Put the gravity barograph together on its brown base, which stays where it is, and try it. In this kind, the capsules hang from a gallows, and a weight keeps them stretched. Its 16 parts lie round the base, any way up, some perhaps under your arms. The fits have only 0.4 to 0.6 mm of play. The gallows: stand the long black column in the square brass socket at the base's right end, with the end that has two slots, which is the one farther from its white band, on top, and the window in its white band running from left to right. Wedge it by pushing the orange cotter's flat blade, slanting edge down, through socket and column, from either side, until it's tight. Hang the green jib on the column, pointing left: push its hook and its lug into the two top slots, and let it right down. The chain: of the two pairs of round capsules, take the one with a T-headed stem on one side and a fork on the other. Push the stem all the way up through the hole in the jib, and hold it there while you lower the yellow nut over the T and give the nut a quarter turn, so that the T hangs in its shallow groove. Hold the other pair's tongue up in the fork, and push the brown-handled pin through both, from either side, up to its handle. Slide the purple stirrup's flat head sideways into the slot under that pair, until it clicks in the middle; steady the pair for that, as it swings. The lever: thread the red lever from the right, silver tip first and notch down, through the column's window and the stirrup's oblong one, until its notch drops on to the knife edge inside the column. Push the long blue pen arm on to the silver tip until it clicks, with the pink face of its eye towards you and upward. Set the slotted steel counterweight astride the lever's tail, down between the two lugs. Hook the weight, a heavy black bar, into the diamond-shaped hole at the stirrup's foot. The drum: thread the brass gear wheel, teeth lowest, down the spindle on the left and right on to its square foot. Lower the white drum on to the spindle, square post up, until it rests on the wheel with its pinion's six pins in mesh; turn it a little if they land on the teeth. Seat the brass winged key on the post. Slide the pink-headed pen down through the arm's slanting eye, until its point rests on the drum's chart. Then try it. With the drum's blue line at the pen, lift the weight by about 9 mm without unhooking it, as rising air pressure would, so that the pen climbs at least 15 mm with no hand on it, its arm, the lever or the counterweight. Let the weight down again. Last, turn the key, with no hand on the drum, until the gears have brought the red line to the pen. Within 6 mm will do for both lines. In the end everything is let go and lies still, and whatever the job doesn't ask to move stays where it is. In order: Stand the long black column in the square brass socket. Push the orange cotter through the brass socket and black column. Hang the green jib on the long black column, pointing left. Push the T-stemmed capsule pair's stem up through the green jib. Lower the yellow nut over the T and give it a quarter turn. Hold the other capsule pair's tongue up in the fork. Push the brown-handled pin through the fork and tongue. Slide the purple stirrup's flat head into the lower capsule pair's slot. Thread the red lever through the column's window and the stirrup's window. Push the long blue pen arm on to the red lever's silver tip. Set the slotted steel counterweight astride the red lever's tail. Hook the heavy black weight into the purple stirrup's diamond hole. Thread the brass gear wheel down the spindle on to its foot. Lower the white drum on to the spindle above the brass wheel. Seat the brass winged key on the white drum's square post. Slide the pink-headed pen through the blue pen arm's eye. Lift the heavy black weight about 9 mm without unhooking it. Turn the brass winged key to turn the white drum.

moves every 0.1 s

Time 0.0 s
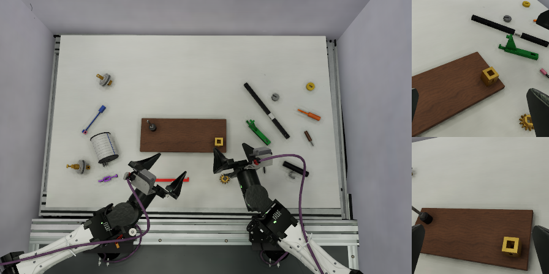C579 R518731289472515595590537521097 L475729275556506583582485445096

R503504508499500495460
R506509516497499489460
R511514525495498483460
R516513532495497479475
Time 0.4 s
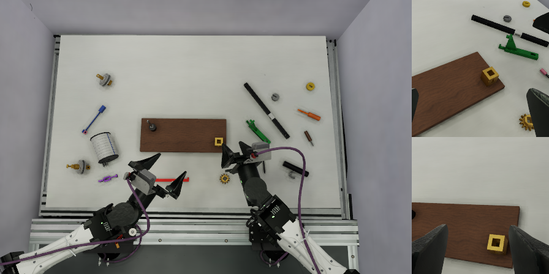C579 R521737294475523594594529518049 L475729275556506583582485445096

R518509534495494479480
R518507534496492479491
R514500527498492483500
R514502526497491484500
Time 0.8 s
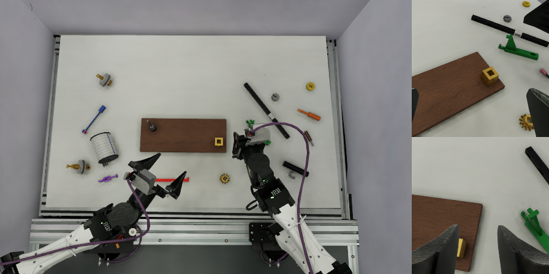C579 R528744303478536591598512519035 L475729275556506583582485445096

R516504526497490485500
R521503528496491486500
R524506528496491487500
R525506527496490488500
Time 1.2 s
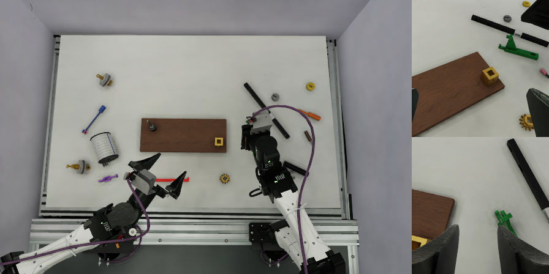C579 R536750311480547586597500523035 L475729275556506583582485445096

R526507528496489488500
R518501521498491491500
R518501520498490493500
R521501519498489494500
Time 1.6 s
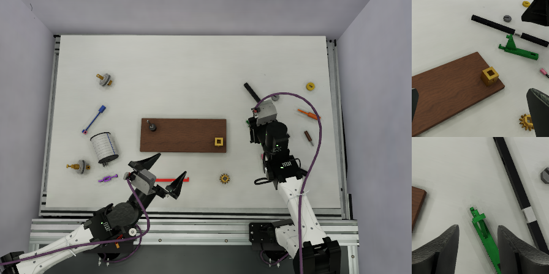C579 R544756316479555581596494529035 L475729275556506583582485445096

R530504524497490493500
R524501520499492495500
R522503516499491496500
R523502515499489497500
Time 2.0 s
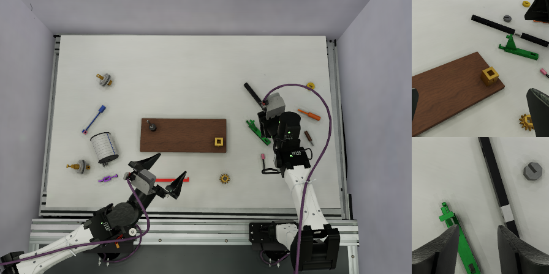C579 R553761320478561576594492534035 L475729275556506583582485445096

R532504520499490497500
R526501518500491497500
R524504514500490498500
R524504513500489499500
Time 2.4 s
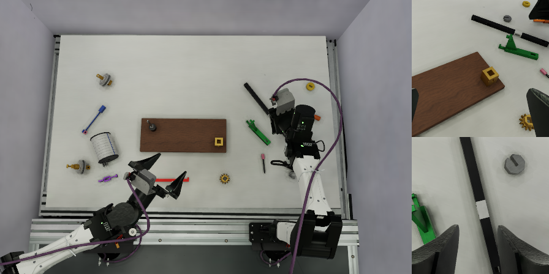C579 R563766323476565572592491539035 L475729275556506583582485445096

R531505515500490500500
R525513518498488501500
R511519517497486502500
R498513514499486502500
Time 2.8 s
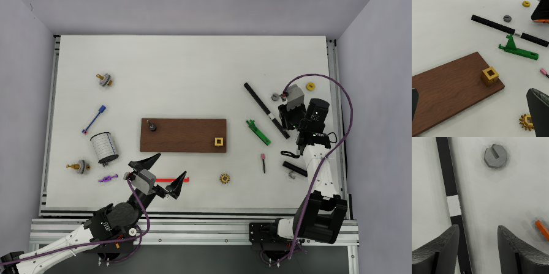C579 R571774327471569566589494545035 L475729275556506583582485445096

R488509511499488502500
R485502510500490502500
R483499513501491502500
R483500512501492502500
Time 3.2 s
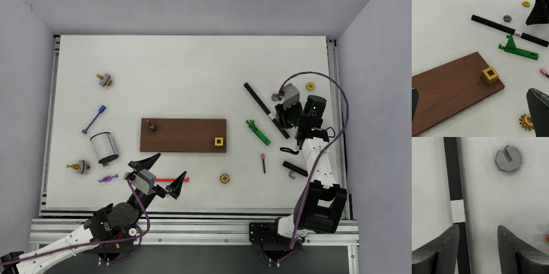C579 R569778329466571562586497551035 L475729275556506583582485445096

R482501509501492502500
R485499509501493502500
R488497510501494502500
R489496510502495502500
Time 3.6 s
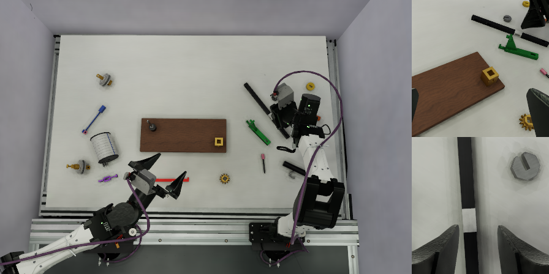C579 R566781329463572559584499554035 L475729275556506583582485445096

R489496510501495502500
R488496509501495502500
R490495509502495502500
R493494507502496502500
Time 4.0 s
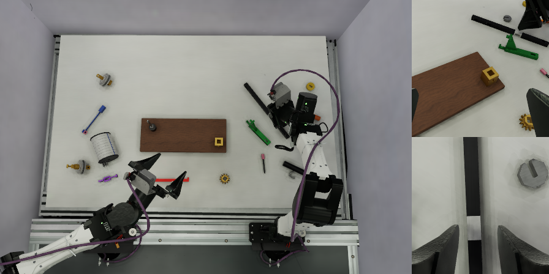C579 R563782330462572558583500555035 L475729275556506583582485445096

R495492506502497502500
R496492507503497502500
R496492506502497502500
R496492507503497502500
R496493506502497501500
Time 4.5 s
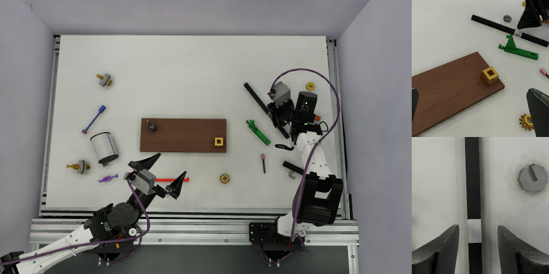C579 R563781331461571558583500556035 L475729275556506583582485445096

R497495504
R498498502
hold
R499501499
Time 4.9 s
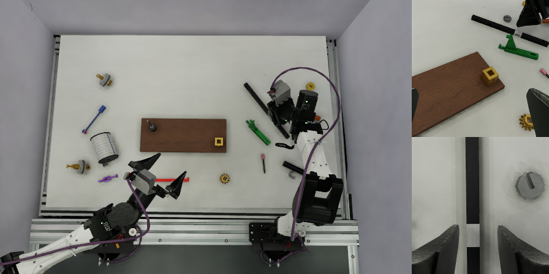C579 R562780332459571558582499558035 L475729275556506583582485445096

hold
hold
hold
hold
R499501501494500496500
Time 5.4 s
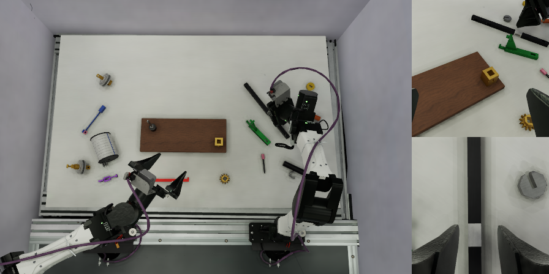C579 R562780331459571558581500558035 L475729275556506583582485445096

R498502502488501492500
R497503503483501487500
R500507498479502484500
R504512491476503482500
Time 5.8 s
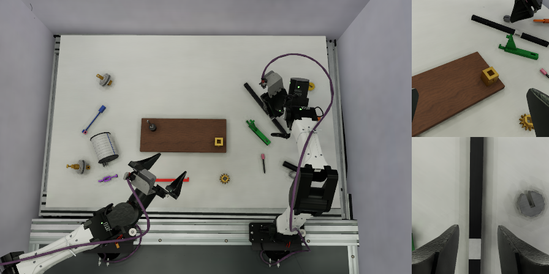C579 R558778337464580548580500560035 L475729275556506583582485445096

R508514487474504481500
R509514485473504481500
R509512484473504480500
R509510482473504480500
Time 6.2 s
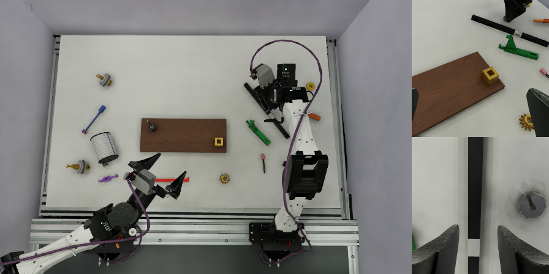C579 R557780339476592532579499561035 L475729275556506583582485445096

R509509480472504480500
R510508479472505480500
R511507478471505479500
R512506474476505483500
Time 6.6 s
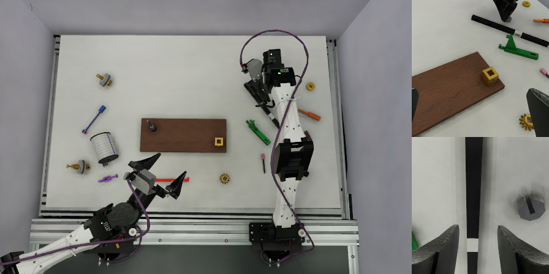C579 R555782342490598515579499561035 L475729275556506583582485445096

R513504471482505487500
R515501468485505491500
R513496477491504493500
R513496486495504494500
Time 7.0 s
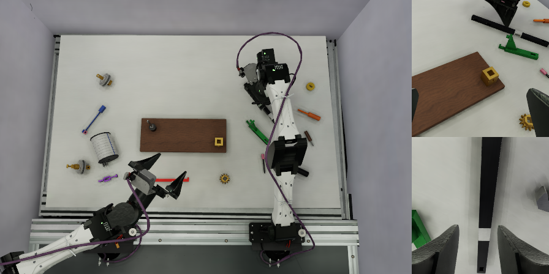C579 R555783336495600503580502560035 L475729275556506583582485445096

R512497490497503495500
R510497492497503496500
R508497493498502497500
R505495497
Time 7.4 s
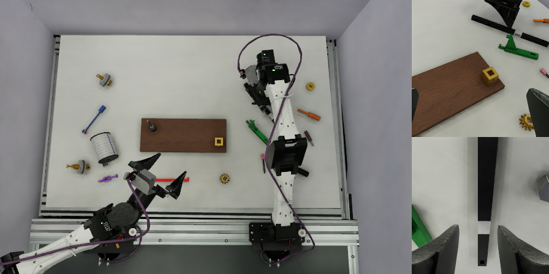C579 R557783335499600500581500559035 L475729275556506583582485445096

R504496500
R502496501
R500496501
R499496501
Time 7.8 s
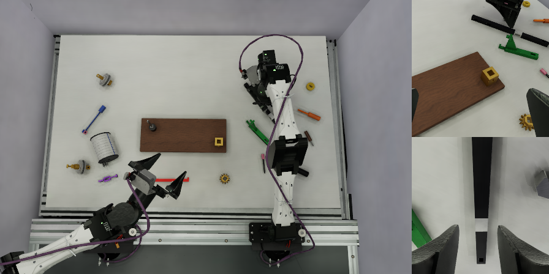C579 R558784334500600499581500558035 L475729275556506583582485445096

R498496502
R498495502
R498496502
R498497502
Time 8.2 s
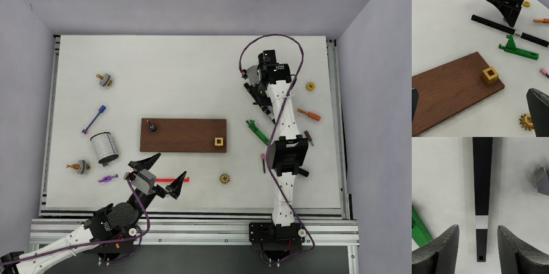C579 R558782334500600500581500558035 L475729275556506583582485445096

R499499501
hold
R499502500
R499502500
R499502500
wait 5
R500504500503500503500
R501507500507500506500
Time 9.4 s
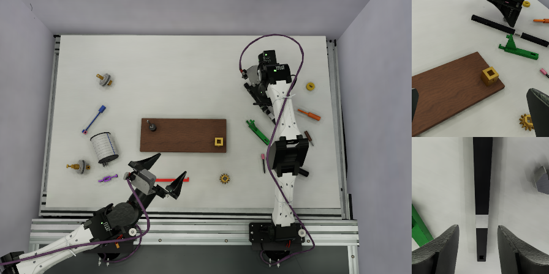C579 R558784332500600499581500558035 L475729275556506583582485445096

R502508502511500508500
R502501511518500511500
R502499521522500511500
R500502523522500511500
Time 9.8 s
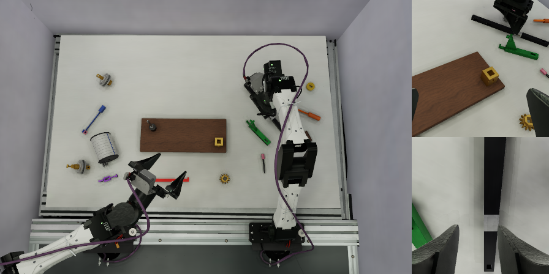C579 R560786329494600507582501557035 L475729275556506583582485445096

R498506524517499509500
R496509522513499507500
R496508520510499506500
R497507515507499505500
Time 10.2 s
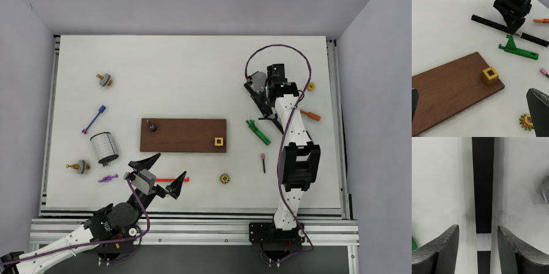C579 R559789332489598516582500557035 L475729275556506583582485445096

R497507511505499504500
R498507511505499503500
R499510509504499503500
R499509507503499502500
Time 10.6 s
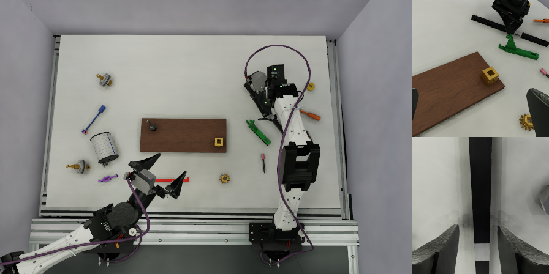C579 R559791333488598518582499557035 L475729275556506583582485445096

R499506507502499502500
R499505506502499502500
R499505505502499502500
R499505505502499502500
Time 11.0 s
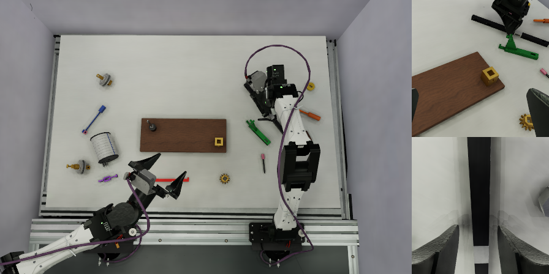C579 R559791334488597519582499557035 L475729275556506583582485445096

R499505505
R499505504
R500504502
R500504500
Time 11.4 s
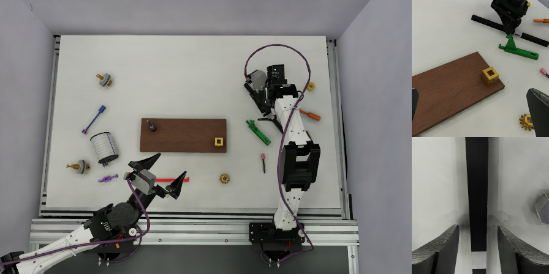C579 R558791335487597521582499558035 L475729275556506583582485445096

R501504499
R501503499
R500503499
R500502499
R500502499
R500502499
R500502499
R500502499
R500502499
R500502499
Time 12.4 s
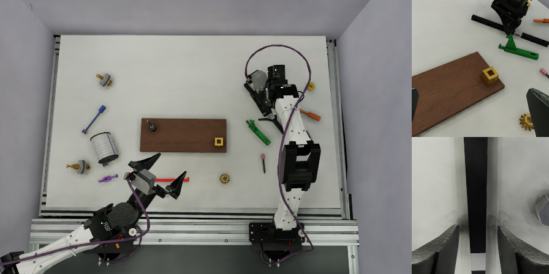C579 R558792335486597521582499558035 L475729275556506583582485445096

hold
hold
hold
R500500500499500500466
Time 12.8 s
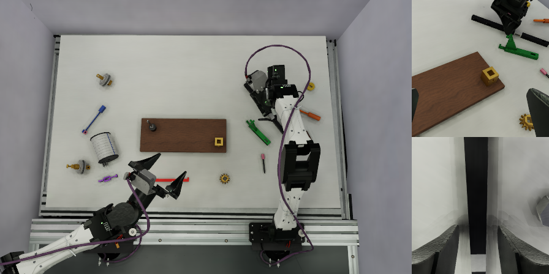C579 R558792335486597521582499558029 L475729275556506583582485445096

R500500500499500500466
R500499500499500500478
R500499500500500500487
R500499500500500500487
R500499500500500500487
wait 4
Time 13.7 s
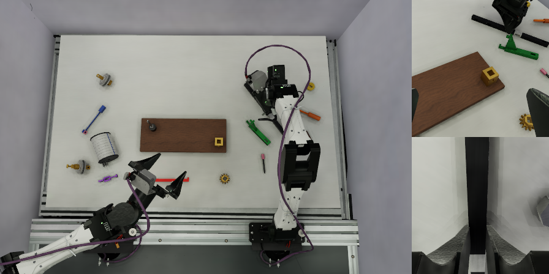C579 R558792335486597521582499558014 L475729275556506583582485445096

R500491500 L507492503500503500460
R500482500 L513484505500506500460
R498470498502500501490 L523472510500511500460
R496460498505500501490 L529458513501515498473
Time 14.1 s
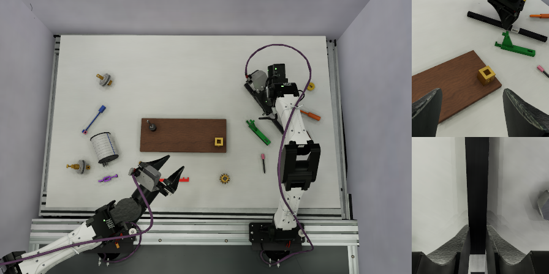C579 R558791334486597518582501558014 L479727277560508580580485442048

R489450495511500502490 L534447516502519497478
R483436493518501504490 L538445515503524498490
R474422489526501505490 L538445516503527499500
R477433496524501505490 L528461508503522500500
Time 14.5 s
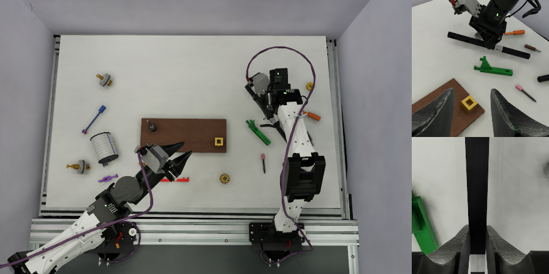C579 R556779328485596525582498557014 L489712286572505570569483430032

R471434499527501506490 L526462507503524500500
R470437499528501507490 L524463507503526501500
R467436490530502508490 L523453517504528500500
R469430491531502508490 L517456517504527500500
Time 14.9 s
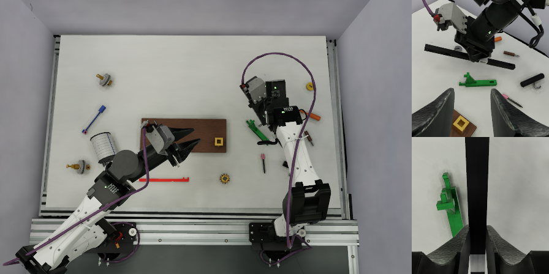C579 R549766322481589541582491557014 L495701293584504554554484418032

R469426498533502508490 L512464509504527500500
R474431502532503507490 L508471503503526500500
R478440501529504506490 L503473504503524500500
R479443498527505506490 L499474506504523500500
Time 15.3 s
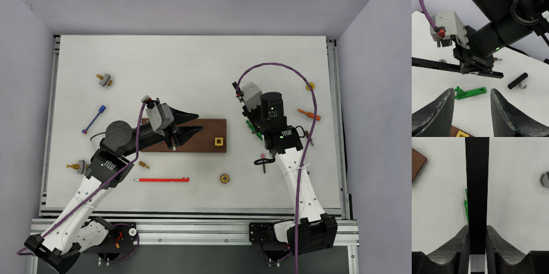C579 R540751318476577559582484555014 L497693299593503537537484408032

R480441497527505506490 L496475507504523500500
R480437497529505507490 L497482501503518501500
R481434496530505507490 L499488494503513501500
R481434496529505508490 L500494489502508501500
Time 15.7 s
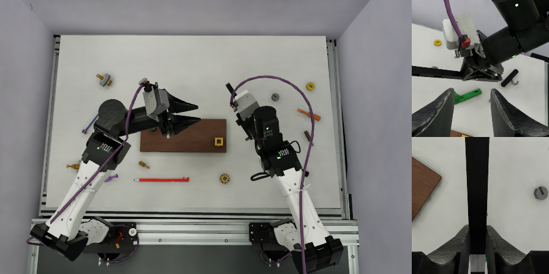C579 R533739314473565571582477552014 L496689302597502524524485404032

R481434496529505508490 L499494490502505500500
R482434496529506509490 L499493494502503500500
R483435494529506509490 L498492495502502500500
R484433493529507510490 L498493496
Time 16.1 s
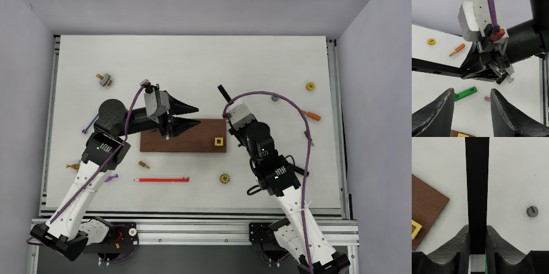C579 R526728309471551581583471548014 L497689301598503520521486403032

R485431493530507510490 L498493498
R486430492530507511490 L499495499
R486430491530507511490 L498497500
R488429490530507512490 L499497500
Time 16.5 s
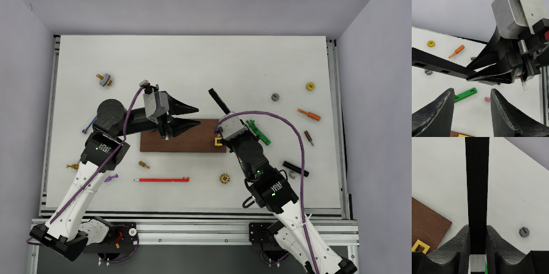C579 R519716305469535588583466543014 L497688300598502520520487403032

R489429490529508513490 L499498500
R489433490530508515490 L499498500
R490438491529508516490 L499498500
R493446493527507516490
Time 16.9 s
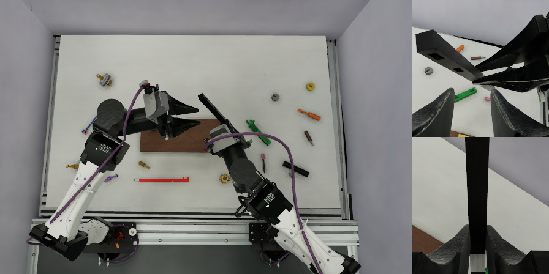C579 R511706302468517593585463537014 L497688300598502520520487403032

R497457497523507517490
R500465500520507518490
R501472500518506518490
R501474500516505517490
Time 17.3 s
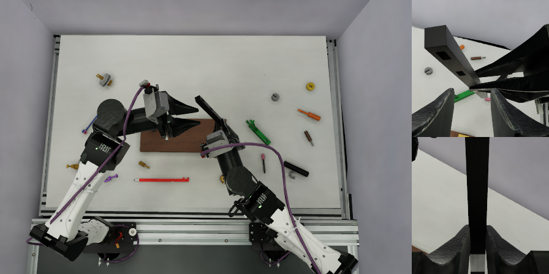C579 R509705302469506595588465531014 L497688300598502520520487403032

R500474499515504516490
R500474499514503516490
R499477499513503515490
R499481499512502514490
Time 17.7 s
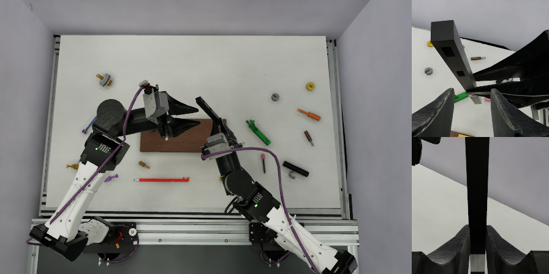C579 R507705303470498595591468528014 L496688300598502520520487403032

R500481498511502513490
R502479497510502512490
R503476497509502511490
R504476496509502510490
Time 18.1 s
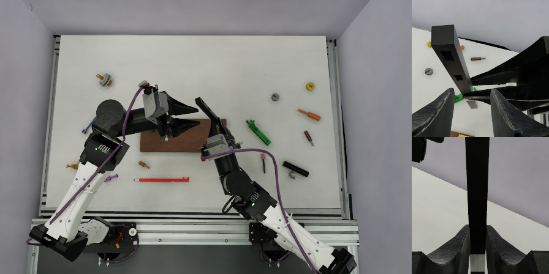C579 R506705303470495595591470527014 L496688300598502520520487403032

R504478496508502509490
R504479496508502509490
R504480497507502508490
R505482497506502507490
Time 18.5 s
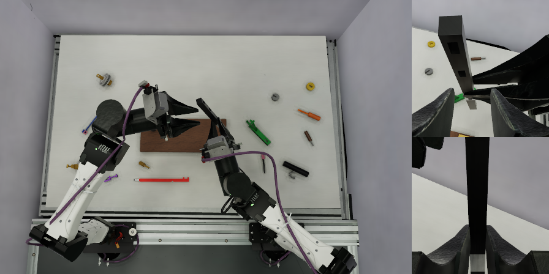C579 R506704303471492595593472525014 L496688300598502520520487403032

R504483498505501506490
R503487498504500505490
R502490498503500503490
R501495498
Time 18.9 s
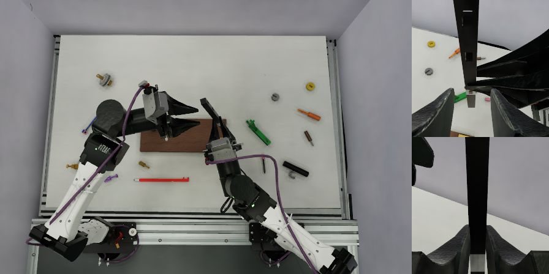C579 R507700303473486595594476523014 L496688300598502520520487403032

hold
R499502500
R499503500
R499503500
R499503500
R500503500
R500503500
R500503500
R500503500
R500503500
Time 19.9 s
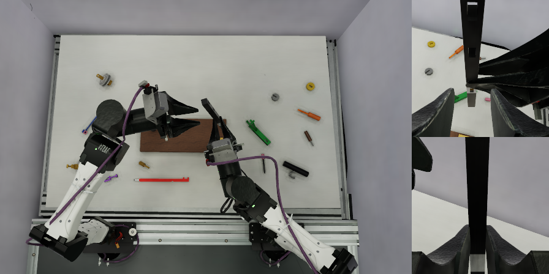C579 R507700302473485595594476523014 L496688300598502520520487403032

R500502500 L506499502501500500500
L513498504503500501500
L518498505503500502500
L521504507502500502500
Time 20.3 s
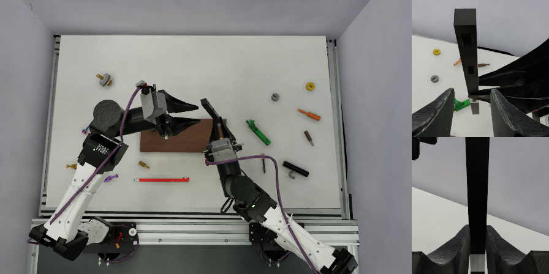C579 R507700302473487595594475523014 L497682300598499520520492402032

L520514507499500503500
L518520508497499504500
L517518509497499504500
L516514508498500503500
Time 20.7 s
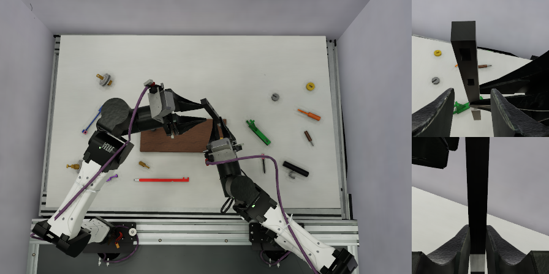C579 R507700302473487595594475523014 L501683301598500521521492402032

L517513506498500502500
L517514506498500502500
L518514506498500502500
L516513505
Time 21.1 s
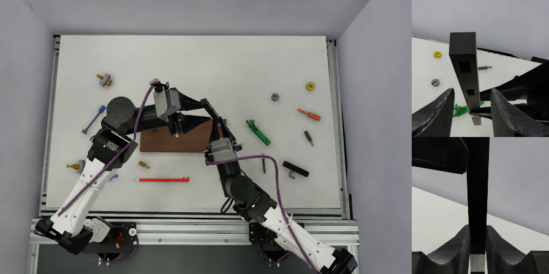C579 R507700302473487595594475523014 L503684302598501521521492403032

L512513505
L509512504
L509512504
L509511503
L509512503
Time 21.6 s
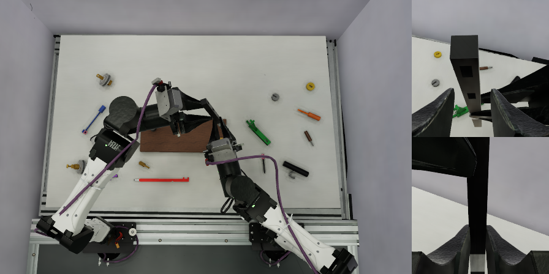C579 R507700302473487595594475523014 L504685302598501521521492403032

L508511503
L505508503
L502504502
hold
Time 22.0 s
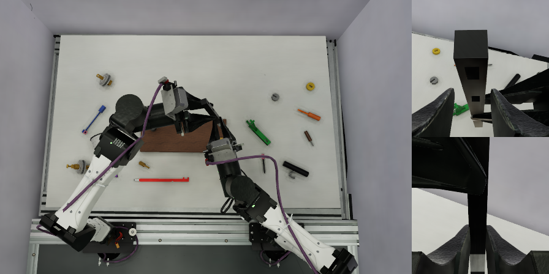C579 R507700302473487595594475523014 L506687303598503521521491403032

hold
hold
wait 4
L500499499500500500468
L500499499500500500468
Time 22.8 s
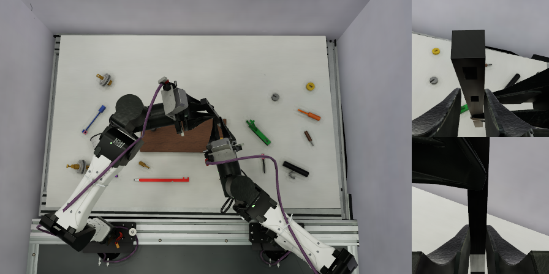C579 R507700302473487595594475523014 L506687303598503521521491403020

L500499499500500500480
L498499502500499500487
L498499502500499500487
L498499502500499500487
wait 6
R499499500500499501514
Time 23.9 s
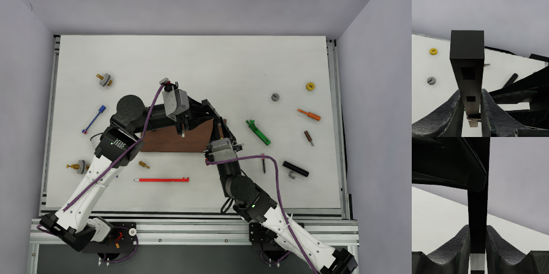C579 R508700302474487596594475522014 L507687302598503520520491402014

R499499500500499501514
R499499500500499501513
R500502501 L500497499
R500505502 L500496498
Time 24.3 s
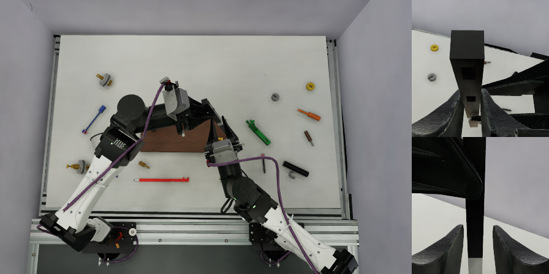C579 R507699302473485595594476523026 L506688303598504521521489403014

R500505502 L501496498
R499505501 L501496498
R499505501 L501496499
R499506501 L500496499
R500506502 L500496499
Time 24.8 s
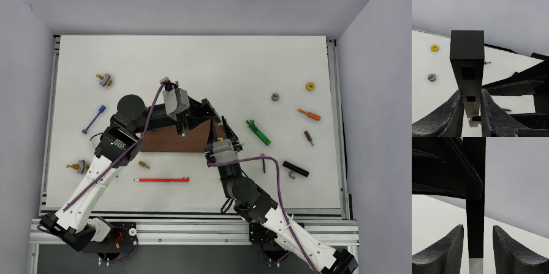C579 R507699302472485595594477524026 L506688303598504521521490403014

R499506501 L500496499
R501507495 L500497499
R502506489
R506506484
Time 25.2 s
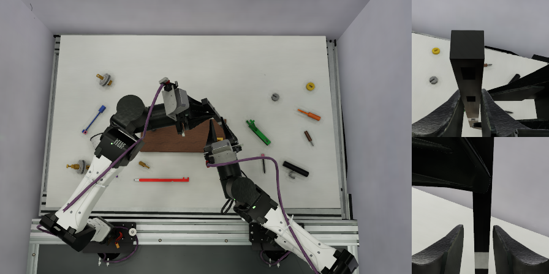C579 R506699301471486595594476525026 L506687303598503521521491403014

R509507480
R511510484499503498500
R511514488499503497500
R510516491498504496500
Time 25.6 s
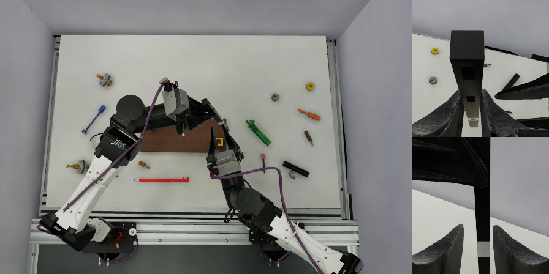C579 R507697295470484594594479526026 L506687302598503521521491403014

R509518492498504496500
R509515491498503496500
R509515491499503496500
R510515491499503496500
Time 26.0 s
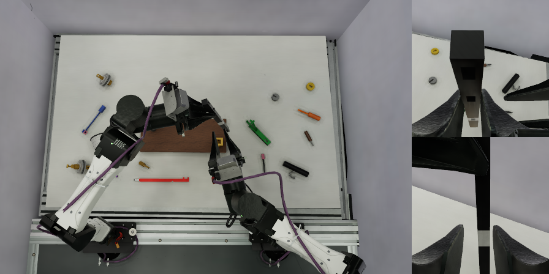C579 R508698292470484594594479526026 L506687302598503520521491403014

R509515493499503495500
R507514496499503495500
R507513499499504495500
R505514500498503495500
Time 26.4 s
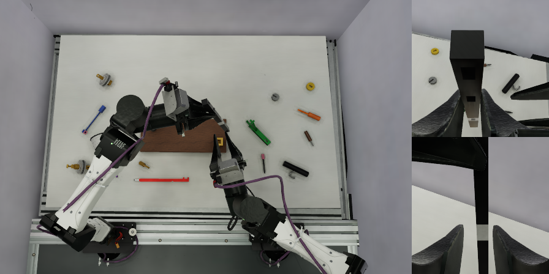C579 R509698291471484594594479526026 L506687302598503520521491403014

R505514500498503495500
R505514500498503496500
R504512500499502496500
R503508500499502498500
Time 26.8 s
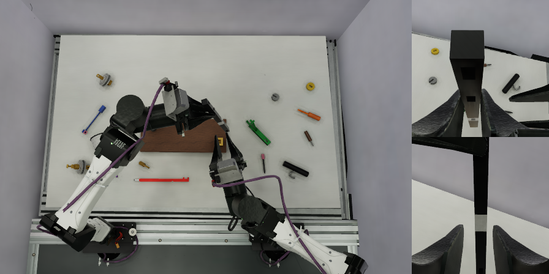C579 R510702291472486595594476524026 L506687302598503520521491403014

R502502500
hold
hold
hold
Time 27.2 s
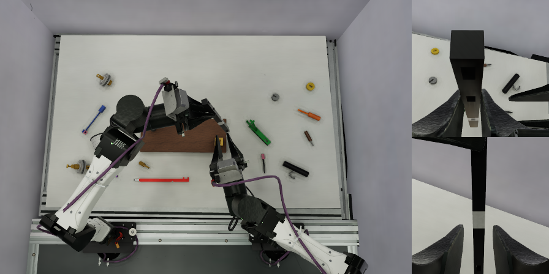C579 R511702291473487595594476523026 L506687302598503520521491403014

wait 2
R499508499500498494500 L503509501501501502490
R499517499499497488500 L505519501501503504490
R500528499499497481500 L508532502501505507490
R498536499498495476500 L512545503501506509490
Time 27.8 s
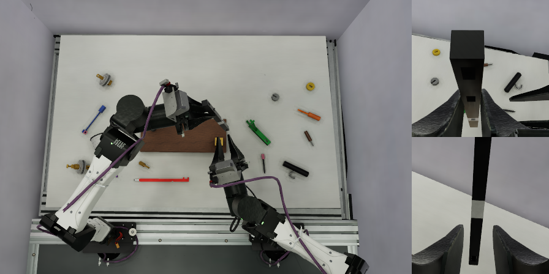C579 R511706290472490595591467524026 L507688302598503519519494402014

R496539499498494474500 L515559503500508512490
R496538499497494474500 L517571503498508514490
R497529500498495479500 L515566501498508513490
R498527500498495480500 L514565497498509512490
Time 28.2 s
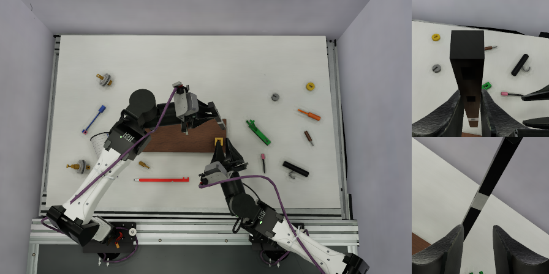C579 R511717290467500594580448528026 L509700305598512515515498401014

R498528500499495480500 L514563492499511512490
R499528501499495481500 L514559490499511511490
R499530501498495480500 L514564488498512511490
R499529501498496480500 L513568487498512512490
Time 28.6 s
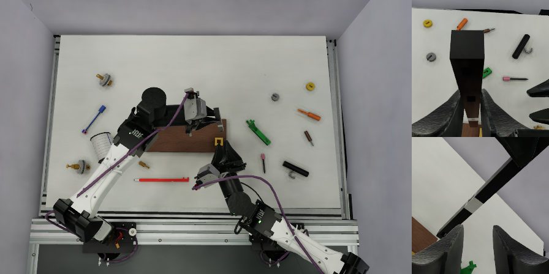C579 R511723289464506593570436532026 L511710305598518509509501400014

R499527502498496481500 L511565486497512511490
R499534502498496478500 L509551487497510509490
R499540502497495475500 L507536487497508506490
R499545501496495472500 L505525487497506504490
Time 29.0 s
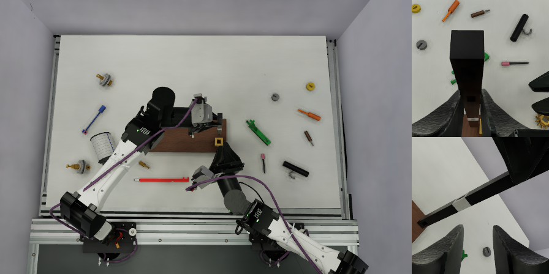C579 R511731289463514592556425534026 L513721305597524503503503400014

R499546501496495471500 L505521487496505503490
R500545500497495471500 L504521487495505503490
R500546500497494471500 L505519488496505503490
R500545499497494471500 L504516489496504503490
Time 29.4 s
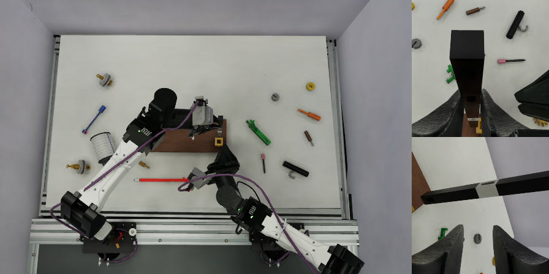C579 R512746289466529589529413539026 L513724303597525501500502400014

R499544499497494471500 L503512493497503502490
R499543499497494472500 L501510497497501502490
R501543499497495471500 L499507500
R503539500498496473500 L499504501
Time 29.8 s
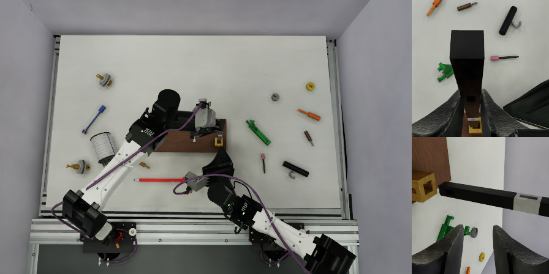C579 R512759289470542586500410544026 L514727301596527498498499400014

R503533500499497476500
R504527501500498480500
R504517501501500487500 L499498501
R504513502501500490500 L499498501
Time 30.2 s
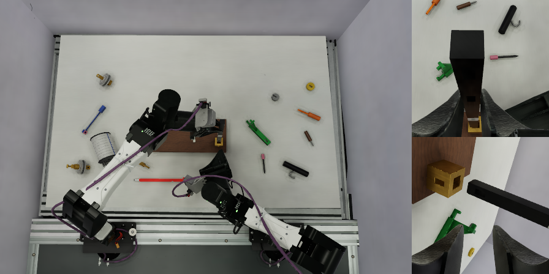C579 R512767288475549583481413546026 L514727301596527498498499400014

R503510502502501492500
R502510502501501492500 L499498501
R502511502501501492500
R502510502501500493500
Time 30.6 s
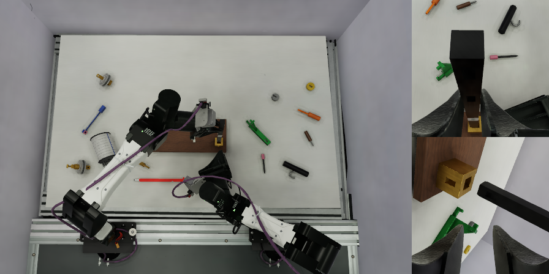C579 R512771288478552583473415546026 L514727301596527498498499400014

R502509503502501493500
R502509502502501493500
R502507502502501495500
R502504502502501497500
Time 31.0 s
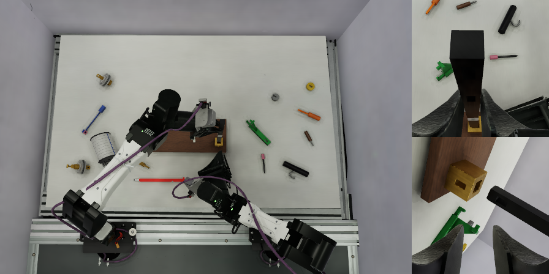C579 R512773288481553582467417546026 L514727301596527498498499400014

R502501503
R502500503
R502501503
R503501502
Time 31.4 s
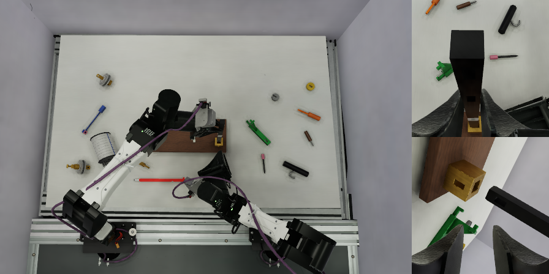C579 R512773288481553583467417545026 L514727301596527498498499400014

R503501502
R502500501
hold
hold
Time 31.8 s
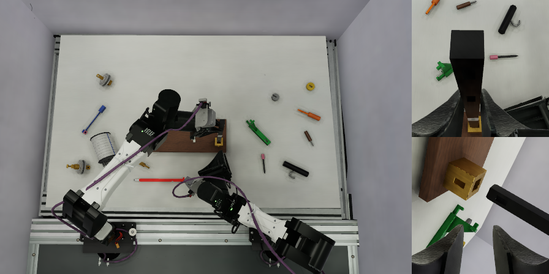C579 R513773288482552584467417544026 L514727301596527498498499400014

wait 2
L502500499
L503502498501499500490
L503504498
L503506498
L503505498
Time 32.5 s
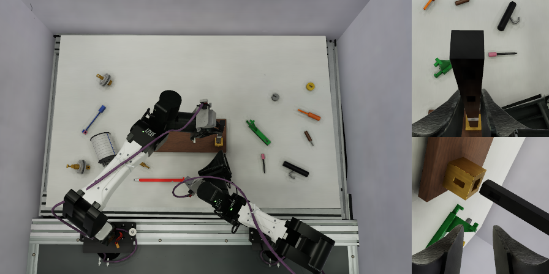C579 R513773288482552584467417544026 L514729300596529498498497400014

L503503499503499499490
L503501500503499498490
L503501500503499498490
L503501500503500498490
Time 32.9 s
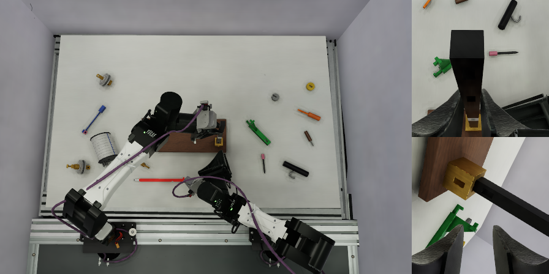C579 R513773288482552584467417544026 L514731300596528498499498400014

L502502500
L502504499
L501505499
L501504499
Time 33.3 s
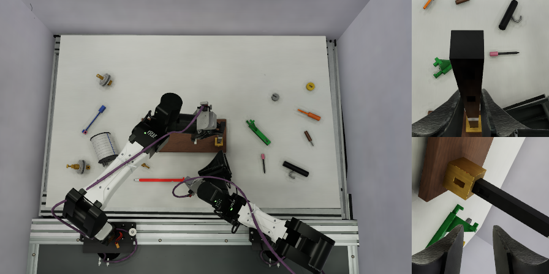C579 R513773288482552584467417544026 L514732300596528498498499400014

L501502500
hold
hold
L501503500
L501506499
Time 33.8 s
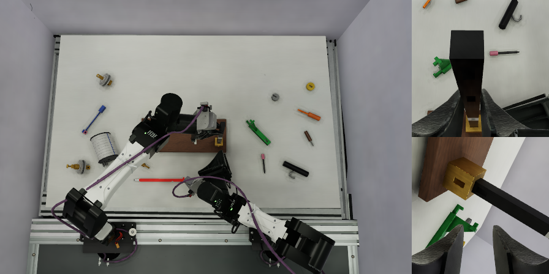C579 R513773288482552584467417544026 L514733300596528498498499400014

L501509500
L501509500
L501507500
L501507500
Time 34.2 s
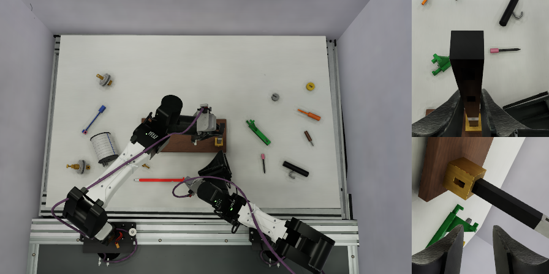C579 R513773288482552584467417544026 L514736300596528498498499400014

L501508500
L501506500
L501506500
L502506500
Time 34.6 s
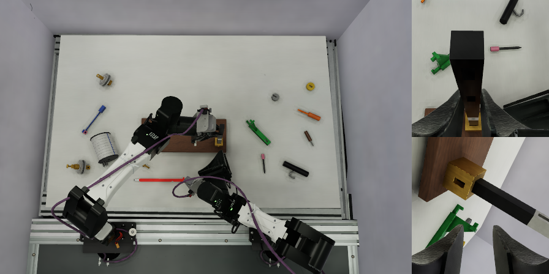C579 R513773288482552584467417544026 L514738300596528498498499400014

L502505500
L502503501
L502501501
L502501501
L502501501
L502501501
L501501501
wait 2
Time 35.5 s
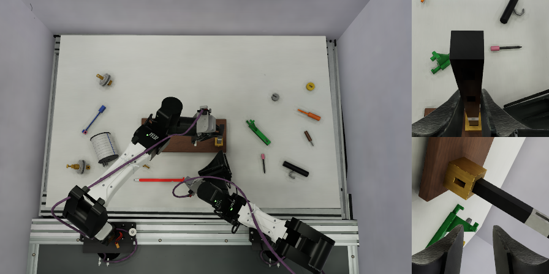C579 R513773288482552584467417544026 L514738300596527498498499400014

hold
hold
hold
L500500500500500500514
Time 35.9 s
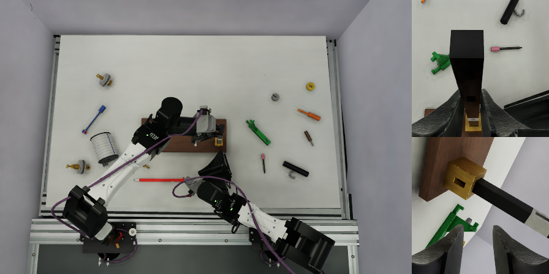C579 R513773288482552584467417544026 L514738300596527498499499400014

L500499500500500500513
L500498500500500500512
hold
L498502499
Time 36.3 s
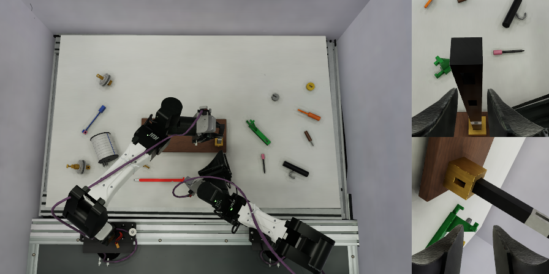C579 R513773288482552584467417544026 L515737300597526499498502400026

L498503499
L492502499
L487500499
L480499498
L477497496
L477496496
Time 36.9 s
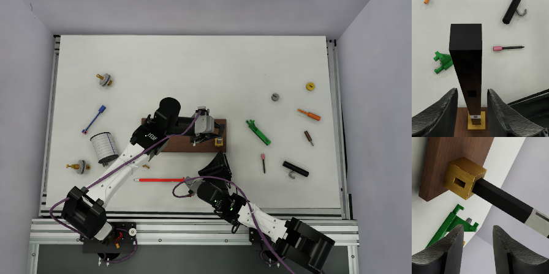C579 R513773288482552584467417544026 L512737301596527500499501400026

L479493496
L482495495498502500500
L482497493497503501500
L482498494497503501500
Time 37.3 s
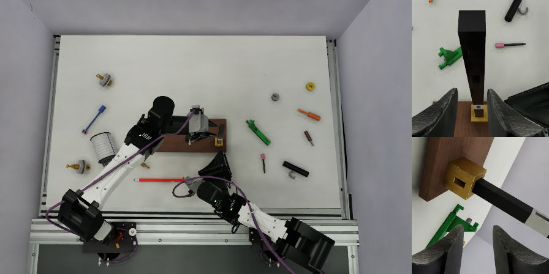C579 R513773288482552584467417544026 L509736301596526500500502400026

L481497494497502501500
L482496493497502500500
L484496493497502500500
L487497493497503500500
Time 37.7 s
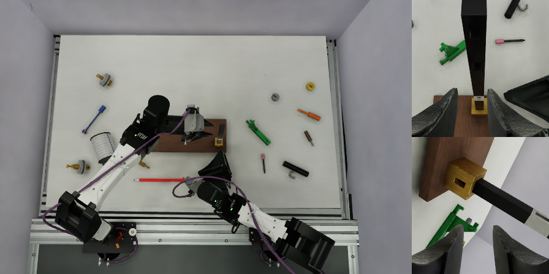C579 R513773288482552584467417544026 L506735301596526500500502400026

L490498493497503501500
L492499493497503501500
L492499494497502501500
L493497495498502500500
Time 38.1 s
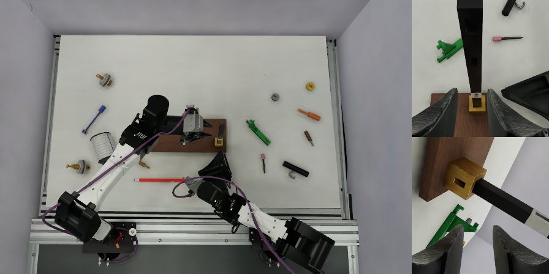C579 R513773288482552584467417544026 L505736301596527499499501400026

L493496496
L495496497
L498497497
hold
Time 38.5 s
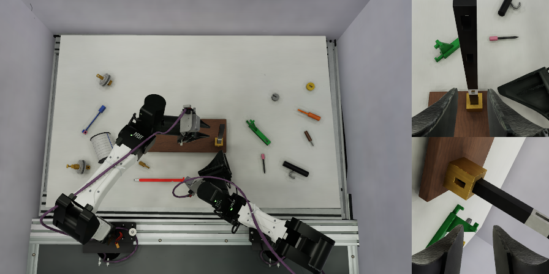C579 R513773288482552584467417544026 L504734300596526498497500400026

L501502499
L501502500
L501502500
L501502500
L501502500
L501502500
L501502500
L501502501
L500502501
R510501499496504502511 L500502501
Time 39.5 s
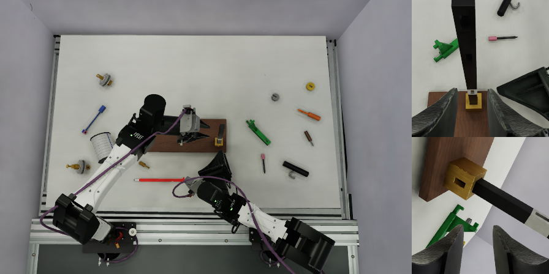C579 R513773288482552583467417545028 L504734300596526497497500400026

R519502498493508504511
R531504496489514506508
R541503496487518508500
R547505494484521509500
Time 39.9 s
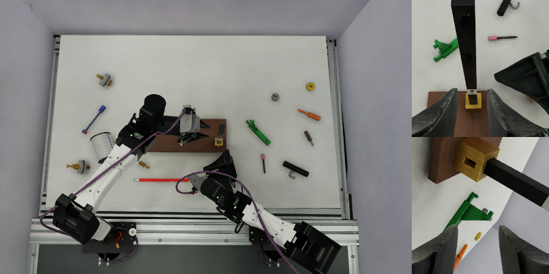C579 R520773288489558580476420555037 L504734300596527497497500400026

R551508491482522509500
R552511489481522509500
R551512487481522509500
R550513485480521509500
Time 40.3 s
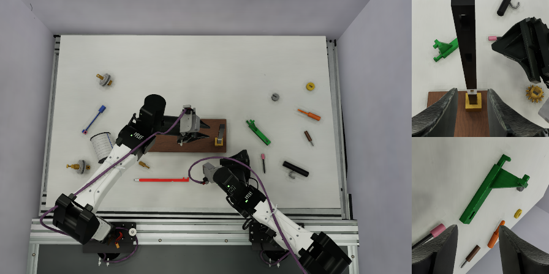C579 R535775287500570572496428570037 L504734300596527497497500400026

R548512485480521509500
R547511487481520510500
R546510489481520510500
R542509498484518511500
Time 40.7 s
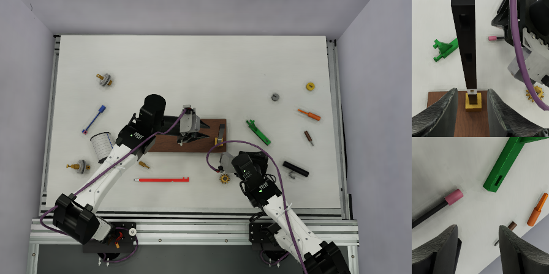C579 R551776286508581558519441579037 L504734300596527497497500400026

R538507508486517512500
R527506510489512511500
R524508515490511510500
R524507518491510511500
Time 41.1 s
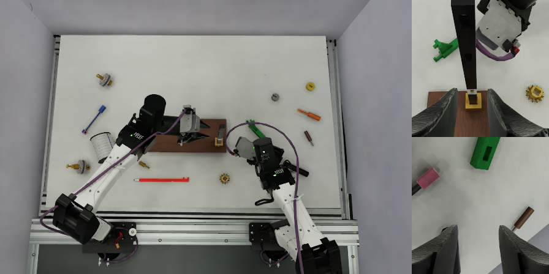C579 R562777291509587549539451578037 L504734300596527497497500400026

R524506520492510511500
R527505523492511511500
R526505523492511511500
R524505521492510511500
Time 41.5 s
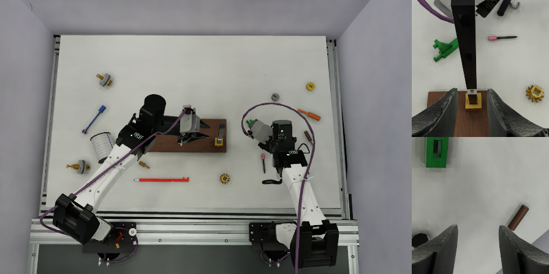C579 R572777301508590543554460574037 L504734300596527497497500400026

R526506521492511512500
R526506520492511513500
R524506518492511512500
R525506518491512513500
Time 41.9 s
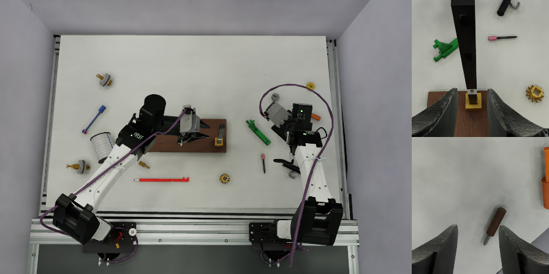C579 R581777310505592538566469568037 L504734300596527497497500400026

R525506517490513513500
R522506515491513513500
R524507514491515514500
R522507511490515514500
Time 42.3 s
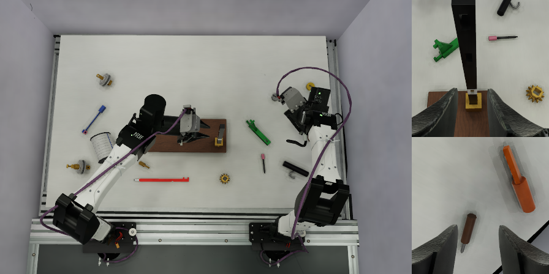C579 R591777319501594534577478560037 L504735300596527497497500400026

R520507512490514514500
R512507504491511512500
R507508498491509511500
R504507495492508511500
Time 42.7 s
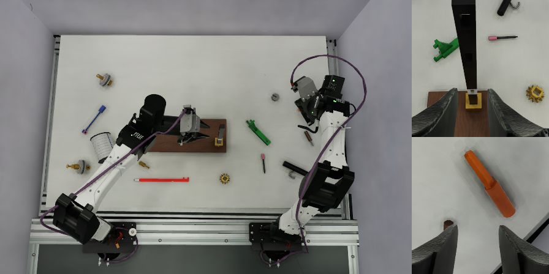C579 R597777325497596529584486553037 L504735300596527497497500400026

R506505499493508510500
R507506499494508509500
R505507496493507508500
R502506495494506508500
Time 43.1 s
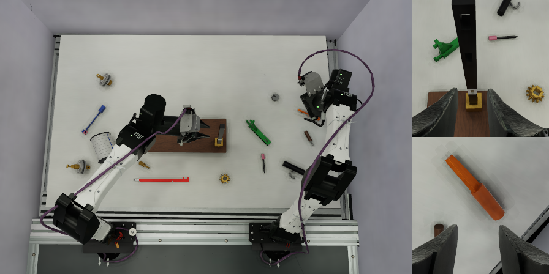C579 R601777328494596528587491548037 L504735300596527497497500400026

R502506496494506508500
R502506496494506507500
R503506496495506507500
R501506494495505507500
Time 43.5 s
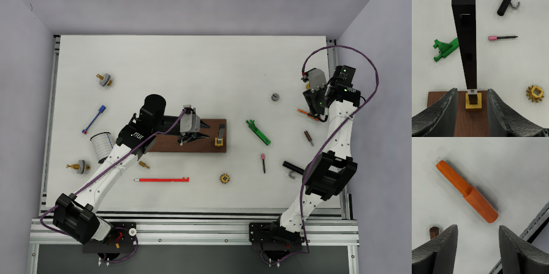C579 R602777330493596526589494545037 L504735300596527497497500400026

R499506492495504506500
R498505492496503505500
R497506491496502505500
R497506491496502505500
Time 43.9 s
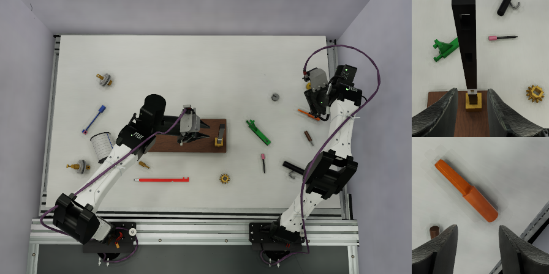C579 R603777330492596525589496544037 L504735300596527497497500400026

R497506492497502505500
R498506493497502504500
R498505494497502504500
R498505495498501503500
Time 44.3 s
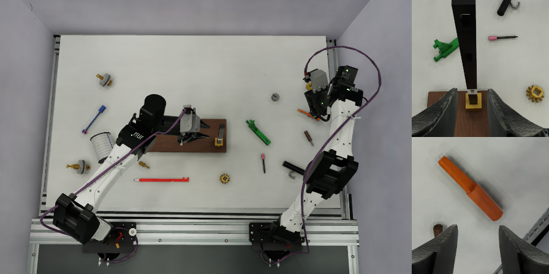C579 R602778329490597523590499543037 L504735300596527497497500400026

R498503497
hold
hold
hold
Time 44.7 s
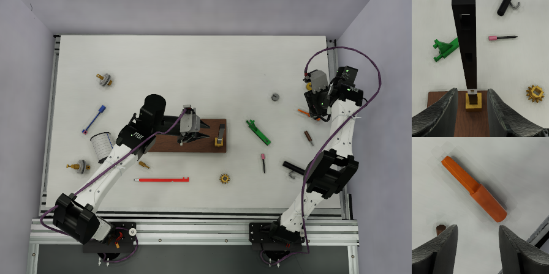C579 R602779328488597523590501543037 L504735300596527497497500400026

hold
R500501499496494496500
R499502499492488492500
R500503500489482489500
R501504500487478486500
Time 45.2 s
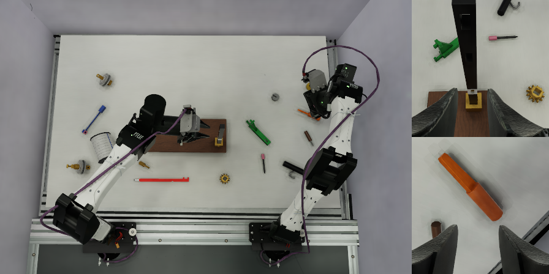C579 R603779329490598518587500549037 L504735300596527497497500400026

R498505497486476484500
R500504495485475484500
R503502494485475483500
R505501496485475483500
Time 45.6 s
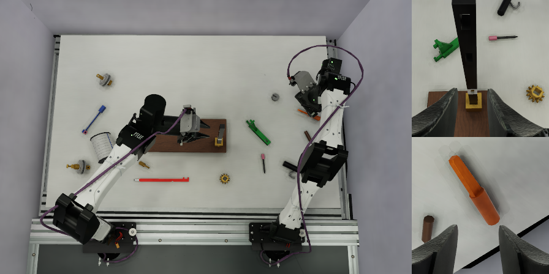C579 R601781330499600505574497567037 L504735300596527497497500400026

R506501495485475483500
R505501494484474483500
R505502495485475483500
R506502496485476484500
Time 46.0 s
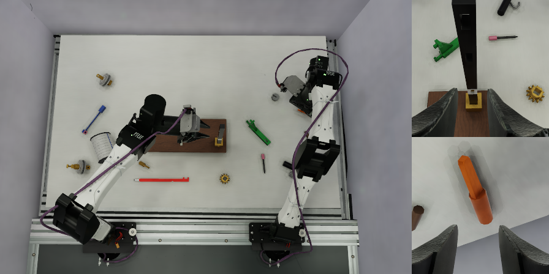C579 R601783329511599495558498581037 L504735300596527497497500400026

R507507497488481486500
R509511497491485489500
R509509497494490491500
R508512497496493493500
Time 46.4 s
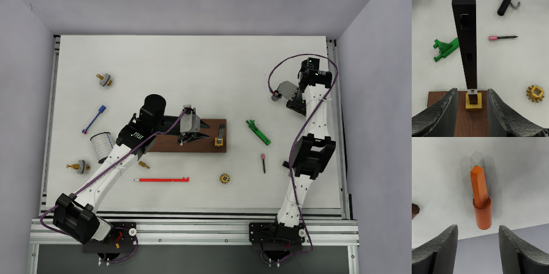C579 R601786328518598488548501588037 L504735300596527497497500400026

R507510500498494494500
R507510501499495495500
R507508503500496495500
R507504503500496495500
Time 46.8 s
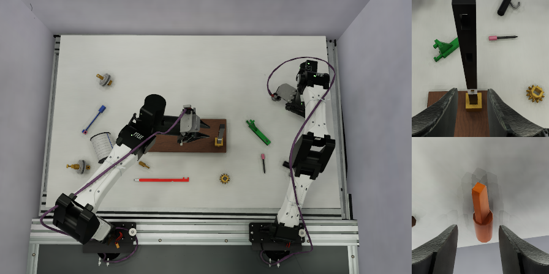C579 R601790328519598488547501588037 L504735300596527497497500400026

R507504501500497495500
R507506500499497495500
R508507498499497495500
R508504500499497495500
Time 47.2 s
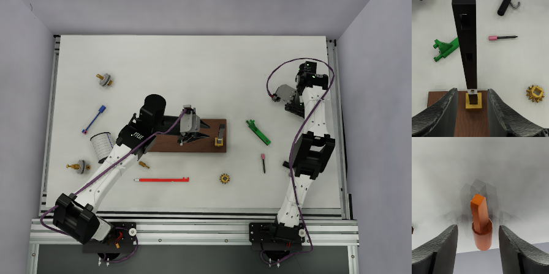C579 R601792328519598489546501589037 L504735300596527497497500400026

R508502500499497495500
R508499500499497495500
R508498500499497495500
R507498499499497495500
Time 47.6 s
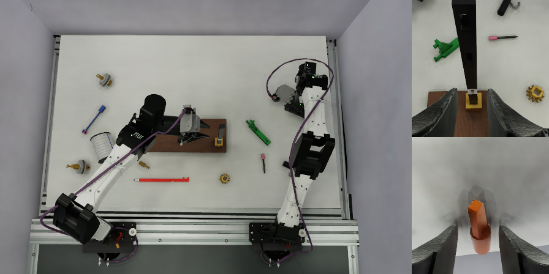C579 R601793328519598489546501589037 L504735300596527497497500400026

R507498499499497495500
R507498499499497496500
R506498499499498496500
R504498499499498498500
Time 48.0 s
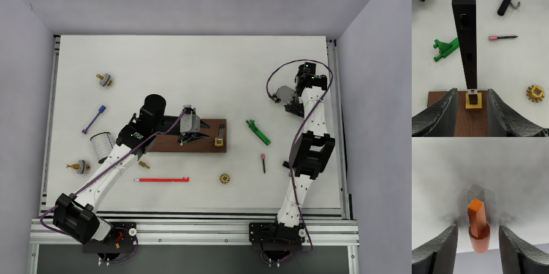C579 R603793328522597488545501590037 L504735300596527497497500400026

R502498499
R501498500
R500498500
R500498501
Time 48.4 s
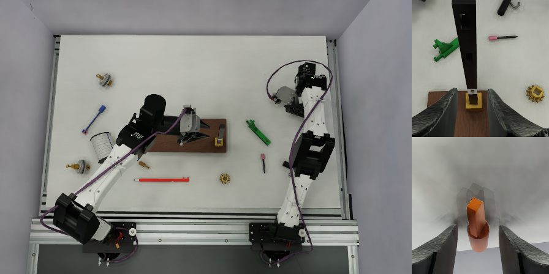C579 R603793328523597488544501590037 L504735300596527497497500400026

R500498501
R500498501
R500498501
R500498501
R500498501
R499498501
R499498501
R499498501501501500463
R499498501501501500463
R499498501501501500475
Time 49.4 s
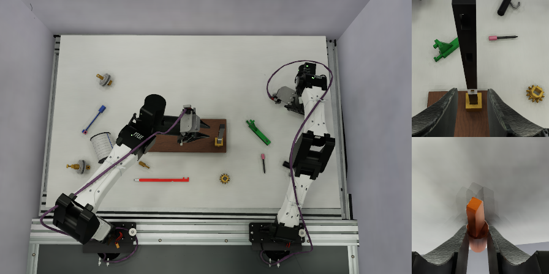C579 R603793328523596488544501590016 L504735300596527497497500400026

R499498501501500500485
R499498501501500500485
R499498501501500500485
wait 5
R500490500 L497496502501493498509
R500481499 L493493505503487497509
R496473500501502501490 L490488507505481495506
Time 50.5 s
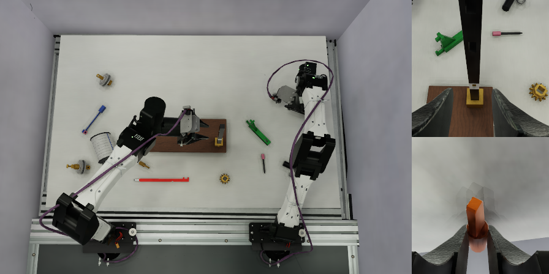C579 R603791328524597489544499590016 L503739300596528503503499400034

R492467502502503501490 L488473509508477492500
R481470506506508504490 L489460511511475490500
R470477508509511506490 L489458512512474489500
R459484510511515510490 L490462513511474489500
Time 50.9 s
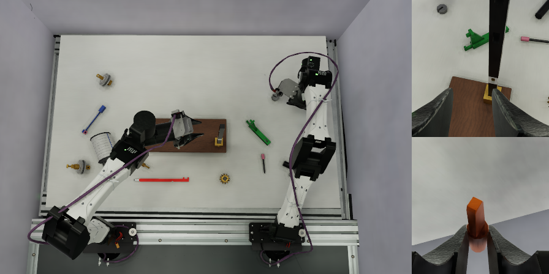C579 R601783331521598495550494586016 L498735303594523526526506404034

R451487514513516512490 L490467511509474490500
R462491512511513510490 L493472509507481491500
R463489514512514511490 L492471509507481491500
R462488516513515512490 L490470509507480490500
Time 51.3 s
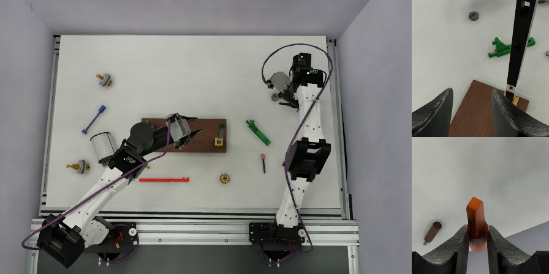C579 R589780333513599502559491580016 L496732306589518542541510409034

R468491515511513510490 L492473506506483491500
R463490517511513512490 L491471505507482491500
R457489518511514513490 L489469506508481491500
R461490517510512512490 L490472505507483491500
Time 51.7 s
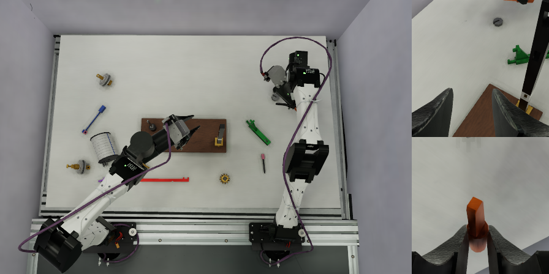C579 R580778336503600509572491569016 L493730308580513558557512419034

R458484519512513514490 L489471505507482491500
R456480520513513515490 L488470506508480490500
R460480520512512514490 L488472505507482490500
R457479519511512515490 L487472504507481490500
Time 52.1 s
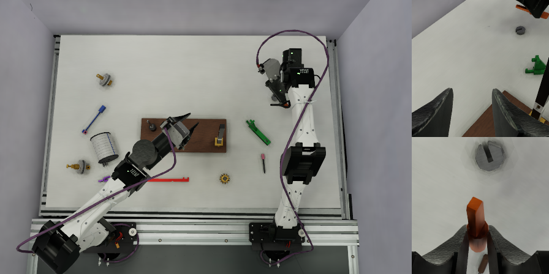C579 R569774339494598518580494560016 L491728310571507570569514429034

R453480518510512517490 L485470505508481490500
R455481517510511516490 L486471504508482490500
R453477517510511518490 L486471503508482489500
R452474517510511519490 L485470504508481489500
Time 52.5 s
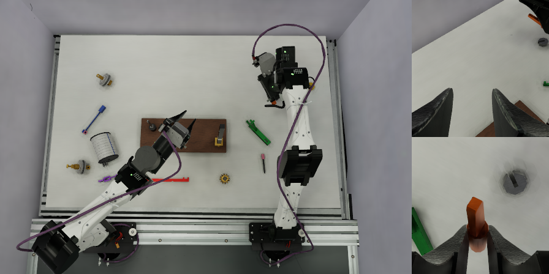C579 R559770341485596524585500552016 L489725311561502580579515440034

R454476515508510518490 L485471504508481490500
R452477513506509519490 L485472504508481490500
R450475512506509520490 L484475504507481491500
R451472512506509520490 L485478504507481491500
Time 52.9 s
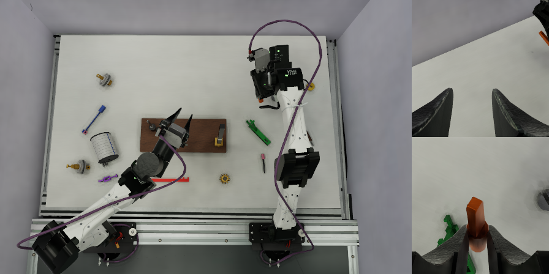C579 R546765343473592530590513542016 L486720313545494589589512456034

R450467511507508521490 L489483503505486493500
R450464510506508521490 L493487502504491495500
R450465509505507521490 L495489501503495496500
R450465507504506522490 L497489500503497497500
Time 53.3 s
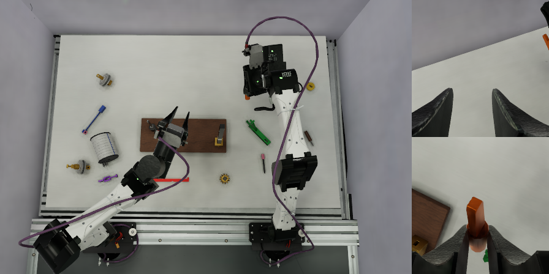C579 R534757343461586534590527535016 L484719314537491593593511464034

R449464506503505522490 L499490499503498497500
R450461505503505522490 L500491499502499497500
R450458502503504522490 L501492499502499498500
R450456500503504523490 L502494499
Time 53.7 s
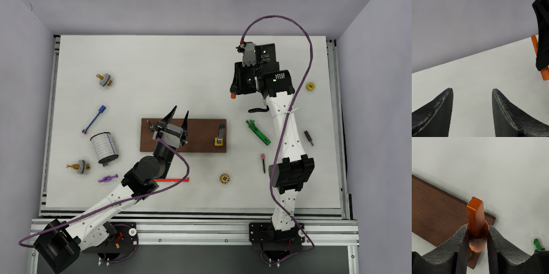C579 R522750342450579535586542528016 L483717314535489593593510466034

R451454499502503523490 L502495499
R463464501502502518490 L501496500
R464469499500501518490 L501497500
R463468497499500518490 L501498500
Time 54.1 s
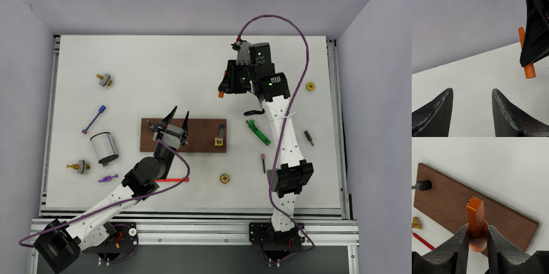C579 R513742340441572536581554525016 L483717313535488593594510466034

R458461495499500520490 L501498500
R465464496501499517490 L501498500
R464459493501498517490 L501498500
R464455492501498518490 L501497500
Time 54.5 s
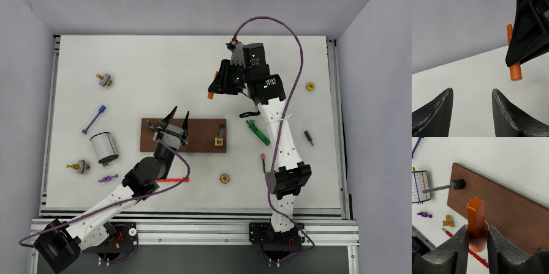C579 R503735336432565533573566519016 L483717313535488593594510466034

R463454490500498519490 L500498500
R469460492501498517490
R471462491501497516490
R475467492500497514490
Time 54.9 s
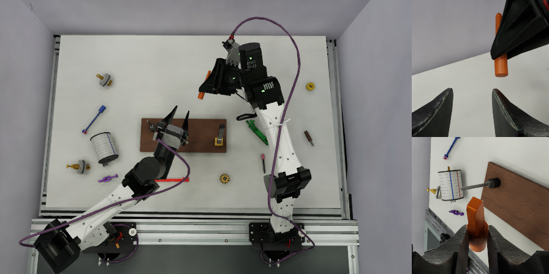C579 R496726333425557532564575516016 L484716313535488593594510466034

R477473493499497512490
R479478494499496511490
R480478495501496510490
R483479496502496509490
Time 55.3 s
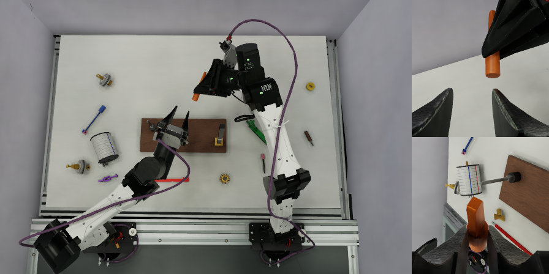C579 R493723330421554529559580512016 L484716313535488593594510466034

R484479498503497508490
R485478498504497508490
R486477498504497508490
R486476497505496508490
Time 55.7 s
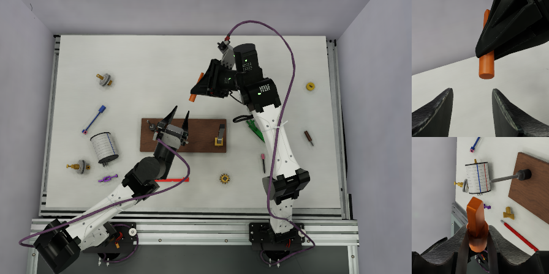C579 R491721329419552527556582509016 L484716313535488593594510466034

R488478498505496507490
R489481499506496507490
R490483501506497506490
R491485501506497505490
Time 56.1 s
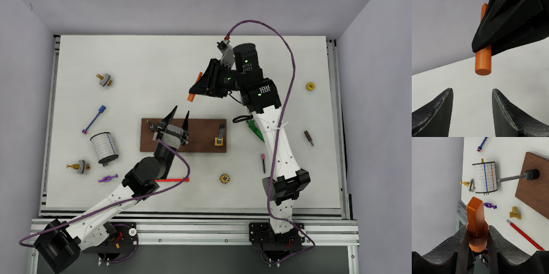C579 R490718329418550528554583510016 L484716313535488593594510466034

R492489501505497504490
R492491501505497504490
R493492501504497503490
R495494501503498503490
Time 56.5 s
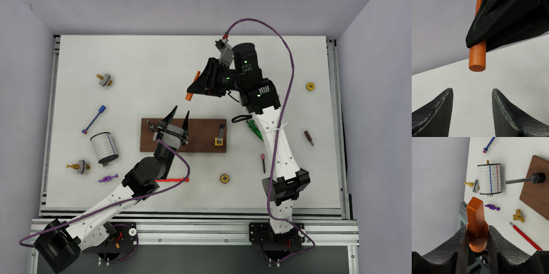C579 R488716329416547527552584514016 L484716313535488593594510466034

R498497501
R499499502
hold
R501502501
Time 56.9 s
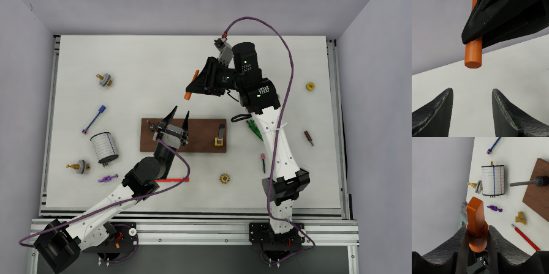C579 R487715329415545527550585516016 L484716313535488593594510466034

R501503500
R501503500
R501503500
R501503500
R501503500
R500503500
R500503499
R500503499 L503498507
R501503500 L505497514500502501500
L508495518
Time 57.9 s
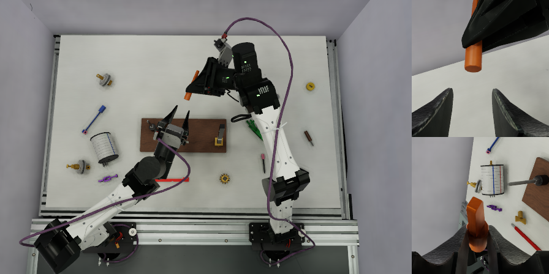C579 R487716329415545527550585515016 L484716314535487593594510466034

L510495521
L508498517
L508500514500503502500
L507501512500503502500
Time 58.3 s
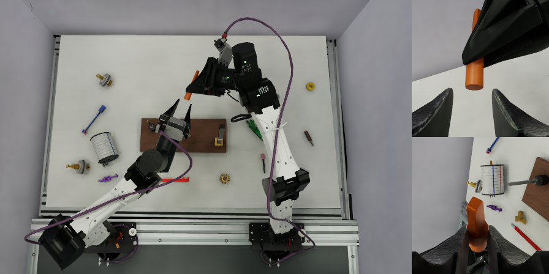C579 R487716329415545527550585515016 L485715318535487593593510466034

L508500513
L508499514
L508498514
L507498514
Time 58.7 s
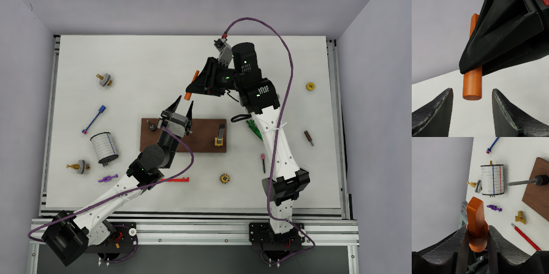C579 R487716329415545527550585515016 L487714321536487592593510465034

L505499511
L504500508
L504501506
L504501505
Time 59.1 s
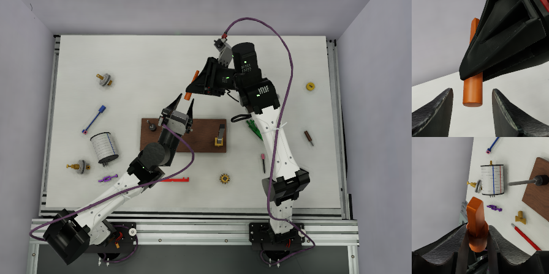C579 R487716329415545527550585515016 L487714322536486592593510465034

L504501505
L503501505
L502502503
hold
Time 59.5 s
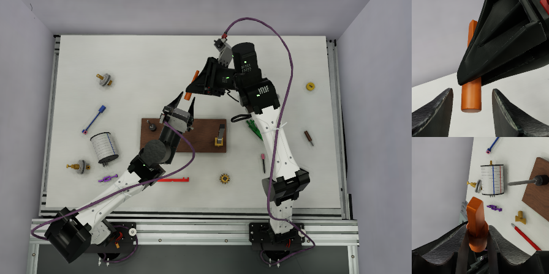C579 R487716329415545527550585515016 L488714323537487592593511464034

hold
hold
hold
L500499500500499499466
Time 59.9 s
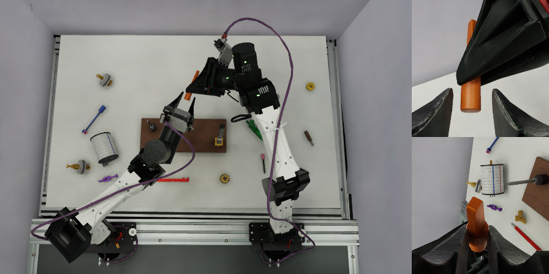C579 R487716329415546527550585515016 L488714323538488592592511464034

L499499500500499499466
L499499500500499499478
L500499500500500499484
L500499500500500499484
L500499500500500500484
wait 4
R500499500501500500514
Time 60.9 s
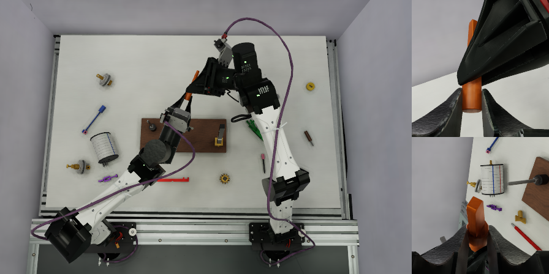C579 R487716329415546527550585515016 L488714323538488592592511464016

R500499500501500500514
R500499500501500500513
hold
hold
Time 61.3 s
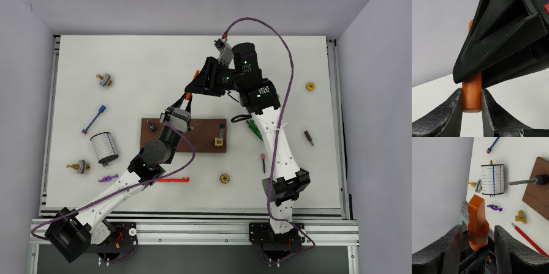C579 R488716329415545527550585515029 L488714324537488592593511464016

hold
R500502501
R500502501
hold
hold
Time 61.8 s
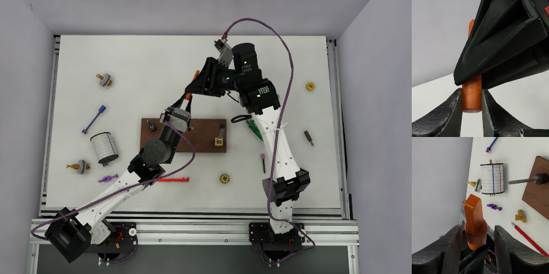C579 R488716329415546527551585515029 L488714324537488592593511464016

hold
R505497500
R510494498
R515491495
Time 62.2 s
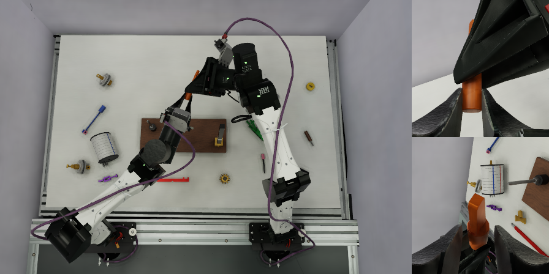C579 R488715328415545528550585516029 L488714324537488592593511464016

R518490493
R518493494
R517495493497499500500
R514498492496498500500
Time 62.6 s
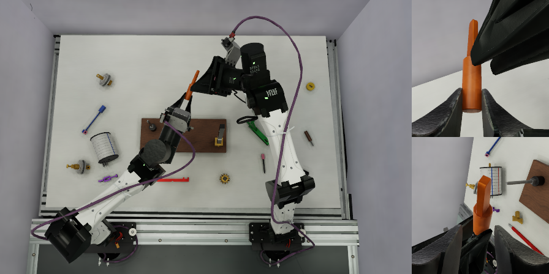C579 R492712328416545530551584517029 L488714324537488592593511464016

R512499491496498500500
R512495491497497501500
R511493491498497501500
R512491491498497501500
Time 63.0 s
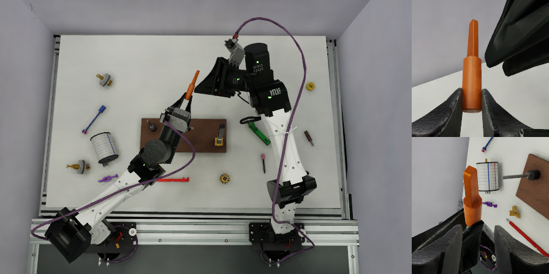C579 R495713327417547529552584515029 L488714324537488592593511464016

R510489491498498502500
R508490492499498502500
R505493493498498502500
R504495494498498502500
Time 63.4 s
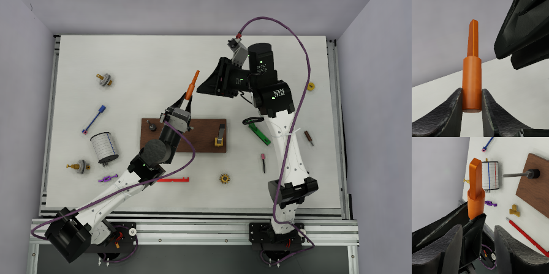C579 R496711327417546530552584516029 L488714324537488592593511464016

R503497494497498502500
R503497495498498502500
R503497495498498501500
R502497497
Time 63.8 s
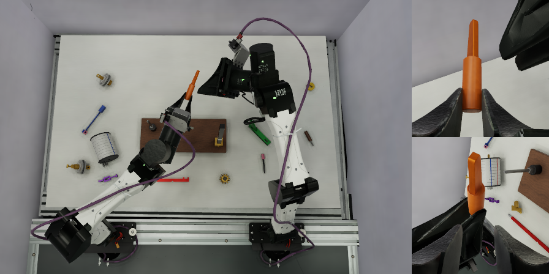C579 R497711326416546528551585515029 L488714324537488592593511464016

R501497498
hold
R499505502
R499507503
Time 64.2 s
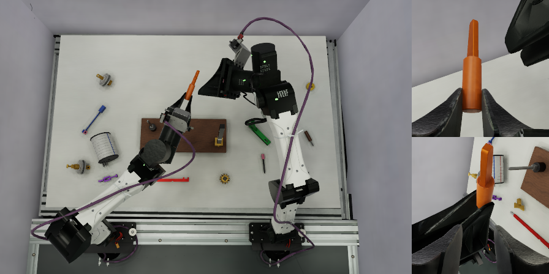C579 R497709324415545527550585516029 L488714324537488592593511464016

R499506504
R499506504
R508509502497505499500 L500509491498500498490
R518513501494509498500 L501517482497500497490
R528518497491515498500 L502526472494499495490
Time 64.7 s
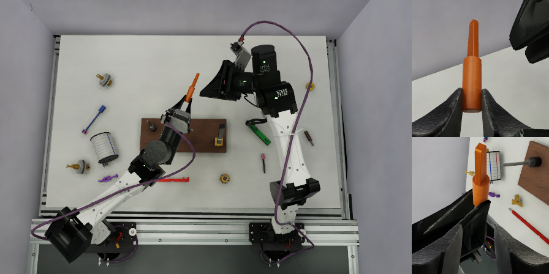C579 R500714324416548526552585509029 L488720322538492592592512463016

R534511494493519497500 L501523464494499492490
R530501493498517498500 L501508467497498489490
R527499492501517498500 L497503468498497487490
R527507492500517498500 L496505469498496487490
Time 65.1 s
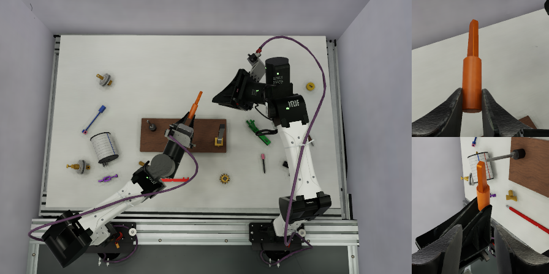C579 R509718320422552533554584495029 L490730312539498592592507462016

R529519490497519497500 L496513466496496487490
R530523489496520497500 L498516464495497488490
R530524488497520497500 L498516464495496487490
R529524486497519497500 L497516465495496487490
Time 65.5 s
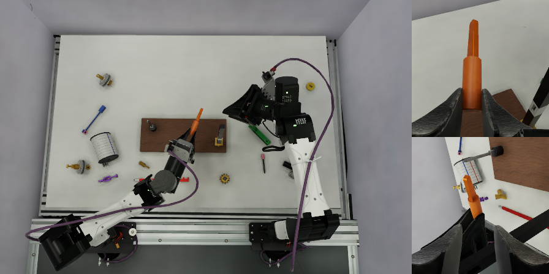C579 R517727313429558540554581479029 L490739301538502592592500462016

R521515493500515498500 L496507476497495488490
R520517494500515498500 L495507476497495488490
R520522492500515498500 L495508475497495488490
R523531485498516498500 L496516468495496488490
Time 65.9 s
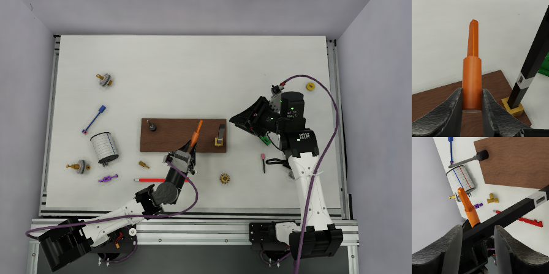C579 R523734307434561545553580470029 L490745293537505593593493463016

R520522490499514498500 L498511474496496489490
R519520491500514498500 L497511476496495489490
R518523491500514498500 L496512475496495488490
R521533484498515498500 L496520469494495489490
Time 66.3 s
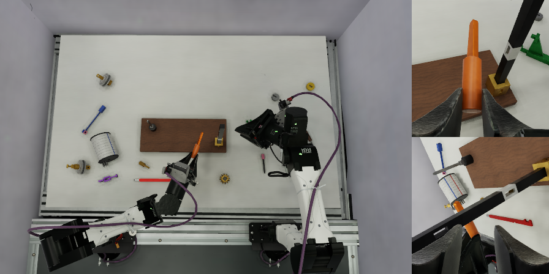C579 R527740303439562549550578463029 L491750285537507593592487464016

R517525489498513498500 L497516475495496491490
R511525493500512498500 L496517477495495491490
R505527496501511498500 L496521476494495491490
R503537492500512497500 L496530469493495491490
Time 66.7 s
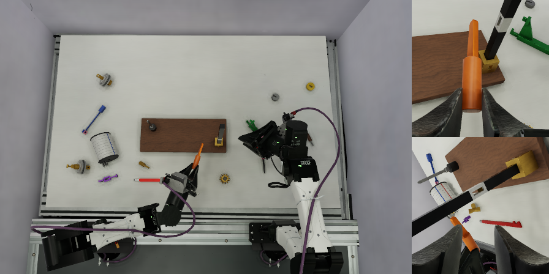C579 R531751296445565552547576454029 L492757275537510592591478465016

R502527496500509498500 L497525476494496494490
R494526500502508498500 L500524484494494493490
R487527502503507498500 L502523491494493492490
R481536498502507498500 L506529491493493492490
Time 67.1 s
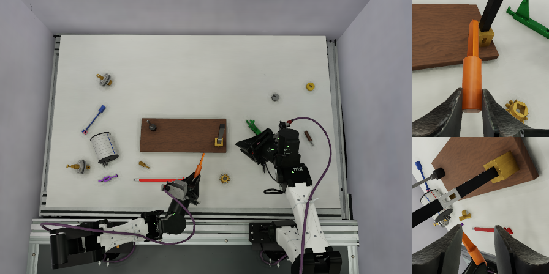C579 R528761293447567552546574451029 L493765269536514592591473468016

R486527500502507499500 L506521493495495493490
R488524503504508499500 L513517501495494490490
R487524503506508500500 L519514510495493488490
R484531498505508500500 L525516514495493487490
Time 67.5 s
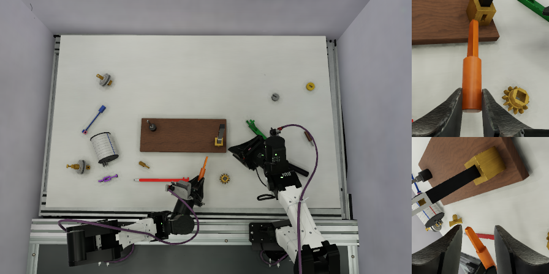C579 R523770290448568552545573449029 L497774268535519592590467472016

R485526497504507500500 L522512513496494488490
R493513505504508500500 L519507514496494488490
R499503511505508500500 L519504513497495489490
R503502511504507499500 L520504513497496489490
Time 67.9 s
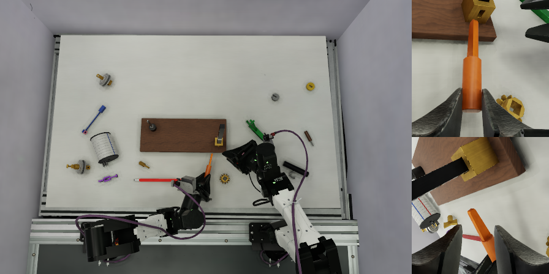C579 R519773288449566554544575450029 L502779272532520593589460478016

R503504507502505499500 L517506511497497492490
R503506504501505499500 L514505509497497493490
R503507503500504499500 L513502508498498493490
R503506502500504499500 L512502507498498494490
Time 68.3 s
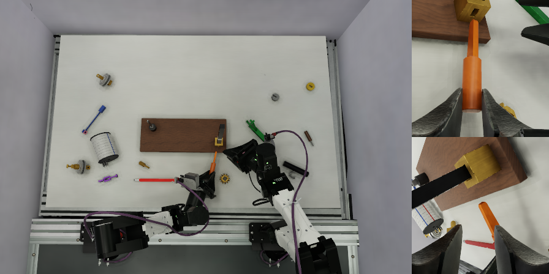C579 R520774289451566557542575450029 L505781274532521593587455480016

R502504501 L510504507498498496490
R501502501 L509504507498498496490
L509503507498498496490
L506503506499498497490
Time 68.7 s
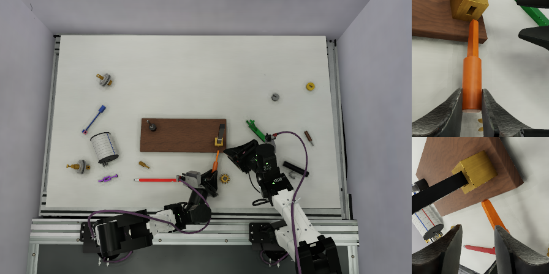C579 R520775290452566558542575449029 L508782275532521592586452482016

L505502505
L503500504
L503498504
L503497504
L503498504
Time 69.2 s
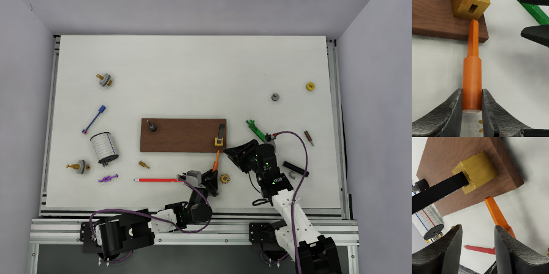C579 R520775290452566558542575449029 L508783275531522593586452482016

L503498503
L501500502
hold
hold
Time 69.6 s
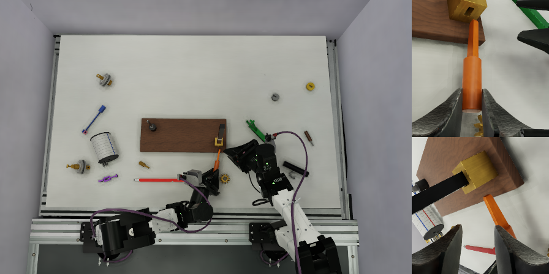C579 R520775290452566558542575449029 L509783276531521593585450483016

hold
L499500502
L499499504500498501490
L499499506499497501490
L498498506499497501490
L497501504499497502490
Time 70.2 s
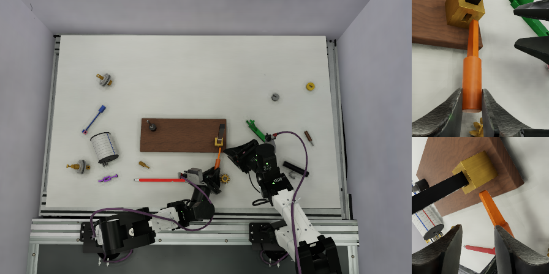C579 R520775290452566558542575449029 L509782277530521593585449485016

L495502502
L496501500
L496500500
L496500500
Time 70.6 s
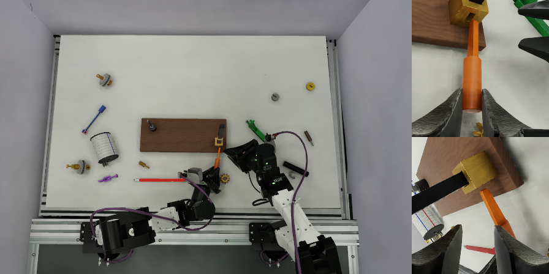C579 R520775290452566558542575449029 L509783278529522593585450485016

L497499500
L497499500
L498498500
L500497500
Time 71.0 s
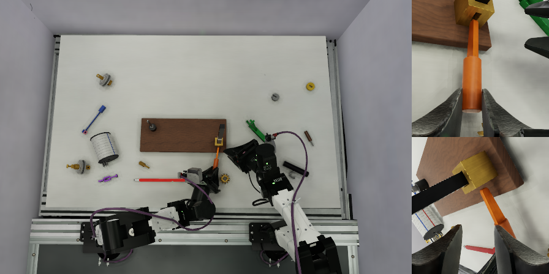C579 R520775290452566558542575449029 L508783278527523593587452486016

L500497500
L501497500
L501497500
L501497500
L502496499
L502495499
L502495499
L502496499
L501496499
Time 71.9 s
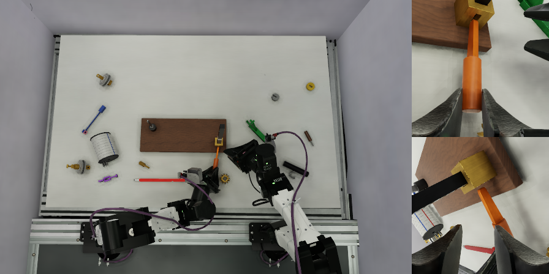C579 R520775290452566558542575449029 L508783278527523594587452487016

L501497499
L501497499
L501498499
hold
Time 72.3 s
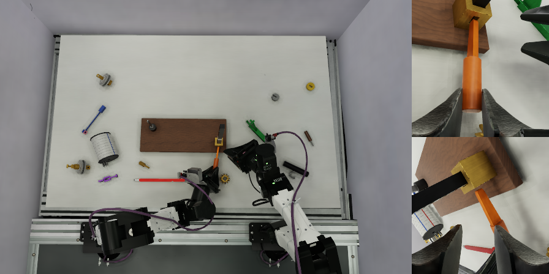C579 R520775290452566558542575449029 L508782278527522594586451487016

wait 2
L502500501
L503500503
L504500504
L503502504
L500504504
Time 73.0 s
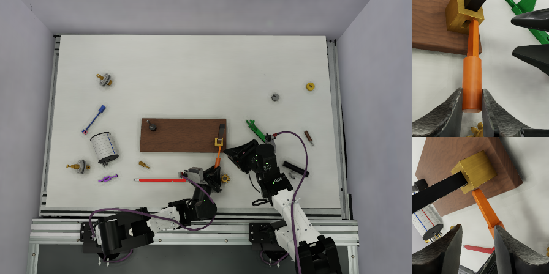C579 R520775290452566558542575449029 L510781278528522594585450486016

L498506504
L497506504
L496506504
L495506504
L495506504
L495506504
L495506505
L495506505
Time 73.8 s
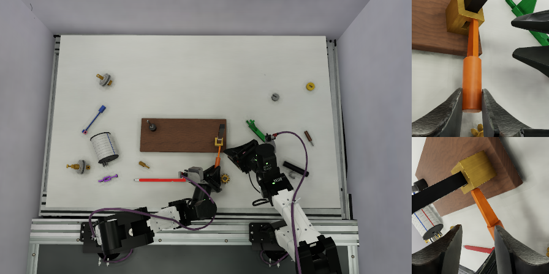C579 R520775290452566558542575449029 L510781279528522594585450486016

L495506505
L495506505
L495505504
L495504504
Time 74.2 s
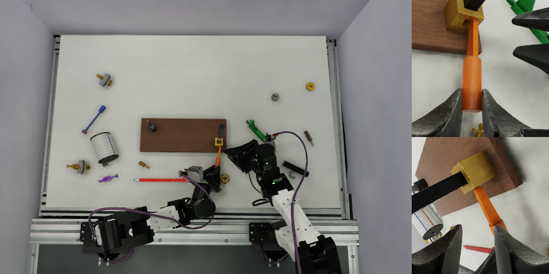C579 R520775290452566558542575449029 L510781279530522593585450485016

L495504504
L496504504
L496503504
L496503504
L496503504
L496503504
L496503504
L496503504
L496503504
L496503504
L496503501
L496503498
L496503496
L495503493
L495503493
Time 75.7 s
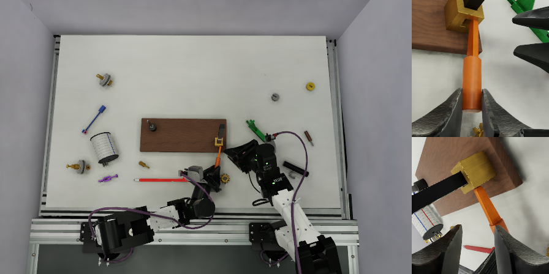C579 R520775290452566558542575449029 L510781279530522593585450485016

L495503494
L497502494
L498502494
L498502494
L498502494
L497502494
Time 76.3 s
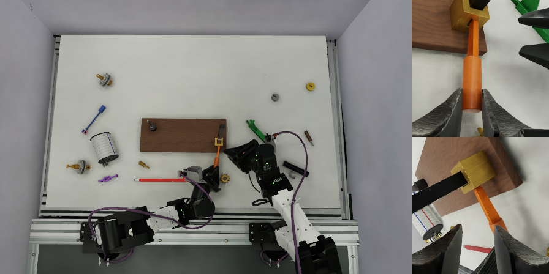C579 R520775290452566558542575449029 L509782279528523593586451486016

L499501494
L499501495
L500500497
L502500497
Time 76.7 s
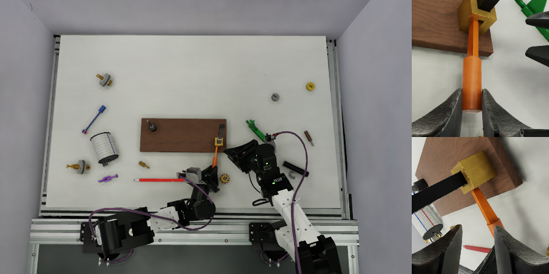C579 R520775290452566558542575449029 L507782279525522594587452488016

L503500497
L504500498500503499490
L504500498500503499490
L505499498500503499490
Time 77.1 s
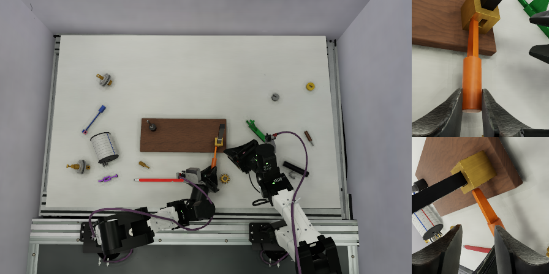C579 R520775290452566558542575449029 L507783278525522594587452488016

L506498498500503498490
L506498498500503498490
L505499498
L503500499
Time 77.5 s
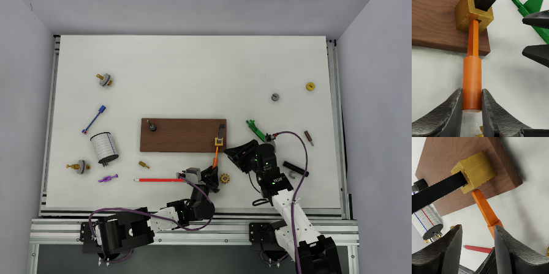C579 R520775290452566558542575449029 L508782278527522594586450487016

L502501499
hold
hold
hold
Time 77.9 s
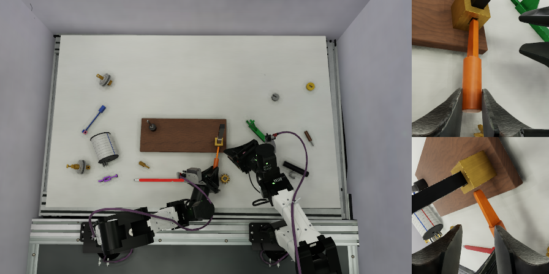C579 R520775290452566558542575449029 L508782278528522594586450486016

hold
L500502501
L502503502500500502490
L502503504
L503503505
L502503506
L502502506
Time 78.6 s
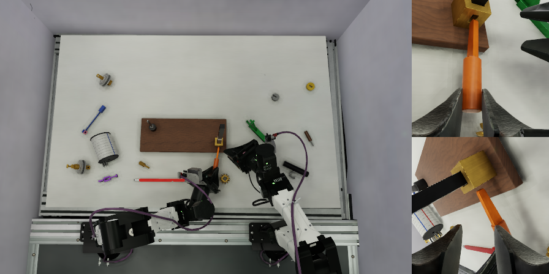C579 R520775290452566558542575449029 L508782278529522593586452485016

L502500505
L500500506
L499499506
L498500507
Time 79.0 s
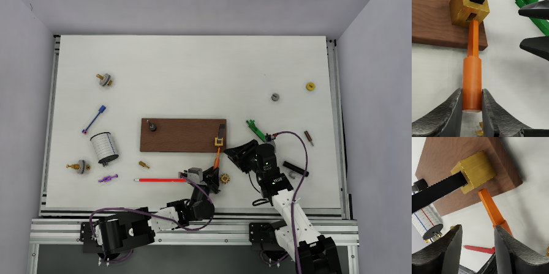C579 R520775290452566558542575449029 L509783278530522593586452484016

L498500508
L498500508
L497501508
L498501507
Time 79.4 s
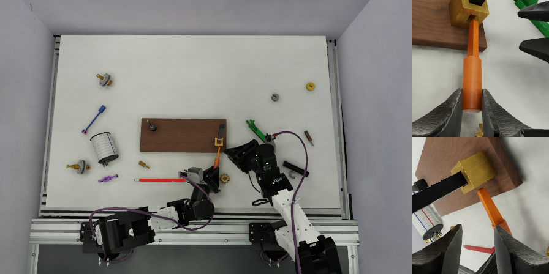C579 R520775290452566558542575449029 L509782278530522593586452484016

L498501507
L498501506
L499501504
hold
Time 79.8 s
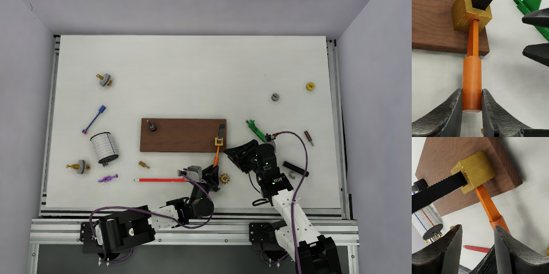C579 R520775290452566558542575449029 L508783279529522593586451485016

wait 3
L501499501500498501490
L502498500500497502490
L504498500500496502490
L504497499500495502490
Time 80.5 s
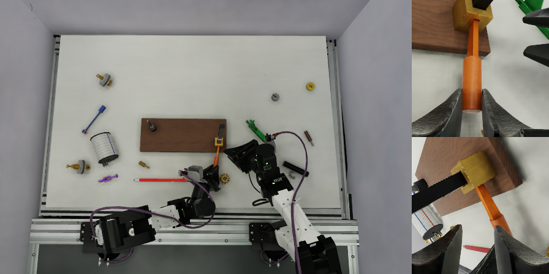C579 R520775290452566558542575449029 L509783279527523593587453486016

L505497499500495501490
L505497499500495500490
L504498499500495498490
L504497499500496496490
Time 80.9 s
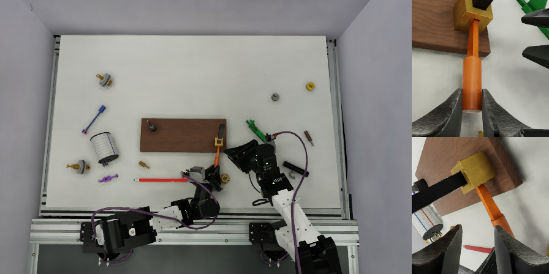C579 R520775290452566558542575449029 L509783279524523594588454489016

L504498500500496495490
L504498500500496495490
L505498500500496496490
L504497500500496497490
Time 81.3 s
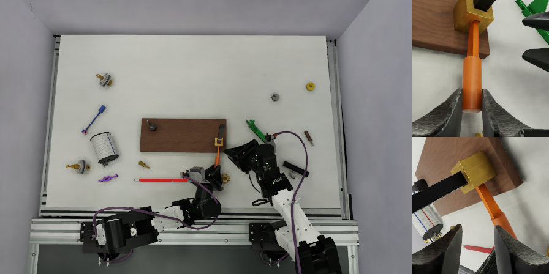C579 R520775290452566558542575449029 L510783280522522595587451491016

L505497499500496499490
L505497499500496500490
L504497499500496500490
L504497499
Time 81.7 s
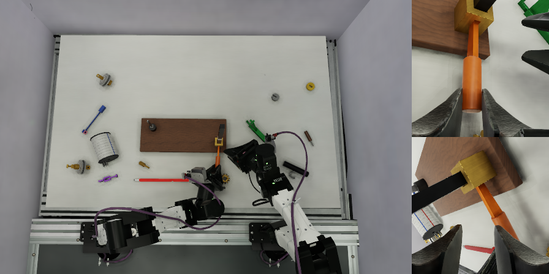C579 R520775290452566558542575449029 L510783280519523595588452494016

L503497499
L503497499
L503497499
L502497499
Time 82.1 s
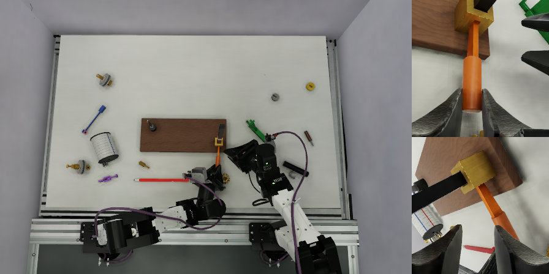C579 R520775290452566558542575449029 L510783280518523596588453495016

L502497499
L502497499
L502497499
L501497499
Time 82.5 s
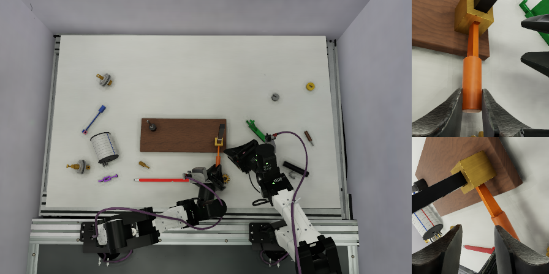C579 R520775290452566558542575449029 L511783280517523596588452496016

L501497500
L501498500
L500498500
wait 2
L501498500501499500490
L501498499500498500490
L502498499500497500490
L502498498500496500490
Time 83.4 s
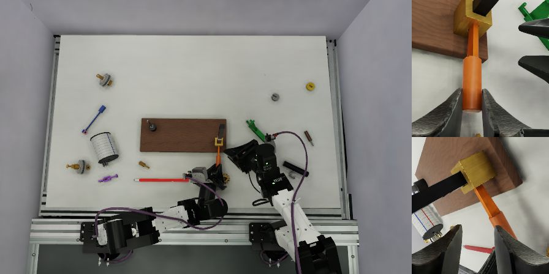C579 R520775290452566558542575449029 L511782280516523596587452497016

L502498499500496500490
L501498499500497500490
L501498501
L500499503
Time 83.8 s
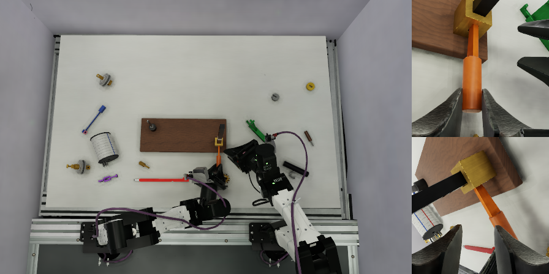C579 R520775290452566558542575449029 L511782280514523596588452499016

L500499505
L501499507
L502499505
L502499504
L502499504
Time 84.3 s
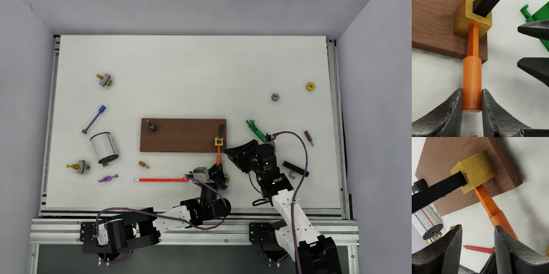C579 R520775290452566558542575449029 L511782281513523596588452500016

L502499504
L502499504
L502499504
L502499503
L502498502
L502498501
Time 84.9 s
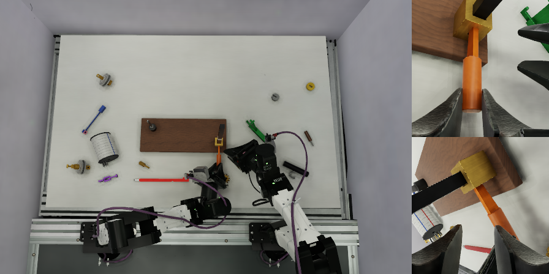C579 R520775290452566558542575449029 L511782281513523597588452500016

L502498500
L501499500
hold
L502499500
L501499500
L501499500
L501499500
hold
L501499504
L501499508
L501499511
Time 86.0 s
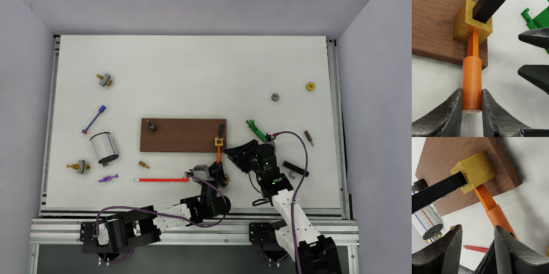C579 R520775290452566558542575449029 L511782283513523596588452500016

L501499511
L502499508
L502500507
L502500506
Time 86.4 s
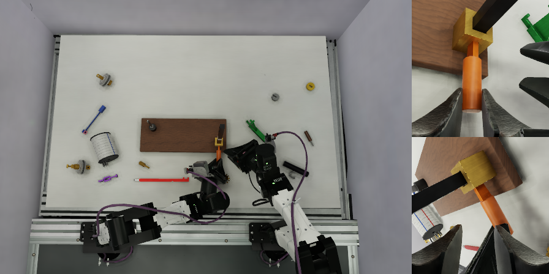C579 R520775290452566558542575449029 L511782286513523596588452500016

L502500506
L502499506
L501499506
L501500506
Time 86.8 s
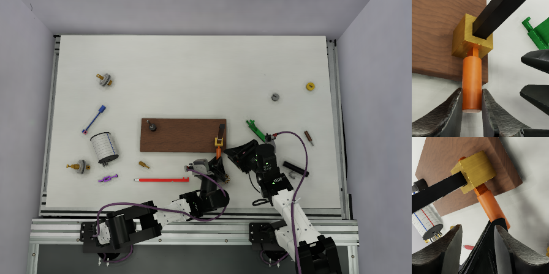C579 R520775290452566558542575449029 L511782287513523596588452500016

L502500505
L502500503
L502500502
L502500502
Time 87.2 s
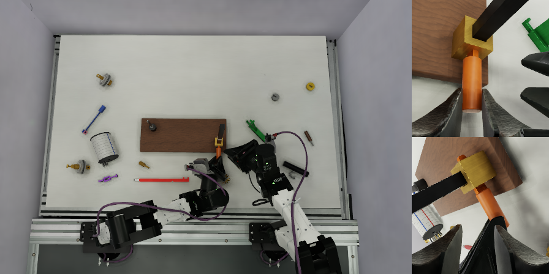C579 R520775290452566558542575449029 L511782288513523596588452499016

L502500502
L502499502
L502499502
L502499502
L501499501
L501499501
L501499502
L501499502
L502499501
L501500500501500499514
L501500499500500500514
L501500499500500500513
L497504497
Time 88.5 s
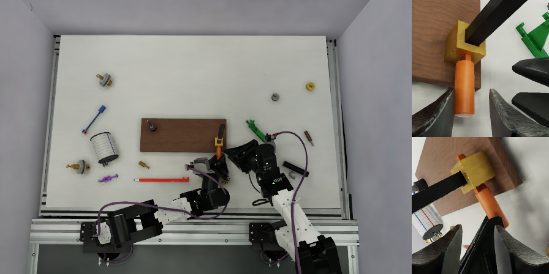C579 R520775290452566558542575449029 L513781289513522597587450499029

L496505496499500503500
L496505496499500503500
L496504491499500503500
L495503487499500503500
L494502481499500503500
L492501479499500503500
L492501478499500504500
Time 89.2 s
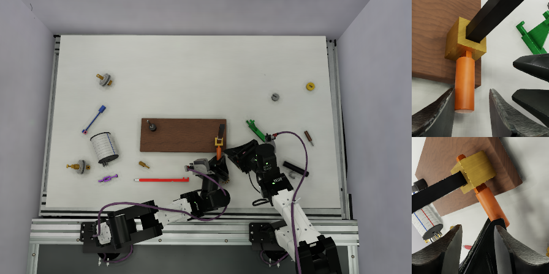C579 R520775290452566558542575449029 L513781287513522597586449500029

L491499478500500504500
L490498478500500504500
L490498478500500504500
L490498478499501504500
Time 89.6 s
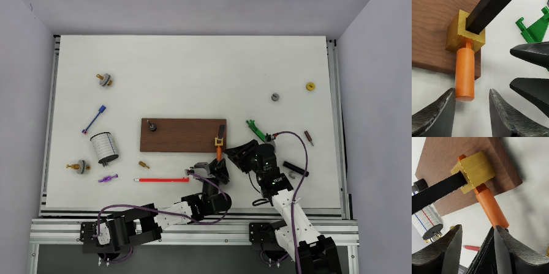C579 R520775290452566558542575449029 L513781285512521597587450500029

L489498477499501503500
L490498478499501503500
L490499481499501503500
L490501484500501504500
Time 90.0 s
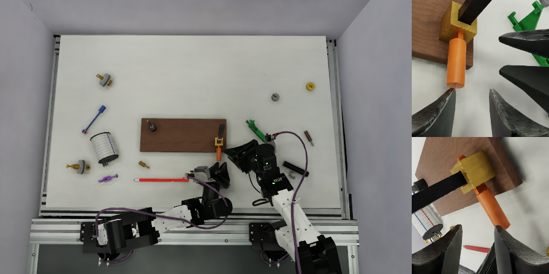C579 R520775290452566558542575449029 L514779281514521597585448499029

L485504489500500506500
L484506492500499507500
L484506492500499507500
L486505493500499506500
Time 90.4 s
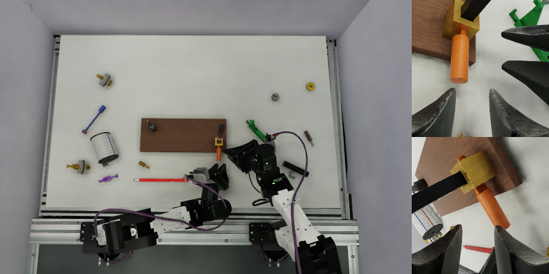C579 R520775290452566558542575449029 L513779280514522596586449499029

L489504495500499505500
L492503498500499503500
L495502500
L498501500
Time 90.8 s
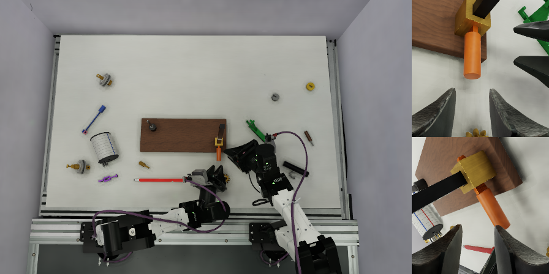C579 R520775290452566558542575449029 L510780279513523597588452499029

hold
hold
hold
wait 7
R506495495501496495509
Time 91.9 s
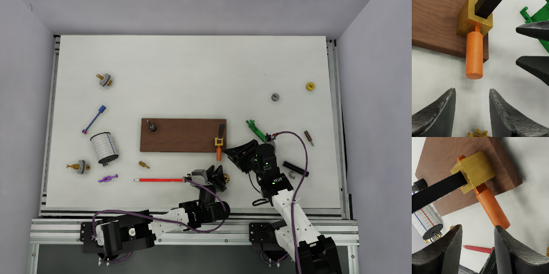C579 R520775290452566558542575449030 L510780279513523597588453500029

R513491491501493490509
R521484484501489484507
R526475481503487481500
R530472475503485479500
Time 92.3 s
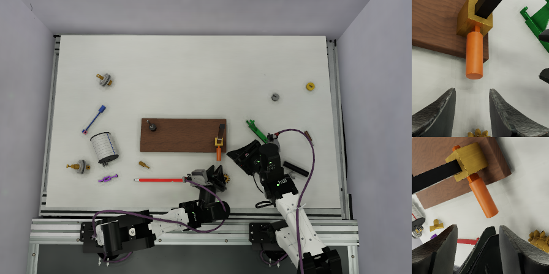C579 R524770286455570555555570455037 L510780279513523597588453500029

R533477466500484478500
R528488469497487481500
R528490465496488482500
R527490462495487482500
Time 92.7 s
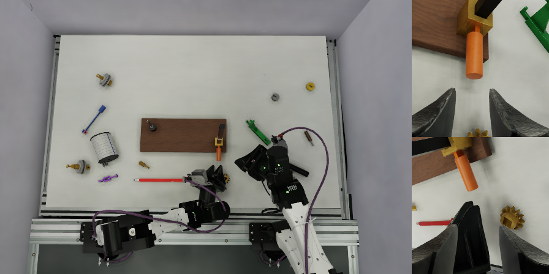C579 R531765278460577550571560464037 L510780279513523597588453500029

R526487465497488484500
R527482464498487484500
R529483461497486483500
R524488467496489486500
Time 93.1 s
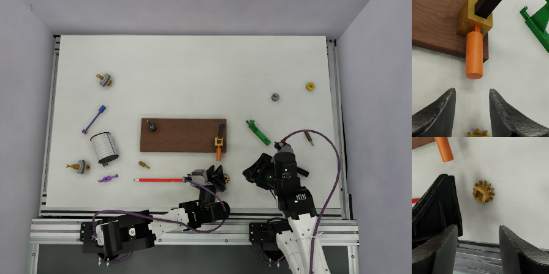C579 R538760269465582545582550473037 L510780279513523597588453500029

R525490475496488485500
R527493481496486484500
R532493490496483481500
R534493496497481480500
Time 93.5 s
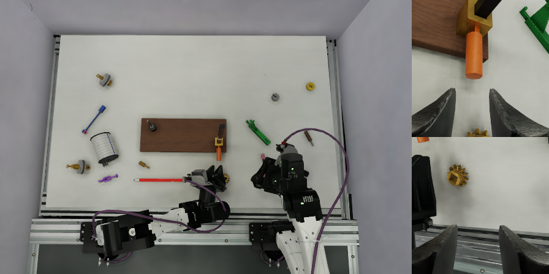C579 R544757266471587539591538483037 L510780279513523597588453500029

R535493498496479479500
R536494498496478479500
R537492498495477480500
R538491499494477481500
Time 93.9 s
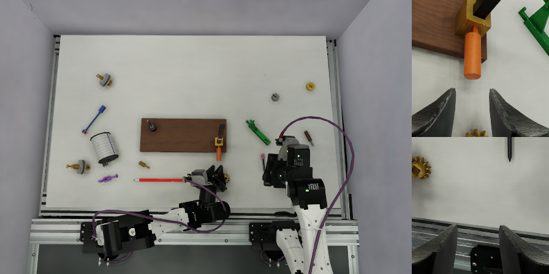C579 R554756268480593532598521501037 L510780279513522597588452500029

R538490498493476482500
R537490498492475483500
R537489496491474484500
R537489496490474485500
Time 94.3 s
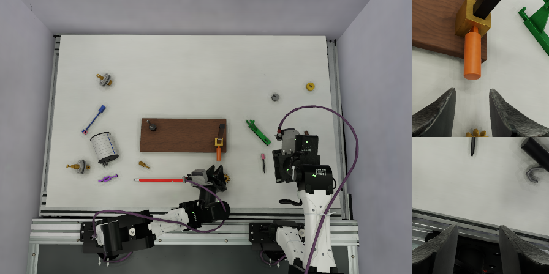C579 R563754270488597523597507521037 L510780279513522597588452500029

R537489496489474487500
R536489495488474488500
R536489495487473489500
R535489494487473490500
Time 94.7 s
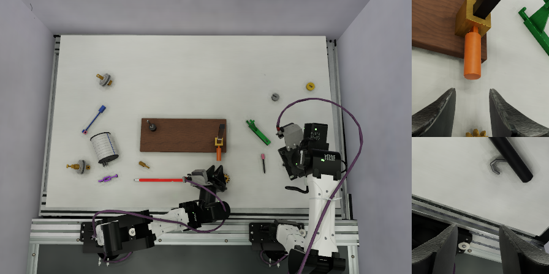C579 R573752273494599513590499543037 L510780279513522597588452500029

R532490497487474492500
R528491500487476493500
R515498511489481495500
R504504520491487497500
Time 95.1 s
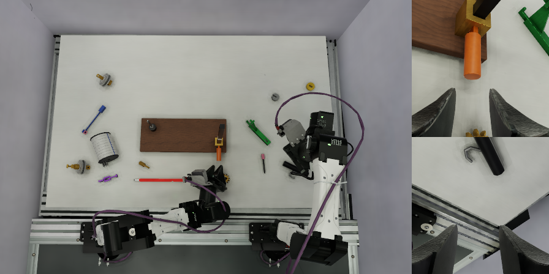C579 R580751277499600504579499561037 L510780279513522597588452500029

R497506520493492498500
R490508524496495499500
R486509528498497499500
R484511534
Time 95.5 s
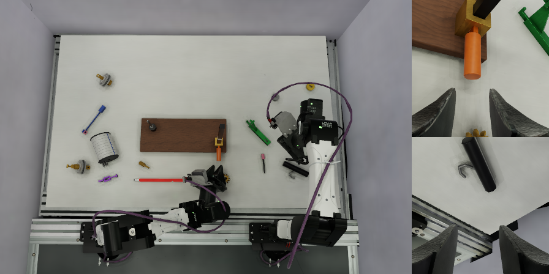C579 R577755285498600499574502567037 L510780279513522597588452500029

R489508526
R487510524
R485511524500503498500
R480514530501503498500
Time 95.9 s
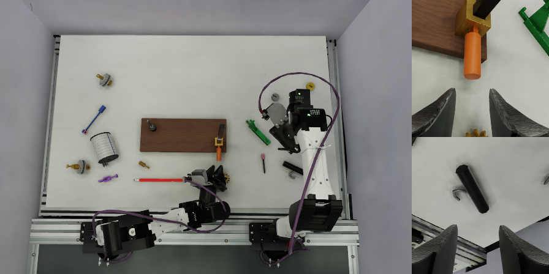C579 R573759292499600498574502567037 L510780279513522597588452500029

R484511523
R483513522
R482512522500503499500
R478516527
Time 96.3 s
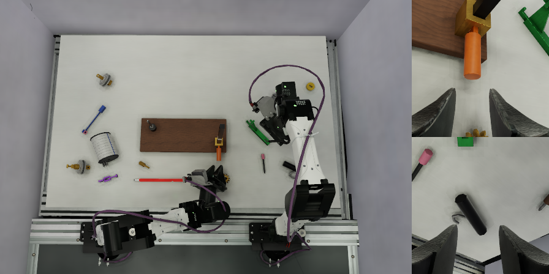C579 R566766301499600499574501568037 L510780279513522597588452500029

R482514520
R480516517
R479515517500503499500
R477517521501503499500
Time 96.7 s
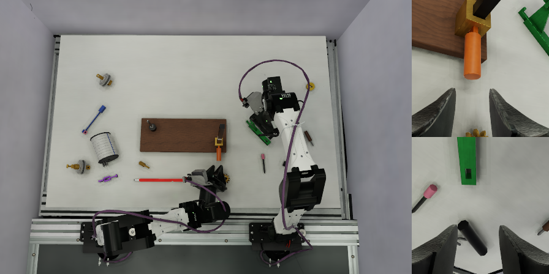C579 R558773307499600498573502568037 L510780279513522597588452500029

R482515517501503499500
R483513513
R486509511
R487507511
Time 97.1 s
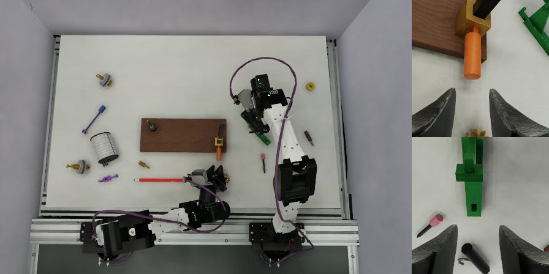C579 R552778312499600498573502568037 L510780279513522597588452500029

R489508509
R490506507
R492504506
R493503505
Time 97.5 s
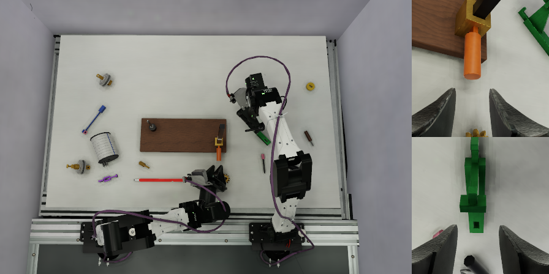C579 R549781314499600499573501568037 L510780279513522597588452500029

R495502504
R495503504
R494503505
R496501503
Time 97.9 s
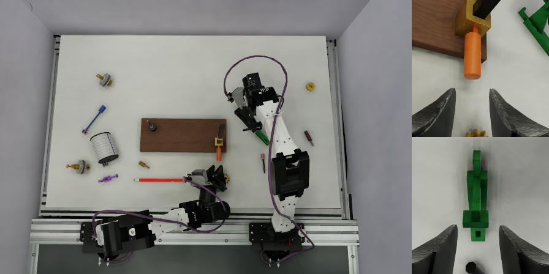C579 R547783315499600499574501568037 L510780279513522597588452500029

R498499502
R500497500
R501496500
R501496500
R501496500
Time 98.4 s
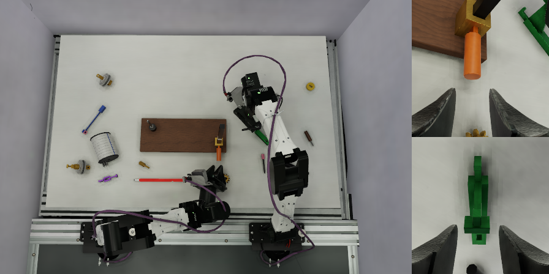C579 R547783316499600500574501567037 L510780279513522597588452500029

R501497499
R502499497
R502500496
R501501497
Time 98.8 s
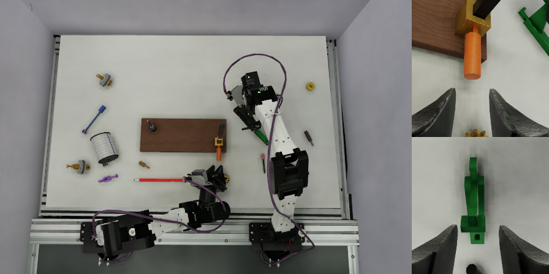C579 R547783316500600500575500566037 L510780279513522597588452500029

R501500497
hold
hold
hold
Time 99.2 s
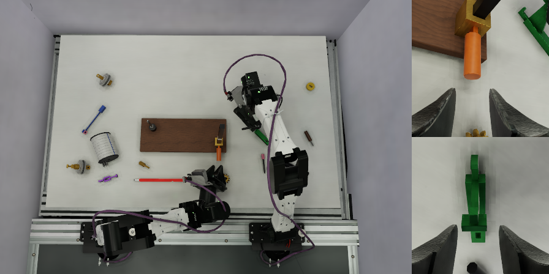C579 R547783316500600499575500566037 L510780279513522597588452500029

hold
hold
R506497493496499497489
R512494486492499493489
R519490478488499489491
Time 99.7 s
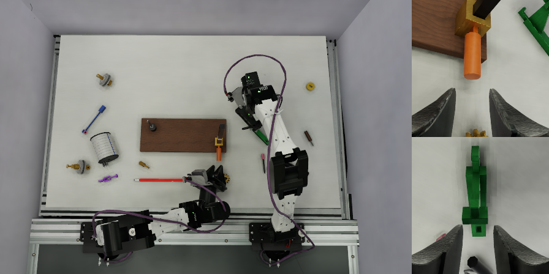C579 R548782314503600496575500566027 L510780279513522597588452500029

R523489472485499486500
R524492470485499486500
R524494471485499487500
R519503477489499490500
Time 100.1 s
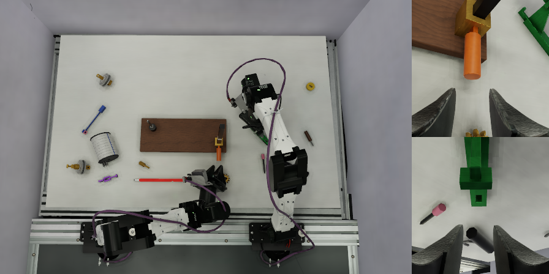C579 R554779308515598485574500567027 L510780279513522597588452500029

R515511482492499493500
R510513487494499496500
R508516489496500497500
R506515495
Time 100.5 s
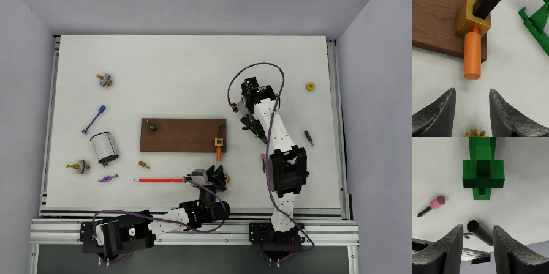C579 R556781304518596480574500568027 L510780279513522597588452500029

R505517496
R505516497
R505515498
R505515497
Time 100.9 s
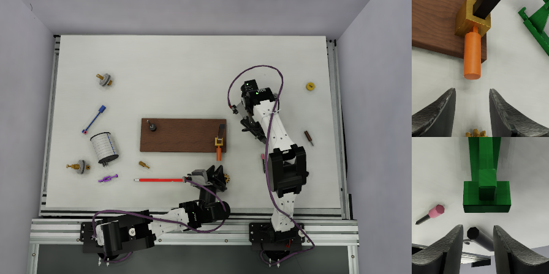C579 R556784303519596480574500568027 L510780279513522597588452500029

R505515497
R505513497
R505510497
R505508497
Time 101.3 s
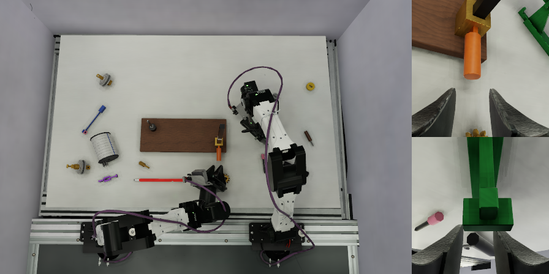C579 R556786303519596480574499568027 L510780279513522597588452500029

R505507497
R505507496
R505507496
R505505497
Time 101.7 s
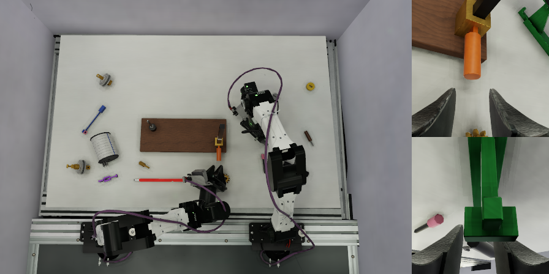C579 R557787303519596480574500568027 L510780279513522597588452500029

R504503499
R503502500
R502501500
hold
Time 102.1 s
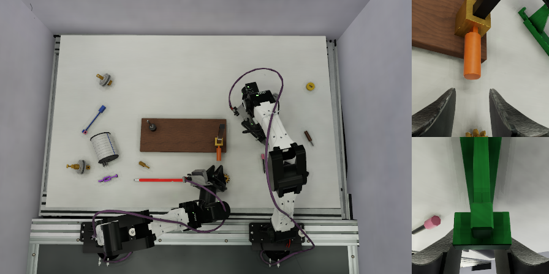C579 R557788303520596479574499567027 L510780279513522597588452500029

hold
hold
R500500500499499500473
R500500500499499500473
R500500500500500500483
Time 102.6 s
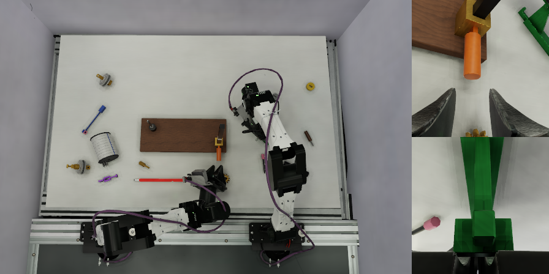C579 R558789303520596479574500568000 L510780279513522597588452500029

hold
R500497500
R500497500
R500498500
R500498500
R500498500
R500498500
R500498500
R500498500
R500498500
R500498500
R500498500
R500498500
R500498500
R500498500
R500498500
R500498501500500500526
R499498501500500500526
R499498501500500500523
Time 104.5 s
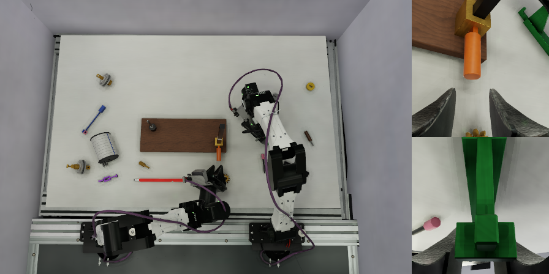C579 R558789302520596478574500568025 L510780279513522597588452500029

R499498501
R500498501
R500498501
R500498501
R499498501
R499498502
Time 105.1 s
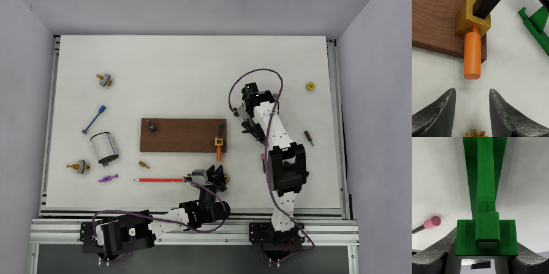C579 R558789302520596478574500568026 L510780279513522597588452500029

R500499502
hold
hold
R499494500
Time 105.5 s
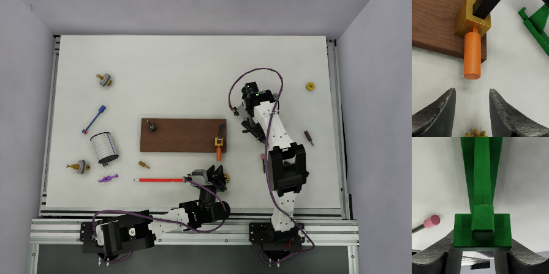C579 R558788303520596479574500568026 L510780279513522597588452500029

R498487501
R497481503
R496478503
R496478500
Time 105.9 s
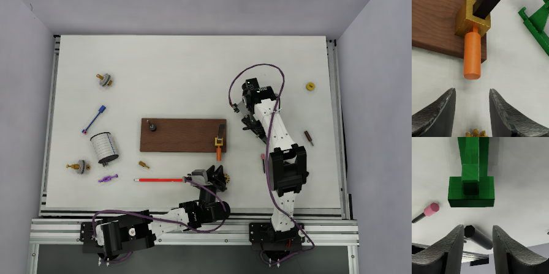C579 R557783305519596480574499567026 L510780279513522597588452499029

R496478498
R496485496
R496491496
R497498495
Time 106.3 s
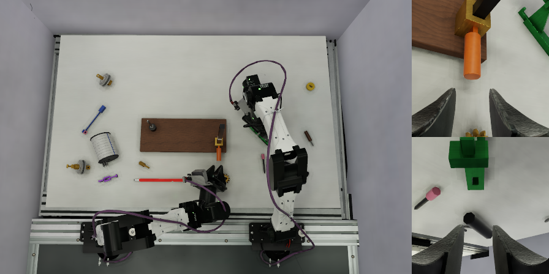C579 R557778305520596479574499567026 L510780279513522597588452500029

R497500496
R496501498
R496501499
R497501499
R498501499
R498501500
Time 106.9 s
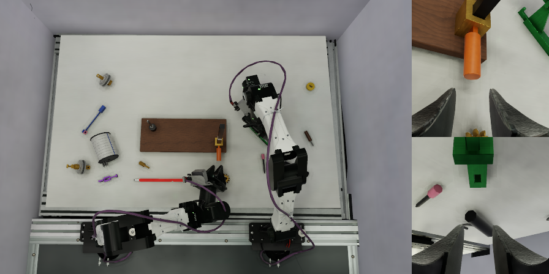C579 R557778304520596479574500567026 L510780279513522597588452499029

R498501500
hold
hold
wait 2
R495503505506500506512
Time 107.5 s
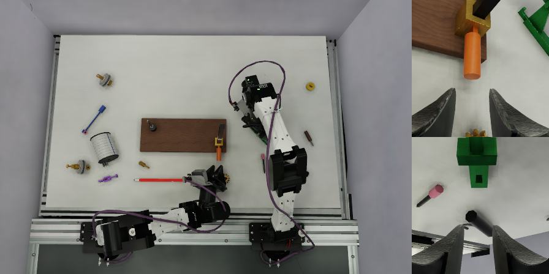C579 R557778304520596479574500567027 L510780279513522597588452499029

R491505510511500511512
R487507515517500516509
R482507520521499519500
R481508526524499521500
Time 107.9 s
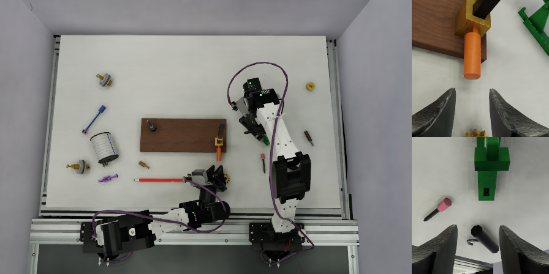C579 R553779305509599489574500567037 L510780279513522597588452499029

R481509530525499522500
R482512531524499521500
R482512532523498520500
R484516530519498516500
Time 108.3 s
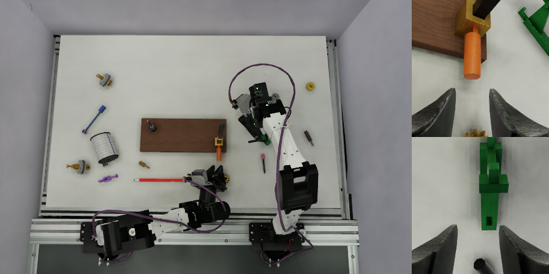C579 R549782309493600506575501566037 L510780279513522597588452499029

R487518527516498512500
R491515522512498509500
R494514518509498506500
R496512516507498505500
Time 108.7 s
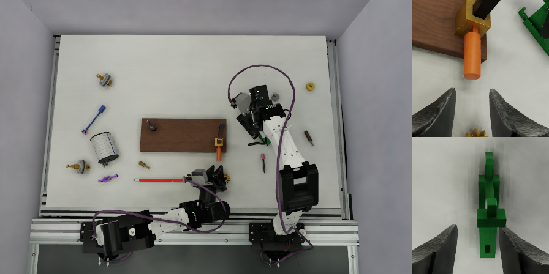C579 R546786312487598513574501567037 L510780279513522597588452499029

R497514513506499504500
R498517510504499503500
R499516507503499503500
R498516507503499503500
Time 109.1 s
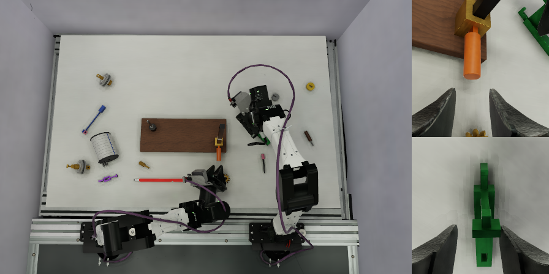C579 R546787314486598516574499567037 L510780279513522597588452499029

R498519507502499503500
R498521506501499503500
R498520506501499503500
R498519505
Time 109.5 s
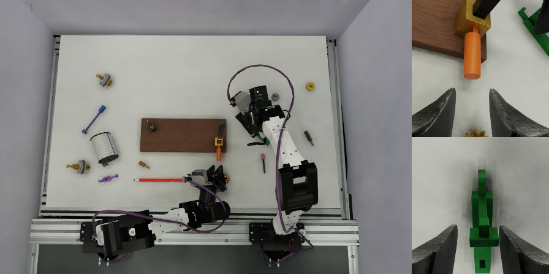C579 R546788315486598517574499567037 L510780279513522597588452499029

R499517503
R499516503
R499516503
R499515503
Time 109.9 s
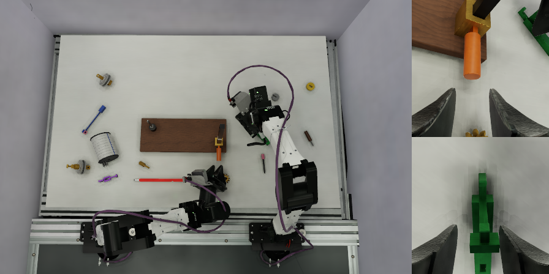C579 R545790315485597517574499567037 L510780279513522597588452499029

R500513503
R501508503
R500503503
R500500503
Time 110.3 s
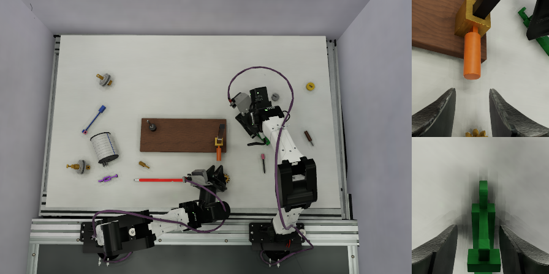C579 R545792315484597516574501567037 L510780279513522597588452499029

R500500502
R500500502
R500500502
R500500502
R500500502
R500500502
R500500502
R500500502
R500500502
R500500502501500499463
R500500502501500499463
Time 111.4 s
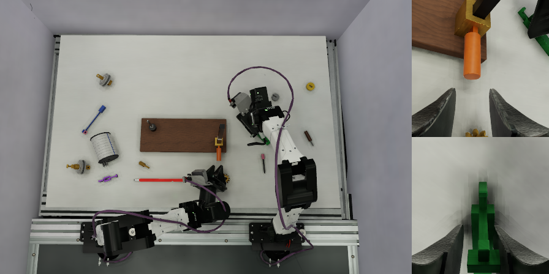C579 R545792315483597517574501568022 L510780279513522597588452499029

R501500502501500499474
R502501500500500499483
R502501500500500499483
R501500500500500499483
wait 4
R500491500 L487494498500501501500
R500483499 L475487495500503501500
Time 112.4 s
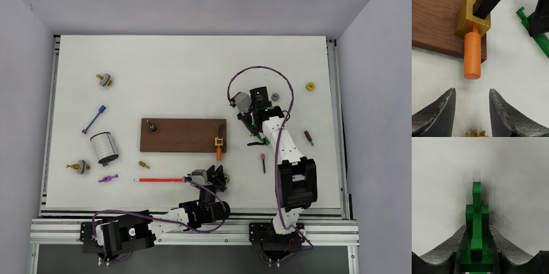C579 R545792316483597517574501568018 L509780278513523597588452499029

R497473502501501501490 L464475499500506501500
R495464505502503502490 L462463504502509500500
R490462511506505505490 L474457513504511500500
R486463516509507508490 L481459521506511502500
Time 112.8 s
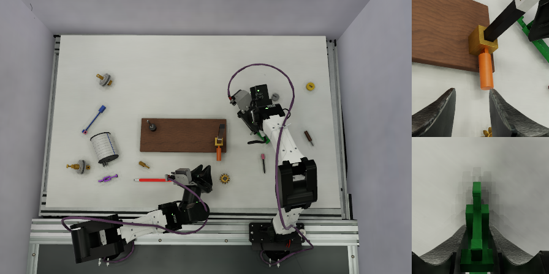C579 R545789317483597518575500567018 L498768279520521596587451493029

R482465517510509510490 L488462524507512504500
R482466517510508510490 L493477516505510505500
R479464520512508512490 L493476514507510506500
R477462523514508514490 L492473514510511506500
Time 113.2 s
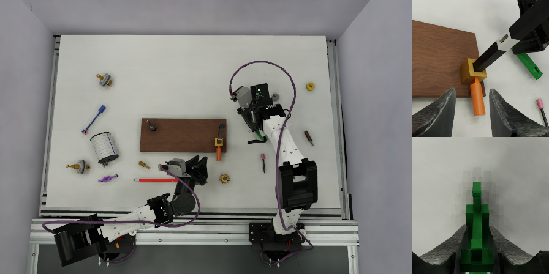C579 R543788320481595524579501561018 L496758285527516595586453483029

R474460526515509516490 L487467517512511506500
R476462522514507514490 L488470516511509504500
R475462521513507515490 L489465513513509504500
R474462521513507516490 L489465511515509505500
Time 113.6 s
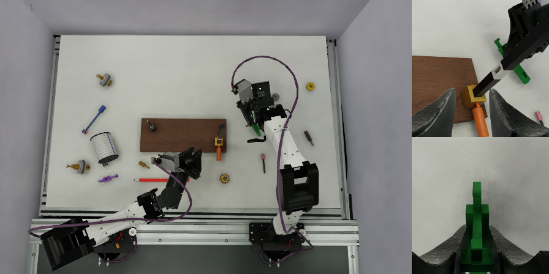C579 R540784326475591535583502555018 L492748290533507594586457473029

R472460521514508518490 L485463512516509507500
R475463517512506516490 L488471510513507505500
R473458518513505517490 L487468508515506505500
R471454520514505518490 L486469506517506506500
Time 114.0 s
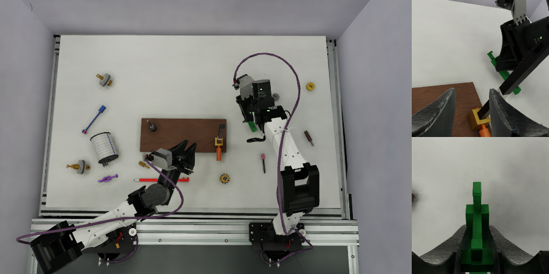C579 R537781330471586542587505550018 L488739293537498593586463465029

R470452520515505519490 L483468507518506507500
R466445522517506523490 L477457507522505507500
R463438525519506526490 L475449505526505508500
R461430526520506529490 L473447500529504509500
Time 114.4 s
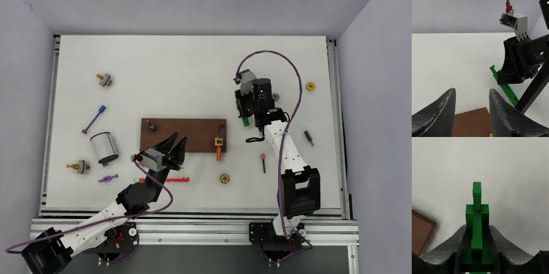C579 R530775336462575554589514544018 L480726296540483590587476457029

R467437521517503524490 L482463498522503508500
R467433519517502524490 L482465496522502509500
R466429516517501526490 L481466494523501511500
R463422514519501529490 L474461494526499512500
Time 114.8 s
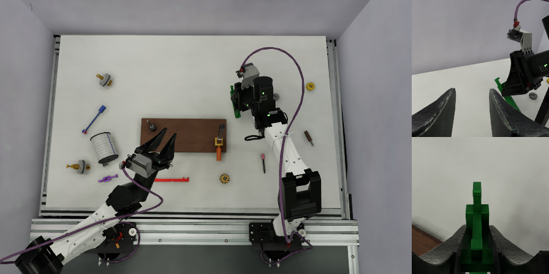C579 R524766341453562563588525540018 L473714296541468585588491454029

R468430510516500524490 L480469493522499509500
R468423508517498525490 L482468490523498509500
R468417506518497526490 L482471489523498510500
R474427503516497522490 L485480492518498509500
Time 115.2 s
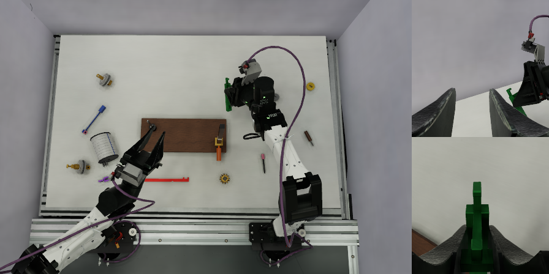C579 R518756345446546570584537541018 L467704295542454579590506456029

R473423499516496523490 L489485493513499506500
R472420496516494524490 L498493495508500504500
R476430494514494520490 L502502498504501504500
R479435493514494517490 L502504499503500504500
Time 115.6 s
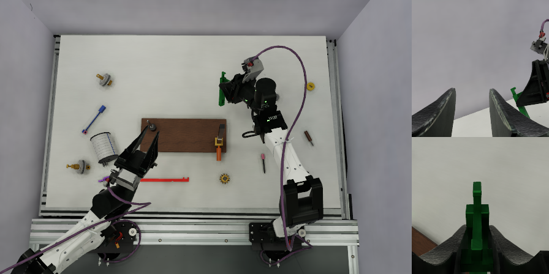C579 R514746346439532573577546544018 L465700293542450575590511457029

R474434488513494516490 L502505500502501503500
R468430483514493518490 L501505500
R471435484513494515490 L501504501
R473435483513494515490 L500503502
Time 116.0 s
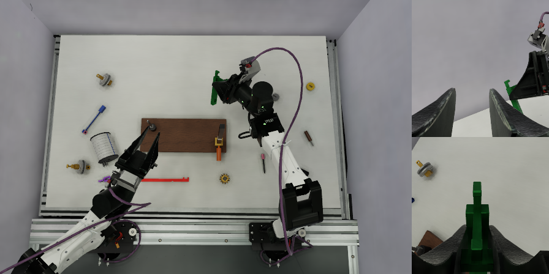C579 R507739344435523572571551548018 L465701293544449574589514457029

R472435481512494515490 L500502501
R467435476512494516490
R462434472512494516490
R470440476511495513490
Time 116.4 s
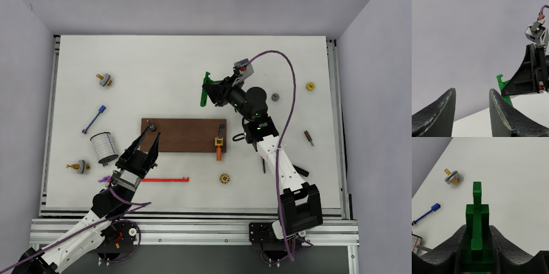C579 R498732339430514570564556553018 L465701293544449574589514457029

R482446483510497511490
R485445483510499512490
R482443479509499514490
R473437471510497516490
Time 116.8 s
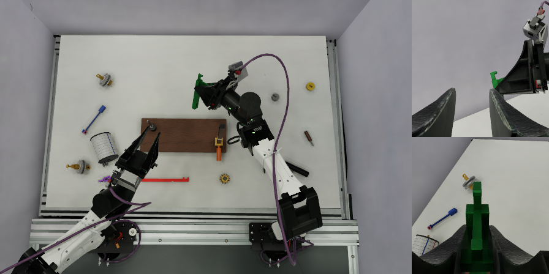C579 R493728335428508569559559555018 L465701293544449574589514457029

R475439473510497514490
R476436471510496515490
R480437471509497516490
R479436468509497518490
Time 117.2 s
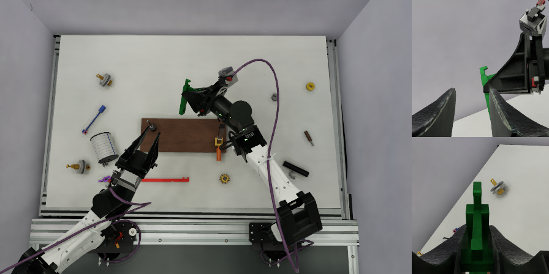C579 R484721329425501566552562559018 L465701293544449574589514457029

R484442472508498516490
R482439468508497517490
R484438466508496518490
R483437463507496519490
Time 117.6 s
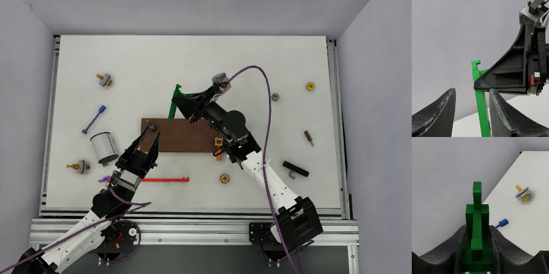C579 R477714322423493563544566561018 L465701293544449574589514457029

R487440467507496518490
R491441468507497517490
R495445472507497516490
R498448474506498515490
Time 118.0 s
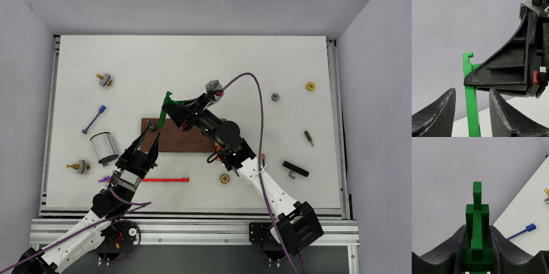C579 R472708315422485560536569563018 L465701293544449574589514457029

R499450475506498514490
R500452477506498513490
R500454477506498513490
R502455479506498512490
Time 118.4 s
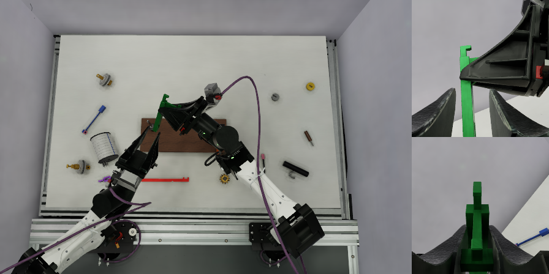C579 R470705312422481559531571564018 L465701293544449574589514457029

R503457480506498512490
R503457480506498511490
R502457480506498511490
R503458481506498510490
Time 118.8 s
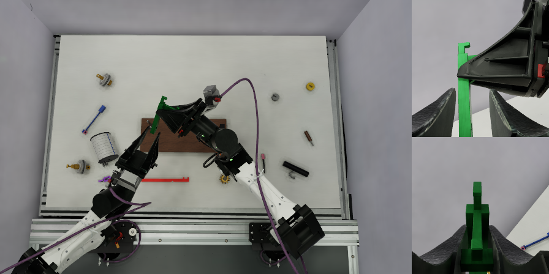C579 R468703310422479559529571564018 L465701293544449574589514457029

R505460483506499510490
R506461486506499509490
R507462487506499509490
R507462486506499508490
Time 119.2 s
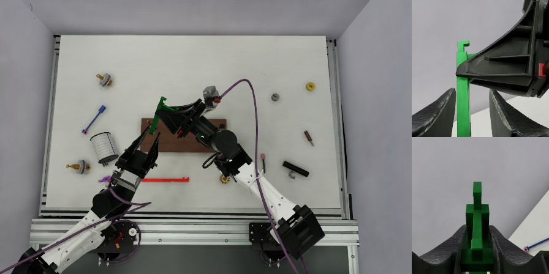C579 R468703309422478559528572564018 L465701293544449574589514457029

R506463486506499508490
R506465487506499508490
R504474491504499506490
R501487497502500503490
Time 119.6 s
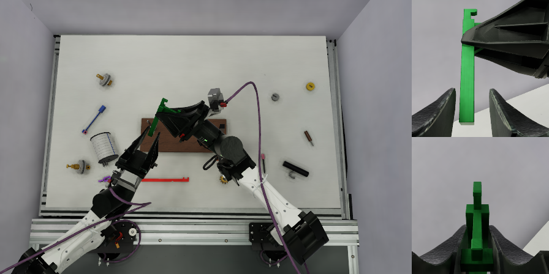C579 R470693305423469556522570568018 L465701293544449574589514457029

R499499502
R498503503
R498503503
R498503503
R498503503
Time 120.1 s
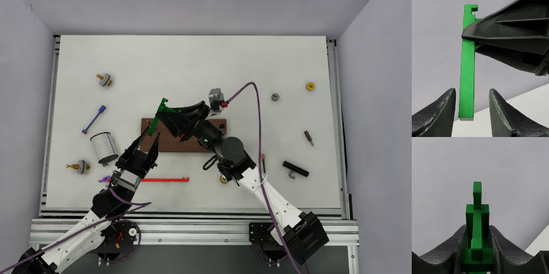C579 R470692305424468557522570568018 L465701293544449574589514457029

R498503503
R498504503
R498506502
R498507502
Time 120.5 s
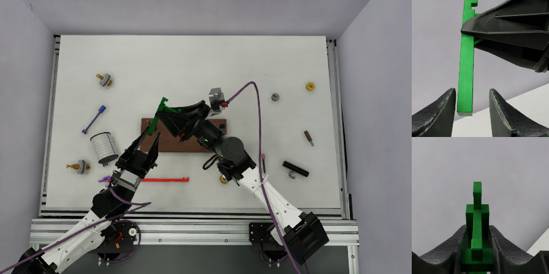C579 R470691305424468556521569569018 L465701293544449574589514457029

R498507502
R498507502
R499504501
hold
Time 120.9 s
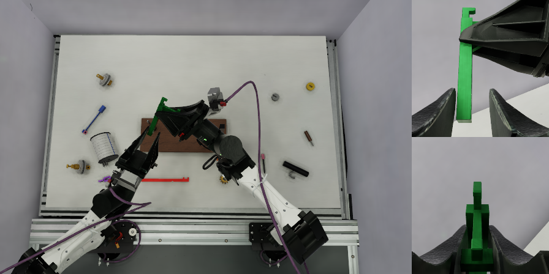C579 R470693306424470557522570567018 L465701293544449574589514457029

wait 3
L501497506
L501495512499500500500
L503493517
L504489519498500500500
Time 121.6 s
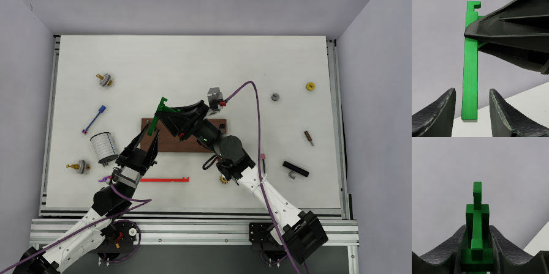C579 R470693306424470557522570567018 L465703296543451576590514458029

L506486513
L507484509501503499500
L508485509501503499500
L509485512501503499500
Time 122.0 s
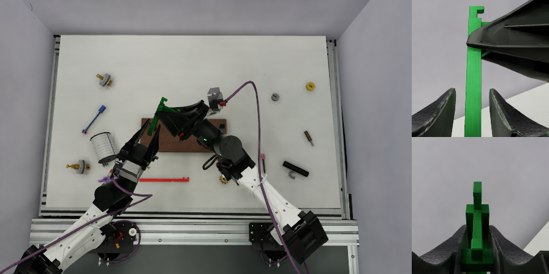C579 R470693306424470557522570567018 L466701299543453577590514458029

L510483513501502499500
L507485509502502498500
L505487506502502498500
L503489503502502498500
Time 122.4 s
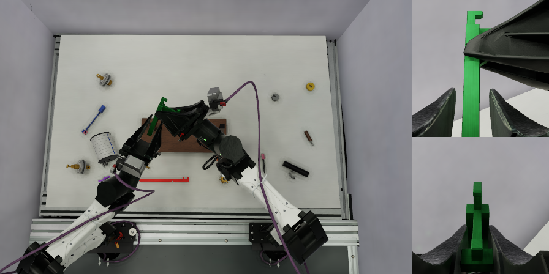C579 R470693306424470557522570567018 L467700301543453577590514458029

L502488502502502498500
L502488502502502498500
L502488502502502498500
L502489502502502498500
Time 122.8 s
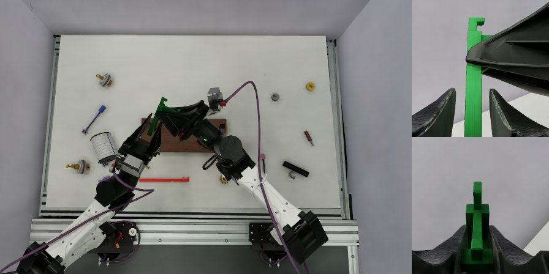C579 R470693306424470557522570567018 L467698302543452576590514458029

L503494501
L502497500
hold
L500498499
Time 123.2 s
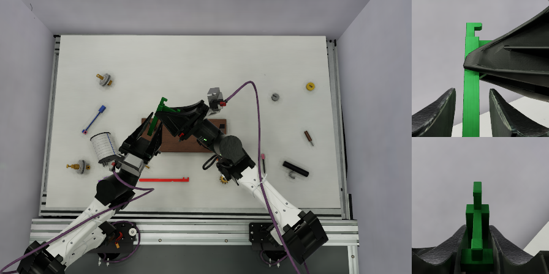C579 R470693306424470557522570567018 L468698302544452575589513456029

L499498499
L499498499
L499498499
L499498499
L499498499
L499498499
L499498499
L499498499
L499499499500500500470
L499499500500500500470
L499499500500500500482
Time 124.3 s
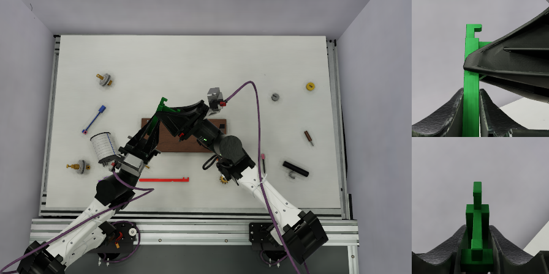C579 R470693306424470557522570567018 L468697302544451575589513456012

L499499500500500500489
L499499500500500500489
L499499500500500500489
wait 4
R500500500500499500514
R500500500500499500514
R500500500500499500513
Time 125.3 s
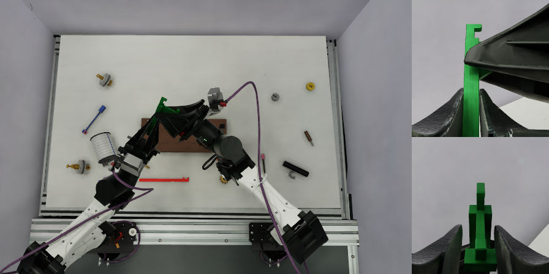C579 R470693306424469557522570568030 L468697302544452575589514456012

R499502499
R498503499
R498503500
R499503500
R499503500
R499503500
R499503500
R499503500
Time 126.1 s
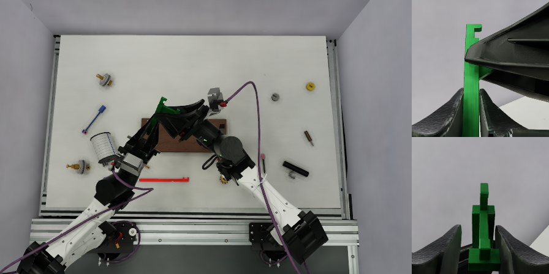C579 R470692306424468556522570568030 L468698302544452575589514456012

R504505497
R508507494
R514509490
R517510489
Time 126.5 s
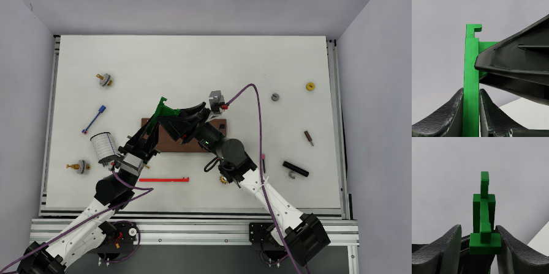C579 R471694303423470556521570568030 L468698302544452575589513456012

R515507492
R514505495
R512505497
R512506497
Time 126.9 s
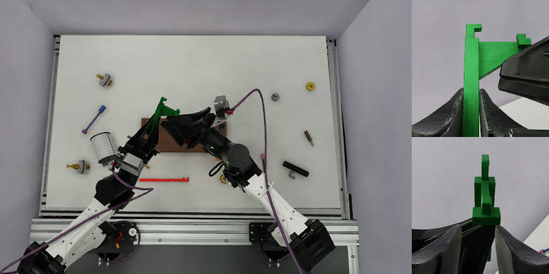C579 R474696300422471556522571567030 L468697302544452575589513456012

R513504497
R513502497
R513502497
R511501497
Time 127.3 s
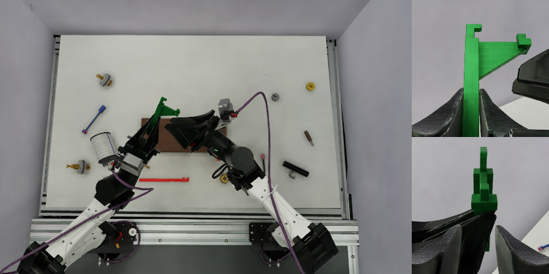C579 R477696299422471556522571567030 L468697302544452575589513456012

R508502499
R506501501
R505502502
R505502502
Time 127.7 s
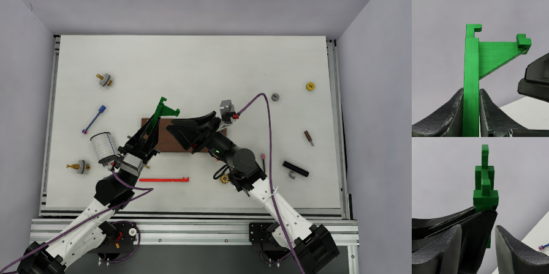C579 R477696298422470556521570568030 L468697302544451575589513456012

R505502503
R504501502
R503500501
hold
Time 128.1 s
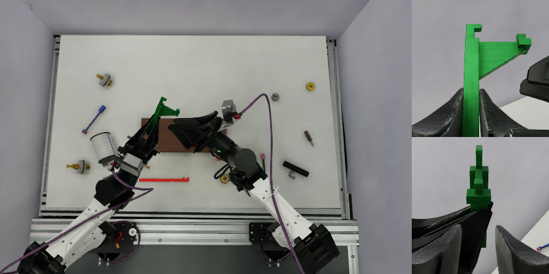C579 R478697299423470556522570568030 L468697302544451575589513456012

hold
hold
hold
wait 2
R507504498494503502500
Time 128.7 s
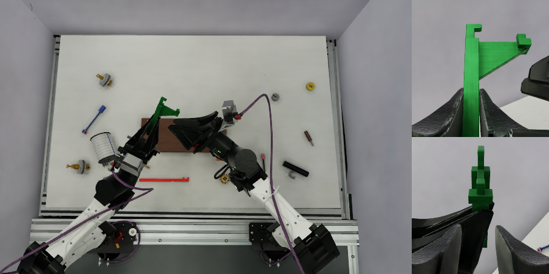C579 R479697298423469556521570568030 L468697302544451575589513456012

R514507496488505504500 L500499500
R521511493483508507500 L505503502502500507490
R525513494478510509500 L510507505504500515490
R527521496475512509500 L514512508506500523490
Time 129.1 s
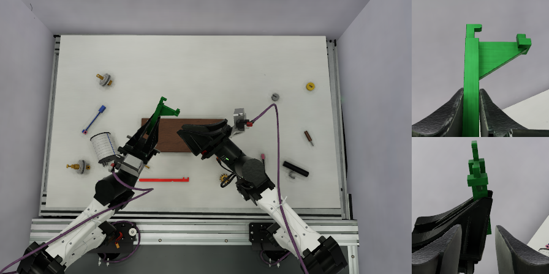C579 R486697295429470564519579558030 L468695302546450574589517457012

R528528498473512509500 L520518510506501529490
R529534499472513510500 L522526514506501532490
R529537499472514510500 L523531515505501534490
R530540498473515510500 L522532514506502535490
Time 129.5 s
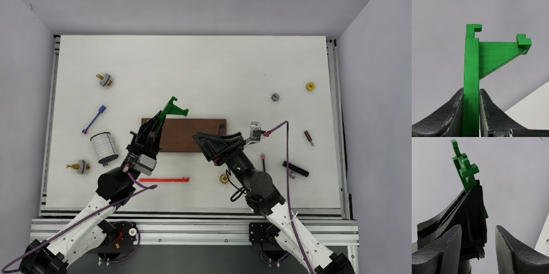C579 R496703292440478577514591538030 L473697304557456569581541459012

R531541498474515511500 L522532513507503535490
R533543498475516511500 L520530511508504534490
R534545499476517511500 L520531510508505533490
R524537501481513507500 L516528508505504526490
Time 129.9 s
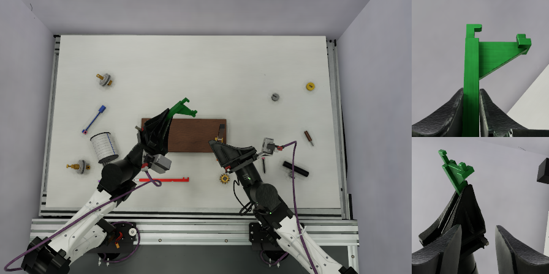C579 R506711289453486587506598518030 L478701306570467564566564461012

R525538501482514507500 L515528507506505524490
R527540501482514507500 L515528507506505524490
R523540500483512505500 L512525508506505521490
R515530502487509502500 L513526507507506523490
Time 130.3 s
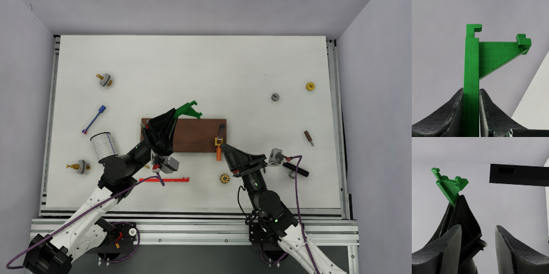C579 R514718287464493593498600506030 L481705306577475558552578464012

R505521504491505500500 L514527506508507524490
R500519504493503498500 L516529505510509527490
R498517503494502497500 L517531504511511527490
R497516503495501496500 L516533503512513527490
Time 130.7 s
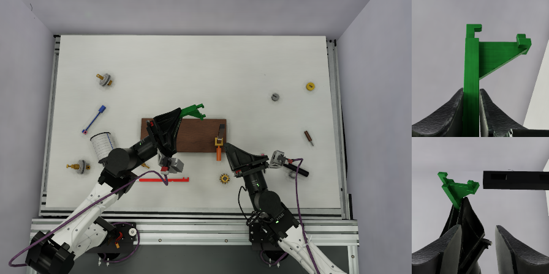C579 R516719288467495594495600504030 L484707307584484551535589470012

R497515503495501496500 L516534501512514527490
R497514503496501496500 L516533498513516525490
R498510502497501497500 L515532496513517524490
R499505501 L511528496509514518490
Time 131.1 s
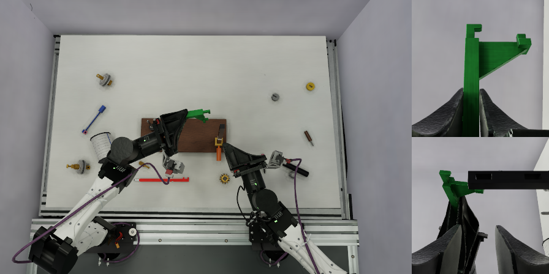C579 R515722288468500595499600500030 L489712307593497537511598482012

L509527495509513516490
L509526494508513514490
R500497500 L508525495508514514490
R500497500 L507524495508514513490
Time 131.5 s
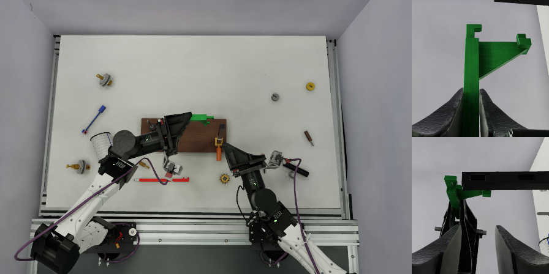C579 R515723289468501595499600499030 L491714305596503527499600492012

R500497500 L506524494507515512490
R500497500 L506525492507515511490
R500497500 L505524493504513509490
R500497499 L504523495501509507490
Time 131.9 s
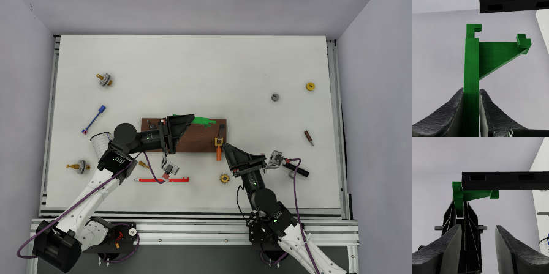C579 R515723289468501595499600499030 L492716304598508517492600502012

R500497499 L502520497499506505490
R500497499 L501518498497504504490
R500498500 L500517499497503504490
R500498500 L500517500496503504490
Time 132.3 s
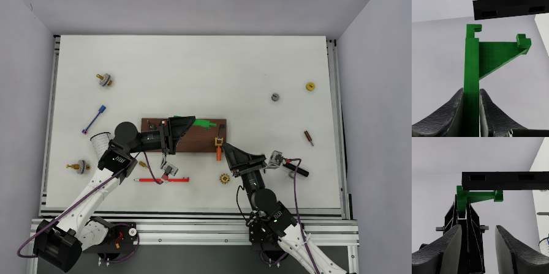C579 R515723289468501595499600499030 L493717303599509514490599504012

R500498500 L500516501496502503490
R500498499 L500512501497501502490
R500498499 L500506500
R500498500 L500502499
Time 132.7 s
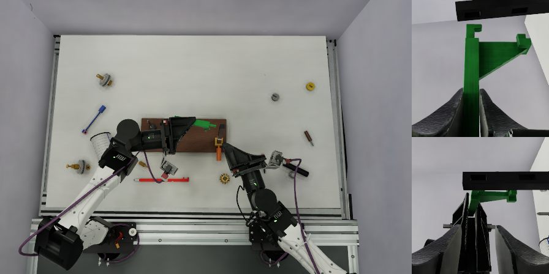C579 R515723288468500595499600499030 L493720304598512513488599501012

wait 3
L501501497
L502501495499499499490
L504502495
L505502494
L506502496
L507502496
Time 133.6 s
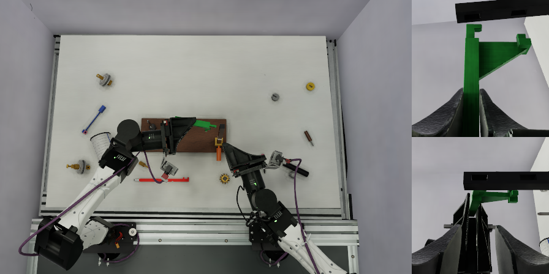C579 R515723288468500595499600500030 L493721303599512512488599501012

L508501497
L508502498499497499490
L507501500499497499490
L506501501499497499490
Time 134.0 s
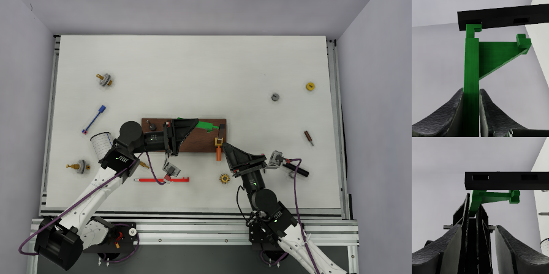C579 R515723288468500595499600500030 L495720302599512512488599501012

L504501502
L504500503
L504499503
L504498504
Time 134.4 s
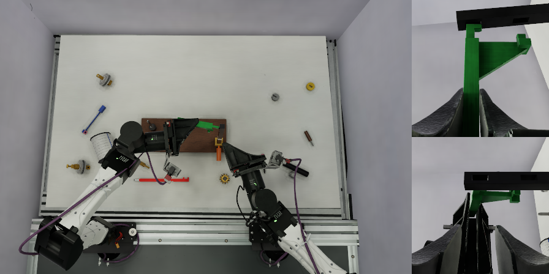C579 R515723288468500595499600500030 L495721302598512513488599501012

L505498503
L506497502
L505496502
L505496502
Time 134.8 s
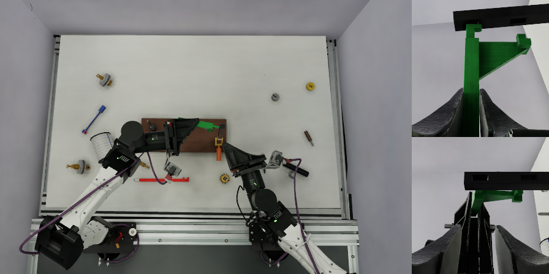C579 R515723288468500595499600500030 L495721303598512513487599500012

L505495502
L505495502
L504495502
L504495502
L502494502
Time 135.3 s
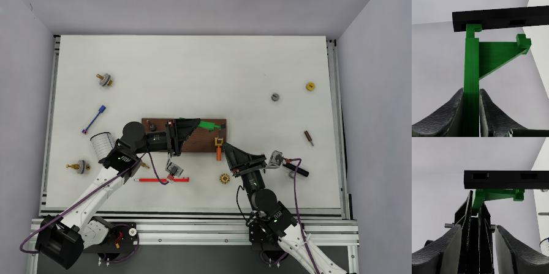C579 R515723288468500595499600500030 L496721303598512514488599499012

L501495502
L500496501
L500498500
hold
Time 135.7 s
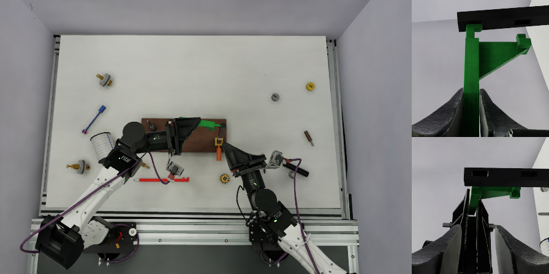C579 R515723288468500595499600500030 L496720303598512515488599500012

hold
L500499500501499499490
L501500500502497499490
L501501500501496498490
L501502499501496497490
L499502499500496496490
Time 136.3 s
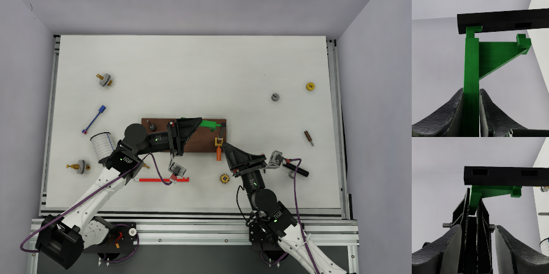C579 R515723288468500595499600500030 L497721303598511516489599499012

L498502499499496496490
L498502499499496496490
L498502498499495496490
L498502498500495496490
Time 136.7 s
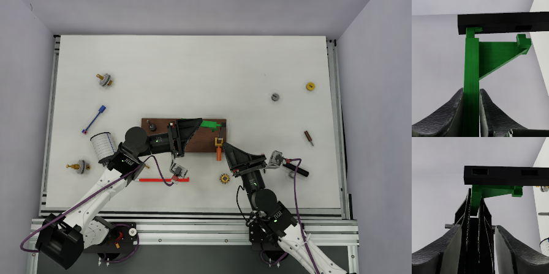C579 R515723288468500595499600500030 L498721303598508518492600497012

L498502498501495496490
L498501498501495497490
L498501498501496498490
L497501499501497498490
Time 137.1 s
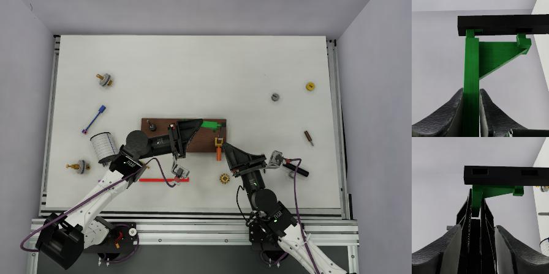C579 R515723288468500595499600500030 L498722302598506520494600498012

L496501499501497499490
L496500499
L496500500
L496500500
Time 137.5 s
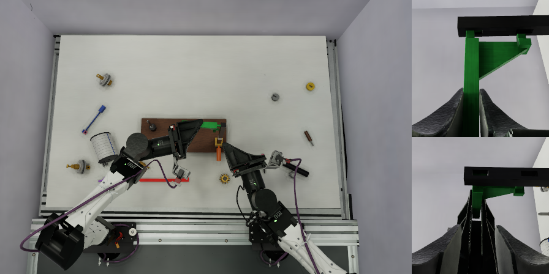C579 R515723288468500595499600500030 L498722302597505522496600498012

L497500500
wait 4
L501500499500500500490
L502501499500499499490
L502501498500498498490
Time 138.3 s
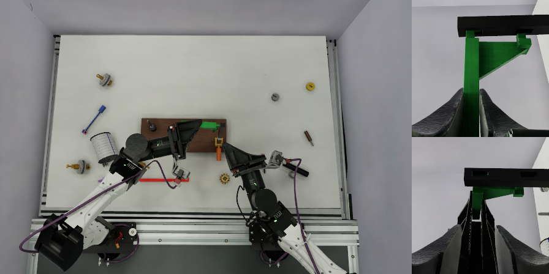C579 R515723288468500595499600500030 L498722302597505523496600498012

L501502499500497497490
L502502499500497496490
L503502500500498496490
L504501500499498497490
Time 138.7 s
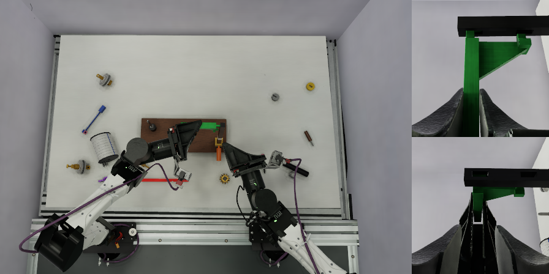C579 R515723288468500595499600500030 L498722302596502526498600499012

L506501500
L507501501
L507501501
L506501501
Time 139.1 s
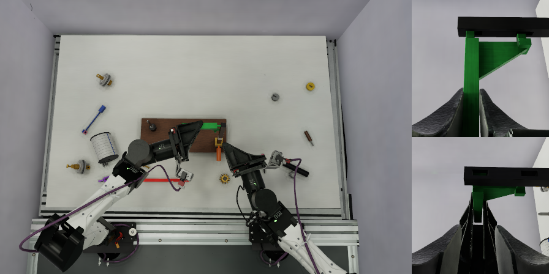C579 R515723288468500595499600500030 L498722301596502528499600498012

L505501501
L505501501
L505501501
L505501501
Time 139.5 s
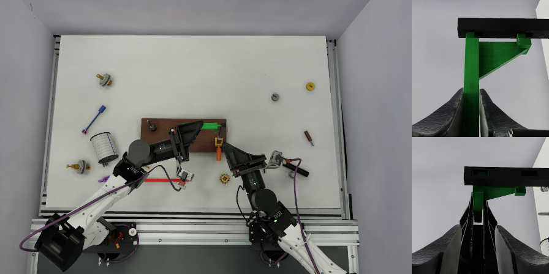C579 R515723288468500595499600500030 L499722301596502528499600498012

L504500501
L502500501
hold
hold
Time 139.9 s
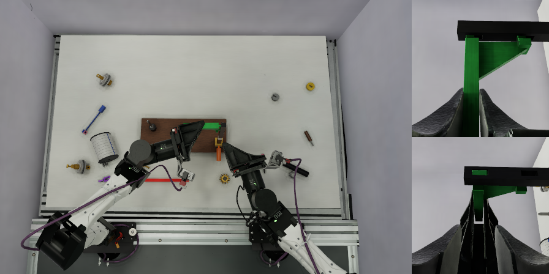C579 R515723288468500595499600500030 L500722301596501527500600498012

hold
L502499501500501502490
L503498500500501504490
L504498500500501505490
L504497500501501506490
L504498500501500505490
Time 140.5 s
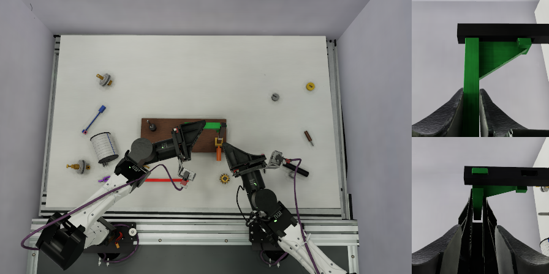C579 R515723288468500595499600500030 L500722301596503527498600498012

L504498500501500505490
L503499500501500503490
L503500500
L502501500
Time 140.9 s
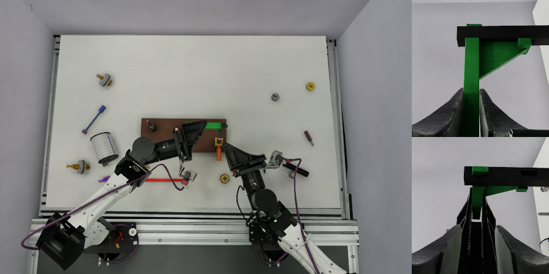C579 R515723288468500595499600500030 L501722301596505526496600498012

L502502500
L501504500
L501506500
L500507500501500500490
L500509500
L500509499
L500508499
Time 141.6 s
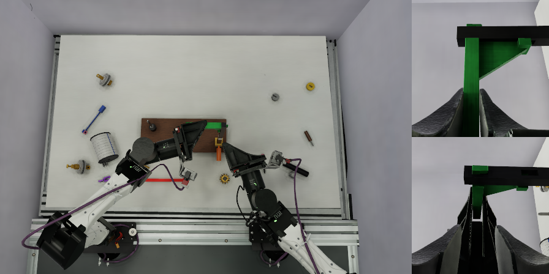C579 R515723288468500595499600500030 L501722302596504526497600498012

L499508499
L499508499
L499508499
L500508499
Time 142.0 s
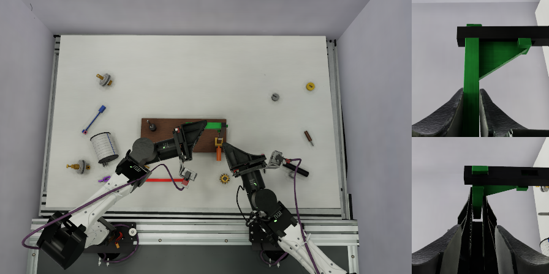C579 R515723288468500595499600500030 L501722302596503526497600499012

L500508499
L500508500
L500508500
L500508500
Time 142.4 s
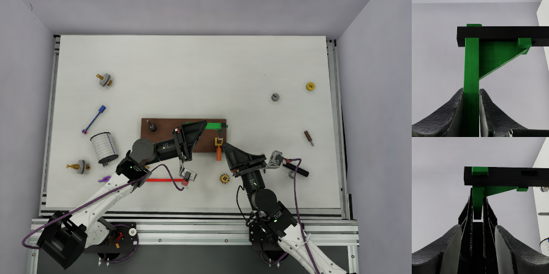C579 R515723288468500595499600500030 L501722301596502526498600499012

L500508500
L500507500
L500507501
L500507501
L500507501
L500507501
L500507501
L500507501
L500507501
L500506501
L500506501
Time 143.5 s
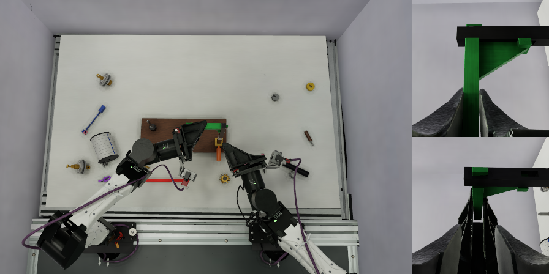C579 R515723288468500595499600500030 L501722301596502526498600500012

L500506500
L499505501
L499503501
L499502500
L498500500
L498499500
L497498500
L498498500
L498498500
L498498500
L498498500
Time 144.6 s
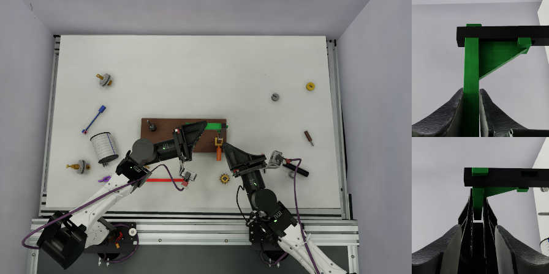C579 R515723288468500595499600500030 L501722301596503526497600500012

L499498499
L499498499
L499497499
L499492499
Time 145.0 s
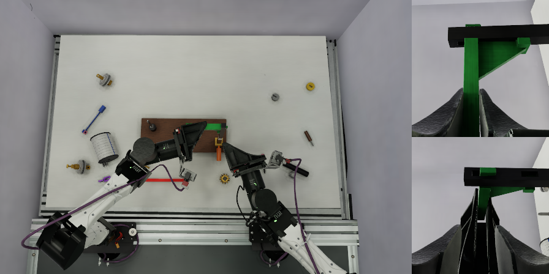C579 R515723288468500595499600500030 L501724301596506526494600499012

L500493499
L500493499
L500493499
L500493499
L500493499
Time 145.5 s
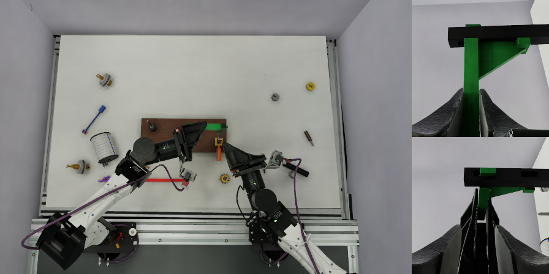C579 R515723288468500595499600500030 L501724301596506526494600499012

L500492499500500499490
L500491498501500501490
L501491498
L501491498502500502490
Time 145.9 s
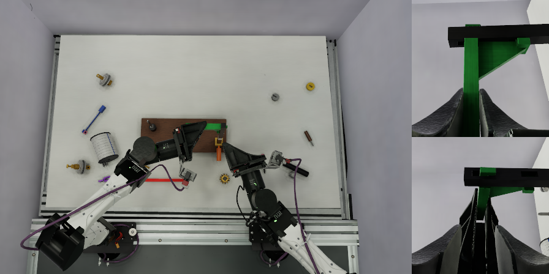C579 R515723288468500595499600500030 L501723301596508527493600497012

L502492498
L503492499
L503493499503500500490
L503494499503500499490
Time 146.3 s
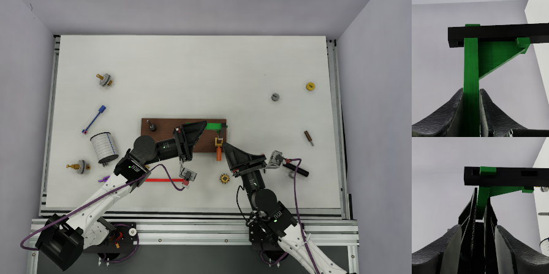C579 R515723288468500595499600500030 L501723301596509526491600497012

L503495498503500499490
L502496498503500499490
L502498499503499498490
L501500499503500497490
L501501499503500496490
L500502498503500496490
L500502499503500496490
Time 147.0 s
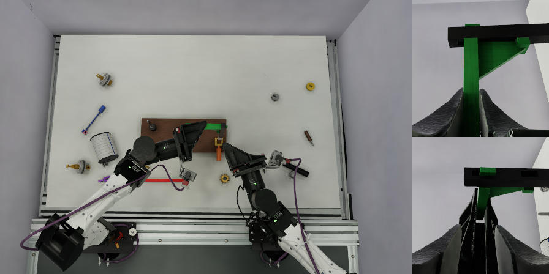C579 R515723288468500595499600500030 L501723301596508527492600497012

L501502499503500496490
L501502499503500497490
L501501499503500497490
L502501499502500498490
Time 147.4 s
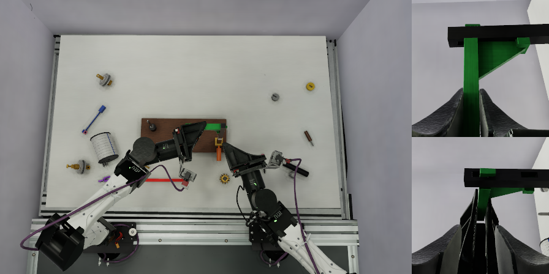C579 R515723288468500595499600500030 L501724301596507527493600497012

L502501499503500498490
L502501500502500498490
hold
hold
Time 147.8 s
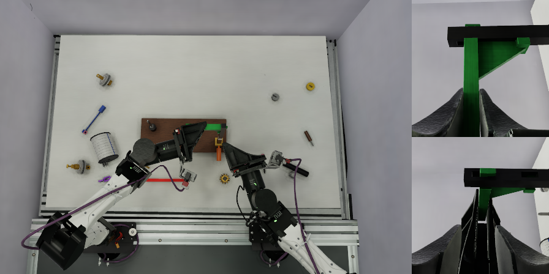C579 R515723288468500595499600500030 L501724301596505527495600498012

hold
hold
hold
hold
L499500500501500500514
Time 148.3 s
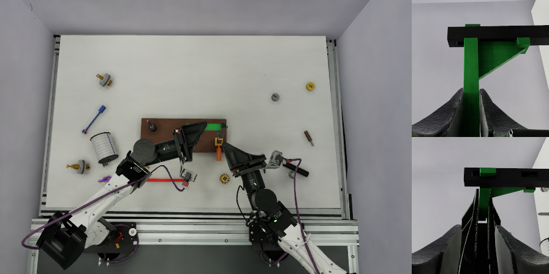C579 R515723288468500595499600500030 L501724301596505527495600499012

L499499500500500500514
L499499499500500500513
L499497499
L499497499
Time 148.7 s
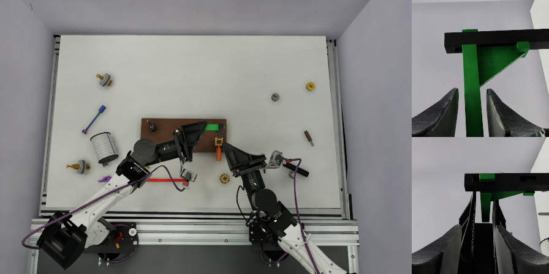C579 R515723288468500595499600500030 L501724301596505527495600498024

L499497499
L493497498
L488497496
L482497494
L479492493
L481491494
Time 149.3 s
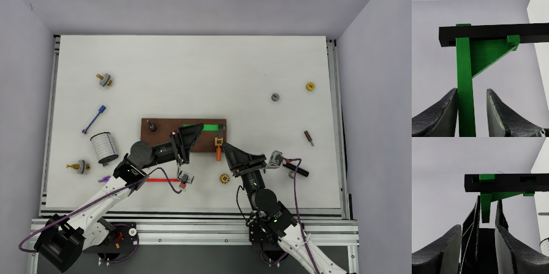C579 R515723288468500595499600500030 L498726300596506528495600498025

L483491495
L486493494
L486495494
L486495494
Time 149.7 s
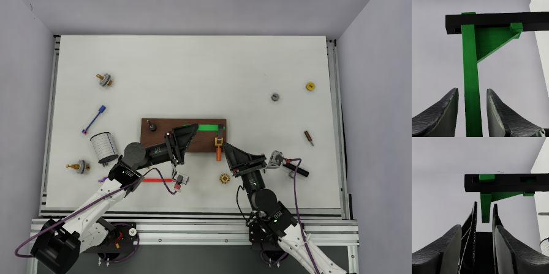C579 R515723288468500595499600500030 L495725299596505528496600498025

L487495494
L487496494
L489497494
L491497495
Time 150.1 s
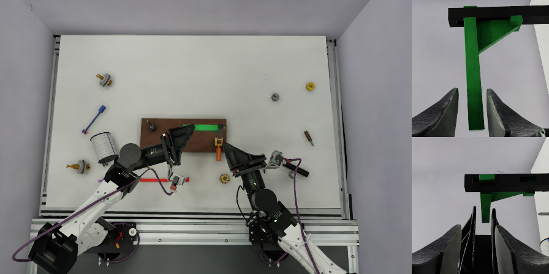C579 R515723288468500595499600500030 L492724298596504528496600499025

L494497496
L495497497
L495497497
L495497497
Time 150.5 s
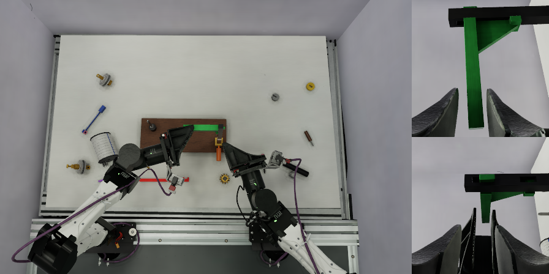C579 R515723288468500595499600500030 L491724298596505528496600498025

L496497498
L498498498
hold
hold
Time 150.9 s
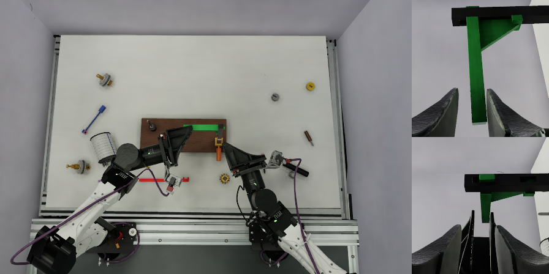C579 R515723288468500595499600500030 L491724297596505526496600498025

hold
hold
L491498497498496502540
L483498494495492504540
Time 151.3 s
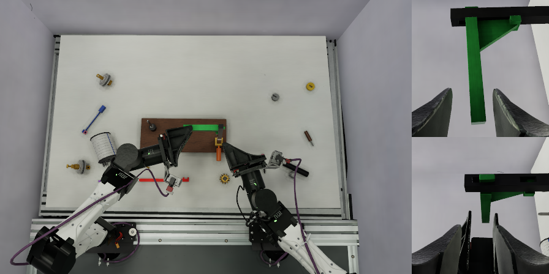C579 R515723288468500595499600500030 L491724297596505526495600498036

L471496490492488507537
L464498491489484510510
L460505492485481513506
L458511494482479515500
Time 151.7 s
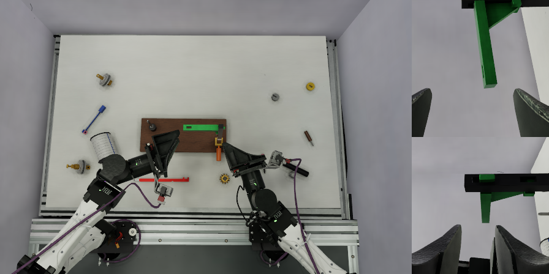C579 R515723288468500595499600500030 L480720291592514536490599489072

L456511495481478515500
L454508495482478515500
L452515496480479515500
L450522497479480515500
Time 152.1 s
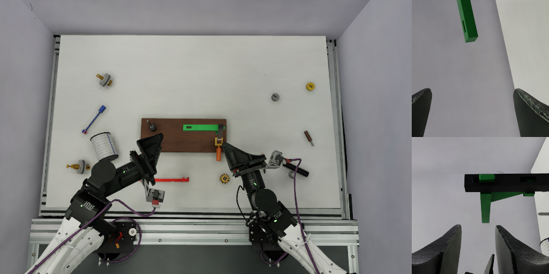C579 R515723288468500595499600500030 L468720288582531549480594473072

L463522499483484511500
L465527499483487510500
L466527498483489509500
L467521500485489507500
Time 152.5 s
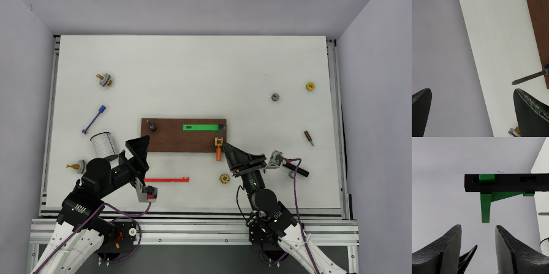C579 R515723288468500595499600500030 L456729287570548552476585454072

L466518499486490507500
L468518496485492507500
L471516497487493506500
L472518496486494507500
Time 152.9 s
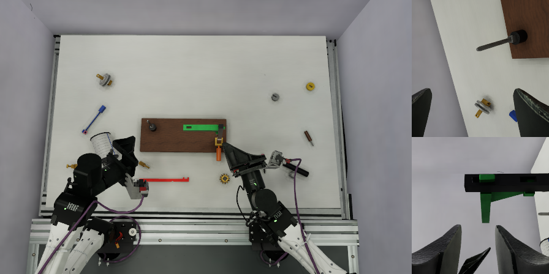C579 R515723288468500595499600500030 L444736287560560553477576440072

L472522495485495507500
L475519495486497506500
L473520495485496506500
L473520494485496506500
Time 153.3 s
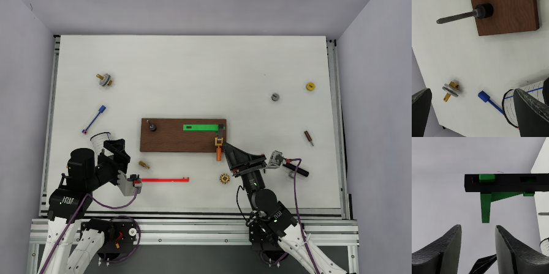C579 R515723288468500595499600500030 L434743286551571548478565427072

L477517495486497506500
L474519495486496506500
L472520495485496506500
L473517496487496506500
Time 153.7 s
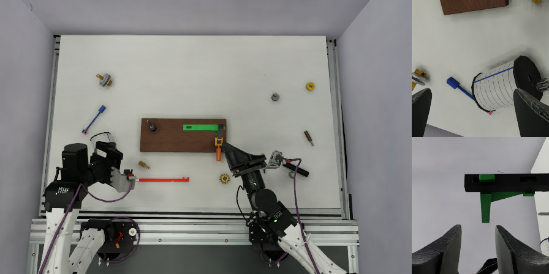C579 R515723288468500595499600500030 L425750284544581540481552417072

L470519496485496507500
L468520496485495508500
L469518497486495508500
L466520496485494509500
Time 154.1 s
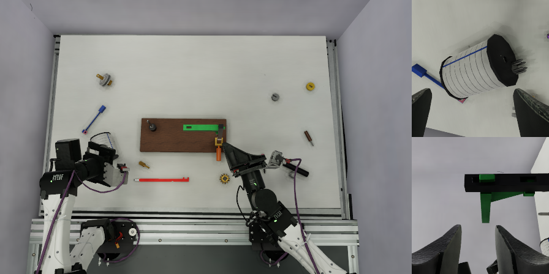C579 R515723288468500595499600500030 L416757283537588531485539409072

L465521495485495509500
L467517496486495509500
L465520495485495509500
L464520495484494510500
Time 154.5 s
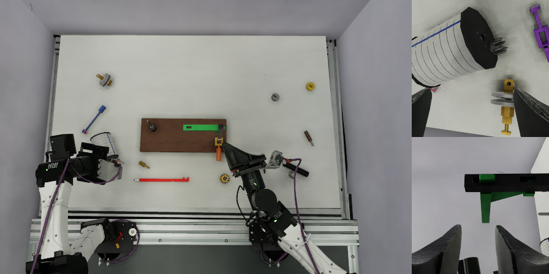C579 R515723288468500595499600500030 L406764281529593521490525404072

L467518496485495509500
L464519495484494509500
L465518495485495509500
L466517496486495509500
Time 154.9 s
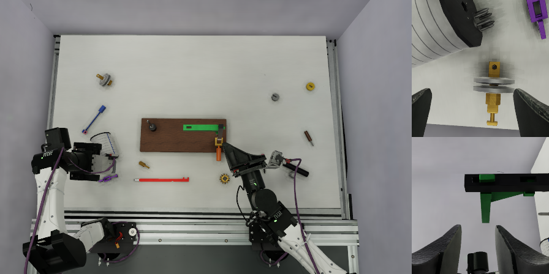C579 R515723288468500595499600500030 L397771281522597510496511401072

L476511496489497507500
L479508497491498507500
L481506499492498506500
L480507499492498506500
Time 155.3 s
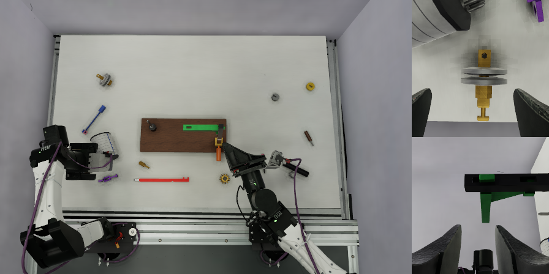C579 R515723288468500595499600500030 L391774280517599503500503400072

L482507499491498505500
L484505499493499504500
L485503500494499504500
L486503499494499504500
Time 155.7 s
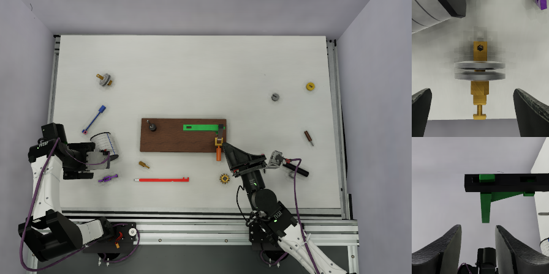C579 R515723288468500595499600500030 L388777279514599499502498400072

L487504500494499504500
L488504500494499504500
L490503500495499503500
L492501501496500502500
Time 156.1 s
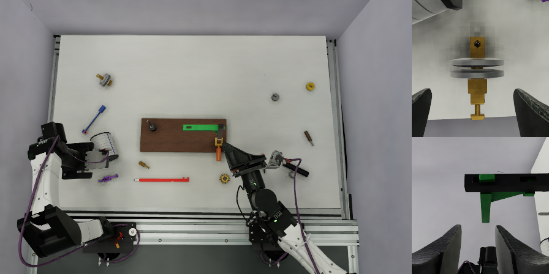C579 R515723288468500595499600500030 L386778279513599496503495400072

L493499501497500502500
L495499502497500502500
L495499501497500502500
L496499501497500502500
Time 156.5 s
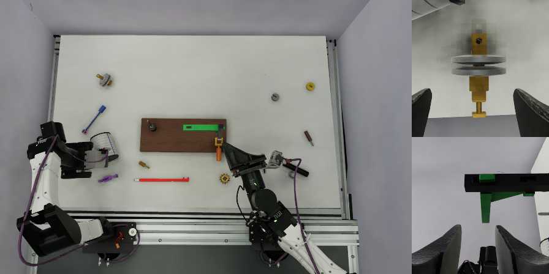C579 R515723288468500595499600500030 L385778279512599495504495400072

L497499500497500501500
L499499498
L501500496
L501500495
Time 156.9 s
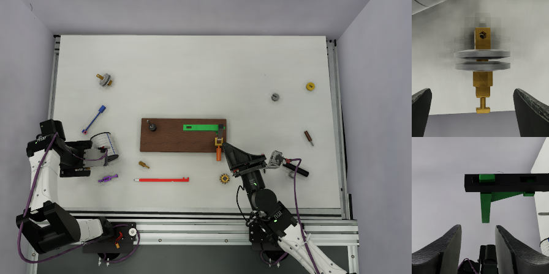C579 R515723288468500595499600500030 L384778280511599494504494400072

L502500496
L501500498
hold
hold
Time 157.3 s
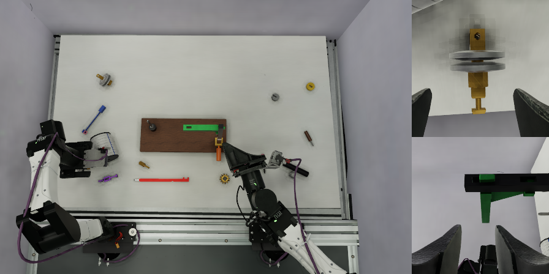C579 R515723288468500595499600500030 L384778279511599493504492400072

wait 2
L499489501501497500500
L498478502501493501500
L497461501501489501500
L497451498501485501500
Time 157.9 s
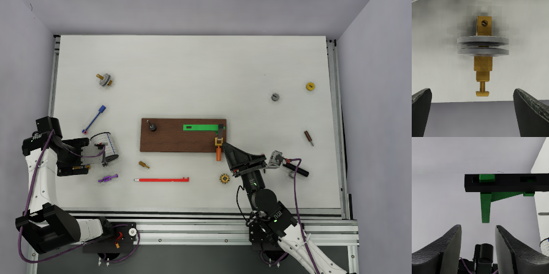C579 R515723288468500595499600500030 L383773281510599495508494400072

L498445491501483501500
L500444484500481500500
L502453479500480499500
L504462479500480499500
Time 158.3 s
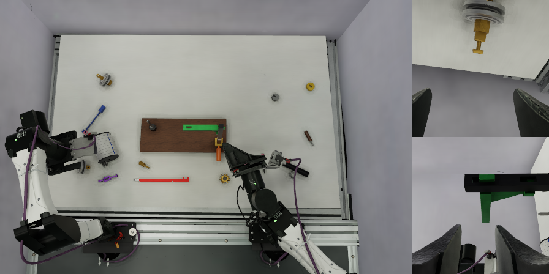C579 R515723288468500595499600500030 L381756280509600499526496403072

L504480480500477499500
L503492484501475499500
L502501488503473499500
L501505491504471500500
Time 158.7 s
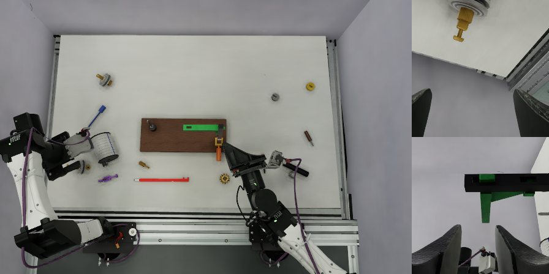C579 R515723288468500595499600500030 L381753276509600499547495412072

L501509493505471500500
L501510497506471500500
L500511499507470500500
L500511500508470500500
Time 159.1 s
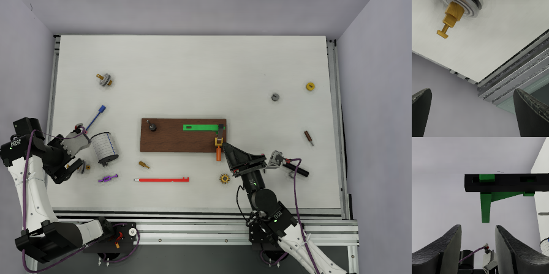C579 R515723288468500595499600500030 L382756272508600501569495428072

L501511501509470500500
L501511502509470499500
L502511504509470499500
L502511505509470499500
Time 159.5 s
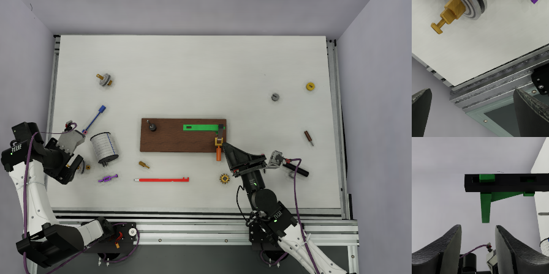C579 R515723288468500595499600500030 L382759270507600505586497449072

L503512505510471498500
L503511506510471498500
L502510506511471498500
L503510508511471498500
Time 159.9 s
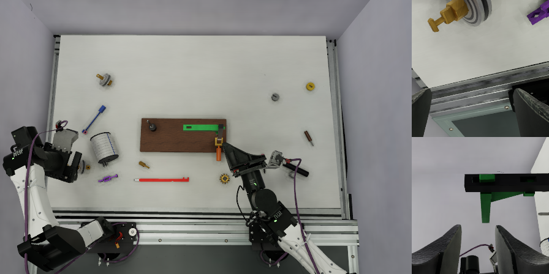C579 R515723288468500595499600500030 L382763269505599510597498475072

L503511508511471497500
L503511509511471497500
L502510510511471497500
L502510511511471497500
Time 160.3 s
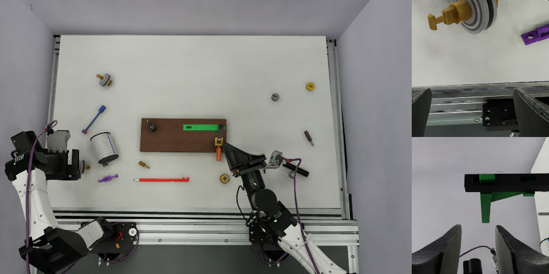C579 R515723288468500595499600500030 L383766269504599514600496502072

L502510512512471497500
L502510512512471497500
L502510512512471497500
L501509513512471497500
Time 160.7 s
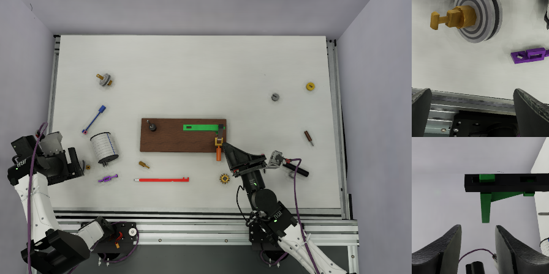C579 R515723288468500595499600500030 L384769269502598519596493529072

L500509514512471497500
L500508514513471496500
L499508515513472496500
L499507515513472496500
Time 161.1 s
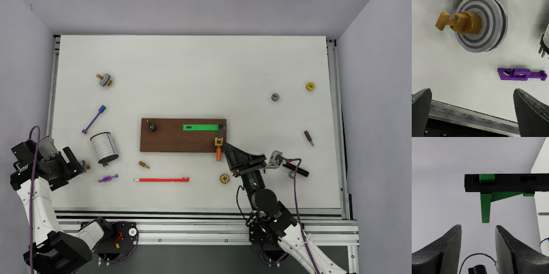C579 R515723288468500595499600500030 L385773269499597523584488553072

L498507516513472496500
L498507516513472496500
L497506516514472496500
L497506517514472496500
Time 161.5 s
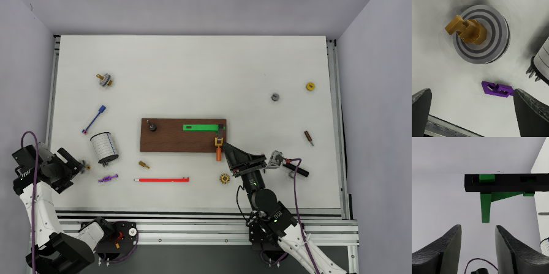C579 R515723288468500595499600500030 L385775270497596527568482571072

L496505517514473496500
L495504517514473496500
L494504517514473496500
L494504517514473496500
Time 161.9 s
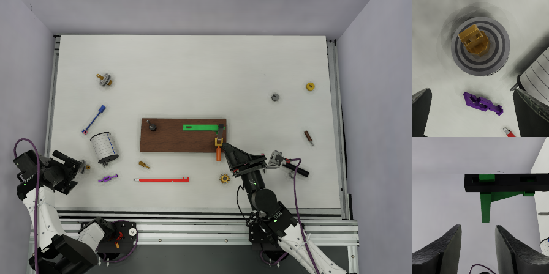C579 R515723288468500595499600500030 L385778272494595532543474586072

L494501515513480498500
L495499514511488499500
L495496513509494501500
L495497512508497502500
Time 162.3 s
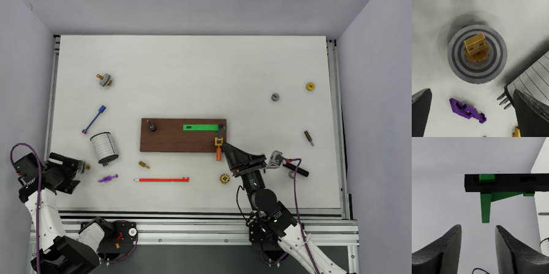C579 R515723288468500595499600500030 L385779273492593535530469590072

L496497510507499502500
L496498509507500503500
L497498507506500503500
L497498505504500502500
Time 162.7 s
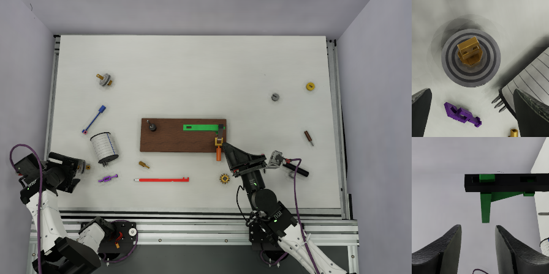C579 R515723288468500595499600500030 L385778275491592539530466589072

L497498504
L498499503
hold
hold
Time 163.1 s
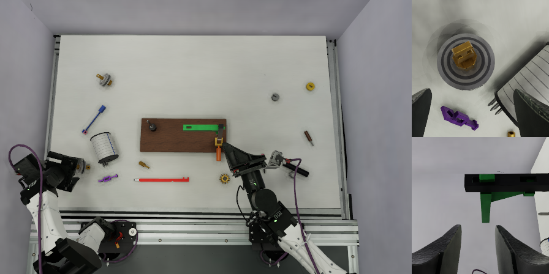C579 R515723288468500595499600500030 L384778276490591541530464588072

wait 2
L499509502500501500500
L498515504
L498516504501501501500
L499517504
L498514505
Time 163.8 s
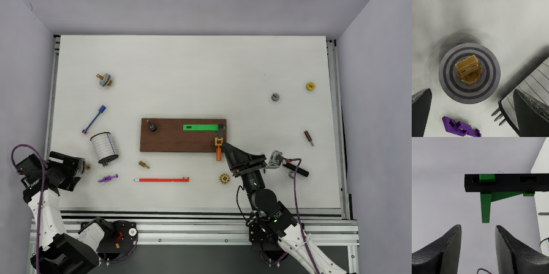C579 R515723288468500595499600500030 L383782276490591541530464588072

L498513506502502501500
L498513505
L500512504
L500511504
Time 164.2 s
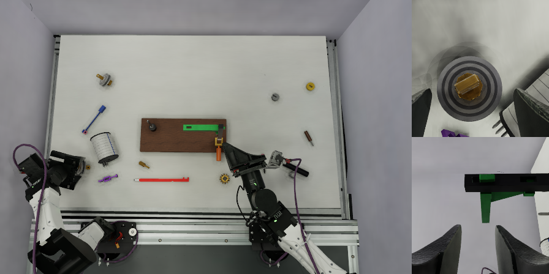C579 R515723288468500595499600500030 L383785278489590542531463588072

L500511504
L501510502
L501507501
L502505500
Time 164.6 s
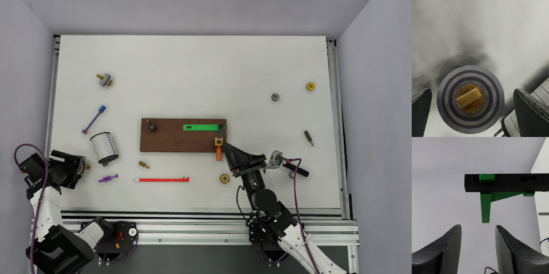C579 R515723288468500595499600500030 L382787279489590543531462587072

L502503500
L503504500
L503504499
L503504499
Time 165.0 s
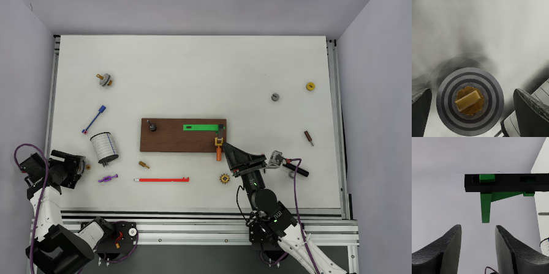C579 R515723288468500595499600500030 L382787279489590543531462587072

L502502499
L502501499
L502501499
L501501499
L501501499
L501501499
L502501499
L501501499
L501501499
L501501499
L502501499
L501501499500501500460
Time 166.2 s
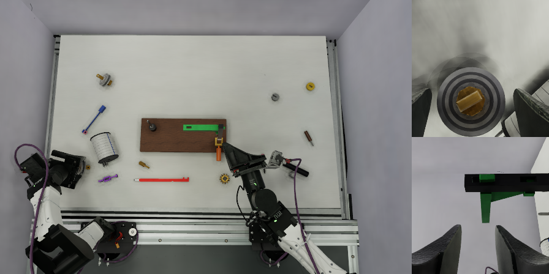C579 R515723288468500595499600500030 L382788279489590543531462587067

L501501499500500500460
L501501499500500500460
L501501499500501500460
L501501499500500500460
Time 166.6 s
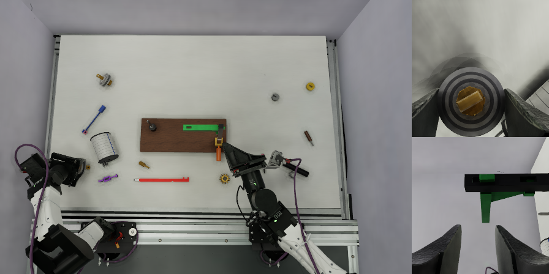C579 R515723288468500595499600500030 L382788279489590543531462587054

L501501499500500500460
hold
hold
hold
hold
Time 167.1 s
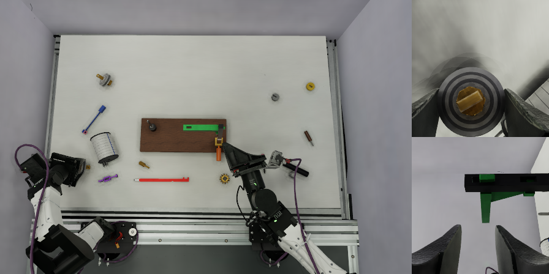C579 R515723288468500595499600500030 L382788279489589543531462587054

hold
L500495499498500500490
L500489499497499500490
L500488499491497502490
L500487498485496503490
L498487500480494505490
L493488501478491507490
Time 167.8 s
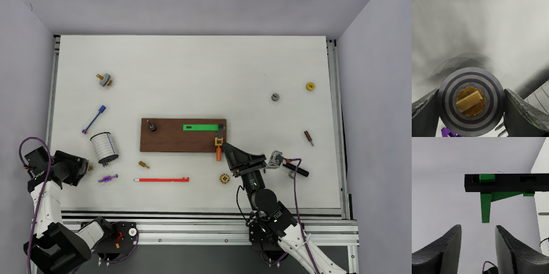C579 R515723288468500595499600500030 L385787278489595531533474591054

L490489500476489509490
L490490497475488510490
L489490495475488510490
L489489494474488511490
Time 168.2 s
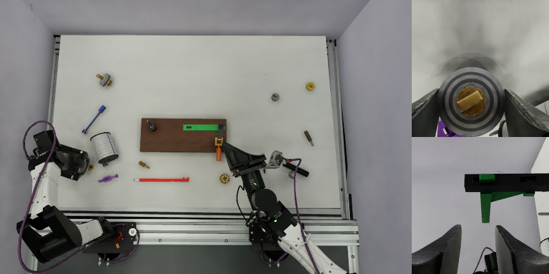C579 R515723288468500595499600500030 L385787279483598507529498596054

L489489492474488511490
L490488491473489512490
L491488490473489512490
L491488489473490512490
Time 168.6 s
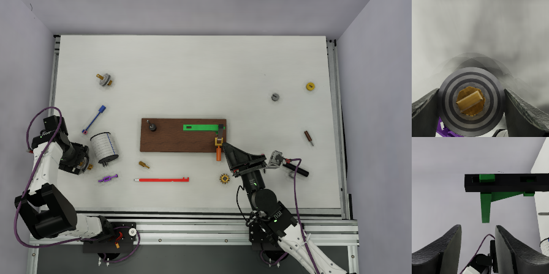C579 R515723288468500595499600500030 L385788280477596483522522595054

L490491489478491511490
L490493488482493511490
L490494488487494510490
L490497488489496508490
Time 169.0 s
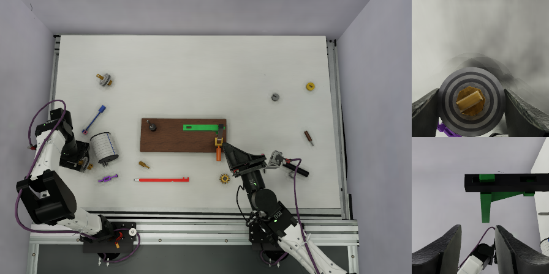C579 R515723288468500595499600500030 L385788280475592471516533593054

L490500488491498507490
L490501489492498507490
L491501489492499507490
L491501489492499507490
L490501489492499507490
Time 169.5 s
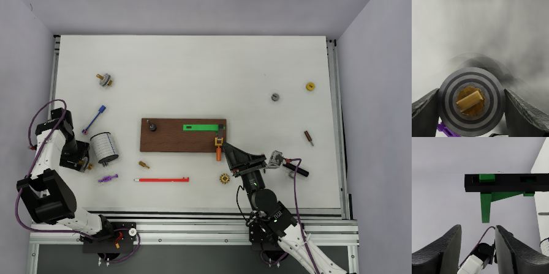C579 R515723288468500595499600500030 L385788280475592471515534593054

L490501489492499506490
L490501488492499506490
L490501489492499506490
L491501489492499506490
L491501489492499506490
L491501489492499506490
L491501489492499506490
L491501489492499506490
L491501489492499506490
L490501489492499506490
L490501489492499506522
L490501489492499506522
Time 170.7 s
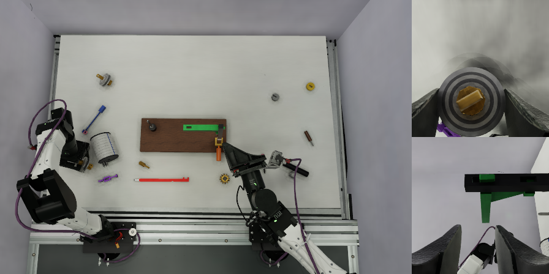C579 R515723288468500595499600500030 L384788280474592471515534593054

L491501489492499506521
L493499491494499505500
L493499493495499505500
L494500493495500504500
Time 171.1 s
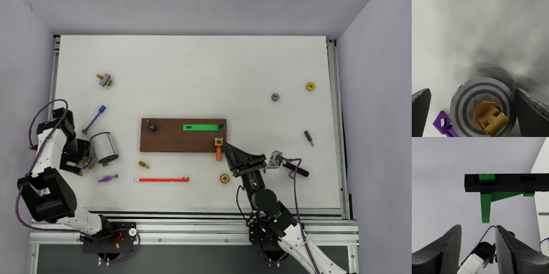C579 R515723288468500595499600500030 L384788279473591468514537592074

L494500493495500504500
L494500493495500503500
L494500493495500503500
L494500493495500503500
L494500493495500503500
L496494495495500503500
L498488498495500503500
L500480500496500503500
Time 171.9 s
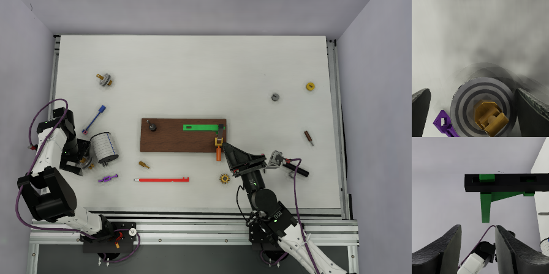C579 R515723288468500595499600500030 L384788279472590466513538591074

L501473502496500503500
L503462505498500503500
L505455507
L504463504
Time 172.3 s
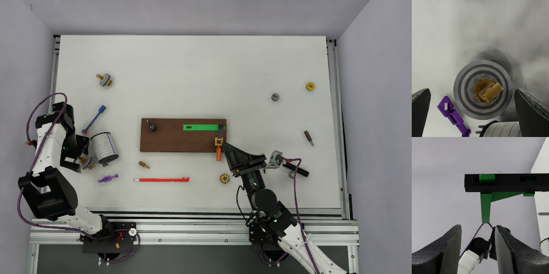C579 R515723288468500595499600500030 L385781281471589465512539591074

L503473498
L502481495
L501484496
L500485499
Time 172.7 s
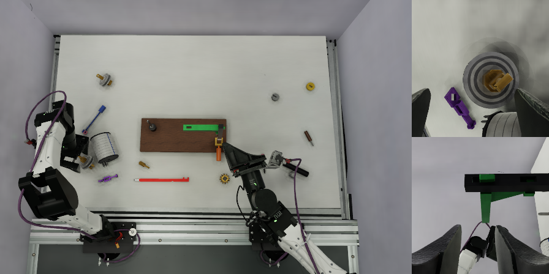C579 R515723288468500595499600500030 L385779280471588463512542590074

L499486500
L499487501
L499490501
L500493501
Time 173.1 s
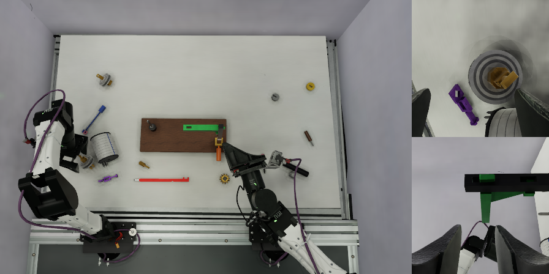C579 R515723288468500595499600500030 L385776280470588462512542590074

L500495501
L500497501
L500498501
L500500501
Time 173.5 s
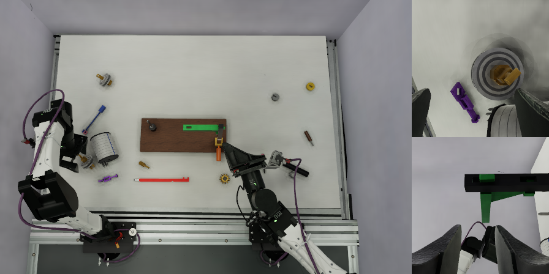C579 R515723288468500595499600500030 L385775280470588464512541590074

hold
hold
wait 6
L501498502503505496464
L502496503506511492464
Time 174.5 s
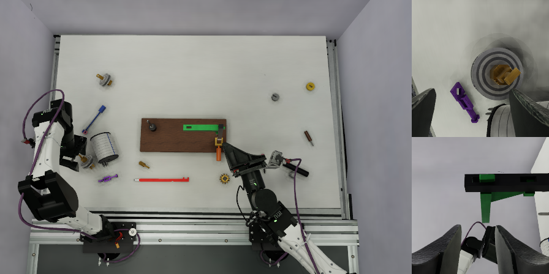C579 R515723288468500595499600500030 L385775281470589465513540591052

L503493504510516489474
L506492503511519486500
L507494502511521485500
L505496503511522485500
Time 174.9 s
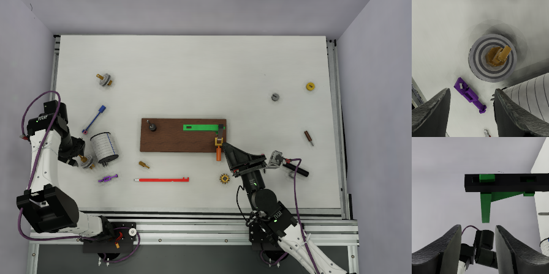C579 R515723288468500595499600500030 L386770282472594480531529591039

L504498503511523486500
L504497505512524487500
L504496506513525489500
L503496508513525491500
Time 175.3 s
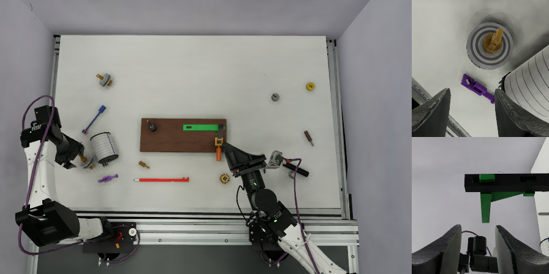C579 R515723288468500595499600500030 L387767282478597494551516585039

L502500509513524492500
L501504510513524493500
L501512509511520494500
L501515509509515495500
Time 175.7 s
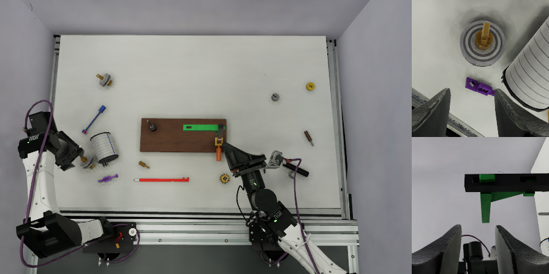C579 R515723288468500595499600500030 L387767282482598507566507575039

L500516510508512496500
L499515510507509497500
L499515509507508497500
L499514509507507497500
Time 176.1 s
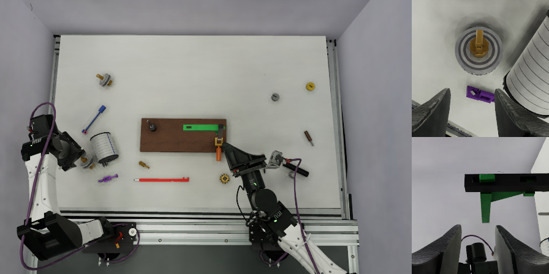C579 R515723288468500595499600500030 L387770282484598511572504570039

L499512509507506497500
L499509509506505497500
L500507508505504498500
L500505507505503498500
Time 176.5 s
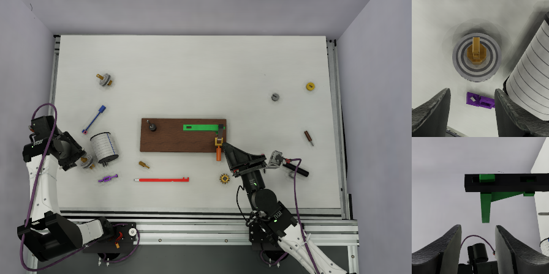C579 R515723288468500595499600500030 L387772283484598514573503568039

L500505505504502497500
L501505505503502497500
L501505505503502497500
L501505504503502498500
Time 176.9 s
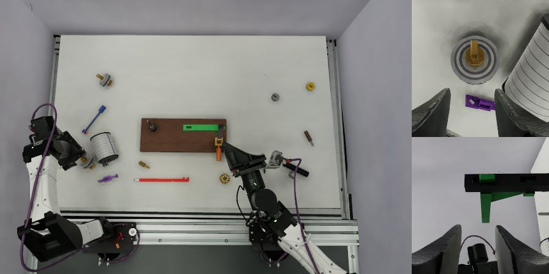C579 R515723288468500595499600500030 L387772284485598516574501567039

L500504503502502498500
L500502502
L500499502
hold
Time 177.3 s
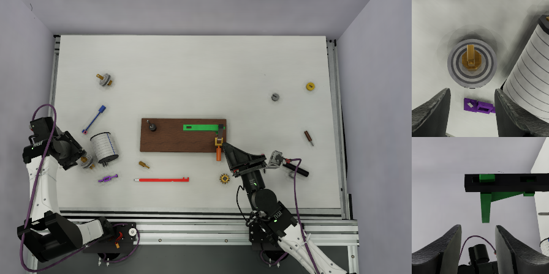C579 R515723288468500595499600500030 L387773284486598517575499566039

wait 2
L499508501
L498515502500500499500
L498516502
L498518501
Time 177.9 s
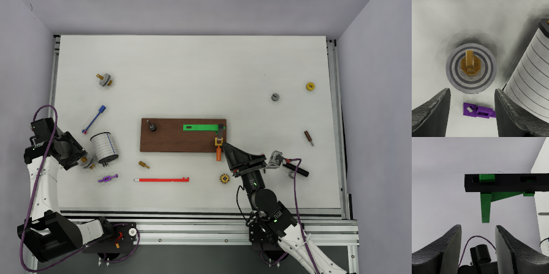C579 R515723288468500595499600500030 L387775285487597519575498566039

L497518502
L498520502499501499500
L498519501
L498515501
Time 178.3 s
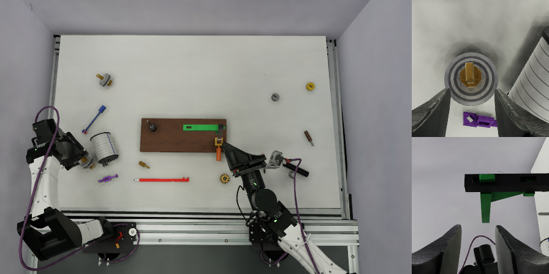C579 R515723288468500595499600500030 L386779285487597519576497565039

L498514501
L498514501
L499517500
L499515499497500498500
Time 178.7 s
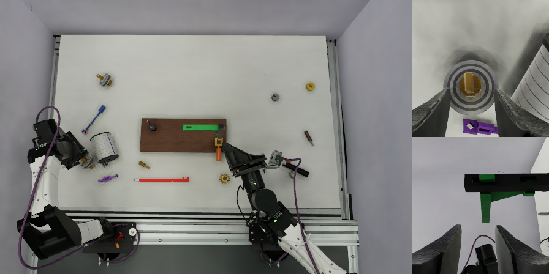C579 R515723288468500595499600500030 L386781286487597520576497565039

L500513499498499498500
L500509499
L500508499
L500507498
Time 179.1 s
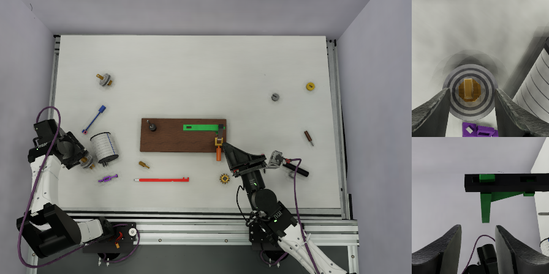C579 R515723288468500595499600500030 L386782286488597520576496565039

L500507498
L501507497
L501505498
L501503499
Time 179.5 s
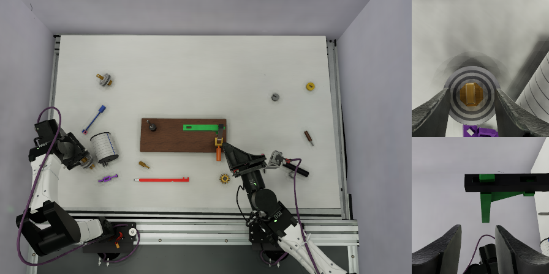C579 R515723288468500595499600500030 L386783286488598519575497566039

hold
L500500500500500500461
L500499500500500500461
L500499500499500500475
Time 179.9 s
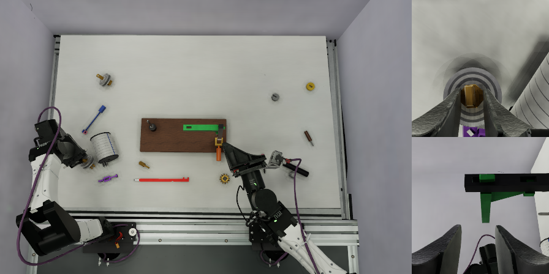C579 R515723288468500595499600500030 L386783286488598519575496565019

L500500500499500500482
L500500500499500500482
L500499500499500500482
L500499500
L500499500
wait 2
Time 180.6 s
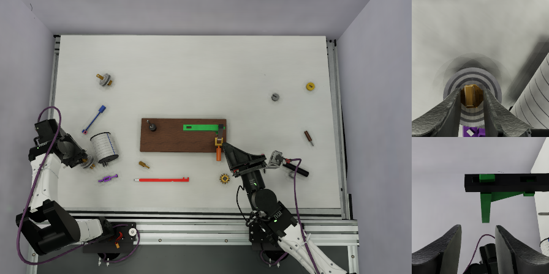C579 R515723288468500595499600500030 L386784286489598518575497566019

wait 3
L500494499500501500490
L499488499500502500490
L496488496500508500490
L492487496502513501490
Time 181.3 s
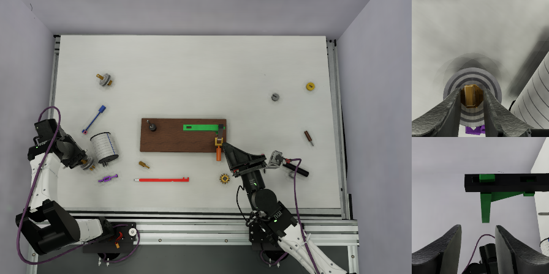C579 R515723288468500595499600500030 L386783284490598516577498564019

L488489495503519502490
L486490493503523503490
L487491493504524503490
L489492494504523503490
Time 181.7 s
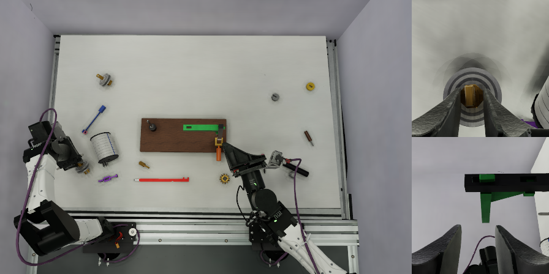C579 R515723288468500595499600500030 L382783282492598516587499550019

L493492496504518502490
L496496496504513502490
L498499497504510501490
L498500497504507501490
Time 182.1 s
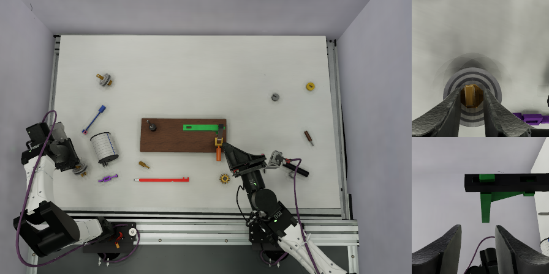C579 R515723288468500595499600500030 L381783280494599516592499539019

L498501500505505501490
L497502503506503502490
L498501504506502502490
L498501504506502502490
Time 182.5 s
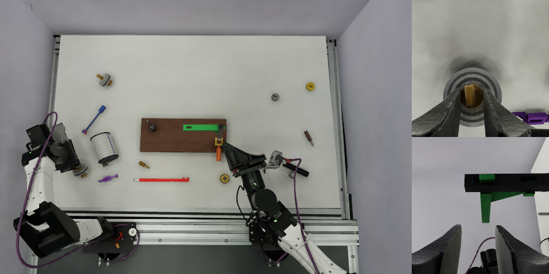C579 R515723288468500595499600500030 L381784280495599516593499537019

L497501504505502502490
L497501504505502502490
L497501504505502501490
L497501504505502501490
L497501504504501501490
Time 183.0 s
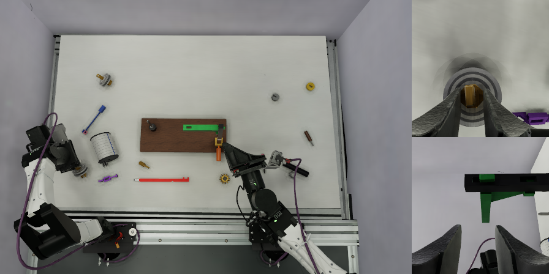C579 R515723288468500595499600500030 L381784279495598518593498536019

L497501505504501501490
L497501505
L498501505
L497501505
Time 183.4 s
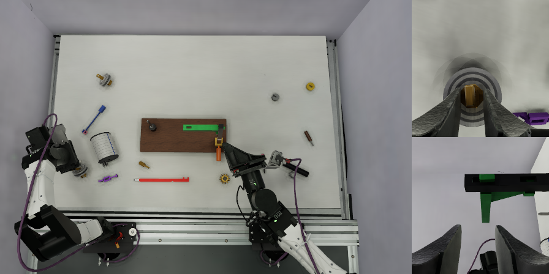C579 R515723288468500595499600500030 L381784279495598520594498535019

L497502505
L498501505
L498501505
L498501505501499501522
L498501505501499501522
L497501505501499501520
hold
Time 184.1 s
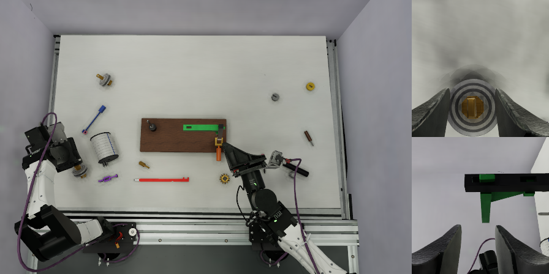C579 R515723288468500595499600500030 L380784282493597524594498535040

L503501495497499499500
L503501494497499499500
L503500494497500499500
L503500494497500499500
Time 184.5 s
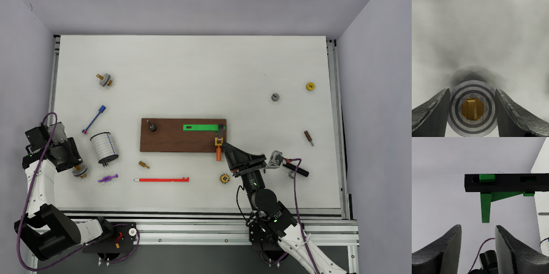C579 R515723288468500595499600500030 L380784282493597523594498535040

L503500495
L502499497
hold
L500492499
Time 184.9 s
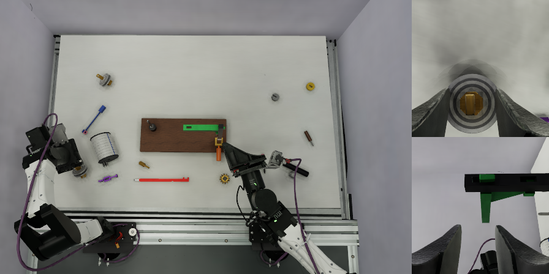C579 R515723288468500595499600500030 L381784280494598521594498535040

L500486499
L500477499
L500469500
L499460500503500502500
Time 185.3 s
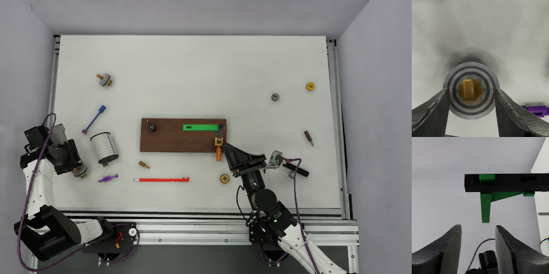C579 R515723288468500595499600500030 L381781279496598518594497535040

L500453499504500502500
L500463499503500502500
L500475498
L501488497
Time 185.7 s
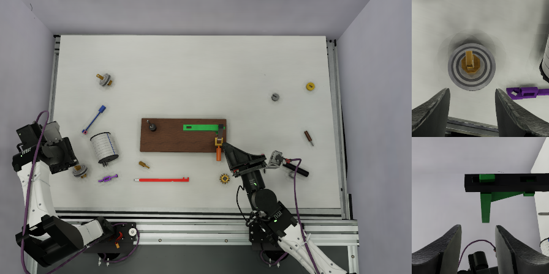C579 R515723288468500595499600500030 L381772279495598519594498535040

L500492498
L498492501503500501500
L498492503503500502500
L497492503504500502500
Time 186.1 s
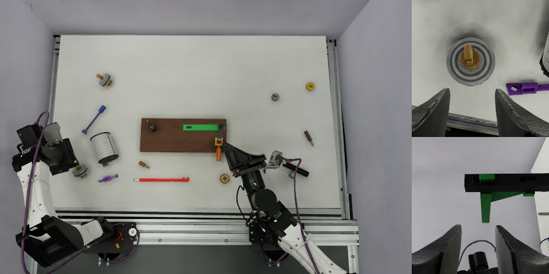C579 R515723288468500595499600500030 L382772278495598519593498535040

L497493503503500502500
L498495503
L498497503
hold
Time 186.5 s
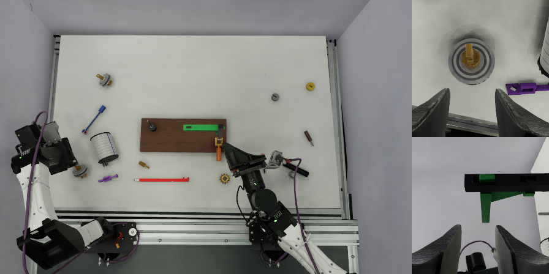C579 R515723288468500595499600500030 L381770278494598521594498535040

hold
hold
hold
L502498497503499505533
L504494494507498510533
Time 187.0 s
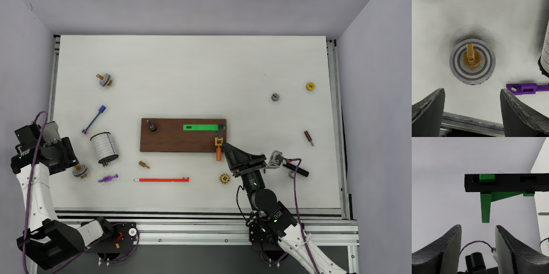C579 R515723288468500595499600500030 L381769278492597522593499536060

L506492491511497515524
L508493490513496517500
L507501493514494516500
L503510495514493515500
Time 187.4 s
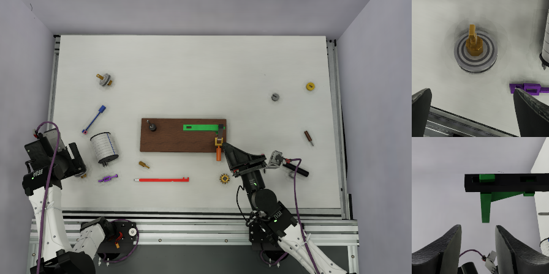C579 R515723288468500595499600500030 L384766274477591535592509538072

L501520496515492514500
L499524499515492513500
L498521503514493511500
L496517506513493509500
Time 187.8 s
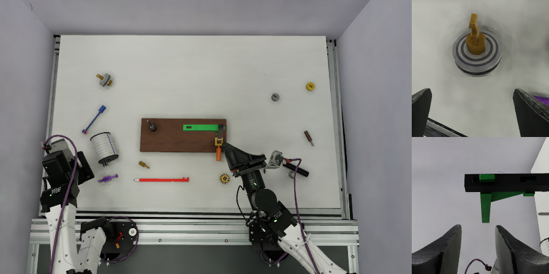C579 R515723288468500595499600500030 L385772271465583543589515543072

L495513508512494507500
L496513506511495506500
L498512505509496505500
L499512504509496505500
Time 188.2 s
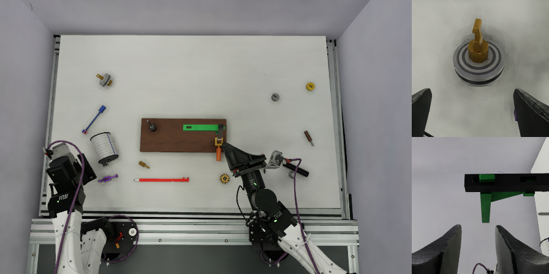C579 R515723288468500595499600500030 L385775271460578548587515547072

L499513504508497504500
L499512503507497504500
L499509503506497503500
L499506505504498502500
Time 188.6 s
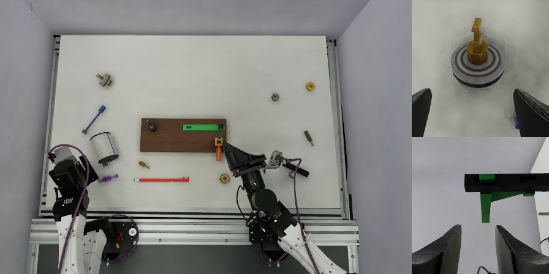C579 R515723288468500595499600500030 L385777271456574551585516550072

L499505504503498501500
L499506503
L500507502
L500507501
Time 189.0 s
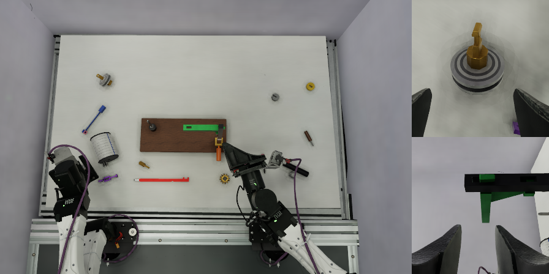C579 R515723288468500595499600500030 L385777271455572552585515551072

L500505501
L500503501
hold
hold
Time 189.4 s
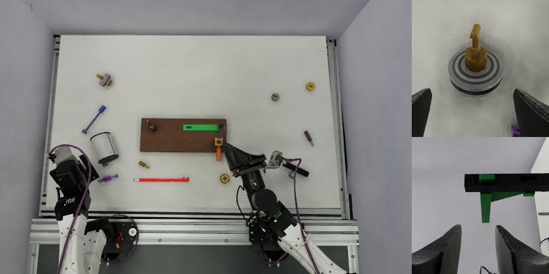C579 R515723288468500595499600500030 L385778272455572553584515552072

hold
hold
L498508502499499501500
L496513505498499502500
L496514505499499502500
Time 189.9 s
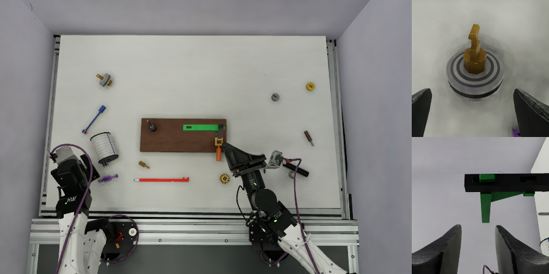C579 R515723288468500595499600500030 L384781272454573551584517552072

L495511507500498503500
L494507508502498503500
L494503510503498503500
L494504508502498502500
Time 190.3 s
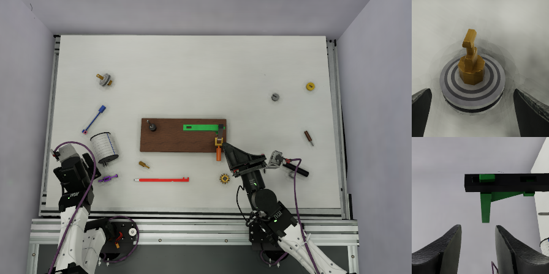C579 R515723288468500595499600500030 L383785273452573549583519552072

L494504507
L495505507
L495505506
L496503505
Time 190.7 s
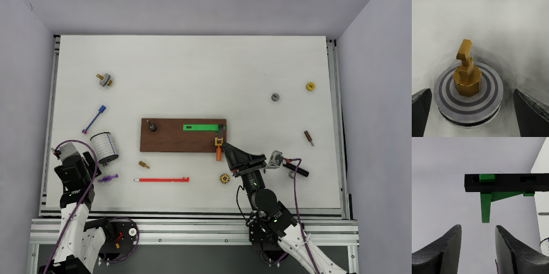C579 R515723288468500595499600500030 L383787275452573549583519553072

L496500504
L497499503
L497499501
L497500500
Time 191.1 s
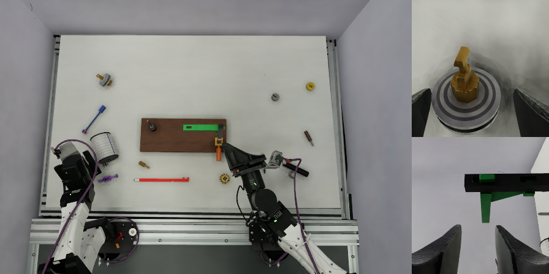C579 R515723288468500595499600500030 L382787276452572550583519553072

L497500499
L498500499
L498500499
hold
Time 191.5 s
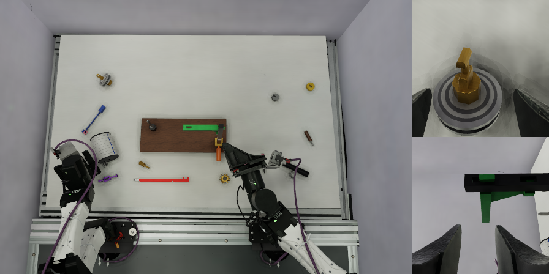C579 R515723288468500595499600500030 L382787276451572550582518554072

L499500499500500501460
L500500500500501501460
L500500500500501501460
L501500500500501500460
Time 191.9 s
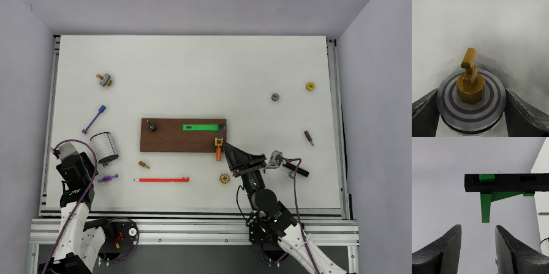C579 R515723288468500595499600500030 L382787276451571550582519554054

L501500500500501500460
L501500500500501500460
hold
hold
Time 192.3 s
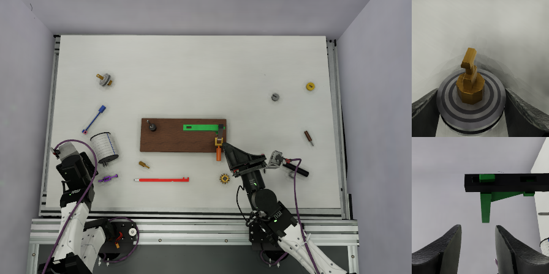C579 R515723288468500595499600500030 L382787276451571550582519553054

hold
hold
R507505505499500496522 L501492499
R515510511498500492522 L500484499
R524517518497500487516 L500475499
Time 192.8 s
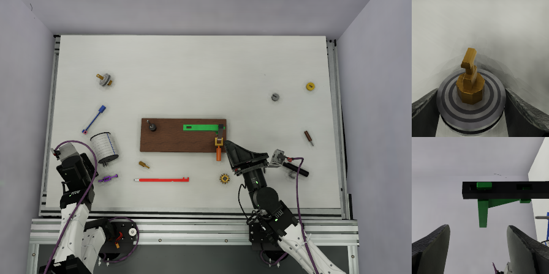C579 R518724291470502595502600499052 L382787274451572549583520553054

R529522521496499483500 L499465503
R520520515497496485500 L497464508503499500490
R517521514496494484500 L497470510504499501490
R516521515496493483500 L497481507
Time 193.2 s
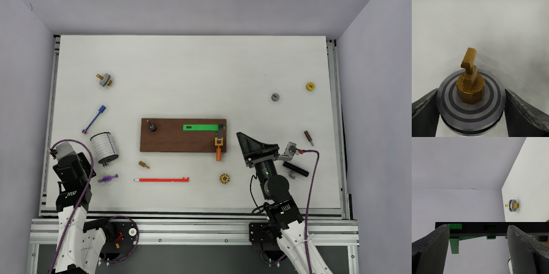C579 R528731297474510596515599494052 L382781274451572549583520552054

R521520518497494482500 L498487505
R524519520497494481500 L497486507503499500490
R523515520498494481500 L497485509504499501490
R524513520499494481500 L497484510504499501490
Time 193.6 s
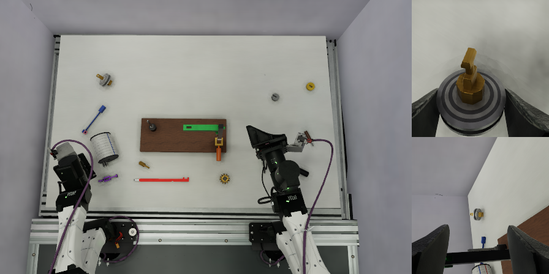C579 R538739304476521595532594488052 L382781273452573548583521552054

R525514521499494480500 L497485510505499501490
R526515522499494480500 L497488508504499501490
R527514523499494480500 L498495504
R528513523500495480500 L499498501
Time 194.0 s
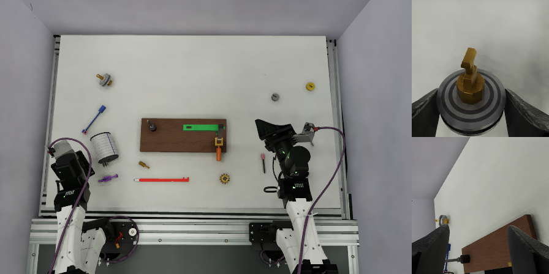C579 R548747311479530593548586483052 L382778275451572550583520553054

R529512524500495480500
R530512524500496480500
R531512526501496479500
R533512526501496479500
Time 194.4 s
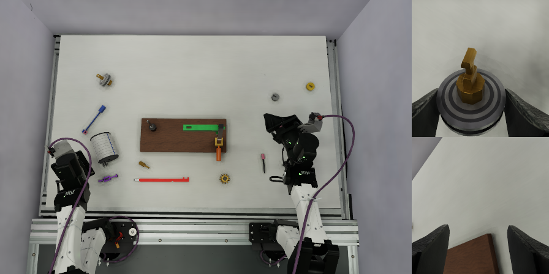C579 R556754317482537591561577481052 L382778275451572550583520553054

R533512527501496479500
R535510528501496479500
R535509529501497479500
R535509529501497479500
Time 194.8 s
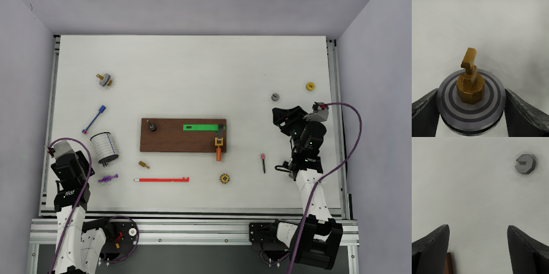C579 R567762326488544589575562479052 L382778275451571550583520553054

R536511528501497479500
R539512528501498479500
R541512528501499479500
R542510530501500478500
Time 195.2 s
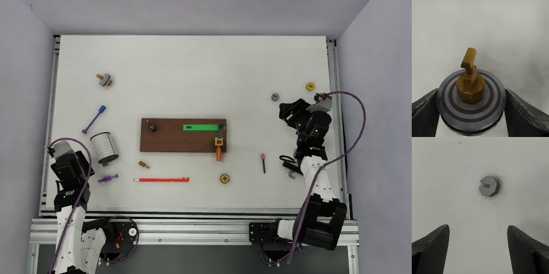C579 R576769332493549587585548479052 L382778275451571550582520553054

R543510531501500477500
R543509531501500477500
R544510531501501477500
R545510530501501478500
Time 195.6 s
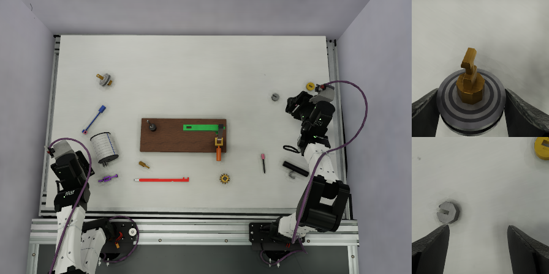C579 R586776340501552585593531480052 L382778275451571550582520553054

R543509528501501479500
R535503522502501483500
R532500519502501485500
R528498517502501486500
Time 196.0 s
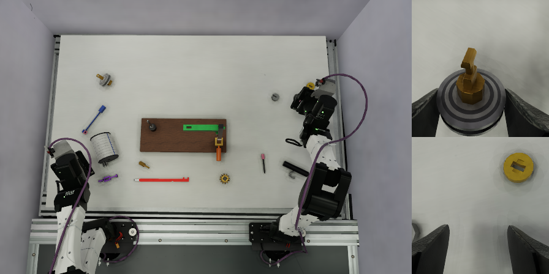C579 R593781345508554584597517480052 L382778275451571550582520553054

R528497518503502487500
R526499516502502489500
R523498514502502491500
R521496513502502492500
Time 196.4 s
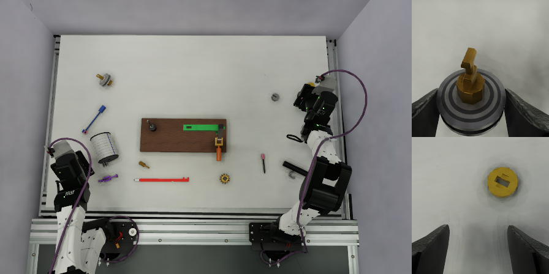C579 R598783349512554583598509480052 L382778276451571550582520553054

R520495512503502493500
R519495511503502493500
R519496510503502493500
R519496510503502494500
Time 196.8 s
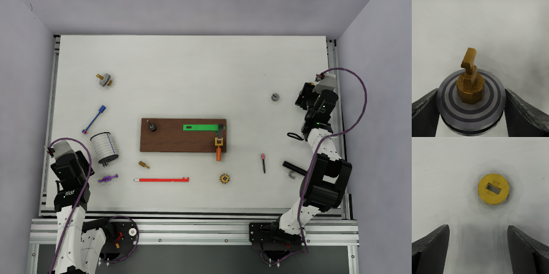C579 R600785350514554583598504481052 L382778276451571550582520553054

R516493509503502495500
R514491508503502496500
R513490507503502497500
R512491507503502497500
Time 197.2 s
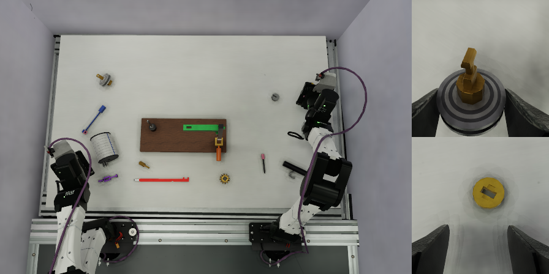C579 R601785351515553583598503481052 L382778276451571550582520553054

R511492506503502497500
R511493505503502498500
R509494504503502498500
R507495504502502499500
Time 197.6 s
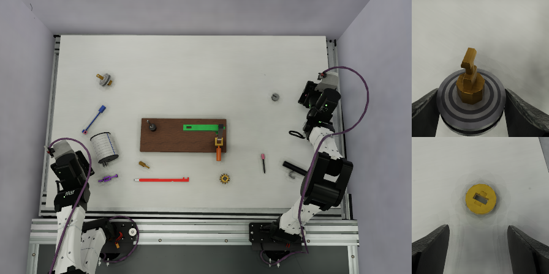C579 R603784352517552584598501479052 L382778276451571550582520553054

R503496503
R500498502
hold
R498501500
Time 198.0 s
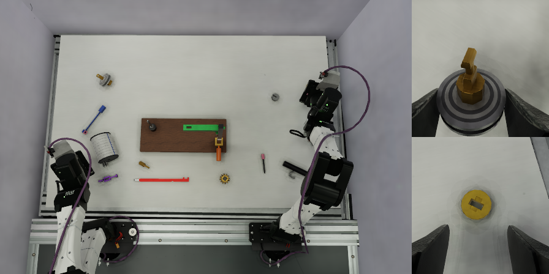C579 R604783353518551584598501478052 L382778276451571550582520553054

R498501499
R498501499
R498501499
R498501499
R498501499
R498501499
R498501499
R499505503500496500500
R500509507500492500500
R500513511500490500500
R502513514500490500500
R502506512501492500500
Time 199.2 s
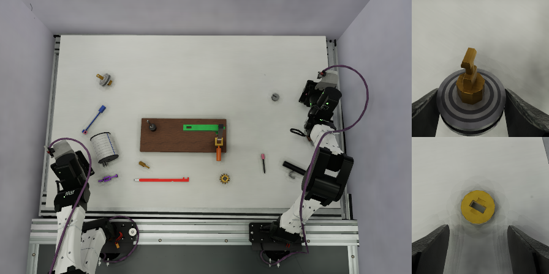C579 R604788355514552584599501484052 L382778276451571550582520553054

R501502511502493500500
R500500510502494500500
R501502510502495500500
R502502508501496500500
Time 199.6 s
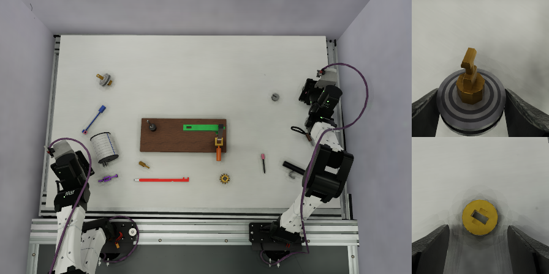C579 R604789357511552585599501487052 L382778276451571550582520553054

R502503508501497500500
R502502508
R502502508
R501501506
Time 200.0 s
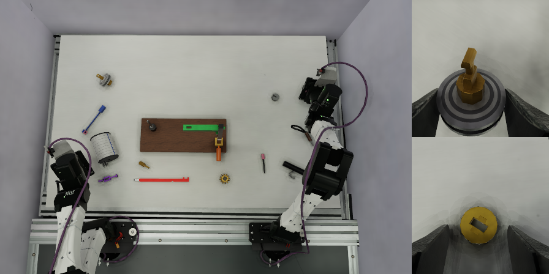C579 R605790359511552585599501487052 L382778276451571550582520553054

R500501504
R500501502
R500501502
R500501502
R500501502
hold
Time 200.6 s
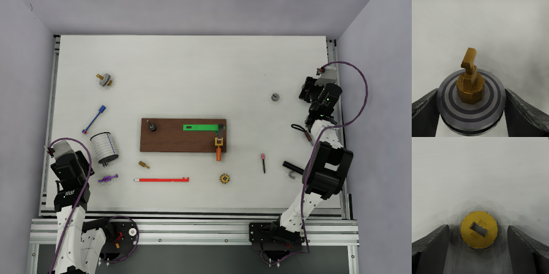C579 R605790360510551585599501488052 L382778276451571550582520553054

hold
hold
R500501499500500500460
R500501499500500500460
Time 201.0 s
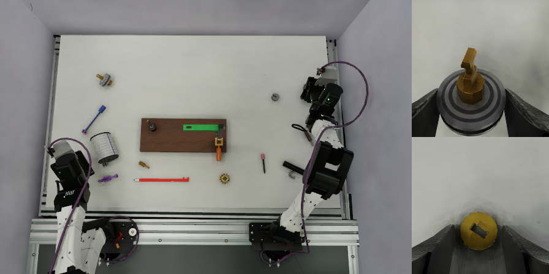C579 R605790360509551586599501489037 L382778276451571550582520553054

R500501499500500500460
R500501499500500500469
R499501499500500500469
R499501499500500500469
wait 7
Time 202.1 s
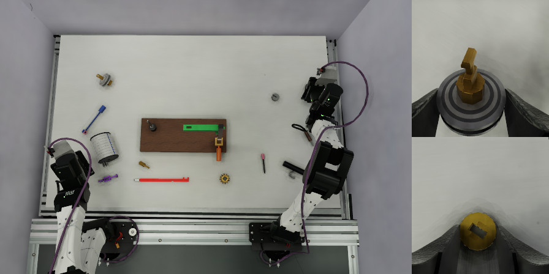C579 R605790360509550586599501490032 L382778276451571550582520553054

hold
hold
hold
hold
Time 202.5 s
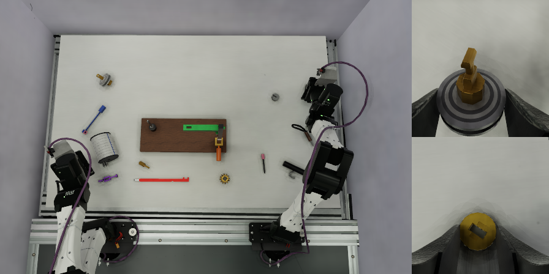C579 R605790360509550586599501490032 L382778276451571550582520553054

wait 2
R499493499 L497489491
R499483499 L495479481500501499490
R495472500 L492464468500502499490
R491461501500498500490 L492458459499504498490
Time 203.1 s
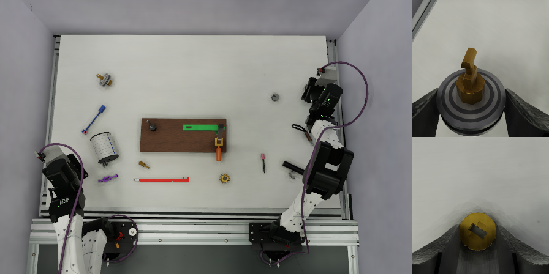C579 R605790359509551585599501490032 L378768271447566553580518558054

R477449505500496500490 L495458451496507497490
R466438511502494500490 L499462447492510495490
R451428515504492499490 L503465446491512493490
R460437514505494499490 L510484464491513492490
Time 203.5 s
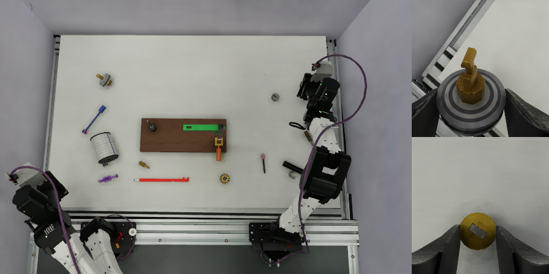C579 R595781361502553585600501496032 L370749255442563551575519563054

R458438510504494499490 L513484469493516492490
R457440506503495499490 L515482472494518491490
R451435502502494500490 L511470465496517490490
R451433500503494500490 L513472477500518492490
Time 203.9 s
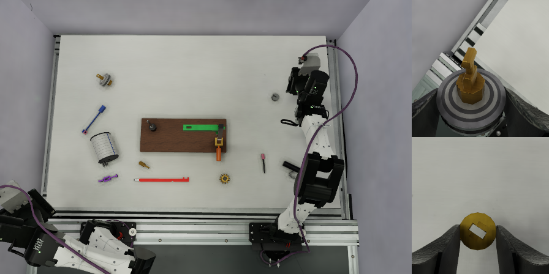C579 R581771362495554584600501505032 L367737240442567546575522563054

R452432499505494500490 L523486498503525491490
R460438496504496500490 L533500514506529489490
R474452496503499500490 L532504518507525489490
R477454494502499500490 L532504521509522490490
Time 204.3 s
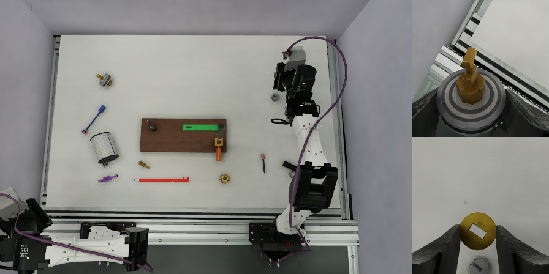C579 R567760361487553584599501514032 L371734237452570553584519550054

R475452492503499500490 L535507527511522490490
R468446490503498500490 L540509531512523489490
R472447492505498500490 L535508528512519490490
R470444491506497501490 L536509529512519489490
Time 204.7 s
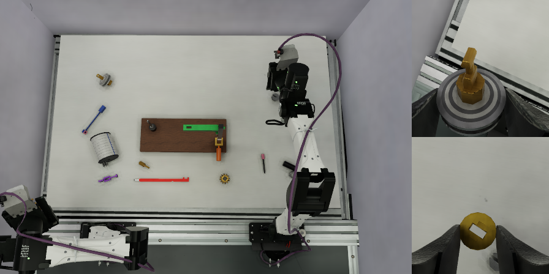C579 R558754359484554583598501519032 L377735241462569561591516539054

R472446488505498501490 L539512530513520488490
R471446485504497501490 L542514532514521486490
R477450488504499501490 L538514527513518486490
R474448485505498501490 L539513528513518486490
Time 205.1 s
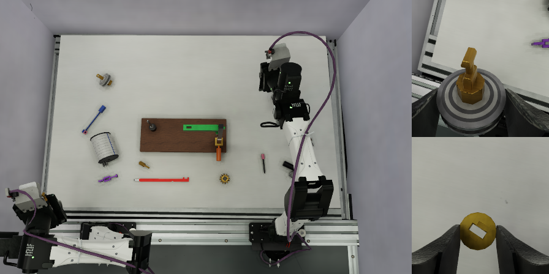C579 R550747356479553582597502524032 L383736245472567568596512527054

R473448482504498500490 L540512529513518486490
R470447478504497500490 L545513531514520485490
R477450482504498500490 L538509526513516486490
R477449480504498501490 L535508525513515485490
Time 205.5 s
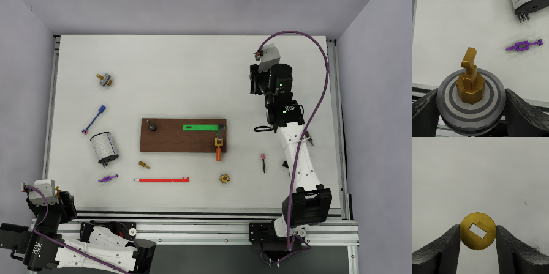C579 R540740351474553581596501530032 L391739250485565575599508512054

R478451477504498501490 L536508526513515484490
R475450473503498501490 L541510529513518484490
R481454477504499501490 L536507524512514485490
R479452475504498501490 L534505524512513485490
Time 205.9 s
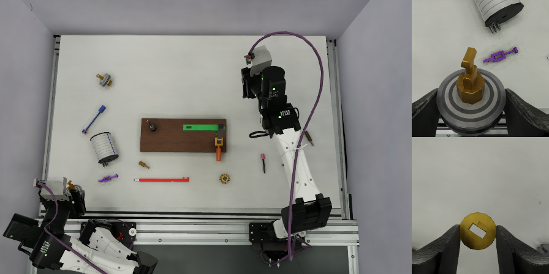C579 R532733345470553579594501535032 L399741255499561580600504498054

R481452472504498501490 L533505524511514484490
R479452468503497501490 L537508526511517483490
R485455473504499501490 L534507521509514484490
R483454470504498502490 L532506520509513485490
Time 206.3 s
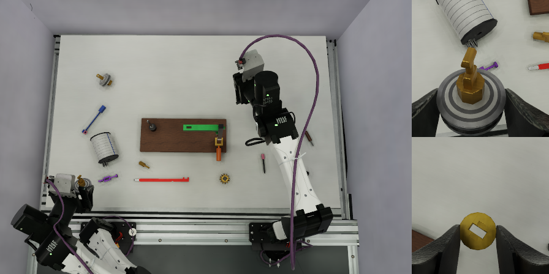C579 R526727339466553578592501539032 L405743260511556582599500487054

R484455467504498502490 L533505521509514485490
R482455463503497501490 L537507523509517485490
R488458469503498501490 L532507518506515486490
R487457466503498502490 L530506518506513487490
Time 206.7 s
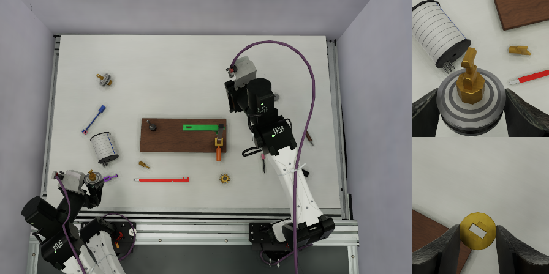C579 R519720331462553576590501544032 L413744265525548584596496473054

R489459464503498502490 L530506518506513488490
R488459458502497501490 L534509520506516488490
R492462465503498501490 L528508515504513489490
R488464463503498502490 L525508517504512490490
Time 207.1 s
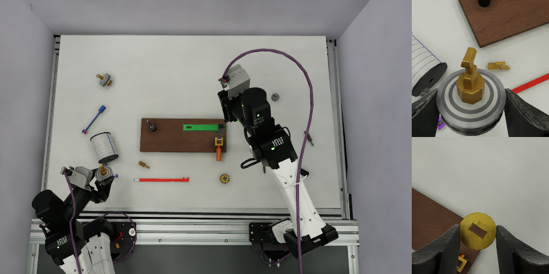C579 R513713321456552573586501550032 L421745270540540582591491460054

R487469462503499502490 L527509519505514491490
R485473461502499501490 L531511519505516491490
R479480461 L535512519505518491490
R477488463502501501490 L532510520505517491490
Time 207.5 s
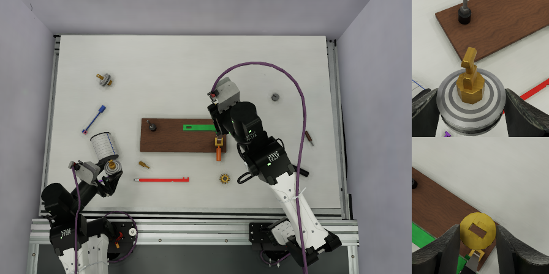C579 R507710312453552571584501555032 L427747274551534579586490449054

R475495466502503502490 L533510521506517491490
R486498476501504501490 L526508515504514493490
R486499480502505502490 L527507513505515493490
R484496480503505503490 L529505512506516493490
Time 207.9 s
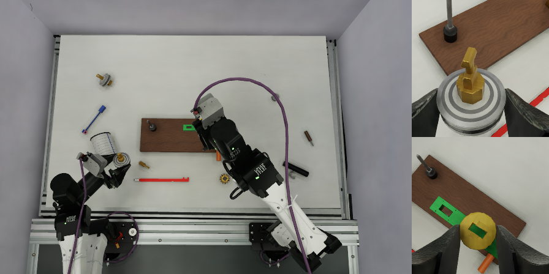C579 R497713302452554569582501557032 L434749281561528574579489439054

R479499475504505503490 L535508512507519492490
R482494478504504504490 L532509506505518493490
R493487489505506505490 L535508508506519492490
R504482500505507505490 L540505511508522492490
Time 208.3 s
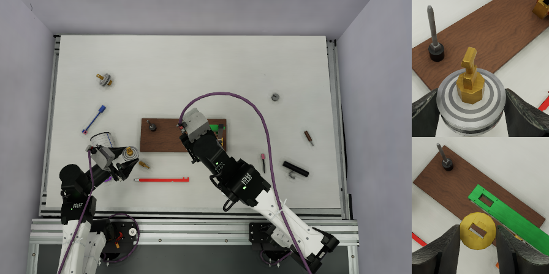C579 R490717295451555567581500559032 L441752287571522567570488430054

R509481504505507505490 L538503508509521493490
R508482502505506504490 L542500506508521493490
R507483502504505504490 L543497504508519494490
R507484501504505504490 L546488503510519494490
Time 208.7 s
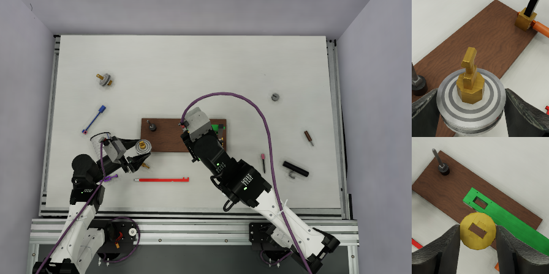C579 R491715296452553570583501556032 L452754292581516556558488419054

R505485501504504503490 L549486504508518495490
R504489501503502503490 L546480508508516495490
R501495501 L547474511510515495490
L535480508508510496490
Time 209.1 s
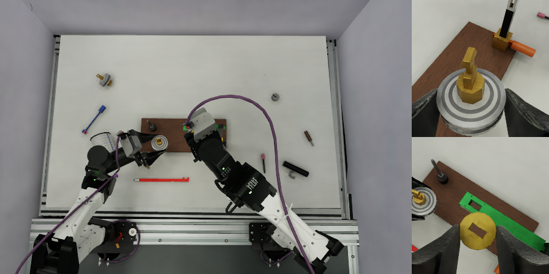C579 R492711296452549573584501554032 L466750295589510544545492411054

R499503500 L535484507506509496490
R499503500 L536486507505510497490
R499503500 L542485509505511497490
R499503500 L535488507504510497490
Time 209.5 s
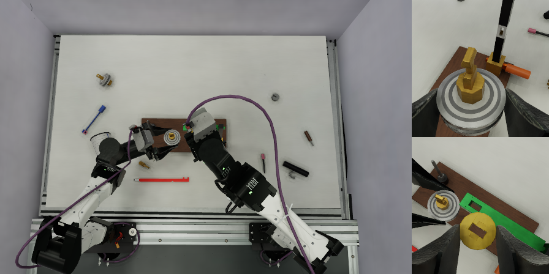C579 R492711296452549573584502554032 L477746299593506536537496407054

R499503500 L529490504503508498490
R499503500 L525492502503508498490
R499503500 L525493502502508498490
R499503500 L523495501502507498490
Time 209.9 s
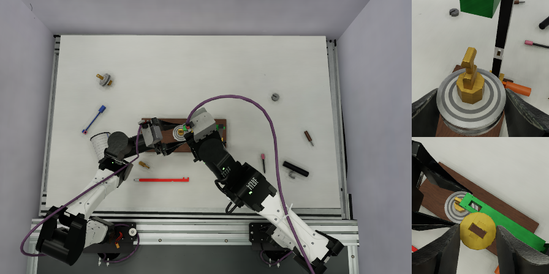C579 R492711296452549573584502554032 L483743301595504532532498405054

R499503500 L519498499501507499490
R499503500 L516498498501506499490
R499503500 L515497498501506499490
R499503500 L514498497501506499490
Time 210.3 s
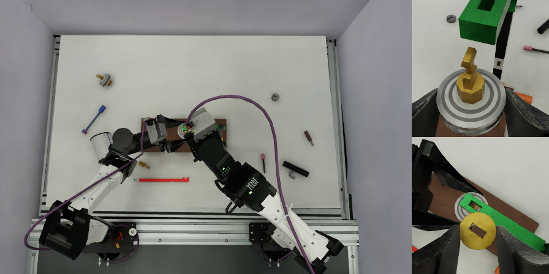C579 R492711296452549573584502554032 L487742303596503529529499404054

R499503500 L514499496501506499490
R499503500 L514499496501506499490
R499503500 L512499495501505499490
R500502500 L510500495500505499490
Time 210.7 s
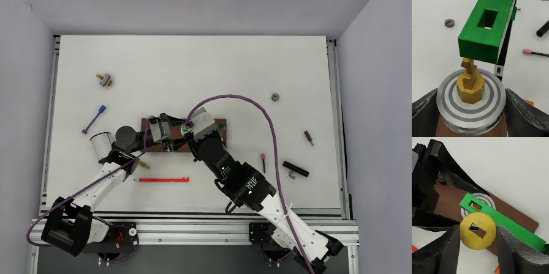C579 R492712296452549573584501554032 L489741303596502527527500404054

L507501494500504499490
L506501494500504500490
L506501494500504500490
L506501494500504500490
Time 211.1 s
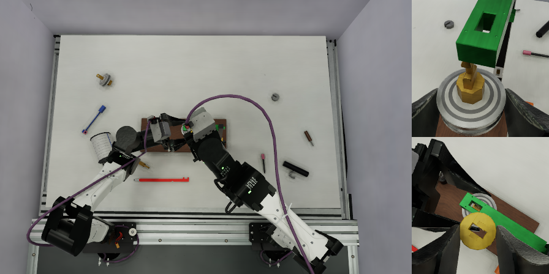C579 R492712296452549573584501554032 L490741303596502527527500404054

L505501495500503500490
L503502496
L502501497
L501500497
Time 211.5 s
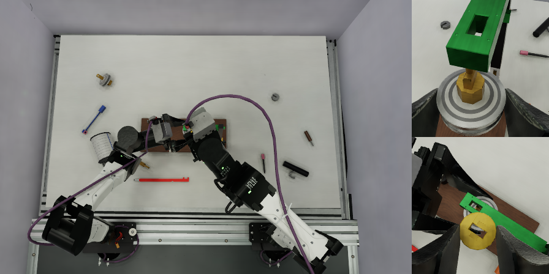C579 R492712296452549573584502554032 L491742303597502525525500403054

L501500498
hold
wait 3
L499499499499500499490
L498497498499500498490
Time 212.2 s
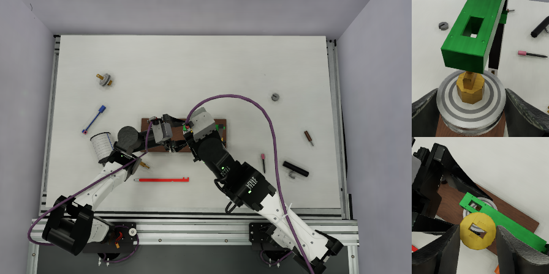C579 R492712296452549573584501554032 L491741302597501525525500403054

L498496497499501497490
L497495496499501497490
L497498496
L497501497
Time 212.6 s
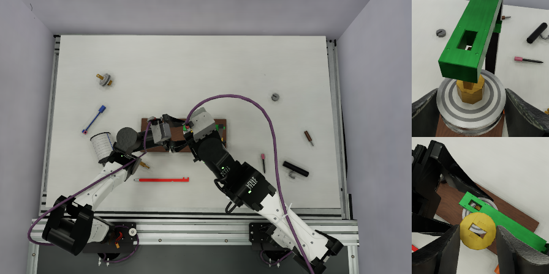C579 R492712296453550573584501554032 L492739301597499523523500403054

L497503498
L496504499
L496504499
L496505499
L497505498
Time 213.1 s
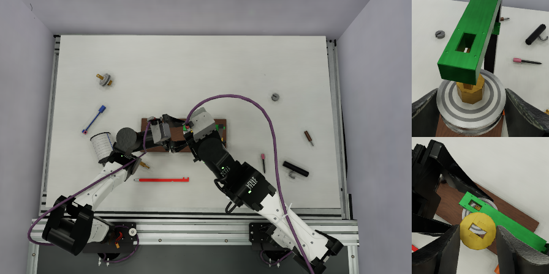C579 R492712296453550573584501554032 L492739301597498522523500403054

L497505498
L498504498
hold
hold
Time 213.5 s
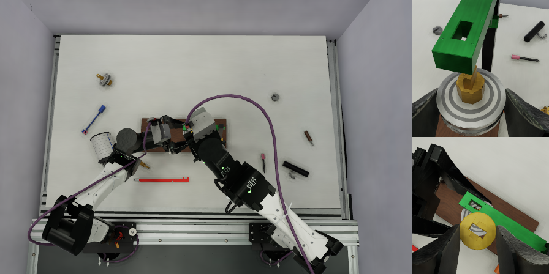C579 R492712296453550573584501554032 L491740300597499523523498403054

L499498500
L499498500
L499498500
L499498500
L499498500
L499498501
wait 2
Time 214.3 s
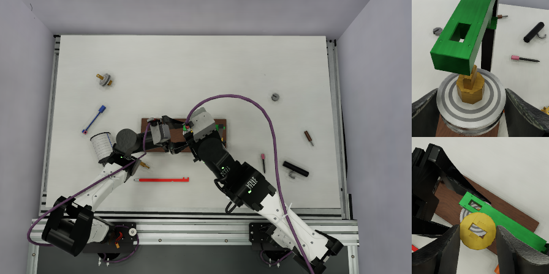C579 R492712296453550573584501554032 L491740300597499523523499403054

hold
L499500502
L498500504
L498500504
L498500503
L500500502
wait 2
L500498501
L500495501500500500490
L500494501
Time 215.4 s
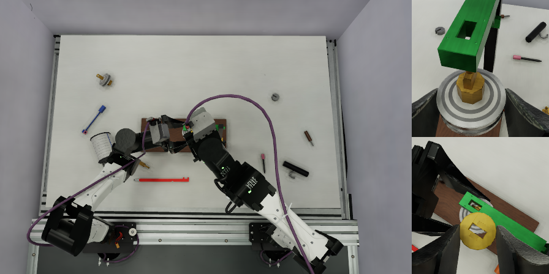C579 R492712296453550573584501554032 L491740301597499523523499403054

L500492501
L500490501
L501488501
L501488502
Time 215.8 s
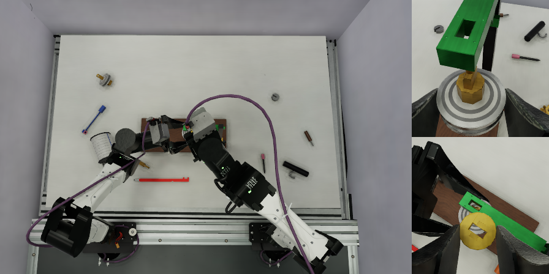C579 R492712296453550573584501554032 L490740300597499523523498403054

L501489503
L501489503
L501489503
L501489503
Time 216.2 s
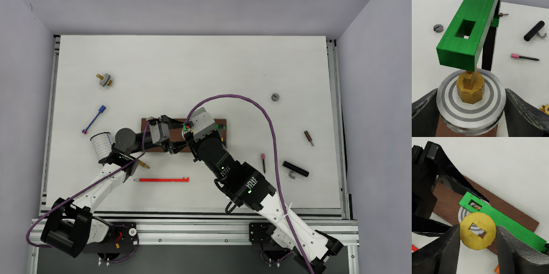C579 R492712296453550573584501554032 L490740300597500523523497403054

L501489503
L501490502
L500494501
hold
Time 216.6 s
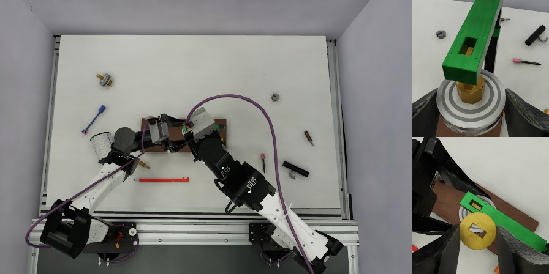C579 R492712296453550573584501554032 L491737301597498523523499403054

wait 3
L500499500
L500496500499499500490
L500494500
L500491500
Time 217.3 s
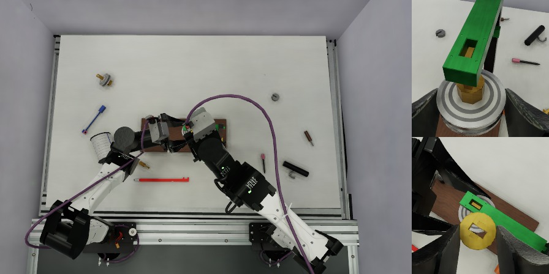C579 R492712296453550573584501554032 L491736301597499524523498403054

L500489500
L500489501
L500491501
L500492501
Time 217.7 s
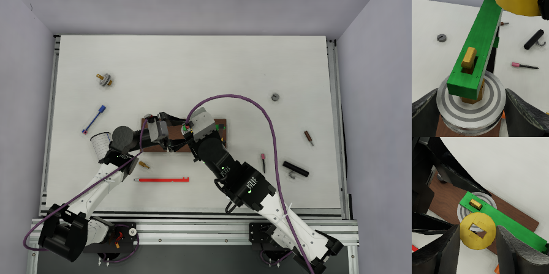C579 R492712296453550573584501554032 L491733301597498524523499403054

L500493501
L500494500
L500495500
L500497500
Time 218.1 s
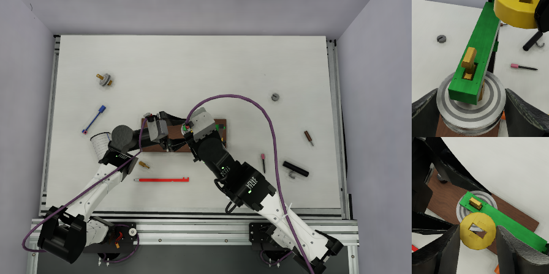C579 R492712296453550573584501554032 L491731301597499524524498403054

hold
L500498501
L500498501
L500498501
L500498501
L501498500
L501498500
L500498501
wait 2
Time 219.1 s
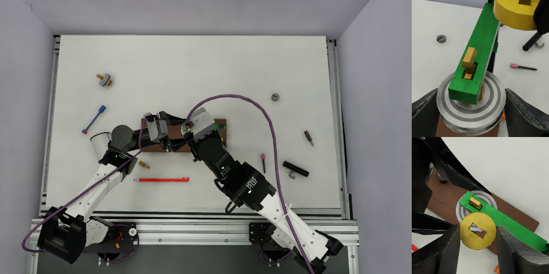C579 R492712296453550573584501554032 L491731301597499524524498403054

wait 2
R496501504500500499490
R493503508
R490504512499500498490
R488506513
R489506512
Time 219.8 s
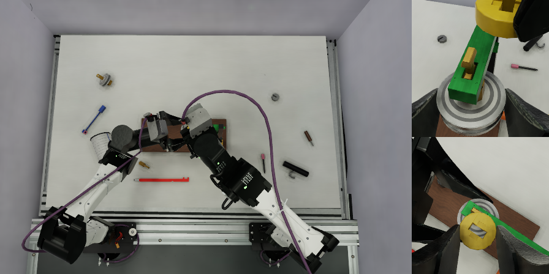C579 R489712298453550573584501554032 L490731301597499524524498403054

R493505508
R494503507
R494502508500500498490
R493503509
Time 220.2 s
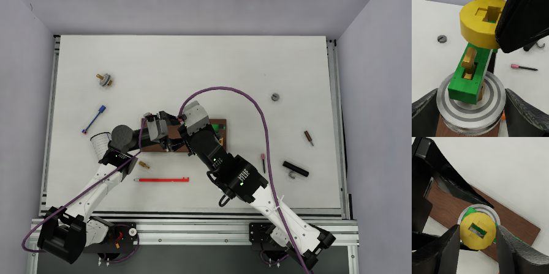C579 R488713300453551573584501554032 L490731301597499524524498403054

R492504509
R494506506
R496505504
R498503503
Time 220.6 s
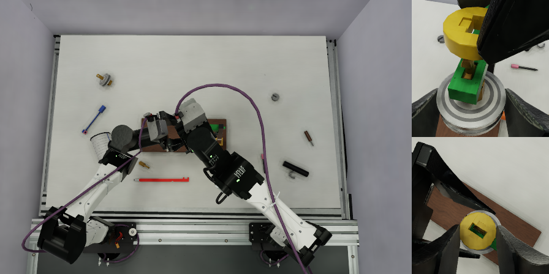C579 R487713301454551572584500554032 L490731301597499524524498403054

R498502503
R498502502
R498502502
R499503501
R500502501
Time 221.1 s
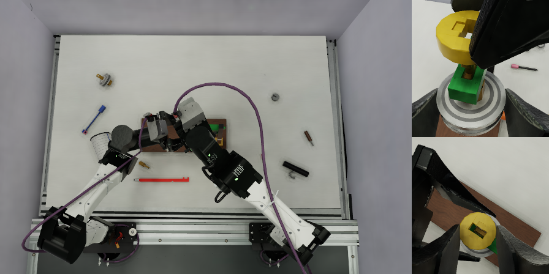C579 R486714302454551572584500554032 L490731301597499524524498403054

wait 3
R502502500499500500490
R502504501
R502506501
R501507500
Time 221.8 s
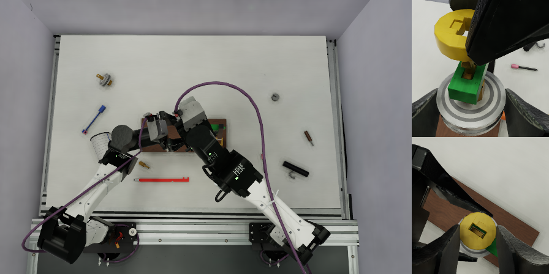C579 R487714303454552572585500553032 L490731301597499524524498403054

R500509499
R500510499
R500512499
R499509499
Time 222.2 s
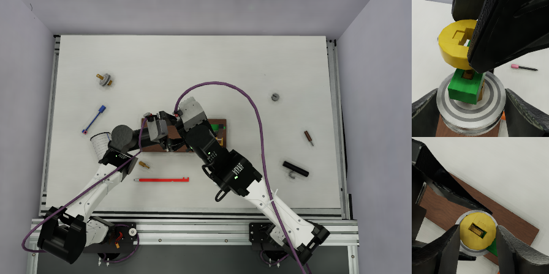C579 R487716303455553572585499553032 L490731301597499524524498403054

R499507499
R499506499
R499505499
R500503499
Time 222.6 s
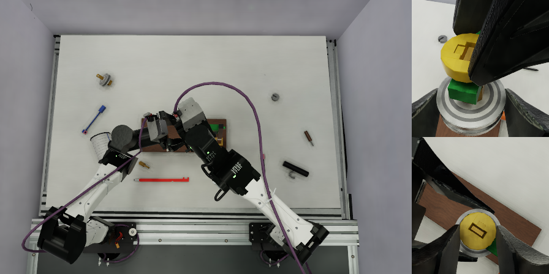C579 R487718303455554571584499554032 L490731301597499524524498403054

hold
hold
hold
hold
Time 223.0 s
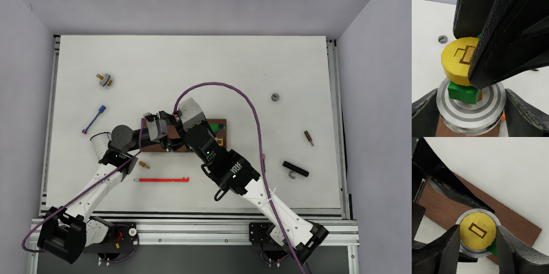C579 R487719303455554571584499554032 L490731301597499524524498403054

R500498499
R500494499
R501493499
R500494499
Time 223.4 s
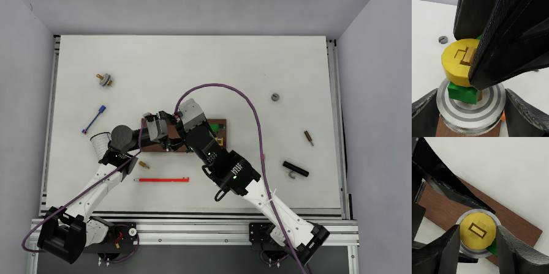C579 R487719303454552572584500554032 L490731301597499524524498403054

R500498499
hold
R500503500
R500503500
R501505500
R501507500
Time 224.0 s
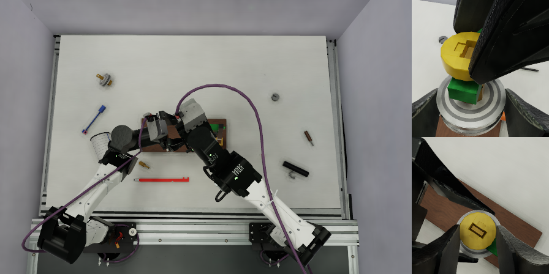C579 R487718302454552572584500554032 L490731301597499524524498403054

R501508500
R501507500500500499490
R501504501
R501504500
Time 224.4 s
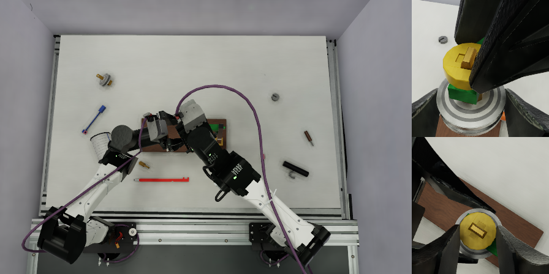C579 R487720302454552572584500554032 L490731301597499524524498403054

R501504500
R501504500
R501504500
R501504500
R501504500
R501504500
R501503500
R501503500
R501503500
R501503500
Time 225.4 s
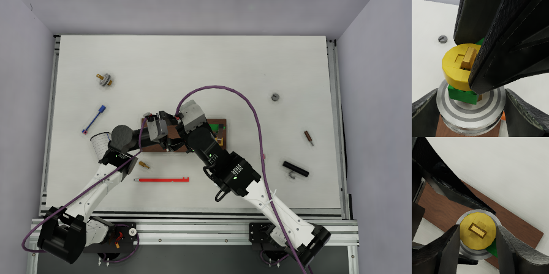C579 R487720303453551572584500554032 L490731301597499524524498403054

R501503500
R501503500
R501503500
R501503500
R501503500
R501503500
R500502499500494499490
R500500499500489500490
R500500499500483500490
R499499498501479500490
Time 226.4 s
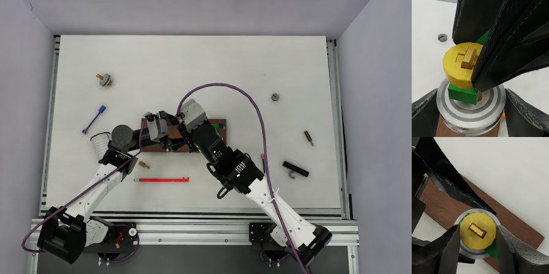C579 R487721303447552567578501562032 L490731301597499525525497403054

R498499498501476500490 L501498499
R497499497501474500490 L501498499
R496499497501473500490 L501498499
R495499496501473500490 L501498499
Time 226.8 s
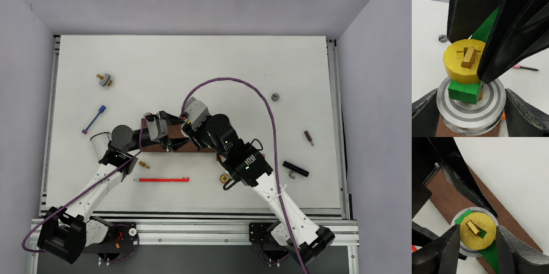C579 R487720303432551553562501578032 L490731301597499525525498403054

R495499497501473499490
R495500497501473499490
R496500497501472498490
R496500496501472499490
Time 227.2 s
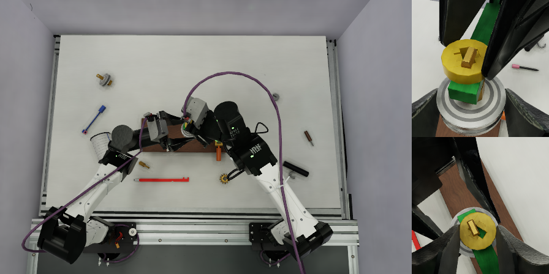C579 R487720303421551535541501591032 L490731301597499525525498403054

R497500496500472499490
R497500496500473499490
R498500496500480499490
R498500496501487500490
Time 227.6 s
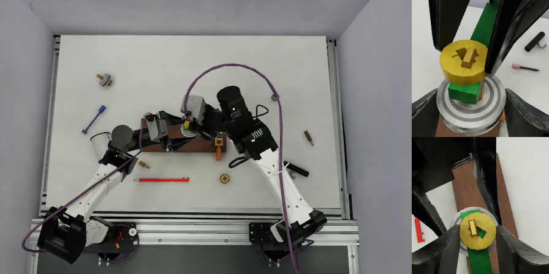C579 R487720302416551517521501598032 L490731302597499525525498403054

R499500497501493500490
R499500497500496500490
R499500497499497500490
R499500498
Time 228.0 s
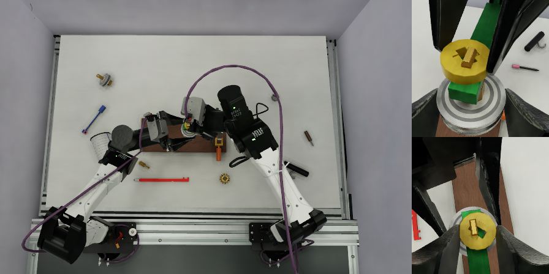C579 R487720302415551515517499599032 L490731301597499525525498403054

R498500498
R498500499
R498500499
R498500499
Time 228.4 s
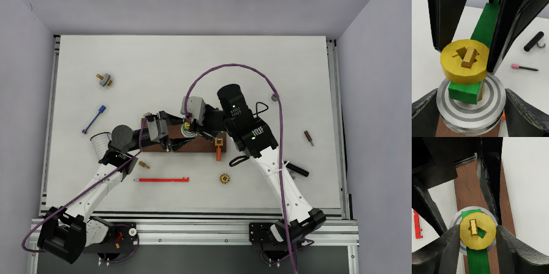C579 R487720302415551514516500599032 L491731301597499524524498403054

hold
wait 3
R499500499499500500519
R499500499499500500519
R499500499499500500518
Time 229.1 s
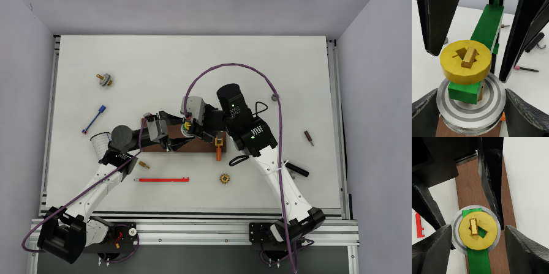C579 R487721302416552513516501599048 L491730301597498524524499403054

R499498500
R499494500 L500503500
R499493500 L500503500
R499493500 L499503500
R499493500 L499503500
R499494500 L500503500
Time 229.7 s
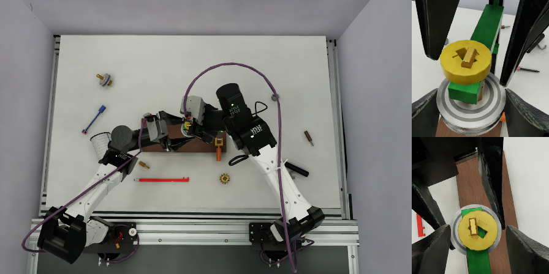C579 R487722302416553513516502599050 L491730301597498524524499403054

R499495500 L500503500
R499496500 L500502500
R499496499 L500502500
R499496499 L500502499
R500496500 L500502499
R500497499
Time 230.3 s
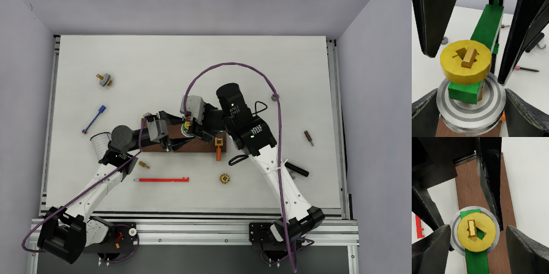C579 R487721302416552513516501599050 L491731301597498524524498403054

R501497499
R500497498
R501498499
hold
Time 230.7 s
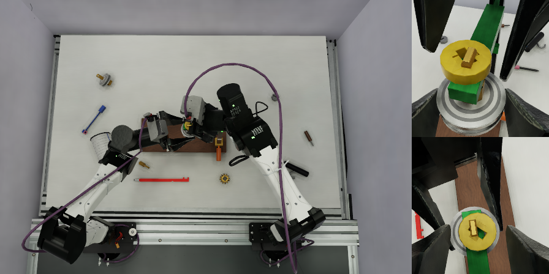C579 R487720302415551514516501599050 L491731301597499524524498403054

hold
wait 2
R501501501500507500500
R502501501500515500500
R503501502500522500500
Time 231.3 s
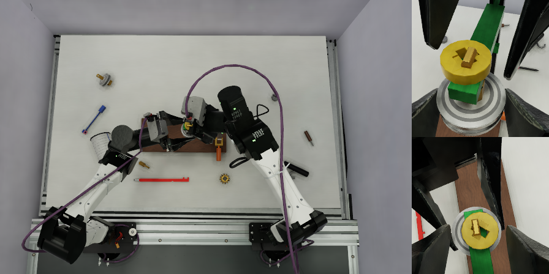C579 R487720301415551518521501598050 L491731301597499524524498403054

R503502505501527499500
R502502511501530499500
R504506515500532498500
R505509517499533498500
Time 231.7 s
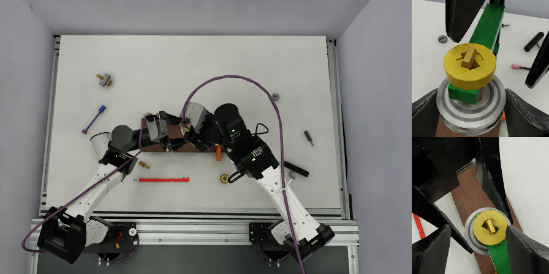C579 R486718299421550535541501591050 L491731301597499524524498403054

R507509517499534498500
R508509516500534498500
R509509515500535498500
R510509515500535498500
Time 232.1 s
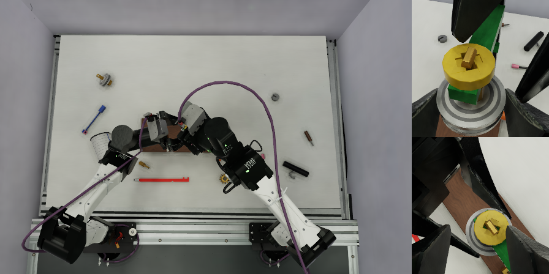C579 R485718299432550553562501578050 L491731301597499524524498403054

R511509515500535498500
R512509515500528498500
R513509515500521498500
R512509514500514497500
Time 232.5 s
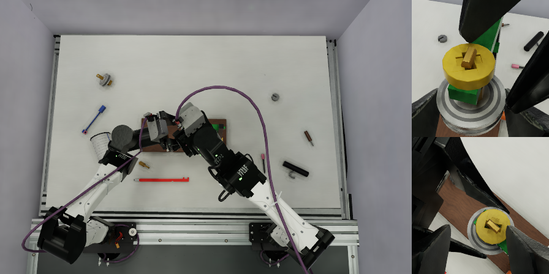C579 R485718300443551565576502565050 L491731301597499524524498403054

R510509512501510497500
R509509511501508497500
R508509510501507497500
R506509508500506497500
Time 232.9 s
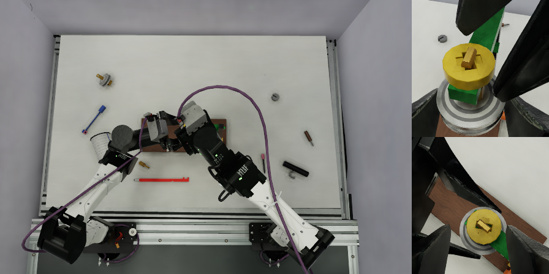C579 R487718301447551568579501561050 L491731301597499524524498403054

R504508506500504497500
R502506505
R500506503
R498506502
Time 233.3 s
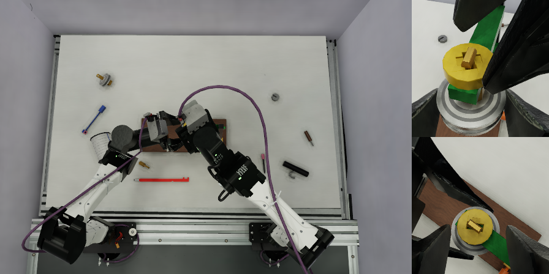C579 R488719302450551570581500558050 L491731301597499524524498403054

R498505501
R499503500
R499501500
hold
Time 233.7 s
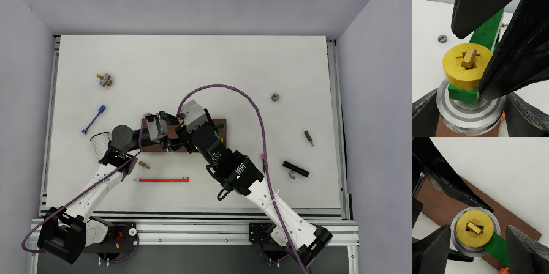C579 R488720302451552570581499558050 L491731301597499524524498403054

R499499499500499501460
R499499500500499501460
R499499500500499501461
R500500499500499500469
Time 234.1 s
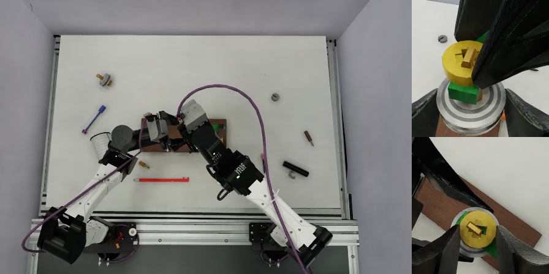C579 R487720302451552570581499558032 L490731301597499524524498403054

R500499499500499500469
R500500500500500500469
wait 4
R500501499499496499490
R499502498499491498490
R499502498499484498490
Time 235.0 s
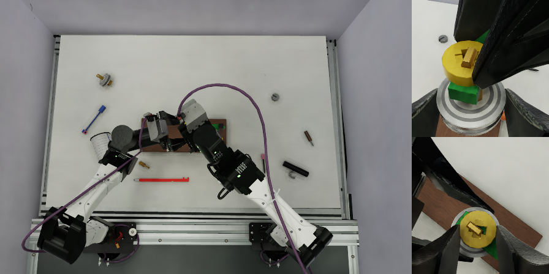C579 R487720303448552568579500561032 L490731301597499525525498403054

R499502498499479498490
R499502497500475498490
R498501496500473498490
R497502495500472497490
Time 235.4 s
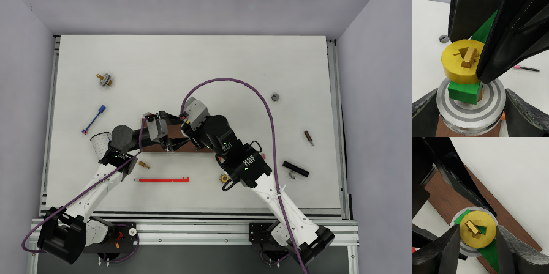C579 R487720303434552555565501576032 L490731302597499525525498403054

R497502495501472497490
R498502495500472497490
R499502494500471497490
R499502494500471497490
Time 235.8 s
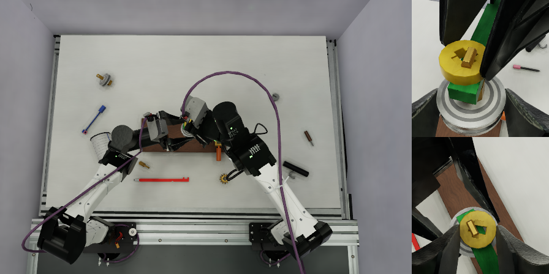C579 R487720303423552537544501590032 L490731302597499525525498403054

R500502494500471497490
R500502494501472498490
R501502494501472498490
R501502494501479498490
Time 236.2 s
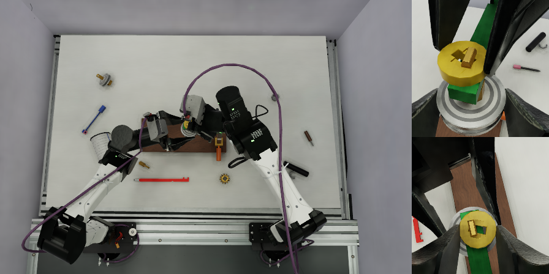C579 R486720303416552517520501598032 L490731302597499525525498403054

R502502494501486498490
R502502494501493498490
R502502495500496498490
R502502495499497498490
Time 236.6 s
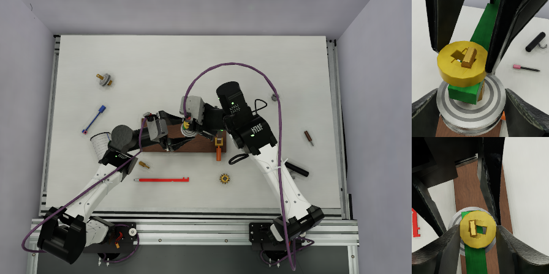C579 R486720303415552512512498599032 L490731302597499525525498403054

R502502496498498498490
R502502496498499498490
R502502497
R502502497
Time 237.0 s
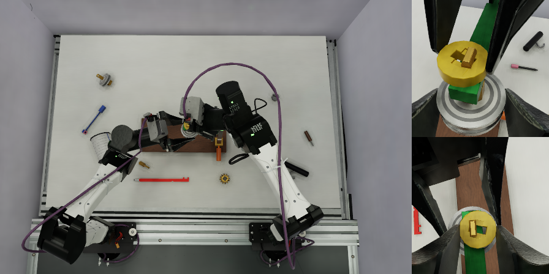C579 R487720302415552510511498599032 L490731301597499524524498403054

R502502498 L499500502
R502502499 L499500502
R501502499 L499500503
R501502499 L500500502
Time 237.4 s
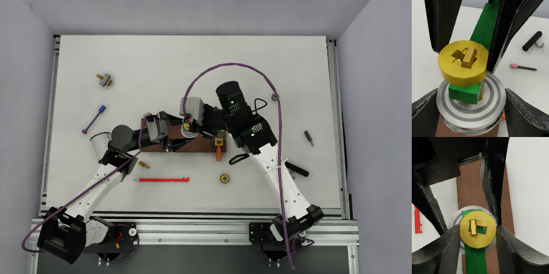C579 R487720302415553510510499599032 L491731301597499523523498403054

R501502499 L500500502
R501502499 L500500502
R501502500
R501502499 L499500502
R501502499
hold
R501502500
R501501499498496500490
R501501499496493500490
R500501498496486500490
R500501497498480501490
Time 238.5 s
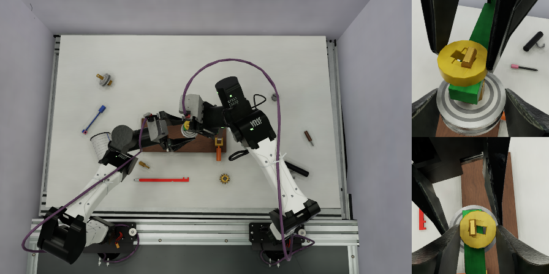C579 R487720302416554503505502600032 L491731301597499524524498403054

R501501495499476501490
R501501494500473501490
R502501493500480502490 L501501498
R503501492501486502490 L501501497
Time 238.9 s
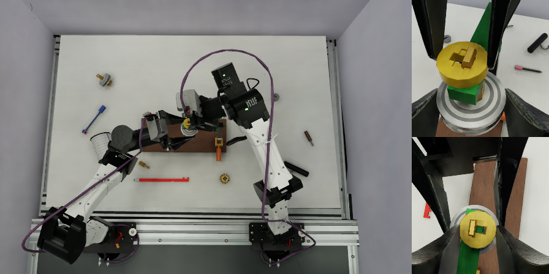C579 R486720303417554485485504599032 L490731302597499526526498403054

R503501492502492503490 L501501496
R502500495501495502490 L501500498
R501500497500497501490
R501500498
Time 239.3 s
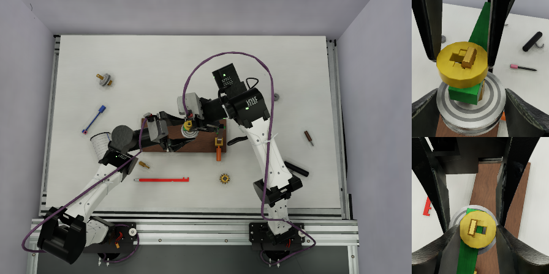C579 R487720301417553483480502598032 L491731301597499524524498403054

hold
hold
hold
hold
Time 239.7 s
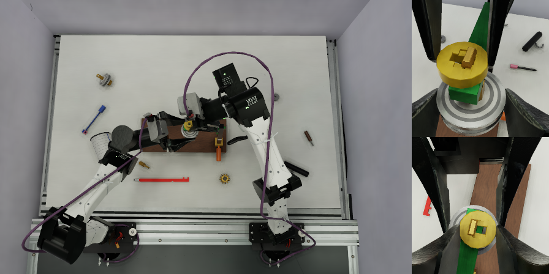C579 R487720301417553482479501598032 L491731301597499524524498403054

hold
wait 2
R500500498
R500500497
R500500497
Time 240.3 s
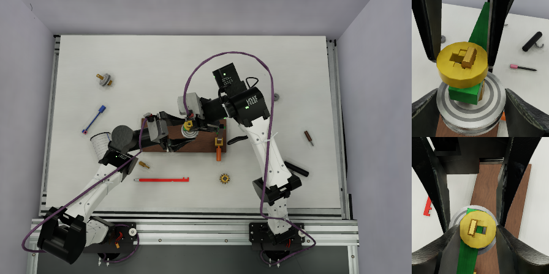C579 R487720301417553482479502598032 L491731301597499524524498403054

R500500496
R500500495
R500500494
R500499495
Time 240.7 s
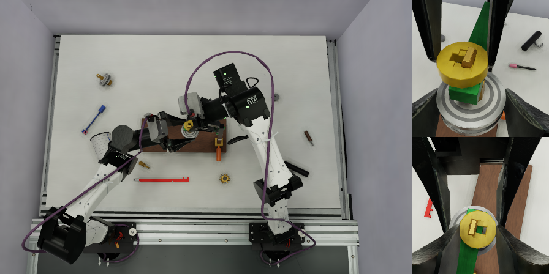C579 R487721301416552481479502598032 L491731301597499523523497403054

R500499495
R500499495 L500499501
R500499495 L500499501
R500499495
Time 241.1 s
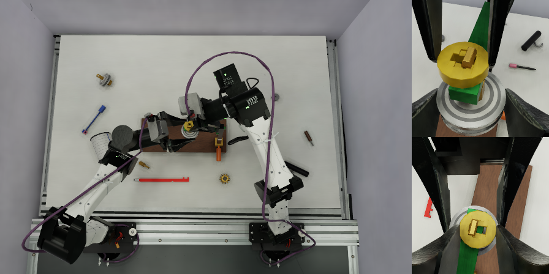C579 R487721301416551481479502598032 L491731301597499523523497403054

R500499496
R500499497 L499499502
L499499502
L499499502
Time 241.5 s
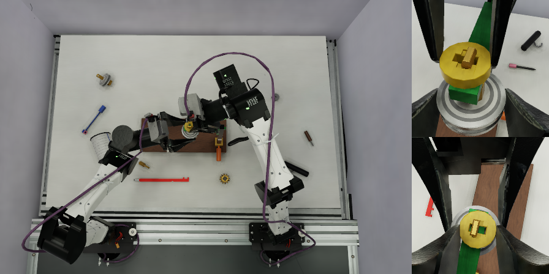C579 R487721301417552482480502598032 L491731300597499523523497403054

L499499502
L499499502
L499499502
L499499502
L499499502
R500499498
R500499498
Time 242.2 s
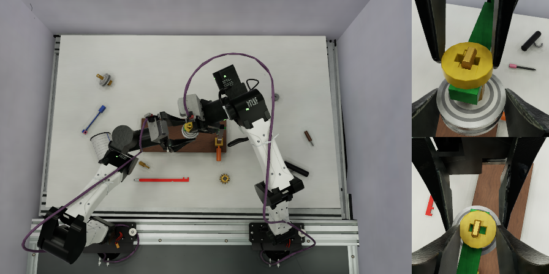C579 R487720300417553482480502598032 L491731300597499523523498403054

R500499498
R499499498
hold
hold
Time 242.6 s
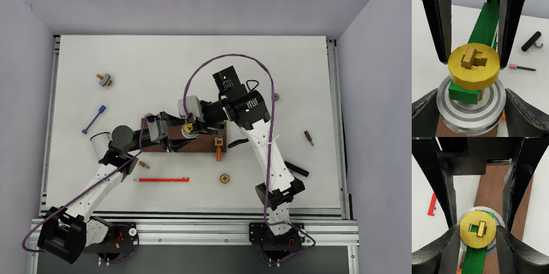C579 R487720299417553481480502598032 L491731301597499523523498403054

hold
hold
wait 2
L500500501500500500522
L500500500500500500522
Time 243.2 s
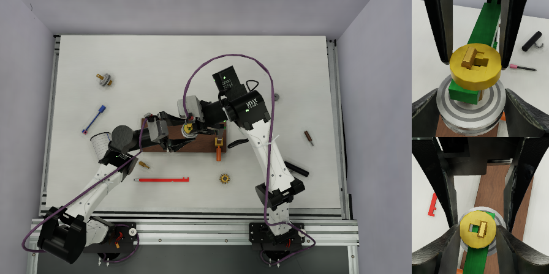C579 R487720299417553481480503598032 L490730302597497524524500403063

L500500500500500500521
R500499502 L503510494495502502500
R500499502 L504516492493503503500
R500499502 L504517492493503503500
L497517491493503503500
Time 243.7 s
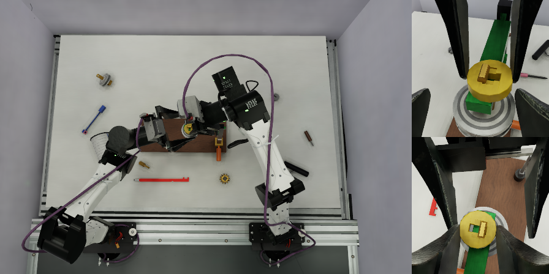C579 R487721299418553481480503598032 L490727303596494526526503404075

L491517490493503503500
L483516489493503503500
L479515487494503503500
L482514487494503502500
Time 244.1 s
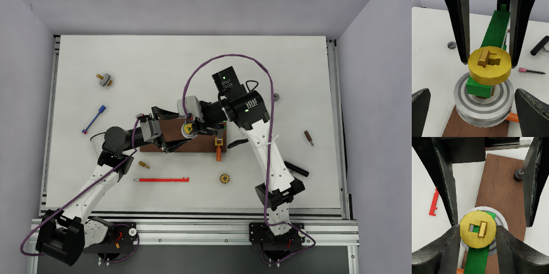C579 R487721299418553481480503598032 L486727302596495526526503404075

L484513488495503502500
L487515488494503502500
L488515487494503502500
L488513487494503502500
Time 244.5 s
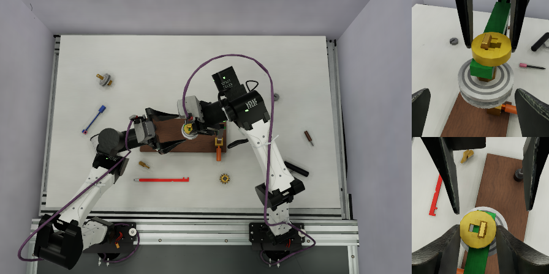C579 R487721299418553481480503598032 L482728302596495527527502404075

L489513487495503502500
L489513488494504502500
L490515489494503502500
L493516490493503502500
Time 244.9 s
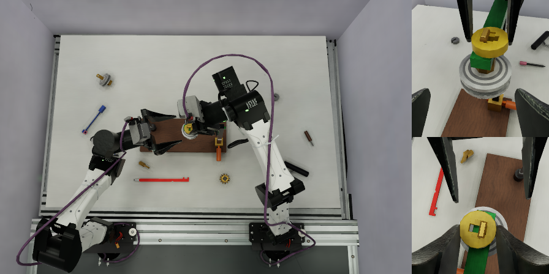C579 R487721299417553481480503598032 L479727301596495527527503404075

L496516490493503502500
L498515490493504501500
L497515491493503501500
L497515491494503501500
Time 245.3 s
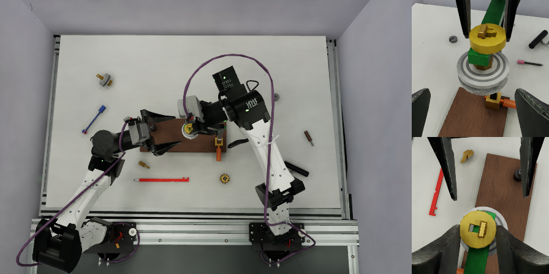C579 R487721299417553481480503598032 L479728300596495526526503404075

L497514492494503502500
L498510493496502501500
L500505495497502501500
L500504497
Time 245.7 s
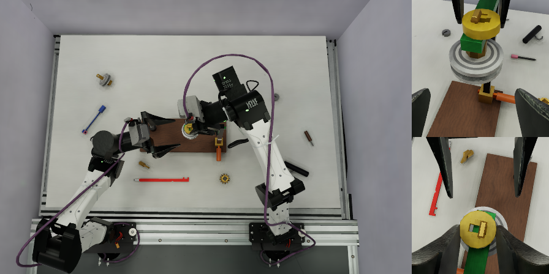C579 R487721299417553481480503598032 L479731298597497524524499403075

L500502498
hold
hold
hold
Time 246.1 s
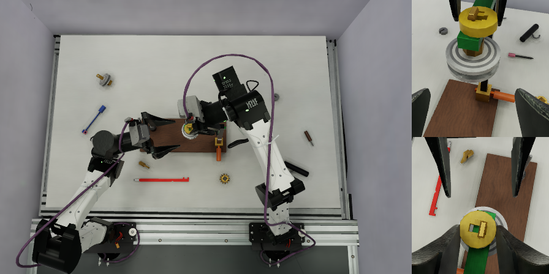C579 R487721299417553481480503598032 L479731298597498524523498403075

hold
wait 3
R500499500
R500498501
R500498502
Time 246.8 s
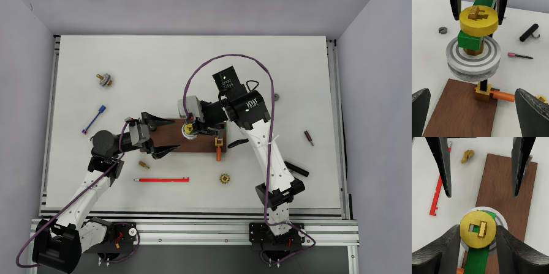C579 R487720299418553481480504598032 L479731298597498524523498403075

R499498503
R498499505
R496500505
R496500505
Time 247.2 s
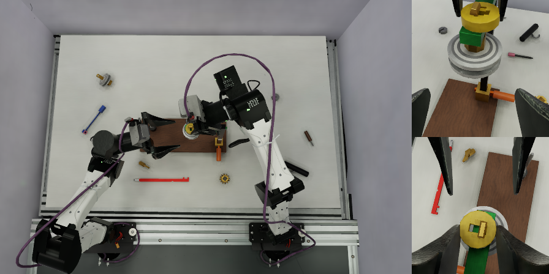C579 R488720299418553481480504598032 L479731298597498524523498403075

R496500506
R496500506
R497500506
R497499505
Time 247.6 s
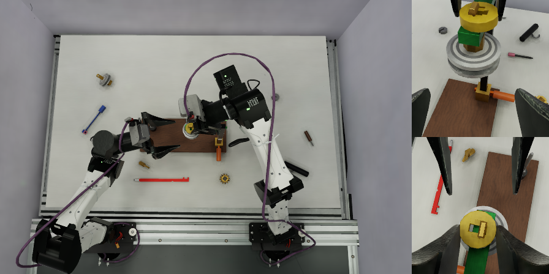C579 R488720299418554481480505598032 L479731298597498524523498403075

R497500505
R496500504
R496500504
R497500503
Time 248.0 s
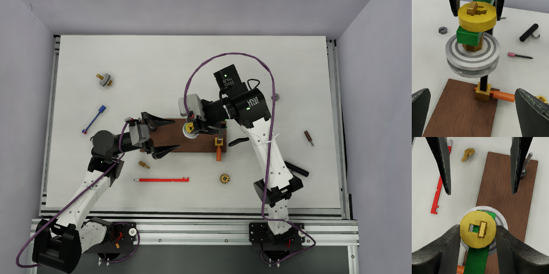C579 R488720300418554481480505598032 L479731298597498524523498403075

R497500503
R497499503
R497499503
R497500502
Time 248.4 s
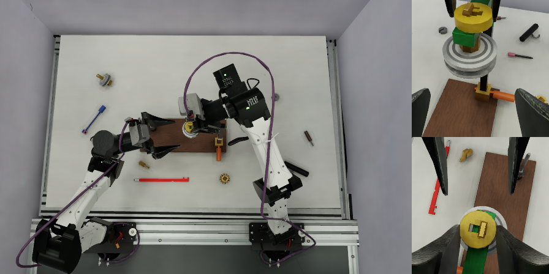C579 R487720300418553481480504598032 L479731298597498524523498403075

R498499500
hold
hold
R499499498
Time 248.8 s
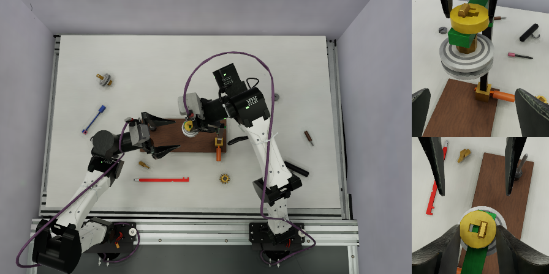C579 R487720301417553482480503598032 L479731298597498524523498403075

R500499498
R500499497
R500499497
R501499497
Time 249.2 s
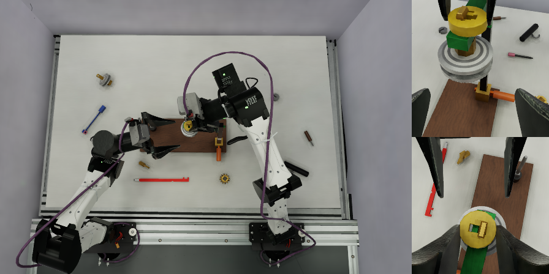C579 R486721301417553481479503598032 L479731298597498524523498403075

R502498497
R502498497
R502498498
R502498499
R502498500
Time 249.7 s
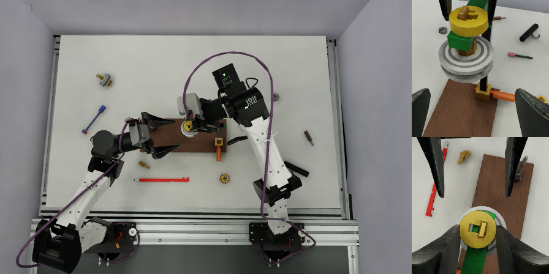C579 R487720301417553481480503598032 L479731298597498524523498403075

R502498501
R501499504
R499503506
R499505508
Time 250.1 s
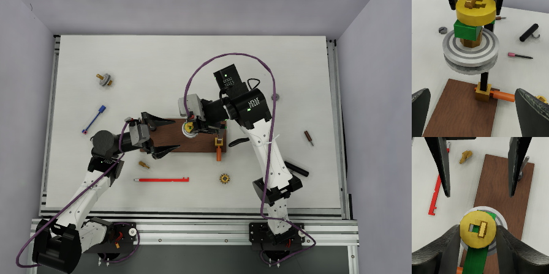C579 R487719300417553481480503598032 L479731298597498524523498403075

R499506508
R499506508
R499505508
R499504508
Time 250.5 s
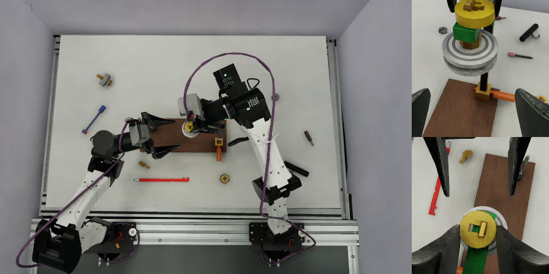C579 R487719300417553481480503598032 L479731298597498524523498403075

R499504507
R500503505
R500500502
hold
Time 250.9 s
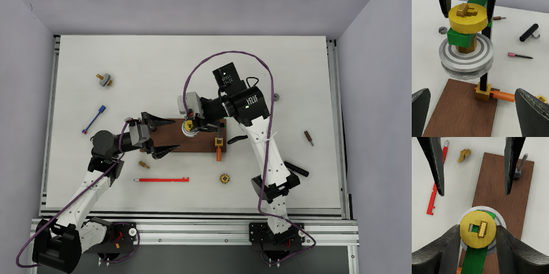C579 R487720301418553481480504598032 L479731298597498524523498403075

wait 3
R500499502
R500500503
R500500503
R499500503
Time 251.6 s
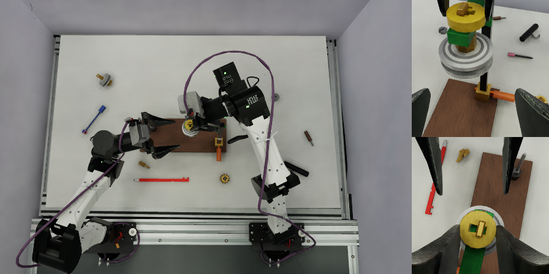C579 R487720302417553482480503598032 L479731298597498524523498403075

R499500503
R499500503
R499499503
R499499503
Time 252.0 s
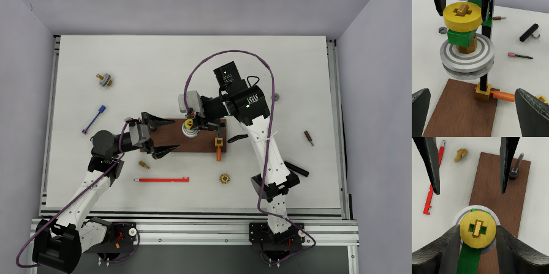C579 R487720303417553482481503598032 L479731298597498524523498403075

R499499502
R499499501
R499499500
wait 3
R499500498499500500490
R499500497
R499501496
R499501495
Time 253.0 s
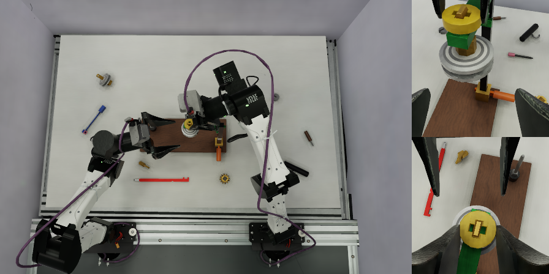C579 R487721302417552481480503598032 L479731298597498524523498403075

R500500496
R502499496
R502499496
R502499496
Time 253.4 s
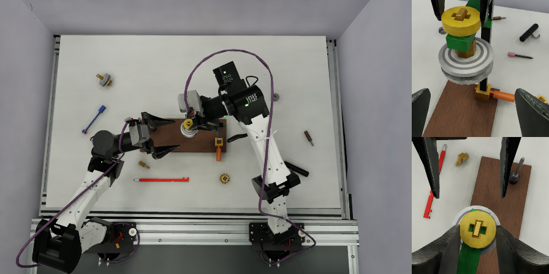C579 R486721302416551481480503598032 L479731298597498524523498403075

R502499496
R502499496
R502500496
R502499497
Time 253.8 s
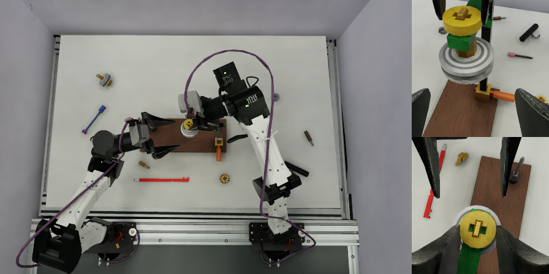C579 R486721302416551481480503598032 L479731298597498524523498403075

R502500497
R501500498
R501500498
R501500498
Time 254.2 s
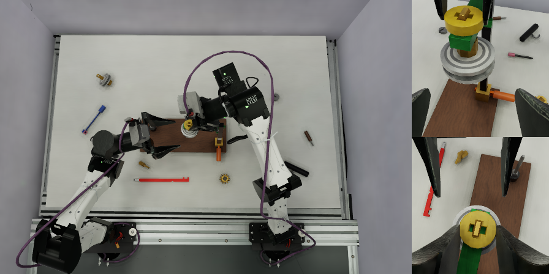C579 R487721302417553482480502598032 L479731298597498524523498403075

R501499498
hold
hold
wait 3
R500500499500500500524
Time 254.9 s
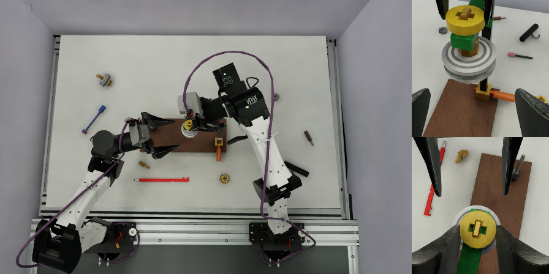C579 R487721302417553482481503598032 L479731298597498524523498403075

R499500499500500500524
R499500499500500500523
hold
R499503501
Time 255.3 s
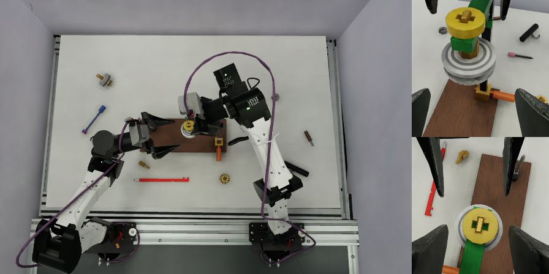C579 R487720301417553483481502598054 L479731298597498524523498403075

R499505502
R504501503
R508496504
R513491504502501502500
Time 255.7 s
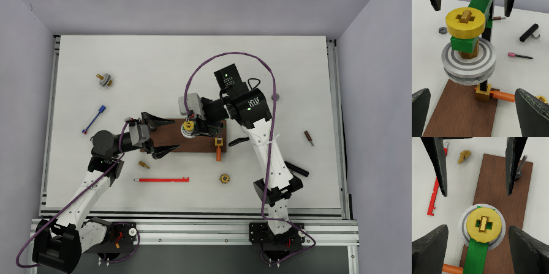C579 R488718300417553483481502598054 L479731298597498524523498403075

R511496506
R508501506
R504500504
hold
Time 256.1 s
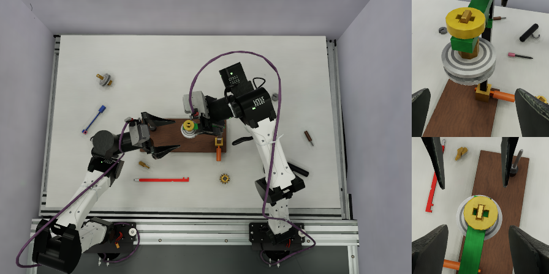C579 R490718302417553484483502598054 L479731298597498524523498403075

hold
hold
hold
hold
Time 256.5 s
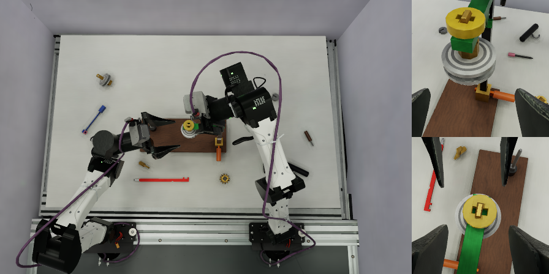C579 R491718302417553485482501598054 L479731298597498524523498403075

hold
hold
R498502499
R498504499
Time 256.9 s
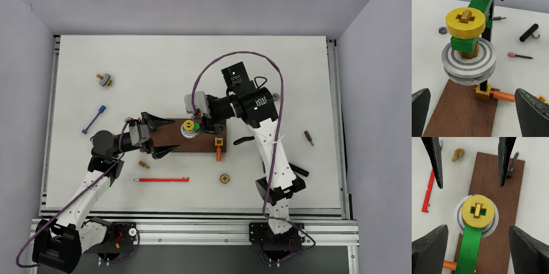C579 R491717302416552485482499598054 L479731298597498524523498403075

R499504499
R499505499
R500504499
R500503499
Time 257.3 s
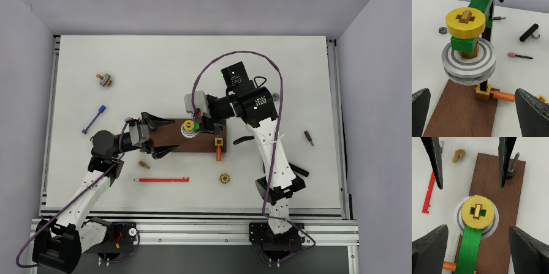C579 R490717302416552484482500598054 L479731298597498524523498403075

R500503499
R500503499
R500501498
R500501498
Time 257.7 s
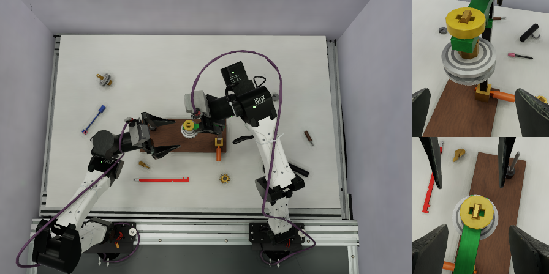C579 R490718303416552484482500598054 L479731298597498524524498403075

R500500498
R500501498 L492502502496496500500
R500501498 L483504504492491500500
R500501498 L473508506488486499500
R500500498 L467513507483482499500
L466523512479479499500
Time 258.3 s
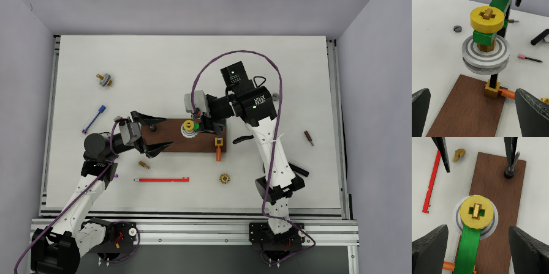C579 R490718303416552484482500598054 L471729300594498535534494406075

L467531519477478499500
R501501498 L468536525477476499500
L468539528478475499500
L468539529479474499500
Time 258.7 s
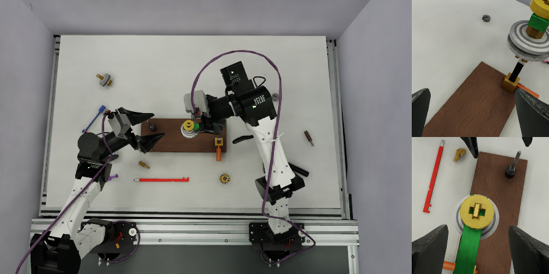C579 R490718302416552484482501598054 L462733307584503554553481417075

R500499498 L467540530479473499500
R500498499 L466542531479473499500
R501498499 L465544531479473499500
R501498499 L464543531479473499500
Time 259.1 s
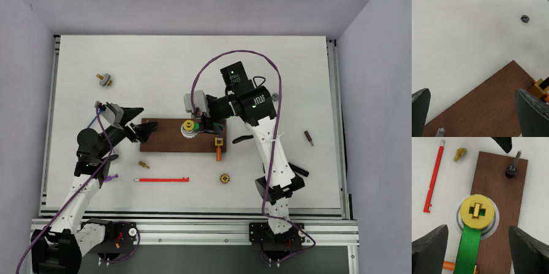C579 R490718302416552484482501598054 L454740316569511571571470436075

R501498499 L464540530480472498500
R500498499 L464535531482472498500
R501498499 L464530532484472498500
R501498499 L463525534485472499500
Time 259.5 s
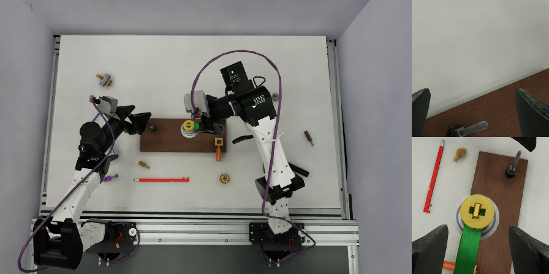C579 R490718302416552484482501598054 L445750325550523583583462460075

R501498499 L462525534485472499500
R500498499 L462526532485472499500
R500499499 L462528530485472498500
R501500499 L462530529484472498500
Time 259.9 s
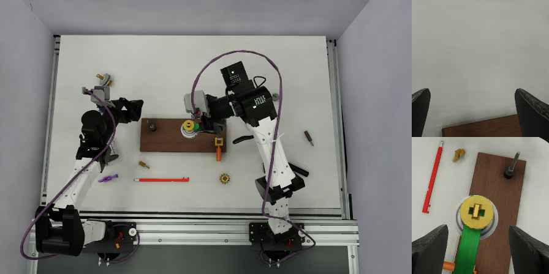C579 R490718303416552484482500598054 L435756334529533590590458486075

L462530529484472498500
L462529528485471499500
R500501498 L461530527485471499500
R500501498 L461530525485471499500
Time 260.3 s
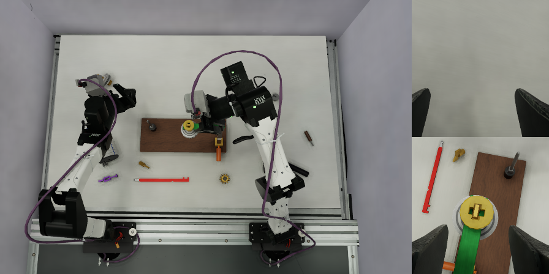C579 R490718303416552484482500598054 L427762344507544590589457514075

R501501498 L460531524484471499500
L460531523484471499500
L460532521484471499500
R501501498 L470527511487478500500
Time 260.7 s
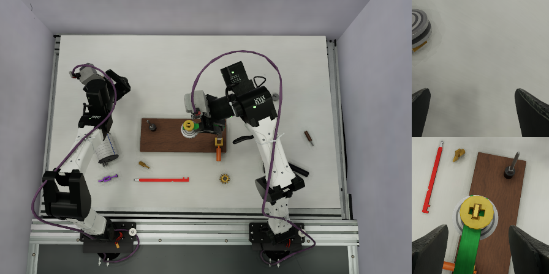C579 R490718303416552484482500598054 L417767354487554583583459539075

R500501498 L472527507487480500500
R500501498 L474525505487481500500
L474522509489481500500
L479520504491485501500
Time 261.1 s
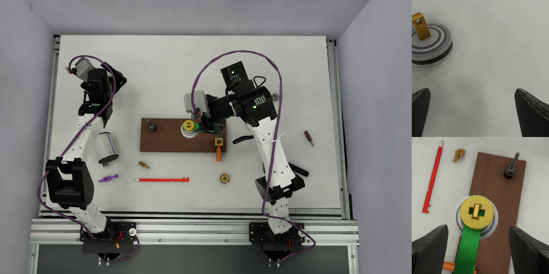C579 R490718303416552484482500598054 L412771359475560576575462554075

L481522499490487501500
L483520498491488501500
L483517502492488501500
L483516500492489501500
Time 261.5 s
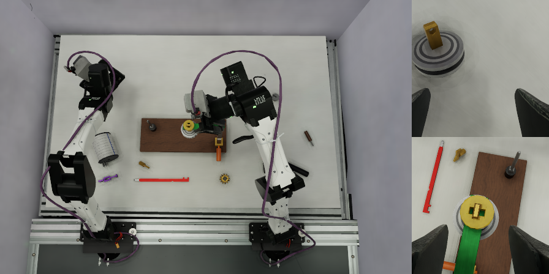C579 R490718302416552484482501598054 L409774361469563571570465562075

L484517499492490501500
L485516498492491501500
L486517498493491501500
L487516497493491501500
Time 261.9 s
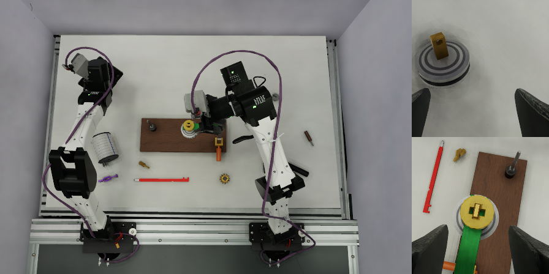C579 R490718302416552484482501598054 L407775363466566567567466567075

L489515495494492502500
L490513494495494502500
L491511494495495502500
L492510494496496502500
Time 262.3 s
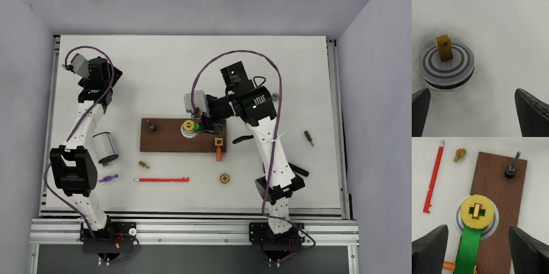C579 R490718302416552484482501598054 L406776363464567565565468569075

L493510495496496502500
L493510495496496502500
L494510495496497501500
L495507496497498501500
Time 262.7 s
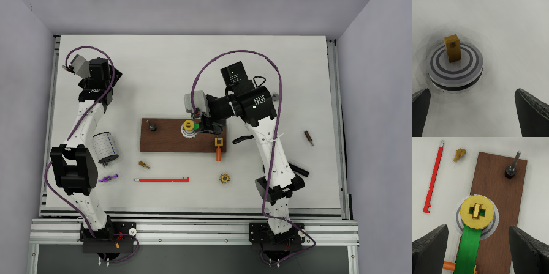C579 R490718302416552484482501598054 L404778362462568562564471571075

L497502498
hold
L501498501
L502499501
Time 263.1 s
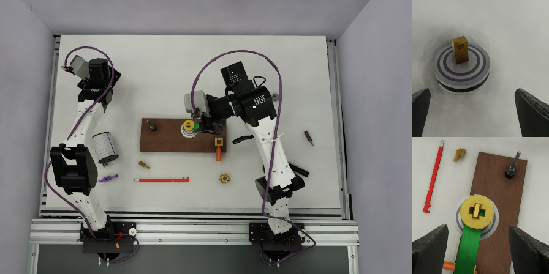C579 R490718302416552484482501598054 L403779362461569561563472572075

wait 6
L499503502498497502500
L496507503496494504500
L493511504494491505500
L491516500491490506500
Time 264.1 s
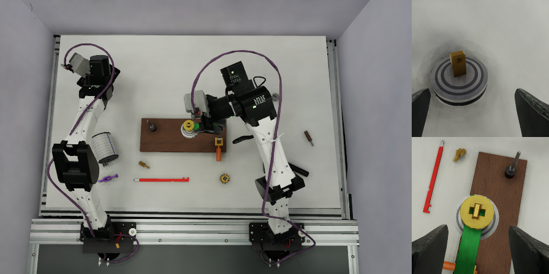C579 R490718302416552484482501598054 L401779364455568558559474576075

L492518497491492505500
L494517496493494504500
L497514495495497502500
L498510496496498502500
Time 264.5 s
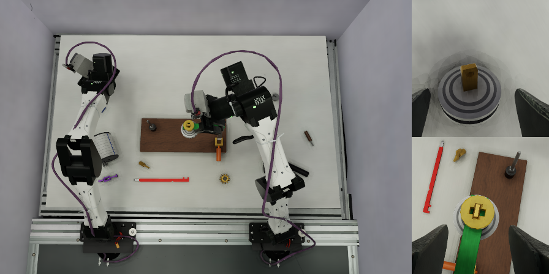C579 R490718302416552484482501598054 L399784365450570552556480581075

L498508499
L497508501
L497509501
L498508500
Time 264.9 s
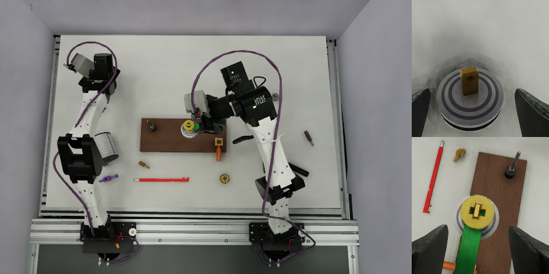C579 R490718302416552484482501598054 L399786365450570551555481581075

L500505500
hold
hold
hold
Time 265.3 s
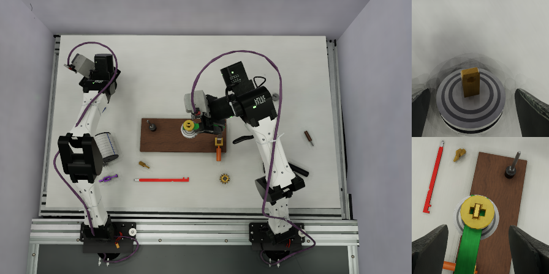C579 R490718302416552484482501598054 L399787365450570551555481581075

L500500500500500501460
L500501500500500501460
L499501500500500500460
L500501500500500500460
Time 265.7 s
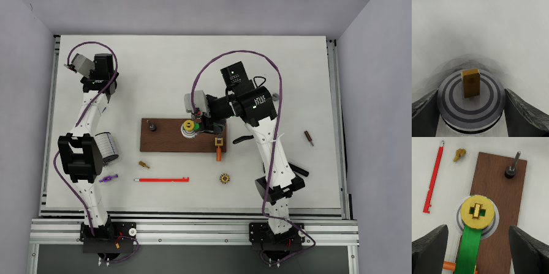C579 R490718302416552484482501598054 L399787365449570551555481581054

L499501500499500500460
L501501500500500500460
hold
hold
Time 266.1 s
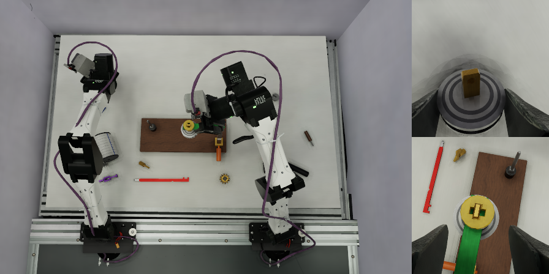C579 R490718302416552484482501598054 L398787365449570551555481581054

hold
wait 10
R509493496501503500478 L500493500
R517486492503505500478 L500485500
R528473488508509501483 L501474500
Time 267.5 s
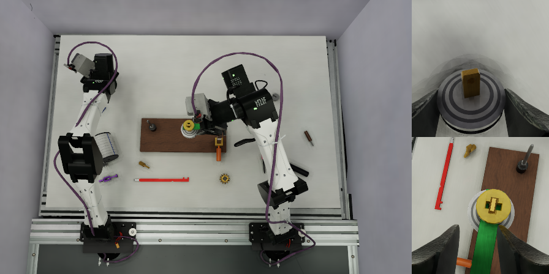C579 R493718298417554482483507598033 L398787365449570550555482581054

R535459493515512504500 L501463500
R538458501518514504500 L501464502
R535462511521514504500 L500467505503500500490
R526474521519512503500 L500474504503500500490
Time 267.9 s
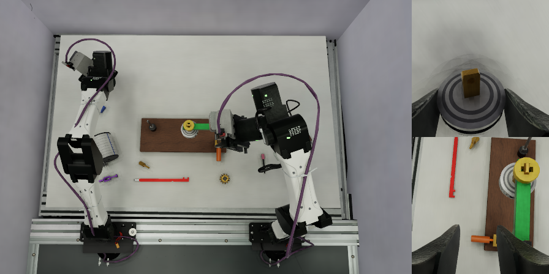C579 R507706287416554496496501600033 L398783364449571548555484582054

R526496529513513499500 L500477503503500500490
R527510536509514496500 L500476506504500500490
R526516538508513495500 L500475507505500500490
R527519540508513494500 L500476507505500500490
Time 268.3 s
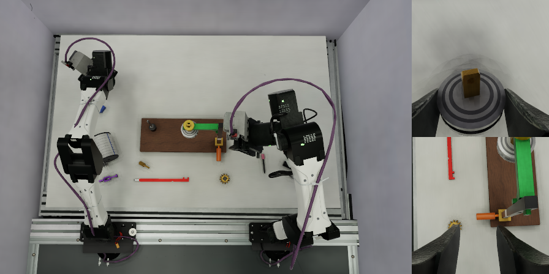C579 R517710287420560503508505600033 L398782364449571548555484582054

R528520540509513493500 L501482505505500500490
R529522540508513492500 L500487502503500500490
R531523542509513492500 L500489501
R532524544509513491500 L500489501
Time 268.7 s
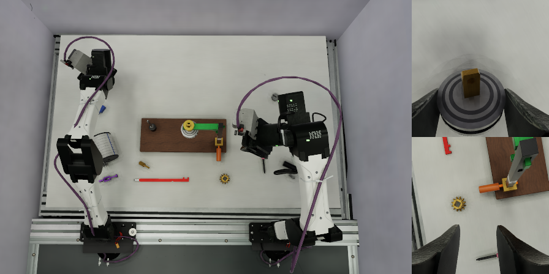C579 R526719288427569506520513597033 L398780365449571549555483582054

R532526545509513491500 L500490501
R533525547510513490500 L500493501
R534526548510513490500 L500497500
R535525550511513490500
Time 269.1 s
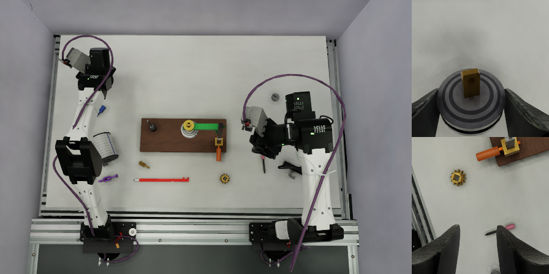C579 R536728288436577505532521592033 L398777365449570551555481581054

R537527551512514489500 L500504500
R538529553512514488500 L500504500
R537530556513513488500 L499504500
R539530559514513487500 L500504500
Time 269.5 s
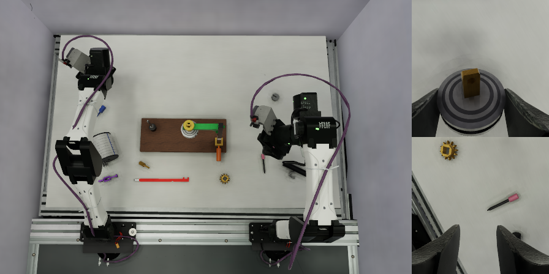C579 R546736288446584504545525586033 L398777365449570551555481581054

R540532560513513487500 L500503500
R541535561512513487500 L500503500
R531528559513510490500 L500503500
R533531560513510489500 L499503500
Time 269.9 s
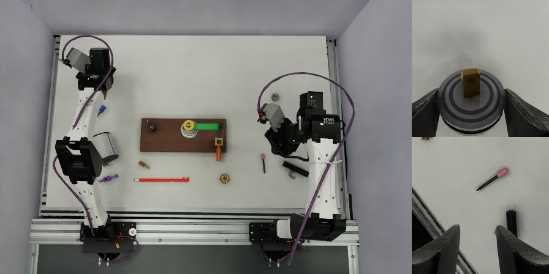C579 R555743289455589504556525579033 L398777365449570551555481581054

R536533559512511488500 L500503500
R531529558514509490500 L500503500
R534532558513510490500 L500503500
R537535558512510488500 L500503500
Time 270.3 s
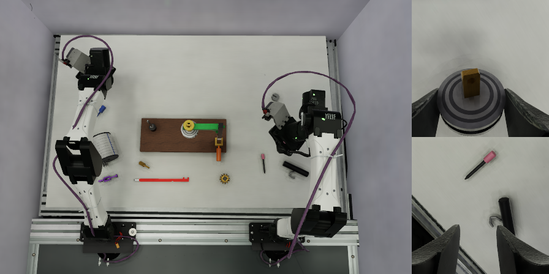C579 R561749291462593502563524574033 L398777365449570551555481581054

R543539559511512487500 L500503500
R537534557512510489500 L500503500
R537535556512510488500 L500503500
R539536556512511487500 L500503500
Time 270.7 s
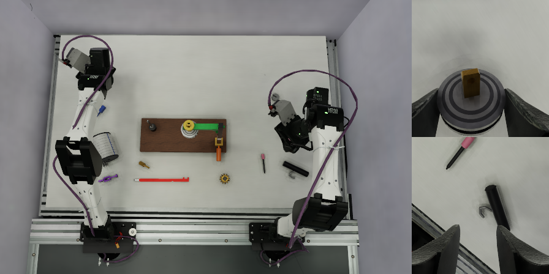C579 R569756293470595499571523566033 L398777365449570551555481581054

R545541556511512485500 L500503500
R539537554512510487500 L500503500
R540537553511510487500 L500503500
R542537554511511486500 L500503500
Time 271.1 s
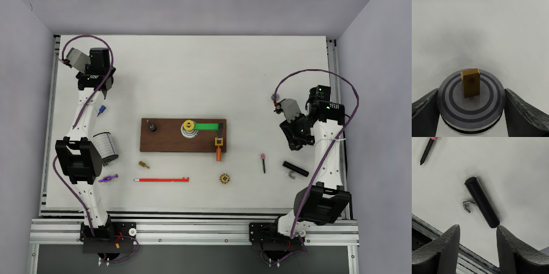C579 R575762294477597495577521560033 L398777365449570551555481581054

R537532553513509488500 L500502500
R542536555513510486500 L500503500
R543534556514510486500 L500502500
R537528555515508487500 L500502500
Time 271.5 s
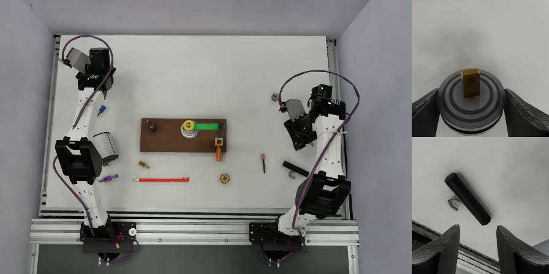C579 R583769295484598489584519551033 L398777365449570551555481581054

R532525554516506489500 L500502500
R532523554517506488500 L500502500
R534524555517506488500 L500502500
R536527555516507488500 L500502500
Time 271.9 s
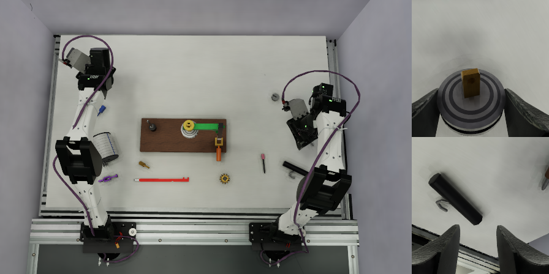C579 R586773296489598486587516547033 L398777365449570550555482581054

R535528553515507488500
R533526552516506489500
R530523552517505489500
R530522552517505490500
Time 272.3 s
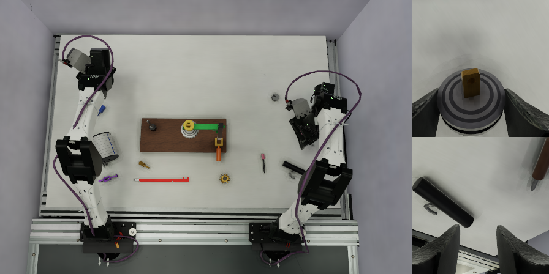C579 R590776297492598483589515544033 L398777365449570550555482581054

R529522551517505490500
R529523551517504490500
R528523549517504490500
R526520549517503491500
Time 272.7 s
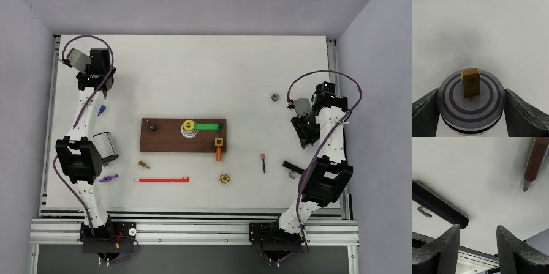C579 R592778297494598482590513541033 L398777365449570550555482581054

R524519549518503491500
R523517549518502492500
R522517547518502492500
R522517548518502493500
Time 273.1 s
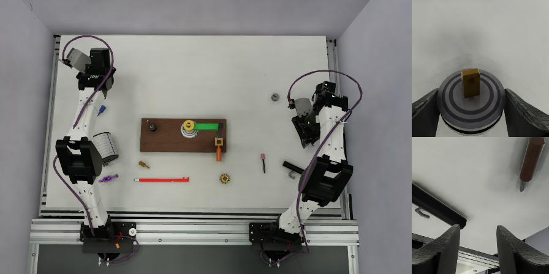C579 R592778298495598482591512540033 L398777365449570550555482581054

R521518547518502493500
R520517546518501493500
R517513541517501493500
R513508538516500494500
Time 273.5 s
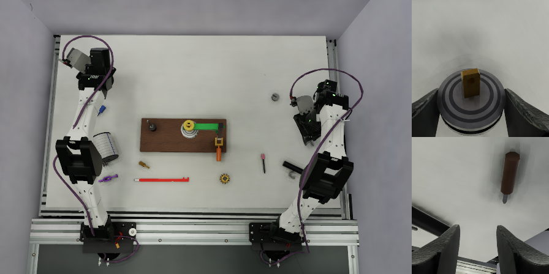C579 R595781302497599485591509540033 L398777365449570550555482581054

R510505534515500495500
R508504529513500496500
R506504523511500497500
R504503518508500498500
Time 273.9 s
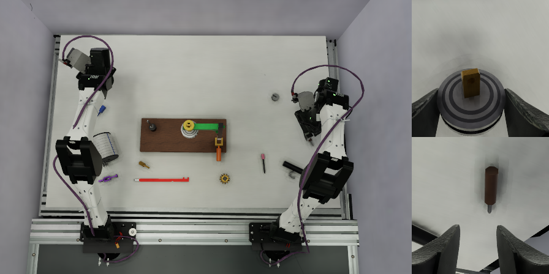C579 R597781306499600492592504540033 L398777365449570550555482581054

R503502513506500499500
R502501509504500499500
R500501505
hold
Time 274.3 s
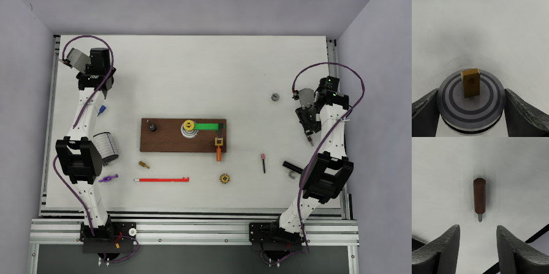C579 R598782309501600497592500540033 L398777365449570550555482581054

hold
R499500498
R498500498
R499500498
R499500498
R499500498
R499500498
R499500498
R499500498
R499509500
R498516502
R498517501
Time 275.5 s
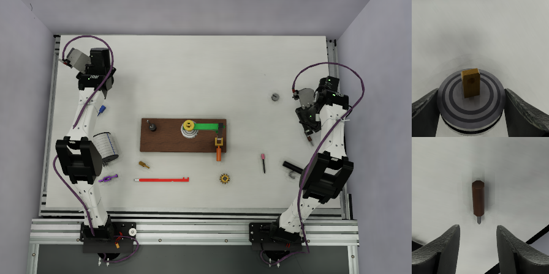C579 R598783310501600497592500540033 L398777365449570550555482581054

R498521502
R499520502500500501500
R499519503
R499517503
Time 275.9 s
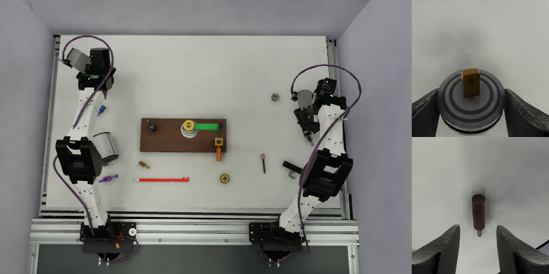C579 R598787310501600497592501540033 L398777365449570550555482581054

R498513503
R498513503
R498514501
R498515501
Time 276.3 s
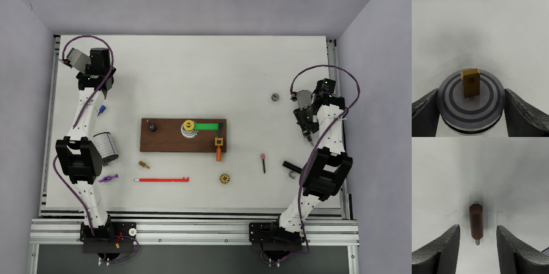C579 R598790310501600497592500540033 L398777365449570550555482581054

R498514500
R498511501
R498508500
R498507500
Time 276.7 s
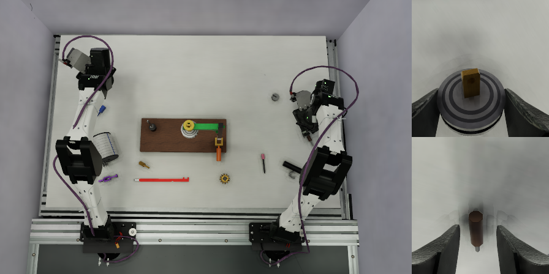C579 R598791311501600497592500540033 L398777365449570550555482581054

R498507500
R498506500
R498505500
R498504499
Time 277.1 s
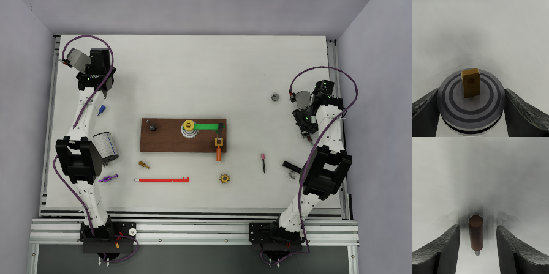C579 R598792310501600497592500539033 L398777365449570550555482581054

R499502500
hold
hold
R499500501501500500467
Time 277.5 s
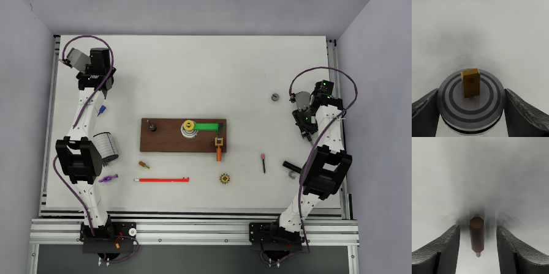C579 R598793310501600497592501539028 L398777365449570550555482581054

R499500501501500500467
R500500501501500500479
R501500501501500500490
R501500501501500500490
R500500501501500500490
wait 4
R500491500 L494489491
R499482499499500500490 L489478483500501500490
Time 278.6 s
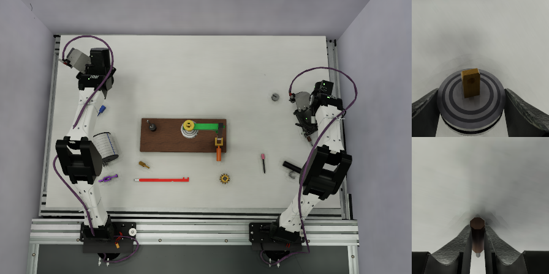C579 R597793310500600497592501539011 L398778365449570550555482581054

R496475498500500500490 L485468474500502500490
R494468497501501500490 L481456469502503500490
R492462497 L479447470503503500490
R485458495505504501490 L479446471504504500490
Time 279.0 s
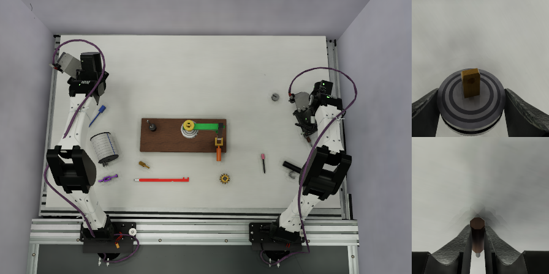C579 R596791309500600496592502539011 L393768357448569550555482582054

R478455494508505502490 L482452472503505500490
R472456491509507503490 L485461468500506500490
R476466491507506503490 L490474474498506499490
R474474493507507505490 L490474473498506499490
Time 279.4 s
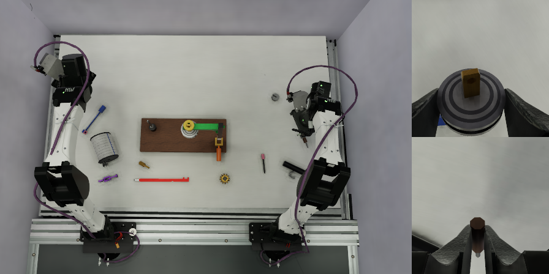C579 R589782307498600503594501535011 L387755351447566553556479580054

R472480495508509506490 L489474470497506499490
R468480496510510507490 L488471464496506499490
R473478500510508506490 L490474468497505499490
R474479514512509507490 L490472468498505499490
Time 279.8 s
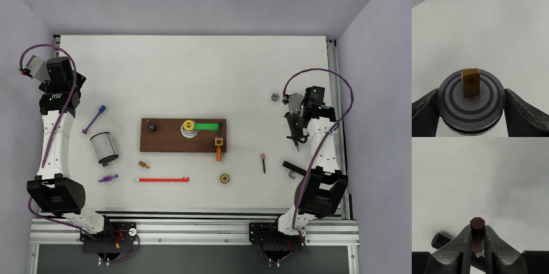C579 R582781304494600507596504529011 L383748346447566554557480580054

R476484523513510509490 L491474466497506499490
R473490527513511510490 L490474463496507498490
R479490521511509508490 L493482469496506498490
R474489526511509510490 L502486470498508499490
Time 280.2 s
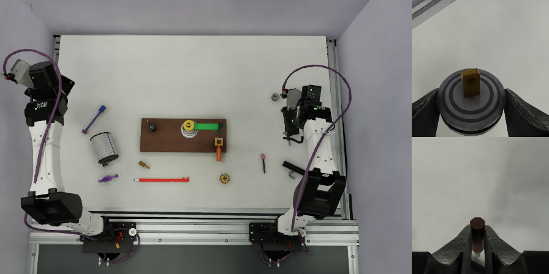C579 R575781311487598518598509520011 L378738338447565555558479579054

R471488531513510512490 L513492470499511501490
R472487532513510513490 L518497472500513501490
R470488534513509514490 L529499478504515502490
R469488533512509515490 L537500486508517504490
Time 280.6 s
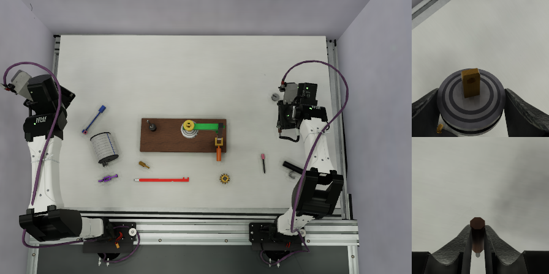C579 R568780318480594529598517513011 L381738328450565557563482576054

R467488534511509516490 L546506489510519505490
R474491525508507513490 L539504496509516503490
R473491524507506513490 L536503498510515504490
R472491525507506514490 L535502498512515504490
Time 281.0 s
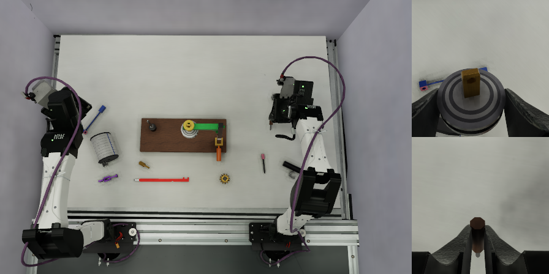C579 R560778325472588538596527508011 L393742324456560567573481565054

R468490528508506516490 L541507492512517505490
R472492523507504514490 L536504493510514504490
R471490522506504515490 L535499496511514505490
R470487522506504516490 L534500496513513505490
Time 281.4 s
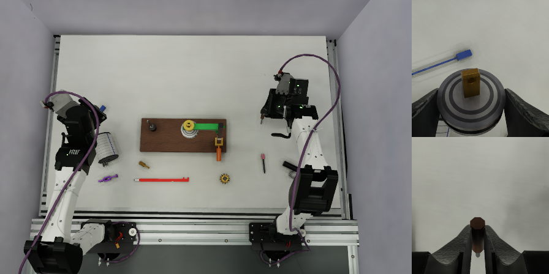C579 R553777331463582544592538505011 L404745320464554576582479554054

R466485525507504517490 L539507491512515506490
R471486521506502514490 L533505492510513505490
R470485520506502515490 L532502494511512505490
R470483520505502517490 L532501494512512506490
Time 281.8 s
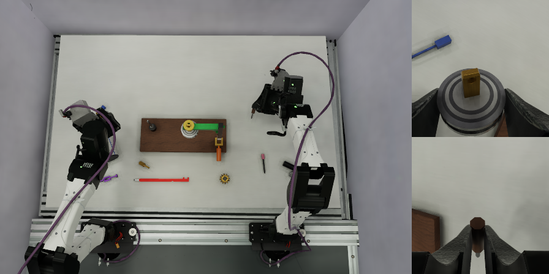C579 R545775335455575549587550504011 L415749316472547584589480541054

R466481521506502519490 L538506490513513506490
R471483518505501515490 L533504492510512505490
R469481516505499516490 L532503493511512505490
R468479515504499517490 L532502493512511505490
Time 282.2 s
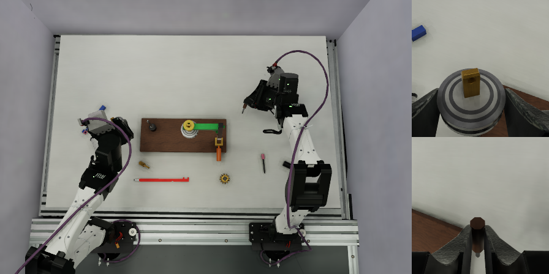C579 R537772339446567551579561503011 L425753312480540590594482529054

R466477516504499519490 L537506488513513506490
R472479514504499516490 L532504490511511504490
R470476512504498516490 L532502491511511504490
R469474510504497517490 L532500491512511504490
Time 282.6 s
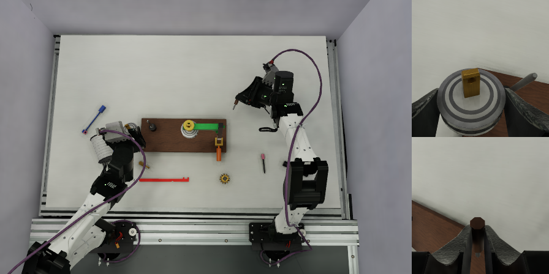C579 R529768342438558552570572504011 L436757308490533594597485516054

R466473509504496519490 L537504488513513505490
R471477508504496516490 L532506489510511504490
R472477505503495516490 L531507490510511504490
R471476503502494516490 L532507491511511504490
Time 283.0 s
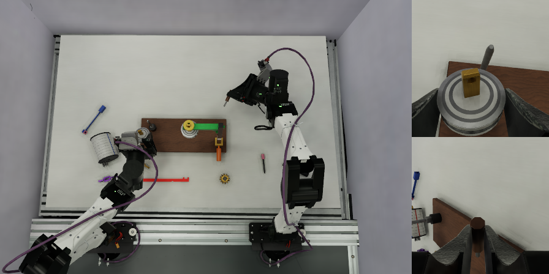C579 R521764343429548551559581506011 L446759304500525597599488503054

R468473502501493518490 L539511487511513505490
R473477501501494515490 L532509489509511504490
R472475499501493515490 L533500493510510503490
R472472497501492516490 L535492496511509502490
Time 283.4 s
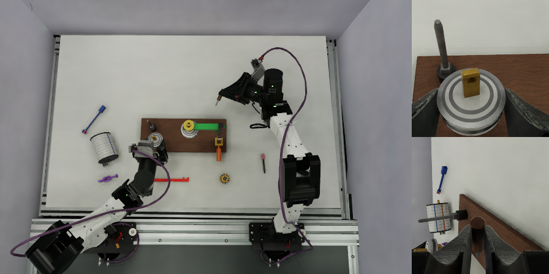C579 R513760342421539547547588506011 L457763301510519598599493492054

R470470495501491517490 L540491497511510502490
R469471492500489517490 L546487499510511502490
R470472489499488517490 L547477504511510500490
R471473488499488517490 L548467509512508498490
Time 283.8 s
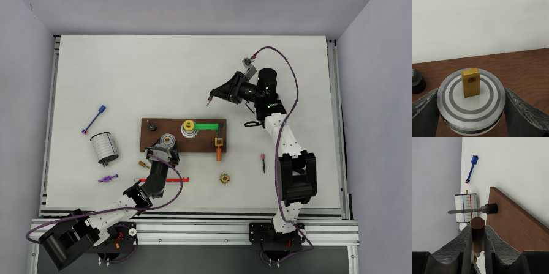C579 R504754340412527540533594507011 L469762300518514597598497483054

R479477491500490513490 L538470508511507498490
R480477488499490512490 L537474506509507499490
R481477485499489512490 L537478506508507501490
R479476483498487512490 L545476507509508501490
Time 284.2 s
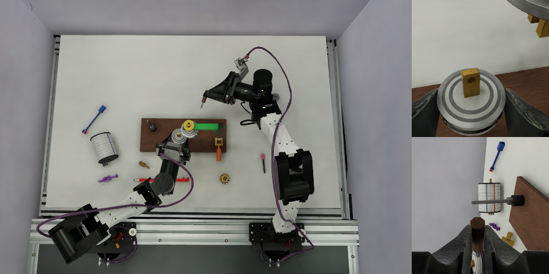C579 R499749337407518532521598506011 L480756303522506597598498478054

R482481485499489510490 L539480504508508501490
R481482481497486510490 L525486501506507500490
R482481480497486510490 L511491499504505500490
R483481478497485510490 L507493500503504500490
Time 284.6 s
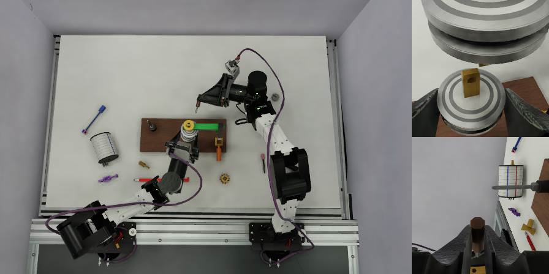C579 R493746331403511520512599503011 L486753304525503597597499475054

R487484483498488507490 L507494499503504500490
R490486484499489506490 L507494499503504500490
R492488486499491505490 L508494499503504500490
R493490487499491504490 L507495499502504500490
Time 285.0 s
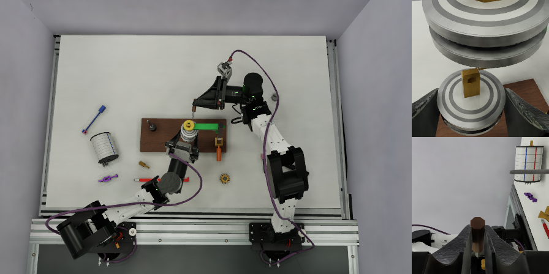C579 R490743327401505510506600501011 L486752304525502597597500475054

R494492489499492504490 L506497499501503500490
R493493489499492503490 L506499499501503500490
R494493490499493503490 L505500499
R494493491500493503490 L504500500
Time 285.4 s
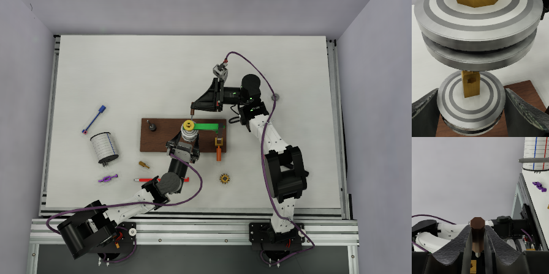C579 R488742323400503504503600498011 L487752304527501596596500473054

R495493491500494503490 L502500500
R496495494500495502490
R497496497501497501490
R498497499
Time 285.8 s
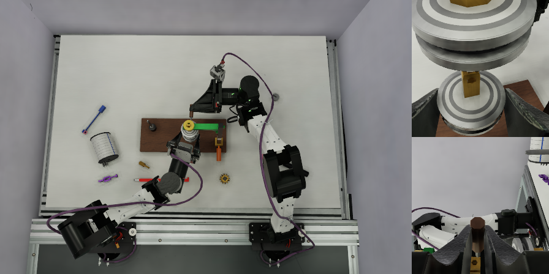C579 R487741321400501500501600497011 L488752304528501596596500472054

R499497501
R499497501
R499497501
R499497501
R499497501
R499497501
R499496502
R499496502
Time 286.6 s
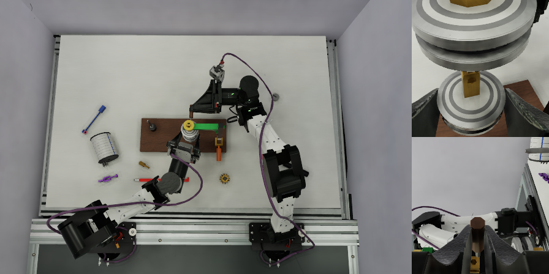C579 R487741321400501499501600497011 L488752304528501596596500472054

R499496502
R500498501
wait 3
L501497499499500499490
L502495498498501498490
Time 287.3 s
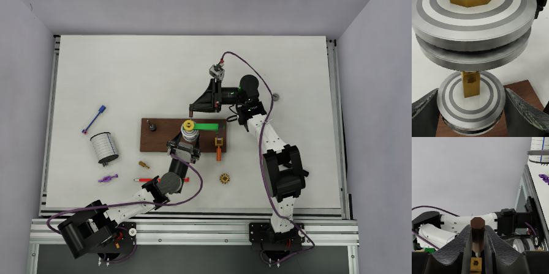C579 R487740322400501499501600499011 L488752304528501596596500472054

L503493497498501497490
L503492496498502496490
L502493496498502497490
L502493496499501497490
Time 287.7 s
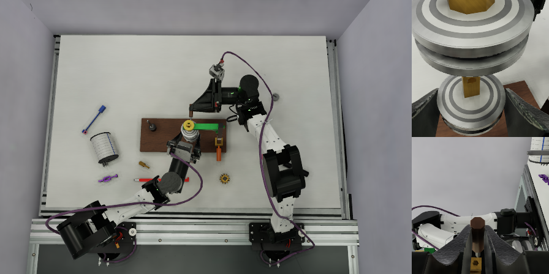C579 R487740322400501499501600499011 L489751304528501596596498472054

L502494497
L502495497
L501495497
L500496498
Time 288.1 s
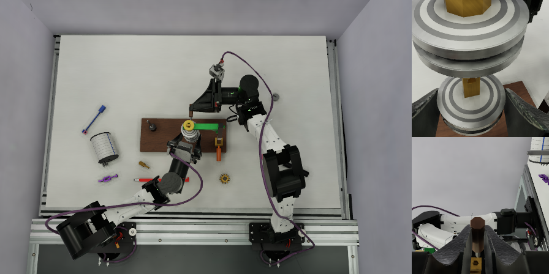C579 R487740322400501499501600499011 L489751303529501596596497471054

L500496498
L500496499
L500497499
hold
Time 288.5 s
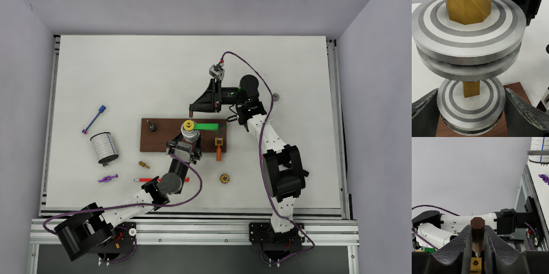C579 R487740322400501499501600499011 L489749303529501596596496471054

hold
hold
hold
L500498500499500500490
L499496499498500501490
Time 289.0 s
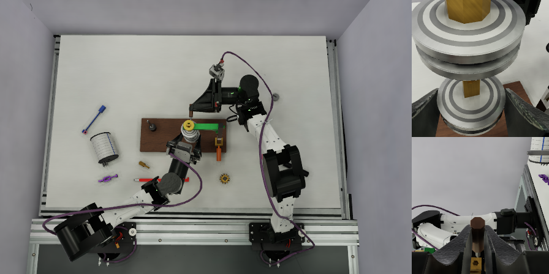C579 R487740322400501499501600499011 L489749303529502596596496471054

L499495500
L500493500
L500496500
L500498500
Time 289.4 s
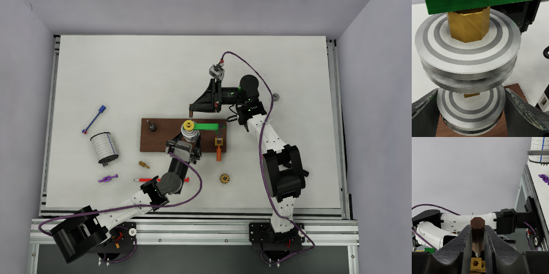C579 R487740322400501499501600499011 L489747303529503596596496471054

hold
hold
hold
hold
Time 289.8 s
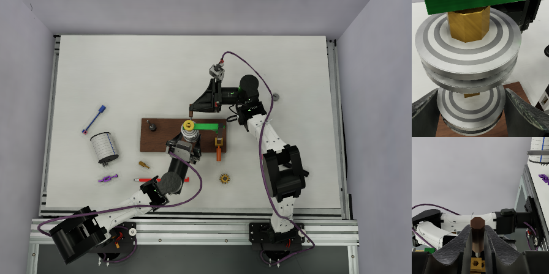C579 R487740322400501499501600499011 L489747303529503596596496471054

hold
R500500497499500499490 L500498500499500499490
R500499494498499499490 L500496500
R500500492497499498490 L500494500
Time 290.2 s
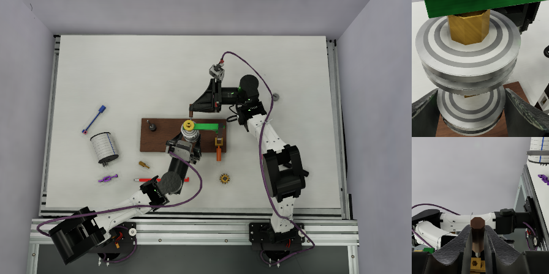C579 R487740322400501499501600499011 L489747303529504596596496471054

R501499489496499497490 L500494500499501500490
R501498489496499498490 L500497500
R501496490497499498490
R501493490
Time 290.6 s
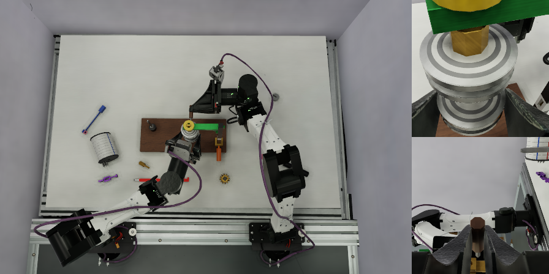C579 R487743321400503499503600496011 L489745302529504596596495471054

R501492491
R501490491
R501489491
R501490492
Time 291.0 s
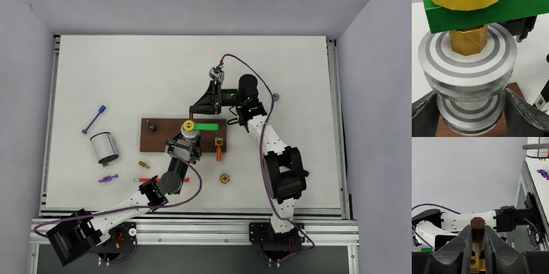C579 R487741320400504498504600496011 L489745302530505595595496471054

R501495494
R500501497
R500506499
R500505500
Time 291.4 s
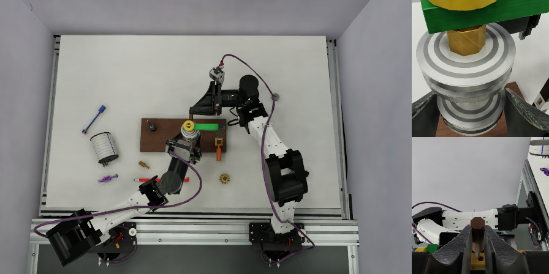C579 R487739319400504498504600496011 L489745302530505595595496470054

R500504501
R500503501
R500503501
R500503501
R500503501
R500503501
R500503501
R500504501
R500505500
R500505500
R500506499
R500505500
R500504500
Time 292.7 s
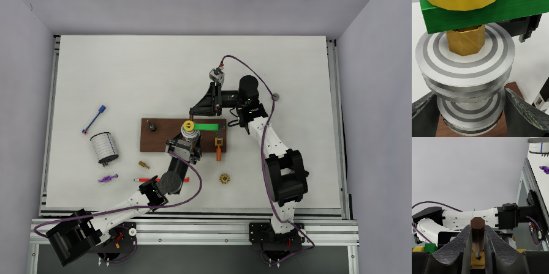C579 R487740318400504498504600495011 L489745302530505595595496470054

R499503500
R499503500
R499503501
R499502501
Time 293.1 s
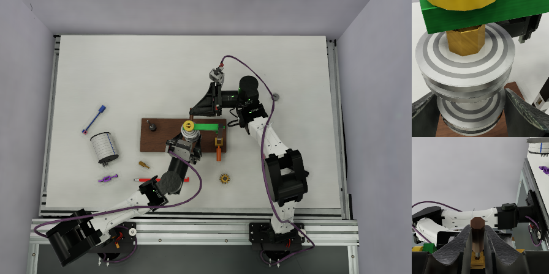C579 R487740318400504498504600496011 L489745302530505595595496470054

hold
hold
hold
hold
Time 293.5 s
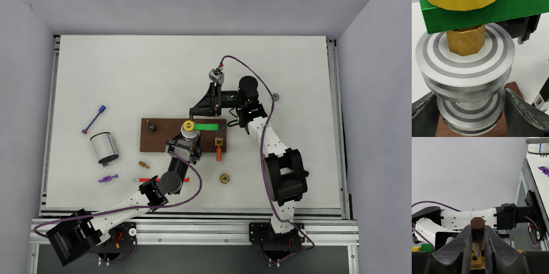C579 R487741318400504498504600496011 L489745302530505595595496470054

R501499499
hold
R501499497
R501498497
R501497496
R501494496
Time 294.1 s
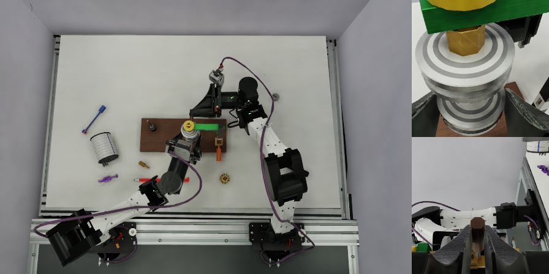C579 R487742317400504498504600495011 L489745302530505595595496470054

R500493496
R500492495
R500491496
R501490497
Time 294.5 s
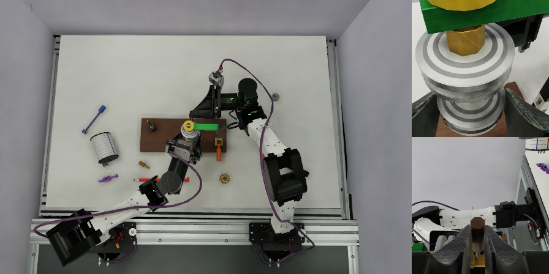C579 R487743317400504497504600493011 L489745302530505595595496470054

R501488498
R501488498
R501488498
R501488498
R501488498
R501489499
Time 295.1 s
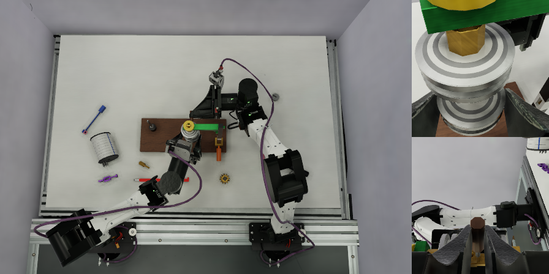C579 R487742316400504498504600495011 L489745302530505595595496470054

R501494500
R501497499
hold
hold
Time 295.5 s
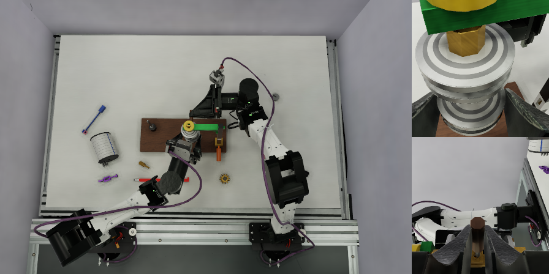C579 R487740316400504498504600496011 L489745302530505595595496470054

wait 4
R499501499 L500501500
R499501498 L499501500
R499501498
R500501498
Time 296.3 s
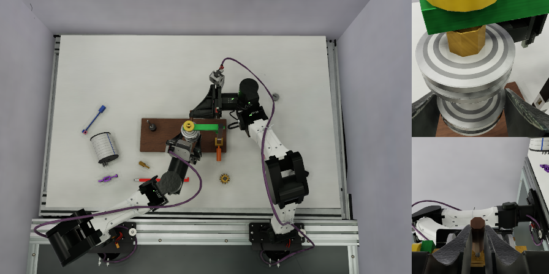C579 R487740316400504498504600495011 L489745302530505595595496470054

R500501497
R499501496
R499501496
R499501496
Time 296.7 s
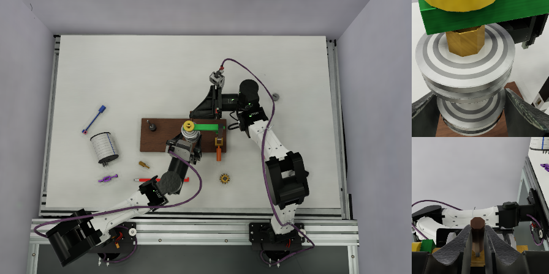C579 R487740315400504498504600495011 L490745302531505595595496469054

R499501496 L499502499
R500501496
R500501498
R500502498
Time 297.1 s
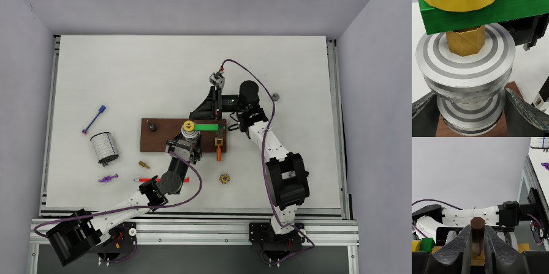C579 R487740315400504498504600495011 L490745302531505595595496469054

R499502499
R499502499
hold
hold
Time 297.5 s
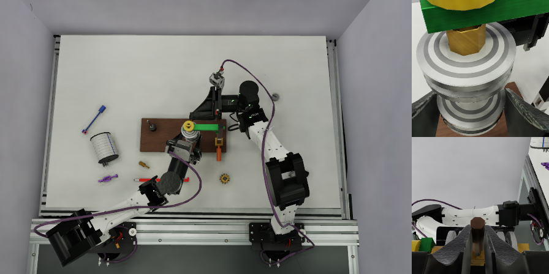C579 R487740314400504498504600495011 L490745302531504595595495469054

hold
R500501497
R500501495
R500501493
R500501493
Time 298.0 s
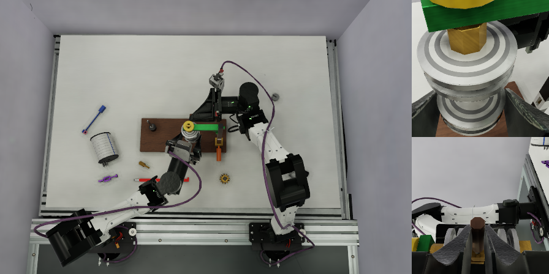C579 R487740313400504498504600495011 L489745302531504595595495469054

R500501494
R500501495
R500501497
R500501498
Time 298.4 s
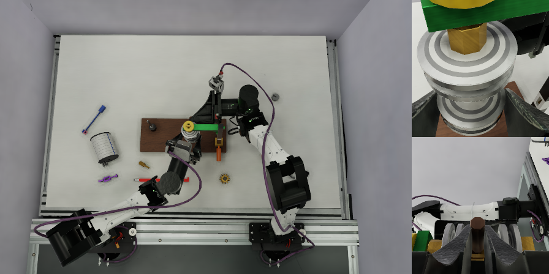C579 R487740311400503497504600496011 L489745302531504595595495469054

hold
hold
hold
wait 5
R500501500499500500514
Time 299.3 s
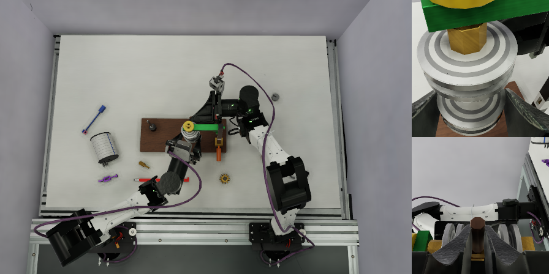C579 R487740311400504498504600496011 L489745302531504595595495470054

R499501501500500500514
R500501501500500500513
R499499503
R500499504
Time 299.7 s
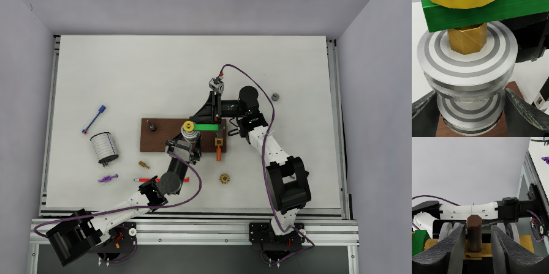C579 R487740310400504498504600495023 L489745302531504595595495470054

R500499504
R503499509
R506499514
R509499520
R510499523
R510500523
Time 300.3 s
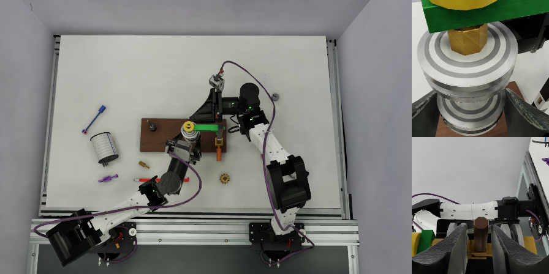C579 R488739312400503496503600498023 L489745302531504595595495470054

R511504522
R509508520497502499500
R509508521497502499500
R509508520497502499500
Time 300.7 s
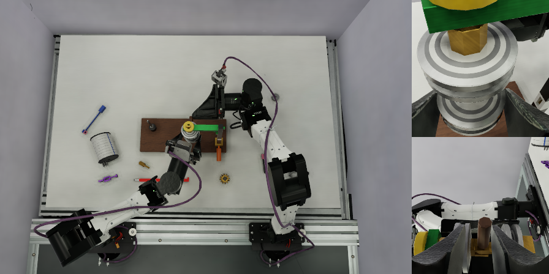C579 R490738315400503496503600499023 L489745302531504595595495470054

R509508520497502500500
R509508520497502500500
R508508519497502499500
R506506517497502499500
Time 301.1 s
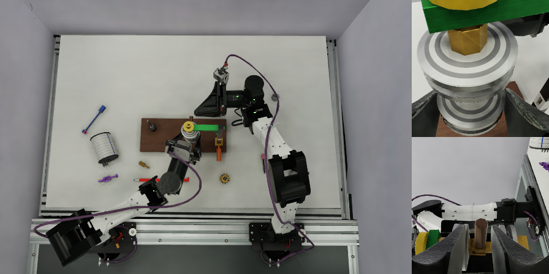C579 R491739318400503497503600498023 L489745302531504595595495470054

R505505514
R504506512
R504507511497502500500
R504507511
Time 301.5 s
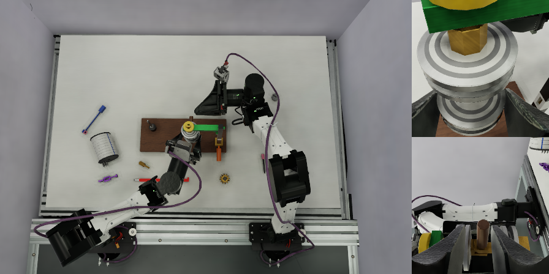C579 R491738318400503496503600498023 L489745302531504595595495470054

R504507510
R503503507
R501498504
R500496501
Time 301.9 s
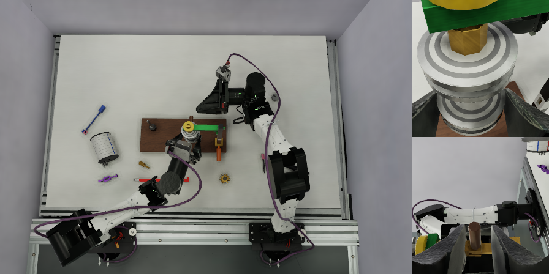C579 R493741321400503498503600494023 L489745302531504595595495470054

R499497501
hold
hold
L500500500500500500522
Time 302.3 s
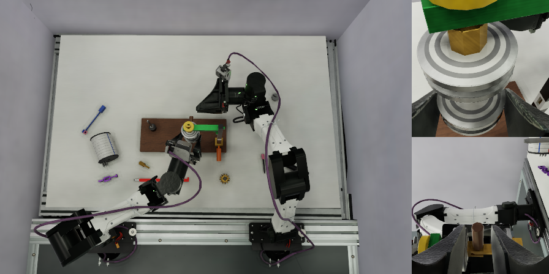C579 R493740321400503498503600496023 L489745302531504595595495470054

L500500500500500500522
L500500500500500500521
hold
hold
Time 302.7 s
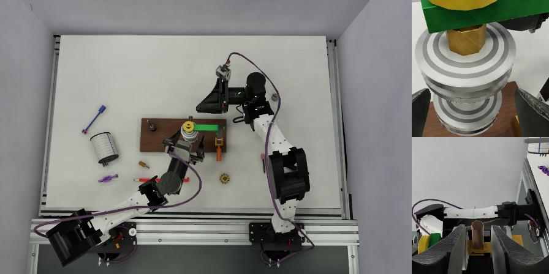C579 R493740321400503498503600496023 L489745302531504595595495470074

hold
L498500494
L496500488
L493500482
L491504478
L491509483
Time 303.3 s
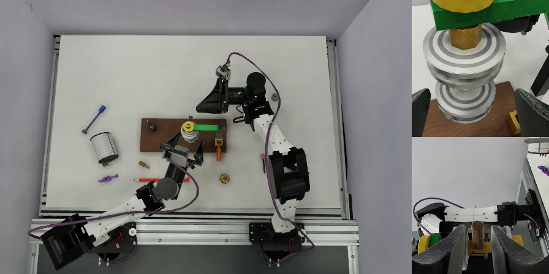C579 R493740321400503498503600496023 L489742298532502595595493468074

L491511486498498503500
L491513488498498503500
L491514488498498504500
L492513488498498503500
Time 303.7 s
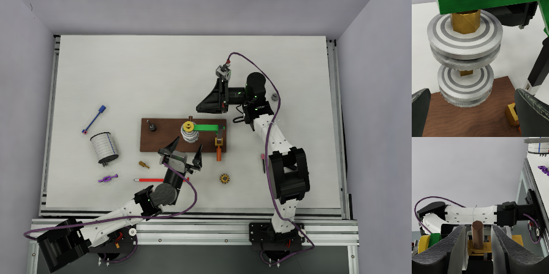C579 R493740321400503498503600496023 L488742294532502595595493468074

L492512489498498503500
L492512489498498503500
L492512489498499503500
L493512492498499503500
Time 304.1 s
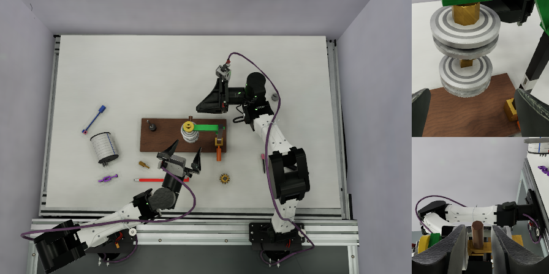C579 R493740321400503498503600496023 L487741291532501595595493468074

L494513495498498504500
L495514497498498504500
L496515498498499504500
L496514498498499504500
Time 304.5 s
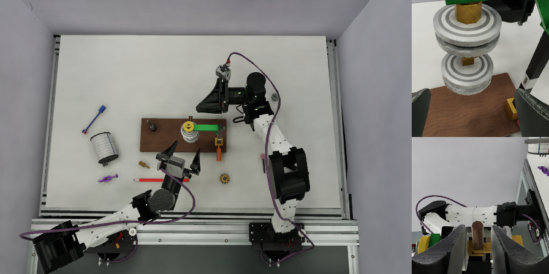C579 R492740321400503498503600496023 L486741291531501595595493469074

L496514498498499504500
L497513498498499503500
L498510499498499503500
L499507500
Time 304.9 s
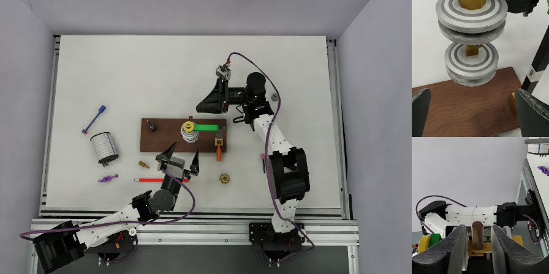C579 R492740321400503498503600496023 L485744290530503595595495470074

L500504500
L501503500
L501502500
hold
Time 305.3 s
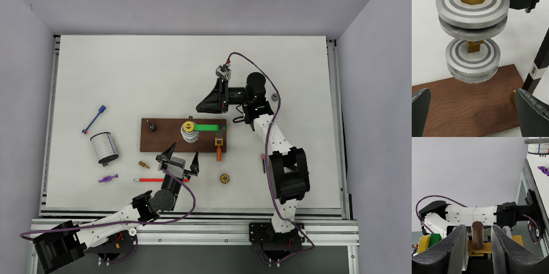C579 R492740321400503498503600496023 L485745290530504595595496470074

hold
hold
hold
hold
L493502498497502503462
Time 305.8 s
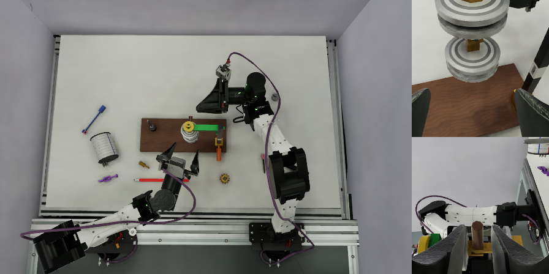C579 R492740321400503498503600496023 L485745290530505595595496470069

L485506495494504507462
L475509491490507512473
L469510488487509515500
L464515488485510518500
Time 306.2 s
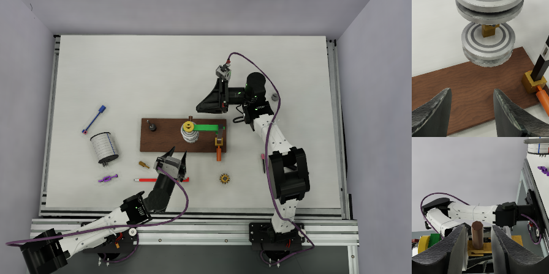C579 R492740321400503498503600496023 L478745288533514593594502467037

L463524486482511521500
L464529484480513523500
L464528483480513524500
L465523482480514523500
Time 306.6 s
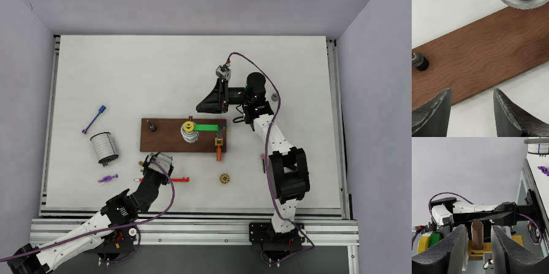C579 R492740321400503498503600496023 L466753284534538586590514458037

L466517482482515522500
L466513483482515521500
L465512482482515520500
L465511482482515520500
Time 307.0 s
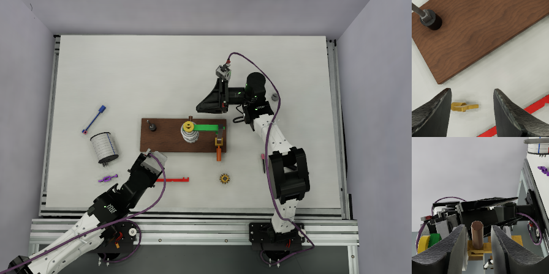C579 R492740321400503498503600496023 L454759281531560574582522447037

L465511481483516520500
L465511481483516519500
L465510481483516519500
L465509481483516518500
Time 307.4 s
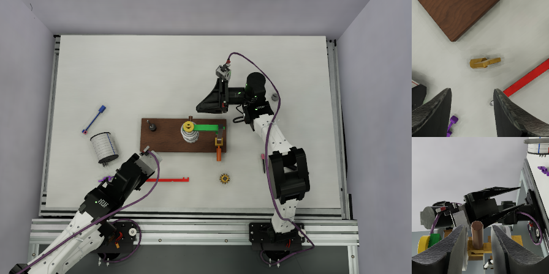C579 R492740321400503498503600496023 L442764276524577559572527436037

L465509482483516518500
L465511482482516519500
L464510482482516519500
L464510482482516518500
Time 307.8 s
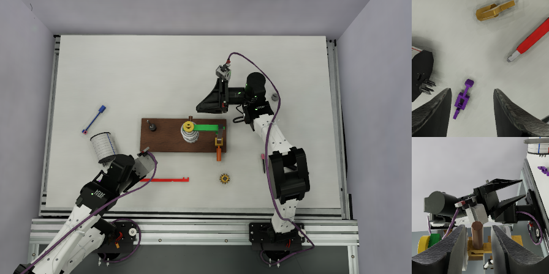C579 R492740321400503498503600496023 L431769271512590541559527424037

L463509482482516518500
L463508482483516517500
L464508483483515517500
L474503489488512512500
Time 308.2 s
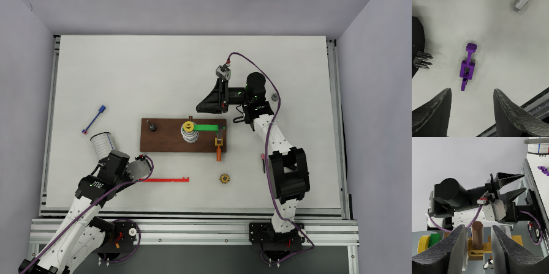C579 R492740321400503498503600496023 L420773266500597524546522414037

L476505493487511510500
L477507496487509508500
L477507497487508507500
L482506501488507504500
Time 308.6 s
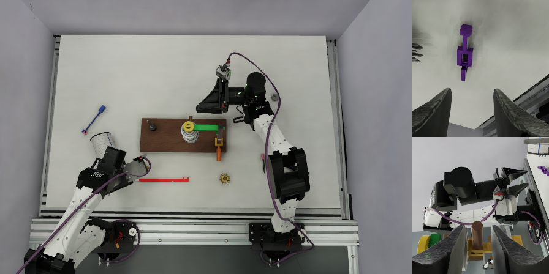C579 R492740321400503498503600496023 L414777265493599511539513409037

L487504503490507501500
L491503505492506500500
L493502506493505499500
L496501506494504498500
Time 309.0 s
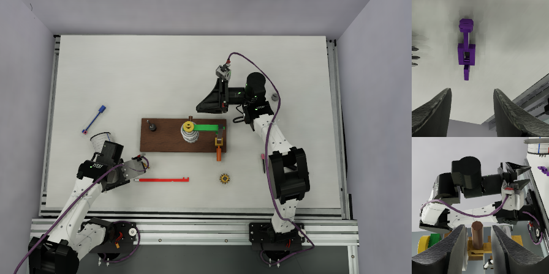C579 R492740321400503498503600496023 L410780266490599503535506407037

L497501506494504497500
L497502506494503496500
L499501505495503496500
L501499504497502496500
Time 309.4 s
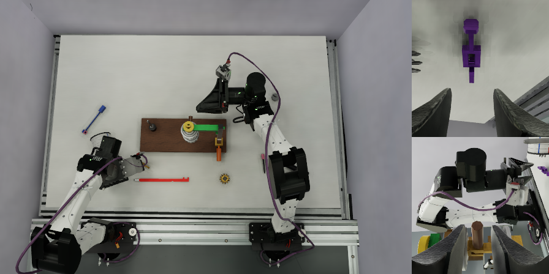C579 R492740321400503498503600496024 L408782267490599497534501406037

L503496503499502496500
L503495502500502496500
L503495502500502496500
L503495502500501496500
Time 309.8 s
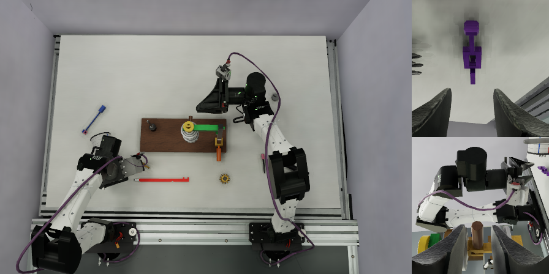C579 R492740321400503498503600496024 L409782267491600497533500406037

L503495502500501496500
L502497501
L501498498
L500499497
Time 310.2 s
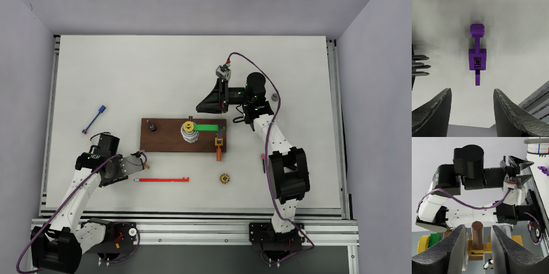C579 R492740321400503498503600496024 L409781268494600498532500405037

L499499497
L499499498
hold
hold
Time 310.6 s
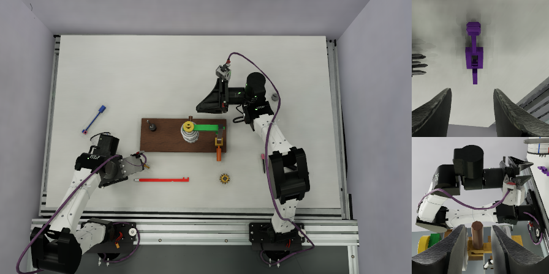C579 R492740321400503498503600496024 L409781268494600497532499405037

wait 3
L500509500
L500515499
L500517499
L499521497500499500500
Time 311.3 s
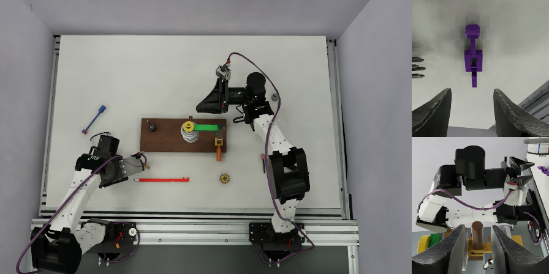C579 R492740321400503498503600496024 L409782267494600498532500405037

L499521498
L500521498
L500520499
L500519499
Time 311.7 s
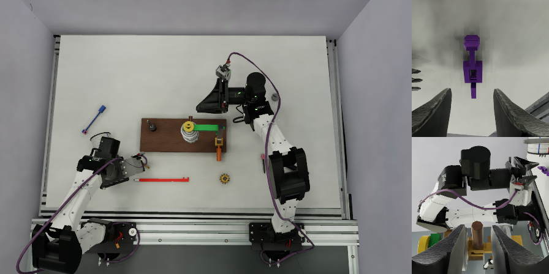C579 R492740321400503498503600496024 L409786267494600499532500405037

L500519498
L499519497
L499517497
L499514497
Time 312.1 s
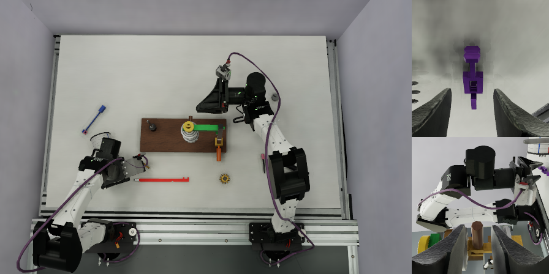C579 R492740321400503498503600496024 L409788267494600499532501405037

L500511497
L500510497
L499510496
L499509496
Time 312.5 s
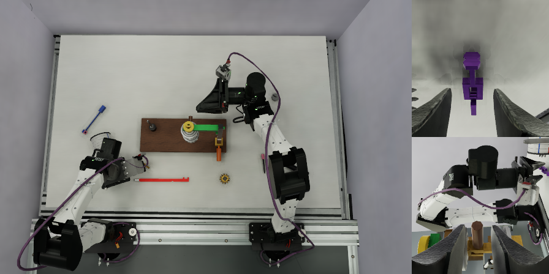C579 R492740321400503498503600496024 L409790267494600498532500405037

L500505498
hold
hold
hold
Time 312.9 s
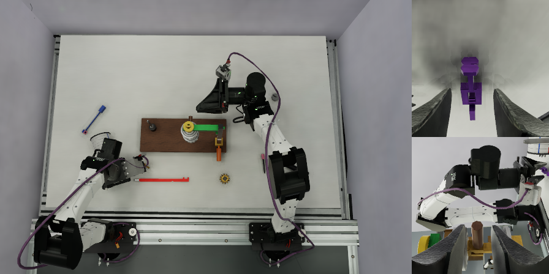C579 R492740321400503498503600496024 L409791267494600498532500405037

L500500499500500499463
L500500499500500499463
L500500499500500499477
L500500499500500499484
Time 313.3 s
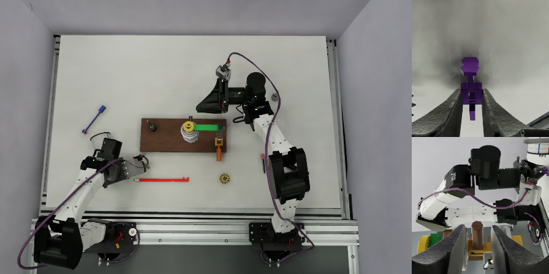C579 R492740321400503498503600496024 L409791267494600498533500405016

L500500499500500499484
L500500499500500500484
hold
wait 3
R500486503500501499516 L500491499
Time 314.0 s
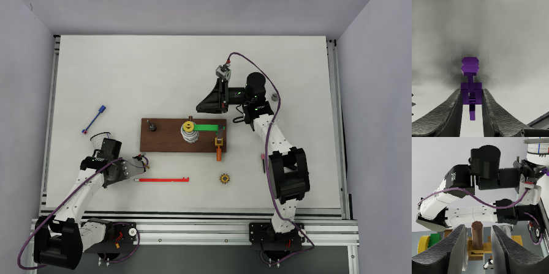C579 R492740321400503498503600496024 L409791267494600498533500406016

R500473506500502499516 L500483500
R500452511501504499512 L502472503501500499490
R501432515504506499500 L503463507502499499490
R501425514505507500500 L508460516505498496490
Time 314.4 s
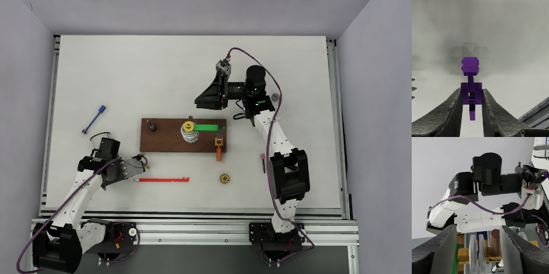C579 R492733325400505501505600492039 L410786267496600499533500406016

R503424511505507500500 L511463518506497495490
R504427508505507500500 L513468517506496493490
R505443505502506500500 L511475512504496495490
R505445504502507499500 L514474516506496493490
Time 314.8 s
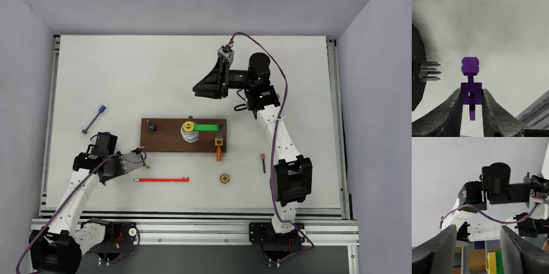C579 R491718329400505505505600495039 L413779271502600503535502406016

R506443502501508499500 L518472519507495491490
R506436502502509499500 L521469523509495489490
R506437488504513500500 L527471524509497485490
R506441473504517500500 L531476523508500482490
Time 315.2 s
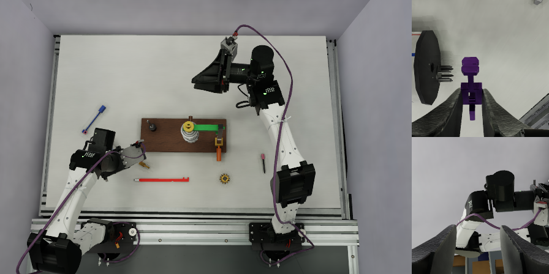C579 R491708330401507514506600493039 L418774276512599508538503408016

R506451470504516500500 L528481517506501484490
R504456464505517501500 L528483517506502484490
R501464463505518501500 L529483519507503483490
R499477462502519501500 L530483521508504482490
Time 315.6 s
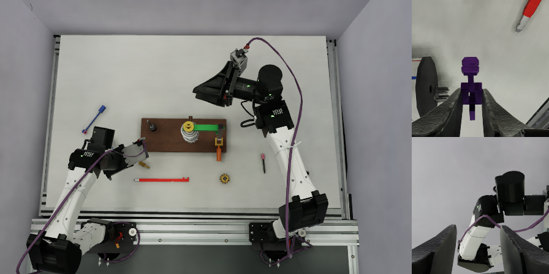C579 R492699319404509528507599493039 L425772276526596508537498407016

R500472461504520501500 L532482524509505481490
R502466461507522502500 L533482526509505480490
R504466464507522502500 L532482526509506480490
R505467463506523502500 L533483527509506480490
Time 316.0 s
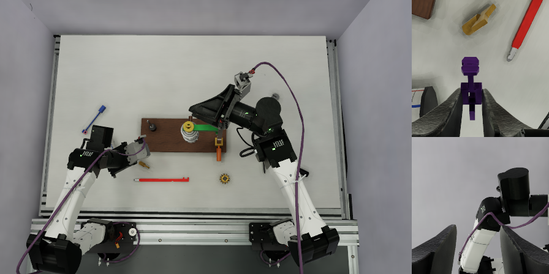C579 R491694305410509543507600495039 L432771279541591509534494406017

R505471464505524502500 L533483527509507479490
R506477467503523502500 L533483527509507480490
R508480467502524501500 L534482527510507479490
R510481469501526502500 L536482527510507478490
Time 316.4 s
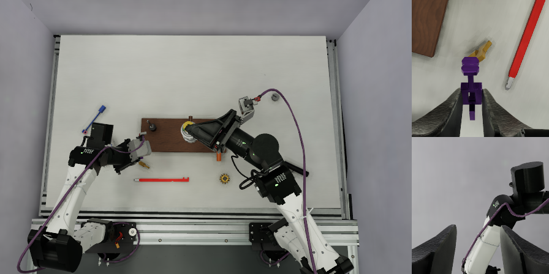C579 R489687291419506558507600498039 L440770282556582510529491405017

R511485473500525501500 L534482526510506479490
R511500478500526502500 L537482526510507477490
R513513486500528502500 L540483525510508475490
R513531500499527502500 L540484523509508475490
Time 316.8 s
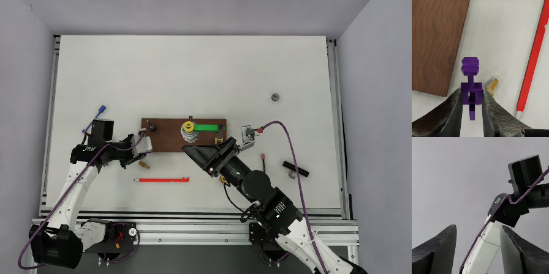C579 R488690279430509570509600497039 L448767287571570512523493403017

R513534510501524504500 L538486520507508476490
R513529517503522507500 L536486517506507478490
R514510516505517509500 L529486514505506482490
R510502510507514511500 L529486512505506483490
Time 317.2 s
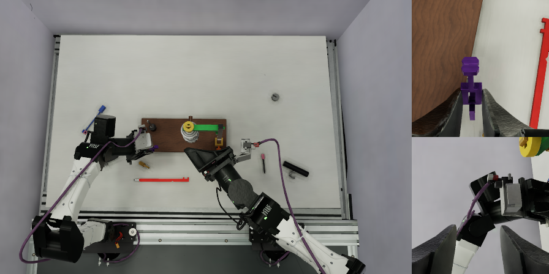C579 R489708282443515581514599492039 L455766291582557511518493402017

R508500507508512512500 L529486512505506482490
R507511507508513512500 L532487512505507481490
R507507506506511510500 L528488510504506484490
R506505508506511511500 L529486511505507483490
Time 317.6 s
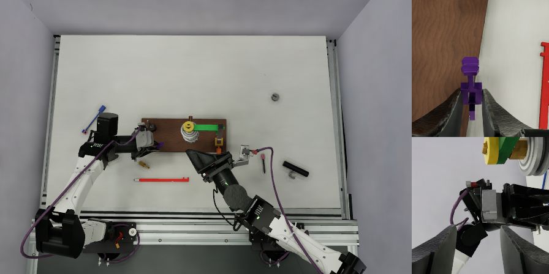C579 R490718283449512585512599493039 L460765293588546510515493401017

R505507509506512512500 L530485512506507482490
R504519509506513511500 L532485512506508480490
R503515507505510509500 L528486509505507484490
R504511508505511510500 L528484510506507483490
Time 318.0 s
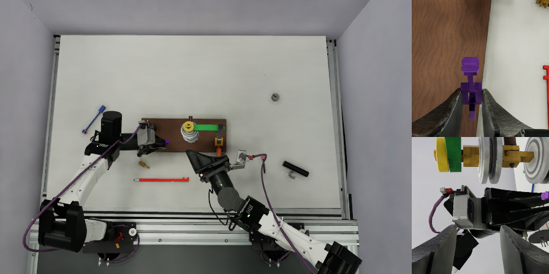C579 R489730284456511589512599493039 L466765296594533508511493401017

R505507508506512512500 L528481511507507483490
R505515507506512512500 L530482511507508482490
R505514506505510510500 L526484509506507484490
R506506507505510511500 L524482508507507485490
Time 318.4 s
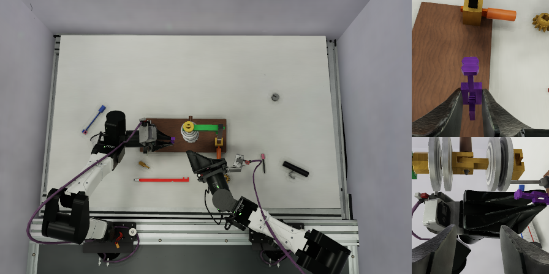C579 R489741285462511592512599493039 L471765298597522506507493400017

R506496506506509513500 L521480507508506487490
R505496505506508512500 L520481507508506488490
R505500504505507510500 L518483506507505490490
R505497503504507510500 L516485504506505491490
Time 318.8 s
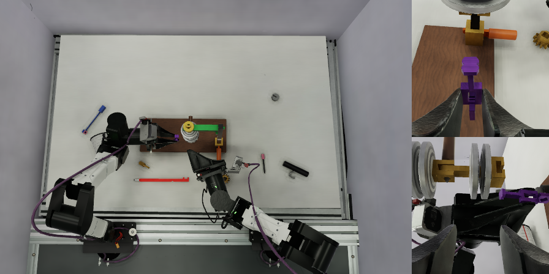C579 R489747287468507595508600495039 L476762300599511503504496400017

R505493503504506510500 L514487503506504492490
R505493502504505509500 L513488502505504493490
R505494502503505508500 L512489502505504494490
R504497502503504507500 L511489502505503495490
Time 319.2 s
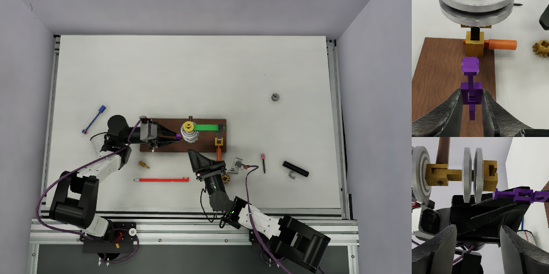C579 R489748287471505596505600497039 L478761301600506501502497400017

R504497501502504506500 L511490503505503495490
R504496501502504506500 L510491502505502496490
R504493501502503506500 L509493502504502497490
R504491501502502506500 L508493502504501498490
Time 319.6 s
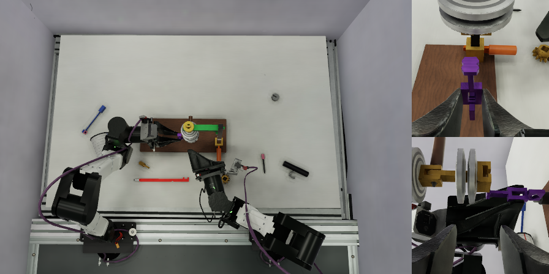C579 R489750287473504596504600497039 L479760301600503500500498400017

R504492501502502506500 L507494502503501498490
R504493500502502505500 L507495502503501498490
R503493500501502505500 L507495502503501499490
R503494500501502504500 L506496502
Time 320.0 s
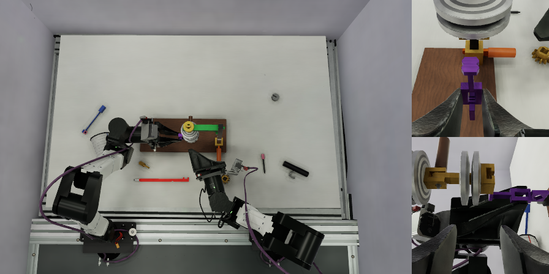C579 R490749288474502597502600498039 L480760300600502499499499400017

R502495500501501503500 L504495503
R501496500 L501495504
R500498500 L500495505
L500496505
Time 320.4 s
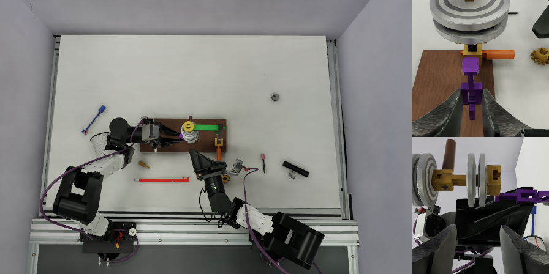C579 R490747288475501597499600499039 L480760300600502499499499400017

L500497504
L500498503
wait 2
R499500506
R499500511499500501500
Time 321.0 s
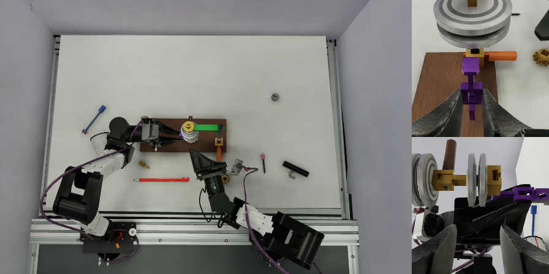C579 R490747288475501597499600499039 L481759301600502499499501400017

R498500515
R497499517
R494496514
R491494512
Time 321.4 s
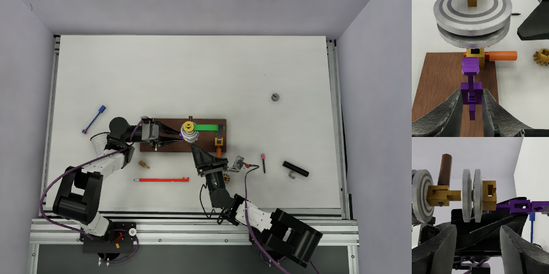C579 R491748291477501597499600498039 L481759301600502499499501400017

R490495511500497501500
R491496511
R492497512
R492497512
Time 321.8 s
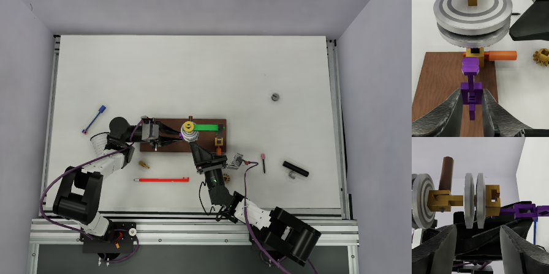C579 R491748294476501597498600498039 L481759301600502499499500400017

R492497512
R492498509
R493497506
R493497505
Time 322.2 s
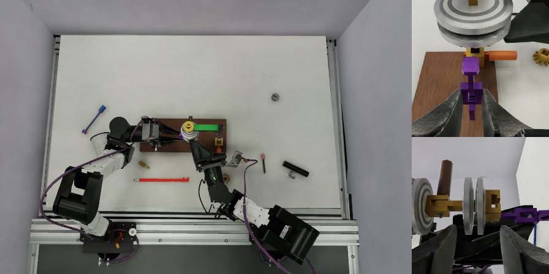C579 R490748295476501597498600498039 L481759301600502499499500400017

R494497505
R494497505
R495498504
R497500502
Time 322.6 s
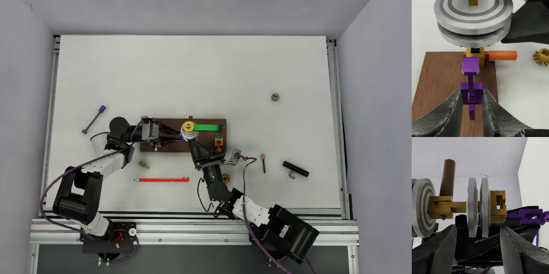C579 R489747296475501597498600498039 L481759301600502499499500400016

R499501501
hold
hold
hold
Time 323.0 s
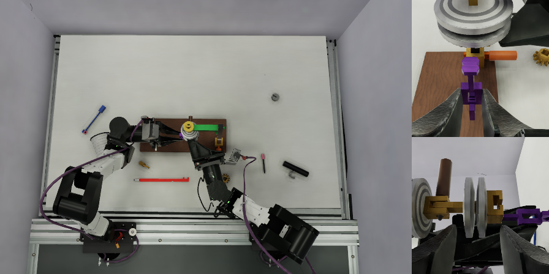C579 R489748296474502597498600498039 L481759301600502499499500400016

R500499500500501501461
R500499500500501501461
R500499500500501501474
R501500500500500500483
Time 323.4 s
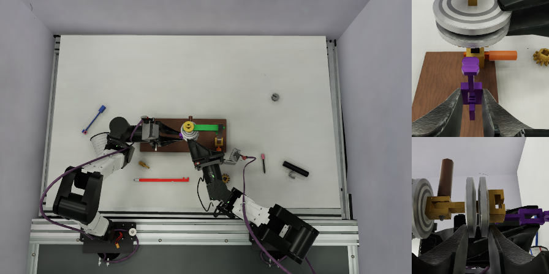C579 R488747296474502597497600498018 L481759301600502499499500400016

R500500499500500500483
R500500499500500500483
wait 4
L502499499500500498490
L504499498499499497490
L506499498500499497490
L507503498
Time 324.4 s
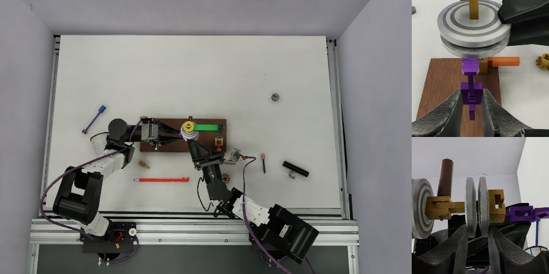C579 R488747296474502597497600498019 L481757301600500500500503400016

L508507497497500499490
L509508496
L509508497
L509507497
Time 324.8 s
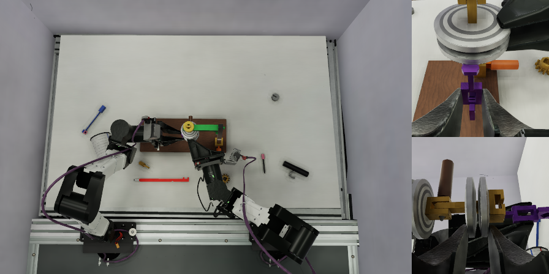C579 R489747296475502597497600498019 L483757301600500500500501400016

L508507498
L508506499
L508506499
L508506500
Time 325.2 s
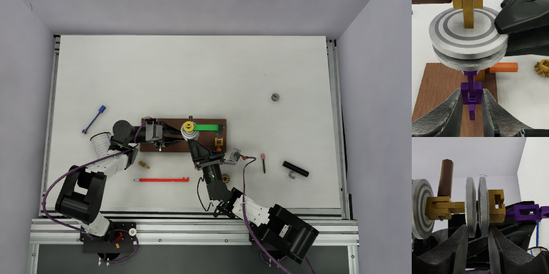C579 R489747296475502597497600498019 L485757300600500500500501400016

L506506500
L505506501
L504506501
L504506501
L504506501
L504506501
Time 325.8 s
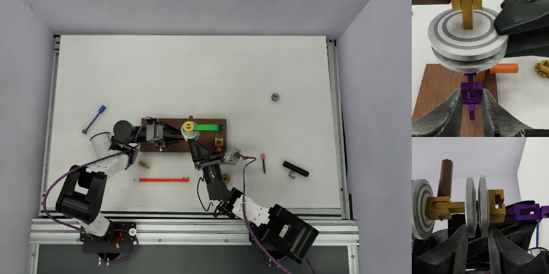C579 R489747297475502597497600498019 L485757301600499500500502400016

L504506500
L503505499
L503503498
L502503498
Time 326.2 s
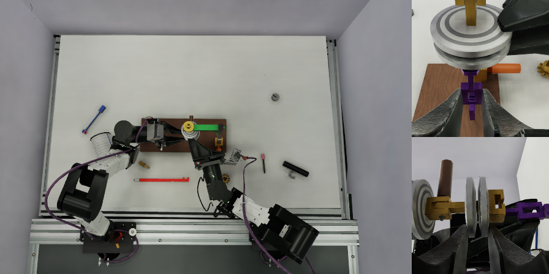C579 R489747297476502597498600498019 L485758301600499500500502400016

L502503498
L502503498
L501502498
L501502498
L501502498
L501502498
L501502498
L501501498
L500501498
L500501498
L500501498
L500501498
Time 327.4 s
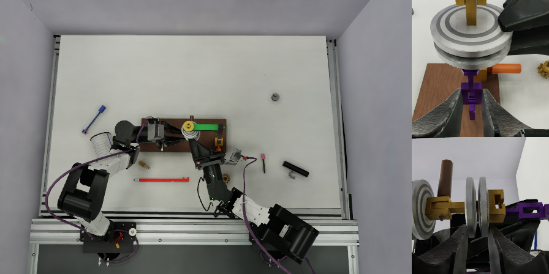C579 R489748297476502597498600498019 L486758301600499500500501400016

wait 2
L497500499
L494500499
L494500499
L494500499
L494500499
L494500499
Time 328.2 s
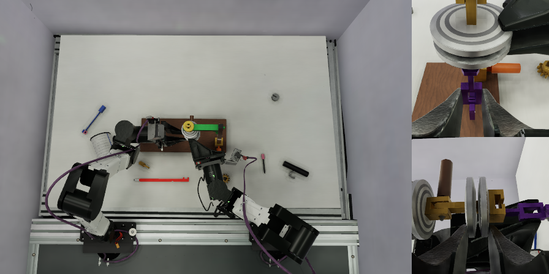C579 R489748297476502597498600498019 L486758301600499500500500400016

L495500499
L495500499
L496500500
R504501502 L496500502
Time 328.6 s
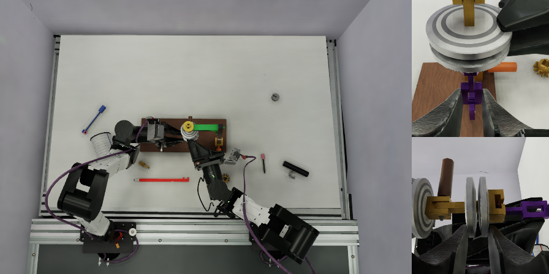C579 R488747296473502596497600497019 L485759300600499498498500400016

R504501502500503499490 L497500501
R504501502500503499490 L498500501
R504500502500503499490 L498500501
R504500502500503499490 L498499501
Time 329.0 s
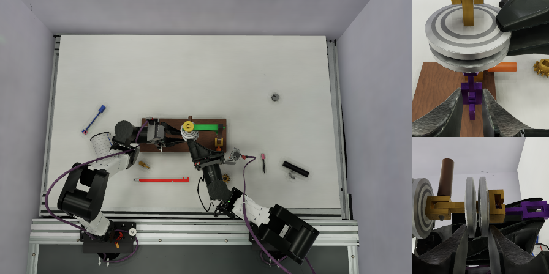C579 R488747296473502596497600497019 L485759300600499499499500400016

R504500502500503499490
R504500502
R504500502 L499499501
R503500502
R503499502 L499499501
R503499502 L499498501
R503499502 L499498501
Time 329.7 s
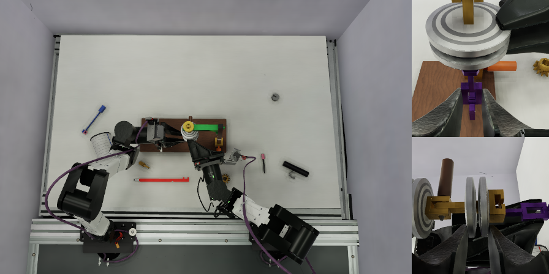C579 R488748296474502596498600497019 L485759300600499499499500400016

R502499502
hold
hold
L501498501
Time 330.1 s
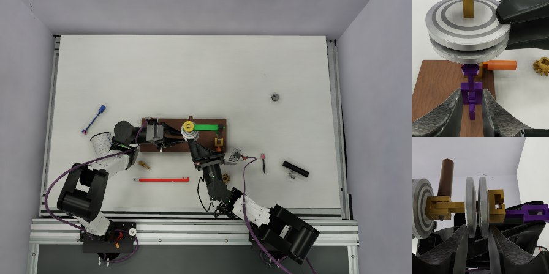C579 R489747296474502597498600498019 L485759300600500499499499400016

L501498501
L500498501
L499499501
L500499501
L501499501501500501490
L502499501
L504499501
L505498501
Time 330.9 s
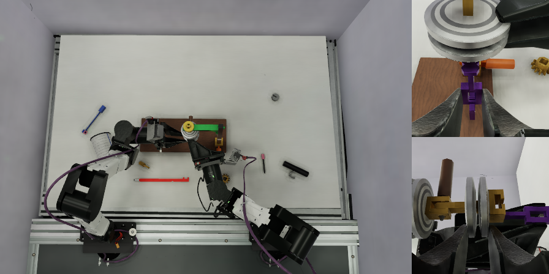C579 R489747296474502597498600498019 L485760300600501499499497400016

L507497502503500500490
L506497502503500499490
L505496503504500499490
L505496503504500499490
L505496503504500499490
L505496503504500499490
L505496503504500499490
L504496503504500499490
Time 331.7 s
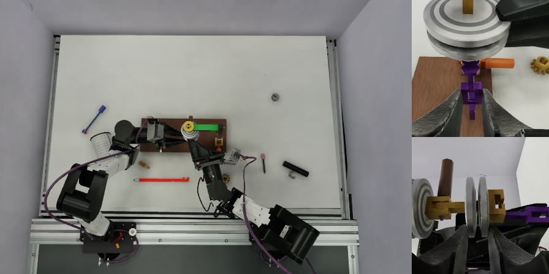C579 R489747296475502597498600498019 L485760300600501499499497400016

L504496503504500499490
L503497503503500499490
L503498503
L502500502
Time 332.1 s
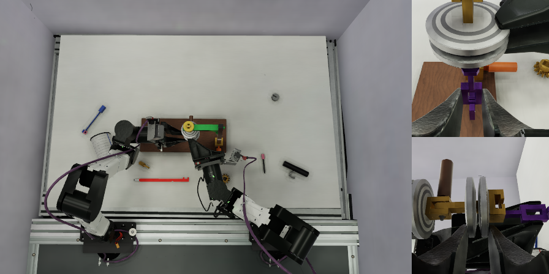C579 R489747297475502597498600498019 L485758300600500499499500400016

L501502501
R498501499 L500502500
R498501499 L501502500
L500502500
L499502501
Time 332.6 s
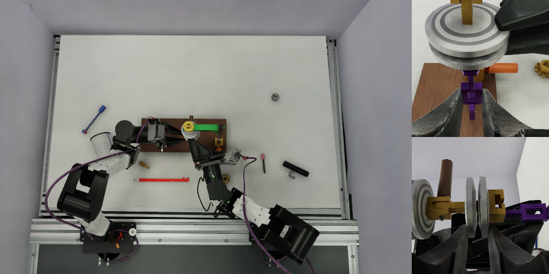C579 R489747297475502597498600498019 L486758300600500499499500400016

L499502500
L499502500
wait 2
L501502499
L502502500
L502502500
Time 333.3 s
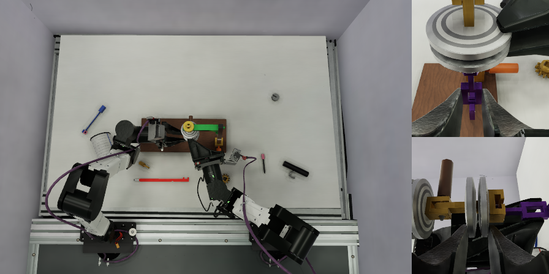C579 R489747296475502597498600498019 L486759301600500499499500400016

L501501500
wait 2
L502501500
L503501501
L504500501
L505501501
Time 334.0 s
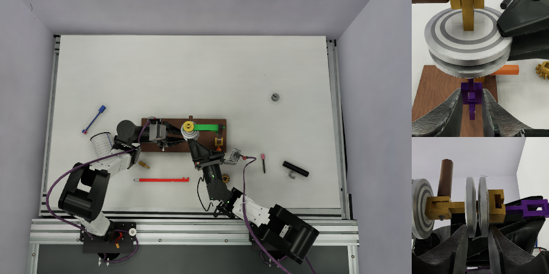C579 R489747296475502597498600498019 L487758301600499499499501400016

L505501501
L505501501
L503501501
L503501500
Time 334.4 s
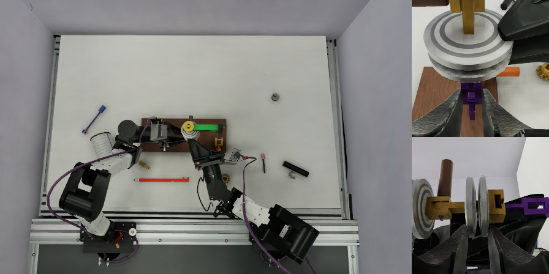C579 R489747297475502597498600498019 L488758301600499499499501400016

L502501500
L502501500
L502501500
L502501500
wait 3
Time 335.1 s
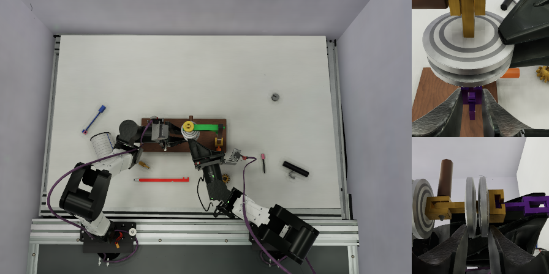C579 R489747297475502597498600498019 L489759301600500499499500400016

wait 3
L500501500
L501501500
L501500500
L502500500
L502501500
hold
hold
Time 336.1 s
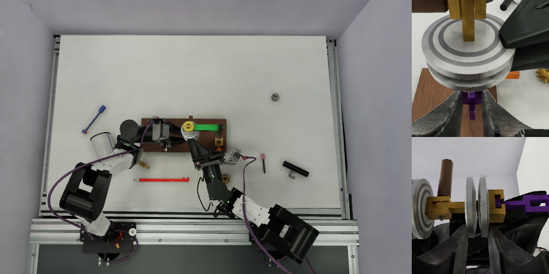C579 R489747296475502597498600498019 L489759301600500499499500400016

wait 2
L499500501500500500514
L499500501500500500514
L499500501500500500513
hold
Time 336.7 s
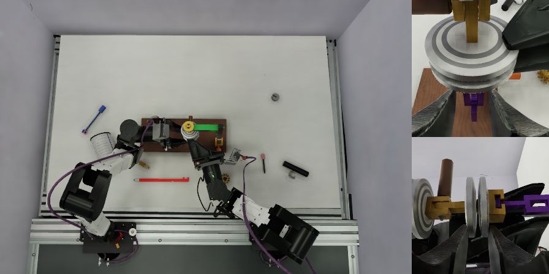C579 R488747296474502597498600498019 L489758301600500500500500400029

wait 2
L493500499
L487500499
L482500498
L478500497
L480500496
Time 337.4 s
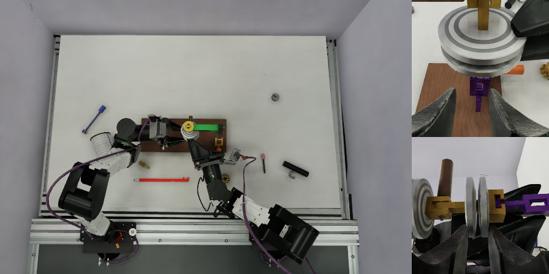C579 R488747296474502597498600498019 L487759302600500501501500400029

L482500492
L485499490
L485499489
L485498490
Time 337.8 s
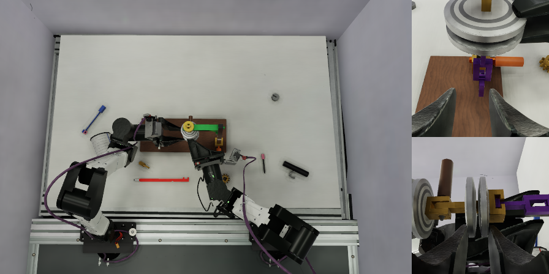C579 R488747296474502597498600498019 L483760303600500501501499400029

L485497491
L485497491
L487496490
L490497490
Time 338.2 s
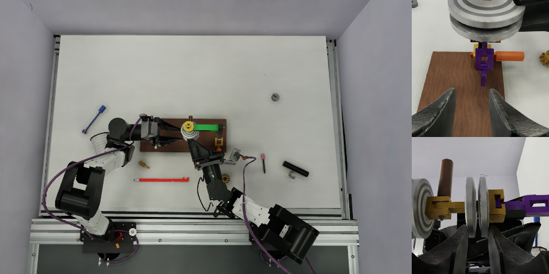C579 R488747296474502597498600498019 L480760303600500501501500400029

L493496489
L495496490
L495496490
L495496490
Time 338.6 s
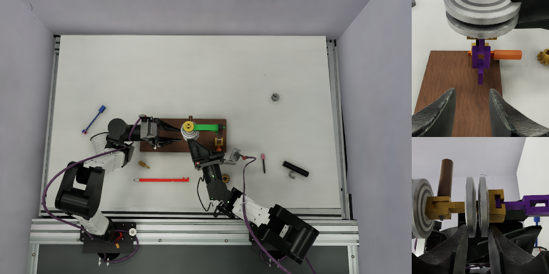C579 R488747296474502597498600498019 L480760303600500500500500400029

L495495492
L496493496
L498495499
hold
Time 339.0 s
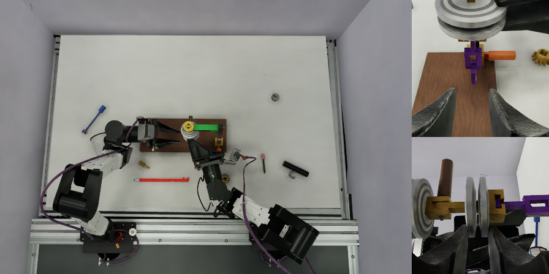C579 R488747296474502597498600498019 L478758301600499499499501400029

hold
L500502500
L500502500
L501502500
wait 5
R500500500500500500522
R500500500500500500522
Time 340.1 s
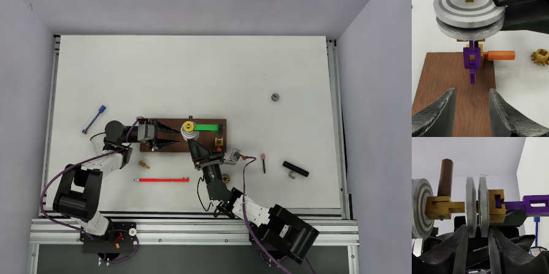C579 R488747296474502597498600498028 L478758300600499499499501400029

R500500500500500500520
hold
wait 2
R501500494
R503500488
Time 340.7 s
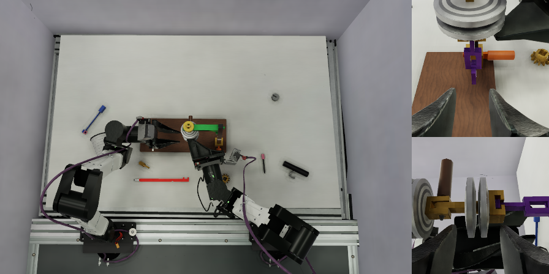C579 R488748296474502597498600497039 L478758300600499499499500400029

R506500482
R507496480
R508490485501502503500
R509489489501503503500
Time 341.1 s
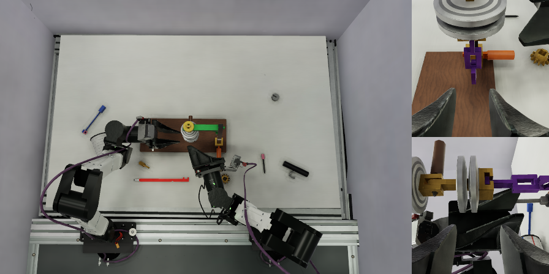C579 R489749290472503596499600497039 L478758300600500499499500400029

R509492491501503502500
R509495490
R508496490
R507495491
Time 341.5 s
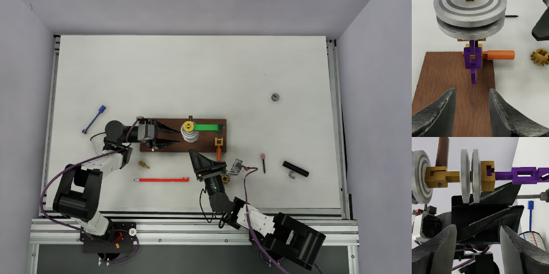C579 R490749287473503596499600497039 L478758300600500499499500400029

R507494492
R507495492
R507495495
R507496498
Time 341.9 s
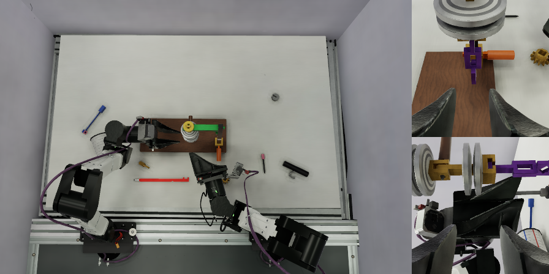C579 R490748285473502596498600497039 L478758300600500499499500400029

R506496500
R505496500
R505496500
R504496500
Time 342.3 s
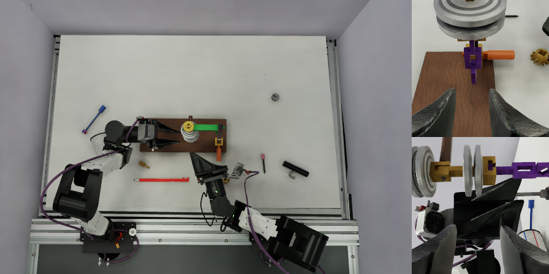C579 R491748285474502596498600497039 L478758300600500499499500400029

R504496500
R502498500
hold
hold
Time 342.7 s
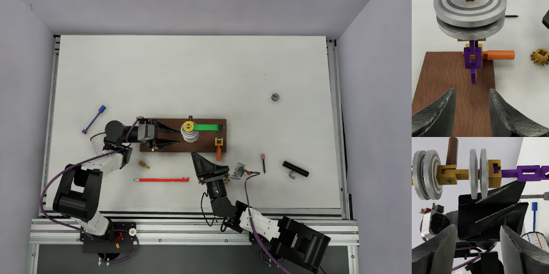C579 R492747285475502597497600498039 L478758300600500499499500400029

hold
hold
L497501497493496500500
L494503494487491500500
L491503492481487500500
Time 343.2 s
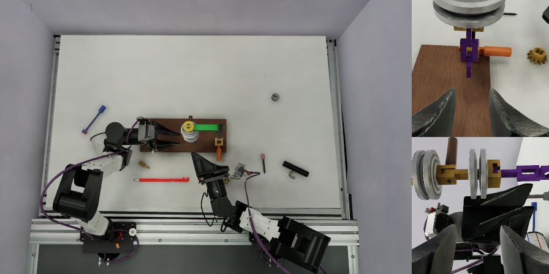C579 R492747285475502597497600498039 L477762299600501502502492400029

L491497492480485500500
L491490494480484499500
L490490495480484499500
L489494495478483499500
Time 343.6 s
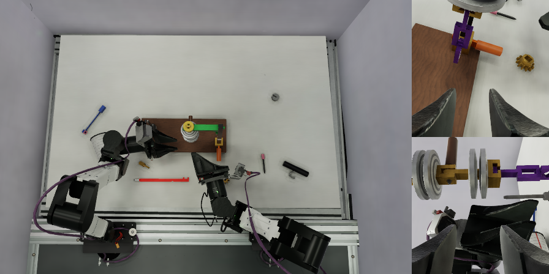C579 R492747285475502597497600498039 L475762295599503514514475404029

L489497495477483499500
L489498495477483500500
L489498495477483500500
L489498495477483500500
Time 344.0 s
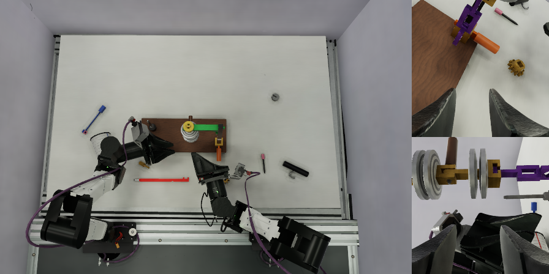C579 R492747285475502597497600498039 L472763292595510530531453417029

L489499494476483499500
L489501493476483499500
L489502492476484499500
L489502491476484499500
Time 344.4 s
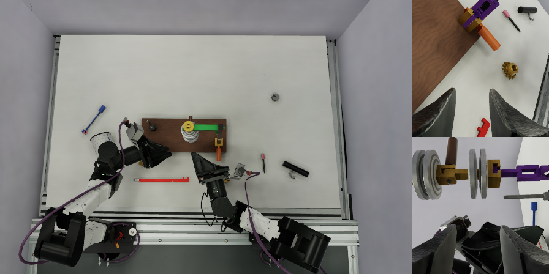C579 R492747285475502597497600498039 L468764290589519541543436436029

L490501491476484500500
L490502491475484500500
L489503491475483500500
L490505489475484499500
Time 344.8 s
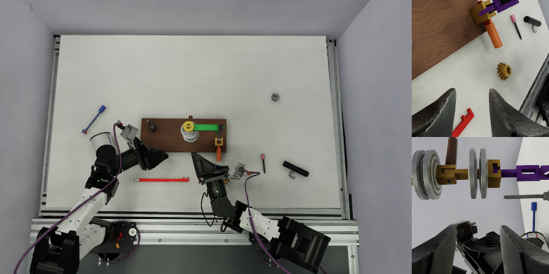C579 R492747285475502597497600498039 L465764287582530550552425459029

L490506488475484499500
L490505487475484499500
L491505487475484500500
L491504487475484500500
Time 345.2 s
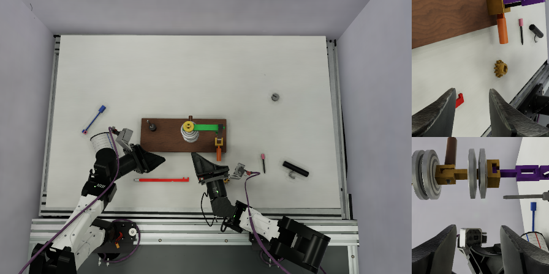C579 R492747285475502597498600498039 L462767283573543553557419487029

L491503489476484500500
L491499491477484499500
L491495494478483499500
L492491495479483498500
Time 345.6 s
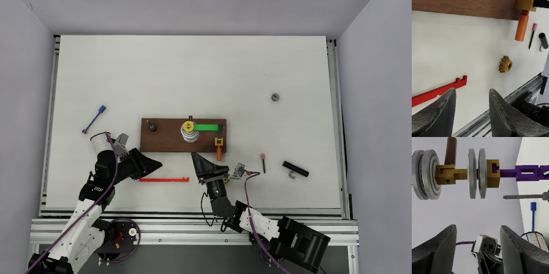C579 R492747285475502597498600498039 L458771279565556551559420513029

L493490494480484499500
L493491493479484499500
L493492492479484499500
L492493492479483499500
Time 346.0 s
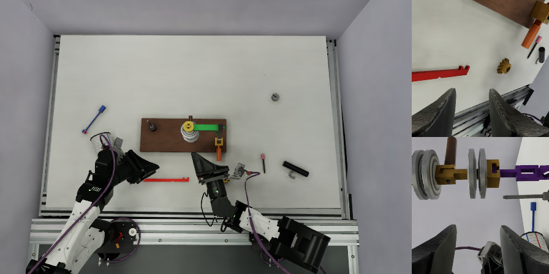C579 R492747285475502597498600498039 L455772275556570545555428543029

L492493492479483499500
L492493492479483499500
L492492493480483499500
L491493492479483499500
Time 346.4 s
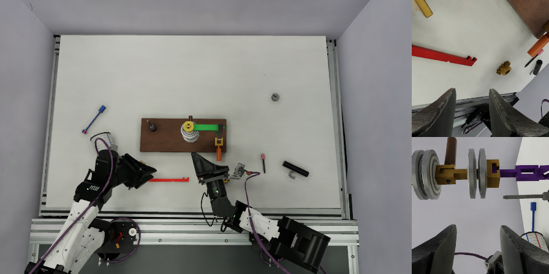C579 R492747285475502597498600498039 L453772271549579537548441565029

L491495491478483499500
L490496491478483499500
L489497492477482499500
L489497491477482500500
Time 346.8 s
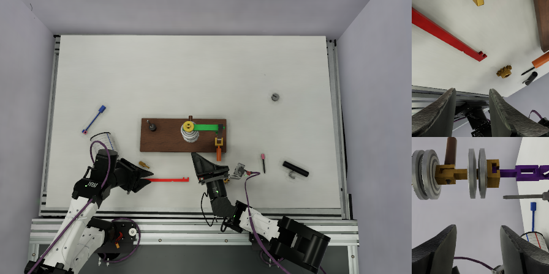C579 R492747285475502597498600498039 L450774267543587525537458583029

L490496491477482500500
L491498492478482501500
L492499493479482501500
L494505498481482504500
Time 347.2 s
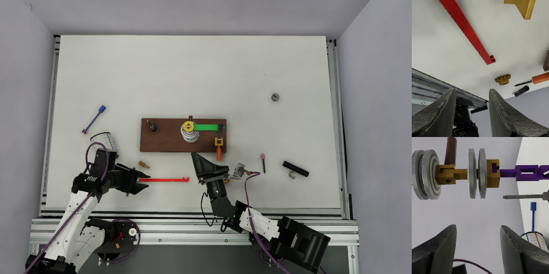C579 R492747285475502597498600498039 L447775264539592511525478594029

L496507502483482506500
L498507506487484506500
L499505507491487506500
L501503507494489505500
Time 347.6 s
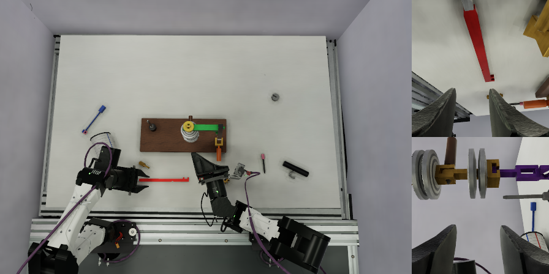C579 R492747285475502597498600498039 L446780264531595503512493599029

L501502508495491504500
L502502509495491504500
L502502509495492504500
L502501509496492504500
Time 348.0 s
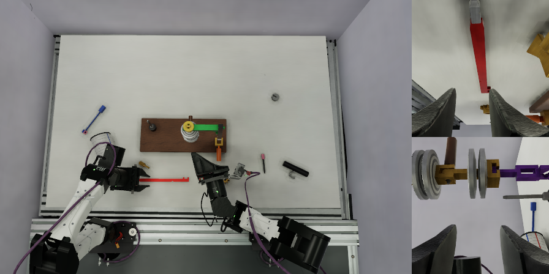C579 R492747285475502597498600498039 L446783264527596498506501600029

L502498508498494503500
L502496508500496501500
L502494508501497500500
L503493508
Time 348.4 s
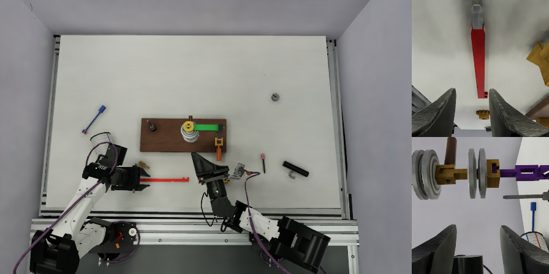C579 R492747285475502597498600498039 L446783264525597497503503600029

L502493507
L502493507
L502494506
L501497503
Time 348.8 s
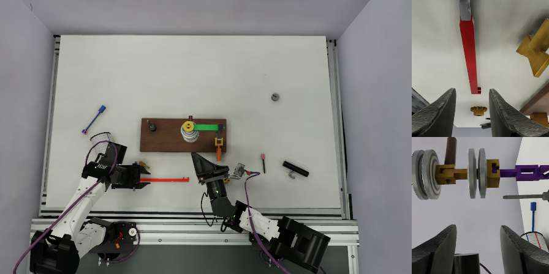C579 R492747285475502597498600498039 L447782266526597499501500600029

hold
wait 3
L503509498
L504515497
L504517497
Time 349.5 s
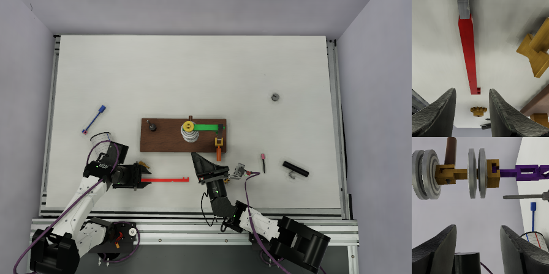C579 R492747285475502597498600498039 L448783266526597498502501600029

L503520496
L502520496500498500500
L502519496
L501518496
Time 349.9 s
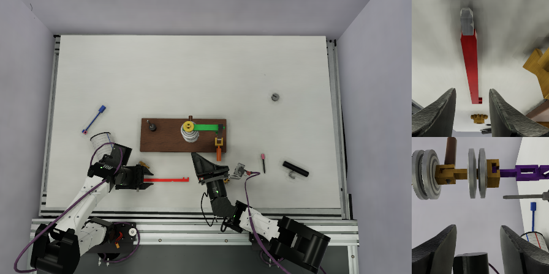C579 R492747285475502597498600498039 L449787266526597498501502600029

L501513497
L500513497
L500513497
L500516495
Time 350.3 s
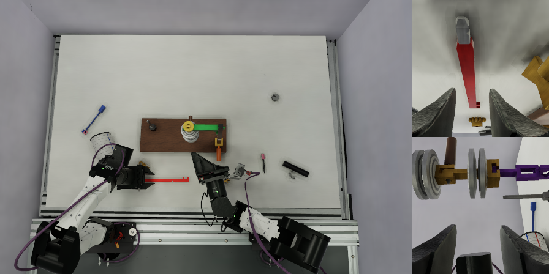C579 R492747285475502597498600498039 L449789266526597499500501600029

L500515495
L500512495
L499508496
L498507495
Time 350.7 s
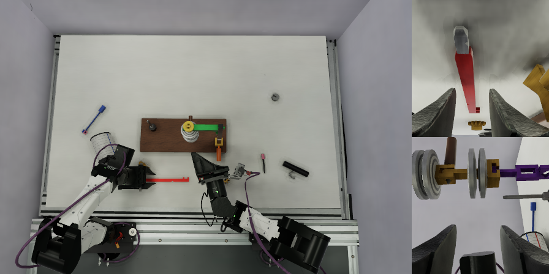C579 R492747285475502597498600498039 L450791266526597500500500600029

L498507494
L498507494
L498506495
L499503498
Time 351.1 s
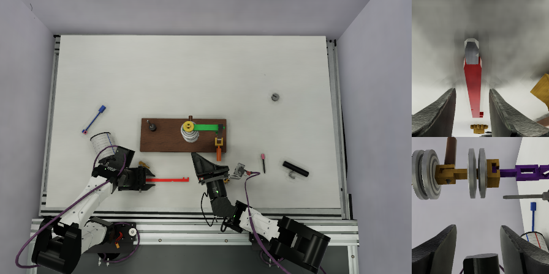C579 R492747285475502597498600498039 L449792265526597499500501600029

hold
hold
L500500500500500500470
L500500499500500500470
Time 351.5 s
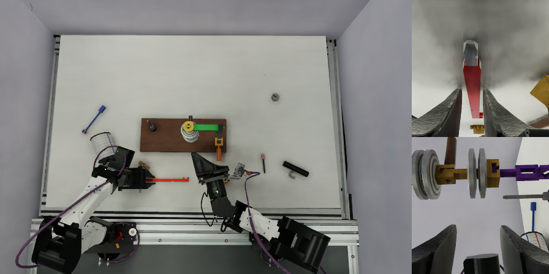C579 R492747285475502597498600498039 L449792265526597499500501600014

L500500499500500500482
L500500499500500500490
L500500499500500500490
L500500499500500500490
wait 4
R505495500495497502484 L500491499
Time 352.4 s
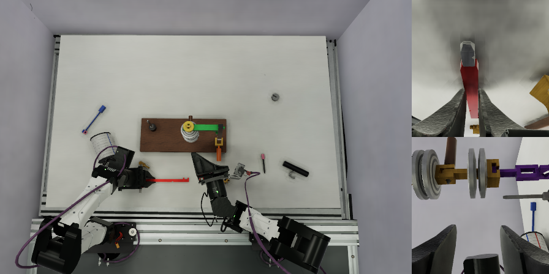C579 R492747285475502597498600497037 L449792265526597499500501600010

R510490500490494505484 L500482500
R516484500484490508488 L499472500502501500490
R519482501480489510500 L499463503504502500490
R516491500476487508500 L497459504510506501490
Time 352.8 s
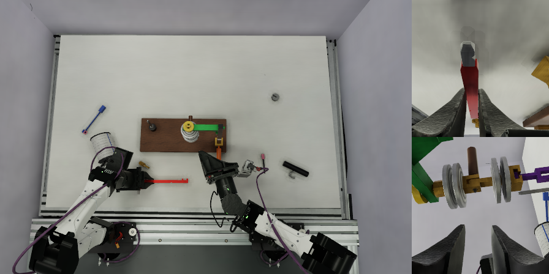C579 R498739285469508595488599488024 L449787264525597501500499600010

R511497498474484506500 L495461502514509502490
R510499496472483506500 L494464498518512503490
R512497494472482507500 L494466498520513504490
R511493491472482509500 L502466503522512505490
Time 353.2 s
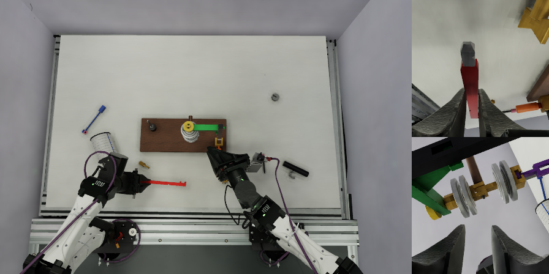C579 R504736287458525587485593466024 L448777263525596516509482598010

R511490489473481510500 L510466508523509505490
R510487487473481511500 L518464513525506504490
R511484486474481512500 L521460520527503502490
R510480485474481513500 L523454527530499500490
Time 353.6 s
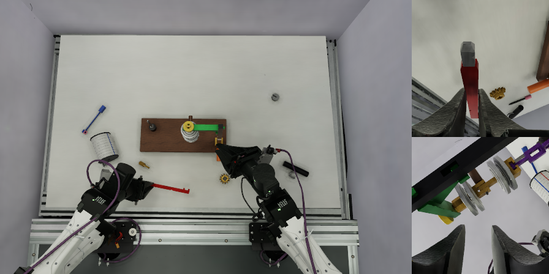C579 R511733288446540574482580443024 L452771261523592531522464591010

R510479484475481514500 L526449532532497499490
R510480484474481514500 L527446534533496498490
R511480483475480514500 L528444535534496497490
R511478482475480514500 L527442536535495496490
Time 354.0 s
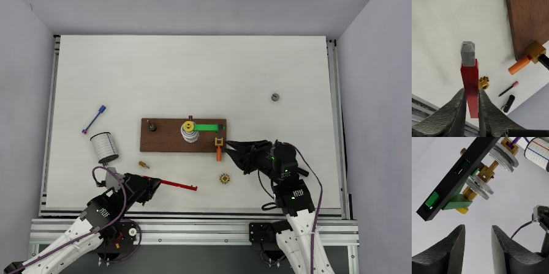C579 R517728289433548556481563424024 L460763264522583552528444578010

R511476481477480514500 L527440535535495495490
R511475479477480514500 L528437534535495495490
R513474478477481515500 L528435534535495494490
R514473478476481515500 L529435533535495494490
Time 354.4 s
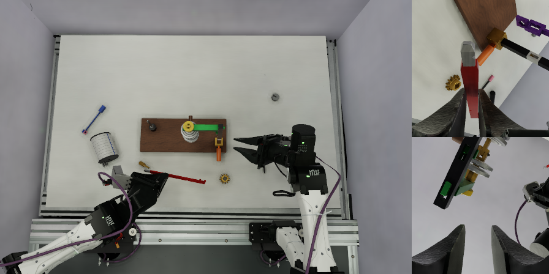C579 R523723289422551536487543411024 L467753269524566571529425560010

R515472478476482516500 L528435532535496494490
R508477477482486513500 L528434530536497495490
R501482476488491511500 L528432529536497495490
R496484476493494509500 L528433527535497495490
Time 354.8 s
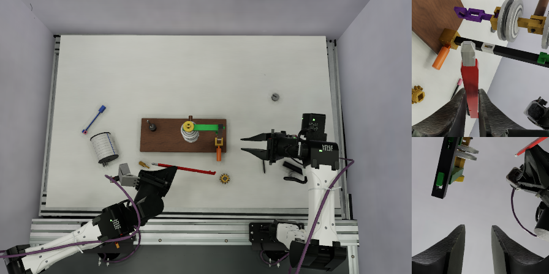C579 R527721288416551519495528404024 L474744273526547584529413540010

R496483483496497508500 L527436525534497496490
R497484489498498506500 L526438523534498496490
R498484492499499506500 L524440521534498497490
R499485494500500505500 L516451516526498497490
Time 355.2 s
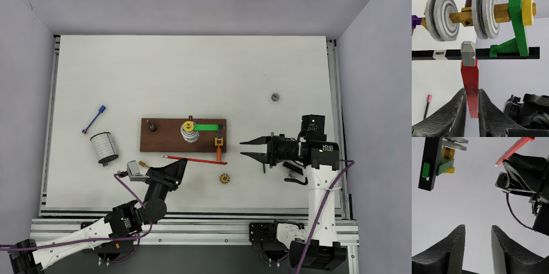C579 R526719284414548515497525403024 L483733278528522593530406514010

R500489496500500504500 L514450514524498496490
R501493498 L513451511522498495490
R501496499 L513455511522498496490
L510465508517499496490
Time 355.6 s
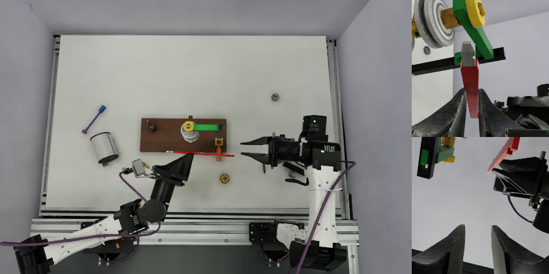C579 R526716284412545515496525403024 L489724282529503596530405494010

L507467506515499496490
L505467505514499496490
L506470505513499496490
L506474505512500497490
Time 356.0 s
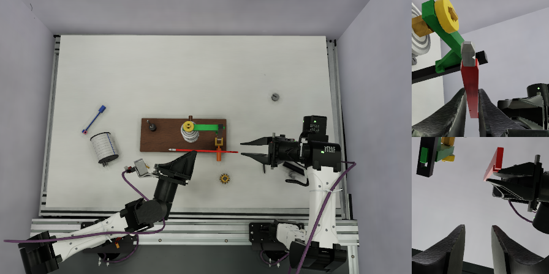C579 R526716283412545515496525403024 L491719283528493596530406485010

L506475505511500497490
L505474504511500497490
L506475504511500497490
L506476503510501497490
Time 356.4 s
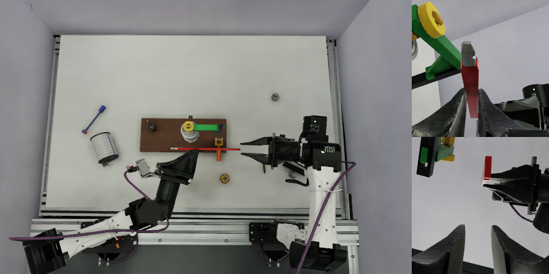C579 R526716283412545515496525403024 L492717284528488595530407479010

L504478502508501497490
L503479501506502496490
L503480500505502496490
L503482500505502497490
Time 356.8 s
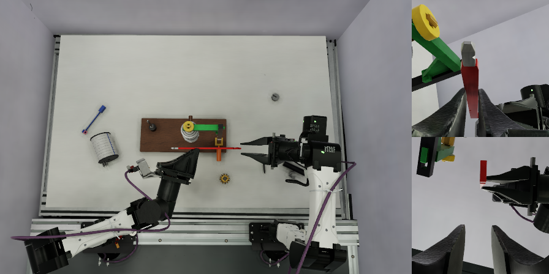C579 R526716283412545515496525403024 L493716284527486595530407477010

L503482500505502497490
L503483500504502497490
L503486501503501497490
L502489502502500498490
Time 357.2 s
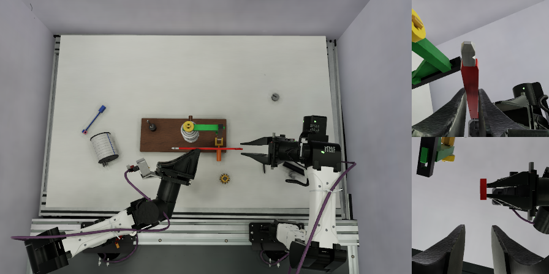C579 R526716283412545515496525403024 L494713283529482594528408474010

L501493502
L499498502
L499500502
L499501502
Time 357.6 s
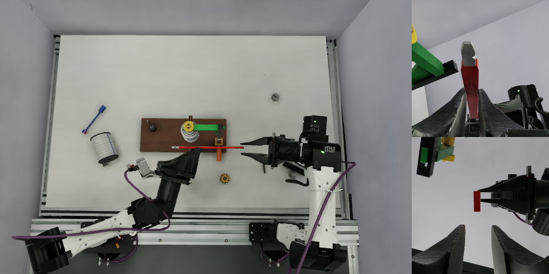C579 R526716283412545515496525403024 L494712284529481594527408473010

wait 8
R494504502
R487506504
R483508505
R481508505
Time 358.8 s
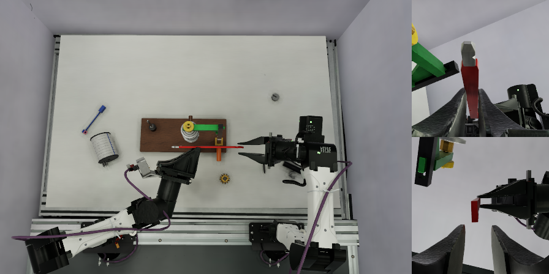C579 R523718284412545514496523403024 L494712284528481594527408473010

R486504505
R489503506503501500500
R490503506503501500500
R489504505
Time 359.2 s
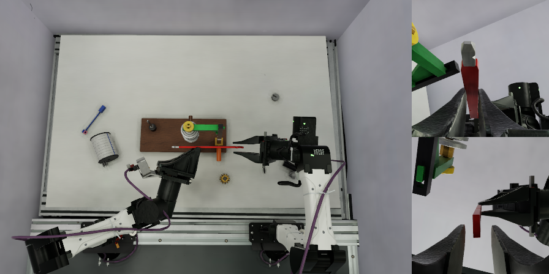C579 R521720285412546515496524403024 L494712284529481594528408473010

R489504504
R489504504
R489503504
R491502503
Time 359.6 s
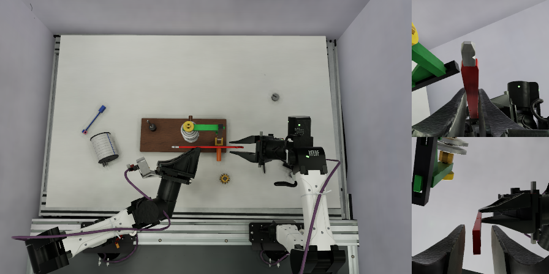C579 R518721285412546515495523403024 L494712284529481594528408473010

R494500503
R496499502
R496499501
R496500500
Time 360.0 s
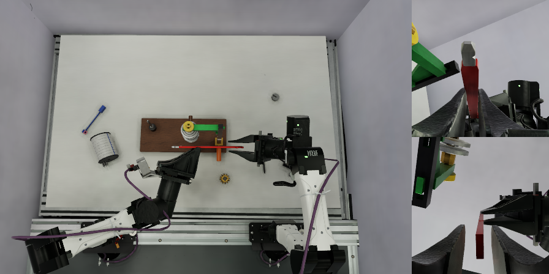C579 R518721286412546516495524403024 L494712284529481594528408473010

R496500500
R497499500
hold
hold
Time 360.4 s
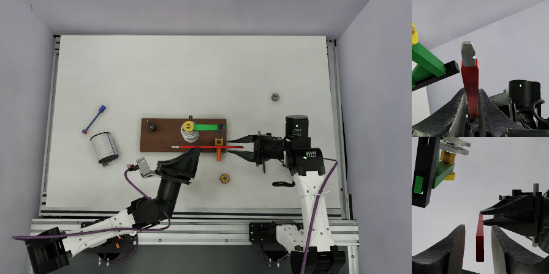C579 R517721286412545516495525403024 L494712284529481594528408473010

hold
R500500499500499500477
R500501499500500500477
R500501499500500500485
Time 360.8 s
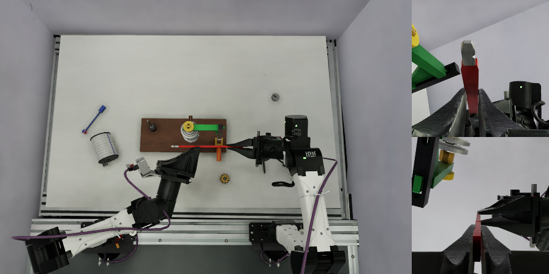C579 R517721286412545516496526404005 L493712284528481594528408473010

L501500498
hold
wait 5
L500500500500500499514
L499500500500500499514
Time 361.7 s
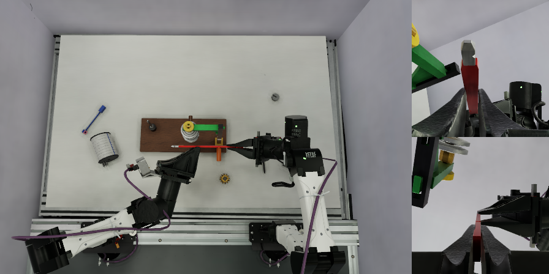C579 R517721286412545516496526404005 L493712284528481594527408473016

L499500500500500500513
hold
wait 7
L498502494
L497503488
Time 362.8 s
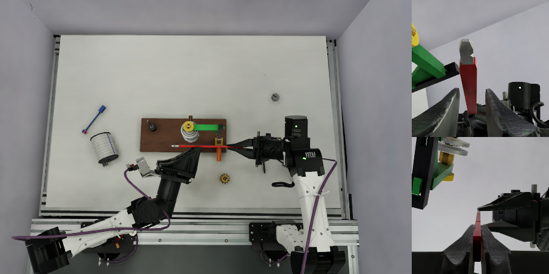C579 R517722286412545516495525403005 L493712284528481594527407473023

L494505483
L491507480
L490507486
L490507489
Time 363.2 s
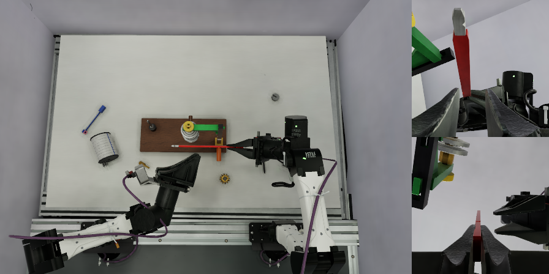C579 R517722286412545516495525403005 L493712278530480593525407472023

L491507491
L492509491
L492508491
L492508492
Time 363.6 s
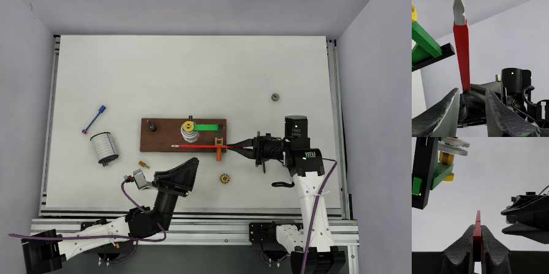C579 R517722286412545516495525403005 L492712275529480593525407472023

L492508491
L493508492
L493508495
L494507498
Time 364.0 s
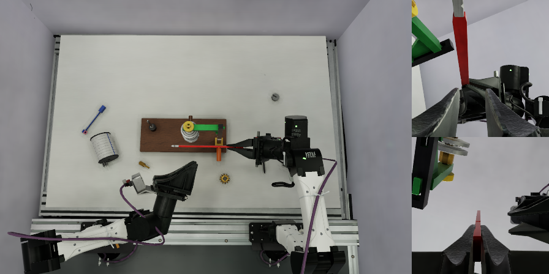C579 R517722286412545516495526403005 L491712273529480594525407472023

L495508500
L496508500
L497508500
L497508500
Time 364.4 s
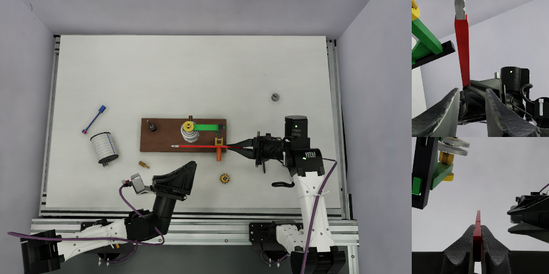C579 R517722286412545516496526403005 L490713273528480594525407473023

L497507500
L498504500
L499502499
hold
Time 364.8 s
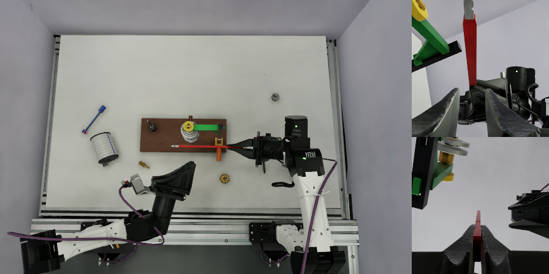C579 R517722286412545516496526403005 L490714273528481594527408473023

hold
hold
hold
R502487503502500502496 L505505501500500506500
R503475505505501504496 L510510502501500513500
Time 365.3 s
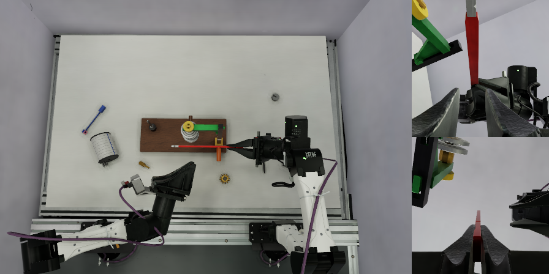C579 R517720286412545517496527404005 L490714273528481594529408473023

R506462507508502506496 L513515503501499519500
R508456507509502508496 L517518503501499523500
R508458505507502508496 L518516503501500522500
R508455502507501509496 L517512502501500521500
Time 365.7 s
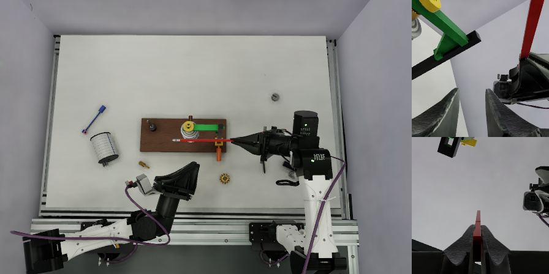C579 R518708289411540523493538408005 L492720274530486594545415473023

R508454499507501509496 L515510502501500520500
R509451498507501510496 L516510502501500520500
R507462497505500508496 L514508502501501516500
R507461494505500508496 L513509502501501516500
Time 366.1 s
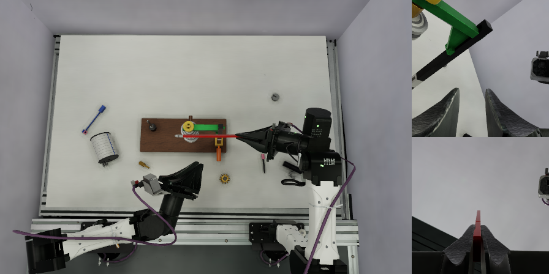C579 R521696289410532528489546412005 L494723274531490594559424472023

R508459491506499508497 L512509501501501516500
R510453491508500509496 L514509501501501518500
R508461491506499508496 L514507501501501515500
R507462488506499508496 L513507501501501515500
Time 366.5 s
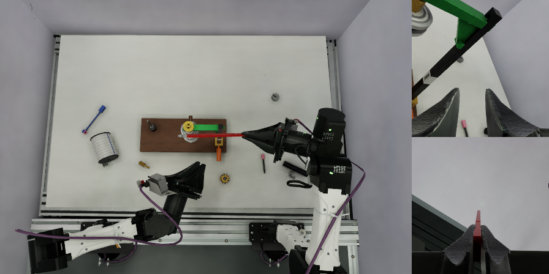C579 R523684287408525531486553416005 L496726274532493594569433472023

R507460485507498507496 L512508501501501516500
R508453483509499508496 L512509501501501518500
R507461484508499506496 L512506500500502514500
R508472491505500505497 L512510500501502518500
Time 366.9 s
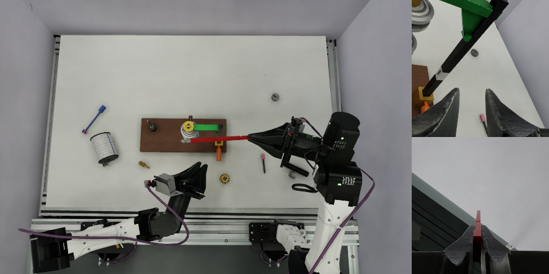C579 R525673284407518533484560421005 L497729275533497594578444471023

R511479499505501504496 L512512501501502522500
R514497513500503501496 L513514501501502524500
R515514525496504499496 L513513500501502524500
R515527533492505498496 L511512500501503522500
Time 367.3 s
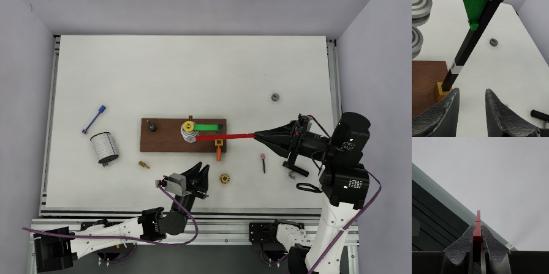C579 R528670286408517536481561423005 L499733275533503594587461470023

R516537536491506497496 L510512500501503521500
R517541535491507495496 L509511500501503520500
R518546535491508493496 L509510500501503519500
R515540530491506494496 L509507500501502515500
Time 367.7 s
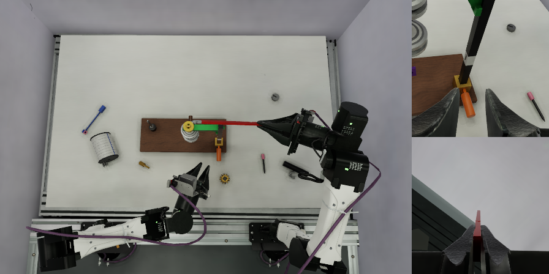C579 R531679294411522539480557420005 L499737275534508594592478469023

R515544529490506494497 L508506500501502514500
R516547527490506493496 L508506500501502515500
R518551528489506493496 L508506500501503516500
R516545524490506494496 L508504500501503513500
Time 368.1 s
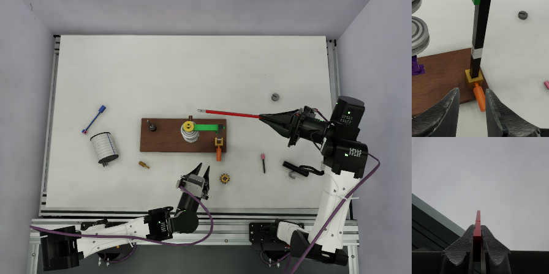C579 R535688300414530541479552417005 L500739275534512593594492467023

R517547523490505494496 L507504500501503514500
R517549520490505493496 L507505501501503515500
R520553521489505492496 L508505501501503516500
R517548518489504493496 L508504500500502513500
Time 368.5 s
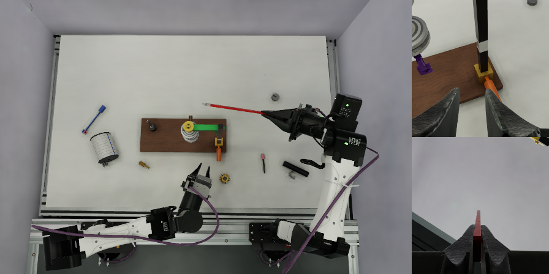C579 R539699305417538541479548415005 L500741275534515593593505465023

R517550515488503493496 L507505500500502514500
R517551512488503493496 L507505500500502515500
R519557511487503493497 L506505500501503516500
R517550509488503494496 L506504500500502513500
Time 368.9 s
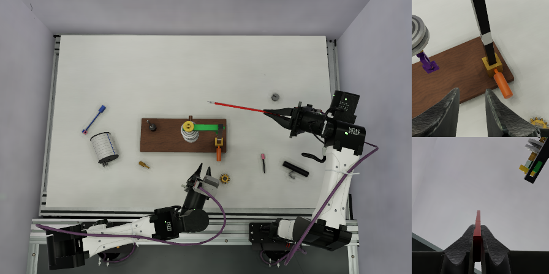C579 R542710309420546539480542411005 L500744275533519592591519463023

R517551506488502494496 L505504500500503514500
R517551504487501493496 L505503501500503514500
R519557502486500493497 L505504501501503516500
R517550501487500494496 L505504501500503513500
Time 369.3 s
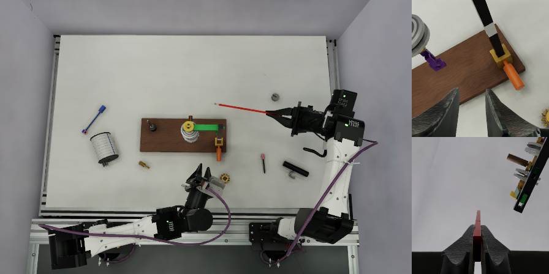C579 R546721311423554535483535408005 L500745275532523592587531461023

R516552497486499494496 L505504500500503513500
R516552493486499494496 L505503500500503514500
R517556490484498494496 L505503500501503515500
R515550490485499495496 L506502500501503513500
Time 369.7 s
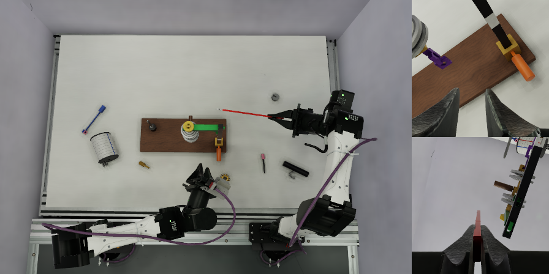C579 R550733311426561529486528405005 L500747275531527591581543460023

R515550487484498496497 L505503500500503513500
R514550483484497496496 L504502501500503514500
R516554479482496496496 L505502501500503515500
R513548481484496496496 L504502501500503513500
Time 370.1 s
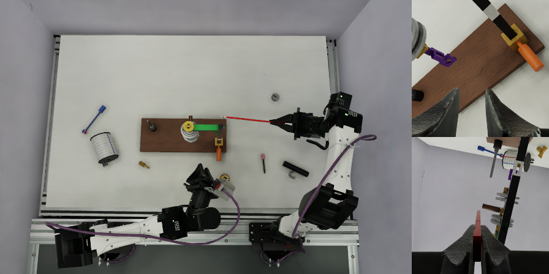C579 R554745309428566520489518402005 L499749275530530590573554458023

R513547477483495497496 L504503500500503513500
R512546473483494497496 L503502500500503514500
R513550468480493497497 L504502500501503515500
R511543470482495498497 L505501500500503512500
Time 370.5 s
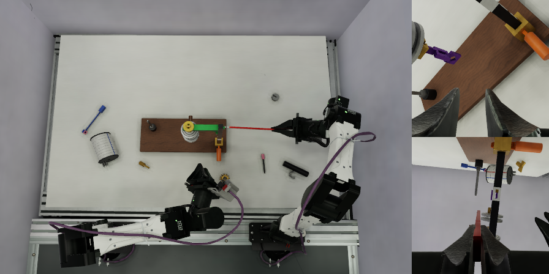C579 R558756305430571509495508400005 L499750275528534590563564456023

R507530476486496499496 L503503500500504516500
R503517481490498500496 L502503501500505520500
R501510485492499501496 L502502501501506524500
R500509486492500501496 L501504500501506526500
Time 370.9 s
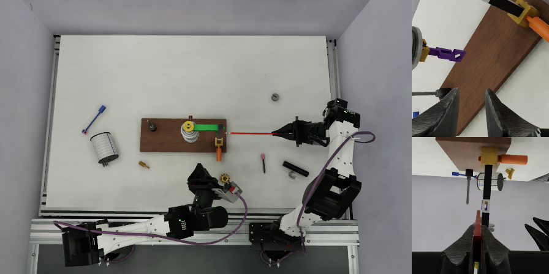C579 R559760303431572505498505400005 L498751275526538589548575454023

R500509487491500501496 L500505500500507528500
R500509487491500501497 L499504500500507528500
R500508488492500501497 L499503500500507528500
R501506492494500501496 L498503500500507528500
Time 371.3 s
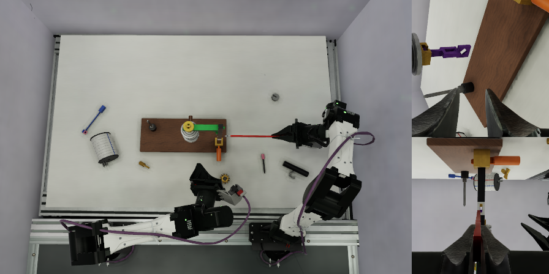C579 R559761301430572502498501400005 L498753275522543588527584452023

R500503495497500501496 L498502499500508528500
L498502499499508529500
L498501499499508529500
L499501500499508529500
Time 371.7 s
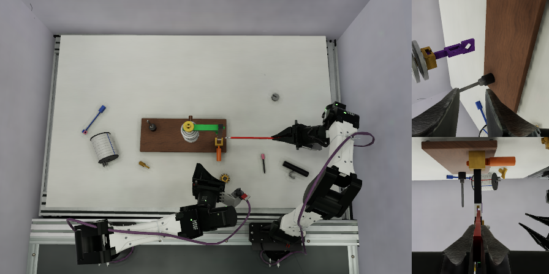C579 R559762299430571499498497400005 L497754274516549586497587451023

L498501500499508529500
L497501499499508529500
L497500499498509529500
L497500499498509529500
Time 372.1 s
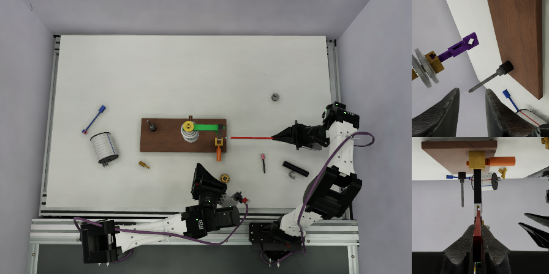C579 R559762299430571499498498400005 L496754274509553584470582452023

L498500499498509529500
L498500499498509529500
L498500499498509530500
L498499499497509530500
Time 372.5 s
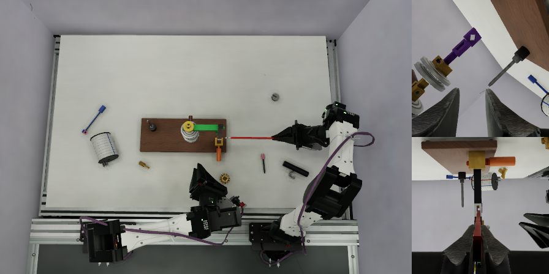C579 R559762299430571499498498400005 L495755274503556583446571454023

L502497502497508527500
L505496505497507524500
L515495515498505519500
L520494523498503514500
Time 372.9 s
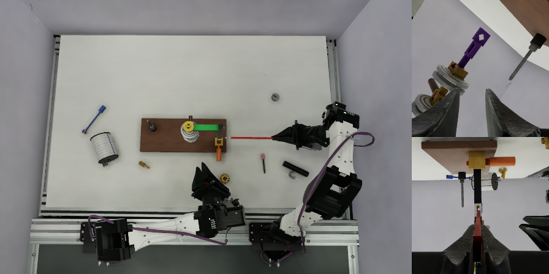C579 R559762299430571499498498400005 L499753275499558582430557458023

L519495522499502510500
L514496525499500508500
L510497523499500507500
L511497521499500506500
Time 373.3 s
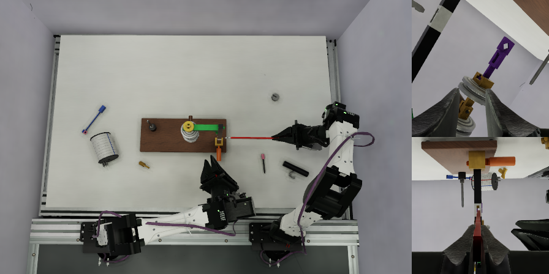C579 R559762299430571499498497400005 L505752281497558581426554459023

L509498519499499505500
L507499517499499504500
L505499515499499504500
L503500514499499503500
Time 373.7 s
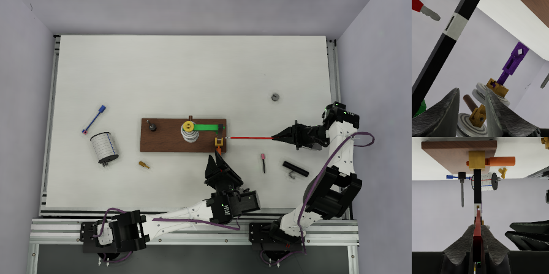C579 R559762299430571499498497400005 L508752284497558581425552460023

L503500513500498503500
L503500513500498503500
L504500513500498503500
L501500511500498503500
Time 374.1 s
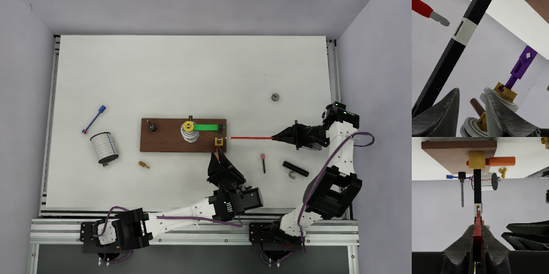C579 R559762299430571499498497400005 L510752286497558581424551460023

L498500509499498502500
L497500508499498502500
L496500507499497502500
L496500507500497502500
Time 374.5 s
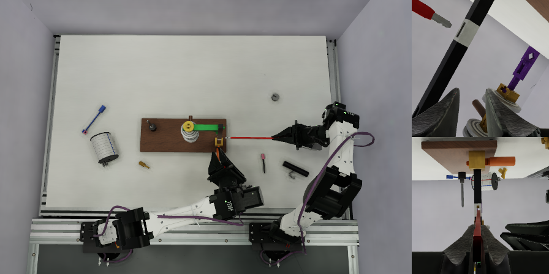C579 R559762299430571499498497400005 L511751287497558581423551460023

L496500507500497501500
L496501506
L497501503
hold
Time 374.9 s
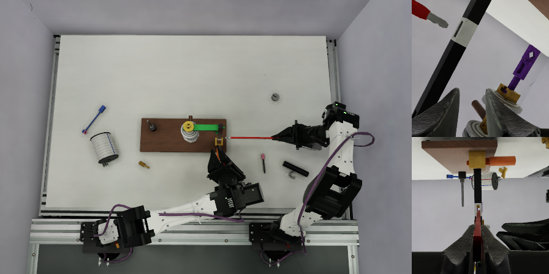C579 R559762299430571500498498400005 L510752289494559581423549459023

hold
hold
hold
R498499501
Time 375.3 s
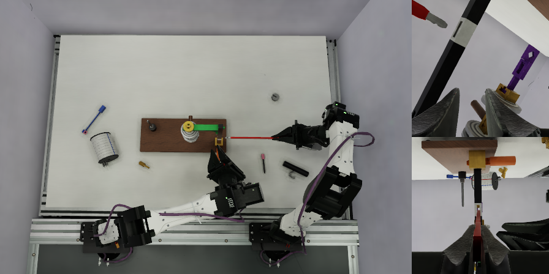C579 R559762299430571500498498400005 L510752288494559581424549458023

R496498502501499499497
R494498503
R493498503
R492498503
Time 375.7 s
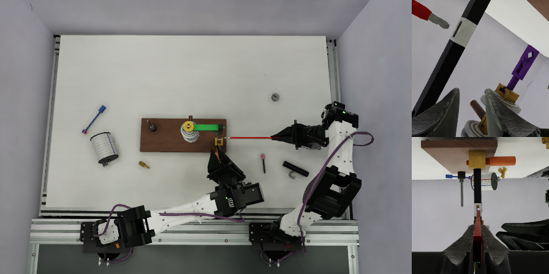C579 R558762299430571499499498400005 L510752288494559581424550458023

R492498502
R492497502
R493497502
R493497503
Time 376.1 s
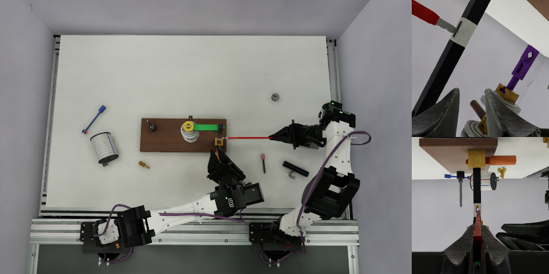C579 R556762299430571499500498400005 L510752288494559581424550458023

R493498502
R495498502
R495499502
R495499502
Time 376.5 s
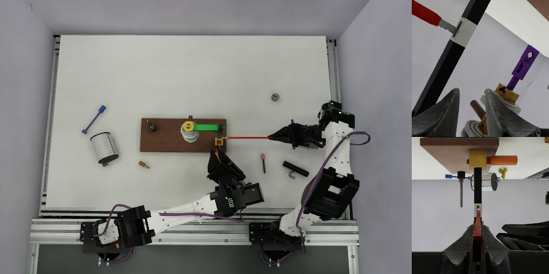C579 R556762300430572500499499400005 L510752288494559581424550458023

R495499502
R497498501
R497498501
R498498501
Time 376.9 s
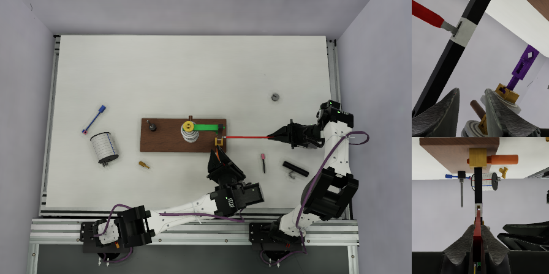C579 R555762300430572500499498400005 L510752288494559581424550458023

hold
hold
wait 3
R498502501
R495504501500500501497
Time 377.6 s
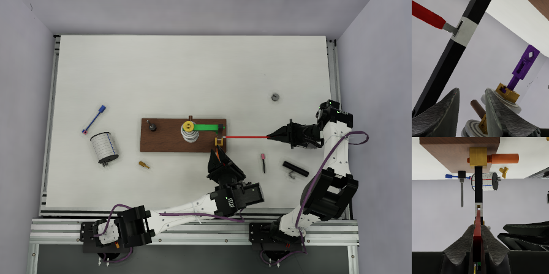C579 R554761300430572500499498400005 L510752289494559581424550458023

R493505501
R493505501500500502497
R494503502
R495502502
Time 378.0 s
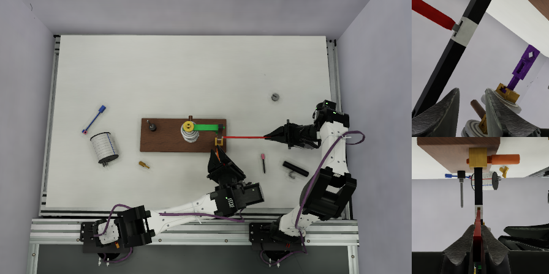C579 R552763300430571499499498400005 L510752289494558581424550458023

R495502501
R494502501
R495501501
R495500501
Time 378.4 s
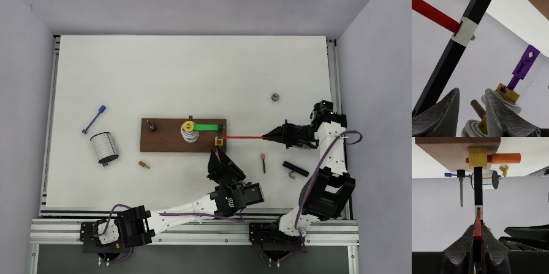C579 R551763300429570499499498400005 L510752289494558581424550458023

R496499501
R496498501
R496499501
R496500501
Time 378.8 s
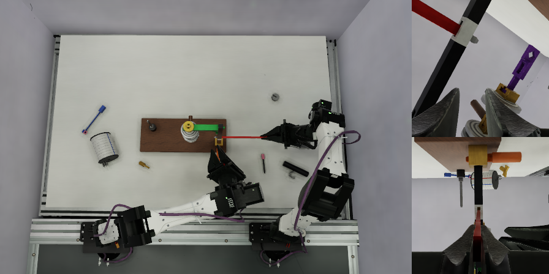C579 R549763300429571499499498400005 L510752289494558581424550458023

R496500501
R496500501
R495500501
R495501501
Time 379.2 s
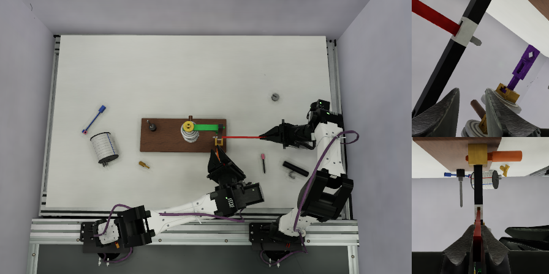C579 R548762300429571499499498400005 L510752289494558581424550458023

R496501501
R498501501
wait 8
R497501501
R493501501
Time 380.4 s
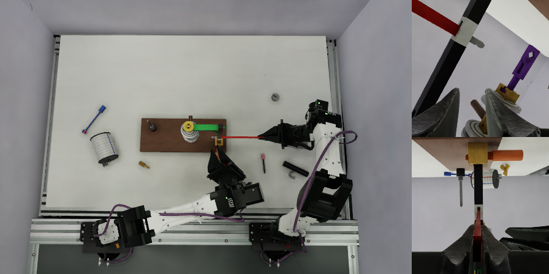C579 R547763300429570500499498400005 L510752289494558581424550458023

R488501501
R485500501
R483500501
R482501501
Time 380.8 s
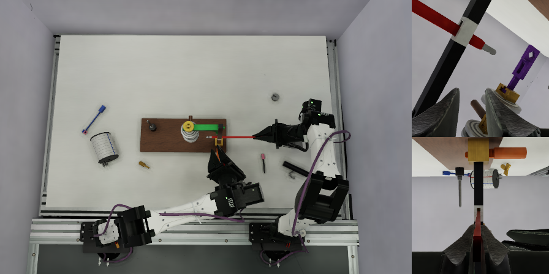C579 R542763300429570500499499400005 L510752289494558581424550458023

R483501501
R485501500
R488501501
R493501500
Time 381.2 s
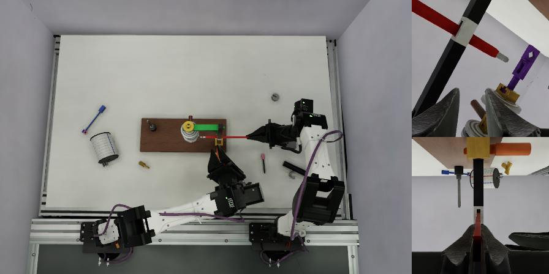C579 R537763300429570500499499400005 L510752289494558581424550458023

R494501501
R494501501
R492501501
R491501500
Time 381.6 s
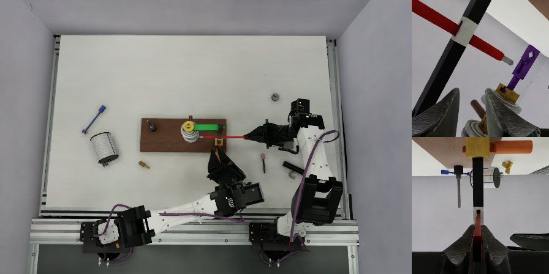C579 R534763300429570499499498400005 L510752289494558581424550458023

R493501501
R496501501
hold
hold
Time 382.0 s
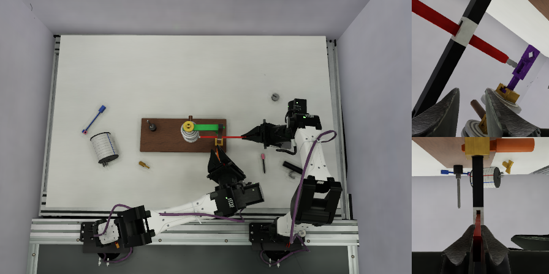C579 R533763300429570499499498400005 L510752289494558581424550458023

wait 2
R499500500
R496500500
R494500500
R493500500
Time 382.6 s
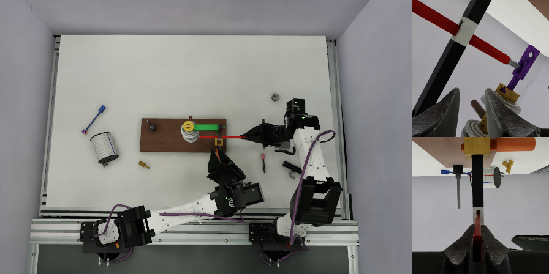C579 R532763300429570499499498400005 L510752289494558581424550458023

R494500500
R495500500
R495500500
R494500500
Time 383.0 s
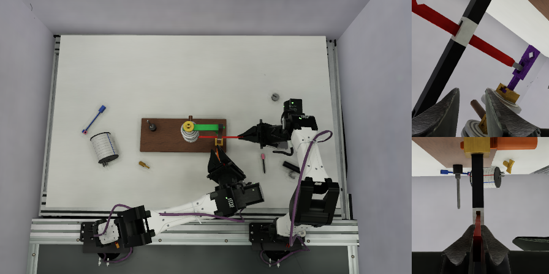C579 R530763300429570499499498400005 L510752289494558581424550458023

R496501500
R498500500
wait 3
R499500500
R497500500
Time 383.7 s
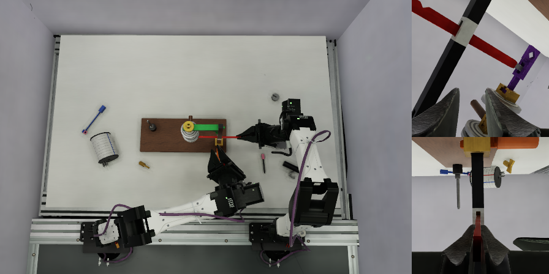C579 R529763300429570499499497400005 L510752289494558581424550458023

R494501500
R492501500
R490501500
R490501500
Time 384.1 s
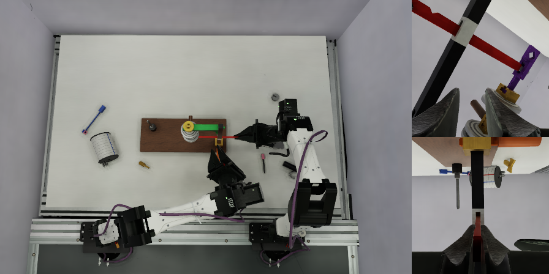C579 R526763300429570499499498400005 L510752289494558581424550458023

R490500500
R490501500
R489501500
R489501500
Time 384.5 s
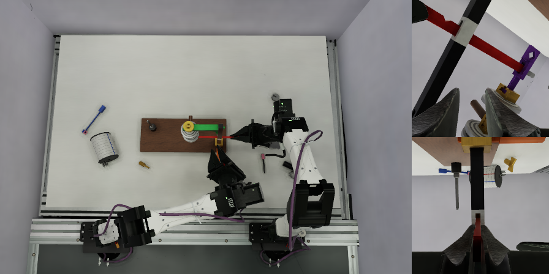C579 R523763300429570499499498400005 L510752289494558581424550458023

R492501500
R493501500
R493502500501501500497
R494503500501500501497
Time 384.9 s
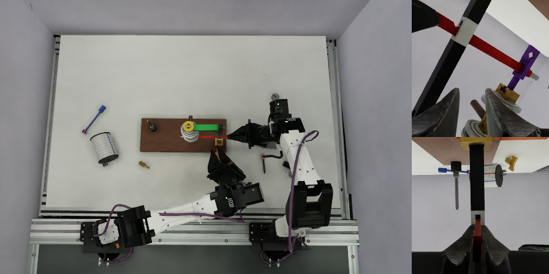C579 R520763300429570500498498400005 L510752289494558581424550458023

R495504500
R496505501500500502497
R496507500500500503497
R497506500
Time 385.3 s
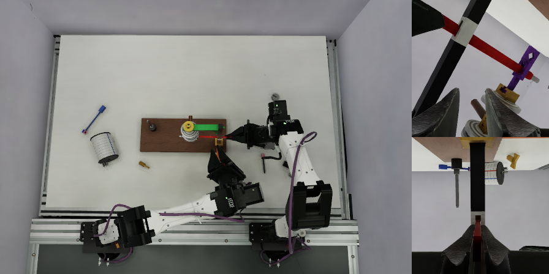C579 R519763300427568501498499400005 L510752289494558581424550458023

R498506500
R499506500
R499506500
R499506500
R499506500
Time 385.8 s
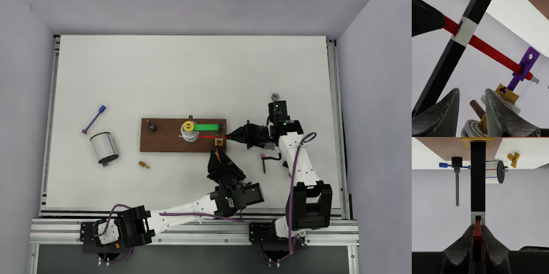C579 R519763300427568501498499400005 L510752289494558581424550458023

R499506500
R499506500
R499506500
R500505500
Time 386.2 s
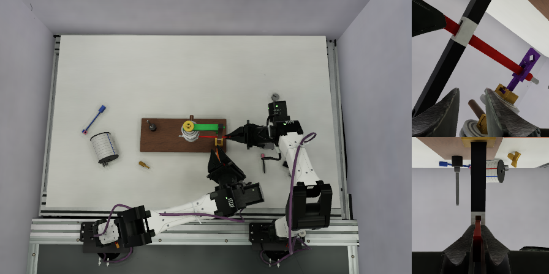C579 R519763300426567502498500400005 L510752289494558581424550458023

R500505500
R500505500
R500505500
R500505500
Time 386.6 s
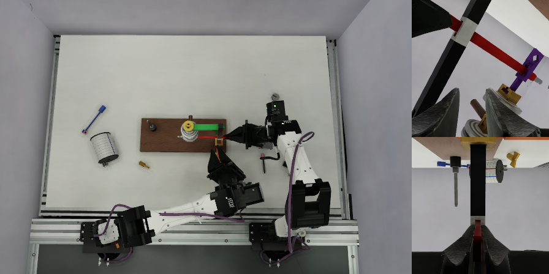C579 R518764300426567500499499400005 L510752289494558581424550458023

R503502500
R504501499
R503501499
R503501499
R502501499
R502501499
R502501499
R502501500
hold
L489501496498498499500
L478502491496496497500
L465503486494493495500
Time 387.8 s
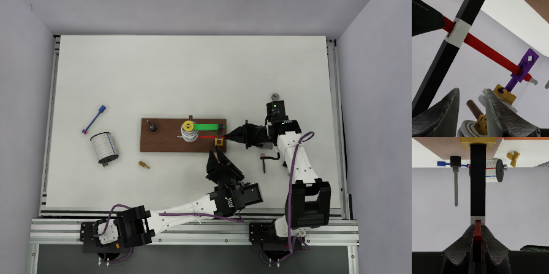C579 R518764300426567500499499400005 L507753288492559580424549457023

L455500481492491492500
L460496482492491490500
L459498480492491490500
L457503479491490490500
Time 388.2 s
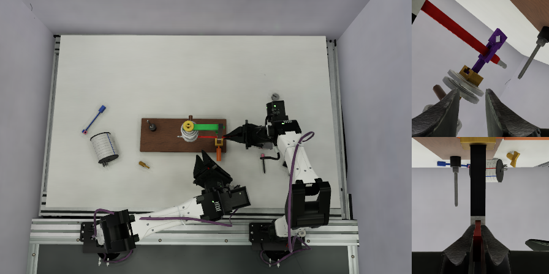C579 R518764300426567500499499400005 L496751284491563577431552450023

L452508477489490491500
L463507482490492493500
L463505482491491492500
L461506481490490492500
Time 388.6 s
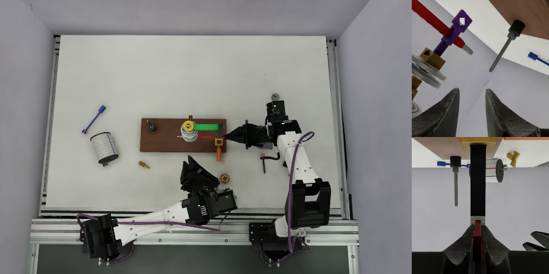C579 R518764300426567500499499400005 L485751279490568573438553442023

L451510478489489492500
L459507482490490494500
L459506483490490493500
L458508482490489493500
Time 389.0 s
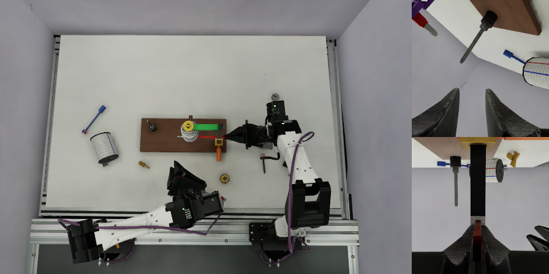C579 R518764300426567500499499400005 L475751274490573568446553435023

L450512478488488493500
L459509481490490494500
L459508484490489493500
L457510485490488492500
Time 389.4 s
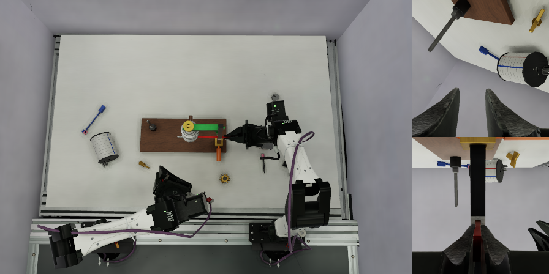C579 R518764300426567500499499400005 L463751271490577563455553428023

L451513485489487493500
L449511493489487490500
L452509502490487488500
L457510507491487488500
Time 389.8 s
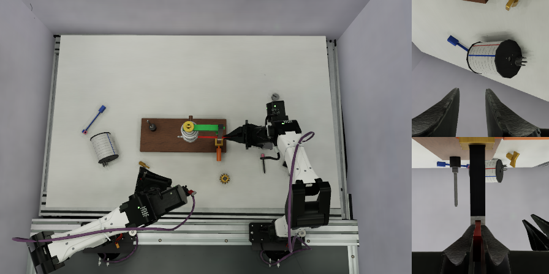C579 R518764300426567500499499400005 L447752271489582556472552419023

L463511512492490487500
L468512515492492486500
L470512517492493485500
L471510519493494484500
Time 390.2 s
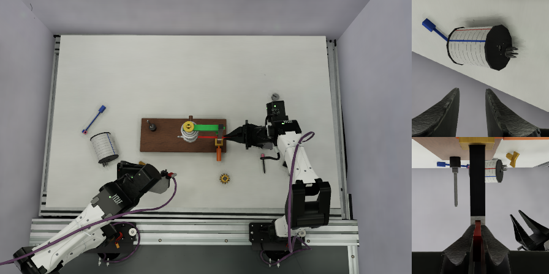C579 R518764300426567500499499400005 L433752276490585551492551414023

L474510520494495484500
L476511520494496484500
L477510521495496483500
L478510522495497482500
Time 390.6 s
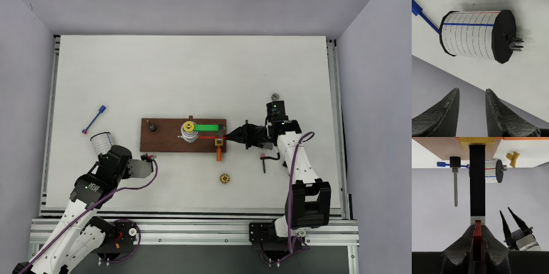C579 R518764300426567500499499400005 L421753282493588547508548413023

L479508522496497482500
L480507525497497481500
L481505528498497481500
L481500531500497480500
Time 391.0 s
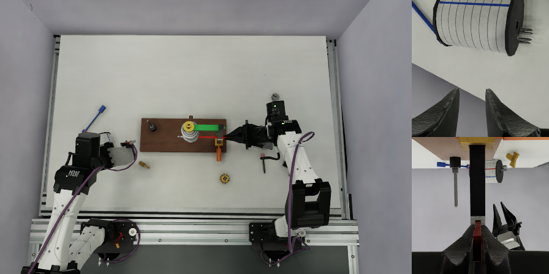C579 R518764300426567500499499400005 L407757287499591541527540412023

L480498533501497480500
L480497533501497479500
L480498533501496480500
L479499531501496480500
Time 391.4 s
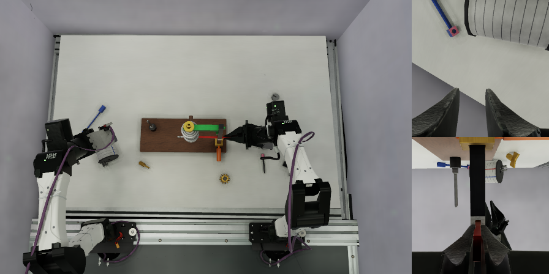C579 R518764300426567500499499400005 L395756296507591540542534416023

L479499529501495480500
L479499527501495479500
L479501527500493478500
L479503527500492477500
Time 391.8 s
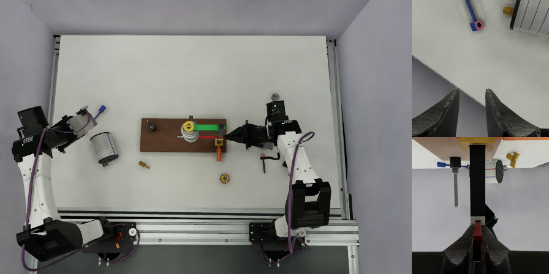C579 R518764300426567500499499400005 L384757304515590541555527421023

L484504523500493479500
L495514523501491477500
L506524523503489475500
L517533524505488474500
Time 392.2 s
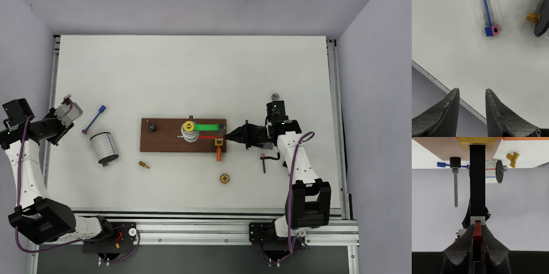C579 R518764300426567500499499400005 L378761310523588542566518427023

L521536526507487475500
L524537522507488477500
L520526519507491481500
L519520520508492483500
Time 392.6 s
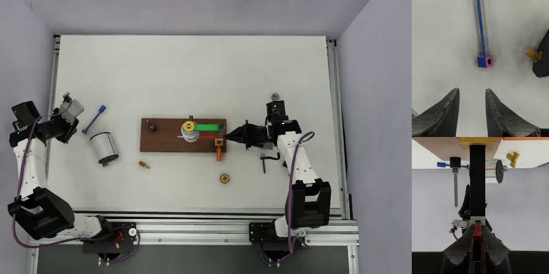C579 R518764300426567500499499400005 L381771313529584546575510435023

L519516519508494485500
L520517517507495485500
L519517514505496486500
L518514513505497487500
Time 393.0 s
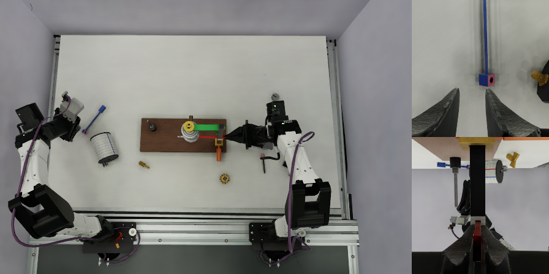C579 R518764300426567500499499400005 L382776316530580553581508442023

L518512512504498487500
L519511510504499488500
L519511509504499488500
L519513508503500488500
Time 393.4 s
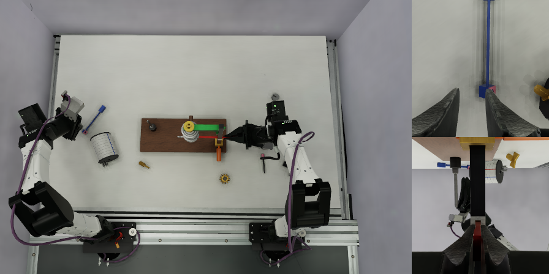C579 R518764300426567500499499400005 L383779318530577556584506446023

L519511507503500489500
L517508507503501490500
L517506505503502490500
L516504504502502491500
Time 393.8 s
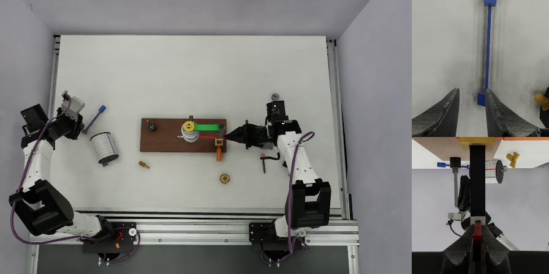C579 R518764300426567500499499400005 L383780319530576557585505447023

L516504503502503491500
L516505502501503491500
L515504501501503492500
L512503501501502494500
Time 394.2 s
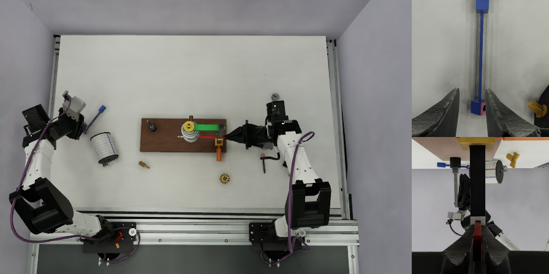C579 R518764300426567500499499400005 L386781319535574557585501447023

L508500501501502496500
L504498501
L500498501
L499499501
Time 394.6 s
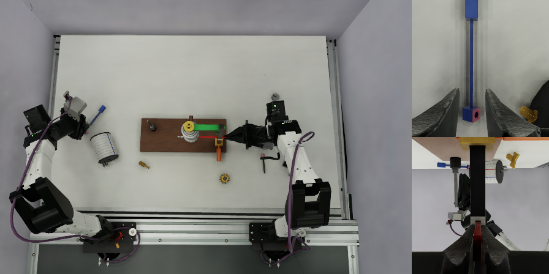C579 R518764300426567500499499400005 L388781319538573557584499445023

L498499500
L498499500
L498499500
L498499500
L498499500
L498499500
L498499500
L498499500
L497501499496500504500
L496503497492500506500
L494506496488500509500
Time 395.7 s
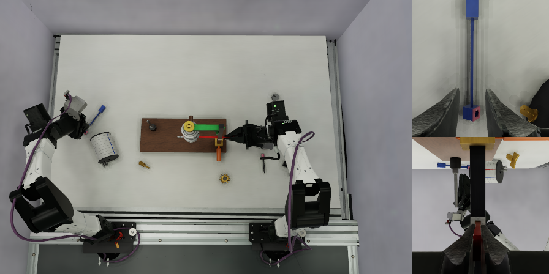C579 R518764300426567500499499400005 L388781319537575555584499445023

L494508494486501511500
L494511491485501511500
L494513489485501511500
L494515491487500509500
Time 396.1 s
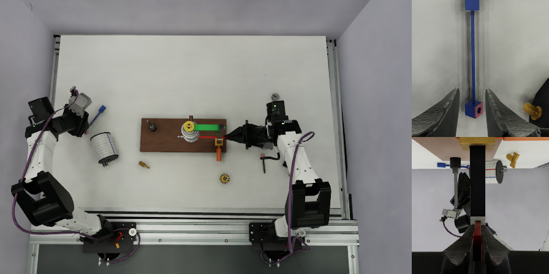C579 R518764300426567500499499400005 L387784319532583546583499444023

L495515493491500508500
L497514496493500506500
L497510497496500505500
L498509499497500504500
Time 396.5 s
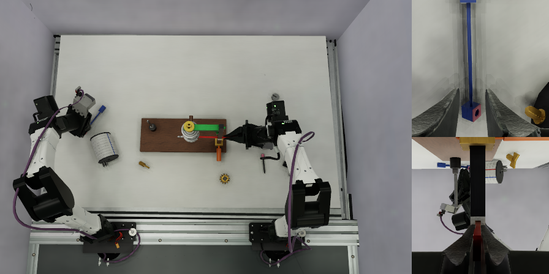C579 R518764300426567500499499400005 L387787318529587541583498444023

L498509501498500504500
L498510502498500503500
L498509502499499503500
L497507502500499503500
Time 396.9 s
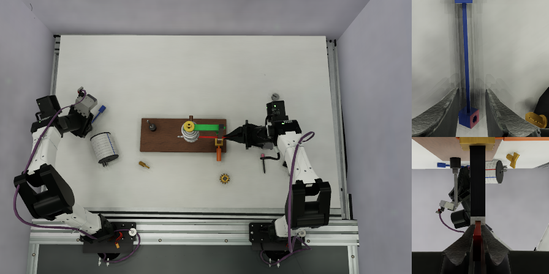C579 R518764300426567500499499400005 L388789318529587539582497443023

L496503502500499503500
L497503501500499503500
L497503500
L497503500
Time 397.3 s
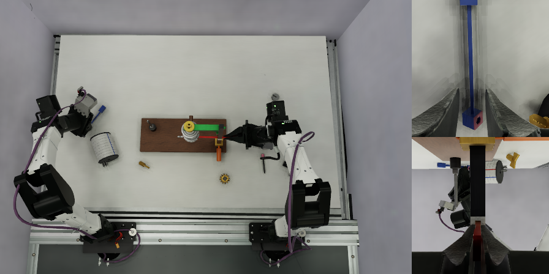C579 R518764300426567500499499400005 L387789319528587540582499443023

L498503500
L499503499
L500503498
L500503498
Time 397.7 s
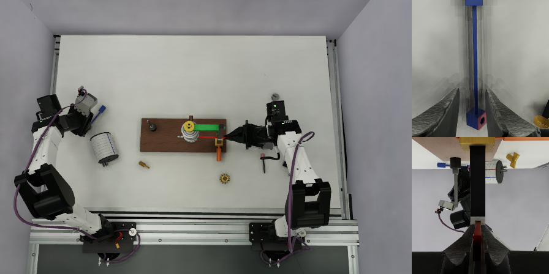C579 R518764300426567500499499400005 L387789319526588540583501444023

L501503497
L501502498
L501502498
hold
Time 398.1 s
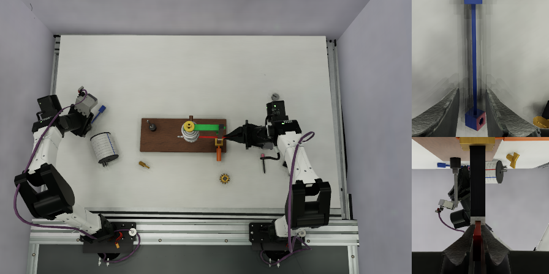C579 R518764300426567500499499400005 L387790319526588540583500444023

L501500499500500500477
L501500499500500500477
L501500499500501500486
hold
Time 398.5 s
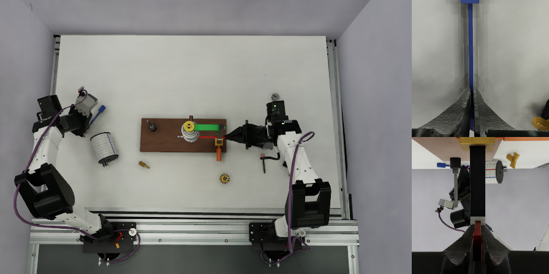C579 R518764300426567500499499400005 L387790319526588539583500444002

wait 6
L500491500
L499482500
L501471499
L503459499500502500499
L509447499501506501499
L515436500503511502499
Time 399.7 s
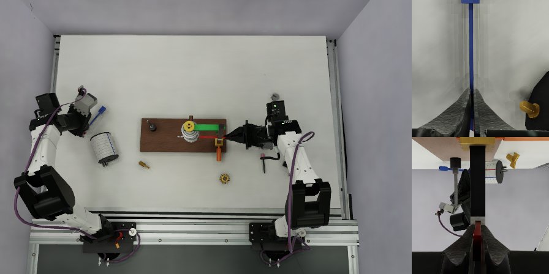C579 R518764300426567500499499400005 L388785317528589535582497442002

L524428495504516502499
L530425488503519502499
L534425479501521501499
L536426472500522500499
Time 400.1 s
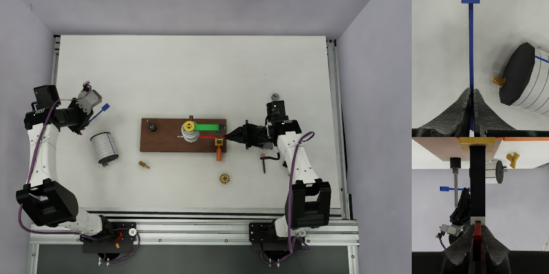C579 R518764300426567500499499400005 L395769316530590533572501431002

L537428465499522499499
L538430459499522498499
L539435457499522497499
L540440456499522496499
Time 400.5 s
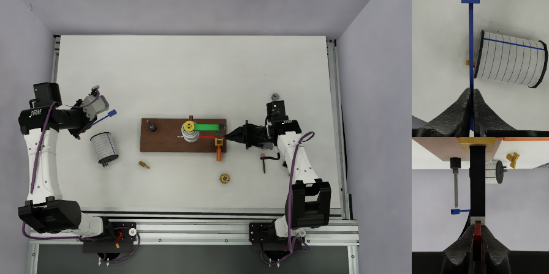C579 R518764300426567500499499400005 L405749308535590524553502416002

L545461467499522496499
L549480477499522496499
L541492486499517496499
L538501495500515496499
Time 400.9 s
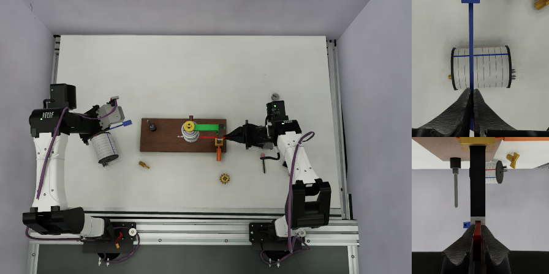C579 R518764300426567500499499400005 L419744302540591515534500406002

L536508499500513496499
L540515502500513496499
L544519504501514496499
L546521506501514496499
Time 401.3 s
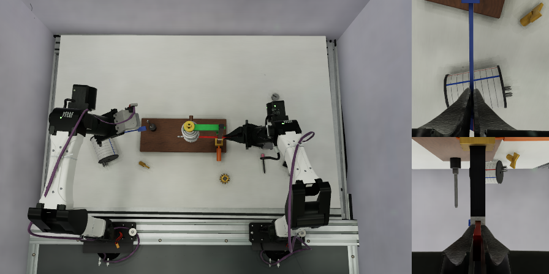C579 R518764300426567500499499400005 L429749301541591508521499402002

L542520506501513496499
L531514507502509496499
L527511505502507496499
L523509504502506496499
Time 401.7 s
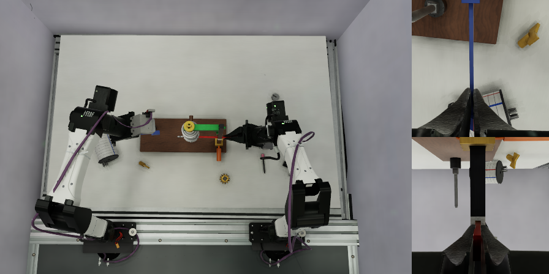C579 R518764300426567500499499400005 L438755301542591503510499401002

L523508502501506496499
L522508501500506496499
L519507501500505496499
L516506501500504496499
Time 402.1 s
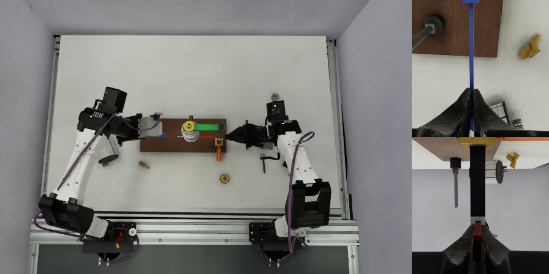C579 R518764300426567500499499400005 L443757301542591502505500400002

L515504501500504496499
L515503501500504496499
L514504500499503496499
L514504500499503496499
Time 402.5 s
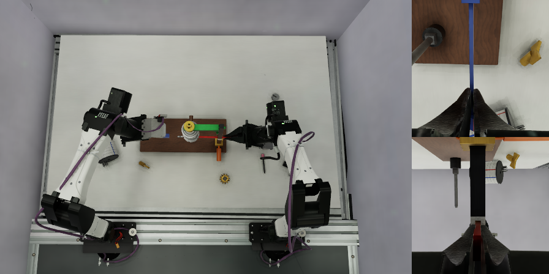C579 R518764300426567500499499400005 L446759301543590501502500400002

L511503499499502496499
L509501500499502496499
L508500500499501496499
L507499500499501496499
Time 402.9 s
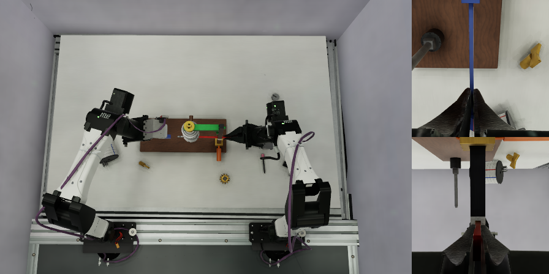C579 R518764300426567500499499400005 L447759301543590500501500400002

L507499500499501497499
L507499500499501497499
L506499500499501497499
L504498501
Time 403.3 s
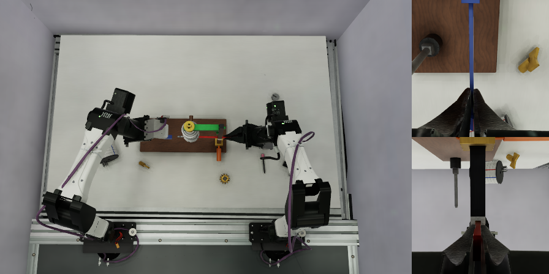C579 R518764300426567500499499400005 L448760301544590499500499400002

L502497501
L501497502
L500497502
L499497502
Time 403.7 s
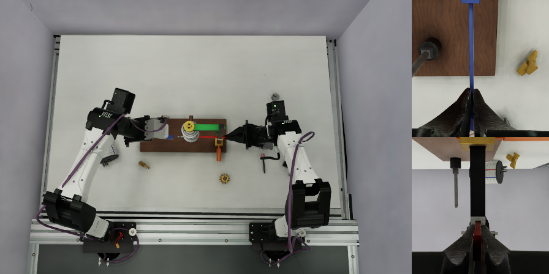C579 R518764300426567500499499400005 L449760301545589498499498400002

L499497502
L499497502
L499498501
hold
hold
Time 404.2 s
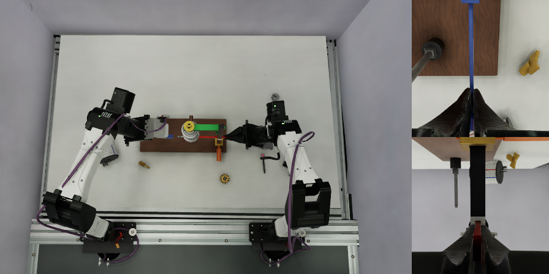C579 R518764300426567500499499400005 L449759301546589499499499400002

hold
L502499499
L505498499
L507497499501500501499
L508497498
L506499498
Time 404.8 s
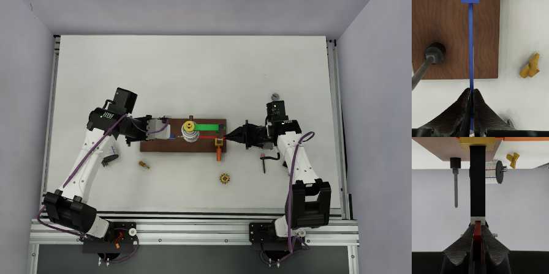C579 R518764300426567500499499400005 L451759301546589499497500400002

L502499500
hold
hold
hold
hold
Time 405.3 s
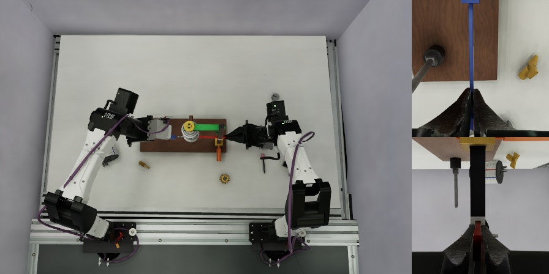C579 R518764300426567500499499400005 L451758301546589499498500400002

L499500501
L500500502
L500500503
L501500503
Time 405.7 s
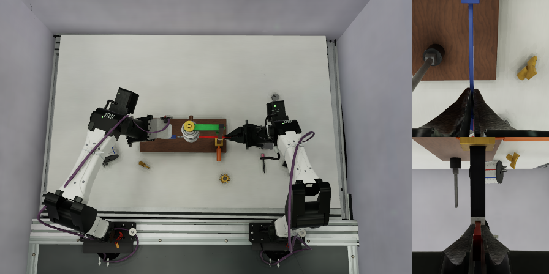C579 R518764300426567500499499400005 L451758301546589499499500400002

L500501503
L500502502
L499502502
L500502502
L500502502
L500501502
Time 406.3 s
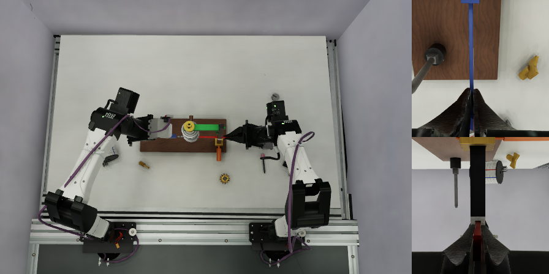C579 R518764300426567500499499400005 L451758301545589500499500400002

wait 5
L501500500
L502500499
L502500499
L503500499
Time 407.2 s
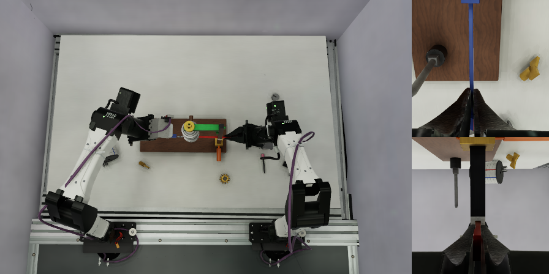C579 R518764300426567500499499400005 L452758301545589500499500400002

L503500499
L503501500
L503500500
L503501500
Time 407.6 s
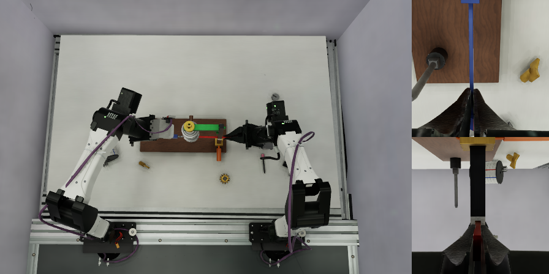C579 R518764300426567500499499400005 L453758301545589500498501400002

L503500500
L503501499
hold
hold
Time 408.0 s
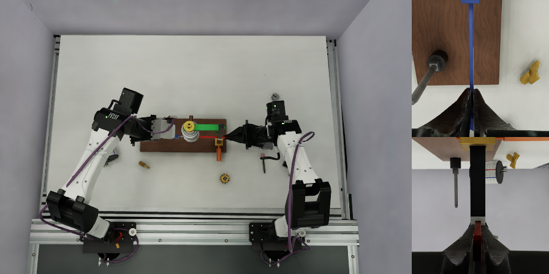C579 R518764300426567500499499400005 L454758301545589500498501400002

hold
hold
L501501500
L503501500
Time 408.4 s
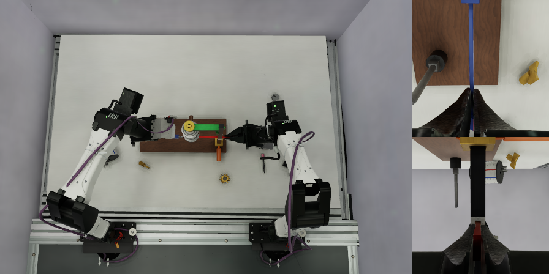C579 R518764300426567500499499400005 L454758301545589500499501400002

L505501500
L506501501
L506501501
L506501501
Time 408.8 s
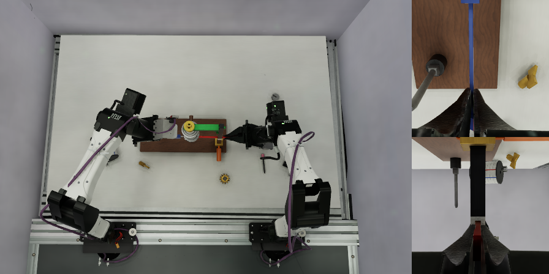C579 R518764300426567500499499400005 L455758301545589500499500400002

L505501501
L506501501
L506501501
L505501501
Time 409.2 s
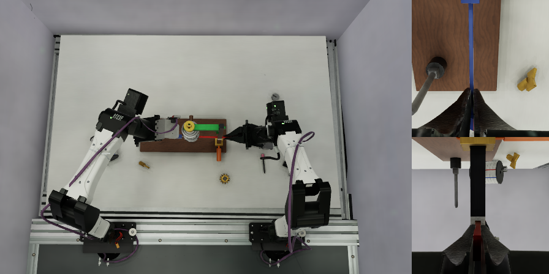C579 R518764300426567500499499400005 L456758301545589500500500400002

L505501501
L506501501
L505501501
L505501501
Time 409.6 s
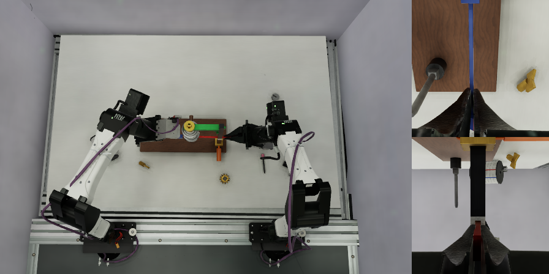C579 R518764300426567500499499400005 L457758301544590500500500400002

L504501501
L504501501
L503501501
L503501501
L503501501
L503501501
L503501501
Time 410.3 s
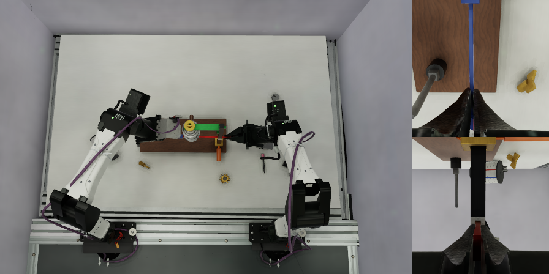C579 R518764300426567501498499400005 L457758301544590500500500400002

L502501501
L502501501
L502501500
L502501500
L502500500
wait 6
L500500500500500500522
L499500500500499501522
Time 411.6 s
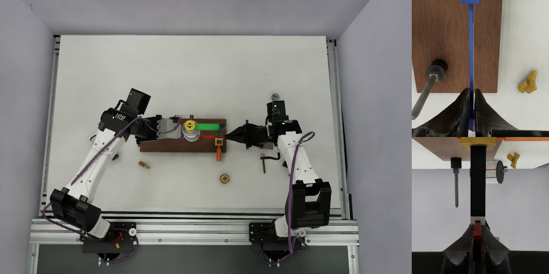C579 R518764300426567501499499400005 L458759302544590501499501400013

L499499500500499501518
L494499497
L490498496498497502500
L490498496498497502500
L487493496498497502500
L485488496498497502500
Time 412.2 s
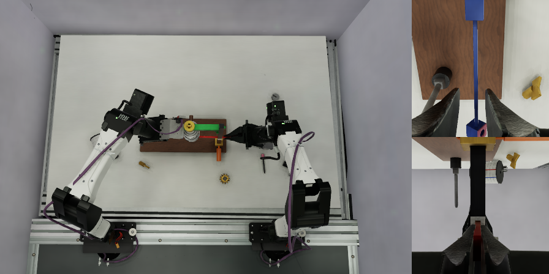C579 R518764300426567500499499400005 L460759302545589501498502400022

L483482495498498502500
L482477495
L478473495498498502500
L475471493498499502500
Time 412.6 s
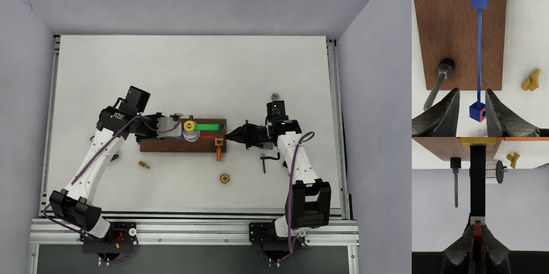C579 R518764300426567500499499400005 L458753303545589502499503400022

L478477492497499502500
L483487490497500502500
L487495489496500502500
L489497490496500502500
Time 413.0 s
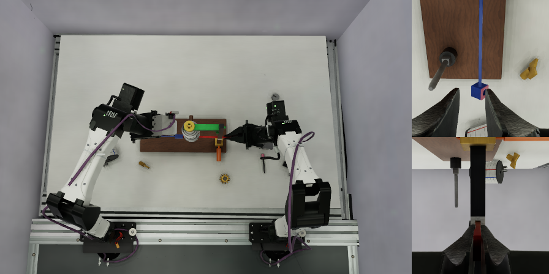C579 R518764300426567500499499400005 L456749303544590502499503400022

L490497492497500501500
L491497493
L492497495
L495496496
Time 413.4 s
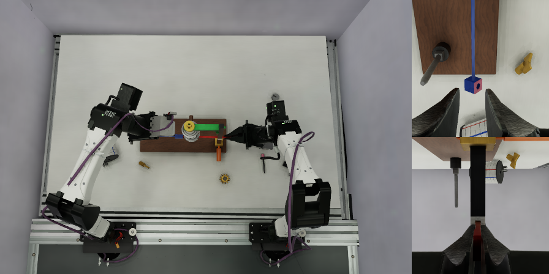C579 R518764300426567500499499400005 L453750301543590500499500400022

L498496498
L500496499
L501496500
L501496500
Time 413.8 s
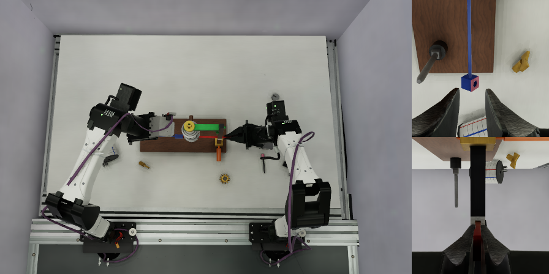C579 R518764300426567500499499400005 L453750301543590499499499400022

L500496501
L500496501
L500497501
L500498500
hold
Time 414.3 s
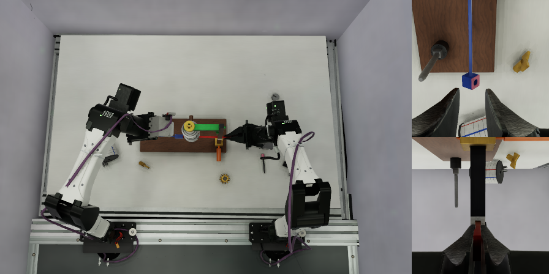C579 R518764300426567500499499400005 L453748301544590500499501400022

hold
hold
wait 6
R500500500500500500514
R501501500500500500514
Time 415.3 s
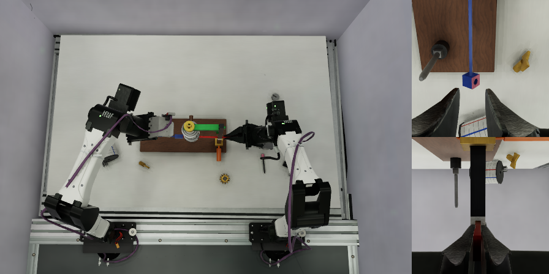C579 R518764300427569501498499400010 L453748301544590500499501400022

R501501501500500500512
R497497500
R495495499500499504500
R494495498500499504500
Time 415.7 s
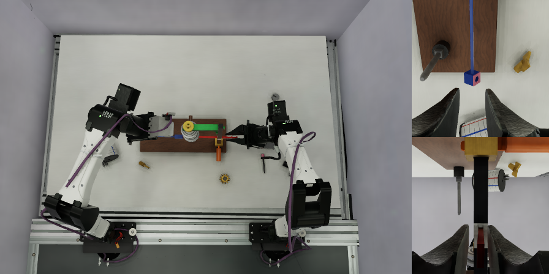C579 R520766301429571501497499400017 L453748301544590501499501400022

R499490498500499504500
R503486498500499504500
R509481499500499504500
R512476501501499504500
R516468503503499504500
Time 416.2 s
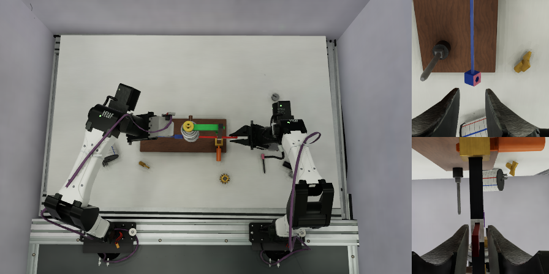C579 R523765300429571500497496400017 L453748301544590501499501400022

R518464502503498504500
R512470500503498504500
R505476499502497505500
R497484497502497505500
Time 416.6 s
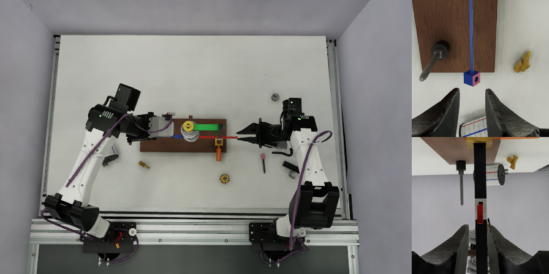C579 R529760300429571500497497400017 L453748301544590500499501400022

R495485499502498504500
R495485502503499504500
R495485503503499504500
R495486504504499504500
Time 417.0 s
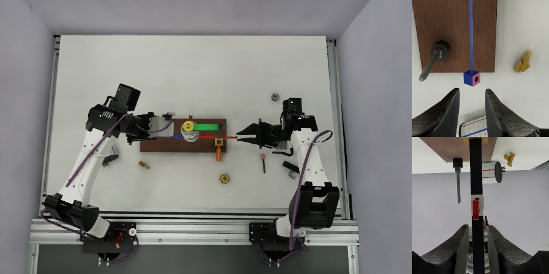C579 R528759300429570499497496400017 L453748301544590500499501400022

R496489503503499504500
R497494501502499502500
R498496500
R499498500
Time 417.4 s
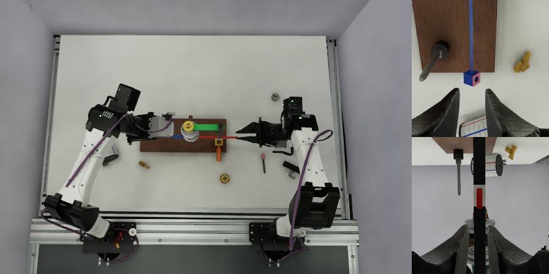C579 R528756300427568500498499400017 L453748301544590500499501400022

hold
hold
hold
R501490502504497499531
R503481504509494498531
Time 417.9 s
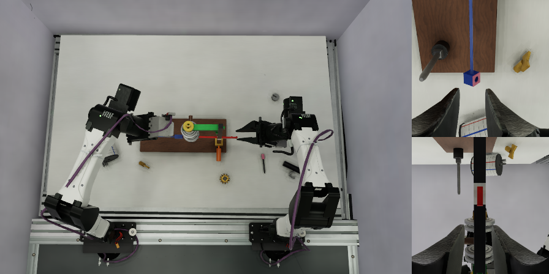C579 R528755301427568501499501400036 L453748301544590500499501400022

R505471507514489497523
R506467506516486496500
R508476505516484495500
R511489505514482494500
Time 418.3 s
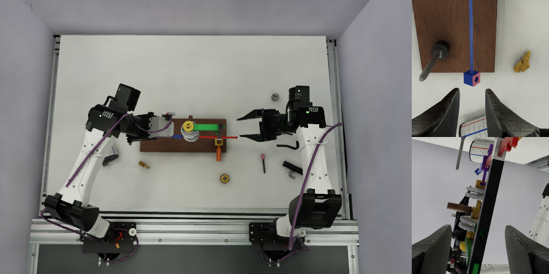C579 R528740305427568507512522403048 L453748301544590500499501400022

R516511506511481492500
R520524509511480491500
R523530510512479490500
R524530511514479489500
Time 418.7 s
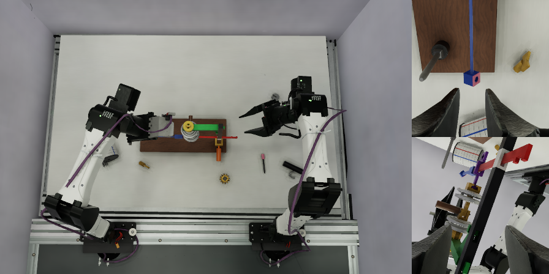C579 R531742308429571503531534411048 L453748301544590500499501400022

R524528512515478489500
R524528512515478489500
R525529513515478489500
R526530513515478489500
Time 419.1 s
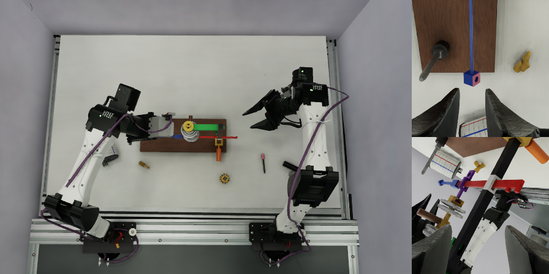C579 R535746312433574502548545424048 L453748301544590500499501400022

R527531513515478489500
R527530513515478490500
R527530514515478490500
R527530514515478489500
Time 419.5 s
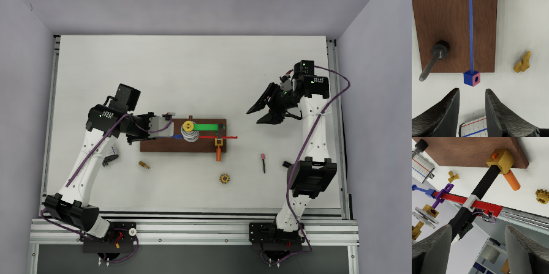C579 R540751317438578502566553447048 L453748301544590500499501400022

R527530514515478489500
R527530514515478489500
R527530515515478489500
R528531515515478489500
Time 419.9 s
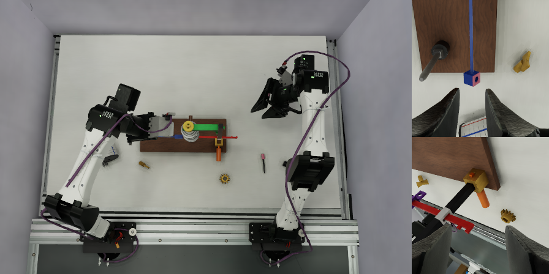C579 R545755322442582503578556472048 L453748301544590500499501400022

R528531516515478489500
R528530516516478489500
R529530518516478489500
R529530518517478489500
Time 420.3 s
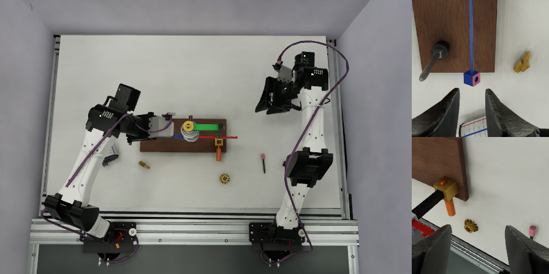C579 R549760325447584504584554497048 L453748301544590500499501400022

R529530520517478489500
R529530521518478489500
R529531524519478489500
R530531526519478489500
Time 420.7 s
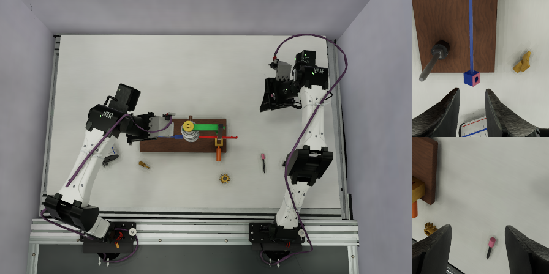C579 R554764328450586508585547524048 L453748301544590500499501400022

R530531527519478489500
R530533526519478489500
R530532527519478489500
R529531526520478489500
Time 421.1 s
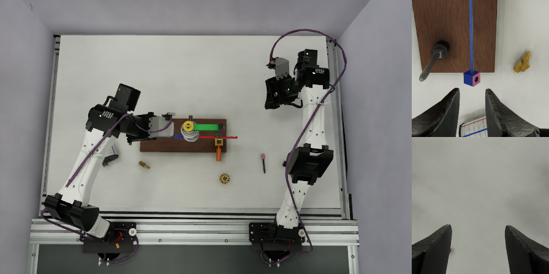C579 R559768334453587513580536549048 L453748301544590500499501400022

R529532525519478489500
R528534524518479489500
R524525520514485490500
R523523520514486491500
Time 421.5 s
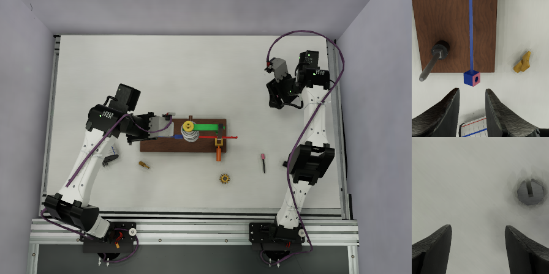C579 R563774339454587517570523568048 L453748301544590500499501400022

R522521518513487491500
R522522517512487492500
R520518513509491493500
R519516513509493493500
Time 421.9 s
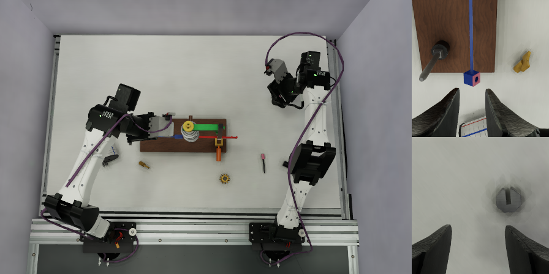C579 R566776342455587521562513578048 L453748301544590500499501400022

R517517511507494494500
R517518510507493494500
R518515512508493494500
R518516512508493494500
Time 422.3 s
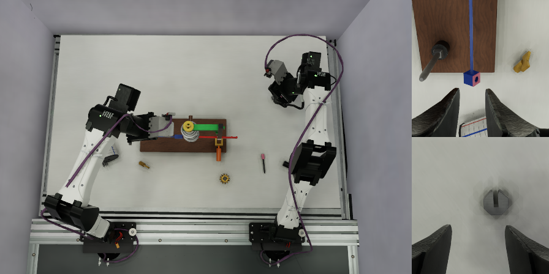C579 R567778344455587523556507583048 L453748301544590500499501400022

R516516509506495495500
R513515507504497496500
R511514505503499496500
R510512504502500497500
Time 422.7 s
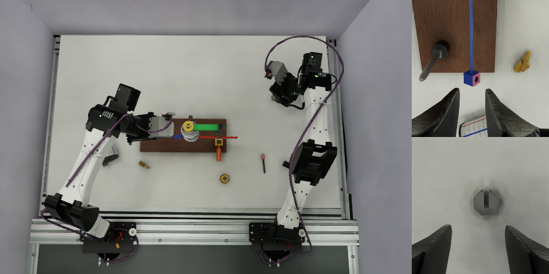C579 R569779345456586524552503585048 L453748301544590500499501400022

R510512503501501497500
R510509504501501497500
R510508503501502497500
R508507502
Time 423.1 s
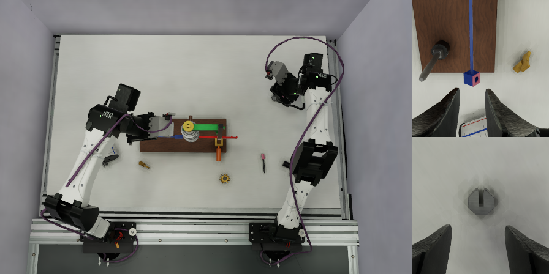C579 R570780346457587525552501585048 L453748301544590500499501400022

R505507500
R502502501
hold
hold
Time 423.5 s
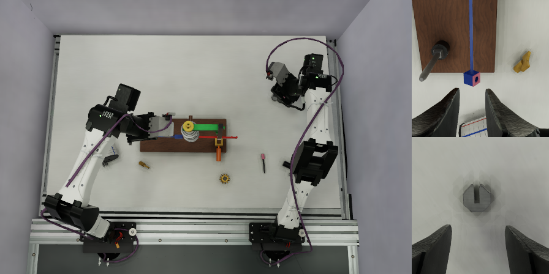C579 R571782346459587526553500585048 L453749301544590500499501400022

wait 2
R496508501
R493514503
R493516503
R491518502
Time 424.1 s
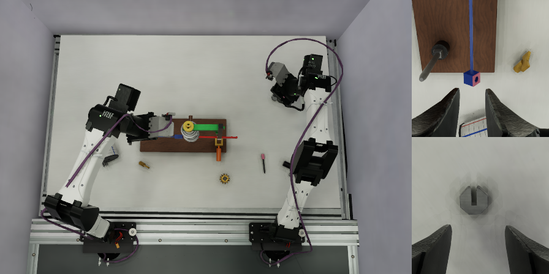C579 R572783347459587527553499585048 L453749301544590500499501400022

R492519502498500501500
R491520502
R490520502497499501500
R491516501
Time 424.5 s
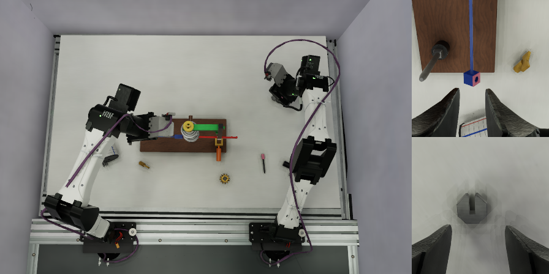C579 R571787347459587526553500585048 L453749301544590500499501400022

R492514501
R492512502
R492512502
R492513501
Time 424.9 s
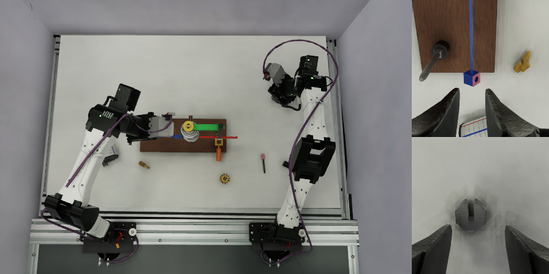C579 R570788348459587527553499585048 L453749301544590500499501400022

R492513499
R493512498
R494511498
R494510498
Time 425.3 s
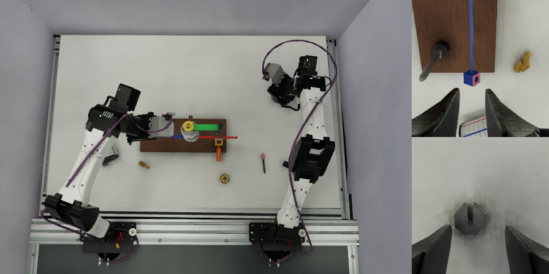C579 R570789349459587527553499585048 L453749301544590500499501400022

R494510497
R495508497
R496505498
R499502499
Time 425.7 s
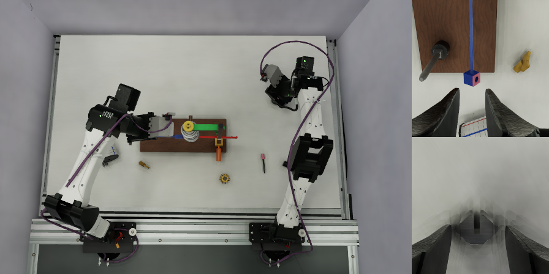C579 R568791348458587525553501585048 L453749301544590500499501400022

R501500500
R501500500500501500460
R501500500500500500460
R500500500500500500463
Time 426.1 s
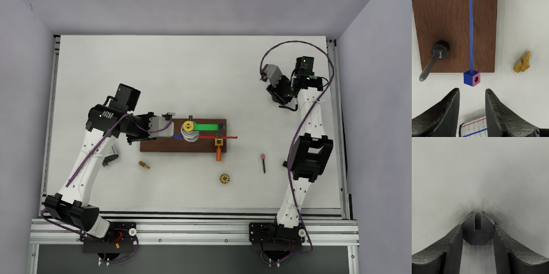C579 R568791348458587525553501585027 L453749301544590500499501400022

R501500500500500500474
R500499500500500500474
R500499500500500500474
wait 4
R500491500 L498495490502501501500
R500482500 L495490480505503502500
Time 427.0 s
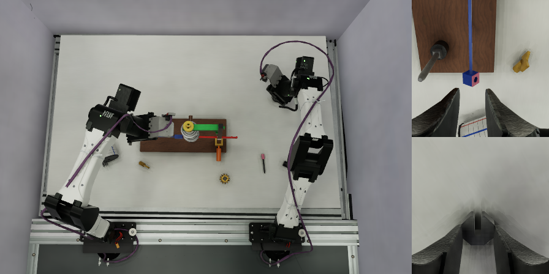C579 R568791348458587525553502585027 L453750300543590499499499400022

R498474498499501501490 L492483468508506503500
R497467497498503502490 L490471463513507503500
R497470496498504502490 L493468469515508502500
R493475491496507504490 L492471468514508503500
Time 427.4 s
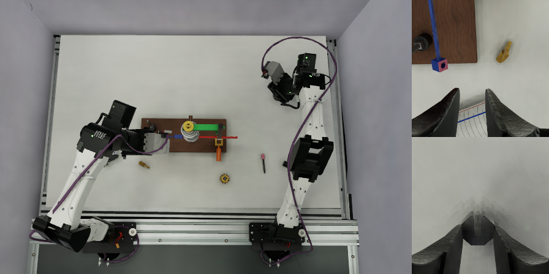C579 R568786348458588524555504583027 L450743289543590504494508400022

R490478488494509506490 L489477467512508505500
R488476486493511508490 L487480462511508507500
R489476489495508507490 L489483471509507506500
R486474488495510508490 L489481470511507505500
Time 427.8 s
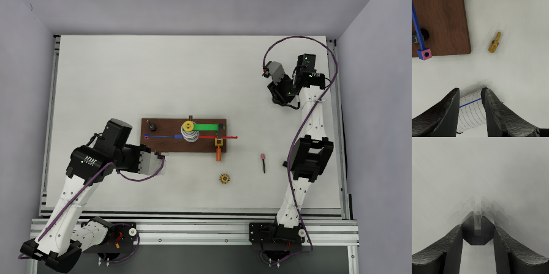C579 R567786344458588520562512577027 L449737279541590510486517402022

R483471487495511510490 L489482468511507506500
R481469486495512510490 L490485466511508506500
R478465482493514512490 L503488474516509506500
R475460481492517513490 L514494486520508505500
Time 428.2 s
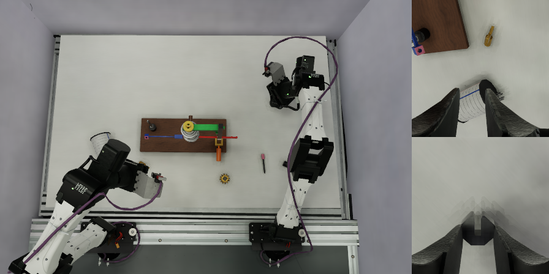C579 R564786340455588518571523567027 L449733269540590515475527407022

R474459480491518514490 L528503501522507505500
R474460479490518515490 L537505516524504502500
R478463483492515513490 L533501525523500499500
R478465483491515513490 L536499528525499497500
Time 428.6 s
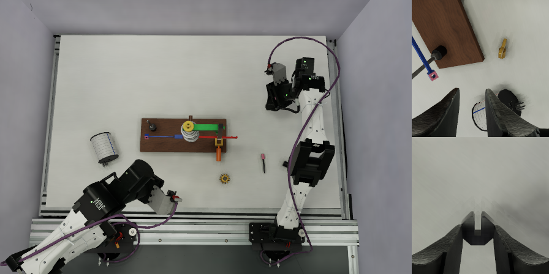C579 R559781336450585516578536551027 L458738268537589525463539416022

R478464482491515513490 L539498529526500496500
R479465483492513512490 L537497526524500496500
R478463482492513512490 L541497526524501495500
R478462483491514512490 L543496528526501495500
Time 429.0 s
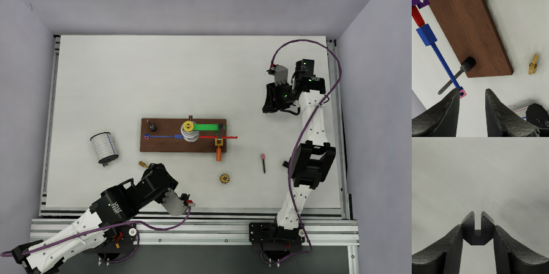C579 R556779331446583514581546536027 L468742271539584537458552426022

R479464484492513511490 L539495525524501495500
R479463483491513511490 L542495524525503495500
R478463482490514512490 L544493526526503494500
R480464483491512511490 L541491524524503494500
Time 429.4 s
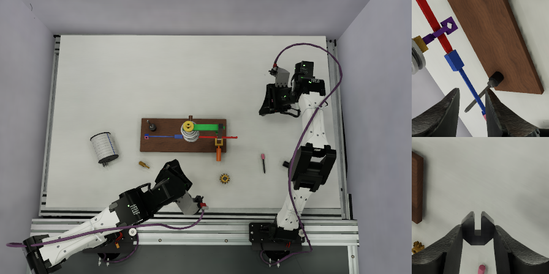C579 R552775328443581512582554519027 L479746275542577548454564438022

R479463482490513512490 L544492523525504495500
R478463482490514512490 L546490523527504494500
R480465483491512511490 L541488521525504494500
R479463483490513511490 L543489520525504494500
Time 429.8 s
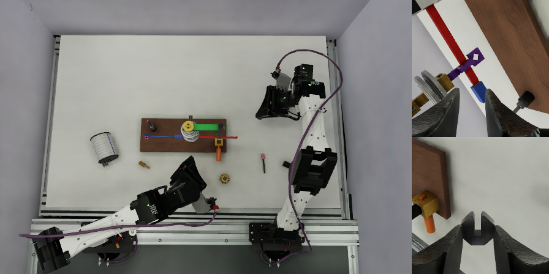C579 R548772324440579510580560502027 L490751279545569557449572454022

R479462485490513511490 L544487521526504493500
R481464485490512511490 L540485519525503493500
R481464484489513511490 L542487518525504493500
R480463483488513512490 L544485518526504493500
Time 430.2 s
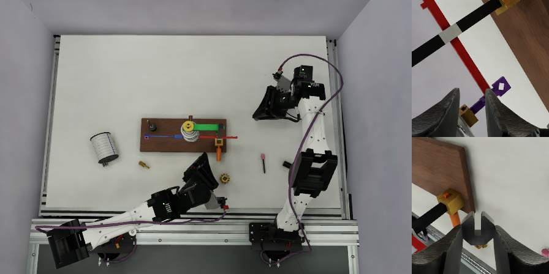C579 R545768321437577509575564485027 L502755283550559564446579471022

R482465483490512511490 L540482517524504492500
R481463483489512511490 L542484515525504493500
R480462483488513511490 L542484515526505492500
R482464485490511511490 L538481513524504492500
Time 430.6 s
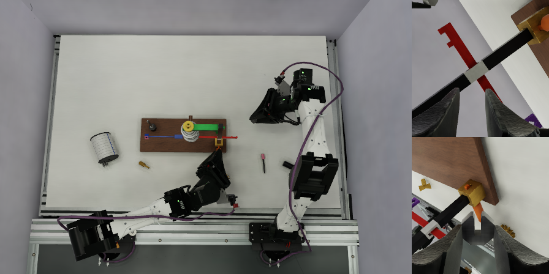C579 R542765318433574508569565468027 L513759287555547569444582489022

R481463483487513511490 L526478509519502492500
R481462482485514512490 L513471506514499491500
R480460481482516513490 L507466503510498490500
R479459480481517513490 L504471502508497491500
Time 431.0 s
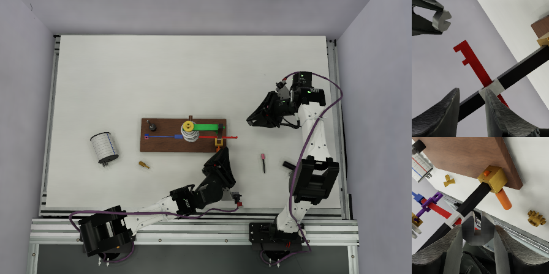C579 R538760315430571506559563449027 L518758289558540570444583498022

R479459480480517513490 L503476501506497493500
R479459480480517513490 L502478501505497493500
R480460481479517513490 L502481501504497494500
R481461482479517513490 L501484501503498495500
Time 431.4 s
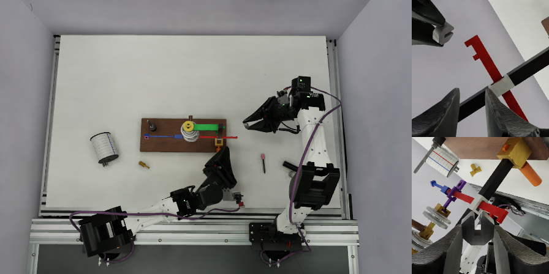C579 R534755311426567504545554429027 L518755288558536573447585501022

R482461482478517513490 L501487502502498496500
R483462483478517513490 L501490501501499497500
R483462483477516513490 L501493501
R484463483477516513490 L502494500
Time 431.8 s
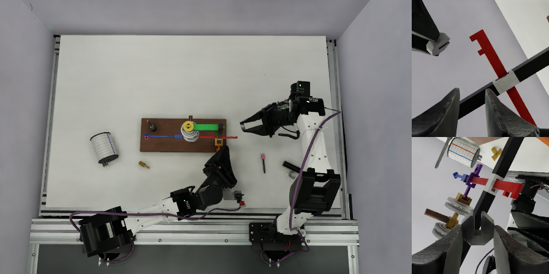C579 R531750308422563503529540413027 L518754289558534574448586501022

R485468484477515513490 L502494500
R486473484477515513490 L502495500
R487485485478514512490 L501497499
R488494487480513511490
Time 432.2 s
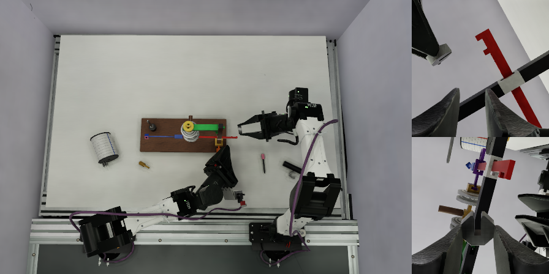C579 R528750304418558500514520403027 L519753289558533574449586501022

R490496491485511510490
R492495495490509509490
R493492497494507508490
R494490497496506508490 L500502500
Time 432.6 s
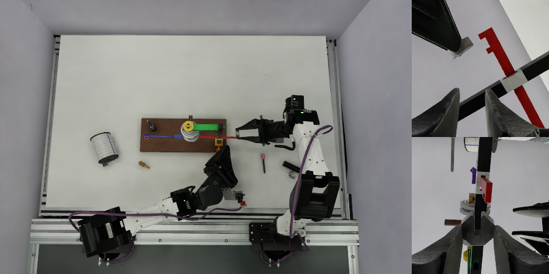C579 R527755302417555499505505400027 L519752289558533574450587501022

R494488497497505508490 L500502500
R494488496498505507490 L500502500
R495487496498504507490 L500502500
R495487496498504507490 L500502500
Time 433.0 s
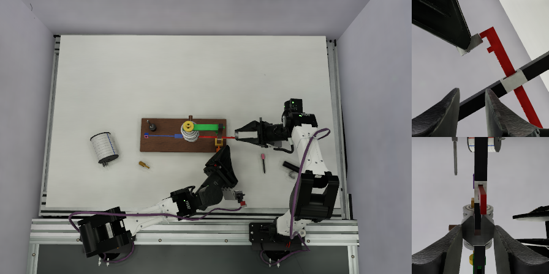C579 R527757301415553499501500400027 L519752289558533574450587501022

R495487497499503506490 L500502500
R495487496500503506490 L500502500
R496487496501502505490
R497487497501501504490
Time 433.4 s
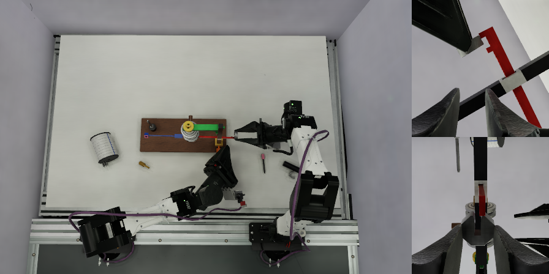C579 R526758301414551500499498400027 L518752289558533574450587501022

R497487497501500503490
R497487497501500503490
R497487497501500503490
R498487497501500503490
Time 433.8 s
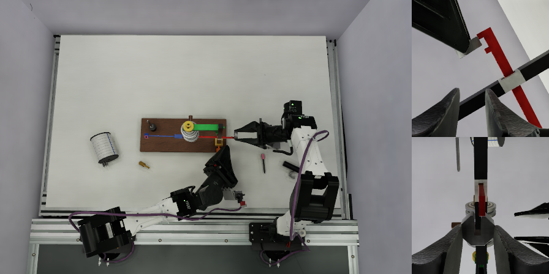C579 R526757301414551501499499400027 L518753289558533574450586501022

R498488497
R498491498
R499494498
R499497499
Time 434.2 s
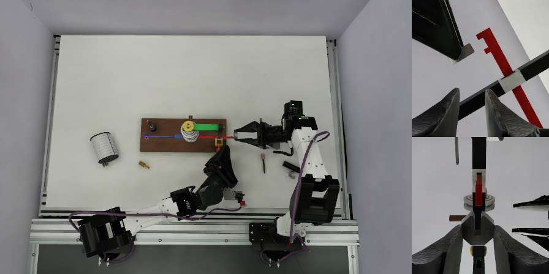C579 R525755300413549501499499400027 L518753289558533574450586501022

hold
hold
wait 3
R500502501501500501490
R499505500502501502490
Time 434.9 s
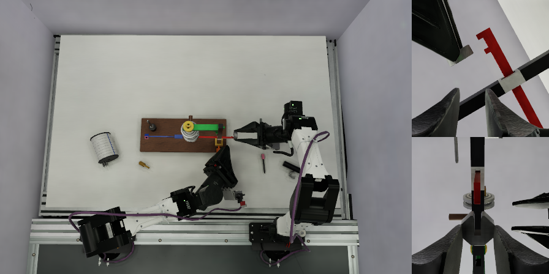C579 R525754300412548501498499400027 L518753289558533574450586501022

R499507500502501502490
R499509500
R499508502503500500490
R500508503503500500490
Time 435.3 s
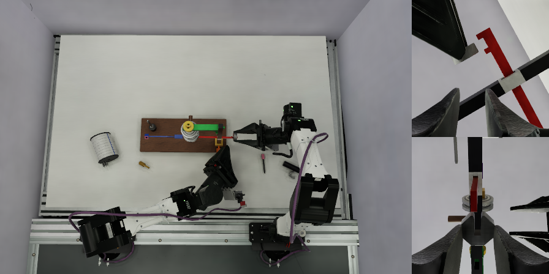C579 R525756299412547501498499400027 L518753289558533574450586501022

R500509503
R500510502
R500510502
R500511502
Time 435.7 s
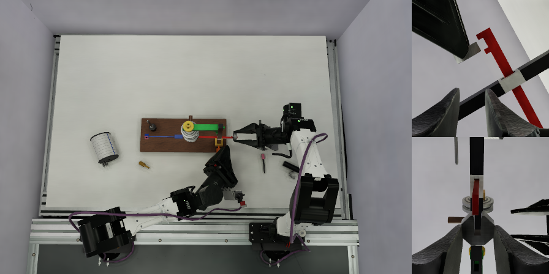C579 R525756300412547502498500400027 L518753289558533574450586501022

R500510502
R500510502
R500509501
R500509501
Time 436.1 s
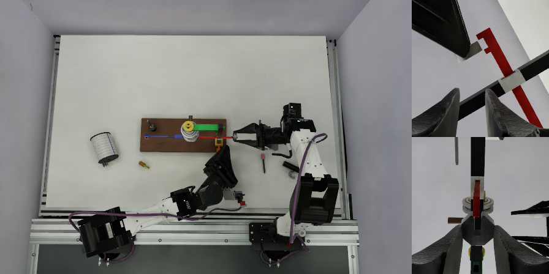C579 R525757300412547502498501400027 L518753289558533574450586501022

R500509501
R500508501
R500508502
R500507502
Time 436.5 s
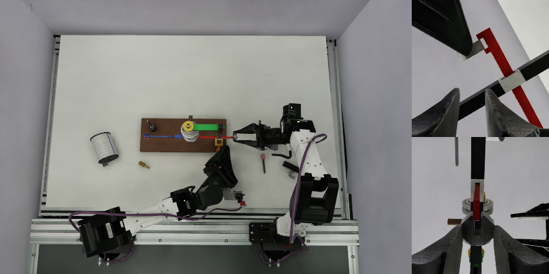C579 R525758300412547503498502400027 L518753289558533574450586501022

R500506501
R500504500
hold
hold
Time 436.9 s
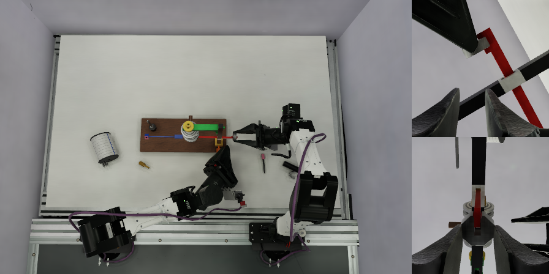C579 R525759300412547502498501400027 L518753289558533574450586501022

hold
R500502500
R501504500
R501506500
R501507500
R500506500
R500505500
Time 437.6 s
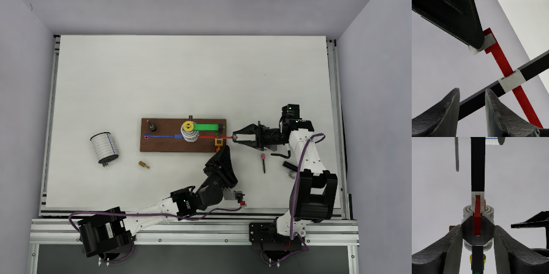C579 R525761300412547502498500400027 L518753289558533574450586501022

R499504500
R498503500
R498502501
R498501501
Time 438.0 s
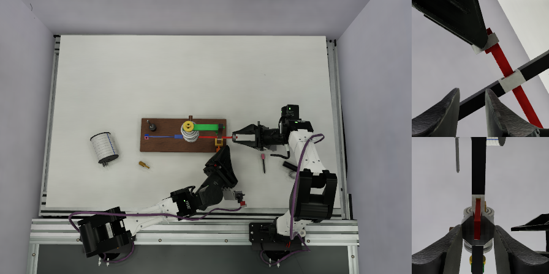C579 R525762300412547502498501400027 L518753289558533574450586501022

R498501500
R499502500
R501503500
R502504500
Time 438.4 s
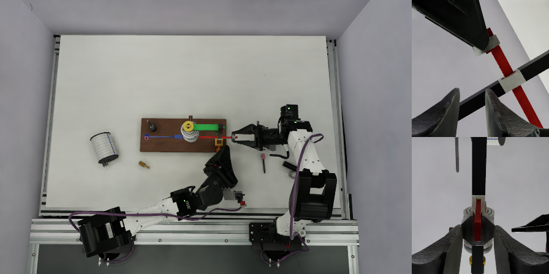C579 R524762300411546502498501400027 L518753289558533574450586501022

R502505500
R502506499
R502506499
R502505499
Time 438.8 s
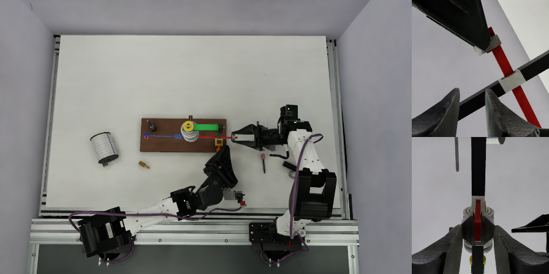C579 R524762300411545502498500400027 L518753289558533574450586501022

R502505499
R502505499
R502505499
R502505499
R502505499
R502504499
R502504499
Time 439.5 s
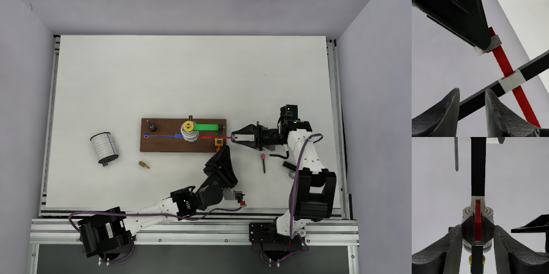C579 R524762300411545502498501400027 L518753289558533574450586501022

R502504499
R501504499
R501504500
R502504500
R501504500
R501504500
R501504500
R501503500
R501503500
R501503500
R501503500
R501503500
R501503500
R501503500
R501502500
R501502500
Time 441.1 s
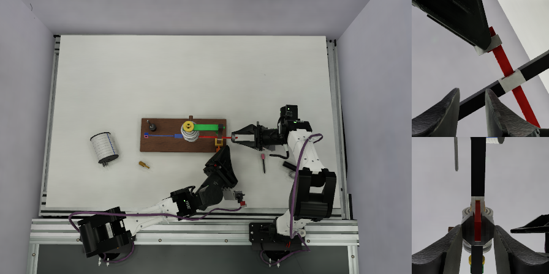C579 R524762300411545502498501400027 L518752289558533574450586501022

R501502500
R501502500
R501502500
R501502500
R501502500
R501502500
R501500500
R501497500500501499490
R501494500
R501492499500502499490
R500492499
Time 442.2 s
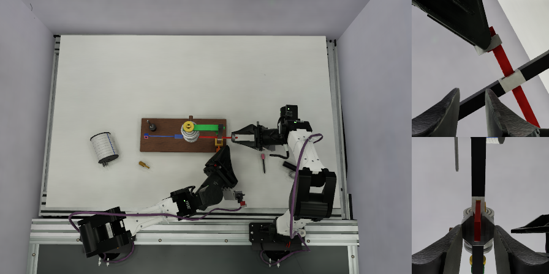C579 R524762300411545502498500400027 L518752289558533574450586501022

R501492499
R500492499
R500492499
R500492499
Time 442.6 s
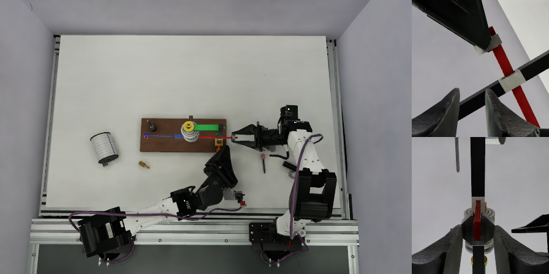C579 R524762300411546502497499400027 L518752289558533574450586501022

R500492499
R500493500
R500493500
R499493500
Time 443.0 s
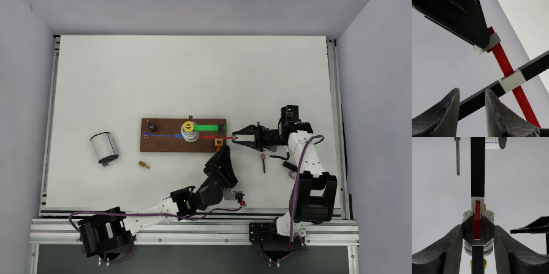C579 R524762300413548503497500400027 L518752289558533574450586501022

R499494500501500503490
R498494501501500503490
R498494501501500503490
R498494501501500503490
R499495500
R499495500
R499495501
R499495501
R499495501
R499495500
R499495500
R499495500
R499496501
R498496500
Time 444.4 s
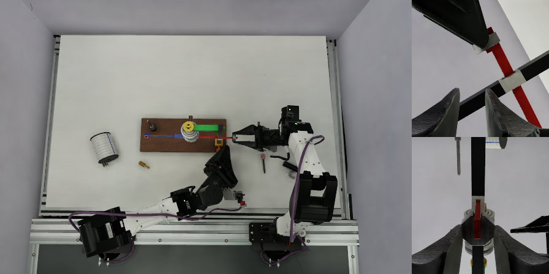C579 R525762300412548503497500400027 L518752289558533574450586501022

R498496500
R499496500
R499497500
R499497500
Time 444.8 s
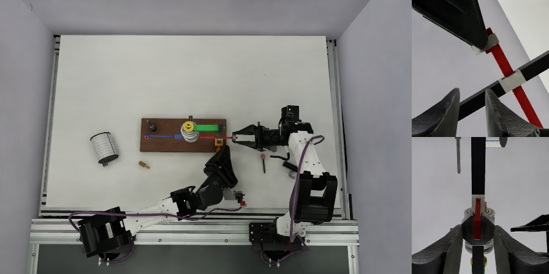C579 R525761300412548503497500400027 L518752289558533574450586501022

R499497500
R499498500
hold
hold
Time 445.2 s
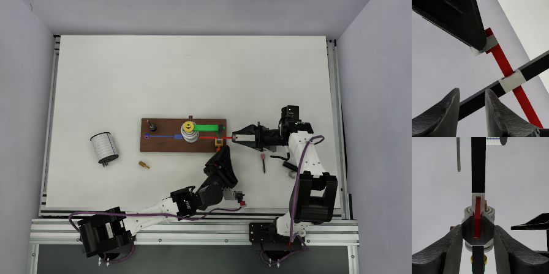C579 R524761300412547503496500400027 L518752289558533574450586501022

hold
R500501500
R500502500
R500503500
R501503500
R502503500
R503503500
R503504500
R504504500
R503504500
R502505500
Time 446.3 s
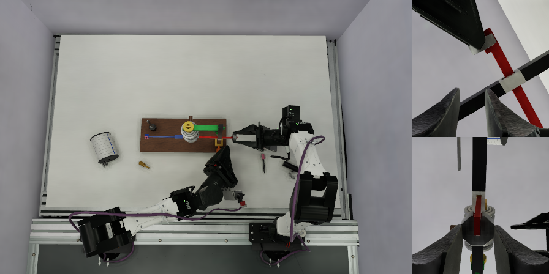C579 R525761300412547504496502400027 L518752289558533574450586501022

R500505500
R500506500
R499508500
R499509500
R499508500
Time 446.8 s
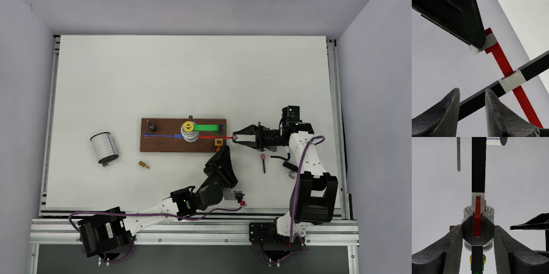C579 R525761300412547504497502400027 L518752289558533574450586501022

R499508500
R499507501
R499507501
R499507501
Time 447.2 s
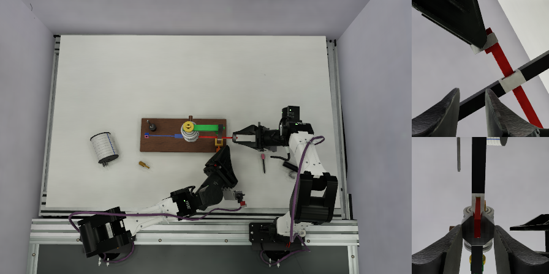C579 R525761300412547504496502400027 L518752289558533574450586501022

R499506500
R499506500
R499505500
R499505500
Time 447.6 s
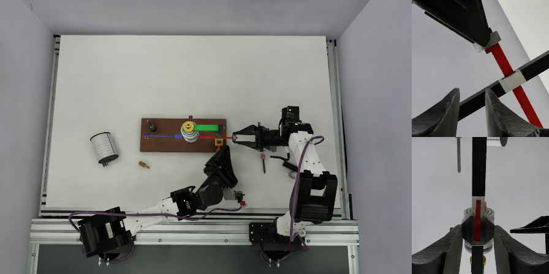C579 R525762300411546504496501400028 L518752289558533574450586501022

R500503500
hold
hold
hold
R500500500500500500520
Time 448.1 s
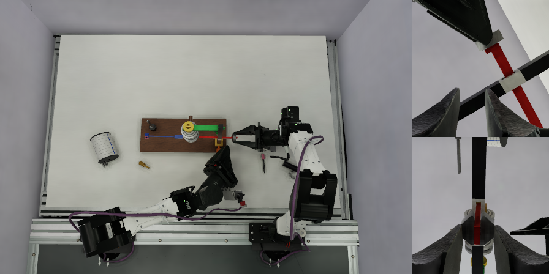C579 R525763300411546504496501400028 L518752289558533574450586501022

R501500500500500500520
R501500500500500500519
hold
hold
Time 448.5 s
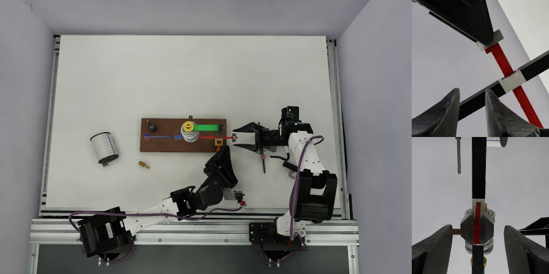C579 R525763300411546503496501400046 L518752289558533574450586501022

hold
R505497500
R510494500
R516491500
R519488501
R517488501
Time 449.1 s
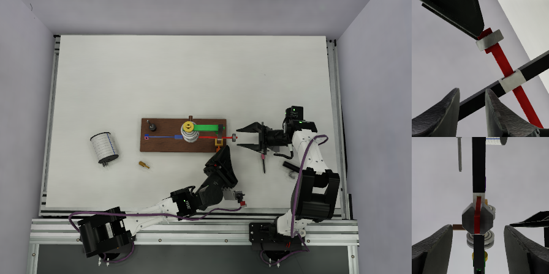C579 R528762300411546504496500400046 L518752289558533574450586501022

R514489499
R511491499
R512491499
R512492500
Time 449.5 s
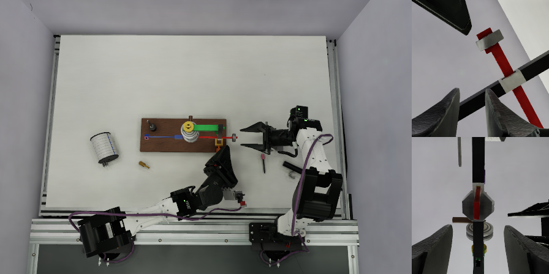C579 R531760299411545503496500400046 L518752289558533574450586501022

R512492500
R512492500
R510493500
R508495499
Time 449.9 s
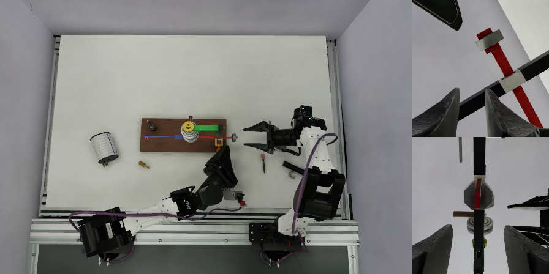C579 R533758300411545504496501400046 L518752289558533574450586501022

R506497499
R505498500
R505498501
R505498501
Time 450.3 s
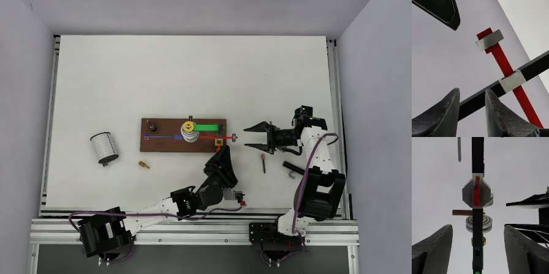C579 R534758299411545503497500400046 L518752289558533574450586501022

R504499501
R503500500
hold
hold
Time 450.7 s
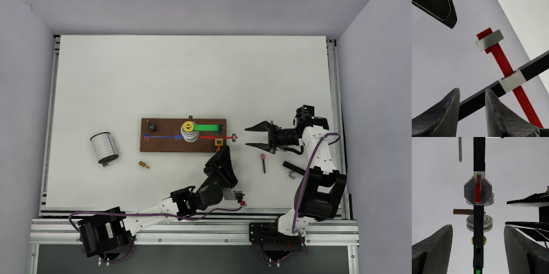C579 R535757300411546503497501400046 L518752289558533574450586501022

hold
hold
hold
hold
R507505497502500495494
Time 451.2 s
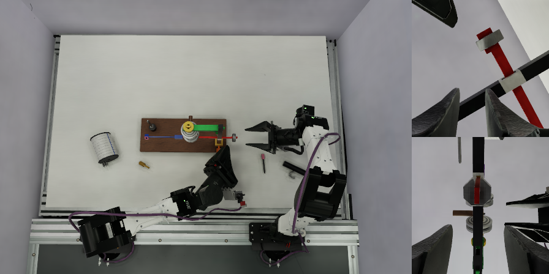C579 R535758299412546503497501400046 L518752289558533574450586501022

R513510494504499490494
R522516489506498484495
R526519485508497480500
R530521481509496477500
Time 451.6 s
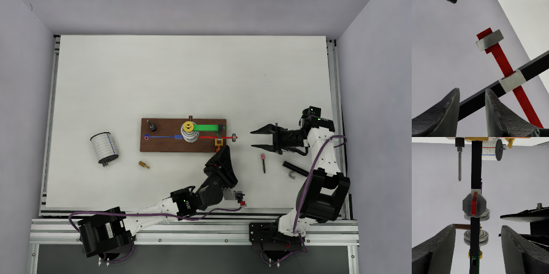C579 R541762298418557504498503400041 L518752289558533574450586501022

R533522479509495475500
R536523479509494473500
R539525479508494472500
R541525478507494471500
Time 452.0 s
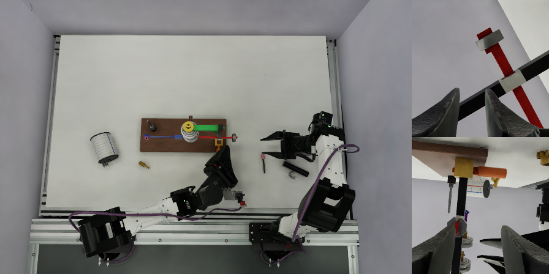C579 R552768292433574505502509400041 L518752289558533574450586501022

R543524478506494471500
R544523478505494471500
R546522478504494471500
R534517483503495478500
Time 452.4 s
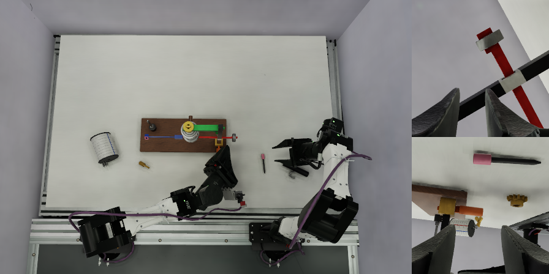C579 R564773286453588505509511401041 L518752289558533574450586501022

R535515483502495478500
R537514482501495477500
R531512484501496481500
R533510483501497480500
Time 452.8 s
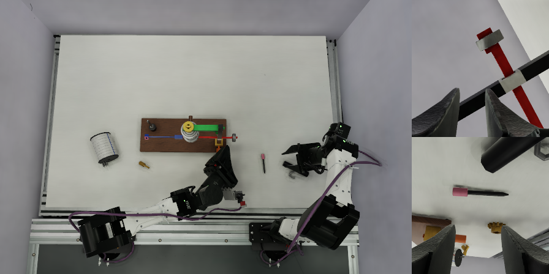C579 R573776282468595503513508401041 L518752289558533574450586501022

R532509483500497480500
R532508483500497480500
R525506488500497484500
R522505489500497486500
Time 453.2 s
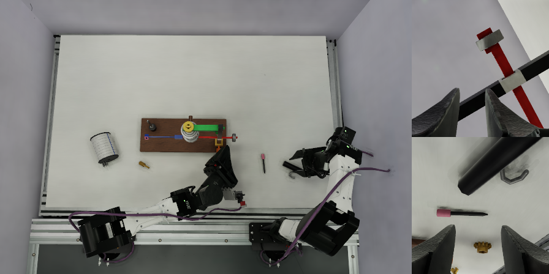C579 R580777278481598501516504401041 L518752289558533574450586501022

R520505490500498488500
R519505489500498488500
R518504491501499489500
R516503492501498489500
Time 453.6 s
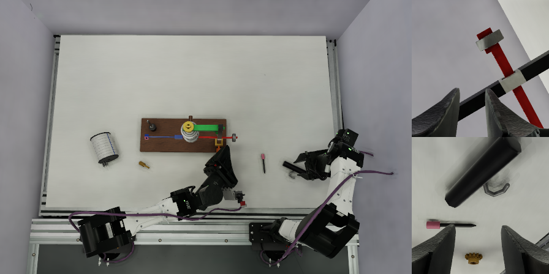C579 R584778275488599499517501401041 L518752289558533574450586501022

R514503494501499490500
R514503494501499490500
R514503494501499491500
R513503494501499491500
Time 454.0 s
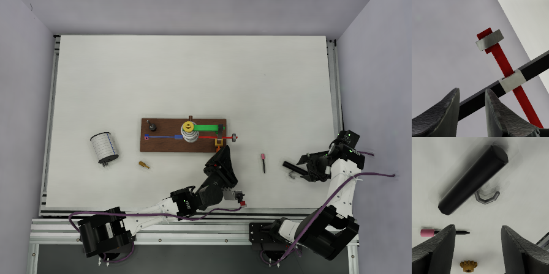C579 R587778273493600498518499402041 L518752289558533574450586501022

R510503496502499493500
R507503498502499494500
R506502499502499495500
R506502499502500495500
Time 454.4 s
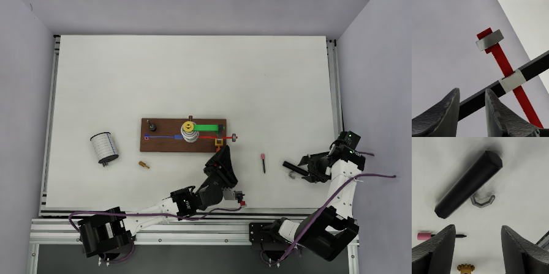C579 R588779272494600498519499402041 L518752289558533574450586501022

R506502499502500495500
R505501500502500496500
R504500501501500497500
R502501501
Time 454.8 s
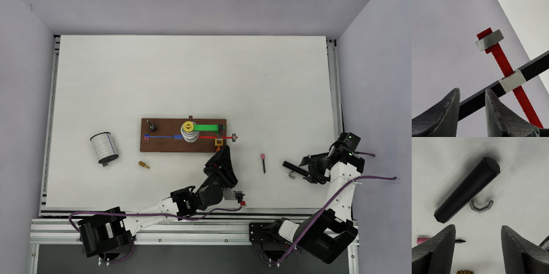C579 R589779272498600499519500402041 L518752289558533574450586501022

hold
hold
hold
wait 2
R499501500500508500500
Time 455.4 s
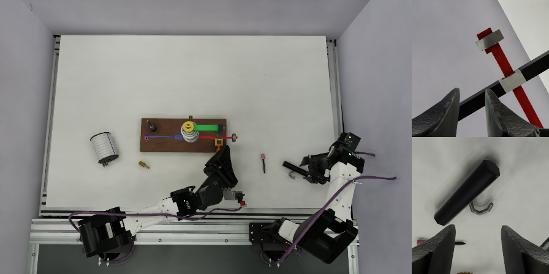C579 R590779272499600499518499402041 L518752289558533574450586501022

R499503500500515500500
R499504501500523501500
R500503502500527500500
R502503503501529500500
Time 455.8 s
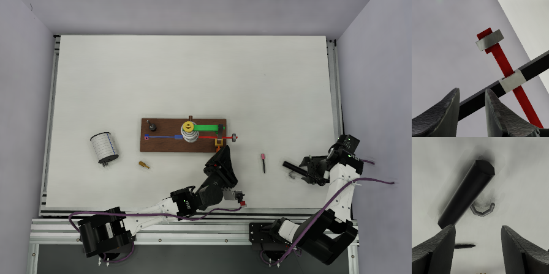C579 R589780272498600498505498400041 L518752289558533574450586501022

R501503503501530500500
R502503503501531500500
R502503504501531500500
R502504504501530500500
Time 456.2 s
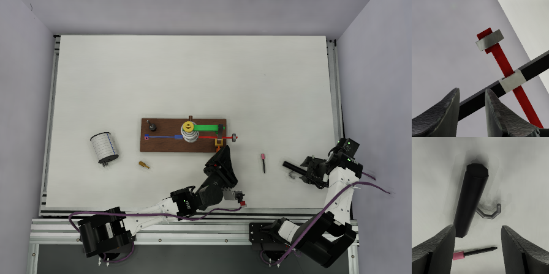C579 R589782272498600498478498402041 L518752289558533574450586501022

R501506504501528500500
R501512503501522500500
R501516504501516500500
R502514504501510500500
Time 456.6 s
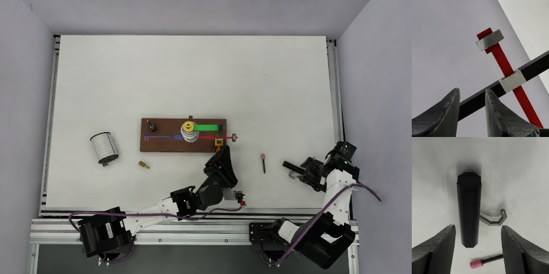C579 R589785272498600499458498409041 L518752289558533574450586501022

R503513504501507500500
R503513504501505501500
R501515502500503501500
R500515501499503502500
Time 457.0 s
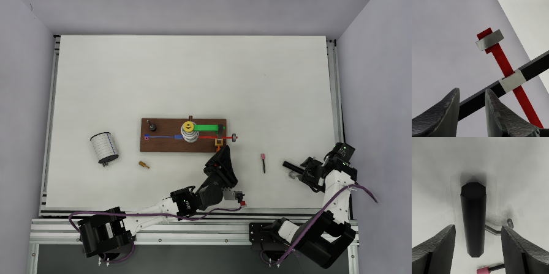C579 R589788272500600500455500411041 L518752289558533574450586501022

R500515501499502502500
R500514501499502502500
R499514501
R499512501
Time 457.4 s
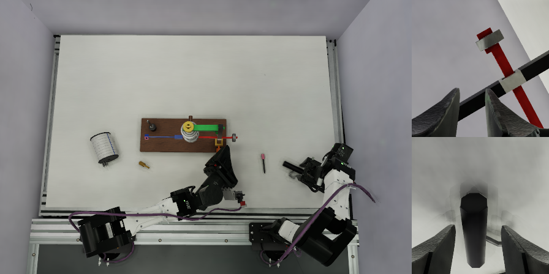C579 R590791273500600500455500411041 L518752289558533574450586501022

R499509501
R499506500
R499505500499502502500
R498505499498502502500
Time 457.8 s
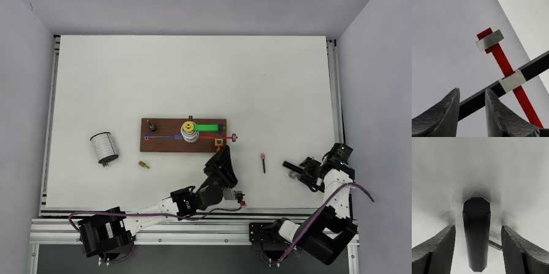C579 R590792273500600501455500411041 L518752289558533574450586501022

R498504499498502502500
R498503499
hold
R499501499500501501460
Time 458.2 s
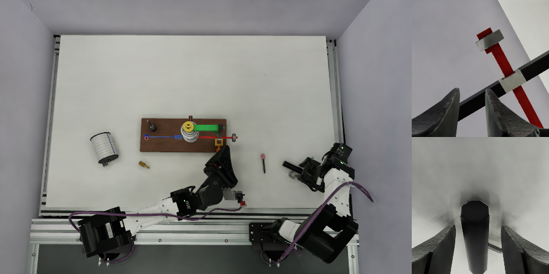C579 R590793273499600500454500411034 L518752289558533574450586501022

R499501499500500501460
R498501498500500501473
R498501498499500501481
R498501498499500501481
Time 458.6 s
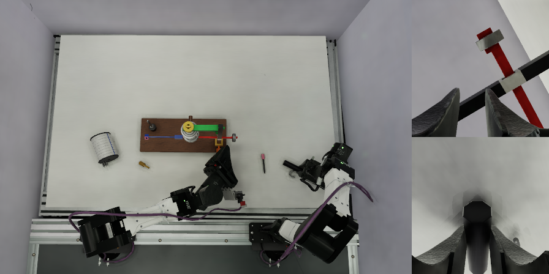C579 R590793274499600501453500412020 L518752289558533574450586501022

R498501498499500501481
R499501498
R499501498
R499500498
R499500498
R499500498
R499501498
R499500498
R499500498
R499500498
R499500498
R499501498
R499500498
R499500498
R499492499 L502501494494499499515
R500484500500500500490 L504503487488498498515
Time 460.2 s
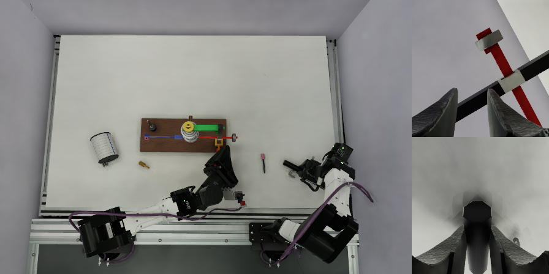C579 R590793273498600500453499412020 L518753289558534574450586499031

R497475499 L504503480482496497511
R496466500502498500490 L504501474478495496500
R488463502507495500490 L498500470476493497500
R479463503513492501490 L492501469474491497500
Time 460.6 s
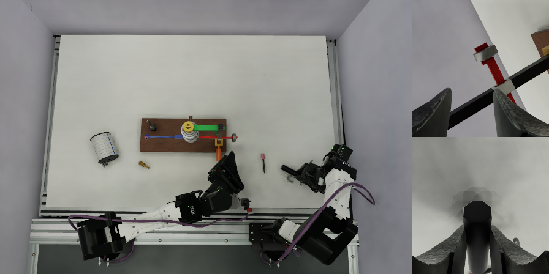C579 R587789269494600495453493412020 L522752282558544569454587482037

R467467500515489503490 L486502469475490499500
R456475496515486507490 L481504469476489501500
R458482496512487509490 L481505474480490502500
R458481500512486511490 L477503473480489503500
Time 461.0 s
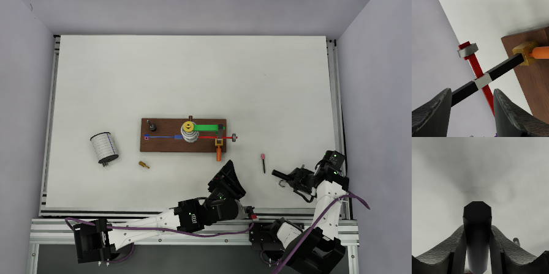C579 R576784265489599501462497407020 L520751274553556563459583462037

R457477505513484513490 L473500470480488503500
R465478508512486510490 L476499475484490502500
R460476507513485513490 L471494471484488502500
R457476506513484515490 L466492470483486503500
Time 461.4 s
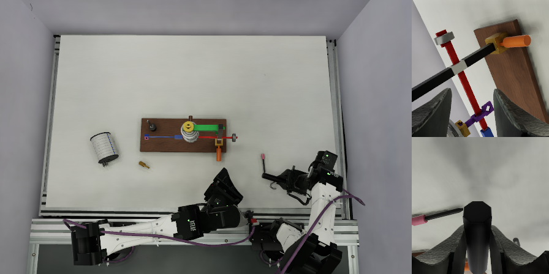C579 R566781264479598503474497403020 L515749267547565559463576446037

R464478506512487513490 L470494475486488503500
R460476506512486514490 L465491473486487503500
R458475506512486515490 L459491472486486505500
R462476506512487514490 L463491475487487505500
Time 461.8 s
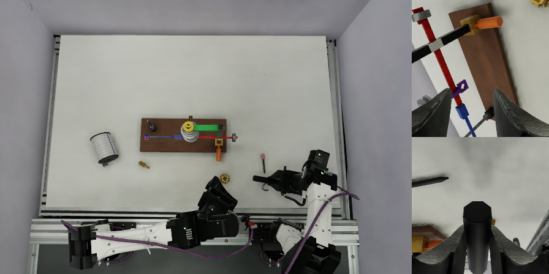C579 R557778263468595502487498401020 L508746259541573555469568434037

R456474505513485516490 L472493482491491504500
R453472504513484518490 L478499490494494504500
R461475505513487515490 L483502495497496504500
R456473504513486518490 L488501496498497504500
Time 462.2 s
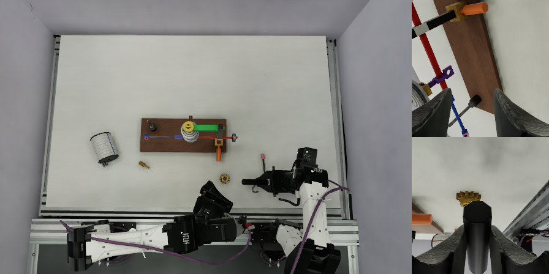C579 R547775262458591501501501400020 L504745257537576554472564428037

R454471504513486519490 L490500497499498503500
R461473505512488517490 L491499498
R456471505513487519490 L494499498
R453470508513487521490 L496498499
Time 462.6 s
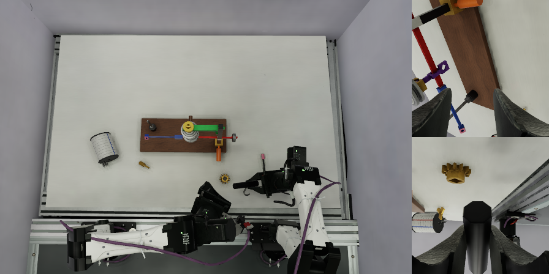C579 R537772260449586497512504401020 L502745256534578553472562427037

R460472509513489518490 L498497499
R454471510512488520490 L500497500
R454470513510490520490 L500497501
R453470515510491520490 L501498501
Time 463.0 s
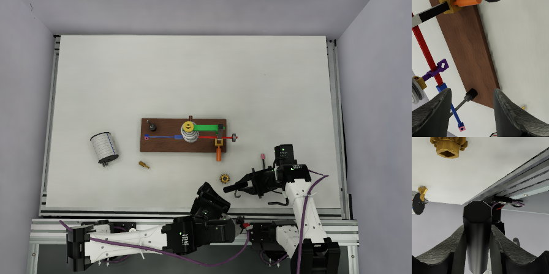C579 R527771259442581491525507403020 L502745256534578553472562427037

R453467517510492519490
R459465520510495518490
R463464522510496517490
R467466521510497517490
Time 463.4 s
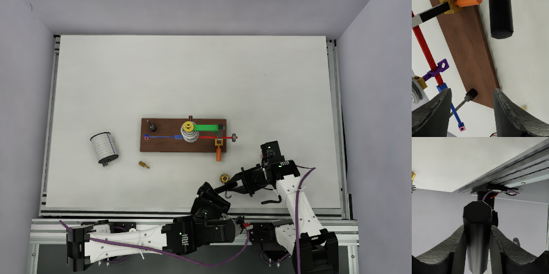C579 R519769259438577486531508405020 L502745256534578553472562427037

R470467519510497516490
R472467517509497516490
R473467516509497515490
R473467516509497515490
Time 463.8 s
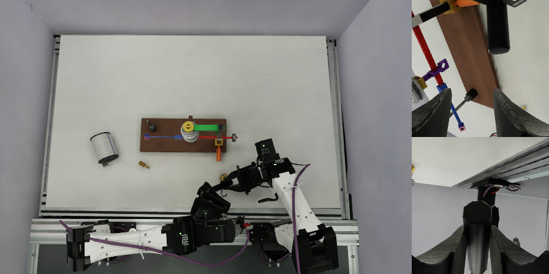C579 R515768260436575485532509406020 L502745256534578553472562427037

R474467515509497515490
R475467515509497516490
R478467515509497515490
R480468514509498515490
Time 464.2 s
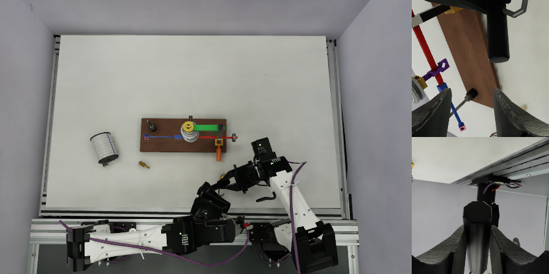C579 R513768261435574484533509406020 L502745256534577553472562427037

R482468513510498514490
R482468512510498514490
R483469512509498514490
R483469511509498513490
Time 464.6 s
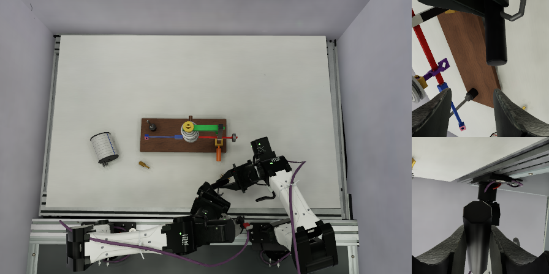C579 R512767262433573485534511406020 L502744256534577554472563427037

R485470510509498513490
R488476507507499511490
R493483502504499508490
R496490500501499505490
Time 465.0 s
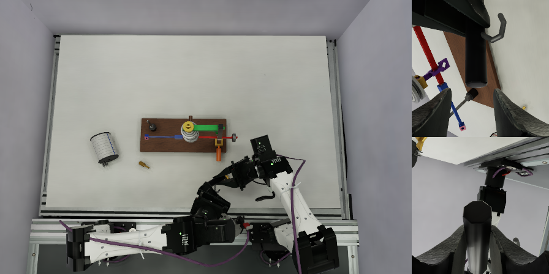C579 R509761264428568489533520408020 L502744256534577554472563427037

R498496499
hold
hold
R501502500
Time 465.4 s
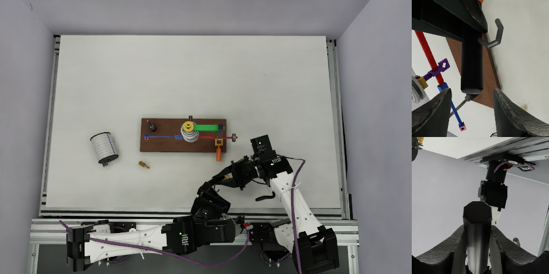C579 R508760264426566489533521408020 L502744256534577554472563427037

R501502500
R501502500
R501502499
R501503499
R501503499
R501503499
R501503499
R501502499 L502506504500501500500
R501502499 L505511508501502501500
L507515510
L506520510501502503500
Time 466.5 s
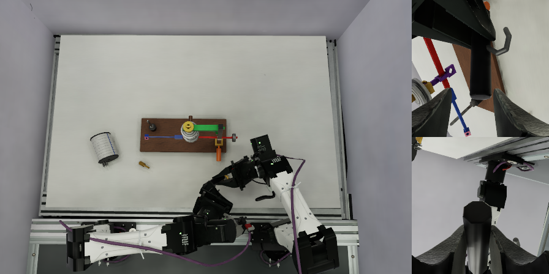C579 R508760264426566488533521408020 L505743257538575554472565429037

L502523509500501504500
L501526509499501505500
L501526510499500505500
L502527511499500504500
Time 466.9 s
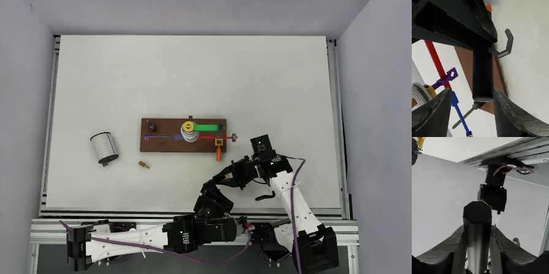C579 R509761264427568489533521408020 L505745257538575554471565430037

R499498499 L503528512499499504500
R498497498 L503529513498499504500
R498497498 L501528512498499504500
R498497498 L498524510498499504500
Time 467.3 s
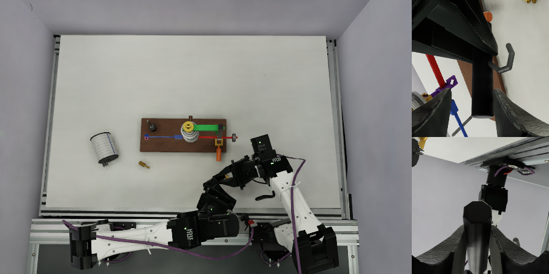C579 R509761265427568489533521408020 L507747259539575554471565430037

R499498498 L496521508499499504500
R499498498 L495520507499499505500
R499498498 L494520507499499505500
R499498499 L494519507499499505500
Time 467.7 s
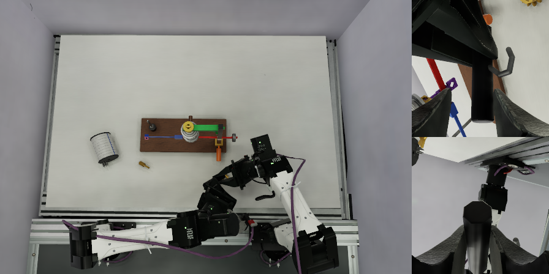C579 R509761265427567489533521408020 L508748259539575554471565430037

R499498499 L494519507499499505500
R499499499 L493517506499498505500
L496511502499499504500
R502502503 L500503497
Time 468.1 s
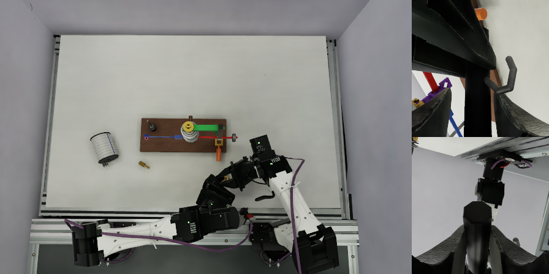C579 R508760263426565487534520408020 L506753262534577554469564429037

R502502504501502498490 L501499495
R502502504501502498490 L501498495
R502502503 L500498496
R501502503 L500498498
R501502502 L500498498
R501502502 L500498498
R501502503 L500498498
R501502502 L500498498
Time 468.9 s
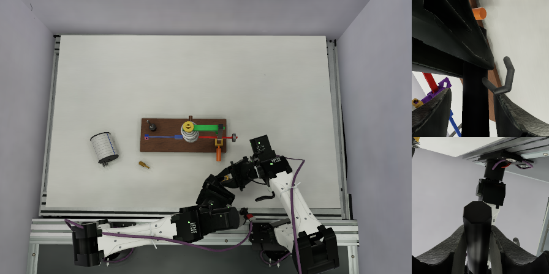C579 R508759263426566487534520408020 L506753262534577554469563429037

R501503502 L500498498
R501502501 L500498499
L500498499
L501498500
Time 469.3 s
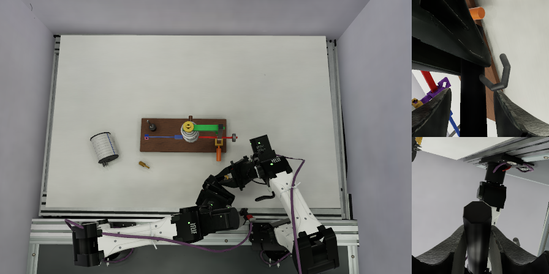C579 R508760264426567488533521408020 L506753262534577554468563429037

L501498500
L501498500500500499462
L501498500500500499462
L501497500500500499476
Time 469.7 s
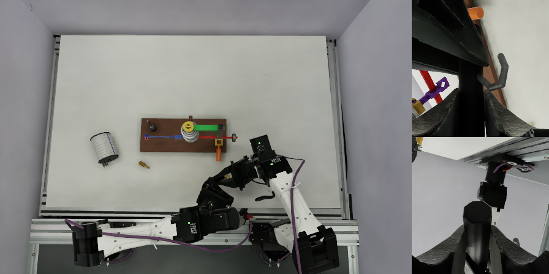C579 R508760264426567488533521408020 L506753262534577554469563429020

L501497500500500499480
L501497500500500499480
L501497501500500499480
L501497500
L501497500
L501497500
L501498500
L501498501
L501498501
L501498500
L501498500
L501498500
L501498501
L501498501
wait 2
R500501499500500500514
R500501499500500500514
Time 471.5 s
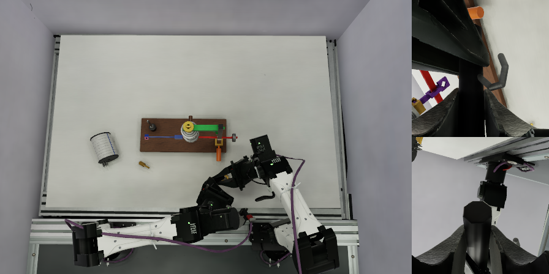C579 R508760264426566488533521408025 L506753261534578553469562428020

R500501499500500500513
R500502500 L501498501
R500502500 L500498502
R501502500 L500498502
R501502500 L500498502
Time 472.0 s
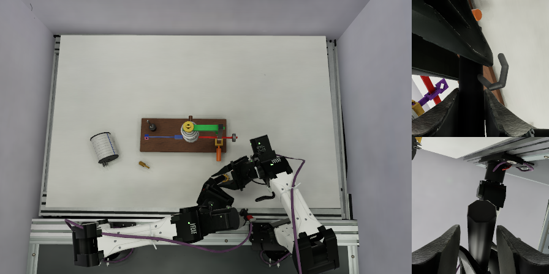C579 R508760263426566488534521408033 L506753261534578552468562428020

L500498501
L500498502
L500498502
L500498502
R504497501
R509493502 L500498502
R514488503 L500499502
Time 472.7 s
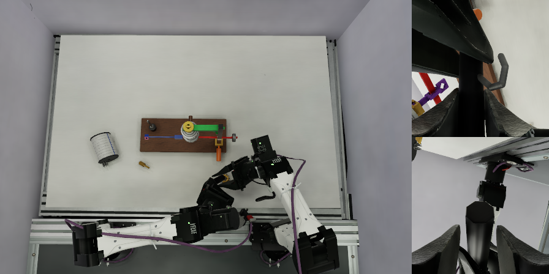C579 R509760264426566489533521408033 L506753261534578552469562428020

R517483503 L500499502
R520476503
R523472502
R517478500
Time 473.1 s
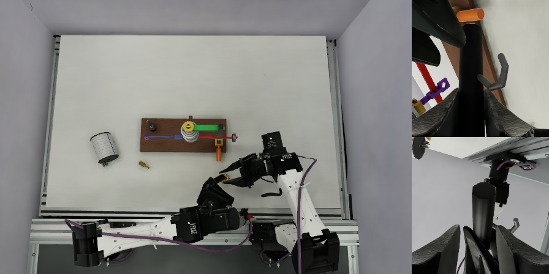C579 R515755266426567492531523408033 L506753262534577553469563429020

R510485496498497500500
R503492493497497500500
R501494495497498500500
R500494499
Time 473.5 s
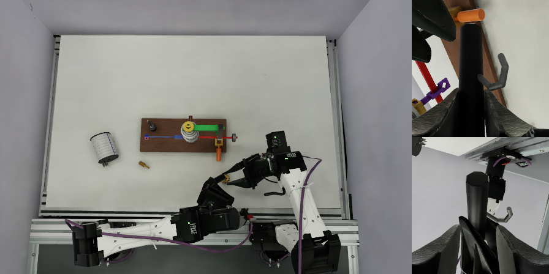C579 R517753265427567490533522408033 L506753262534577553469563429020

R500494501
R500495501
R500498501
hold
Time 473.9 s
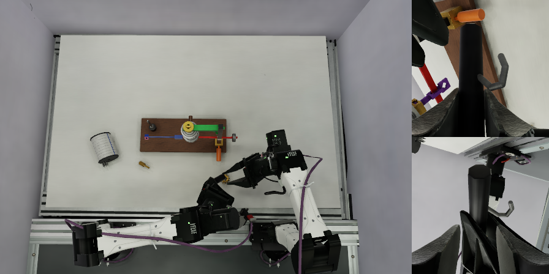C579 R517752265426567489534521408033 L506753262534577553469563429020

hold
hold
hold
hold
R499498503508497500500 L496505497499496495490
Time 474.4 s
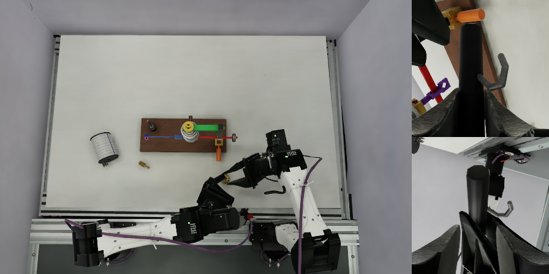C579 R517752265426567488534521408033 L506753262535577553469563429020

R498496505515493499500 L493511496498491489490
R497494507522490498500 L488516494497486484490
R497493508526488497500 L486520493496483481490
R497494509530487496500 L489520492495481479490
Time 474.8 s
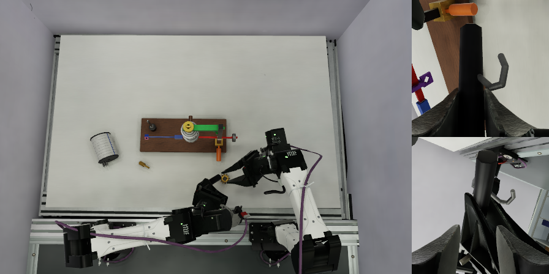C579 R516750266426567491540533414033 L502757261537574556485564425020

R498495510531487495500 L492520491495481477490
R498496511532488494500 L493519491495480476490
R498497512532488494500 L492520491495480475490
R498496513533488494500 L491519492495479475490
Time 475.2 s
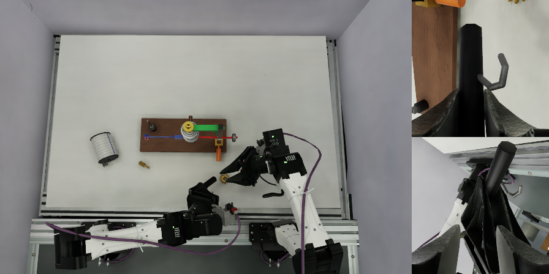C579 R515748267428570499550550429033 L498763258541569560510562422020

R498495515534488494500 L491519492495479475490
R498494516534488495500 L492519493495479475490
R498494517535489495500 L492519493496479475490
R498493518535489495500 L491519493496479475490
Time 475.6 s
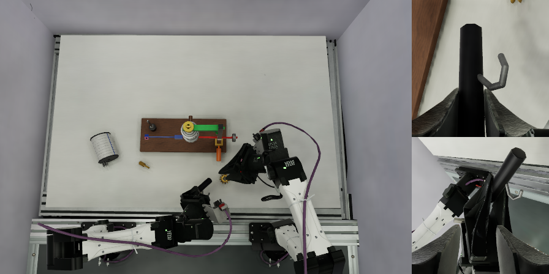C579 R514747269429570508558564450033 L494768256543562565536554424020

R497492518535489495500 L490519493496478474490
R497493518535489495500 L490519494495478474490
R497493518535489495500 L490519494495478474490
R497493519535489495500 L489519494495478475490
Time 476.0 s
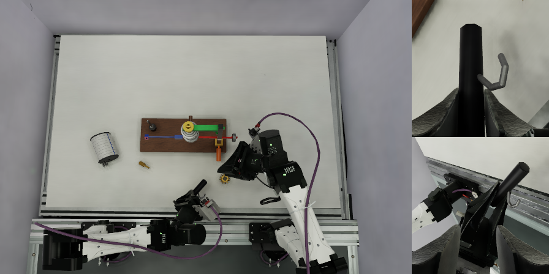C579 R513745271429568517564573475033 L490774254543556571560541431020

R498493518535489495500 L488520494496479475490
R498494518534489495500 L487520494496479475490
R498495518534490495500 L486520495496478475490
R497496517534490495500 L489516502496479475490
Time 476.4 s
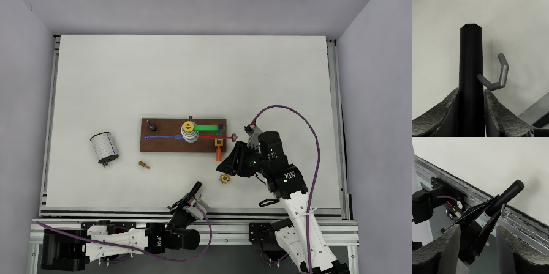C579 R512742273428564526567575502033 L487779251541550576578524442020

R497497517534490495500 L491512508497479474490
R497495518534490495500 L493507519498480474490
R497493519534490496500 L496503527498482474490
R497493519534490496500 L498499536498482474490
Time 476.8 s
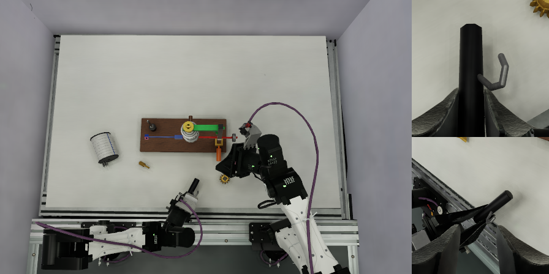C579 R511741275426559532567570524033 L486781253540544580588506452020

R497492518535490496500 L499496540499483473490
R496491518535490496500 L502496538499485473490
R496490518535490497500 L504497536499487473490
R496489518535491497500 L505500535498488474490
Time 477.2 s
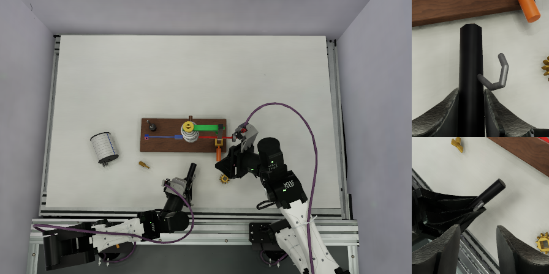C579 R510740278423552537564558551033 L485777268534533588594480471020

R496489518535491497500 L506501534497489474490
R495488517535490497500 L507500532497491473490
R494486517536489498500 L508500531496492472490
R494486516535489498500 L509500531497492471490
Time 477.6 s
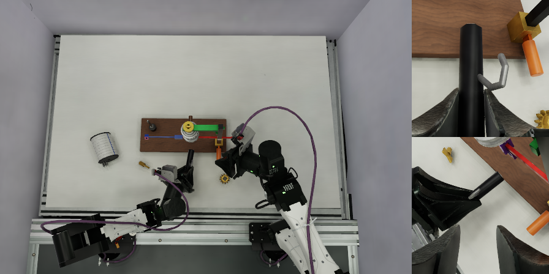C579 R510739281421545541559541569033 L485775279527526593590459485020

R493485514535488499500 L510500532497493471490
R493483513535488499500 L511498532497493471490
R493482512535488499500 L514494534497493469490
R493483511535488499500 L516490524499496474490
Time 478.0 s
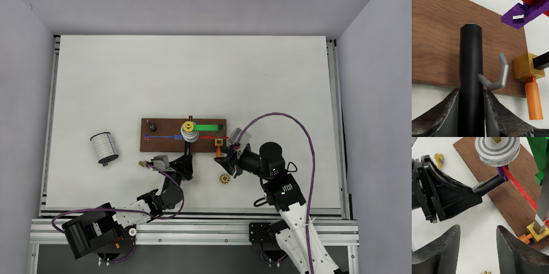C579 R508737283417537541551521584033 L484776290520523595581441497020

R493484511535488499500 L518491514500500481490
R494493509533489500500 L516496503500504488490
R494500509532491500500 L514499500499505492490
R496514508530494500500 L513502500499505493490
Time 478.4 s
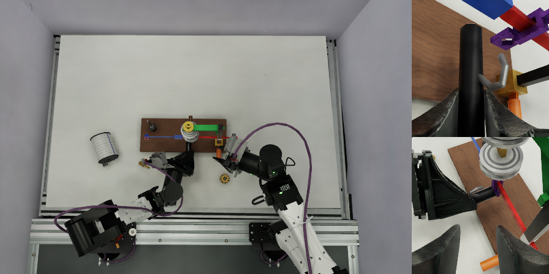C579 R507738284413530539541502591033 L485774292520520596575434498020

R497520508529496501500 L512503500499504494490
R497516508526497502500 L510503500499504496490
R496510508525498502500 L507500501499503497490
R495504509523499503500 L504497501
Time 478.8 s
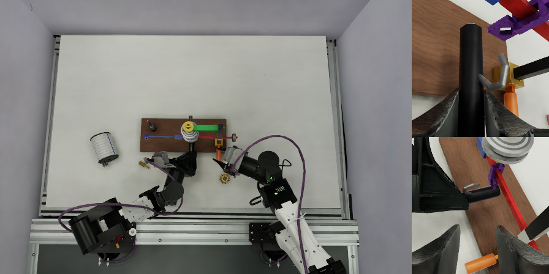C579 R507749285411525539537485592033 L488775291525521595573431496020

R496505508521499503500 L501496502
R497505507518500502500 L500498501
R497501506516500502500
R497498505515500503500
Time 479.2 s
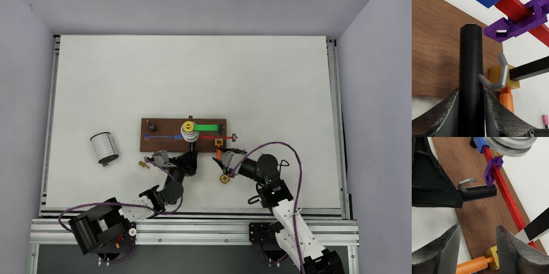C579 R507753286411521540535476590033 L488775292526521594572430496020

R497499504513500503500
R498502503511500502500
R498501502511501502500
R498500502511501502500
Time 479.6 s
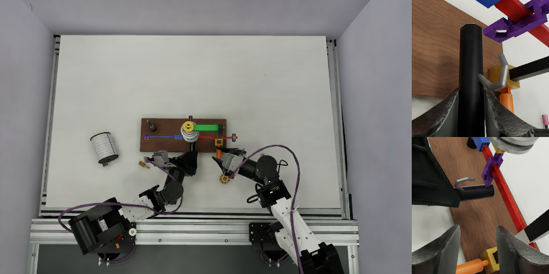C579 R507756286410519540535472590033 L488775292526521594572430496020

R498498501509501502500
R499496502508501502500
R499494502507501502500
R499494501506502502500
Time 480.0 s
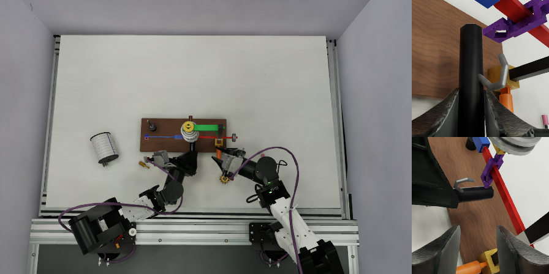C579 R506756287410517540534469589033 L488775292526521594572430496020

R499496500505501502500
R500496500505502502500
R500496501505502502500
R500495502504502501500
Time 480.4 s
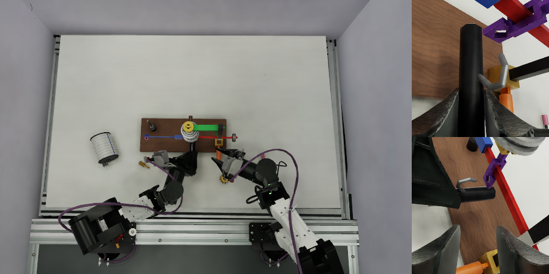C579 R506756286410516540534468588033 L488775292526521594572430496020

R501494504504502501500
R501495504
R501497503
hold
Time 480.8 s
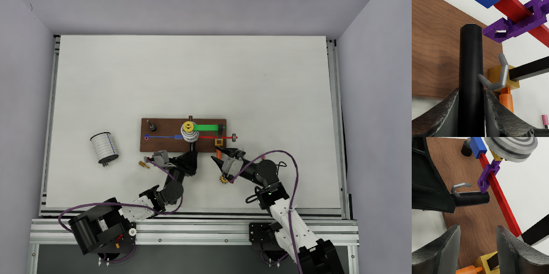C579 R506755287410514542535465587033 L488775292526521594572430496020

hold
hold
hold
L499499502500498500490
L500499505500497501490
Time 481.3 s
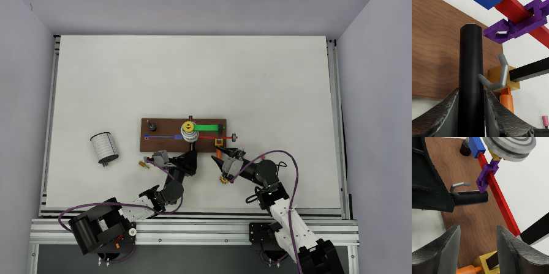C579 R506755287410514542536465587033 L488775292525520595572430496020

L500498507500496501490
L500499508500496501490
L498503505500497502490
L497506503
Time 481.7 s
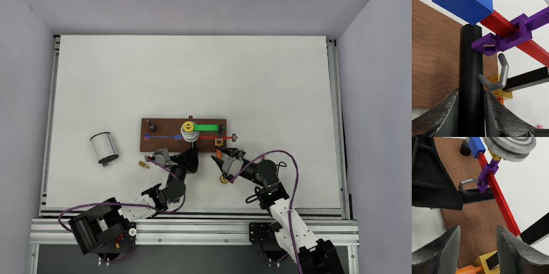C579 R506755287410514542536465587033 L489772294522519596571430497020

L497508501
L498508501
L498508500
L498508500
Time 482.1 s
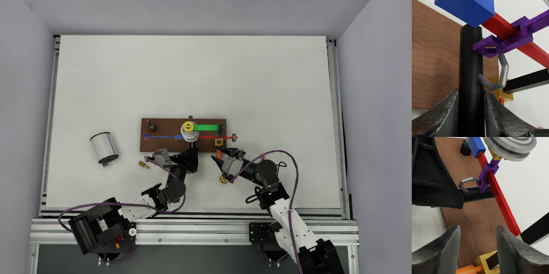C579 R506755287410514542536465587033 L489772294521519596571430498020

L498508500
L499508500
L499507500
L499505500
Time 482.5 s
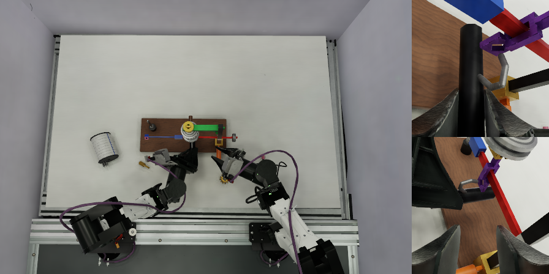C579 R506755287410514542536466587033 L488774294521520596572431499020

hold
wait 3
L500499502500501499490
L500499504
L500499506
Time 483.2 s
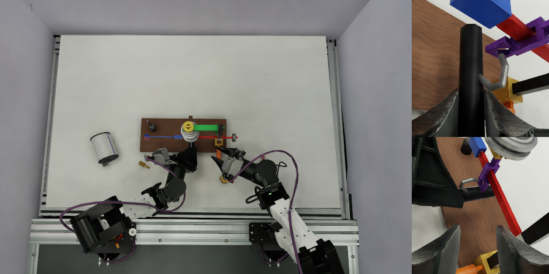C579 R506755287410514542536466587033 L487774295519520596573431500020

L503499505
L505499504499503499490
L507499504500503498490
L507498504500504498490
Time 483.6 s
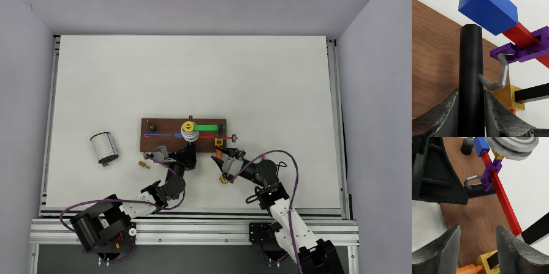C579 R506755287410514542536466587033 L487774297518521596573431501020

L507499504500504499490
L506498503500503499490
L506496502500503498490
L506496502
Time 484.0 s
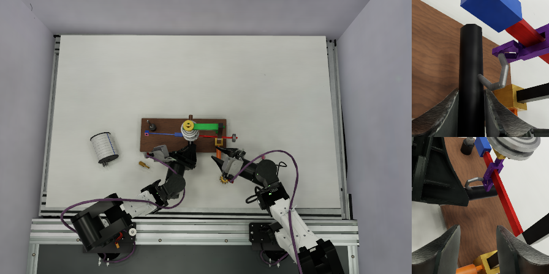C579 R506755287410514542536466587033 L487775297519521596573431501020

L506496502
L506496502
L505496501
L504496501
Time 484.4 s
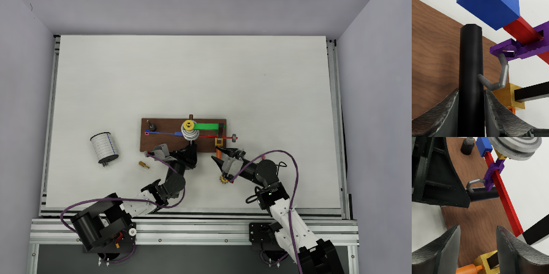C579 R506755287410514542536466587033 L488775298521522595572431500020

L503497501
L501497501
hold
L500501497
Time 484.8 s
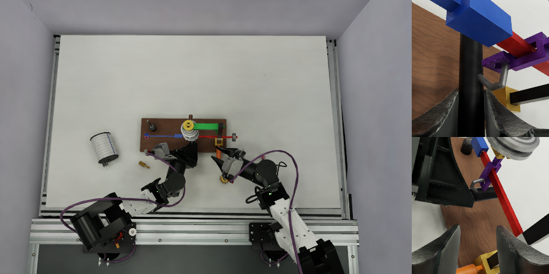C579 R506755287410514542536465587033 L488774299521521595572430499020

L500501497
L500501497
L500501497
L500501497
L499501498
L498501499
L498501499
L498501501
L498501502500501501490
L497502504
L499503503
L499504503
L498506504
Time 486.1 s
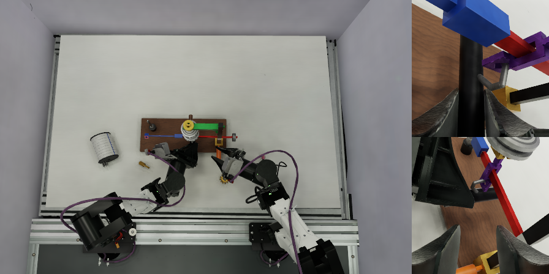C579 R506755287410514542536465587033 L489774299522521595572430498020

L498508503
L498510503
L498512502
L497512501
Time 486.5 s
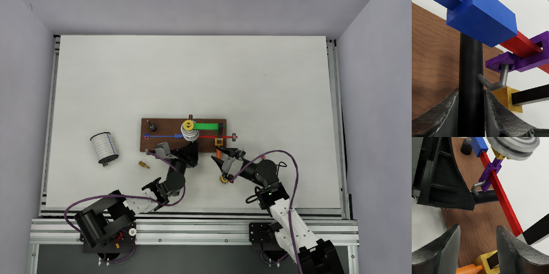C579 R506755287410514542536465587033 L489775299522520595571430498020

L497510501
L496509501
L496509501
L496509501498501502490
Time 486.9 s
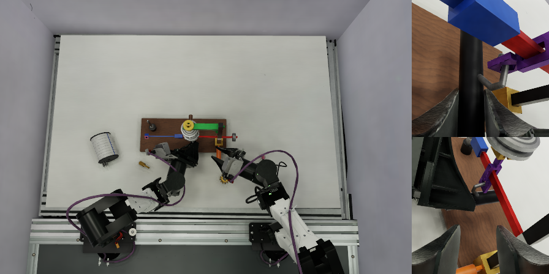C579 R506755287410514542536465587033 L489775299523519596570429497020

L496509500498501502490
L496509500498501502490
L496509500498500502490
L497508499498500502490
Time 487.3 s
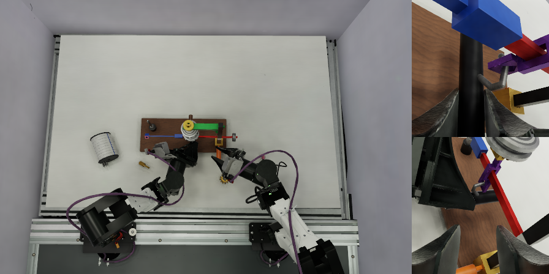C579 R506755287410514542536465587033 L489776300523519595570429498020

L498507499498500502490
L498505499
L499505499
L499505499
L498505499
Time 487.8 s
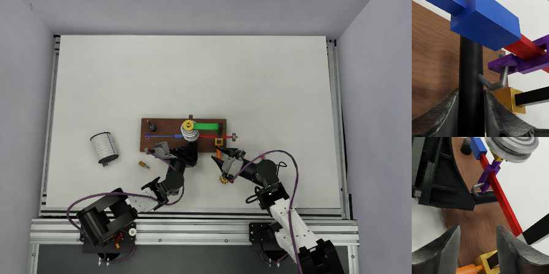C579 R506755287410514542536465587033 L489776300523520595571429498020

L498504499
L499504499
L499503499
hold
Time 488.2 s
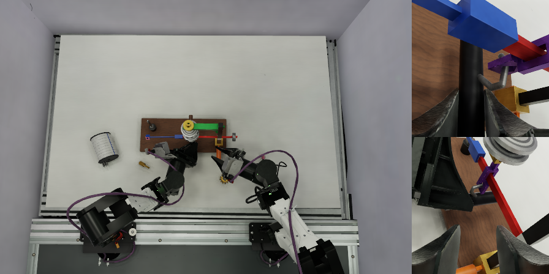C579 R506755287410514542536465587033 L488777300523521595571430498020

hold
hold
hold
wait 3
L500499500500500500520
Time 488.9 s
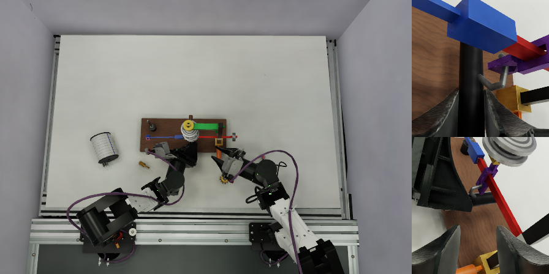C579 R506755287410514542536465587033 L488778299523521595572430499020

L500498500500501499520
L500498500500500499519
hold
hold
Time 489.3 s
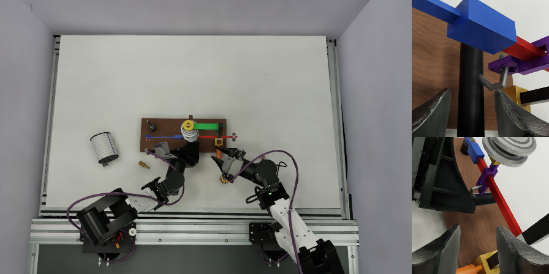C579 R506755287410514542536465587033 L488778299523521595571430499039

hold
L499497494
L497496488
L496495481
L495495479
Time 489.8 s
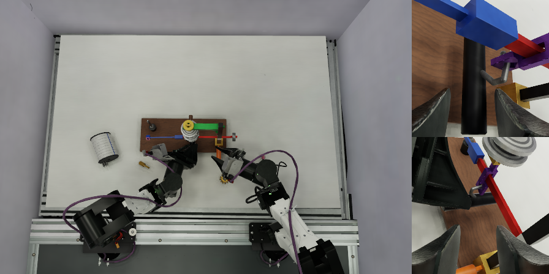C579 R506755287410514542536465587033 L487777297523521595571429499039

L498496482
L497498485
L496499488
L495500487
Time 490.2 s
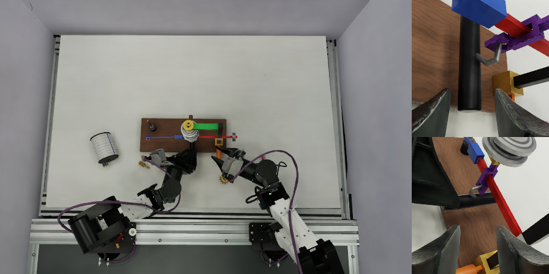C579 R506755287410514542536465587033 L486775293524521595570429498039

L496500487
L496500488
L496500489
L496500489
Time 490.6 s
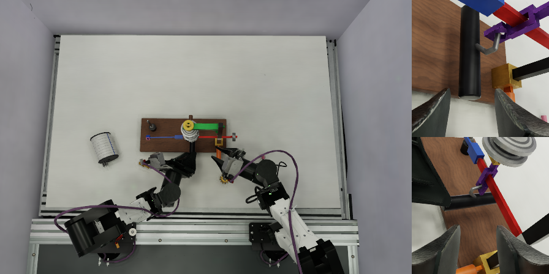C579 R506755287410514542536465587033 L486774290524521595570429498039

L497500492
L498501494
L498503497
L498504497
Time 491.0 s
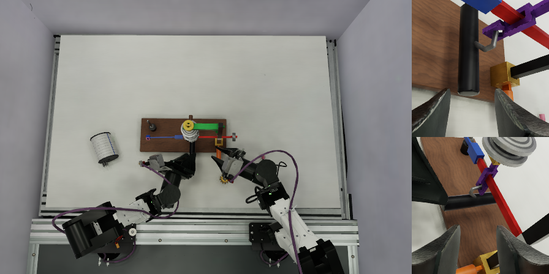C579 R506755287410514542536465587033 L485774289523521595570428498039

L498503497
L498503497
L499503497
L499502498
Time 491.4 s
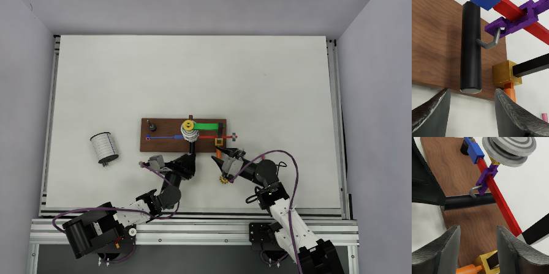C579 R506755287410514542536465587033 L485774288523521595571429499039

L499501499
hold
hold
hold
hold
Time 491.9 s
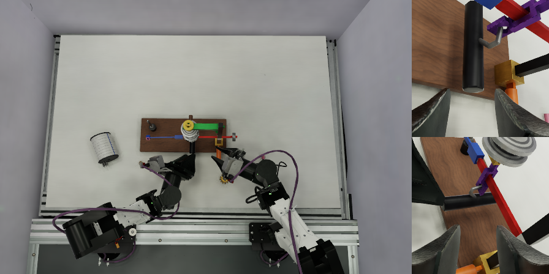C579 R506755287410514542536465587033 L485775288522521595571430499039

R507496501499504498500 L495491493500502502520
R514492503498508497500 L490482486500504504520
R521488504497512495500 L485472478499505505514
R524490505495515494500 L483468475499506507500
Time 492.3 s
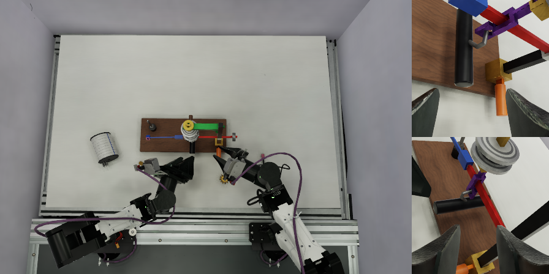C579 R508749287413513547540462584033 L482766284525519595570428496059

R525500505492515493500 L483479476498506510500
R527507506490516492500 L479489476497506514500
R528509506489516491500 L476494475496506518500
R530506506489517491500 L475492473496506519500
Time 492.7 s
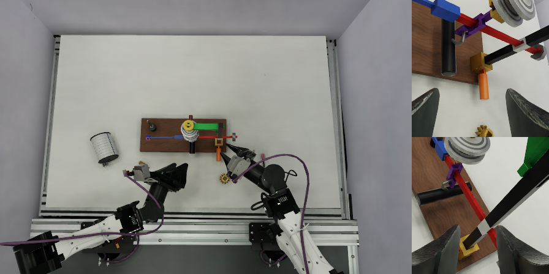C579 R514745288421518558549463579033 L477755277530520593571430492059

R534500507490520491500 L479490474497508519500
R538498507490522490500 L483489476498510519500
R541498507489524489500 L497497485500514520500
R543498507488525489500 L509506490501519521500
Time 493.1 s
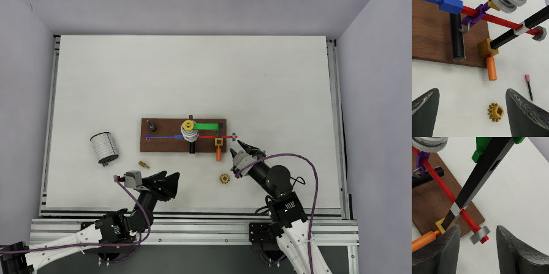C579 R522739290432524569559462571033 L471751270534523591577437487059

R545499507488525488500 L521514494502523521500
R546500506488526488500 L529515496502526519500
R546500506488526489500 L532513499503528517500
R546499505489526489500 L535508499505529513500
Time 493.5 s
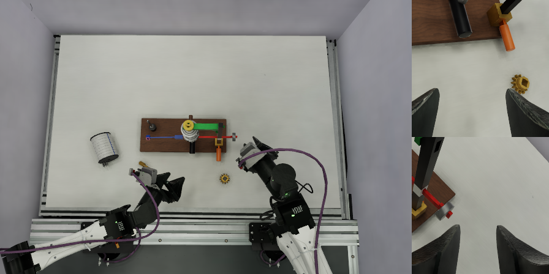C579 R534731293454534582571459557033 L476760269546534582585457470059

R535505504490519491500 L538502499506530510500
R524512502491513494500 L540500499506531509500
R514517500492508497500 L540499499506531509500
R509516499493505498500 L541496501507531508500
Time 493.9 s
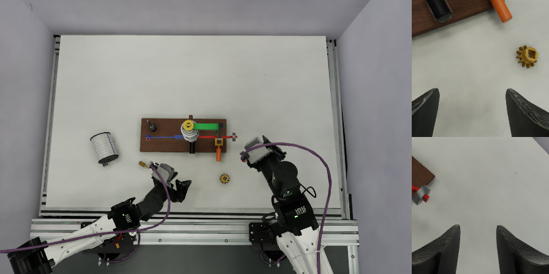C579 R540731294466540585575457550033 L482767268559543568581469450059

R506512500495504499500 L542493501508531507500
R505510501496503500500 L542493502508531506500
R504508501496503500500 L541494502508531506500
R502505501 L540495502507531506500
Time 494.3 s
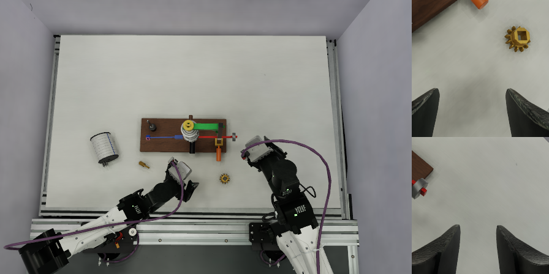C579 R541733294468543585576458550033 L490771267569550553569479430059

R501503500 L540496502507531506500
L539497502507531507500
R499498500 L537501501507531508500
R499497500 L534505500506531509500
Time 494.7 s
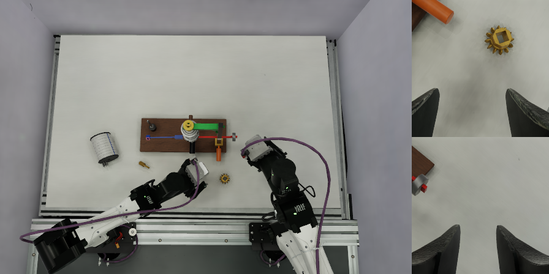C579 R541734294469545584576459550033 L498772268575554539553487416059

R499497500 L532508500505530510500
R499497500 L530509500505530511500
R499497500 L522505500503523507500
R499497500 L520505499503522506500
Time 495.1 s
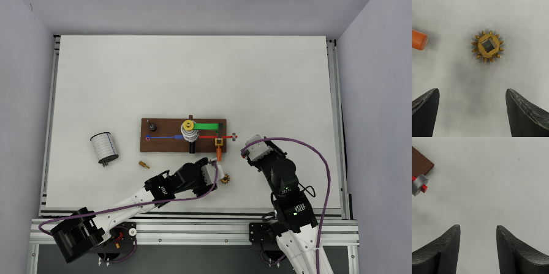C579 R541734294469544584577459550033 L506776268575563521531496405059

R499498500 L518505498502520506500
L520505500502520506500
L517503500501516503500
L514502498501515502500
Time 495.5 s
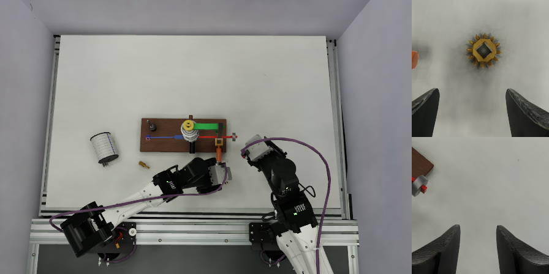C579 R541734294469544584577459550033 L509779268572568513518499402059

L513502497500514502500
L516501499500514502500
L518501499500514502500
L517502498500514502500
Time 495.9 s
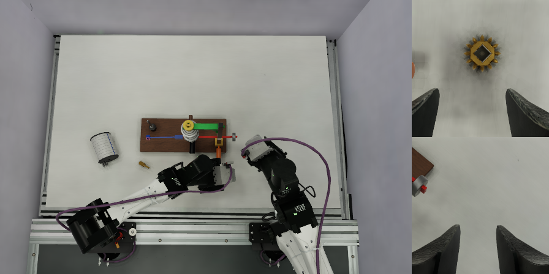C579 R541734294469544584577459550033 L511780268570571508510501401059

L515502497500513501500
L512501498499510500500
L511499497499508499500
L511497497498507498500
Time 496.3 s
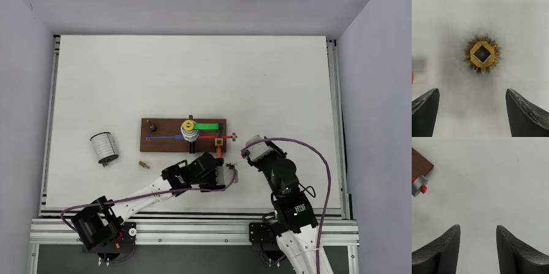C579 R541734294469544584577459550033 L512781269567574505506502400059

L511496498498506497500
L512496498498506496500
L511497498498505496500
L510497498499504497500
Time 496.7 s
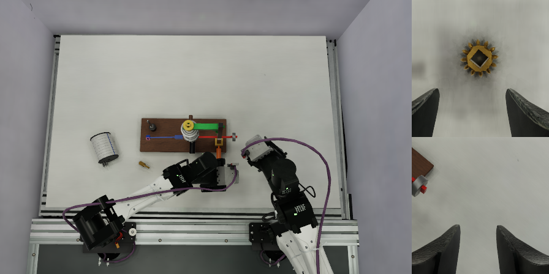C579 R541734294469544584577459550033 L513781268568573502503501400059

L507497499499503497500
L505496500500502498500
L503497501
L502499501
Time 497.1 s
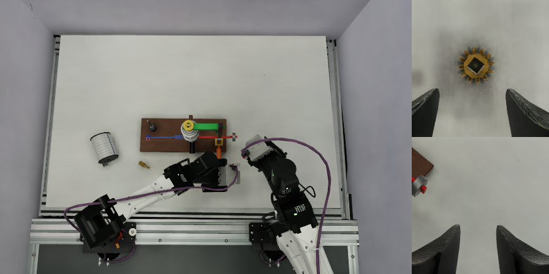C579 R541734294469544584577459550033 L515780268570572500500500400059

hold
hold
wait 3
R510495497501503500500 L501500501500498507485
R519490493502506500500 L503500500499496514485
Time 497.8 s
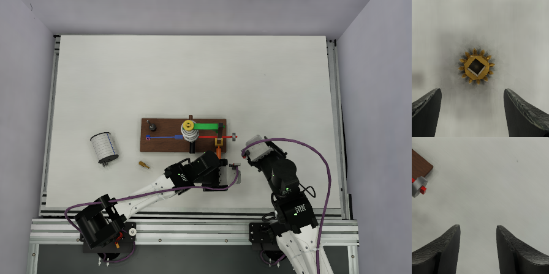C579 R542733294469543585577459549033 L516780268569573500500500400050

R530483489504510501500 L503499500499495521489
R538482486503513500500 L498503496498494524500
R534487487501512500500 L488509494497493524500
R530490487499510500500 L480513494496492523500
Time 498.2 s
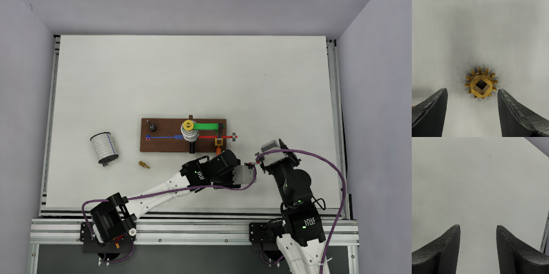C579 R552726291479535591583457536033 L522777269559581501501501400044

R525494489498509500500 L478513495497492521500
R523496489497508500500 L481509495497493518500
R518495490498506500500 L485506495498494516500
R515496491498505500500 L486505495498495514500
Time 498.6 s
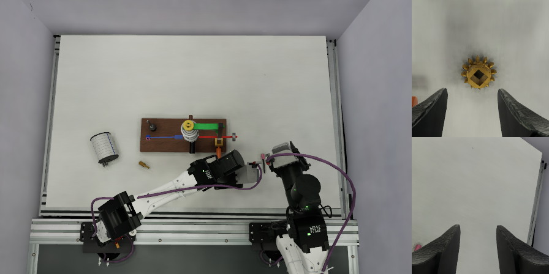C579 R558723289487534593586456528033 L520779268548587502504500400044

R512498492498504500500 L486505496499496512500
R510499493497503500500 L486505496499496511500
R509499494497503500500 L487504496499496510500
R509499494497502500500 L489503497499496509500
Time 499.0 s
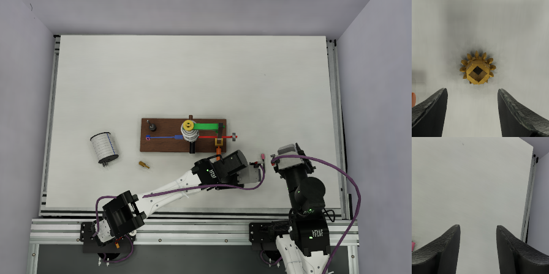C579 R562721287491533594587456524033 L520779268543590502505499400044

R505500495 L491502496499495515500
R503502495 L492502496498493522500
R499502496 L491503495499494520500
R498503497 L482506493498495517500
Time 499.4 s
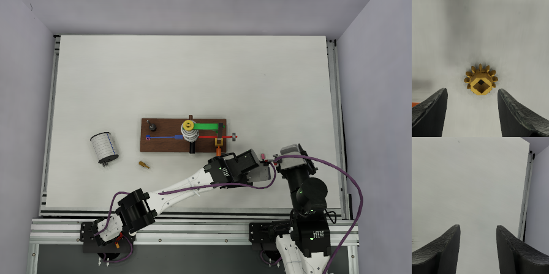C579 R563721287493533594587456522033 L524778269536593503507500400044

R499502497 L472507491498495515500
R499502497 L476503495499496511500
R499502497 L482501497500496508500
R499502498 L486501499500496506500
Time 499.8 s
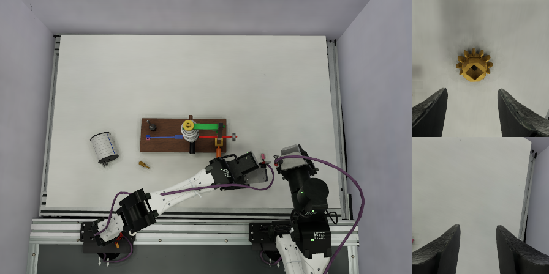C579 R563721286492534594587457523033 L521779267529596502508499400044

R499502499 L489500499500497505500
L492500499500498503500
L496499499
hold
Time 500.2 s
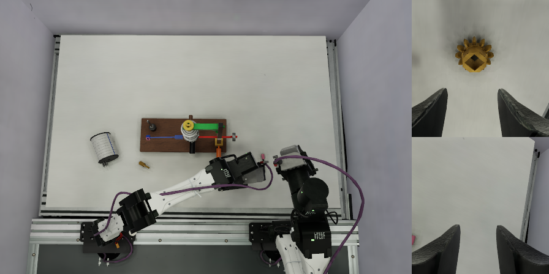C579 R563721286491536593587457525033 L518780267525597502511500401044

hold
hold
hold
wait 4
L500499499502494496515
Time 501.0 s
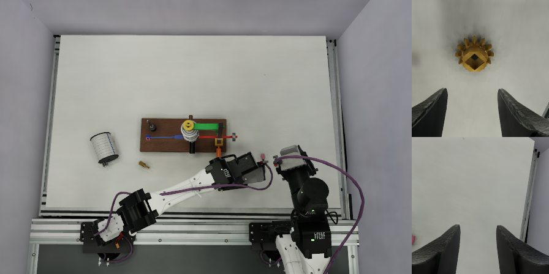C579 R563721286491536593587457525033 L517780267524597503512500401044

L500500498504488492515
L500499497507482488511
L506492500509479484500
L513488504511477480500
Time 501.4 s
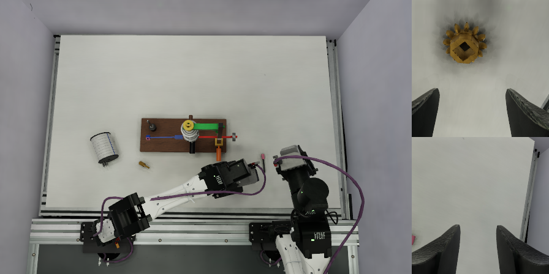C579 R563721286491536593587457525033 L513783264528596509525502403059

L516488507511476479500
L514491507511475480500
L513492507511475480500
L513492507511475480500
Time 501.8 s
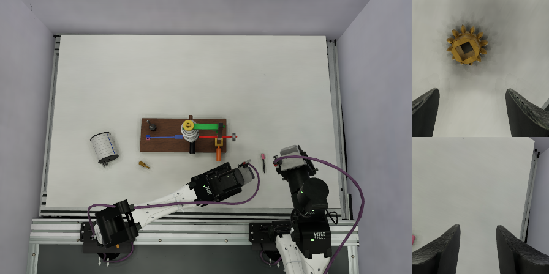C579 R563721286491536593587457525033 L513783262536590524545505411059

L512491507511475480500
L512489508512474480500
L511488508512474480500
L510488508512473480500
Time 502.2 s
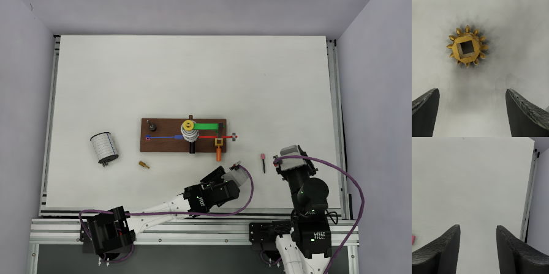C579 R563721286491536593587457525033 L513784261541583539563505423059

L509488509511473479500
L509488511509479483500
L508488512507485487500
L508487512506491491500
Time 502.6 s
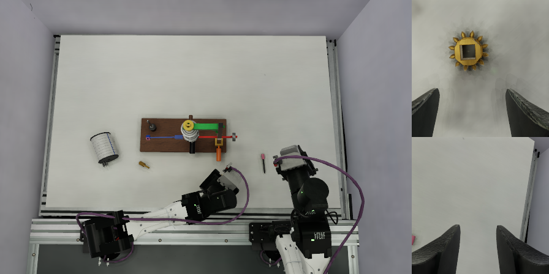C579 R563721286491536593587457525033 L514784261542576550575502434059

L506489510505494493500
L504491508504496495500
L503492507503497496500
L503493505503498497500
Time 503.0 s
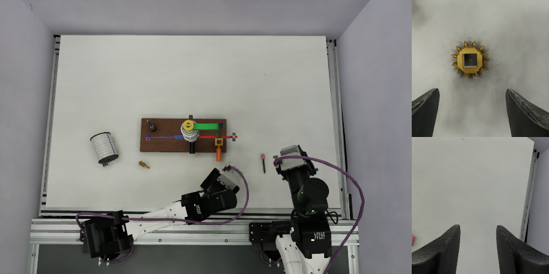C579 R563721286491535593587457525033 L516782263543573554578501437059

L502495504502498498500
L500497502
L499500501
hold
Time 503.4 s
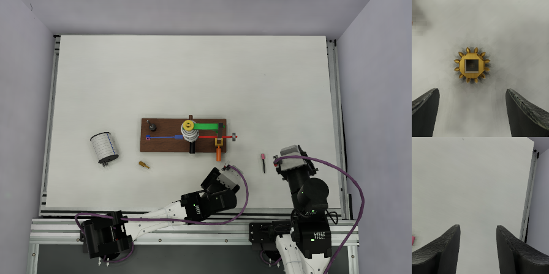C579 R563721286491535593587457525033 L516781264543571556579501438059

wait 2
L502508503
L504514506
L505515507
L505520507499502501500
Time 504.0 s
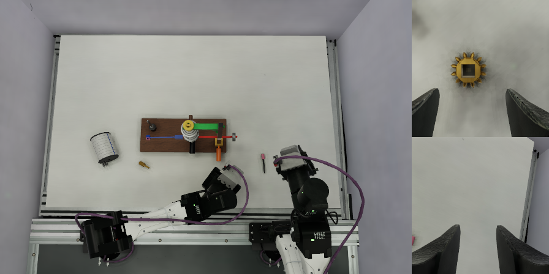C579 R563721286491535593587457525033 L518780264545569556579499438059

L504525507499502503500
L502528507499502503500
L501527507498502504500
L500523506498502504500
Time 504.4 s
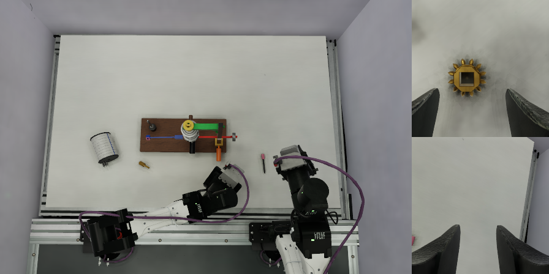C579 R563721286491535593587457525033 L518784265545569557579499439059

L502521506498502503500
L503521506498502503500
L504522506498503503500
L502521505498503504500
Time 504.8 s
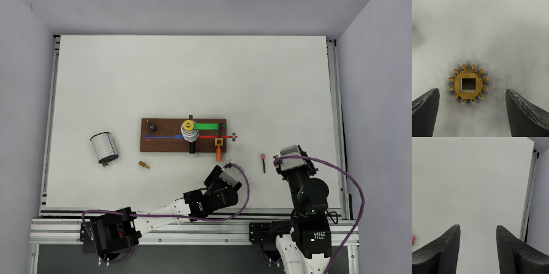C579 R563721286491535593587457525033 L519786267545569557579499439059

L502518504498503503500
L502515503498503503500
L502514502498503503500
L501515502498503503500
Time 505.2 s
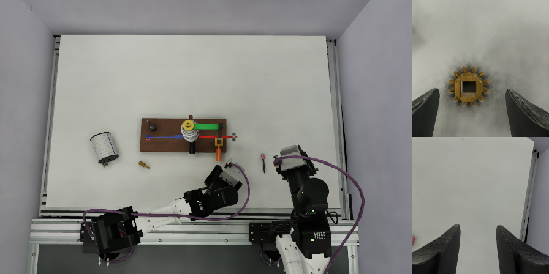C579 R563721286491535593587457525033 L519786267545569557579499439059

L501515502498503503500
L501513502498502503500
L501507501
L503500500
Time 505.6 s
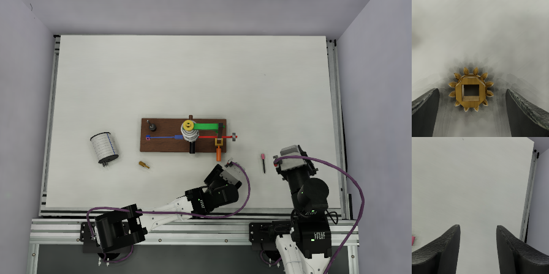C579 R563721286491535593587457525033 L519790267544571555578501437059

L503499500
L502499500
hold
hold
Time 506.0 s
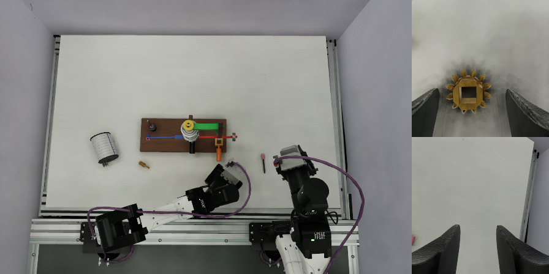C579 R563721286491535593587457525033 L519790267544571555577500437059

L500499500500499500460
L500499500500499500460
L499499500500500500460
L499500500500499500462
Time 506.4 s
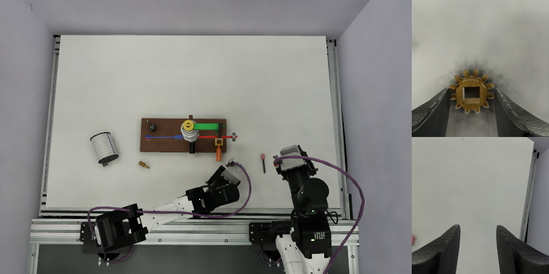C579 R563721286491535593587457525033 L520790267544571555577500436038

L499500500500499500462
L499500500500500500462
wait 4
L499491500
L499482500
R491492499500499498500 L495471500500501501490
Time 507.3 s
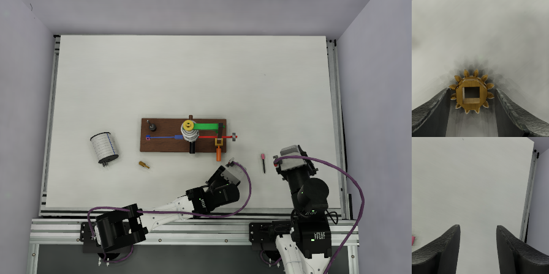C579 R563721286491535593587457524033 L519790267543572554577501436038

R481483499501498496500 L492460501500502500490
R469471497500496493500 L481449503499506500490
R463469497498496491500 L472441506499510500490
R464469496495500489500 L460438508499515501490
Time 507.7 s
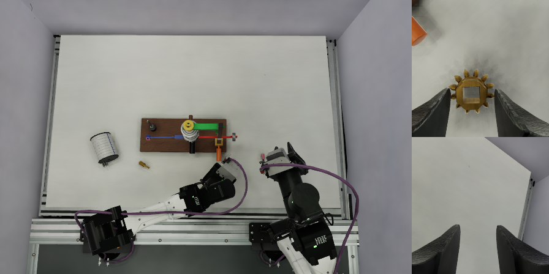C579 R550707286482529594582451531033 L513779269543574551575501434038

R464470495494502487500 L450443506498518504490
R465469494494503485500 L441451502497521508490
R467468494495503483500 L436460497495523511490
R469471493496503482500 L434464494494525513490
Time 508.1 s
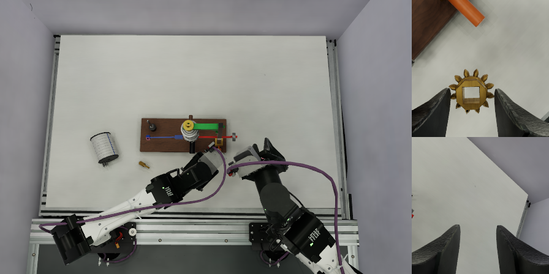C579 R532692285477532592574444537033 L497762274547577544567501425038

R470474493496503480500 L435462493494526513490
R475493492497502480500 L445460493495525510490
R480507491498501480500 L455460492496524507490
R484521491499500480500 L460464490496522506490
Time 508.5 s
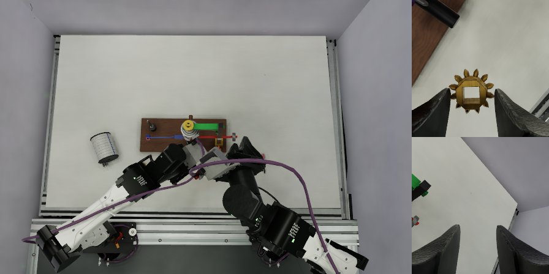C579 R519686284478535591564435540033 L480751276545583532554503416038

R491519494499501483500 L472476488497518504490
R487525496501499483500 L471476489497518504490
R482533496502497481500 L469473490497518503490
R474540495503495479500 L465466494497518503490
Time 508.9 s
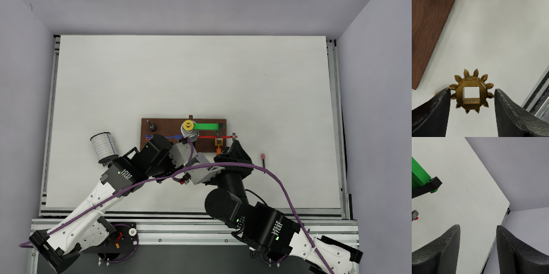C579 R514692282480537591554427542033 L470745276543587524544502410038

R479530495503496484500 L473471494498515501490
R478526497504496485500 L474476492497516502490
R476528498505496485500 L474481491495517503490
R470537497505495482500 L469478495495518503490
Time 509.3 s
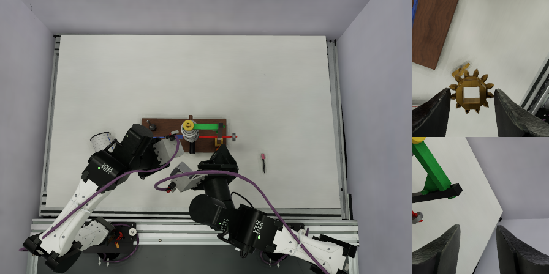C579 R506699281478536590542420542033 L460736278543588519536503407038

R475532496504496484500 L478484496496515502490
R474531496505496485500 L485496501496516499490
R475529497506495485500 L491506506496516496490
R471535496506494483500 L492509517497516494490
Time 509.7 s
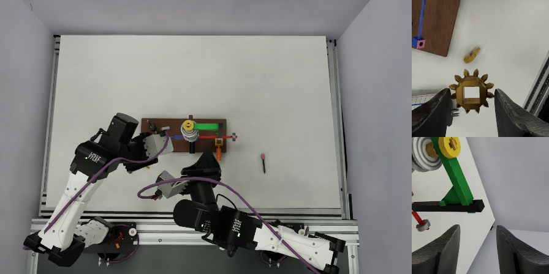C579 R497707280476536590530414542033 L453735282543589513527501404038

R477530496504496485500 L497505515499513494490
R475531496504495485500 L503507519501515491490
R476531495505495485500 L508510522502515488490
R472536494506494482500 L507515532502515486490
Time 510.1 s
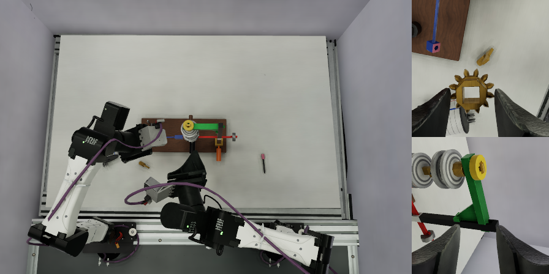C579 R489714279473536590518410541033 L450739289547588508520498402038

R478533494505495484500 L508513528502512488490
R477533495505495484500 L511513529503513487490
R477532495506495484500 L512511531505514486490
R472535493506494483500 L511512537505515484490
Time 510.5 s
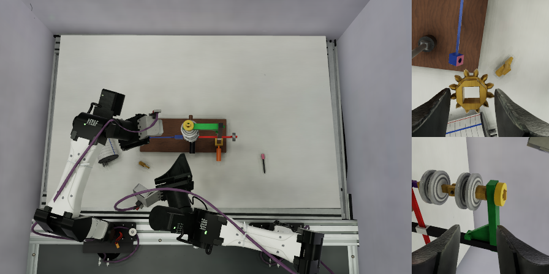C579 R480722278471535589504408538033 L449746298554584504513496401038

R479533493505495484500 L510508531505512486490
R478534493505494483500 L510509531505513486490
R479533493506494484500 L511508530505513485490
R473536493506493483500 L511509536506514483490
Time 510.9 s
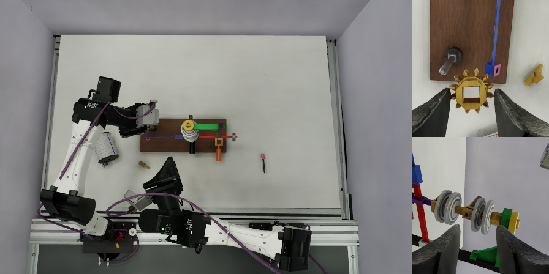C579 R471729276469535588491407535033 L449751309560580501505498400038

R480534493505495484500 L510508527504511485490
R481537495505495484500 L510503513503509488490
R482537498505495485500 L513493502503507490490
R480541500506494484500 L513489498503506492490
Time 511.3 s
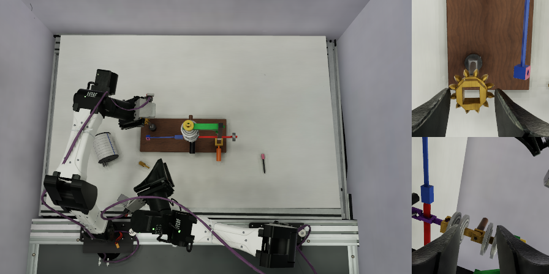C579 R463737276467535588480407530033 L448755315565576499500500400039

R481548505506494484500 L512490498501505493490
R484551509506494485500 L512491497501504493490
R486550513505494487500 L512492496500503493490
R491536510504495490500 L510495494499503494490
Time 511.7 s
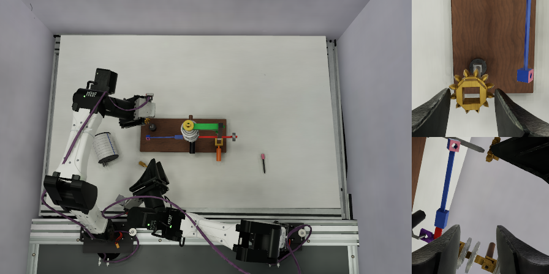C579 R457750279467535588467409524033 L450754316567574500498502400039

R492536513503496491500 L508497495498502496490
R491538514503495492500 L505498495498502497490
R489545515503495491500 L503499496
R493544512502495490500
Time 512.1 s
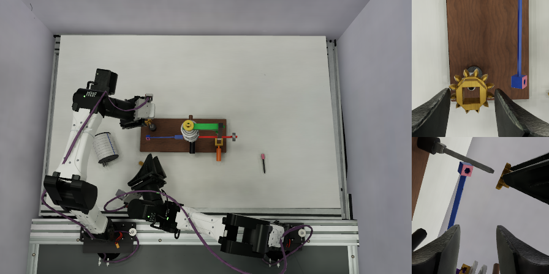C579 R453759284465533588462409519033 L451753314570572498496501400039

R495539510502496491500
R496531507502496492500
R496528507502496494500 L499501502
R498528507501496493500
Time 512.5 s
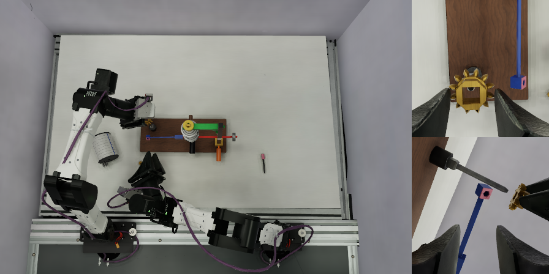C579 R451766287464532588458411516033 L451753314570571497496500400039

R499526506501497494500
R500523504500497494500
R500522502500498494500
R500522501500498494500
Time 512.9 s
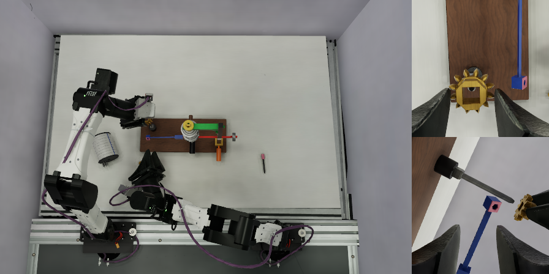C579 R450769289463532587456411514033 L451753314570571497496500400039

R500521502500498494500
R500520503500498495500
R501516502500498495500
R501513501500499496500
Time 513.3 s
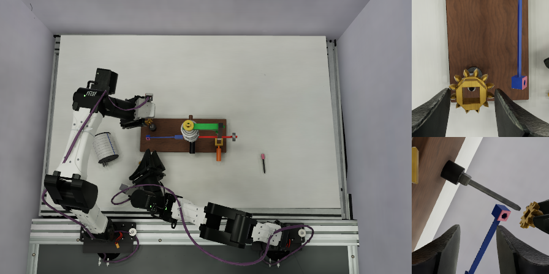C579 R449772290463532587454412513033 L451753314570571497496500400039

R501511499499499497500
R502511498499499497500
R502511498499499497500
R502511498499499496500
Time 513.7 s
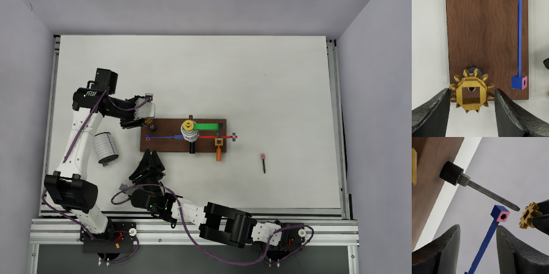C579 R449772290463532587454412513033 L451753314570571497496500400039

R502511498499499496500
R503510498499499497500
R503507499
R503505499
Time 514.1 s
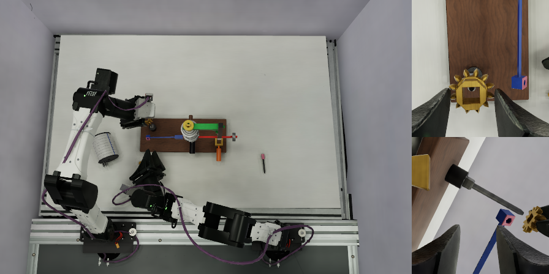C579 R449774290463533587453413513033 L451753314570571497496500400039

R503504499
R502502499
hold
hold
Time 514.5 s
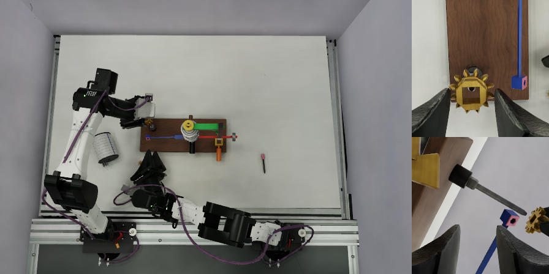C579 R450775290463534587452413513033 L451753314570571497496500400039

hold
L499504500501499501490
L499507500
L499510500501499502490
L498513499
L498514499
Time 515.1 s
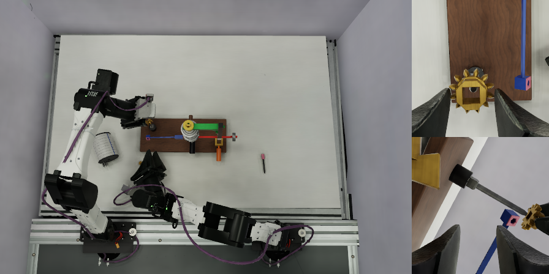C579 R450775290463534587452413513033 L451755315570572498496501400039

L498514499
L498516499
L499517499
L499521499
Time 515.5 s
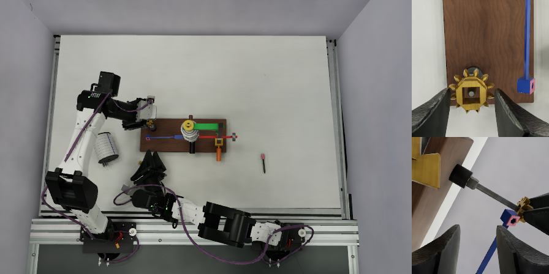C579 R450775290463534587452413513033 L451760315569572497496499400039

L499523500
L499523500
L499521501503499501490
L499518502503499501490
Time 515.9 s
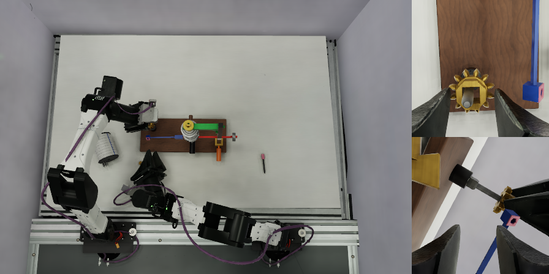C579 R450775290463534587452413513033 L451767314569572497496499400039

L499511502
L499510501
L499510500
L499513498
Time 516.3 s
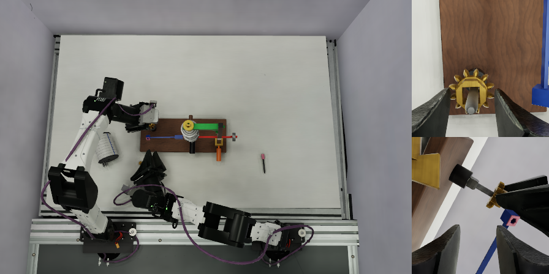C579 R450775290463534587452413513033 L451770315569572498496501400039

L499513498
L499513498
L499513497
L499511497
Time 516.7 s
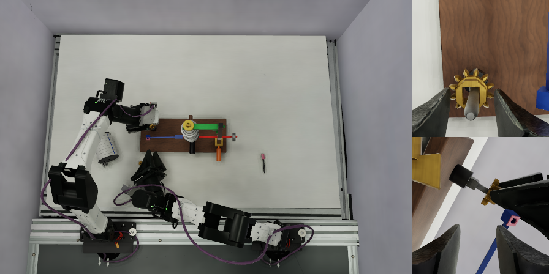C579 R450775290463534587452413513033 L451772315569572499496502400038

L499509497
L499507497
L499507497
L499507497
L499507497
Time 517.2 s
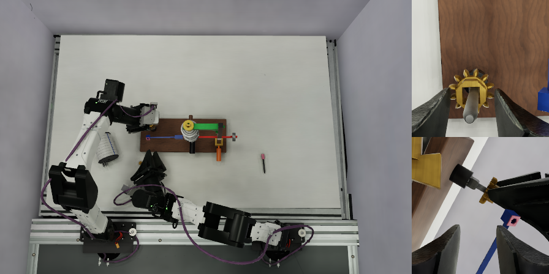C579 R450775290463534587452414513033 L451773315569572499496502400038

L499505497
L500502498
hold
L501498499
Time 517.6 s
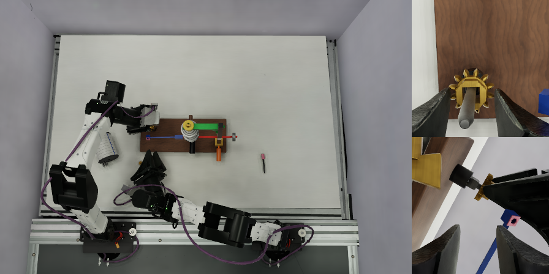C579 R450775290463534587452414513033 L450775315568573499497501400038

L501497499
L500497499
L500497500
L500497500
L500497500
L500497500
L500497500
L500500500
L501502500
L501503500500500499490
L501505500
L501506501
L501506501
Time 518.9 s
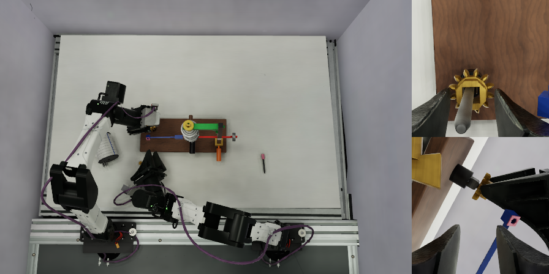C579 R450775290463534587452414513033 L451776314568573498497501400038

L501506502
L501507502
L501506502
L501505501
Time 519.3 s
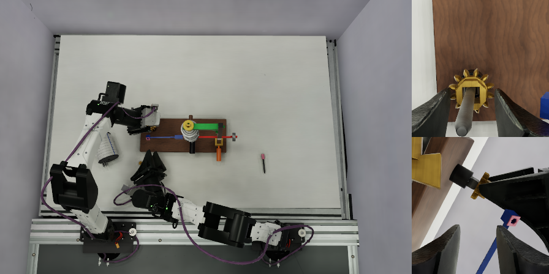C579 R450775290463534587452414513033 L451776315568573499497501400038

L501505501
L501505501
L500505500
L500504500
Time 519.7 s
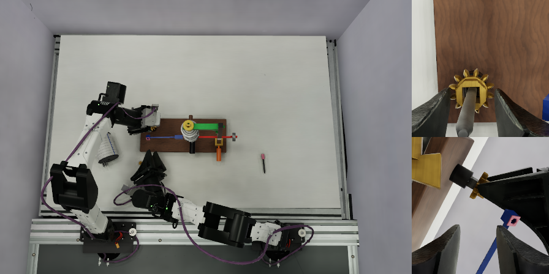C579 R450775290463534587452414513033 L451776315569573499497502400038

L500504500
L500503500
L500503500
L500503500
L500503500
L501503499
L501502499
L501502499
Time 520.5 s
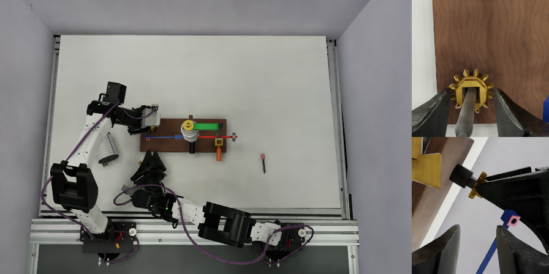C579 R450775290463534587451414513033 L451777315569572499497502400038

hold
hold
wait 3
L500501500
L500504500
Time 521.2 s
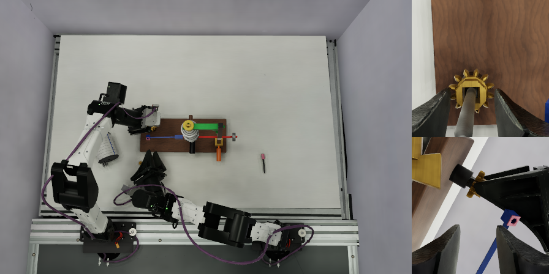C579 R450775290463534587451414513033 L451778315569572499497501400038

L500506500500500499490
L500507500
L500505500
L501503500
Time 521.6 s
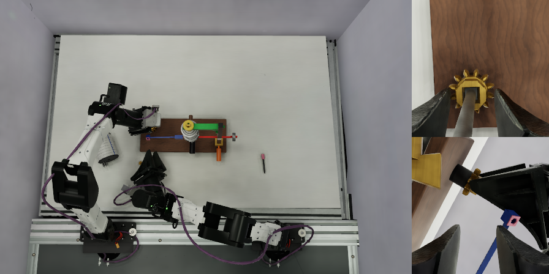C579 R450775290463534587451414513033 L451779315569572499497501400038

hold
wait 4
L501500500500500500514
L500499500500500500513
L500499500500500500513
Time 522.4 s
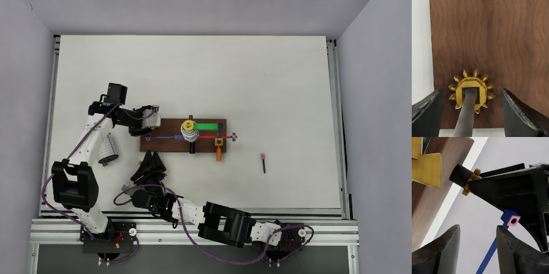C579 R450775290463534587451414513033 L451779315569572499497501400050

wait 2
L500498500
L496494500
L492490500
L488485499
L483480500
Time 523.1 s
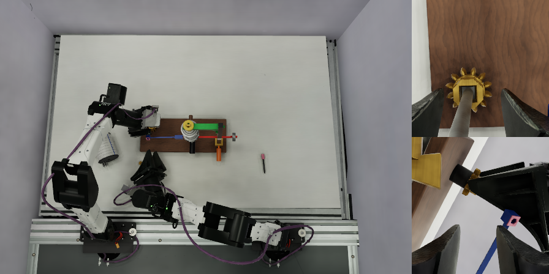C579 R450775290463534587451414513033 L450779314569572498497500400050

L478473503
L476468503
L482472502
L489479499
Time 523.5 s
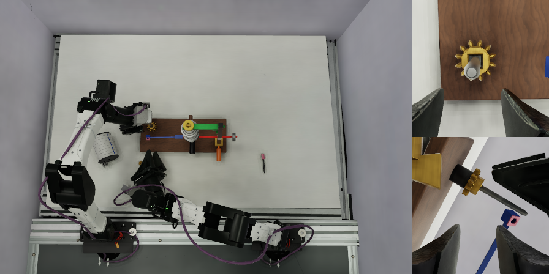C579 R450775290463534587451414513033 L444775315569572499498500400050

L496485497
L498486498
L498486501
L498487502503500500500
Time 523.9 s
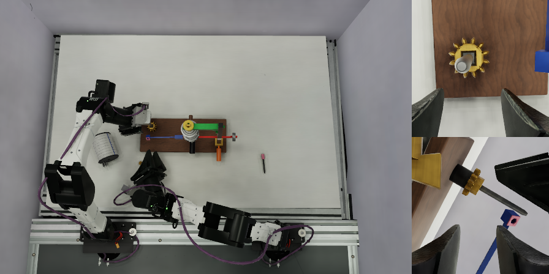C579 R450775290463534587451414513033 L444774314569572497497499400050

L498488502503500500500
L498491501
L499494501
L499497502
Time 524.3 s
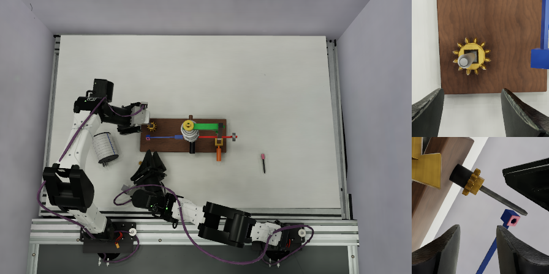C579 R450775290463534587451414513033 L444771315569572499496502400050

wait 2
L500502500
L500502500
L500502500
L500502500
L500502500
L500502500
L500502500
L488503506501500500540
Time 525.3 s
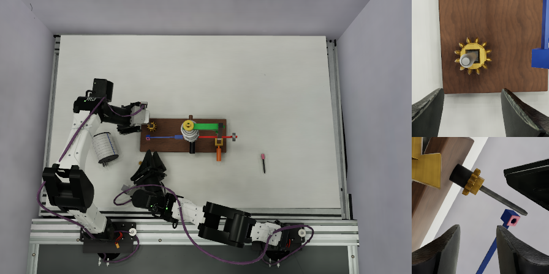C579 R450775290463534587451414513033 L444771315569572499496502400050

L476503512503500500540
L464503519504500499530
L459507522504500499500
L463512519502502498500
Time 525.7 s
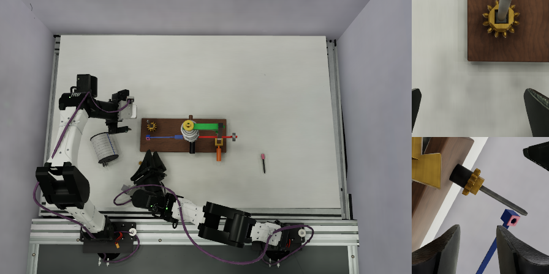C579 R450775290463534587451414513033 L434768321569572506500509400091

L466513515502503498500
L467511515502503498500
L469508514502502498500
L477503510501497498500
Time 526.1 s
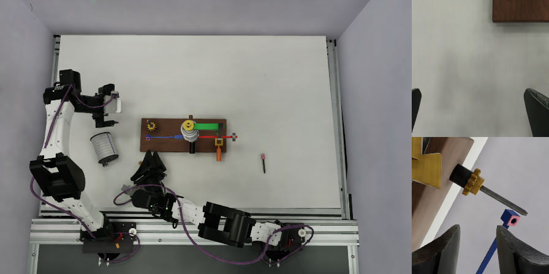C579 R450775290463534587451414513033 L420769329570571511501515401091

L485499503499493498500
L501492495497486498500
L510483491496480498500
L516474487496475498500
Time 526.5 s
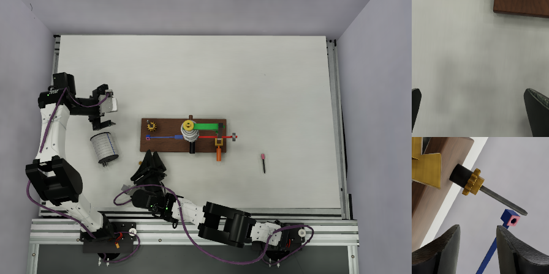C579 R450775290463534587451414513033 L418769327569571515511511401091

L517466492498472500500
L519469494498471500500
L518476494496470501500
L514481495494469502500
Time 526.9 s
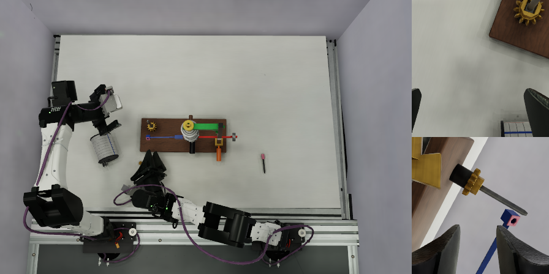C579 R450775290463534587451414513033 L425756322564569533537510408091

L511482496494467502500
L510481496494467503500
L509481494495466503500
L509479494495466503500
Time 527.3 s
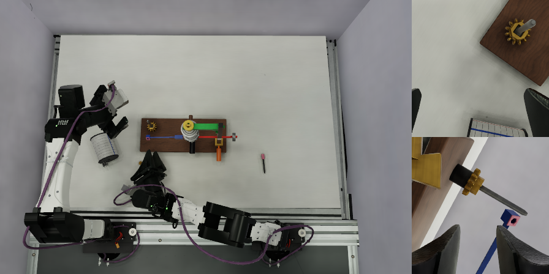C579 R450775290463534587451414513033 L429748319555572543557506418091

L508480494495465502500
L507480495495465502500
L506479495496464503500
L505475495497464503500
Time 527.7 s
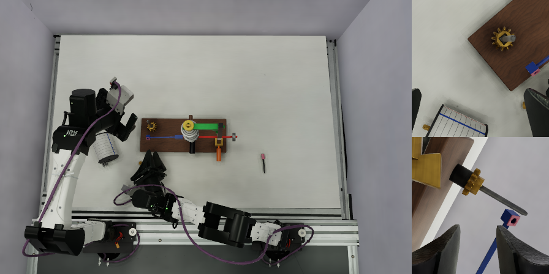C579 R450775290463534587451414513033 L435742314540576552578501438091

L505470495498464503500
L504468494498463503500
L503469493498463503500
L503472491497463503500
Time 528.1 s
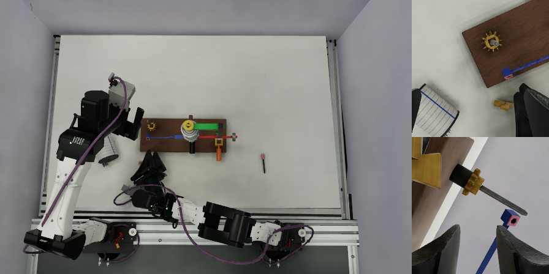C579 R450775290463534587451414513033 L440731310524577558592500461091

L503476490496463504500
L501484492494463505500
L499490492493464505500
L486510494490467507500
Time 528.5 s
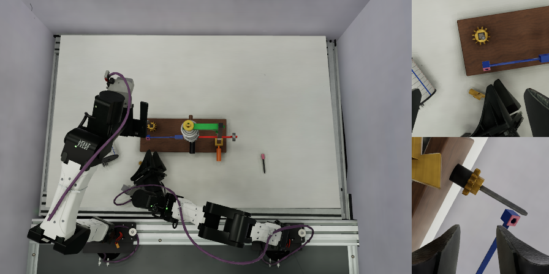C579 R450775290463534587451414513033 L444722307509580559599498487091

L474525495488470508500
L465538498486476509500
L462544502486480509500
L460549505485482509500
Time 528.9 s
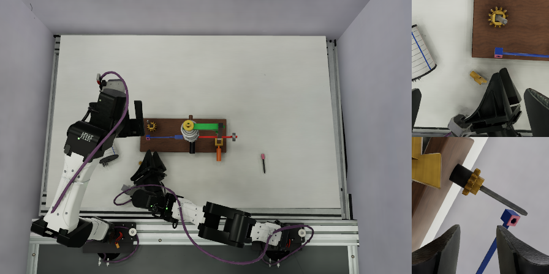C579 R450775290463534587451414513033 L438730304496588548600500506091

L471539505489487508500
L473539506489489507500
L473540505489490507500
L468546504487489507500
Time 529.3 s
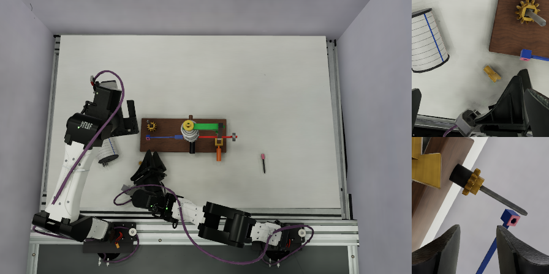C579 R450775290463534587451414513033 L430739303490593536599505516091

L474541505489491506500
L475541505489491506500
L475541505489492505500
L471546505488490506500
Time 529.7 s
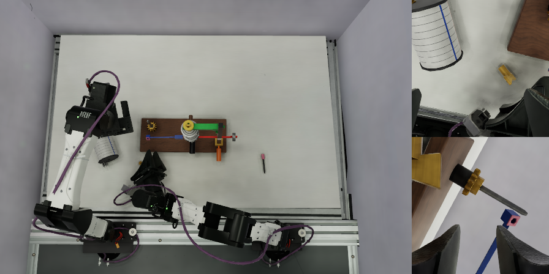C579 R450775290463534587451414513033 L424747303486596525597509522091

L474541506490492506500
L474542505489492506500
L474541505489492506500
L471544504488492506500
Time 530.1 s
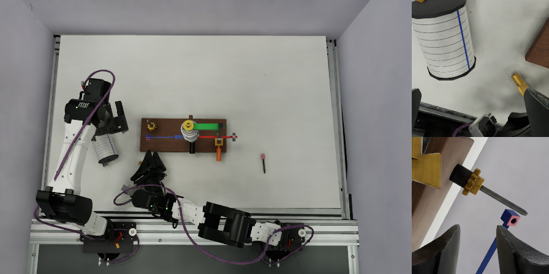C579 R450775290463534587451414513033 L416758303483598512595513529091

L474541502489493506500
L476538501489494506500
L479532501491495505500
L480530501492496505500
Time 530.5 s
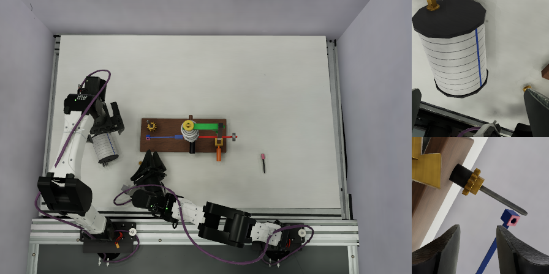C579 R450775290463534587451414513033 L411766303482598501593517534091

L481527501493496506500
L483524500493497506500
L486522499494498506500
L486521499494498506500
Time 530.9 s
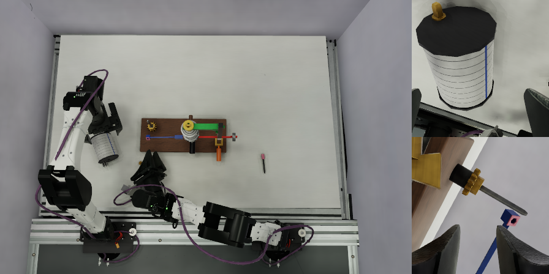C579 R450775290463534587451414513033 L408770303482598496591519536091

L485519499494498506500
L485519499494498506500
L485519499494498506500
L487516499495499506500
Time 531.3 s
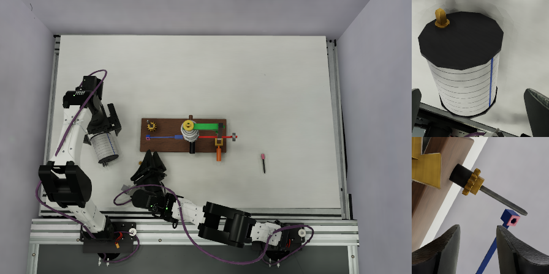C579 R450775290463534587451414513033 L407773303482598492591520537091

L488512500497499506500
L490510500497500506500
L490510500498500506500
L490510500498500506500
L490510500498500506500
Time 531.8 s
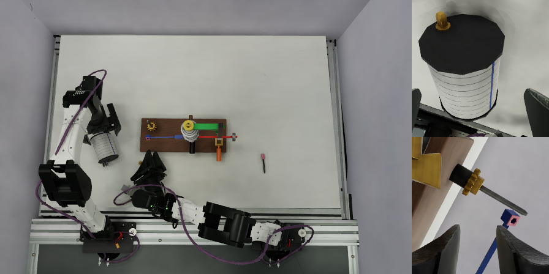C579 R450775290463534587451414513033 L406774303481598492591520537091

L490509499497500506500
L492508498497500505500
L494504497498500504500
L496501498
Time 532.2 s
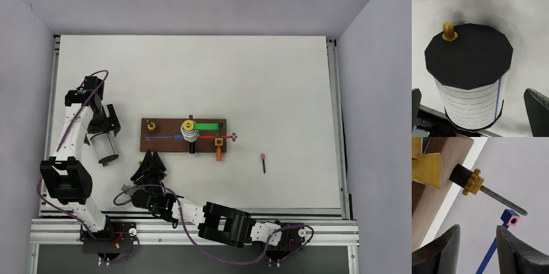C579 R450775290463534587451414513033 L404776303477597489590525536091

L499499499
hold
hold
L501498500
L501498500
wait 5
L499507499
L497513498501499499500
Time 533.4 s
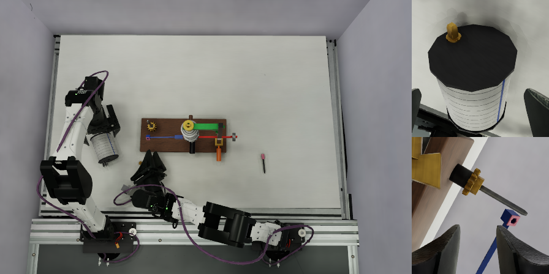C579 R450775290463534587451414513033 L403777303476596489589526536091

L497515497
L496513499
L497511502
L498511502502499500500
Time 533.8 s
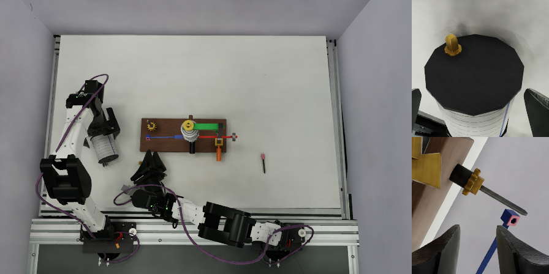C579 R450775290463534587451414513033 L402782302476596488589527537091

L498510501
L498510500
L498510500
L498511499
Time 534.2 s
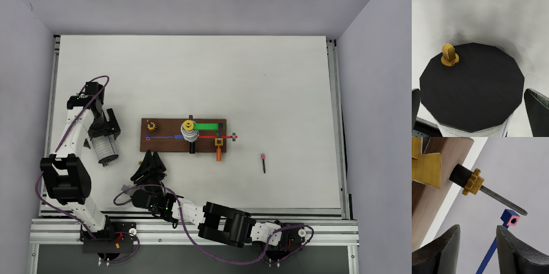C579 R450775290463534587451414513033 L402784301476596489589526538091

L498508500
L498506500
L498504500
L499503499
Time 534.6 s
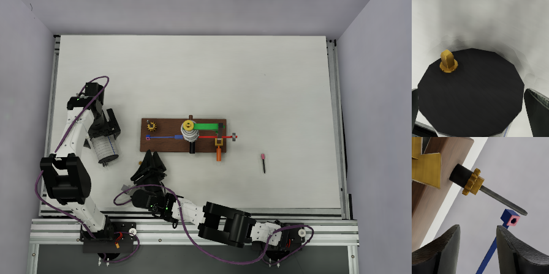C579 R450775290463534587451414513033 L402785302476597490589526539091

L499503499
L499503498
L499502499
L500502499
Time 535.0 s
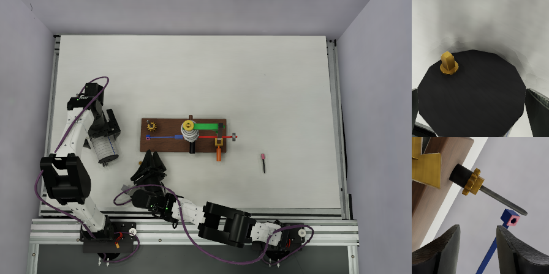C579 R450775290463534587451414513033 L401786302476597489588526539091

hold
L500501500500501500460
L500501500500501500460
L500501500500501500460
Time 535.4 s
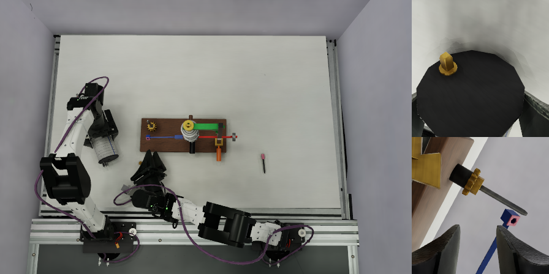C579 R450775290463534587451414513033 L401786302476597490589526539075

L500501499500501500460
L500500499500500500460
L500500499500500500460
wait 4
R507494498500498499500 L500492499
R514487495500496500500 L500483499
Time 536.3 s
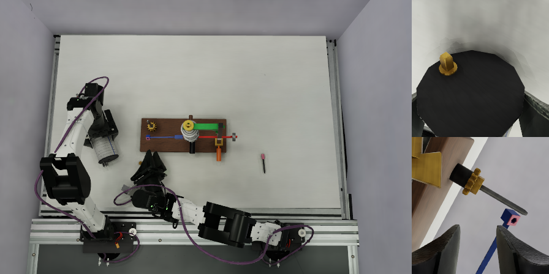C579 R451775289463534587451414513033 L401786302476597490589526539075

R524479492499493500500 L501472501501500499490
R527471490499491501500 L503462504504501498490
R520466495499488503500 L509452511509503495490
R513465500500485503500 L515445517515504492490
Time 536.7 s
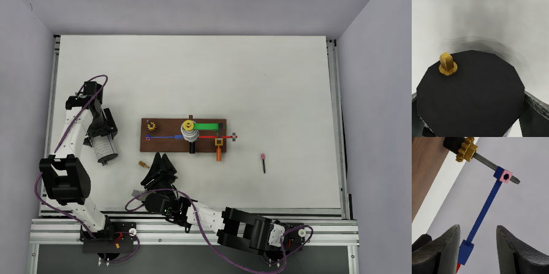C579 R460765286458534584450414509033 L402783303477597492589524539075

R498465512500483502500 L521438522521506488490
R486465519501480501500 L526435524524508486490
R483477515501484500500 L529435526526510485490
R484488508500488499500 L531436527527512485490
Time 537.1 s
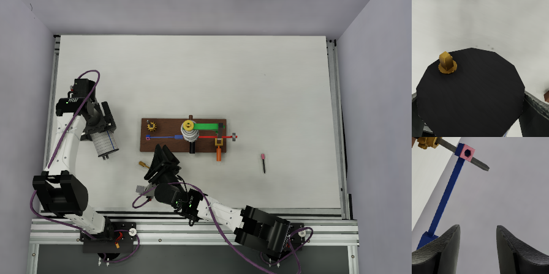C579 R461756291448532579451413503033 L406772306486599506592511538075

R485496500499491499500 L525448523522510488490
R487498498499493500500 L525446524523510488490
R490497499499495501500 L527443525524511488490
R492496500499496501500 L524447523523510490490
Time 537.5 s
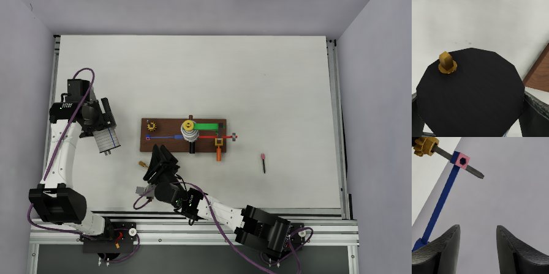C579 R458755291444533576449414500033 L410763309497598521595496532075

R493497501499497501500 L526438524526511490490
R496498501 L529432524528512489490
L527438522526512490490
R502502502 L529433521527513489490
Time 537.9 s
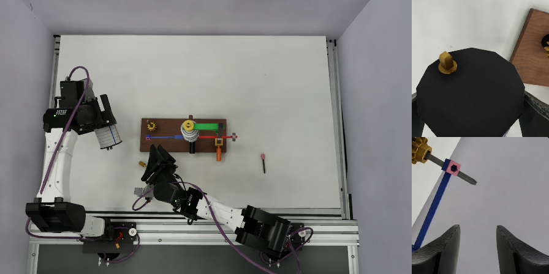C579 R457755291442533574450413500033 L414753312505594535596486524075

R502502502 L530430520529514489490
R502501501 L528434518527513490490
L531428518530514490490
L533424518532516490490
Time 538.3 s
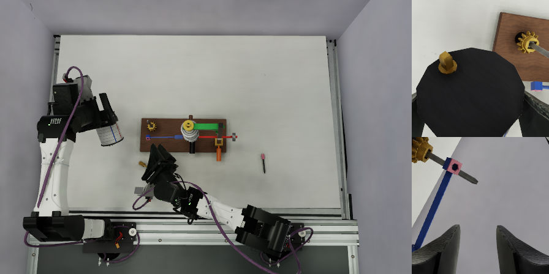C579 R457755291442533575450413500033 L418744313514587546596477514075

L529434517528514491490
L525443516524511493490
L526451522525513492490
L531455528529515492490
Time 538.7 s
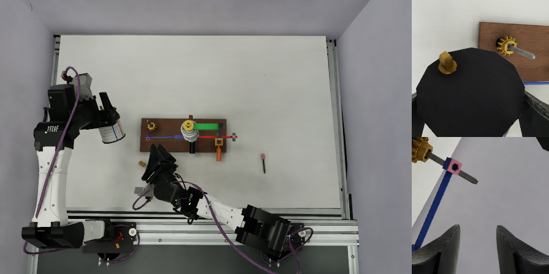C579 R457755291442533575450413500033 L422738315521581555596472504075

L536460535534519490490
L540465537537520490490
L541465537539522490490
L541462538541522491490
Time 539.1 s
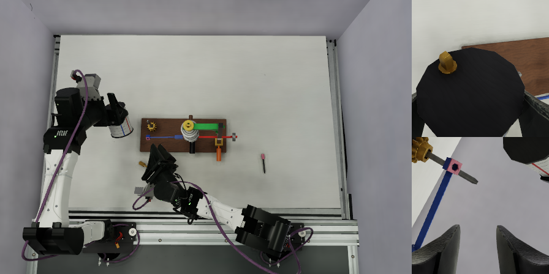C579 R457755291442533575450413500033 L428743320533570564594467488075

L541456534543523491490
L541451530545523492490
L541447523546524492490
L541444518547524493490
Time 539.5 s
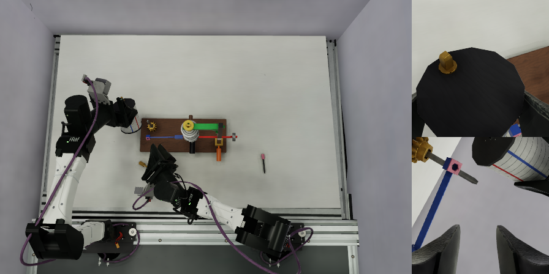C579 R457755291442533575450413500033 L435748324545554571589467468075

L541442511547524494490
L540440505547524494490
L538439499547524495490
L535437496545523496490
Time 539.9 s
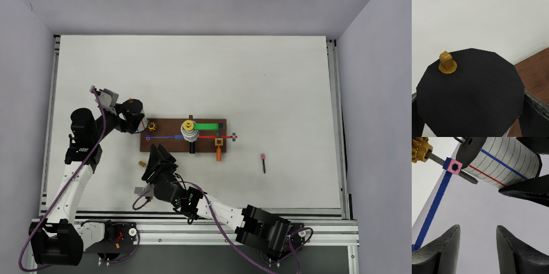C579 R457755291442533575450413500033 L440750323556536575583475450075

L535437494541522496490
L534439491536521496490
L533442489532520495490
L533444487529519495490
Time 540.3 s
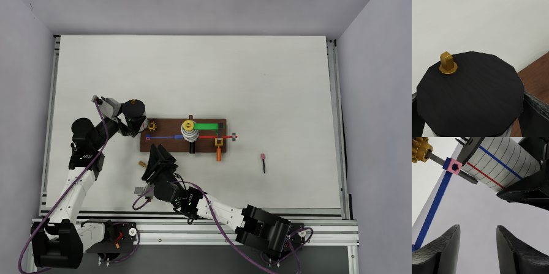C579 R457755291442533575450413500033 L442749322561523576579485441075

L533445486527519495490
L533447484525519496490
L534449483524520496490
L534450482523520496490
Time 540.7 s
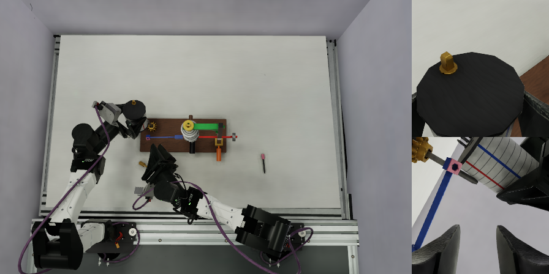C579 R457755291442533575450413500033 L443748322562517576578491438074

L534450483521520496490
L534451484519519496490
L533451484517519495490
L533452484516519495490
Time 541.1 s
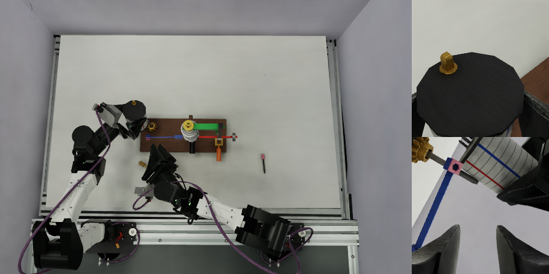C579 R457755291442533575450413500033 L443748321563515576578494437074

L533451484516519495490
L533452484516519495490
L532453485515518495490
L530457485514517495490
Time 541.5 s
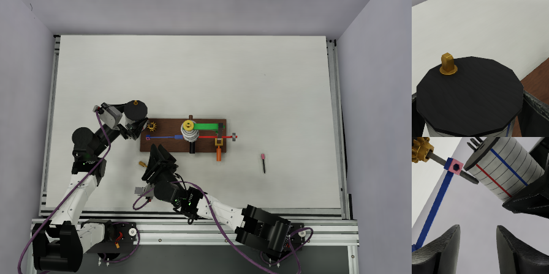C579 R457755291442533575450413500033 L446744320567510574574496433074

L525465488511515496490
L516473493508511497490
L504483501506505499460
L492491509505497501460
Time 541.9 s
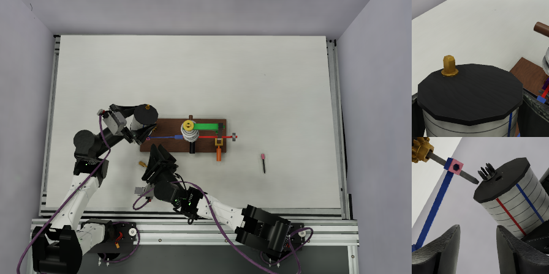C579 R457755291442533575450413500033 L455736314580501561561498421072

L487498512503493502460
L487504511501493502490
L488505510500493502490
L489505509499494502490
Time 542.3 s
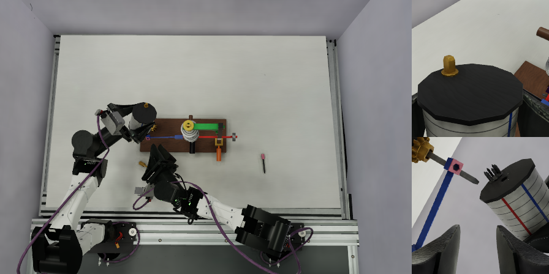C579 R457755291442533575450413500033 L454734316578500562562500422072

L493505507499495501490
L496505505499497501490
L498506502
L499506501
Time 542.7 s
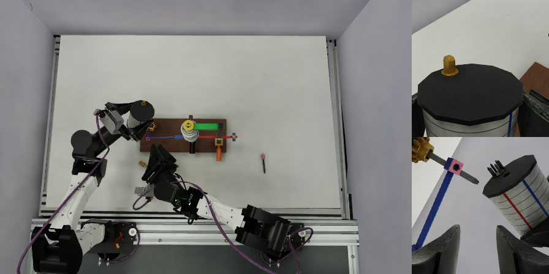C579 R457755291442533575450413500033 L453734317576500565565501424072

L500506500
L501505499
L501503499
L501502499
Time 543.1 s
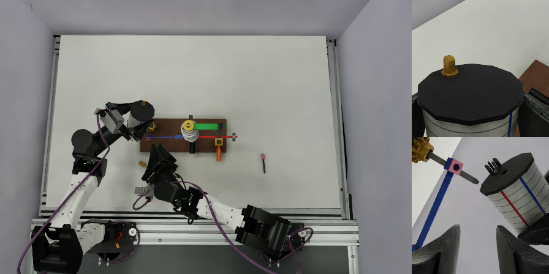C579 R457755291442533575450413500033 L452735317576501565565500424072

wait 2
L501497499
L501494500
L503493502
L505491505
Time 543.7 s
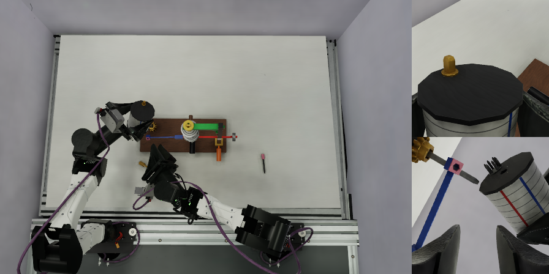C579 R457755291442533575450413500033 L452735318576502565565499424072

L507493508
L510497510
L511502510
L513502508
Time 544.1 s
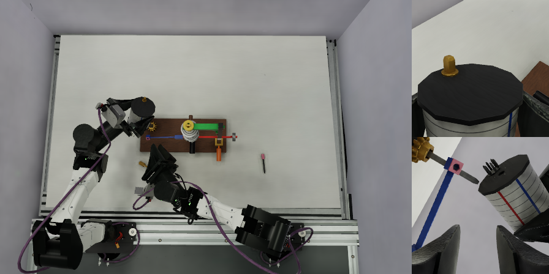C579 R457755291442533575450413500033 L453737321575504566566498425072

L513499506
L513496505503501500490
L510493503504501500490
L510494503504501499490
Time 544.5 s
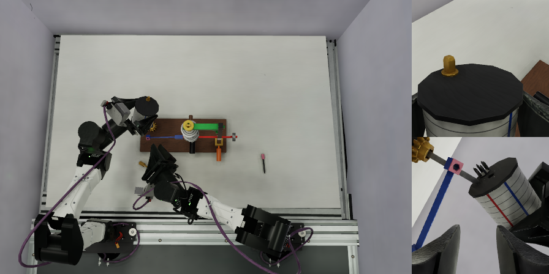C579 R457755291442533575450413500033 L455739322575505566566497425072

L510495502504501499490
L509495502504501499490
L510496502504501499490
L511498502503501499490
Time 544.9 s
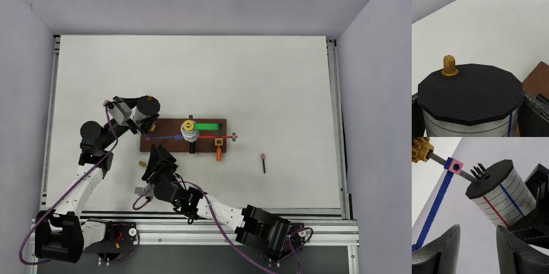C579 R457755291442533575450413500033 L456739323575504566566498425072

L510498502503501499490
L509497500503501499490
L507496500
L506495499
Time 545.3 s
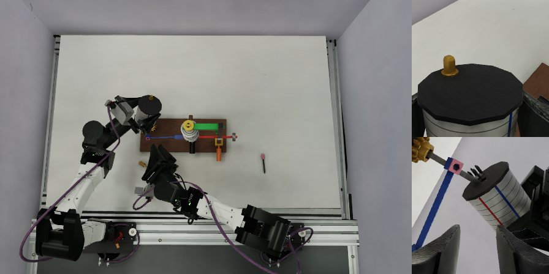C579 R457755291442533575450413500033 L457740324575504566566498425072

L506495499
L506495499
L505495499
L504495499
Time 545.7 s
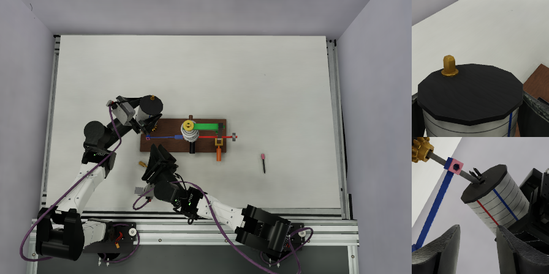C579 R457755291442533575450413500033 L458740323575503566566499425072

L501496499
L500497500
hold
hold
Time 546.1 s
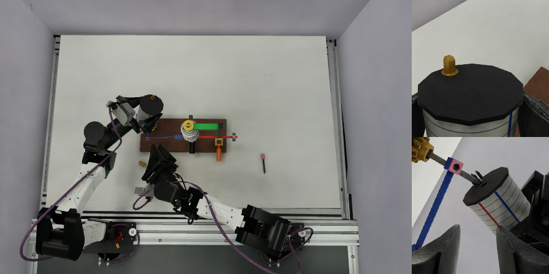C579 R457755291442533575450413500033 L459739324575502566566500424072

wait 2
L501502499
L501504498
L501505498
L502507497
L502509497
L501511497
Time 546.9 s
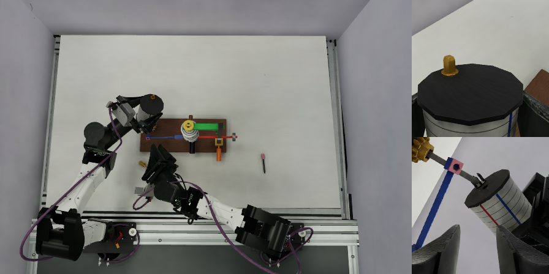C579 R457755291442533575450413500033 L459738324576500565565501424072

L500513497497500500490
L500515497496500501490
L500516497496500501490
L500516497496500501490
L500516497496500501490
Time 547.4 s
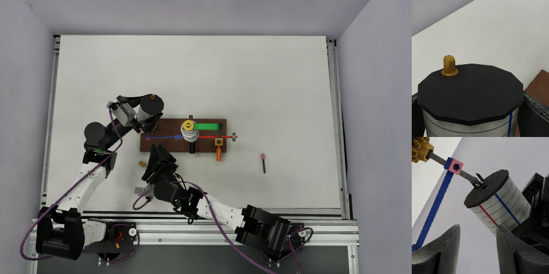C579 R457755291442533575450413500033 L459738324576500565565501424072

L500515497496500501490
L500514497497500500490
L500514496497500500490
L500512497497500500490
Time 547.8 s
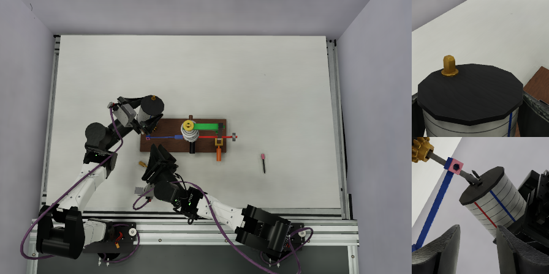C579 R457755291442533575450413500033 L459741323576501565565500424072

L500507498
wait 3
L499499499
L498498498
L497498497
L495497496
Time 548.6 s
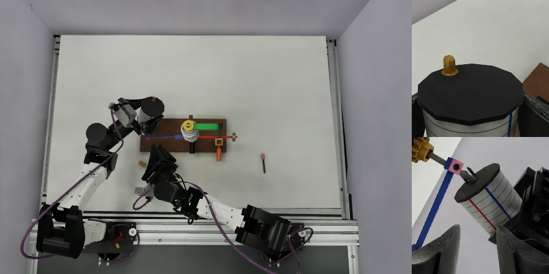C579 R457755291442533575450413500033 L459742323576502565565499424072

L494497495
L494497493
L494497492
L493496492
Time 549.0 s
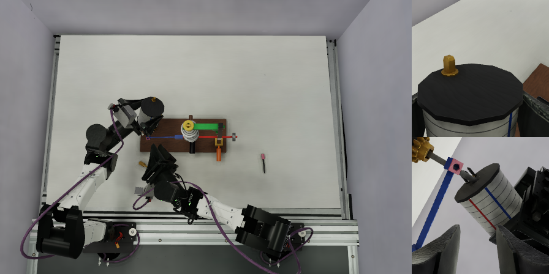C579 R457755291442533575450413500033 L459742322576501565565500424072

L492496491
L491497491
L492498492
L493499493
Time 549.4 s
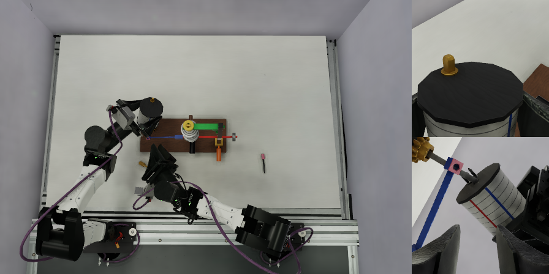C579 R457755291442533575450413500033 L458741322575501566566500425072

L494499493
L495499494
L496500494
L498501496
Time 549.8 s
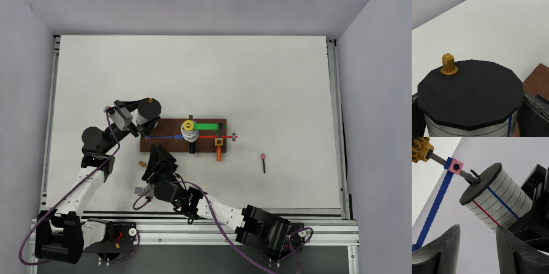C579 R457755291442533575450413500033 L457739321575500566566501425072

L499504497
L500506498
L501506500
L501506501
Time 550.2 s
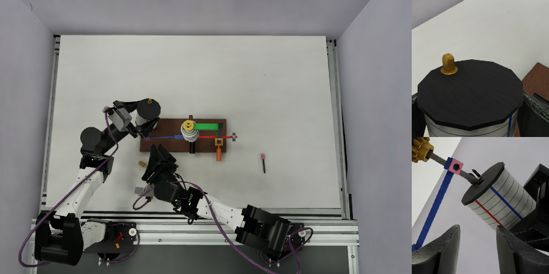C579 R457755291442533575450413500033 L457739320576501565565500424072

L501506501
L501506501
L501506501
L501505500
L501505500
L501503500
L501502501
L501501501
L501500502
L502500503
L502501504
L502502505
L501503506
L501504506
L501505506
L501506506
L500507506
L500508505
L500509505
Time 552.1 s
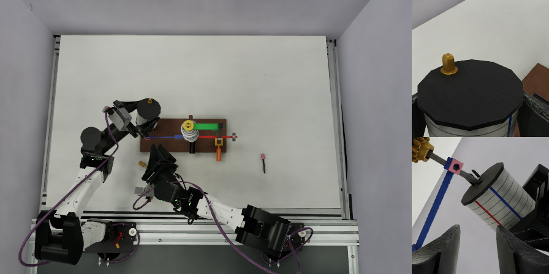C579 R457755291442533575450413500033 L457739320576500565565500424072

L501509505
L501509504
L501509504
L500509504
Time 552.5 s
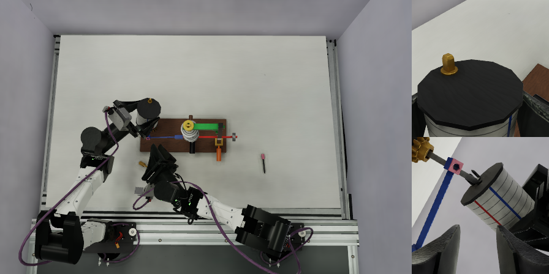C579 R457755291442533575450413500033 L457739320576500565565500424072

L500509504
L500509504
L500506502
hold
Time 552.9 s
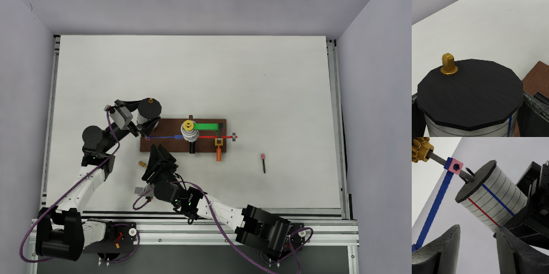C579 R457755291442533575450413500033 L457742321576501565565499424072

hold
L499500499
L497501498
L496501497
L495501495
L495502494
L495502493
L493502492
L492503491
L491503490
L490504489
L489504489
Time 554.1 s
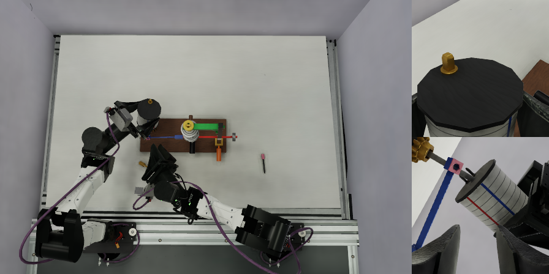C579 R457755291442533575450413500033 L456742320576501565565501424072

L489504489
L489505490
L489505489
L488506489
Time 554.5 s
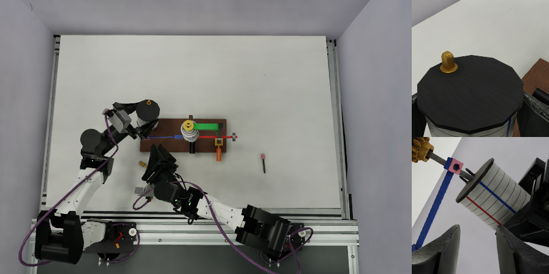C579 R457755291442533575450413500033 L455741319576500565565501424072

L488507489
L490506491
L491506492
L491506493497500500490
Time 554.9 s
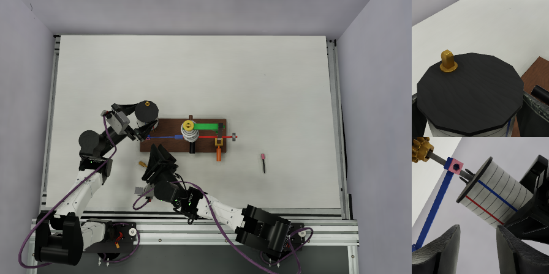C579 R457755291442533575450413500033 L455742319576500565565502424072

L492506493497500500490
L492506493497499500490
L493506494497499500490
L496504497
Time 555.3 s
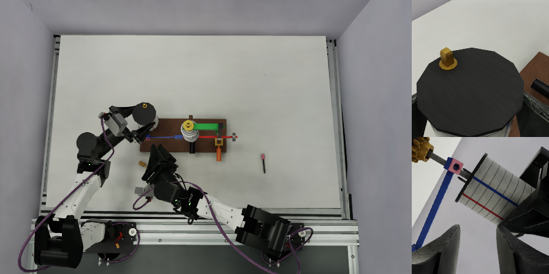C579 R457755291442533575450413500033 L452743317575502566566500425072

L500502499
hold
L502498500
L502498499
L502498500
L501498500
L501498500
L501498500
L501498500
L501498500
L501500499501501499490
L500502499502501498490
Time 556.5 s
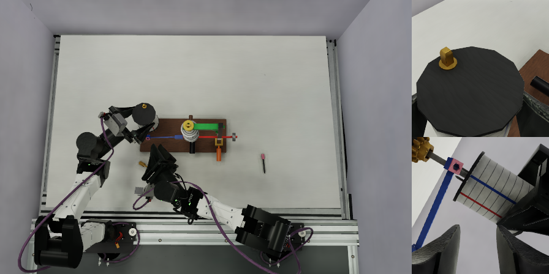C579 R457755291442533575450413500033 L452744317575502566566500425072

L500504498503500498490
L500506498503500498490
L500508499
L500510500
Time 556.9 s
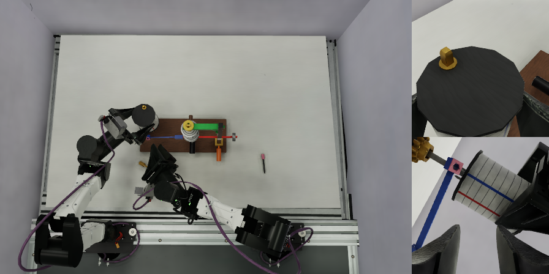C579 R457755291442533575450413500033 L452745316575500566566501425072

L501510501
L501509500
L503505501502502498490
L503504501503502498490
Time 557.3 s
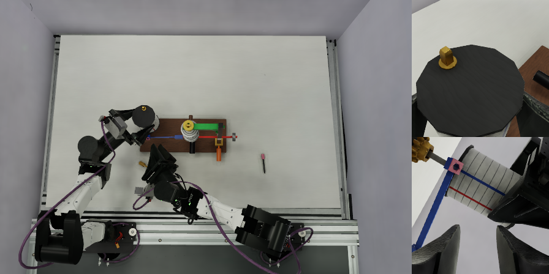C579 R457755291442533575450413500033 L451747316574501567567500426072

L503503501502502498490
L503503501
L503504501
L503504501
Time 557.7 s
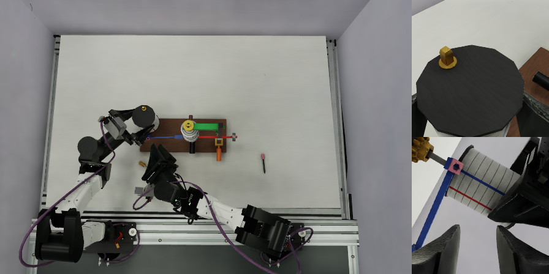C579 R457755291442533575450413500033 L451747316575500566566500425072

L503504501
L503503501
L503498500
L502496500
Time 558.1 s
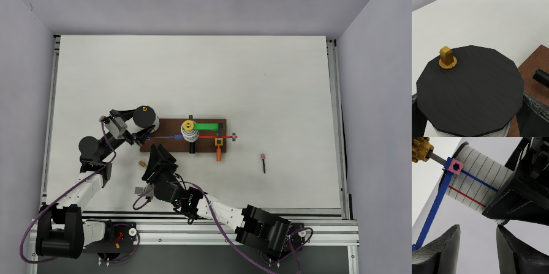C579 R457755291442533575450413500033 L451749316575500566566499425072

L501495500
L501495501
L501495500
L500496501
L500496501
L500498501
L500501501501500501490
L500503500
L500505501
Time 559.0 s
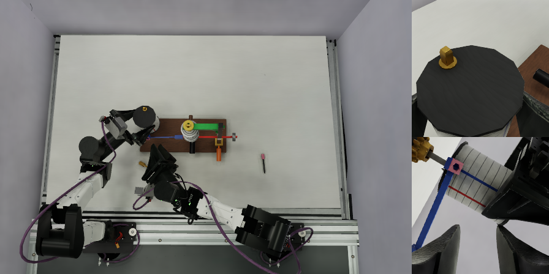C579 R457755291442533575450413500033 L451750316575500566566499425072

L500509500
L500512500
L500514500
L499514500
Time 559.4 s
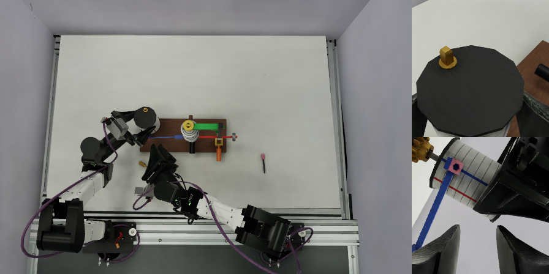C579 R457755291442533575450413500033 L451753316575500566566499425072

L499510500
L499509500
L499508500
L499507500
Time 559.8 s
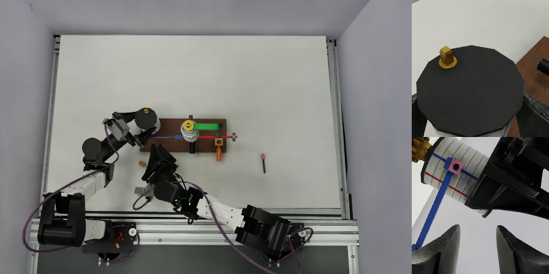C579 R457755291442533575450413500033 L451756316575500566566499425072

L500506500
L499506500
L500507500
L500508500
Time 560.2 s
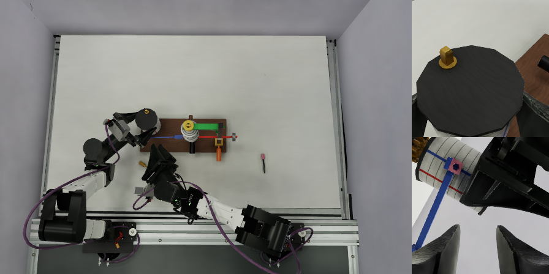C579 R457755291442533575450413500033 L451758316575500566566499425072

L499506500
L499503500
hold
hold
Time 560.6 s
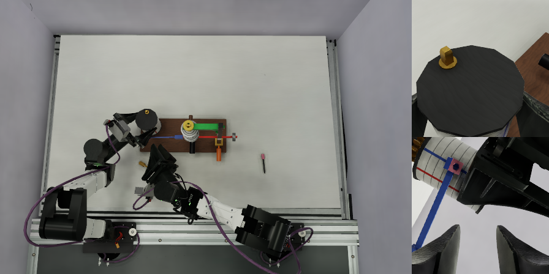C579 R457755291442533575450413500033 L451758316575500566566499425072

hold
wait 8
L500501500500499500522
L500500499500499500522
L500500499500500500521
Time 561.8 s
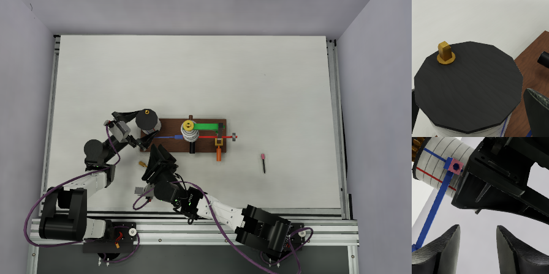C579 R457755291442533575450413500033 L451759315575500566566499425091

L500498501
L500496503
L500496503
L500496503
L500496502
L496496499
L492496495
L488496490
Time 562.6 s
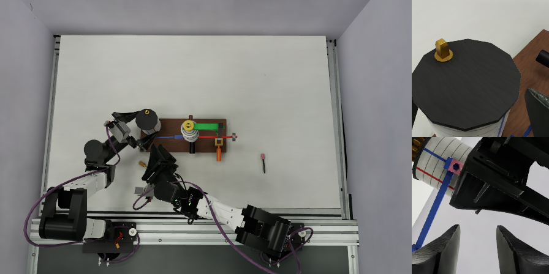C579 R457755291442533575450413500033 L451760315576501565565499424092

L485497487
L482495484
L483493483
L487493485
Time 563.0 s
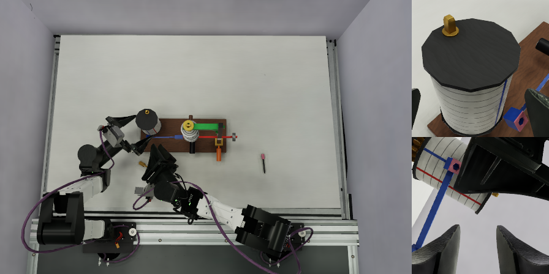C579 R457755291442533575450413500033 L446760311575501566566498425092

L489493487
L491494488
L491495489
L491496489
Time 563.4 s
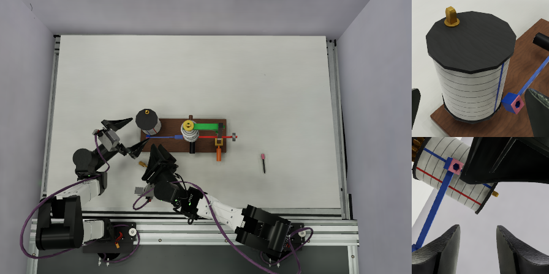C579 R457755291442533575450413500033 L443760309575500566566499425092

L492496490
L492496490
L493496490
L495496492
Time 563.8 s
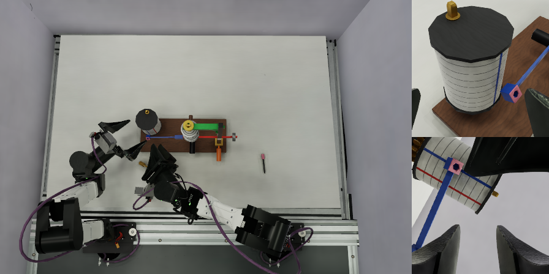C579 R457755291442533575450413500033 L441759307575500566566500425092

L497496494
L498497496
L498497497
L498497497
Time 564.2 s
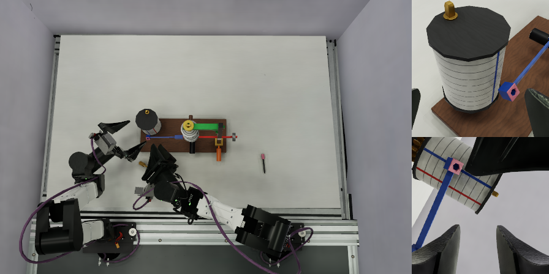C579 R457755291442533575450413500033 L441759306576500565565500424092

L497497497
L498498497
L499500498
hold
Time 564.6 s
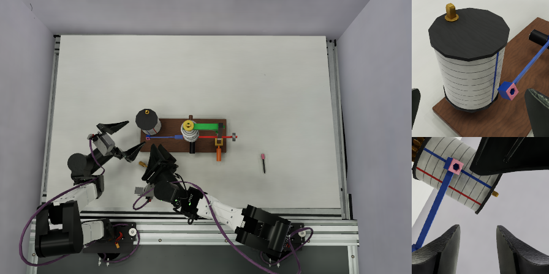C579 R457755291442533575450413500033 L440758306576499565565500424092

hold
hold
R510499498497502502500 L501499495498501507460
R520498495494504503500 L502497490497503515460
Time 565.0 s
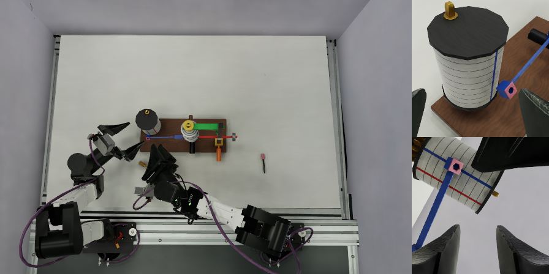C579 R458755291442533575450413501033 L440758305576501565565500424068

R534497492490507505500 L502495486497504521460
R544495489487510507500 L504497486496506525470
R537497492488509506500 L503510490492505520475
R540503492487510505500 L504520488488504520487
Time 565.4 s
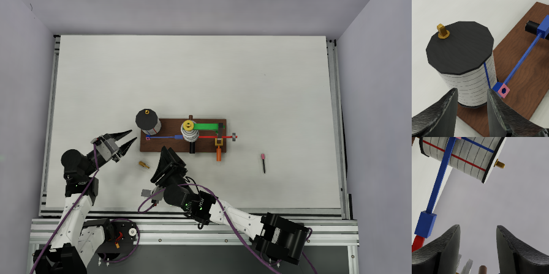C579 R467750288444534575459409510033 L441751301577513563561516422025

R543509492485510503500 L502522487488503520500
R546513491484511502500 L502514488491503520500
R550509491483512503500 L501504488494504521500
R552507492483513504500 L500504488495504522500
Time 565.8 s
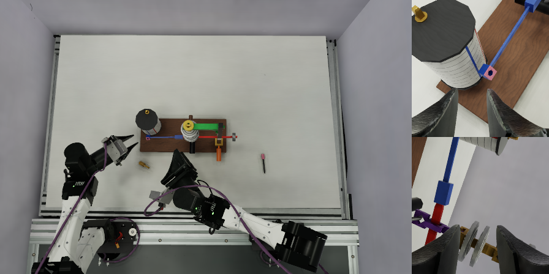C579 R478748285447539575466409524033 L442753298576529559555519419025

R552511492483512503500 L500505488494503522500
R553514491482512503500 L500505486495503522500
R553515489481512503500 L499503485495503523500
R549517487481510502500 L498501486496503522500
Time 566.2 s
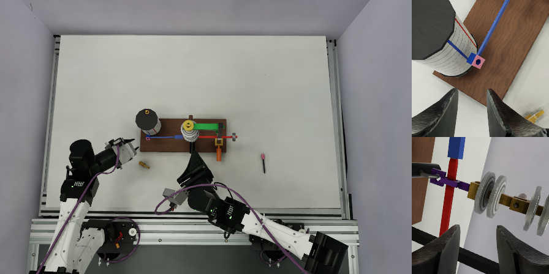C579 R492745283451544575478410538033 L443754294571545554548526416025

R549516486480510502500 L498499487496504522500
R550518485479509502500 L497499486496504523500
R548519485479509501500 L497499486496504522500
R549519484479509502500 L496499486496504523500
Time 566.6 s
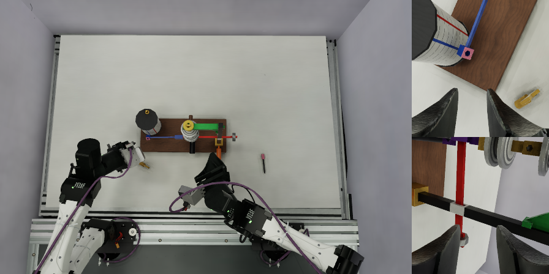C579 R505743280455550574489415551033 L444752290564558550539532413025

R549519482479509502500 L495499486496503523500
R546519482479508502500 L495499487496503522500
R547517481479508502500 L495499487496503523500
R546516481478508503500 L494500487495503524500
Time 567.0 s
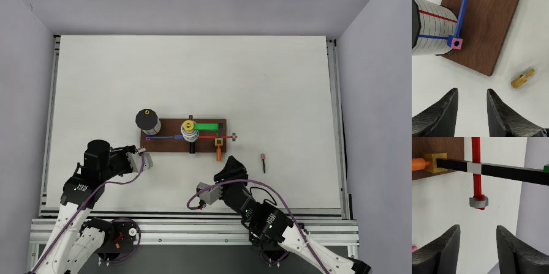C579 R520743278459557571500422563033 L444751286554570546529536411025

R542513481479507503500 L494499488496503523500
R540509483478509505500 L494497486496504525500
R537505484476509508500 L493496484496505528500
R518508497475511509500 L493495483495505530500
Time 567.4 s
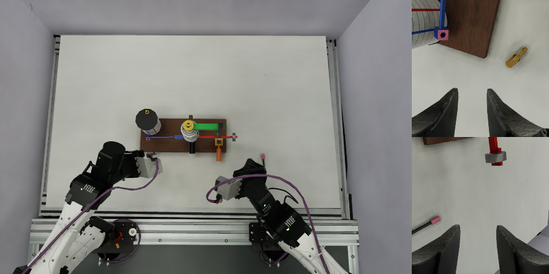C579 R534744276464565567514433573033 L445750282542581541517538409025

R498513507475512511500 L492494482495505532500
R475517515476510511500 L489495482495504532500
R466522522475511511500 L487495481495504532500
R473514518482511510500 L486495485496502526500
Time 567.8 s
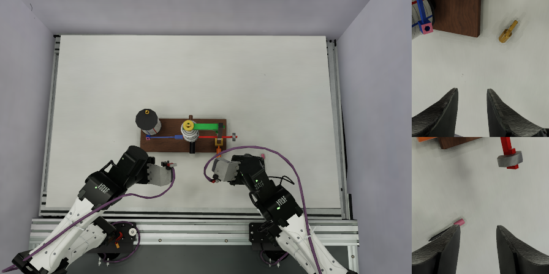C579 R530750281467577554526452584033 L447748277523591535500536407025

R483502512490508510500 L486494485497502526500
R491493505497505508500 L486492484497502527500
R494492503498503506500 L489490482497504530500
R495494502498502505500 L490489481496504532500
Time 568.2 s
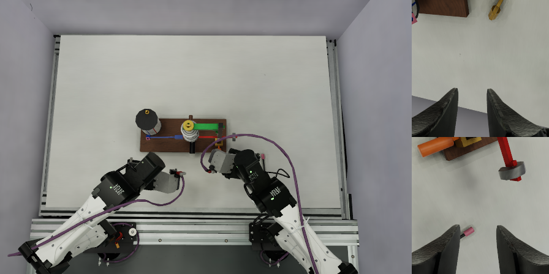C579 R527750283466578553533457584033 L447747273505595532487532406025

R496495502498501504500 L488496485496504532500
R496496501498500503500 L487502489496504530500
R497497501 L488517496496505528500
R498500500 L491526503496507525500
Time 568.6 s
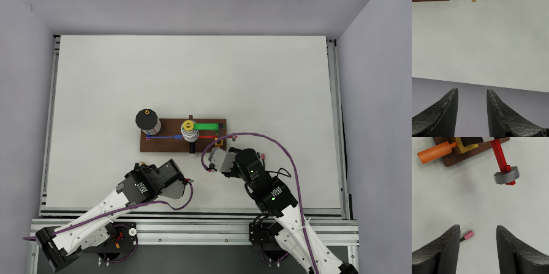C579 R526748284464577553535458584033 L447749270486595528477524406025

R500504499 L493525505497507520500
R501504498 L495532507496509520500
R501503498 L500534510496511519500
R501502498 L502537512496512519500
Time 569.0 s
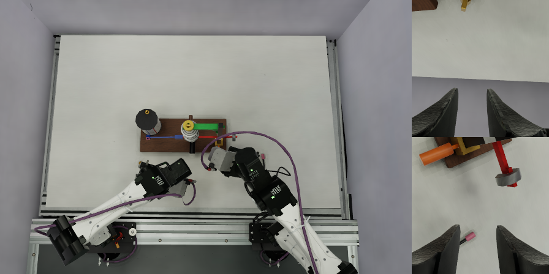C579 R526749284463577552535459584033 L446761271472593523470514406025

R501502498 L501529510497511516500
R502502498 L501523509497511514500
R501502499 L500518508498510512500
L499518507497510513500
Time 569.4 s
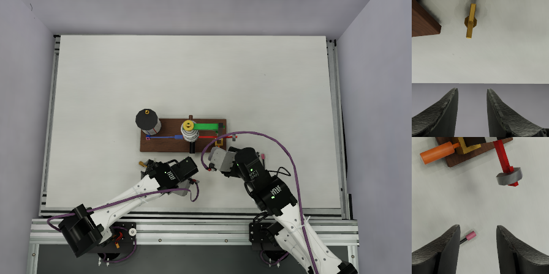C579 R526749283463577552535460585033 L448769274467592523464510407025

L498518505497509514500
L497514504497509513500
L497510503498508512500
L495508502498508511500
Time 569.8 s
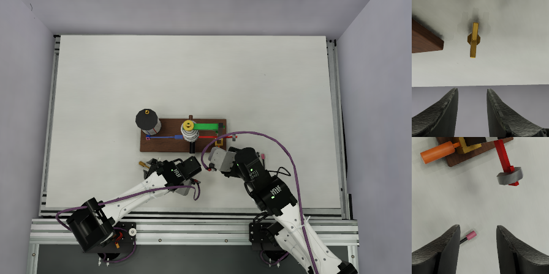C579 R526749283464577552535460585033 L449774276464590522461506408025

L495507501498507512500
L494508501497507512500
L495508501497507512500
L495505500498507511500
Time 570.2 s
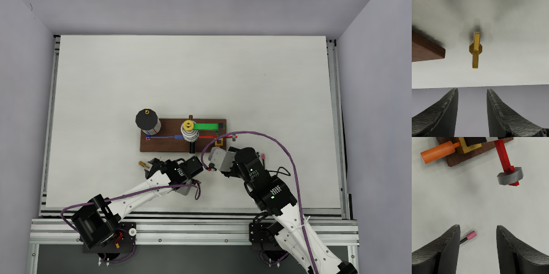C579 R526749283464578552535460585033 L449777276461590522458504409025

L494501500498506510500
L493499499499506509500
L493498498498506509500
L493498498498506509500
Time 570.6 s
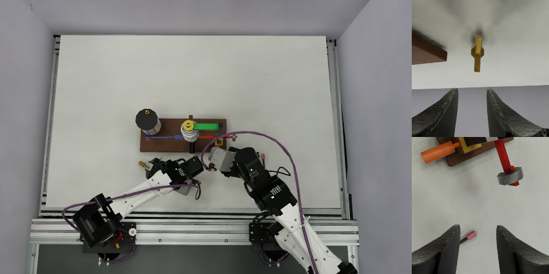C579 R526749283464578552535460585033 L450778277461589522457504410025

L492498498498505509500
L492498498498504509500
L492499498498503508500
L494498498499502505500
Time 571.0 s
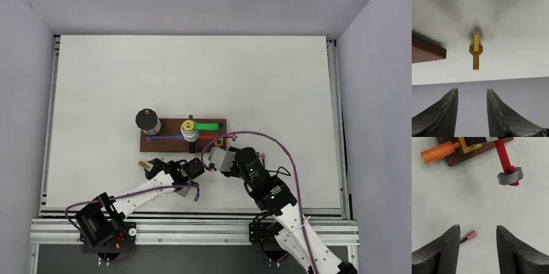C579 R526749283464578552535460585033 L449778277456587523454500411025

L497497498
L498498499
hold
hold
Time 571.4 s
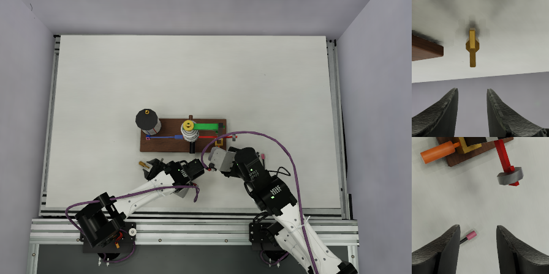C579 R526749283464578552535460585033 L448777276455586523453499412025

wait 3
L496504502
L492509504501501500500
L490513507
L492514510502501498500
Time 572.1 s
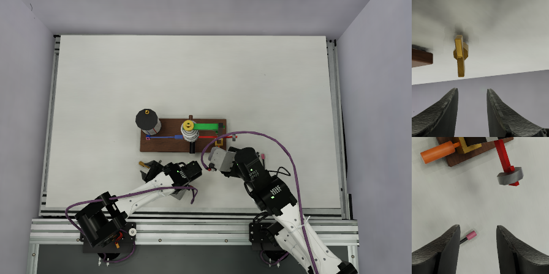C579 R526749283464578552535460585033 L445780275452585522451495413025

L497510512503500496500
L499509512504500496500
L501508511504501496500
L501508510503500496500
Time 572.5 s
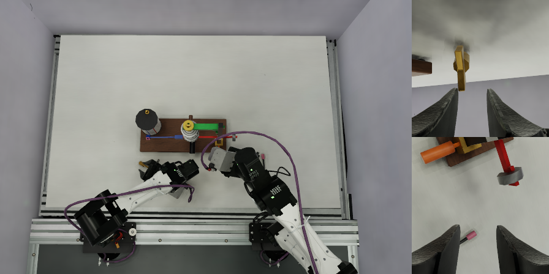C579 R526749283464578552535460585033 L443784276452585523451496413025

L500507509503500497500
L501507509503499497500
L500509509503500497500
L500509508502499497500
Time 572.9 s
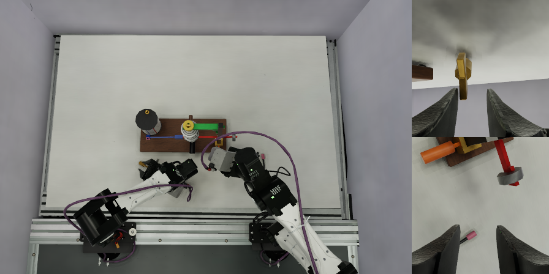C579 R526749283464578552535460585033 L442785277453585524450497413025

L500508508502499497500
L502505507502499498500
L502504506
L501503505
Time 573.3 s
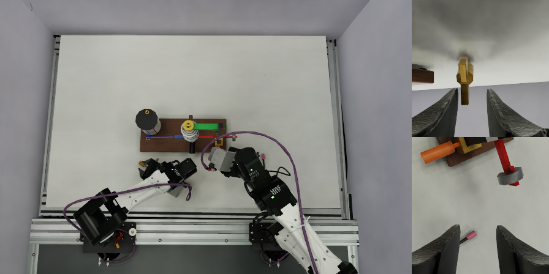C579 R526749283464578552535460585033 L442786278454586524450498413025

L501503505
L501503505
L501503505
L500503503
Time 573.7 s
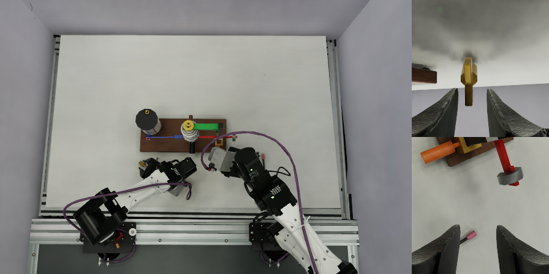C579 R526749283464578552535460585033 L442787279455586525451499413025

L500502502
hold
hold
L500500500500500500475
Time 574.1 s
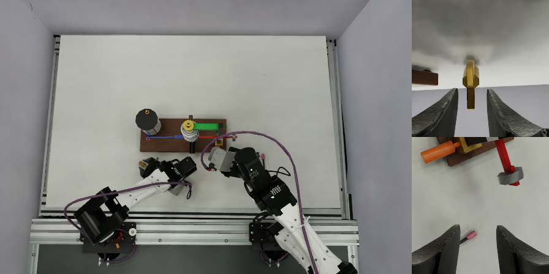C579 R526749283464578551535460585033 L442787279455586525451499413020

L500500500500500500475
L500500500500500500485
L501501498499500499495
L501501498499500499495
L501501498499500499495
L501501498
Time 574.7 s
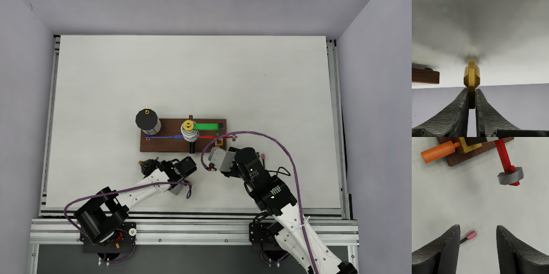C579 R526749283464578551535460585033 L442787280455585526451500413006

L501501498
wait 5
R506490504498502503500 L500492499
R512481509495503505500 L500483500
R522467514492505509500 L501471500501499499495
R525452517490506512500 L502460502503497498495
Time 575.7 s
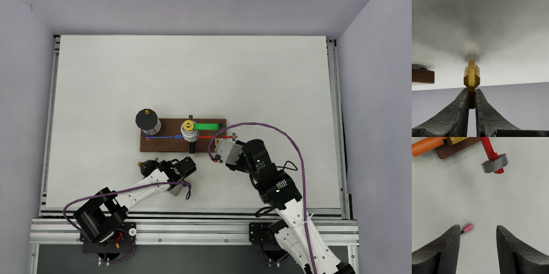C579 R532745288465579551542465584033 L442785278454586523451498413006

R528443512490505517500 L506450506508493493495
R530442506488504520500 L508446509512489490495
R531444497488503523500 L506446508514484487495
R530445491488503524500 L504447507515481486495
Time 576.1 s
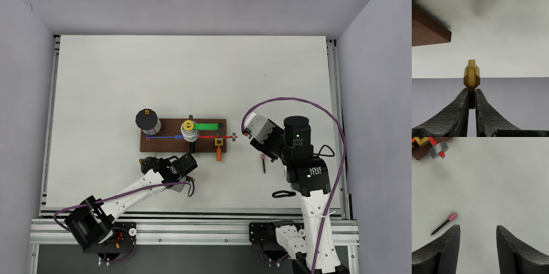C579 R546727296459575551558478578033 L445773281461588528458510410006

R515456489488502525500 L501448505515479485495
R502465490488502525500 L499447504515478484495
R483481496486502525500 L498446502515478484495
R473490503483504525500 L497446501516477483495
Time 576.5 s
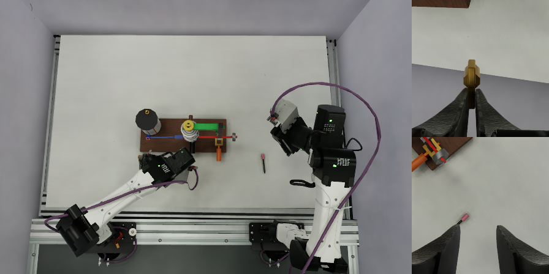C579 R550718297448571547565497576033 L446760282468589532477525406006

R467494509481507525500 L496446499516477482495
R464494514481509525500 L494447497515477482495
R462493515481509524500 L492446496515477481495
R461491517481510524500 L491446495515477480495
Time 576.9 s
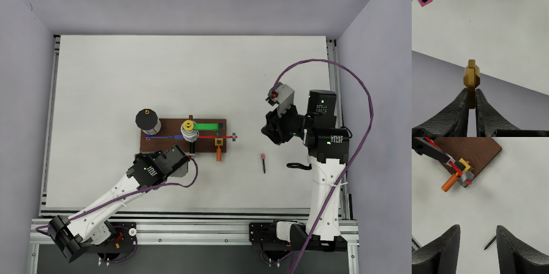C579 R542721302439570538570525567033 L446748281476590537499538408006

R462490520482510523500 L490447493515477480495
R462490521482511523500 L489448491514477480495
R462490520481510522500 L488449490514477479495
R461489520481510521500 L487450489514477479495
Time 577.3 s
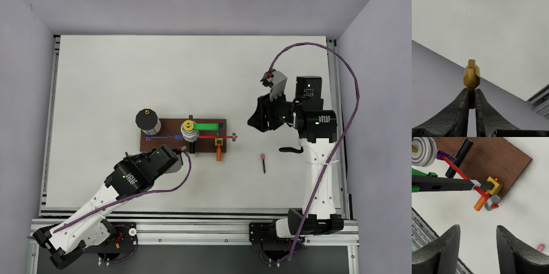C579 R533724309432567531571549551033 L443735278484589543523546414006

R461489521481509521500 L486454489513477478495
R461491519480509520500 L488456489512477478495
R461491518479509520500 L496469501510476478495
R462491518479509519500 L504480512508475479495
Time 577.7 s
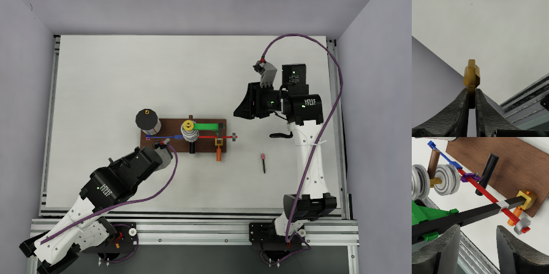C579 R523727315426563524568567530033 L440725276491587548547546425006

R462491517478508518500 L512494526506474480495
R462492516478508518500 L520502536504474480495
R462493515477507517500 L525507545504474479495
R462494514476507517500 L527507550506474477495
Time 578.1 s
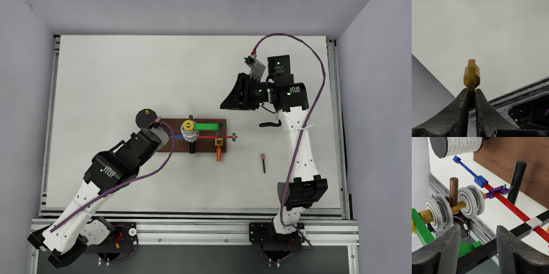C579 R513731321421559517561579507033 L443728283490590543568538437006

R462493514476507516500 L525504552508474476495
R462494513476507516500 L524503554509475476495
R472489507483504513500 L520497543510481481495
R473489507483504512500 L519498544510481482495
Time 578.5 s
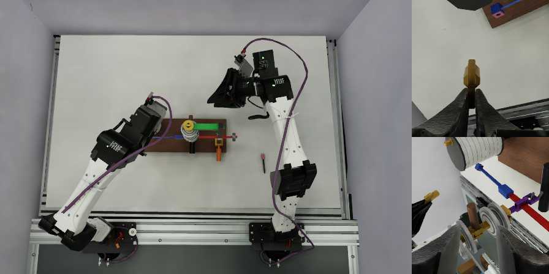C579 R504735324417555510554583484033 L446734294494591541585527454006

R473489508483504512500 L517499546509481481495
R477488506486503511500 L515496542509483483495
R475494505483503511500 L512499548509481483495
R473496505481503511500 L512500550509481483495
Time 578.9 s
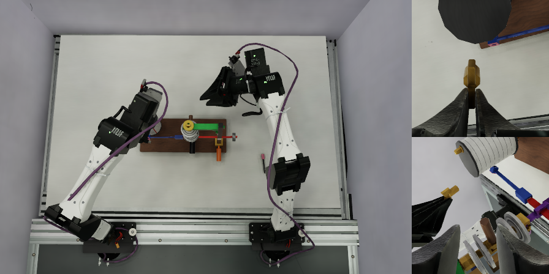C579 R498737327415552505548581467033 L448738303497591541593517468006

R477492505485502510500 L512496545510484484495
R475494505483502510500 L509499550510482484495
R474495505481502510500 L508500552510481483495
R478492504484502510500 L508497548510483484495
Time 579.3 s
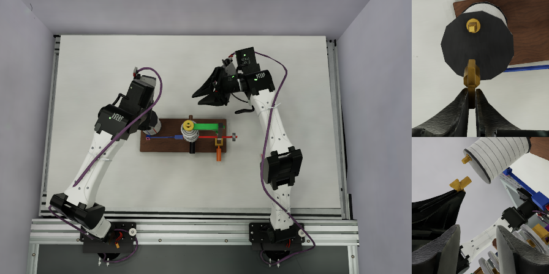C579 R491741329413549500543576452033 L449742312500591541598508483006

R474497503481502509500 L507493538510487488495
R472499503478502509500 L508488526510492491495
R471501503477502509500 L509482519510496493495
R472502502477502509500 L508482518510497494495
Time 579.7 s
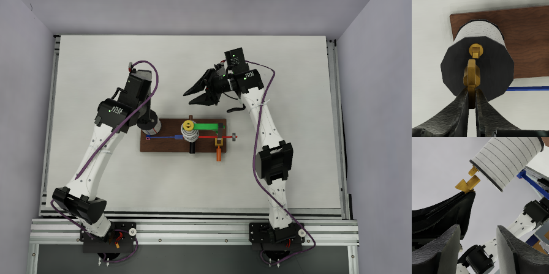C579 R483746331411546494538566436033 L449745316501591541599503490006

R477499500479501508500 L507482517510497495495
R485490500486501507500 L506482518510497495495
R488489501489500507500 L505484516509497496495
R490488499490500507500 L503489511506498498495
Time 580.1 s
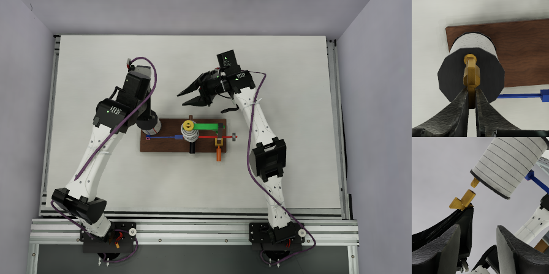C579 R479750332410543490535557426033 L451741320504588547600500491006

R490489499491499507500 L500495506503499499495
R490491498491499506500 L498499502
R489493497491499506500 L498501500
R489492497491499506500 L497501499
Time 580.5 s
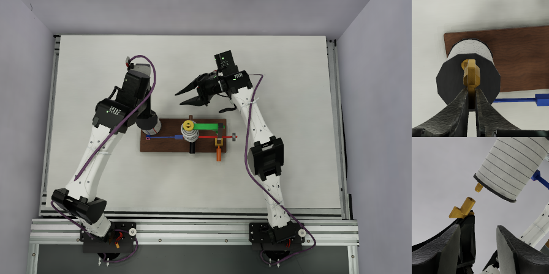C579 R476751332410542489534551421033 L451740321505587549600499492006

R490491497492499506500 L497501499
R492492497493498506500 L497501499
R495493497494498505500 L498501499
R497491497496498505500 L498501499
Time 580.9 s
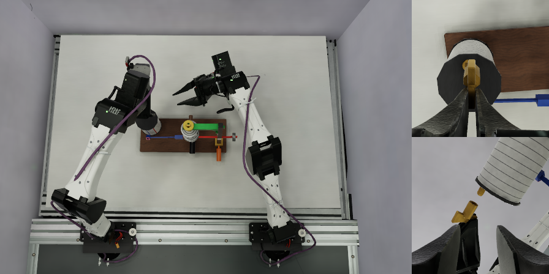C579 R475753332409541487533548418033 L451740321505587549600499492006

R498487497497498505500 L498501499
R498484496498498505500 L499501499
R498484496499498505500 L498501499
R499487496498498505500 L499501499
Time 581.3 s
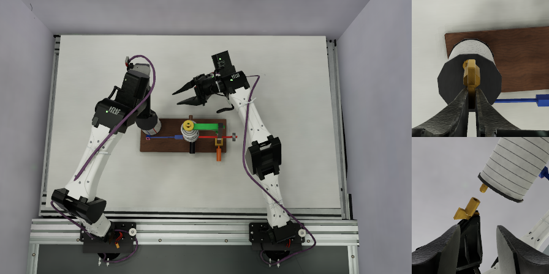C579 R474751332409538486532548418033 L451740321505587549600499492006

R499491496498498503500 L499501499
R499493497
R500497499
R500503499
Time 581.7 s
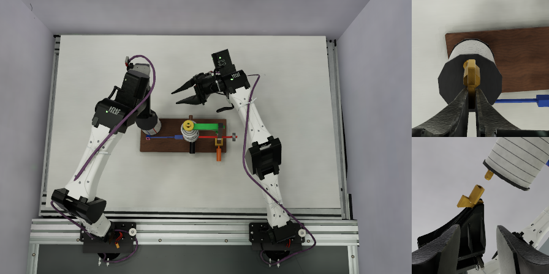C579 R474747332408535485532549419033 L451740321504587549600499492006

R501507499
R500506500
R500503500
R500502501
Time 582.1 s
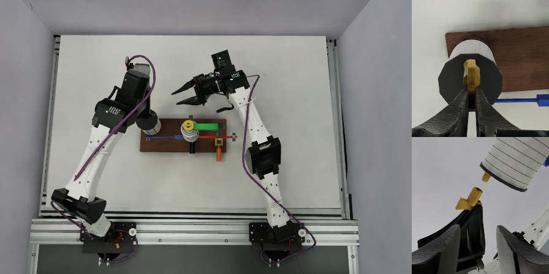C579 R474748331408536484532547418033 L451740321504587549600499492006

R500502501
R500502501
hold
hold
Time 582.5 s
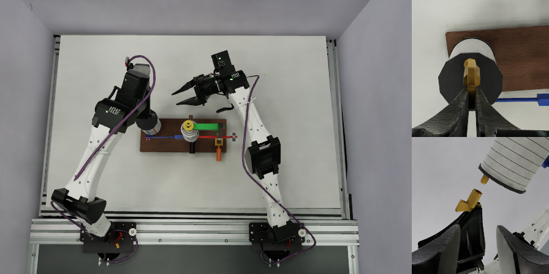C579 R474749331408536484532546417033 L451740321504587549600499492006

hold
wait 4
L499502499
L499504498500502500495
L498506498500504500495
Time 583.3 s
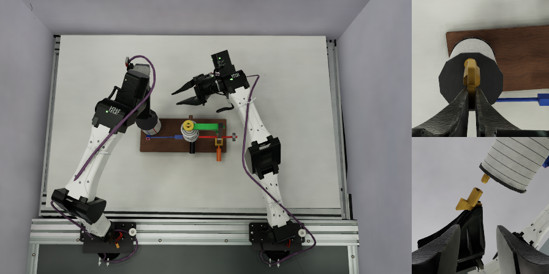C579 R474749331408536484532547418033 L451741320504588548600500492006

L497507497499505500495
L499503499501504499495
L502497500502503497495
L504496499502503497495
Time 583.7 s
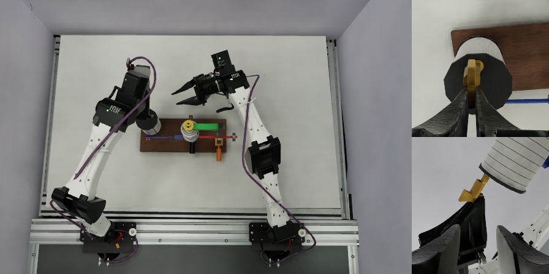C579 R474749332408536484532547418033 L449743320503588547599502490006

L504496498502502497495
L504496497502502497495
L504496497502502497495
L503496497501502497495
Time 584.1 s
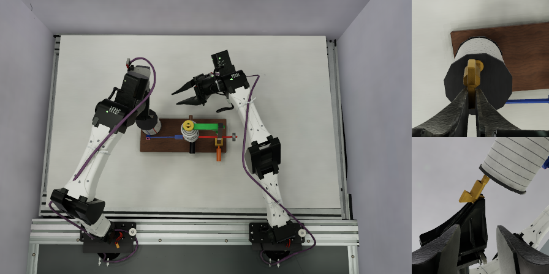C579 R474749332408536484532547418033 L449743320504588547599501489006

L503496498
L502496500
L501497501
L500497501
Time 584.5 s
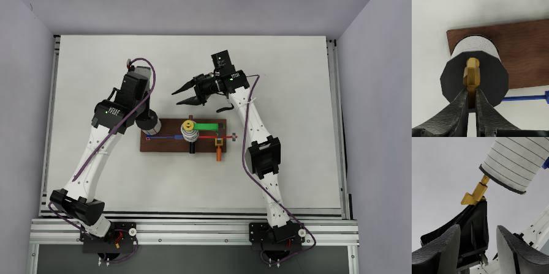C579 R474749332408536484532547418033 L450743320506588547599500488006

L500497501
L499498501
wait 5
L501500500500502500495
L501500500500504500495
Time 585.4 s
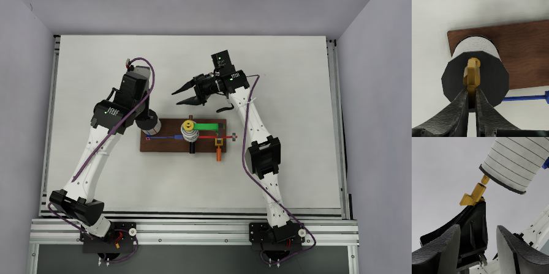C579 R474749332408536484532547418033 L450742320506588547599500487006

L501500500500506500495
L501500500500507500495
L500501500500507500495
L501502500500507500495
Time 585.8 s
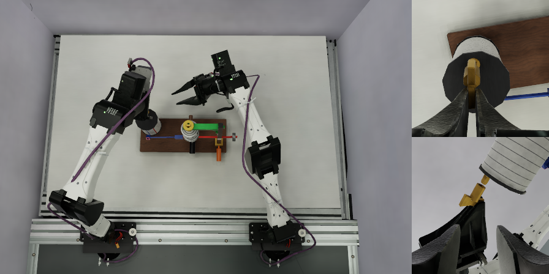C579 R474749332408536484532547418033 L450742320509588547598500482006

L501503499500506500495
L501506499500505500495
L500508498499503500495
L500508499
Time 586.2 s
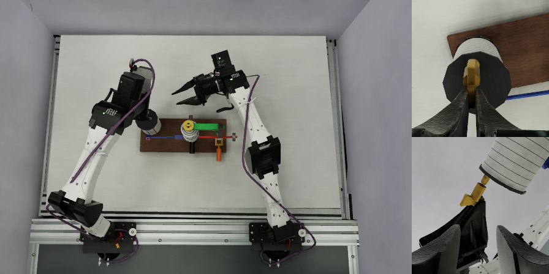C579 R474749332408536484532547418033 L450743320511587547597500477006

L500508500
L501508499
L501507499
L501505499
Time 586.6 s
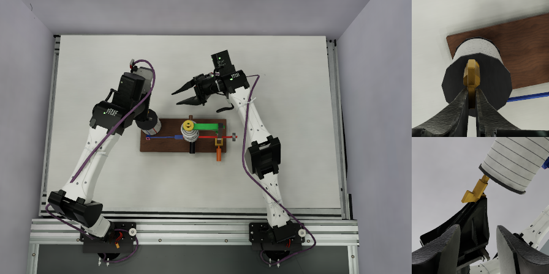C579 R474749332408536484532547418033 L450744320511588547597500477006

L500504499
L500504499
L500504499
L500503499
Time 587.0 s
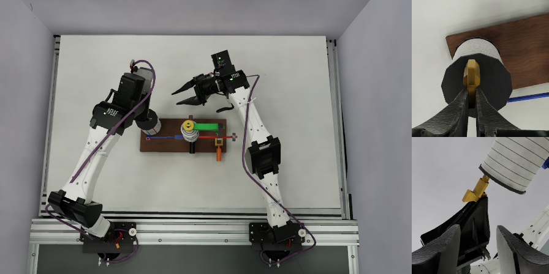C579 R474749332408536484532547418033 L450744320511588547597500477006

L500502499
hold
hold
L500503499
L500505500500499500495
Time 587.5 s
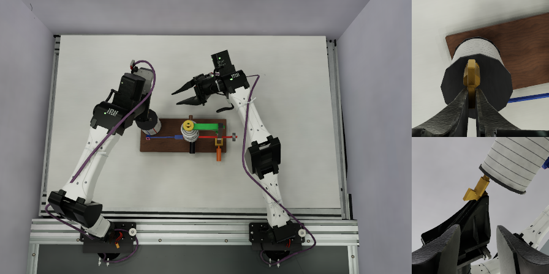C579 R474749332408536484532547418033 L450745320511588547597500477006

L500506500
L500505500
L500503500
hold
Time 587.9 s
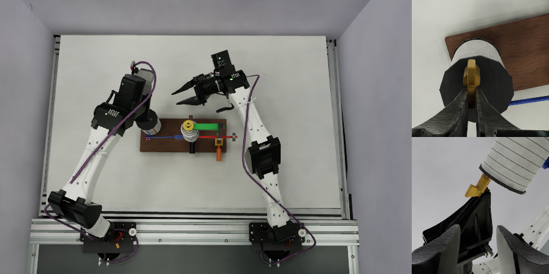C579 R474749332408536484532547418033 L450746320512587547597500477006

hold
hold
hold
hold
hold
L500502499
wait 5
L501501499500500500530
L501500500500500500530
L500500500500500500526
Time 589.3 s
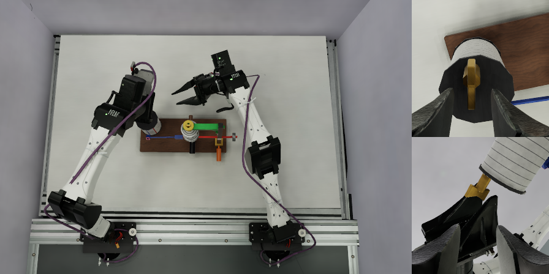C579 R474749332408536484532547418033 L450747320511588547597499477033

L501497501
L501497501
L501497501
L501497501
L501497501
L500492498
L499487495
L499482492
L498476489
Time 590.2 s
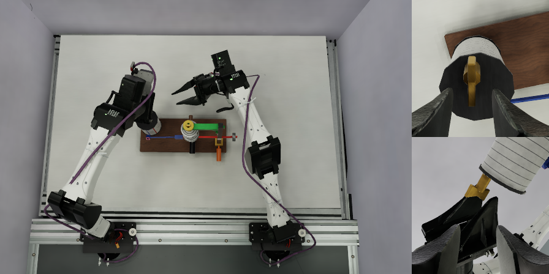C579 R474749332408536484532547418033 L450747319511588546597499477034

L497469485
L495466482
L495474485
L496484488
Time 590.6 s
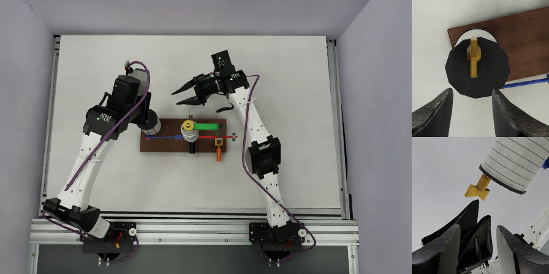C579 R474749332408536484532547418033 L449738317512587549598499478034

L498493491
L499498494
L499497496
L500497497
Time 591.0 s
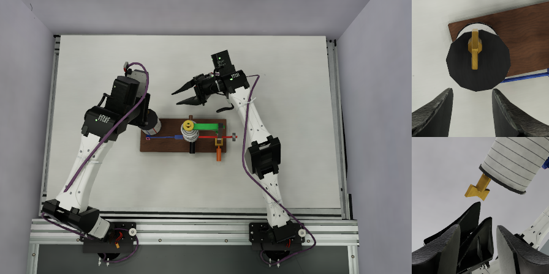C579 R474749332408536484532547418033 L448737315512587548598499478034

L500497498
L500498498
hold
hold
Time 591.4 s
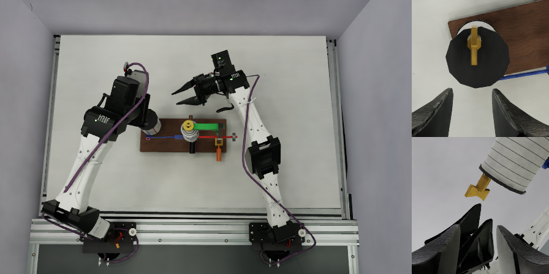C579 R474749332408536484532547418033 L448737315512587547597499478034

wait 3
R508506503504501498500
R516511506507502495500
R527520509511503491500
R538524511513504488500
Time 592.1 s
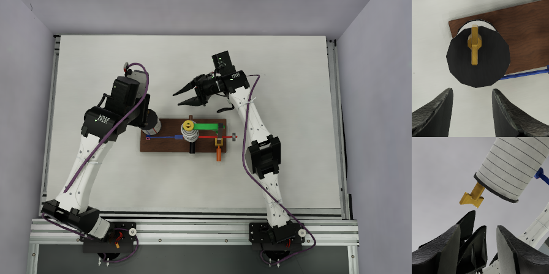C579 R476754332409540486534550420033 L448737314511587547598499478034

R535517510511504489500
R539514509513503488500
R540512506514501487500
R538513501513500486500
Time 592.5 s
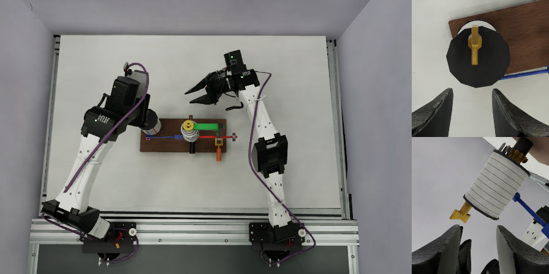C579 R486760337413550495537556426033 L448737314511587547598499478034

R543517500512499485500
R548519499511499484500
R548520498510498483500
R551520494510497482500
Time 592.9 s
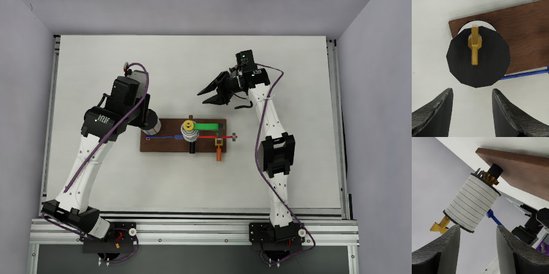C579 R497766338420560500544558432033 L448737314511587547598499478034

R551519492509496482500
R552518489509495482500
R552516487508493482500
R554516485507492482500
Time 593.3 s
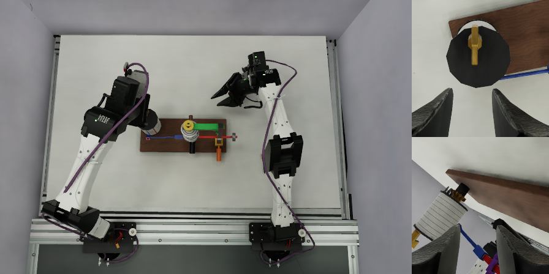C579 R511772338430571503555557439033 L448737314511587547598499478034

R554516483506492482500
R541511484504494486500
R541509481503493486500
R542507480503491486500
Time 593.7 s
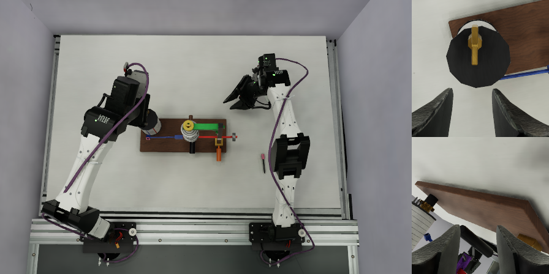C579 R522777335439579504565553446033 L448737314511587547598499478034

R548509477502490484500
R541506480501493487500
R543507478500492487500
R544506475499491487500
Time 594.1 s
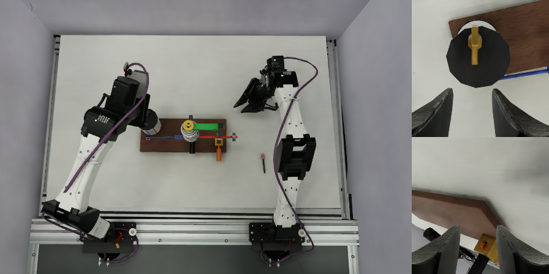C579 R531780333446584503573548451033 L448737314511587547598499478034

R548507471499489486500
R540504474498491488500
R541502472498490488500
R542501470498489488500
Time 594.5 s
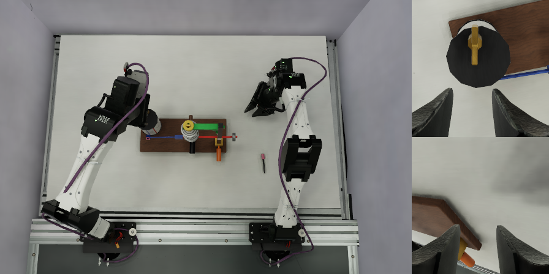C579 R542783329454589501581542458033 L448737314511587547598499478034

R546503466497487487500
R546501458495485485500
R543500452494482483500
R527497443493480482500
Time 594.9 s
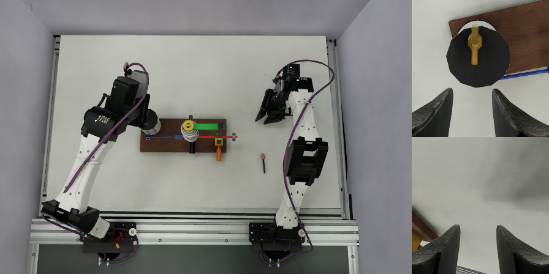C579 R553786320466594494590530470033 L448737314511587547598499478034

R513494439493478481500
R507493452494483485500
R502493457495483486500
R504495461496485487500
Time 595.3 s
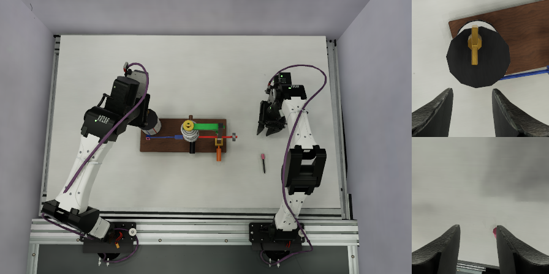C579 R553784308480597486597518485033 L448737315511587547598499478034

R506498456494486487500
R508497467496490489500
R509496474497491490500
R509497477498492491500
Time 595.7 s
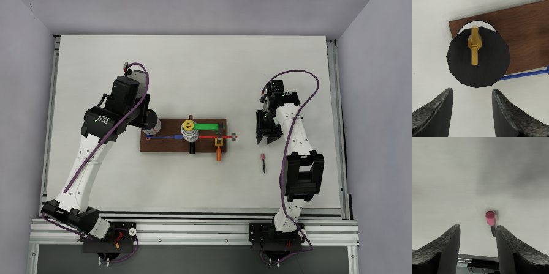C579 R553783300488598483599511494033 L448737315511587547598499478034

R509498474497492491500
R508497475497492492500
R508496478497493493500
R508497480497494493500
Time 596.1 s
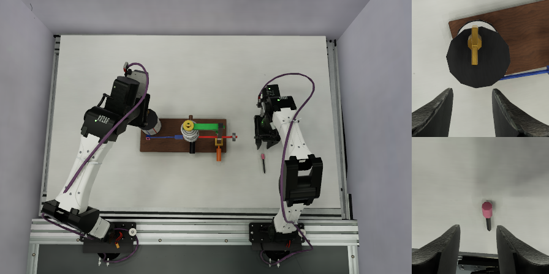C579 R553783296494598481600506500033 L448737315511587547598499478034

R508498480497495493500
R508498479497495493500
R508497480497495494500
R508497484497496495500
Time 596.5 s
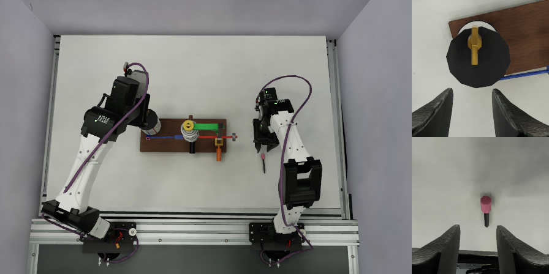C579 R553783293497598481600504503033 L448737315511587547598499478034

R508497487497497495500
R508498488497497496500
R508498488497498496500
R508498488497498496500
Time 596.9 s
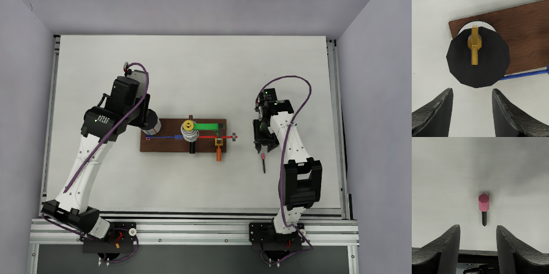C579 R553783292498598481600503504033 L448737315511587547598499478034

R507497489497498496500
R505497492498499497500
R503497494
R501498494
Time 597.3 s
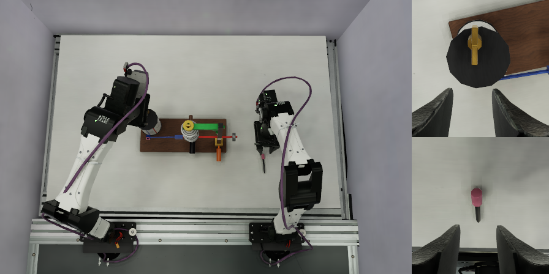C579 R555783291501598480600500505033 L448737315511587547598499478034

R500499496
R499500497
hold
hold
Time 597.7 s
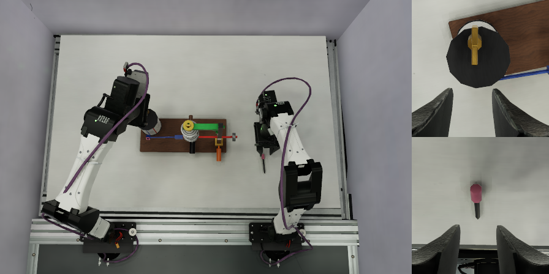C579 R555782290502598479600499506033 L448737315511587547598499478034

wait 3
R499509499
R499516498
R499517499500500501500
R498517504
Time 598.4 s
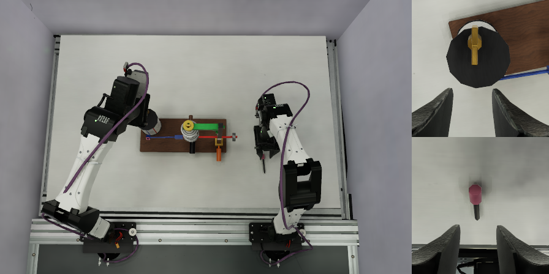C579 R555785287502597476600499506033 L448737315511587547598499478034

R498517507503500502500
R498518506
R498518505
R498515506
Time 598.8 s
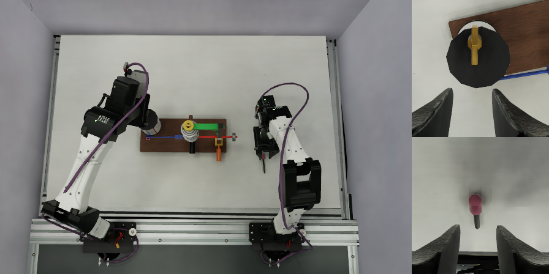C579 R555788287502597477600499506033 L448737315511587547598499478034

R498515506
R498516505
R498518504
R499517504
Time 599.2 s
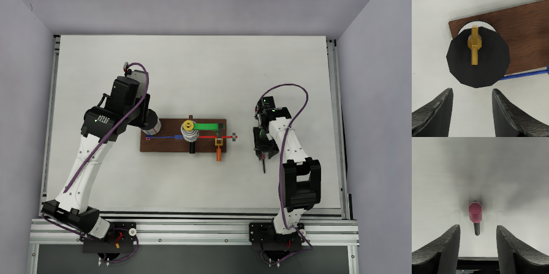C579 R555789287502598478600499506033 L448737315511587547598499478034

R498514505
R498512505
R498512504
R499511504
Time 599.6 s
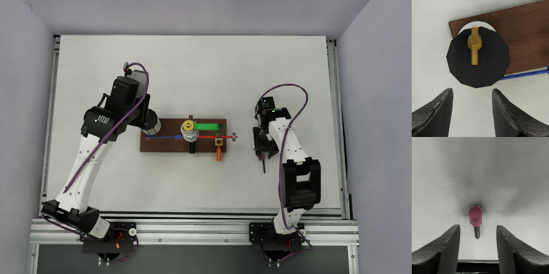C579 R555790287502598479600499506033 L448737315511587547598499478034

R499511503
R499510503
R498507502
R498504501
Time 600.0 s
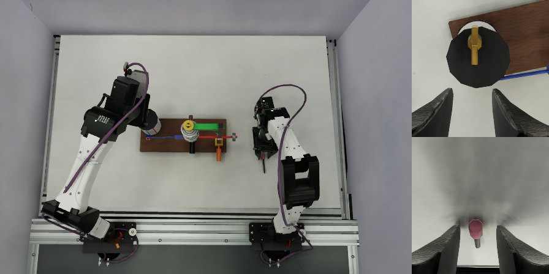C579 R555793288502598478600499506033 L448737315511587547598499478034

hold
hold
R499500501500500501467
R499500501500500500467
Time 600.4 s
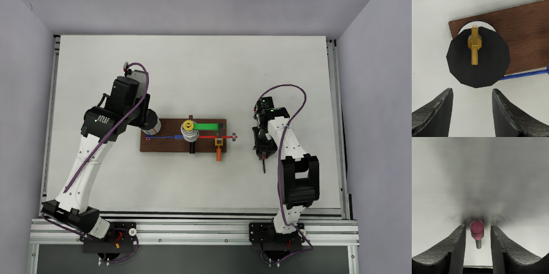C579 R555793288501598478600501506016 L448737315511587547598499478034

R500500500500500500478
R501500500500500499491
R502500500500500499491
R501500500500500499491
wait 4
R501491500 L498504494497497496500
R500482500 L495507488493494492500
R500473497502498501491 L492511481489490488500
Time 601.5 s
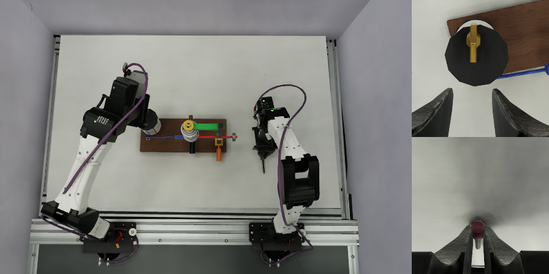C579 R554793288501597478600501506010 L448736314513587547598497479034

R501465494503497501491 L490516476485487485500
R502464485507492503491 L488520472481486483500
R503464475511487505491 L489522470479486482500
R504470464514482506491 L491523467478486481500
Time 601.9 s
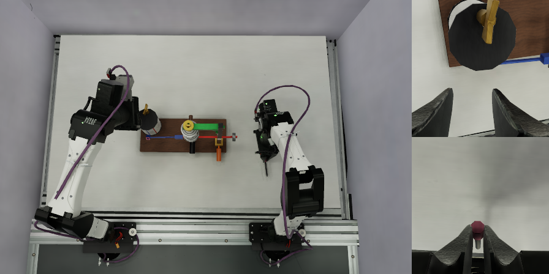C579 R556785283500598483599502512010 L443739309519590539598482494034

R504478462516479507491 L493522465478486480500
R503483466518478508491 L494520464478486480500
R502486469519477509491 L495518464479486479500
R501486470519477510491 L496517466479487479500
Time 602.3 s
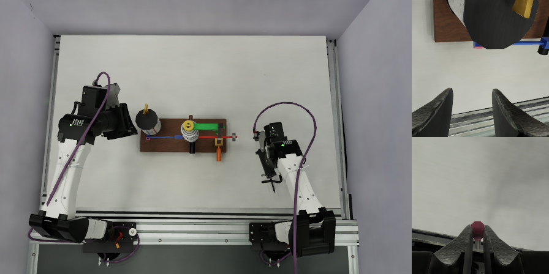C579 R558780268497600496595504532010 L439744301529591529594467511034

R500486470519476510491 L496517467478487479500
R496486473518476510491 L499516473479487479500
R493487474518476510491 L501515477479487479500
R478486483516478509491 L504514482480487479500
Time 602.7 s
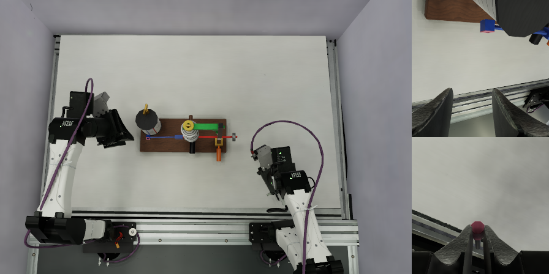C579 R558776259489598514586503552010 L436748296540589521585455529034

R464485490515479508491 L505511487480486479500
R464488496510483507491 L506510489483489482500
R461489499509487507491 L506511492483490483500
R462488504510491508491 L507514493482490483500
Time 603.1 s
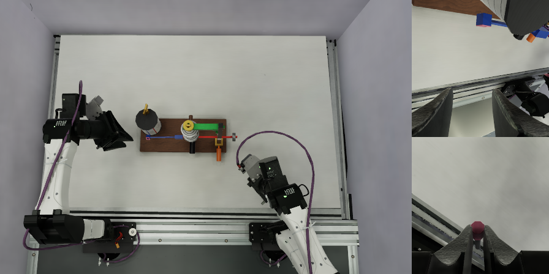C579 R548773257481596520572500569010 L436748295549585518575448541034

R458485507512491508491 L506515494482490483500
R454482510514491508491 L505517495481489482500
R454479514516493508491 L504516496482488482500
R454477517517494509491 L504515497483489482500
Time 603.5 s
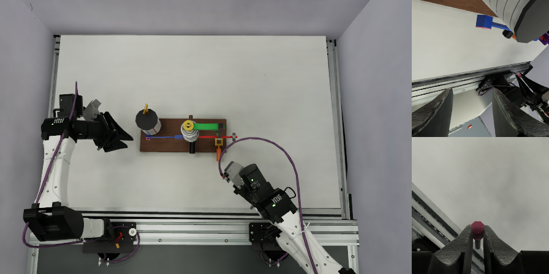C579 R536772255474594523560498580010 L436751296556581515564445553034

R452473520518493510491 L504514497483488482500
R450472522518493511491 L505513498483488481500
R450472521517493511491 L505513498483489481500
R448471521518493511491 L505512498483489481500
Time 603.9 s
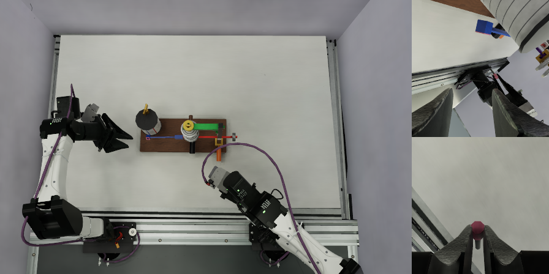C579 R523768257466590529550491586010 L436753296564576515553444564034

R446469520518492512491 L504512498482488481500
R447468520518492512491 L504511497483488481500
R446467520518492513491 L504511497482488480500
R445466520518491513491 L504511498482488480500
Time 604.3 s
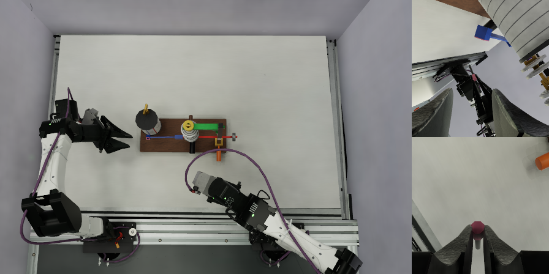C579 R511765258459585534540484590010 L436756297570570515540445573034

R446465519518491513491 L504510498483488480500
R444464519518489513491 L504508498486491484500
R443462519519489514491 L504505497488494487500
R444462518518489514491 L504503497490496489500
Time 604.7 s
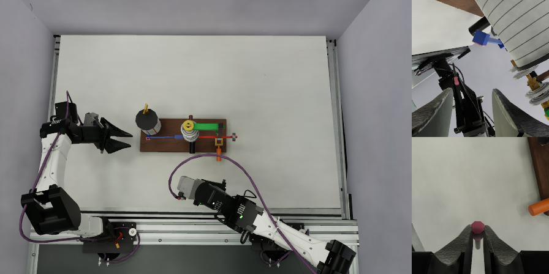C579 R498762260450579537530476592010 L436757298574565516530447579034

R443461517519488514491 L504503495491497490500
R442459517519487514491 L503504495491497491500
R443459516518488514491 L503504495491497491500
R442458515518488514491 L503504494492498492500
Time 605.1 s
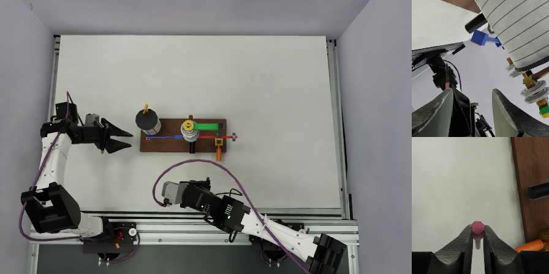C579 R484758262442572538519467592010 L436758298577562515527448581034

R442457515518487515491 L502502495494499495500
R444458514518487515491 L502499496497500497500
R443457513518487515491 L501498498
R441455512518486516491 L501499498
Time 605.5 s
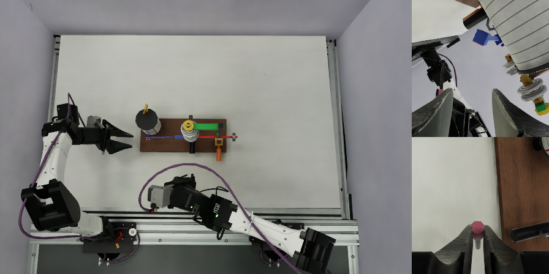C579 R472755264434565538509456589010 L437758297579560514524449583034

R444455510516486515491 L500499498
R447459514518485517491
R450463516519484518491
R455472522521482519491
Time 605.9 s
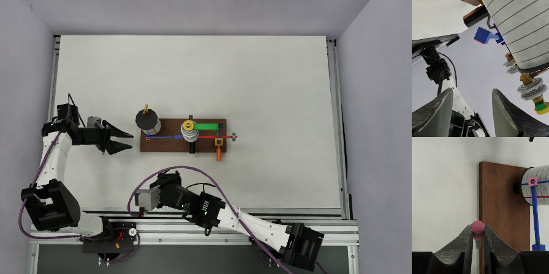C579 R459752267425555536500445584010 L437758297579560513524450583034

R461480527523481520491
R470487531522482519491
R476488529521483518491
R476481523519484518491
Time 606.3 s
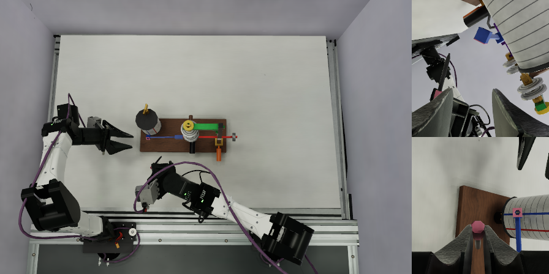C579 R454757275417545532493434575010 L437758297579560513524450584034

R479473513516487517491
R481471510514489516491
R484474509513490514491
R487479510511491513491
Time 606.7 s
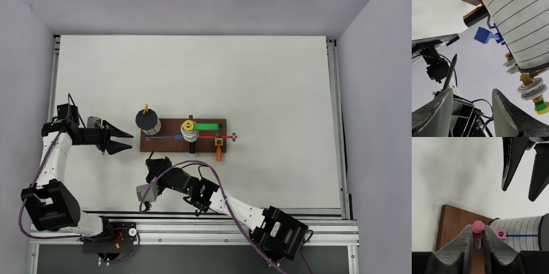C579 R450756278411536528492427568010 L437758297579560513524450584034

R491484511510493511491
R492485510510493511491
R491483509510493511491
R491482509510493511491
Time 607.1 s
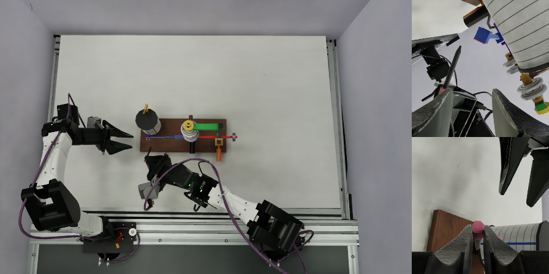C579 R448758281408531525491423563010 L437758297579560513524450584034

R493481508508495510491
R495480505507496509491
R496479503505497508491
R497480502504497507491
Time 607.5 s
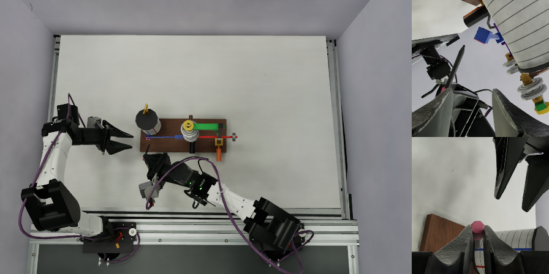C579 R447757282407528523492421561010 L437758297579560513524450584034

R498482503504498507491
R498482503504498507491
R499484503503499506491
R499487502503499504491
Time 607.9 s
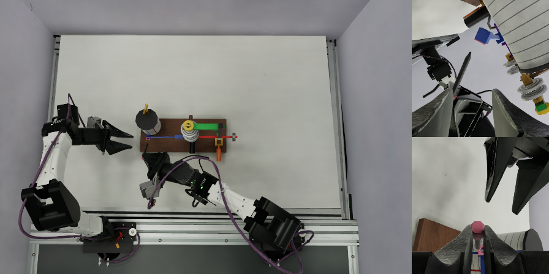C579 R446755282406524523494419559010 L437758297579560513524451584034

R499491500502500503491
R500494500
R500496500
R501498499
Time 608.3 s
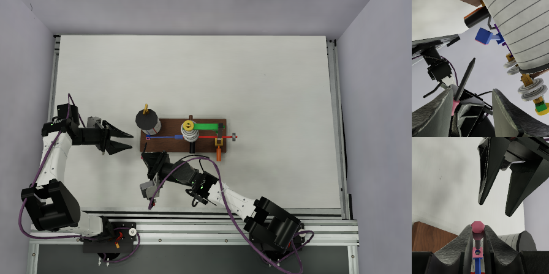C579 R446753283405521523495418558010 L437758297579560513524451584034

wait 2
R500498500
R500497500
R500497500
R500497500
R500497500
R500497500
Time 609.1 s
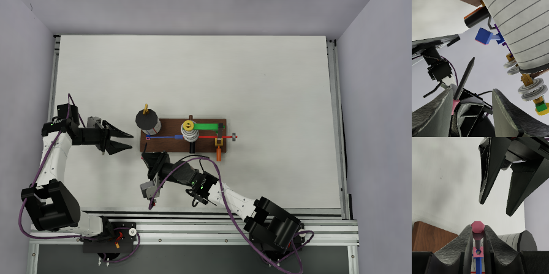C579 R446754283405521523495418558010 L437758297579560513524450583034

R500498500
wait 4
R500502502
R499504504499500499491
R499506506499501498491
R499507508
R498509510499501497491
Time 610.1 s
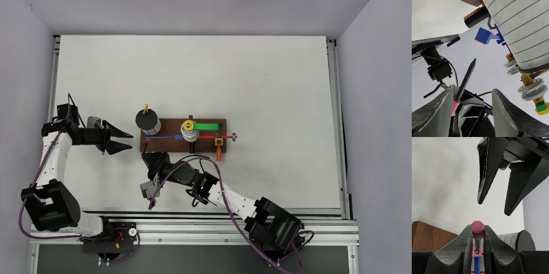C579 R446753283405521523496418558010 L437758297579560513524450583034

R498510512499501497491
R498509511499501497491
R498509510499501497491
R498511509498501497491
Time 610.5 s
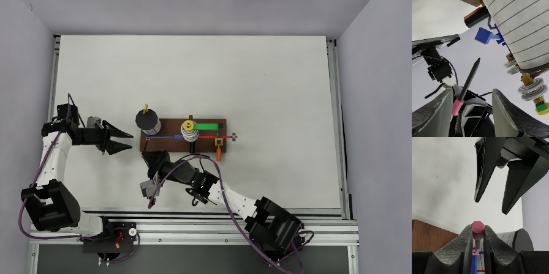C579 R447753284405522523495418557010 L437758297579560513524450583034

R497511508498501497491
R497510508
R497510508
R499510507
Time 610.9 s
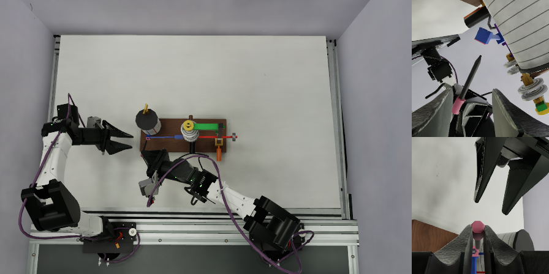C579 R446754285406523524495419558010 L437758297579560513524450583034

R500509504
R500505501
hold
R499498500
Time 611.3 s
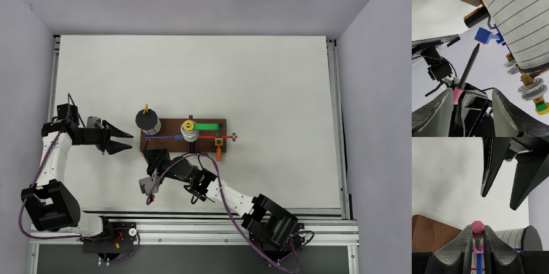C579 R446756286406525524494419559010 L437758297579560513524450583034

R499498499
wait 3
R499500501
R499502503
R499503505
R500503506
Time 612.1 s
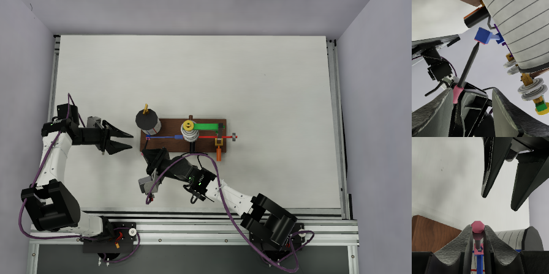C579 R446757286406525524493420559010 L437758297579560513524450583034

R500502506
R501500506
R500501505
R500502505
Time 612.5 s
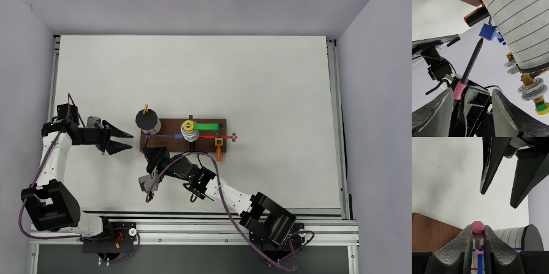C579 R446757288407525525494419559010 L437758297579560513524450583034

R500502504
R500502503
R501502502
R500501500
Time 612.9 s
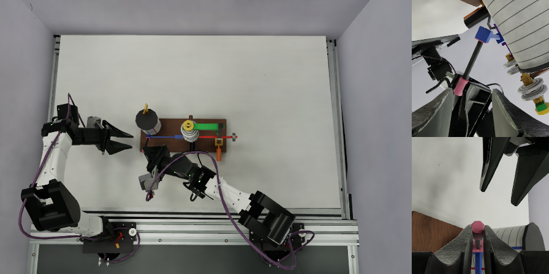C579 R446758289407525525494419559010 L437758297579560513524450583034

hold
hold
hold
hold
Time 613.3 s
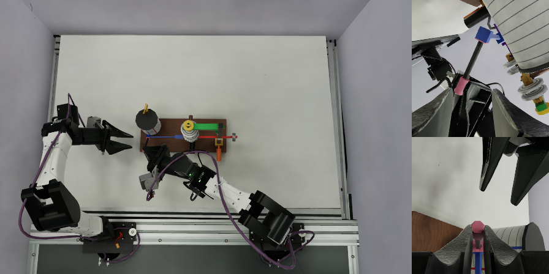C579 R446758289406525525494419559010 L437758297579560513524450583034

hold
hold
hold
hold
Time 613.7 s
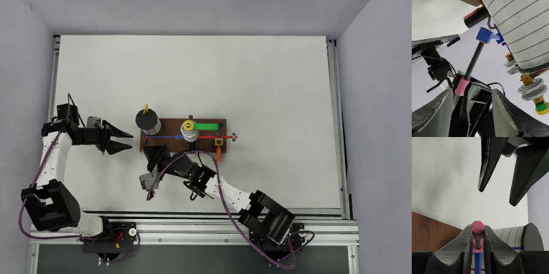C579 R446757289406524525494419558010 L437758297579560513524450583034

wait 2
R500503502
R501505504
R501505504
R500506505
R500505505
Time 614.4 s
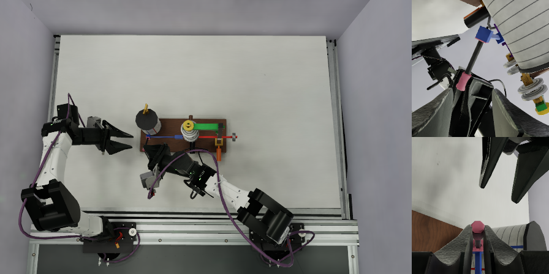C579 R446759290406524524494419559010 L437758297579560513524450583034

R500505505
R500506505
R499506505
R499505505
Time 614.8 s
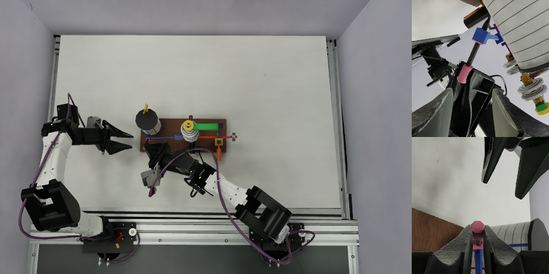C579 R446761292406524524495419559010 L437758297579560513524450583034

R499503503
R499501502
R499499501
R498499501
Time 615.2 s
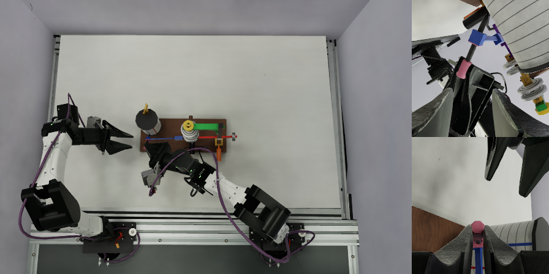C579 R447762292406524524494419559010 L437758297579560513524450583034

R498499501
R499499501
R499498501
R499498501
R499499501
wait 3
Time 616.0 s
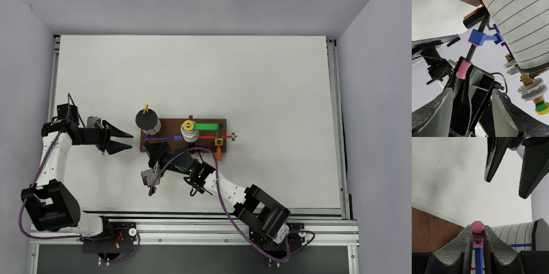C579 R446762292406525524494419559010 L437758297579560513524450583034

hold
R501500500500500500524
R501500500500500501524
R501501500500500500522
hold
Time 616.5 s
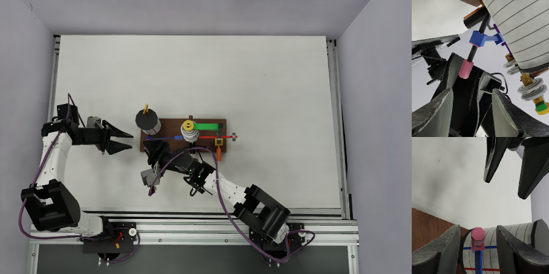C579 R446761292406524524494419559032 L437758297579560513524450583034

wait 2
R506500498
R512499497
R518497495
R522496493
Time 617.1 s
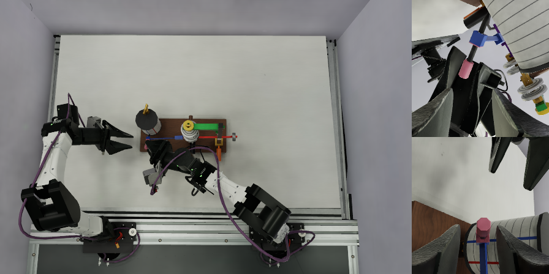C579 R449764292407526524493420560032 L437758297579560513524450583034

R518490492
R515484492502499503500
R513486492
R514490492
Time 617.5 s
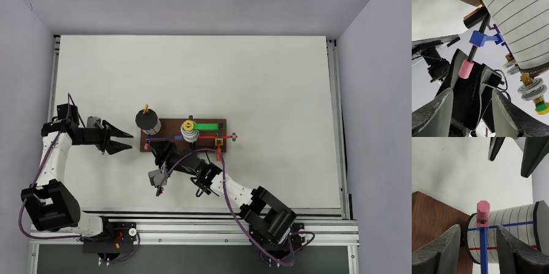C579 R452762291406525524494420560032 L437758297579560513524450583034

R514491492
R513489493
R513488492
R511489493
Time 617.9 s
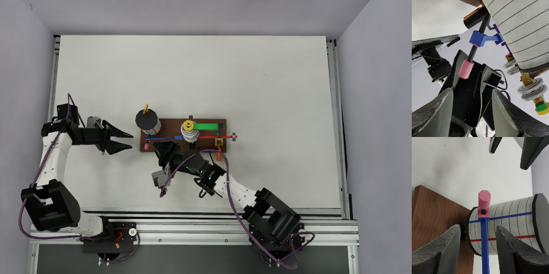C579 R455762291406525524494420560032 L437758297579560513524450583034

R509491494
R506492495
R505493495
R505494495
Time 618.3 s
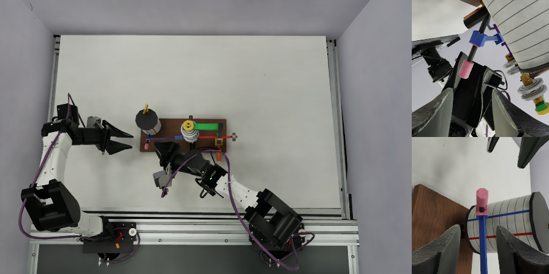C579 R456761291406525524494420559032 L437758297579560513524450583034

R505494495
R504494495
R502495497
R501498499
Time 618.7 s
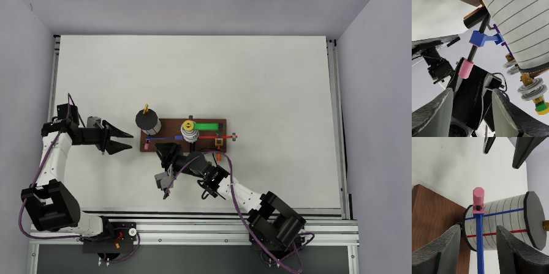C579 R457759290406523524495419559032 L437758297579560513524450583034

hold
R500502499
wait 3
R501504491495503498500
R501507482491505498500
R504510471485509496500
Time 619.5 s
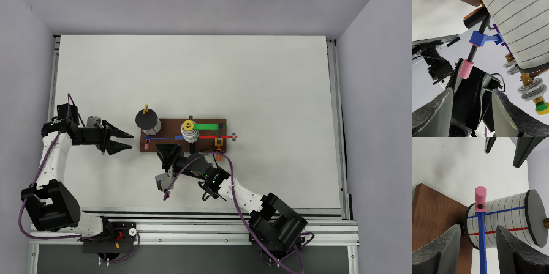C579 R457759287406524525495420560032 L437758297579560513524450583034

R506514463481512496500
R511518460478515495500
R516522461476518494500
R516522475480516494500
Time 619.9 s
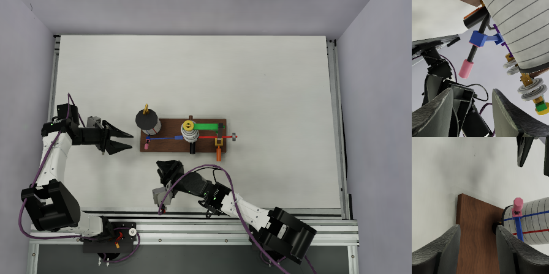C579 R458760273408530526498431573032 L437758297579560513524450583034

R519522477481518494500
R523523475482519493500
R523523477484518493500
R525520473484518495500
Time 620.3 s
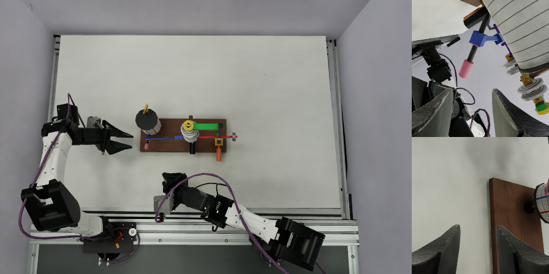C579 R462764263413537532505442582032 L437758297579560513524450583034

R528520474485520495500
R529521478486520495500
R533519478487521495500
R535519477487522496500
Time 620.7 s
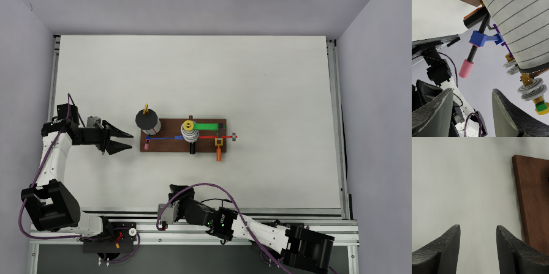C579 R469767254418543538515452587032 L437758297579560513524450583034

R536519480488522496500
R540518481489523497500
R543519483491525498500
R541518488493523498500
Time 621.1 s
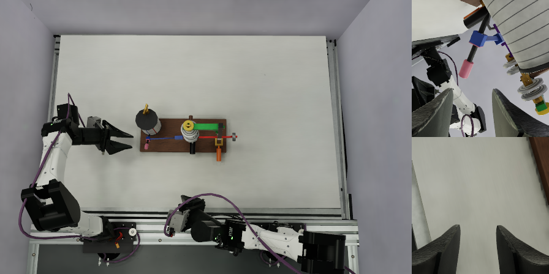C579 R478769245424547545528461588032 L437758297579560513524450583034

R539516496493525499500
R537515506493527500500
R534515520493530500500
R531516527493531501500
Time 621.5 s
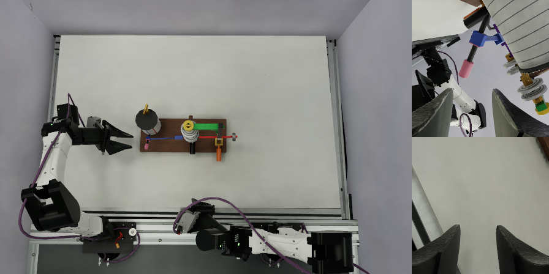C579 R486772245432548555546470583032 L437758297579560513524450583034

R527515533494531501500
R526515537494532501500
R526515538494532501500
R524514536495531502500
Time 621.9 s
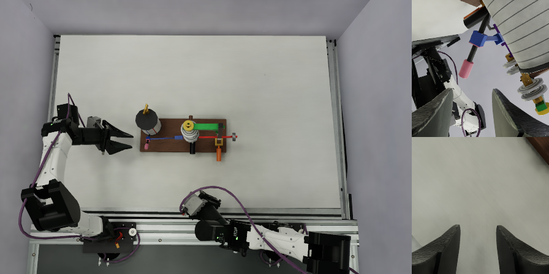C579 R492775254446551567567478570032 L437758297579560513524450583034

R523509535496531503500
R521506535497531504500
R521503535497531505500
R522503535498531506500
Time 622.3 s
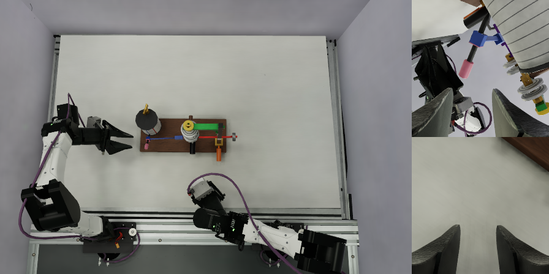C579 R498778263462553576584486552032 L437758297579560513524450583034

R524503534499531506500
R525504534499530505500
R525503532500529504500
R524502528501526504500
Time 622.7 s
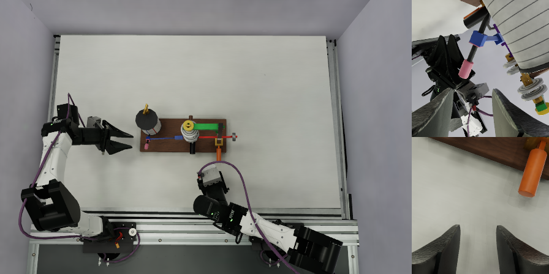C579 R503779272478553582595495529032 L437758297579560513524450583034

R521501523502523502500
R516501516502517500500
R515500515502515499500
R514500514502514499500
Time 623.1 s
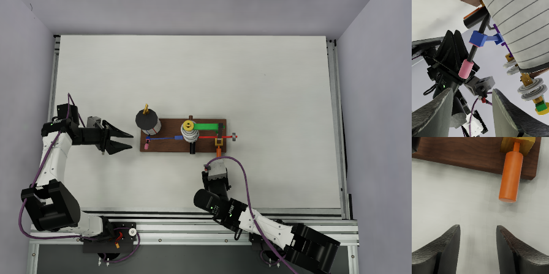C579 R507780276486553584599500517032 L437758297579560513524450583034

R515500515502514498500
R515500514502514498500
R514500513502513497500
R515500513502513497500
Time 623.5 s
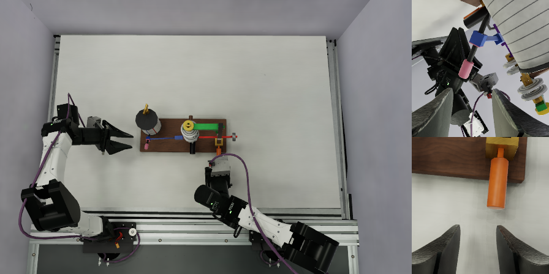C579 R508780278491553584600502509032 L437758297579560513524450583034

R514500512502512497500
R513500510502510496500
R511499508502508495500
R509499506502506495500
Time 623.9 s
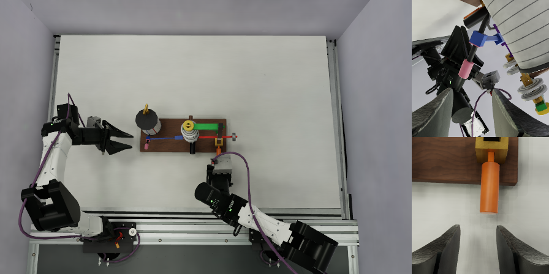C579 R510781280494553585600504504032 L437758297579560513524450583034

R508499506502506494500
R508499506502506494500
R508499506502506494500
R508499505502505495500
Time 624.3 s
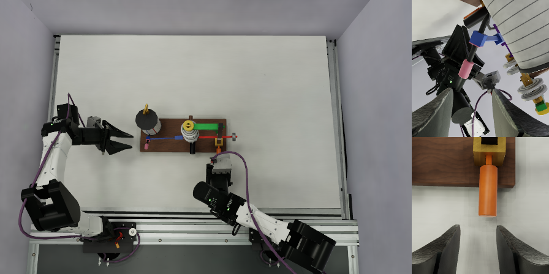C579 R510781281498553585600502502032 L437758297579560513524450583034

R508499503502504497500
R506499502501502498500
R503500501
hold
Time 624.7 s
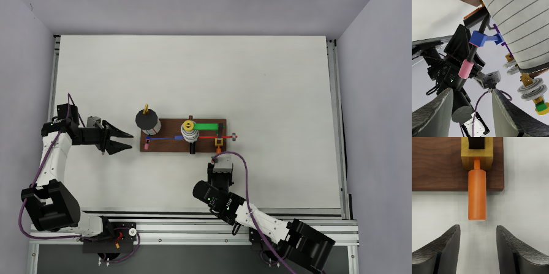C579 R512780281502551586600499499032 L437758297579560513524450583034

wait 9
R498503505500500501500
R498506511500500502500
R498509515
R497509515500499503500
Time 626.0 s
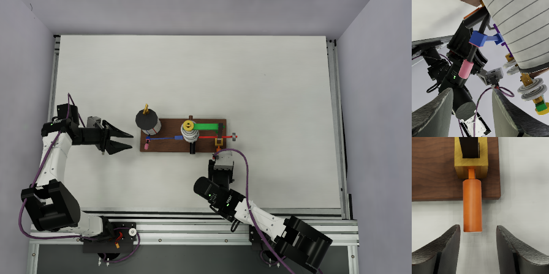C579 R513781284504551586600499496032 L437758297579560513524450583034

R495507510500498503500
R494506507500497503500
R495507506500497502500
R497509505
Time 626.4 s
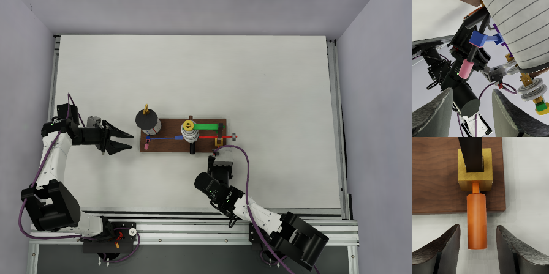C579 R512782288503550587600502496032 L437758297579560513524450583034

R498510505
R498510505
R499510504
R499508502
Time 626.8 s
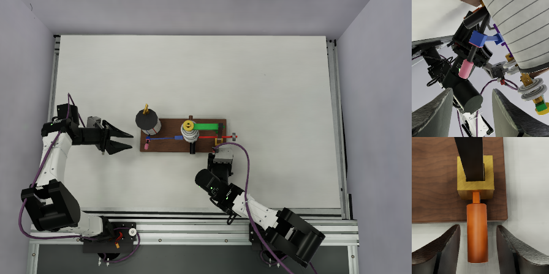C579 R512784290503550587600502496032 L437758297579560513524450583034

R498506500
R498505498498498500500
R499506497
R499506497
R499505497
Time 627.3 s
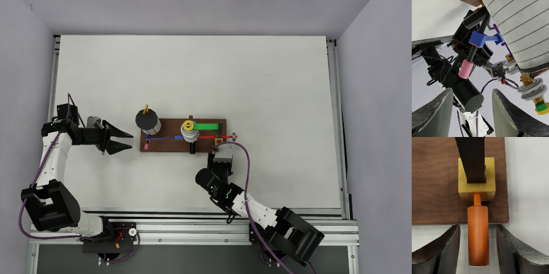C579 R512784291502550587600502497032 L437758297579560513524450583034

R499505497
R500504498
R501503498
R501502499
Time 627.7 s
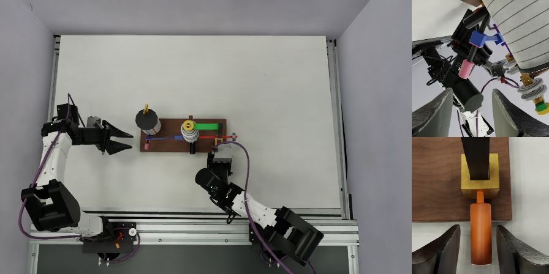C579 R512785290501551586600502498032 L437758297579560513524450583034

R502502499
R502501499
R502501499
hold
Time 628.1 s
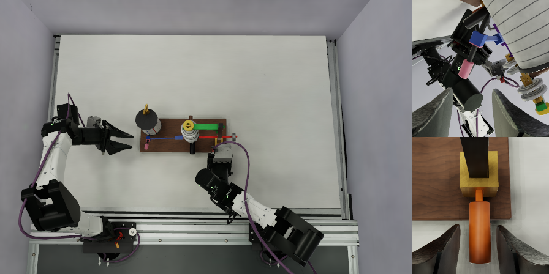C579 R512785290501551586600502498032 L437758297579560513524450583034

hold
R500500500501500500468
R500499500501500500468
R500499500501500501478
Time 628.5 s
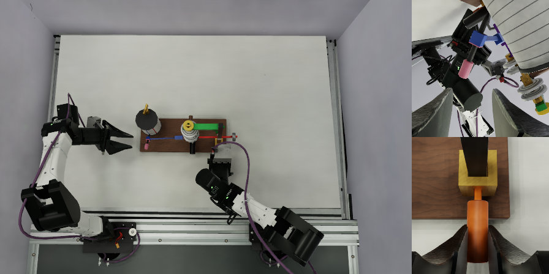C579 R512786290501551586600500499016 L437758297579560513524450583034

R500499501501501501485
R500499501500501502485
R499499501500501501485
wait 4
R500499502
R500499503
R500499504
R500499505
R500499507
R500499508
R499499508
R499499508
R499499508
R499499508
R499499508
R500499508
R499499508
R499499507
R499499508
R499499507
R499499508
R500499508
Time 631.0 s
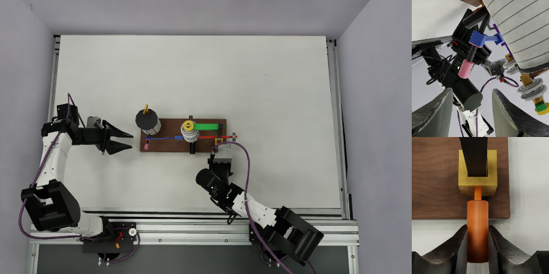C579 R512786290501551586600501498016 L437758297579560513524450583034

R499499507
R500499508
R501499509
R500499510
R500500510
R499499510
R498499510
R499498510
R499497510
R500497510
R500498510
R500498510
R500498510
R500499510
R499498510
R500498510
R499498510
R500498510
R500498510
R499498510
R500498510
R500498510
R500498510
R500498510
R500498510
R500498510
R499500505501500500514
R499501500501500499514
R500501500501500499513
R499499499
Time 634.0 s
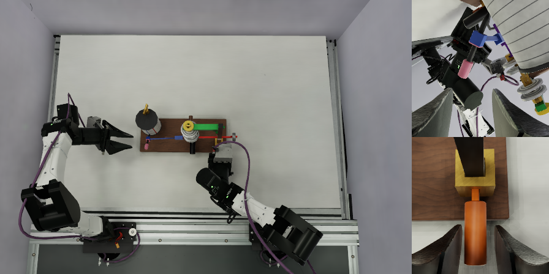C579 R512786290502552585600502497029 L437758297579560513524450583034

R499498499
R499498499
R499495495
R499493491
R500490487
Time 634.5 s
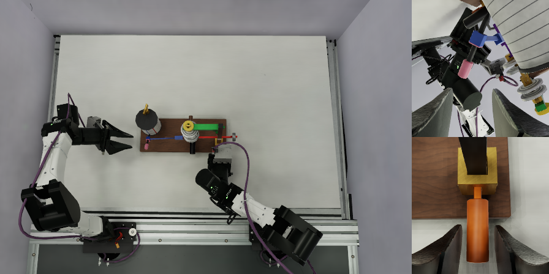C579 R512786289501552586600501498029 L437758297579560513524450583034

R502489484
R504489487
R506491488
R507494489
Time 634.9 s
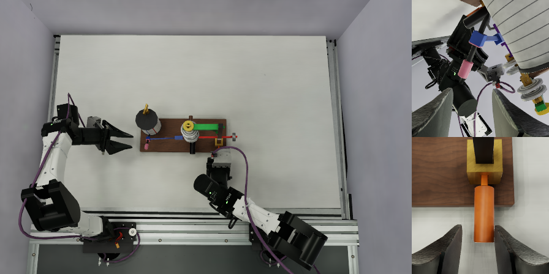C579 R511783286500551586600502499029 L437758297579560513524450583034

R507494488
R506493489
R506492489
R506493491
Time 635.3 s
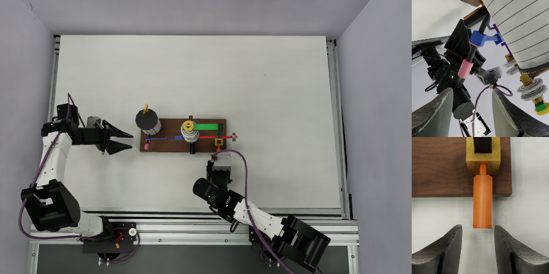C579 R511782283500551586600502499029 L437758297579560513524450583034

R506494493
R506495496
R505496498
R504495498
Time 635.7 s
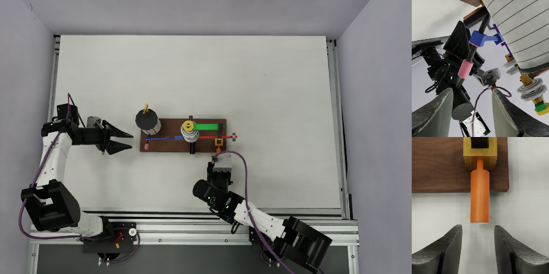C579 R512782282501551586600502498029 L437758297579560513524450583034

R503495498
R503495498
R503495499
R502497500
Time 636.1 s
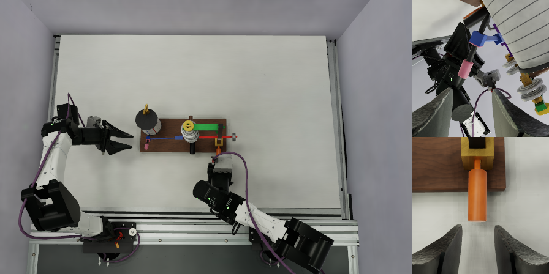C579 R512781282501551586600501498029 L437758297579560513524450583034

hold
hold
hold
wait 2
R496488492500500500509
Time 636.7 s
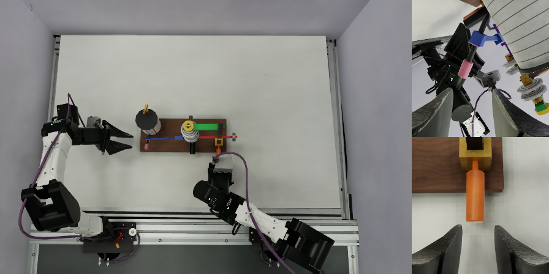C579 R513781282502551586600500498030 L437758297579560513524450583034

R492477484501500500509
R487460475502500501507
R485448470503501502500
R489444465503503500500
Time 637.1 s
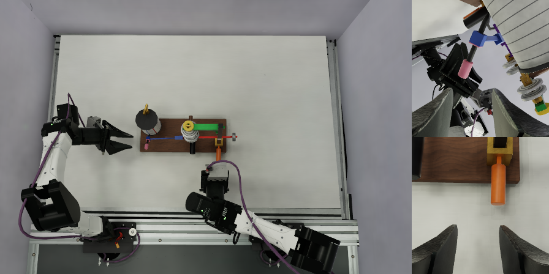C579 R507771275497549587600502501038 L437758297579560513524450583034

R494445462502504497500
R499446461502505495500
R503447461502505493500
R503459467503506491500
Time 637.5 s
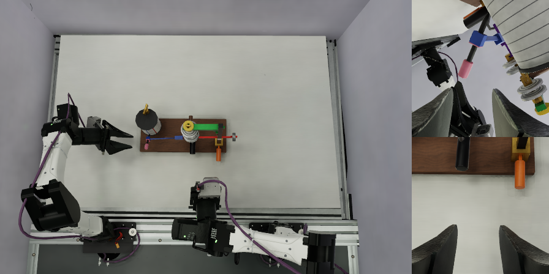C579 R497749261493547588600508503038 L437758297579560513524450583034

R503469471505506490500
R499496487508506491500
R494516499510505492500
R493525507510505494500
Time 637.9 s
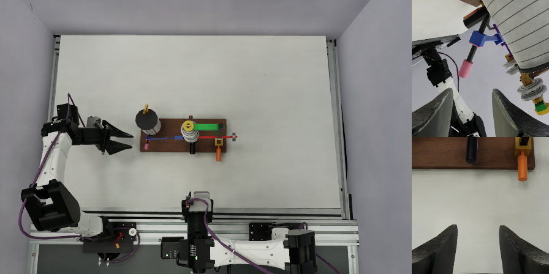C579 R493746254498542591600503501038 L437758297579560513524450583034

R488530514511503496500
R485534518511502498500
R483536521511502500500
R486534530509502501500
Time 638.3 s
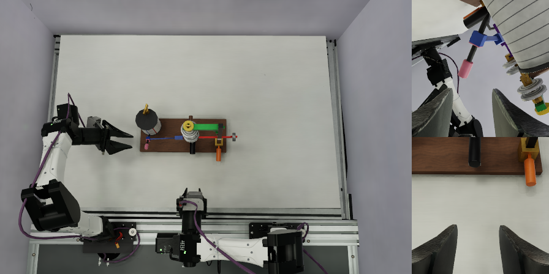C579 R489756258500535594600501499038 L437758297579560513524450583034

R490531537507501500500
R494529542506501500500
R492524545505500501500
R490519545505499503500
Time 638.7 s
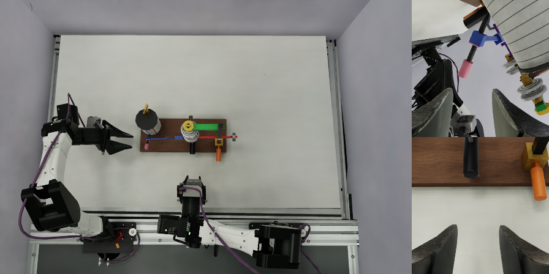C579 R490767270503531595600499497038 L437758297579560513524450583034

R490516543504498504500
R489511533503498503500
R488512528501497503500
R488515523500496502500
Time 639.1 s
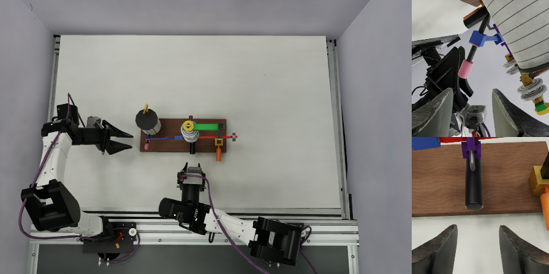C579 R489768280504526596600502496038 L437758297579560513524450583034

R493521521499496500500
R495521519498497499500
R494518515498496500500
R494515512498496501500
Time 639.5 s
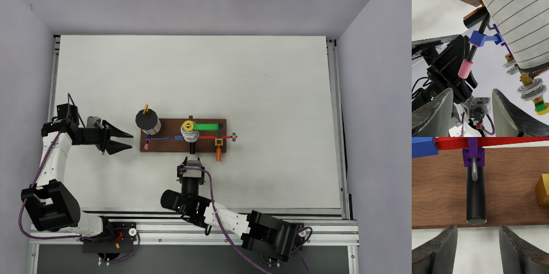C579 R488771286504525597600502496038 L437758297579560513524450583034

R495515510498496501500
R496515510498497500500
R497517510497497499500
R498517510497497499500
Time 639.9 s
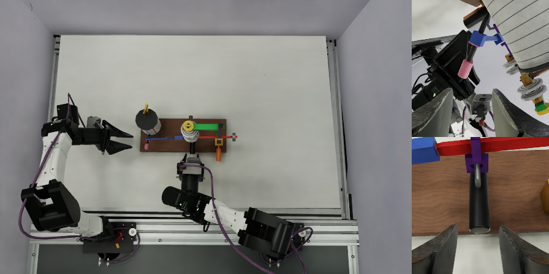C579 R488773288503525597600502496038 L437758297579560513524450583034

R498515508497497499500
R497513505497497500500
R497512502497497500500
R498512501497497499500
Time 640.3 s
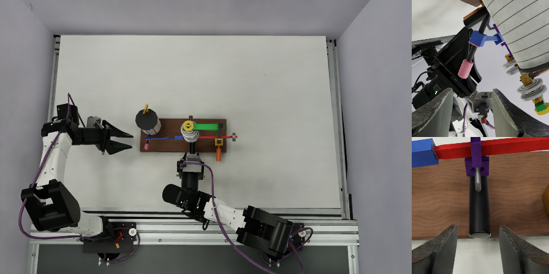C579 R488773289503525597600503496038 L437758297579560513524450583034

R498512501498497499500
R498512501498497499500
R499511501498498499500
R500508501
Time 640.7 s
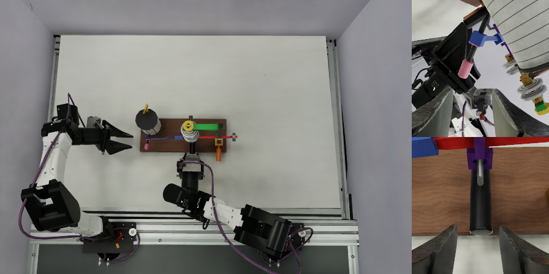C579 R487776290502526596600502498038 L437758297579560513524450583034

R499503501
hold
hold
hold
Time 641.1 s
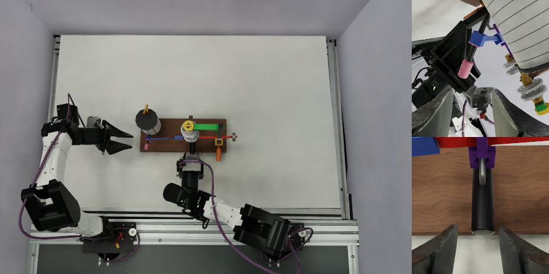C579 R487776290501527596600502499038 L437758297579560513524450583034

hold
R502502506
R503503512
R503504517501500499500
R502504517
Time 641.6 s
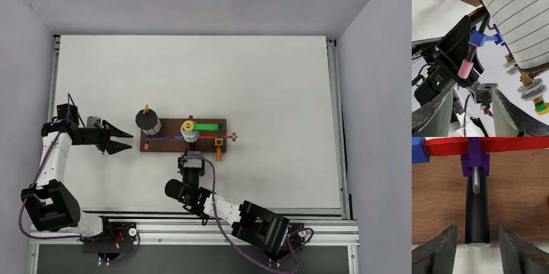C579 R488778293503527596600501497038 L437758297579560513524450583034

R499501511
R497499509
R497498508
R498500508
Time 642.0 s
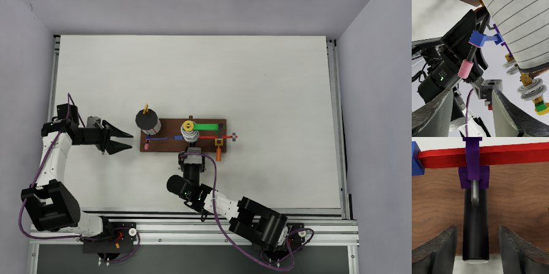C579 R489778296502527596600500498038 L437758297579560513524450583034

R498501509
R497500509
R496499509
R496497507
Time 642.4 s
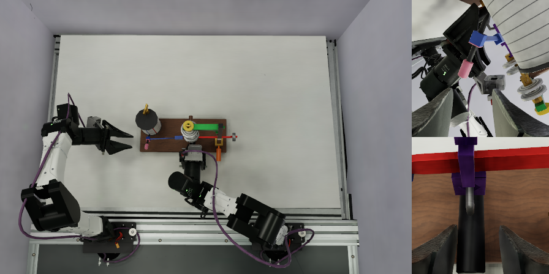C579 R489780299502527596600499498038 L437758297579560513524450583034

R495495505
R494494503
R494494502
R494494502
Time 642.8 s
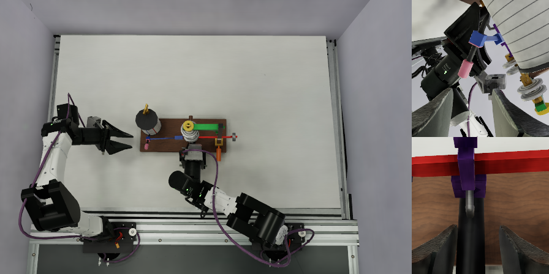C579 R489780299502527596600499498038 L437758297579560513524450583034

R495495502
R495495502
R496495502
R497496502
R498498501
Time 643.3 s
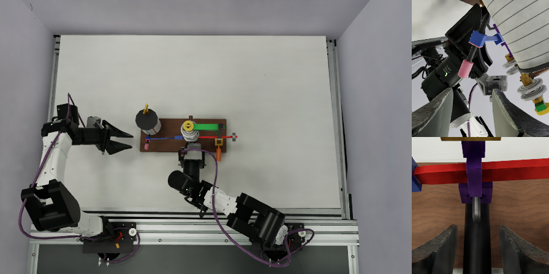C579 R488779299501526596600501499038 L437758297579560513524450583034

hold
hold
hold
hold
R501501499500500499463
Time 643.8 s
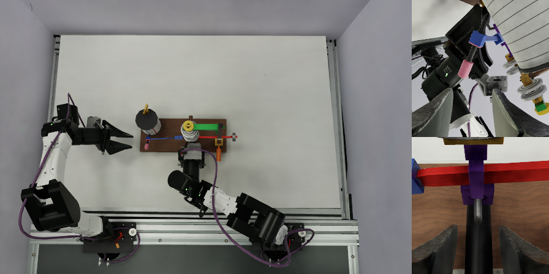C579 R488779300501526596600501499032 L437758297579560513524450583034

R501501499500500499463
R501501500500500499475
R501501500500500500481
R501500499500500500481
R501500500500500500481
R501500500
R501501499
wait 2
R501499500
R501497500
R501495500
R500493500
R500492499
R500490500
R501490500
R500490500
R500490500
R500490500
R501490500
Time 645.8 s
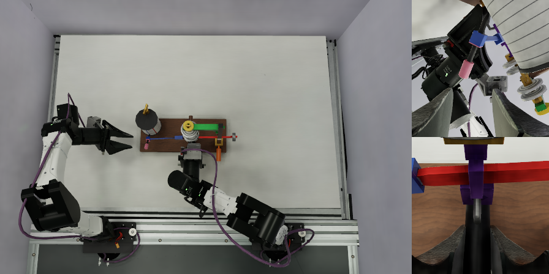C579 R488779300501526596600501499020 L437758297579560513524450583034

R500490500
R500490500
R499491501
R498492501
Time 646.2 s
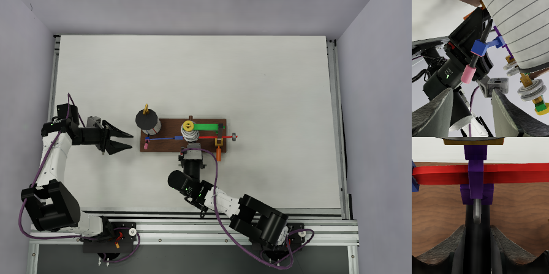C579 R489778299501527596600499499020 L437758297579560513524450583034

R497494502
R498495502
R498496501
R498496501
R498496501
R499497501
R499497501
R499497501
R499497501
R499497501
R499497501
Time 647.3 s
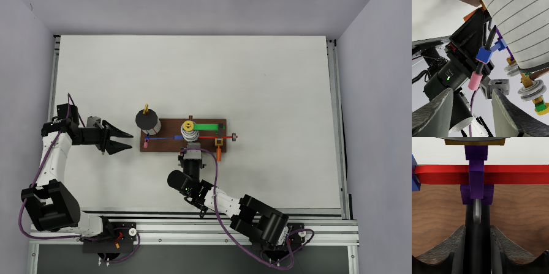C579 R488777299501527596600499499020 L437758297579560513524450583034

R499498501
R499498501
hold
hold
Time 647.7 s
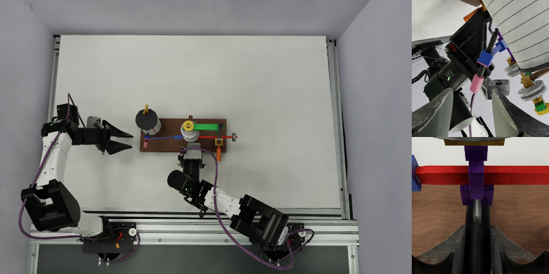C579 R488777299501527596600500499020 L437758297579560513524450583034

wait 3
R500501500
R500503500
R501505500
R501506500
R501508500
R502511499
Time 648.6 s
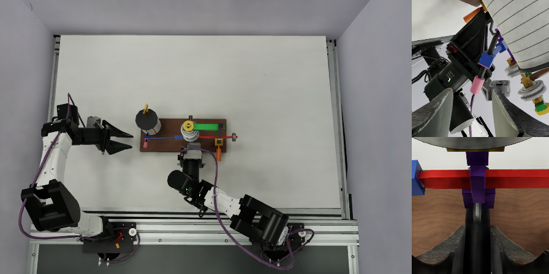C579 R487776300500526597600502499020 L437758297579560513524450583034

R502513499
R503515499
R503516498499501497490
R504516498498501497490
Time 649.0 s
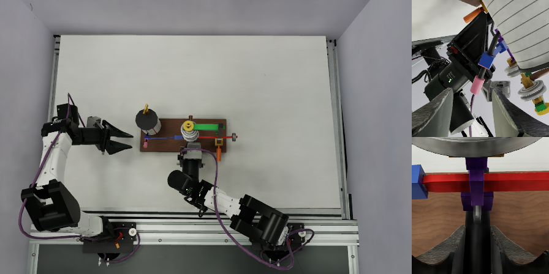C579 R487775300500525597600504499020 L437758297579560513524450583034

R504517498498501496490
R504517498498501496490
R504517498498501496490
R504515498498501497490
R504510498
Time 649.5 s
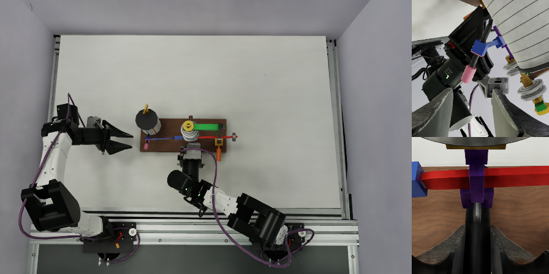C579 R487778300501526597600502499020 L437758297579560513524450583034

R503507498
R503506498
R503506498
R503505498
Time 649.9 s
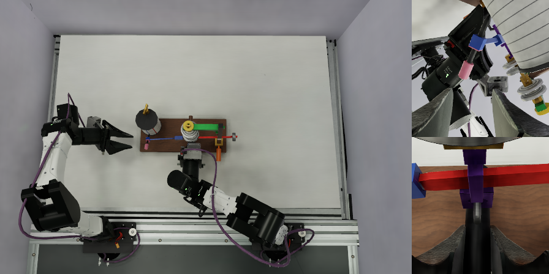C579 R487778300501526597600502498020 L437758297579560513524450583034

R502504498
R502504498
R502504498
R502503498
R502503498
R502503498
R502503499
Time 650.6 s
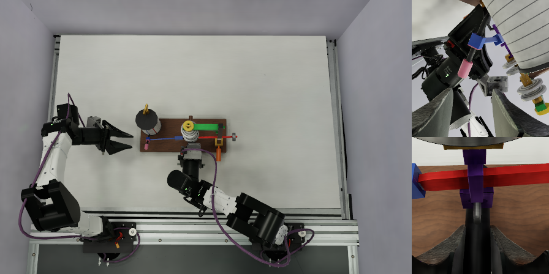C579 R488779300502526597600502498020 L437758297579560513524450583034

R502503499
R501503499
R501503499
R501502499
R501502499
R501502499
R501502499
R501502499
R501502499
R501502499
R501502499
R500501500500499499520
R499501500500500500520
R499500500500500500519
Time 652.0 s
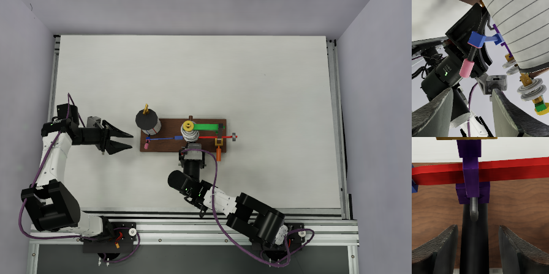C579 R489779299503527596600500497038 L437758297579560513524450583034

R497498502
R496497502
R495496502
R495494496
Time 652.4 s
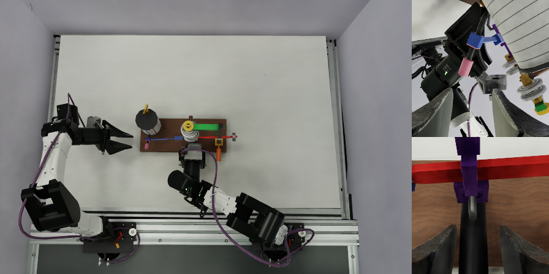C579 R489780299503527596600500497039 L437758297579560513524450583034

R495493490
R496491484
R497489481502501503500
R500487485502502503500
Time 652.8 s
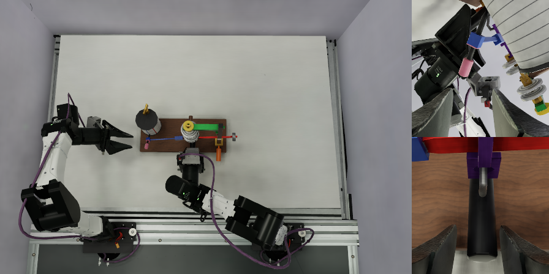C579 R487781295501528596600498500039 L437758297579560513524450583034

R503483488503503504500
R503481491503503505500
R503481491503503505500
R503483492503503504500
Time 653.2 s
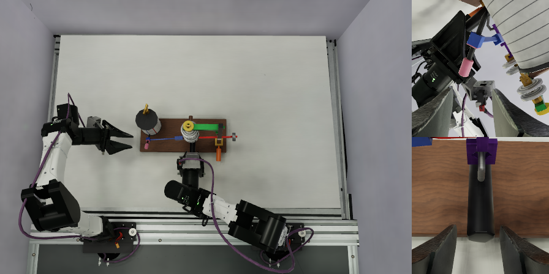C579 R487780291501528596600498499039 L437758297579560513524450583034

R502484491503503504500
R502485491502503504500
R503484492502503504500
R503484496503503504500
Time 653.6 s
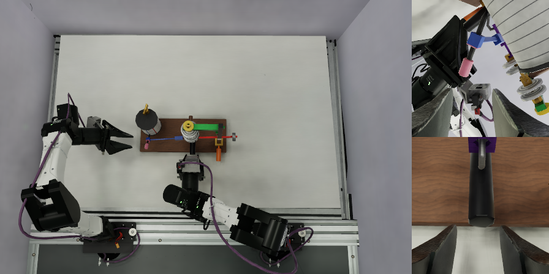C579 R487780288501529596600498499039 L437758297579560513524450583034

R502484499503503504500
R502485501503502504500
R501486501503502504500
R501486501503502504500
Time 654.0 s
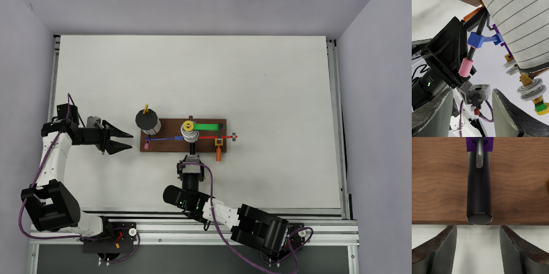C579 R488779288502528596600498499039 L437758297579560513524450583034

R500485501503502504500
R500486501503502504500
R500490501502501503500
R500496500
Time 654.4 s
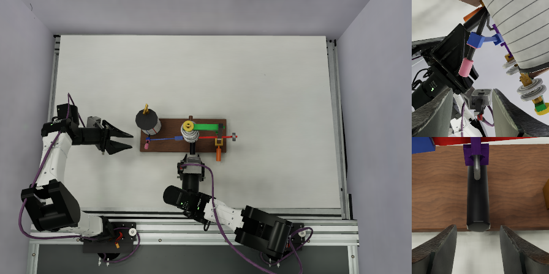C579 R488776288502526597600501497039 L437758297579560513524450583034

hold
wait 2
L501495499504504505500
L501490498508508510500
L502485496512513515500
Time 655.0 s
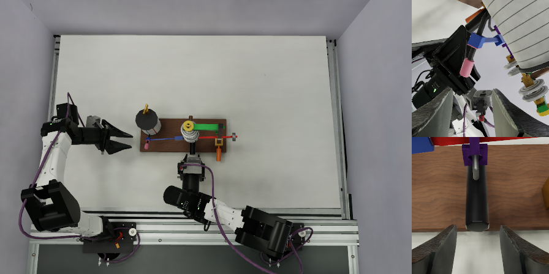C579 R488776288502526597600501497039 L436757297577562513527449582034

L502480495515516518500
L503479492516518520500
L502480490515518520500
L501483489515518521500
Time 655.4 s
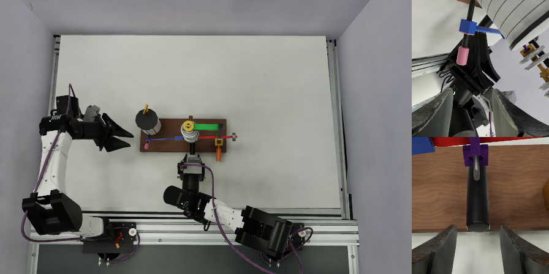C579 R488775288502526597600502497039 L437752297570571512545443569034

L500483490515518521500
L499483490515518522500
L499482491515518522500
L498483492516518522500
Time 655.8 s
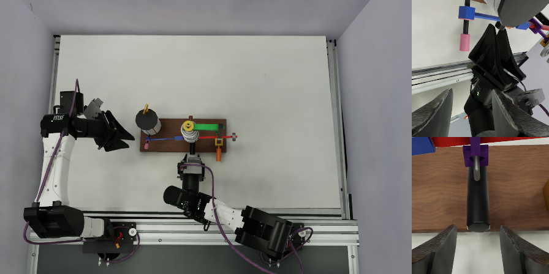C579 R488775288502526597600502497039 L439746295557581512567445550034

L498483493516518522500
L498485499516517522500
L499486505517517522500
L502490514518516522500
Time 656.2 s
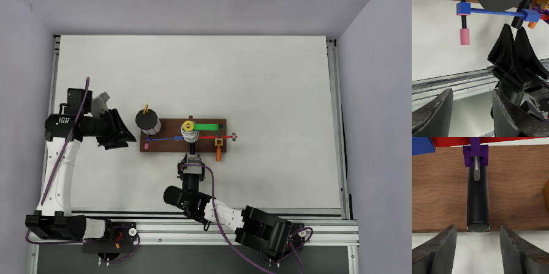C579 R488775288502526597600502497039 L440741294545588516583452529034

L503493520518515522500
L504495525519515522500
L504497531519514522500
L505499536520514522500
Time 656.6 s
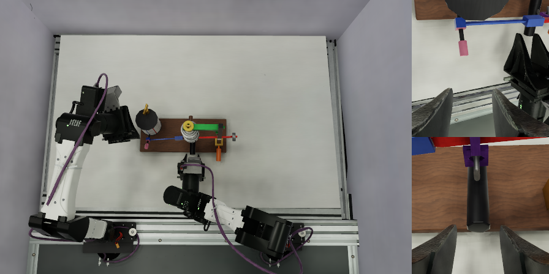C579 R488775288502526597600502497039 L444739298532591524593465508034

L505499539520514522500
L505498539521513520500
L504496537520512518500
L503495534518510516500
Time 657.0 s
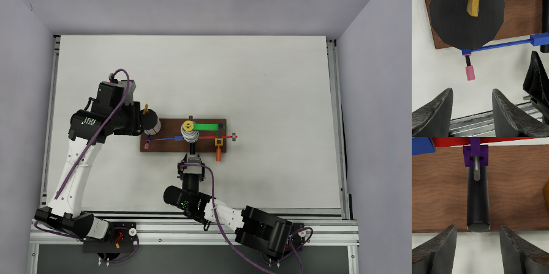C579 R488775288502526597600502497039 L446739304522592533597479491034

L501495529514506512500
L501495527513505510500
L501496524512504509500
L503496524512505509500
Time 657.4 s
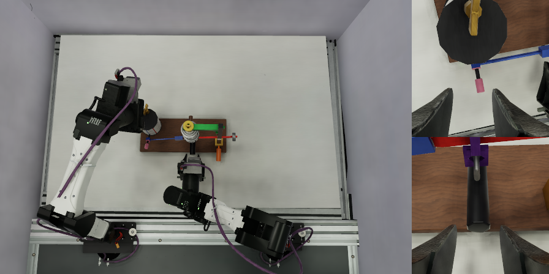C579 R488775288502526597600502497039 L447738308517591539598488484034

L505495524512505509500
L506495525512505509500
L505494525512505508500
L504494522510503507500
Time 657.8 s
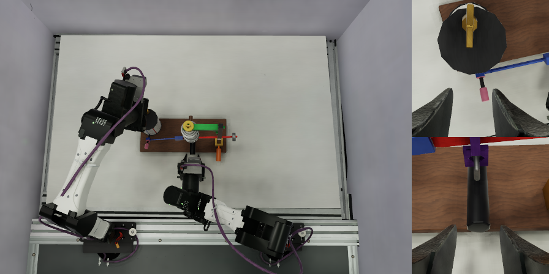C579 R488775288502526597600502497039 L448738310515589542597495478034

L502495519509502505500
L502495517508500504500
L502496516507500503500
L502496515506500503500
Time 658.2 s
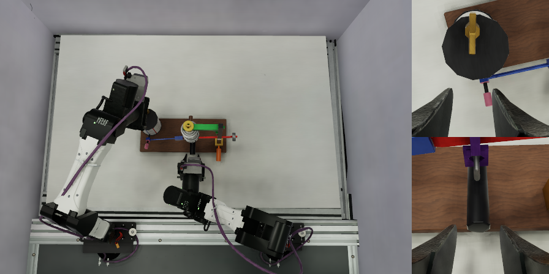C579 R488775288502526597600502497039 L448738312513588545597498477034

L503496513505500502500
L502497509504500501500
L501498505
hold
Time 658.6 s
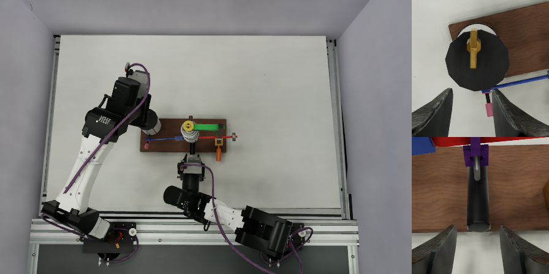C579 R488775288502526597600502497039 L448737315512587549597500477034

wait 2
L500500498
L500500498
L500500498
L500500498
L500500498
L500500498
L500500498
L500506502499501498500
L501512505498502497500
L502516508498503497500
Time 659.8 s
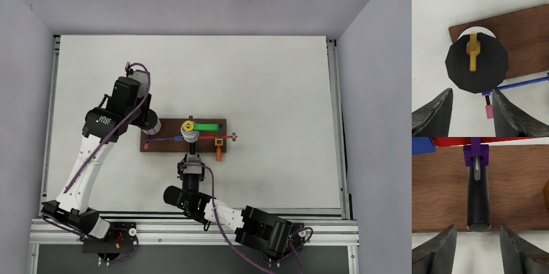C579 R488775288502526597600502497039 L449737316512586549597500476034

L503520508497504497500
L501518508497503497500
L500519508497501498500
L500519508497501498500
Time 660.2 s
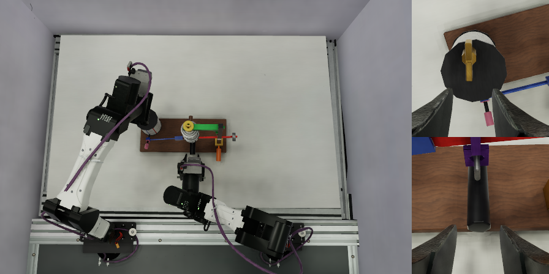C579 R488775288502526597600502497039 L450740317515586549596498473034

L500519507
L500520507
L499520507
L499520507
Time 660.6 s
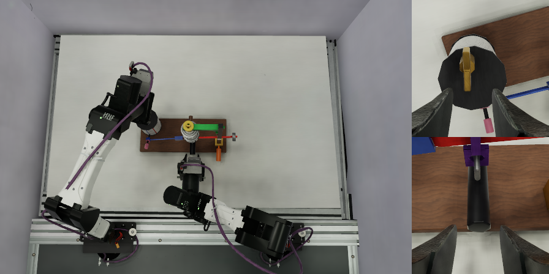C579 R488775288502526597600502497039 L451742318516586548596497473034

L499517506
L498514505
L498512504
L498512503
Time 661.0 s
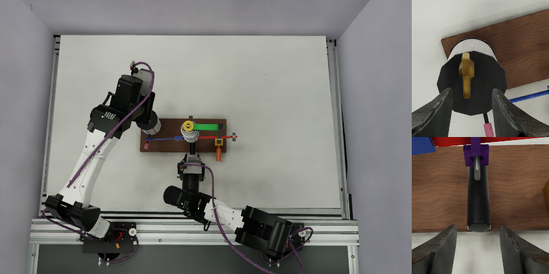C579 R488775288502526597600502497039 L451743319516586548596497473034

L497512502
L497511502
L497511501
L499507501
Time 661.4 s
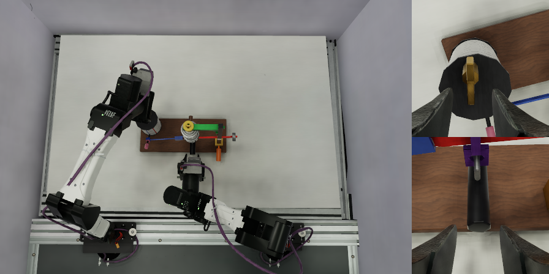C579 R488775288502526597600502497039 L450746320516587547596496473034

L500504500
hold
hold
hold
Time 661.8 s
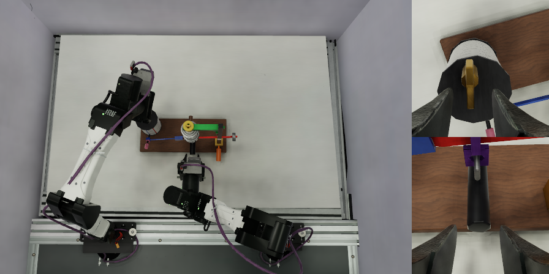C579 R488775288502526597600502497039 L450746320517587546596496473034

hold
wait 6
L500498499501500501465
L500498499501500501465
L500498500501500500478
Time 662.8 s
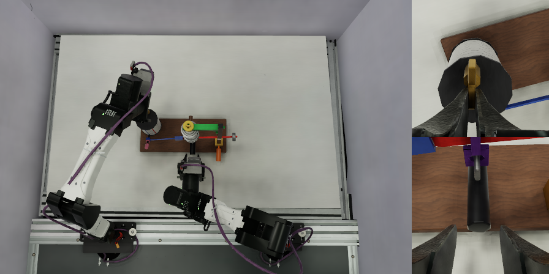C579 R488775288502526597600502497039 L450747320517587546596496473006

L501498500501500500495
L500498500501499500495
L500498500501499500495
L501498500
L501498499
L501498499
hold
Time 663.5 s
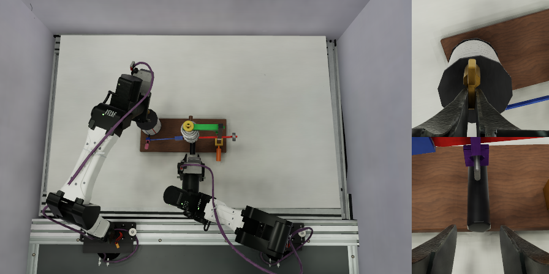C579 R488775288502526597600502497039 L450747320517587546596496473006

hold
hold
hold
hold
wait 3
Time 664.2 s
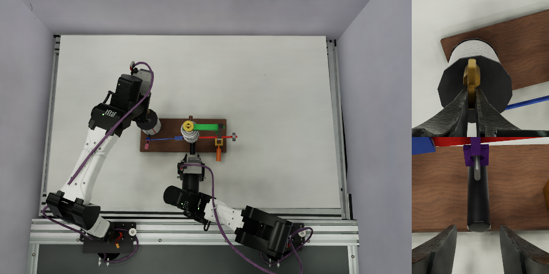C579 R488775288502526597600502497039 L450747320516587547596496473006

hold
L500499500500506501495
L500499500501512502495
L501500500501518503495
L503500500502522503495
L503500500501524502495
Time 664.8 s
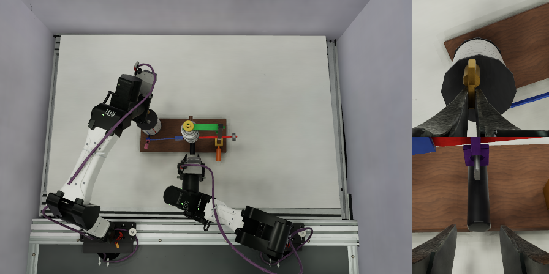C579 R488775288502526597600502497039 L450747320518587546593499464006

L503501500501525502495
L503500500500525500495
L503501500500526500495
L503501500499526499495
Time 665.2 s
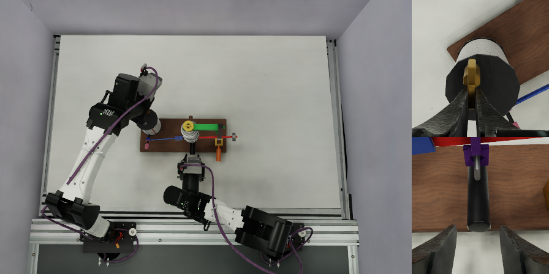C579 R488775288502526597600502497039 L450747320526587542583502445006

L503501500499526499495
L504501501499526499495
L504502501498526500495
L504504501497526500495
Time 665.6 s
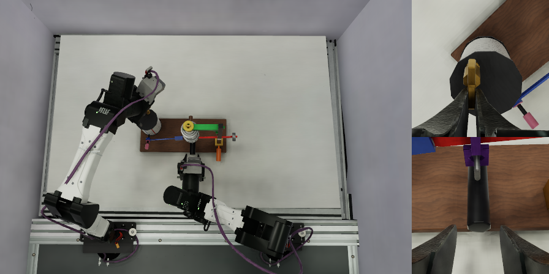C579 R488775288502526597600502497039 L450745320534586537570503429006

L504506501497526500495
L504507500497526499495
L504507500497526499495
L504507500496526499495
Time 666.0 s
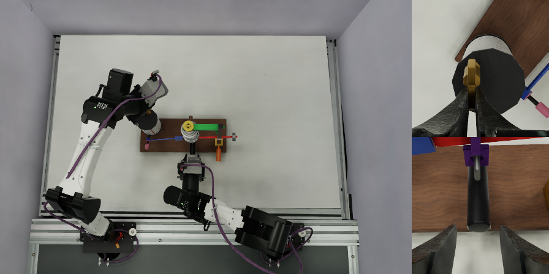C579 R488775288502526597600502497039 L450745320539587531556504417006

L504507500496526499495
L504507500496520499495
L503507499497514498495
L503507500497509498495
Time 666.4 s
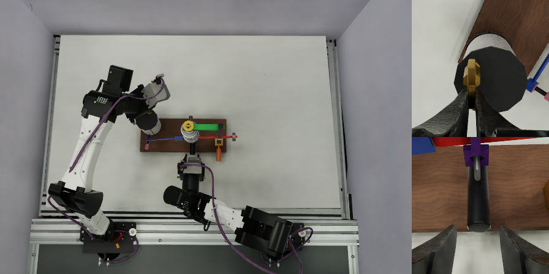C579 R488775288502526597600502497039 L451745320543587523540504408006

L502507500497506497495
L502507500496504497495
L502507500496504497495
L502507500496503497495
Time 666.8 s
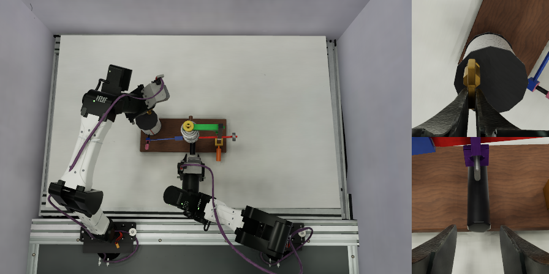C579 R488776288502526597600502497039 L451746320545587520537503407006

L502506500497502498495
L502502499
L502500499
L502500499
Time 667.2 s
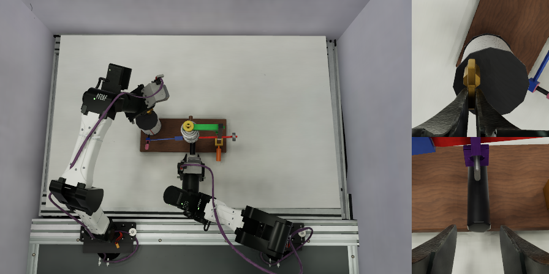C579 R488776288502526597600502497039 L451747320546587518536501407006

L502500499
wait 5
L500500500500500500530
L499500500500500500530
L499500500500500500526
hold
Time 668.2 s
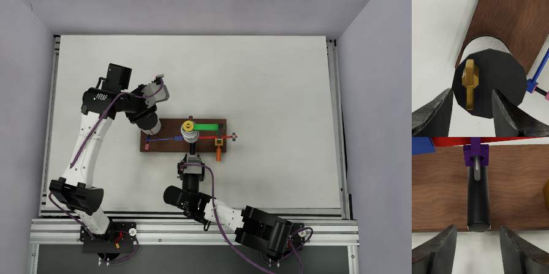C579 R488776288502526597600502497039 L451747320547587518536500407034

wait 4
L495495499
L493491497
L490485496
L488482496
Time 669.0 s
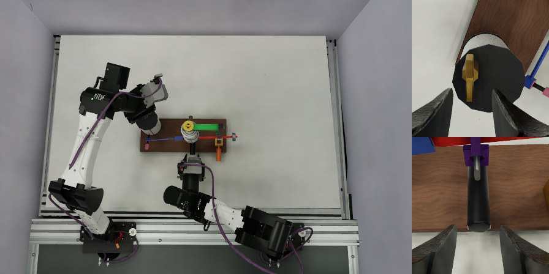C579 R488776288502526597600502497039 L450744320547586519536501407034

L485478494
L484476492
L487485491
L492494491
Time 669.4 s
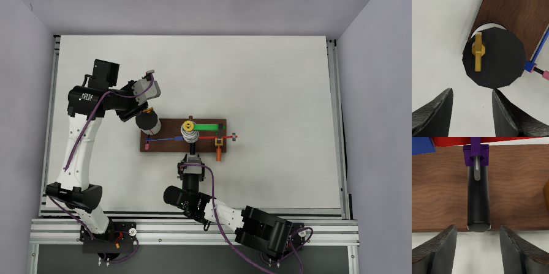C579 R488776288502526597600502497039 L447736319546586521537503407034

L496502492497501501500
L498503495
L499502497
L499502497
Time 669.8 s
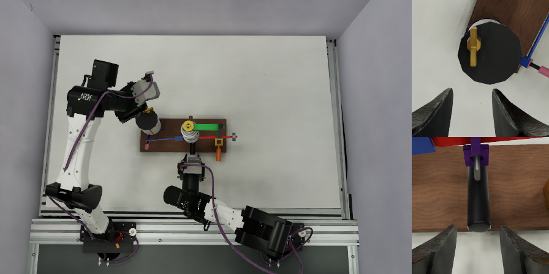C579 R488776288502526597600502497039 L446737318546587520537502407034

L499502498
L499502498
L499502498
L499502498
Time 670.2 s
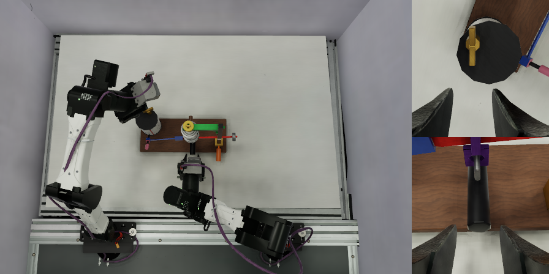C579 R488776288502526597600502497039 L446737318546587519536501407034

hold
hold
L500498500
L500497500
L500497500
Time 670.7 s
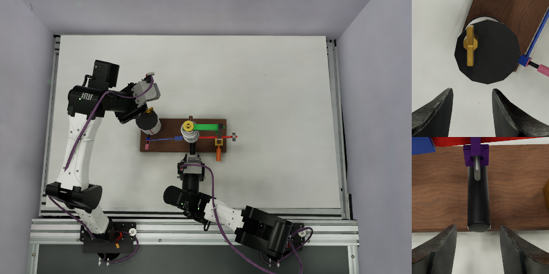C579 R488776288502526597600502497039 L446738318546587518536500407034

L498489493502496500527
L496481487503492501527
L494471477505488502520
L492461473508484502500
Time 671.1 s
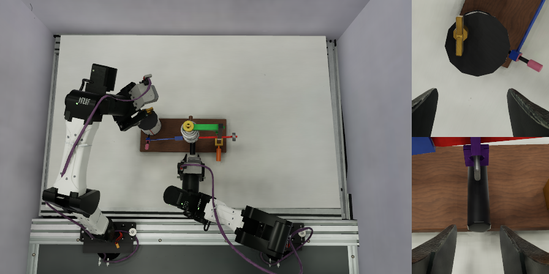C579 R488776288502526597600502497039 L445735313545587520541500409061

L491462473509482503500
L492467476508480503500
L495481485504478504500
L497493493501475505500
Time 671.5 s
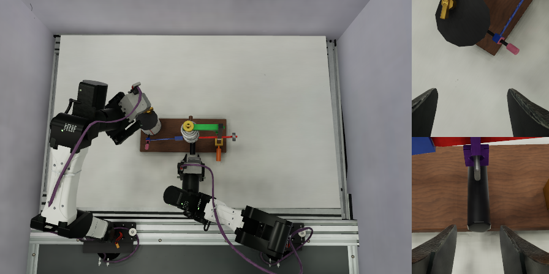C579 R488776288502526597600502497039 L442724304540586531554505416061

L499502500499472506500
L499505503498470506500
L499502504500468506500
L499500506502467505500
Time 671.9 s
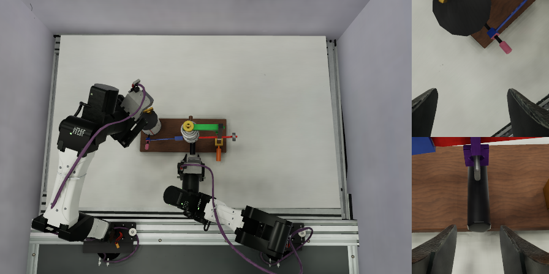C579 R488776288502526597600502497039 L443726301528590534572504431061

L500500507503467505500
L500500507504466505500
L500500508506466504500
L501500509507466504500
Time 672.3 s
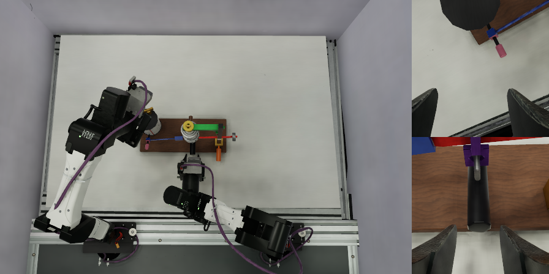C579 R488776288502526597600502497039 L444727300515591539587506452061

L501499510509466503500
L501497511511466503500
L502496512512467502500
L501495513513467501500
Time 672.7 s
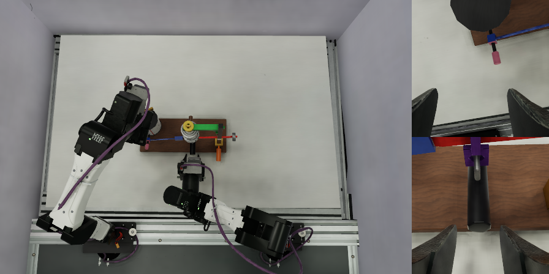C579 R488776288502526597600502497039 L446727300502589545597509476061

L502493514515467501500
L502493515516467500500
L503497518517469500500
L504501522517471500500
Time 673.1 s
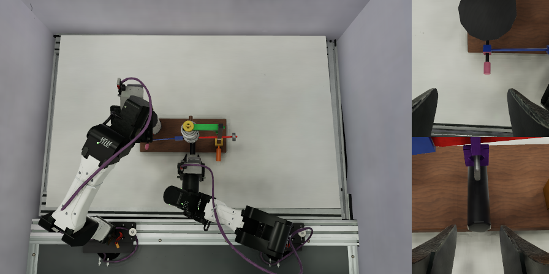C579 R488776288502526597600502497039 L448727301491585552600509502061

L507510530517474500500
L509514534518477499500
L509515535516481500500
L509515533515483500500
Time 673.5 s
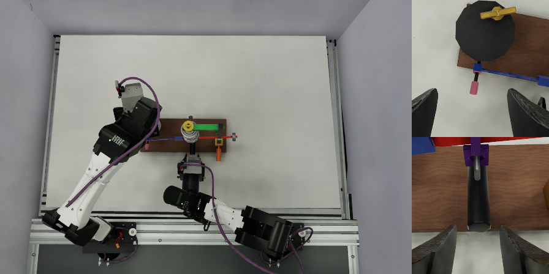C579 R488776288502526597600502497039 L450732305483581556598506520061

L509510532515485500500
L508508528514487500500
L506507525513489501500
L505506522511490501500
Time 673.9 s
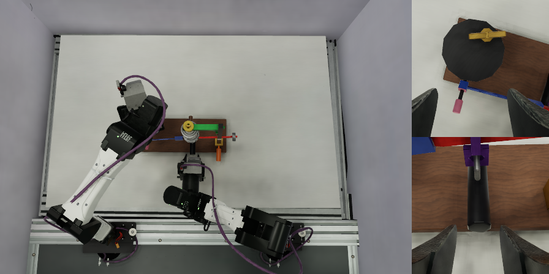C579 R488776288502526597600502497039 L452736310481578560596502528061

L504505520510491502500
L504505519510491502500
L504506518510492503500
L504506517509492503500
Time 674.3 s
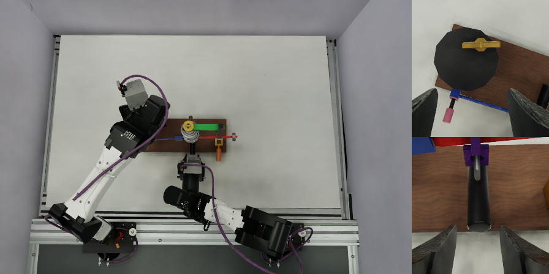C579 R488776288502526597600502497039 L453738312479576561595500532061

L503503516508493503500
L501501514508494503500
L500499512507495504500
L500498511507495504500
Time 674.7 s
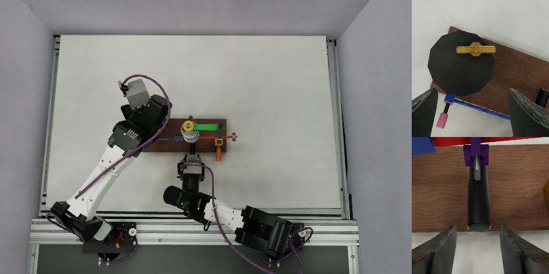C579 R488776288502526597600502497039 L454739313479576562594499533061

L499497510507495504500
L499497510507495504500
L499498509506496504500
L498499508504497503500
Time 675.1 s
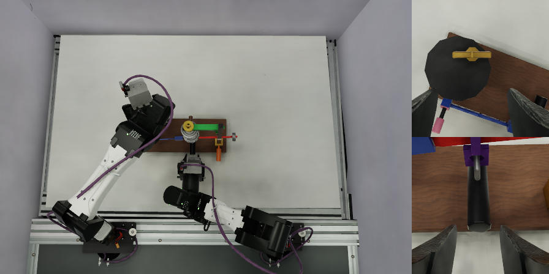C579 R488776288502526597600502497039 L454739315476573564594499535061

L497499505503497503500
L496498503
L498497501
L499497500
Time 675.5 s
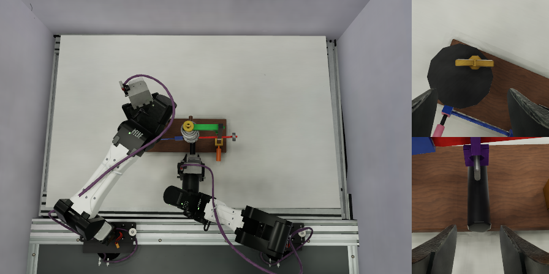C579 R488776288502526597600502497039 L453739316473571565593501538061

hold
L501498499
L501498499
L501498499
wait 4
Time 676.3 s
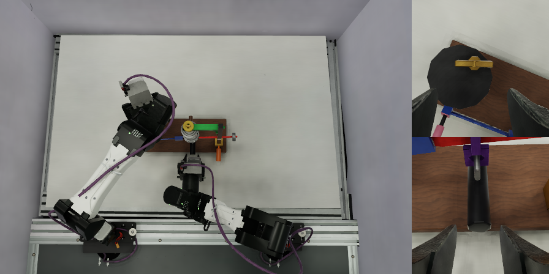C579 R488776288502526597600502497039 L454738316473570566593500538061

hold
hold
hold
L499506503499502500500
L498510507
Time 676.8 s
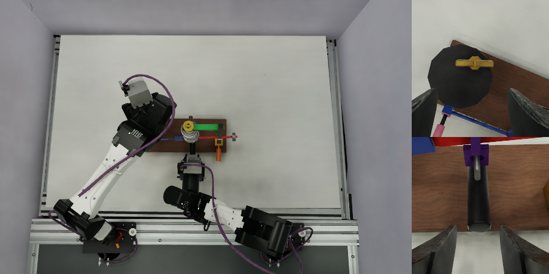C579 R488776288502526597600502497039 L453738316473570566593501538061

L497514511
L498517513
L497518511
L495518511
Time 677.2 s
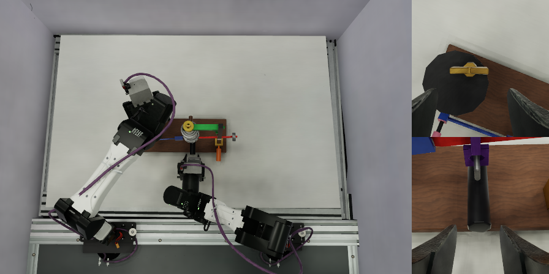C579 R488776288502526597600502497039 L454739318474570567593500537061

L495518510
L495518509
L495518510
L495519510
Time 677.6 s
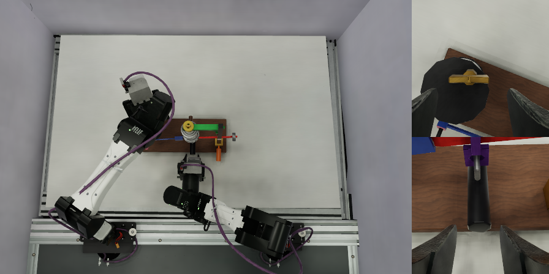C579 R488776288502526597600502497039 L453741320474570567593500537061

L495519510
L496517508
L497514506
L497512504
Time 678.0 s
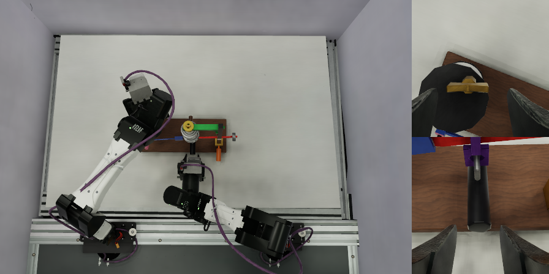C579 R488776288502526597600502497039 L453743322474570567593500536061

L497511503
L497512503
L497512503
L497510502
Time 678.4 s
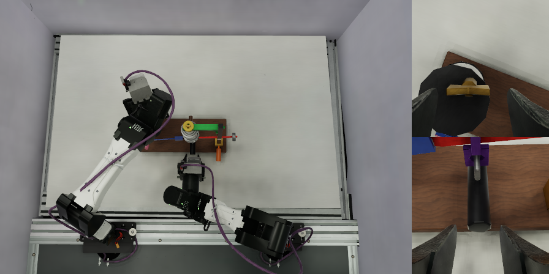C579 R488776288502526597600502497039 L452745322474570566593500536061

L498506502
L500502501
hold
hold
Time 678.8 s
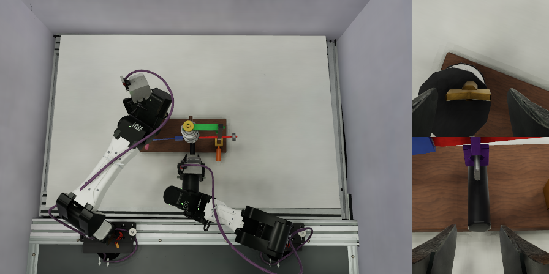C579 R488776288502526597600502497039 L452746322475571566593500536061

hold
hold
L498501499500501500460
L497501499500501500460
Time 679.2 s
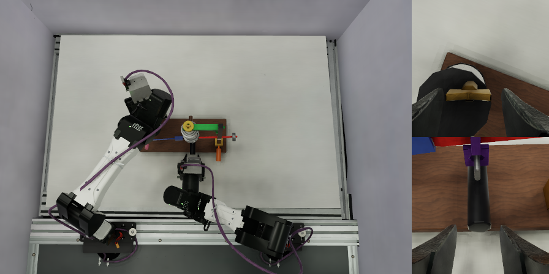C579 R488776288502526597600502497039 L452746322475571566594501535043

L497500499500501500460
L499498499500500499465
L499498499500500499465
L499498499500500498465
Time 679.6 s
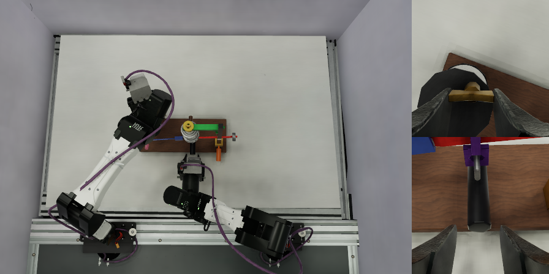C579 R488776288502526597600502497039 L452746322474571566594501535036

L499498499
L499498499
L499498499
L499498499
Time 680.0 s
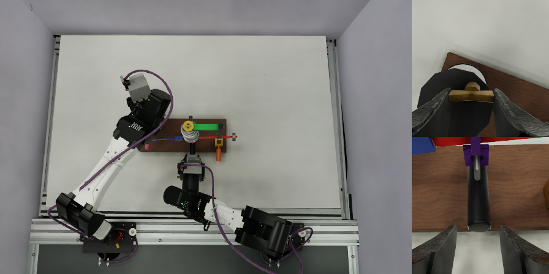C579 R488776288502526597600502497039 L452746322475571566594500535036

L499498499
L499498499
L499498499
L499498499
L499498499
L499498499
hold
L499498499
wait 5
L501499499500506501490
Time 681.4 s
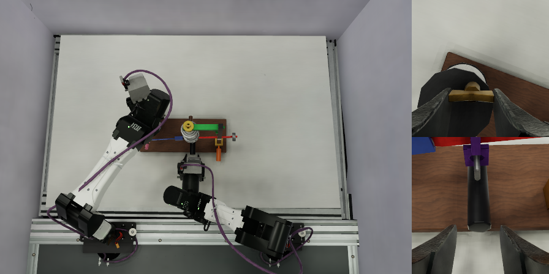C579 R488776288502526597600502497039 L451746322476571566594500535036

L502499500500512501490
L503499500499518500490
L504499500499521500490
L505499500499523501490
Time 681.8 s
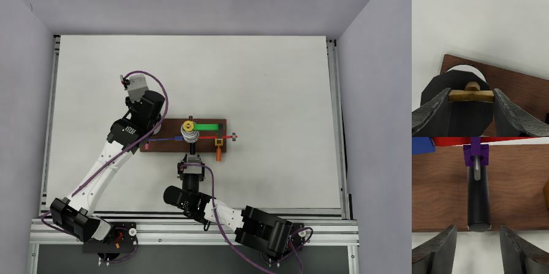C579 R488776288502526597600502497039 L452746322486572568597498522036

L505499500499525502490
L505499500499525503490
L506499500499526503490
L506499499500526503490
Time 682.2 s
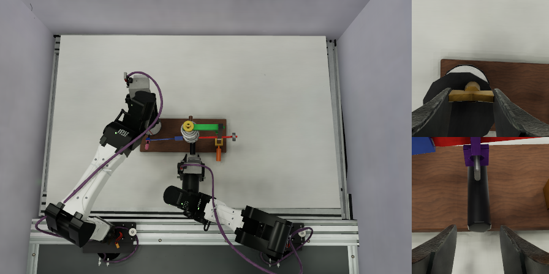C579 R488776288502526597600502497039 L452746322500572569600498501036

L506499499500526503490
L505499499501526502490
L506499499501526502490
L506499498501525502490
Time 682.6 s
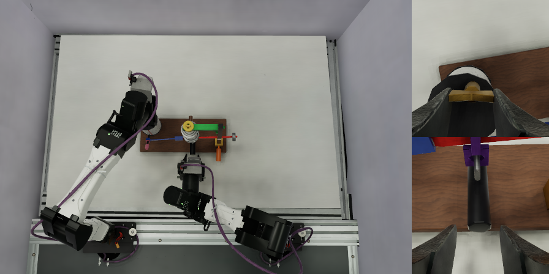C579 R488776288502526597600502497039 L453746322515572568598498480036

L506499498501525502490
L506499498501526502490
L505499498501526502490
L505499498501526502490
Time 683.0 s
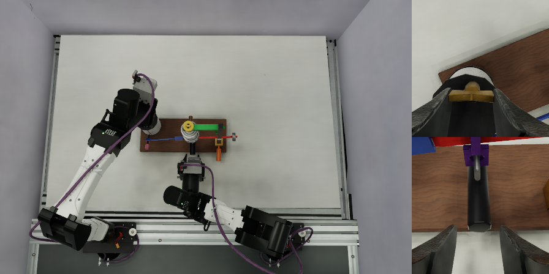C579 R488776288502526597600502497039 L454746322529572563591499459036

L505499497501526502490
L506499497501526502490
L505500497501525502490
L504500498500519502490
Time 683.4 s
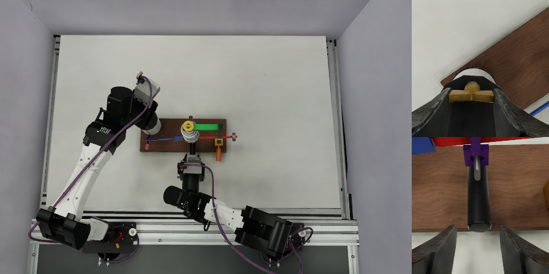C579 R488776288502526597600502497039 L455746321541571557581500441036

L503500498499513501490
L502501499498508501490
L502501500498505501490
L501501500498503501490
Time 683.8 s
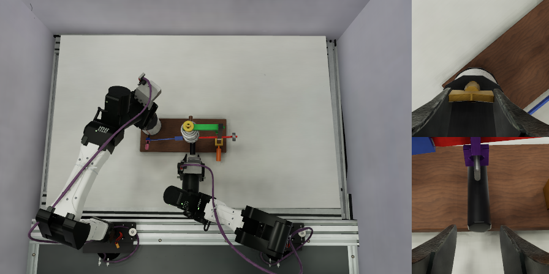C579 R488776288502526597600502497039 L455746321545571554576501435036

L501502500498502501490
L501502500
L501503501
L501503500
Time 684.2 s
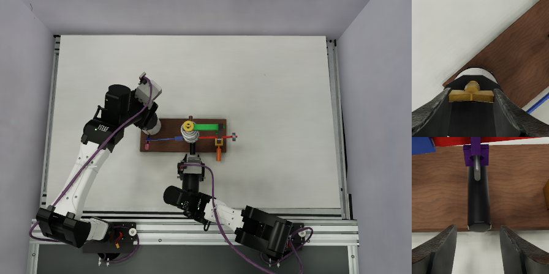C579 R488776288502526597600502497039 L455745321545572553575501434036

L501503500
L501503500
L501502500
L501502500
L500501500500500500531
L500499499500500500531
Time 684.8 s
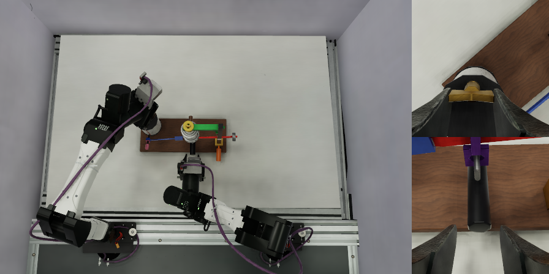C579 R488776288502526597600502497039 L455746320545573552575501434049

L500498499500500500529
L502496503
L503494505504500499500
L503493507504500499500
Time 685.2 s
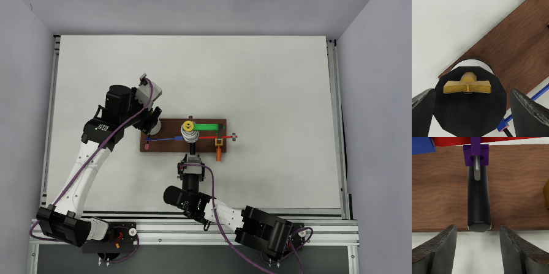C579 R488776288502526597600502497039 L454747319544575550575499434065

L503493507505500499500
L503493507505500499500
R502497495 L500488504505500499500
R504494489 L497484500505500499500
R506491484 L494479495504500499500
R508486481 L490474491504500499500
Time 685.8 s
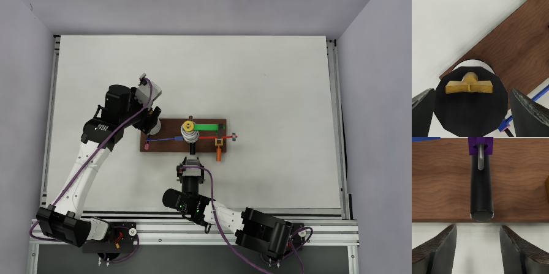C579 R487776285500527596600501500039 L454747319544575550575500434065

R512482481 L485467484504500499500
R514482482502504501500 L482461479504501498500
R516484483502504500500 L476462475504501498500
R517485483502504499500 L471467472503502498500
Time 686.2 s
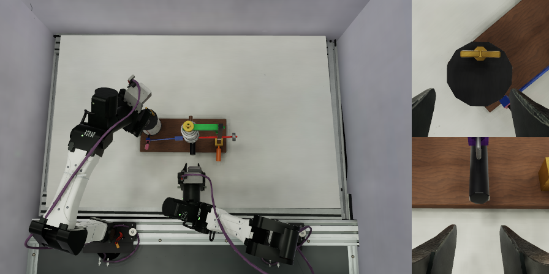C579 R488773279499528596600502500039 L447739315543573553577501436065

R514486489502504499500 L469476471501502499500
R512487495503504500500 L472484473500503499500
R509489500503504501500 L478491475499504499500
R506488502503503502500 L489496480499504499500
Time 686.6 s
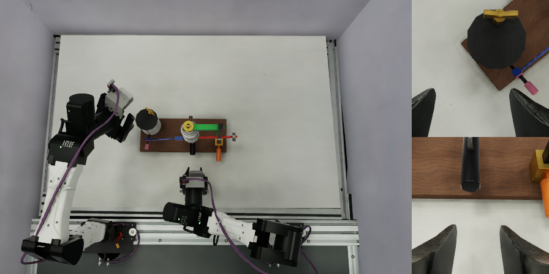C579 R490772276500529596600500500039 L437733310542572555578503437065

R504488502503503502500 L492498481499504499500
R504487502503503502500 L494499482498504499500
R503488502503502502500 L492500482498504499500
R501491502503502501500 L492501484498503499500
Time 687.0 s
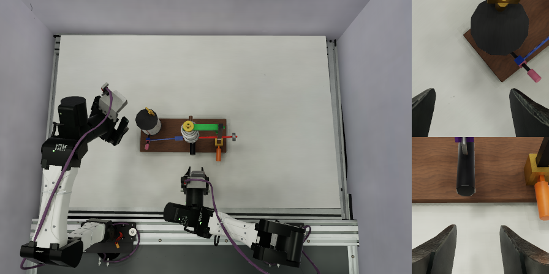C579 R491771276501527596600501498039 L434732308543572555577503436065

R499494501 L494500484499503498500
R499498501 L496499485499503498500
R498500500 L496500485499503498500
L496500485498503498500
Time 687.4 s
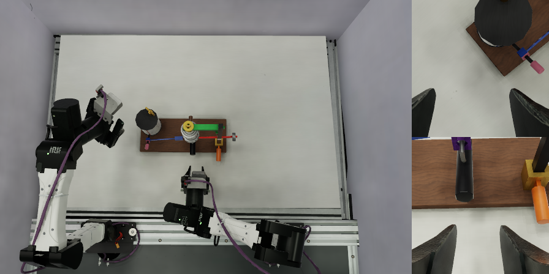C579 R492769277503525597600502497039 L431731306543572555577503436065

R498502500 L498501487498503498500
R499502500 L501501488498503498500
R499502500 L503501489499503498500
R499503500 L504500490
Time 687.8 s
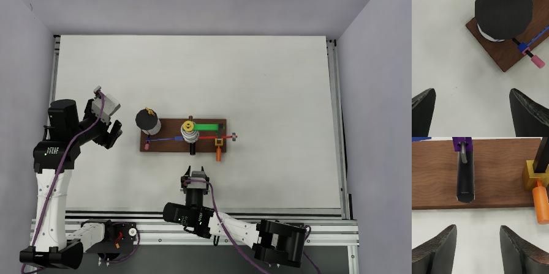C579 R492769277503525597600502497039 L430731305544572554576502435065

R500503500 L504500491
R500503500 L504500491
R500503500 L503501492
R500503500 L502501495
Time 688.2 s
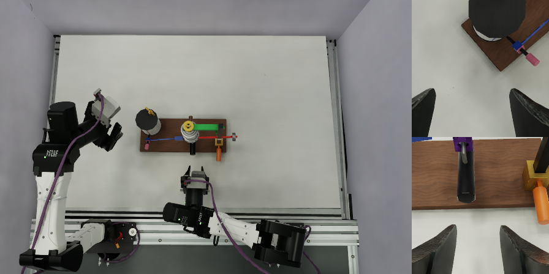C579 R491769277503525597600502497039 L430731303546571553575501434065

R500503500 L501502498
R500502499 L500502500
L500502500
hold
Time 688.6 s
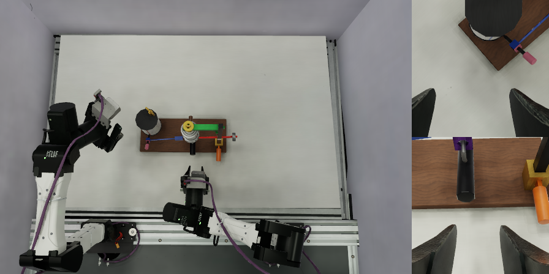C579 R491769277503525597600501497039 L431731303546572552575500434065

hold
hold
hold
hold
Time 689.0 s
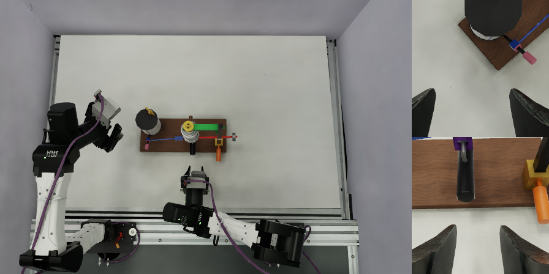C579 R491769277503525597600501497039 L431731303546572552575500434065

hold
hold
hold
hold
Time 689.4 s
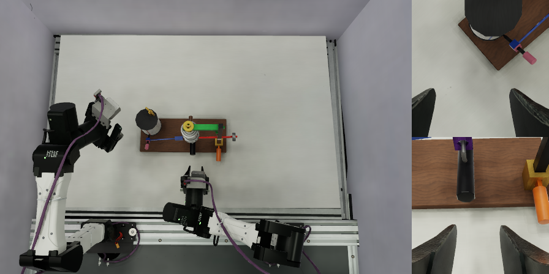C579 R491769277503525597600501497039 L431731303546572552575500434065

hold
hold
hold
hold
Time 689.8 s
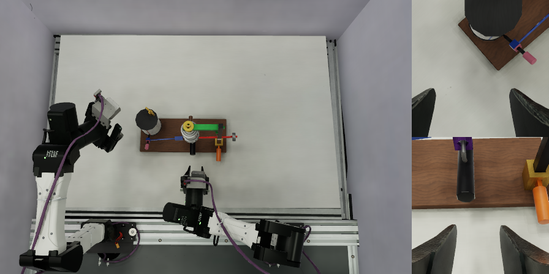C579 R491769277503525597600501497039 L431731303546572552575500434065

done
